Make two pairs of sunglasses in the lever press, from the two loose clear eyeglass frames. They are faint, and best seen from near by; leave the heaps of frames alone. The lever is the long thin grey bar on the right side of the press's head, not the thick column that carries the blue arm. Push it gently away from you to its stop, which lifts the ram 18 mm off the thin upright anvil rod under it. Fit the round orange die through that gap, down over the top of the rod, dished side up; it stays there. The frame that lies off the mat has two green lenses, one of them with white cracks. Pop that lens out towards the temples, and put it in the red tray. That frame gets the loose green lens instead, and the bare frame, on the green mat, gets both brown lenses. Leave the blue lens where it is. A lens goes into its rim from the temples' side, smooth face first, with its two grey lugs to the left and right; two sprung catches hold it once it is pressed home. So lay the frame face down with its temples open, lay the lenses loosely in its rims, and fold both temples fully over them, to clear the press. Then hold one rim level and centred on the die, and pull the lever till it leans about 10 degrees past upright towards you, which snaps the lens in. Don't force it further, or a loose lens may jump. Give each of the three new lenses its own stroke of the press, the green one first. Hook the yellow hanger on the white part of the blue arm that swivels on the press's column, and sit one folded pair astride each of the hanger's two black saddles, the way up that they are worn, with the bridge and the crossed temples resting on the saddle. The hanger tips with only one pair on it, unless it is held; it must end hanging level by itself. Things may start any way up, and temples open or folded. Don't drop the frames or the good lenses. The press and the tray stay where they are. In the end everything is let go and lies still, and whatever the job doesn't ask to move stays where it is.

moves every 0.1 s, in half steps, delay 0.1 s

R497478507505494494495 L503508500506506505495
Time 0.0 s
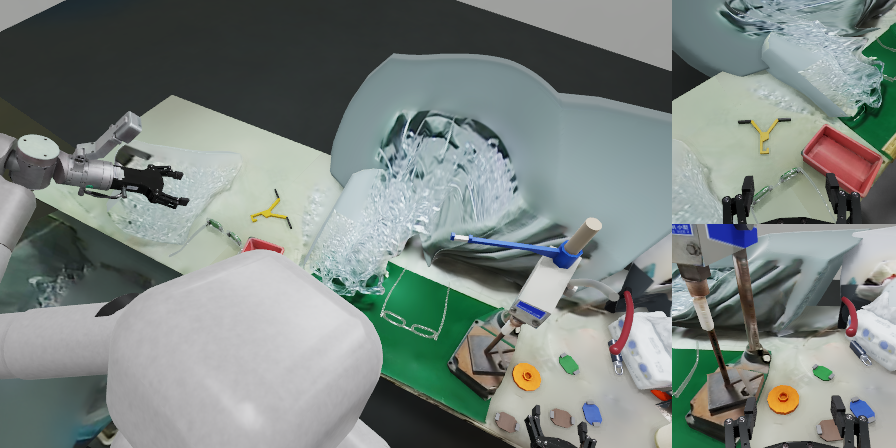C555 R600701290531526591594501467070e514680186 L415675396574560530538500408070e364639298

R497458512510488490494 L504518499513514511495
R496426522519480481485 L510532500521524519495
R495402531524472475488 L513542501529532526500
R496388535526468471480 L514544499531536529500e503512510
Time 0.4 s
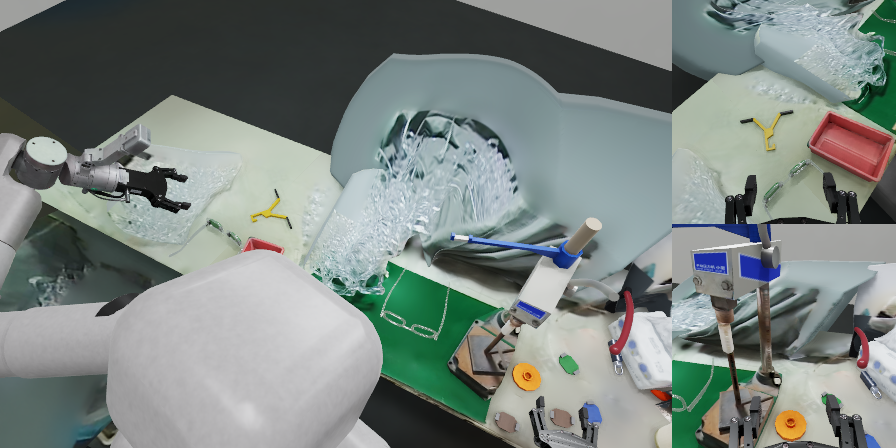C555 R598689294522514597598495478059e518680186 L416679397571565529525516404065e364639299

R497378537528468467485 L513546498531538529500e503514510
R495374538530468466486 L518540497533540528500
R497374540529466469493 L515538497531542529500
R497374540529466469500 L513534493530544528500
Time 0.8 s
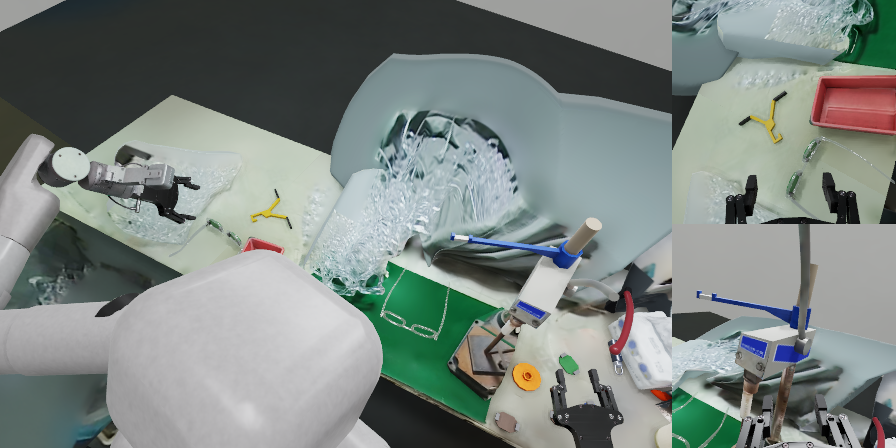C555 R595665301498491600597477500039e533683190 L418688397563573527491541409064e364640301

R495372541530466466500 L513534493529542526500
R494382536529468469500 L510534493529542526500
R496390535527472473500 L511534492529544526500
R499418526520480480500e583474533 L511532492529546526500e504520505
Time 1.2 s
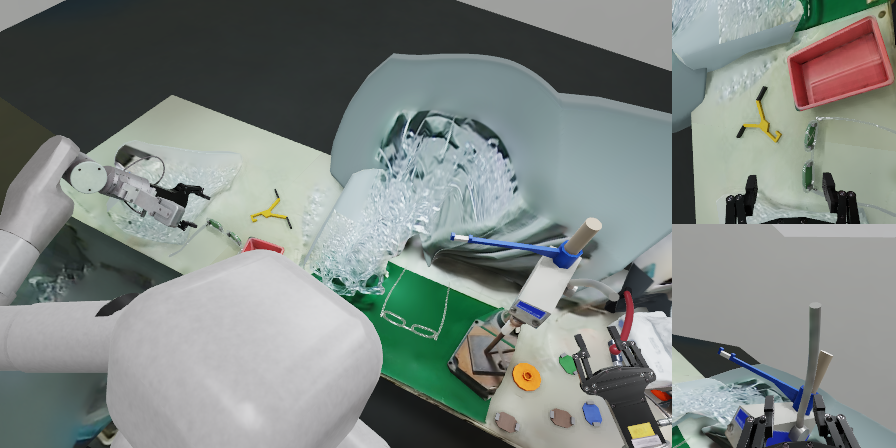C555 R593642309471474592588456515037e553684200 L419695396555580526455554429064e364641302

R500440517514486485500e567468513 L513530493529546526500e505528504
R500476510504494492500 L515526497529544523500
R501492504 L514528495529544523500
L511530495529546523500
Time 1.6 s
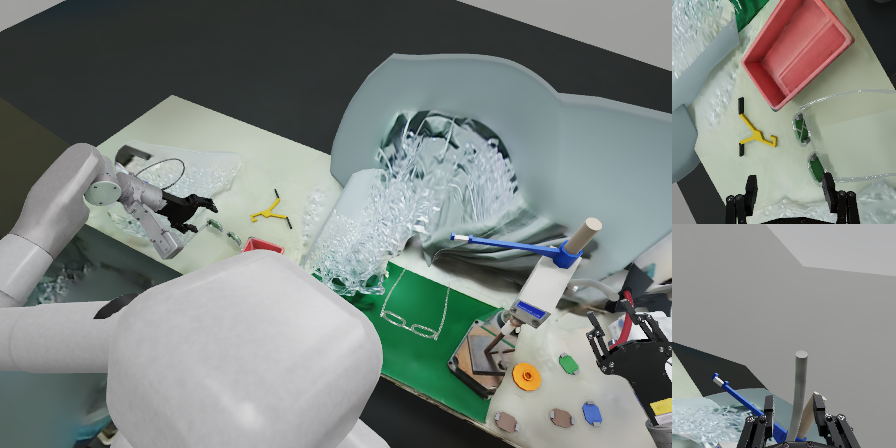C555 R593632312461470587583447518037e564680204 L421702395547584526425553461064e365645303

Re511482482 L513530493530546520500
Re515478479 L514530495530544520500
R501506502 L515532497530544520500
L516534498530546520500e512534486
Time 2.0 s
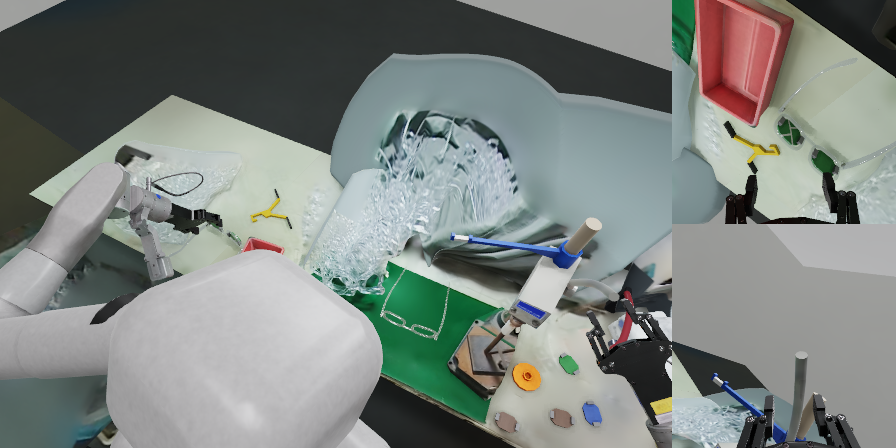C555 R593632312461470587583447518037e566678202 L421709394540586531409541501064e367652301

L519536499530544518500e501504487
L515546497530546520500
Re511482482 L514554495529546523500
Re511480482 L513556493528544524500e481444511
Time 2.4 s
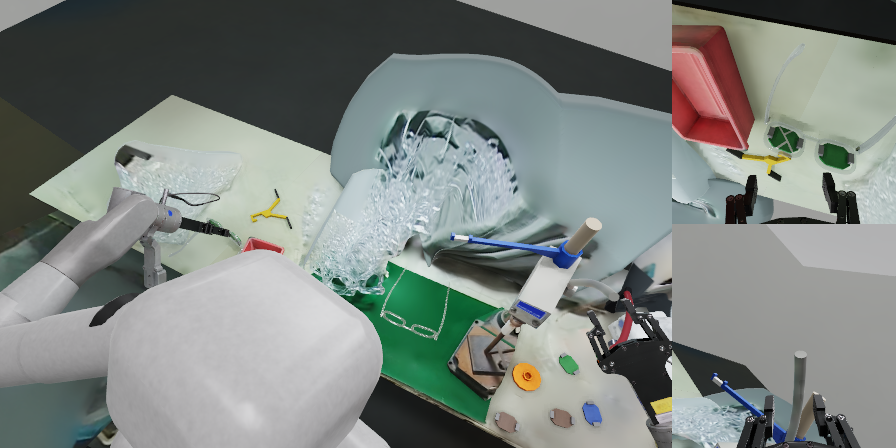C555 R593632312461470587583447518037e566678201 L423715396538584538409525534064e368655299

R498504501 L511554492525540521500e485446516
L506544491516530515500
L503534490510520510500
L500516497505508506500
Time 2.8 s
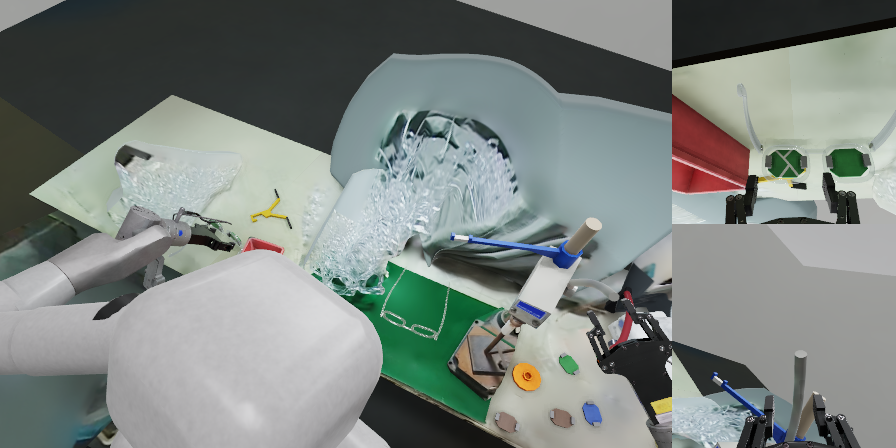C555 R593632312461470587583447518037e567676199 L426725396537581545422502562064e365646301

L499508496
hold
hold
hold
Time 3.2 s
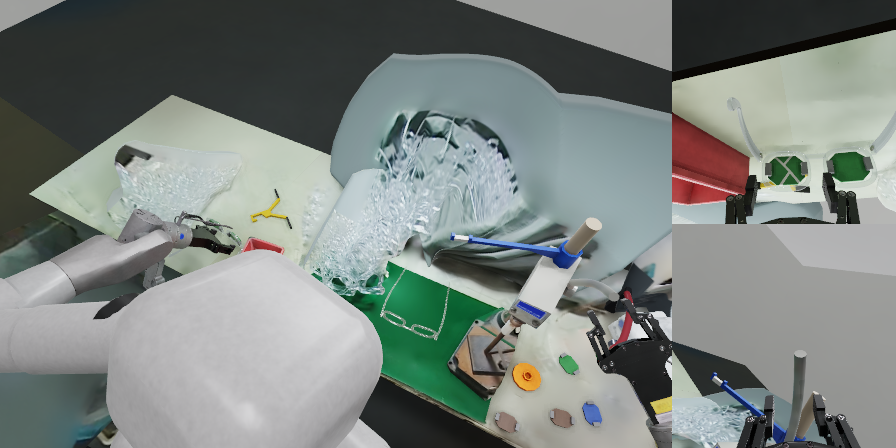C555 R593632312461470587583447518037e567675199 L426726396537582545423500564064e365645301

R495492516498500501500 L486500505506496495500
R490482534497500502500 L472500513510490490500
R487476544494498502492 L457506516513486488500
R488472545492498503492 L455504523519484486500
R500474537487498507486 L454506528519484486500
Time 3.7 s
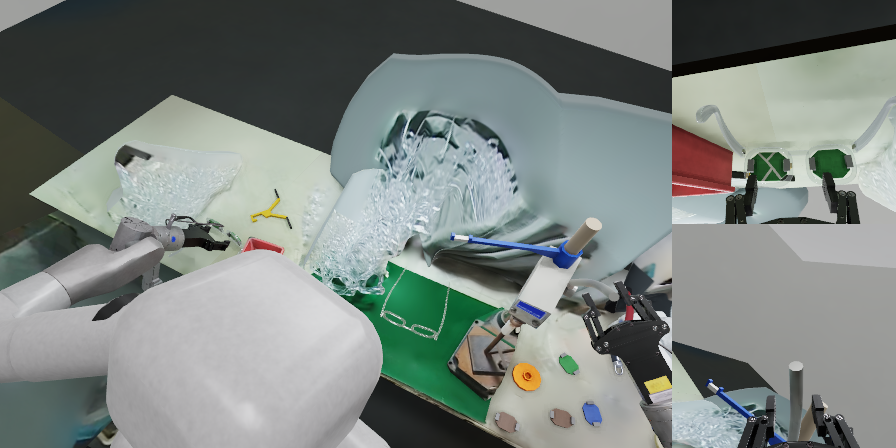C555 R592629319462472588584450520032e571674202 L421726399539574555419500558064e366647297

R511478529484498509490 L456508535519484486500
R520482528483500510494 L473514537513490491500
R527480530482502513500 L491522531506494495500
R531482537477502516500 L506518528
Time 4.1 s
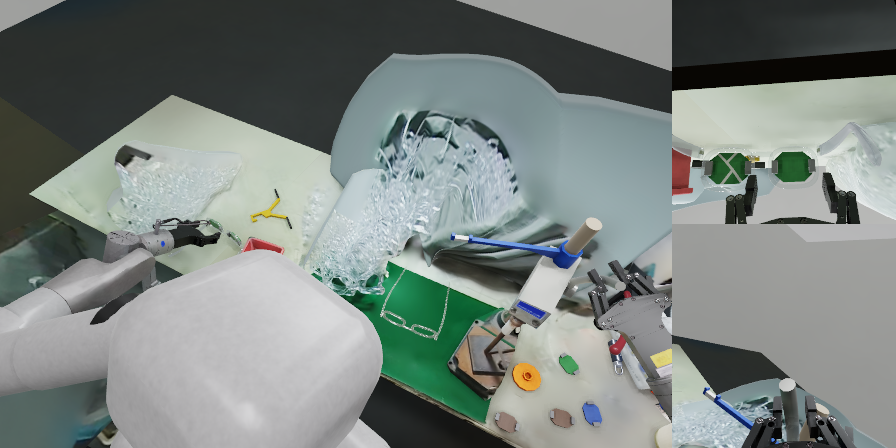C555 R593626325462480590587460527022e577670205 L414728406540564566414501551064e367652294

R535482541475502516500 L509518523
R539482543473504517500 L509514519
R539484543473504517500 L506510515
R539488543475502516500 L501506509500500500460
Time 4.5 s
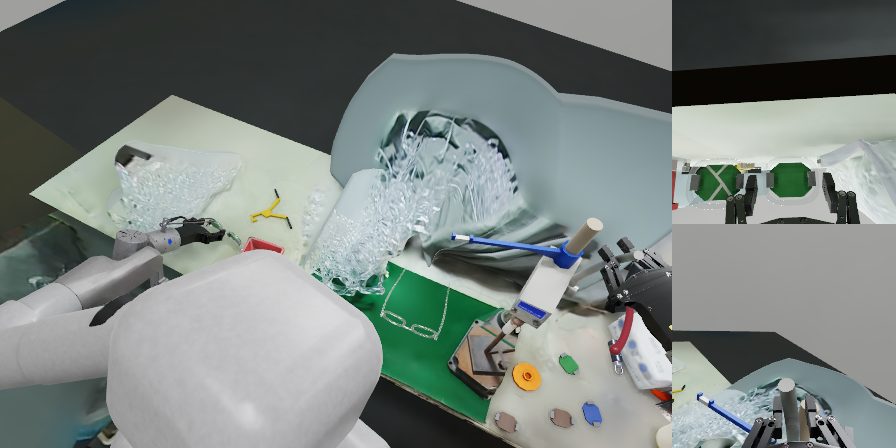C555 R598625332464492593591476533021e584664210 L416731410540563567414501551064e368655297

R540490545473502517500 L501502504500500500460
R540494545473502517500 L498500501500500500460
R538496546474502519500 L500500500500500500460
R537498547474502519500 L498500501500500500460
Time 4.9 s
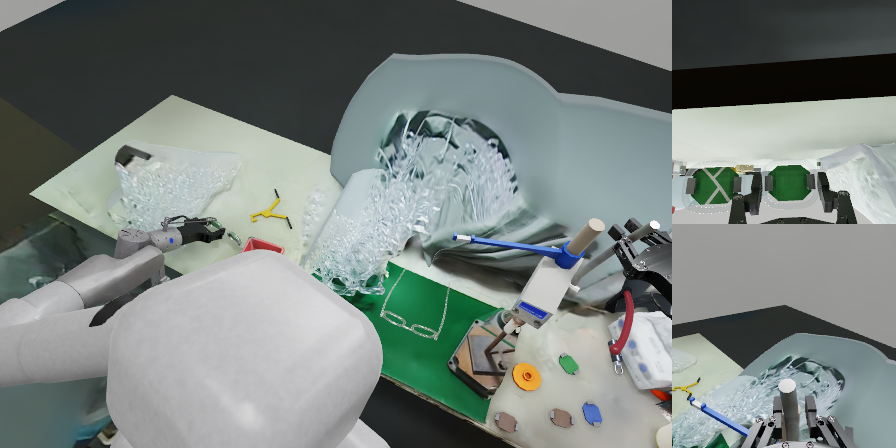C555 R605625342464508593593499536021e591656222 L416732411540563567414501551054e368655299

R536502546474502519500
R533506543476502518500
R532508541476502518500
R526504533482502513500
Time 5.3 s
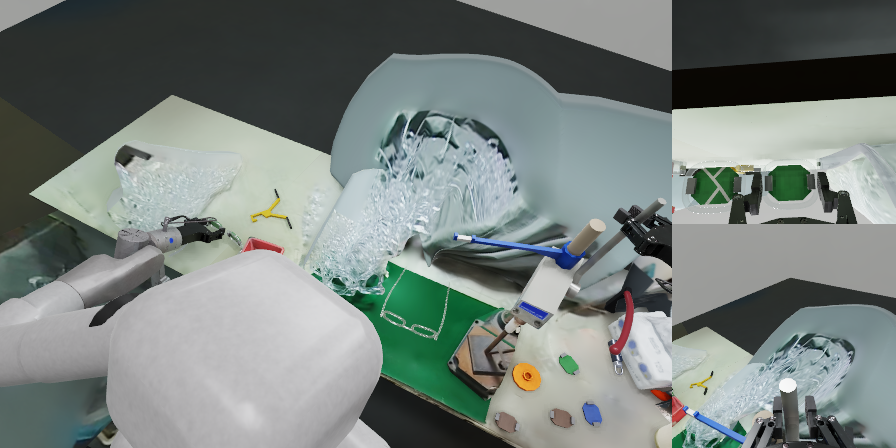C555 R611628350462522590592519534021e595649233 L416732411540563567414501551054e368655299

R519502523489502508500
R516500518490502507500
R515504517490502507500
R515502517490502507500 L500482500
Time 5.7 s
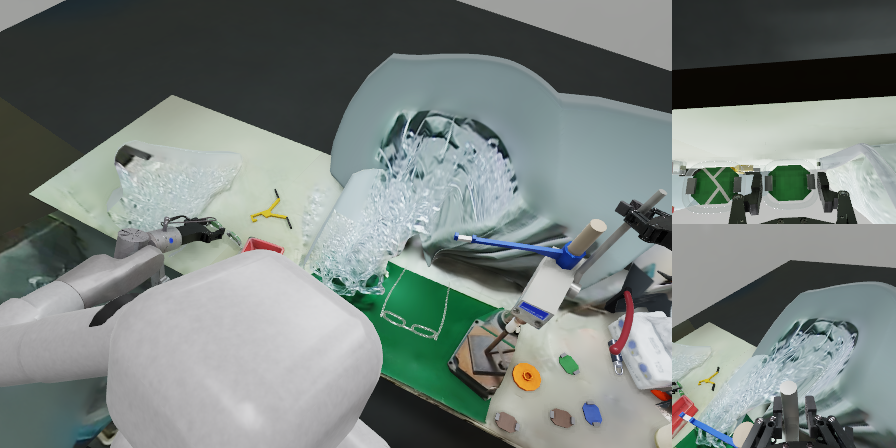C555 R614630355461528588591528531021e596643240 L416732411540563567414501551054e368655299

R513502515490502507500 L500466500
R507496507498502501500 L504444499
R500490497505502496500e505492484 L503434498
R497490492506500495500e505496476 L502442499
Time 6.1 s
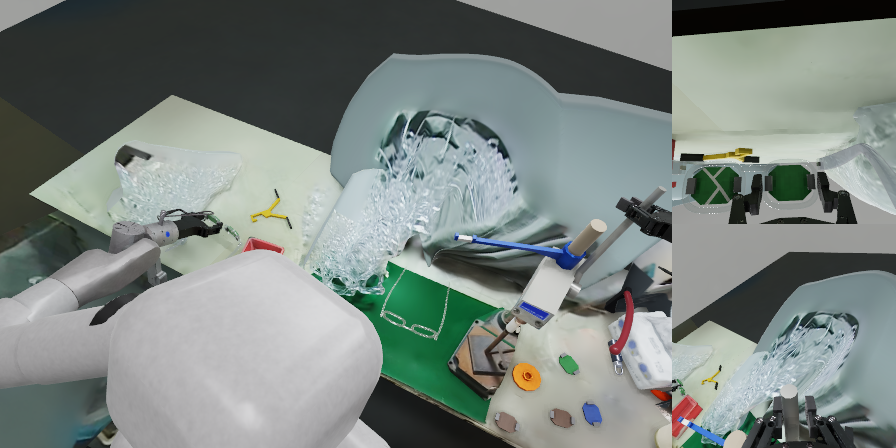C555 R616631357461531586590533529021e596641244 L416726411539564567414501550054e368653297

R499498488504500495500 L500458497e493474493
R501498494 L500480497e493480497
L502494499
hold
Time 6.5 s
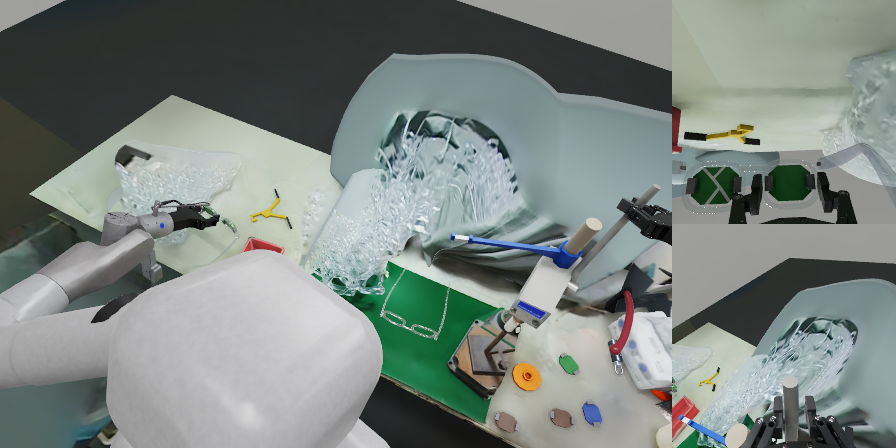C555 R615630356461529588591529530021e597641240 L416717411540563567414501550054e366649296

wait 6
R510494480 L499494498497498490490
R517488463 L496492498495496479490
R518508453500500497500 L487488499490494465490
R512530452499498496500 L487482499484492455490
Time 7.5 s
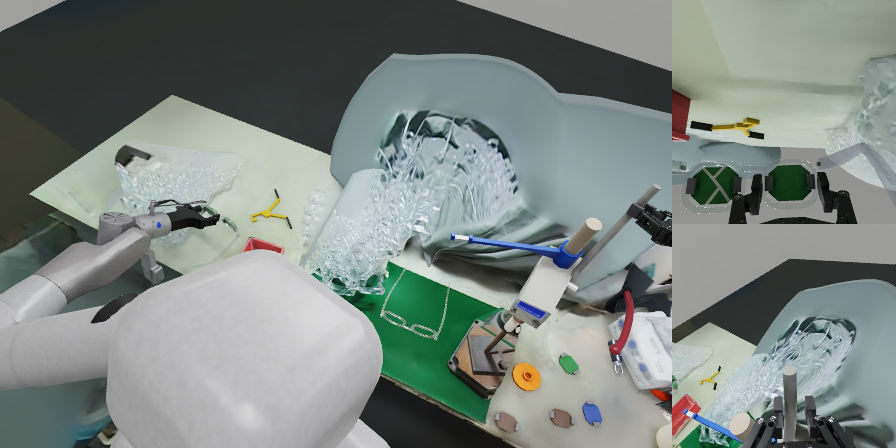C555 R617629351461528588591529531021e597640237 L416716410546561565414512550054e367650295

R503570456497494492513 L481480501484490450490
R496596461496492491513 L483480500484490447490
R491622460494492492521 L482482499481490447490e503508508
R490632455493492490514 L483482497480490445490e502506513
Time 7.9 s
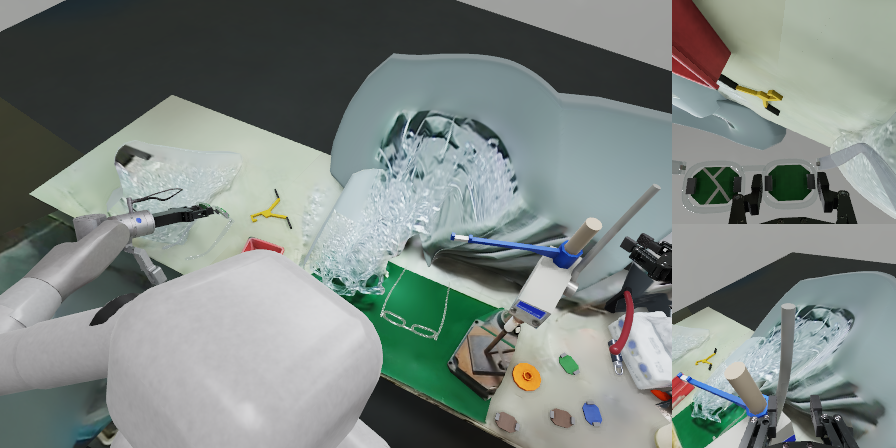C555 R617641343460531586591523535034e596644228 L414711410563547561423550541054e368653295

R488636452493490490519e488520449 L485486496477488448490
R488634452495490489513 L486488495475488449490
R488636452495490489521 L493488493474486450490
R488634452494490492515 L491492491469484451490
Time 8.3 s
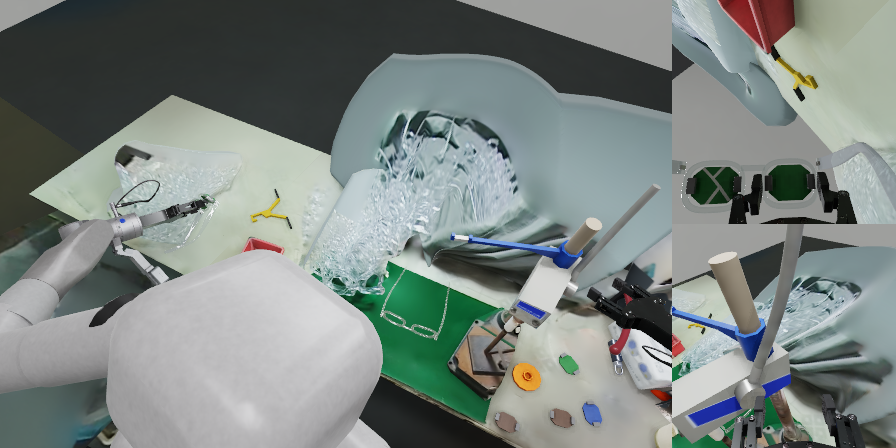C555 R616666334457536583590515541057e594649219 L412706409574530560447581524054e369656296

R488636452493492493510 L496494488466484453490
R488634452493492490500 L497496490465484456490e503508488
R488634452495490489500 L502496489465482459490e503502480
R488632452494490492500 L501504484462480461490
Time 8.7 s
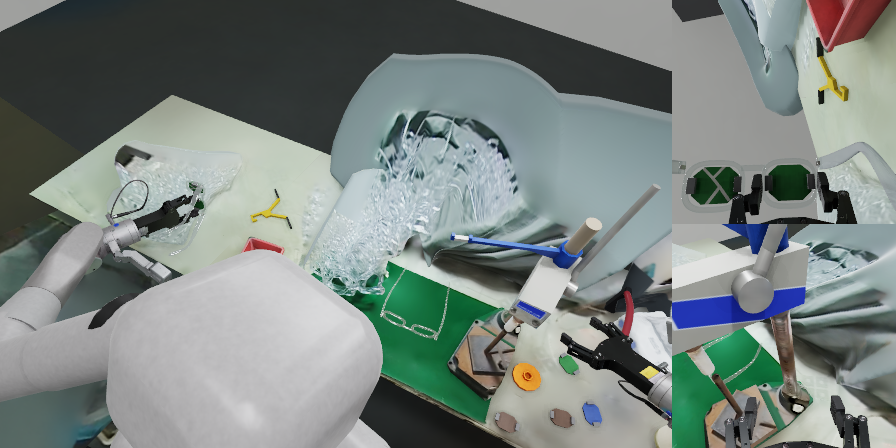C555 R614691325455542579588508546070e591653215 L411704407574520564477597497054e370659294

R484632455494492492500 L506504481462480461490
R484630455496492491500 L508506480460478465490
R484622457495492494500 L510508480458478466490
R485612462495492494500 L512510479459478468490
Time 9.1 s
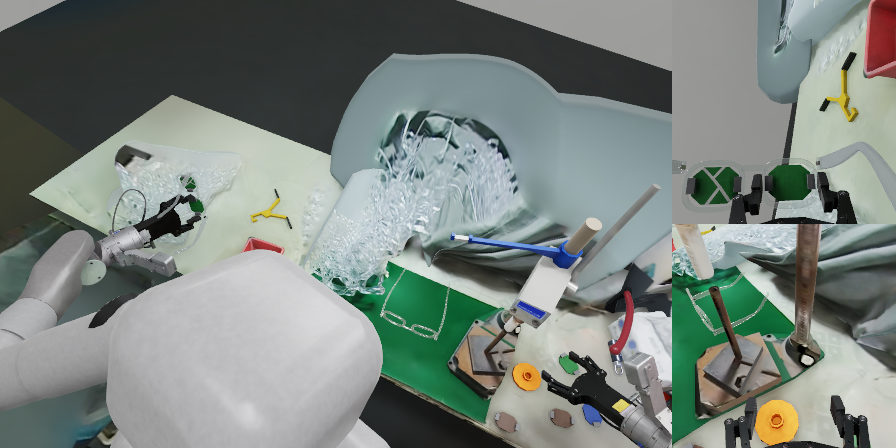C555 R612716316454547575585501552070e588659215 L412704405568518571509594467054e369656288

R487582475496494495500 L512514479459474471490
R490558483 L515516479457472472490
R494528492 L518518480458470473490
R495514496e506492505 L517518483460468475490
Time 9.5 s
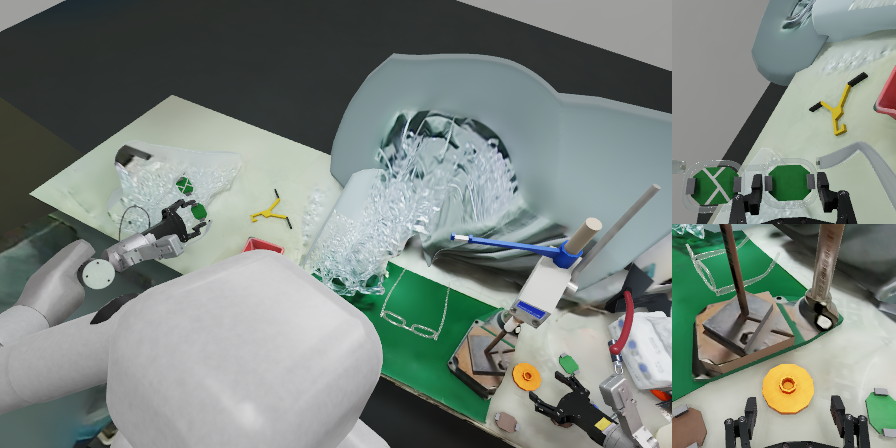C555 R611731311453550573584499555070e587663218 L413706403557527578538575446054e368650283

R494504499e510488503 L518518487462464475490e517516458
R500502497 L517516490465462479490e522530459
L519510496468458476490
L522512499469458478490
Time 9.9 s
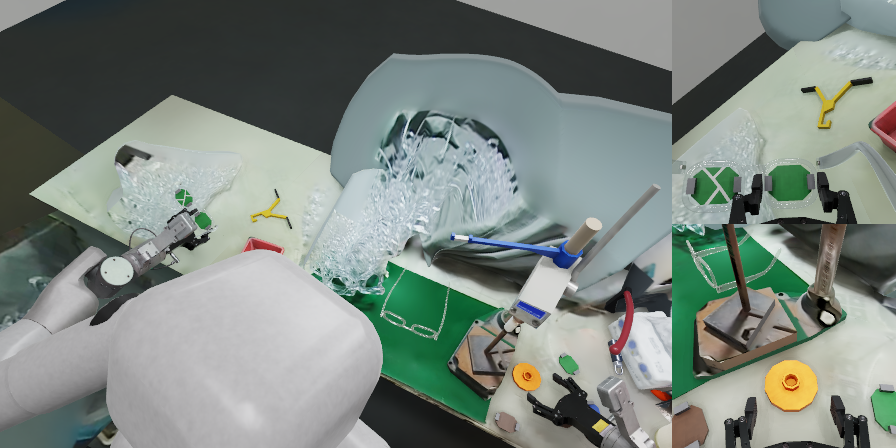C555 R610732311453550573584500555070e587662218 L415711400540542582565550443054e371652277

L521516502472456478490
L521514505474454477490
L523516508476454478490
L521514512479452478490
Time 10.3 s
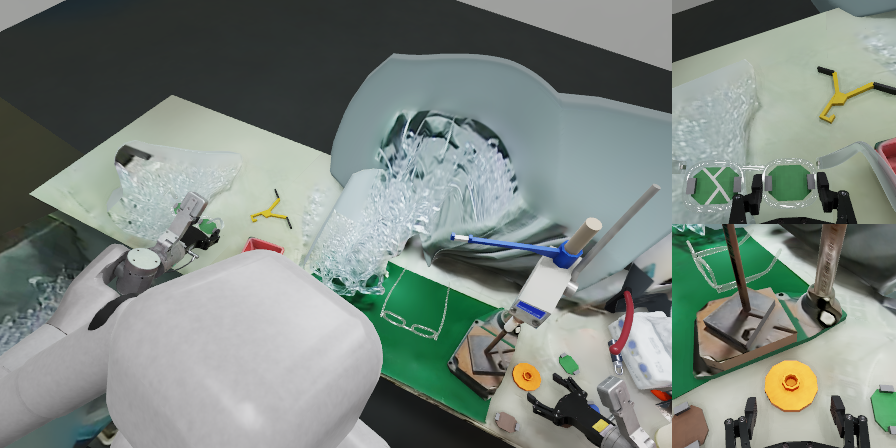C555 R610732311453550573584500555070e588662218 L417716400518556580588527461054e376662276

Re508488504 L520516518482450479490
Re510486503 L521514522486448478490
R504500495 L522514526491446477490
R503498498 L518518529491446477490
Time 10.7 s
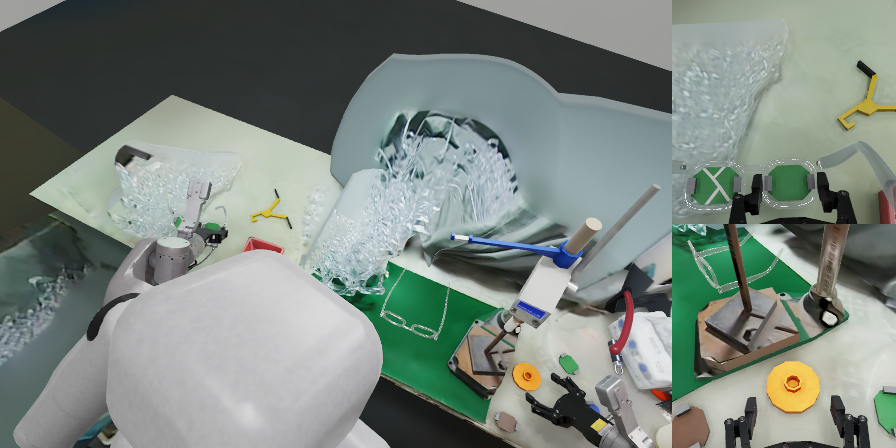C555 R610732311452550572584500555070e588661219 L418721402496566575599512495053e392683281

L518522531492446476490
L517520534495444476490e625556560
L517522530495448476490e602534562
L514518529496452481490
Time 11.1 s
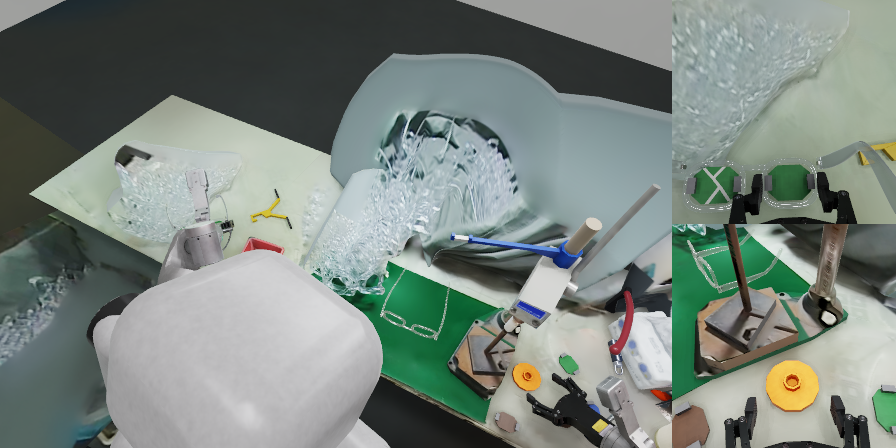C555 R610732311452550572584500555070e588660218 L419726407478572565594498534053e418698290

L511530519497466485490
L512540513499482491490
Re506490505 L502538503498492497490e495500504
Re506488505 L506528501e486498501
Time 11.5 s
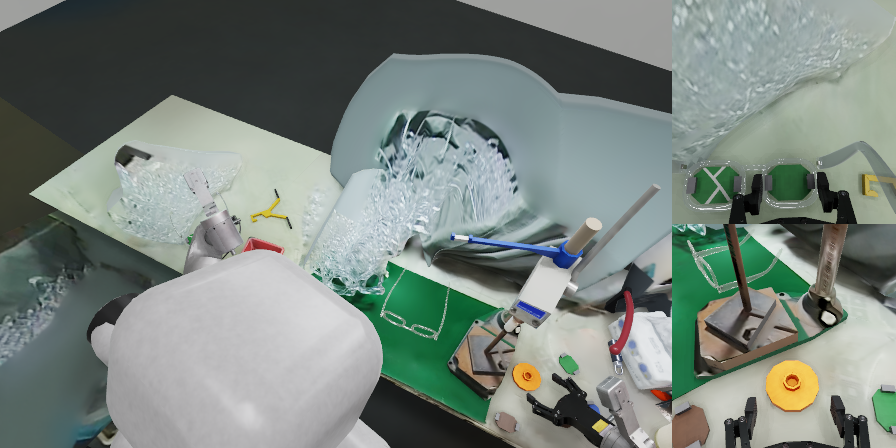C555 R610732311452550573584500555070e589660218 L420732410471576558584491553053e429701297

L500514500500500503514
L500506500498500501510
L502502499500500500507
hold
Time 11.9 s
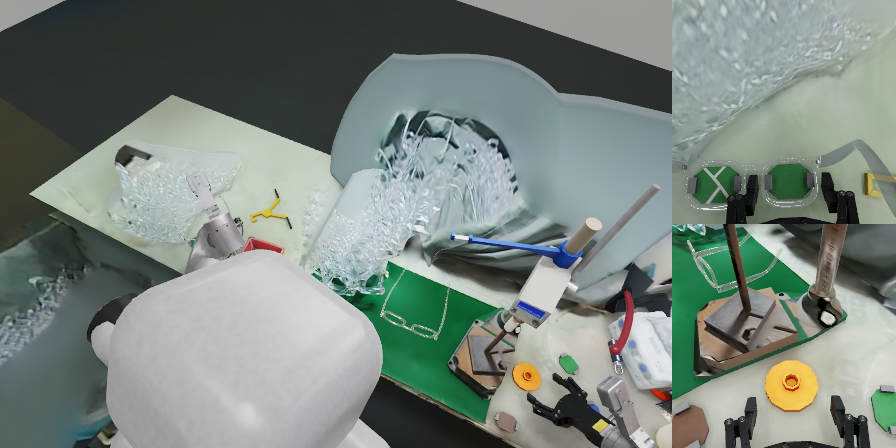C555 R610732311453550573584500555070e589659219 L421734410471576558584492554062e428701297

hold
hold
hold
hold
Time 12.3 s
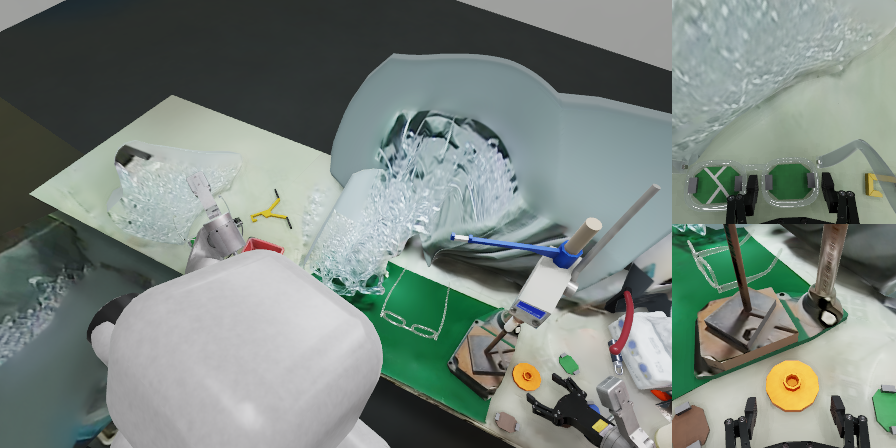C555 R610732311452550572584500555070e589659219 L421734410471576558584492554062e428701297

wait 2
R492508513 L505484489
R483514527502504499500 L510468476
R478518531 L492468469505498511500
R475520523 L471478467510496525500
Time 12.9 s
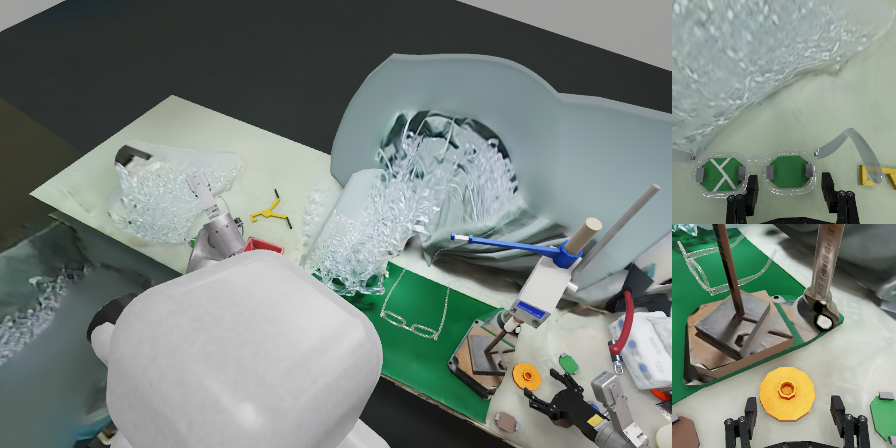C555 R609733314455550574585498553070e589659219 L421730408469575559584493554062e428700294

R481516519 L457498462511500529500
R488514514 L455510458513502528500
R495508506498500501460 L452516458510502525500
R497504502498500501460 L462520461505504521500e441474456
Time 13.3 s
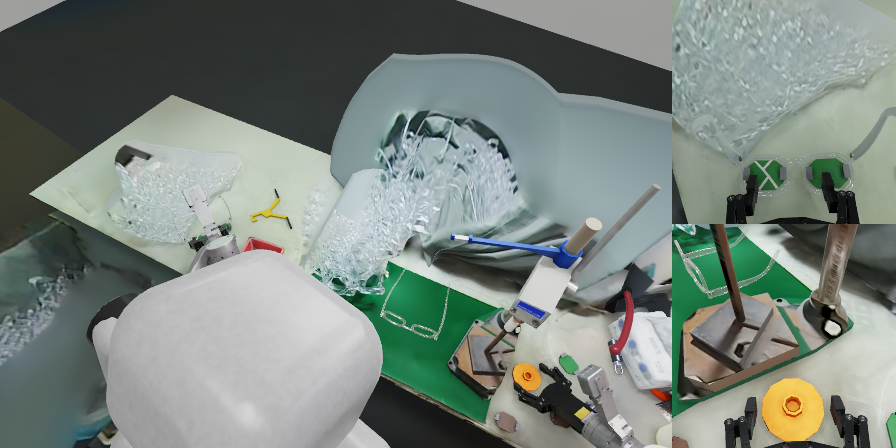C555 R606735317454549574585499553064e588661221 L412729401455561565583503555062e420698284

R498502501498500501460 L478512476501502512500e460484479
R498502501500500500460 L491506491
R498502501500500500460
hold
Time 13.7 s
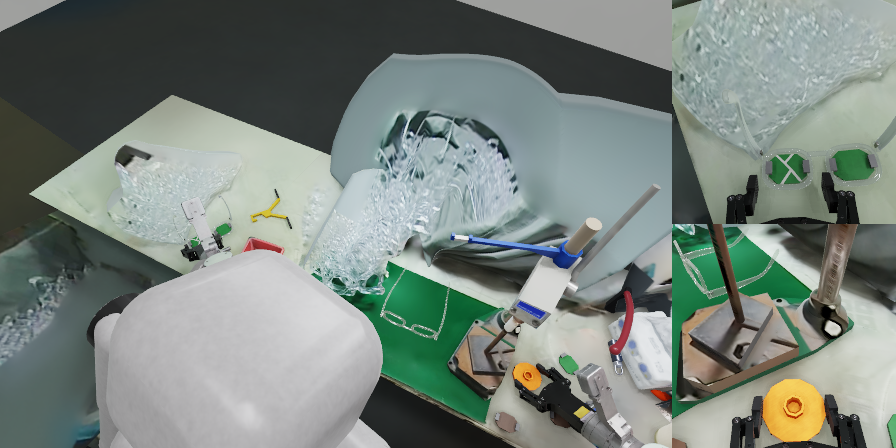C555 R606735318454550574585499553058e588661222 L409731397452557567584508554062e414695279

hold
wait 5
R502488499
R502472499
R502452499
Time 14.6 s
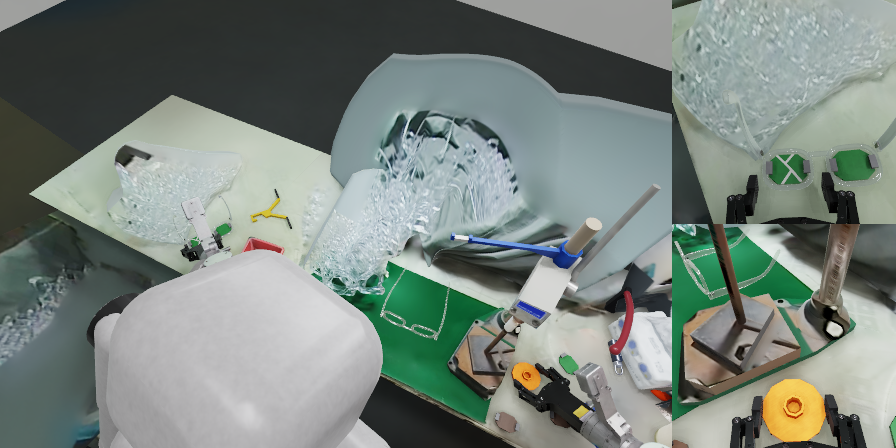C555 R605735318454550573584500553058e588661221 L409731397452557566584508554062e414695279

R504438502
R506446501 Le485496503
R506456501 Le484496505
R504476502
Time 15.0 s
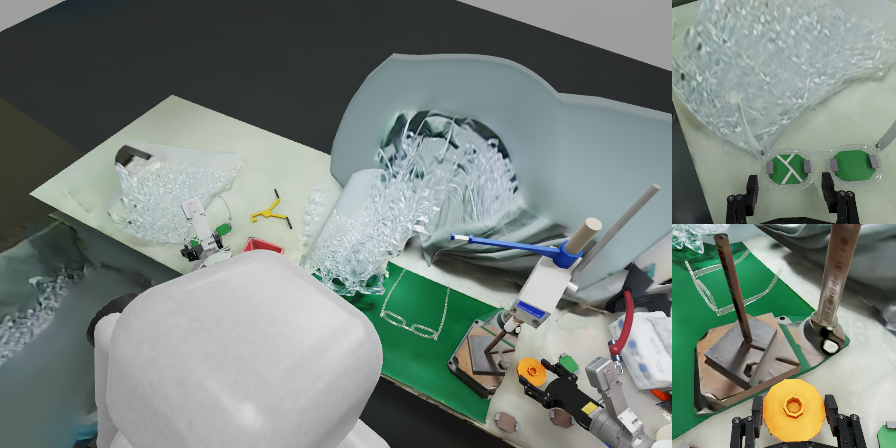C555 R605726317453550573584500554058e590656216 L409731397452557566584508554062e413695280

R504486502
R504492502
R504494502
R504494502
R504494502
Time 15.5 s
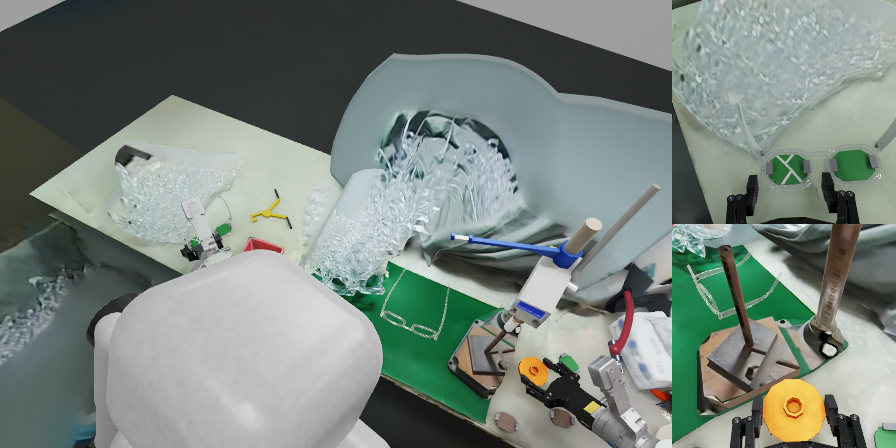C555 R605724317454550573584500554058e591655215 L409731397452557566584508554062e412695280

R504494502
R501496502
hold
hold
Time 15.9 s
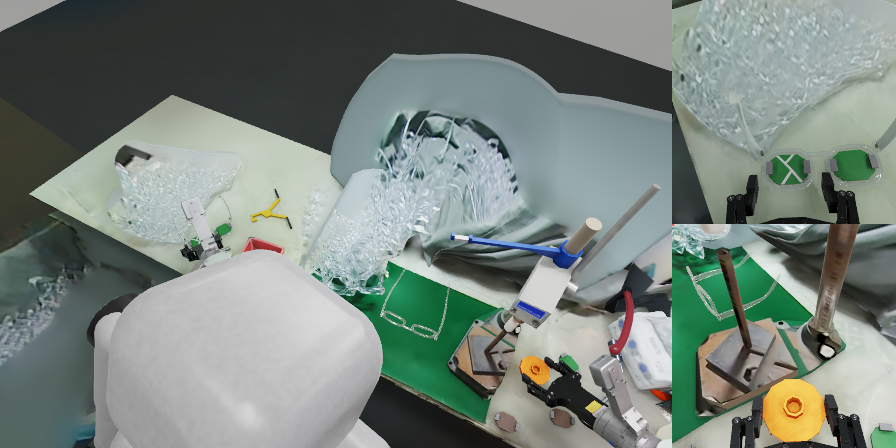C555 R606724318454550574585499553058e591655215 L409731397452557566584508554062e412695280

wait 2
L493504507
L487508517
L485510521
L488510521
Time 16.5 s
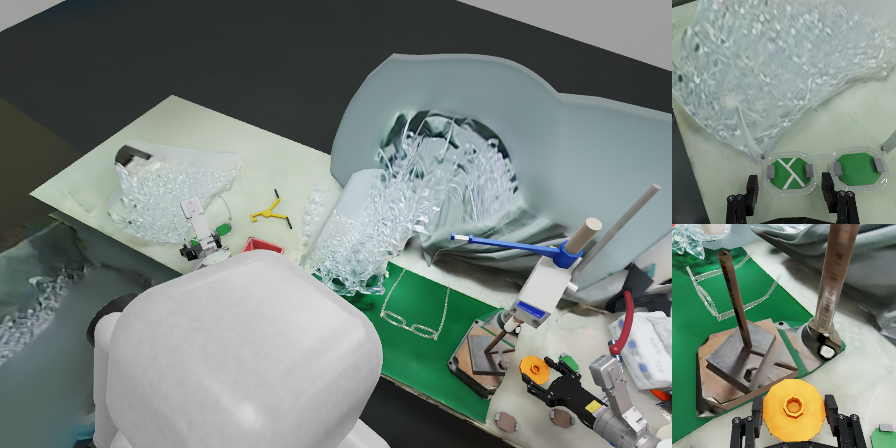C555 R605723318454550574584499553058e591655215 L407732398452557566584508554062e411695281

L490508517
L492506513
L496502508502500499460
L501498504502500499460
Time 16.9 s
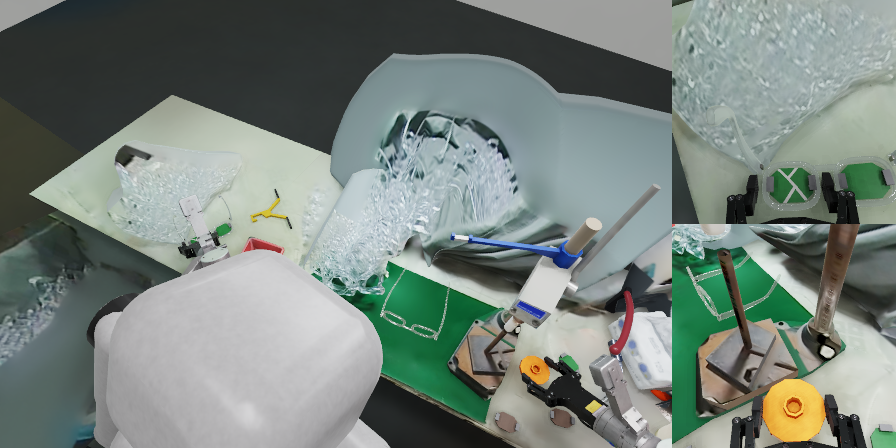C555 R605723318454550574585499553058e591655215 L405734401451557566584508554059e411695283

L501498504502500499460
L501498504500500500460
L502498503500500500460
L501500502503500498490
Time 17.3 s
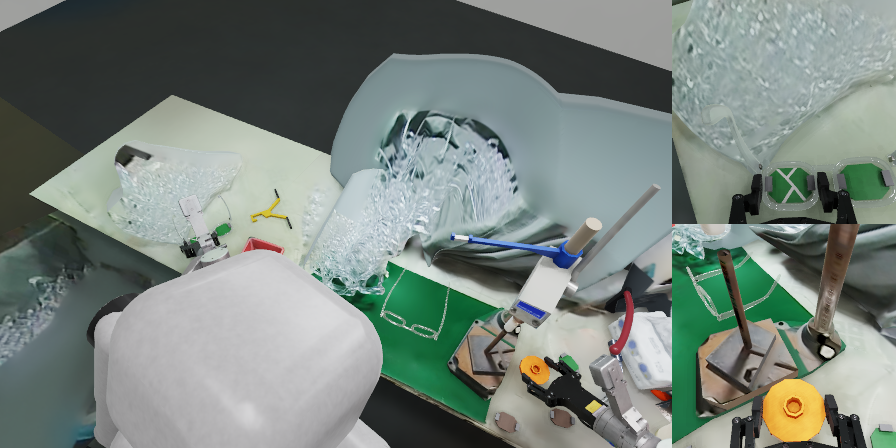C555 R605723318454550574585499553058e591655215 L405734401452557566584508554054e411695284

L500504500504500495490
L496508498504500495490
L497508500505500494490
L499510498504500492490
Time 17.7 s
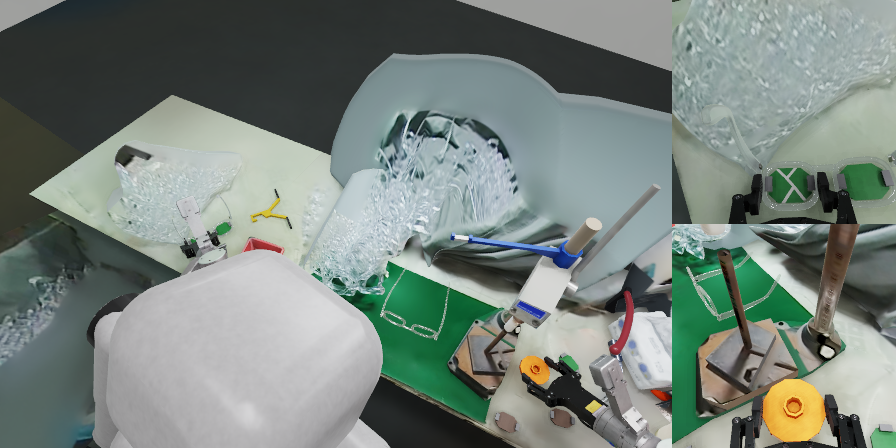C555 R605723318454550574585499553058e591655215 L405735402454557568584504554054e410695283

L499512496503500493490e480492497
L499510496e483492500
L501510494
L501510494
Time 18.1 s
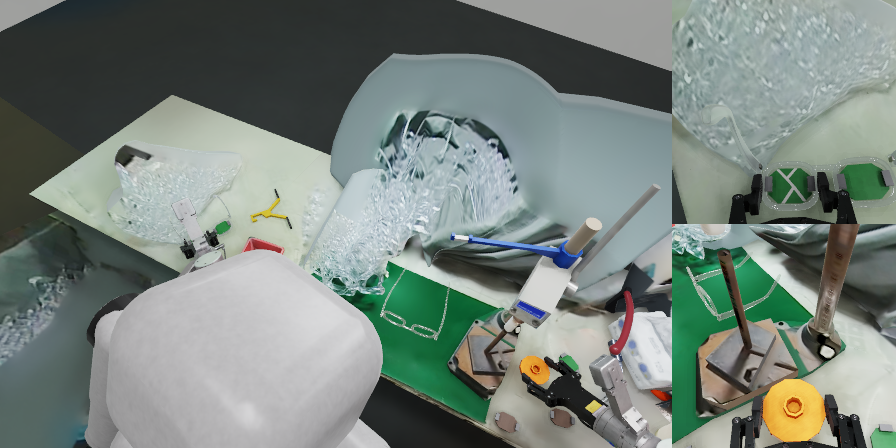C555 R605723318454550574585499553058e591655215 L405735402455556570584499554054e408694282

L501510494
L501510494
L501510494
L500508497
hold
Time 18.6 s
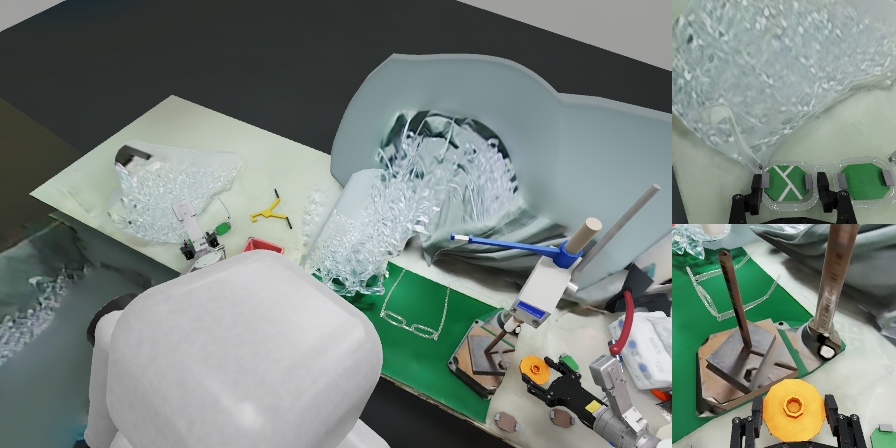C555 R605723318454550574585499553058e591655215 L405736402455557569584500554054e408694282

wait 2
L502500499
L502496499
L502496499500500500514
L500496500500500500511
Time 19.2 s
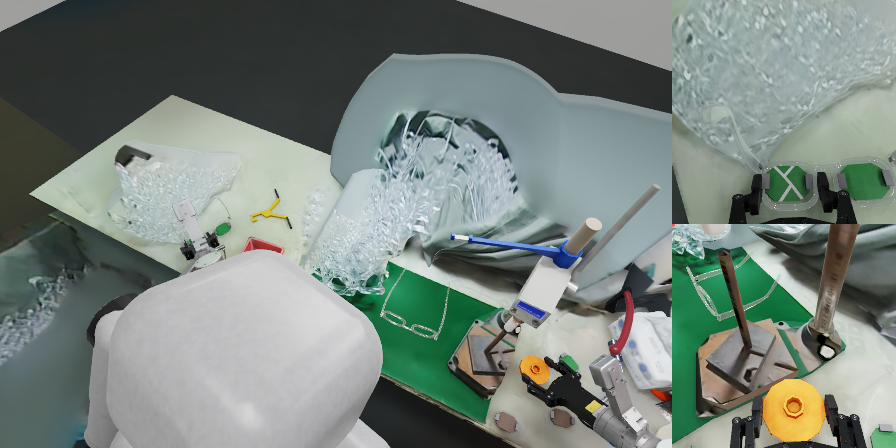C555 R605723318454550574585499553058e591655215 L405736401455557569584500554054e408694282

L500496500500500500508
L498494501
L498494501
L498494501
L500490500494500495500
L503486498487500489500
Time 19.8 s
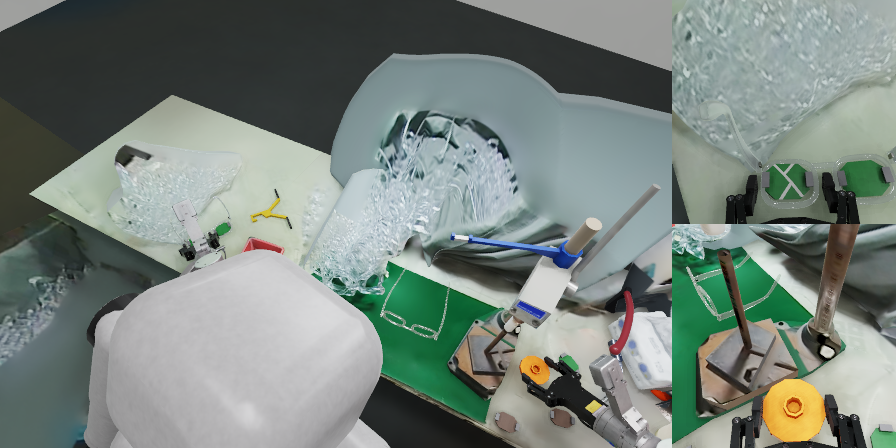C555 R605723318454550574585499553058e591655215 L405736401456559568584500554063e408694282

L503478498483498487500
L504472499481498487500
L506468501482500486500
L506468501481500484500
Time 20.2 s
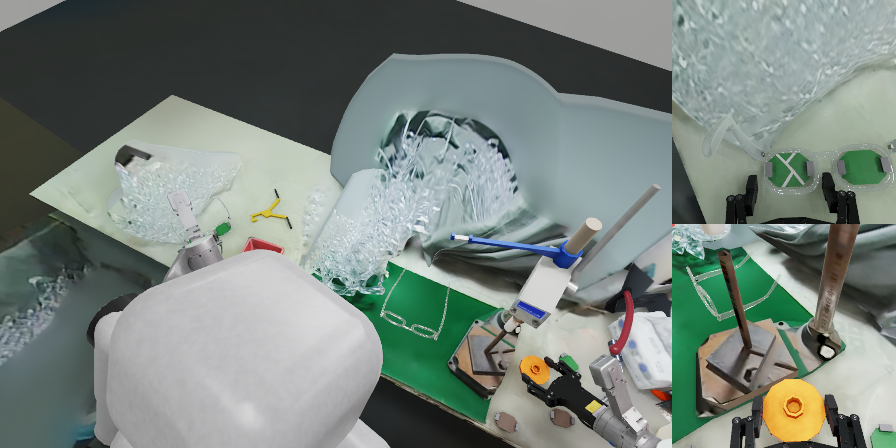C555 R605723318454550574585499553058e591655215 L406734398462573557584501554063e411695286

L503474500485498486500
L504474505490498490500
L501486504496498495500
L500488507
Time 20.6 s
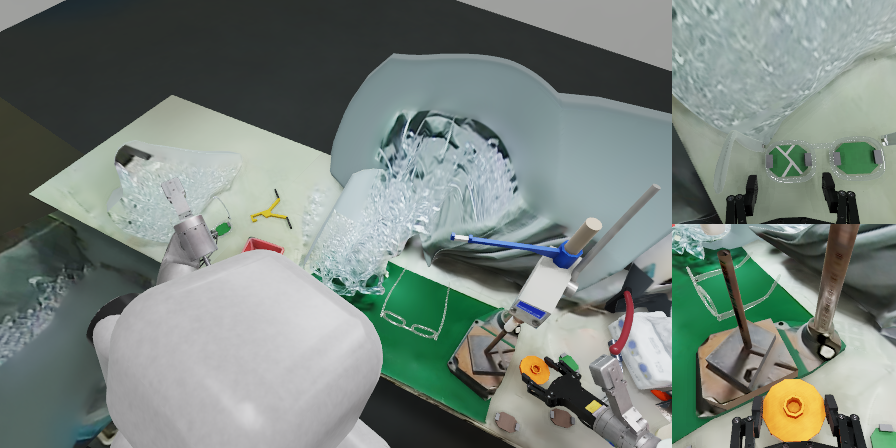C555 R605723318454550574585499553058e591655215 L407731397469582548584501554063e416698291

L501494504
L500496503
L498496504
L498496504
L500496503
L500496503
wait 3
L493508507
L487516512
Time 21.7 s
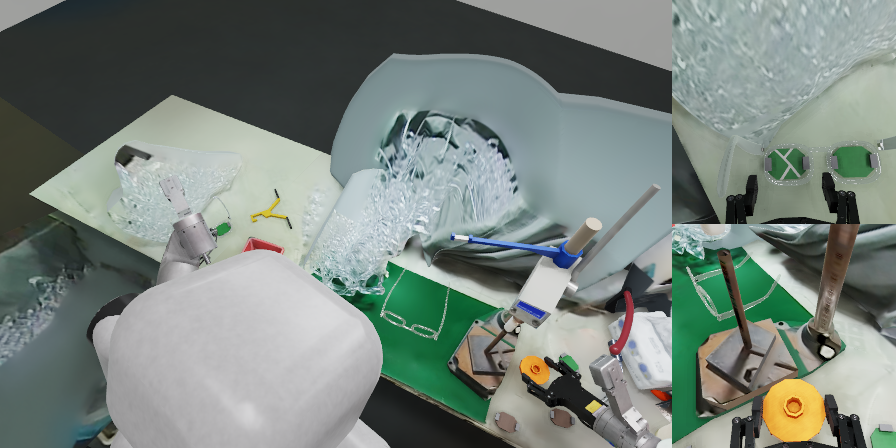C555 R605723318454550574585499553058e591655215 L407730398469581549584499554063e416698292

L484522509
L487524507
L492522506
L494518505
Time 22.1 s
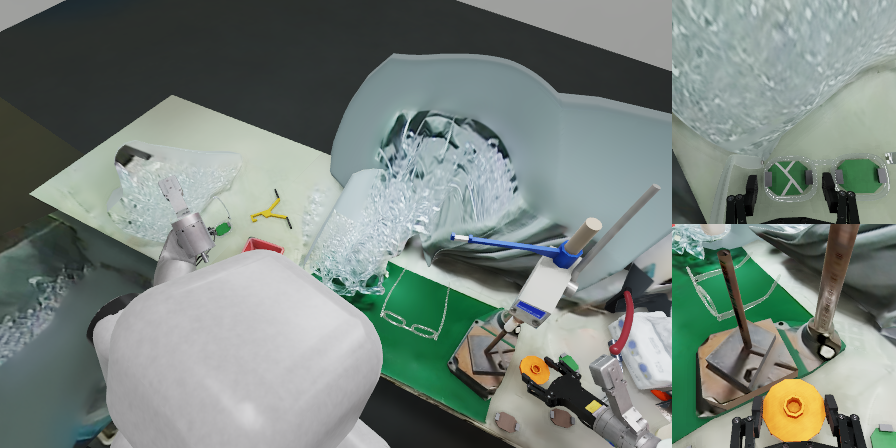C555 R605723318454550574585499553058e591655215 L405733401469581549584499555063e414698293

L496512501497500500494
L499506498497500500494
L500504497498500501489
L499502498500500500489
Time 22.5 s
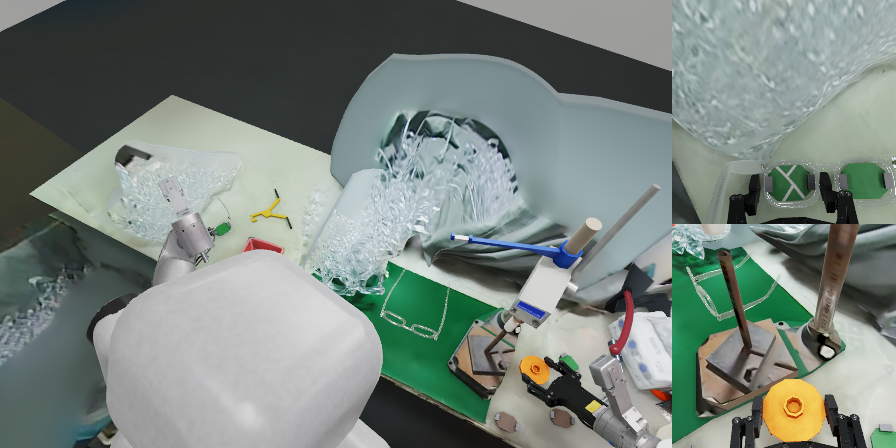C555 R605723318454550574585499553058e591655215 L404735401469582549584499555057e414697294

L500504497500500500489
L500504497498500501489
L500502497498500501489
L500502497500500500489
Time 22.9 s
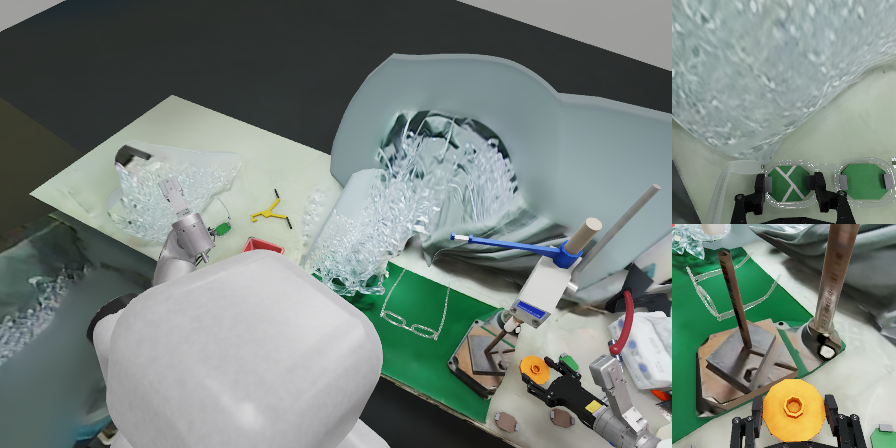C555 R605723318454550574585499553058e591655215 L404735401468581549584499555048e414697294

L500502500499500498494
L500502500499500498494
L502480496500500500494
L504460495500500500504
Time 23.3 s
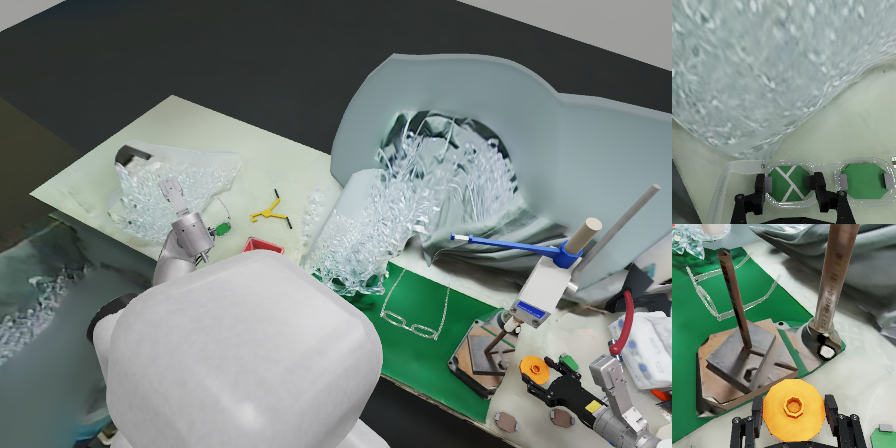C555 R605723318454550574585499553058e591655215 L404734401469582548584500555048e415698294

L506444495
L506440495
L504462499
L512486503503498493500
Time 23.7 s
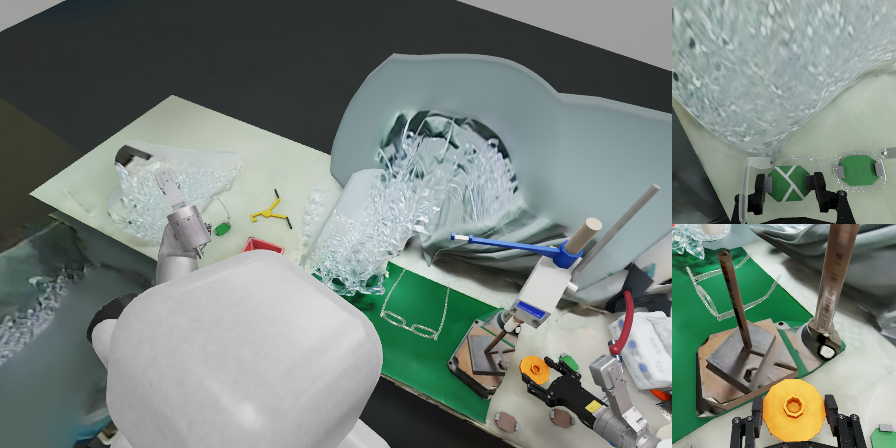C555 R605723318454550574585499553058e591655215 L405726399468582548584502554048e422700295

L502494503
L500496503e493498500
Le492498499
L498496501
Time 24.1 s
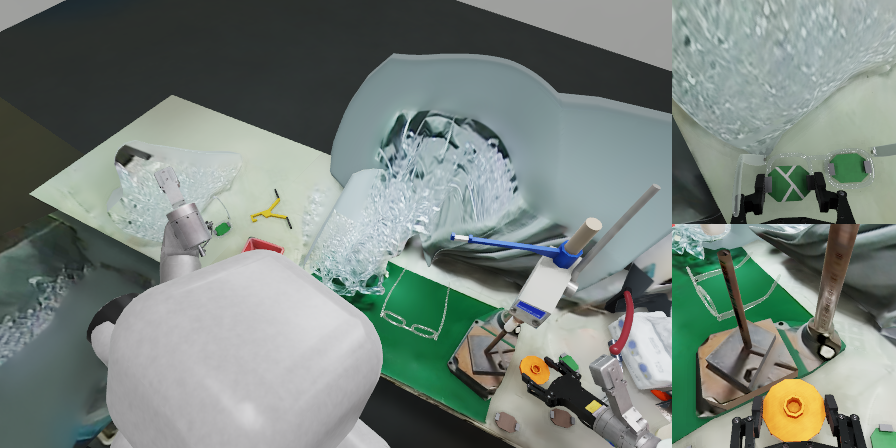C555 R605723318454550574585499553058e591655215 L406725399469582548584500554048e427700296

hold
Le492498499
Le490498497
Le490498497
R480490490507502507490 L509498499504508499500
R461480481516502515490 L519496496509518499500
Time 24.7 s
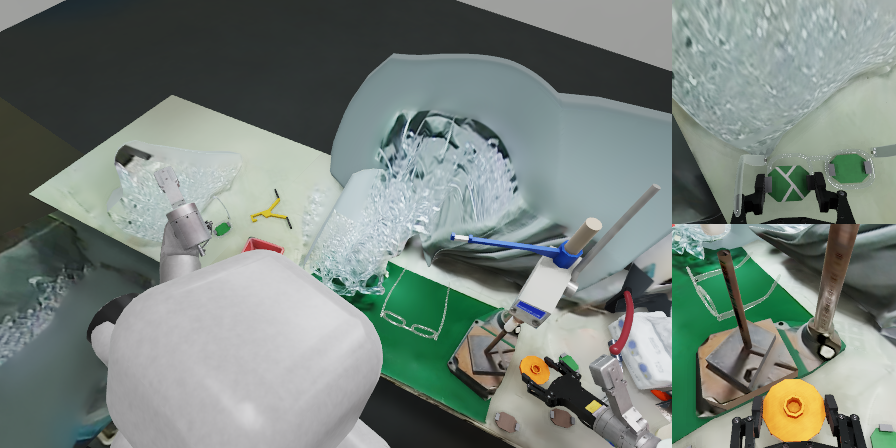C555 R605723318454548574585499553058e590655214 L406724399470582549584499553048e425700295

R426470470526500526490 L530494490512534499500e399472442
R399462470535498534490 L541492488513544498500e365452433
R378462485534496537490 L540492483514552502500
R370462505533496538490 L541494482515554504500
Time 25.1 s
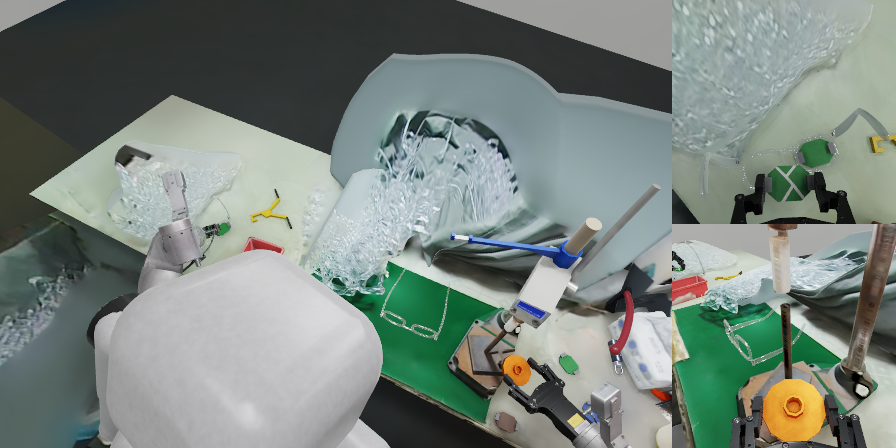C555 R593715315448525582585503553058e588655207 L413722400484577561593492535048e410695287

R369454531528494539490 L537494483515554507500
R372452548525494538490 L535494484516556508500e390398474
R383442563524494537490e462566523 L534494485515556511500e401398490
R386438568521494536490e457570529 L531496485513554515500
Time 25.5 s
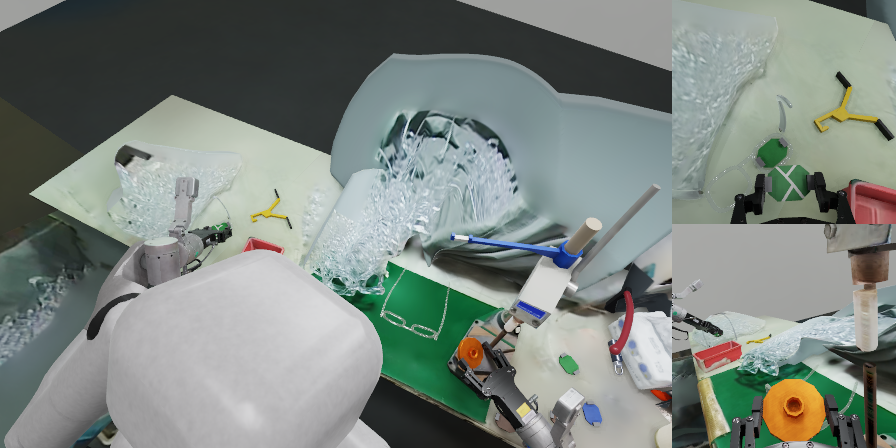C555 R565704321444490582581515557058e582664207 L424718398514566574599492489048e386676278

R395430574519498536490 L528496487513554515500
R399426576515500538490 L526496488513554515500
R411424572514500537490 L522498486510552517500
R418426567513502532490 L524498485509552519500
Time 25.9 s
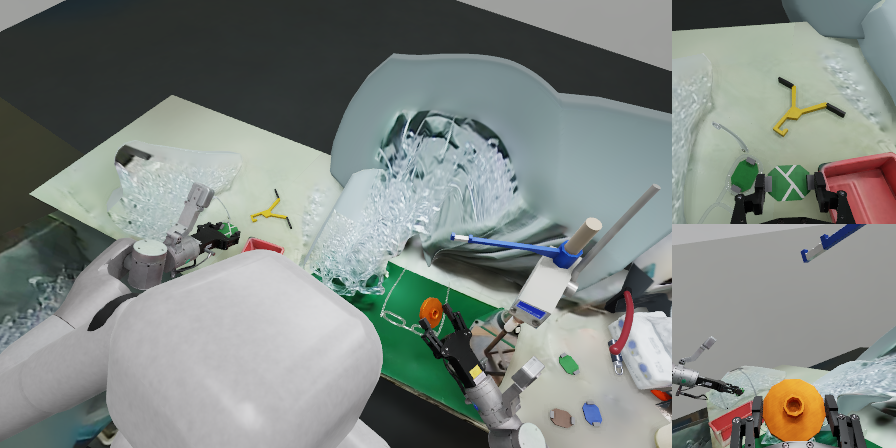C555 R546691336449467579575528560058e574676214 L432715397537560571587505451048e373660281

R439442552510502525490e456542535 L527496483510554520500
R454454536509500519490e463532527 L528498480510554520500
R481478519504500509490 L531502475508552521500
R491490504 L532504472505552521500
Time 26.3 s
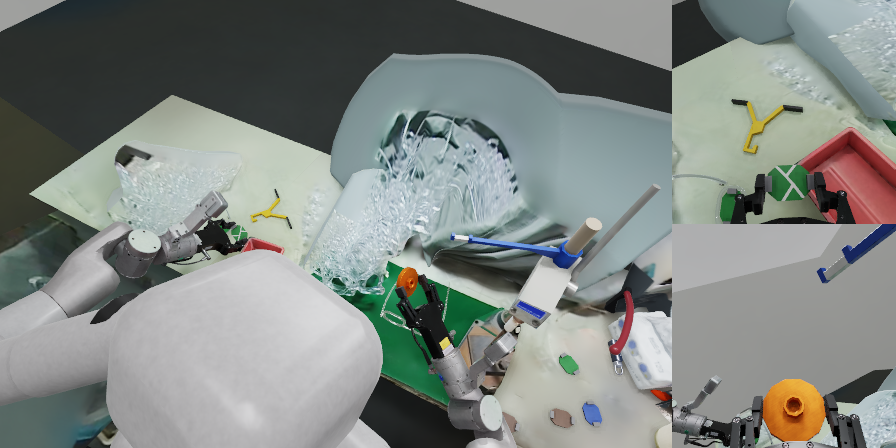C555 R536681345456455578571536561058e568683220 L439714393555561558560520422048e367649289

L539504465502554520500
L540506463504552522500e496490542
L535526467503542518500e501508536
L532538477501532509500
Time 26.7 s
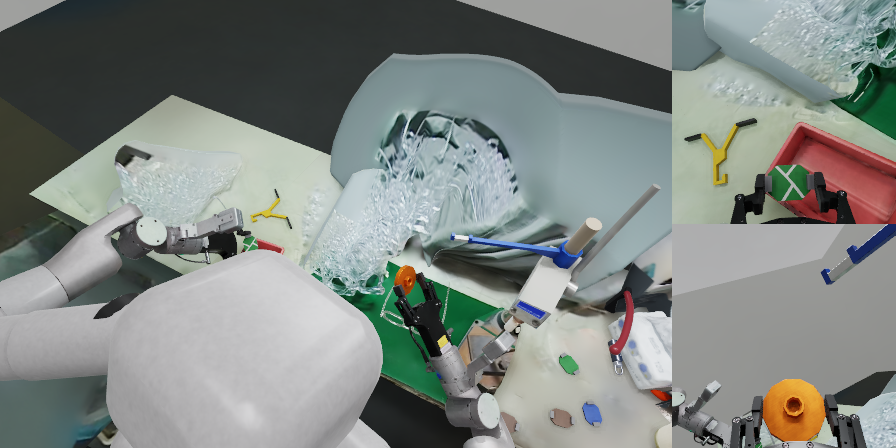C555 R535680346456454577570536561058e567683220 L446715387562568539527528408048e365644297

L517558485499516506500
L504568495
L498558497
L499544498
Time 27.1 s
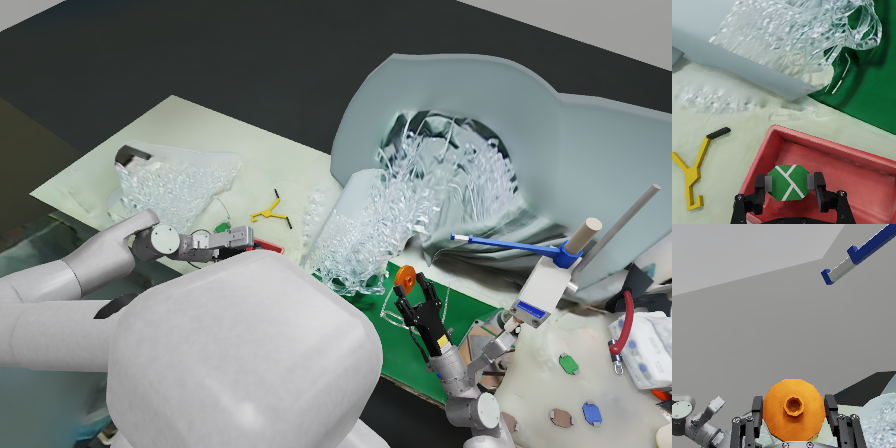C555 R535680346456454577570536561058e567683220 L450726384564570531513531406048e365645305

L500522500500502500514
L499508498500502500512
L497502500498500501508
hold
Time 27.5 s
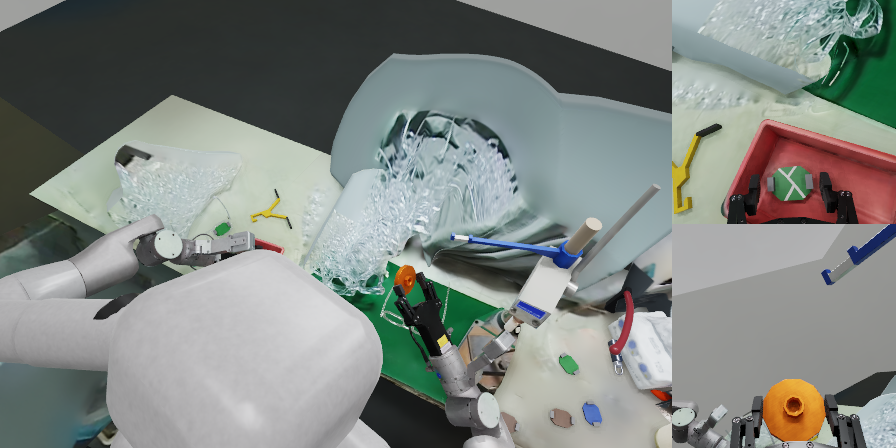C555 R535680346456454577570536561058e567683220 L450730384564570531512530406059e366646307

hold
hold
L500482500
L500462500
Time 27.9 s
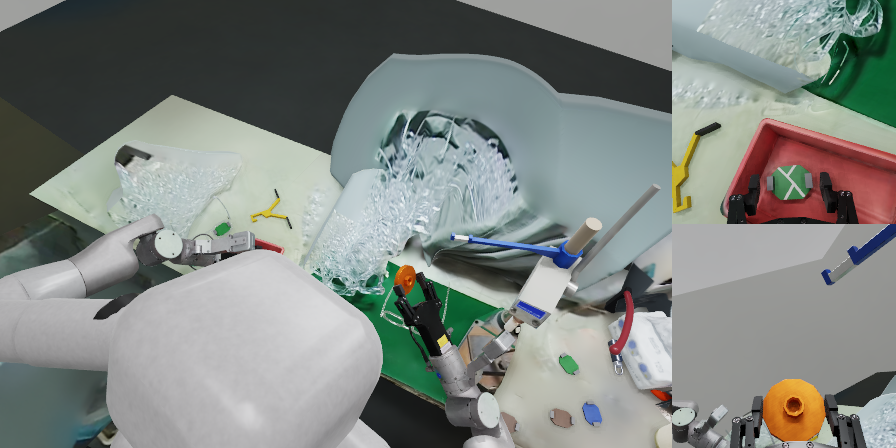C555 R535680346456454577570536561058e567683220 L450729384564571531512530405059e366646306

L500436500e497500465
L499424498e498502460
L500432503
L500450503
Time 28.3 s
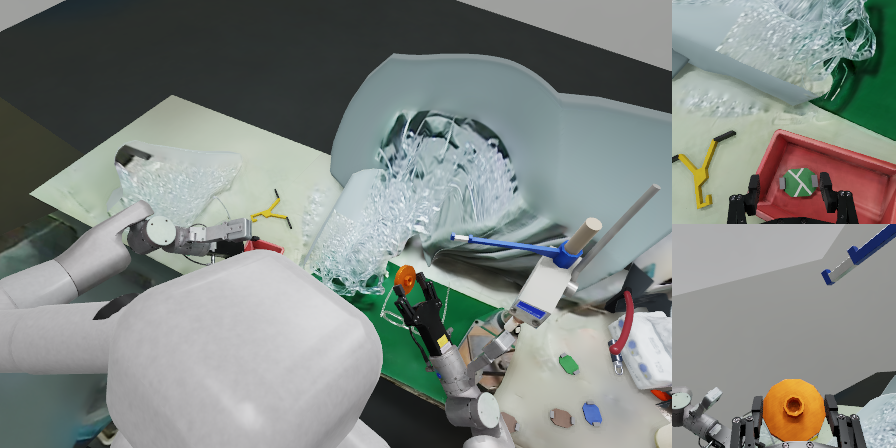C555 R535680346456454577570536561058e567683220 L450717384564571530512529405059e365646302

L499476498
L499494498
hold
hold
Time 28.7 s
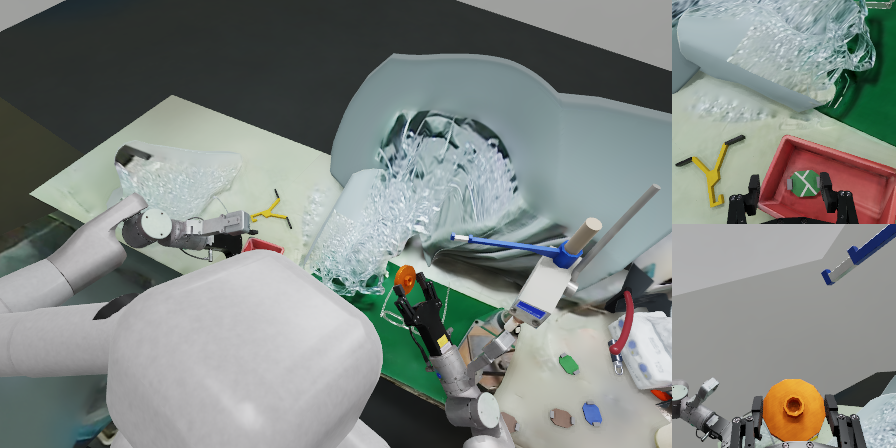C555 R535680346456454577570536561058e567683220 L450712384564570531512530405059e365645300

hold
L511496492493498493500
L522492486483494487500
L539486479472492478500
L553480474464490471500
L559478472461488467505
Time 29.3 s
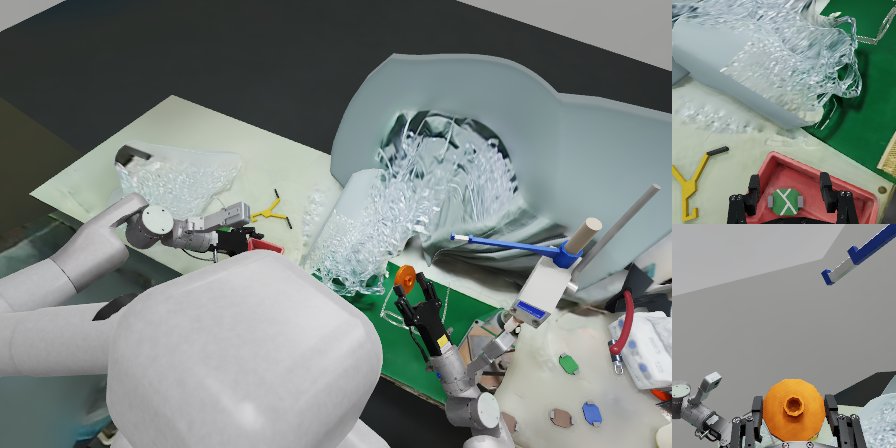C555 R535680346456454577570536561058e567683220 L455711380570567524518516403059e366647301

L564476469457486465505
L564476469457486465505
L564476469457486465500
L562476470457486465500
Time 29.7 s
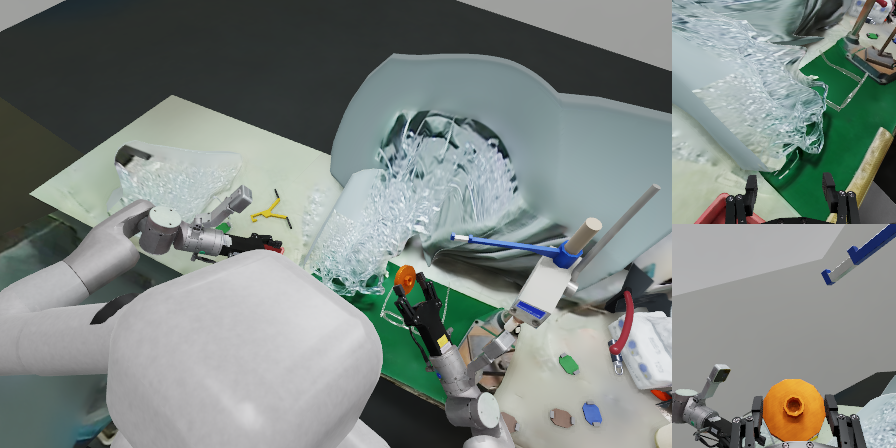C555 R535680346456454577570536561058e567683220 L469705372585551511527475407065e368653303

L565476470457486465500
L565476470457486465500
L565476467457488465500
L565476467456488463505
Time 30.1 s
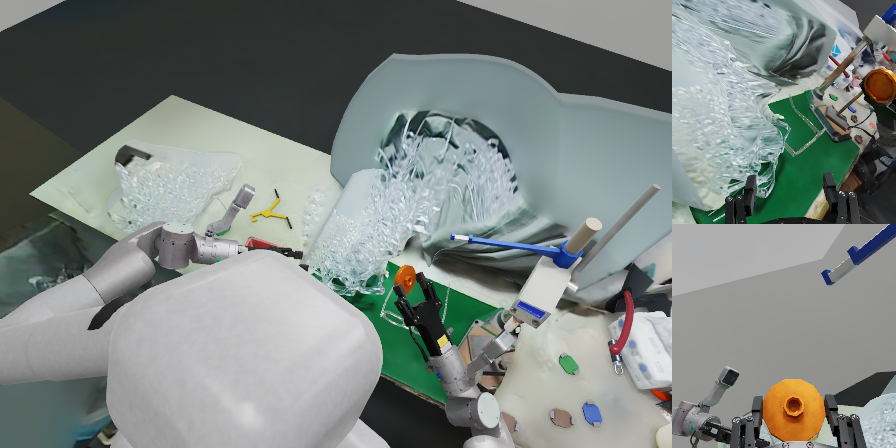C555 R535680346456454577570536561058e567683220 L482700366595530507525440424065e371662301

L565476467456486463505
L565476467454486464500
L566474465454486464500
L566472465456486463500
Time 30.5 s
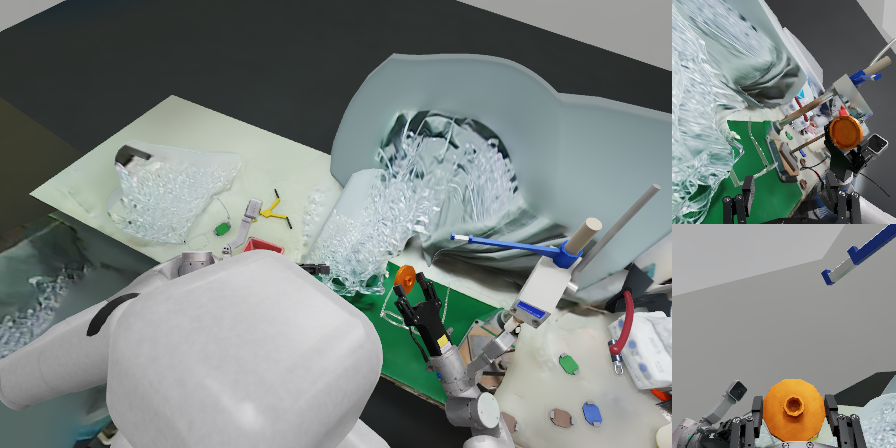C555 R535680346456454577570536561058e567683220 L495695359599507512512414451069e378672295

L567472463456488463500
L567472466456488463500
L567470466456486463500e571546434
L567472466455486461500e576538428
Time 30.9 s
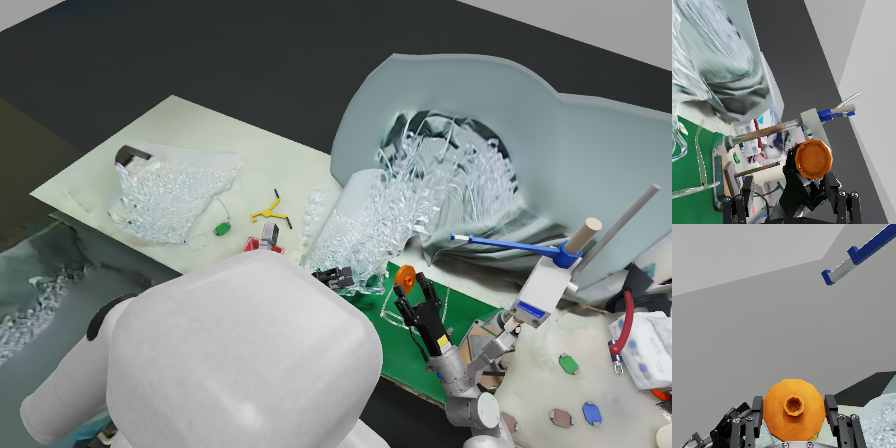C555 R535680346456454577570536561058e567683220 L508690352597487522491402482069e389682284

L567470466455486461500
L562476470458486466500
L558476471461488467500
L544484478470492475500e531508485
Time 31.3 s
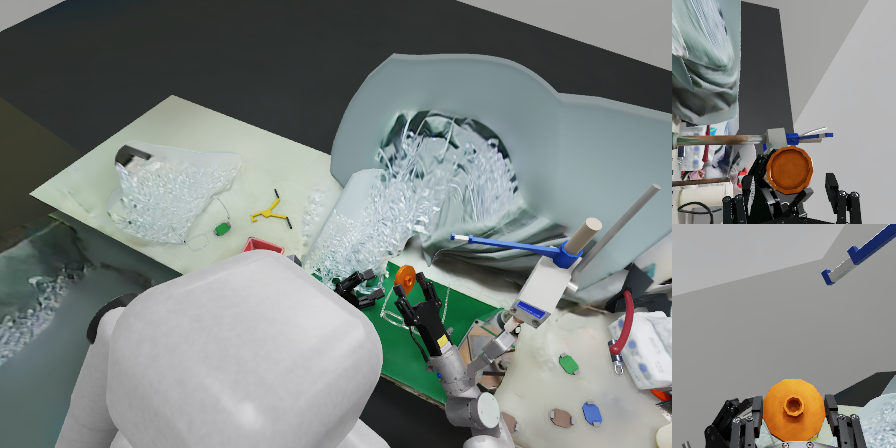C555 R535680346456454577570536561058e567683220 L521685346588472538466406509069e403687271

L530488483480494482500e509508506
L516494488493500493500
L506498495
hold
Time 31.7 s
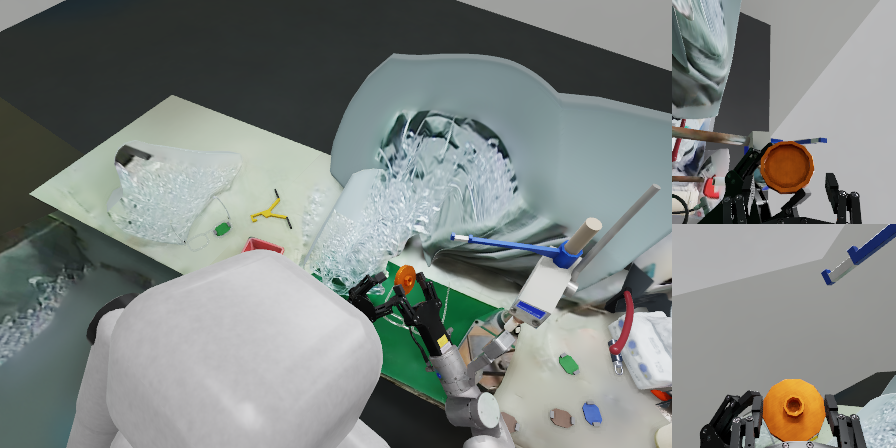C555 R535680346456454577570536561058e567683220 L526683343584468545456412520069e407689269

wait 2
L514498509
L527494517498498501500
L531490519
L528488514e506518543
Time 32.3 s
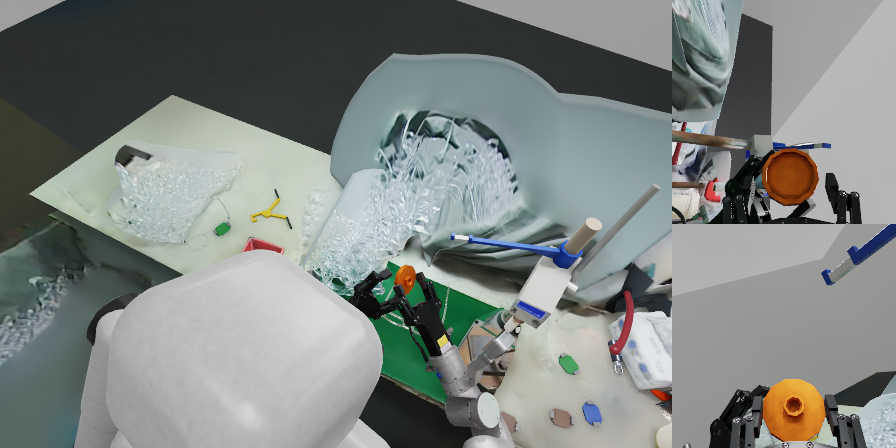C555 R535680346456454577570536561058e567683220 L529682345584469545457412520069e409690271

L521492512e494516549
L520494503
L511496502500502500460
L503500500500500500460
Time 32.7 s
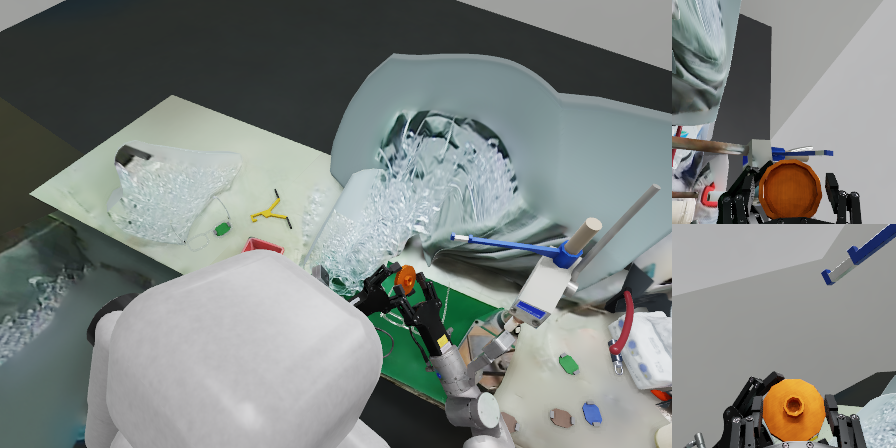C555 R535680346456454577570536561058e567683220 L533680347583469546457412520064e410693277

L502500499500500500460
L502500499500500500460
L502500499500500500460
hold
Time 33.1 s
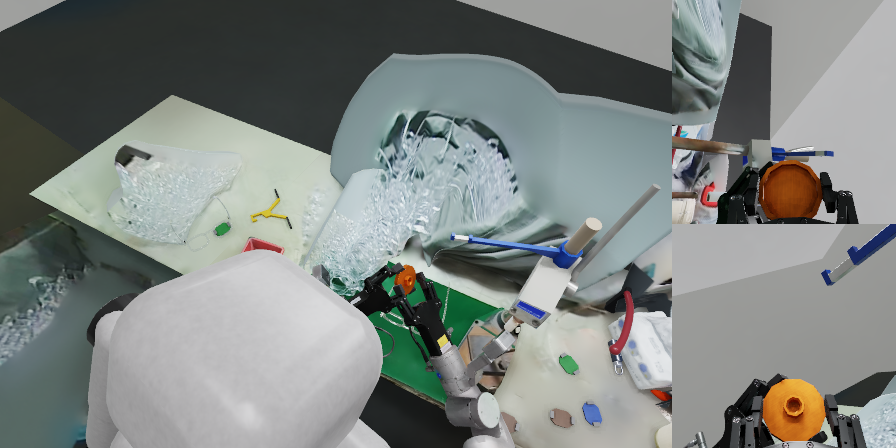C555 R535680346456454577570536561058e567683221 L533680348583469546457412520059e410693277

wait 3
R500502500500500500514
R500502500500500500513
R498500501500500500511
hold
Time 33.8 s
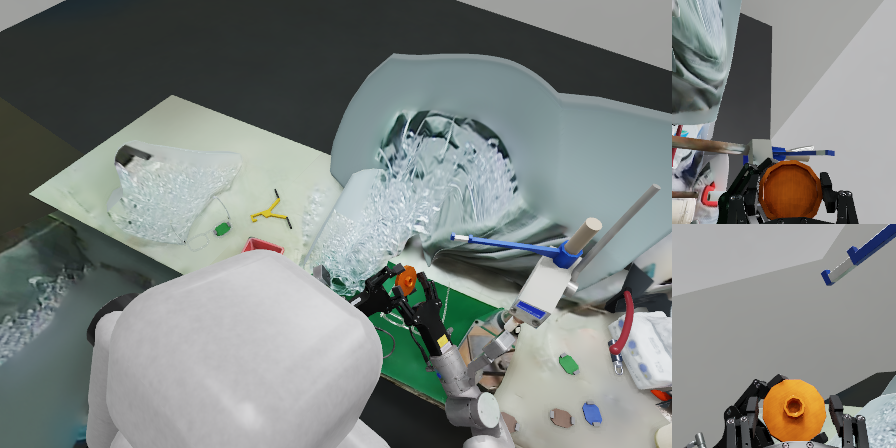C555 R535680346456454577570536561068e567683221 L534681347584469546457412520059e410693277

hold
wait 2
R508510484 L486506501504502502490
R518520467 L473514497506504505490
R534540468496508508500 L468526513518512514490
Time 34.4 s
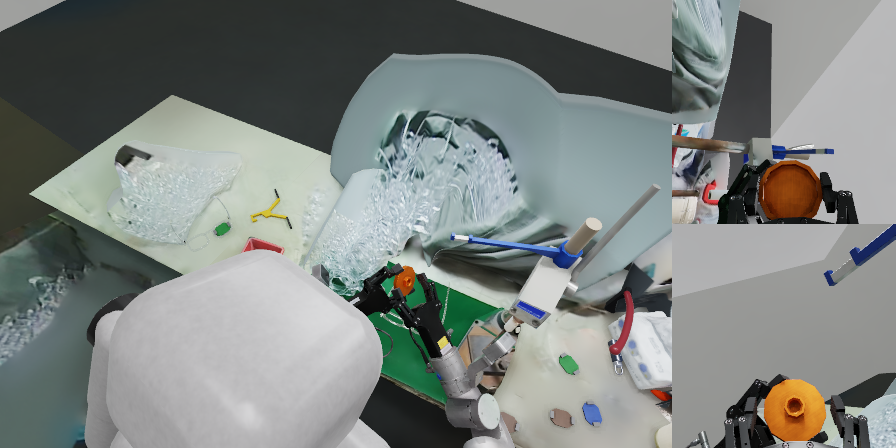C555 R535680344456453576570535562070e567684220 L532681347584469544458411519059e408693279

R540552476493512515500 L471528528528520522490
R530558498490518524500 L475516538540524528490
R526554518491524531500 L480500534547526528490
R513540518493524537500 L489478525552526527490
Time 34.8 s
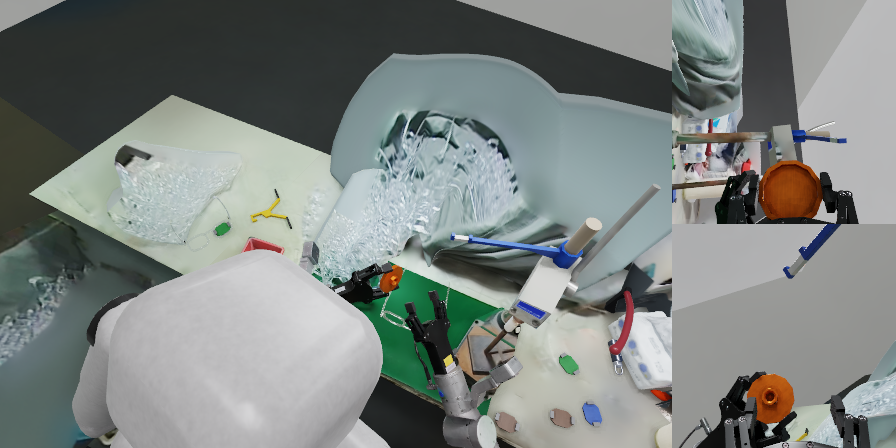C555 R542690342470452582571547553070e562685217 L527685351594475524474404504059e400691292

R508530514494524539500 L499464518552524527490
R503522510497524540500 L511440505554524523490
R501518509498524538500 L518428497554522523490
R505522511500522537500 L528420484555520522490
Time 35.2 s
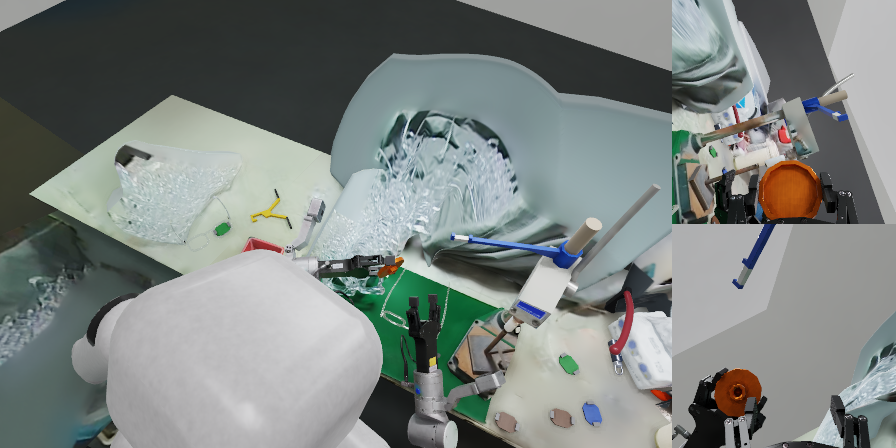C555 R544695345499451587563567539070e551691218 L527678353600490500491405472059e395687312

R509526513501520536500e421522518 L535418477558518519490
R509524513503516528500e434518521 L543420467557516518490
R510522510504512522500 L547424463557516518490
R506514505500506510500 L556440454560514518490
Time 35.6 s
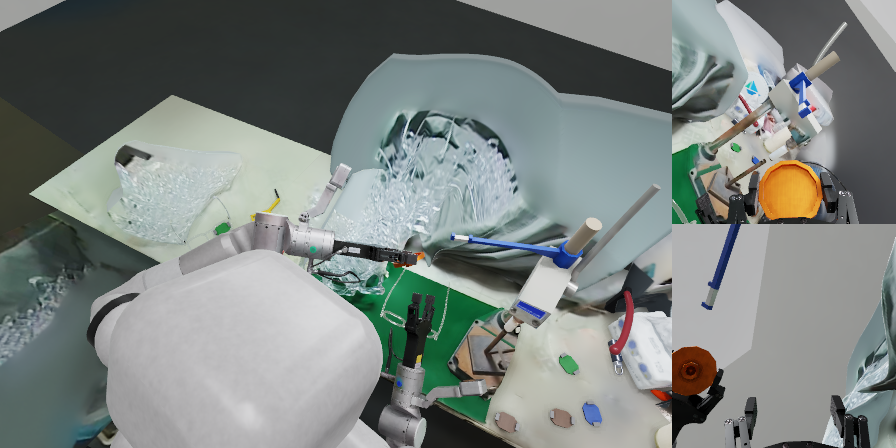C555 R546699347519451585552579533070e539695221 L534666350599507489499419441059e399683328

R504506502 L562456453560510518490
L568490441557506521490
L572518436557502521490
L572556428552502521490
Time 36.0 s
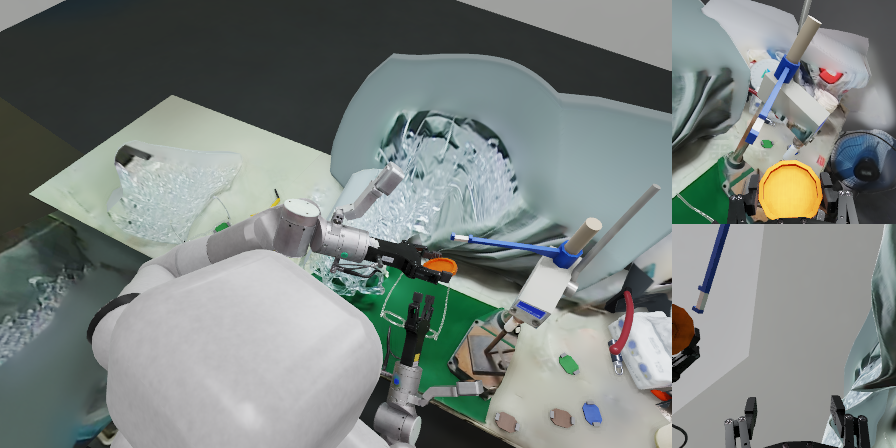C555 R546701348523452585549581532070e536695222 L548661341595531493508456411059e418681344

L570580430548500522490
L560606439538498522490
L552616445529496519490
L539608459520494518490
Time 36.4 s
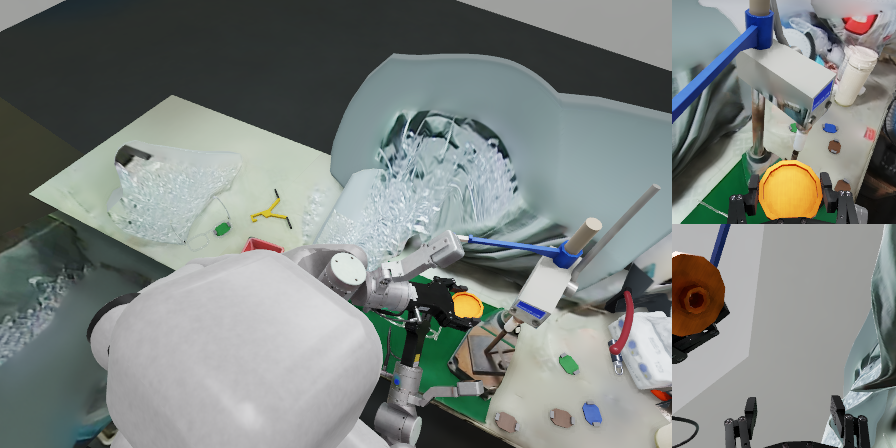C555 R547701348523452585549581532070e536695222 L561678330589545509515489402059e435684345

L533590464515496514490
L537554483509498509490
L541530495
L527506503
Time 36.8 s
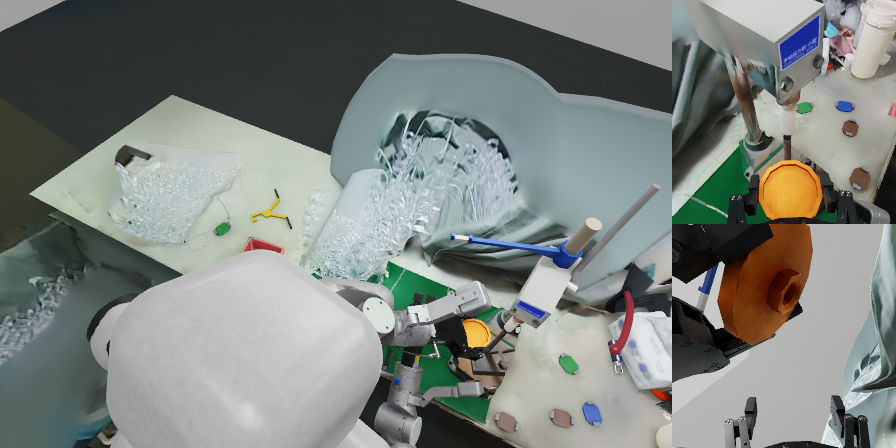C555 R547701348523452585549581532070e537695222 L568693325585551516518500402059e443687341

L508502501
hold
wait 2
L512502503
L526502506502500499490
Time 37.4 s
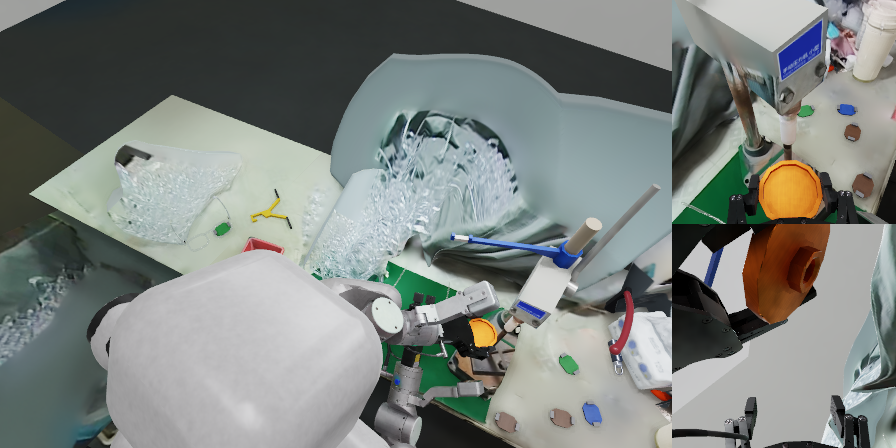C555 R547701348523452585549581532070e537695222 L571694326585551516519500402059e446686341

L529500506
L528498504
L525496504
L525494504
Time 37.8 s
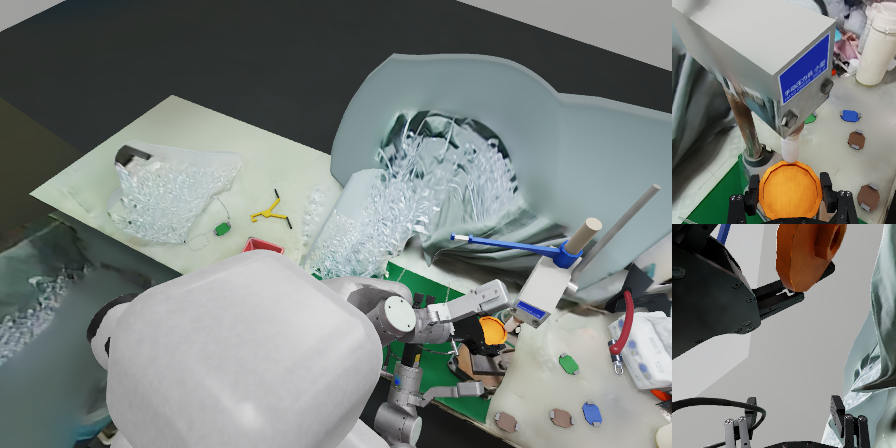C555 R547701348523452585549581532070e537695222 L576694327585550516519501402059e450685341

L524496505
L524496505
L521498505
L520498503
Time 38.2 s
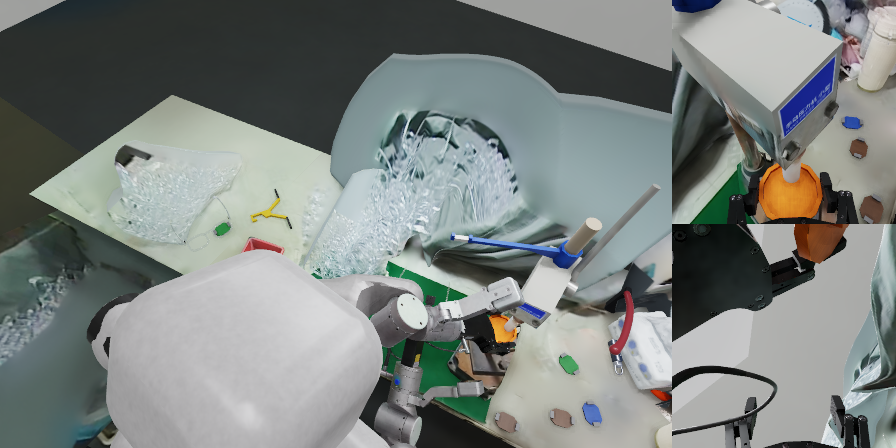C555 R547701348523452585549581532070e537695222 L581693328585550516518501402059e454684341

L511506502
L504514499
L502514499
L503512500
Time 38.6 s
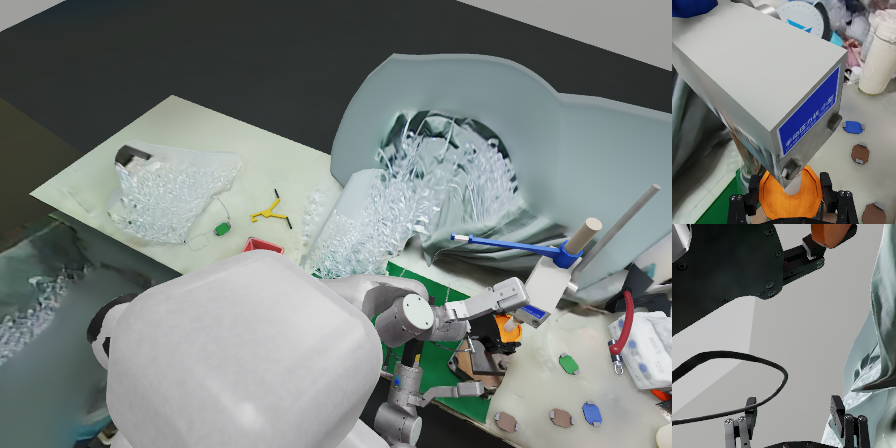C555 R547701348523452585549581532070e537695222 L583694328585549516519501402059e456683341

L503514500
L503512500
L504506502
L504502502
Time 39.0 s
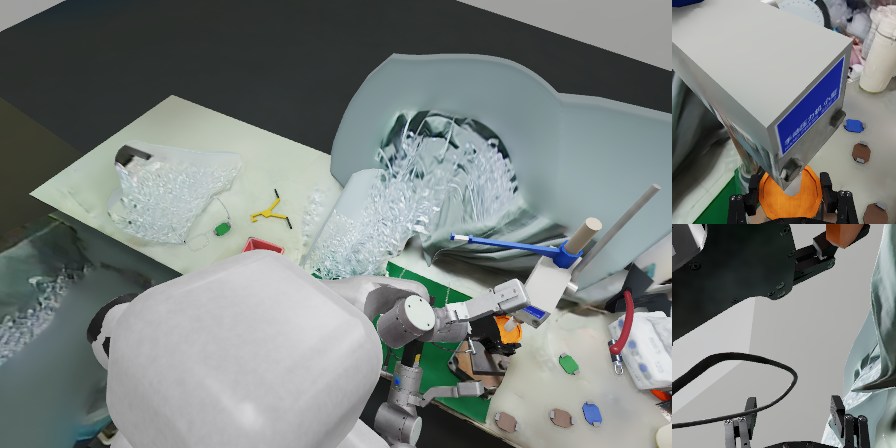C555 R547701348523452585549581532070e537695222 L584696328585550516518501402059e456683341

L501500502
L498500501
L497500502
L496500501e494494509
Le496494508
hold
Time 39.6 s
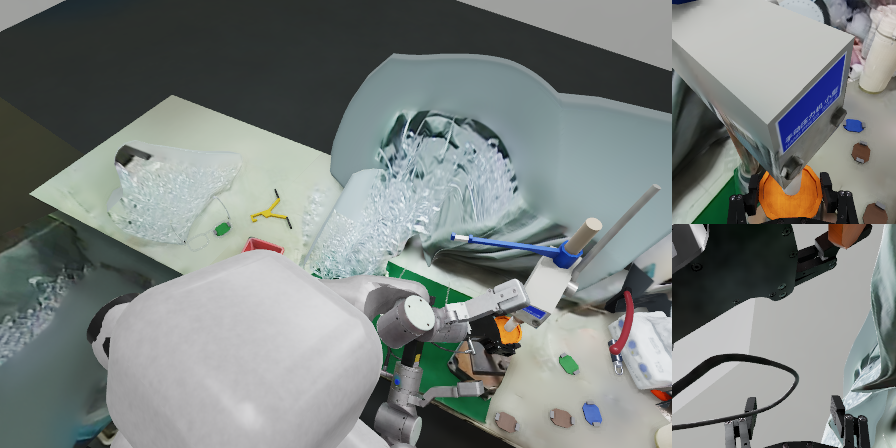C555 R547701348523452585549581532070e537695222 L584696328585550516518500402059e456683341

hold
hold
R496500495500500490500 L498500501500500500514
R496500491498498480500 L498500501500500500512
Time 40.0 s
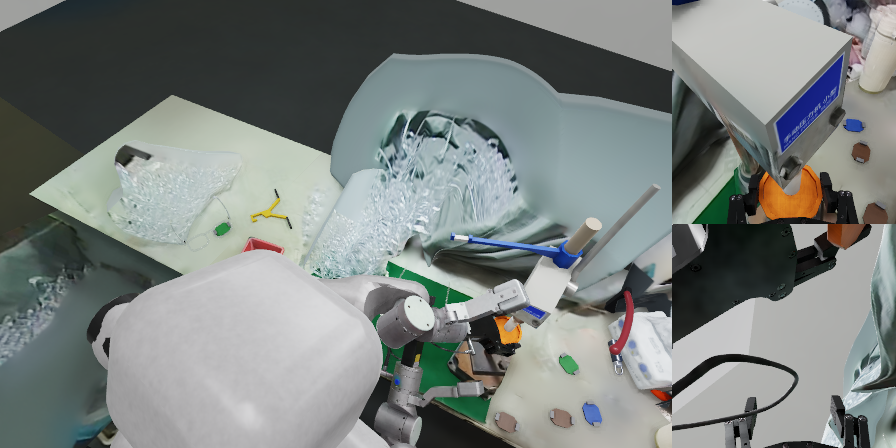C555 R547700348522452585550580532070e537695222 L584696328585550516518501402059e456683342

R493504487496496464494 L498500501500500500510
R491502481494496450494
R492506479492494444500
R491504477493492443500
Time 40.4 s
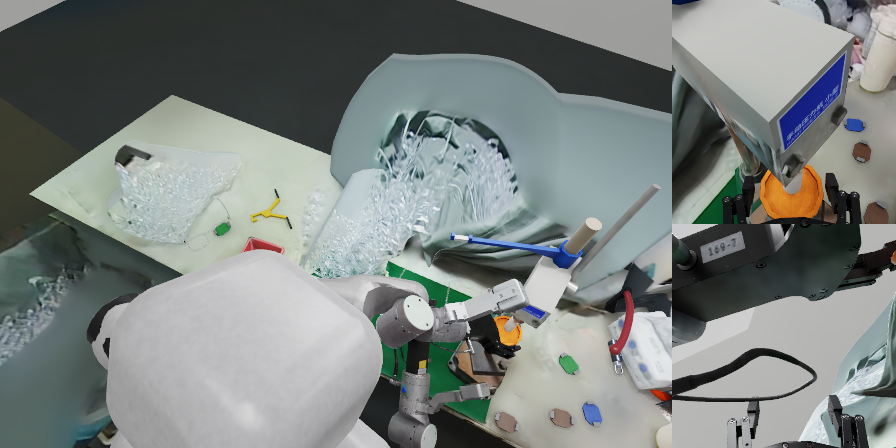C555 R545701344507451587571564531065e544693219 L583696328585550516518501402069e455683342

R495504479494492440500 L482496496
R495504479494492440500 L461492491
R496504481495490442500e544476478 L443492492
R494506482495488442500e539476479 L435492495497502500500
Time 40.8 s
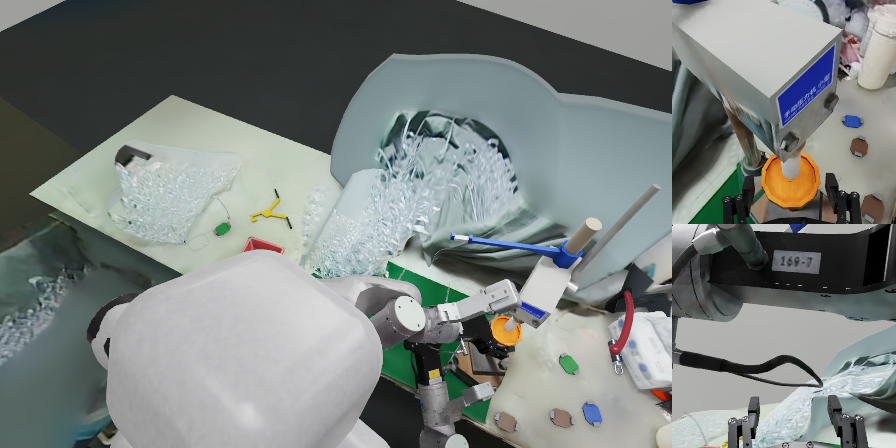C555 R543702340481458589589530533065e555689215 L578695327585550516518501402069e451683343

R502508486496488444500 L430486519488504501491
R501508487496486444500 L427480543482506503491
R503508490498486442500 L416474571475508503494
R503508490498484442500 L404474579469508505500
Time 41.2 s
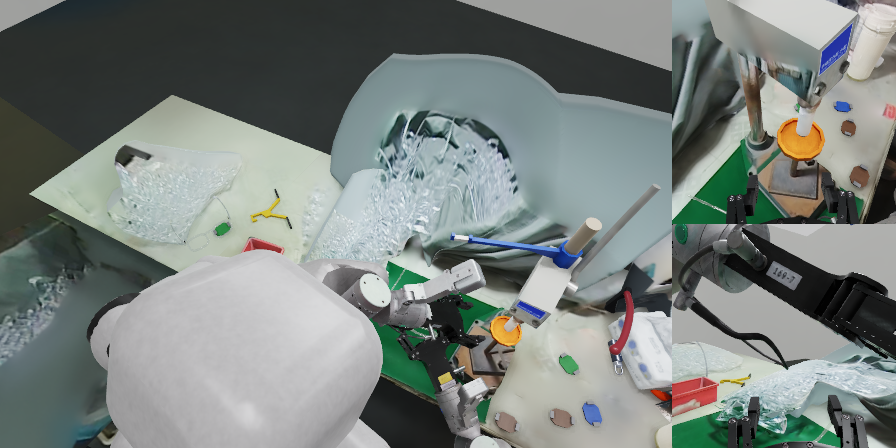C555 R541704337458473587590493542065e563684211 L564691331585552506513490401062e436681347

R504508492498484442500 L393482585463504507500
R505506494501484443500 L388490574457504506500
R505508494501484443500 L381506564456500507500
R506510495501484443500 L375518556455498510500
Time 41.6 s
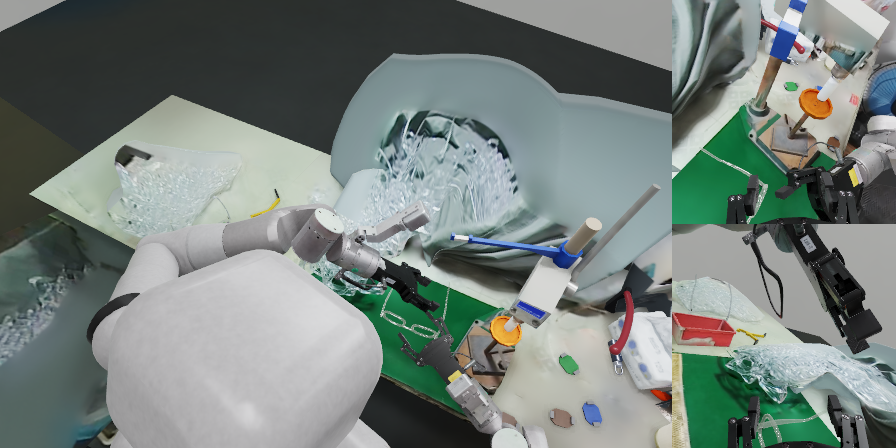C555 R541707335441496580574458553065e571678210 L543687344583554484507461408061e413671351

R506508495502482444500e520482500 L373526543457498509500
R506508498503482443500e517484503 L372530538460496509500
R506508501503484443500 L369532531463496510500
R504508499503484443500 L368530529465496510500
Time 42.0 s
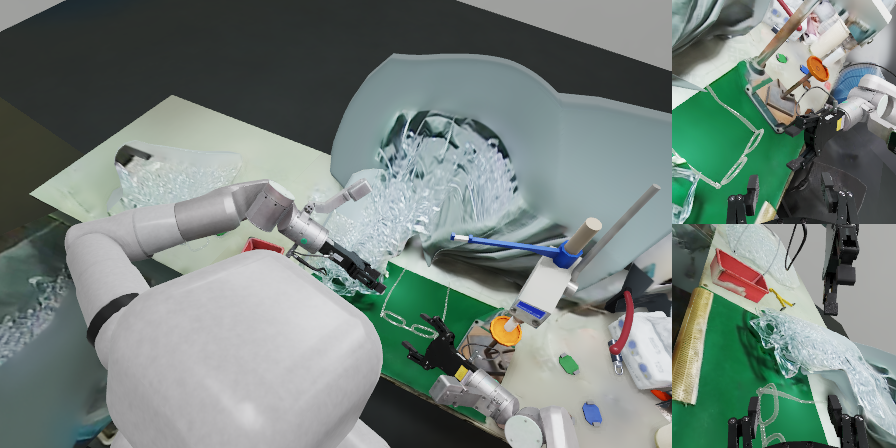C555 R541711333434523572543432560065e576673211 L518690350581549467509435425061e391655348

R507508500503482443500 L377530528471496511500
R506510501503482443500 L388528527475496510500e465406486
R504512502506484444500 L417520518483498507500e481432491
R503510500504482445500 L441518513489498505500
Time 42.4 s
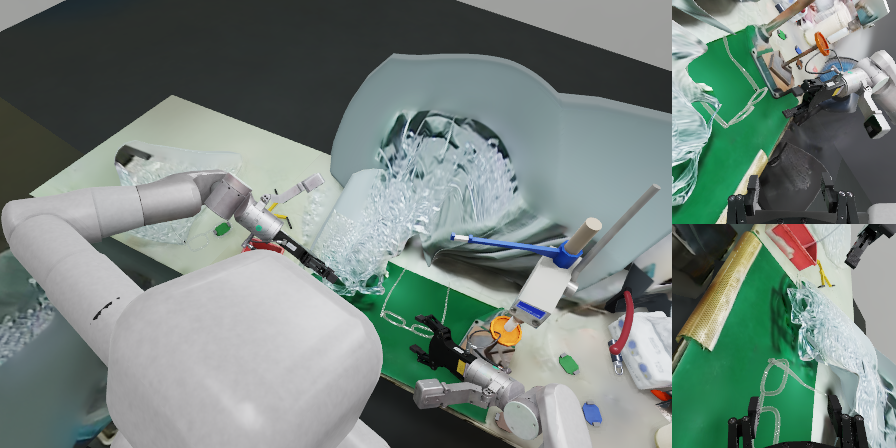C555 R543714333441548565503421561065e580670212 L495693354579545458513421440061e380636344

R502512499504482445500 L470510507492498503500
R504510502506484444500 L488510504
R501512502504484445500
R501512502506482446500
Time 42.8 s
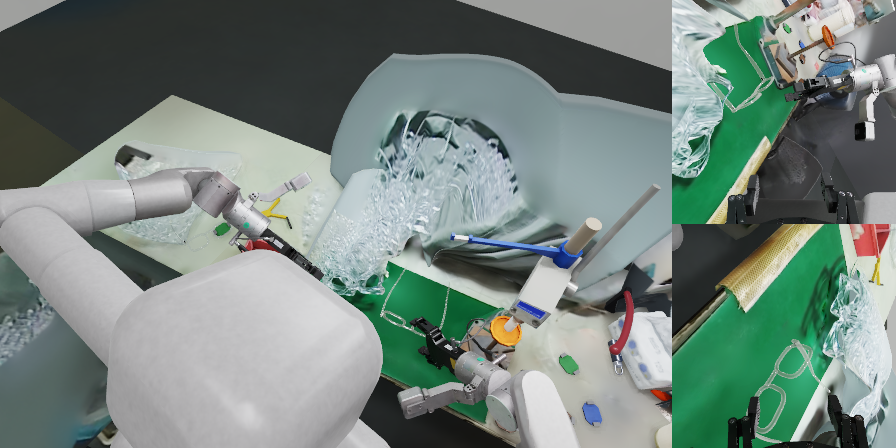C555 R545718332458568561463427557065e582668214 L490695356579545457515419443061e380631344

R501510504507482445500e495512516
R498512504507484445500e491516519
R492512503507484448500
R494514502506484446500
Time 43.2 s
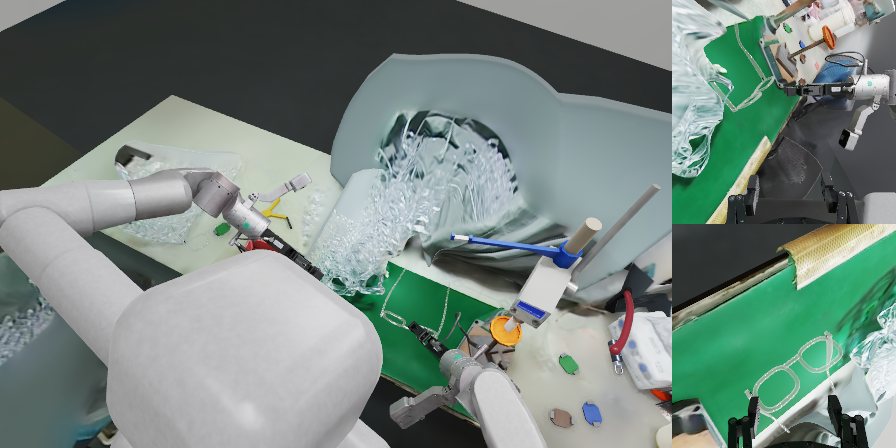C555 R547721333483578560430447548065e582670217 L490695356579545457515419443061e380631344

R496512505507486445500
R495512504506484446500
R494514502504486450500
R495512504506486454500
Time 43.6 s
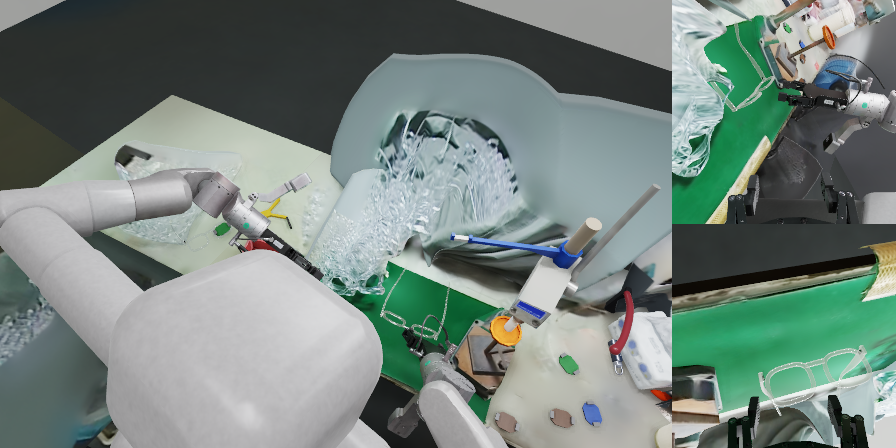C555 R549724333510577563410480539065e580672222 L490695356579545457515419443061e380631344

R490510503504488468500
R493510500501492477500
R498504501501498487500
R496502501
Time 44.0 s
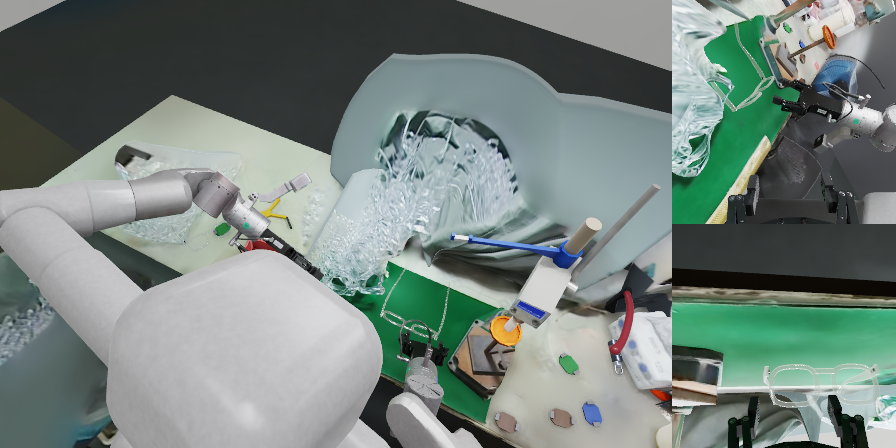C555 R549726333522572566405500532065e579674225 L490695356579544457515419443061e380631344

hold
hold
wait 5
R503512515
R507522530503498500500
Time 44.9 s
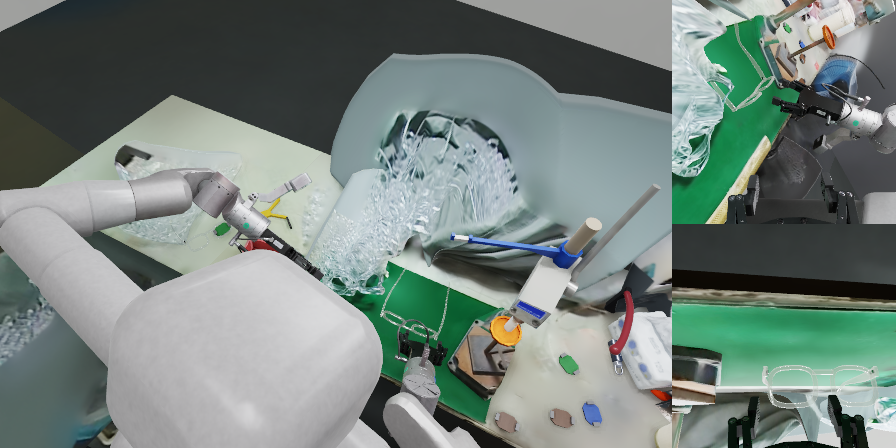C555 R548726334523572565405501532065e578675226 L490695356579544457515419443061e380631344

R510524530
R509524523
R506518518
R503512515
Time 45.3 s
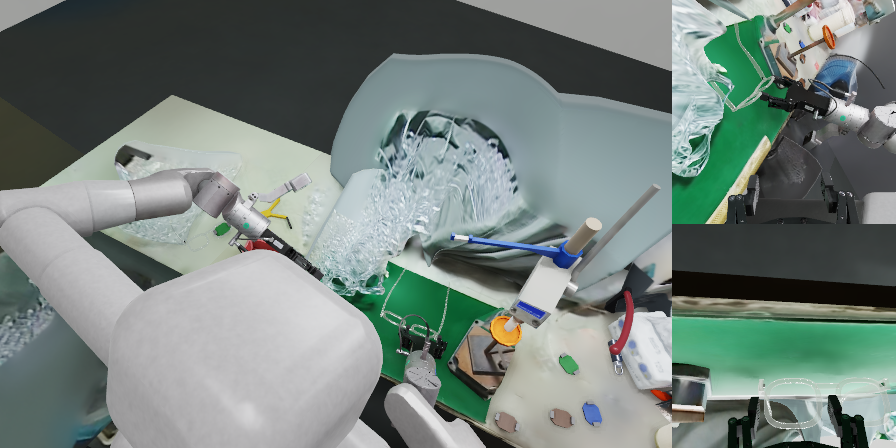C555 R550731339522571566405500531065e578676229 L490695356579544457515419443061e380631344

R501506509500500500492
R501500504500500500492
R501498502501500502484
R500500500500500500484
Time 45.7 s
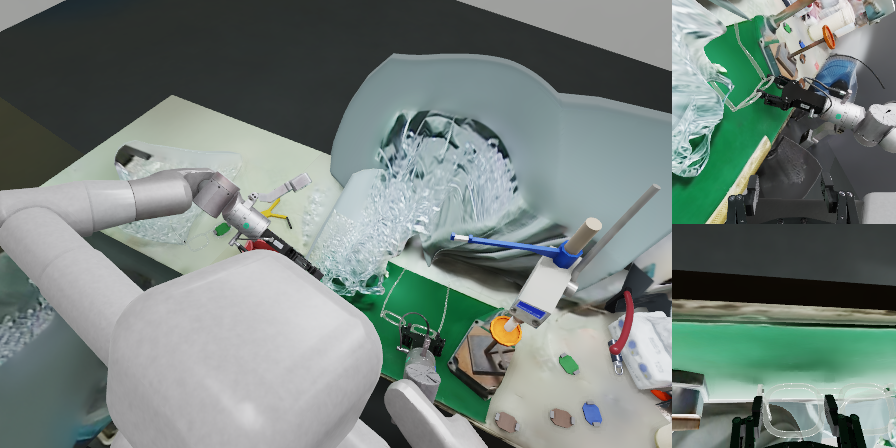C555 R550732340522571566405500531057e577676230 L490695356579545457515419443061e380631344

R502500499500502500484
R502500499500500500492
R498500501500500500492
R500484500500500500492
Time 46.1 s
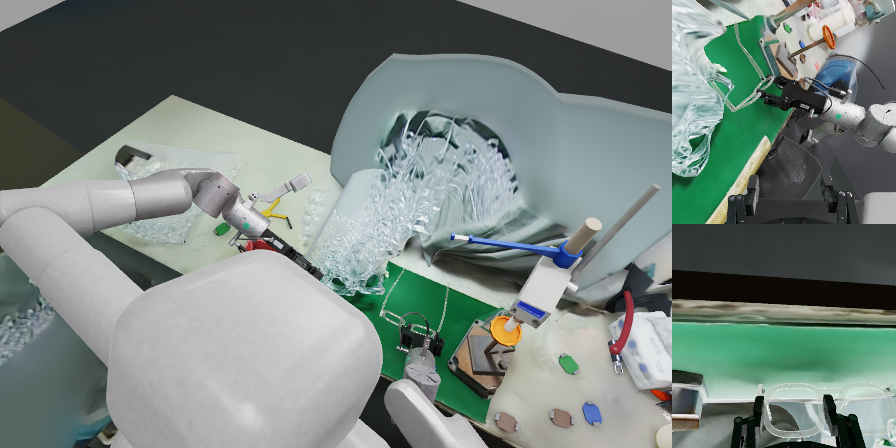C555 R550732340522571566405500531056e577676230 L490695356579545457515419443061e380631344

R500470500
R502450503
R504442502
R502448503
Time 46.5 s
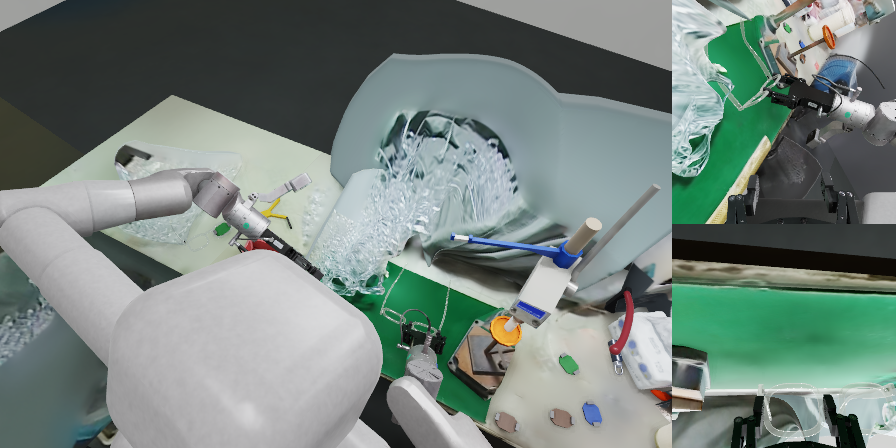C555 R550726340522572566405500531056e578675230 L490695356579545457515419443061e380631344

R502460503
R502478503e496504498
R502490503e495506496
hold
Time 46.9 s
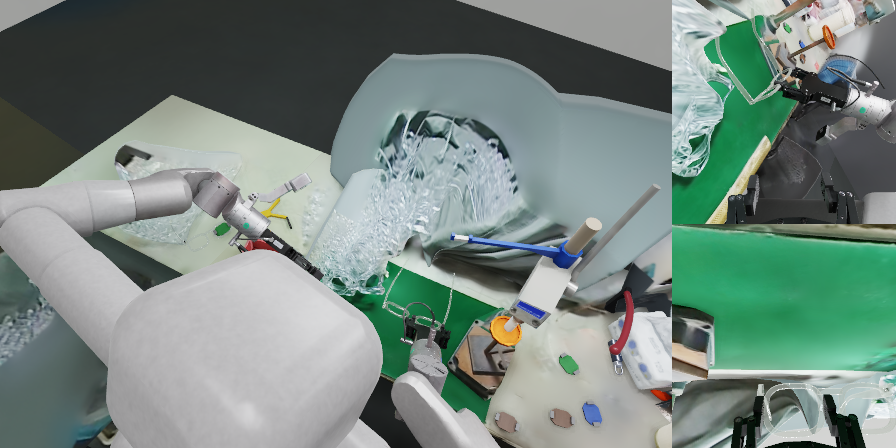C555 R550720340522572566405500531056e579675230 L490695356579545457515419443061e380631344

hold
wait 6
R486486505507496503490 L500504500495494496500
R472470513512490503490 L500508500488488494500
R455458520518482504490 L497518502477482492500
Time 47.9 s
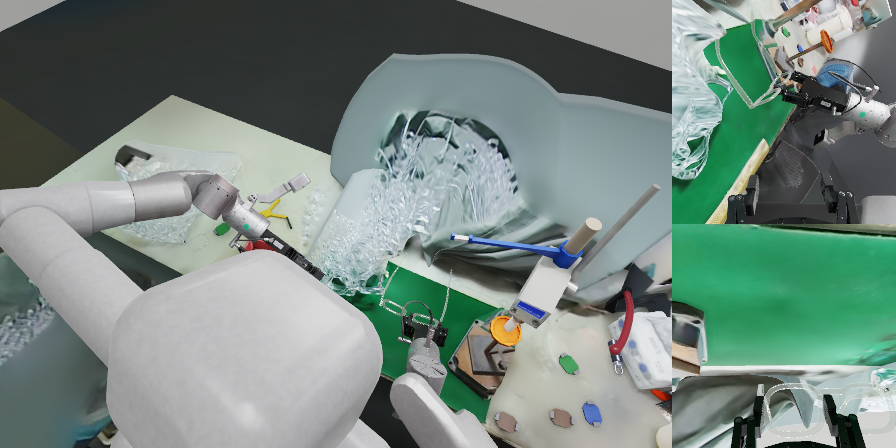C555 R549718341521570568405499530056e578675230 L490695356580543458515418445061e380631344

R444450526524476505490 L496522505472476488500
R444456526525474504490 L495522504476480490500
R449464522523474501490 L496518501483486493500
R454488518520470498490 L500508503492492496500
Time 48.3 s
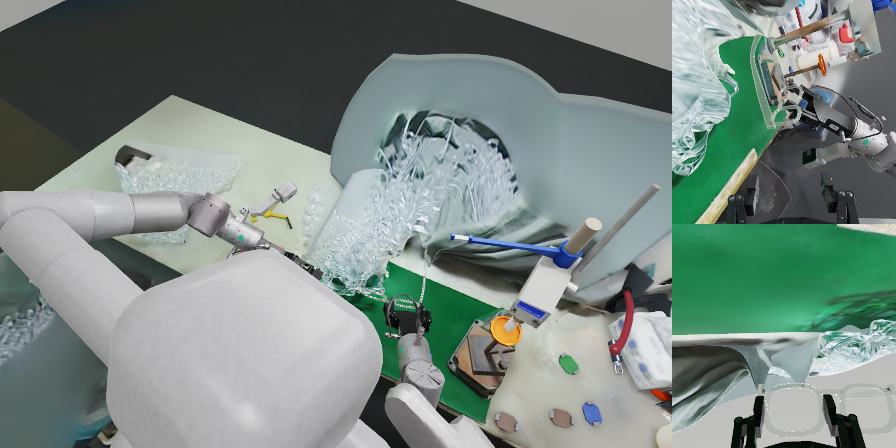C555 R536708347504557582401491511055e580673229 L489699356589529464515408463061e379632344

R457504519519468496490 L497504500
R458512521515470497490 L501498502
R446504527516472498490
R452494525513480498490
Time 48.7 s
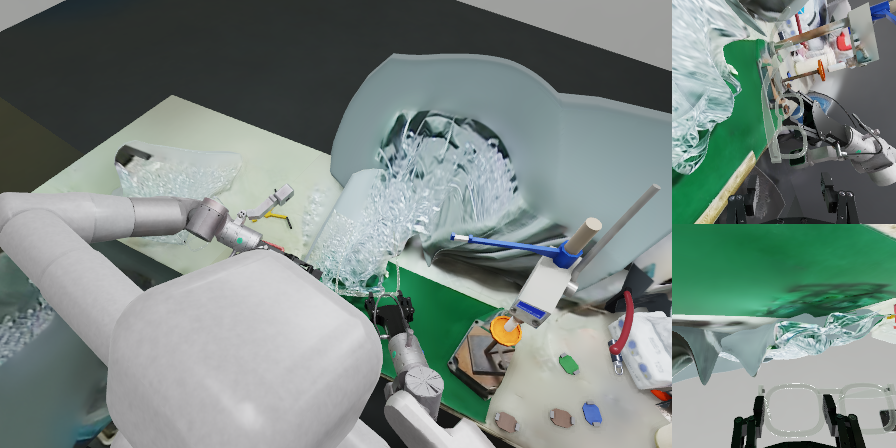C555 R525707352484544588401493486055e582671230 L489700357590527465515407465061e379633343

R461492518507486500490
R481492511504494502490
R496498505
hold
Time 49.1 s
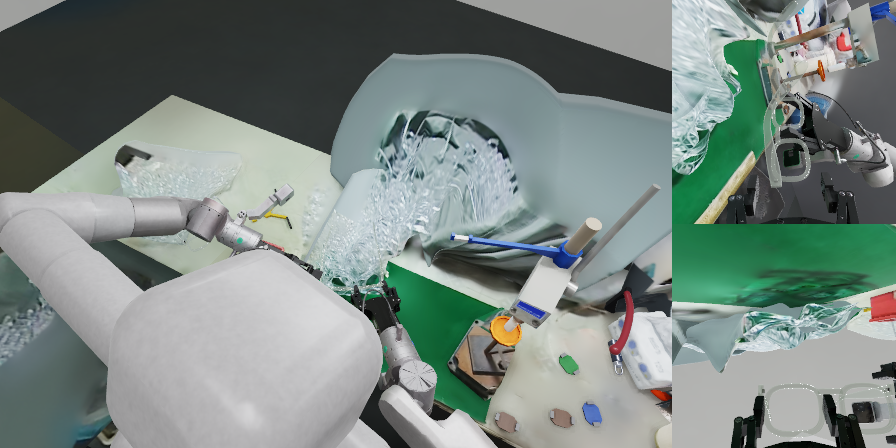C555 R518705355476540589403493477055e581672233 L489699357590527465515407465061e379633343

R503504500
R503504500
hold
hold
hold
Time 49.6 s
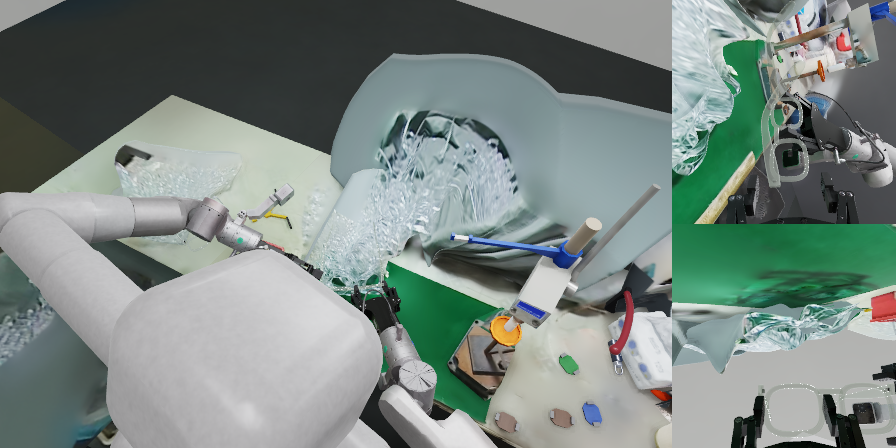C555 R518705355477540589403493477055e581672233 L489699357590527465515407465061e379633343

hold
L517506493
L533510484
L538508480
L534506485
L526506488
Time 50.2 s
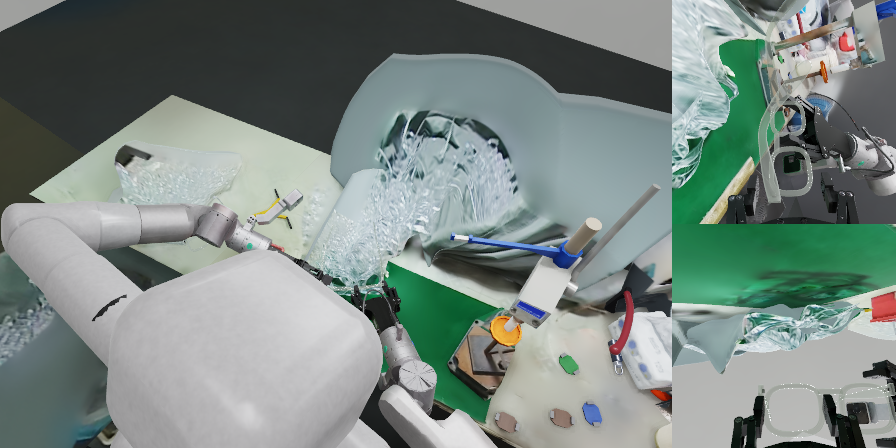C555 R518705355477540589403493478055e581672233 L495701354590528466515407465061e380639343

L520504490
L509502496498500501460
L503500498498500501460
L499500498500500500460
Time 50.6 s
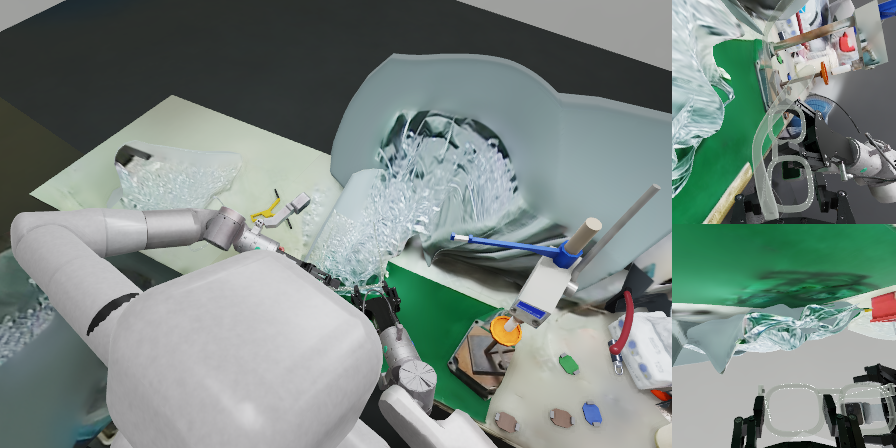C555 R518705355477540589403493478055e581672233 L499702353590527466515407466047e380644342

L499500498500502500460
L499500498500502500460
L499500498500500500460
hold
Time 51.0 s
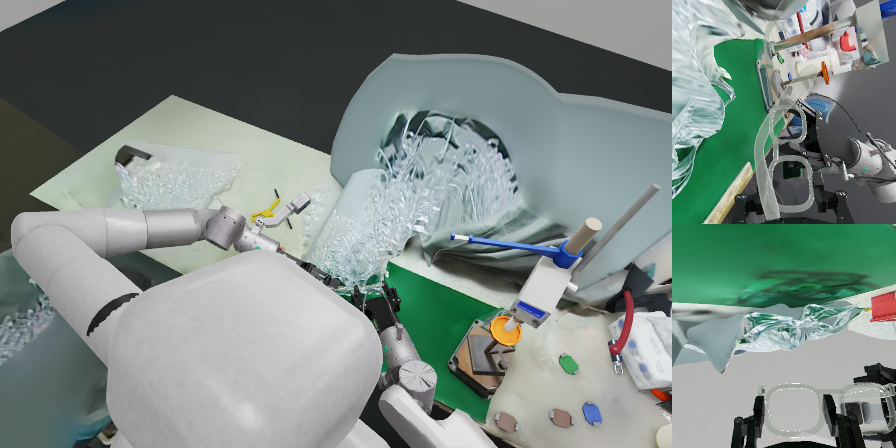C555 R518705355477539589403493478055e581672233 L498702353590528465515407465045e380644342

hold
hold
hold
R500500500500500500514
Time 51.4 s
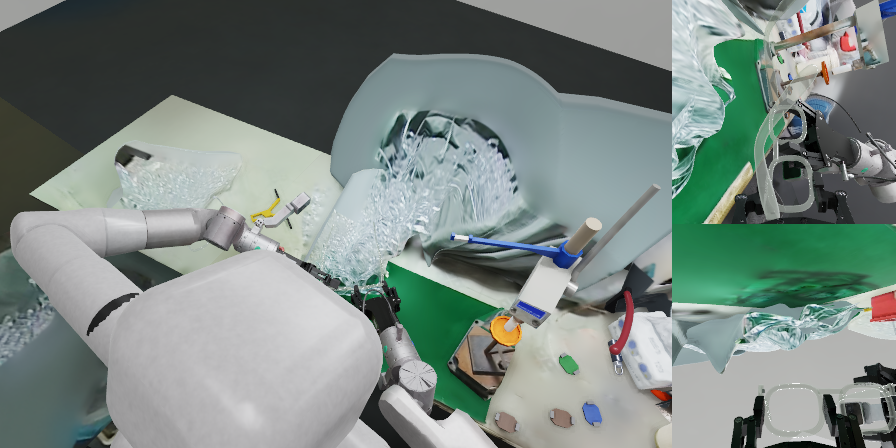C555 R518705355477539589403493478055e581672233 L498702353590528466515407465044e380643342

R500500500500500500510
R500500500500500500506
hold
hold
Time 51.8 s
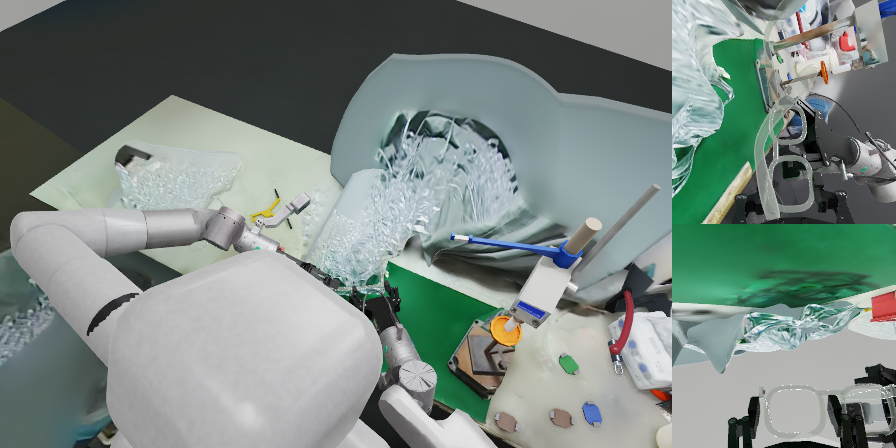C555 R518705355477539589403493478064e582671232 L498702353590527465515407465044e380643342

hold
R505492479
R512482459
R532482445499510508500 L497502502503500500490
R549488442497518520500 L494502505507500500490
R566502445495528531495 L521516492520502500490
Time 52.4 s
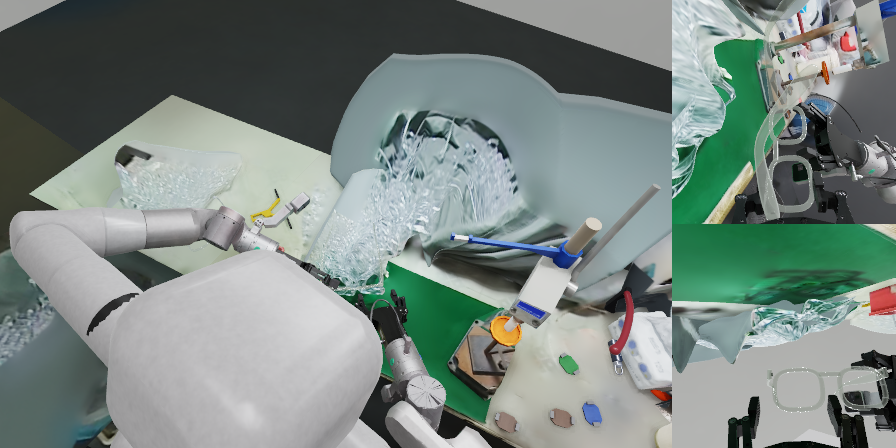C555 R521703348478539589402491480064e583669227 L498702353590528466515408465044e380643342

R581514451493538537495 L552530480530504500490
R584520452492542540500 L579530465542506499490
R582518450492540540500 L591530461551504502490
R578520451492540540500 L583518457554506503490
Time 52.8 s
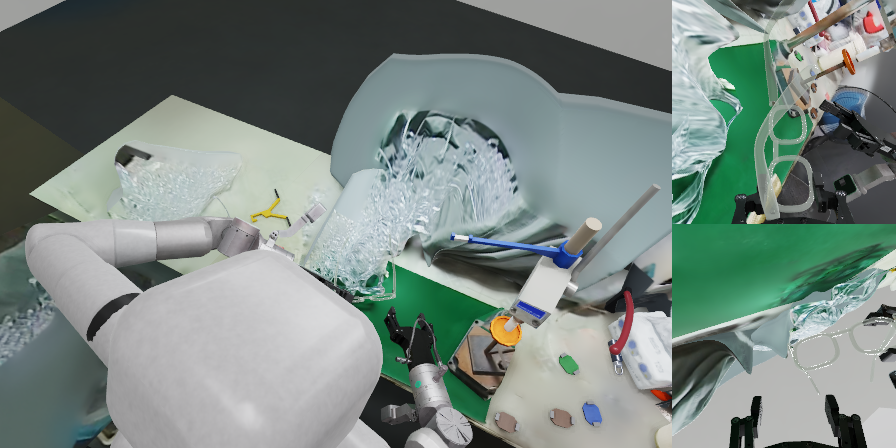C555 R538704338492539592408461509060e584664211 L508711349588540473518421441044e383652341

R578518454495542541500 L569512459555508504490
R572518453497542540500e485484449 L553510467555508504490e526554488
R569518452497542540500e486484453 L539508469555508504490e523548488
R564520451498544541500 L528522477553510501490
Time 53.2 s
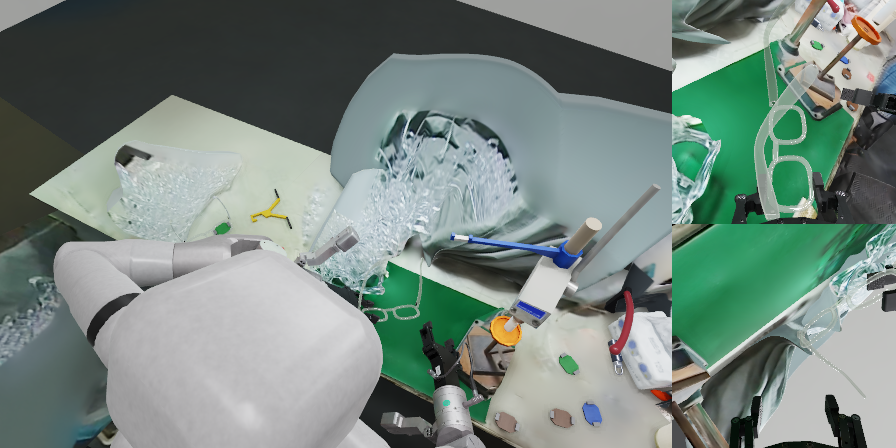C555 R554707329508542591431437535060e582660200 L520716344584553489518454413044e388663340

R563518454498544538500 L523536484553514498490
R559516455498542538500 L518550497548512495490
R557514456501542539500 L517560503543512491490
R557514459503544538500 L510564503528508494490
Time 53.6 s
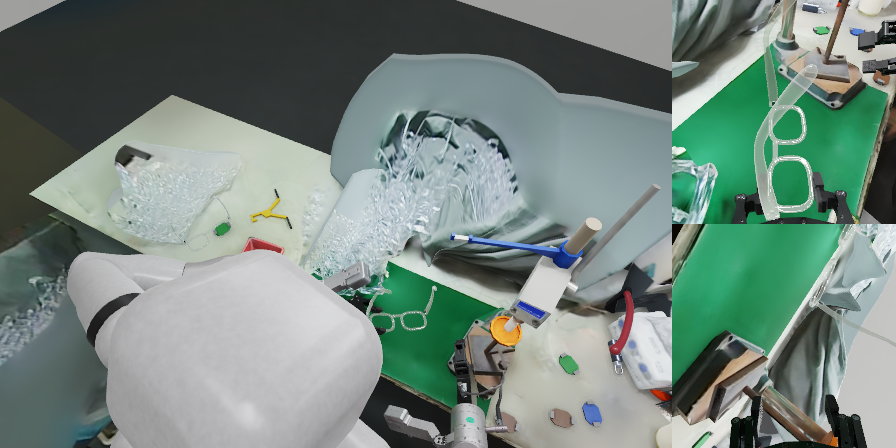C555 R567711320523547585467422553060e581657194 L524723342585552503509491401044e391669338

R557516459501544539500 L504562499512504499490
R552514460503542538500 L504542502
R553512461504542536500 L501528502e505518484
R549516462504542539500 L504510502500500497518e502512486
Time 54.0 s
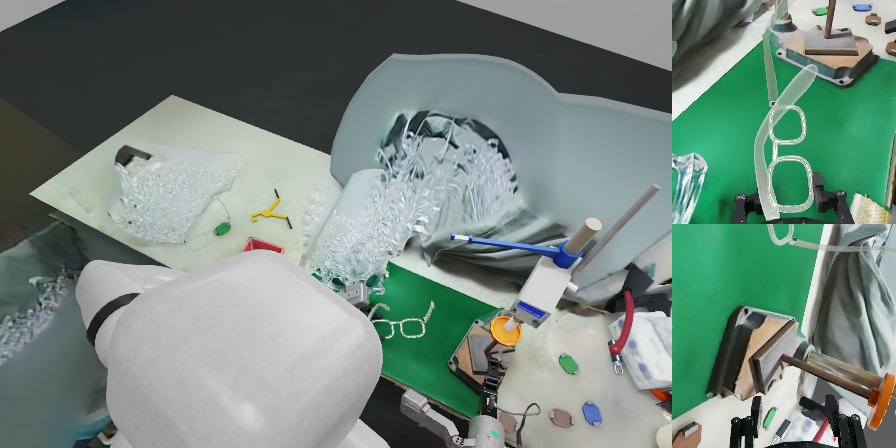C555 R579715312534555576509417555060e579655190 L525734342586551505506501400044e394673336

R550516464504542539500e474506474 L501504502499498498518
R549514465505542538500e468512473 L501500502500500500515
R549518465507544540500
R549520465507544540500
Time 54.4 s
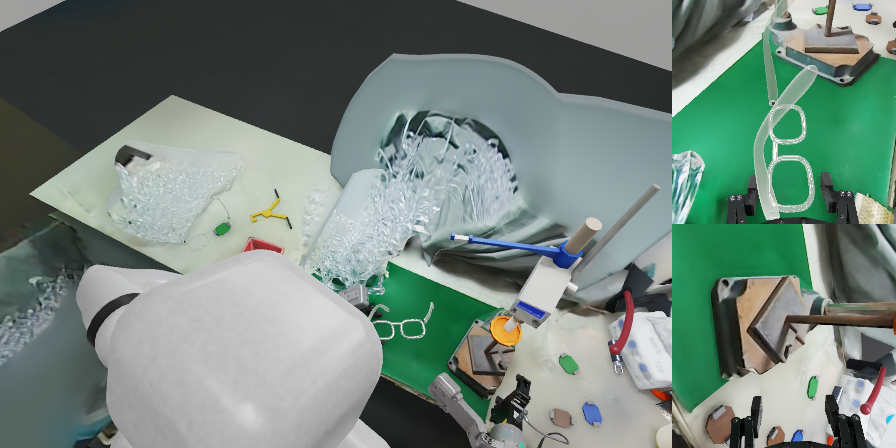C555 R587717306539562568544423546060e575655186 L525735342586550505506500400061e394675335

R551518468508542541500
R550518471508542541500 L483482500
R552518472508542541500 L463466500
R551518475509540543500 L456462500
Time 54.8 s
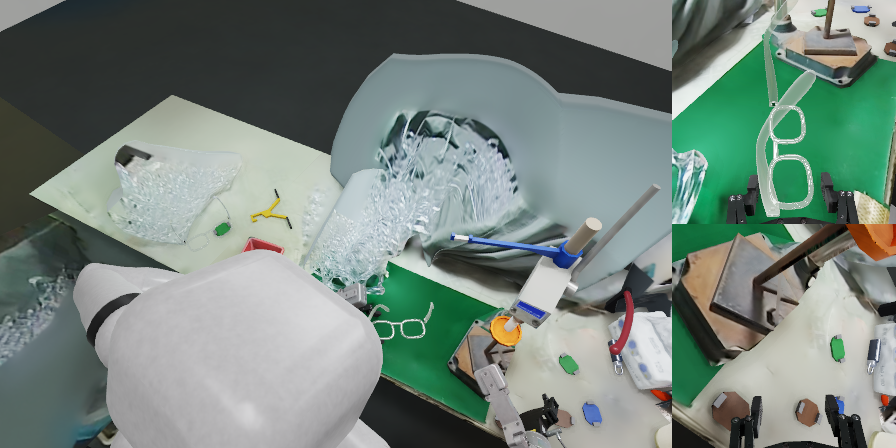C555 R598722299537572559579443520060e568661183 L523732342586550505506500400061e392672335

R554516478512540543500 L459464498
R556516482512540543500 L476480498
R558516485510538545500 L490494497
R556512489511534542500
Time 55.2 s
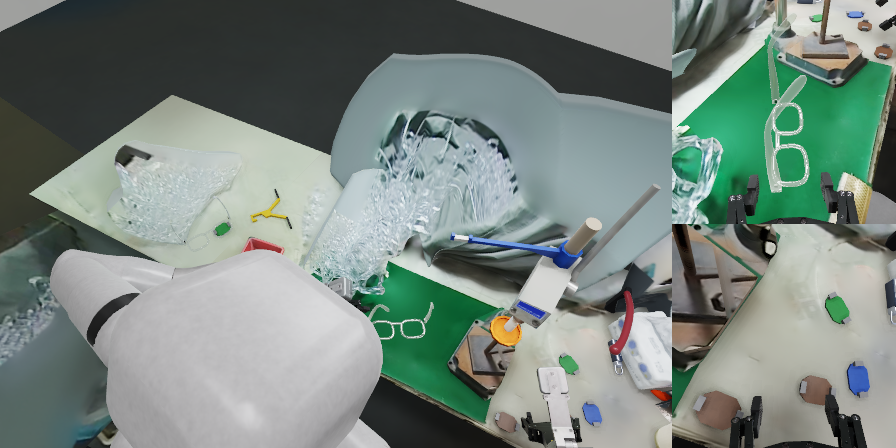C555 R607726294527579555596472493060e562668185 L517727342586550505506500400061e386665337

R553508491511532539500
R540506493508524529500
R532504497506516518500
R514500499504508509500
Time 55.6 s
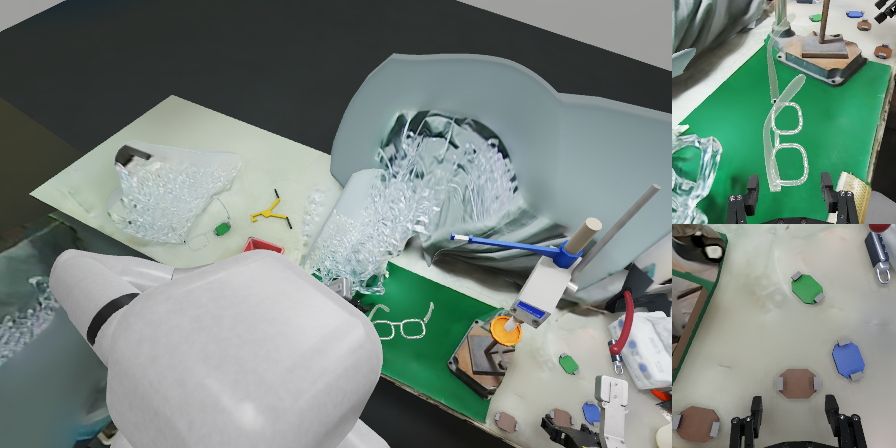C555 R616728292517581556596497474060e562673190 L517727342586550505506500400061e386665337

R507498500
hold
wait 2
R503514508498498501500 L489500498503502500500
R506528515498496501500 L479502495
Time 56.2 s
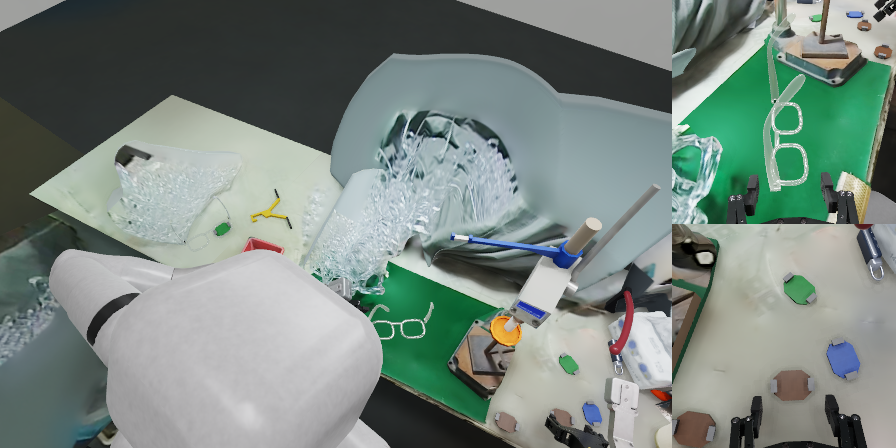C555 R617728292517581556596500471060e562673191 L517727342586550505506500400061e386665337

R506530518 L478504496
R507524517 L479504498498498501500
R505520516 L488502501
R504516512 L494502499
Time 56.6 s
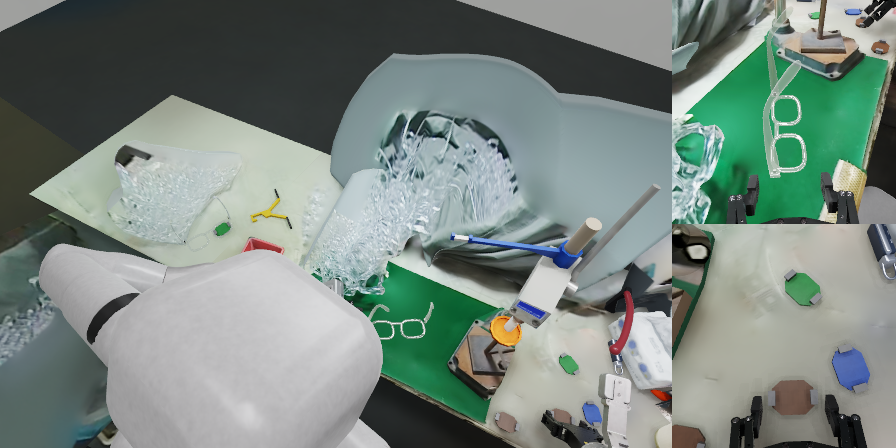C555 R618734295515582556596500473060e564675194 L513727341586550506506501400061e384661337

R502508506500500500494
R500502503500500500494
R500500503499500498489
R500500503499498498489
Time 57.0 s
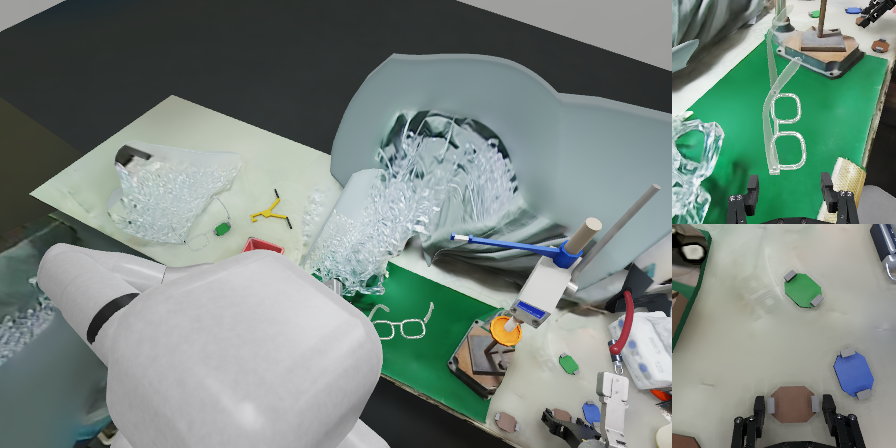C555 R619736296516582556596500473053e564675195 L512727341586551506506501400061e383660337

R498500501500498500489
R500498500500500500489
R502500499500500500494
R500500500500500500494
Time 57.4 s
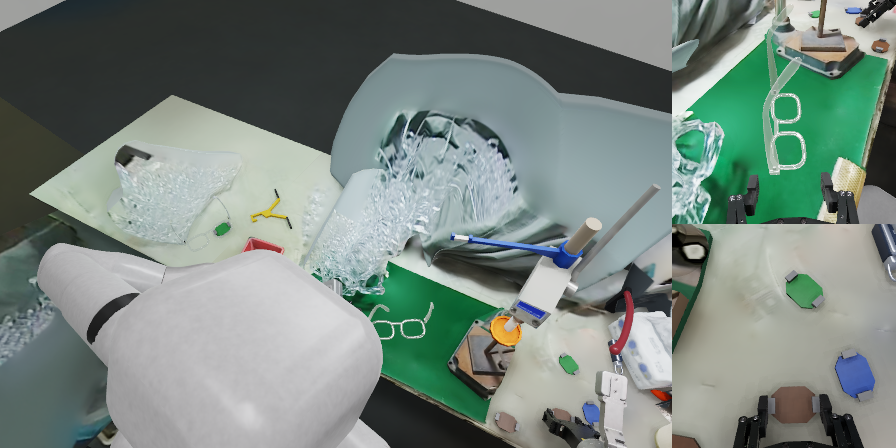C555 R619736297515582556596500473048e564675196 L512727341586551506506501400061e383660337

R500478500500500500494
R500456500500500500504
R503446500
R503452500
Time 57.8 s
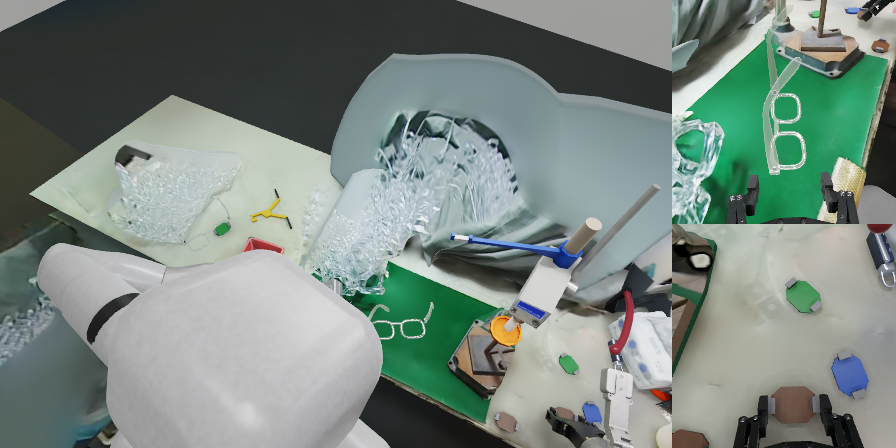C555 R619731297515582556596500473048e565674195 L512727341586551506506501400061e383660337

R500472500e514484492
R501488502e511488495
hold
hold
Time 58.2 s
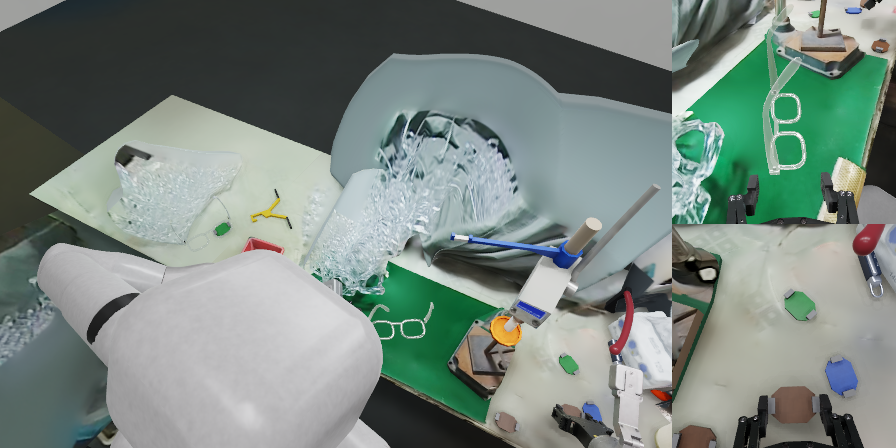C555 R619726297515582556596500473048e567672194 L512727341586551506506501400061e383660337

hold
R496498508500496500500e506496501
R484486526502490496500e518484501
R471470548507484493500e533470501
R456462562509478491500e547454500
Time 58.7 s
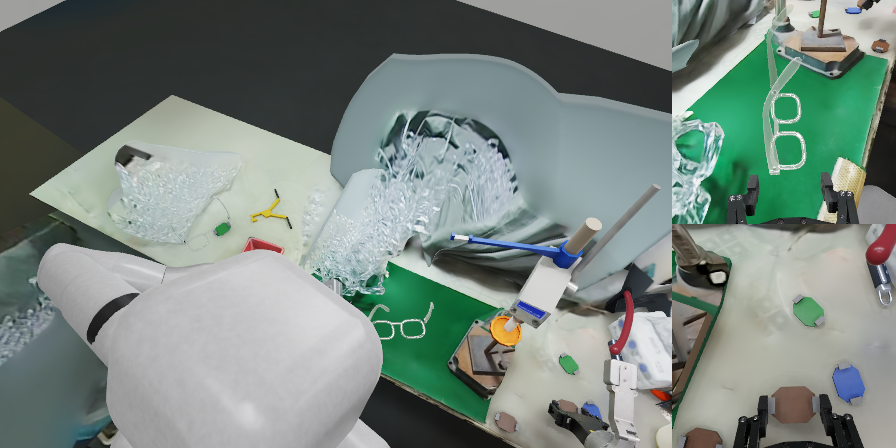C555 R616724300514581558597500477048e570669194 L512727341586551506506501400061e383660337

R446464559507476493500e554438500
R442468542505480494500e556426499
R445478520502486496500e551418495
R455492496496492498500e544412493
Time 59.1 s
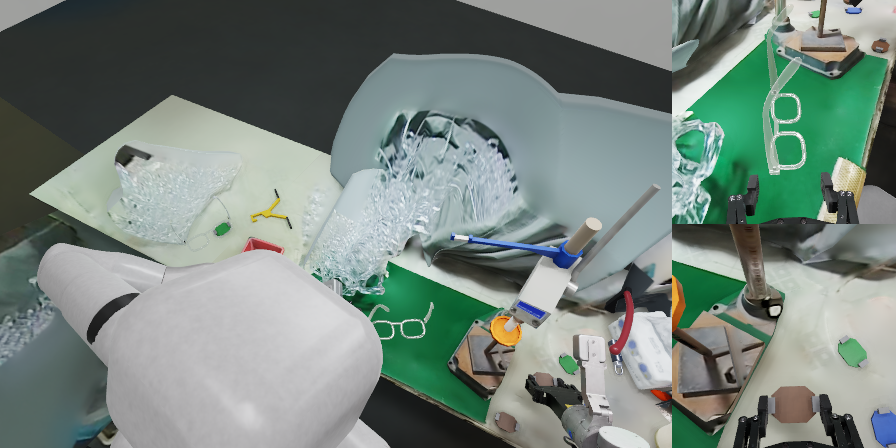C555 R605718311508577564600498491048e579657193 L512727341586551506506501400061e383660337

R468504473493500500500e536412491
R482508459491508501500e525418490
R494510450490512503500e515430489
R500508456491510501500e509446491
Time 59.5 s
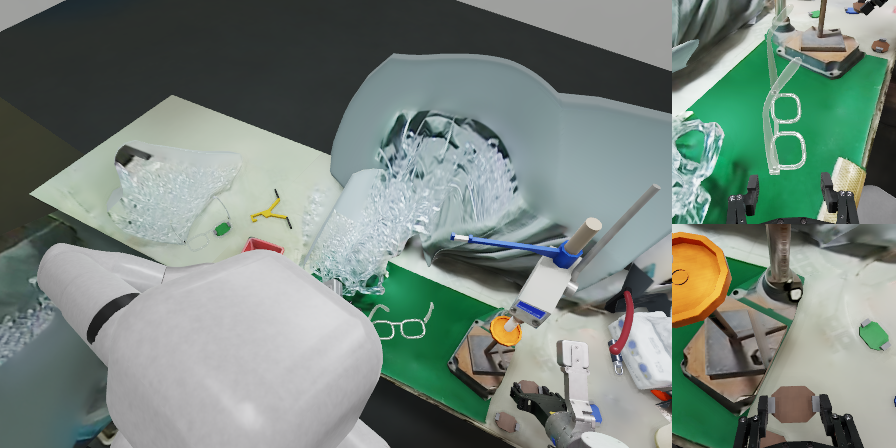C555 R598720305507580560599500488048e586642192 L512727341586551506506501400061e383660337

R504504472494506499500e504466495
R503500488e502486499
hold
hold
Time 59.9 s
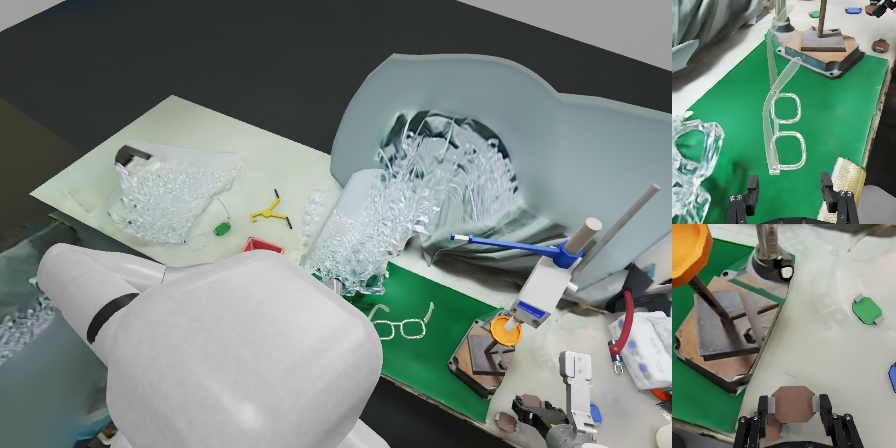C555 R598721300509582557599500484048e587635191 L512727341586551506506501400061e383660337

hold
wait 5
R481494511504500499500
R464490521509498499500
R428486537510496500500
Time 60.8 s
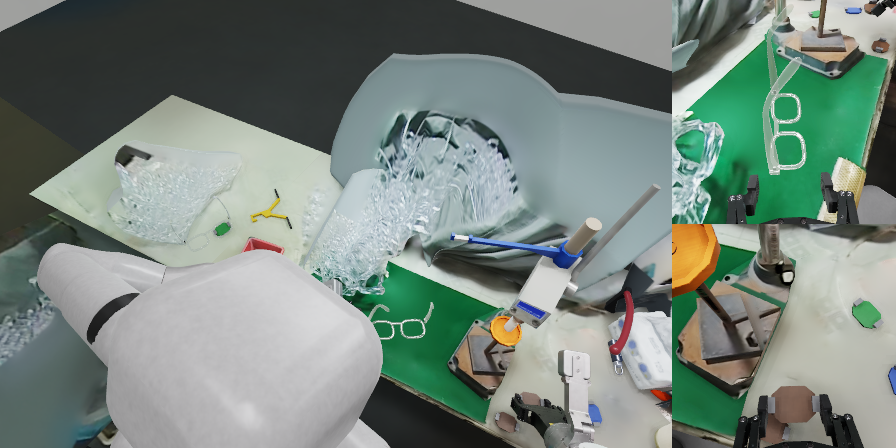C555 R596719302510580559599499484048e587636191 L512727341586551506506501400061e383660337

R407484545513496501500
R381490554510494507500
R377498555504494509500
R373502563502492513500
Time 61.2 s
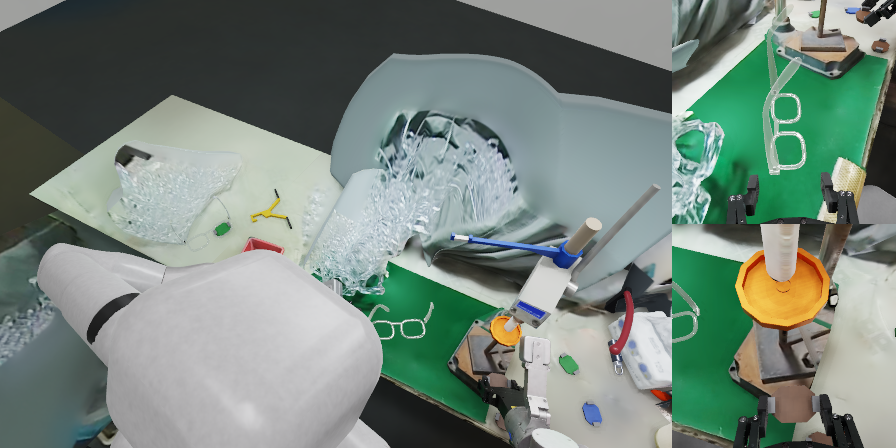C555 R579717310509577564599500486049e585645194 L512727341586551506506501400061e383660337

R372502566502492513500
R375506566499492513500
R372510568498488514500
R380516572495486511500
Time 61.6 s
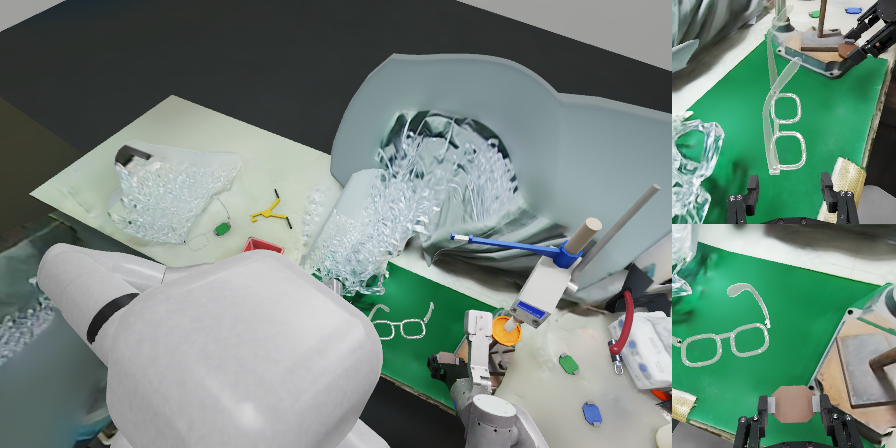C555 R555719322500578563599507491049e581665207 L512727341586551506506501400061e383660337

R384520575493484507500
R394520572494480502500
R407520570495478496500e481526610
R440528553495486496500e497504584
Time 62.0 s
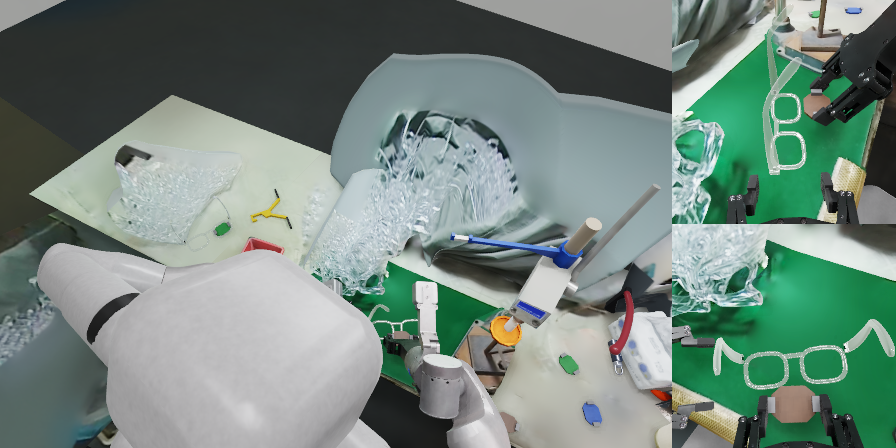C555 R534724335491581558599510502049e574679225 L512727341586551506506501400061e383660337

R469530540498492497500
R489534525
R493536517
R496522508
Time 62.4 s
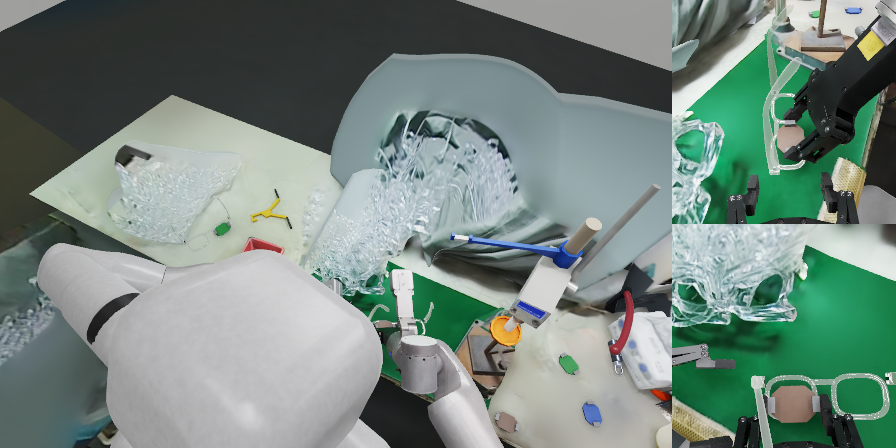C555 R528731342489582556599508507049e573680236 L512727341586551506506501400061e383660337

R497508502e506494508
Re506494505
hold
R503502500
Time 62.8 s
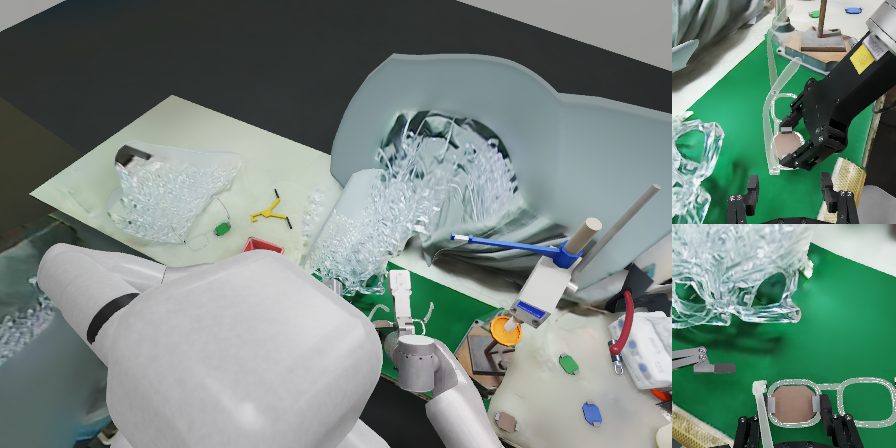C555 R527732342489582556599509507049e573679238 L512727341586551506506501400061e383660337

hold
hold
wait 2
R499506498
R499510498
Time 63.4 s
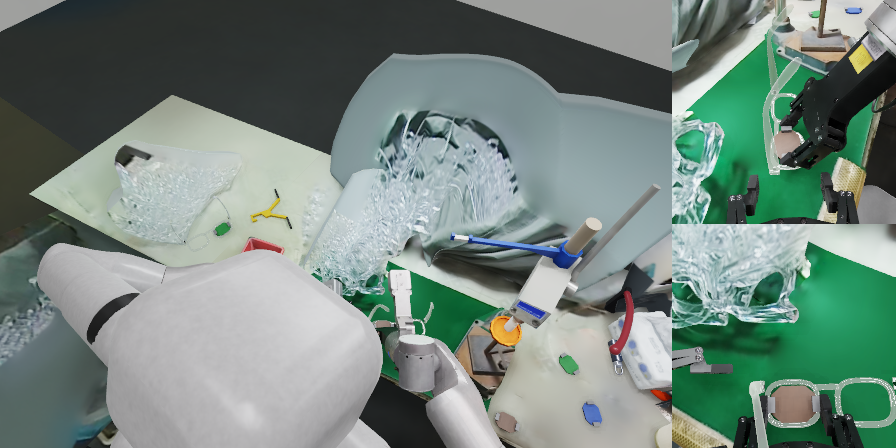C555 R528732342489582556599508507049e573679238 L512727341586551506506501400061e383660337

R499510498
R499510498
R499506498498500501514
R499504498498500501508
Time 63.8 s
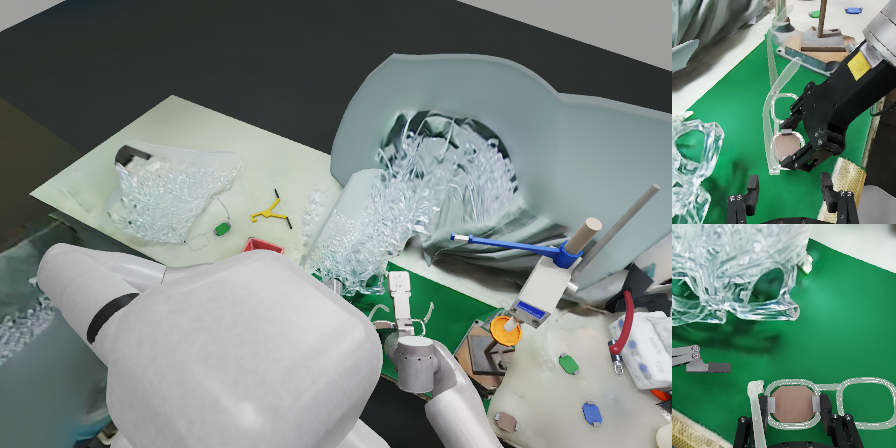C555 R527734342489582556599508507050e573679238 L512727341586551506506501400061e383660337

hold
hold
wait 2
R499486496
R502472489
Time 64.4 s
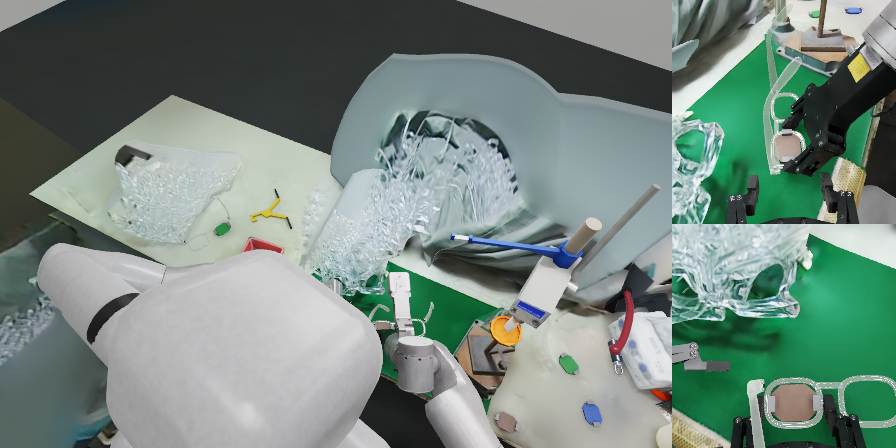C555 R527734342489583555599508507057e573679237 L512727341586551506506501400061e383660337

R503466488e519484491
R505470486e521482495
R524478478503504498500
R537486466503508498500
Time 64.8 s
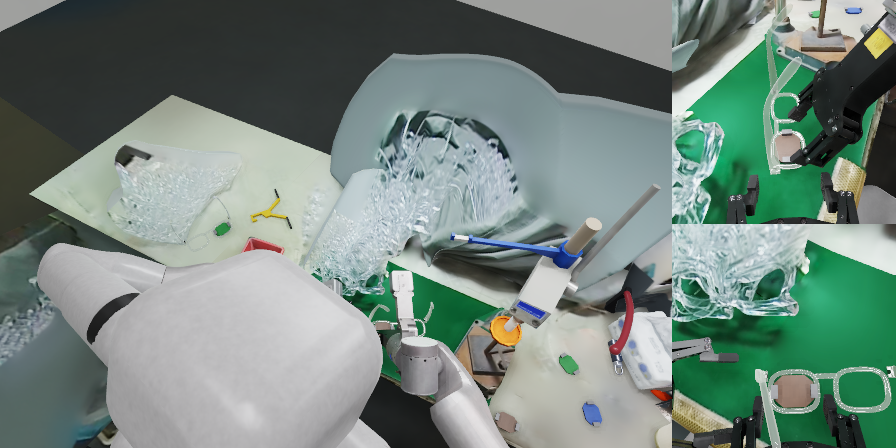C555 R528728339489583555599509507057e576676235 L512727341586551506506501400061e383660337

R565490440503512498500
R584486422504516499500
R603490408504522495500
R610492403501526494500
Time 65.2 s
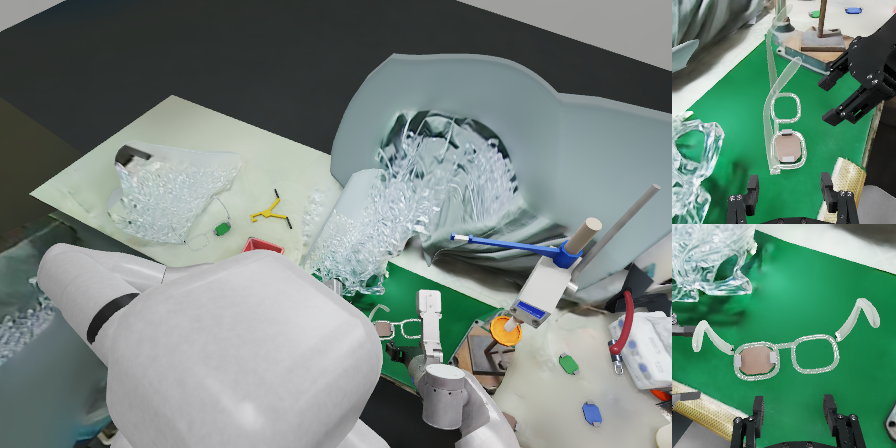C555 R541725328495580559600508497057e582669220 L512727341586551506506501400061e383660337

R612500402497528492500
R614506405496532491500
R612514406494534492500
R612518406493534493500
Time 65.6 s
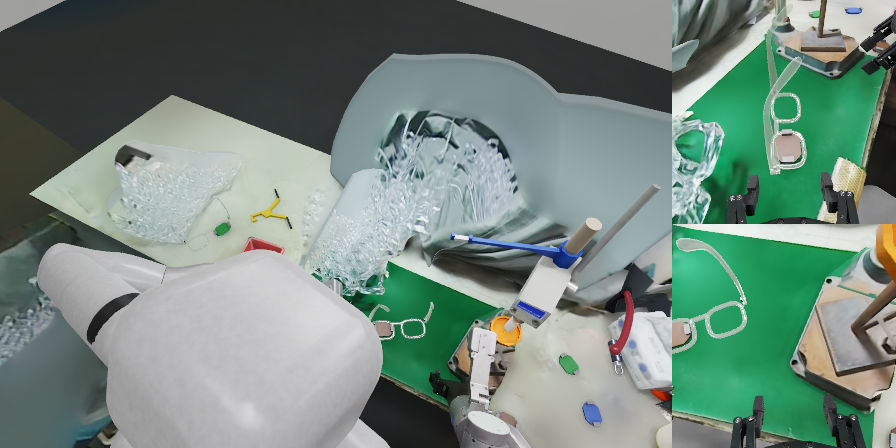C555 R564725310512580559597504476057e586654201 L512727341586551506506501400061e383660337

R602518409494528495500
R593516413495522496500
R573512430494514499500
R554508448496508498500
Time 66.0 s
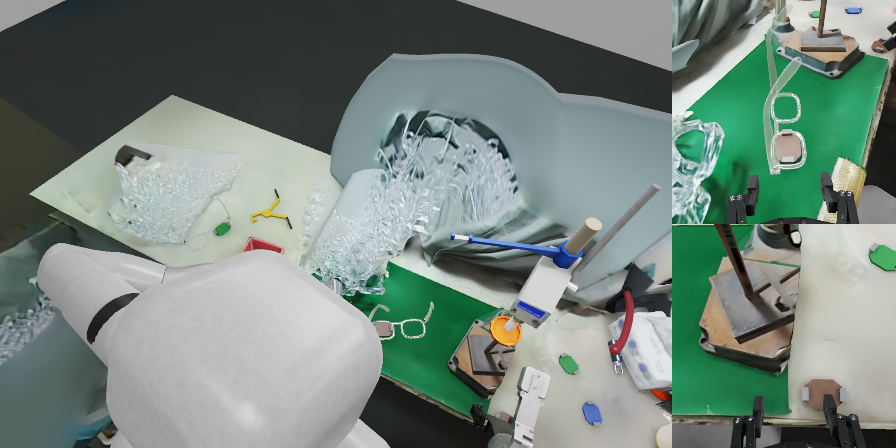C555 R582728294523581553591501459057e586639192 L512727341586551506506501400061e383660337

R528502474
R511502487
hold
hold
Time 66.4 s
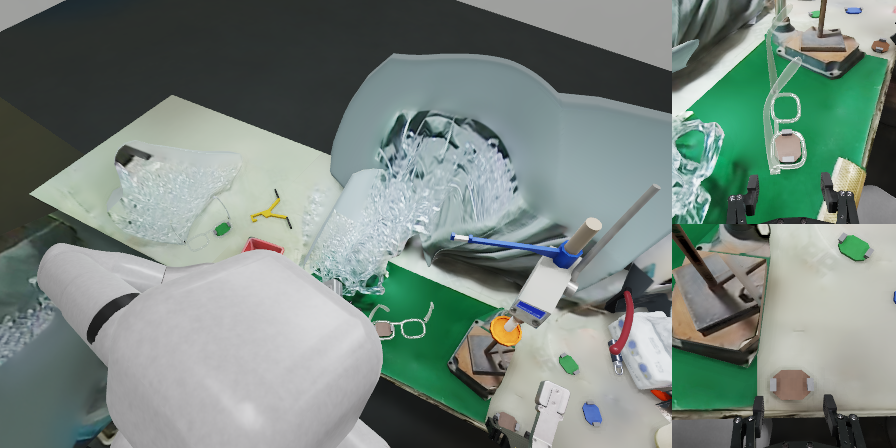C555 R588728290526582552590500456057e586634190 L512727341586551506506501400061e384661337

hold
R504516505498502501500 L516510501
R505530514 L531518502
R506530518 L544524503
R504526519 L548526505500498497500
R503520515 L542522504
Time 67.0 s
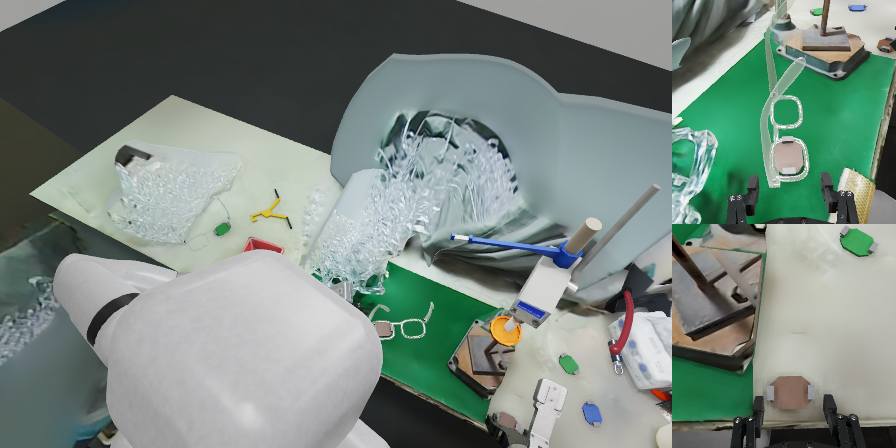C555 R589733292526582551590499455057e586639191 L518731342586550506507501400061e388668336

R502516513 L533518501
R502510506500502500495 L526512501
R500504503500502500495 L520510500
R498500501500500500490 L511506502500500500495
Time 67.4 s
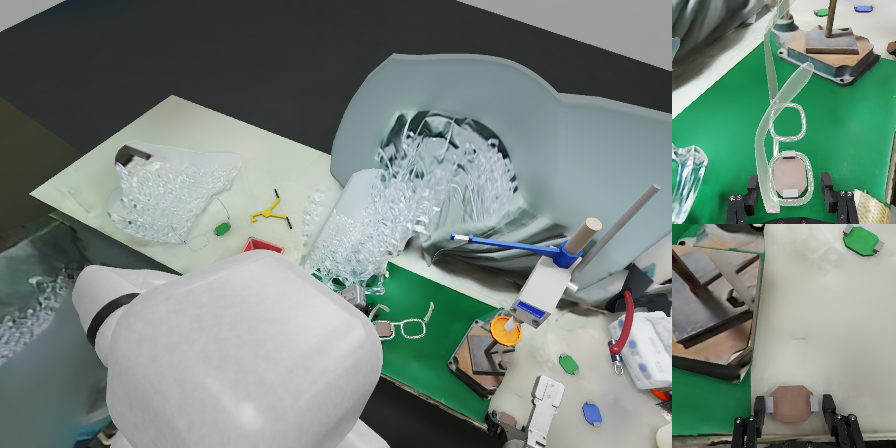C555 R590736294526582551589499455054e586643193 L524734342586550507508501400061e393674334

R498500501501500502490 L506502501500500500495
R498500501501500502490 L502502499501502502490
R500502500500500500490 L500502500501502502490
R502502499500500500495 L500500500500500500490
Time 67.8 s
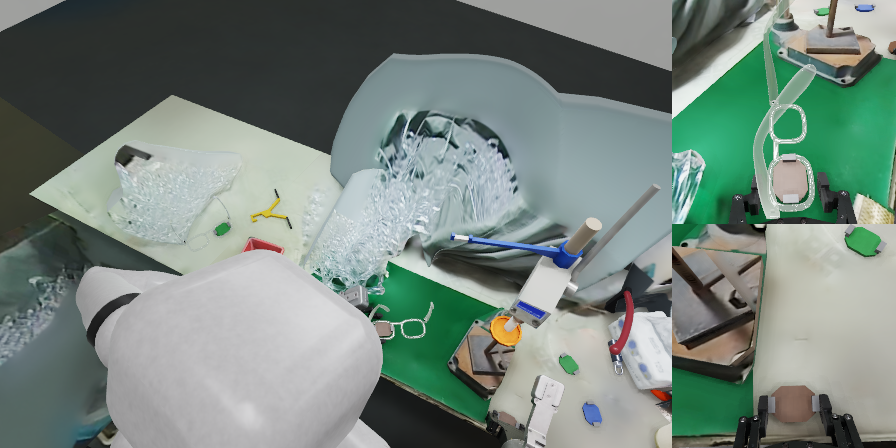C555 R589736294526582551589500455048e586643193 L525735342586550507507501400052e394675334

R500500500500500500495 L500500500500500500490
R499500498500500500495 L500500500500500500490
R499500498500500500505 L500500500500500500490
L500500500500500500495
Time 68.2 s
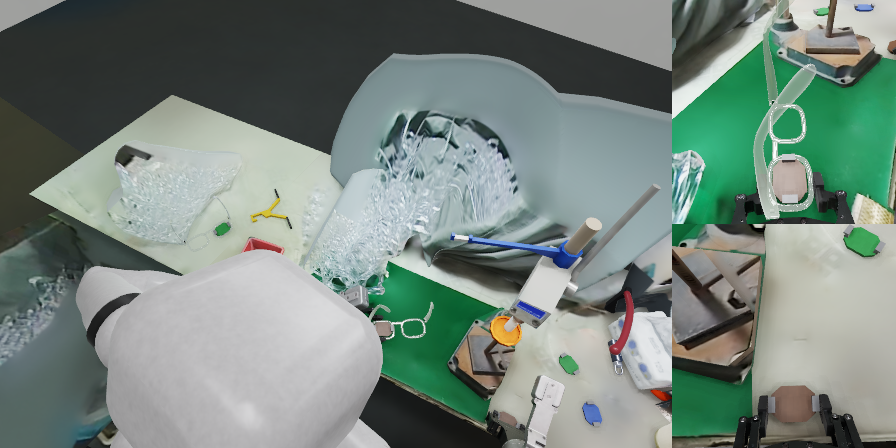C555 R590736294526582551589500455048e586643193 L525735342586550507507501400045e394675334

L500500500500500500495
L500500500500500500495
L500500500500500500505
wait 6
R500478500
R501458502
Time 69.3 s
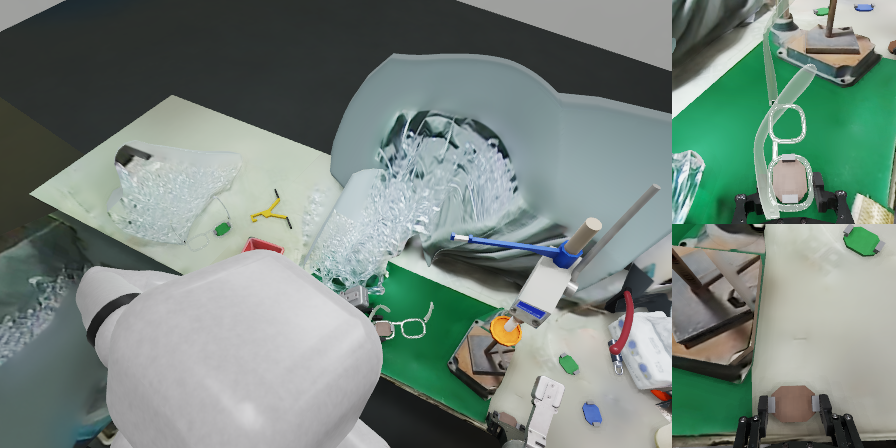C555 R589735293526582551589500455048e586642192 L525735342586550507507501400045e394675334

R505446506
R507446507
R506466505
R506484505
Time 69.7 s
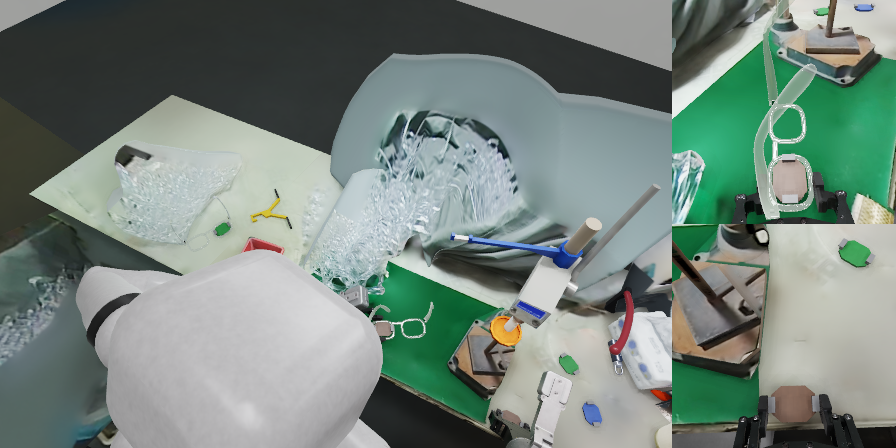C555 R589727293525582551589500455048e587637191 L525735342586550507507501400045e394675334

R505494504
R504496505
R504496505
R504496505
R502496503
hold
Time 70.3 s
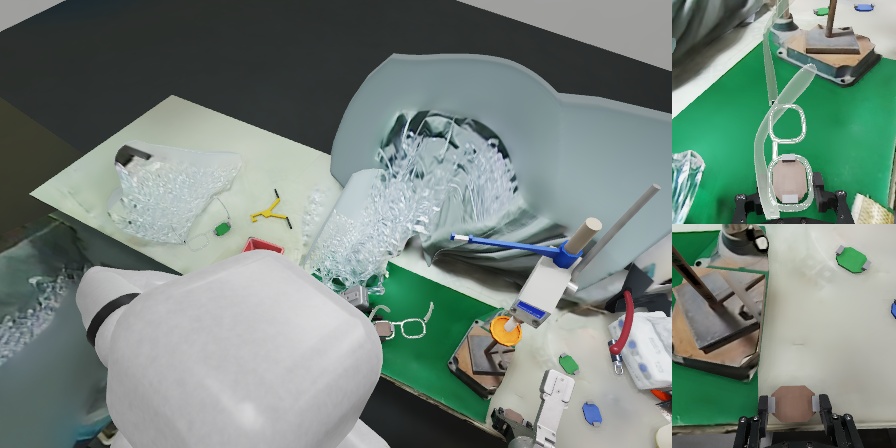C555 R589726294526582551589500455048e587636191 L525735342586550507507501400045e394675334

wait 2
R497484517503496498500
R493468535507490493500
R475454565512482489500
R458448582513476488500
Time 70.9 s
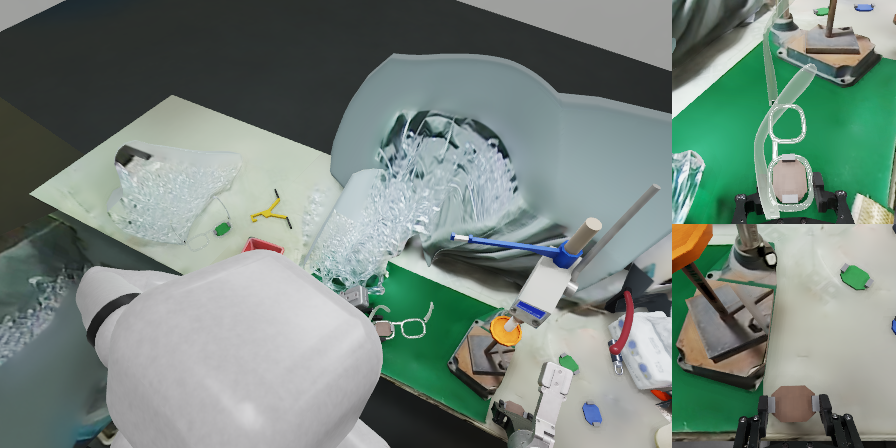C555 R589722298526580555591497459048e587638192 L525735342586550507507501400045e394675334

R430464590513474491500
R410484590507474493500
R391508584500474497500
R389516583499476498500
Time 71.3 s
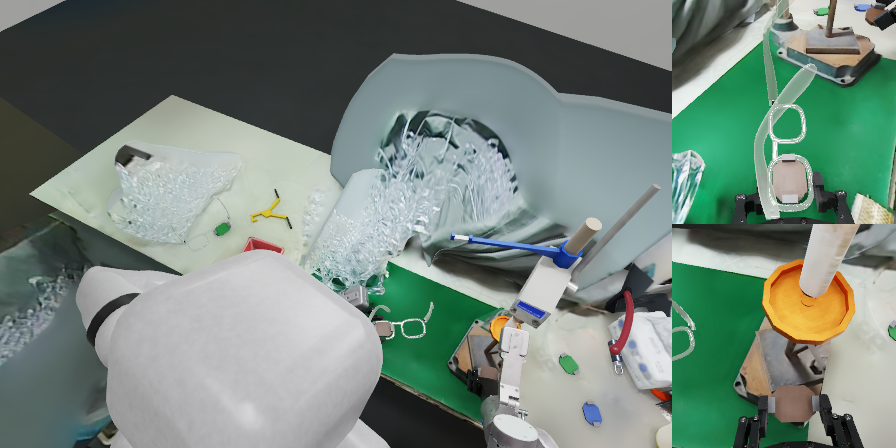C555 R575717315522575563597491476048e587652201 L525735342586550507507501400045e394675334

R390528580496476501500
R390530580491474501500
R404526582488474501500
R413518585490472503500
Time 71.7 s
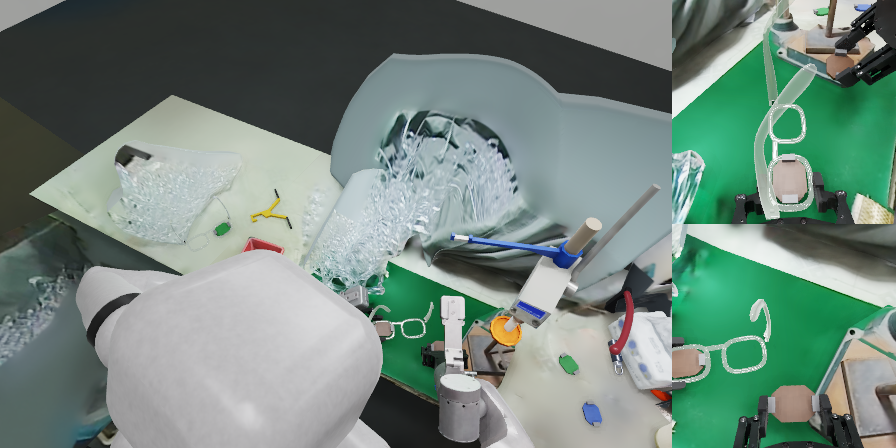C555 R555723329512579561599489494048e583668219 L525735342586550507507501400045e394675334

R444522570492480503500
R470528551496488501500
R491536531497494500500
R496538518e503492525
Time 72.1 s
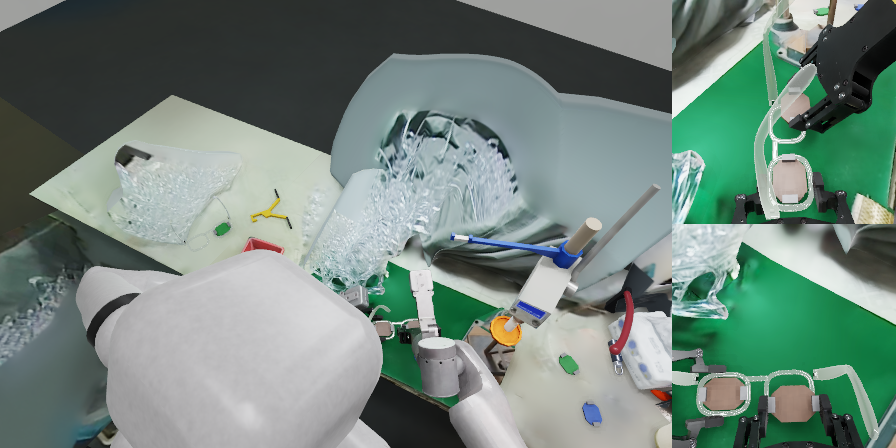C555 R545728342503582558599491507048e580673235 L525735342586550507507501400045e394675334

R500524507e506492515
R501508502
hold
hold
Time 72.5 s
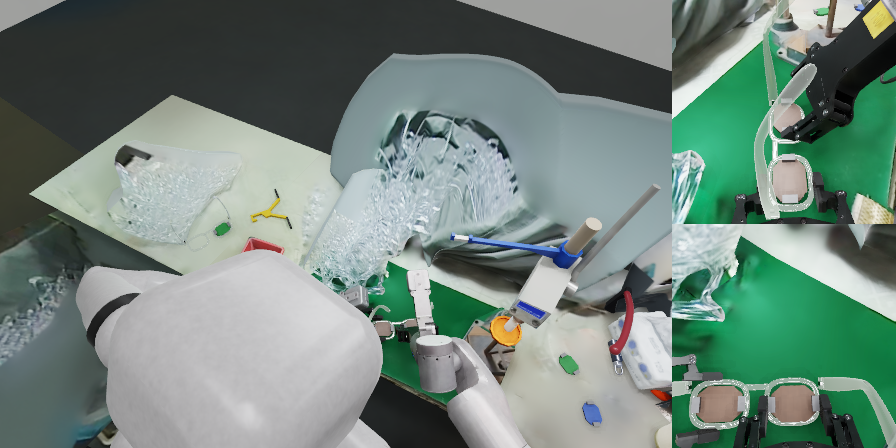C555 R545732343503582557599491508048e581672237 L525735342586550507507501400045e394675334

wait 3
R501504502
R502508503498502504500
R501510502
R501508502
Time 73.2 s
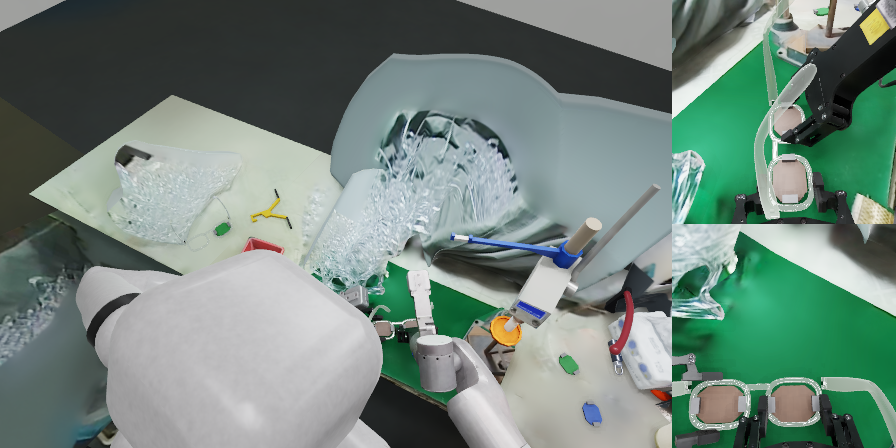C555 R545733343502583556599492507048e581672237 L525735342586550507507501400045e394675334

R501504502500500500514
R502504499499500498508
hold
hold
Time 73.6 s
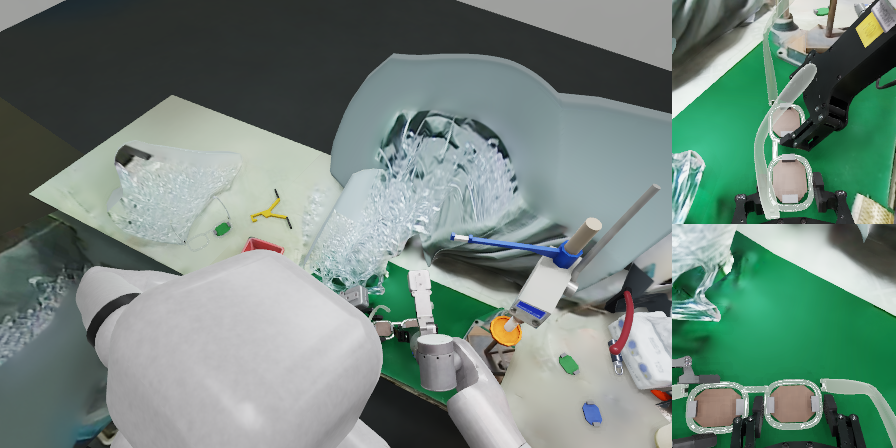C555 R545734344502583556599492507057e580672238 L525735342586550507507501400045e394675334

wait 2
R500486493
R499474486
R501466487e517482490
R502470486e519480491
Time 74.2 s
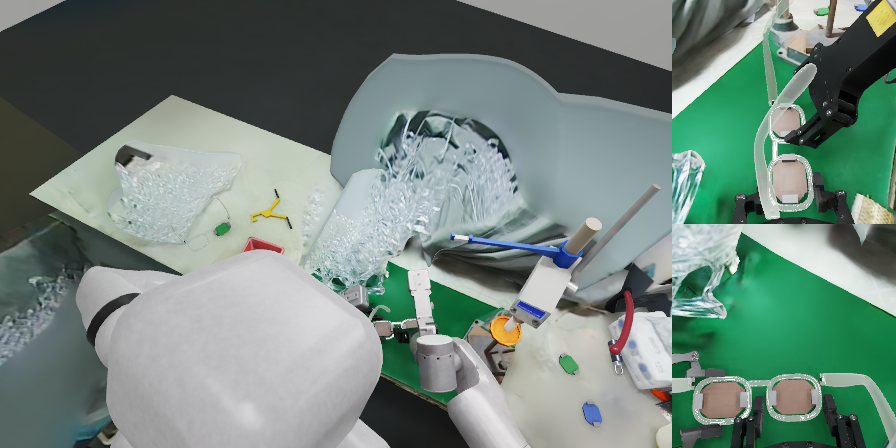C555 R545731342502583556599492507056e581672237 L525735342586550507507501400045e394675334

R512474496512498499495
R516482501518496501495
R525488497526494501490
R526488498533490501490
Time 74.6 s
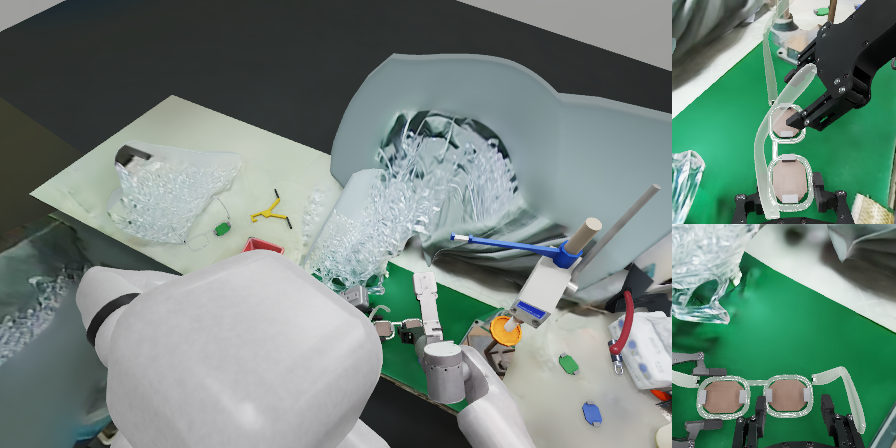C555 R546726342500576564599492509051e585667232 L525735342586550507507501400045e394675334

R526496496533484501490
R525498497530480500490
R532500499527478500490
R531500502527476500490
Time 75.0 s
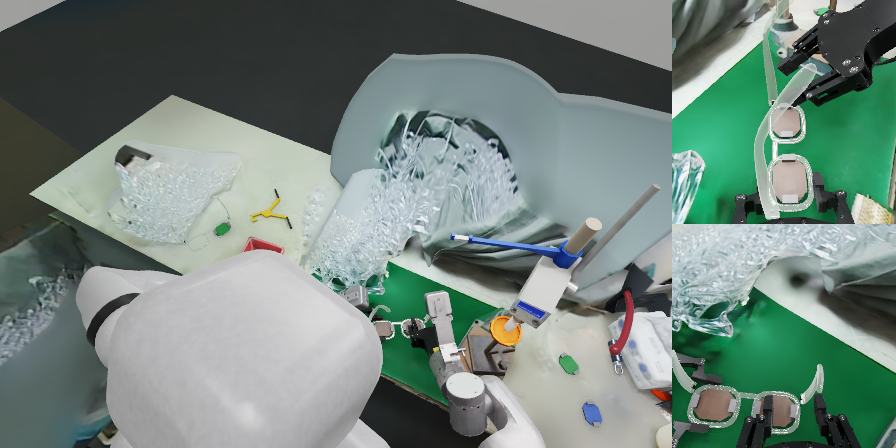C555 R549723344491560580598490518039e588662223 L525735342586550507507501400045e394675334

R537500503526476498490
R537498503524476500490
R534496503519482499490
R530498500512488499490
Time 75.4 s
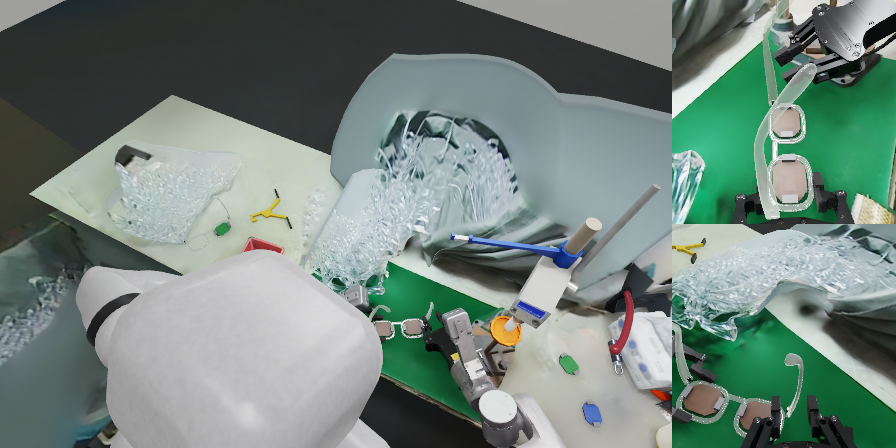C555 R554722345473541587592485536023e589659219 L525735342586550507507501400045e394675334

R517498500507494500490
R510500500502500499491
R503500500500500500493
R502498499500500500495
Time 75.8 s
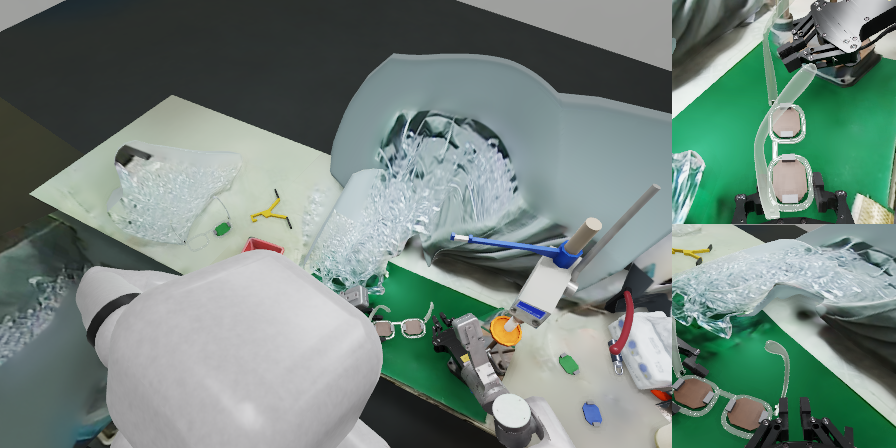C555 R557722345469538587591484539009e589659219 L525735342586550507507501400045e394675334

R502498499500500500495
hold
hold
hold
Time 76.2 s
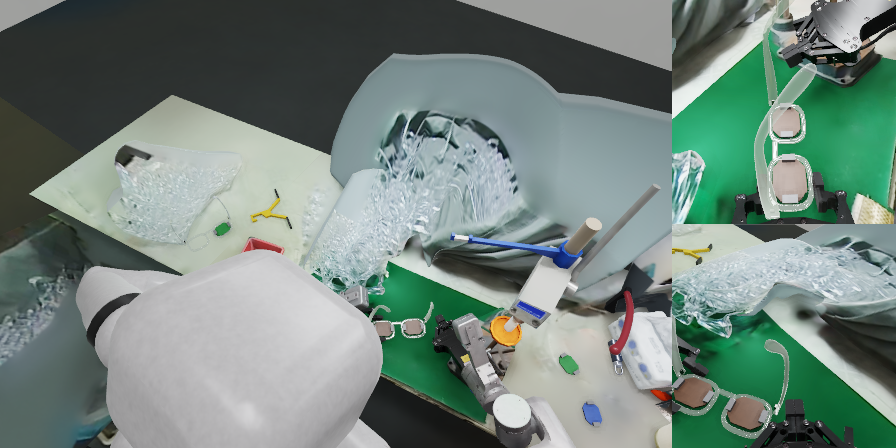C555 R557722345469538587591484539000e589659219 L525735342586550507507501400045e394675334

R500498520
R498498538
R487496539
R475494530500502500500
R456500515497502500500
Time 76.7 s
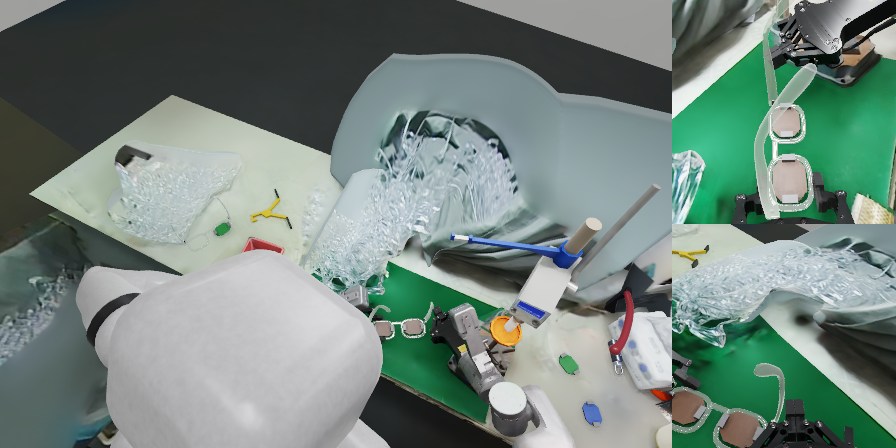C555 R556722350469538587591484539000e589660223 L525735342586550507507501400045e394675334

R438500503494498499500
R432512495492496499500
R435522495492498499500
R445532496492500499500
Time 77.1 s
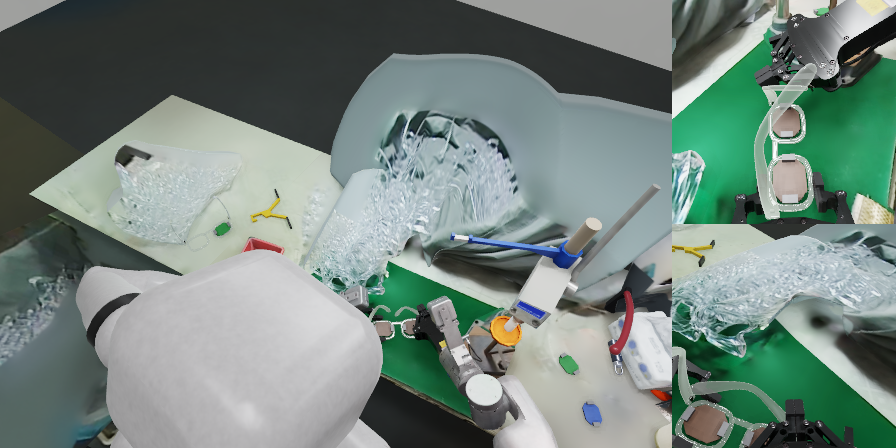C555 R546723351471543586591484539000e588663226 L525735342586550507507501400045e394675334

R450536496494498499500
R466530497494498499500
R480526497
R486498498497502502500
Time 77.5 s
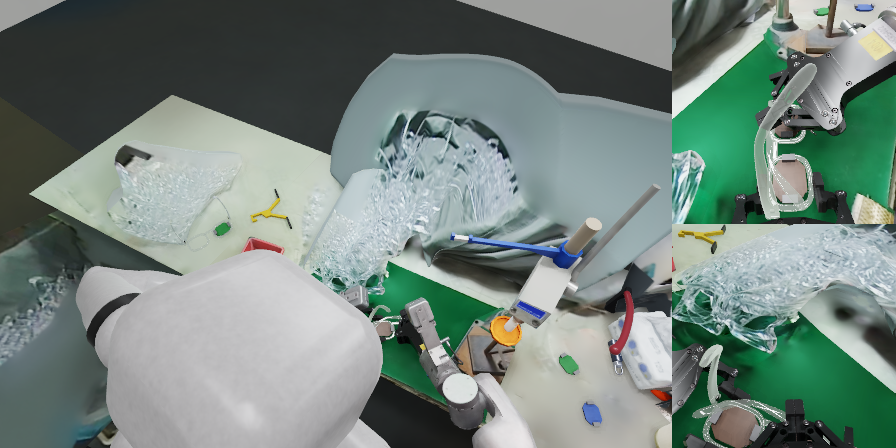C555 R539729350471546584590484540000e586666228 L525735342586550507507501400045e394675334

R484478495496506508500
R469466485494514522500
R458472476488522531500
R449480468484528539500
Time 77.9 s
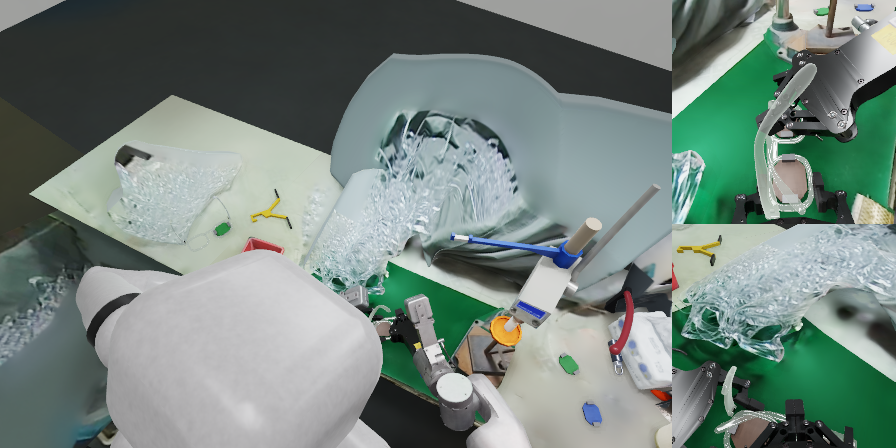C555 R534725349473547584594496533000e585667227 L525735342586550507507501400045e394675334

R448480469483532545500
R452486471482532547500
R455488476482532547500
R458490483485532548500
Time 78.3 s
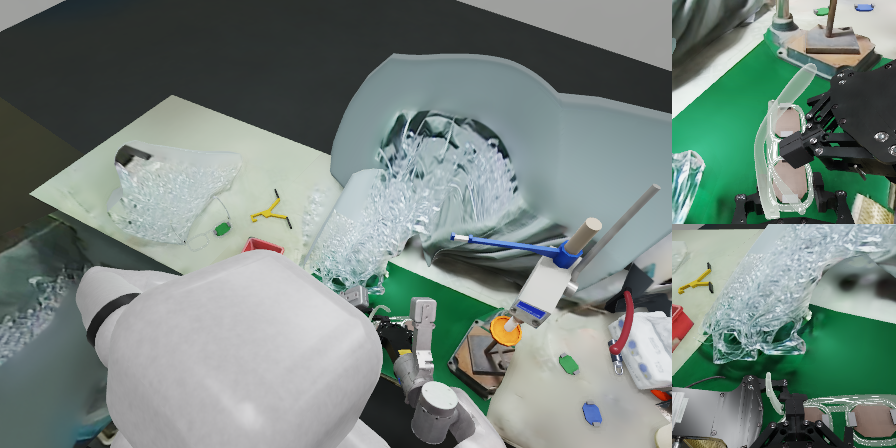C555 R526722343478551583595529508000e580672222 L525735342586550507507501400045e394675334

R456490490488532548500
R453490497490530547500e449544488
R448488503492526543500e445544493
R461492528497516530500
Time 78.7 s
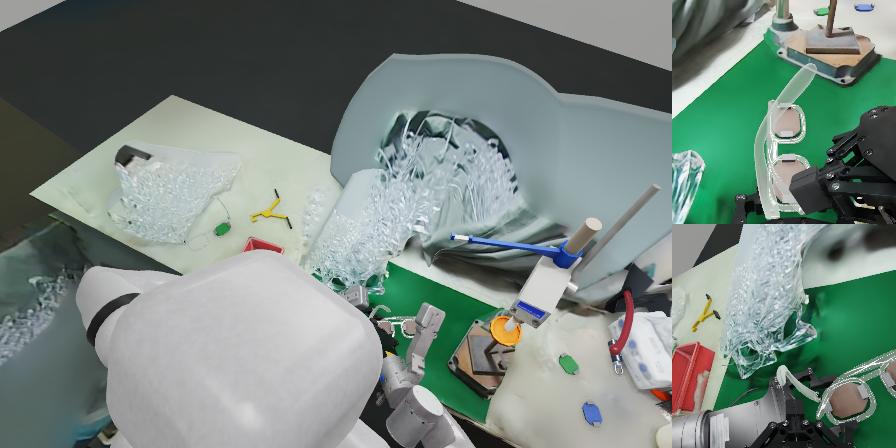C555 R518720341480551584580558484000e573679220 L525735342586550507507501400045e394675334

R473494552499508516500
R515496544499504506500
R539492526
R565504515
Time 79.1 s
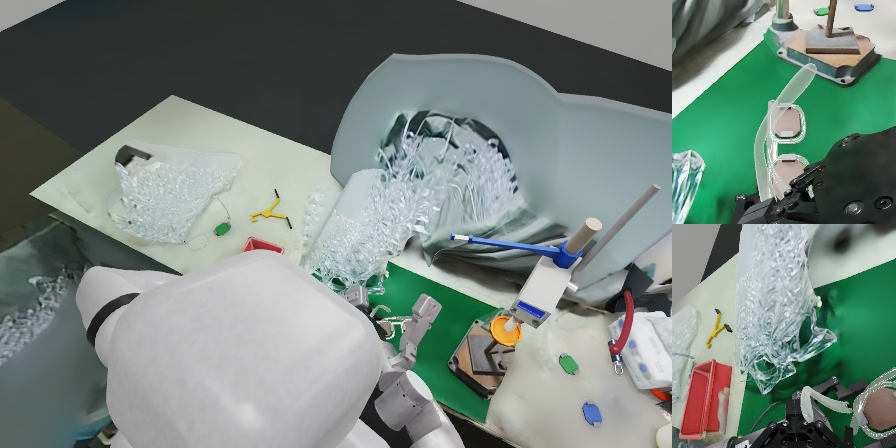C555 R514719348478550584572567479000e568683224 L525735342586550507507501400045e394675334

R573512509
R575526505
R572536504
R558542502
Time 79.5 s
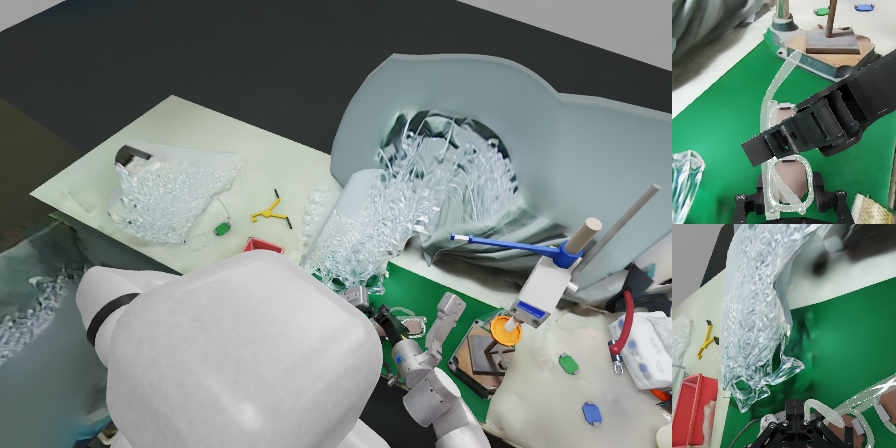C555 R528721350478549584572567479000e572680222 L525735342586550507507501400045e394675334

R548544502
R531536502
R523530501
R513516501
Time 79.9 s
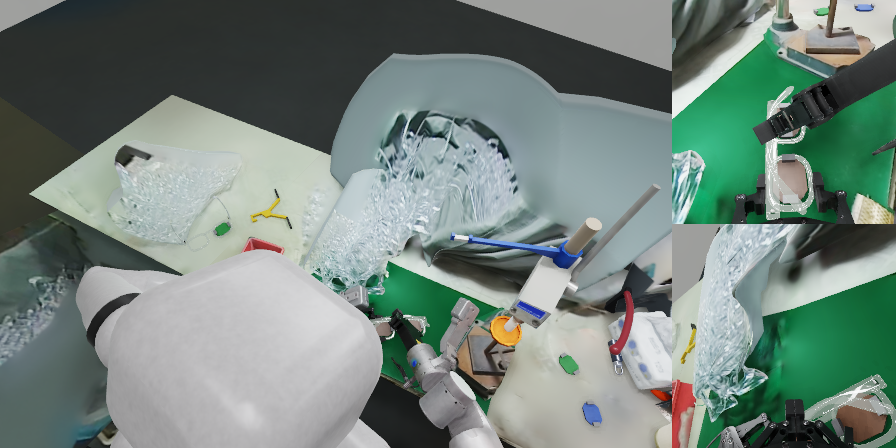C555 R535727350478550584572567479000e574679221 L525735342586550507507501400045e394675334

R507510500
R502504499
R502504499
R502504499
R502504499
R502504499
R502504499
R502504499
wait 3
R503484490
R506464481
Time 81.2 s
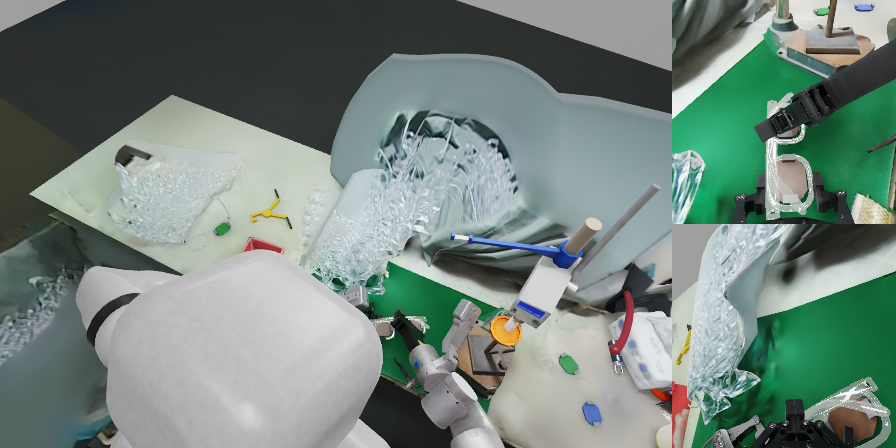C555 R536729350479550584572566478000e574678221 L525735342586550507507501400045e394675334

R512452462501504494500 L503482500
R518446450503508490500 L506462501
R529466424500512483540 L535460507500494500500
R542484408497518475540 L557472511502488499500
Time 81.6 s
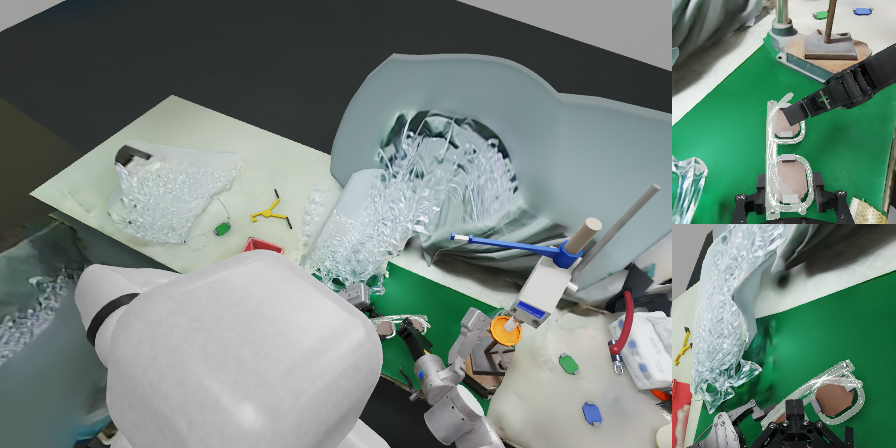C555 R540722341487552584575561474005e577673213 L526732343586551507508501400045e395675335

R560494402492518476540 L579478510499482496500
R571494407489518478530 L585488512499478498500
R599492428488518477518 L581492513499472498500
R608490444488516479508 L573494516499466498500e587568439
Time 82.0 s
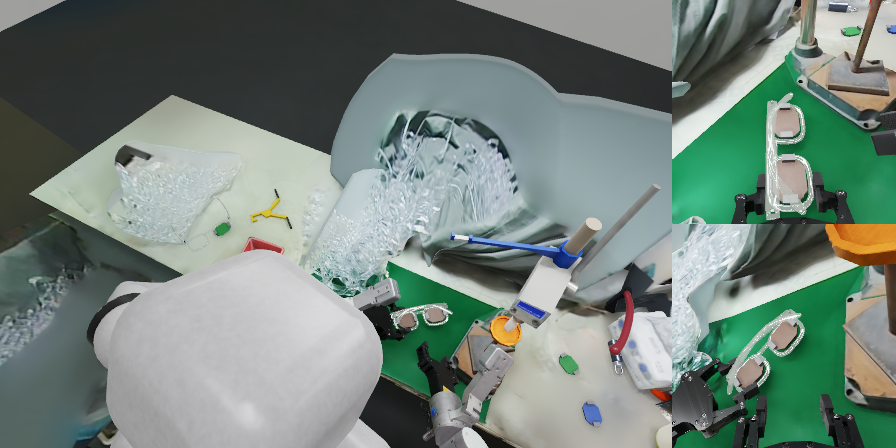C555 R555722323509558581579545459054e580663200 L540729346583551520523501403045e407686331

R620488465485516483500 L573500519499464498500e595562434
R622488478485514486500 L576502524496464498500
R630486495485514486500 L579502527497468500500
R633488503485514489500 L581496530500472500500
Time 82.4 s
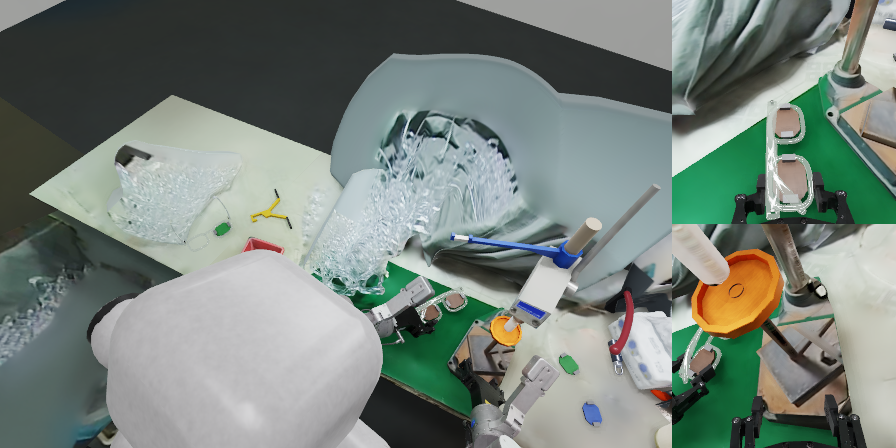C555 R579722315524566571578530445059e584654197 L555729351575551541547501412045e426696320

R631488516486516491500 L558510519500482500500
R632490523483518490500 L537522510499490498500
R623496534481524494500 L513528508
R624500541479528495500 L506522501
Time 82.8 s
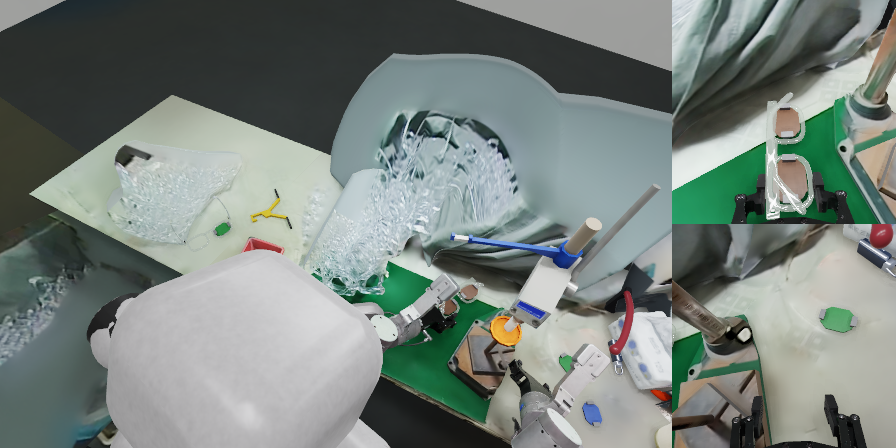C555 R606724315537575555571515431059e586654203 L564732355570551549557501418045e440699316

R594506545482532499500 L503512500502500499517
R572508544484536499500 L503504498500500500517
R535506539490526500500 L502500499500502500512
R516504533493516500500
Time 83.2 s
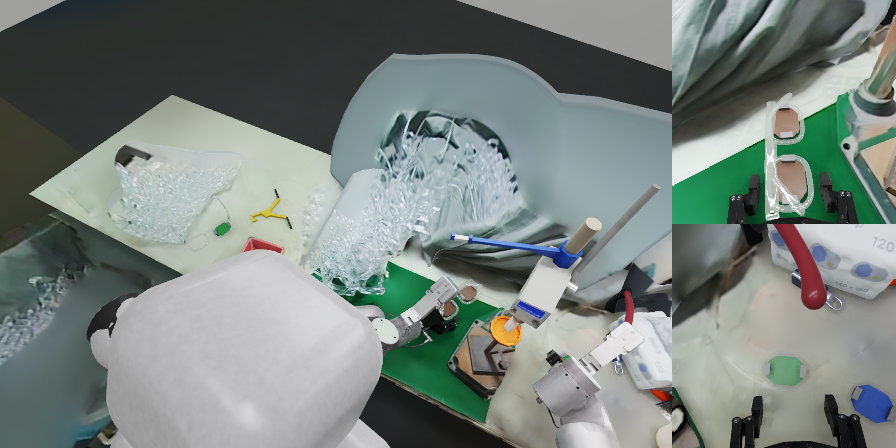C555 R625728319550581531552501415059e587663219 L565735355570551550558501418060e440699315

R504500522498506501500
R496494518
R494494509 L486480488
R496494508 L471464477
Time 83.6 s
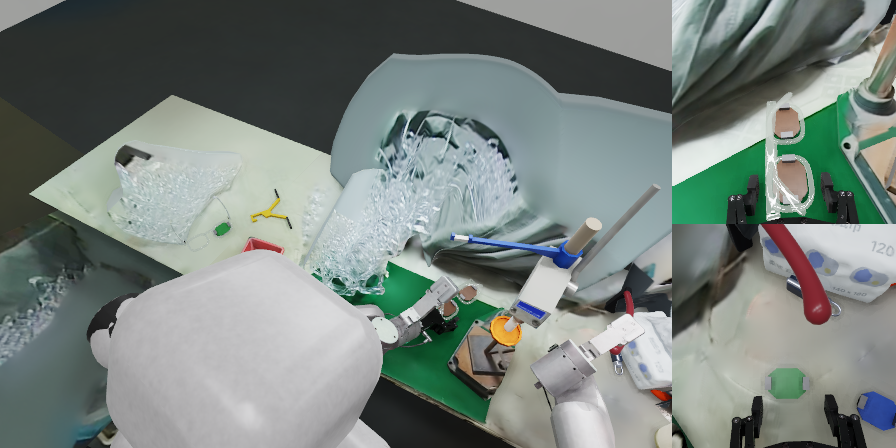C555 R627729321551582526547499412059e586666226 L564734355570551550557501418061e439699316

R496494508 L464464474
R496494508 L465468476e468500496
R496494508 L478482486
R499496506 L493496493
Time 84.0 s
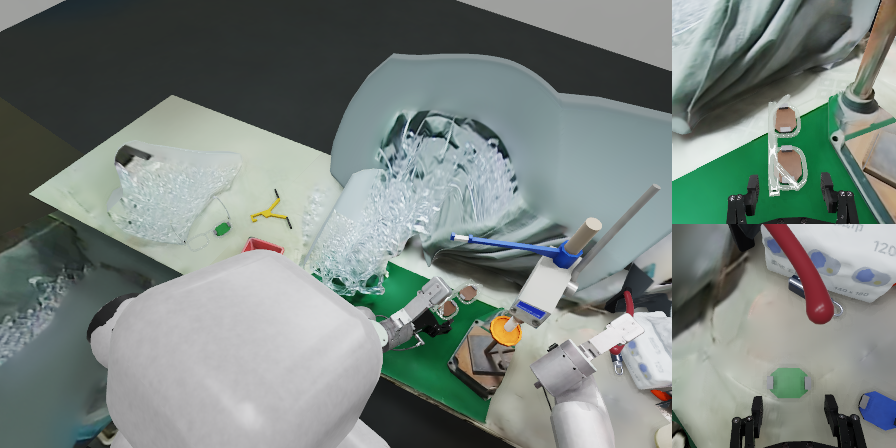C555 R627729322551582527548499412059e586666226 L559726351571550550557501418061e434699314

R498498504 L496504498
L497504500
L497504500
L497504500
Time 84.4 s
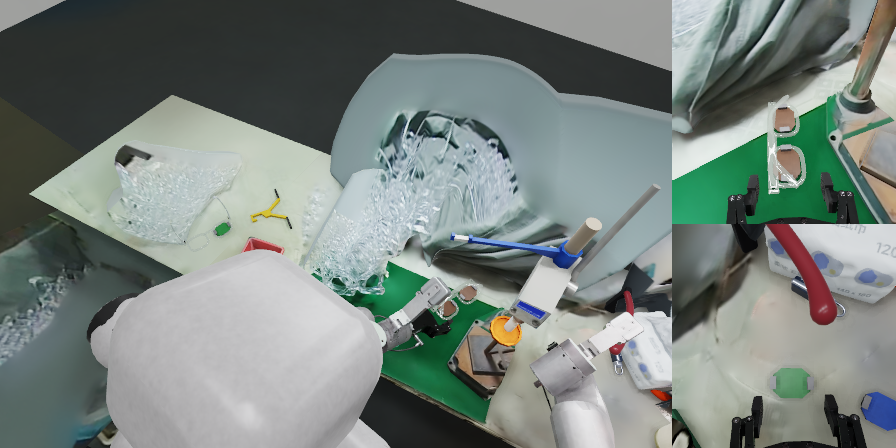C555 R626729322551582527548500412059e586666226 L558726350571550550557501418061e433699315

L497504500
hold
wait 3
R508512504500504500500 L489480505494502495500
R516526508500508500500 L479460512487506489500
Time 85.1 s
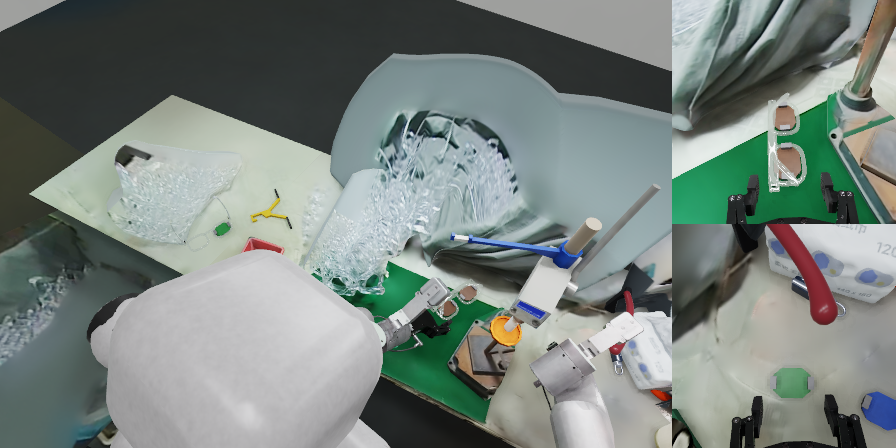C555 R627729323551582527548500412059e586666227 L558726350571551549557500418061e432699315

R519532509498506501500 L461426528481510481500
R515530507 L447406533478514476500
R514522505 L431398518480516470500
R510518503 L420404496480520465500e382464497
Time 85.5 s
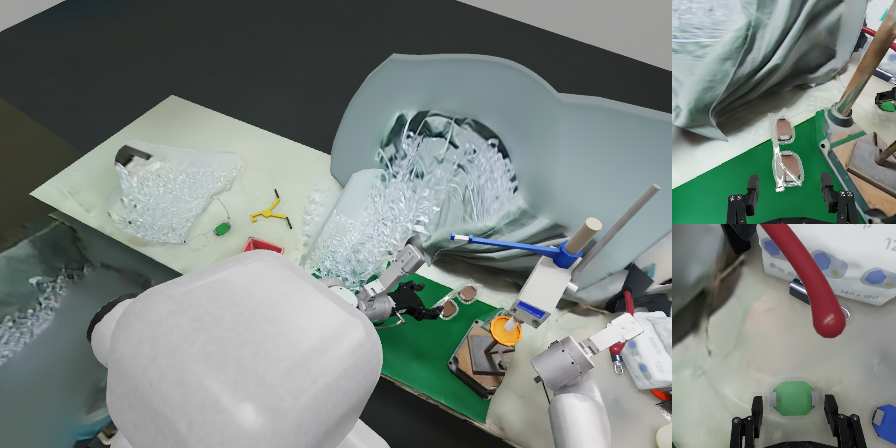C555 R630734324551582526545500411059e585667230 L550711353582546533547479414061e419695319

R504510499500500500494 L402432467485522466500e358446477
R502506499500500500494 L387452453492518469500
R500504497499500498489 L378484440497516475500
R500504497497500500489 L373498444500514480500
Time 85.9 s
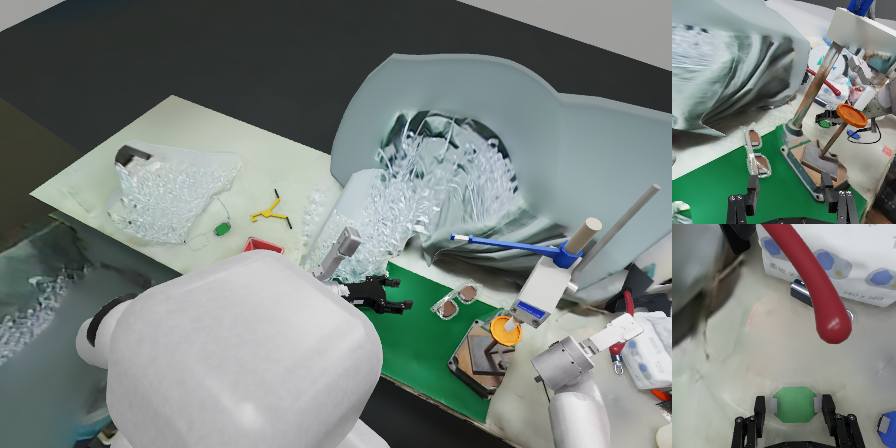C555 R631735325552582526545500410053e585668231 L531696346596525516525461411061e392682316

R498504497498500501489 L365522457503510490500
R499504498498500501489 L363532471504506495500
R500504497500500500494 L363542488506502501500e437386457
R500504497500500500494 L362550504506496505500e456404446
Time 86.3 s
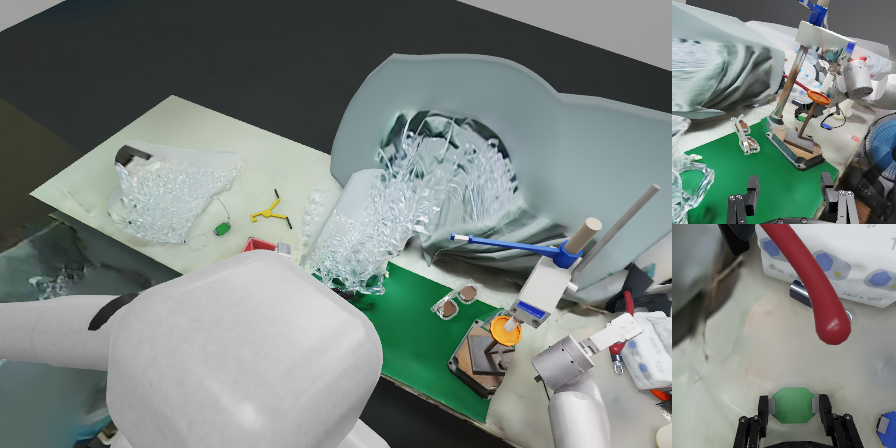C555 R631735325552582526544500410048e585668231 L505697338599513511515462409061e371658309

R499504496498500501494e507492500 L364548520507492507500
R499504496498500501504e507490500 L364548527509492509500
R500502497 L368546539508490511500
R500504497 L371546547508488511500e498482432
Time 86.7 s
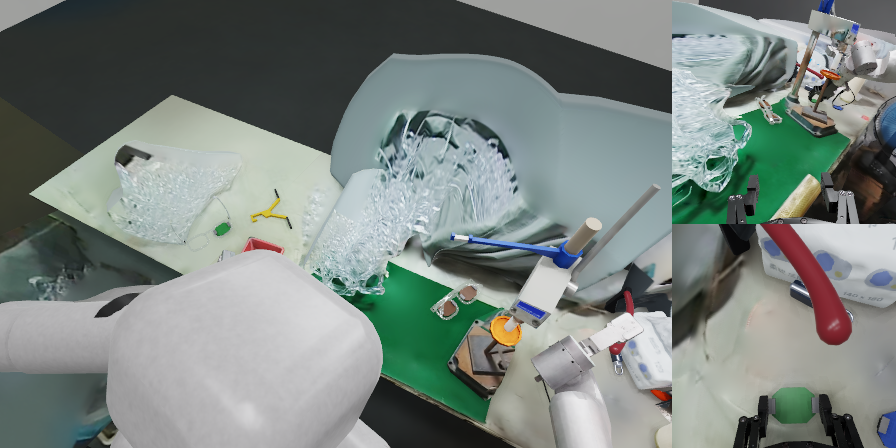C555 R631735325551582526545500410048e585667231 L478705342598515515519468407061e365643299

R500482497 L374542554509488513500e504502430
R500460497 L375540566509484513500
R502444503 L381538571509484513500
R506438508 L384538572508486514500e508524474
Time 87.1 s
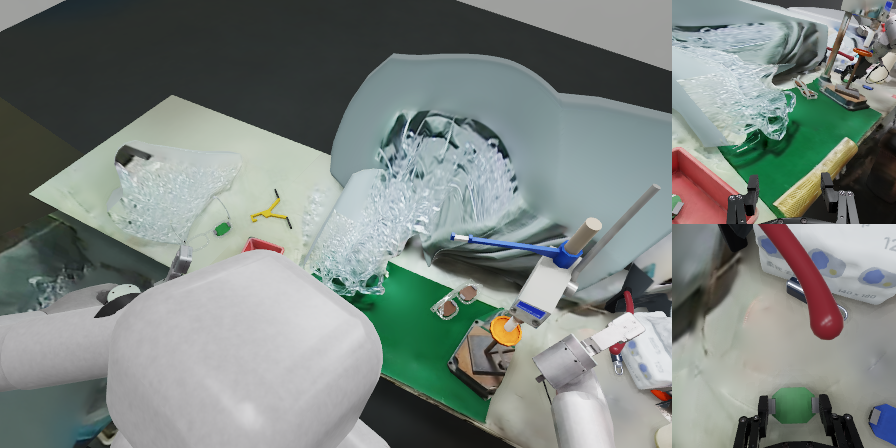C555 R630732324551583524545499410048e586666231 L454713353594522524530475408061e365642289

R506460508 L388536577507486517500e511534477
R507478507 L390532587509482516500
R505490504 L392530586509484516500
R504490502 L393532585509484516500
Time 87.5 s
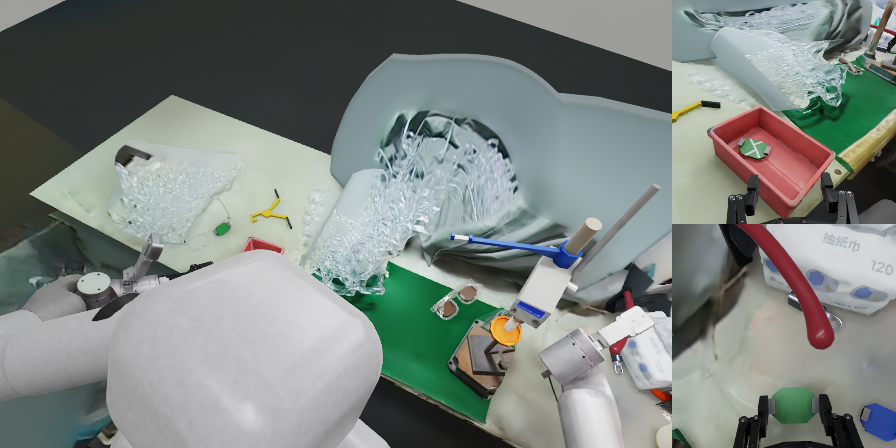C555 R630727324551582525545499411048e587664230 L433720366589530534540482410061e366646287

R502490503e510484500 L393532585509484516500e508536524
R504490505e511482502 L395530584509484516500e510538530
R505492504 L401526582509484516500
R501496502 L409526576508488514500
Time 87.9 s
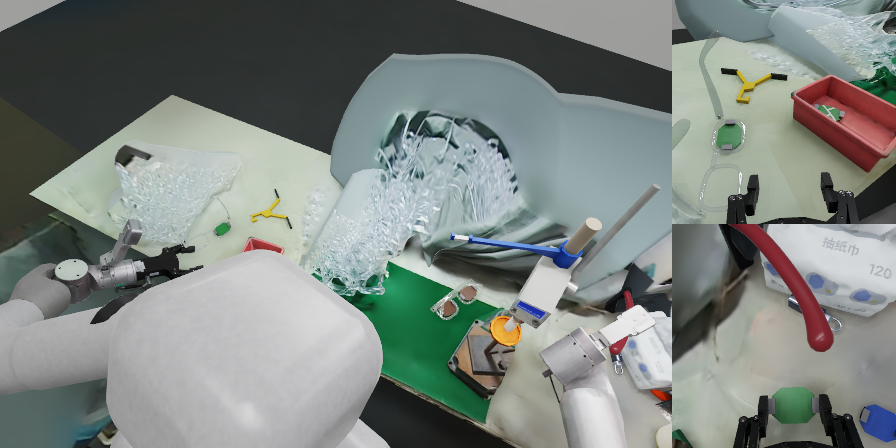C555 R631726325551582525545499411048e588663230 L409727385580538547553493415061e367652294

L433520554505492511500
L454514538505494506500
L480506520
L496502508
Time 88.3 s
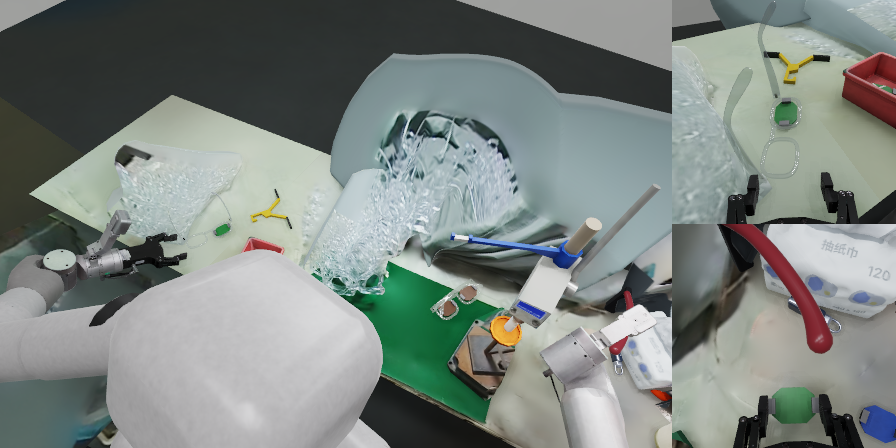C555 R631725325551582525544500410048e588662230 L396731395574542553558500419061e368655301

hold
hold
hold
hold
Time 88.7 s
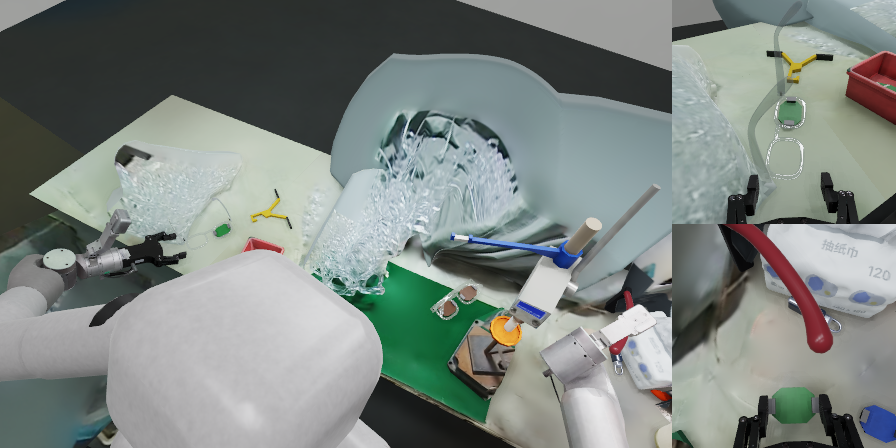C555 R631725325551582525545500410048e588662230 L396731395574542553558500419061e368655301

hold
hold
hold
L500500497500504500462
L501500494500510500462
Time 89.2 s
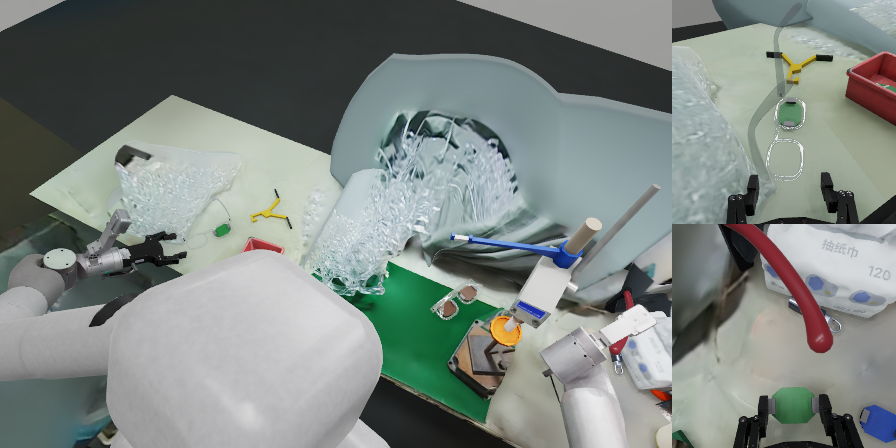C555 R631725325551582525545500410048e588662230 L396731395574542552557500418055e369656302

L499500496500512500465
L502500496500512500484
L502500496500510500493
L502500496500512500500
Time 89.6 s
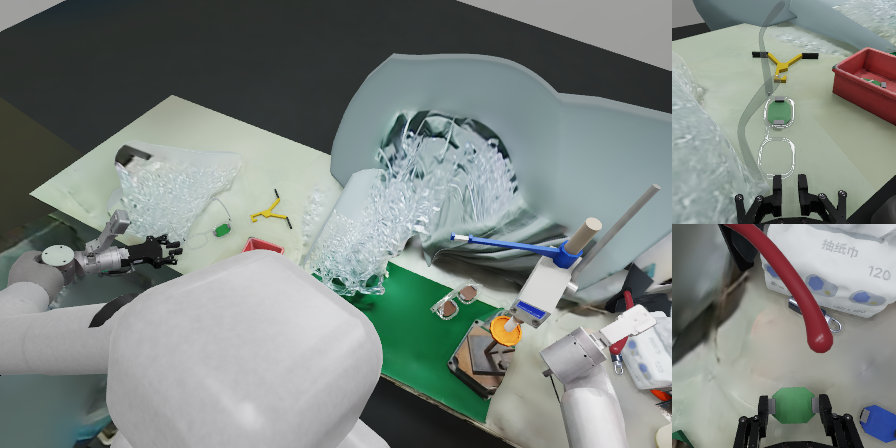C555 R631725325551582525545500410048e588662230 L397732393578542546551500414015e369656305

L511506502500508500500e500494524
L521510509e500492520
L531516509
L537516513
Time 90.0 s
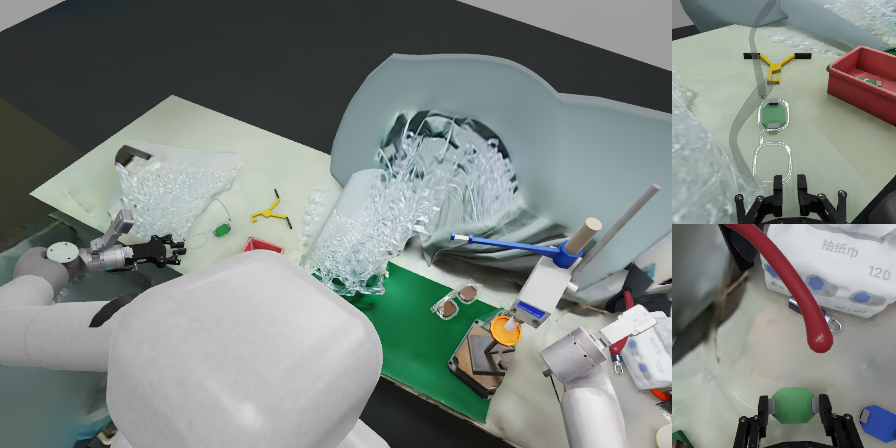C555 R631725325551582525545500410048e588662230 L400733394580542543547500412014e370656308

L533512515
L525510511
L519510509
L516512505
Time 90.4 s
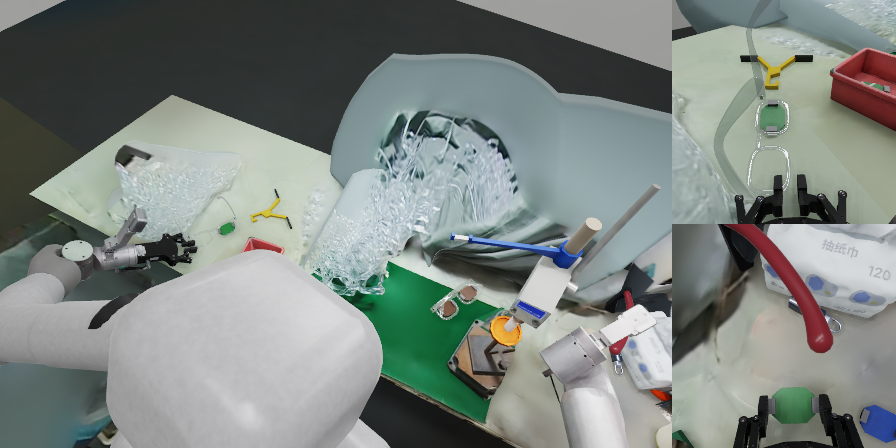C555 R631725325551582525545500410048e588662230 L405735397580541543547501412014e371658310

L509510499498502501486
L503510493497502502486
L499510491497502502494
hold
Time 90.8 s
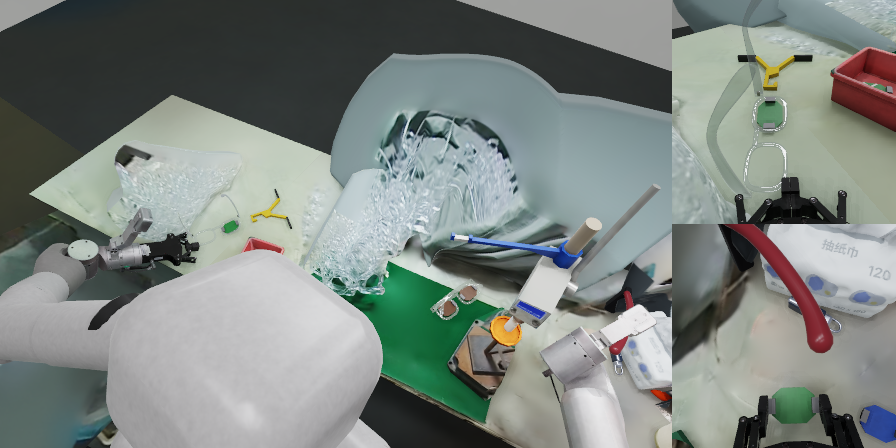C555 R631725325551582525545500410048e588662230 L407736398580542542547500411000e371659311

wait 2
L502490496
L503478493
L504462492
L505452489e479450485
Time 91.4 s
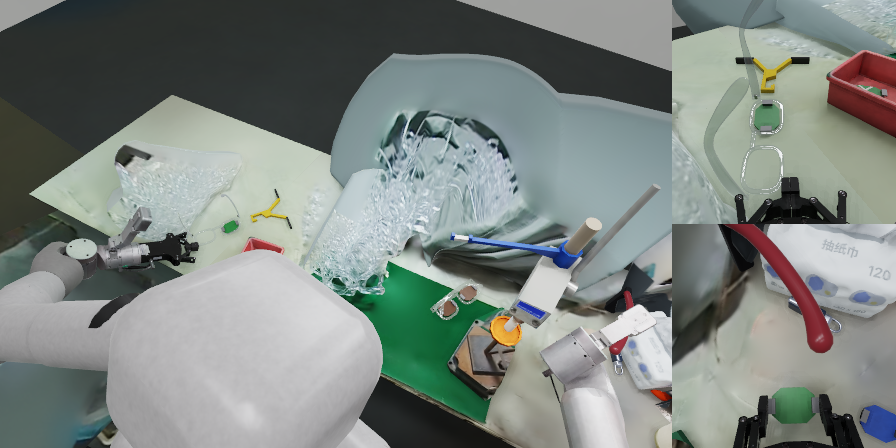C555 R631725325551582525545500410048e588662230 L407734397580542542546500411000e370656310

L505456489e482454486
L503466488
L501480494
L500492497
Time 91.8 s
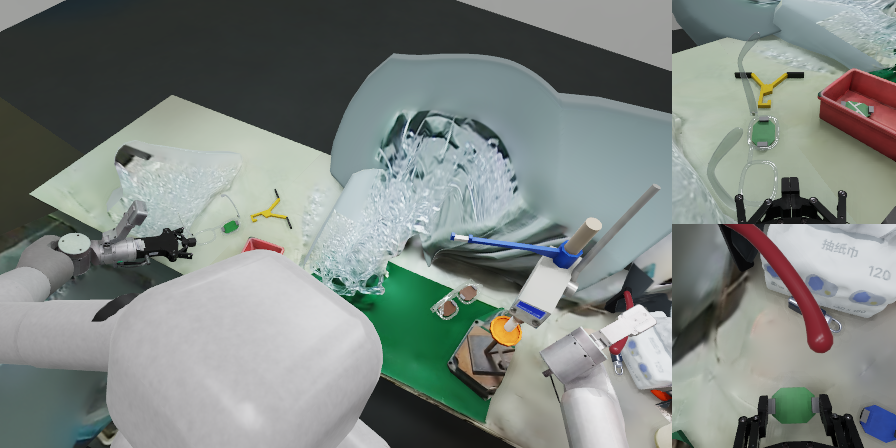C555 R631725325551582525545500410048e588662230 L408726395580542542546500411000e367649307

hold
hold
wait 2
L486484495
L475472489
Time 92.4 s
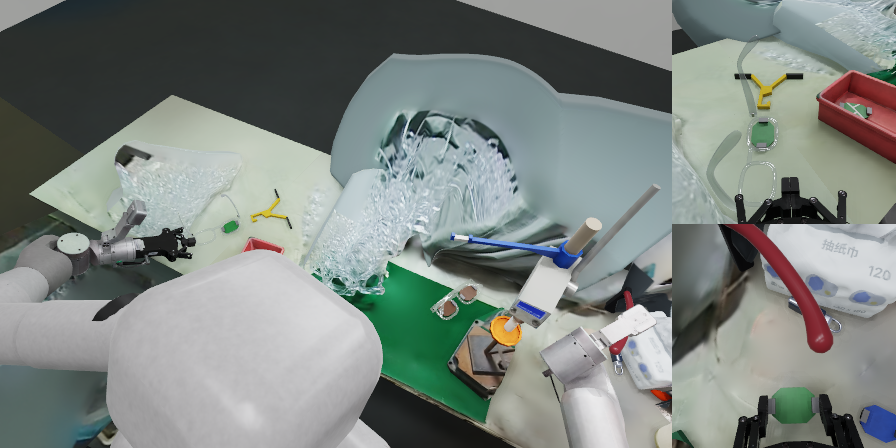C555 R631725325551582525545500410048e588662230 L408725394580542542546500411000e366648306

L460476499498500501514
L453482514498502504509
L454496538499504506525
L462506553499504506519
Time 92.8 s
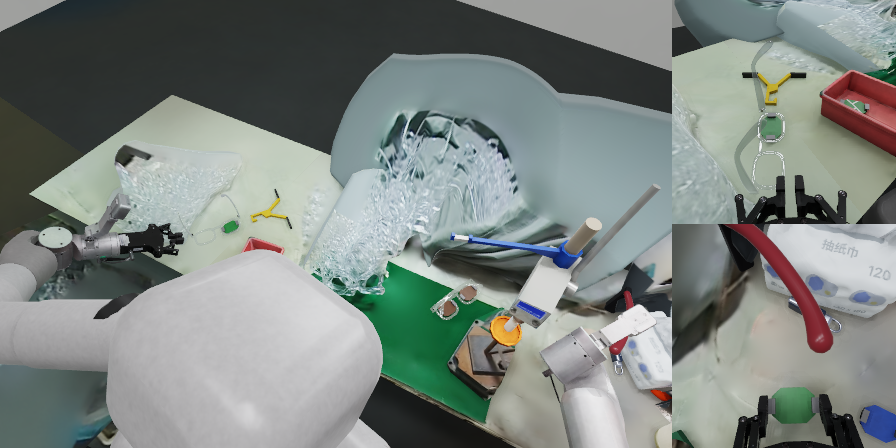C555 R631725325551582525545500410048e588662230 L401721394580543541546500411009e366646306

L470508551499504506513
L476506542499504506500
L489502525
L498498511
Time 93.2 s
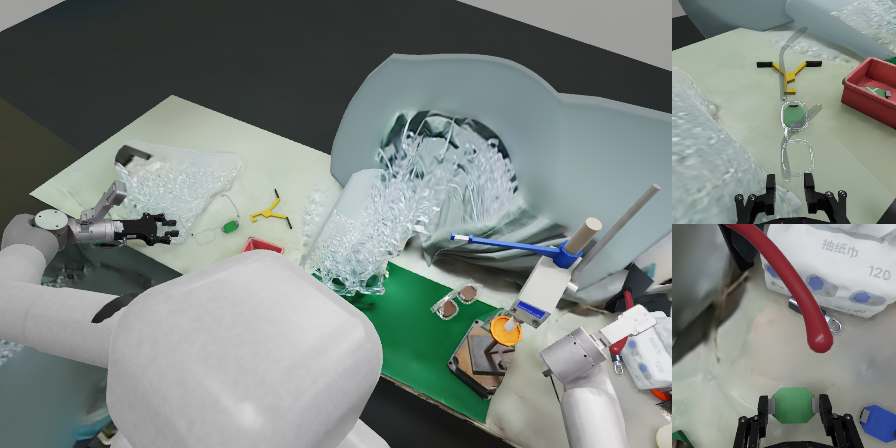C555 R631725325551582525545500410048e588662230 L394723403580547538543500410028e369649317

hold
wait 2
L511506505
L524512510
L528514512
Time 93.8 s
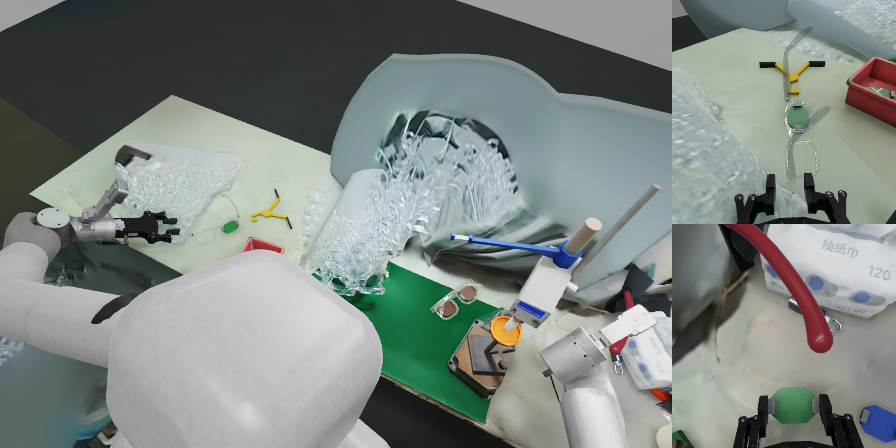C555 R631725325551582525545500410048e588662230 L395723405579547538543500410028e369650319

L525512511
L519510509
L517508507
L510506503500500500472e500490510
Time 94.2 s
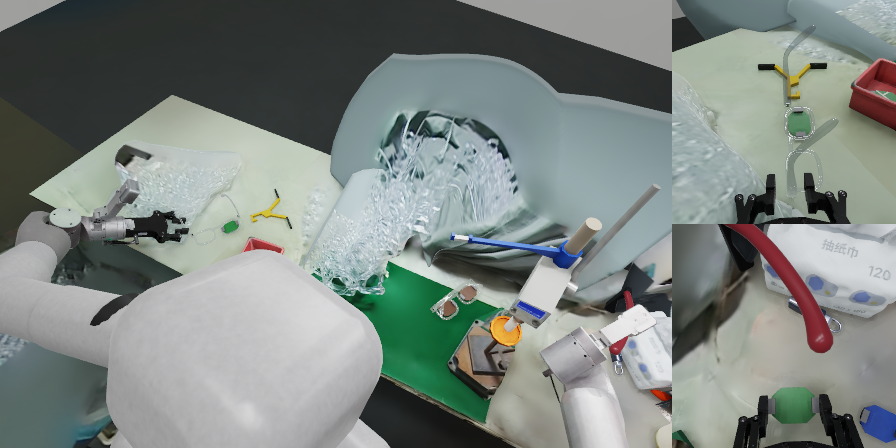C555 R631725325551582525545500410048e588662230 L399725407580547538543501410028e370651320

L504504499498500501472e499488508
L499506496497500502484
L499504496498500501491
L499504496498500501491
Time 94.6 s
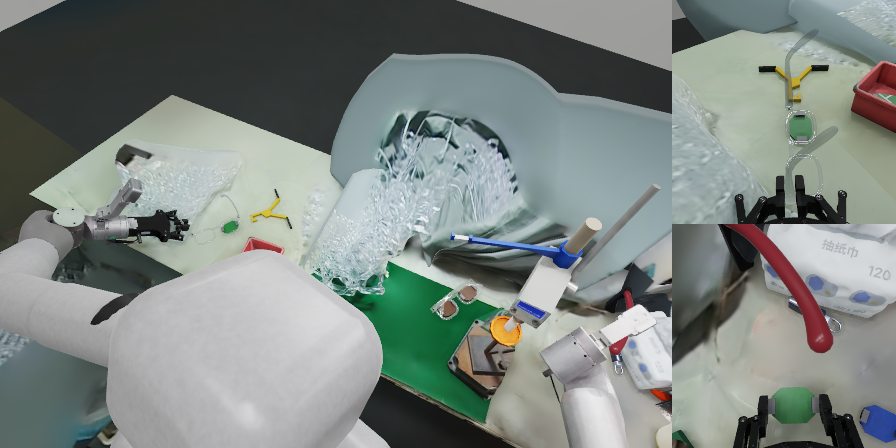C555 R631725325551582525545500410048e588662230 L401725407580547538543500410010e370650321

L498504497498500501491
L498488497
L498472497
L501462502
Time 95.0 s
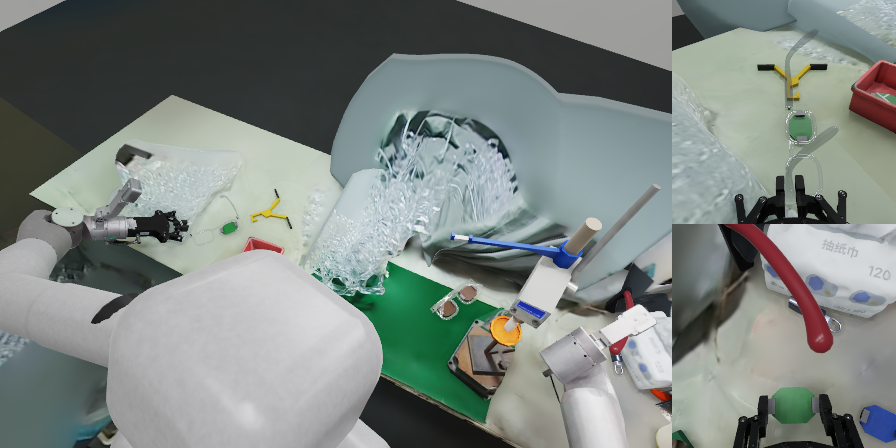C555 R631725325551582525545500410048e588662230 L400724406579548538543500410010e370648320

L502460503
L502474503
L502488503
L502496503
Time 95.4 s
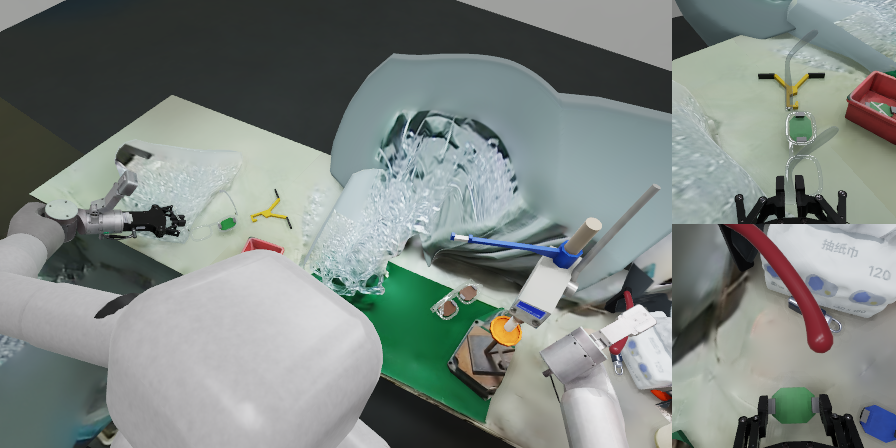C555 R631725325551582525545500410048e588662230 L400719406579548537543500410010e368644319

L501496504
L501496504
L501494504
L502496503
hold
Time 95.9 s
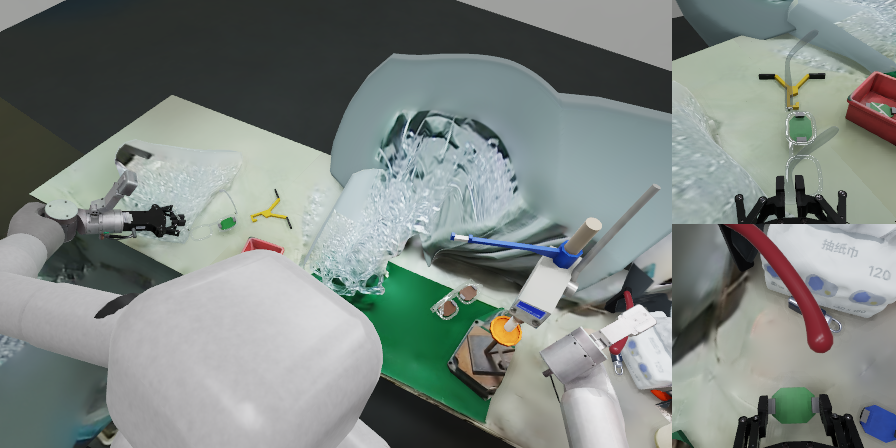C555 R631725325551582525545500410048e589662230 L400719407579548538543500410010e368644319

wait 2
R482494496504490499500 L520486498502502496491
R463490490507482500500 L539474496504504492491
R445486476509474499500 L565460487506506488491
R435484468510466497500 L582452480507506485491
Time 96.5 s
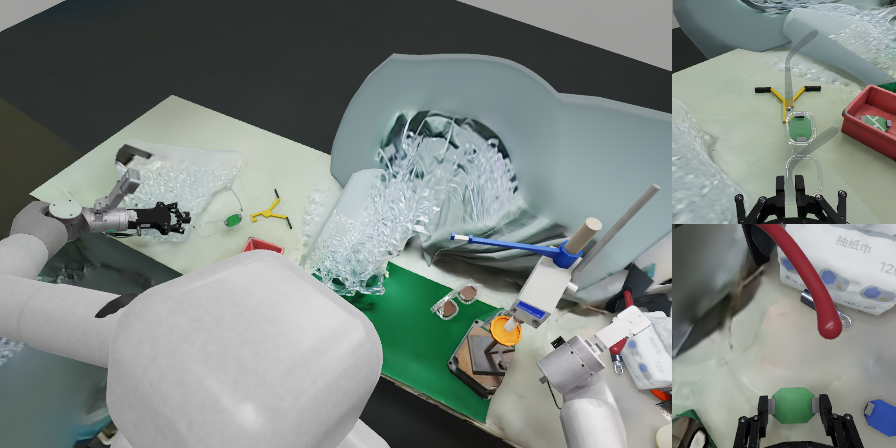C555 R625723324549581534553504415048e589660224 L406715407582543538541500409010e367643317

R432484461508464494500 L595454463505508484491
R434486457507466493500 L595462454507510485491
R432486461507464493500 L595470444505510486491
R433488459506464491500 L594472439503510488491
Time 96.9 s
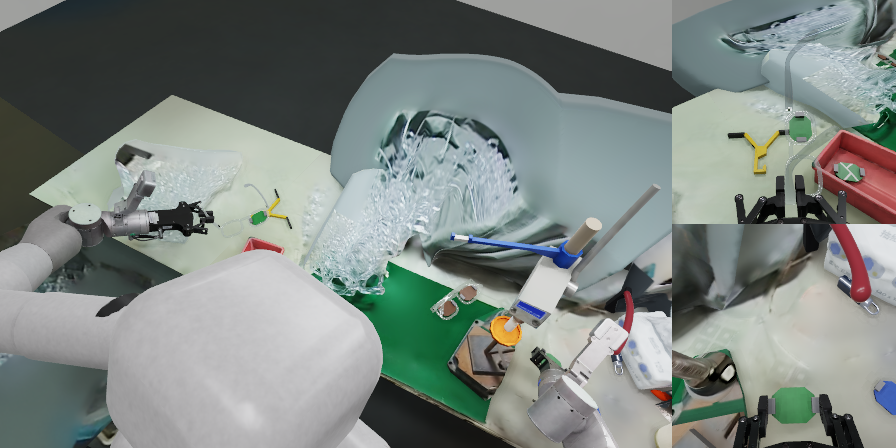C555 R611719319541575552573507432048e590652208 L425706400588532535537501407010e366643310

R432490461502466489500 L594480432503512490491e499518454
R430494464499466488500 L593486430503512493491e501524457
R424494474500464490500 L591488431504510492491
R424496476497464490500 L590492427503512493491
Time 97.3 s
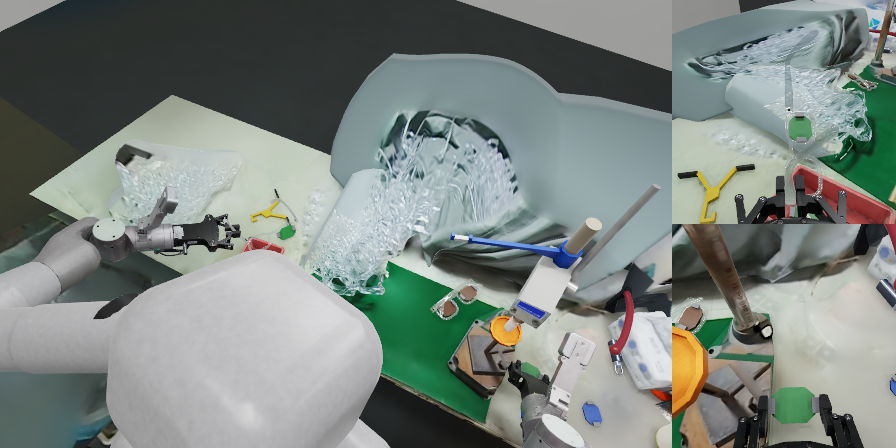C555 R597715314531570564589502454048e589643198 L444702387592526529529501404010e365645302

R419500487493464490500 L591500424501512494491
R414502498491466491500 L590504423500512497491e505518479
R416504517490468497500 L588508421500512500491e506520481
R414506531488470501500 L590504427500510497491
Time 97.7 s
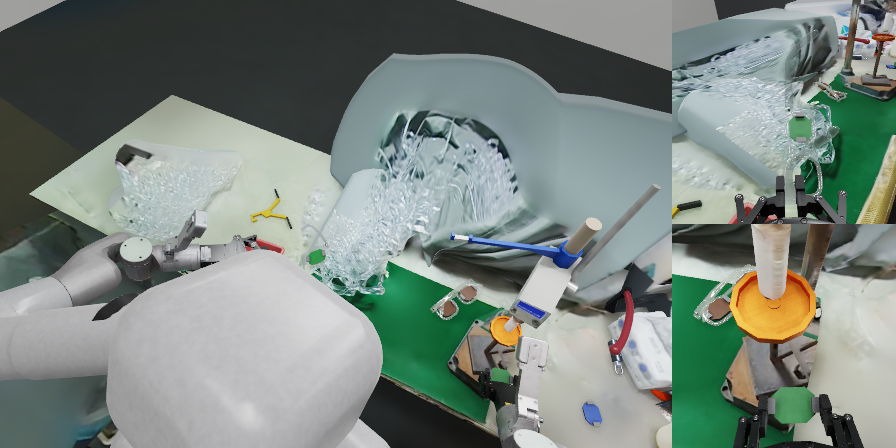C555 R581716312520572567597494478048e589641197 L462703372595524522522502402010e366647298

R419506542488474501500 L593508427500510500491
R417506545488476504500 L593514427500510503491
R423508551487478507500 L596514431498512504491
R428508557487480507500 L596518435497510507491
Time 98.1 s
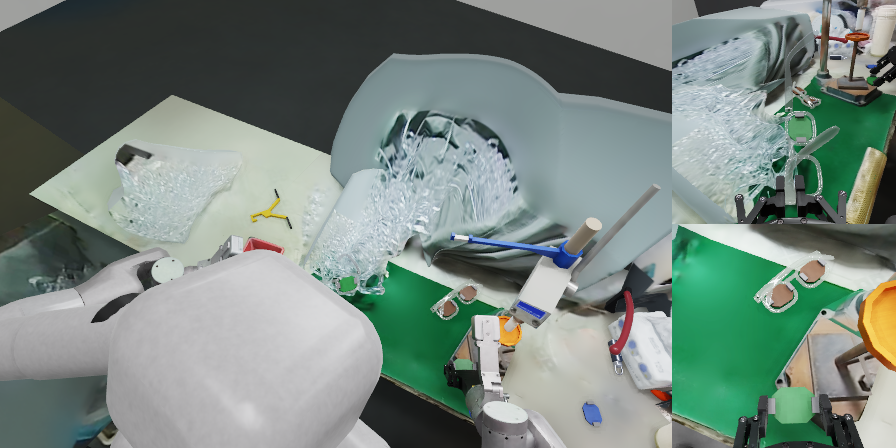C555 R565718318506579561600495497048e589651206 L480706358595526516516503401010e367651300

R445506550492486506500 L602520443499510508491
R455502540495488504500 L606522448497510510491
R478502521497494502500 L607522467498506514491
R491500511 L611522479499504518491
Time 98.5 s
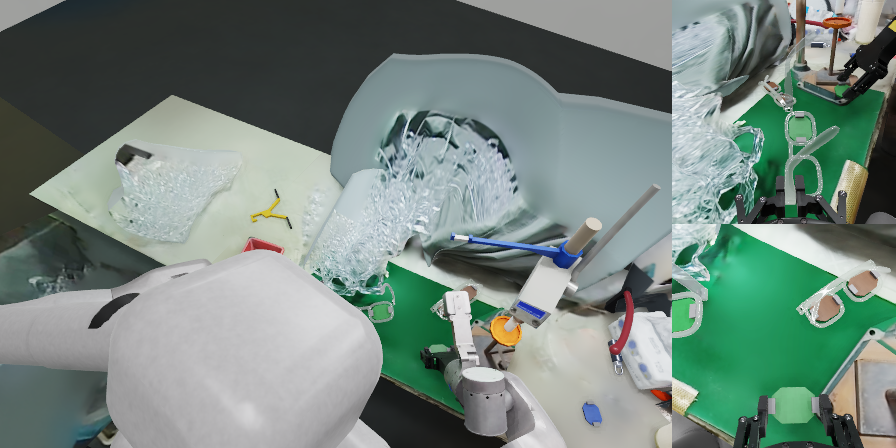C555 R555719326498583556600498507048e589659218 L500713347593535511511501401010e372660310

L598520496497504517491
L585516508497502512491
L548528512500500507491
L522534506
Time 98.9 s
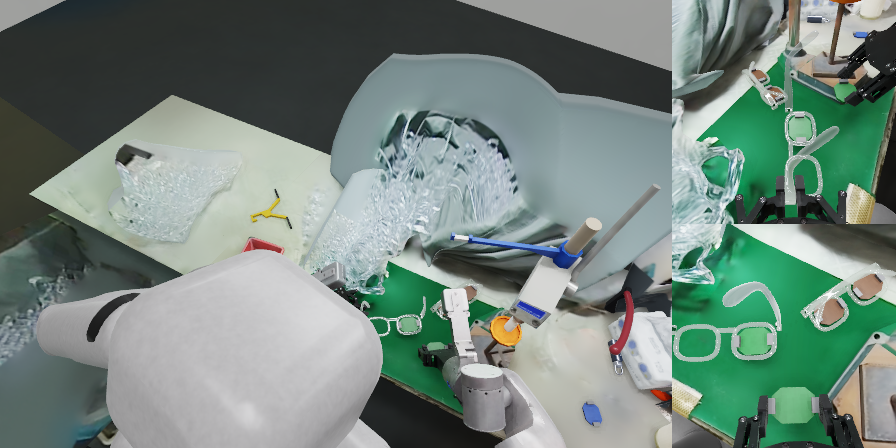C555 R554719326497583556600499507048e589659219 L517719346588547508509500400010e384675317

Re506490505 L504536502
Re508488504 L502526499
R504498499 L502512499500500500527
L499504498500500500527
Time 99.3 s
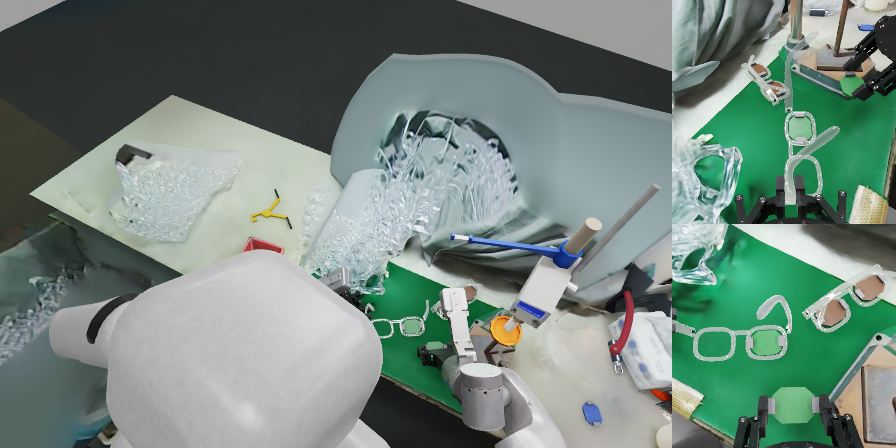C555 R554719327497583556600499508048e590658220 L518724347588547509510500400012e386678317

L500502500500500500521
L500502500500500500505
hold
hold
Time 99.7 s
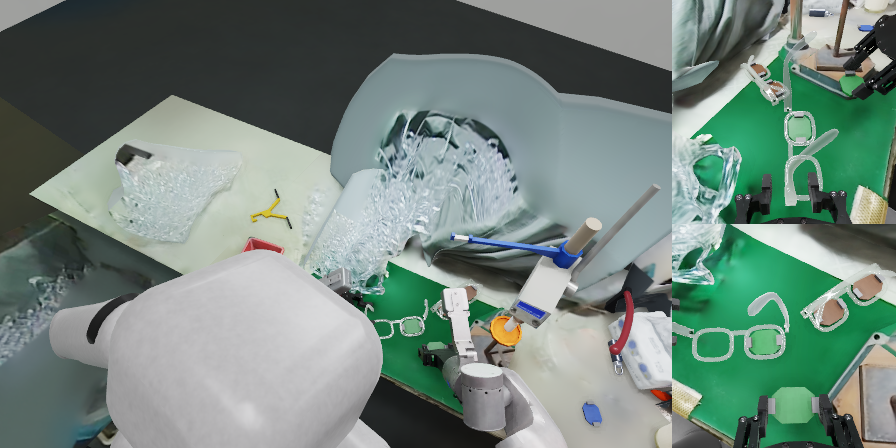C555 R554719327497583556600499507048e590658219 L518724347588547509510500400035e386678317

hold
L483496497500500500514
L469490495500500500514
L469504485500502497520
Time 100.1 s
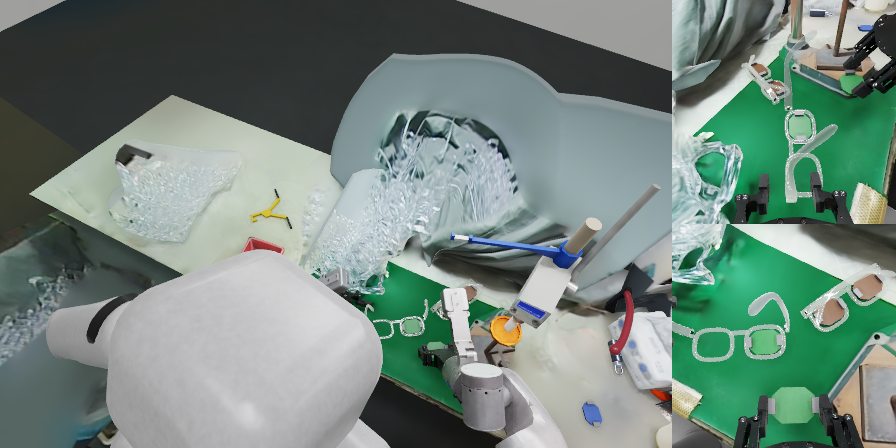C555 R554719327497583556600499507048e590658220 L517724347588547509510500400044e385677316

L474522477501504494513
L477534475499504496508
L482534476499504496500e494502477
L491522484e500504483
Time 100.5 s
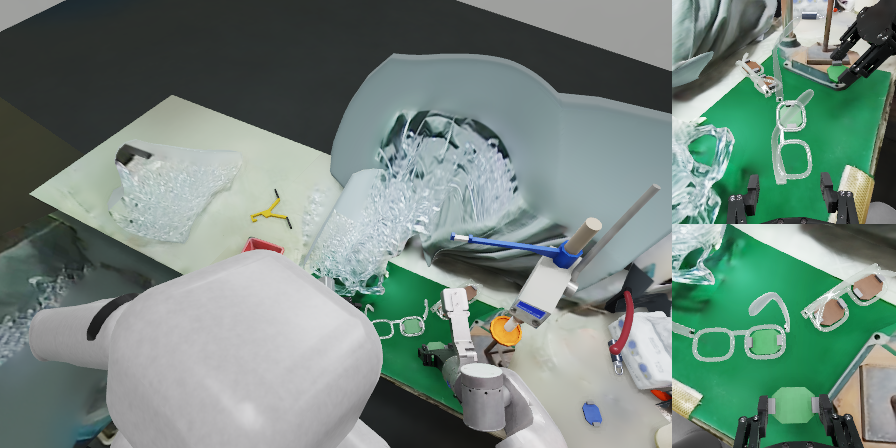C555 R554719327497583556600499507048e590658220 L513726344590543508508501400060e381674314

L496510495
hold
hold
R481504511
R461508521
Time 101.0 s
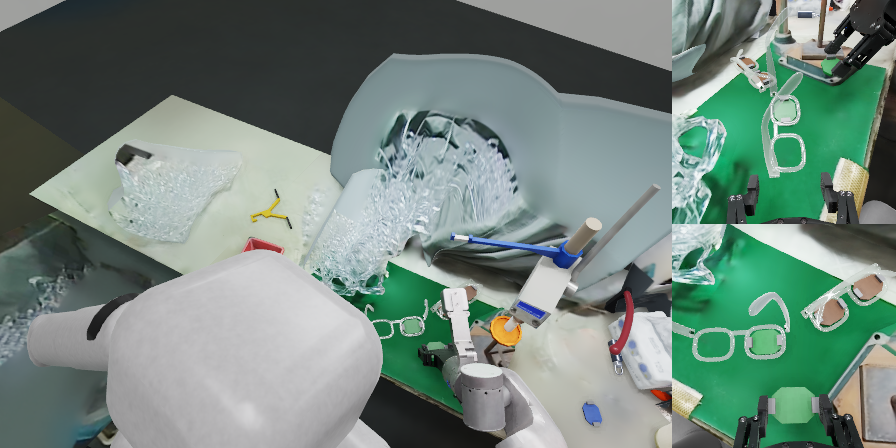C555 R554719327498583556600498507048e589659221 L511729342591542506507501400061e381674312

R423514536
R400520546
R386522551500496503500
R389522551498494504500
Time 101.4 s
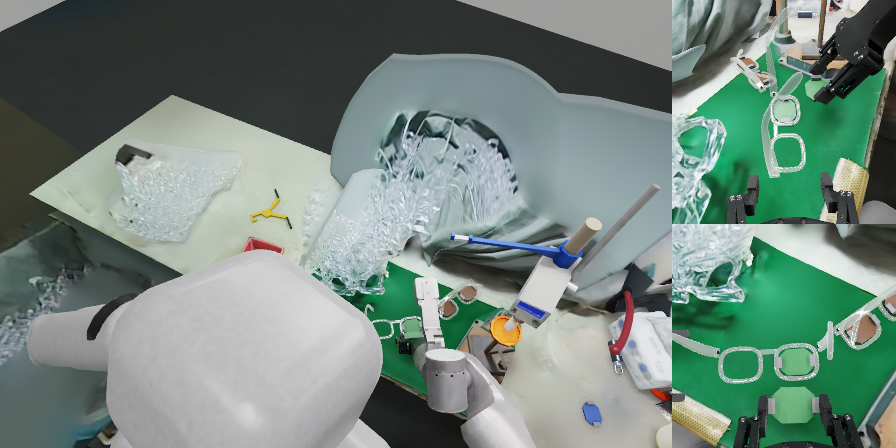C555 R540722334499583556600497506048e585667231 L511729342591542506507501400061e381674312

R421528540e464530566
R452534532e477516544
R483536525
R493536517
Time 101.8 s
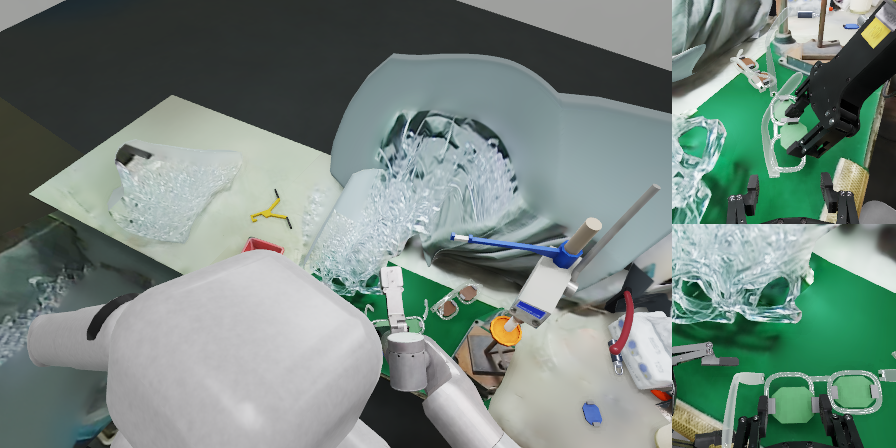C555 R527728342496583555600499508048e578674243 L511729342591542506507501400061e381674312

R499522508
R500508503
hold
hold
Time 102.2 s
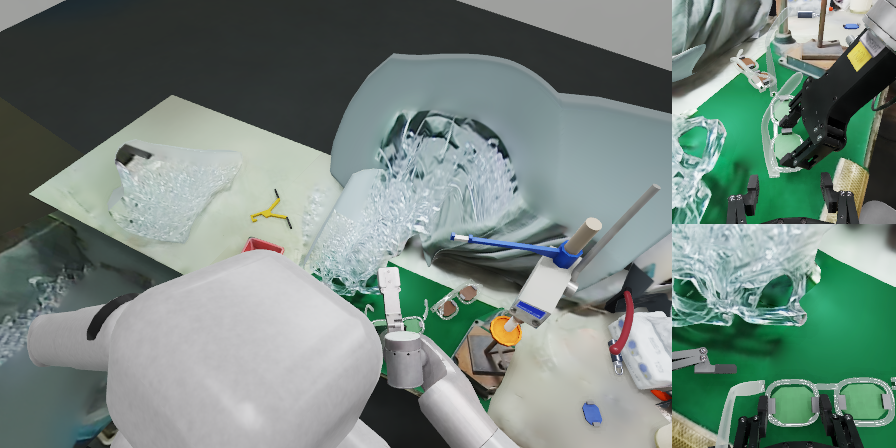C555 R527732343496583555600499508048e577674244 L511729342591542506507501400061e381674312

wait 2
R498508501
R500514500
R499512498499502498514
R499506498499502498508
R497502500
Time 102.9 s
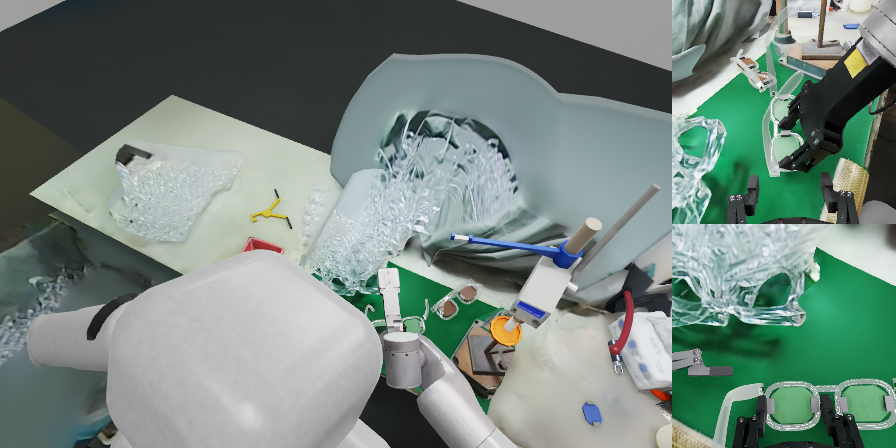C555 R527733344497583556600498508054e576675245 L511729342591542506507501400061e381674312

hold
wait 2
R500488493
R499474486
R501466487
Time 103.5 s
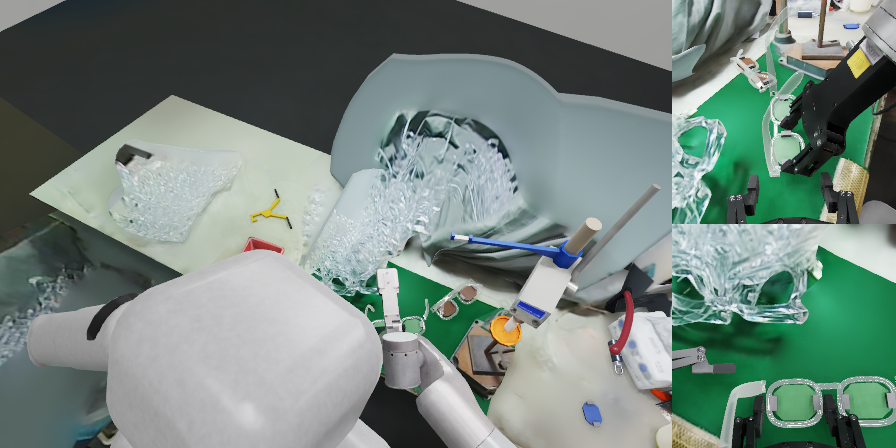C555 R526732343497583555600498508056e576675244 L511729342591542506507501400061e381674312

R503468488
R523478494509494499494
R539486499519488496494
R566490496527484493489
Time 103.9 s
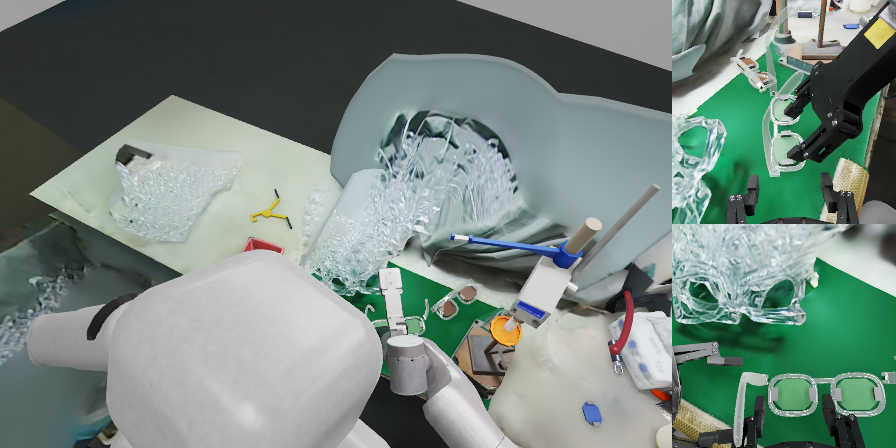C555 R528727341495580559599498511053e580672240 L511729342591542506507501400061e381674312

R579488492533480494489
R592488495534480495489
R591488496532478497489
R588488505529478496489
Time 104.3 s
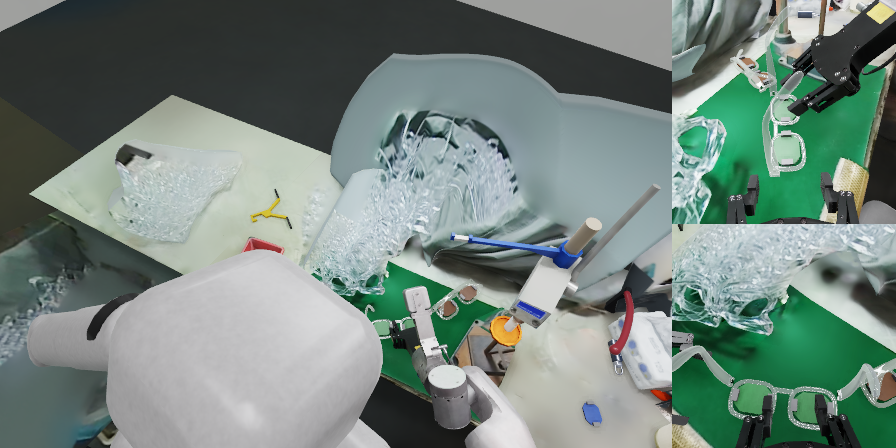C555 R540723342484563576596492526038e589661227 L511729342591542506507501400061e381674312

R581486513528476497489
R563488516522480496489
R548492515515486497489
R523496508506494498489
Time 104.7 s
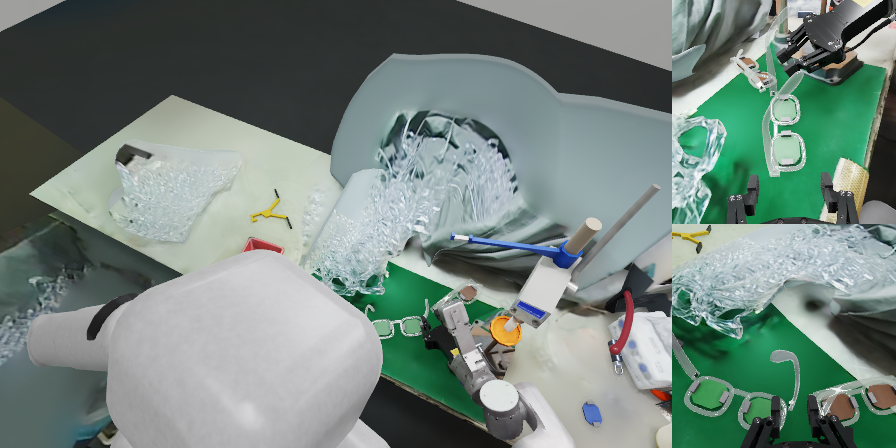C555 R552720344473549583591486539025e592655221 L511729342591542506507501400061e381674312

R512500503502500499489
R503498500500500500491
R503500500500500500493
R503500500500500500495
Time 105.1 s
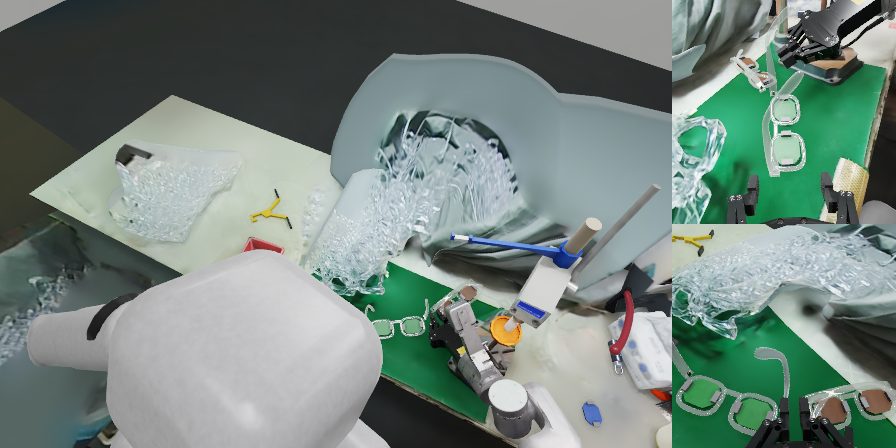C555 R555719346470547583590484541008e592655221 L511729342591542506507501400061e381674312

R503500500500500500495
hold
hold
hold
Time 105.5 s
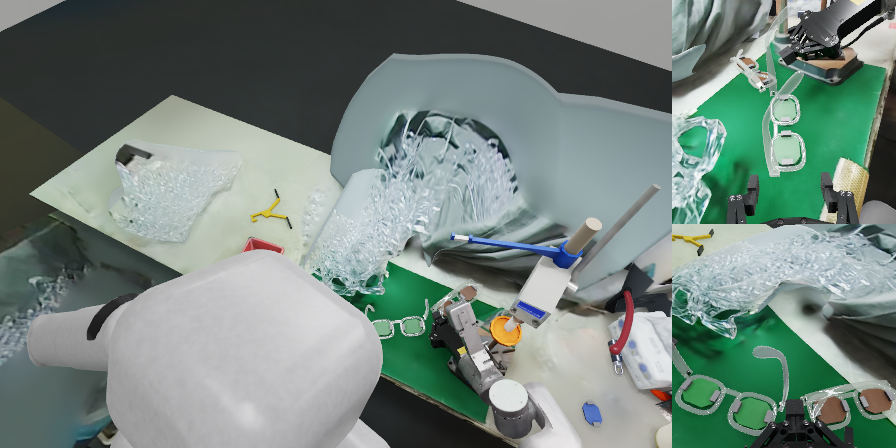C555 R555720346470547583590484541000e592655221 L511729342591542506507501400061e382675312

L516508501
R500500500500500500504 L532516504
L544518505500498500500
L547518508
L542516507
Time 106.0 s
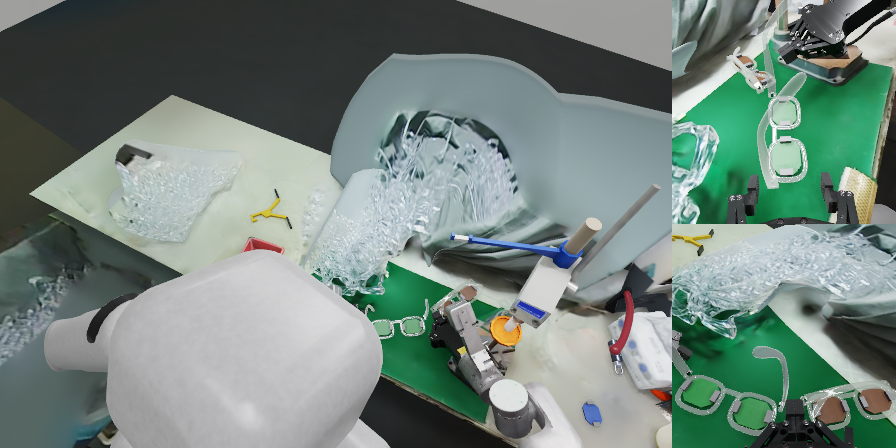C555 R555720346470547583590485541000e592655221 L518732342590543507507501400061e386680312

L535512507
L526510506
L521506505
L510504503500498500495
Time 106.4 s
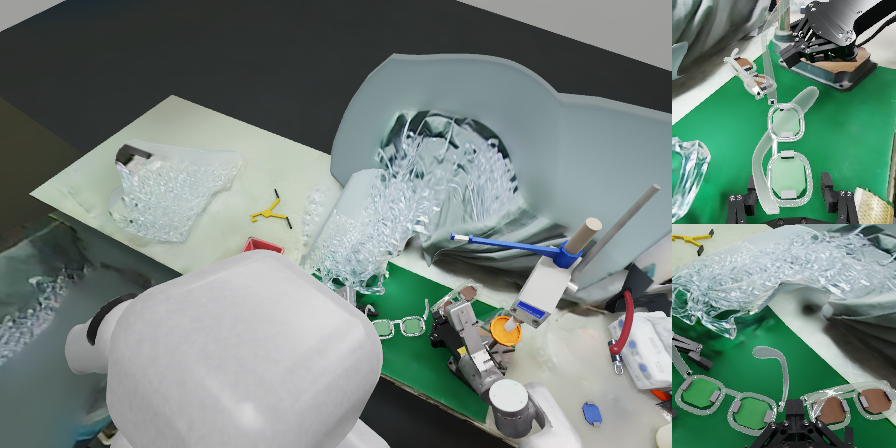C555 R555720346470547583590485541000e592655221 L524735343590542507507501400061e392685312

L504502502500498500495
L501502502500500500490
L498502501500500500490
L500500503500500500490
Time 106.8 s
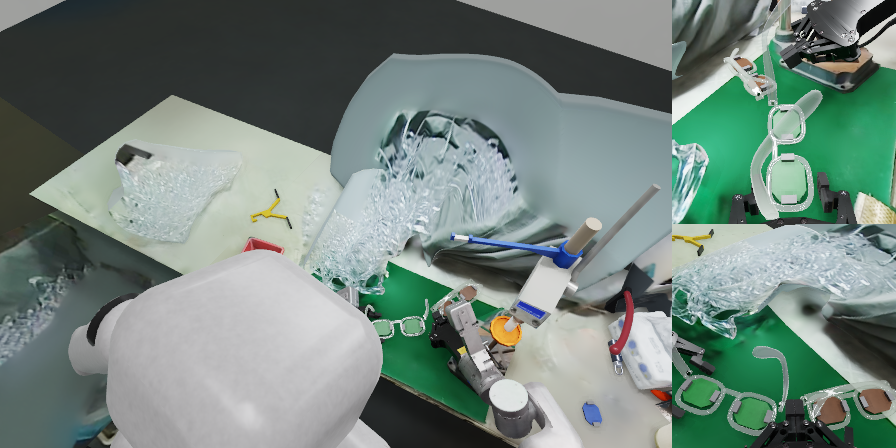C555 R555720346470547583590485541000e592655221 L525735343590542507508500400052e393685312

L500498503500500500490
L501500502500500500490
L501500502500500500490
L500500500500500500495
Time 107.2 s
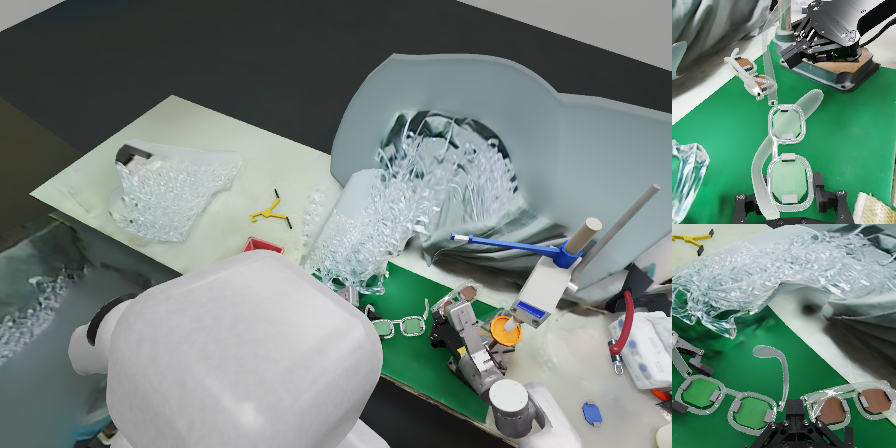C555 R555720346470547583590485541000e592655221 L525735343590542507508500400045e393685312

L500500500500500500495
L500500500500500500495
L500500500500500500505
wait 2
R499500518
R498500538
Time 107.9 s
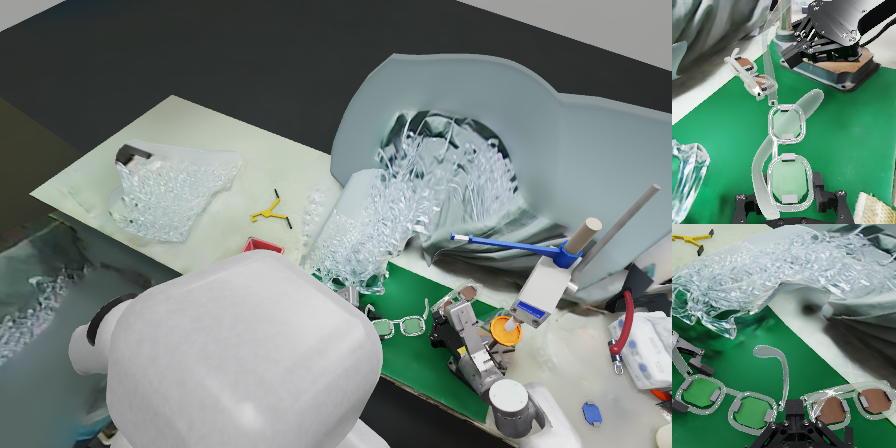C555 R555720346470547583590484541000e592655222 L525735343590542507508501400045e393685312

R487498539
R477496529
R457502512
R442506502
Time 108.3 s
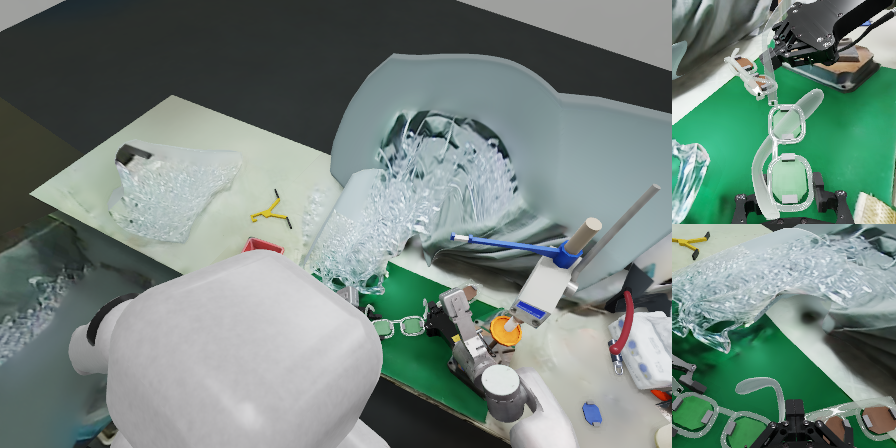C555 R553720352471547584590484540000e591657227 L525735343590542507508501400045e393685312

R431520493
R434530494
R445538493
R454540494
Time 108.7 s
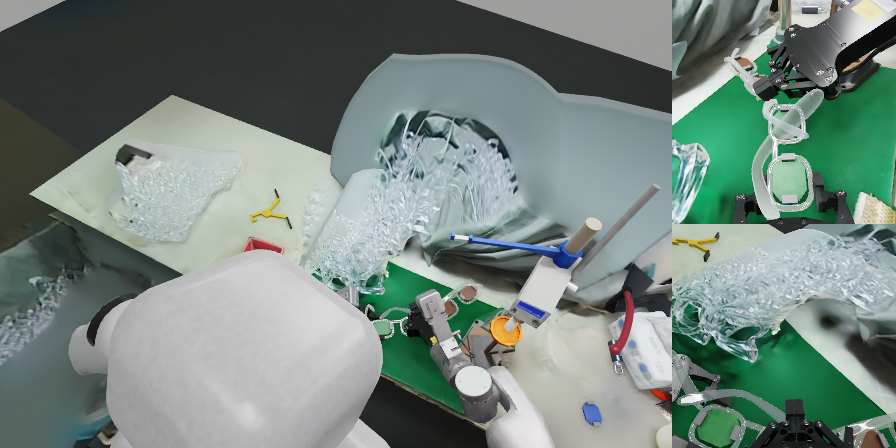C555 R542723352471546584590484540000e589661229 L525735343590542507508501400045e393685312

R471536494
R479528495
R485502496498504504500
R484478495496506508500
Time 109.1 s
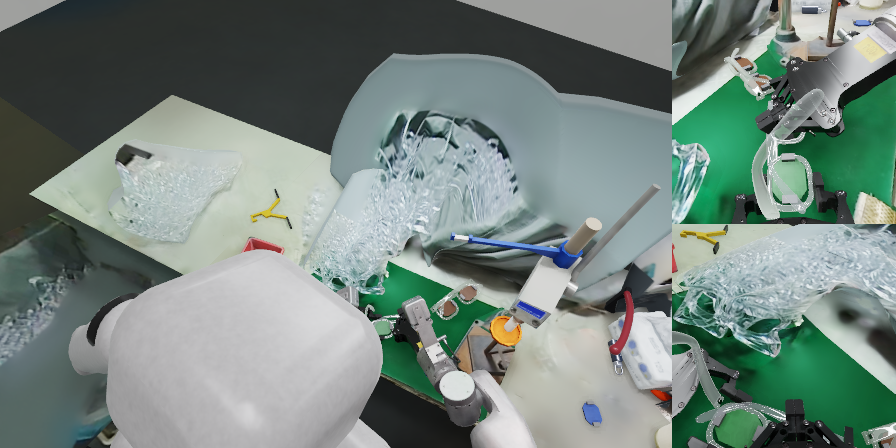C555 R537728351471546584590484541000e587665231 L525735343590542507508501400045e393685312

R466470487492512520500
R459478481489522533500
R446484470485526541500
R443486465483530545500
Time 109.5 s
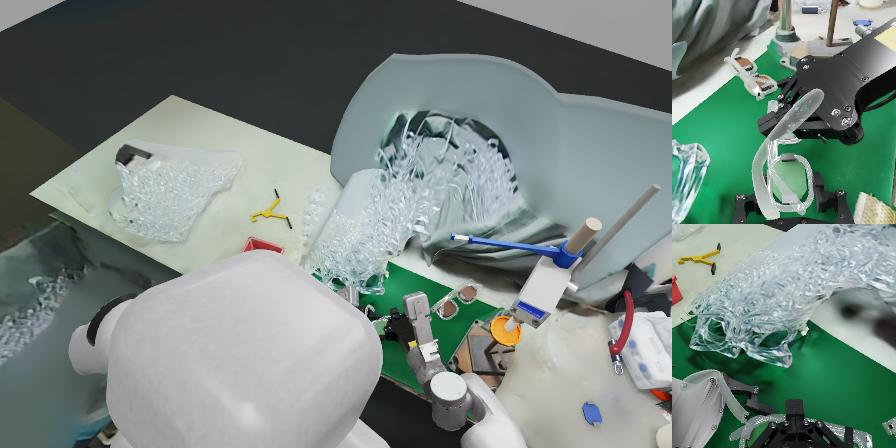C555 R531724349474547584596503528000e585667228 L525735343590542507508501400045e393685312

R445486468482532547500
R446490470484532549500
R450490479486532549500e458542473
R450494482486532549500e454544477
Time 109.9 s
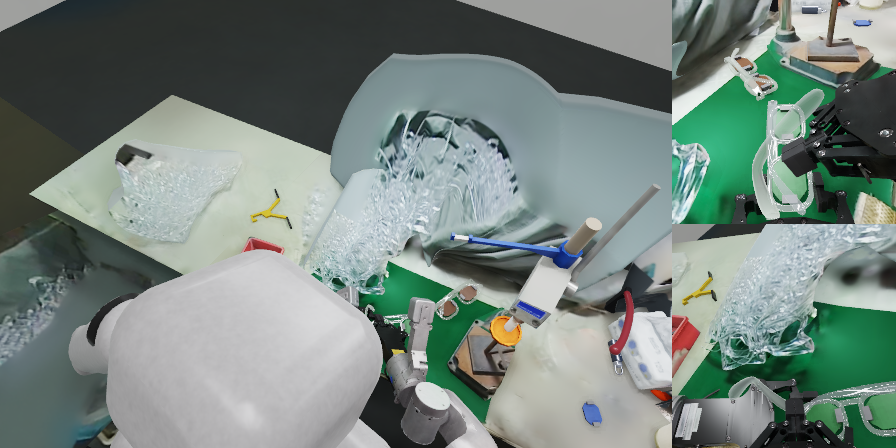C555 R523722344478550584594533506000e581672224 L525735343590542507508501400045e393685312

R450494492487528547500
R448492500490524544500
R465492530494516529500
R476496552496508515500
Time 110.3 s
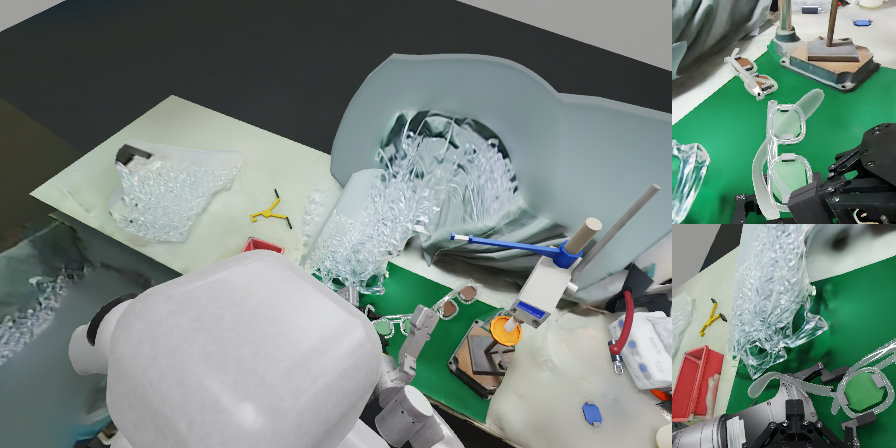C555 R515720342479550584577561483000e572680221 L525735343590542507508501400045e393685312

R513492545499504506500
R538490525
R563498511
R575506508
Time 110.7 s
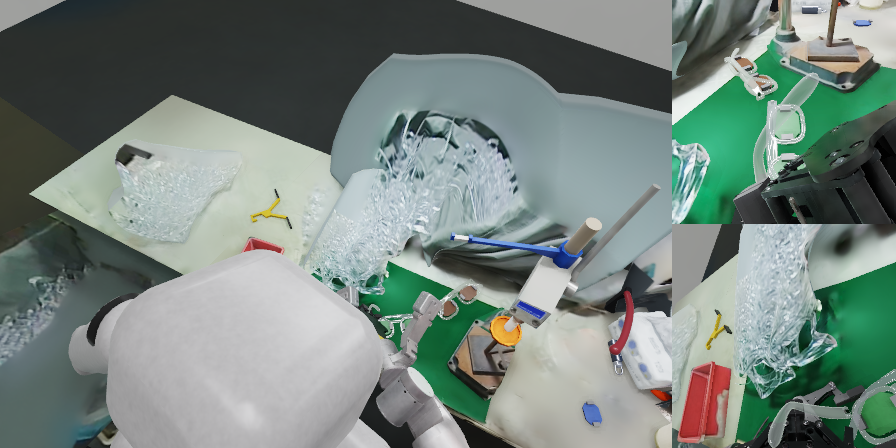C555 R516719349478550584572567479000e571681226 L525735343590542507508501400045e393685312

R575520508
R571530506
R560538501
R550540501
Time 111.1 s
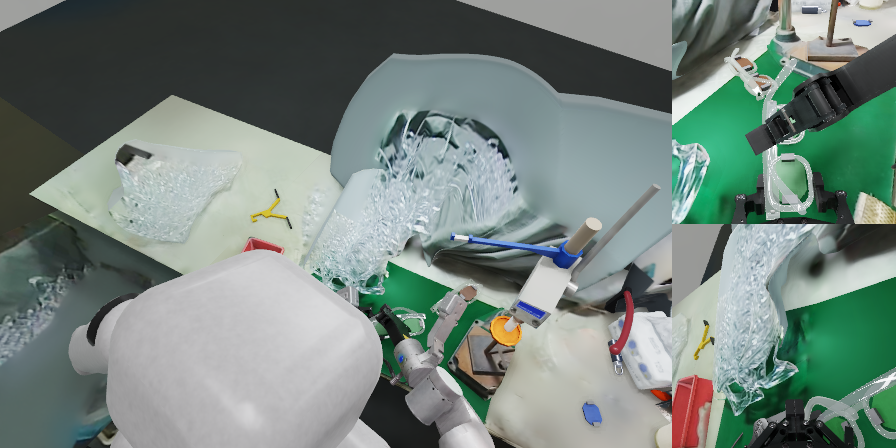C555 R529723351478549584572567480000e575678224 L525735343590542507508501400045e393685312

R536534501
R526528501
R514516499
R509508499
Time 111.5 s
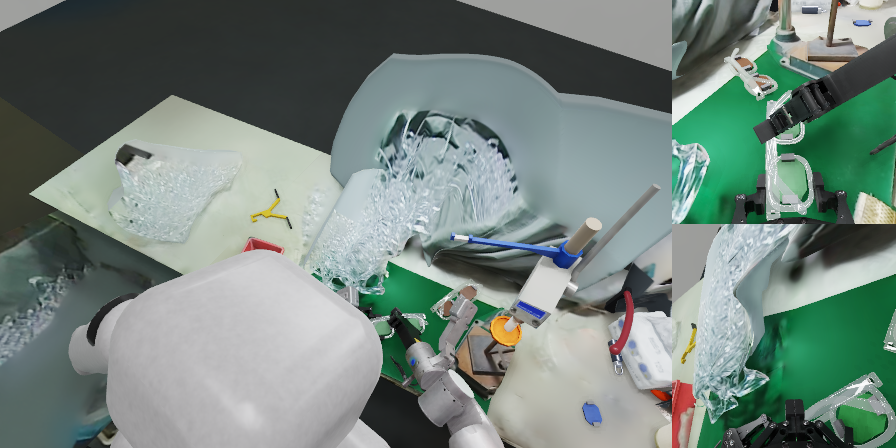C555 R534728351478549584572567480000e575677224 L525735343590542507508501400045e393685312

R504504499
R504504499
R503504498
R503504498
R503504498
R502504499
R502504499
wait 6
R503480490
R505460479
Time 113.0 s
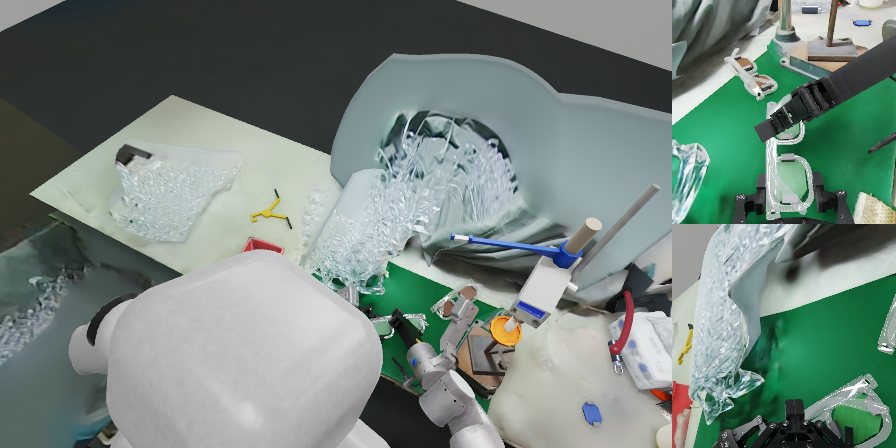C555 R535729351479550584572566478000e576677222 L525735343590542507508500400045e393685313

R504446458506496501536 L500476500
R501444440510494500536 L500454500
R517460414512492499527 L515434504500504500500
R525468398513488498509 L529430506501506502500
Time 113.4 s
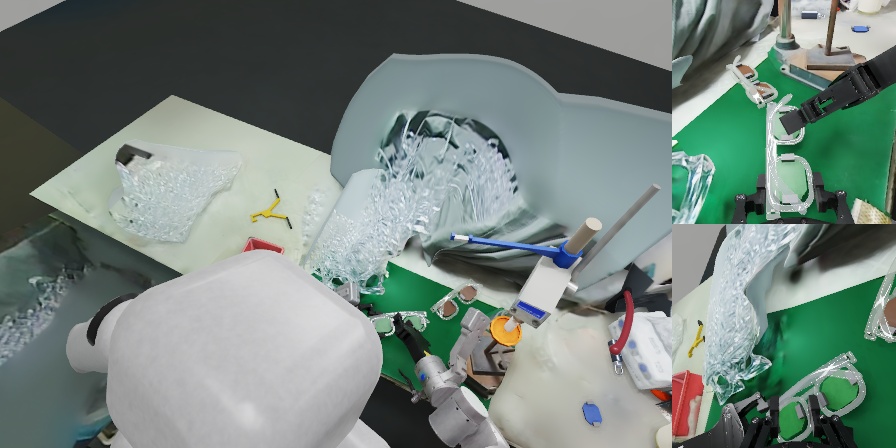C555 R537721341477548585573566482031e580670213 L525730343590543507507500400045e393685314

R554464401511490495500 L549422514502512503500
R573450413510490493500 L561424515504516505500
R592434433510492490500 L565418517505518506500
R600426447507492490500 L561416513503520510500
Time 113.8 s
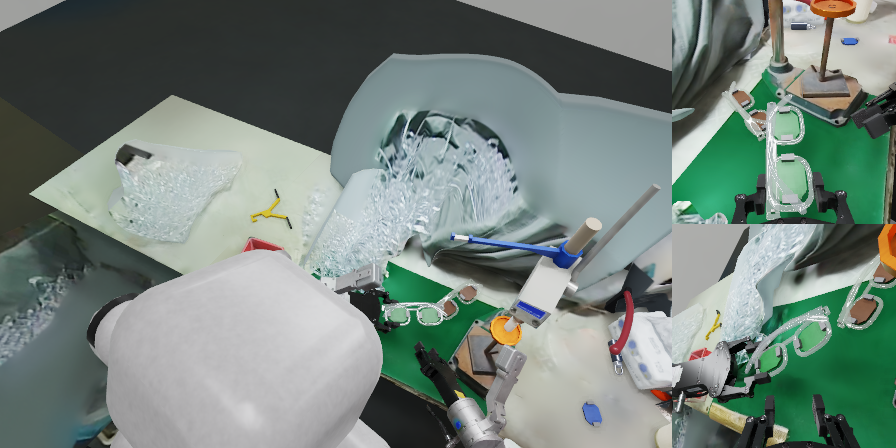C555 R549713322472542587576565493036e585651197 L533717345588548499498500400045e401686323

R605418464508492487500 L561410513504518509500
R606414475508492487500 L561412513504514509500
R607412487508494487500 L561416513504512505500e592490562
R608408496508494487500 L562418514502510503500
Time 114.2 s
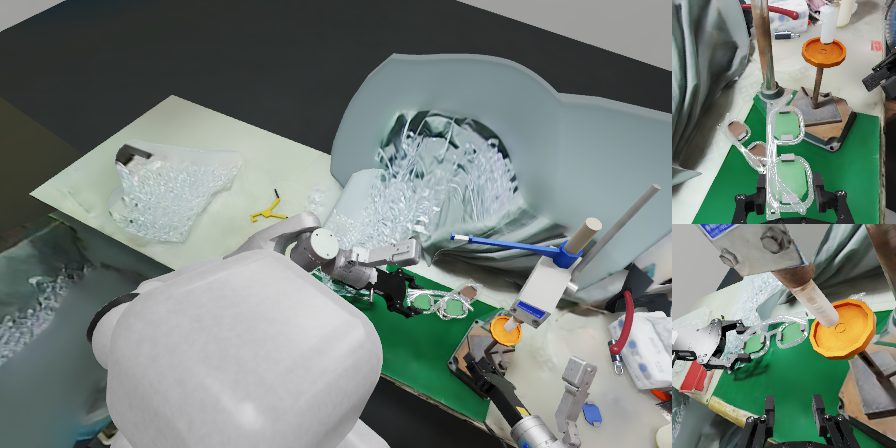C555 R570698315470540587580560500036e587631190 L544702347582556489487500401045e416686337

R602402505509494486500 L551436512502506503500
R601400510509494486500 L541446509
R594396521511492487500 L521472502
R593392529511492487500 L507490500
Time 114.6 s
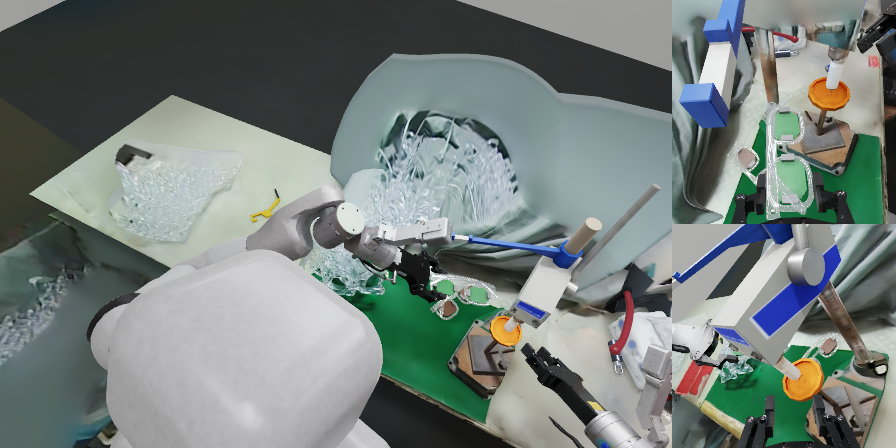C555 R591681314470539587585553506036e587625189 L553690349581558487483501401045e429683345

R582388542512492486500 Le498490511
R576384551513492488500 Le497488512
R562378561516490488500
R554372572517490490500
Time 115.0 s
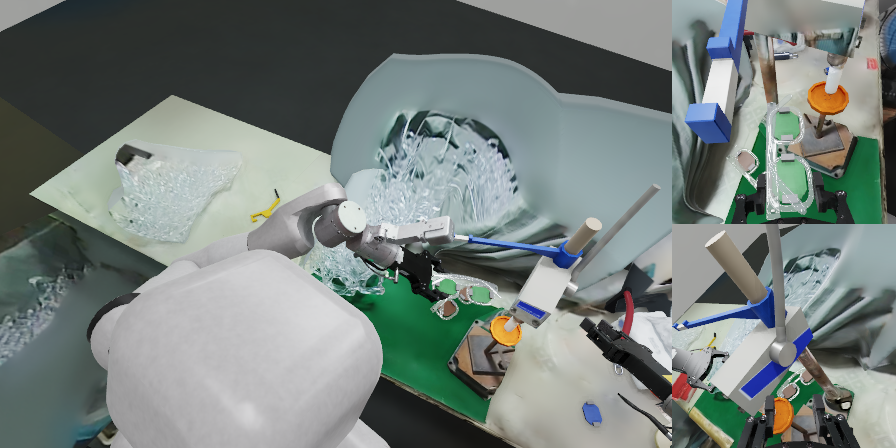C555 R609662321469539587589544512036e590632196 L554690349581558487483501401045e429682347

R537370582519488489500
R526368590519486489500
R508378593517486490500
R498382593519488491500 Le495486514
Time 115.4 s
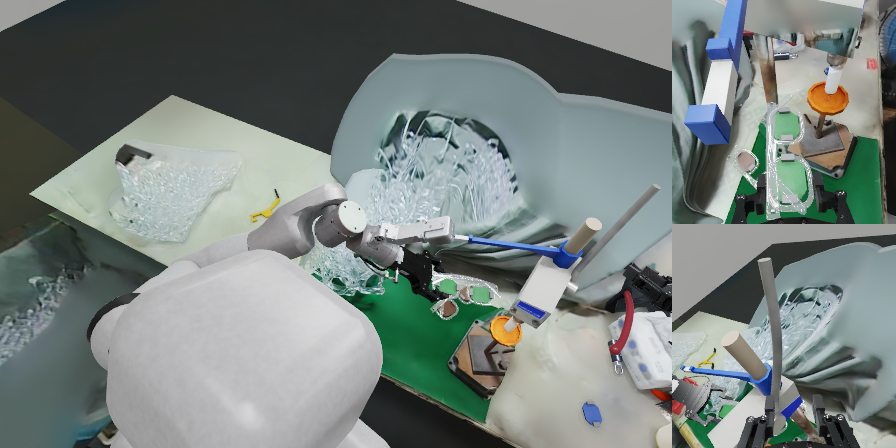C555 R618644333467535587591537520036e596638213 L554690349581558486483501402045e430682347

R482416585514488492500 Le495486514
R475446578511492495500
R470478564506494498494
R469496550503494498494
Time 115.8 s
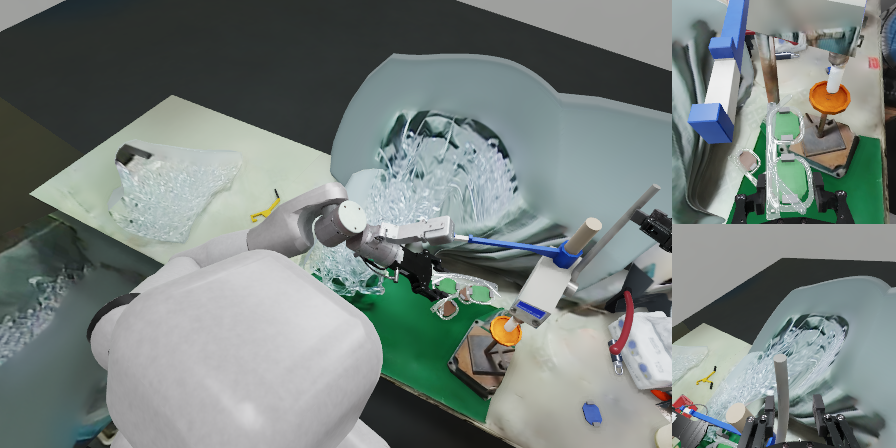C555 R619629351464529589591530527035e598635232 L554690349581558487483502401045e429680348

R476500528502496499492
R484494512502496499495 Le497490510
R488494504 Le497490510
R490494503
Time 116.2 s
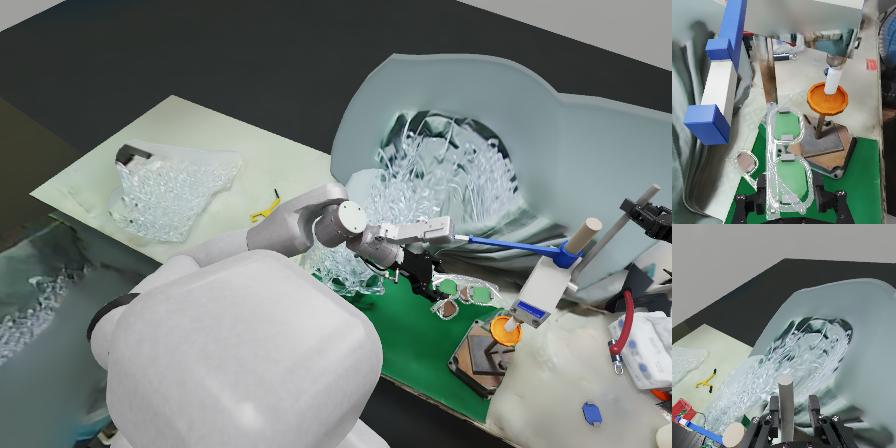C555 R616629355463529588591530528028e598636236 L554690349581557486483501401045e428680349

R490494503
R490494503
R490494503
R492496503
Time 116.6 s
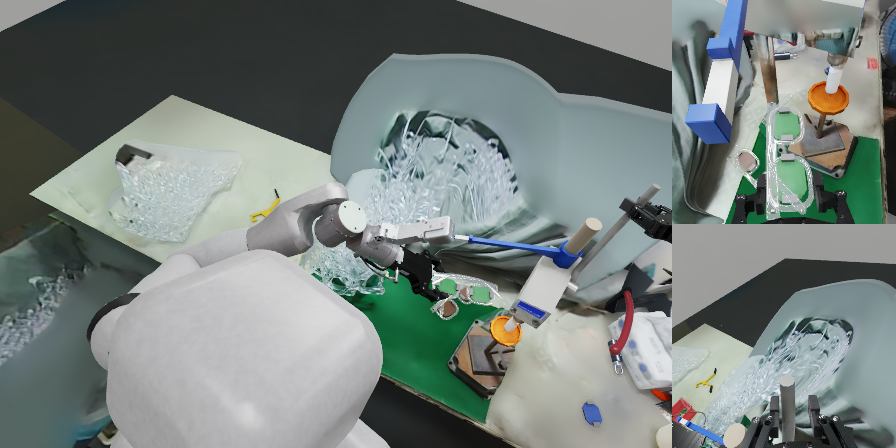C555 R616629355463529588591529529027e598635236 L554690349581558487483501401045e428679349

R496496501
hold
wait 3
L517500490
L534500483500502497500
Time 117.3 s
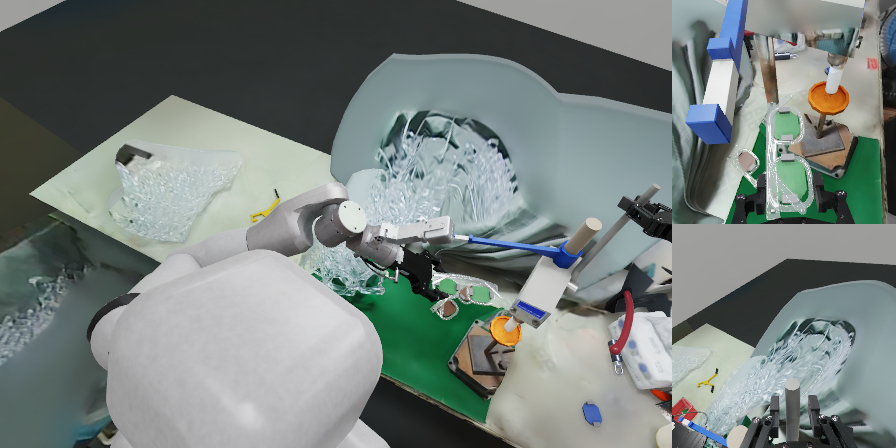C555 R615629356462529588591529530027e598635236 L554690349581558487483501401045e429679349

L544500473
L546500474499502496500
L543500474499502491500
L538504477501502487500
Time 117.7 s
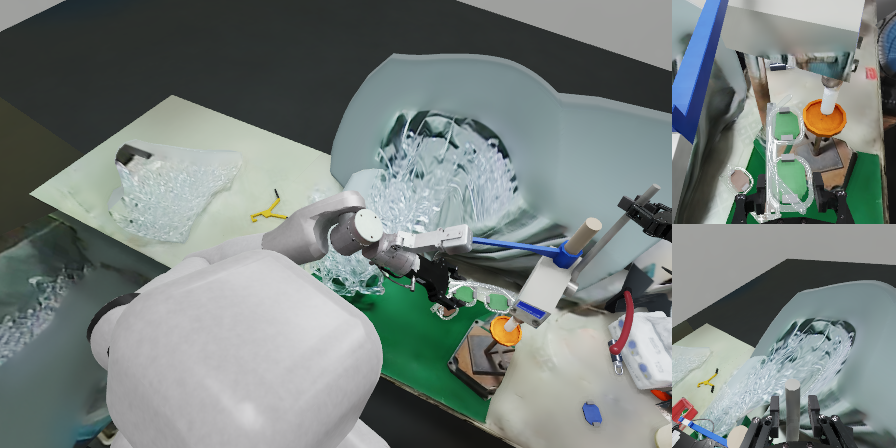C555 R615629356462529588591529530027e598635236 L563690344582555486482502402045e435681348

L531510478500500483500
L528512477500500480500
L519518479495500486500e491514484
L515522479490502490500e495512486
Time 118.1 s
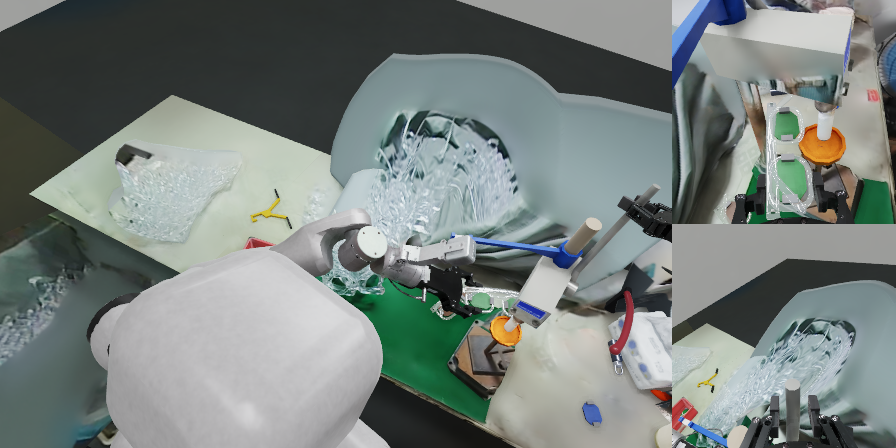C555 R615629356462529588591529530027e598635236 L569690341589543486482505402045e436685344

L506516491494500495500
L499512496
hold
hold
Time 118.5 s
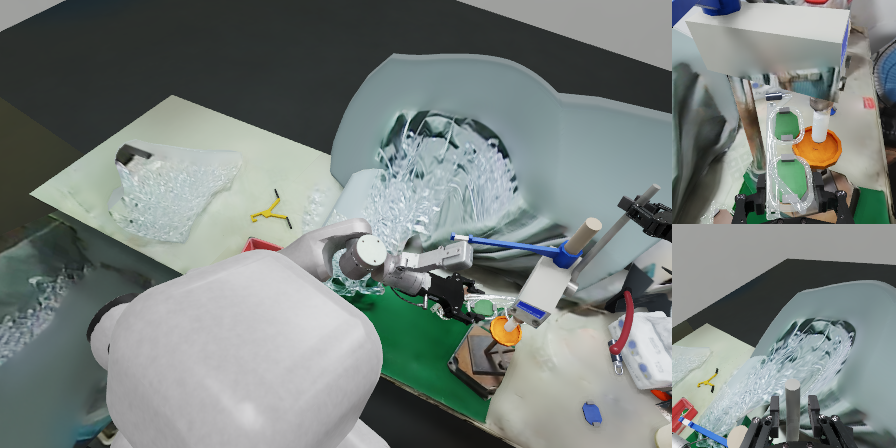C555 R615629355462529588591529530027e598635236 L571693339590540484482502402045e436686342

hold
L511500492
L524500485
L529502482
L527502483
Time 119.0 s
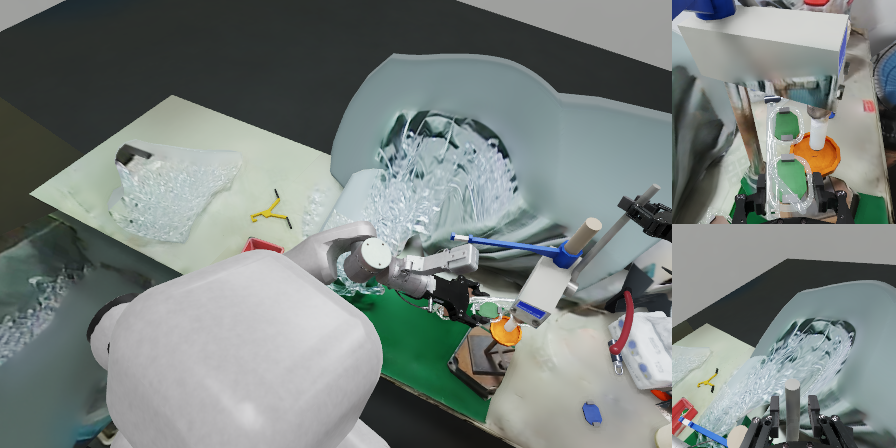C555 R615629355462529588591529530027e598635236 L574693337590540484482502402045e438687341

L521502482
L516500481
L514500482
L513500483
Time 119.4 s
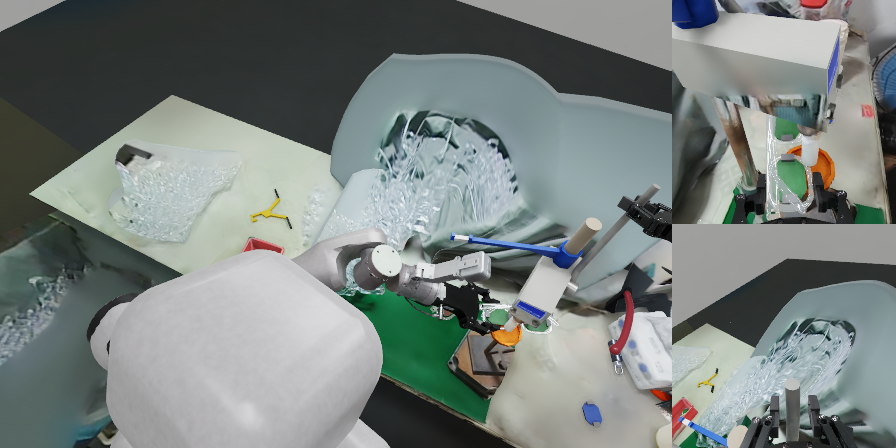C555 R615629355462529588591529530027e598635236 L578693333590540484482502402045e442687340

L511502482
L510502480
L510502480
L508502480
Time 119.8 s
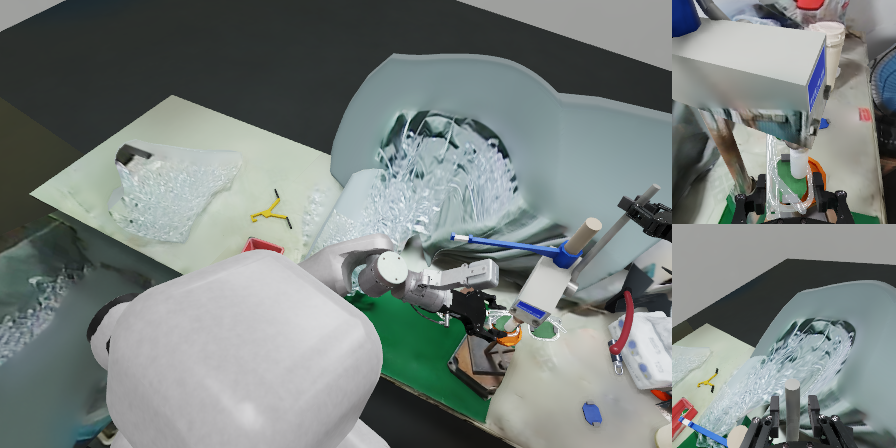C555 R615629355462529588591529530027e598635236 L580692330591540485482502402045e444688339

L503504488
L501504494
L499506498
L499508498
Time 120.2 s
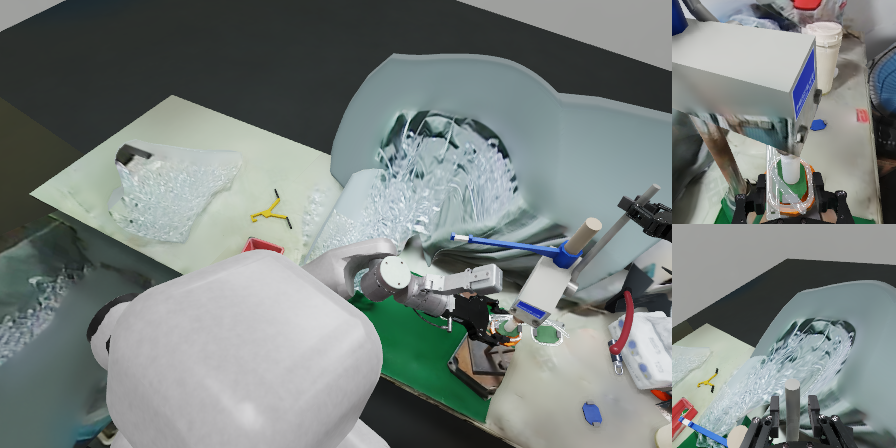C555 R615629355462529588591529530027e598635236 L581693328590540484482502402045e446688338

L500508500
L500506500
hold
hold
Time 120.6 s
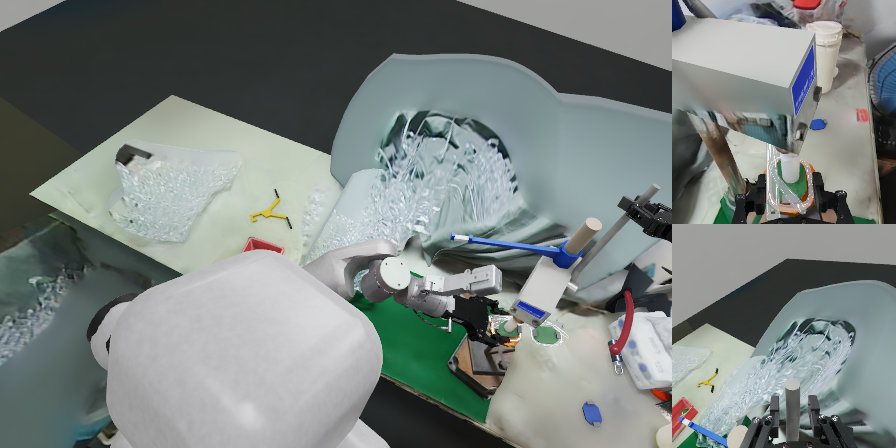C555 R615629355462529588591529530027e598635236 L581693328590540484482502402045e445688337

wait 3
R493494490506500495494
R486488481516500491494
R477482465525500484495
R469482453529500479500
R468488452528500480500
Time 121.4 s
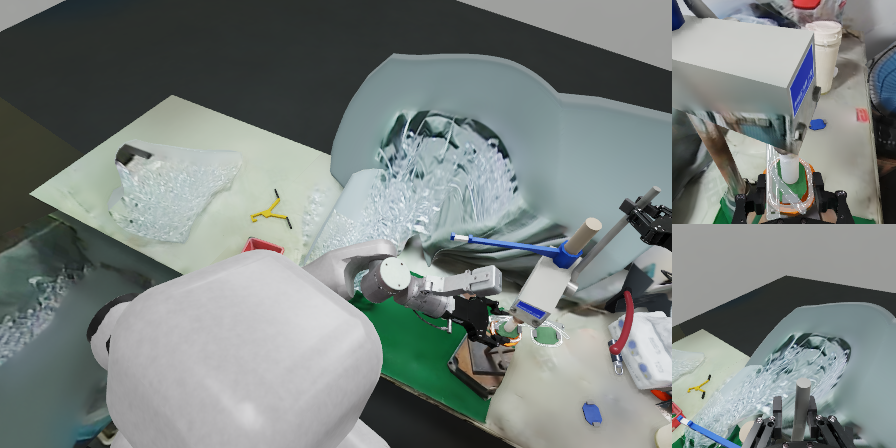C555 R612625351465520592593516532022e598639228 L581693328590540484482502402045e445688337

R472492458523498484500
R474498464519498486500
R477500468518500487500
R477502468518500487500
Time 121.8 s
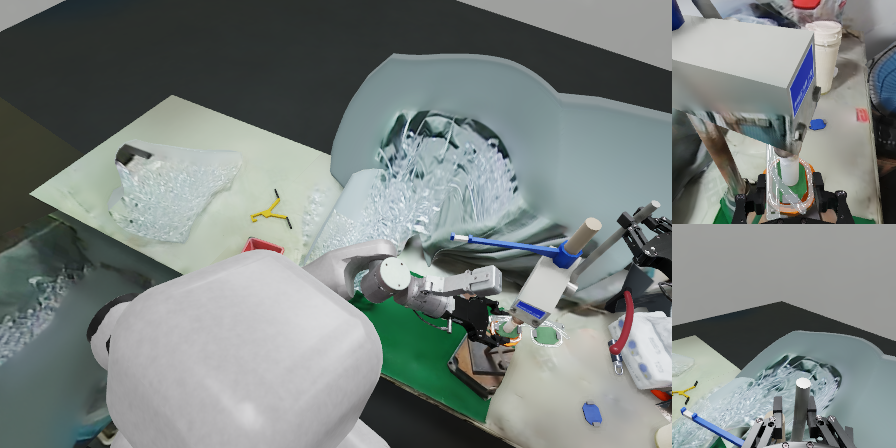C555 R607622343467508594594498533021e595641214 L581693328590540484482502402045e445688337

R477504468518498487500
R475506469516498488500
R475506469516500488500
R474508467518500487500
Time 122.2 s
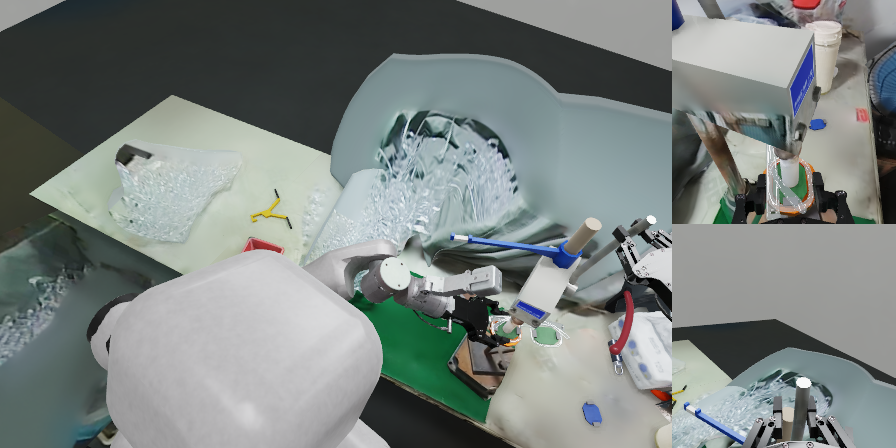C555 R603621337467498594593484532021e593640205 L581693328590540484482502402045e445688337

R474510467518498487500
R477512472515498489500
R480512475513498491500
R496508498498498501500
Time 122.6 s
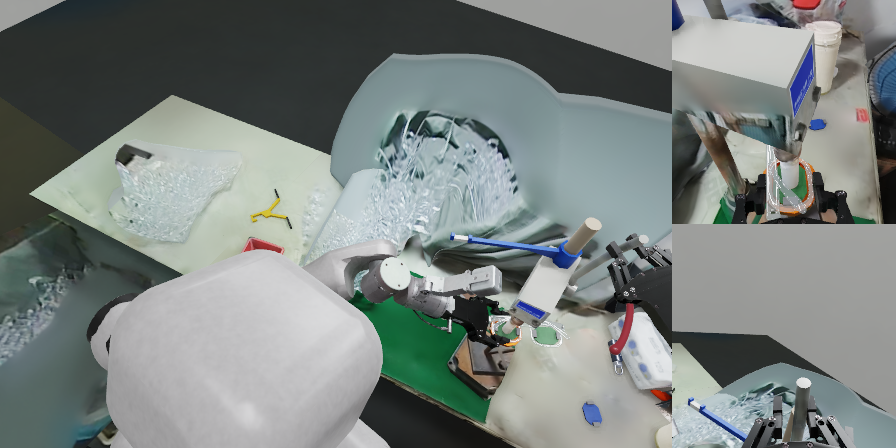C555 R599621332467489594592473529021e590637198 L581693328590540484482502402045e445688337

R510506520483500510500
R528494542474500519500
R539488553470500524500
R546486563470502527500
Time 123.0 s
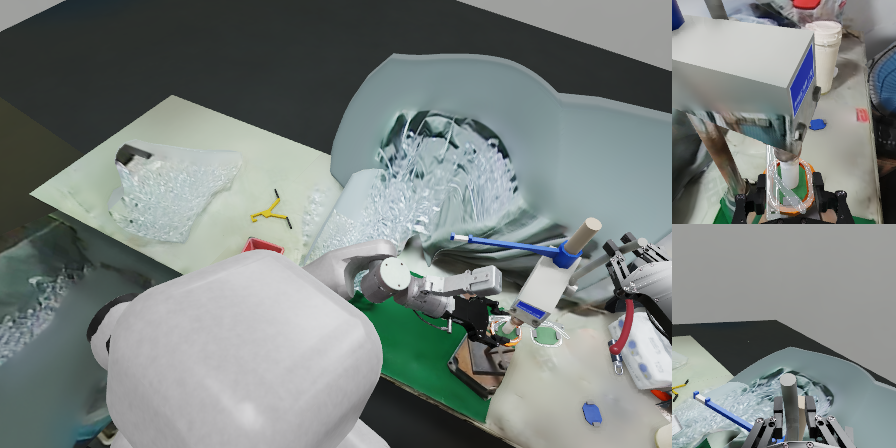C555 R601625336466500594593485534021e592639203 L581693328590540484482502402045e445688337

R547490565467502526500
R546498563467502526500
R545504562467502526500
R535504551474502519500
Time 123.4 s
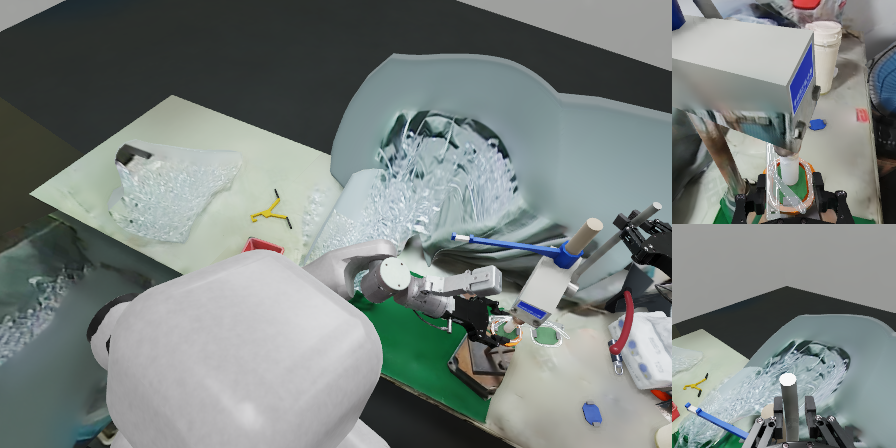C555 R609627347464519592593514534021e597641221 L581693328590540484482502402045e445688337

R527500540482502513500
R520500528488502511500
R519502523490502510500
R518506521489502508500
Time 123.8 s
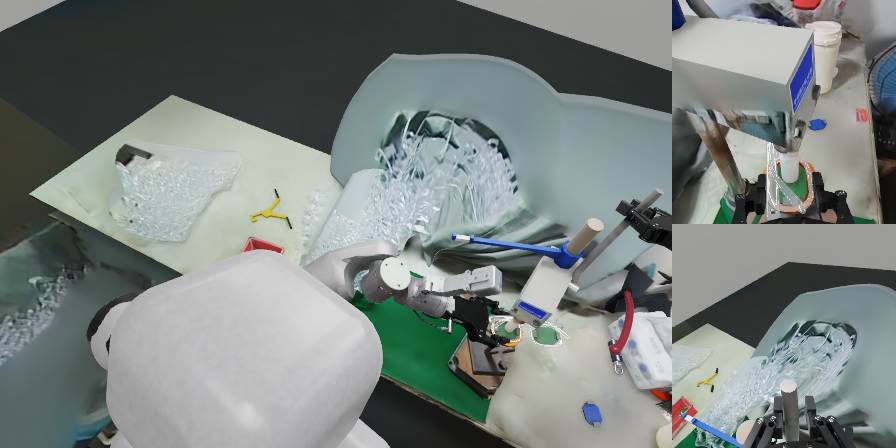C555 R614629354462528588591528530021e598636234 L581693328590540484482502402045e445688337

R517506520489502508500
R510496510497502502500
R504490499505502496500
R500490493508500494500
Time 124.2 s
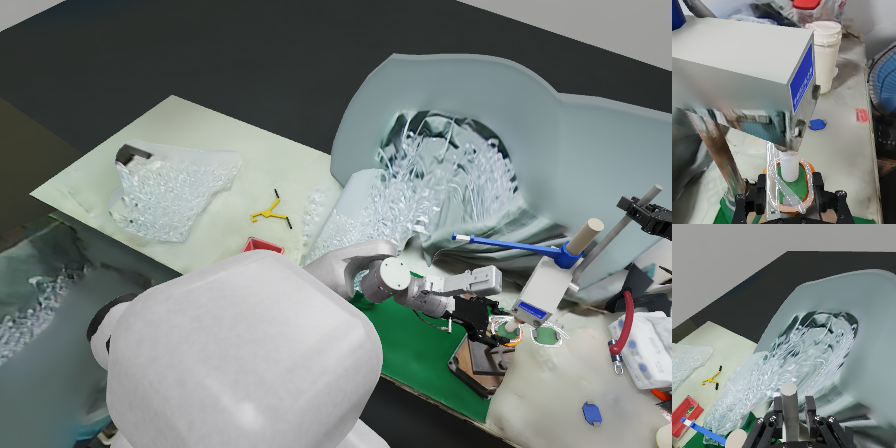C555 R615630357461531587590533528021e598634239 L581693328590540484482502402045e445688337

R497496492506500495500
R499498496
hold
hold
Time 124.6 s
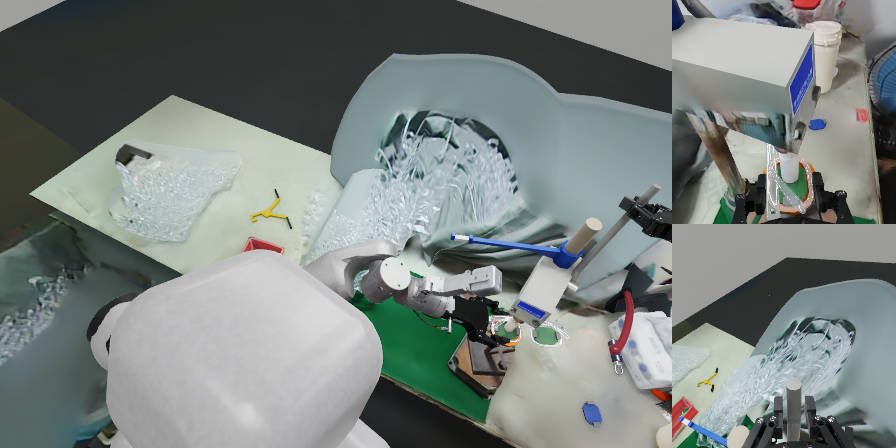C555 R615629356462529588591529529021e598635236 L581693328590540484482502402045e446688338

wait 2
L498494501503502500500
L498488501507500503500
L501490502
L503490500
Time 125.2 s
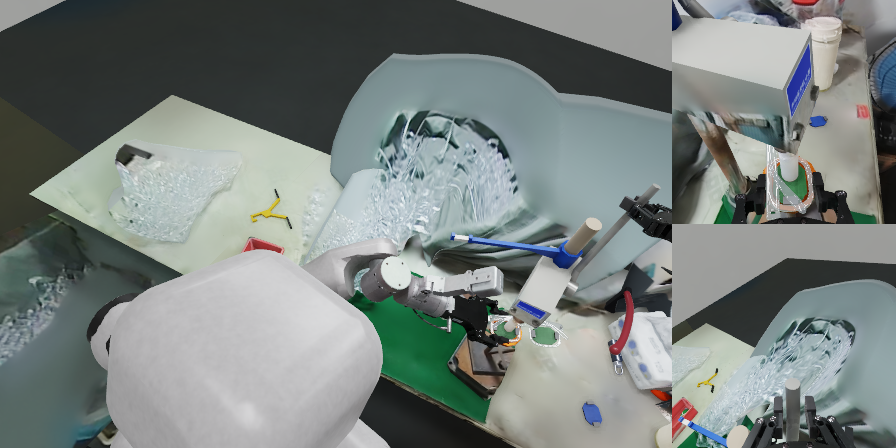C555 R615629356462529588591529529021e598635236 L580693328590542485482503402045e446688338

L502490503509500499500
L501490504516500501500
L499490508521500502500
L498490511521500502500
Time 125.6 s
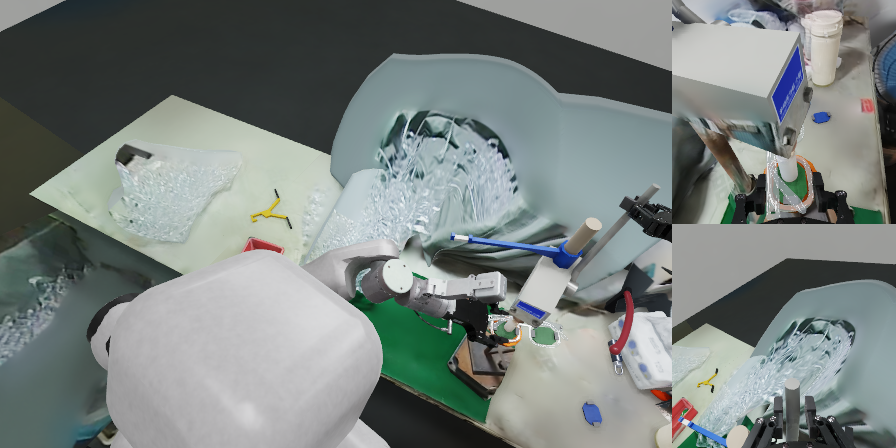C555 R615629356462529588591529529021e598635236 L580693328589543487482508402045e446687339

L495490516518500504500
L492490523516498505500
L487488527510498503500
L483488527
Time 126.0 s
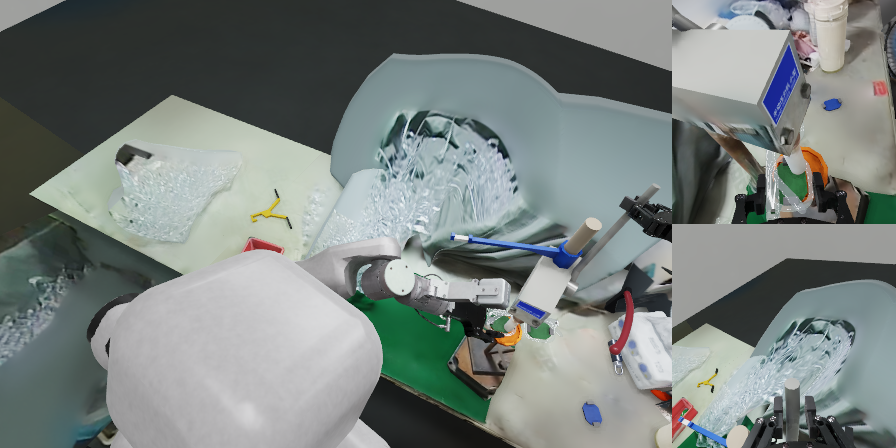C555 R615629356462529588591529529021e598635236 L578692331587549494482520404045e447684343

L478486528
L477484529497500500500
L469484522493500500500
L463480517491502501500
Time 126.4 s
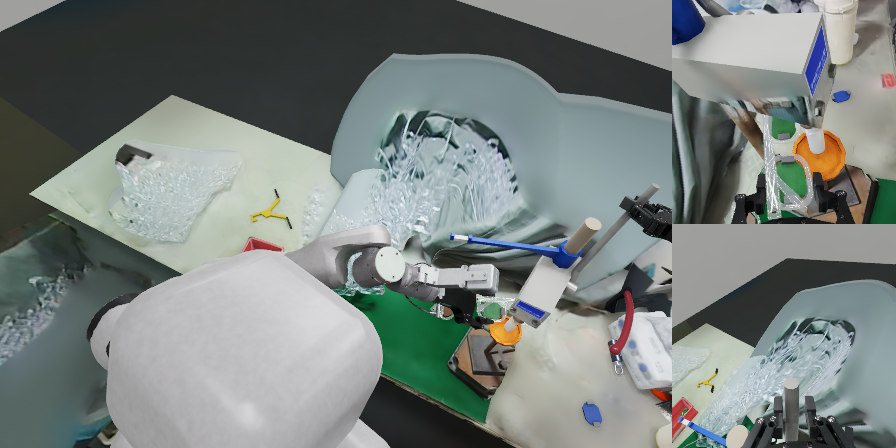C555 R615629356462529588591529529021e598635236 L574691338587550494483520404045e442683346

L452476525494502502500
L442472539495498504500
L435480540495496504500
L433486537497496502500
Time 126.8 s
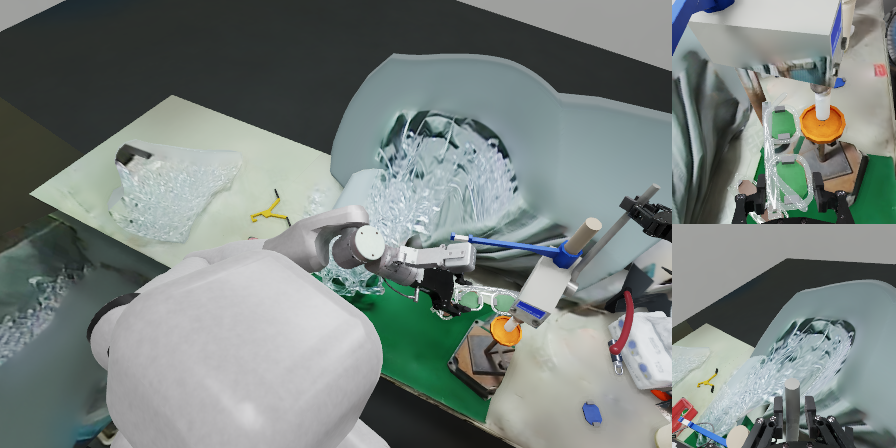C555 R615629356462529588591529529021e598635236 L562690343584554492482513403045e433681348

L434518518499492498500
L437542501501486494500
L433568482498482494500
L432574481499478491500
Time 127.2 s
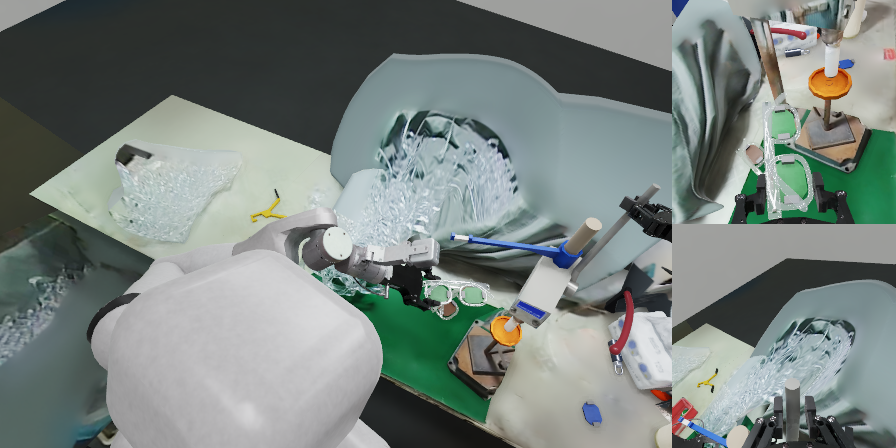C555 R615629356462529588591529529021e598635236 L549696347584553499491513401045e418682343

L428580476494472492500
L428580473491468491500
L426578480489466491500
L420576489487462492500
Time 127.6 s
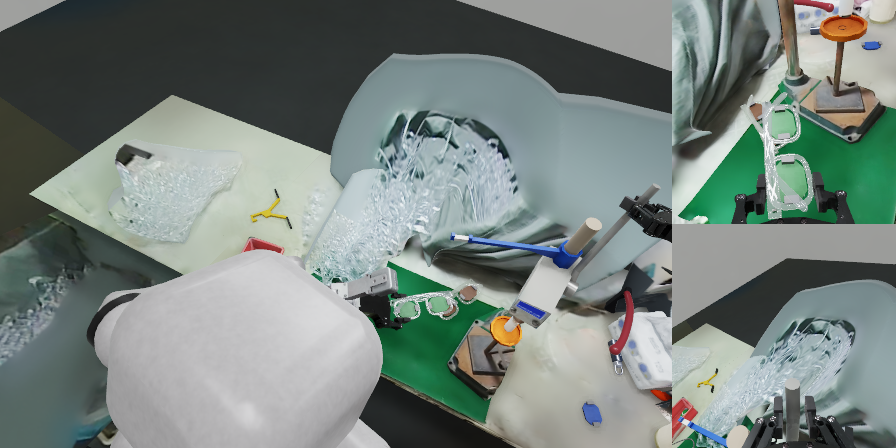C555 R615629356462529588591529529021e598635236 L534713344586549516513510401045e400684326

L422566502491464494500
L426558507489470495500
L451550511493482497500
L474546509499490498500
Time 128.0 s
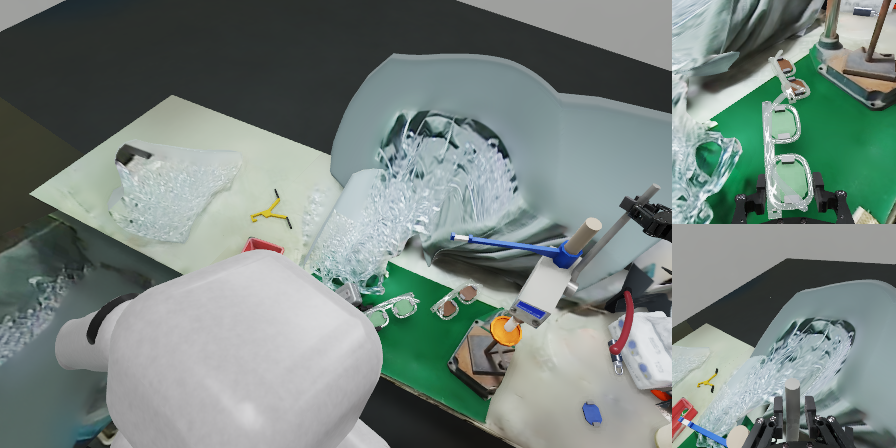C555 R615629356462529588591529529021e598635236 L519727345582548532535502406045e389682312

L495528506500494497500e503508480
L503518500e505510484
L507500503499500496517
L504496505500500497517
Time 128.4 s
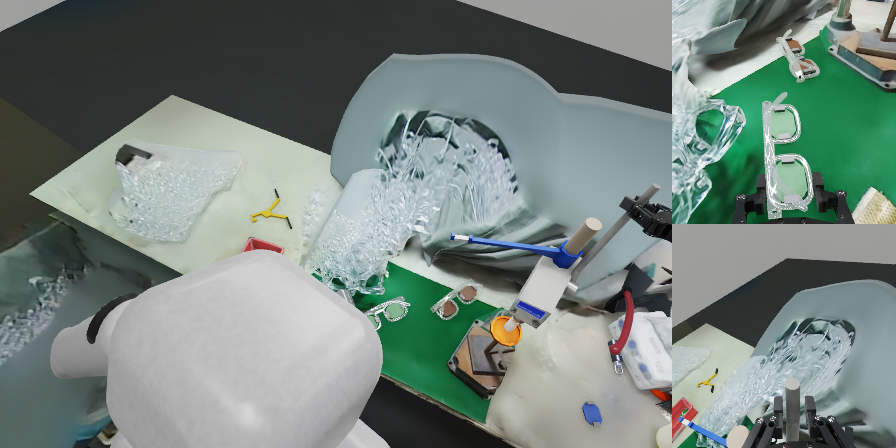C555 R615629356462529588591529529021e598635236 L517734345580548534538502408045e388682309

L505492506502500496512
L505490506
L505490504
L505488504
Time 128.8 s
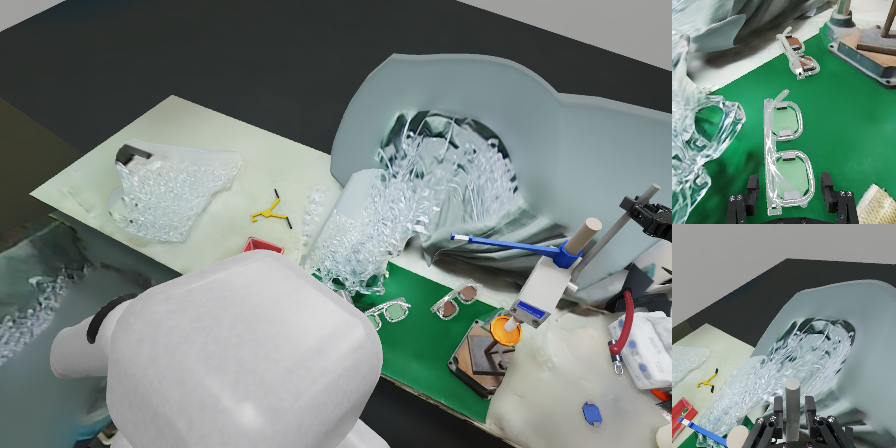C555 R615629356462529588591529529021e598635236 L516735345581549534538502407061e388682309

L505490504
L489478495
L472464488
L464464484
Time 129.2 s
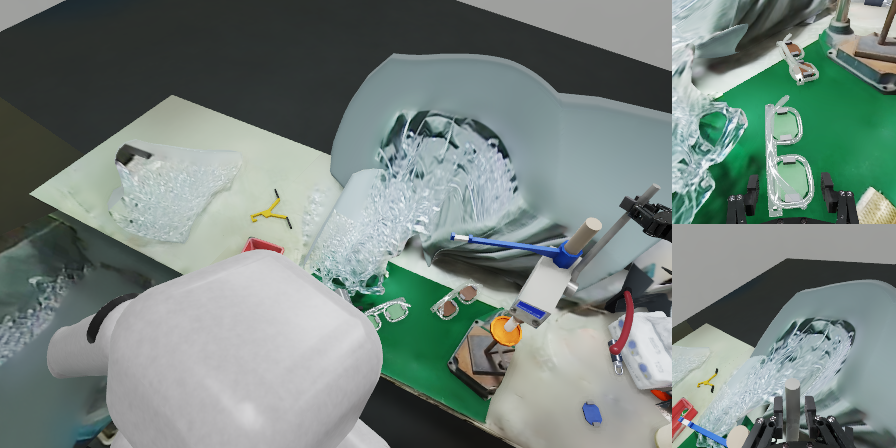C555 R615629356462529588591529529021e598635236 L516732345581547534538502407061e387681309

L465468486
L479482491
L493496497
hold
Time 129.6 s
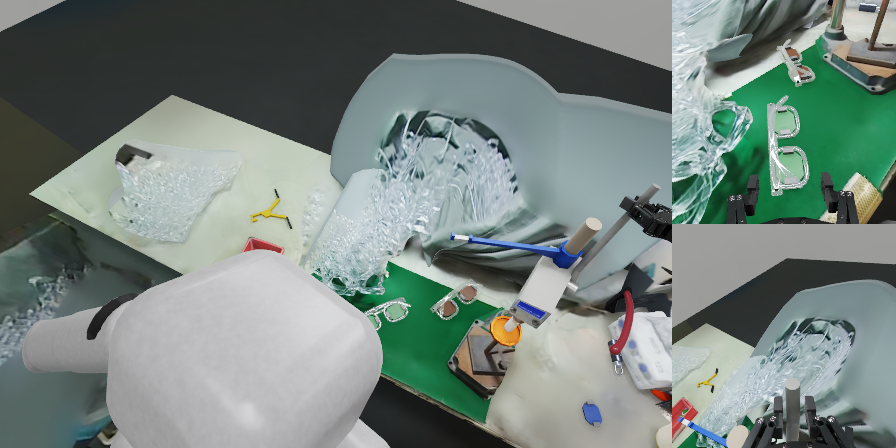C555 R615629356462529588591529529021e598635236 L510726343581547534538502407061e381675309

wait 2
L520490503496496498500
L540480503491494494500
L571464503489494491500
L590458504487492492500
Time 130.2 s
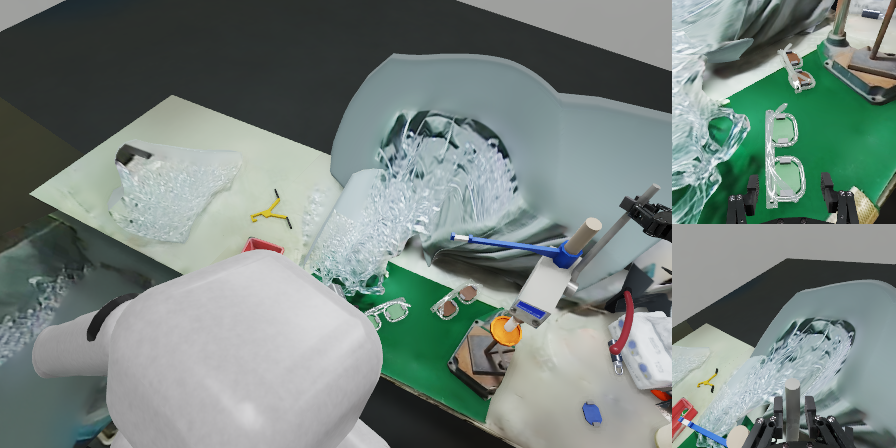C555 R615629356462529588591529529021e598635236 L515725343581548534540497408061e386679308

L603466509491492494500
L607480511495494496500
L608494513498492501500
L607504514502492506500e629552488
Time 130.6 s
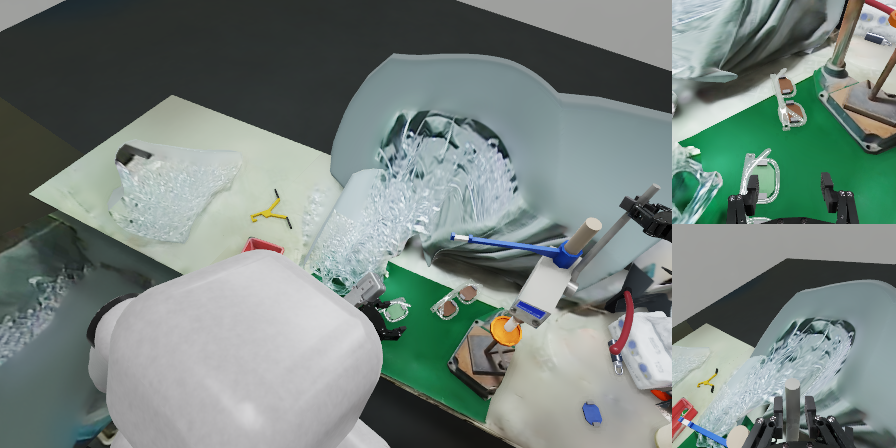C555 R615629356462529588591529529021e598635236 L534721345580549536545491411061e405693306

L604516514506488508500
L596524520506484508500
L571526516505484506500
L547522518506484505500
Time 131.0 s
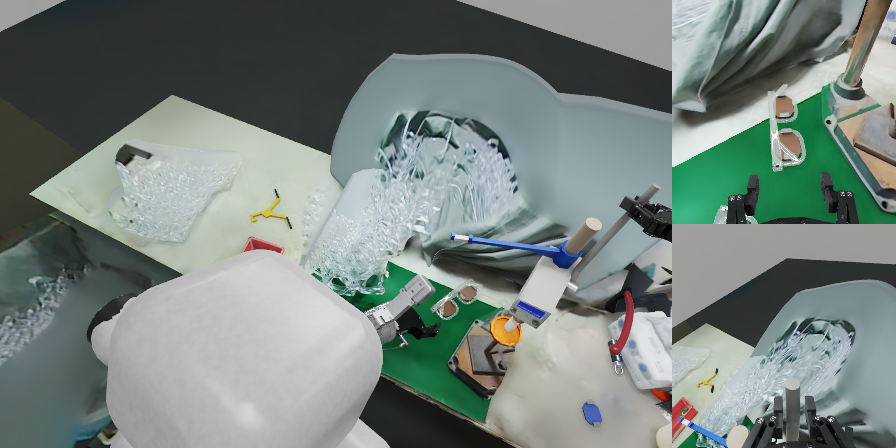C555 R615629356462529588591529529021e598635236 L553725349572552546554498416061e428700303

L523514508504490502500
L510504500
Le500500510
Le500500510
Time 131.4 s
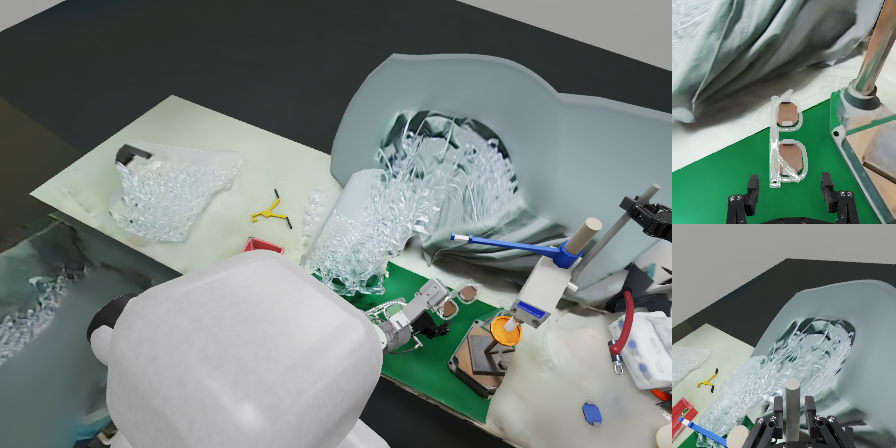C555 R615629356462529588591529529021e598635236 L557727350569552551560500420061e435701302

hold
hold
hold
hold
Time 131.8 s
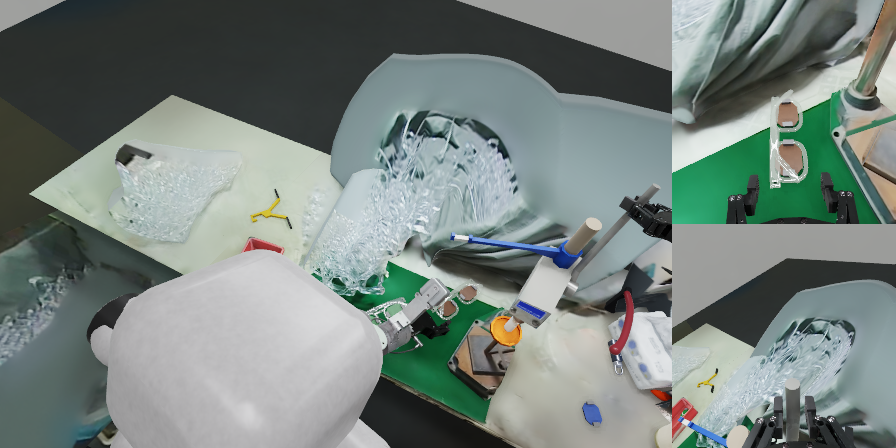C555 R615629356462529588591529529021e598635236 L557727350569552551560500420061e436701303

L511516509
L523530518
L528532522
L529526523e523496532
L523518518e517496534
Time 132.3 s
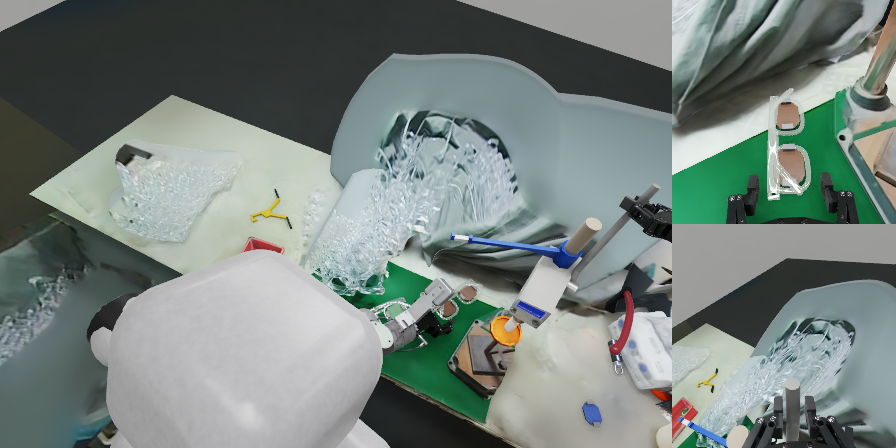C555 R615629356462529588591529529021e598635236 L561732353569552551559500420061e438701304

L515510517
L509504509503500500495
L504500502502500499495
L502498499500502500490
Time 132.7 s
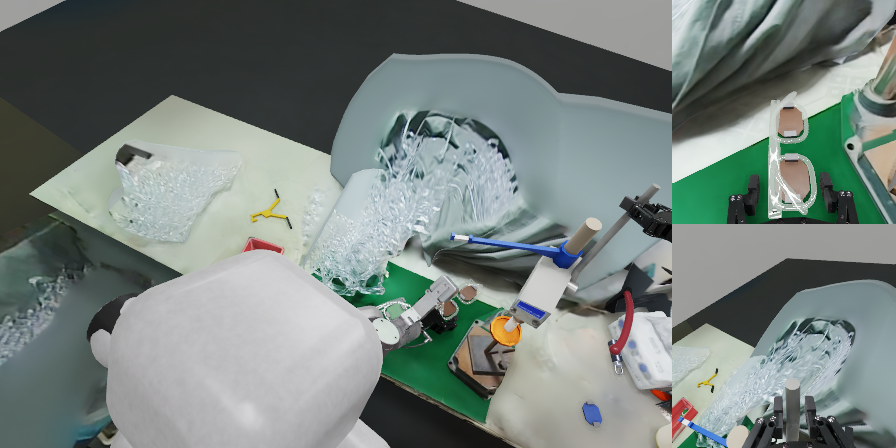C555 R615629356462529588591529529021e598635236 L564735356569551551560501420058e441700309

L500500500500502500490
L500498500500500500490
L500498500500500500490
L500498500500500500490
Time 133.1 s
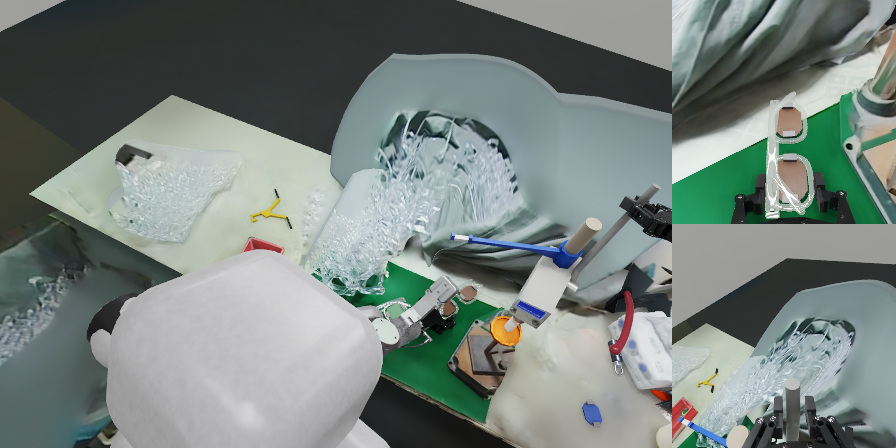C555 R615629356462529588591529529021e598635236 L564735356569551551559501419046e441700309

L500500500500500500490
L500500500500500500495
L500500500500500500495
L500500500500500500495
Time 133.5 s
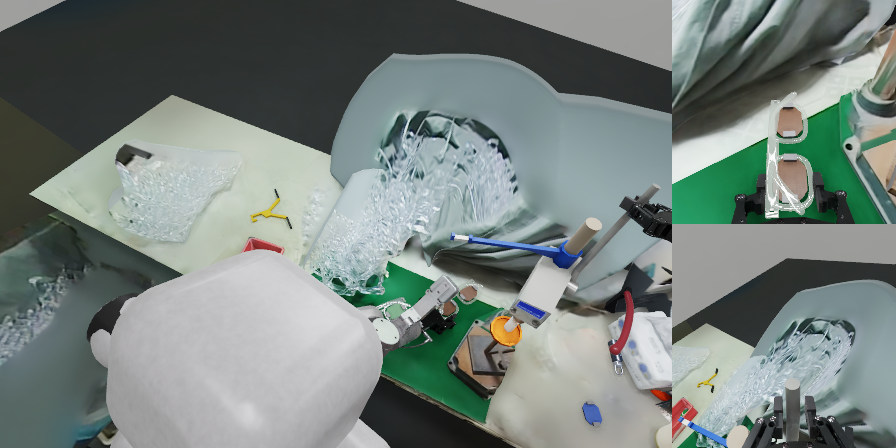C555 R615629356462529588591529529021e598635236 L564735356569551551559501419045e441700309

L500500500500500500505
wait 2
L500476500
L500454500
L495436496500512500500
L489436488500524500500
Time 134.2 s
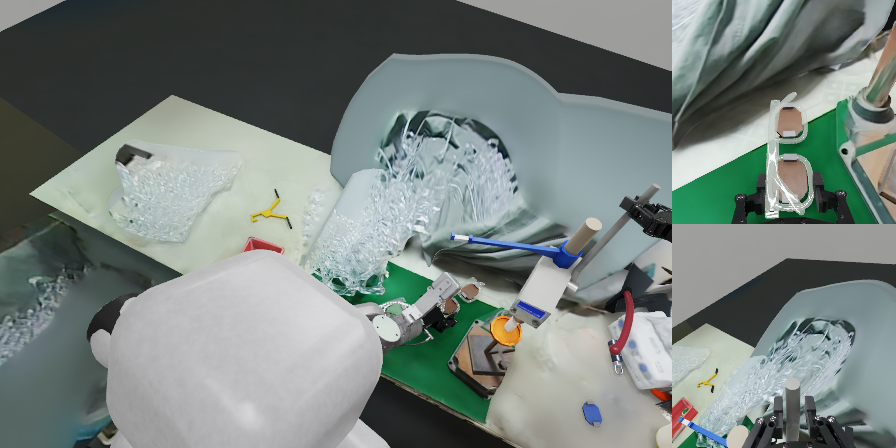C555 R615629356462529588591529529021e598635236 L564729355570552549557501418045e440700310

L479438488500530500500
L474444484501534502500
L472440486502536503500
L472436486502536503500
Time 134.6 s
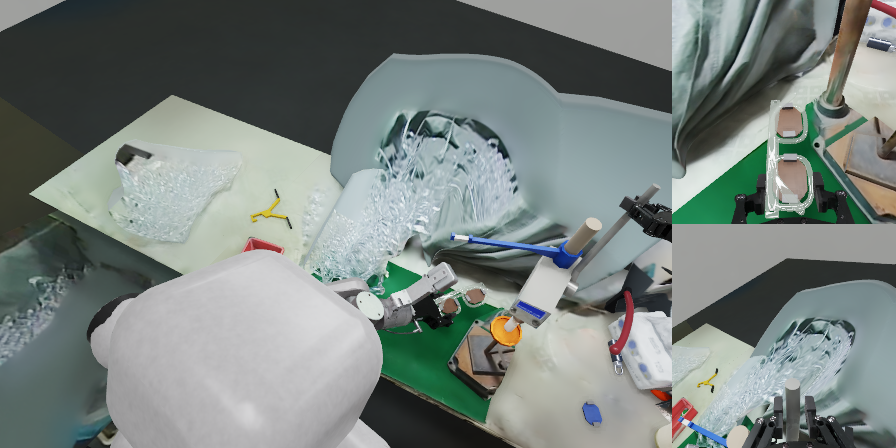C555 R615629356462529588591529529021e598635236 L560718350578554531536500407045e433697320

L473426493501536502500
L473422497501536502500
L478418511504534502500
L482418516504534502500
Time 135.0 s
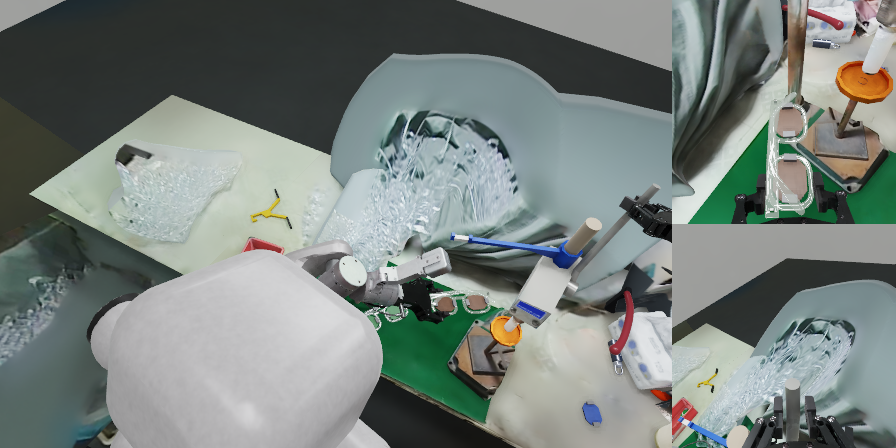C555 R615629356462529588591529529021e598635236 L555704346582556507509499400045e426689336

L491424521504532502500e495422592
L498432521504530502500e502420585
L514464505504516502500
L525488487
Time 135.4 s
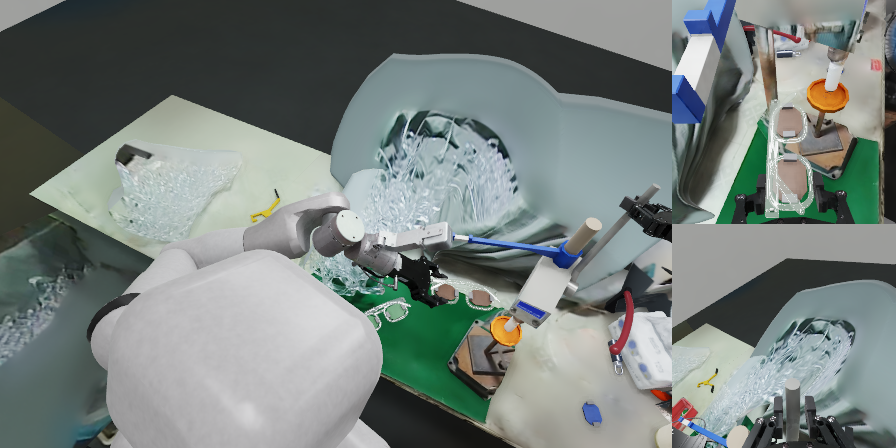C555 R615629356462529588591529529021e598635236 L554691347581558489487500401045e426677351

L518504477
L507502493
hold
hold
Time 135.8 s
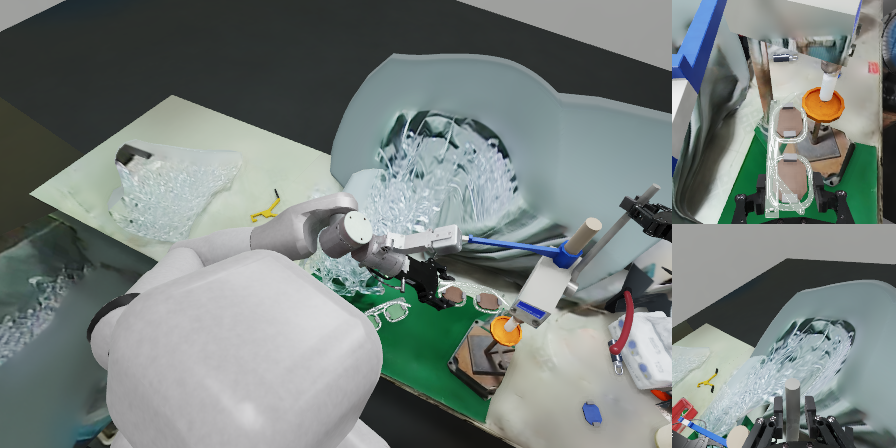C555 R615629356462529588591529529021e598635236 L556690345581558489486501401045e429677352

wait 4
L512502489499502498500
L522504476499502496500
L522504469
L518504467
L514502465
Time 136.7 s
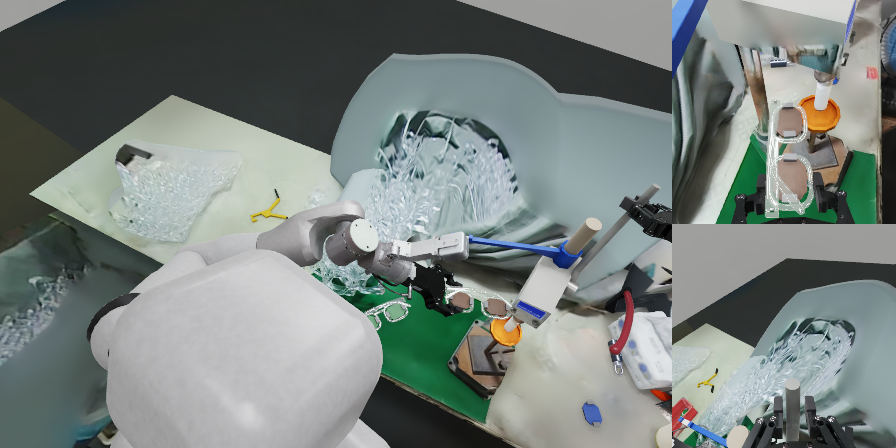C555 R615629356462529588591529529021e598635236 L560691341582556489486501401045e432679350

L513500463e516500501
L511500465e512496503
L509498469
L508496470
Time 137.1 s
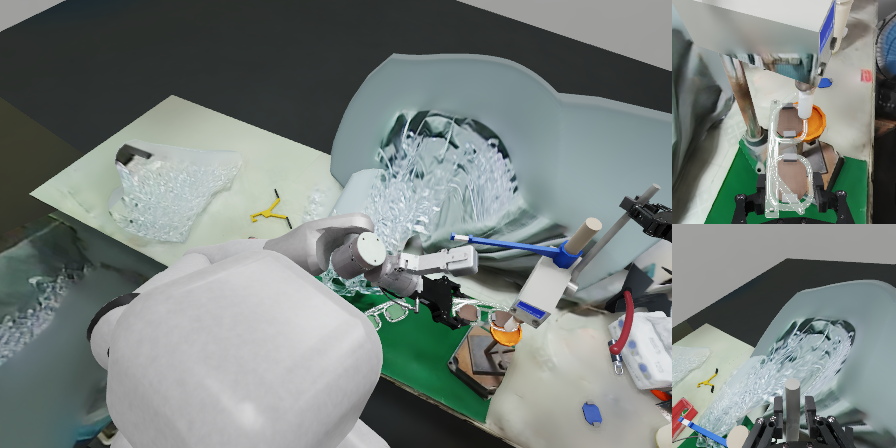C555 R615629356462529588591529529021e598635236 L563692335582556489486501401045e435679349

L503498470
L501504482e500492507
L500506490e496486515
L498504501
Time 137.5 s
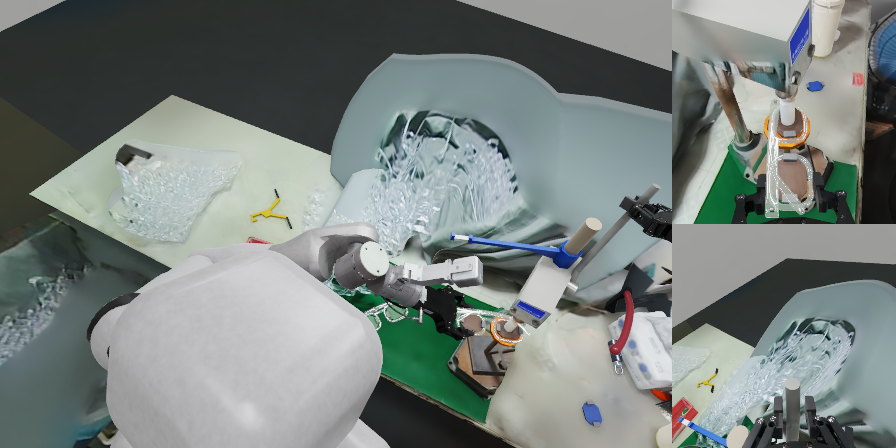C555 R615629356462529588591529529021e598635236 L564692331582556488485500401045e437680349

hold
hold
hold
R493494490506500495500
R485488479516500491500
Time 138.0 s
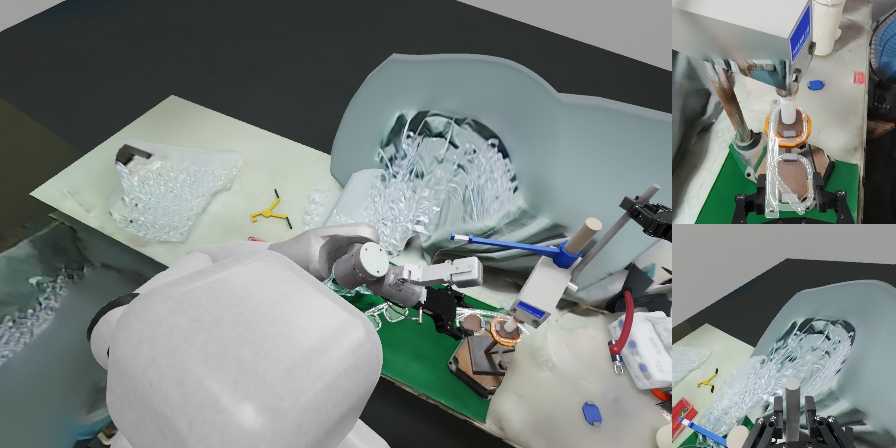C555 R615628355463528588591528530021e598636235 L564692331582556488485501401045e436679350

R476482463524500482500
R468482452529500479500
R466486453528498480500
R469494458523498484500
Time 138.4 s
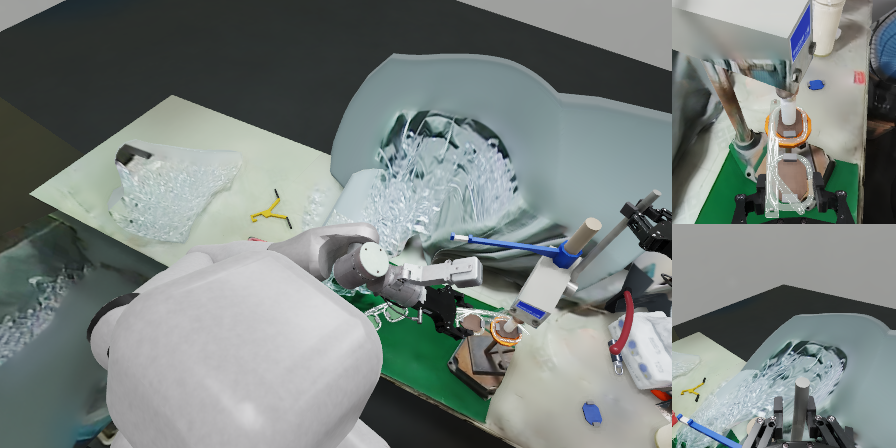C555 R611624349466516593594510532021e597640223 L563692331582556488485501401045e436679350

R473498466519498486500
R474500467518498487500
R475502469516498488500
R474504467516498488500
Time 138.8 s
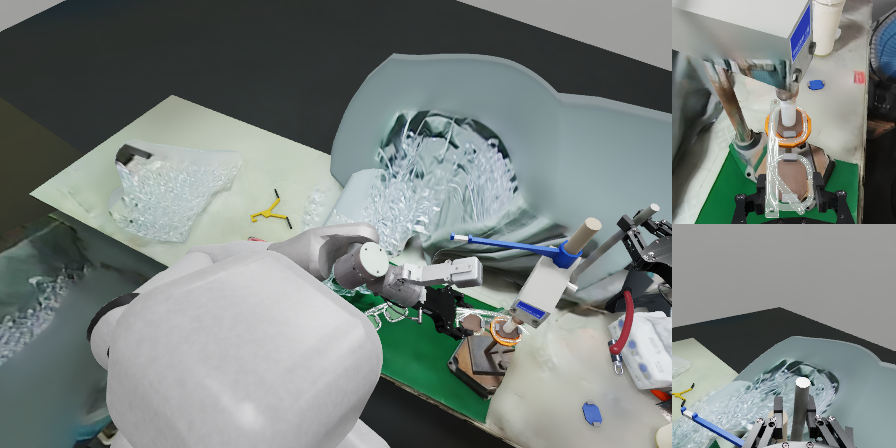C555 R606622342467505594594495533021e595641211 L563692331582556488485501401045e436679350

R474506467517500485500
R474508467517500485500
R472510468516498488500
R473512470516498488500
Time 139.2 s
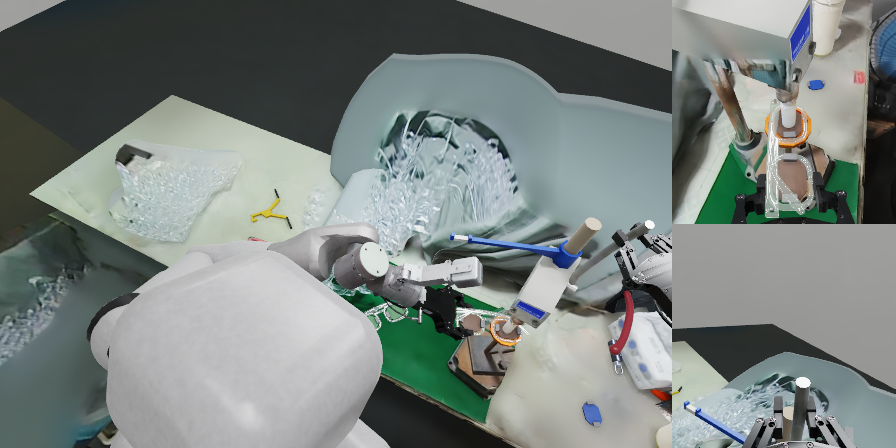C555 R602621336467495594593480531021e592639202 L563692331582556488485501401045e436679350

R476512473513498488500
R477512475512498489500
R493508497497498500500
R510506520483498510500
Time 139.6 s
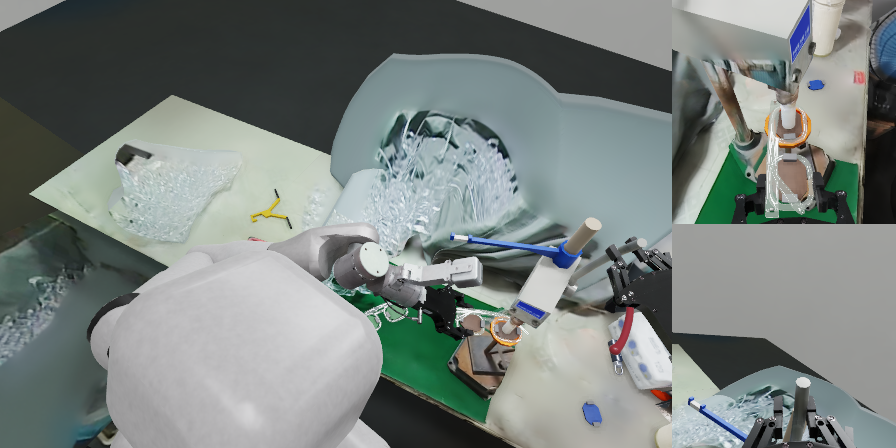C555 R598622331467488594591471529021e590636197 L563692331582556488485501401045e436679350

R525496541474500519500
R537490555470500524500
R543488563467500526500
R547492565466502527500
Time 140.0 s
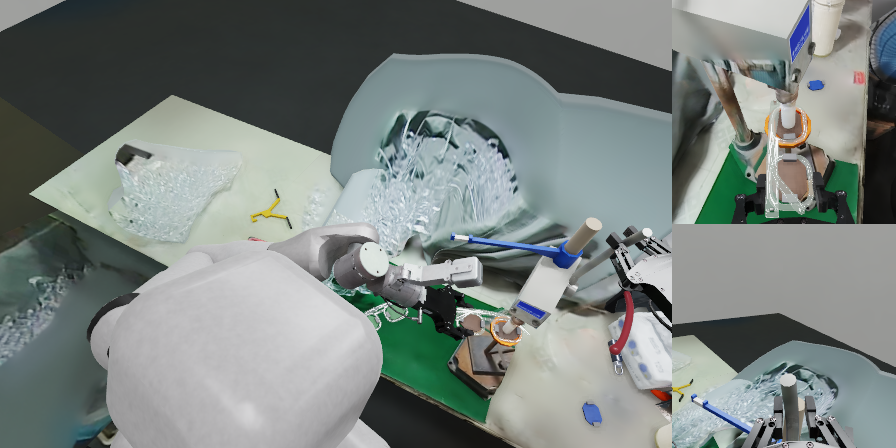C555 R602624337466502594593488534021e593640205 L563692331582556488485501401045e436679350

R544498564467502526500
R540502562469500525500
R532504551474500519500
R525502538481502514500
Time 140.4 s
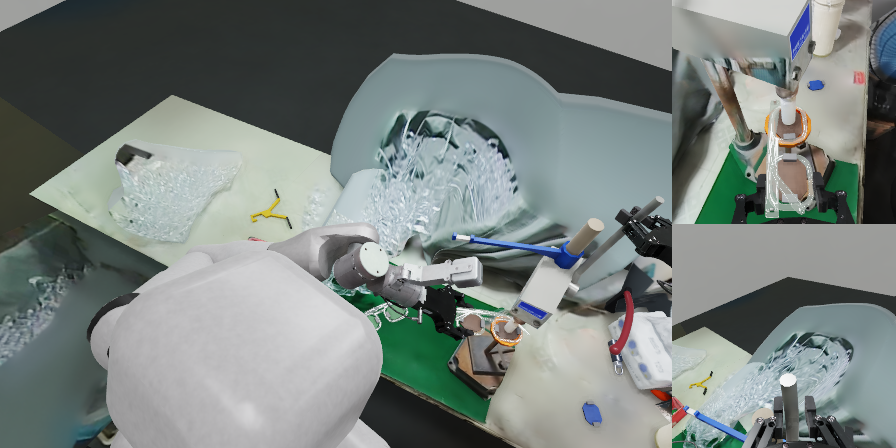C555 R611628350463522590593519533021e597639226 L563692331582556488485501401045e436679350

R518500529487502509500
R518502524489502508500
R517504520489502508500
R516504518489502508500
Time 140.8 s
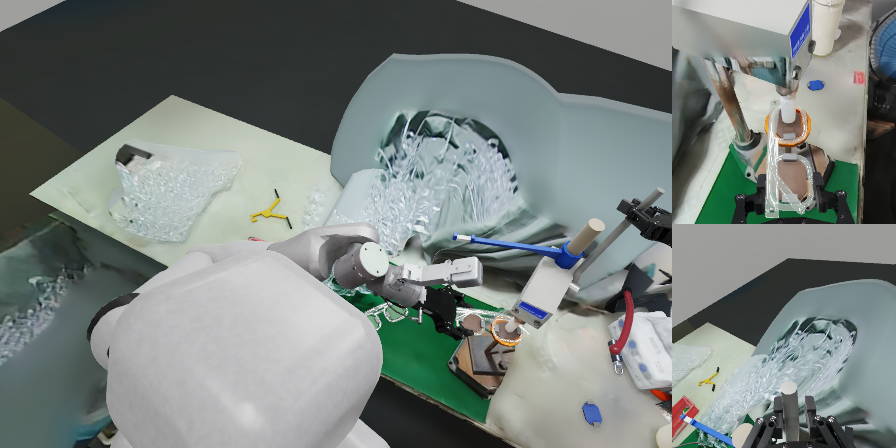C555 R615630355462529588591530530021e598636235 L563692331582556488485501401045e436679350

R509498509497502502500
R502492499505502496500
R497490492506500495500
R494494492505500496500
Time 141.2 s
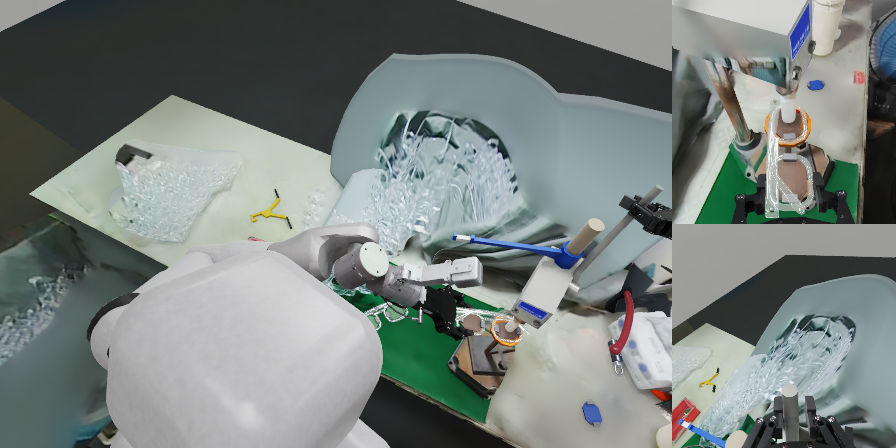C555 R616629356462530587591531529021e598634238 L563692331582556488485501401045e436679350

R499498496
hold
hold
hold
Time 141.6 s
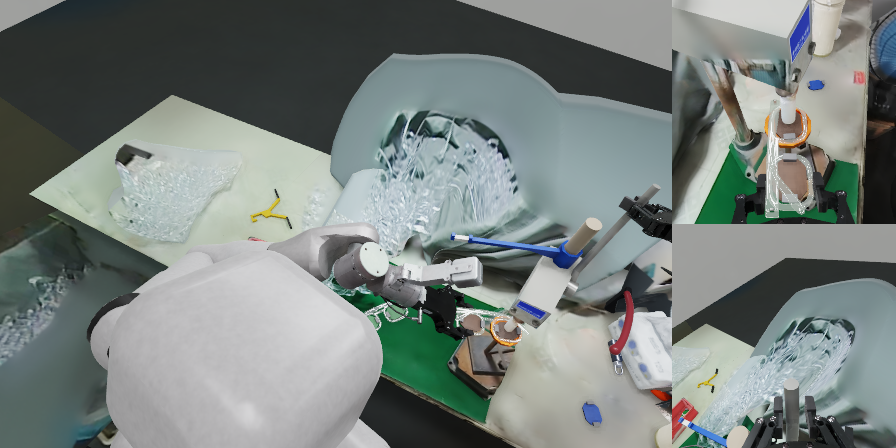C555 R615629356463529588591530529021e598635236 L563692331582556488485501401045e436679350

hold
L498494501503500500500
L498488501506500498500
L501488502
L501492502
L502494503509500499500
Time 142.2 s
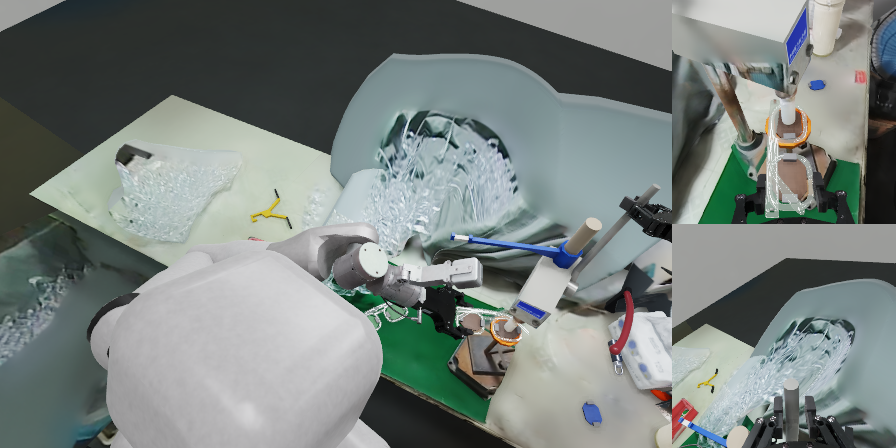C555 R615629356463529588591530529021e598635236 L563691331582556489485503401045e436679350

L502496506518500497500
L501494504522500496500e496476522
L501494504522500496500e496472525
L502494516519502496500
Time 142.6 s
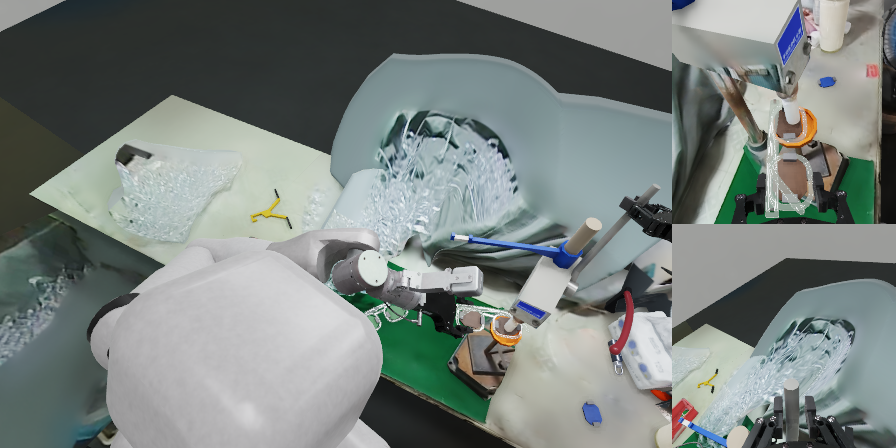C555 R615629356463529588591530529021e598635236 L563691332583556496486514402045e436676352

L505494524515502497500
L503492535506500498500
L503490538497500500500
L509490536489500498500
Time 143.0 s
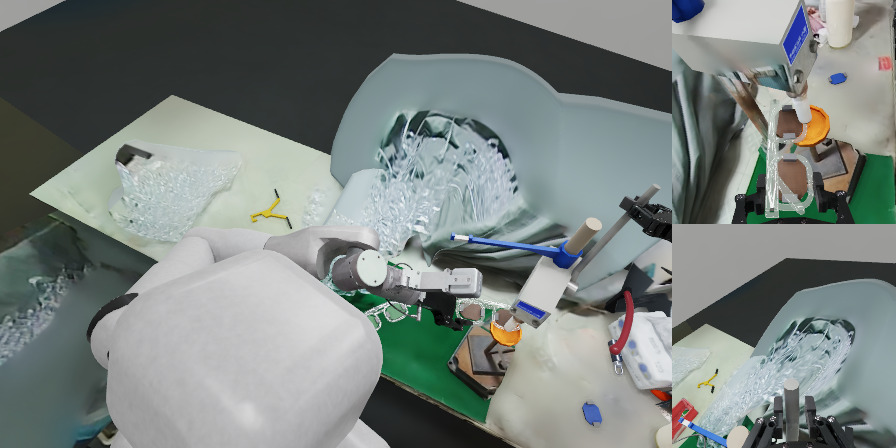C555 R615629356463529588591530529021e598635236 L564690337584555499485521403045e435672356

L516490528482500496500
L522502514479500488500
L528510502477500482500
L523524491479500485500
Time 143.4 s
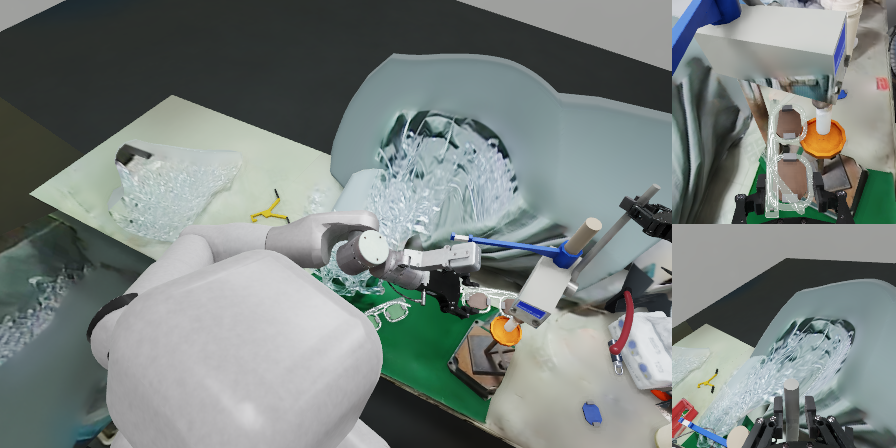C555 R615629356463529588591530529021e598635236 L568689341587549492485509402045e434672356

L518522487482500489500
L509512489491500494500
L502504496
hold
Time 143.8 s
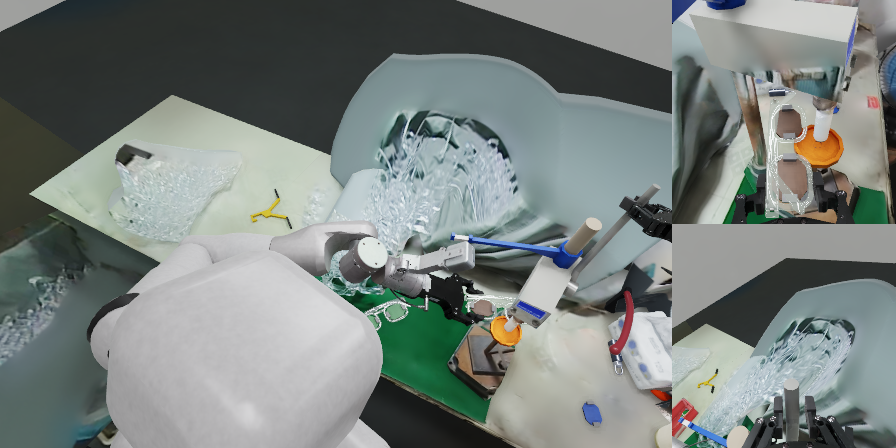C555 R615629356463529588591530529021e598635236 L570693339590542487486501401045e434676353

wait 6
L514500495500502503500
L525500490501502504500
L528500484
L525502484
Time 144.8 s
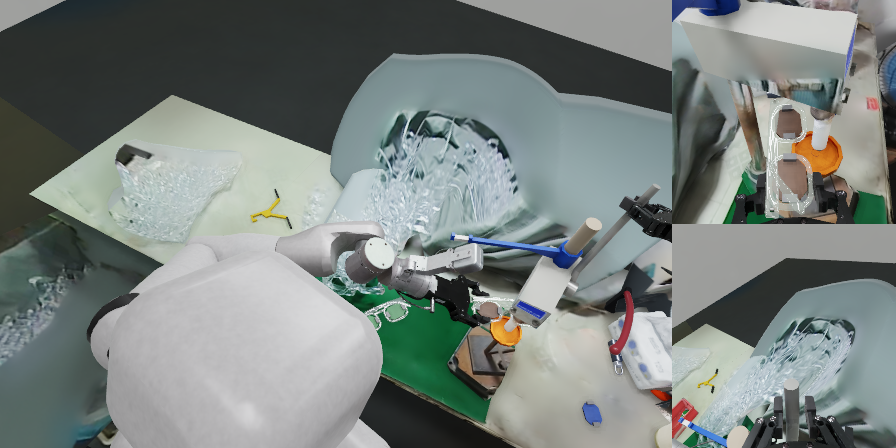C555 R615629356463529588591530529021e598635236 L574692337589543487485501401045e437676353

L520504483
L515502484
L513502483
L513502483
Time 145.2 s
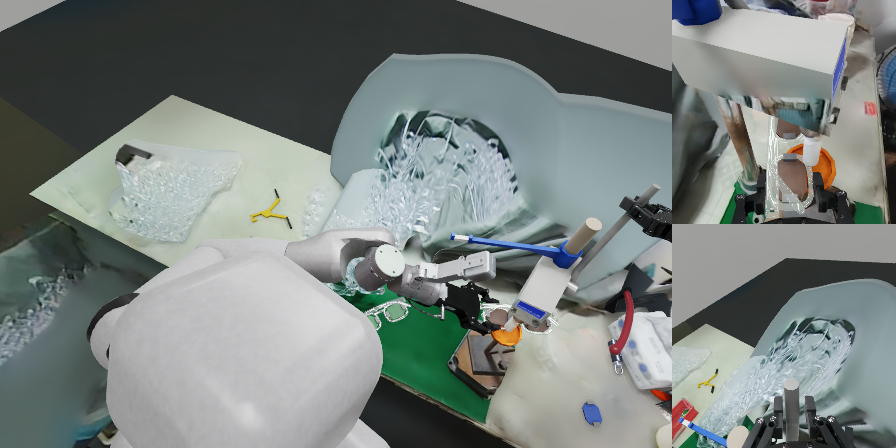C555 R615629356463529588591530529021e598635236 L577693334589543487485501401045e442677352

L510502483
L510502483
L509504481
L507504483
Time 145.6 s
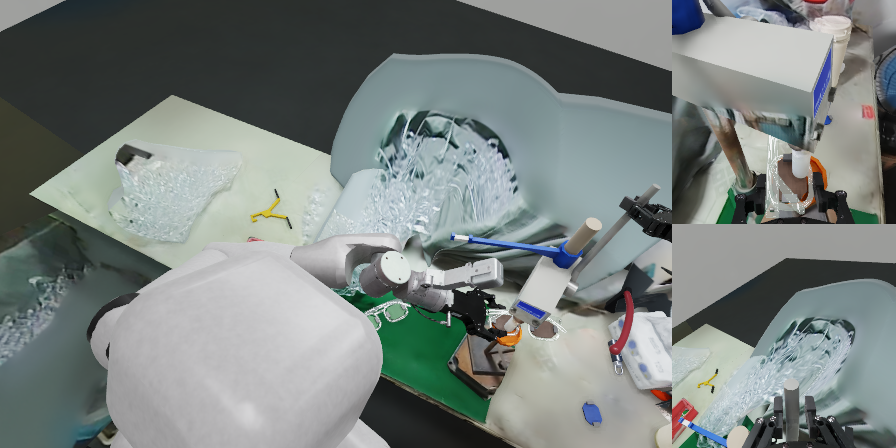C555 R615629356463529588591530529021e598635236 L580692330589543487485501401045e444678351

L503504490
L500504497
L499508498
L499512498
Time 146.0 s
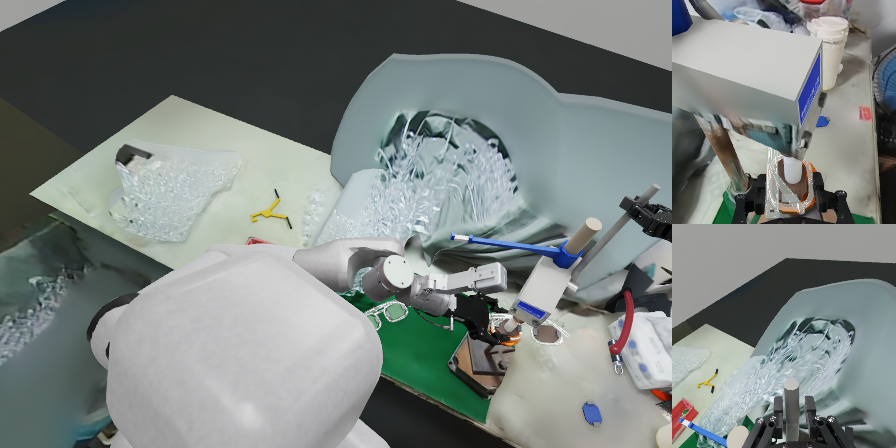C555 R615629356463529588591530529021e598635236 L580692329589543487485501401045e445678350

L500508500
hold
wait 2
R493492490508500494500
R485486479516500488500
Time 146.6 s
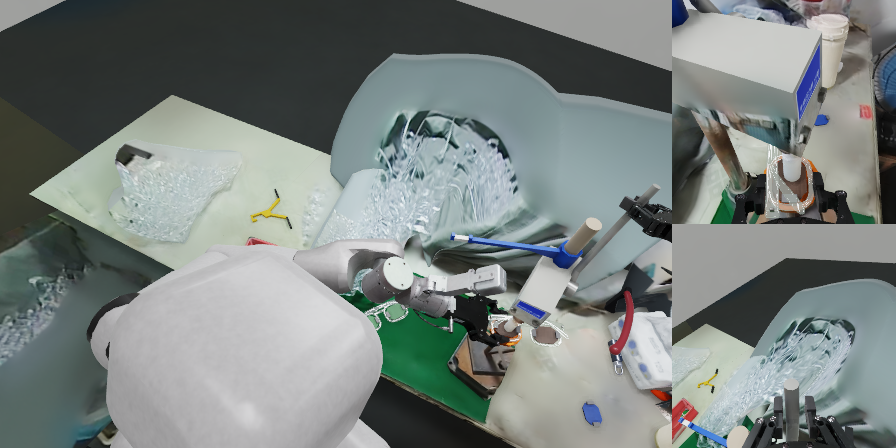C555 R615628355463528588591528529021e598636235 L580693329589543487485501401045e445678350

R476484463524500482500
R468484452529498479500
R466488453526498481500
R471494460521498485500
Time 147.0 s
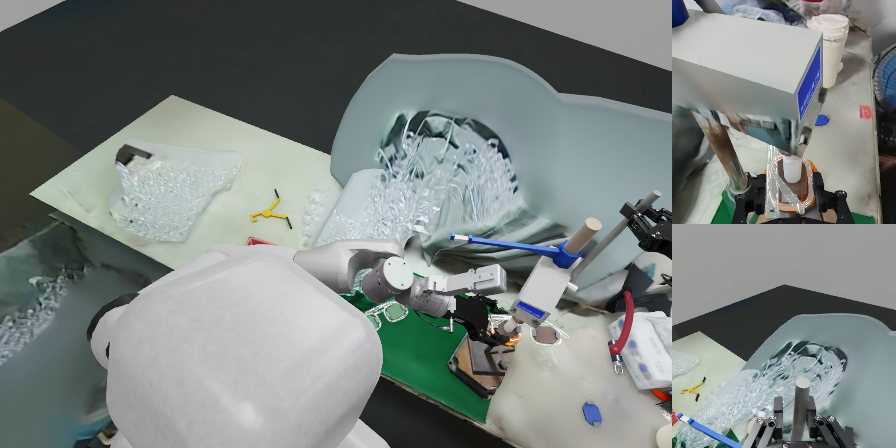C555 R610624349466516593594510533021e597640223 L580693329589543487485501401045e445678350

R474498464519498486500
R477500468518500487500
R475502469516500488500
R475504469516498488500
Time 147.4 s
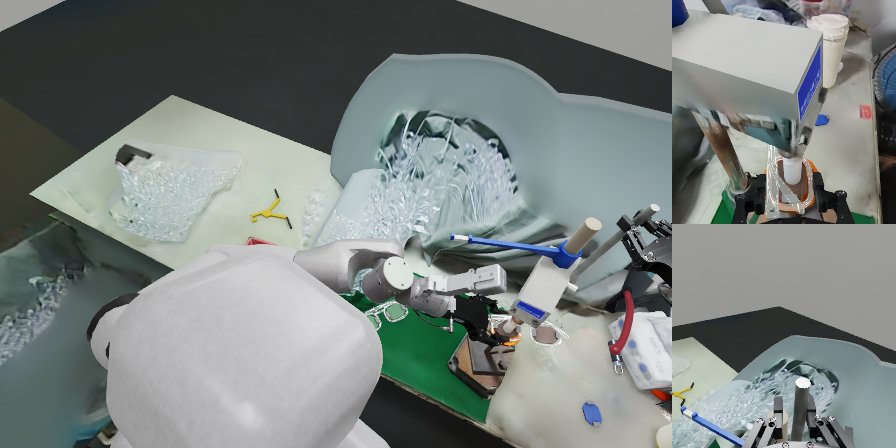C555 R606622342467505594594494533021e595641211 L580693329589543487485501401045e445678350

R475506469518498487500
R475508469518498487500
R474510467516498488500
R475512469516500488500
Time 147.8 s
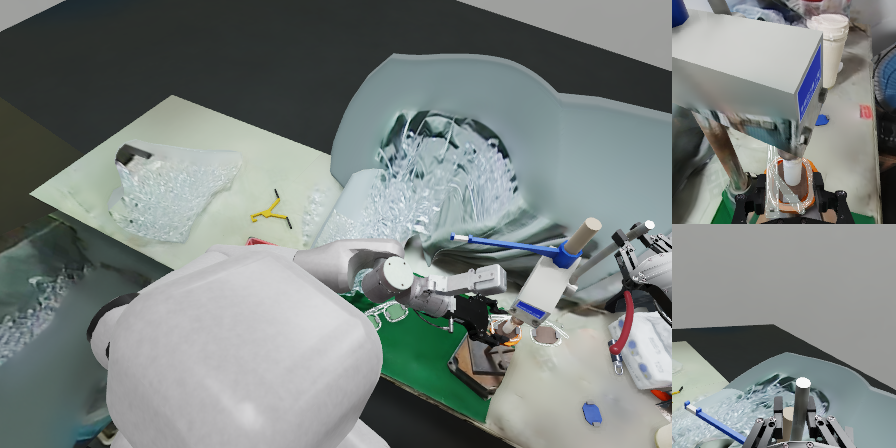C555 R602621336467495594593480532021e592639202 L580693329589543487485501401045e445678350

R477512472515500489500
R478512476510498490500
R494510499496498501500
R510506520483498510500
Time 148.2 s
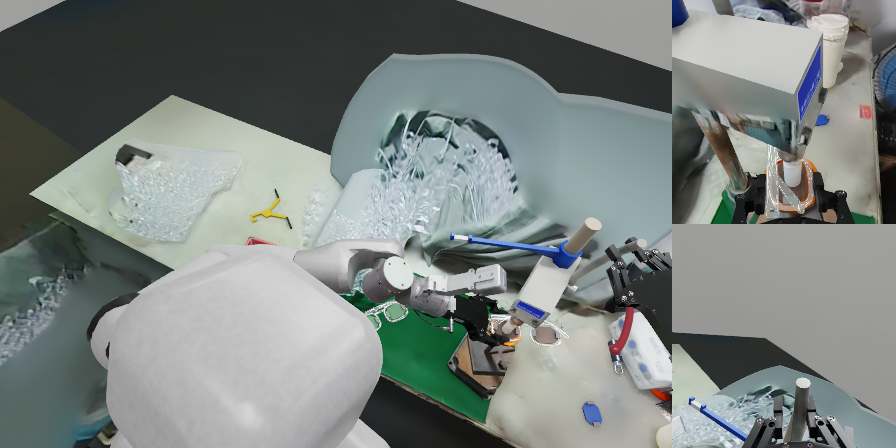C555 R598622331466489593591471529021e590636197 L580693329589543487485501401045e445678350

R526496543475500520500
R540488555470502524500
R543490563467500526500
R547494565466502527500
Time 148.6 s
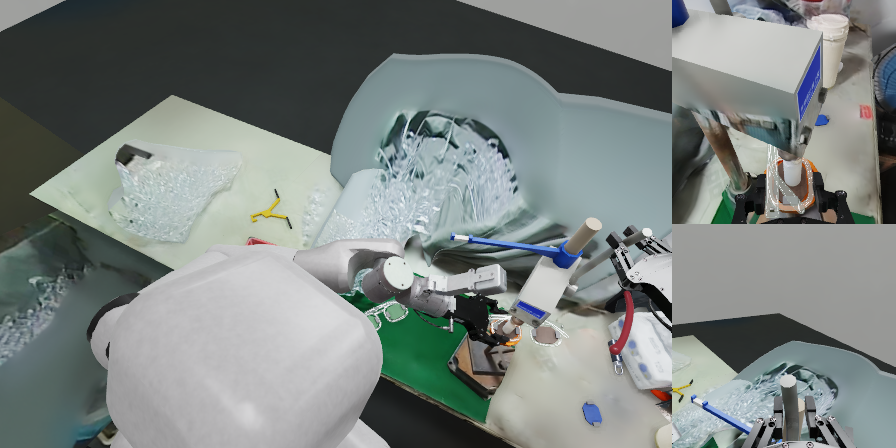C555 R603624339466505594594492534021e593640207 L580693329589543487485501401045e445678350

R547500565467502526500
R542506561466502525500
R534506550474502519500
R527502540482502513500
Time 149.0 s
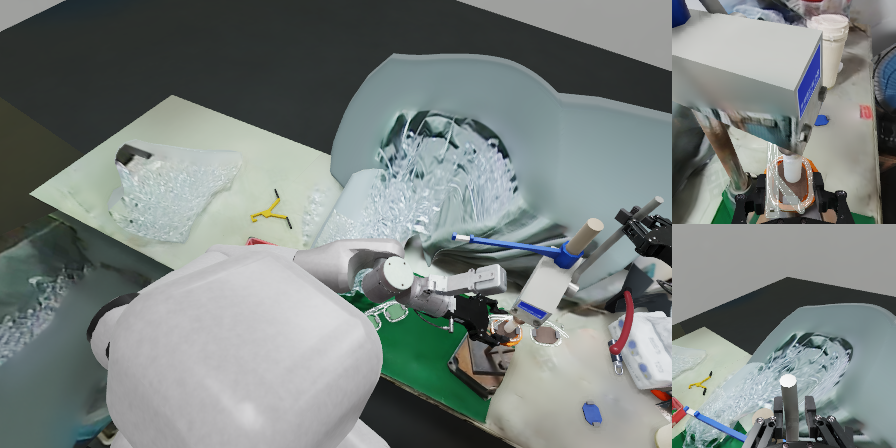C555 R611628350464522591593519532021e597639226 L580693329589543487485501401045e445678350

R521502529487502512500
R518502524488502511500
R517506520489502508500
R517506520489502508500
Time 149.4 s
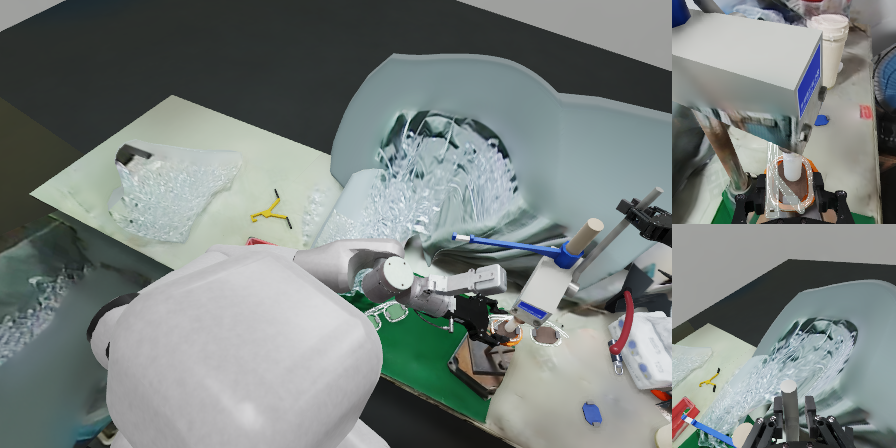C555 R614630355462529588591530530021e598636235 L580693329589543487485501401045e445678350

R510498510497502502500
R504490499505502496500
R500490493506500495500
R496496491505500496500
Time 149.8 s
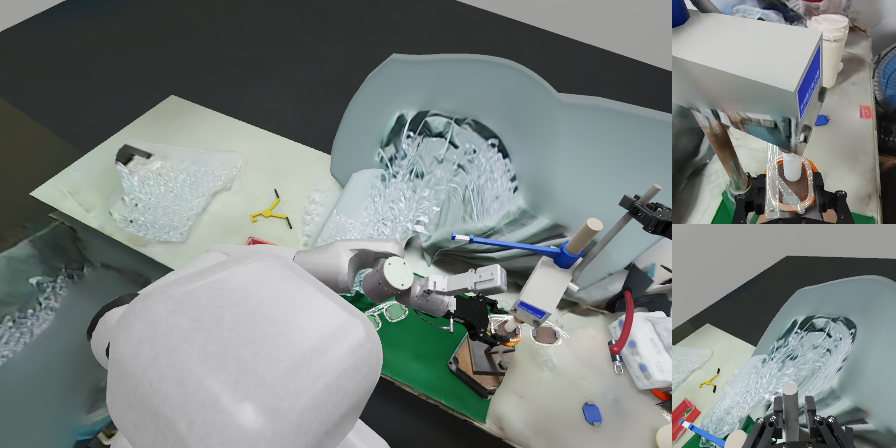C555 R616629356462530588591531529021e598634238 L580693329589543487485501401045e445678350

R496498495
hold
hold
hold
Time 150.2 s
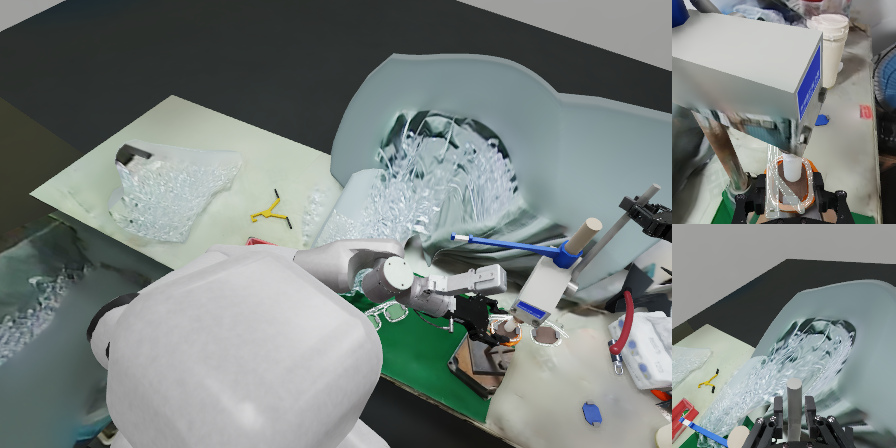C555 R615629356462529588591529529021e598635236 L580693329589543487485501401045e445678350

hold
L500494500503500500500
L500488500507500503500
L500488500
L502490499
L502490503507500500500
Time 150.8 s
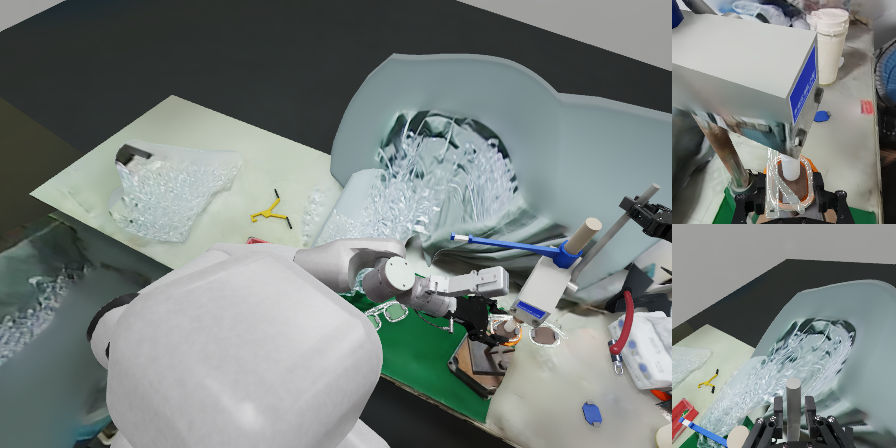C555 R615629356462529588591529529021e598635236 L580693328588546488485503401045e446678350

L500490507516500501500
L499488508521500502500
L498488511521498502500
L496488518518498504500
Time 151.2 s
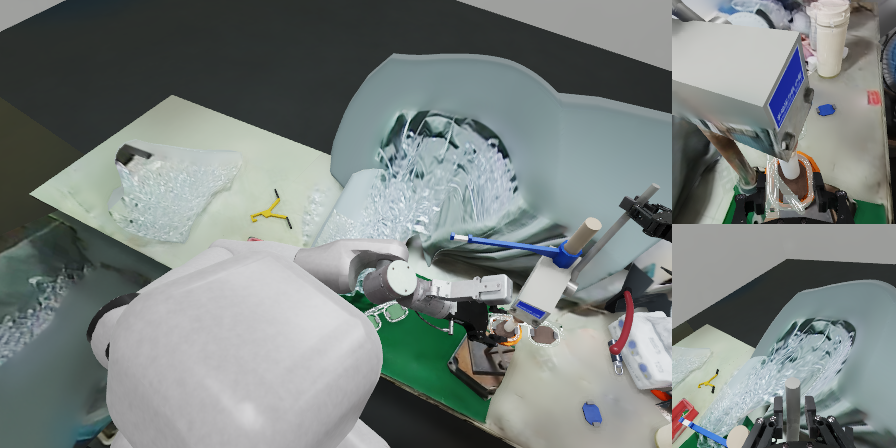C555 R615629356462529588591529529021e598635236 L579693329587549493485513402045e447676351

L492490520515498504500
L487488527510498503500
L484488526
L481484529497500500500
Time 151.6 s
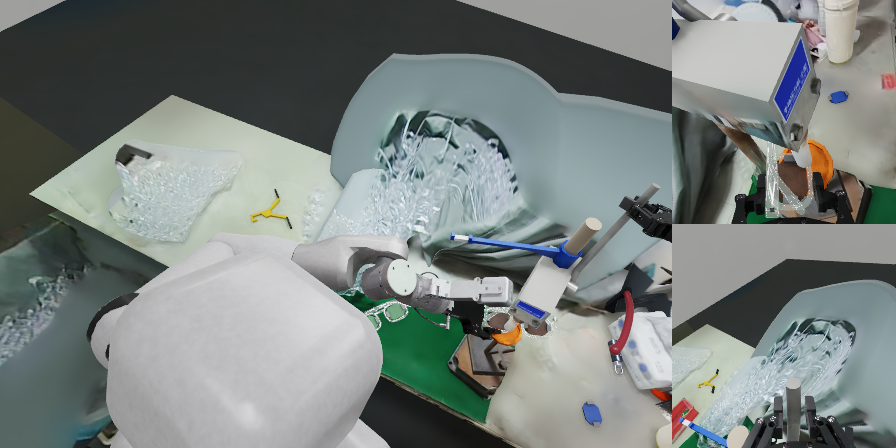C555 R615629356462529588591529529021e598635236 L577692333585552498485521403045e446674354

L478484524
L469482522494500499500
L464476519493502500500
L452474532494500502500
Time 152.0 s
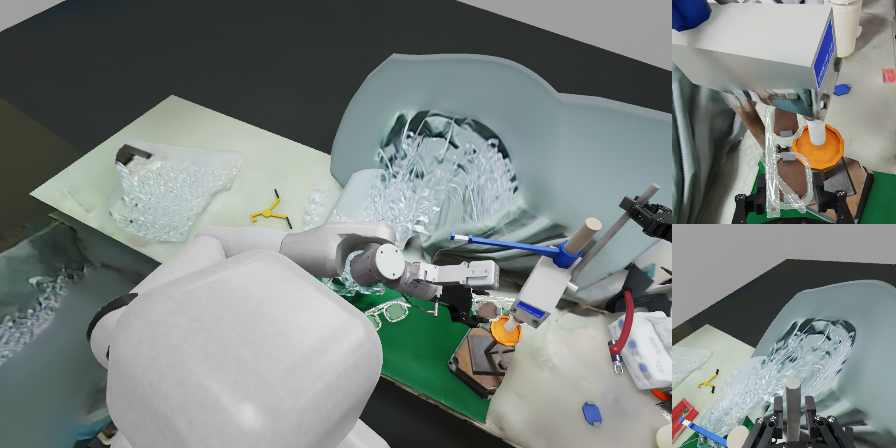C555 R615629356462529588591529529021e598635236 L571691338584554496485517403045e440672356

L442474539495498504500
L438482540495494504500
L437492533495492504500
L450526506494482499500
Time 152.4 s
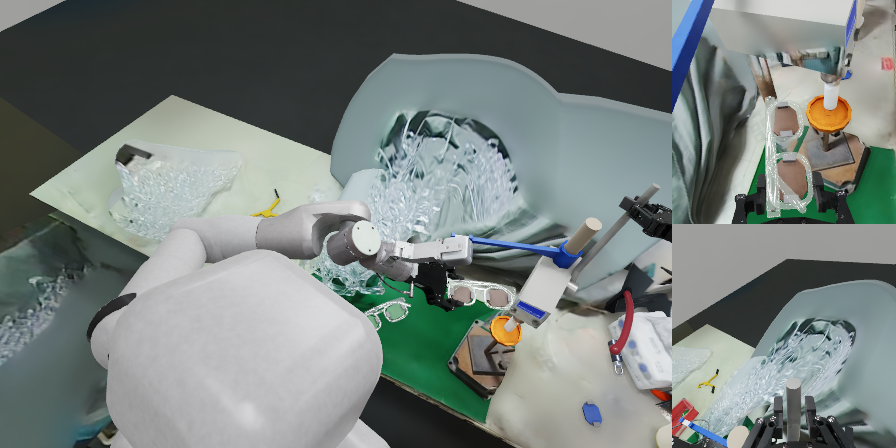C555 R615629356462529588591529529021e598635236 L559690345582558495486512402044e429670357

L465552486495474494500
L468580456491470491500
L467588455491464491500
L466594446489464491500
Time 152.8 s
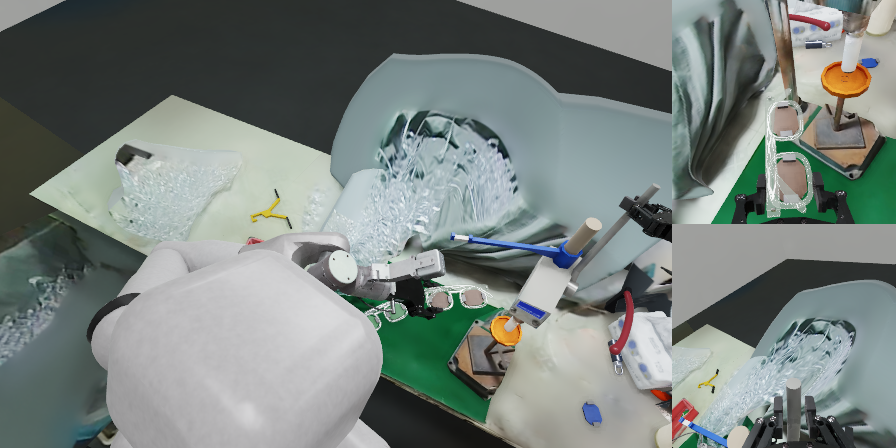C555 R615629356462529588591529529021e598635236 L550702345583555513508510401044e420678348

L466596446489464491500
L466594450490464493500
L467594455490464493500e480548398
L479576468492478496500e486532423
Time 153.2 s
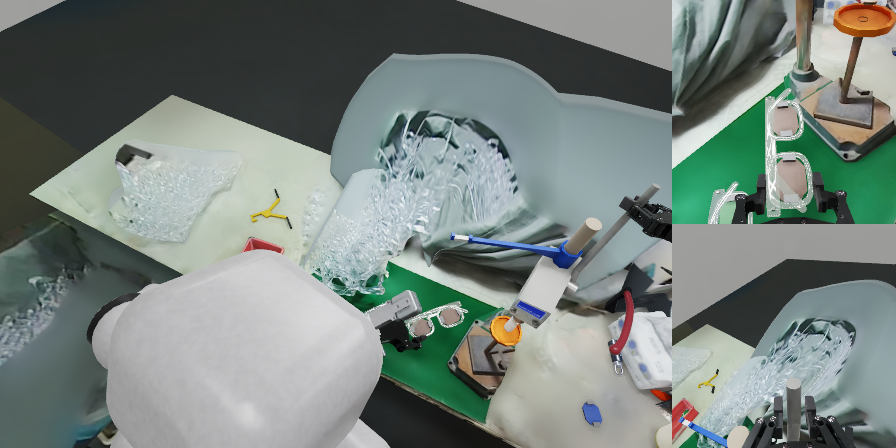C555 R615629356462529588591529529021e598635236 L543721337580551532535504406044e414689331

L489564478492490499500
L500534500498494497500
L503520500
L506502501500500497517
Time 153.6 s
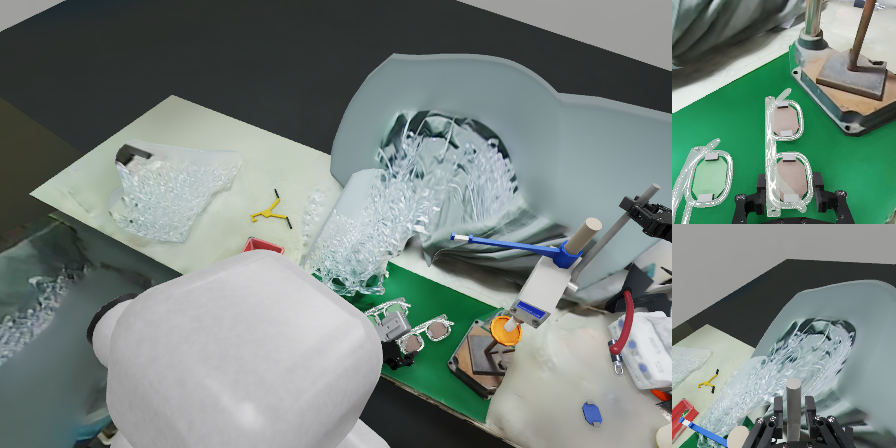C555 R615629356462529588591529529021e598635236 L540733333577552537542501409044e412693322

L506496501500500497517
L505494504500500497512
L505492504
L505490504
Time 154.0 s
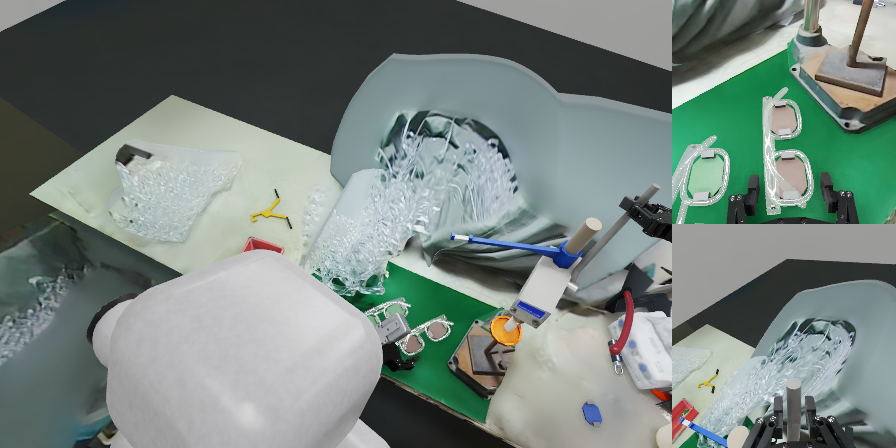C555 R615629356462529588591529529021e598635236 L541735333577552536542501409060e412693322

L505490504
L504492505
L488476497
L472464488
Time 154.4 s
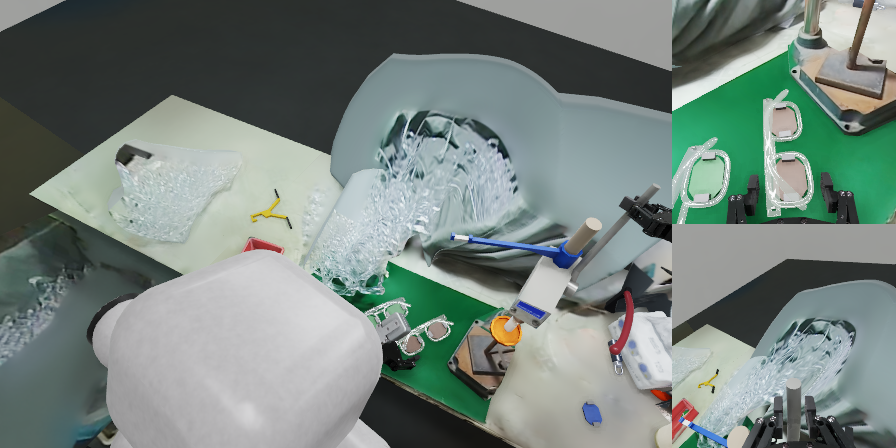C555 R615629356462529588591529529021e598635236 L541734333578551536542501409061e412693322

L465464483
L465470483
L480482490
L492496496
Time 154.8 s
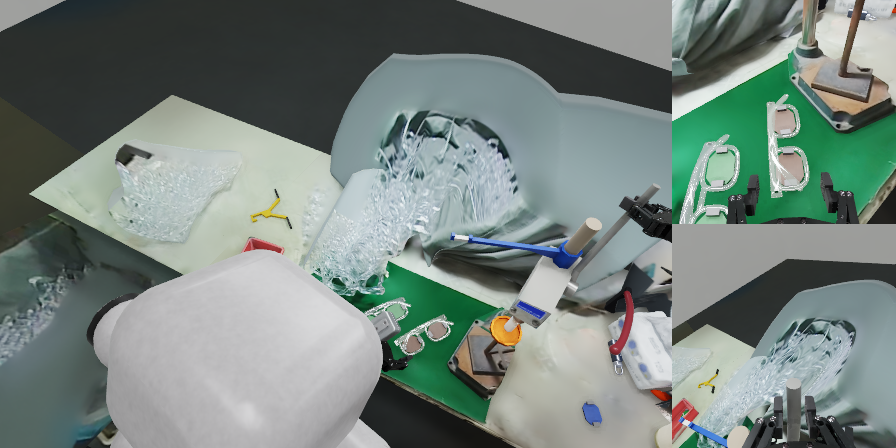C555 R615629356462529588591529529021e598635236 L535726330578550537542501409061e406690322

hold
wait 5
L495484516500504503495
L491468531499508506495
L484438563499514506490
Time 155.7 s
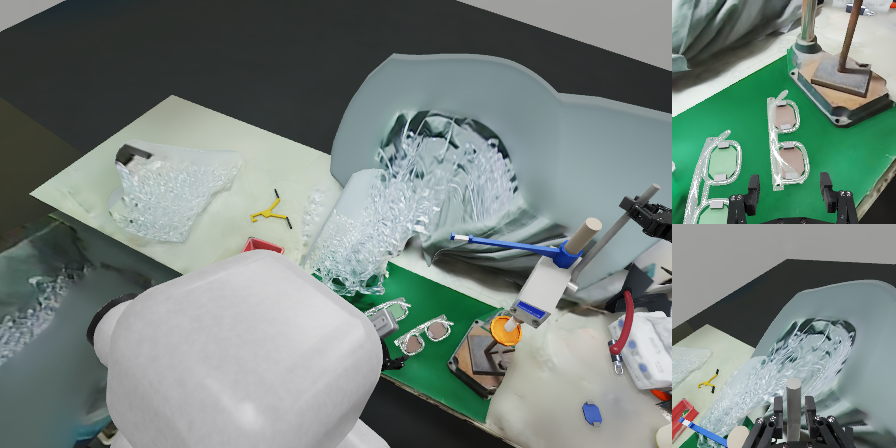C555 R615629356462529588591529529021e598635236 L533726330578553535541500409059e405689323

L477420581497518510490
L464412607501516512490
L458416612501516512491
L445430622501512514494e460420554
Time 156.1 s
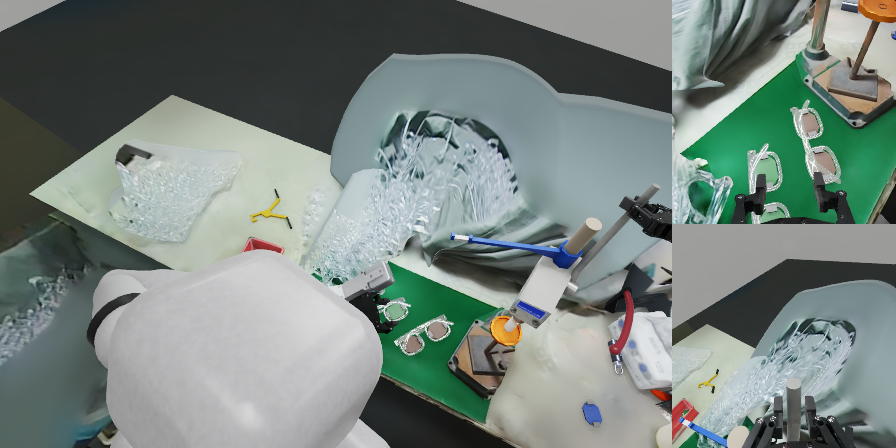C555 R615629356462529588591529529021e598635236 L527712346576561521528498404045e399677337

L439438623501508514500e462416543
L430456625497502517500
L422468624497500520500
L416482623497498520500
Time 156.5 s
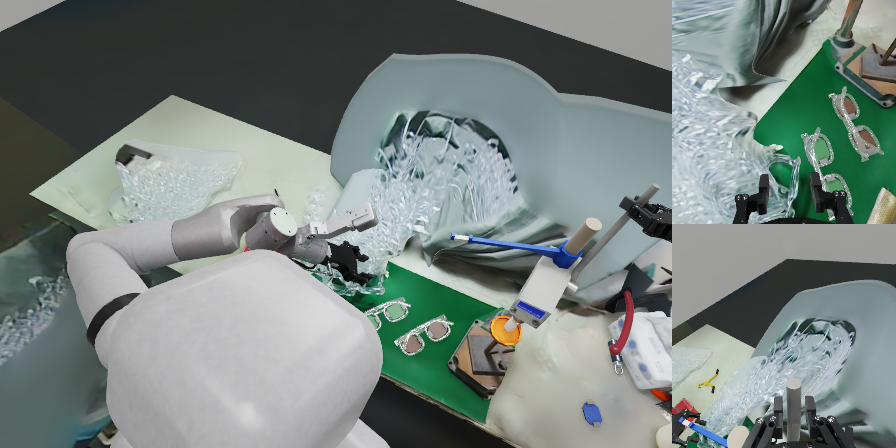C555 R615629356462529588591529529021e598635236 L514702368569571513521497402041e391660346

L413492618495496521500
L406506613495494524500
L405512608495492524500
L404522602492490526500
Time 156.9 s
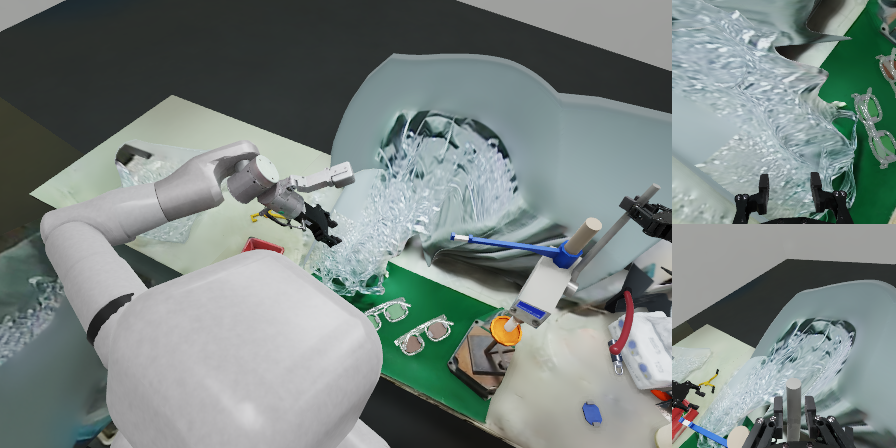C555 R615629356462529588591529529021e598635236 L495702389557582510522496403041e388648349

L404528596492490526500
L405536591491488529500
L405544584490488530500
L409550576491488531500
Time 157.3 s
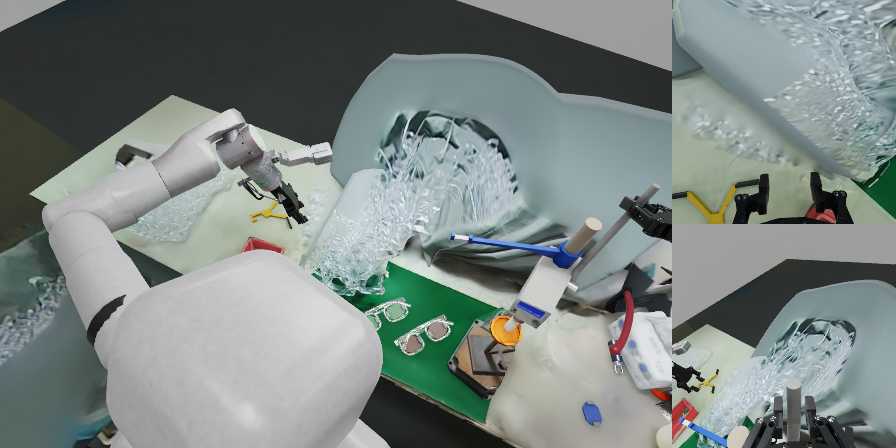C555 R615629356462529588591529529021e598635236 L474710408538592507530495405041e391645353

L405554574492488533500
L413558558490490534500
L418560550491490536500
L445546533496494528500
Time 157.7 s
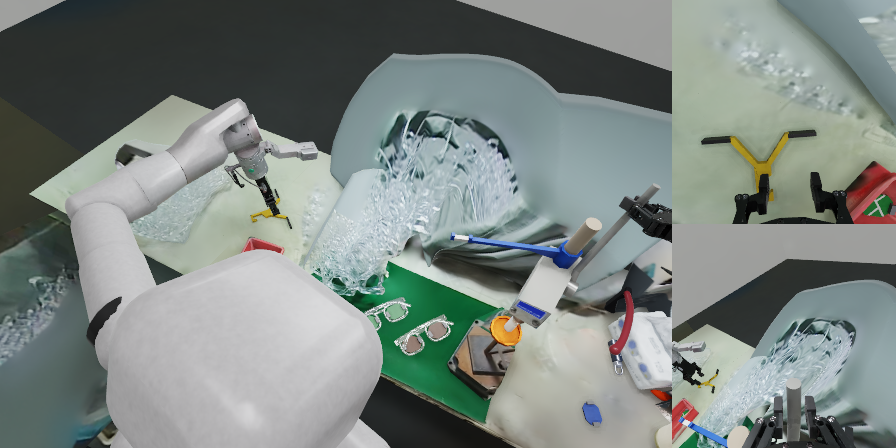C555 R615629356462529588591529529021e598635236 L454722421512599503538498407041e399645358

L465532523497496520500
L484514512497498510500
L496504505
hold
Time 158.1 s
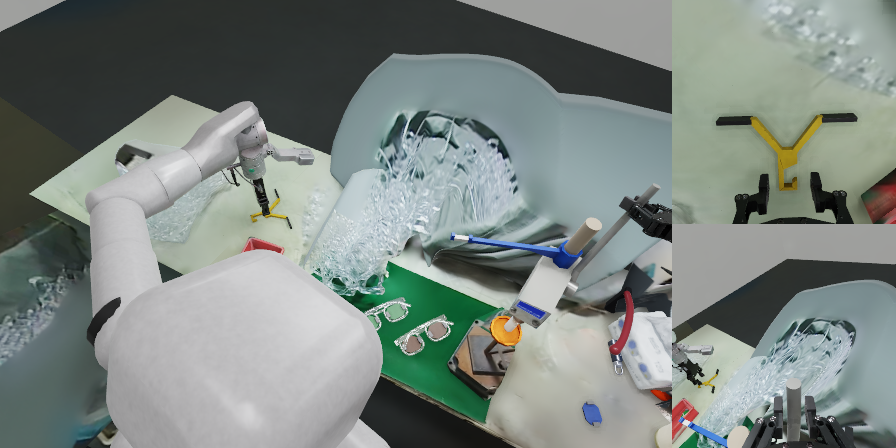C555 R615629356462529588591529529021e598635236 L448728425500600501541500409041e405646361

hold
hold
L501516502502502499500
L503534500
L500542497
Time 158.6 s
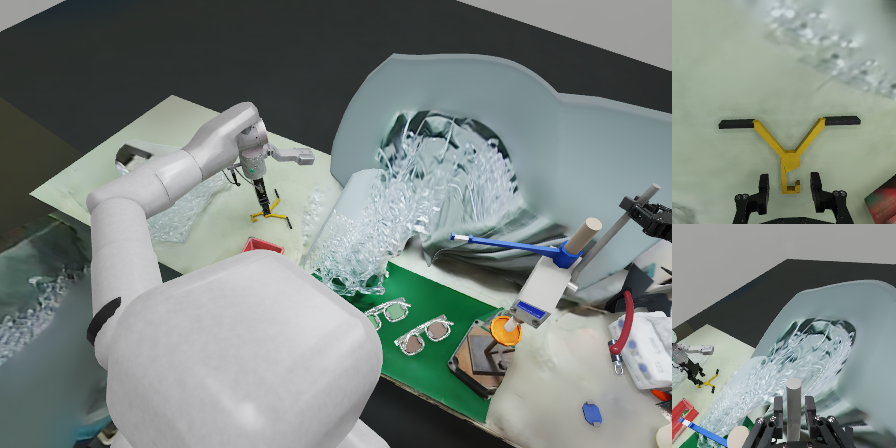C555 R615629356462529588591529529021e598635236 L448729425501600502540501408041e405646361

L500538497
L499528498
L499522498
L500512500499500498460
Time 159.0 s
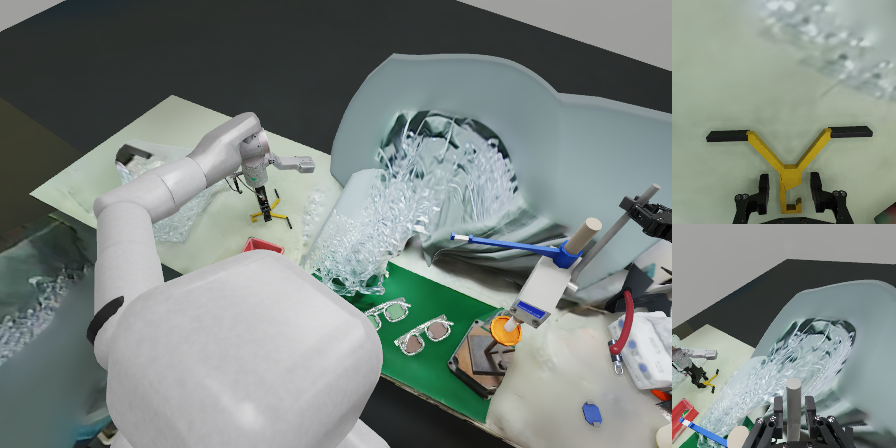C555 R615629356462529588591529529021e598635236 L448736425501600501540501408041e407649361

L502504499499500498460e500492503
L502500499500500500473e500490503
L497500500500502500480
L500500500500500500480
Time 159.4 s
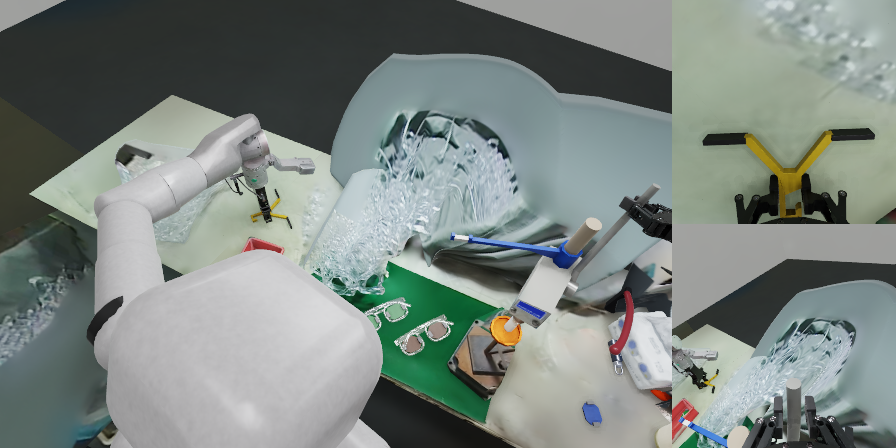C555 R615629356462529588591529529021e598635236 L448737425501600501540500408021e407649361

L498500501500500500480
L500486500
L499472498
L501452502
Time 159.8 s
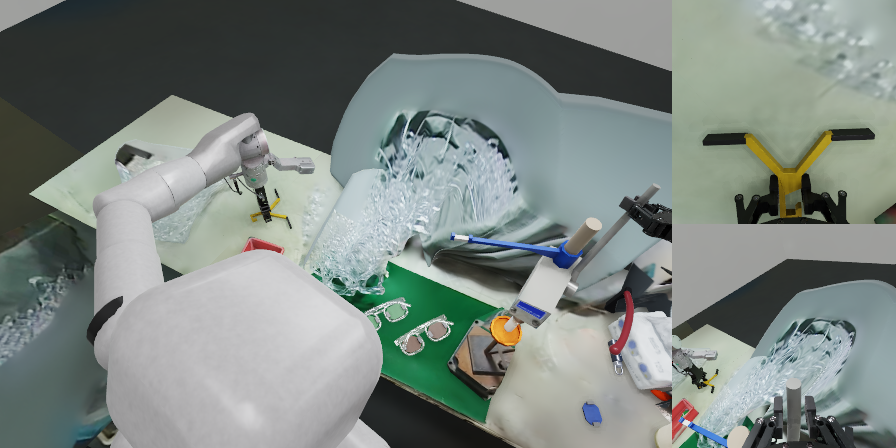C555 R615629356462529588591529529021e598635236 L448735425501600501539500408021e407648361

L501444502
L502450503
L500462503
L500480503
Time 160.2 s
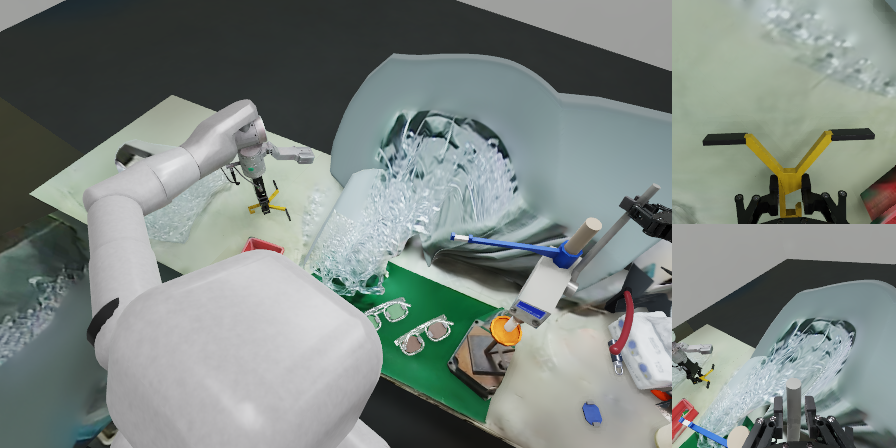C555 R615629356462529588591529529021e598635236 L448726425502600501539500408021e404644362

L501494502e500486503
Le500488503
L497498502
L498496501
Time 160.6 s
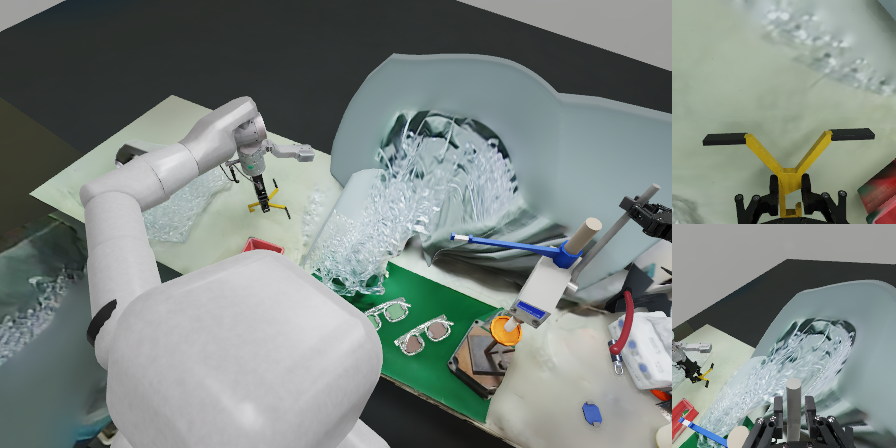C555 R615629356462529588591529529021e598635236 L448725425501600501540500408021e404642362

hold
hold
hold
hold
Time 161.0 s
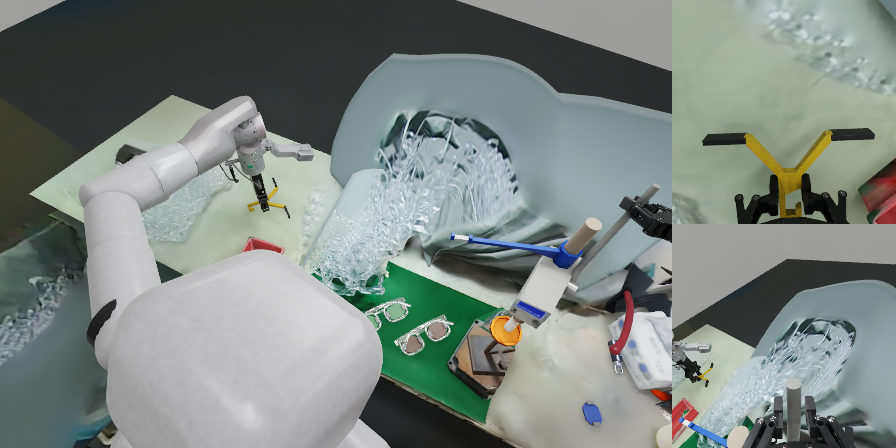C555 R615629356462529588591529529021e598635236 L448724425501600501539500408021e404642362

hold
hold
R509494479 L508490501507506503490
R517488458 L517482503515514507490
R502498442497500500506 L528466502524528510490
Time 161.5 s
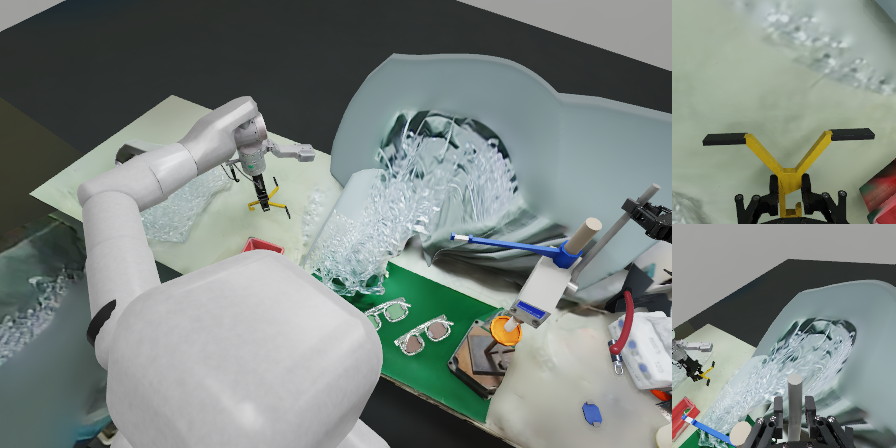C555 R616628353462529588591529530021e598635234 L449723425500600504536504407021e403641361

R480510435496498498506 L536454501531536512490
R447530430490496497500 L543446498535540514490
R423546428488496497500 L548444498538542515490
R397552439484496495500 L548448495537544513490
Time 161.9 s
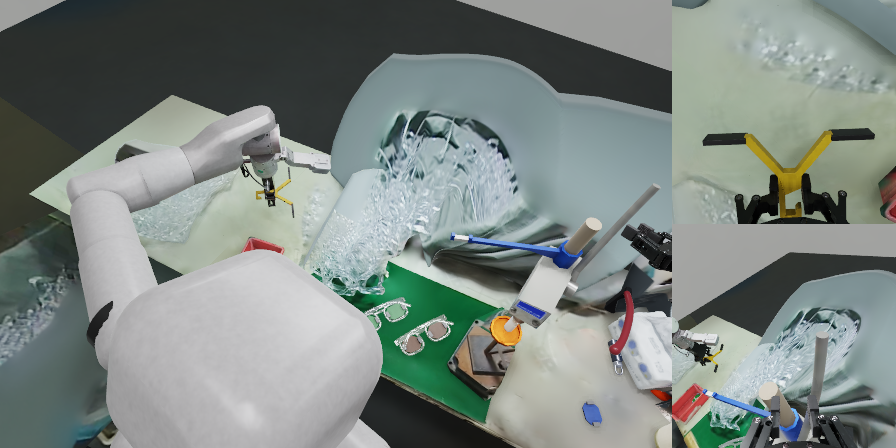C555 R609630340461532586591529530026e598635221 L456714426495596528510529405021e399638360

R386556452481498494500 L546450492535544511490
R374550476481500491500 L545454487537546510490
R371548492479504488500 L544456483536546509490
R367544510477502482500 L542460477533546508490
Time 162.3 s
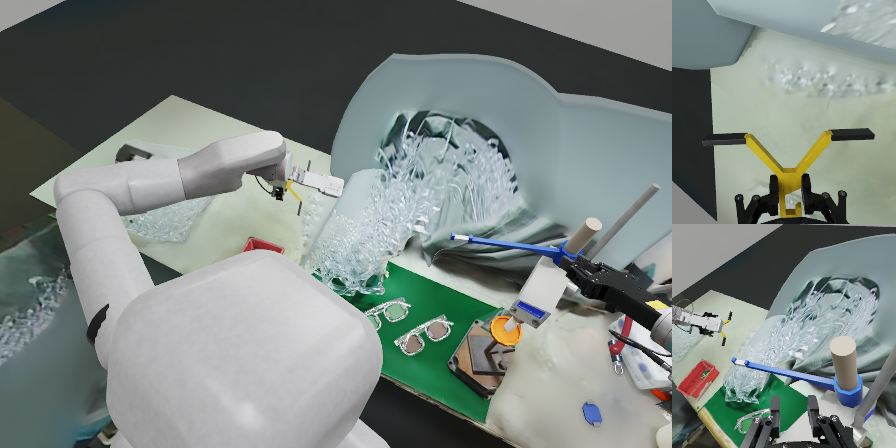C555 R587639334464544582593529525026e595636209 L466703425501584555477554419021e395636358

R368540522476502478500 L544462475535546507490
R379534531480500470500e520494582 L544466473536546506490
R394538530481500460500e522470598 L543472467535544507490
R425522522487498462500 L540474463535544507490
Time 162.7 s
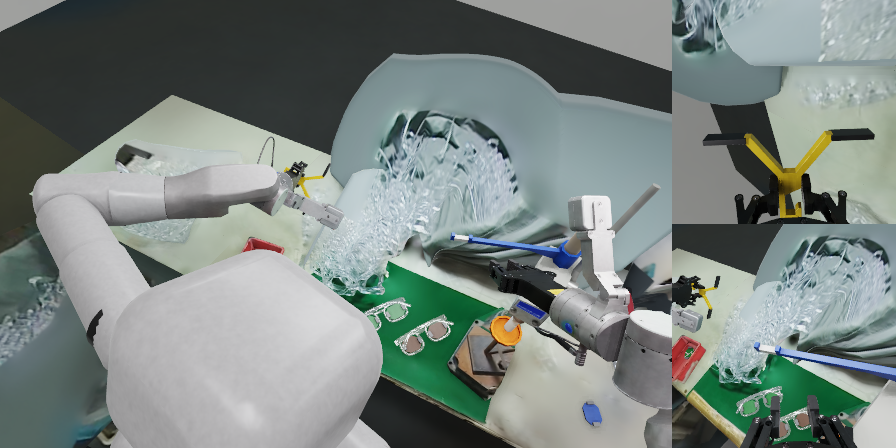C555 R565649338478563575598515515026e597637218 L476694421519566573451571449021e389634353

R452508515494496472500 L542474462534546505490
R477502509498496487500 L542476459534544505490
R488498504e502472503 L543476457534544505490
Re503470493 L545480450534544505490
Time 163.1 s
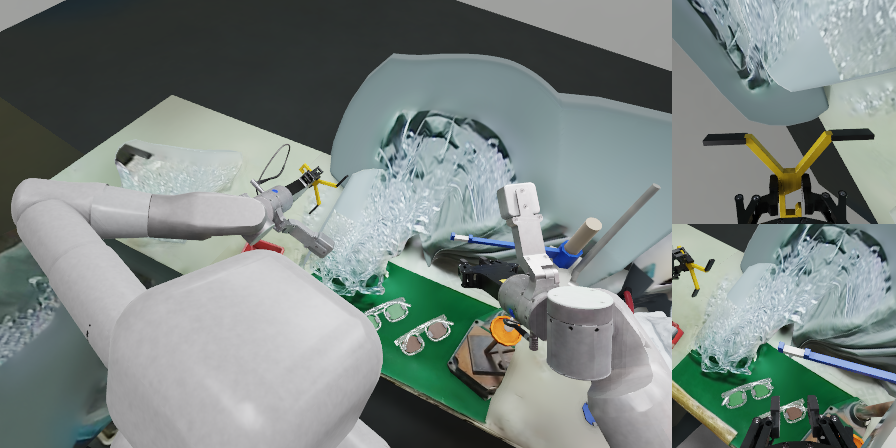C555 R557652340488569571599501516026e599633228 L485687415540548578439577483022e385632349

R507496500 L545480450535542504490
R503498500 L549482445534544503490
L549482442536544501490
Re501478494 L550482439537542503490
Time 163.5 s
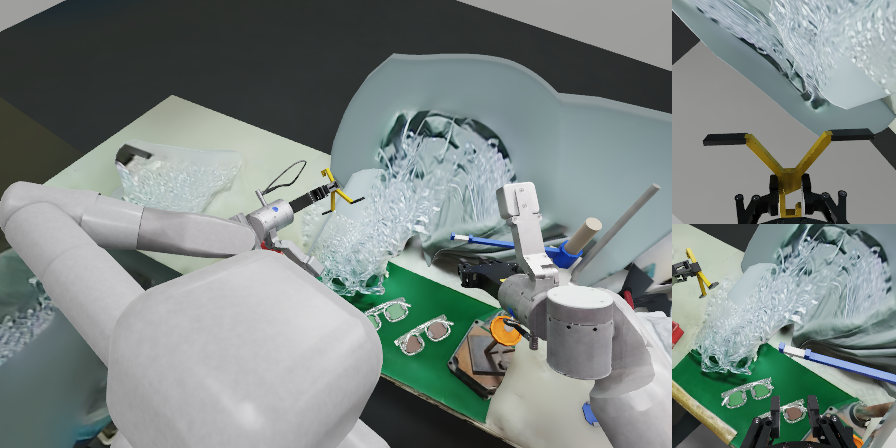C555 R557652340488569571599500516026e599629227 L497679403568526569440574531022e382631346

Re503472493 L553482440537542503490
R506496501 L557480436536542501490
L559480432536542501490
L565478426538542502490
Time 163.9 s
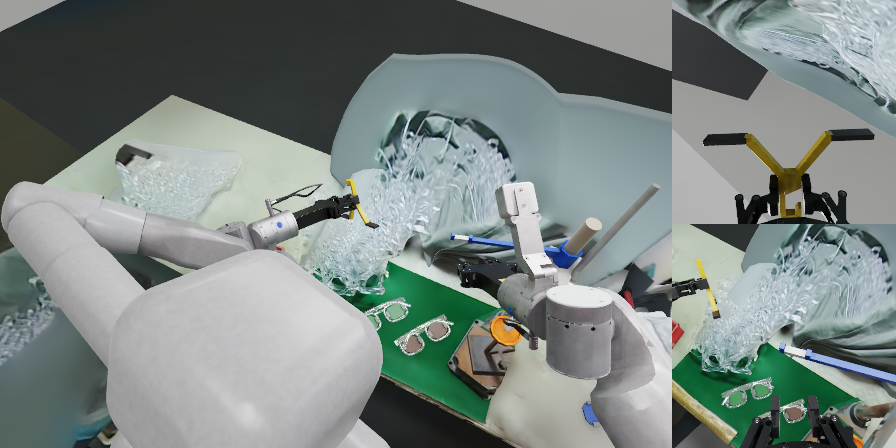C555 R557652340488569571599500517026e599627227 L509674389587509549456559567022e383633347

L568476423540540501490
Re500476493 L573472417540540501490e523538518
Re500476493 L577468412540542501490e529544519
R504496499 L579470408537540500490
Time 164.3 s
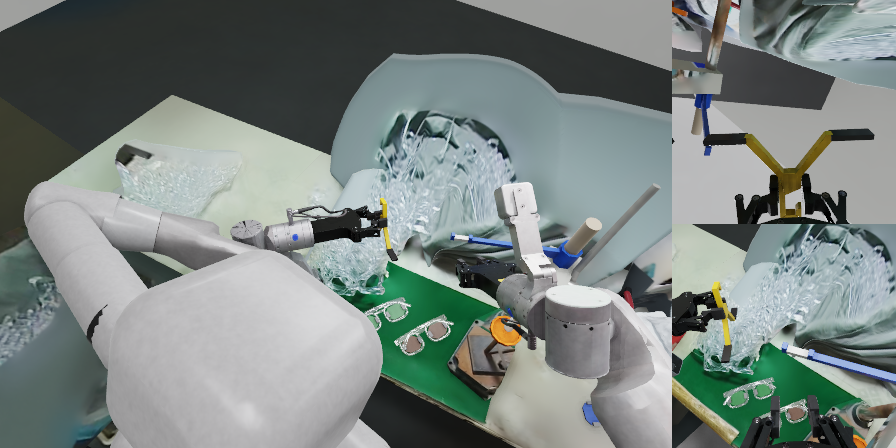C555 R556652340487569571599501517026e599625226 L524668372598500521480534592021e388637351

L582468406537540500490
L579462411536538499490
L574462422535534497490
Re499480496 L566474447522520496490e556536523
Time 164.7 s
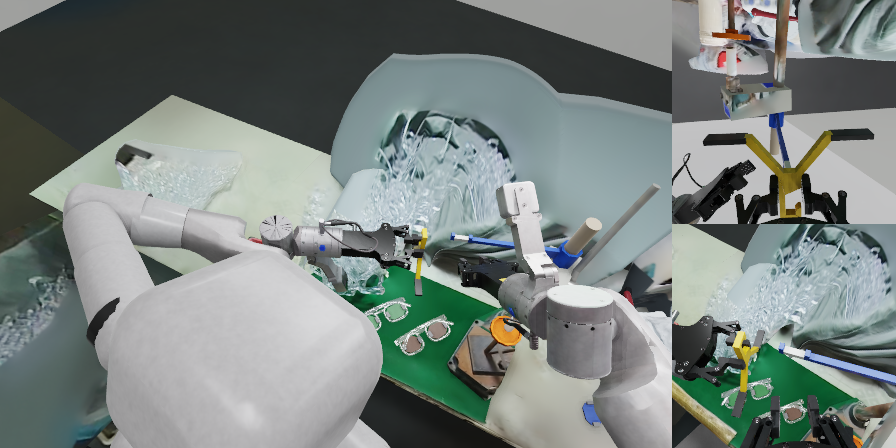C555 R557651340488569571599500517026e599624226 L540663352600500492508508599021e397644357

Re499480496 L556482472510510497490e552536517
L546494489
L541496495
L524498500
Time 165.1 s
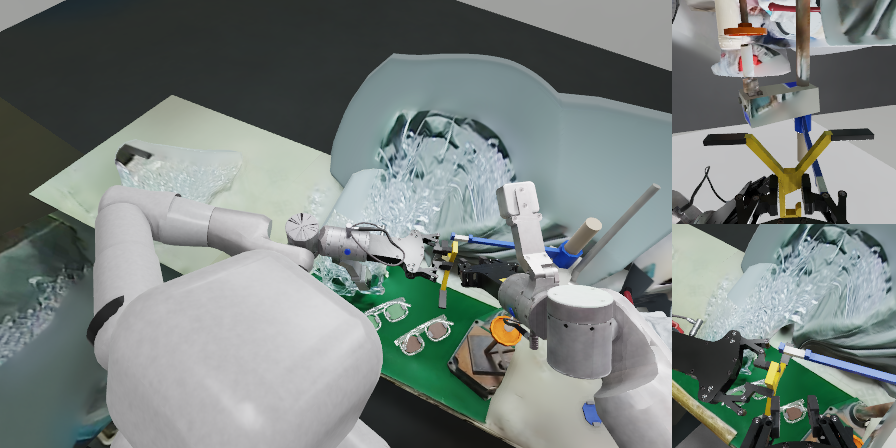C555 R557652340488569571599500516026e599622225 L549660346599500484516500599021e406650361

L508496501
L504498505
L502498503
L502498503
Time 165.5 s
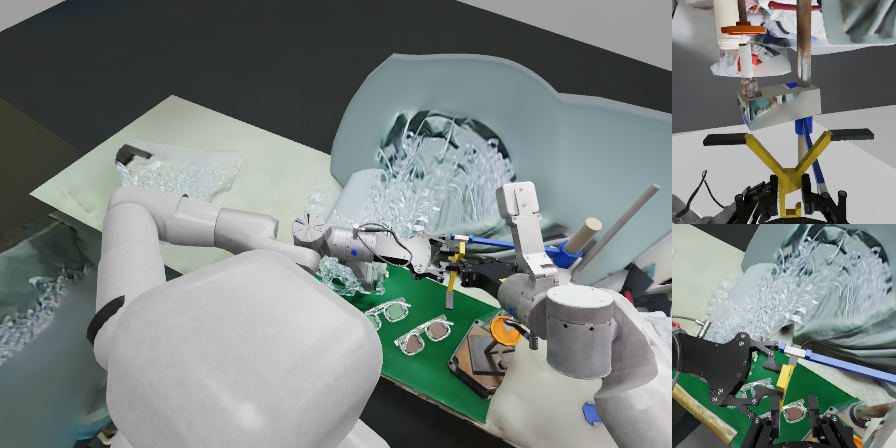C555 R557652340488569571599500517026e599622225 L552660346599499484516500599022e409651361

hold
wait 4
L503502510
L506504518
L505502521500502500490
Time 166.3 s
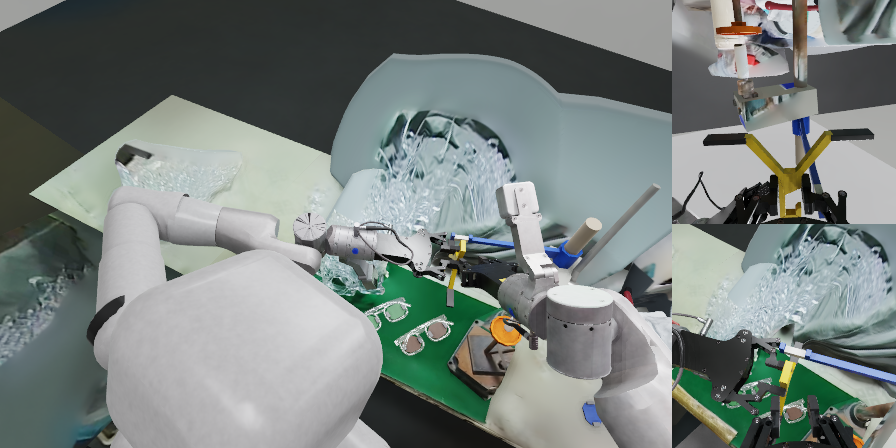C555 R557652340488569571599500517026e599622225 L553660347599500485515500599022e409651362

L504500522
L505498524
L505498521
L503498518
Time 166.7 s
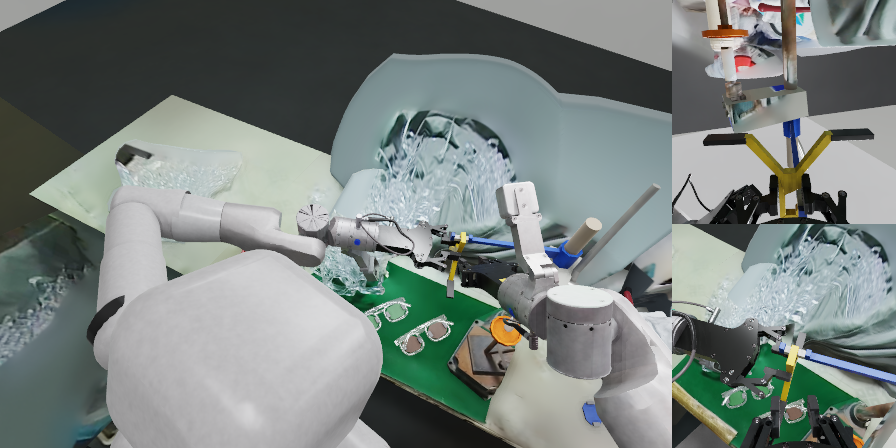C555 R557652340488569571599500517026e599622225 L554661351599500484516500599022e410651362

L503498518
L501498509
hold
hold
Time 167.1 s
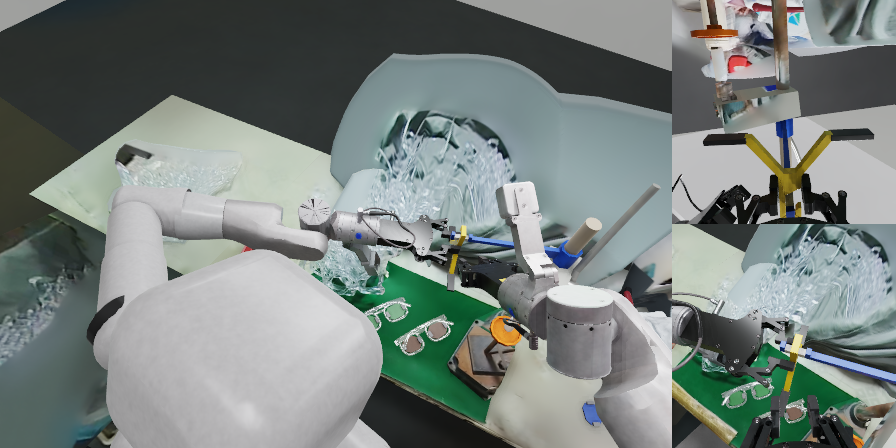C555 R557652340488569571599500517026e599622225 L554660355599500484516500599022e411651362

hold
L499506498
L499514498
L499522498
L499522496
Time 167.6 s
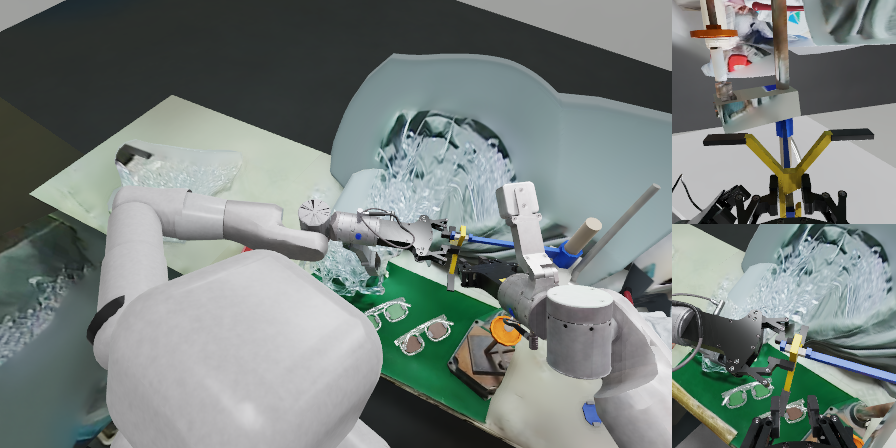C555 R557652340488569571599500517026e599622225 L554661355599499484516499599022e411651362

L499514496
L500508497
L499506498
L499506498
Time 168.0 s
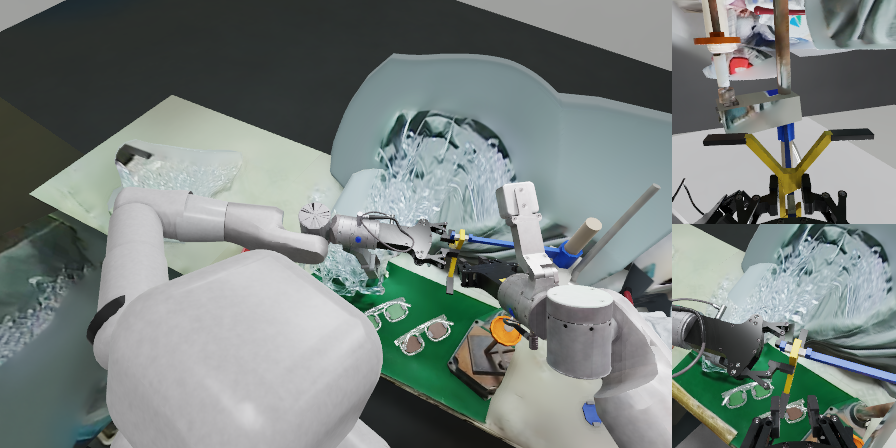C555 R557652340488569571599500517026e599622225 L554663354599499484516500599022e411652362

L500506500
L500504500
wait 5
L500500500500500500519
L500500500500500500519
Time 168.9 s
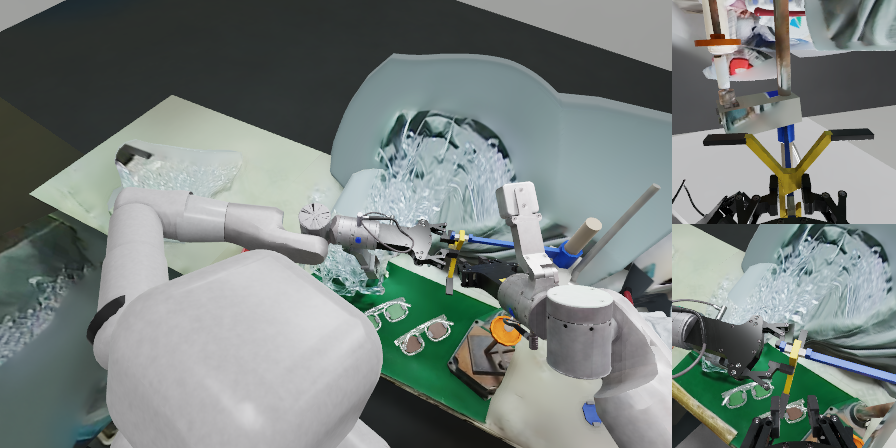C555 R557652340488569571599500517026e599622225 L554663354599499484516500599022e411652362

L500500500500500500516
hold
hold
hold
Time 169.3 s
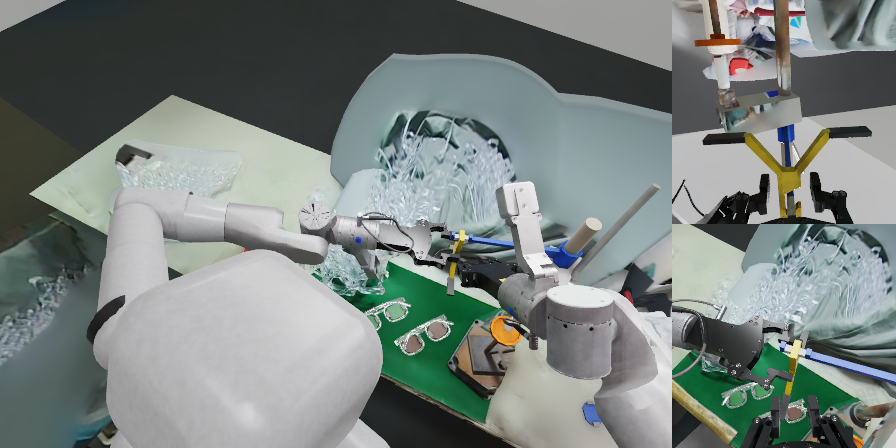C555 R557652340488569571599500517026e599622225 L554663354599499484516500599039e410652362

hold
L476500505
L453502507
L445506510489496498510
L450510509478492496510
L465520503462486495518
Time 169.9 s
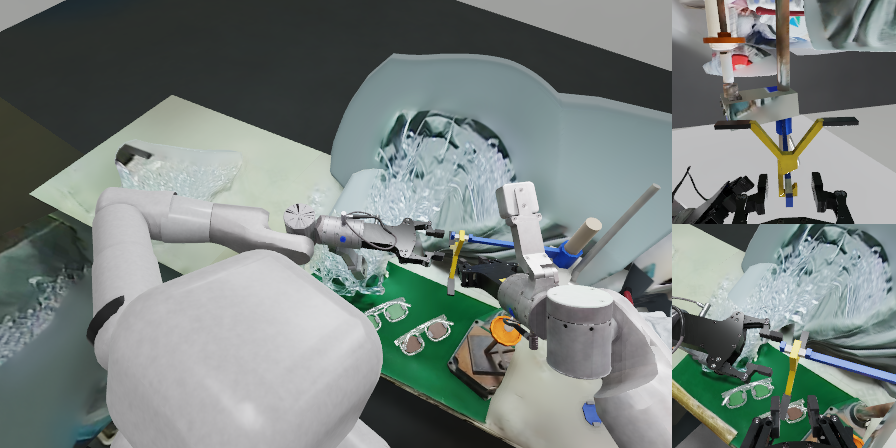C555 R557652340488569571599500517026e599622225 L546664356599497486514505599045e404650360

L477526499449482495513
L484530492444482494508
L486530495444482494500
L491526491443482492500
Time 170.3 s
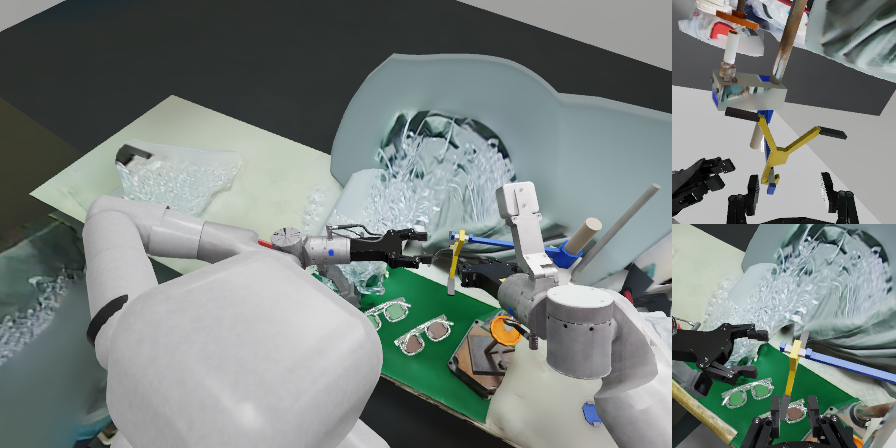C555 R557652340488569571599500517026e599622225 L542668357599490501503539592061e400653356

L496524491443482489500e501546477
L499522488442484488500e506554474
L499522491442482488500
L500520490442482488500
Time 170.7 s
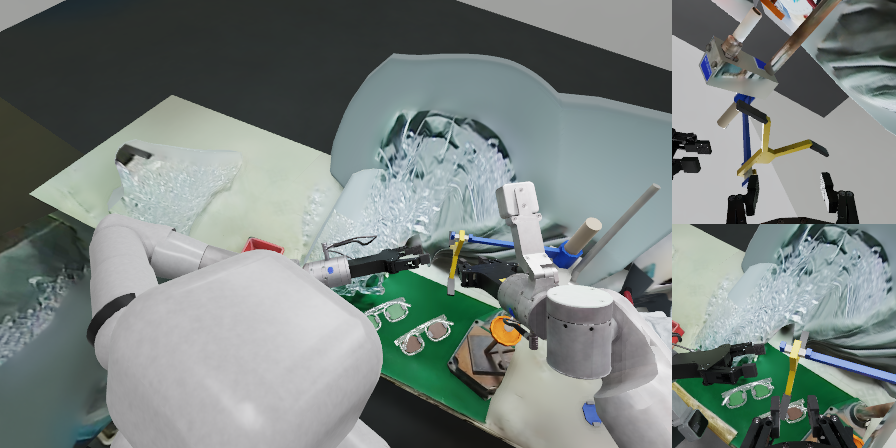C555 R557652340488569571599500517026e599622225 L541673356597487520496574568061e401662352

L503520488442484488500
L503518488443486487500
L503518488443484487500
L502520489442484485500
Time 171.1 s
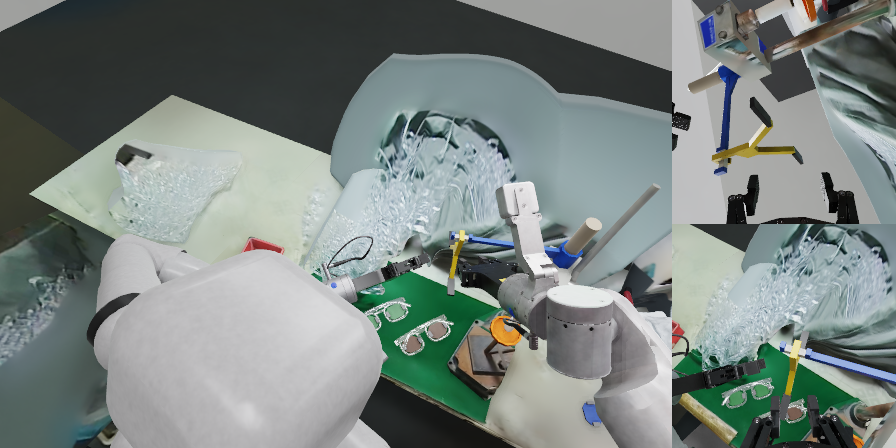C555 R557652340488569571599500517026e599622225 L541677355592491537497595531061e404671347

L501522487441486486500
L496524488442486485500
L495524486442486485500e505554432
L491534487442486488500e499552424
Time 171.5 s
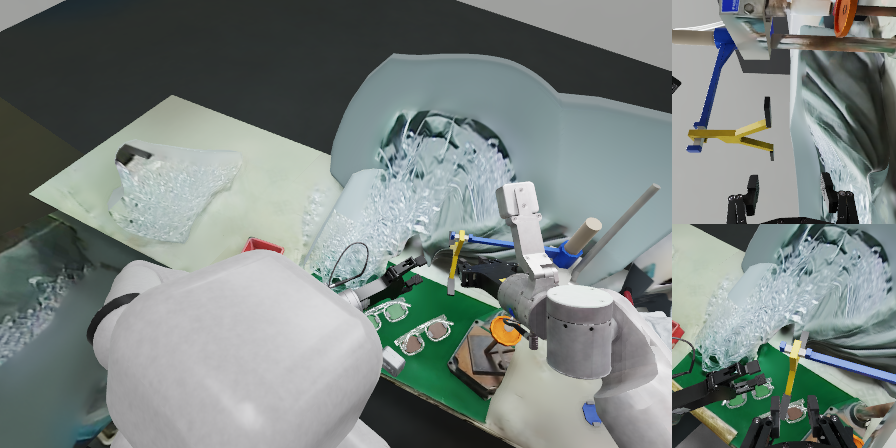C555 R557652340488569571599500517026e599622225 L541682353587500549506599489061e407681338

L485538486441484486500
L481540487441484486500
L478544486441486486500
L469548488442486488500
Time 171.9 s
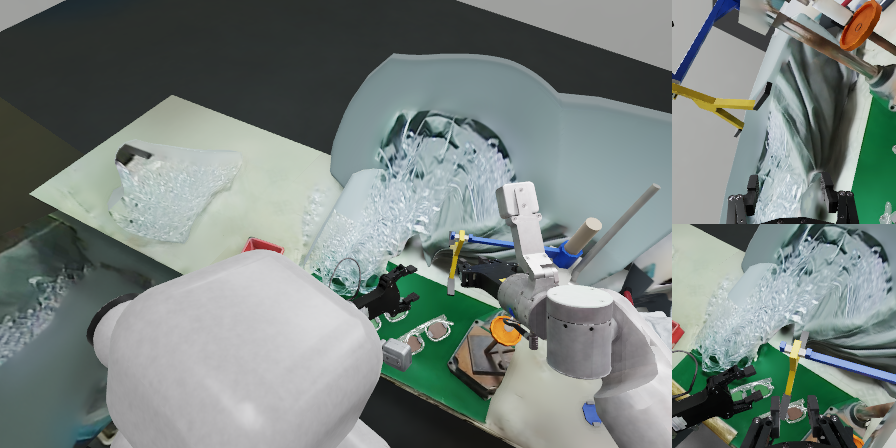C555 R557652340488569571599500517026e599622225 L538691350583515554518584449061e406689323

L462556488442486488500
L452562485442486488500
L445572486441484491500
L432582485441484491500
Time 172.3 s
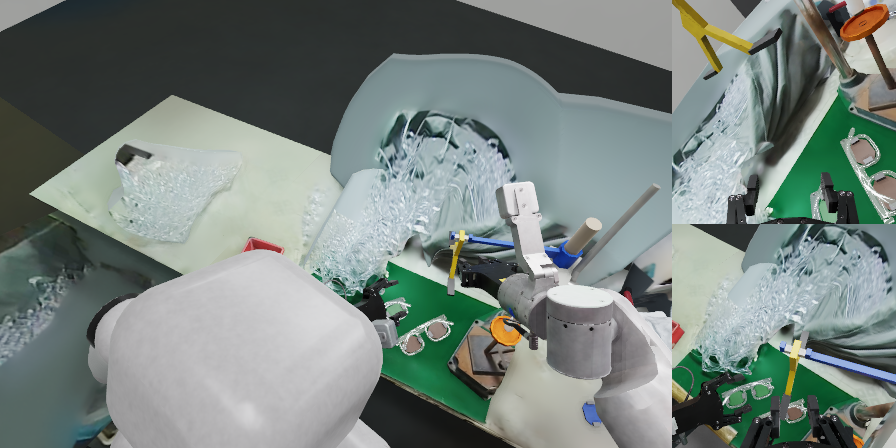C555 R557652340488569571599500517026e599622225 L530703346580531551530554421061e399690308

L422590485441486491500
L416594487446486494500
L416592487450488496500e451456436
L434572491462490498500e468468452
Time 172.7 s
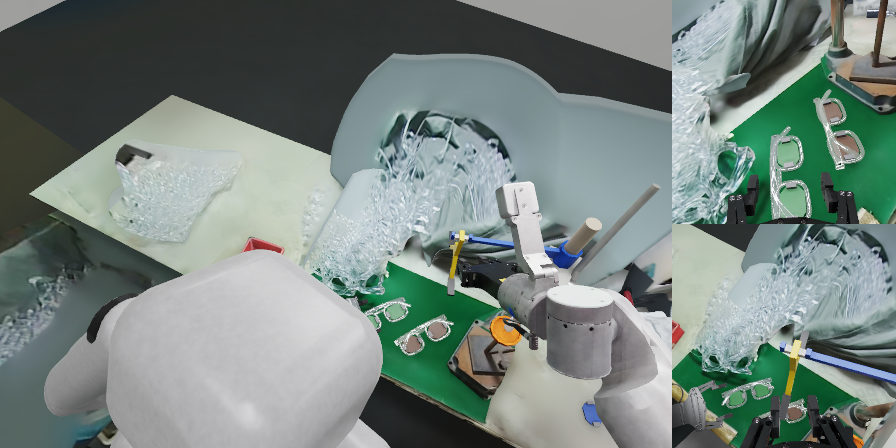C555 R557652340488569571599500517026e599622225 L516720342579545542540515410061e389684295

L452550498474492499500
L477524499488496501500
L491510501
hold
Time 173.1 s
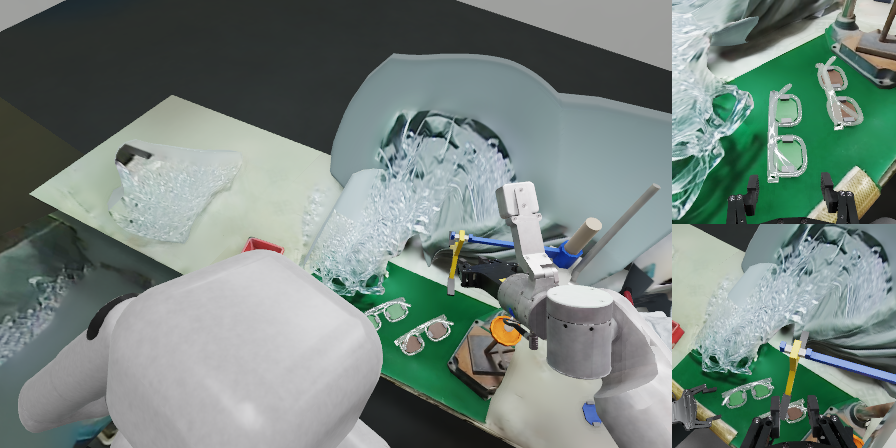C555 R557652340488569571599500517026e599622225 L509729341577551538544500410061e385680289

hold
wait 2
R498512511500510500500 L517508510
R496522522499520498500 L533520518500500497500
R484534529499524498500 L537524520
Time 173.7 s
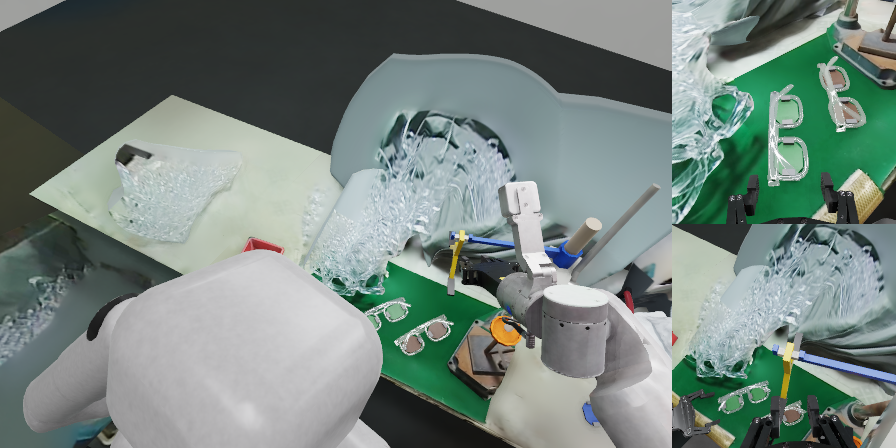C555 R558653342493569572599500510026e599622227 L511730342577551538544500410061e387681290

R482534533500526500500 L533522518
R480540534497526500500 L527516513
R483542537497526500500 L519512509
R485542538498514501500 L510506503500502500495
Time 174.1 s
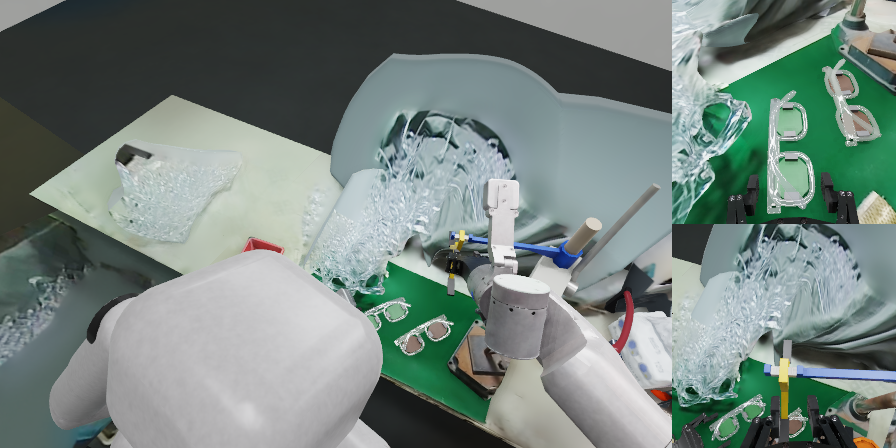C555 R557659349509569572599499488026e599622238 L516734345577550539544500410061e393686292

R490540534 L503504500500502500495
R499532526 L500504500500500500490
R500524520 L500502500500500500490
R500514510500502500495 L500502500500500500490
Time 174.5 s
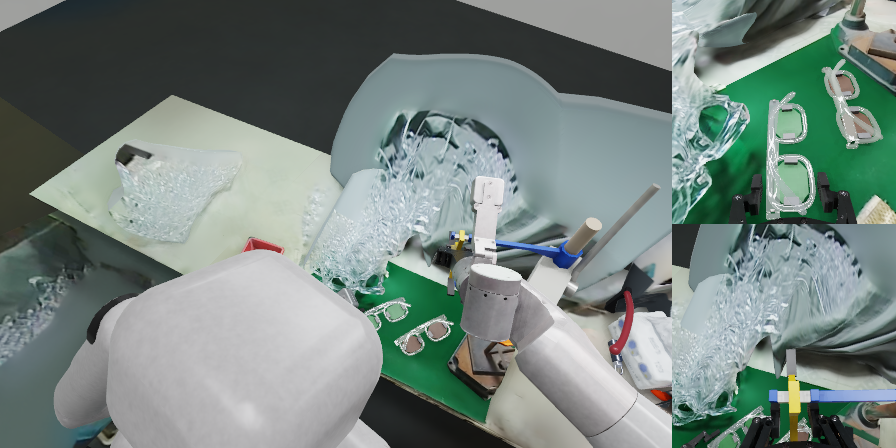C555 R556666355511569571599499485026e597625246 L517734346578550538544500410052e393687292

R500506503500502500495 L500502500500500500490
R497504500498500501490 L500500500500500500490
R496502501498498501490 L500500500500500500490
R496502501500498500491 L500500500500500500495
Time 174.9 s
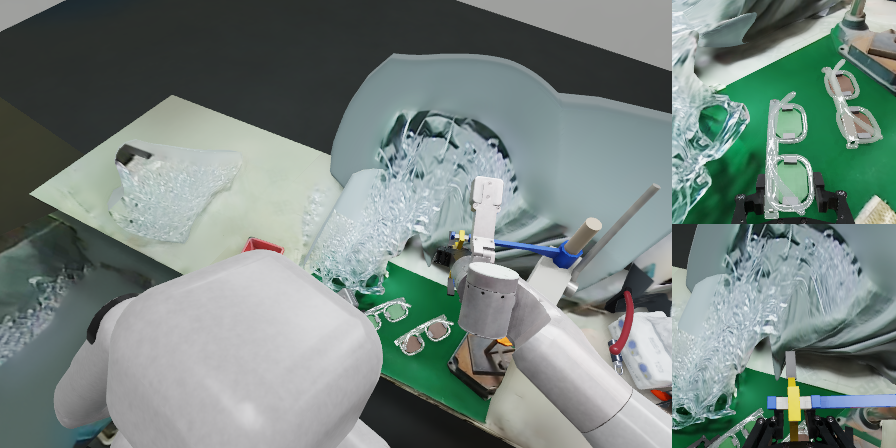C555 R556667356512569571599500484017e597625247 L517734346578550538544500410045e394687292

R498500501500500500493 L500500500500500500495
R497502500500500500494 L500500500500500500495
R498500501500500500495 L500500500500500500505
R500500500500500500495
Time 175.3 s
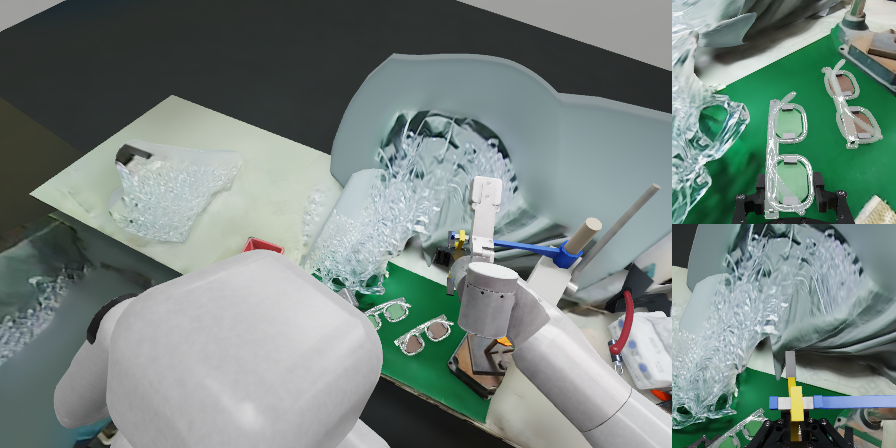C555 R556667356512569571599500484008e597625247 L517734346578550538544500410045e394687292

R500500500500500500495
R500500500500500500495
R500500500500500500505
hold
hold
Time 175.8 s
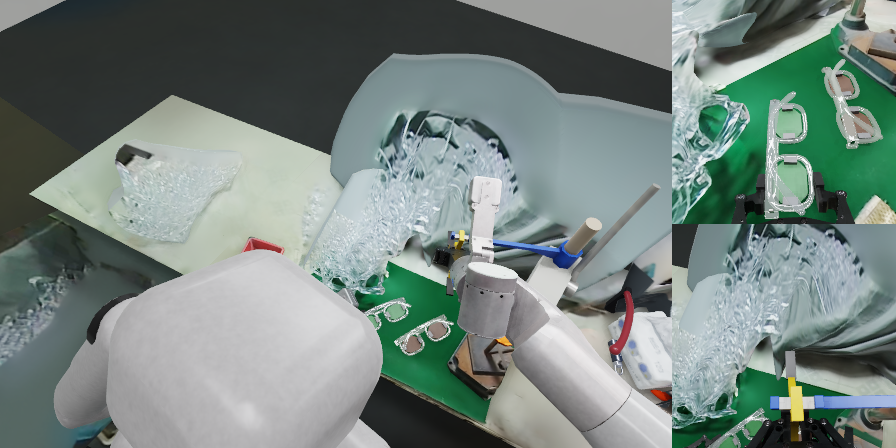C555 R556667356511569571599500484008e597626247 L517734346578550538544500410045e393687292

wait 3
L500478500
L500458500
Re500488500 L501446502
Re500486500 L498450501
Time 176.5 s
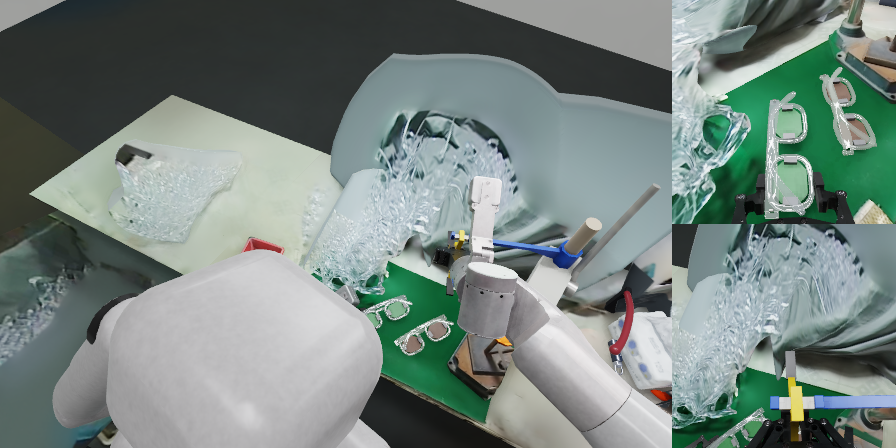C555 R555667356511569571599500484008e597625247 L517729345578550538544500410045e393687292

L498470501
L498490501
hold
hold
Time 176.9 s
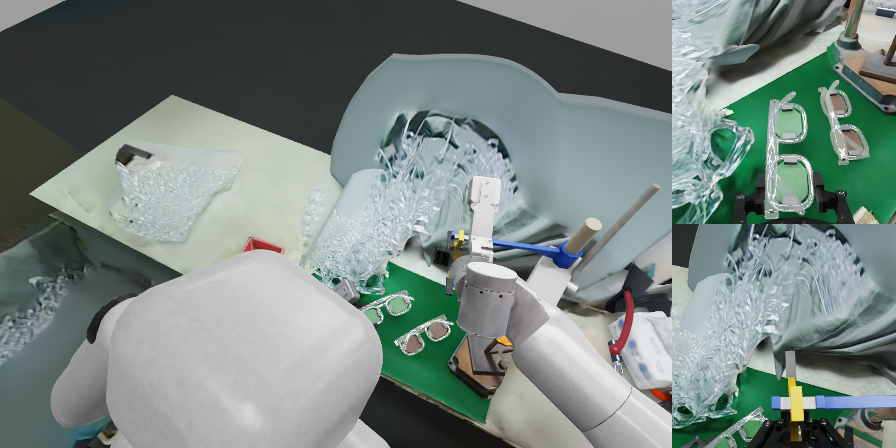C555 R555667356511569571599500485008e597624247 L518724346578550538544500410045e393687292

hold
hold
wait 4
L510486503510504503500
L520474508520506503500
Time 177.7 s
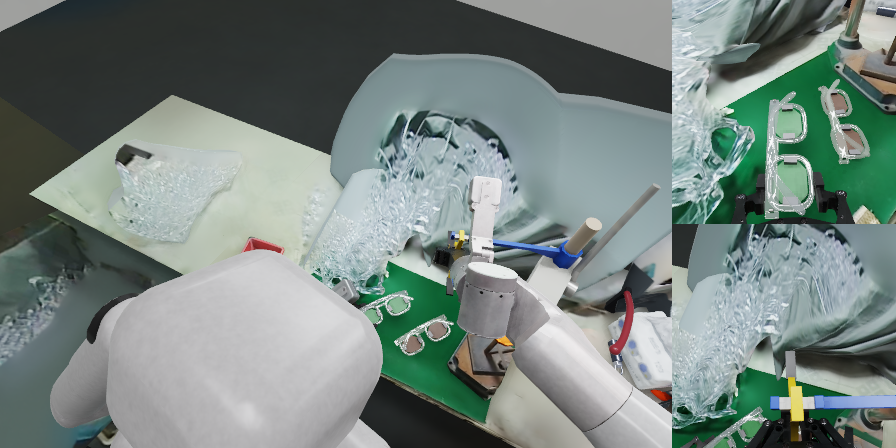C555 R556667356511569571599500484008e597624247 L517724346577550538544502410045e393687293

L539452513533510501500
L547442518540514501500
L551438530544514500500
L547442540546512502500
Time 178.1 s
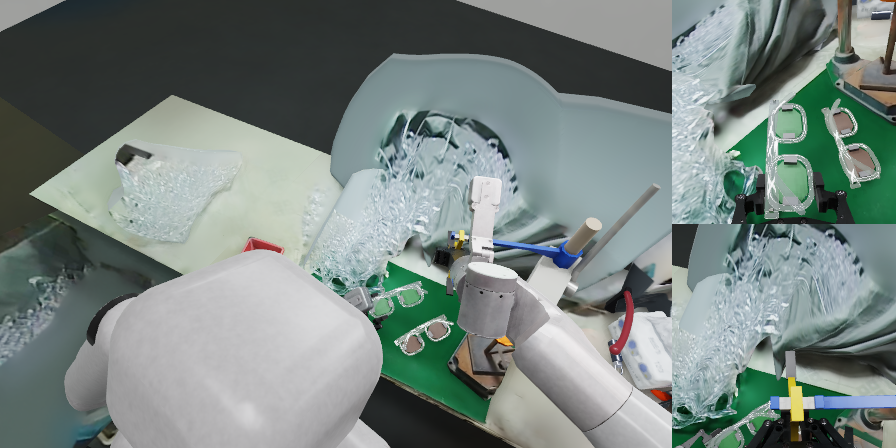C555 R556667356511569571599500484008e597624247 L524715349580542544537524410045e396689300

L543448553547510503500
L540448562548508505500
L538450566548506505500
L537450567548508505500
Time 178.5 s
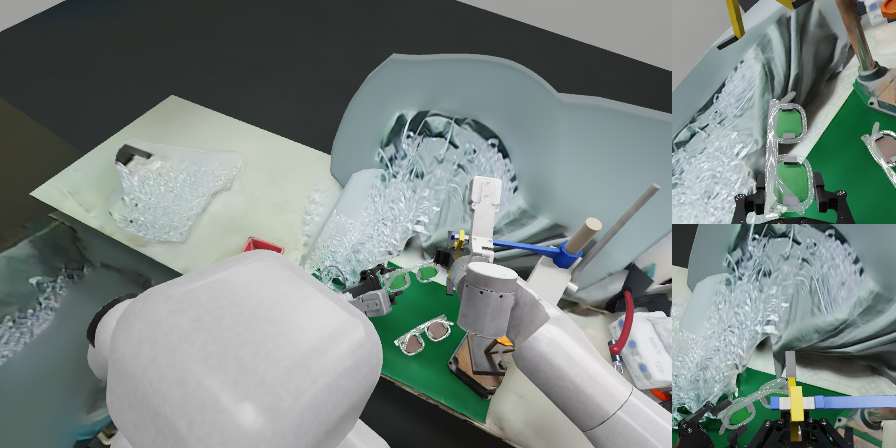C555 R556667356511569571599500484008e597624247 L532704361581528551531554422045e401690313

L534452567548508505500
L531452567548508505500e525494551
L528454559546508506500e522490548
L526454556547506508500
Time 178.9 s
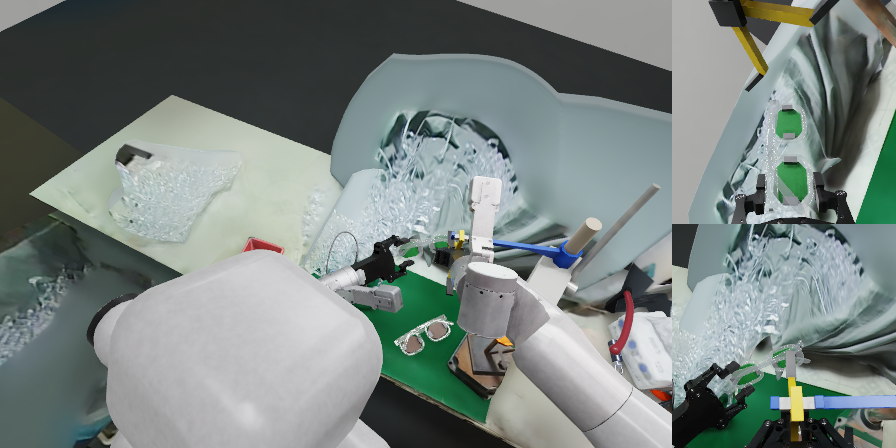C555 R556667356511569571599500484008e597624247 L538694373584512553525579444045e406689324

L524452547547508508500
L524450540546510509500
L522448524546512509500
L521446509544514510500
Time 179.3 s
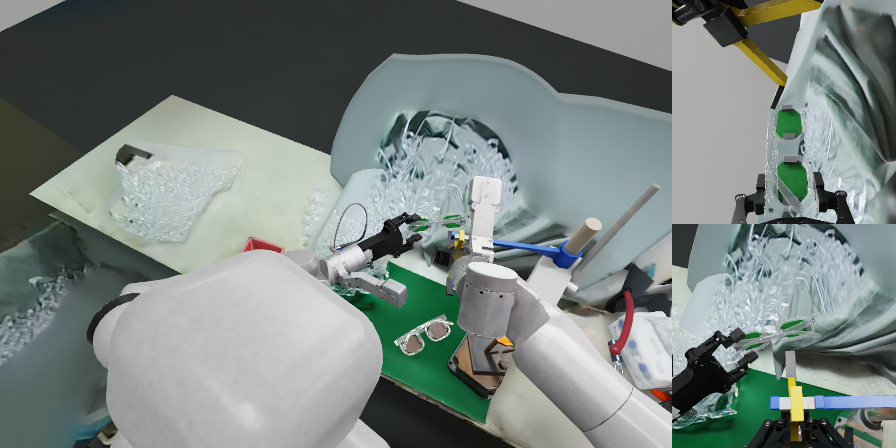C555 R556667356511569571599500484008e597624247 L543684382587499550517594472045e408685334

L520446493544516510500
L519442481544518510500
L513452466533514511500
L506456454523510511500e491486511
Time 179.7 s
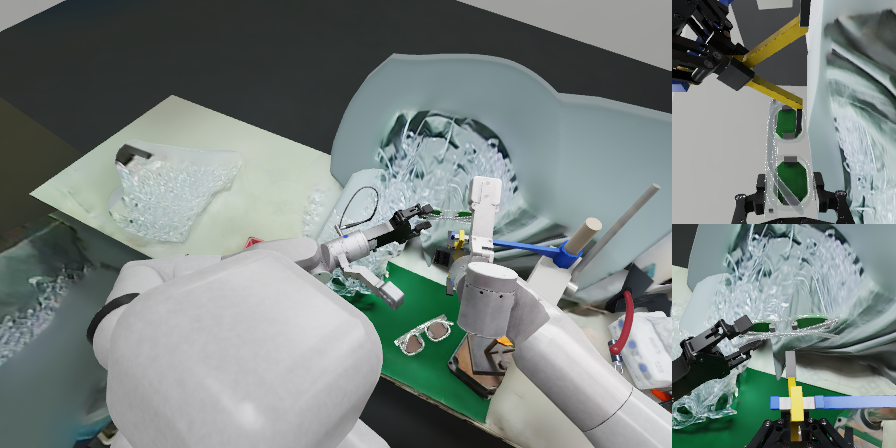C555 R556667356511569571599500484008e597624247 L547673380592492539508600501045e408679342

L501468450511506509500e493494500
L497476458504502505500
L497490475
L500498490
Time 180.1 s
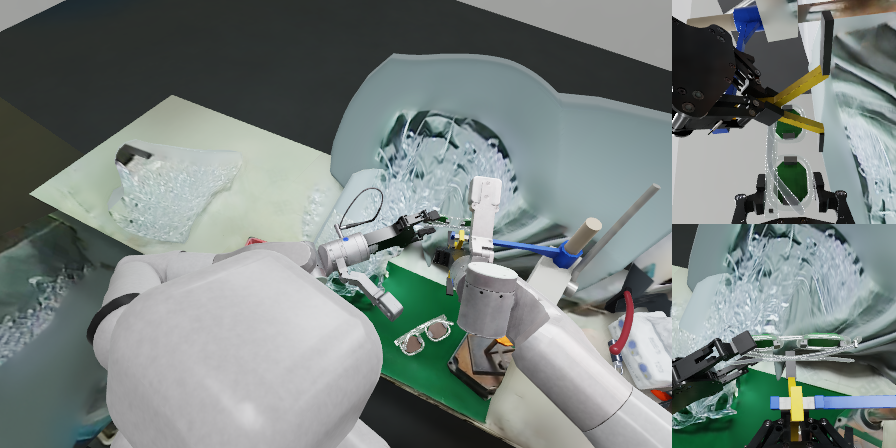C555 R556667356511569571599500484008e597624247 L547667371594494535504600508045e406677343

hold
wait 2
L500516500498500501500
L500528500496500501500
L500536500
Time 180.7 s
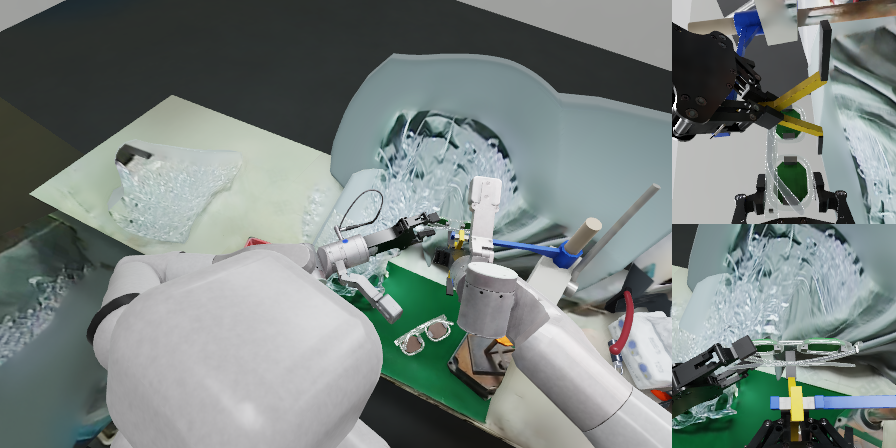C555 R556667356511569571599500484008e597624247 L547668371594494535503600508045e406678342

L502536499
L503534500
L503532500
L500526500
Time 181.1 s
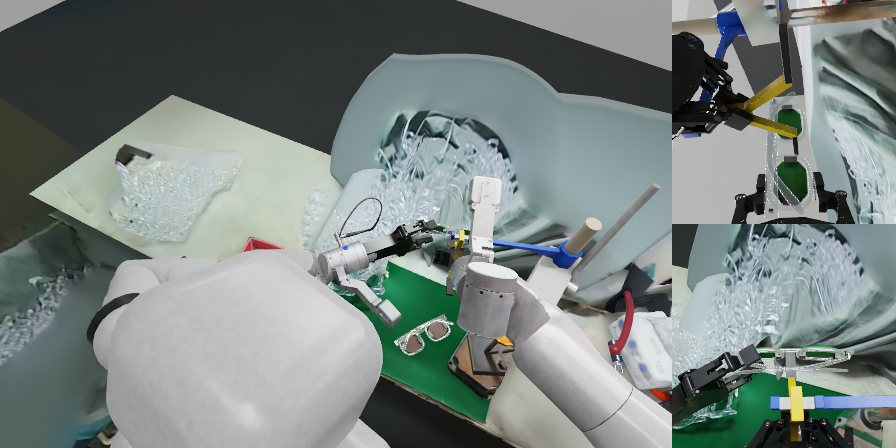C555 R556667356511569571599500484008e597624247 L547675371594495535503600506045e406679341

L500522500
L502512499500502500516
L502506499499502498516
L500502500499500498512
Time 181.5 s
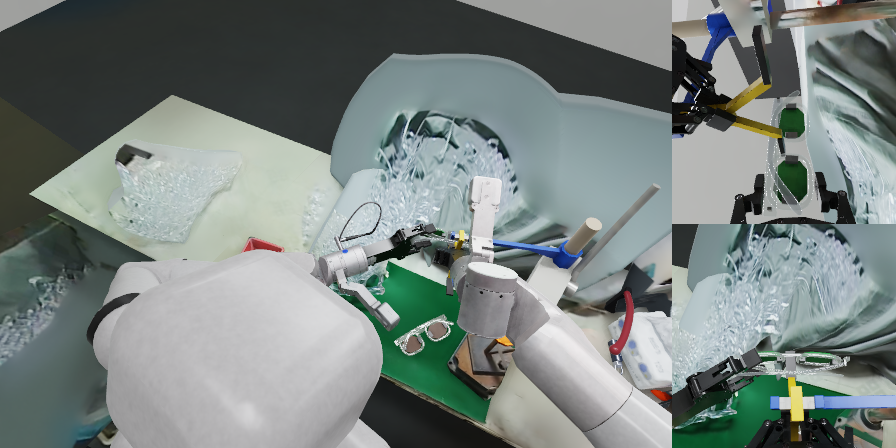C555 R556667356511569571599500484008e597624247 L547678371594495534503600506054e406679340

hold
hold
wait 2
L478502494
L457504485
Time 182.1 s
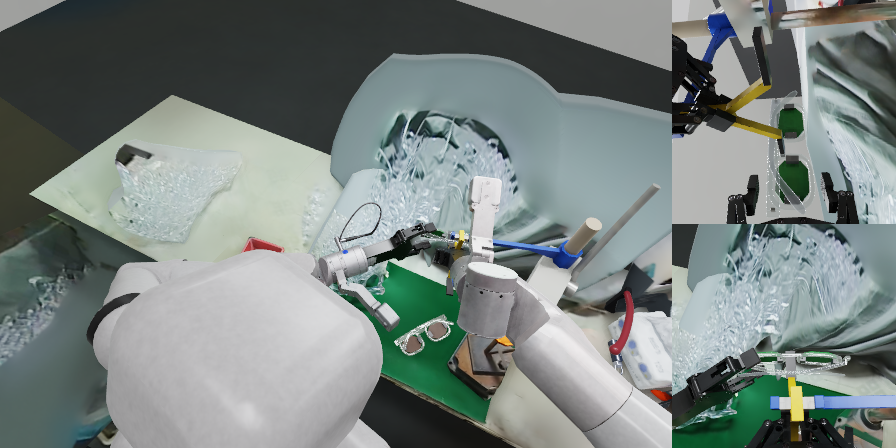C555 R556667356511569571599500484008e597624247 L546678371594494534504600506061e405679340

L448506479
L449506480
L469504488
L489502495e490500490
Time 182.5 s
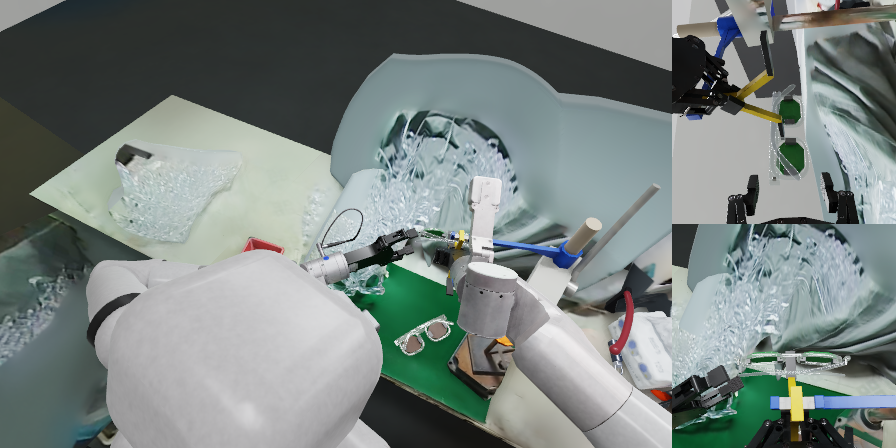C555 R556667356511569571599500484008e597624247 L537679367594494534504600506061e397675338

Le499506491
hold
hold
hold
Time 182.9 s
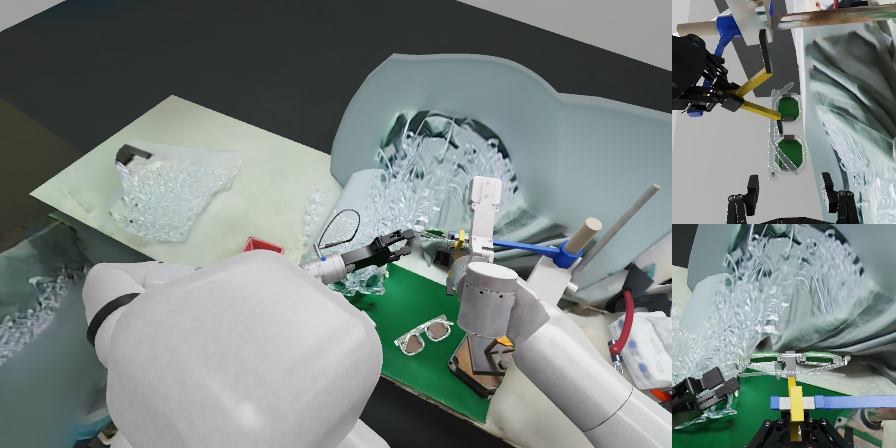C555 R556667356511569571599500484008e597624247 L536679367594494535504600506061e396675336

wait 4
L494510492492498499500
L487522482482496496500
L477540468466494490500
L469554461455492488500
L475554459446492487500
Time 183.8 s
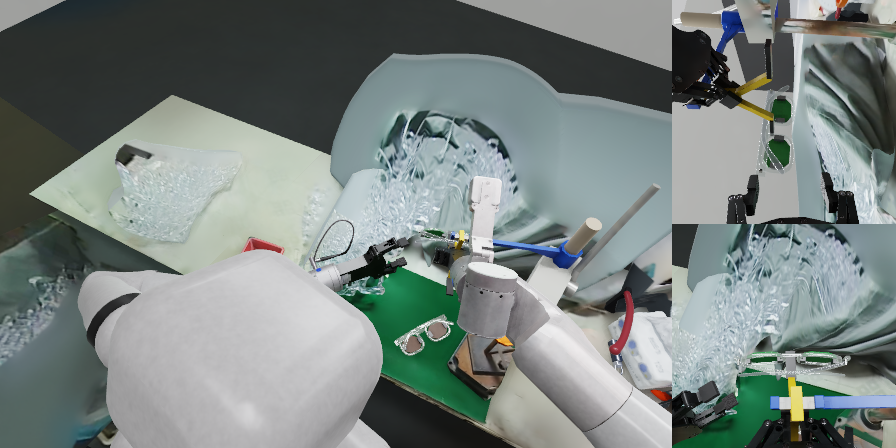C555 R556667356511569571599500484008e597624247 L533684363592496538509599488061e394677332

L482544461443492487500
L495530466444492484500
L506522471445492483500e508534440
L514516475444492484500e517538438
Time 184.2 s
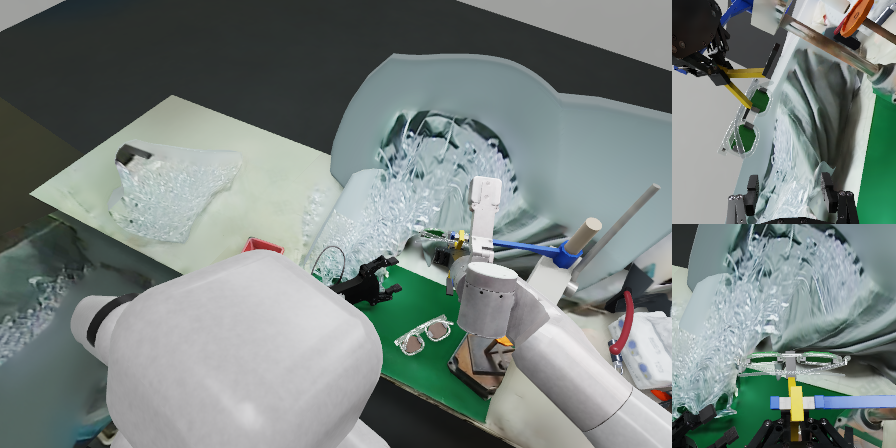C555 R556667356511569571599500484008e597624247 L530692356590503543518588455061e392681323

L517518475443494487500
L520522473445492488500
L522528472444490491500
L521540465442490495500
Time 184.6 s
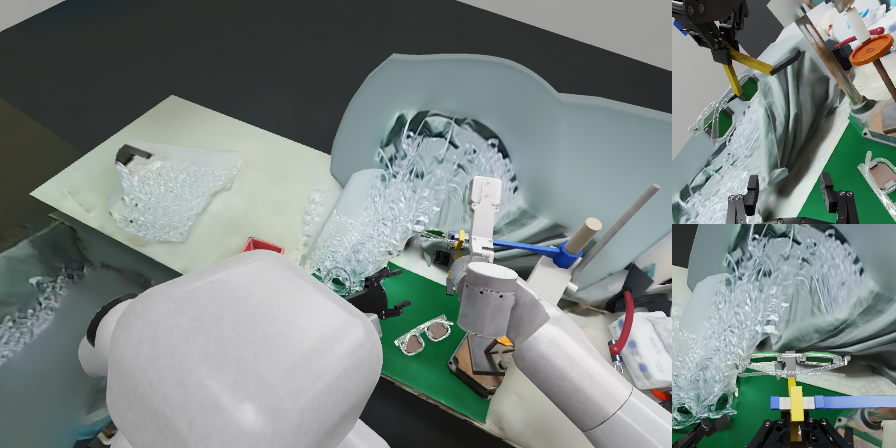C555 R556667356511569571599500484008e597624247 L534697351589512544529560426061e397688312

L520548463443488499500
L510572453445484506500
L502590444446482507500
L494602440452482512500e529506407
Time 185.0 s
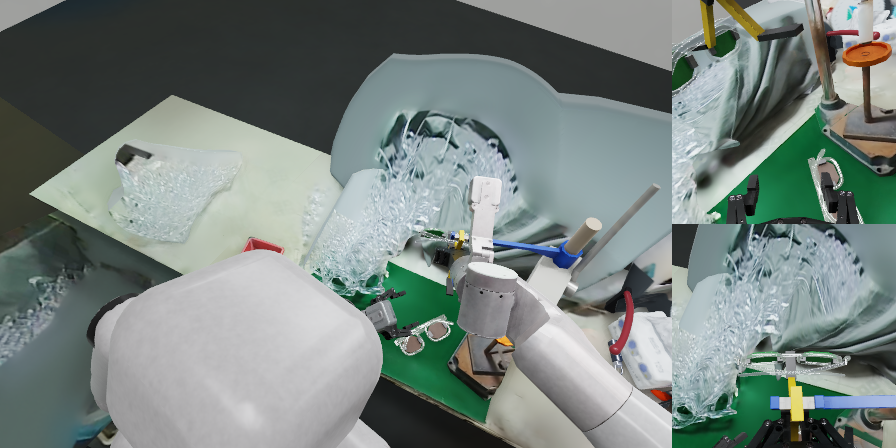C555 R556667356511569571599500484008e597624247 L538707343585529544537526411061e404694299

L491602443461482514500e528500413
L489578458471486511500
L492558469479490508500
L495528486490494503500
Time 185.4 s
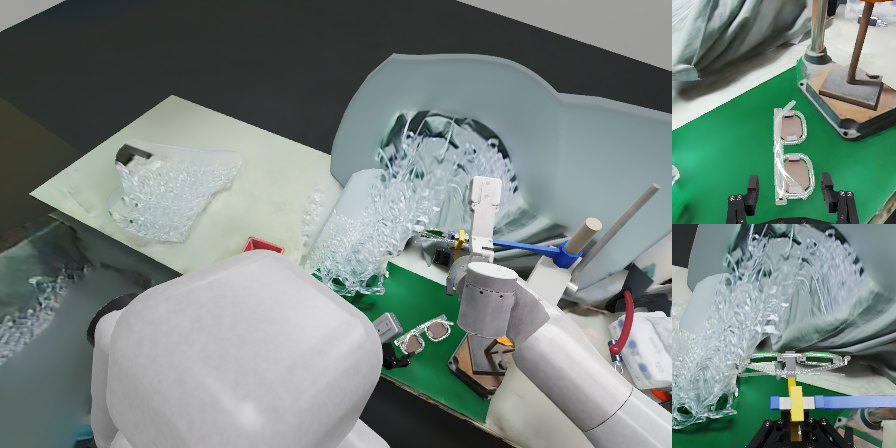C555 R556667356511569571599500484008e597624247 L536726332576549542547503412061e410694283

L496512495
L498504501
hold
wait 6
L508514504
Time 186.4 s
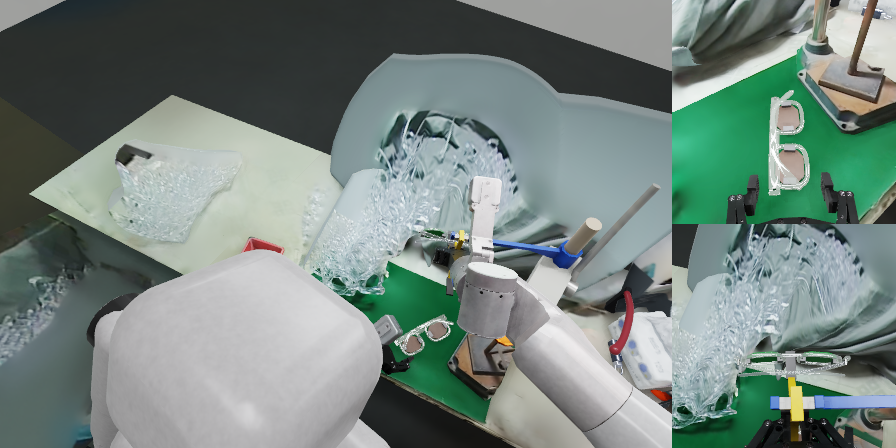C555 R556667356511569571599500484008e597624247 L536729330575551542548500413061e410694281

L516526508
L521524512
L524516512
L520510510
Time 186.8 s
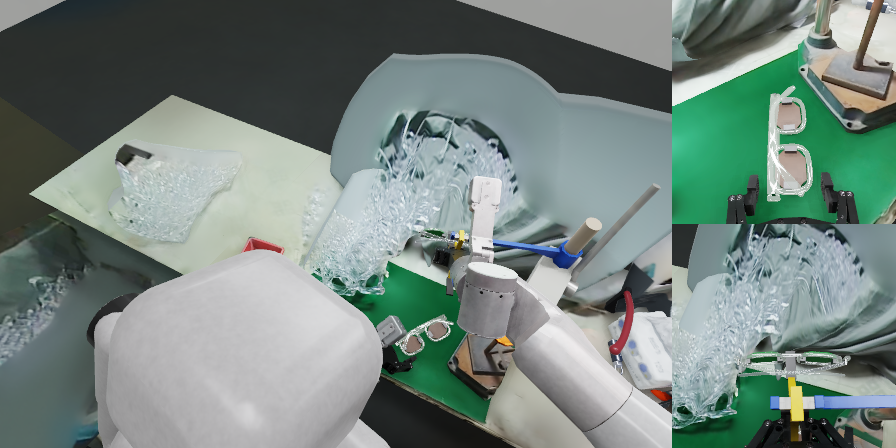C555 R556667356511569571599500484008e597624247 L538733332575551542549500413061e413696282

L516508508e510508525
L511504505500502500495e504506522
L504498502503502500495
L502498499500502500490
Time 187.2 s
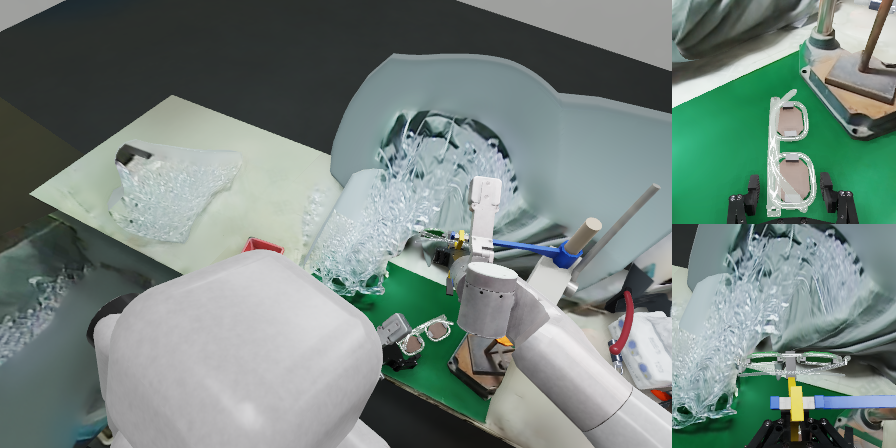C555 R556667356511569571599500484008e597624247 L541735334575551542549500413058e416697285

L502498499500502500490
L502498499500500500490
L502498499502500499490
L500498500500500500490
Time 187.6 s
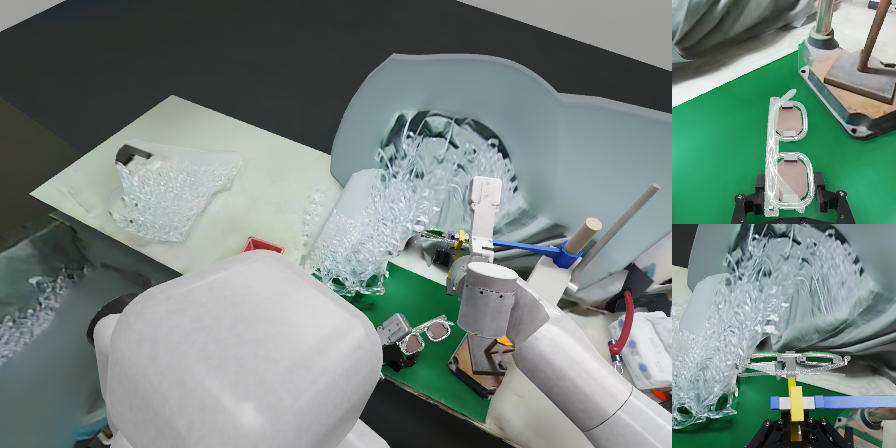C555 R556667356511569571599500484008e597624247 L541735334575551542548500413046e416697285

L499500498500500500490
L500500500500500500495
L500500500500500500495
L500478500500500500495
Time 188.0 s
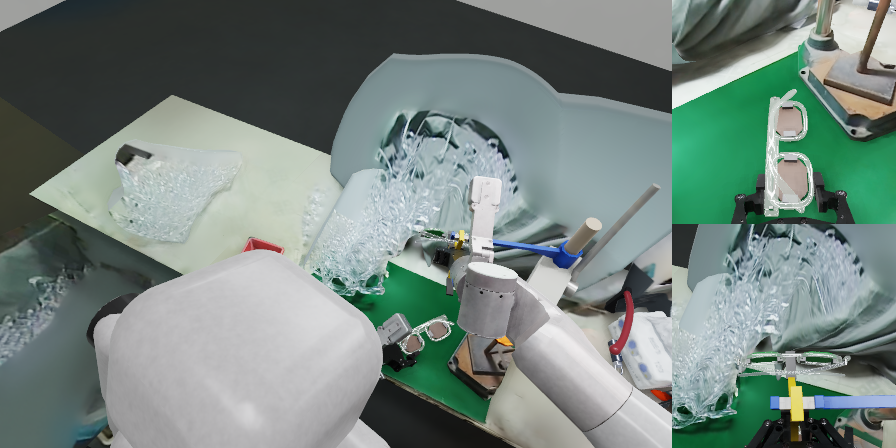C555 R556667356511569571599500484008e597624247 L541734334575551542548500412045e416697285

L500458500500500500505
L502446499
L502450499
L502470499
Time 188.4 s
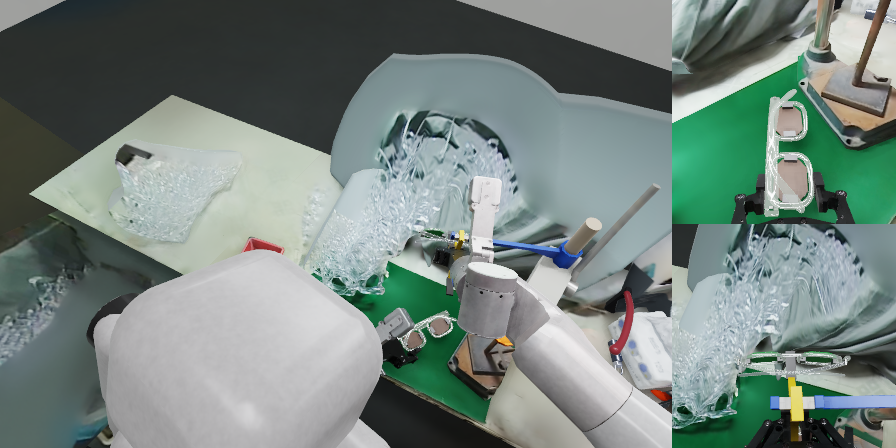C555 R556667356511569571599500484008e597624247 L541727333575552542548500412045e416697285

L503488500e500502510
Le498502511
hold
hold
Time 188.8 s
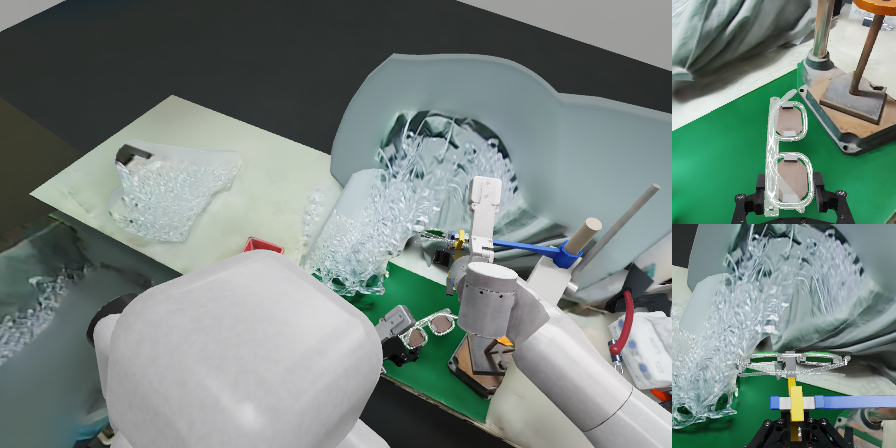C555 R556667356511569571599500484008e597624247 L541725333575551542548500413045e416697286

hold
L499490508510506500500
L499482516518510501500
L498470524528516502500
L498464528533520501500
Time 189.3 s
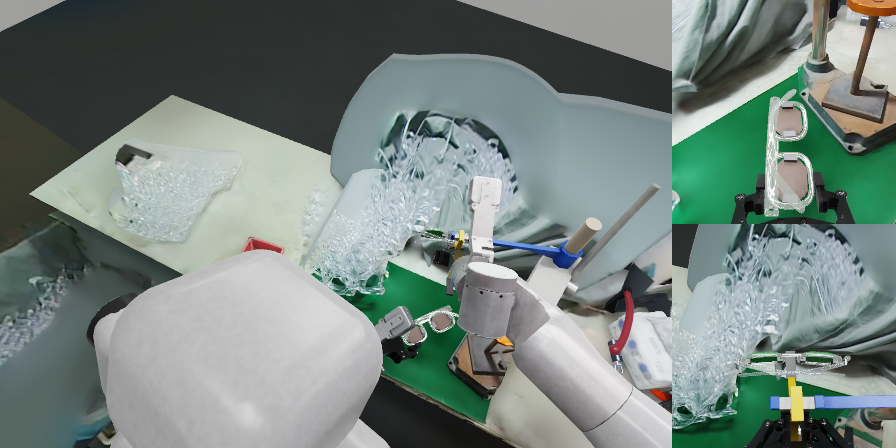C555 R556667356511569571599500484008e597624247 L541723335577548542544509411045e414697291

L497466527537520500500
L498468521538520502500
L499480508537522503500
L501484504536522501500
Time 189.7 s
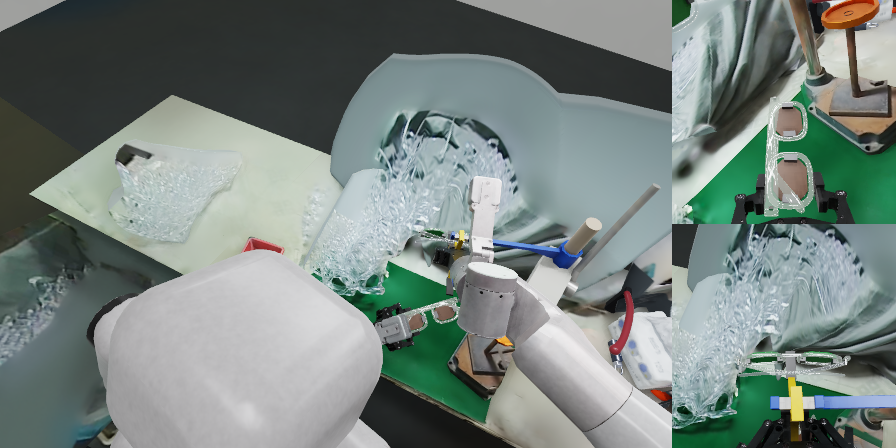C555 R556667356511569571599500484008e597624247 L540716340582538542531533411045e408695303

L499494496536522501500
L500498490536522501500
L501500484536522501500
L503500483534522500500
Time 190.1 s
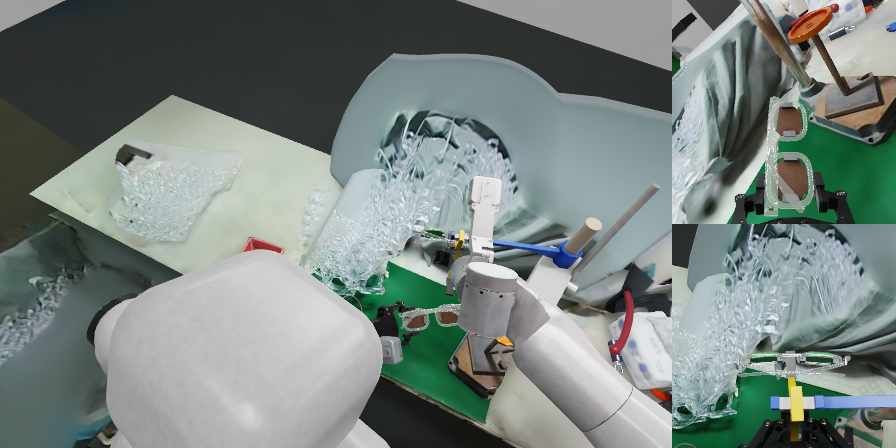C555 R556667356511569571599500484008e597624247 L541714339589527537517556419045e403692313

L500500480536520499500
L500496480536518499500
L502490476536516499500
L501480477538516495500
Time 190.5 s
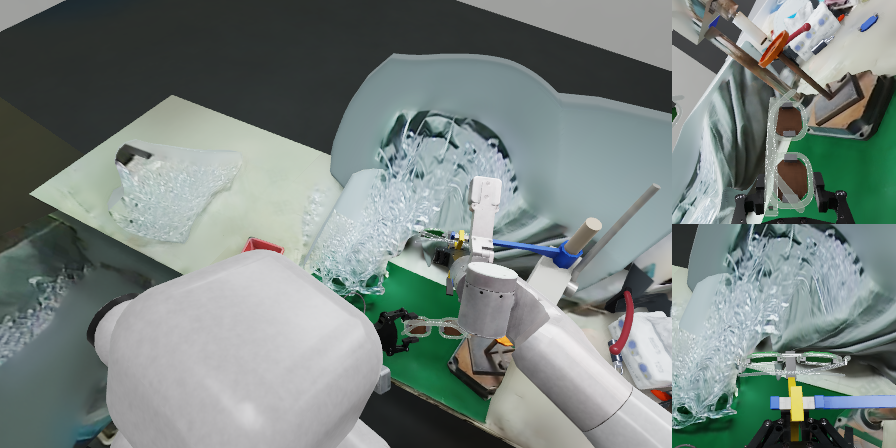C555 R556667356511569571599500484008e597624247 L541712335594517531508575435045e401689320

L501470477538514495500
L500466483538512495500e494494509
L501444487539508492500e495494506
L498434494539504492500
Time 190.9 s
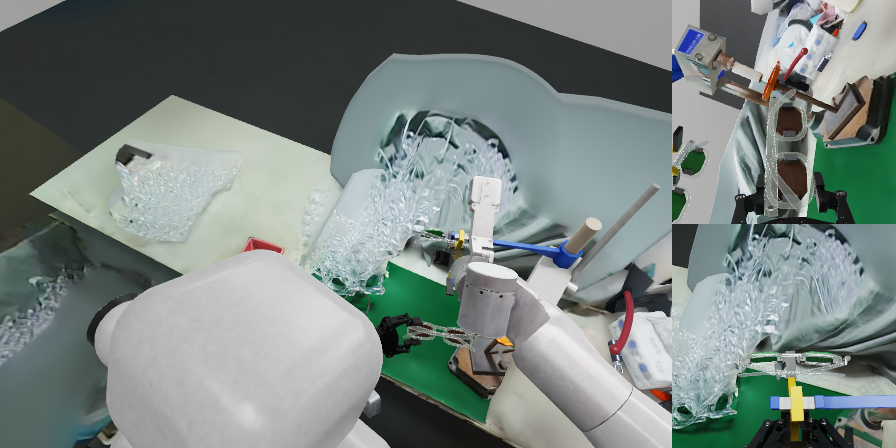C555 R556667356511569571599500484008e597624247 L541705331597505525506591459045e401687323

L497420500536500491500
L497410510533498491500
L496404515530496493500
L496406518528494494500
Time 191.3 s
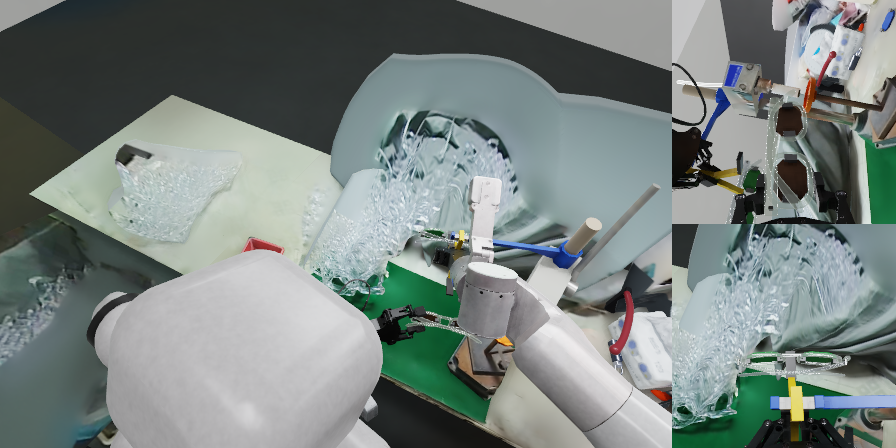C555 R556667356511569571599500484008e597624247 L541689331597494525511598483045e400684327

L496406518526494491500e499494508
L496412518524494492500e499496506
L500442530516490498500
L505466541510488503500
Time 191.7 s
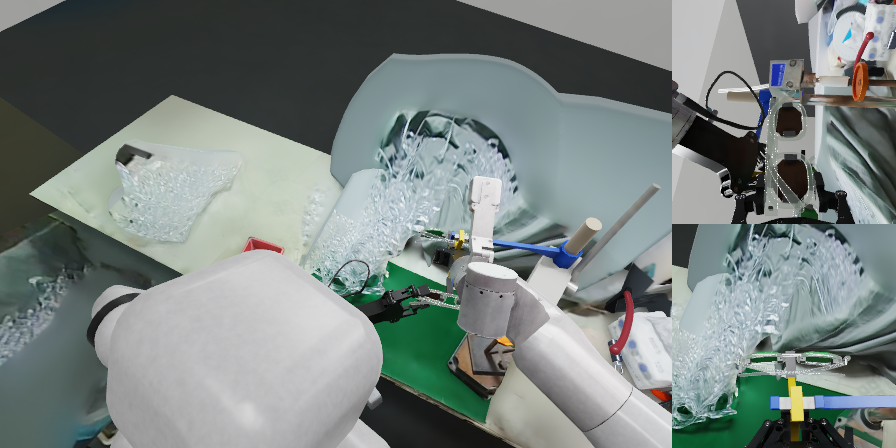C555 R556667356511569571599500484008e597624247 L540672335595485528515599501045e400683329

L507484544506486505500
L508488541504486505500
L505494524501492502500
L501496509
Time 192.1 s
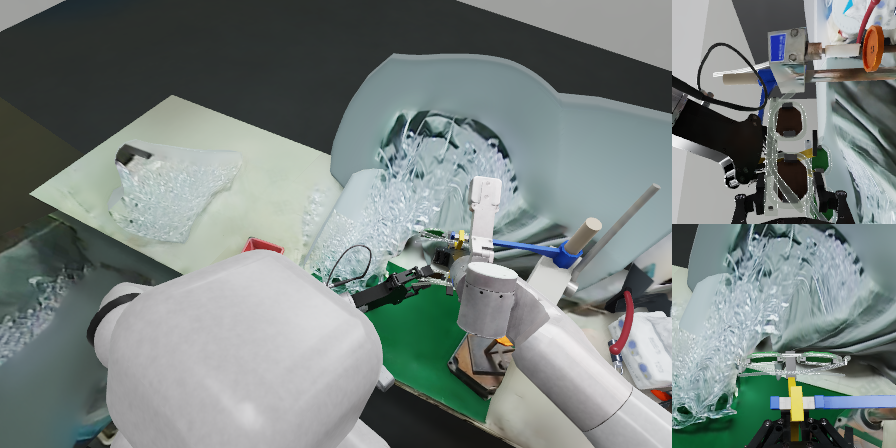C555 R556667356511569571599500484008e597624247 L541669343593488536511599506045e402684331

hold
hold
hold
L500512503500502503500
L500528503499502508500
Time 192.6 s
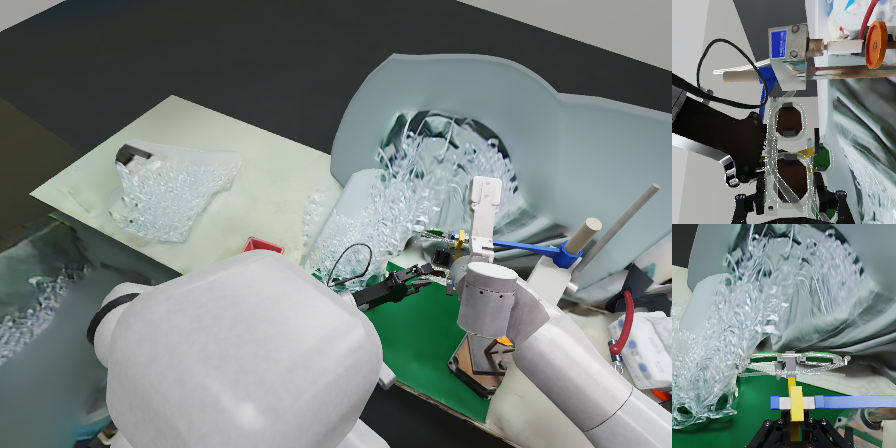C555 R556667356511569571599500484008e597624247 L541669344592488536511599506045e403684331

L500536503500502510500
L503536500500500510500
L503534500500500507500
L500526500
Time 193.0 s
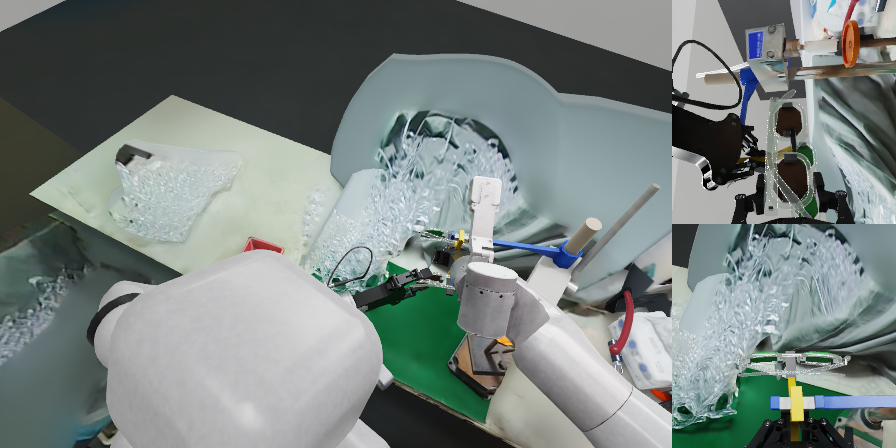C555 R556667356511569571599500484008e597624247 L542675344593493536505600506045e402683332

L500516500500500503516
L499510498500500503516
L499504498500500503511
hold
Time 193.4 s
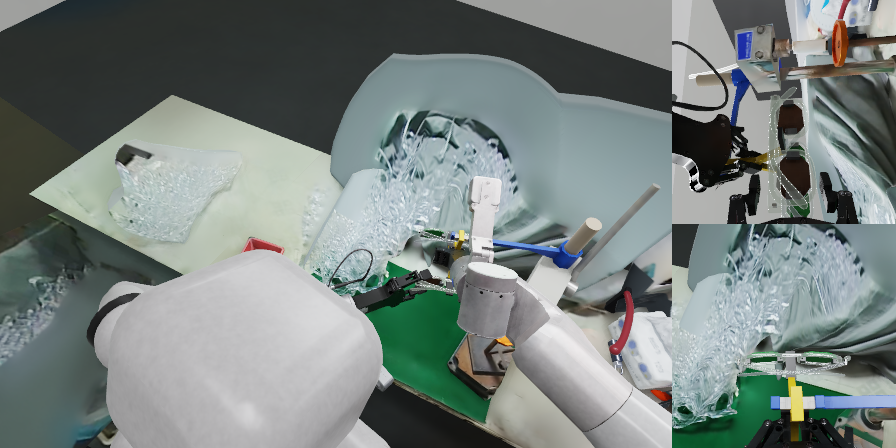C555 R555667356511569571599500484008e597624247 L542678345593494536504600507059e402683331

hold
hold
hold
L479500491
L455502483
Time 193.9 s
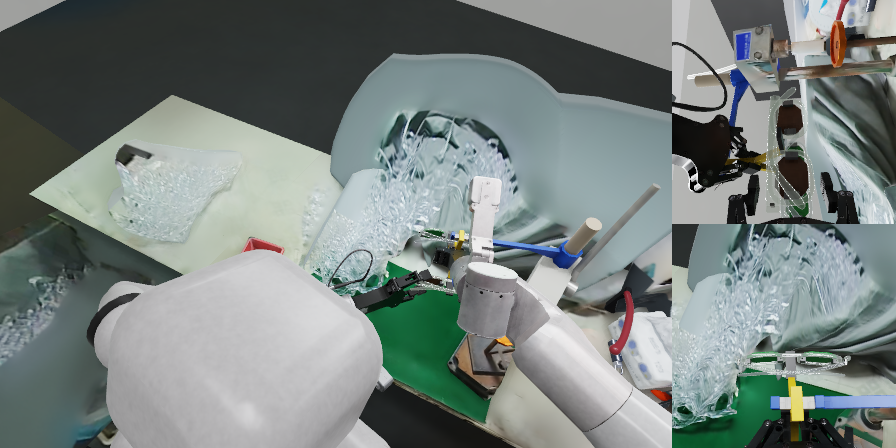C555 R556667356511569571599500484008e597624247 L541678344593495536503600507060e401683331

L448506479
L450508479
L472506488e471486484
L489504495e488498487
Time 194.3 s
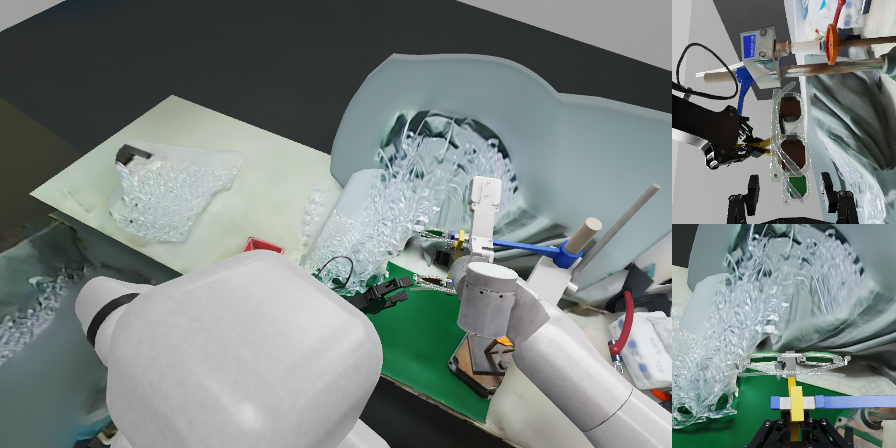C555 R556667356511569571599500484008e597624247 L532678340593495536503600507060e393678330

hold
hold
hold
hold
R500500500500500500521
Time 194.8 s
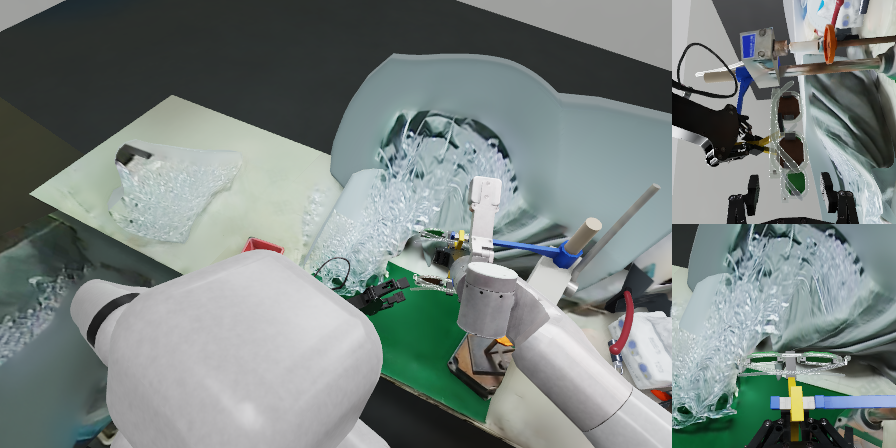C555 R556667356511569571599500484008e597624247 L531678340593495536503600507060e392677329

R500500500500500500521
R500500500500500500515
hold
hold
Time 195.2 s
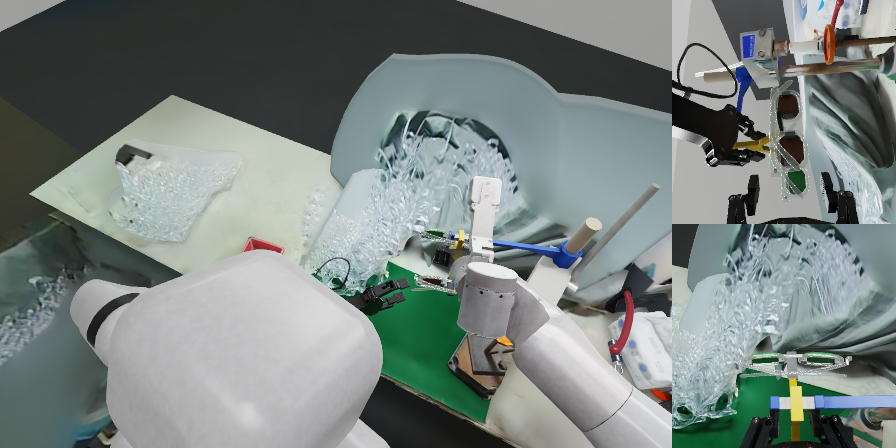C555 R556667356511569571599500484027e597624247 L531678340593495536503600506060e391677329

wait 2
R499492491 L490506507500510500500
R497482482 L481512514500520500500
R497472475500496500500 L462522530503528500500
R499470471500490500500 L453526534503534500500
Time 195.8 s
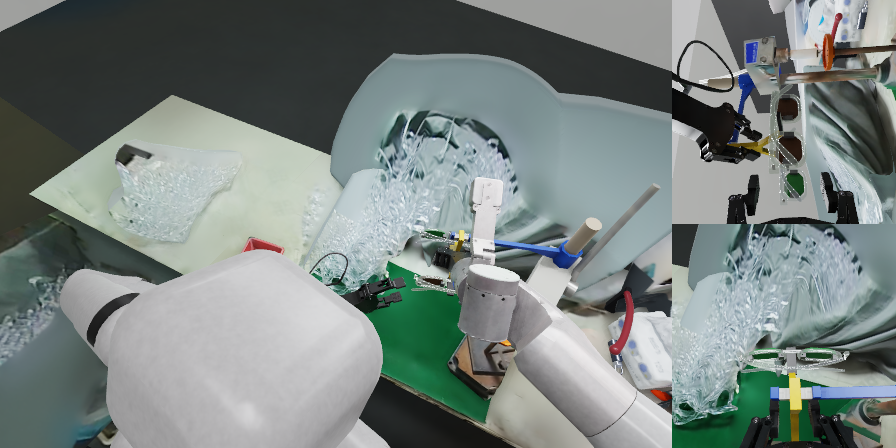C555 R555665353511570571599500485028e598623245 L529679341597494525505600505060e388670332

R503460463502482499500 L451532541505534504500
R508450453502474499500 L453530541504534505500
R511454457502478499500 L463522537504526502500
R514462468502484499500 L472514533503518500500
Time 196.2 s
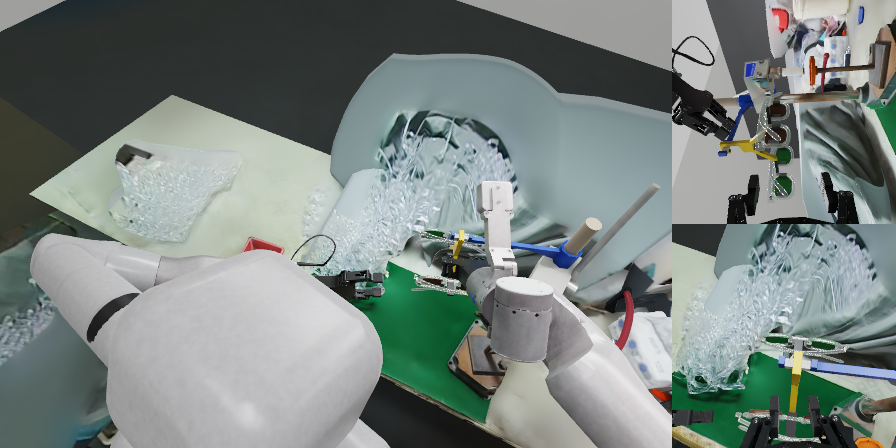C555 R555657345500570572600500500028e599620235 L520685346600494499506600504060e382655339

R505480484500492500500 L486508518501510502500
R505492496 L495502514
L501498504
L501500504
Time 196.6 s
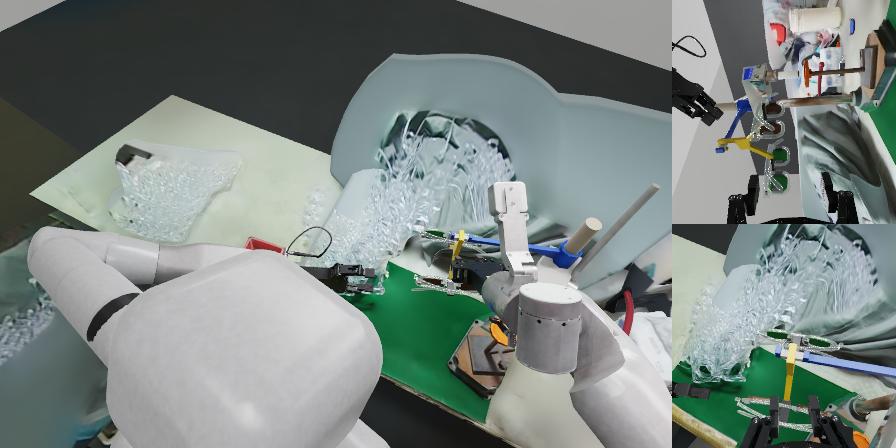C555 R556654342497570572600499505028e599619229 L517686348600495492505600504060e382653341

L501500504
L501500504
hold
hold
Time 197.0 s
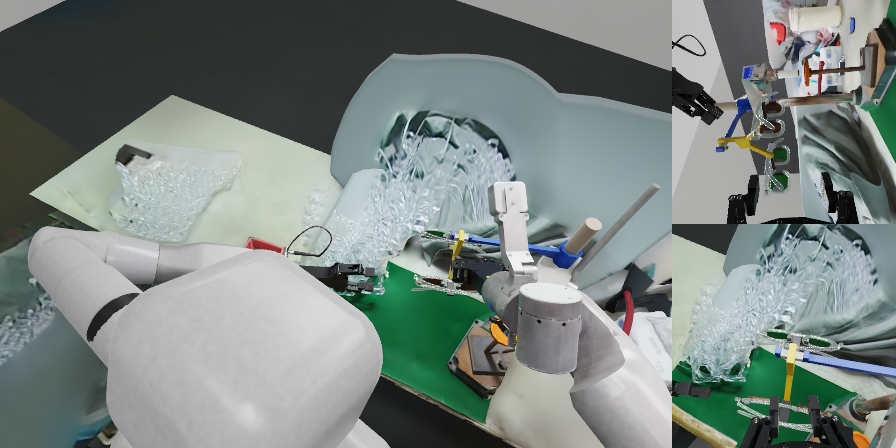C555 R556654342497570572600499505028e599619229 L517686349600495492505600504060e382653341

hold
hold
hold
hold
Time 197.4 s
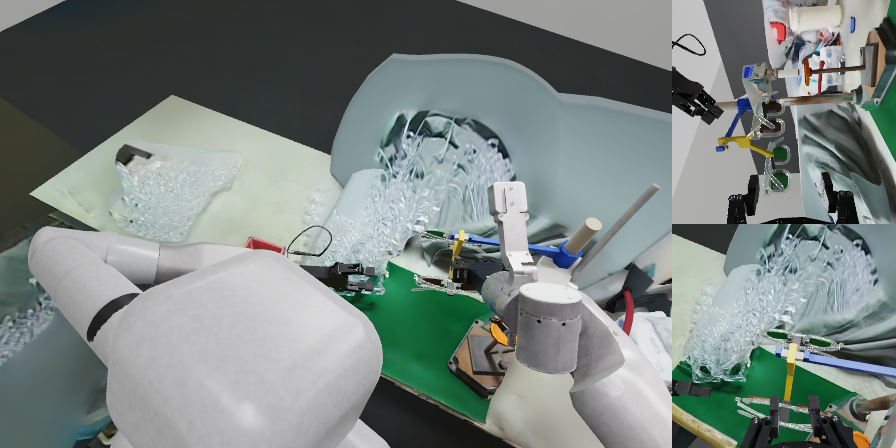C555 R556654342497570572600499505028e599619229 L517686349600495492505600504060e382653341

hold
hold
hold
hold
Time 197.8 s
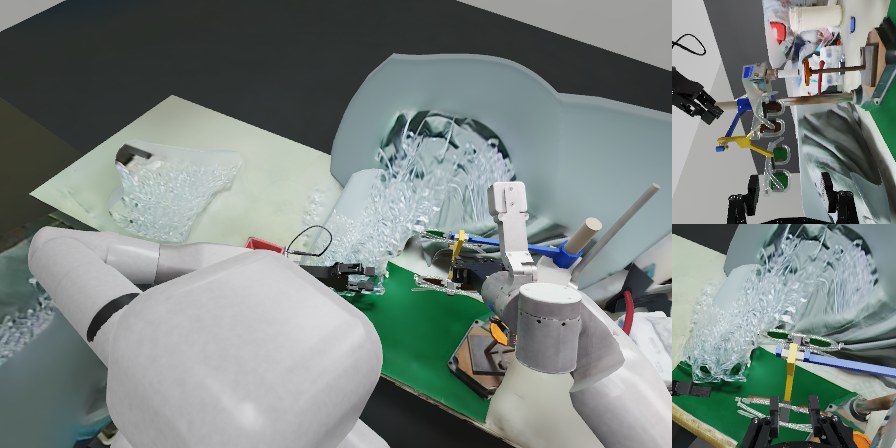C555 R556654342497570572600499505028e599619229 L517686349600495492505600504060e382653341

hold
hold
hold
hold
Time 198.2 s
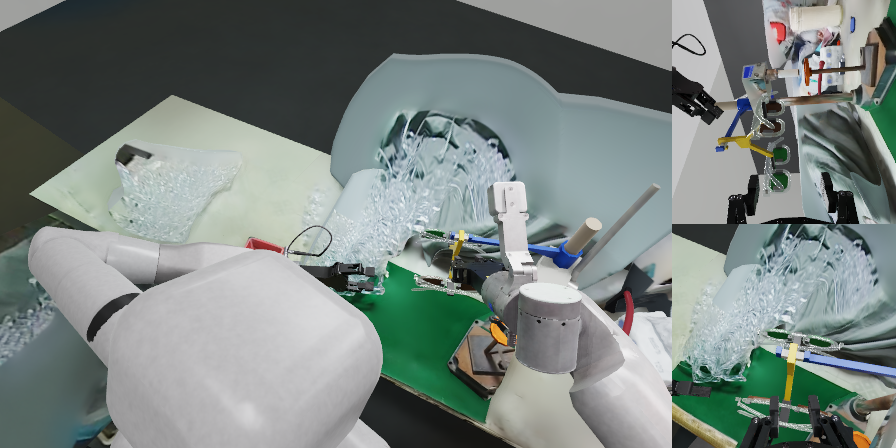C555 R556654342497570572600499505028e599619229 L517686349600495492505600504060e382653341

done
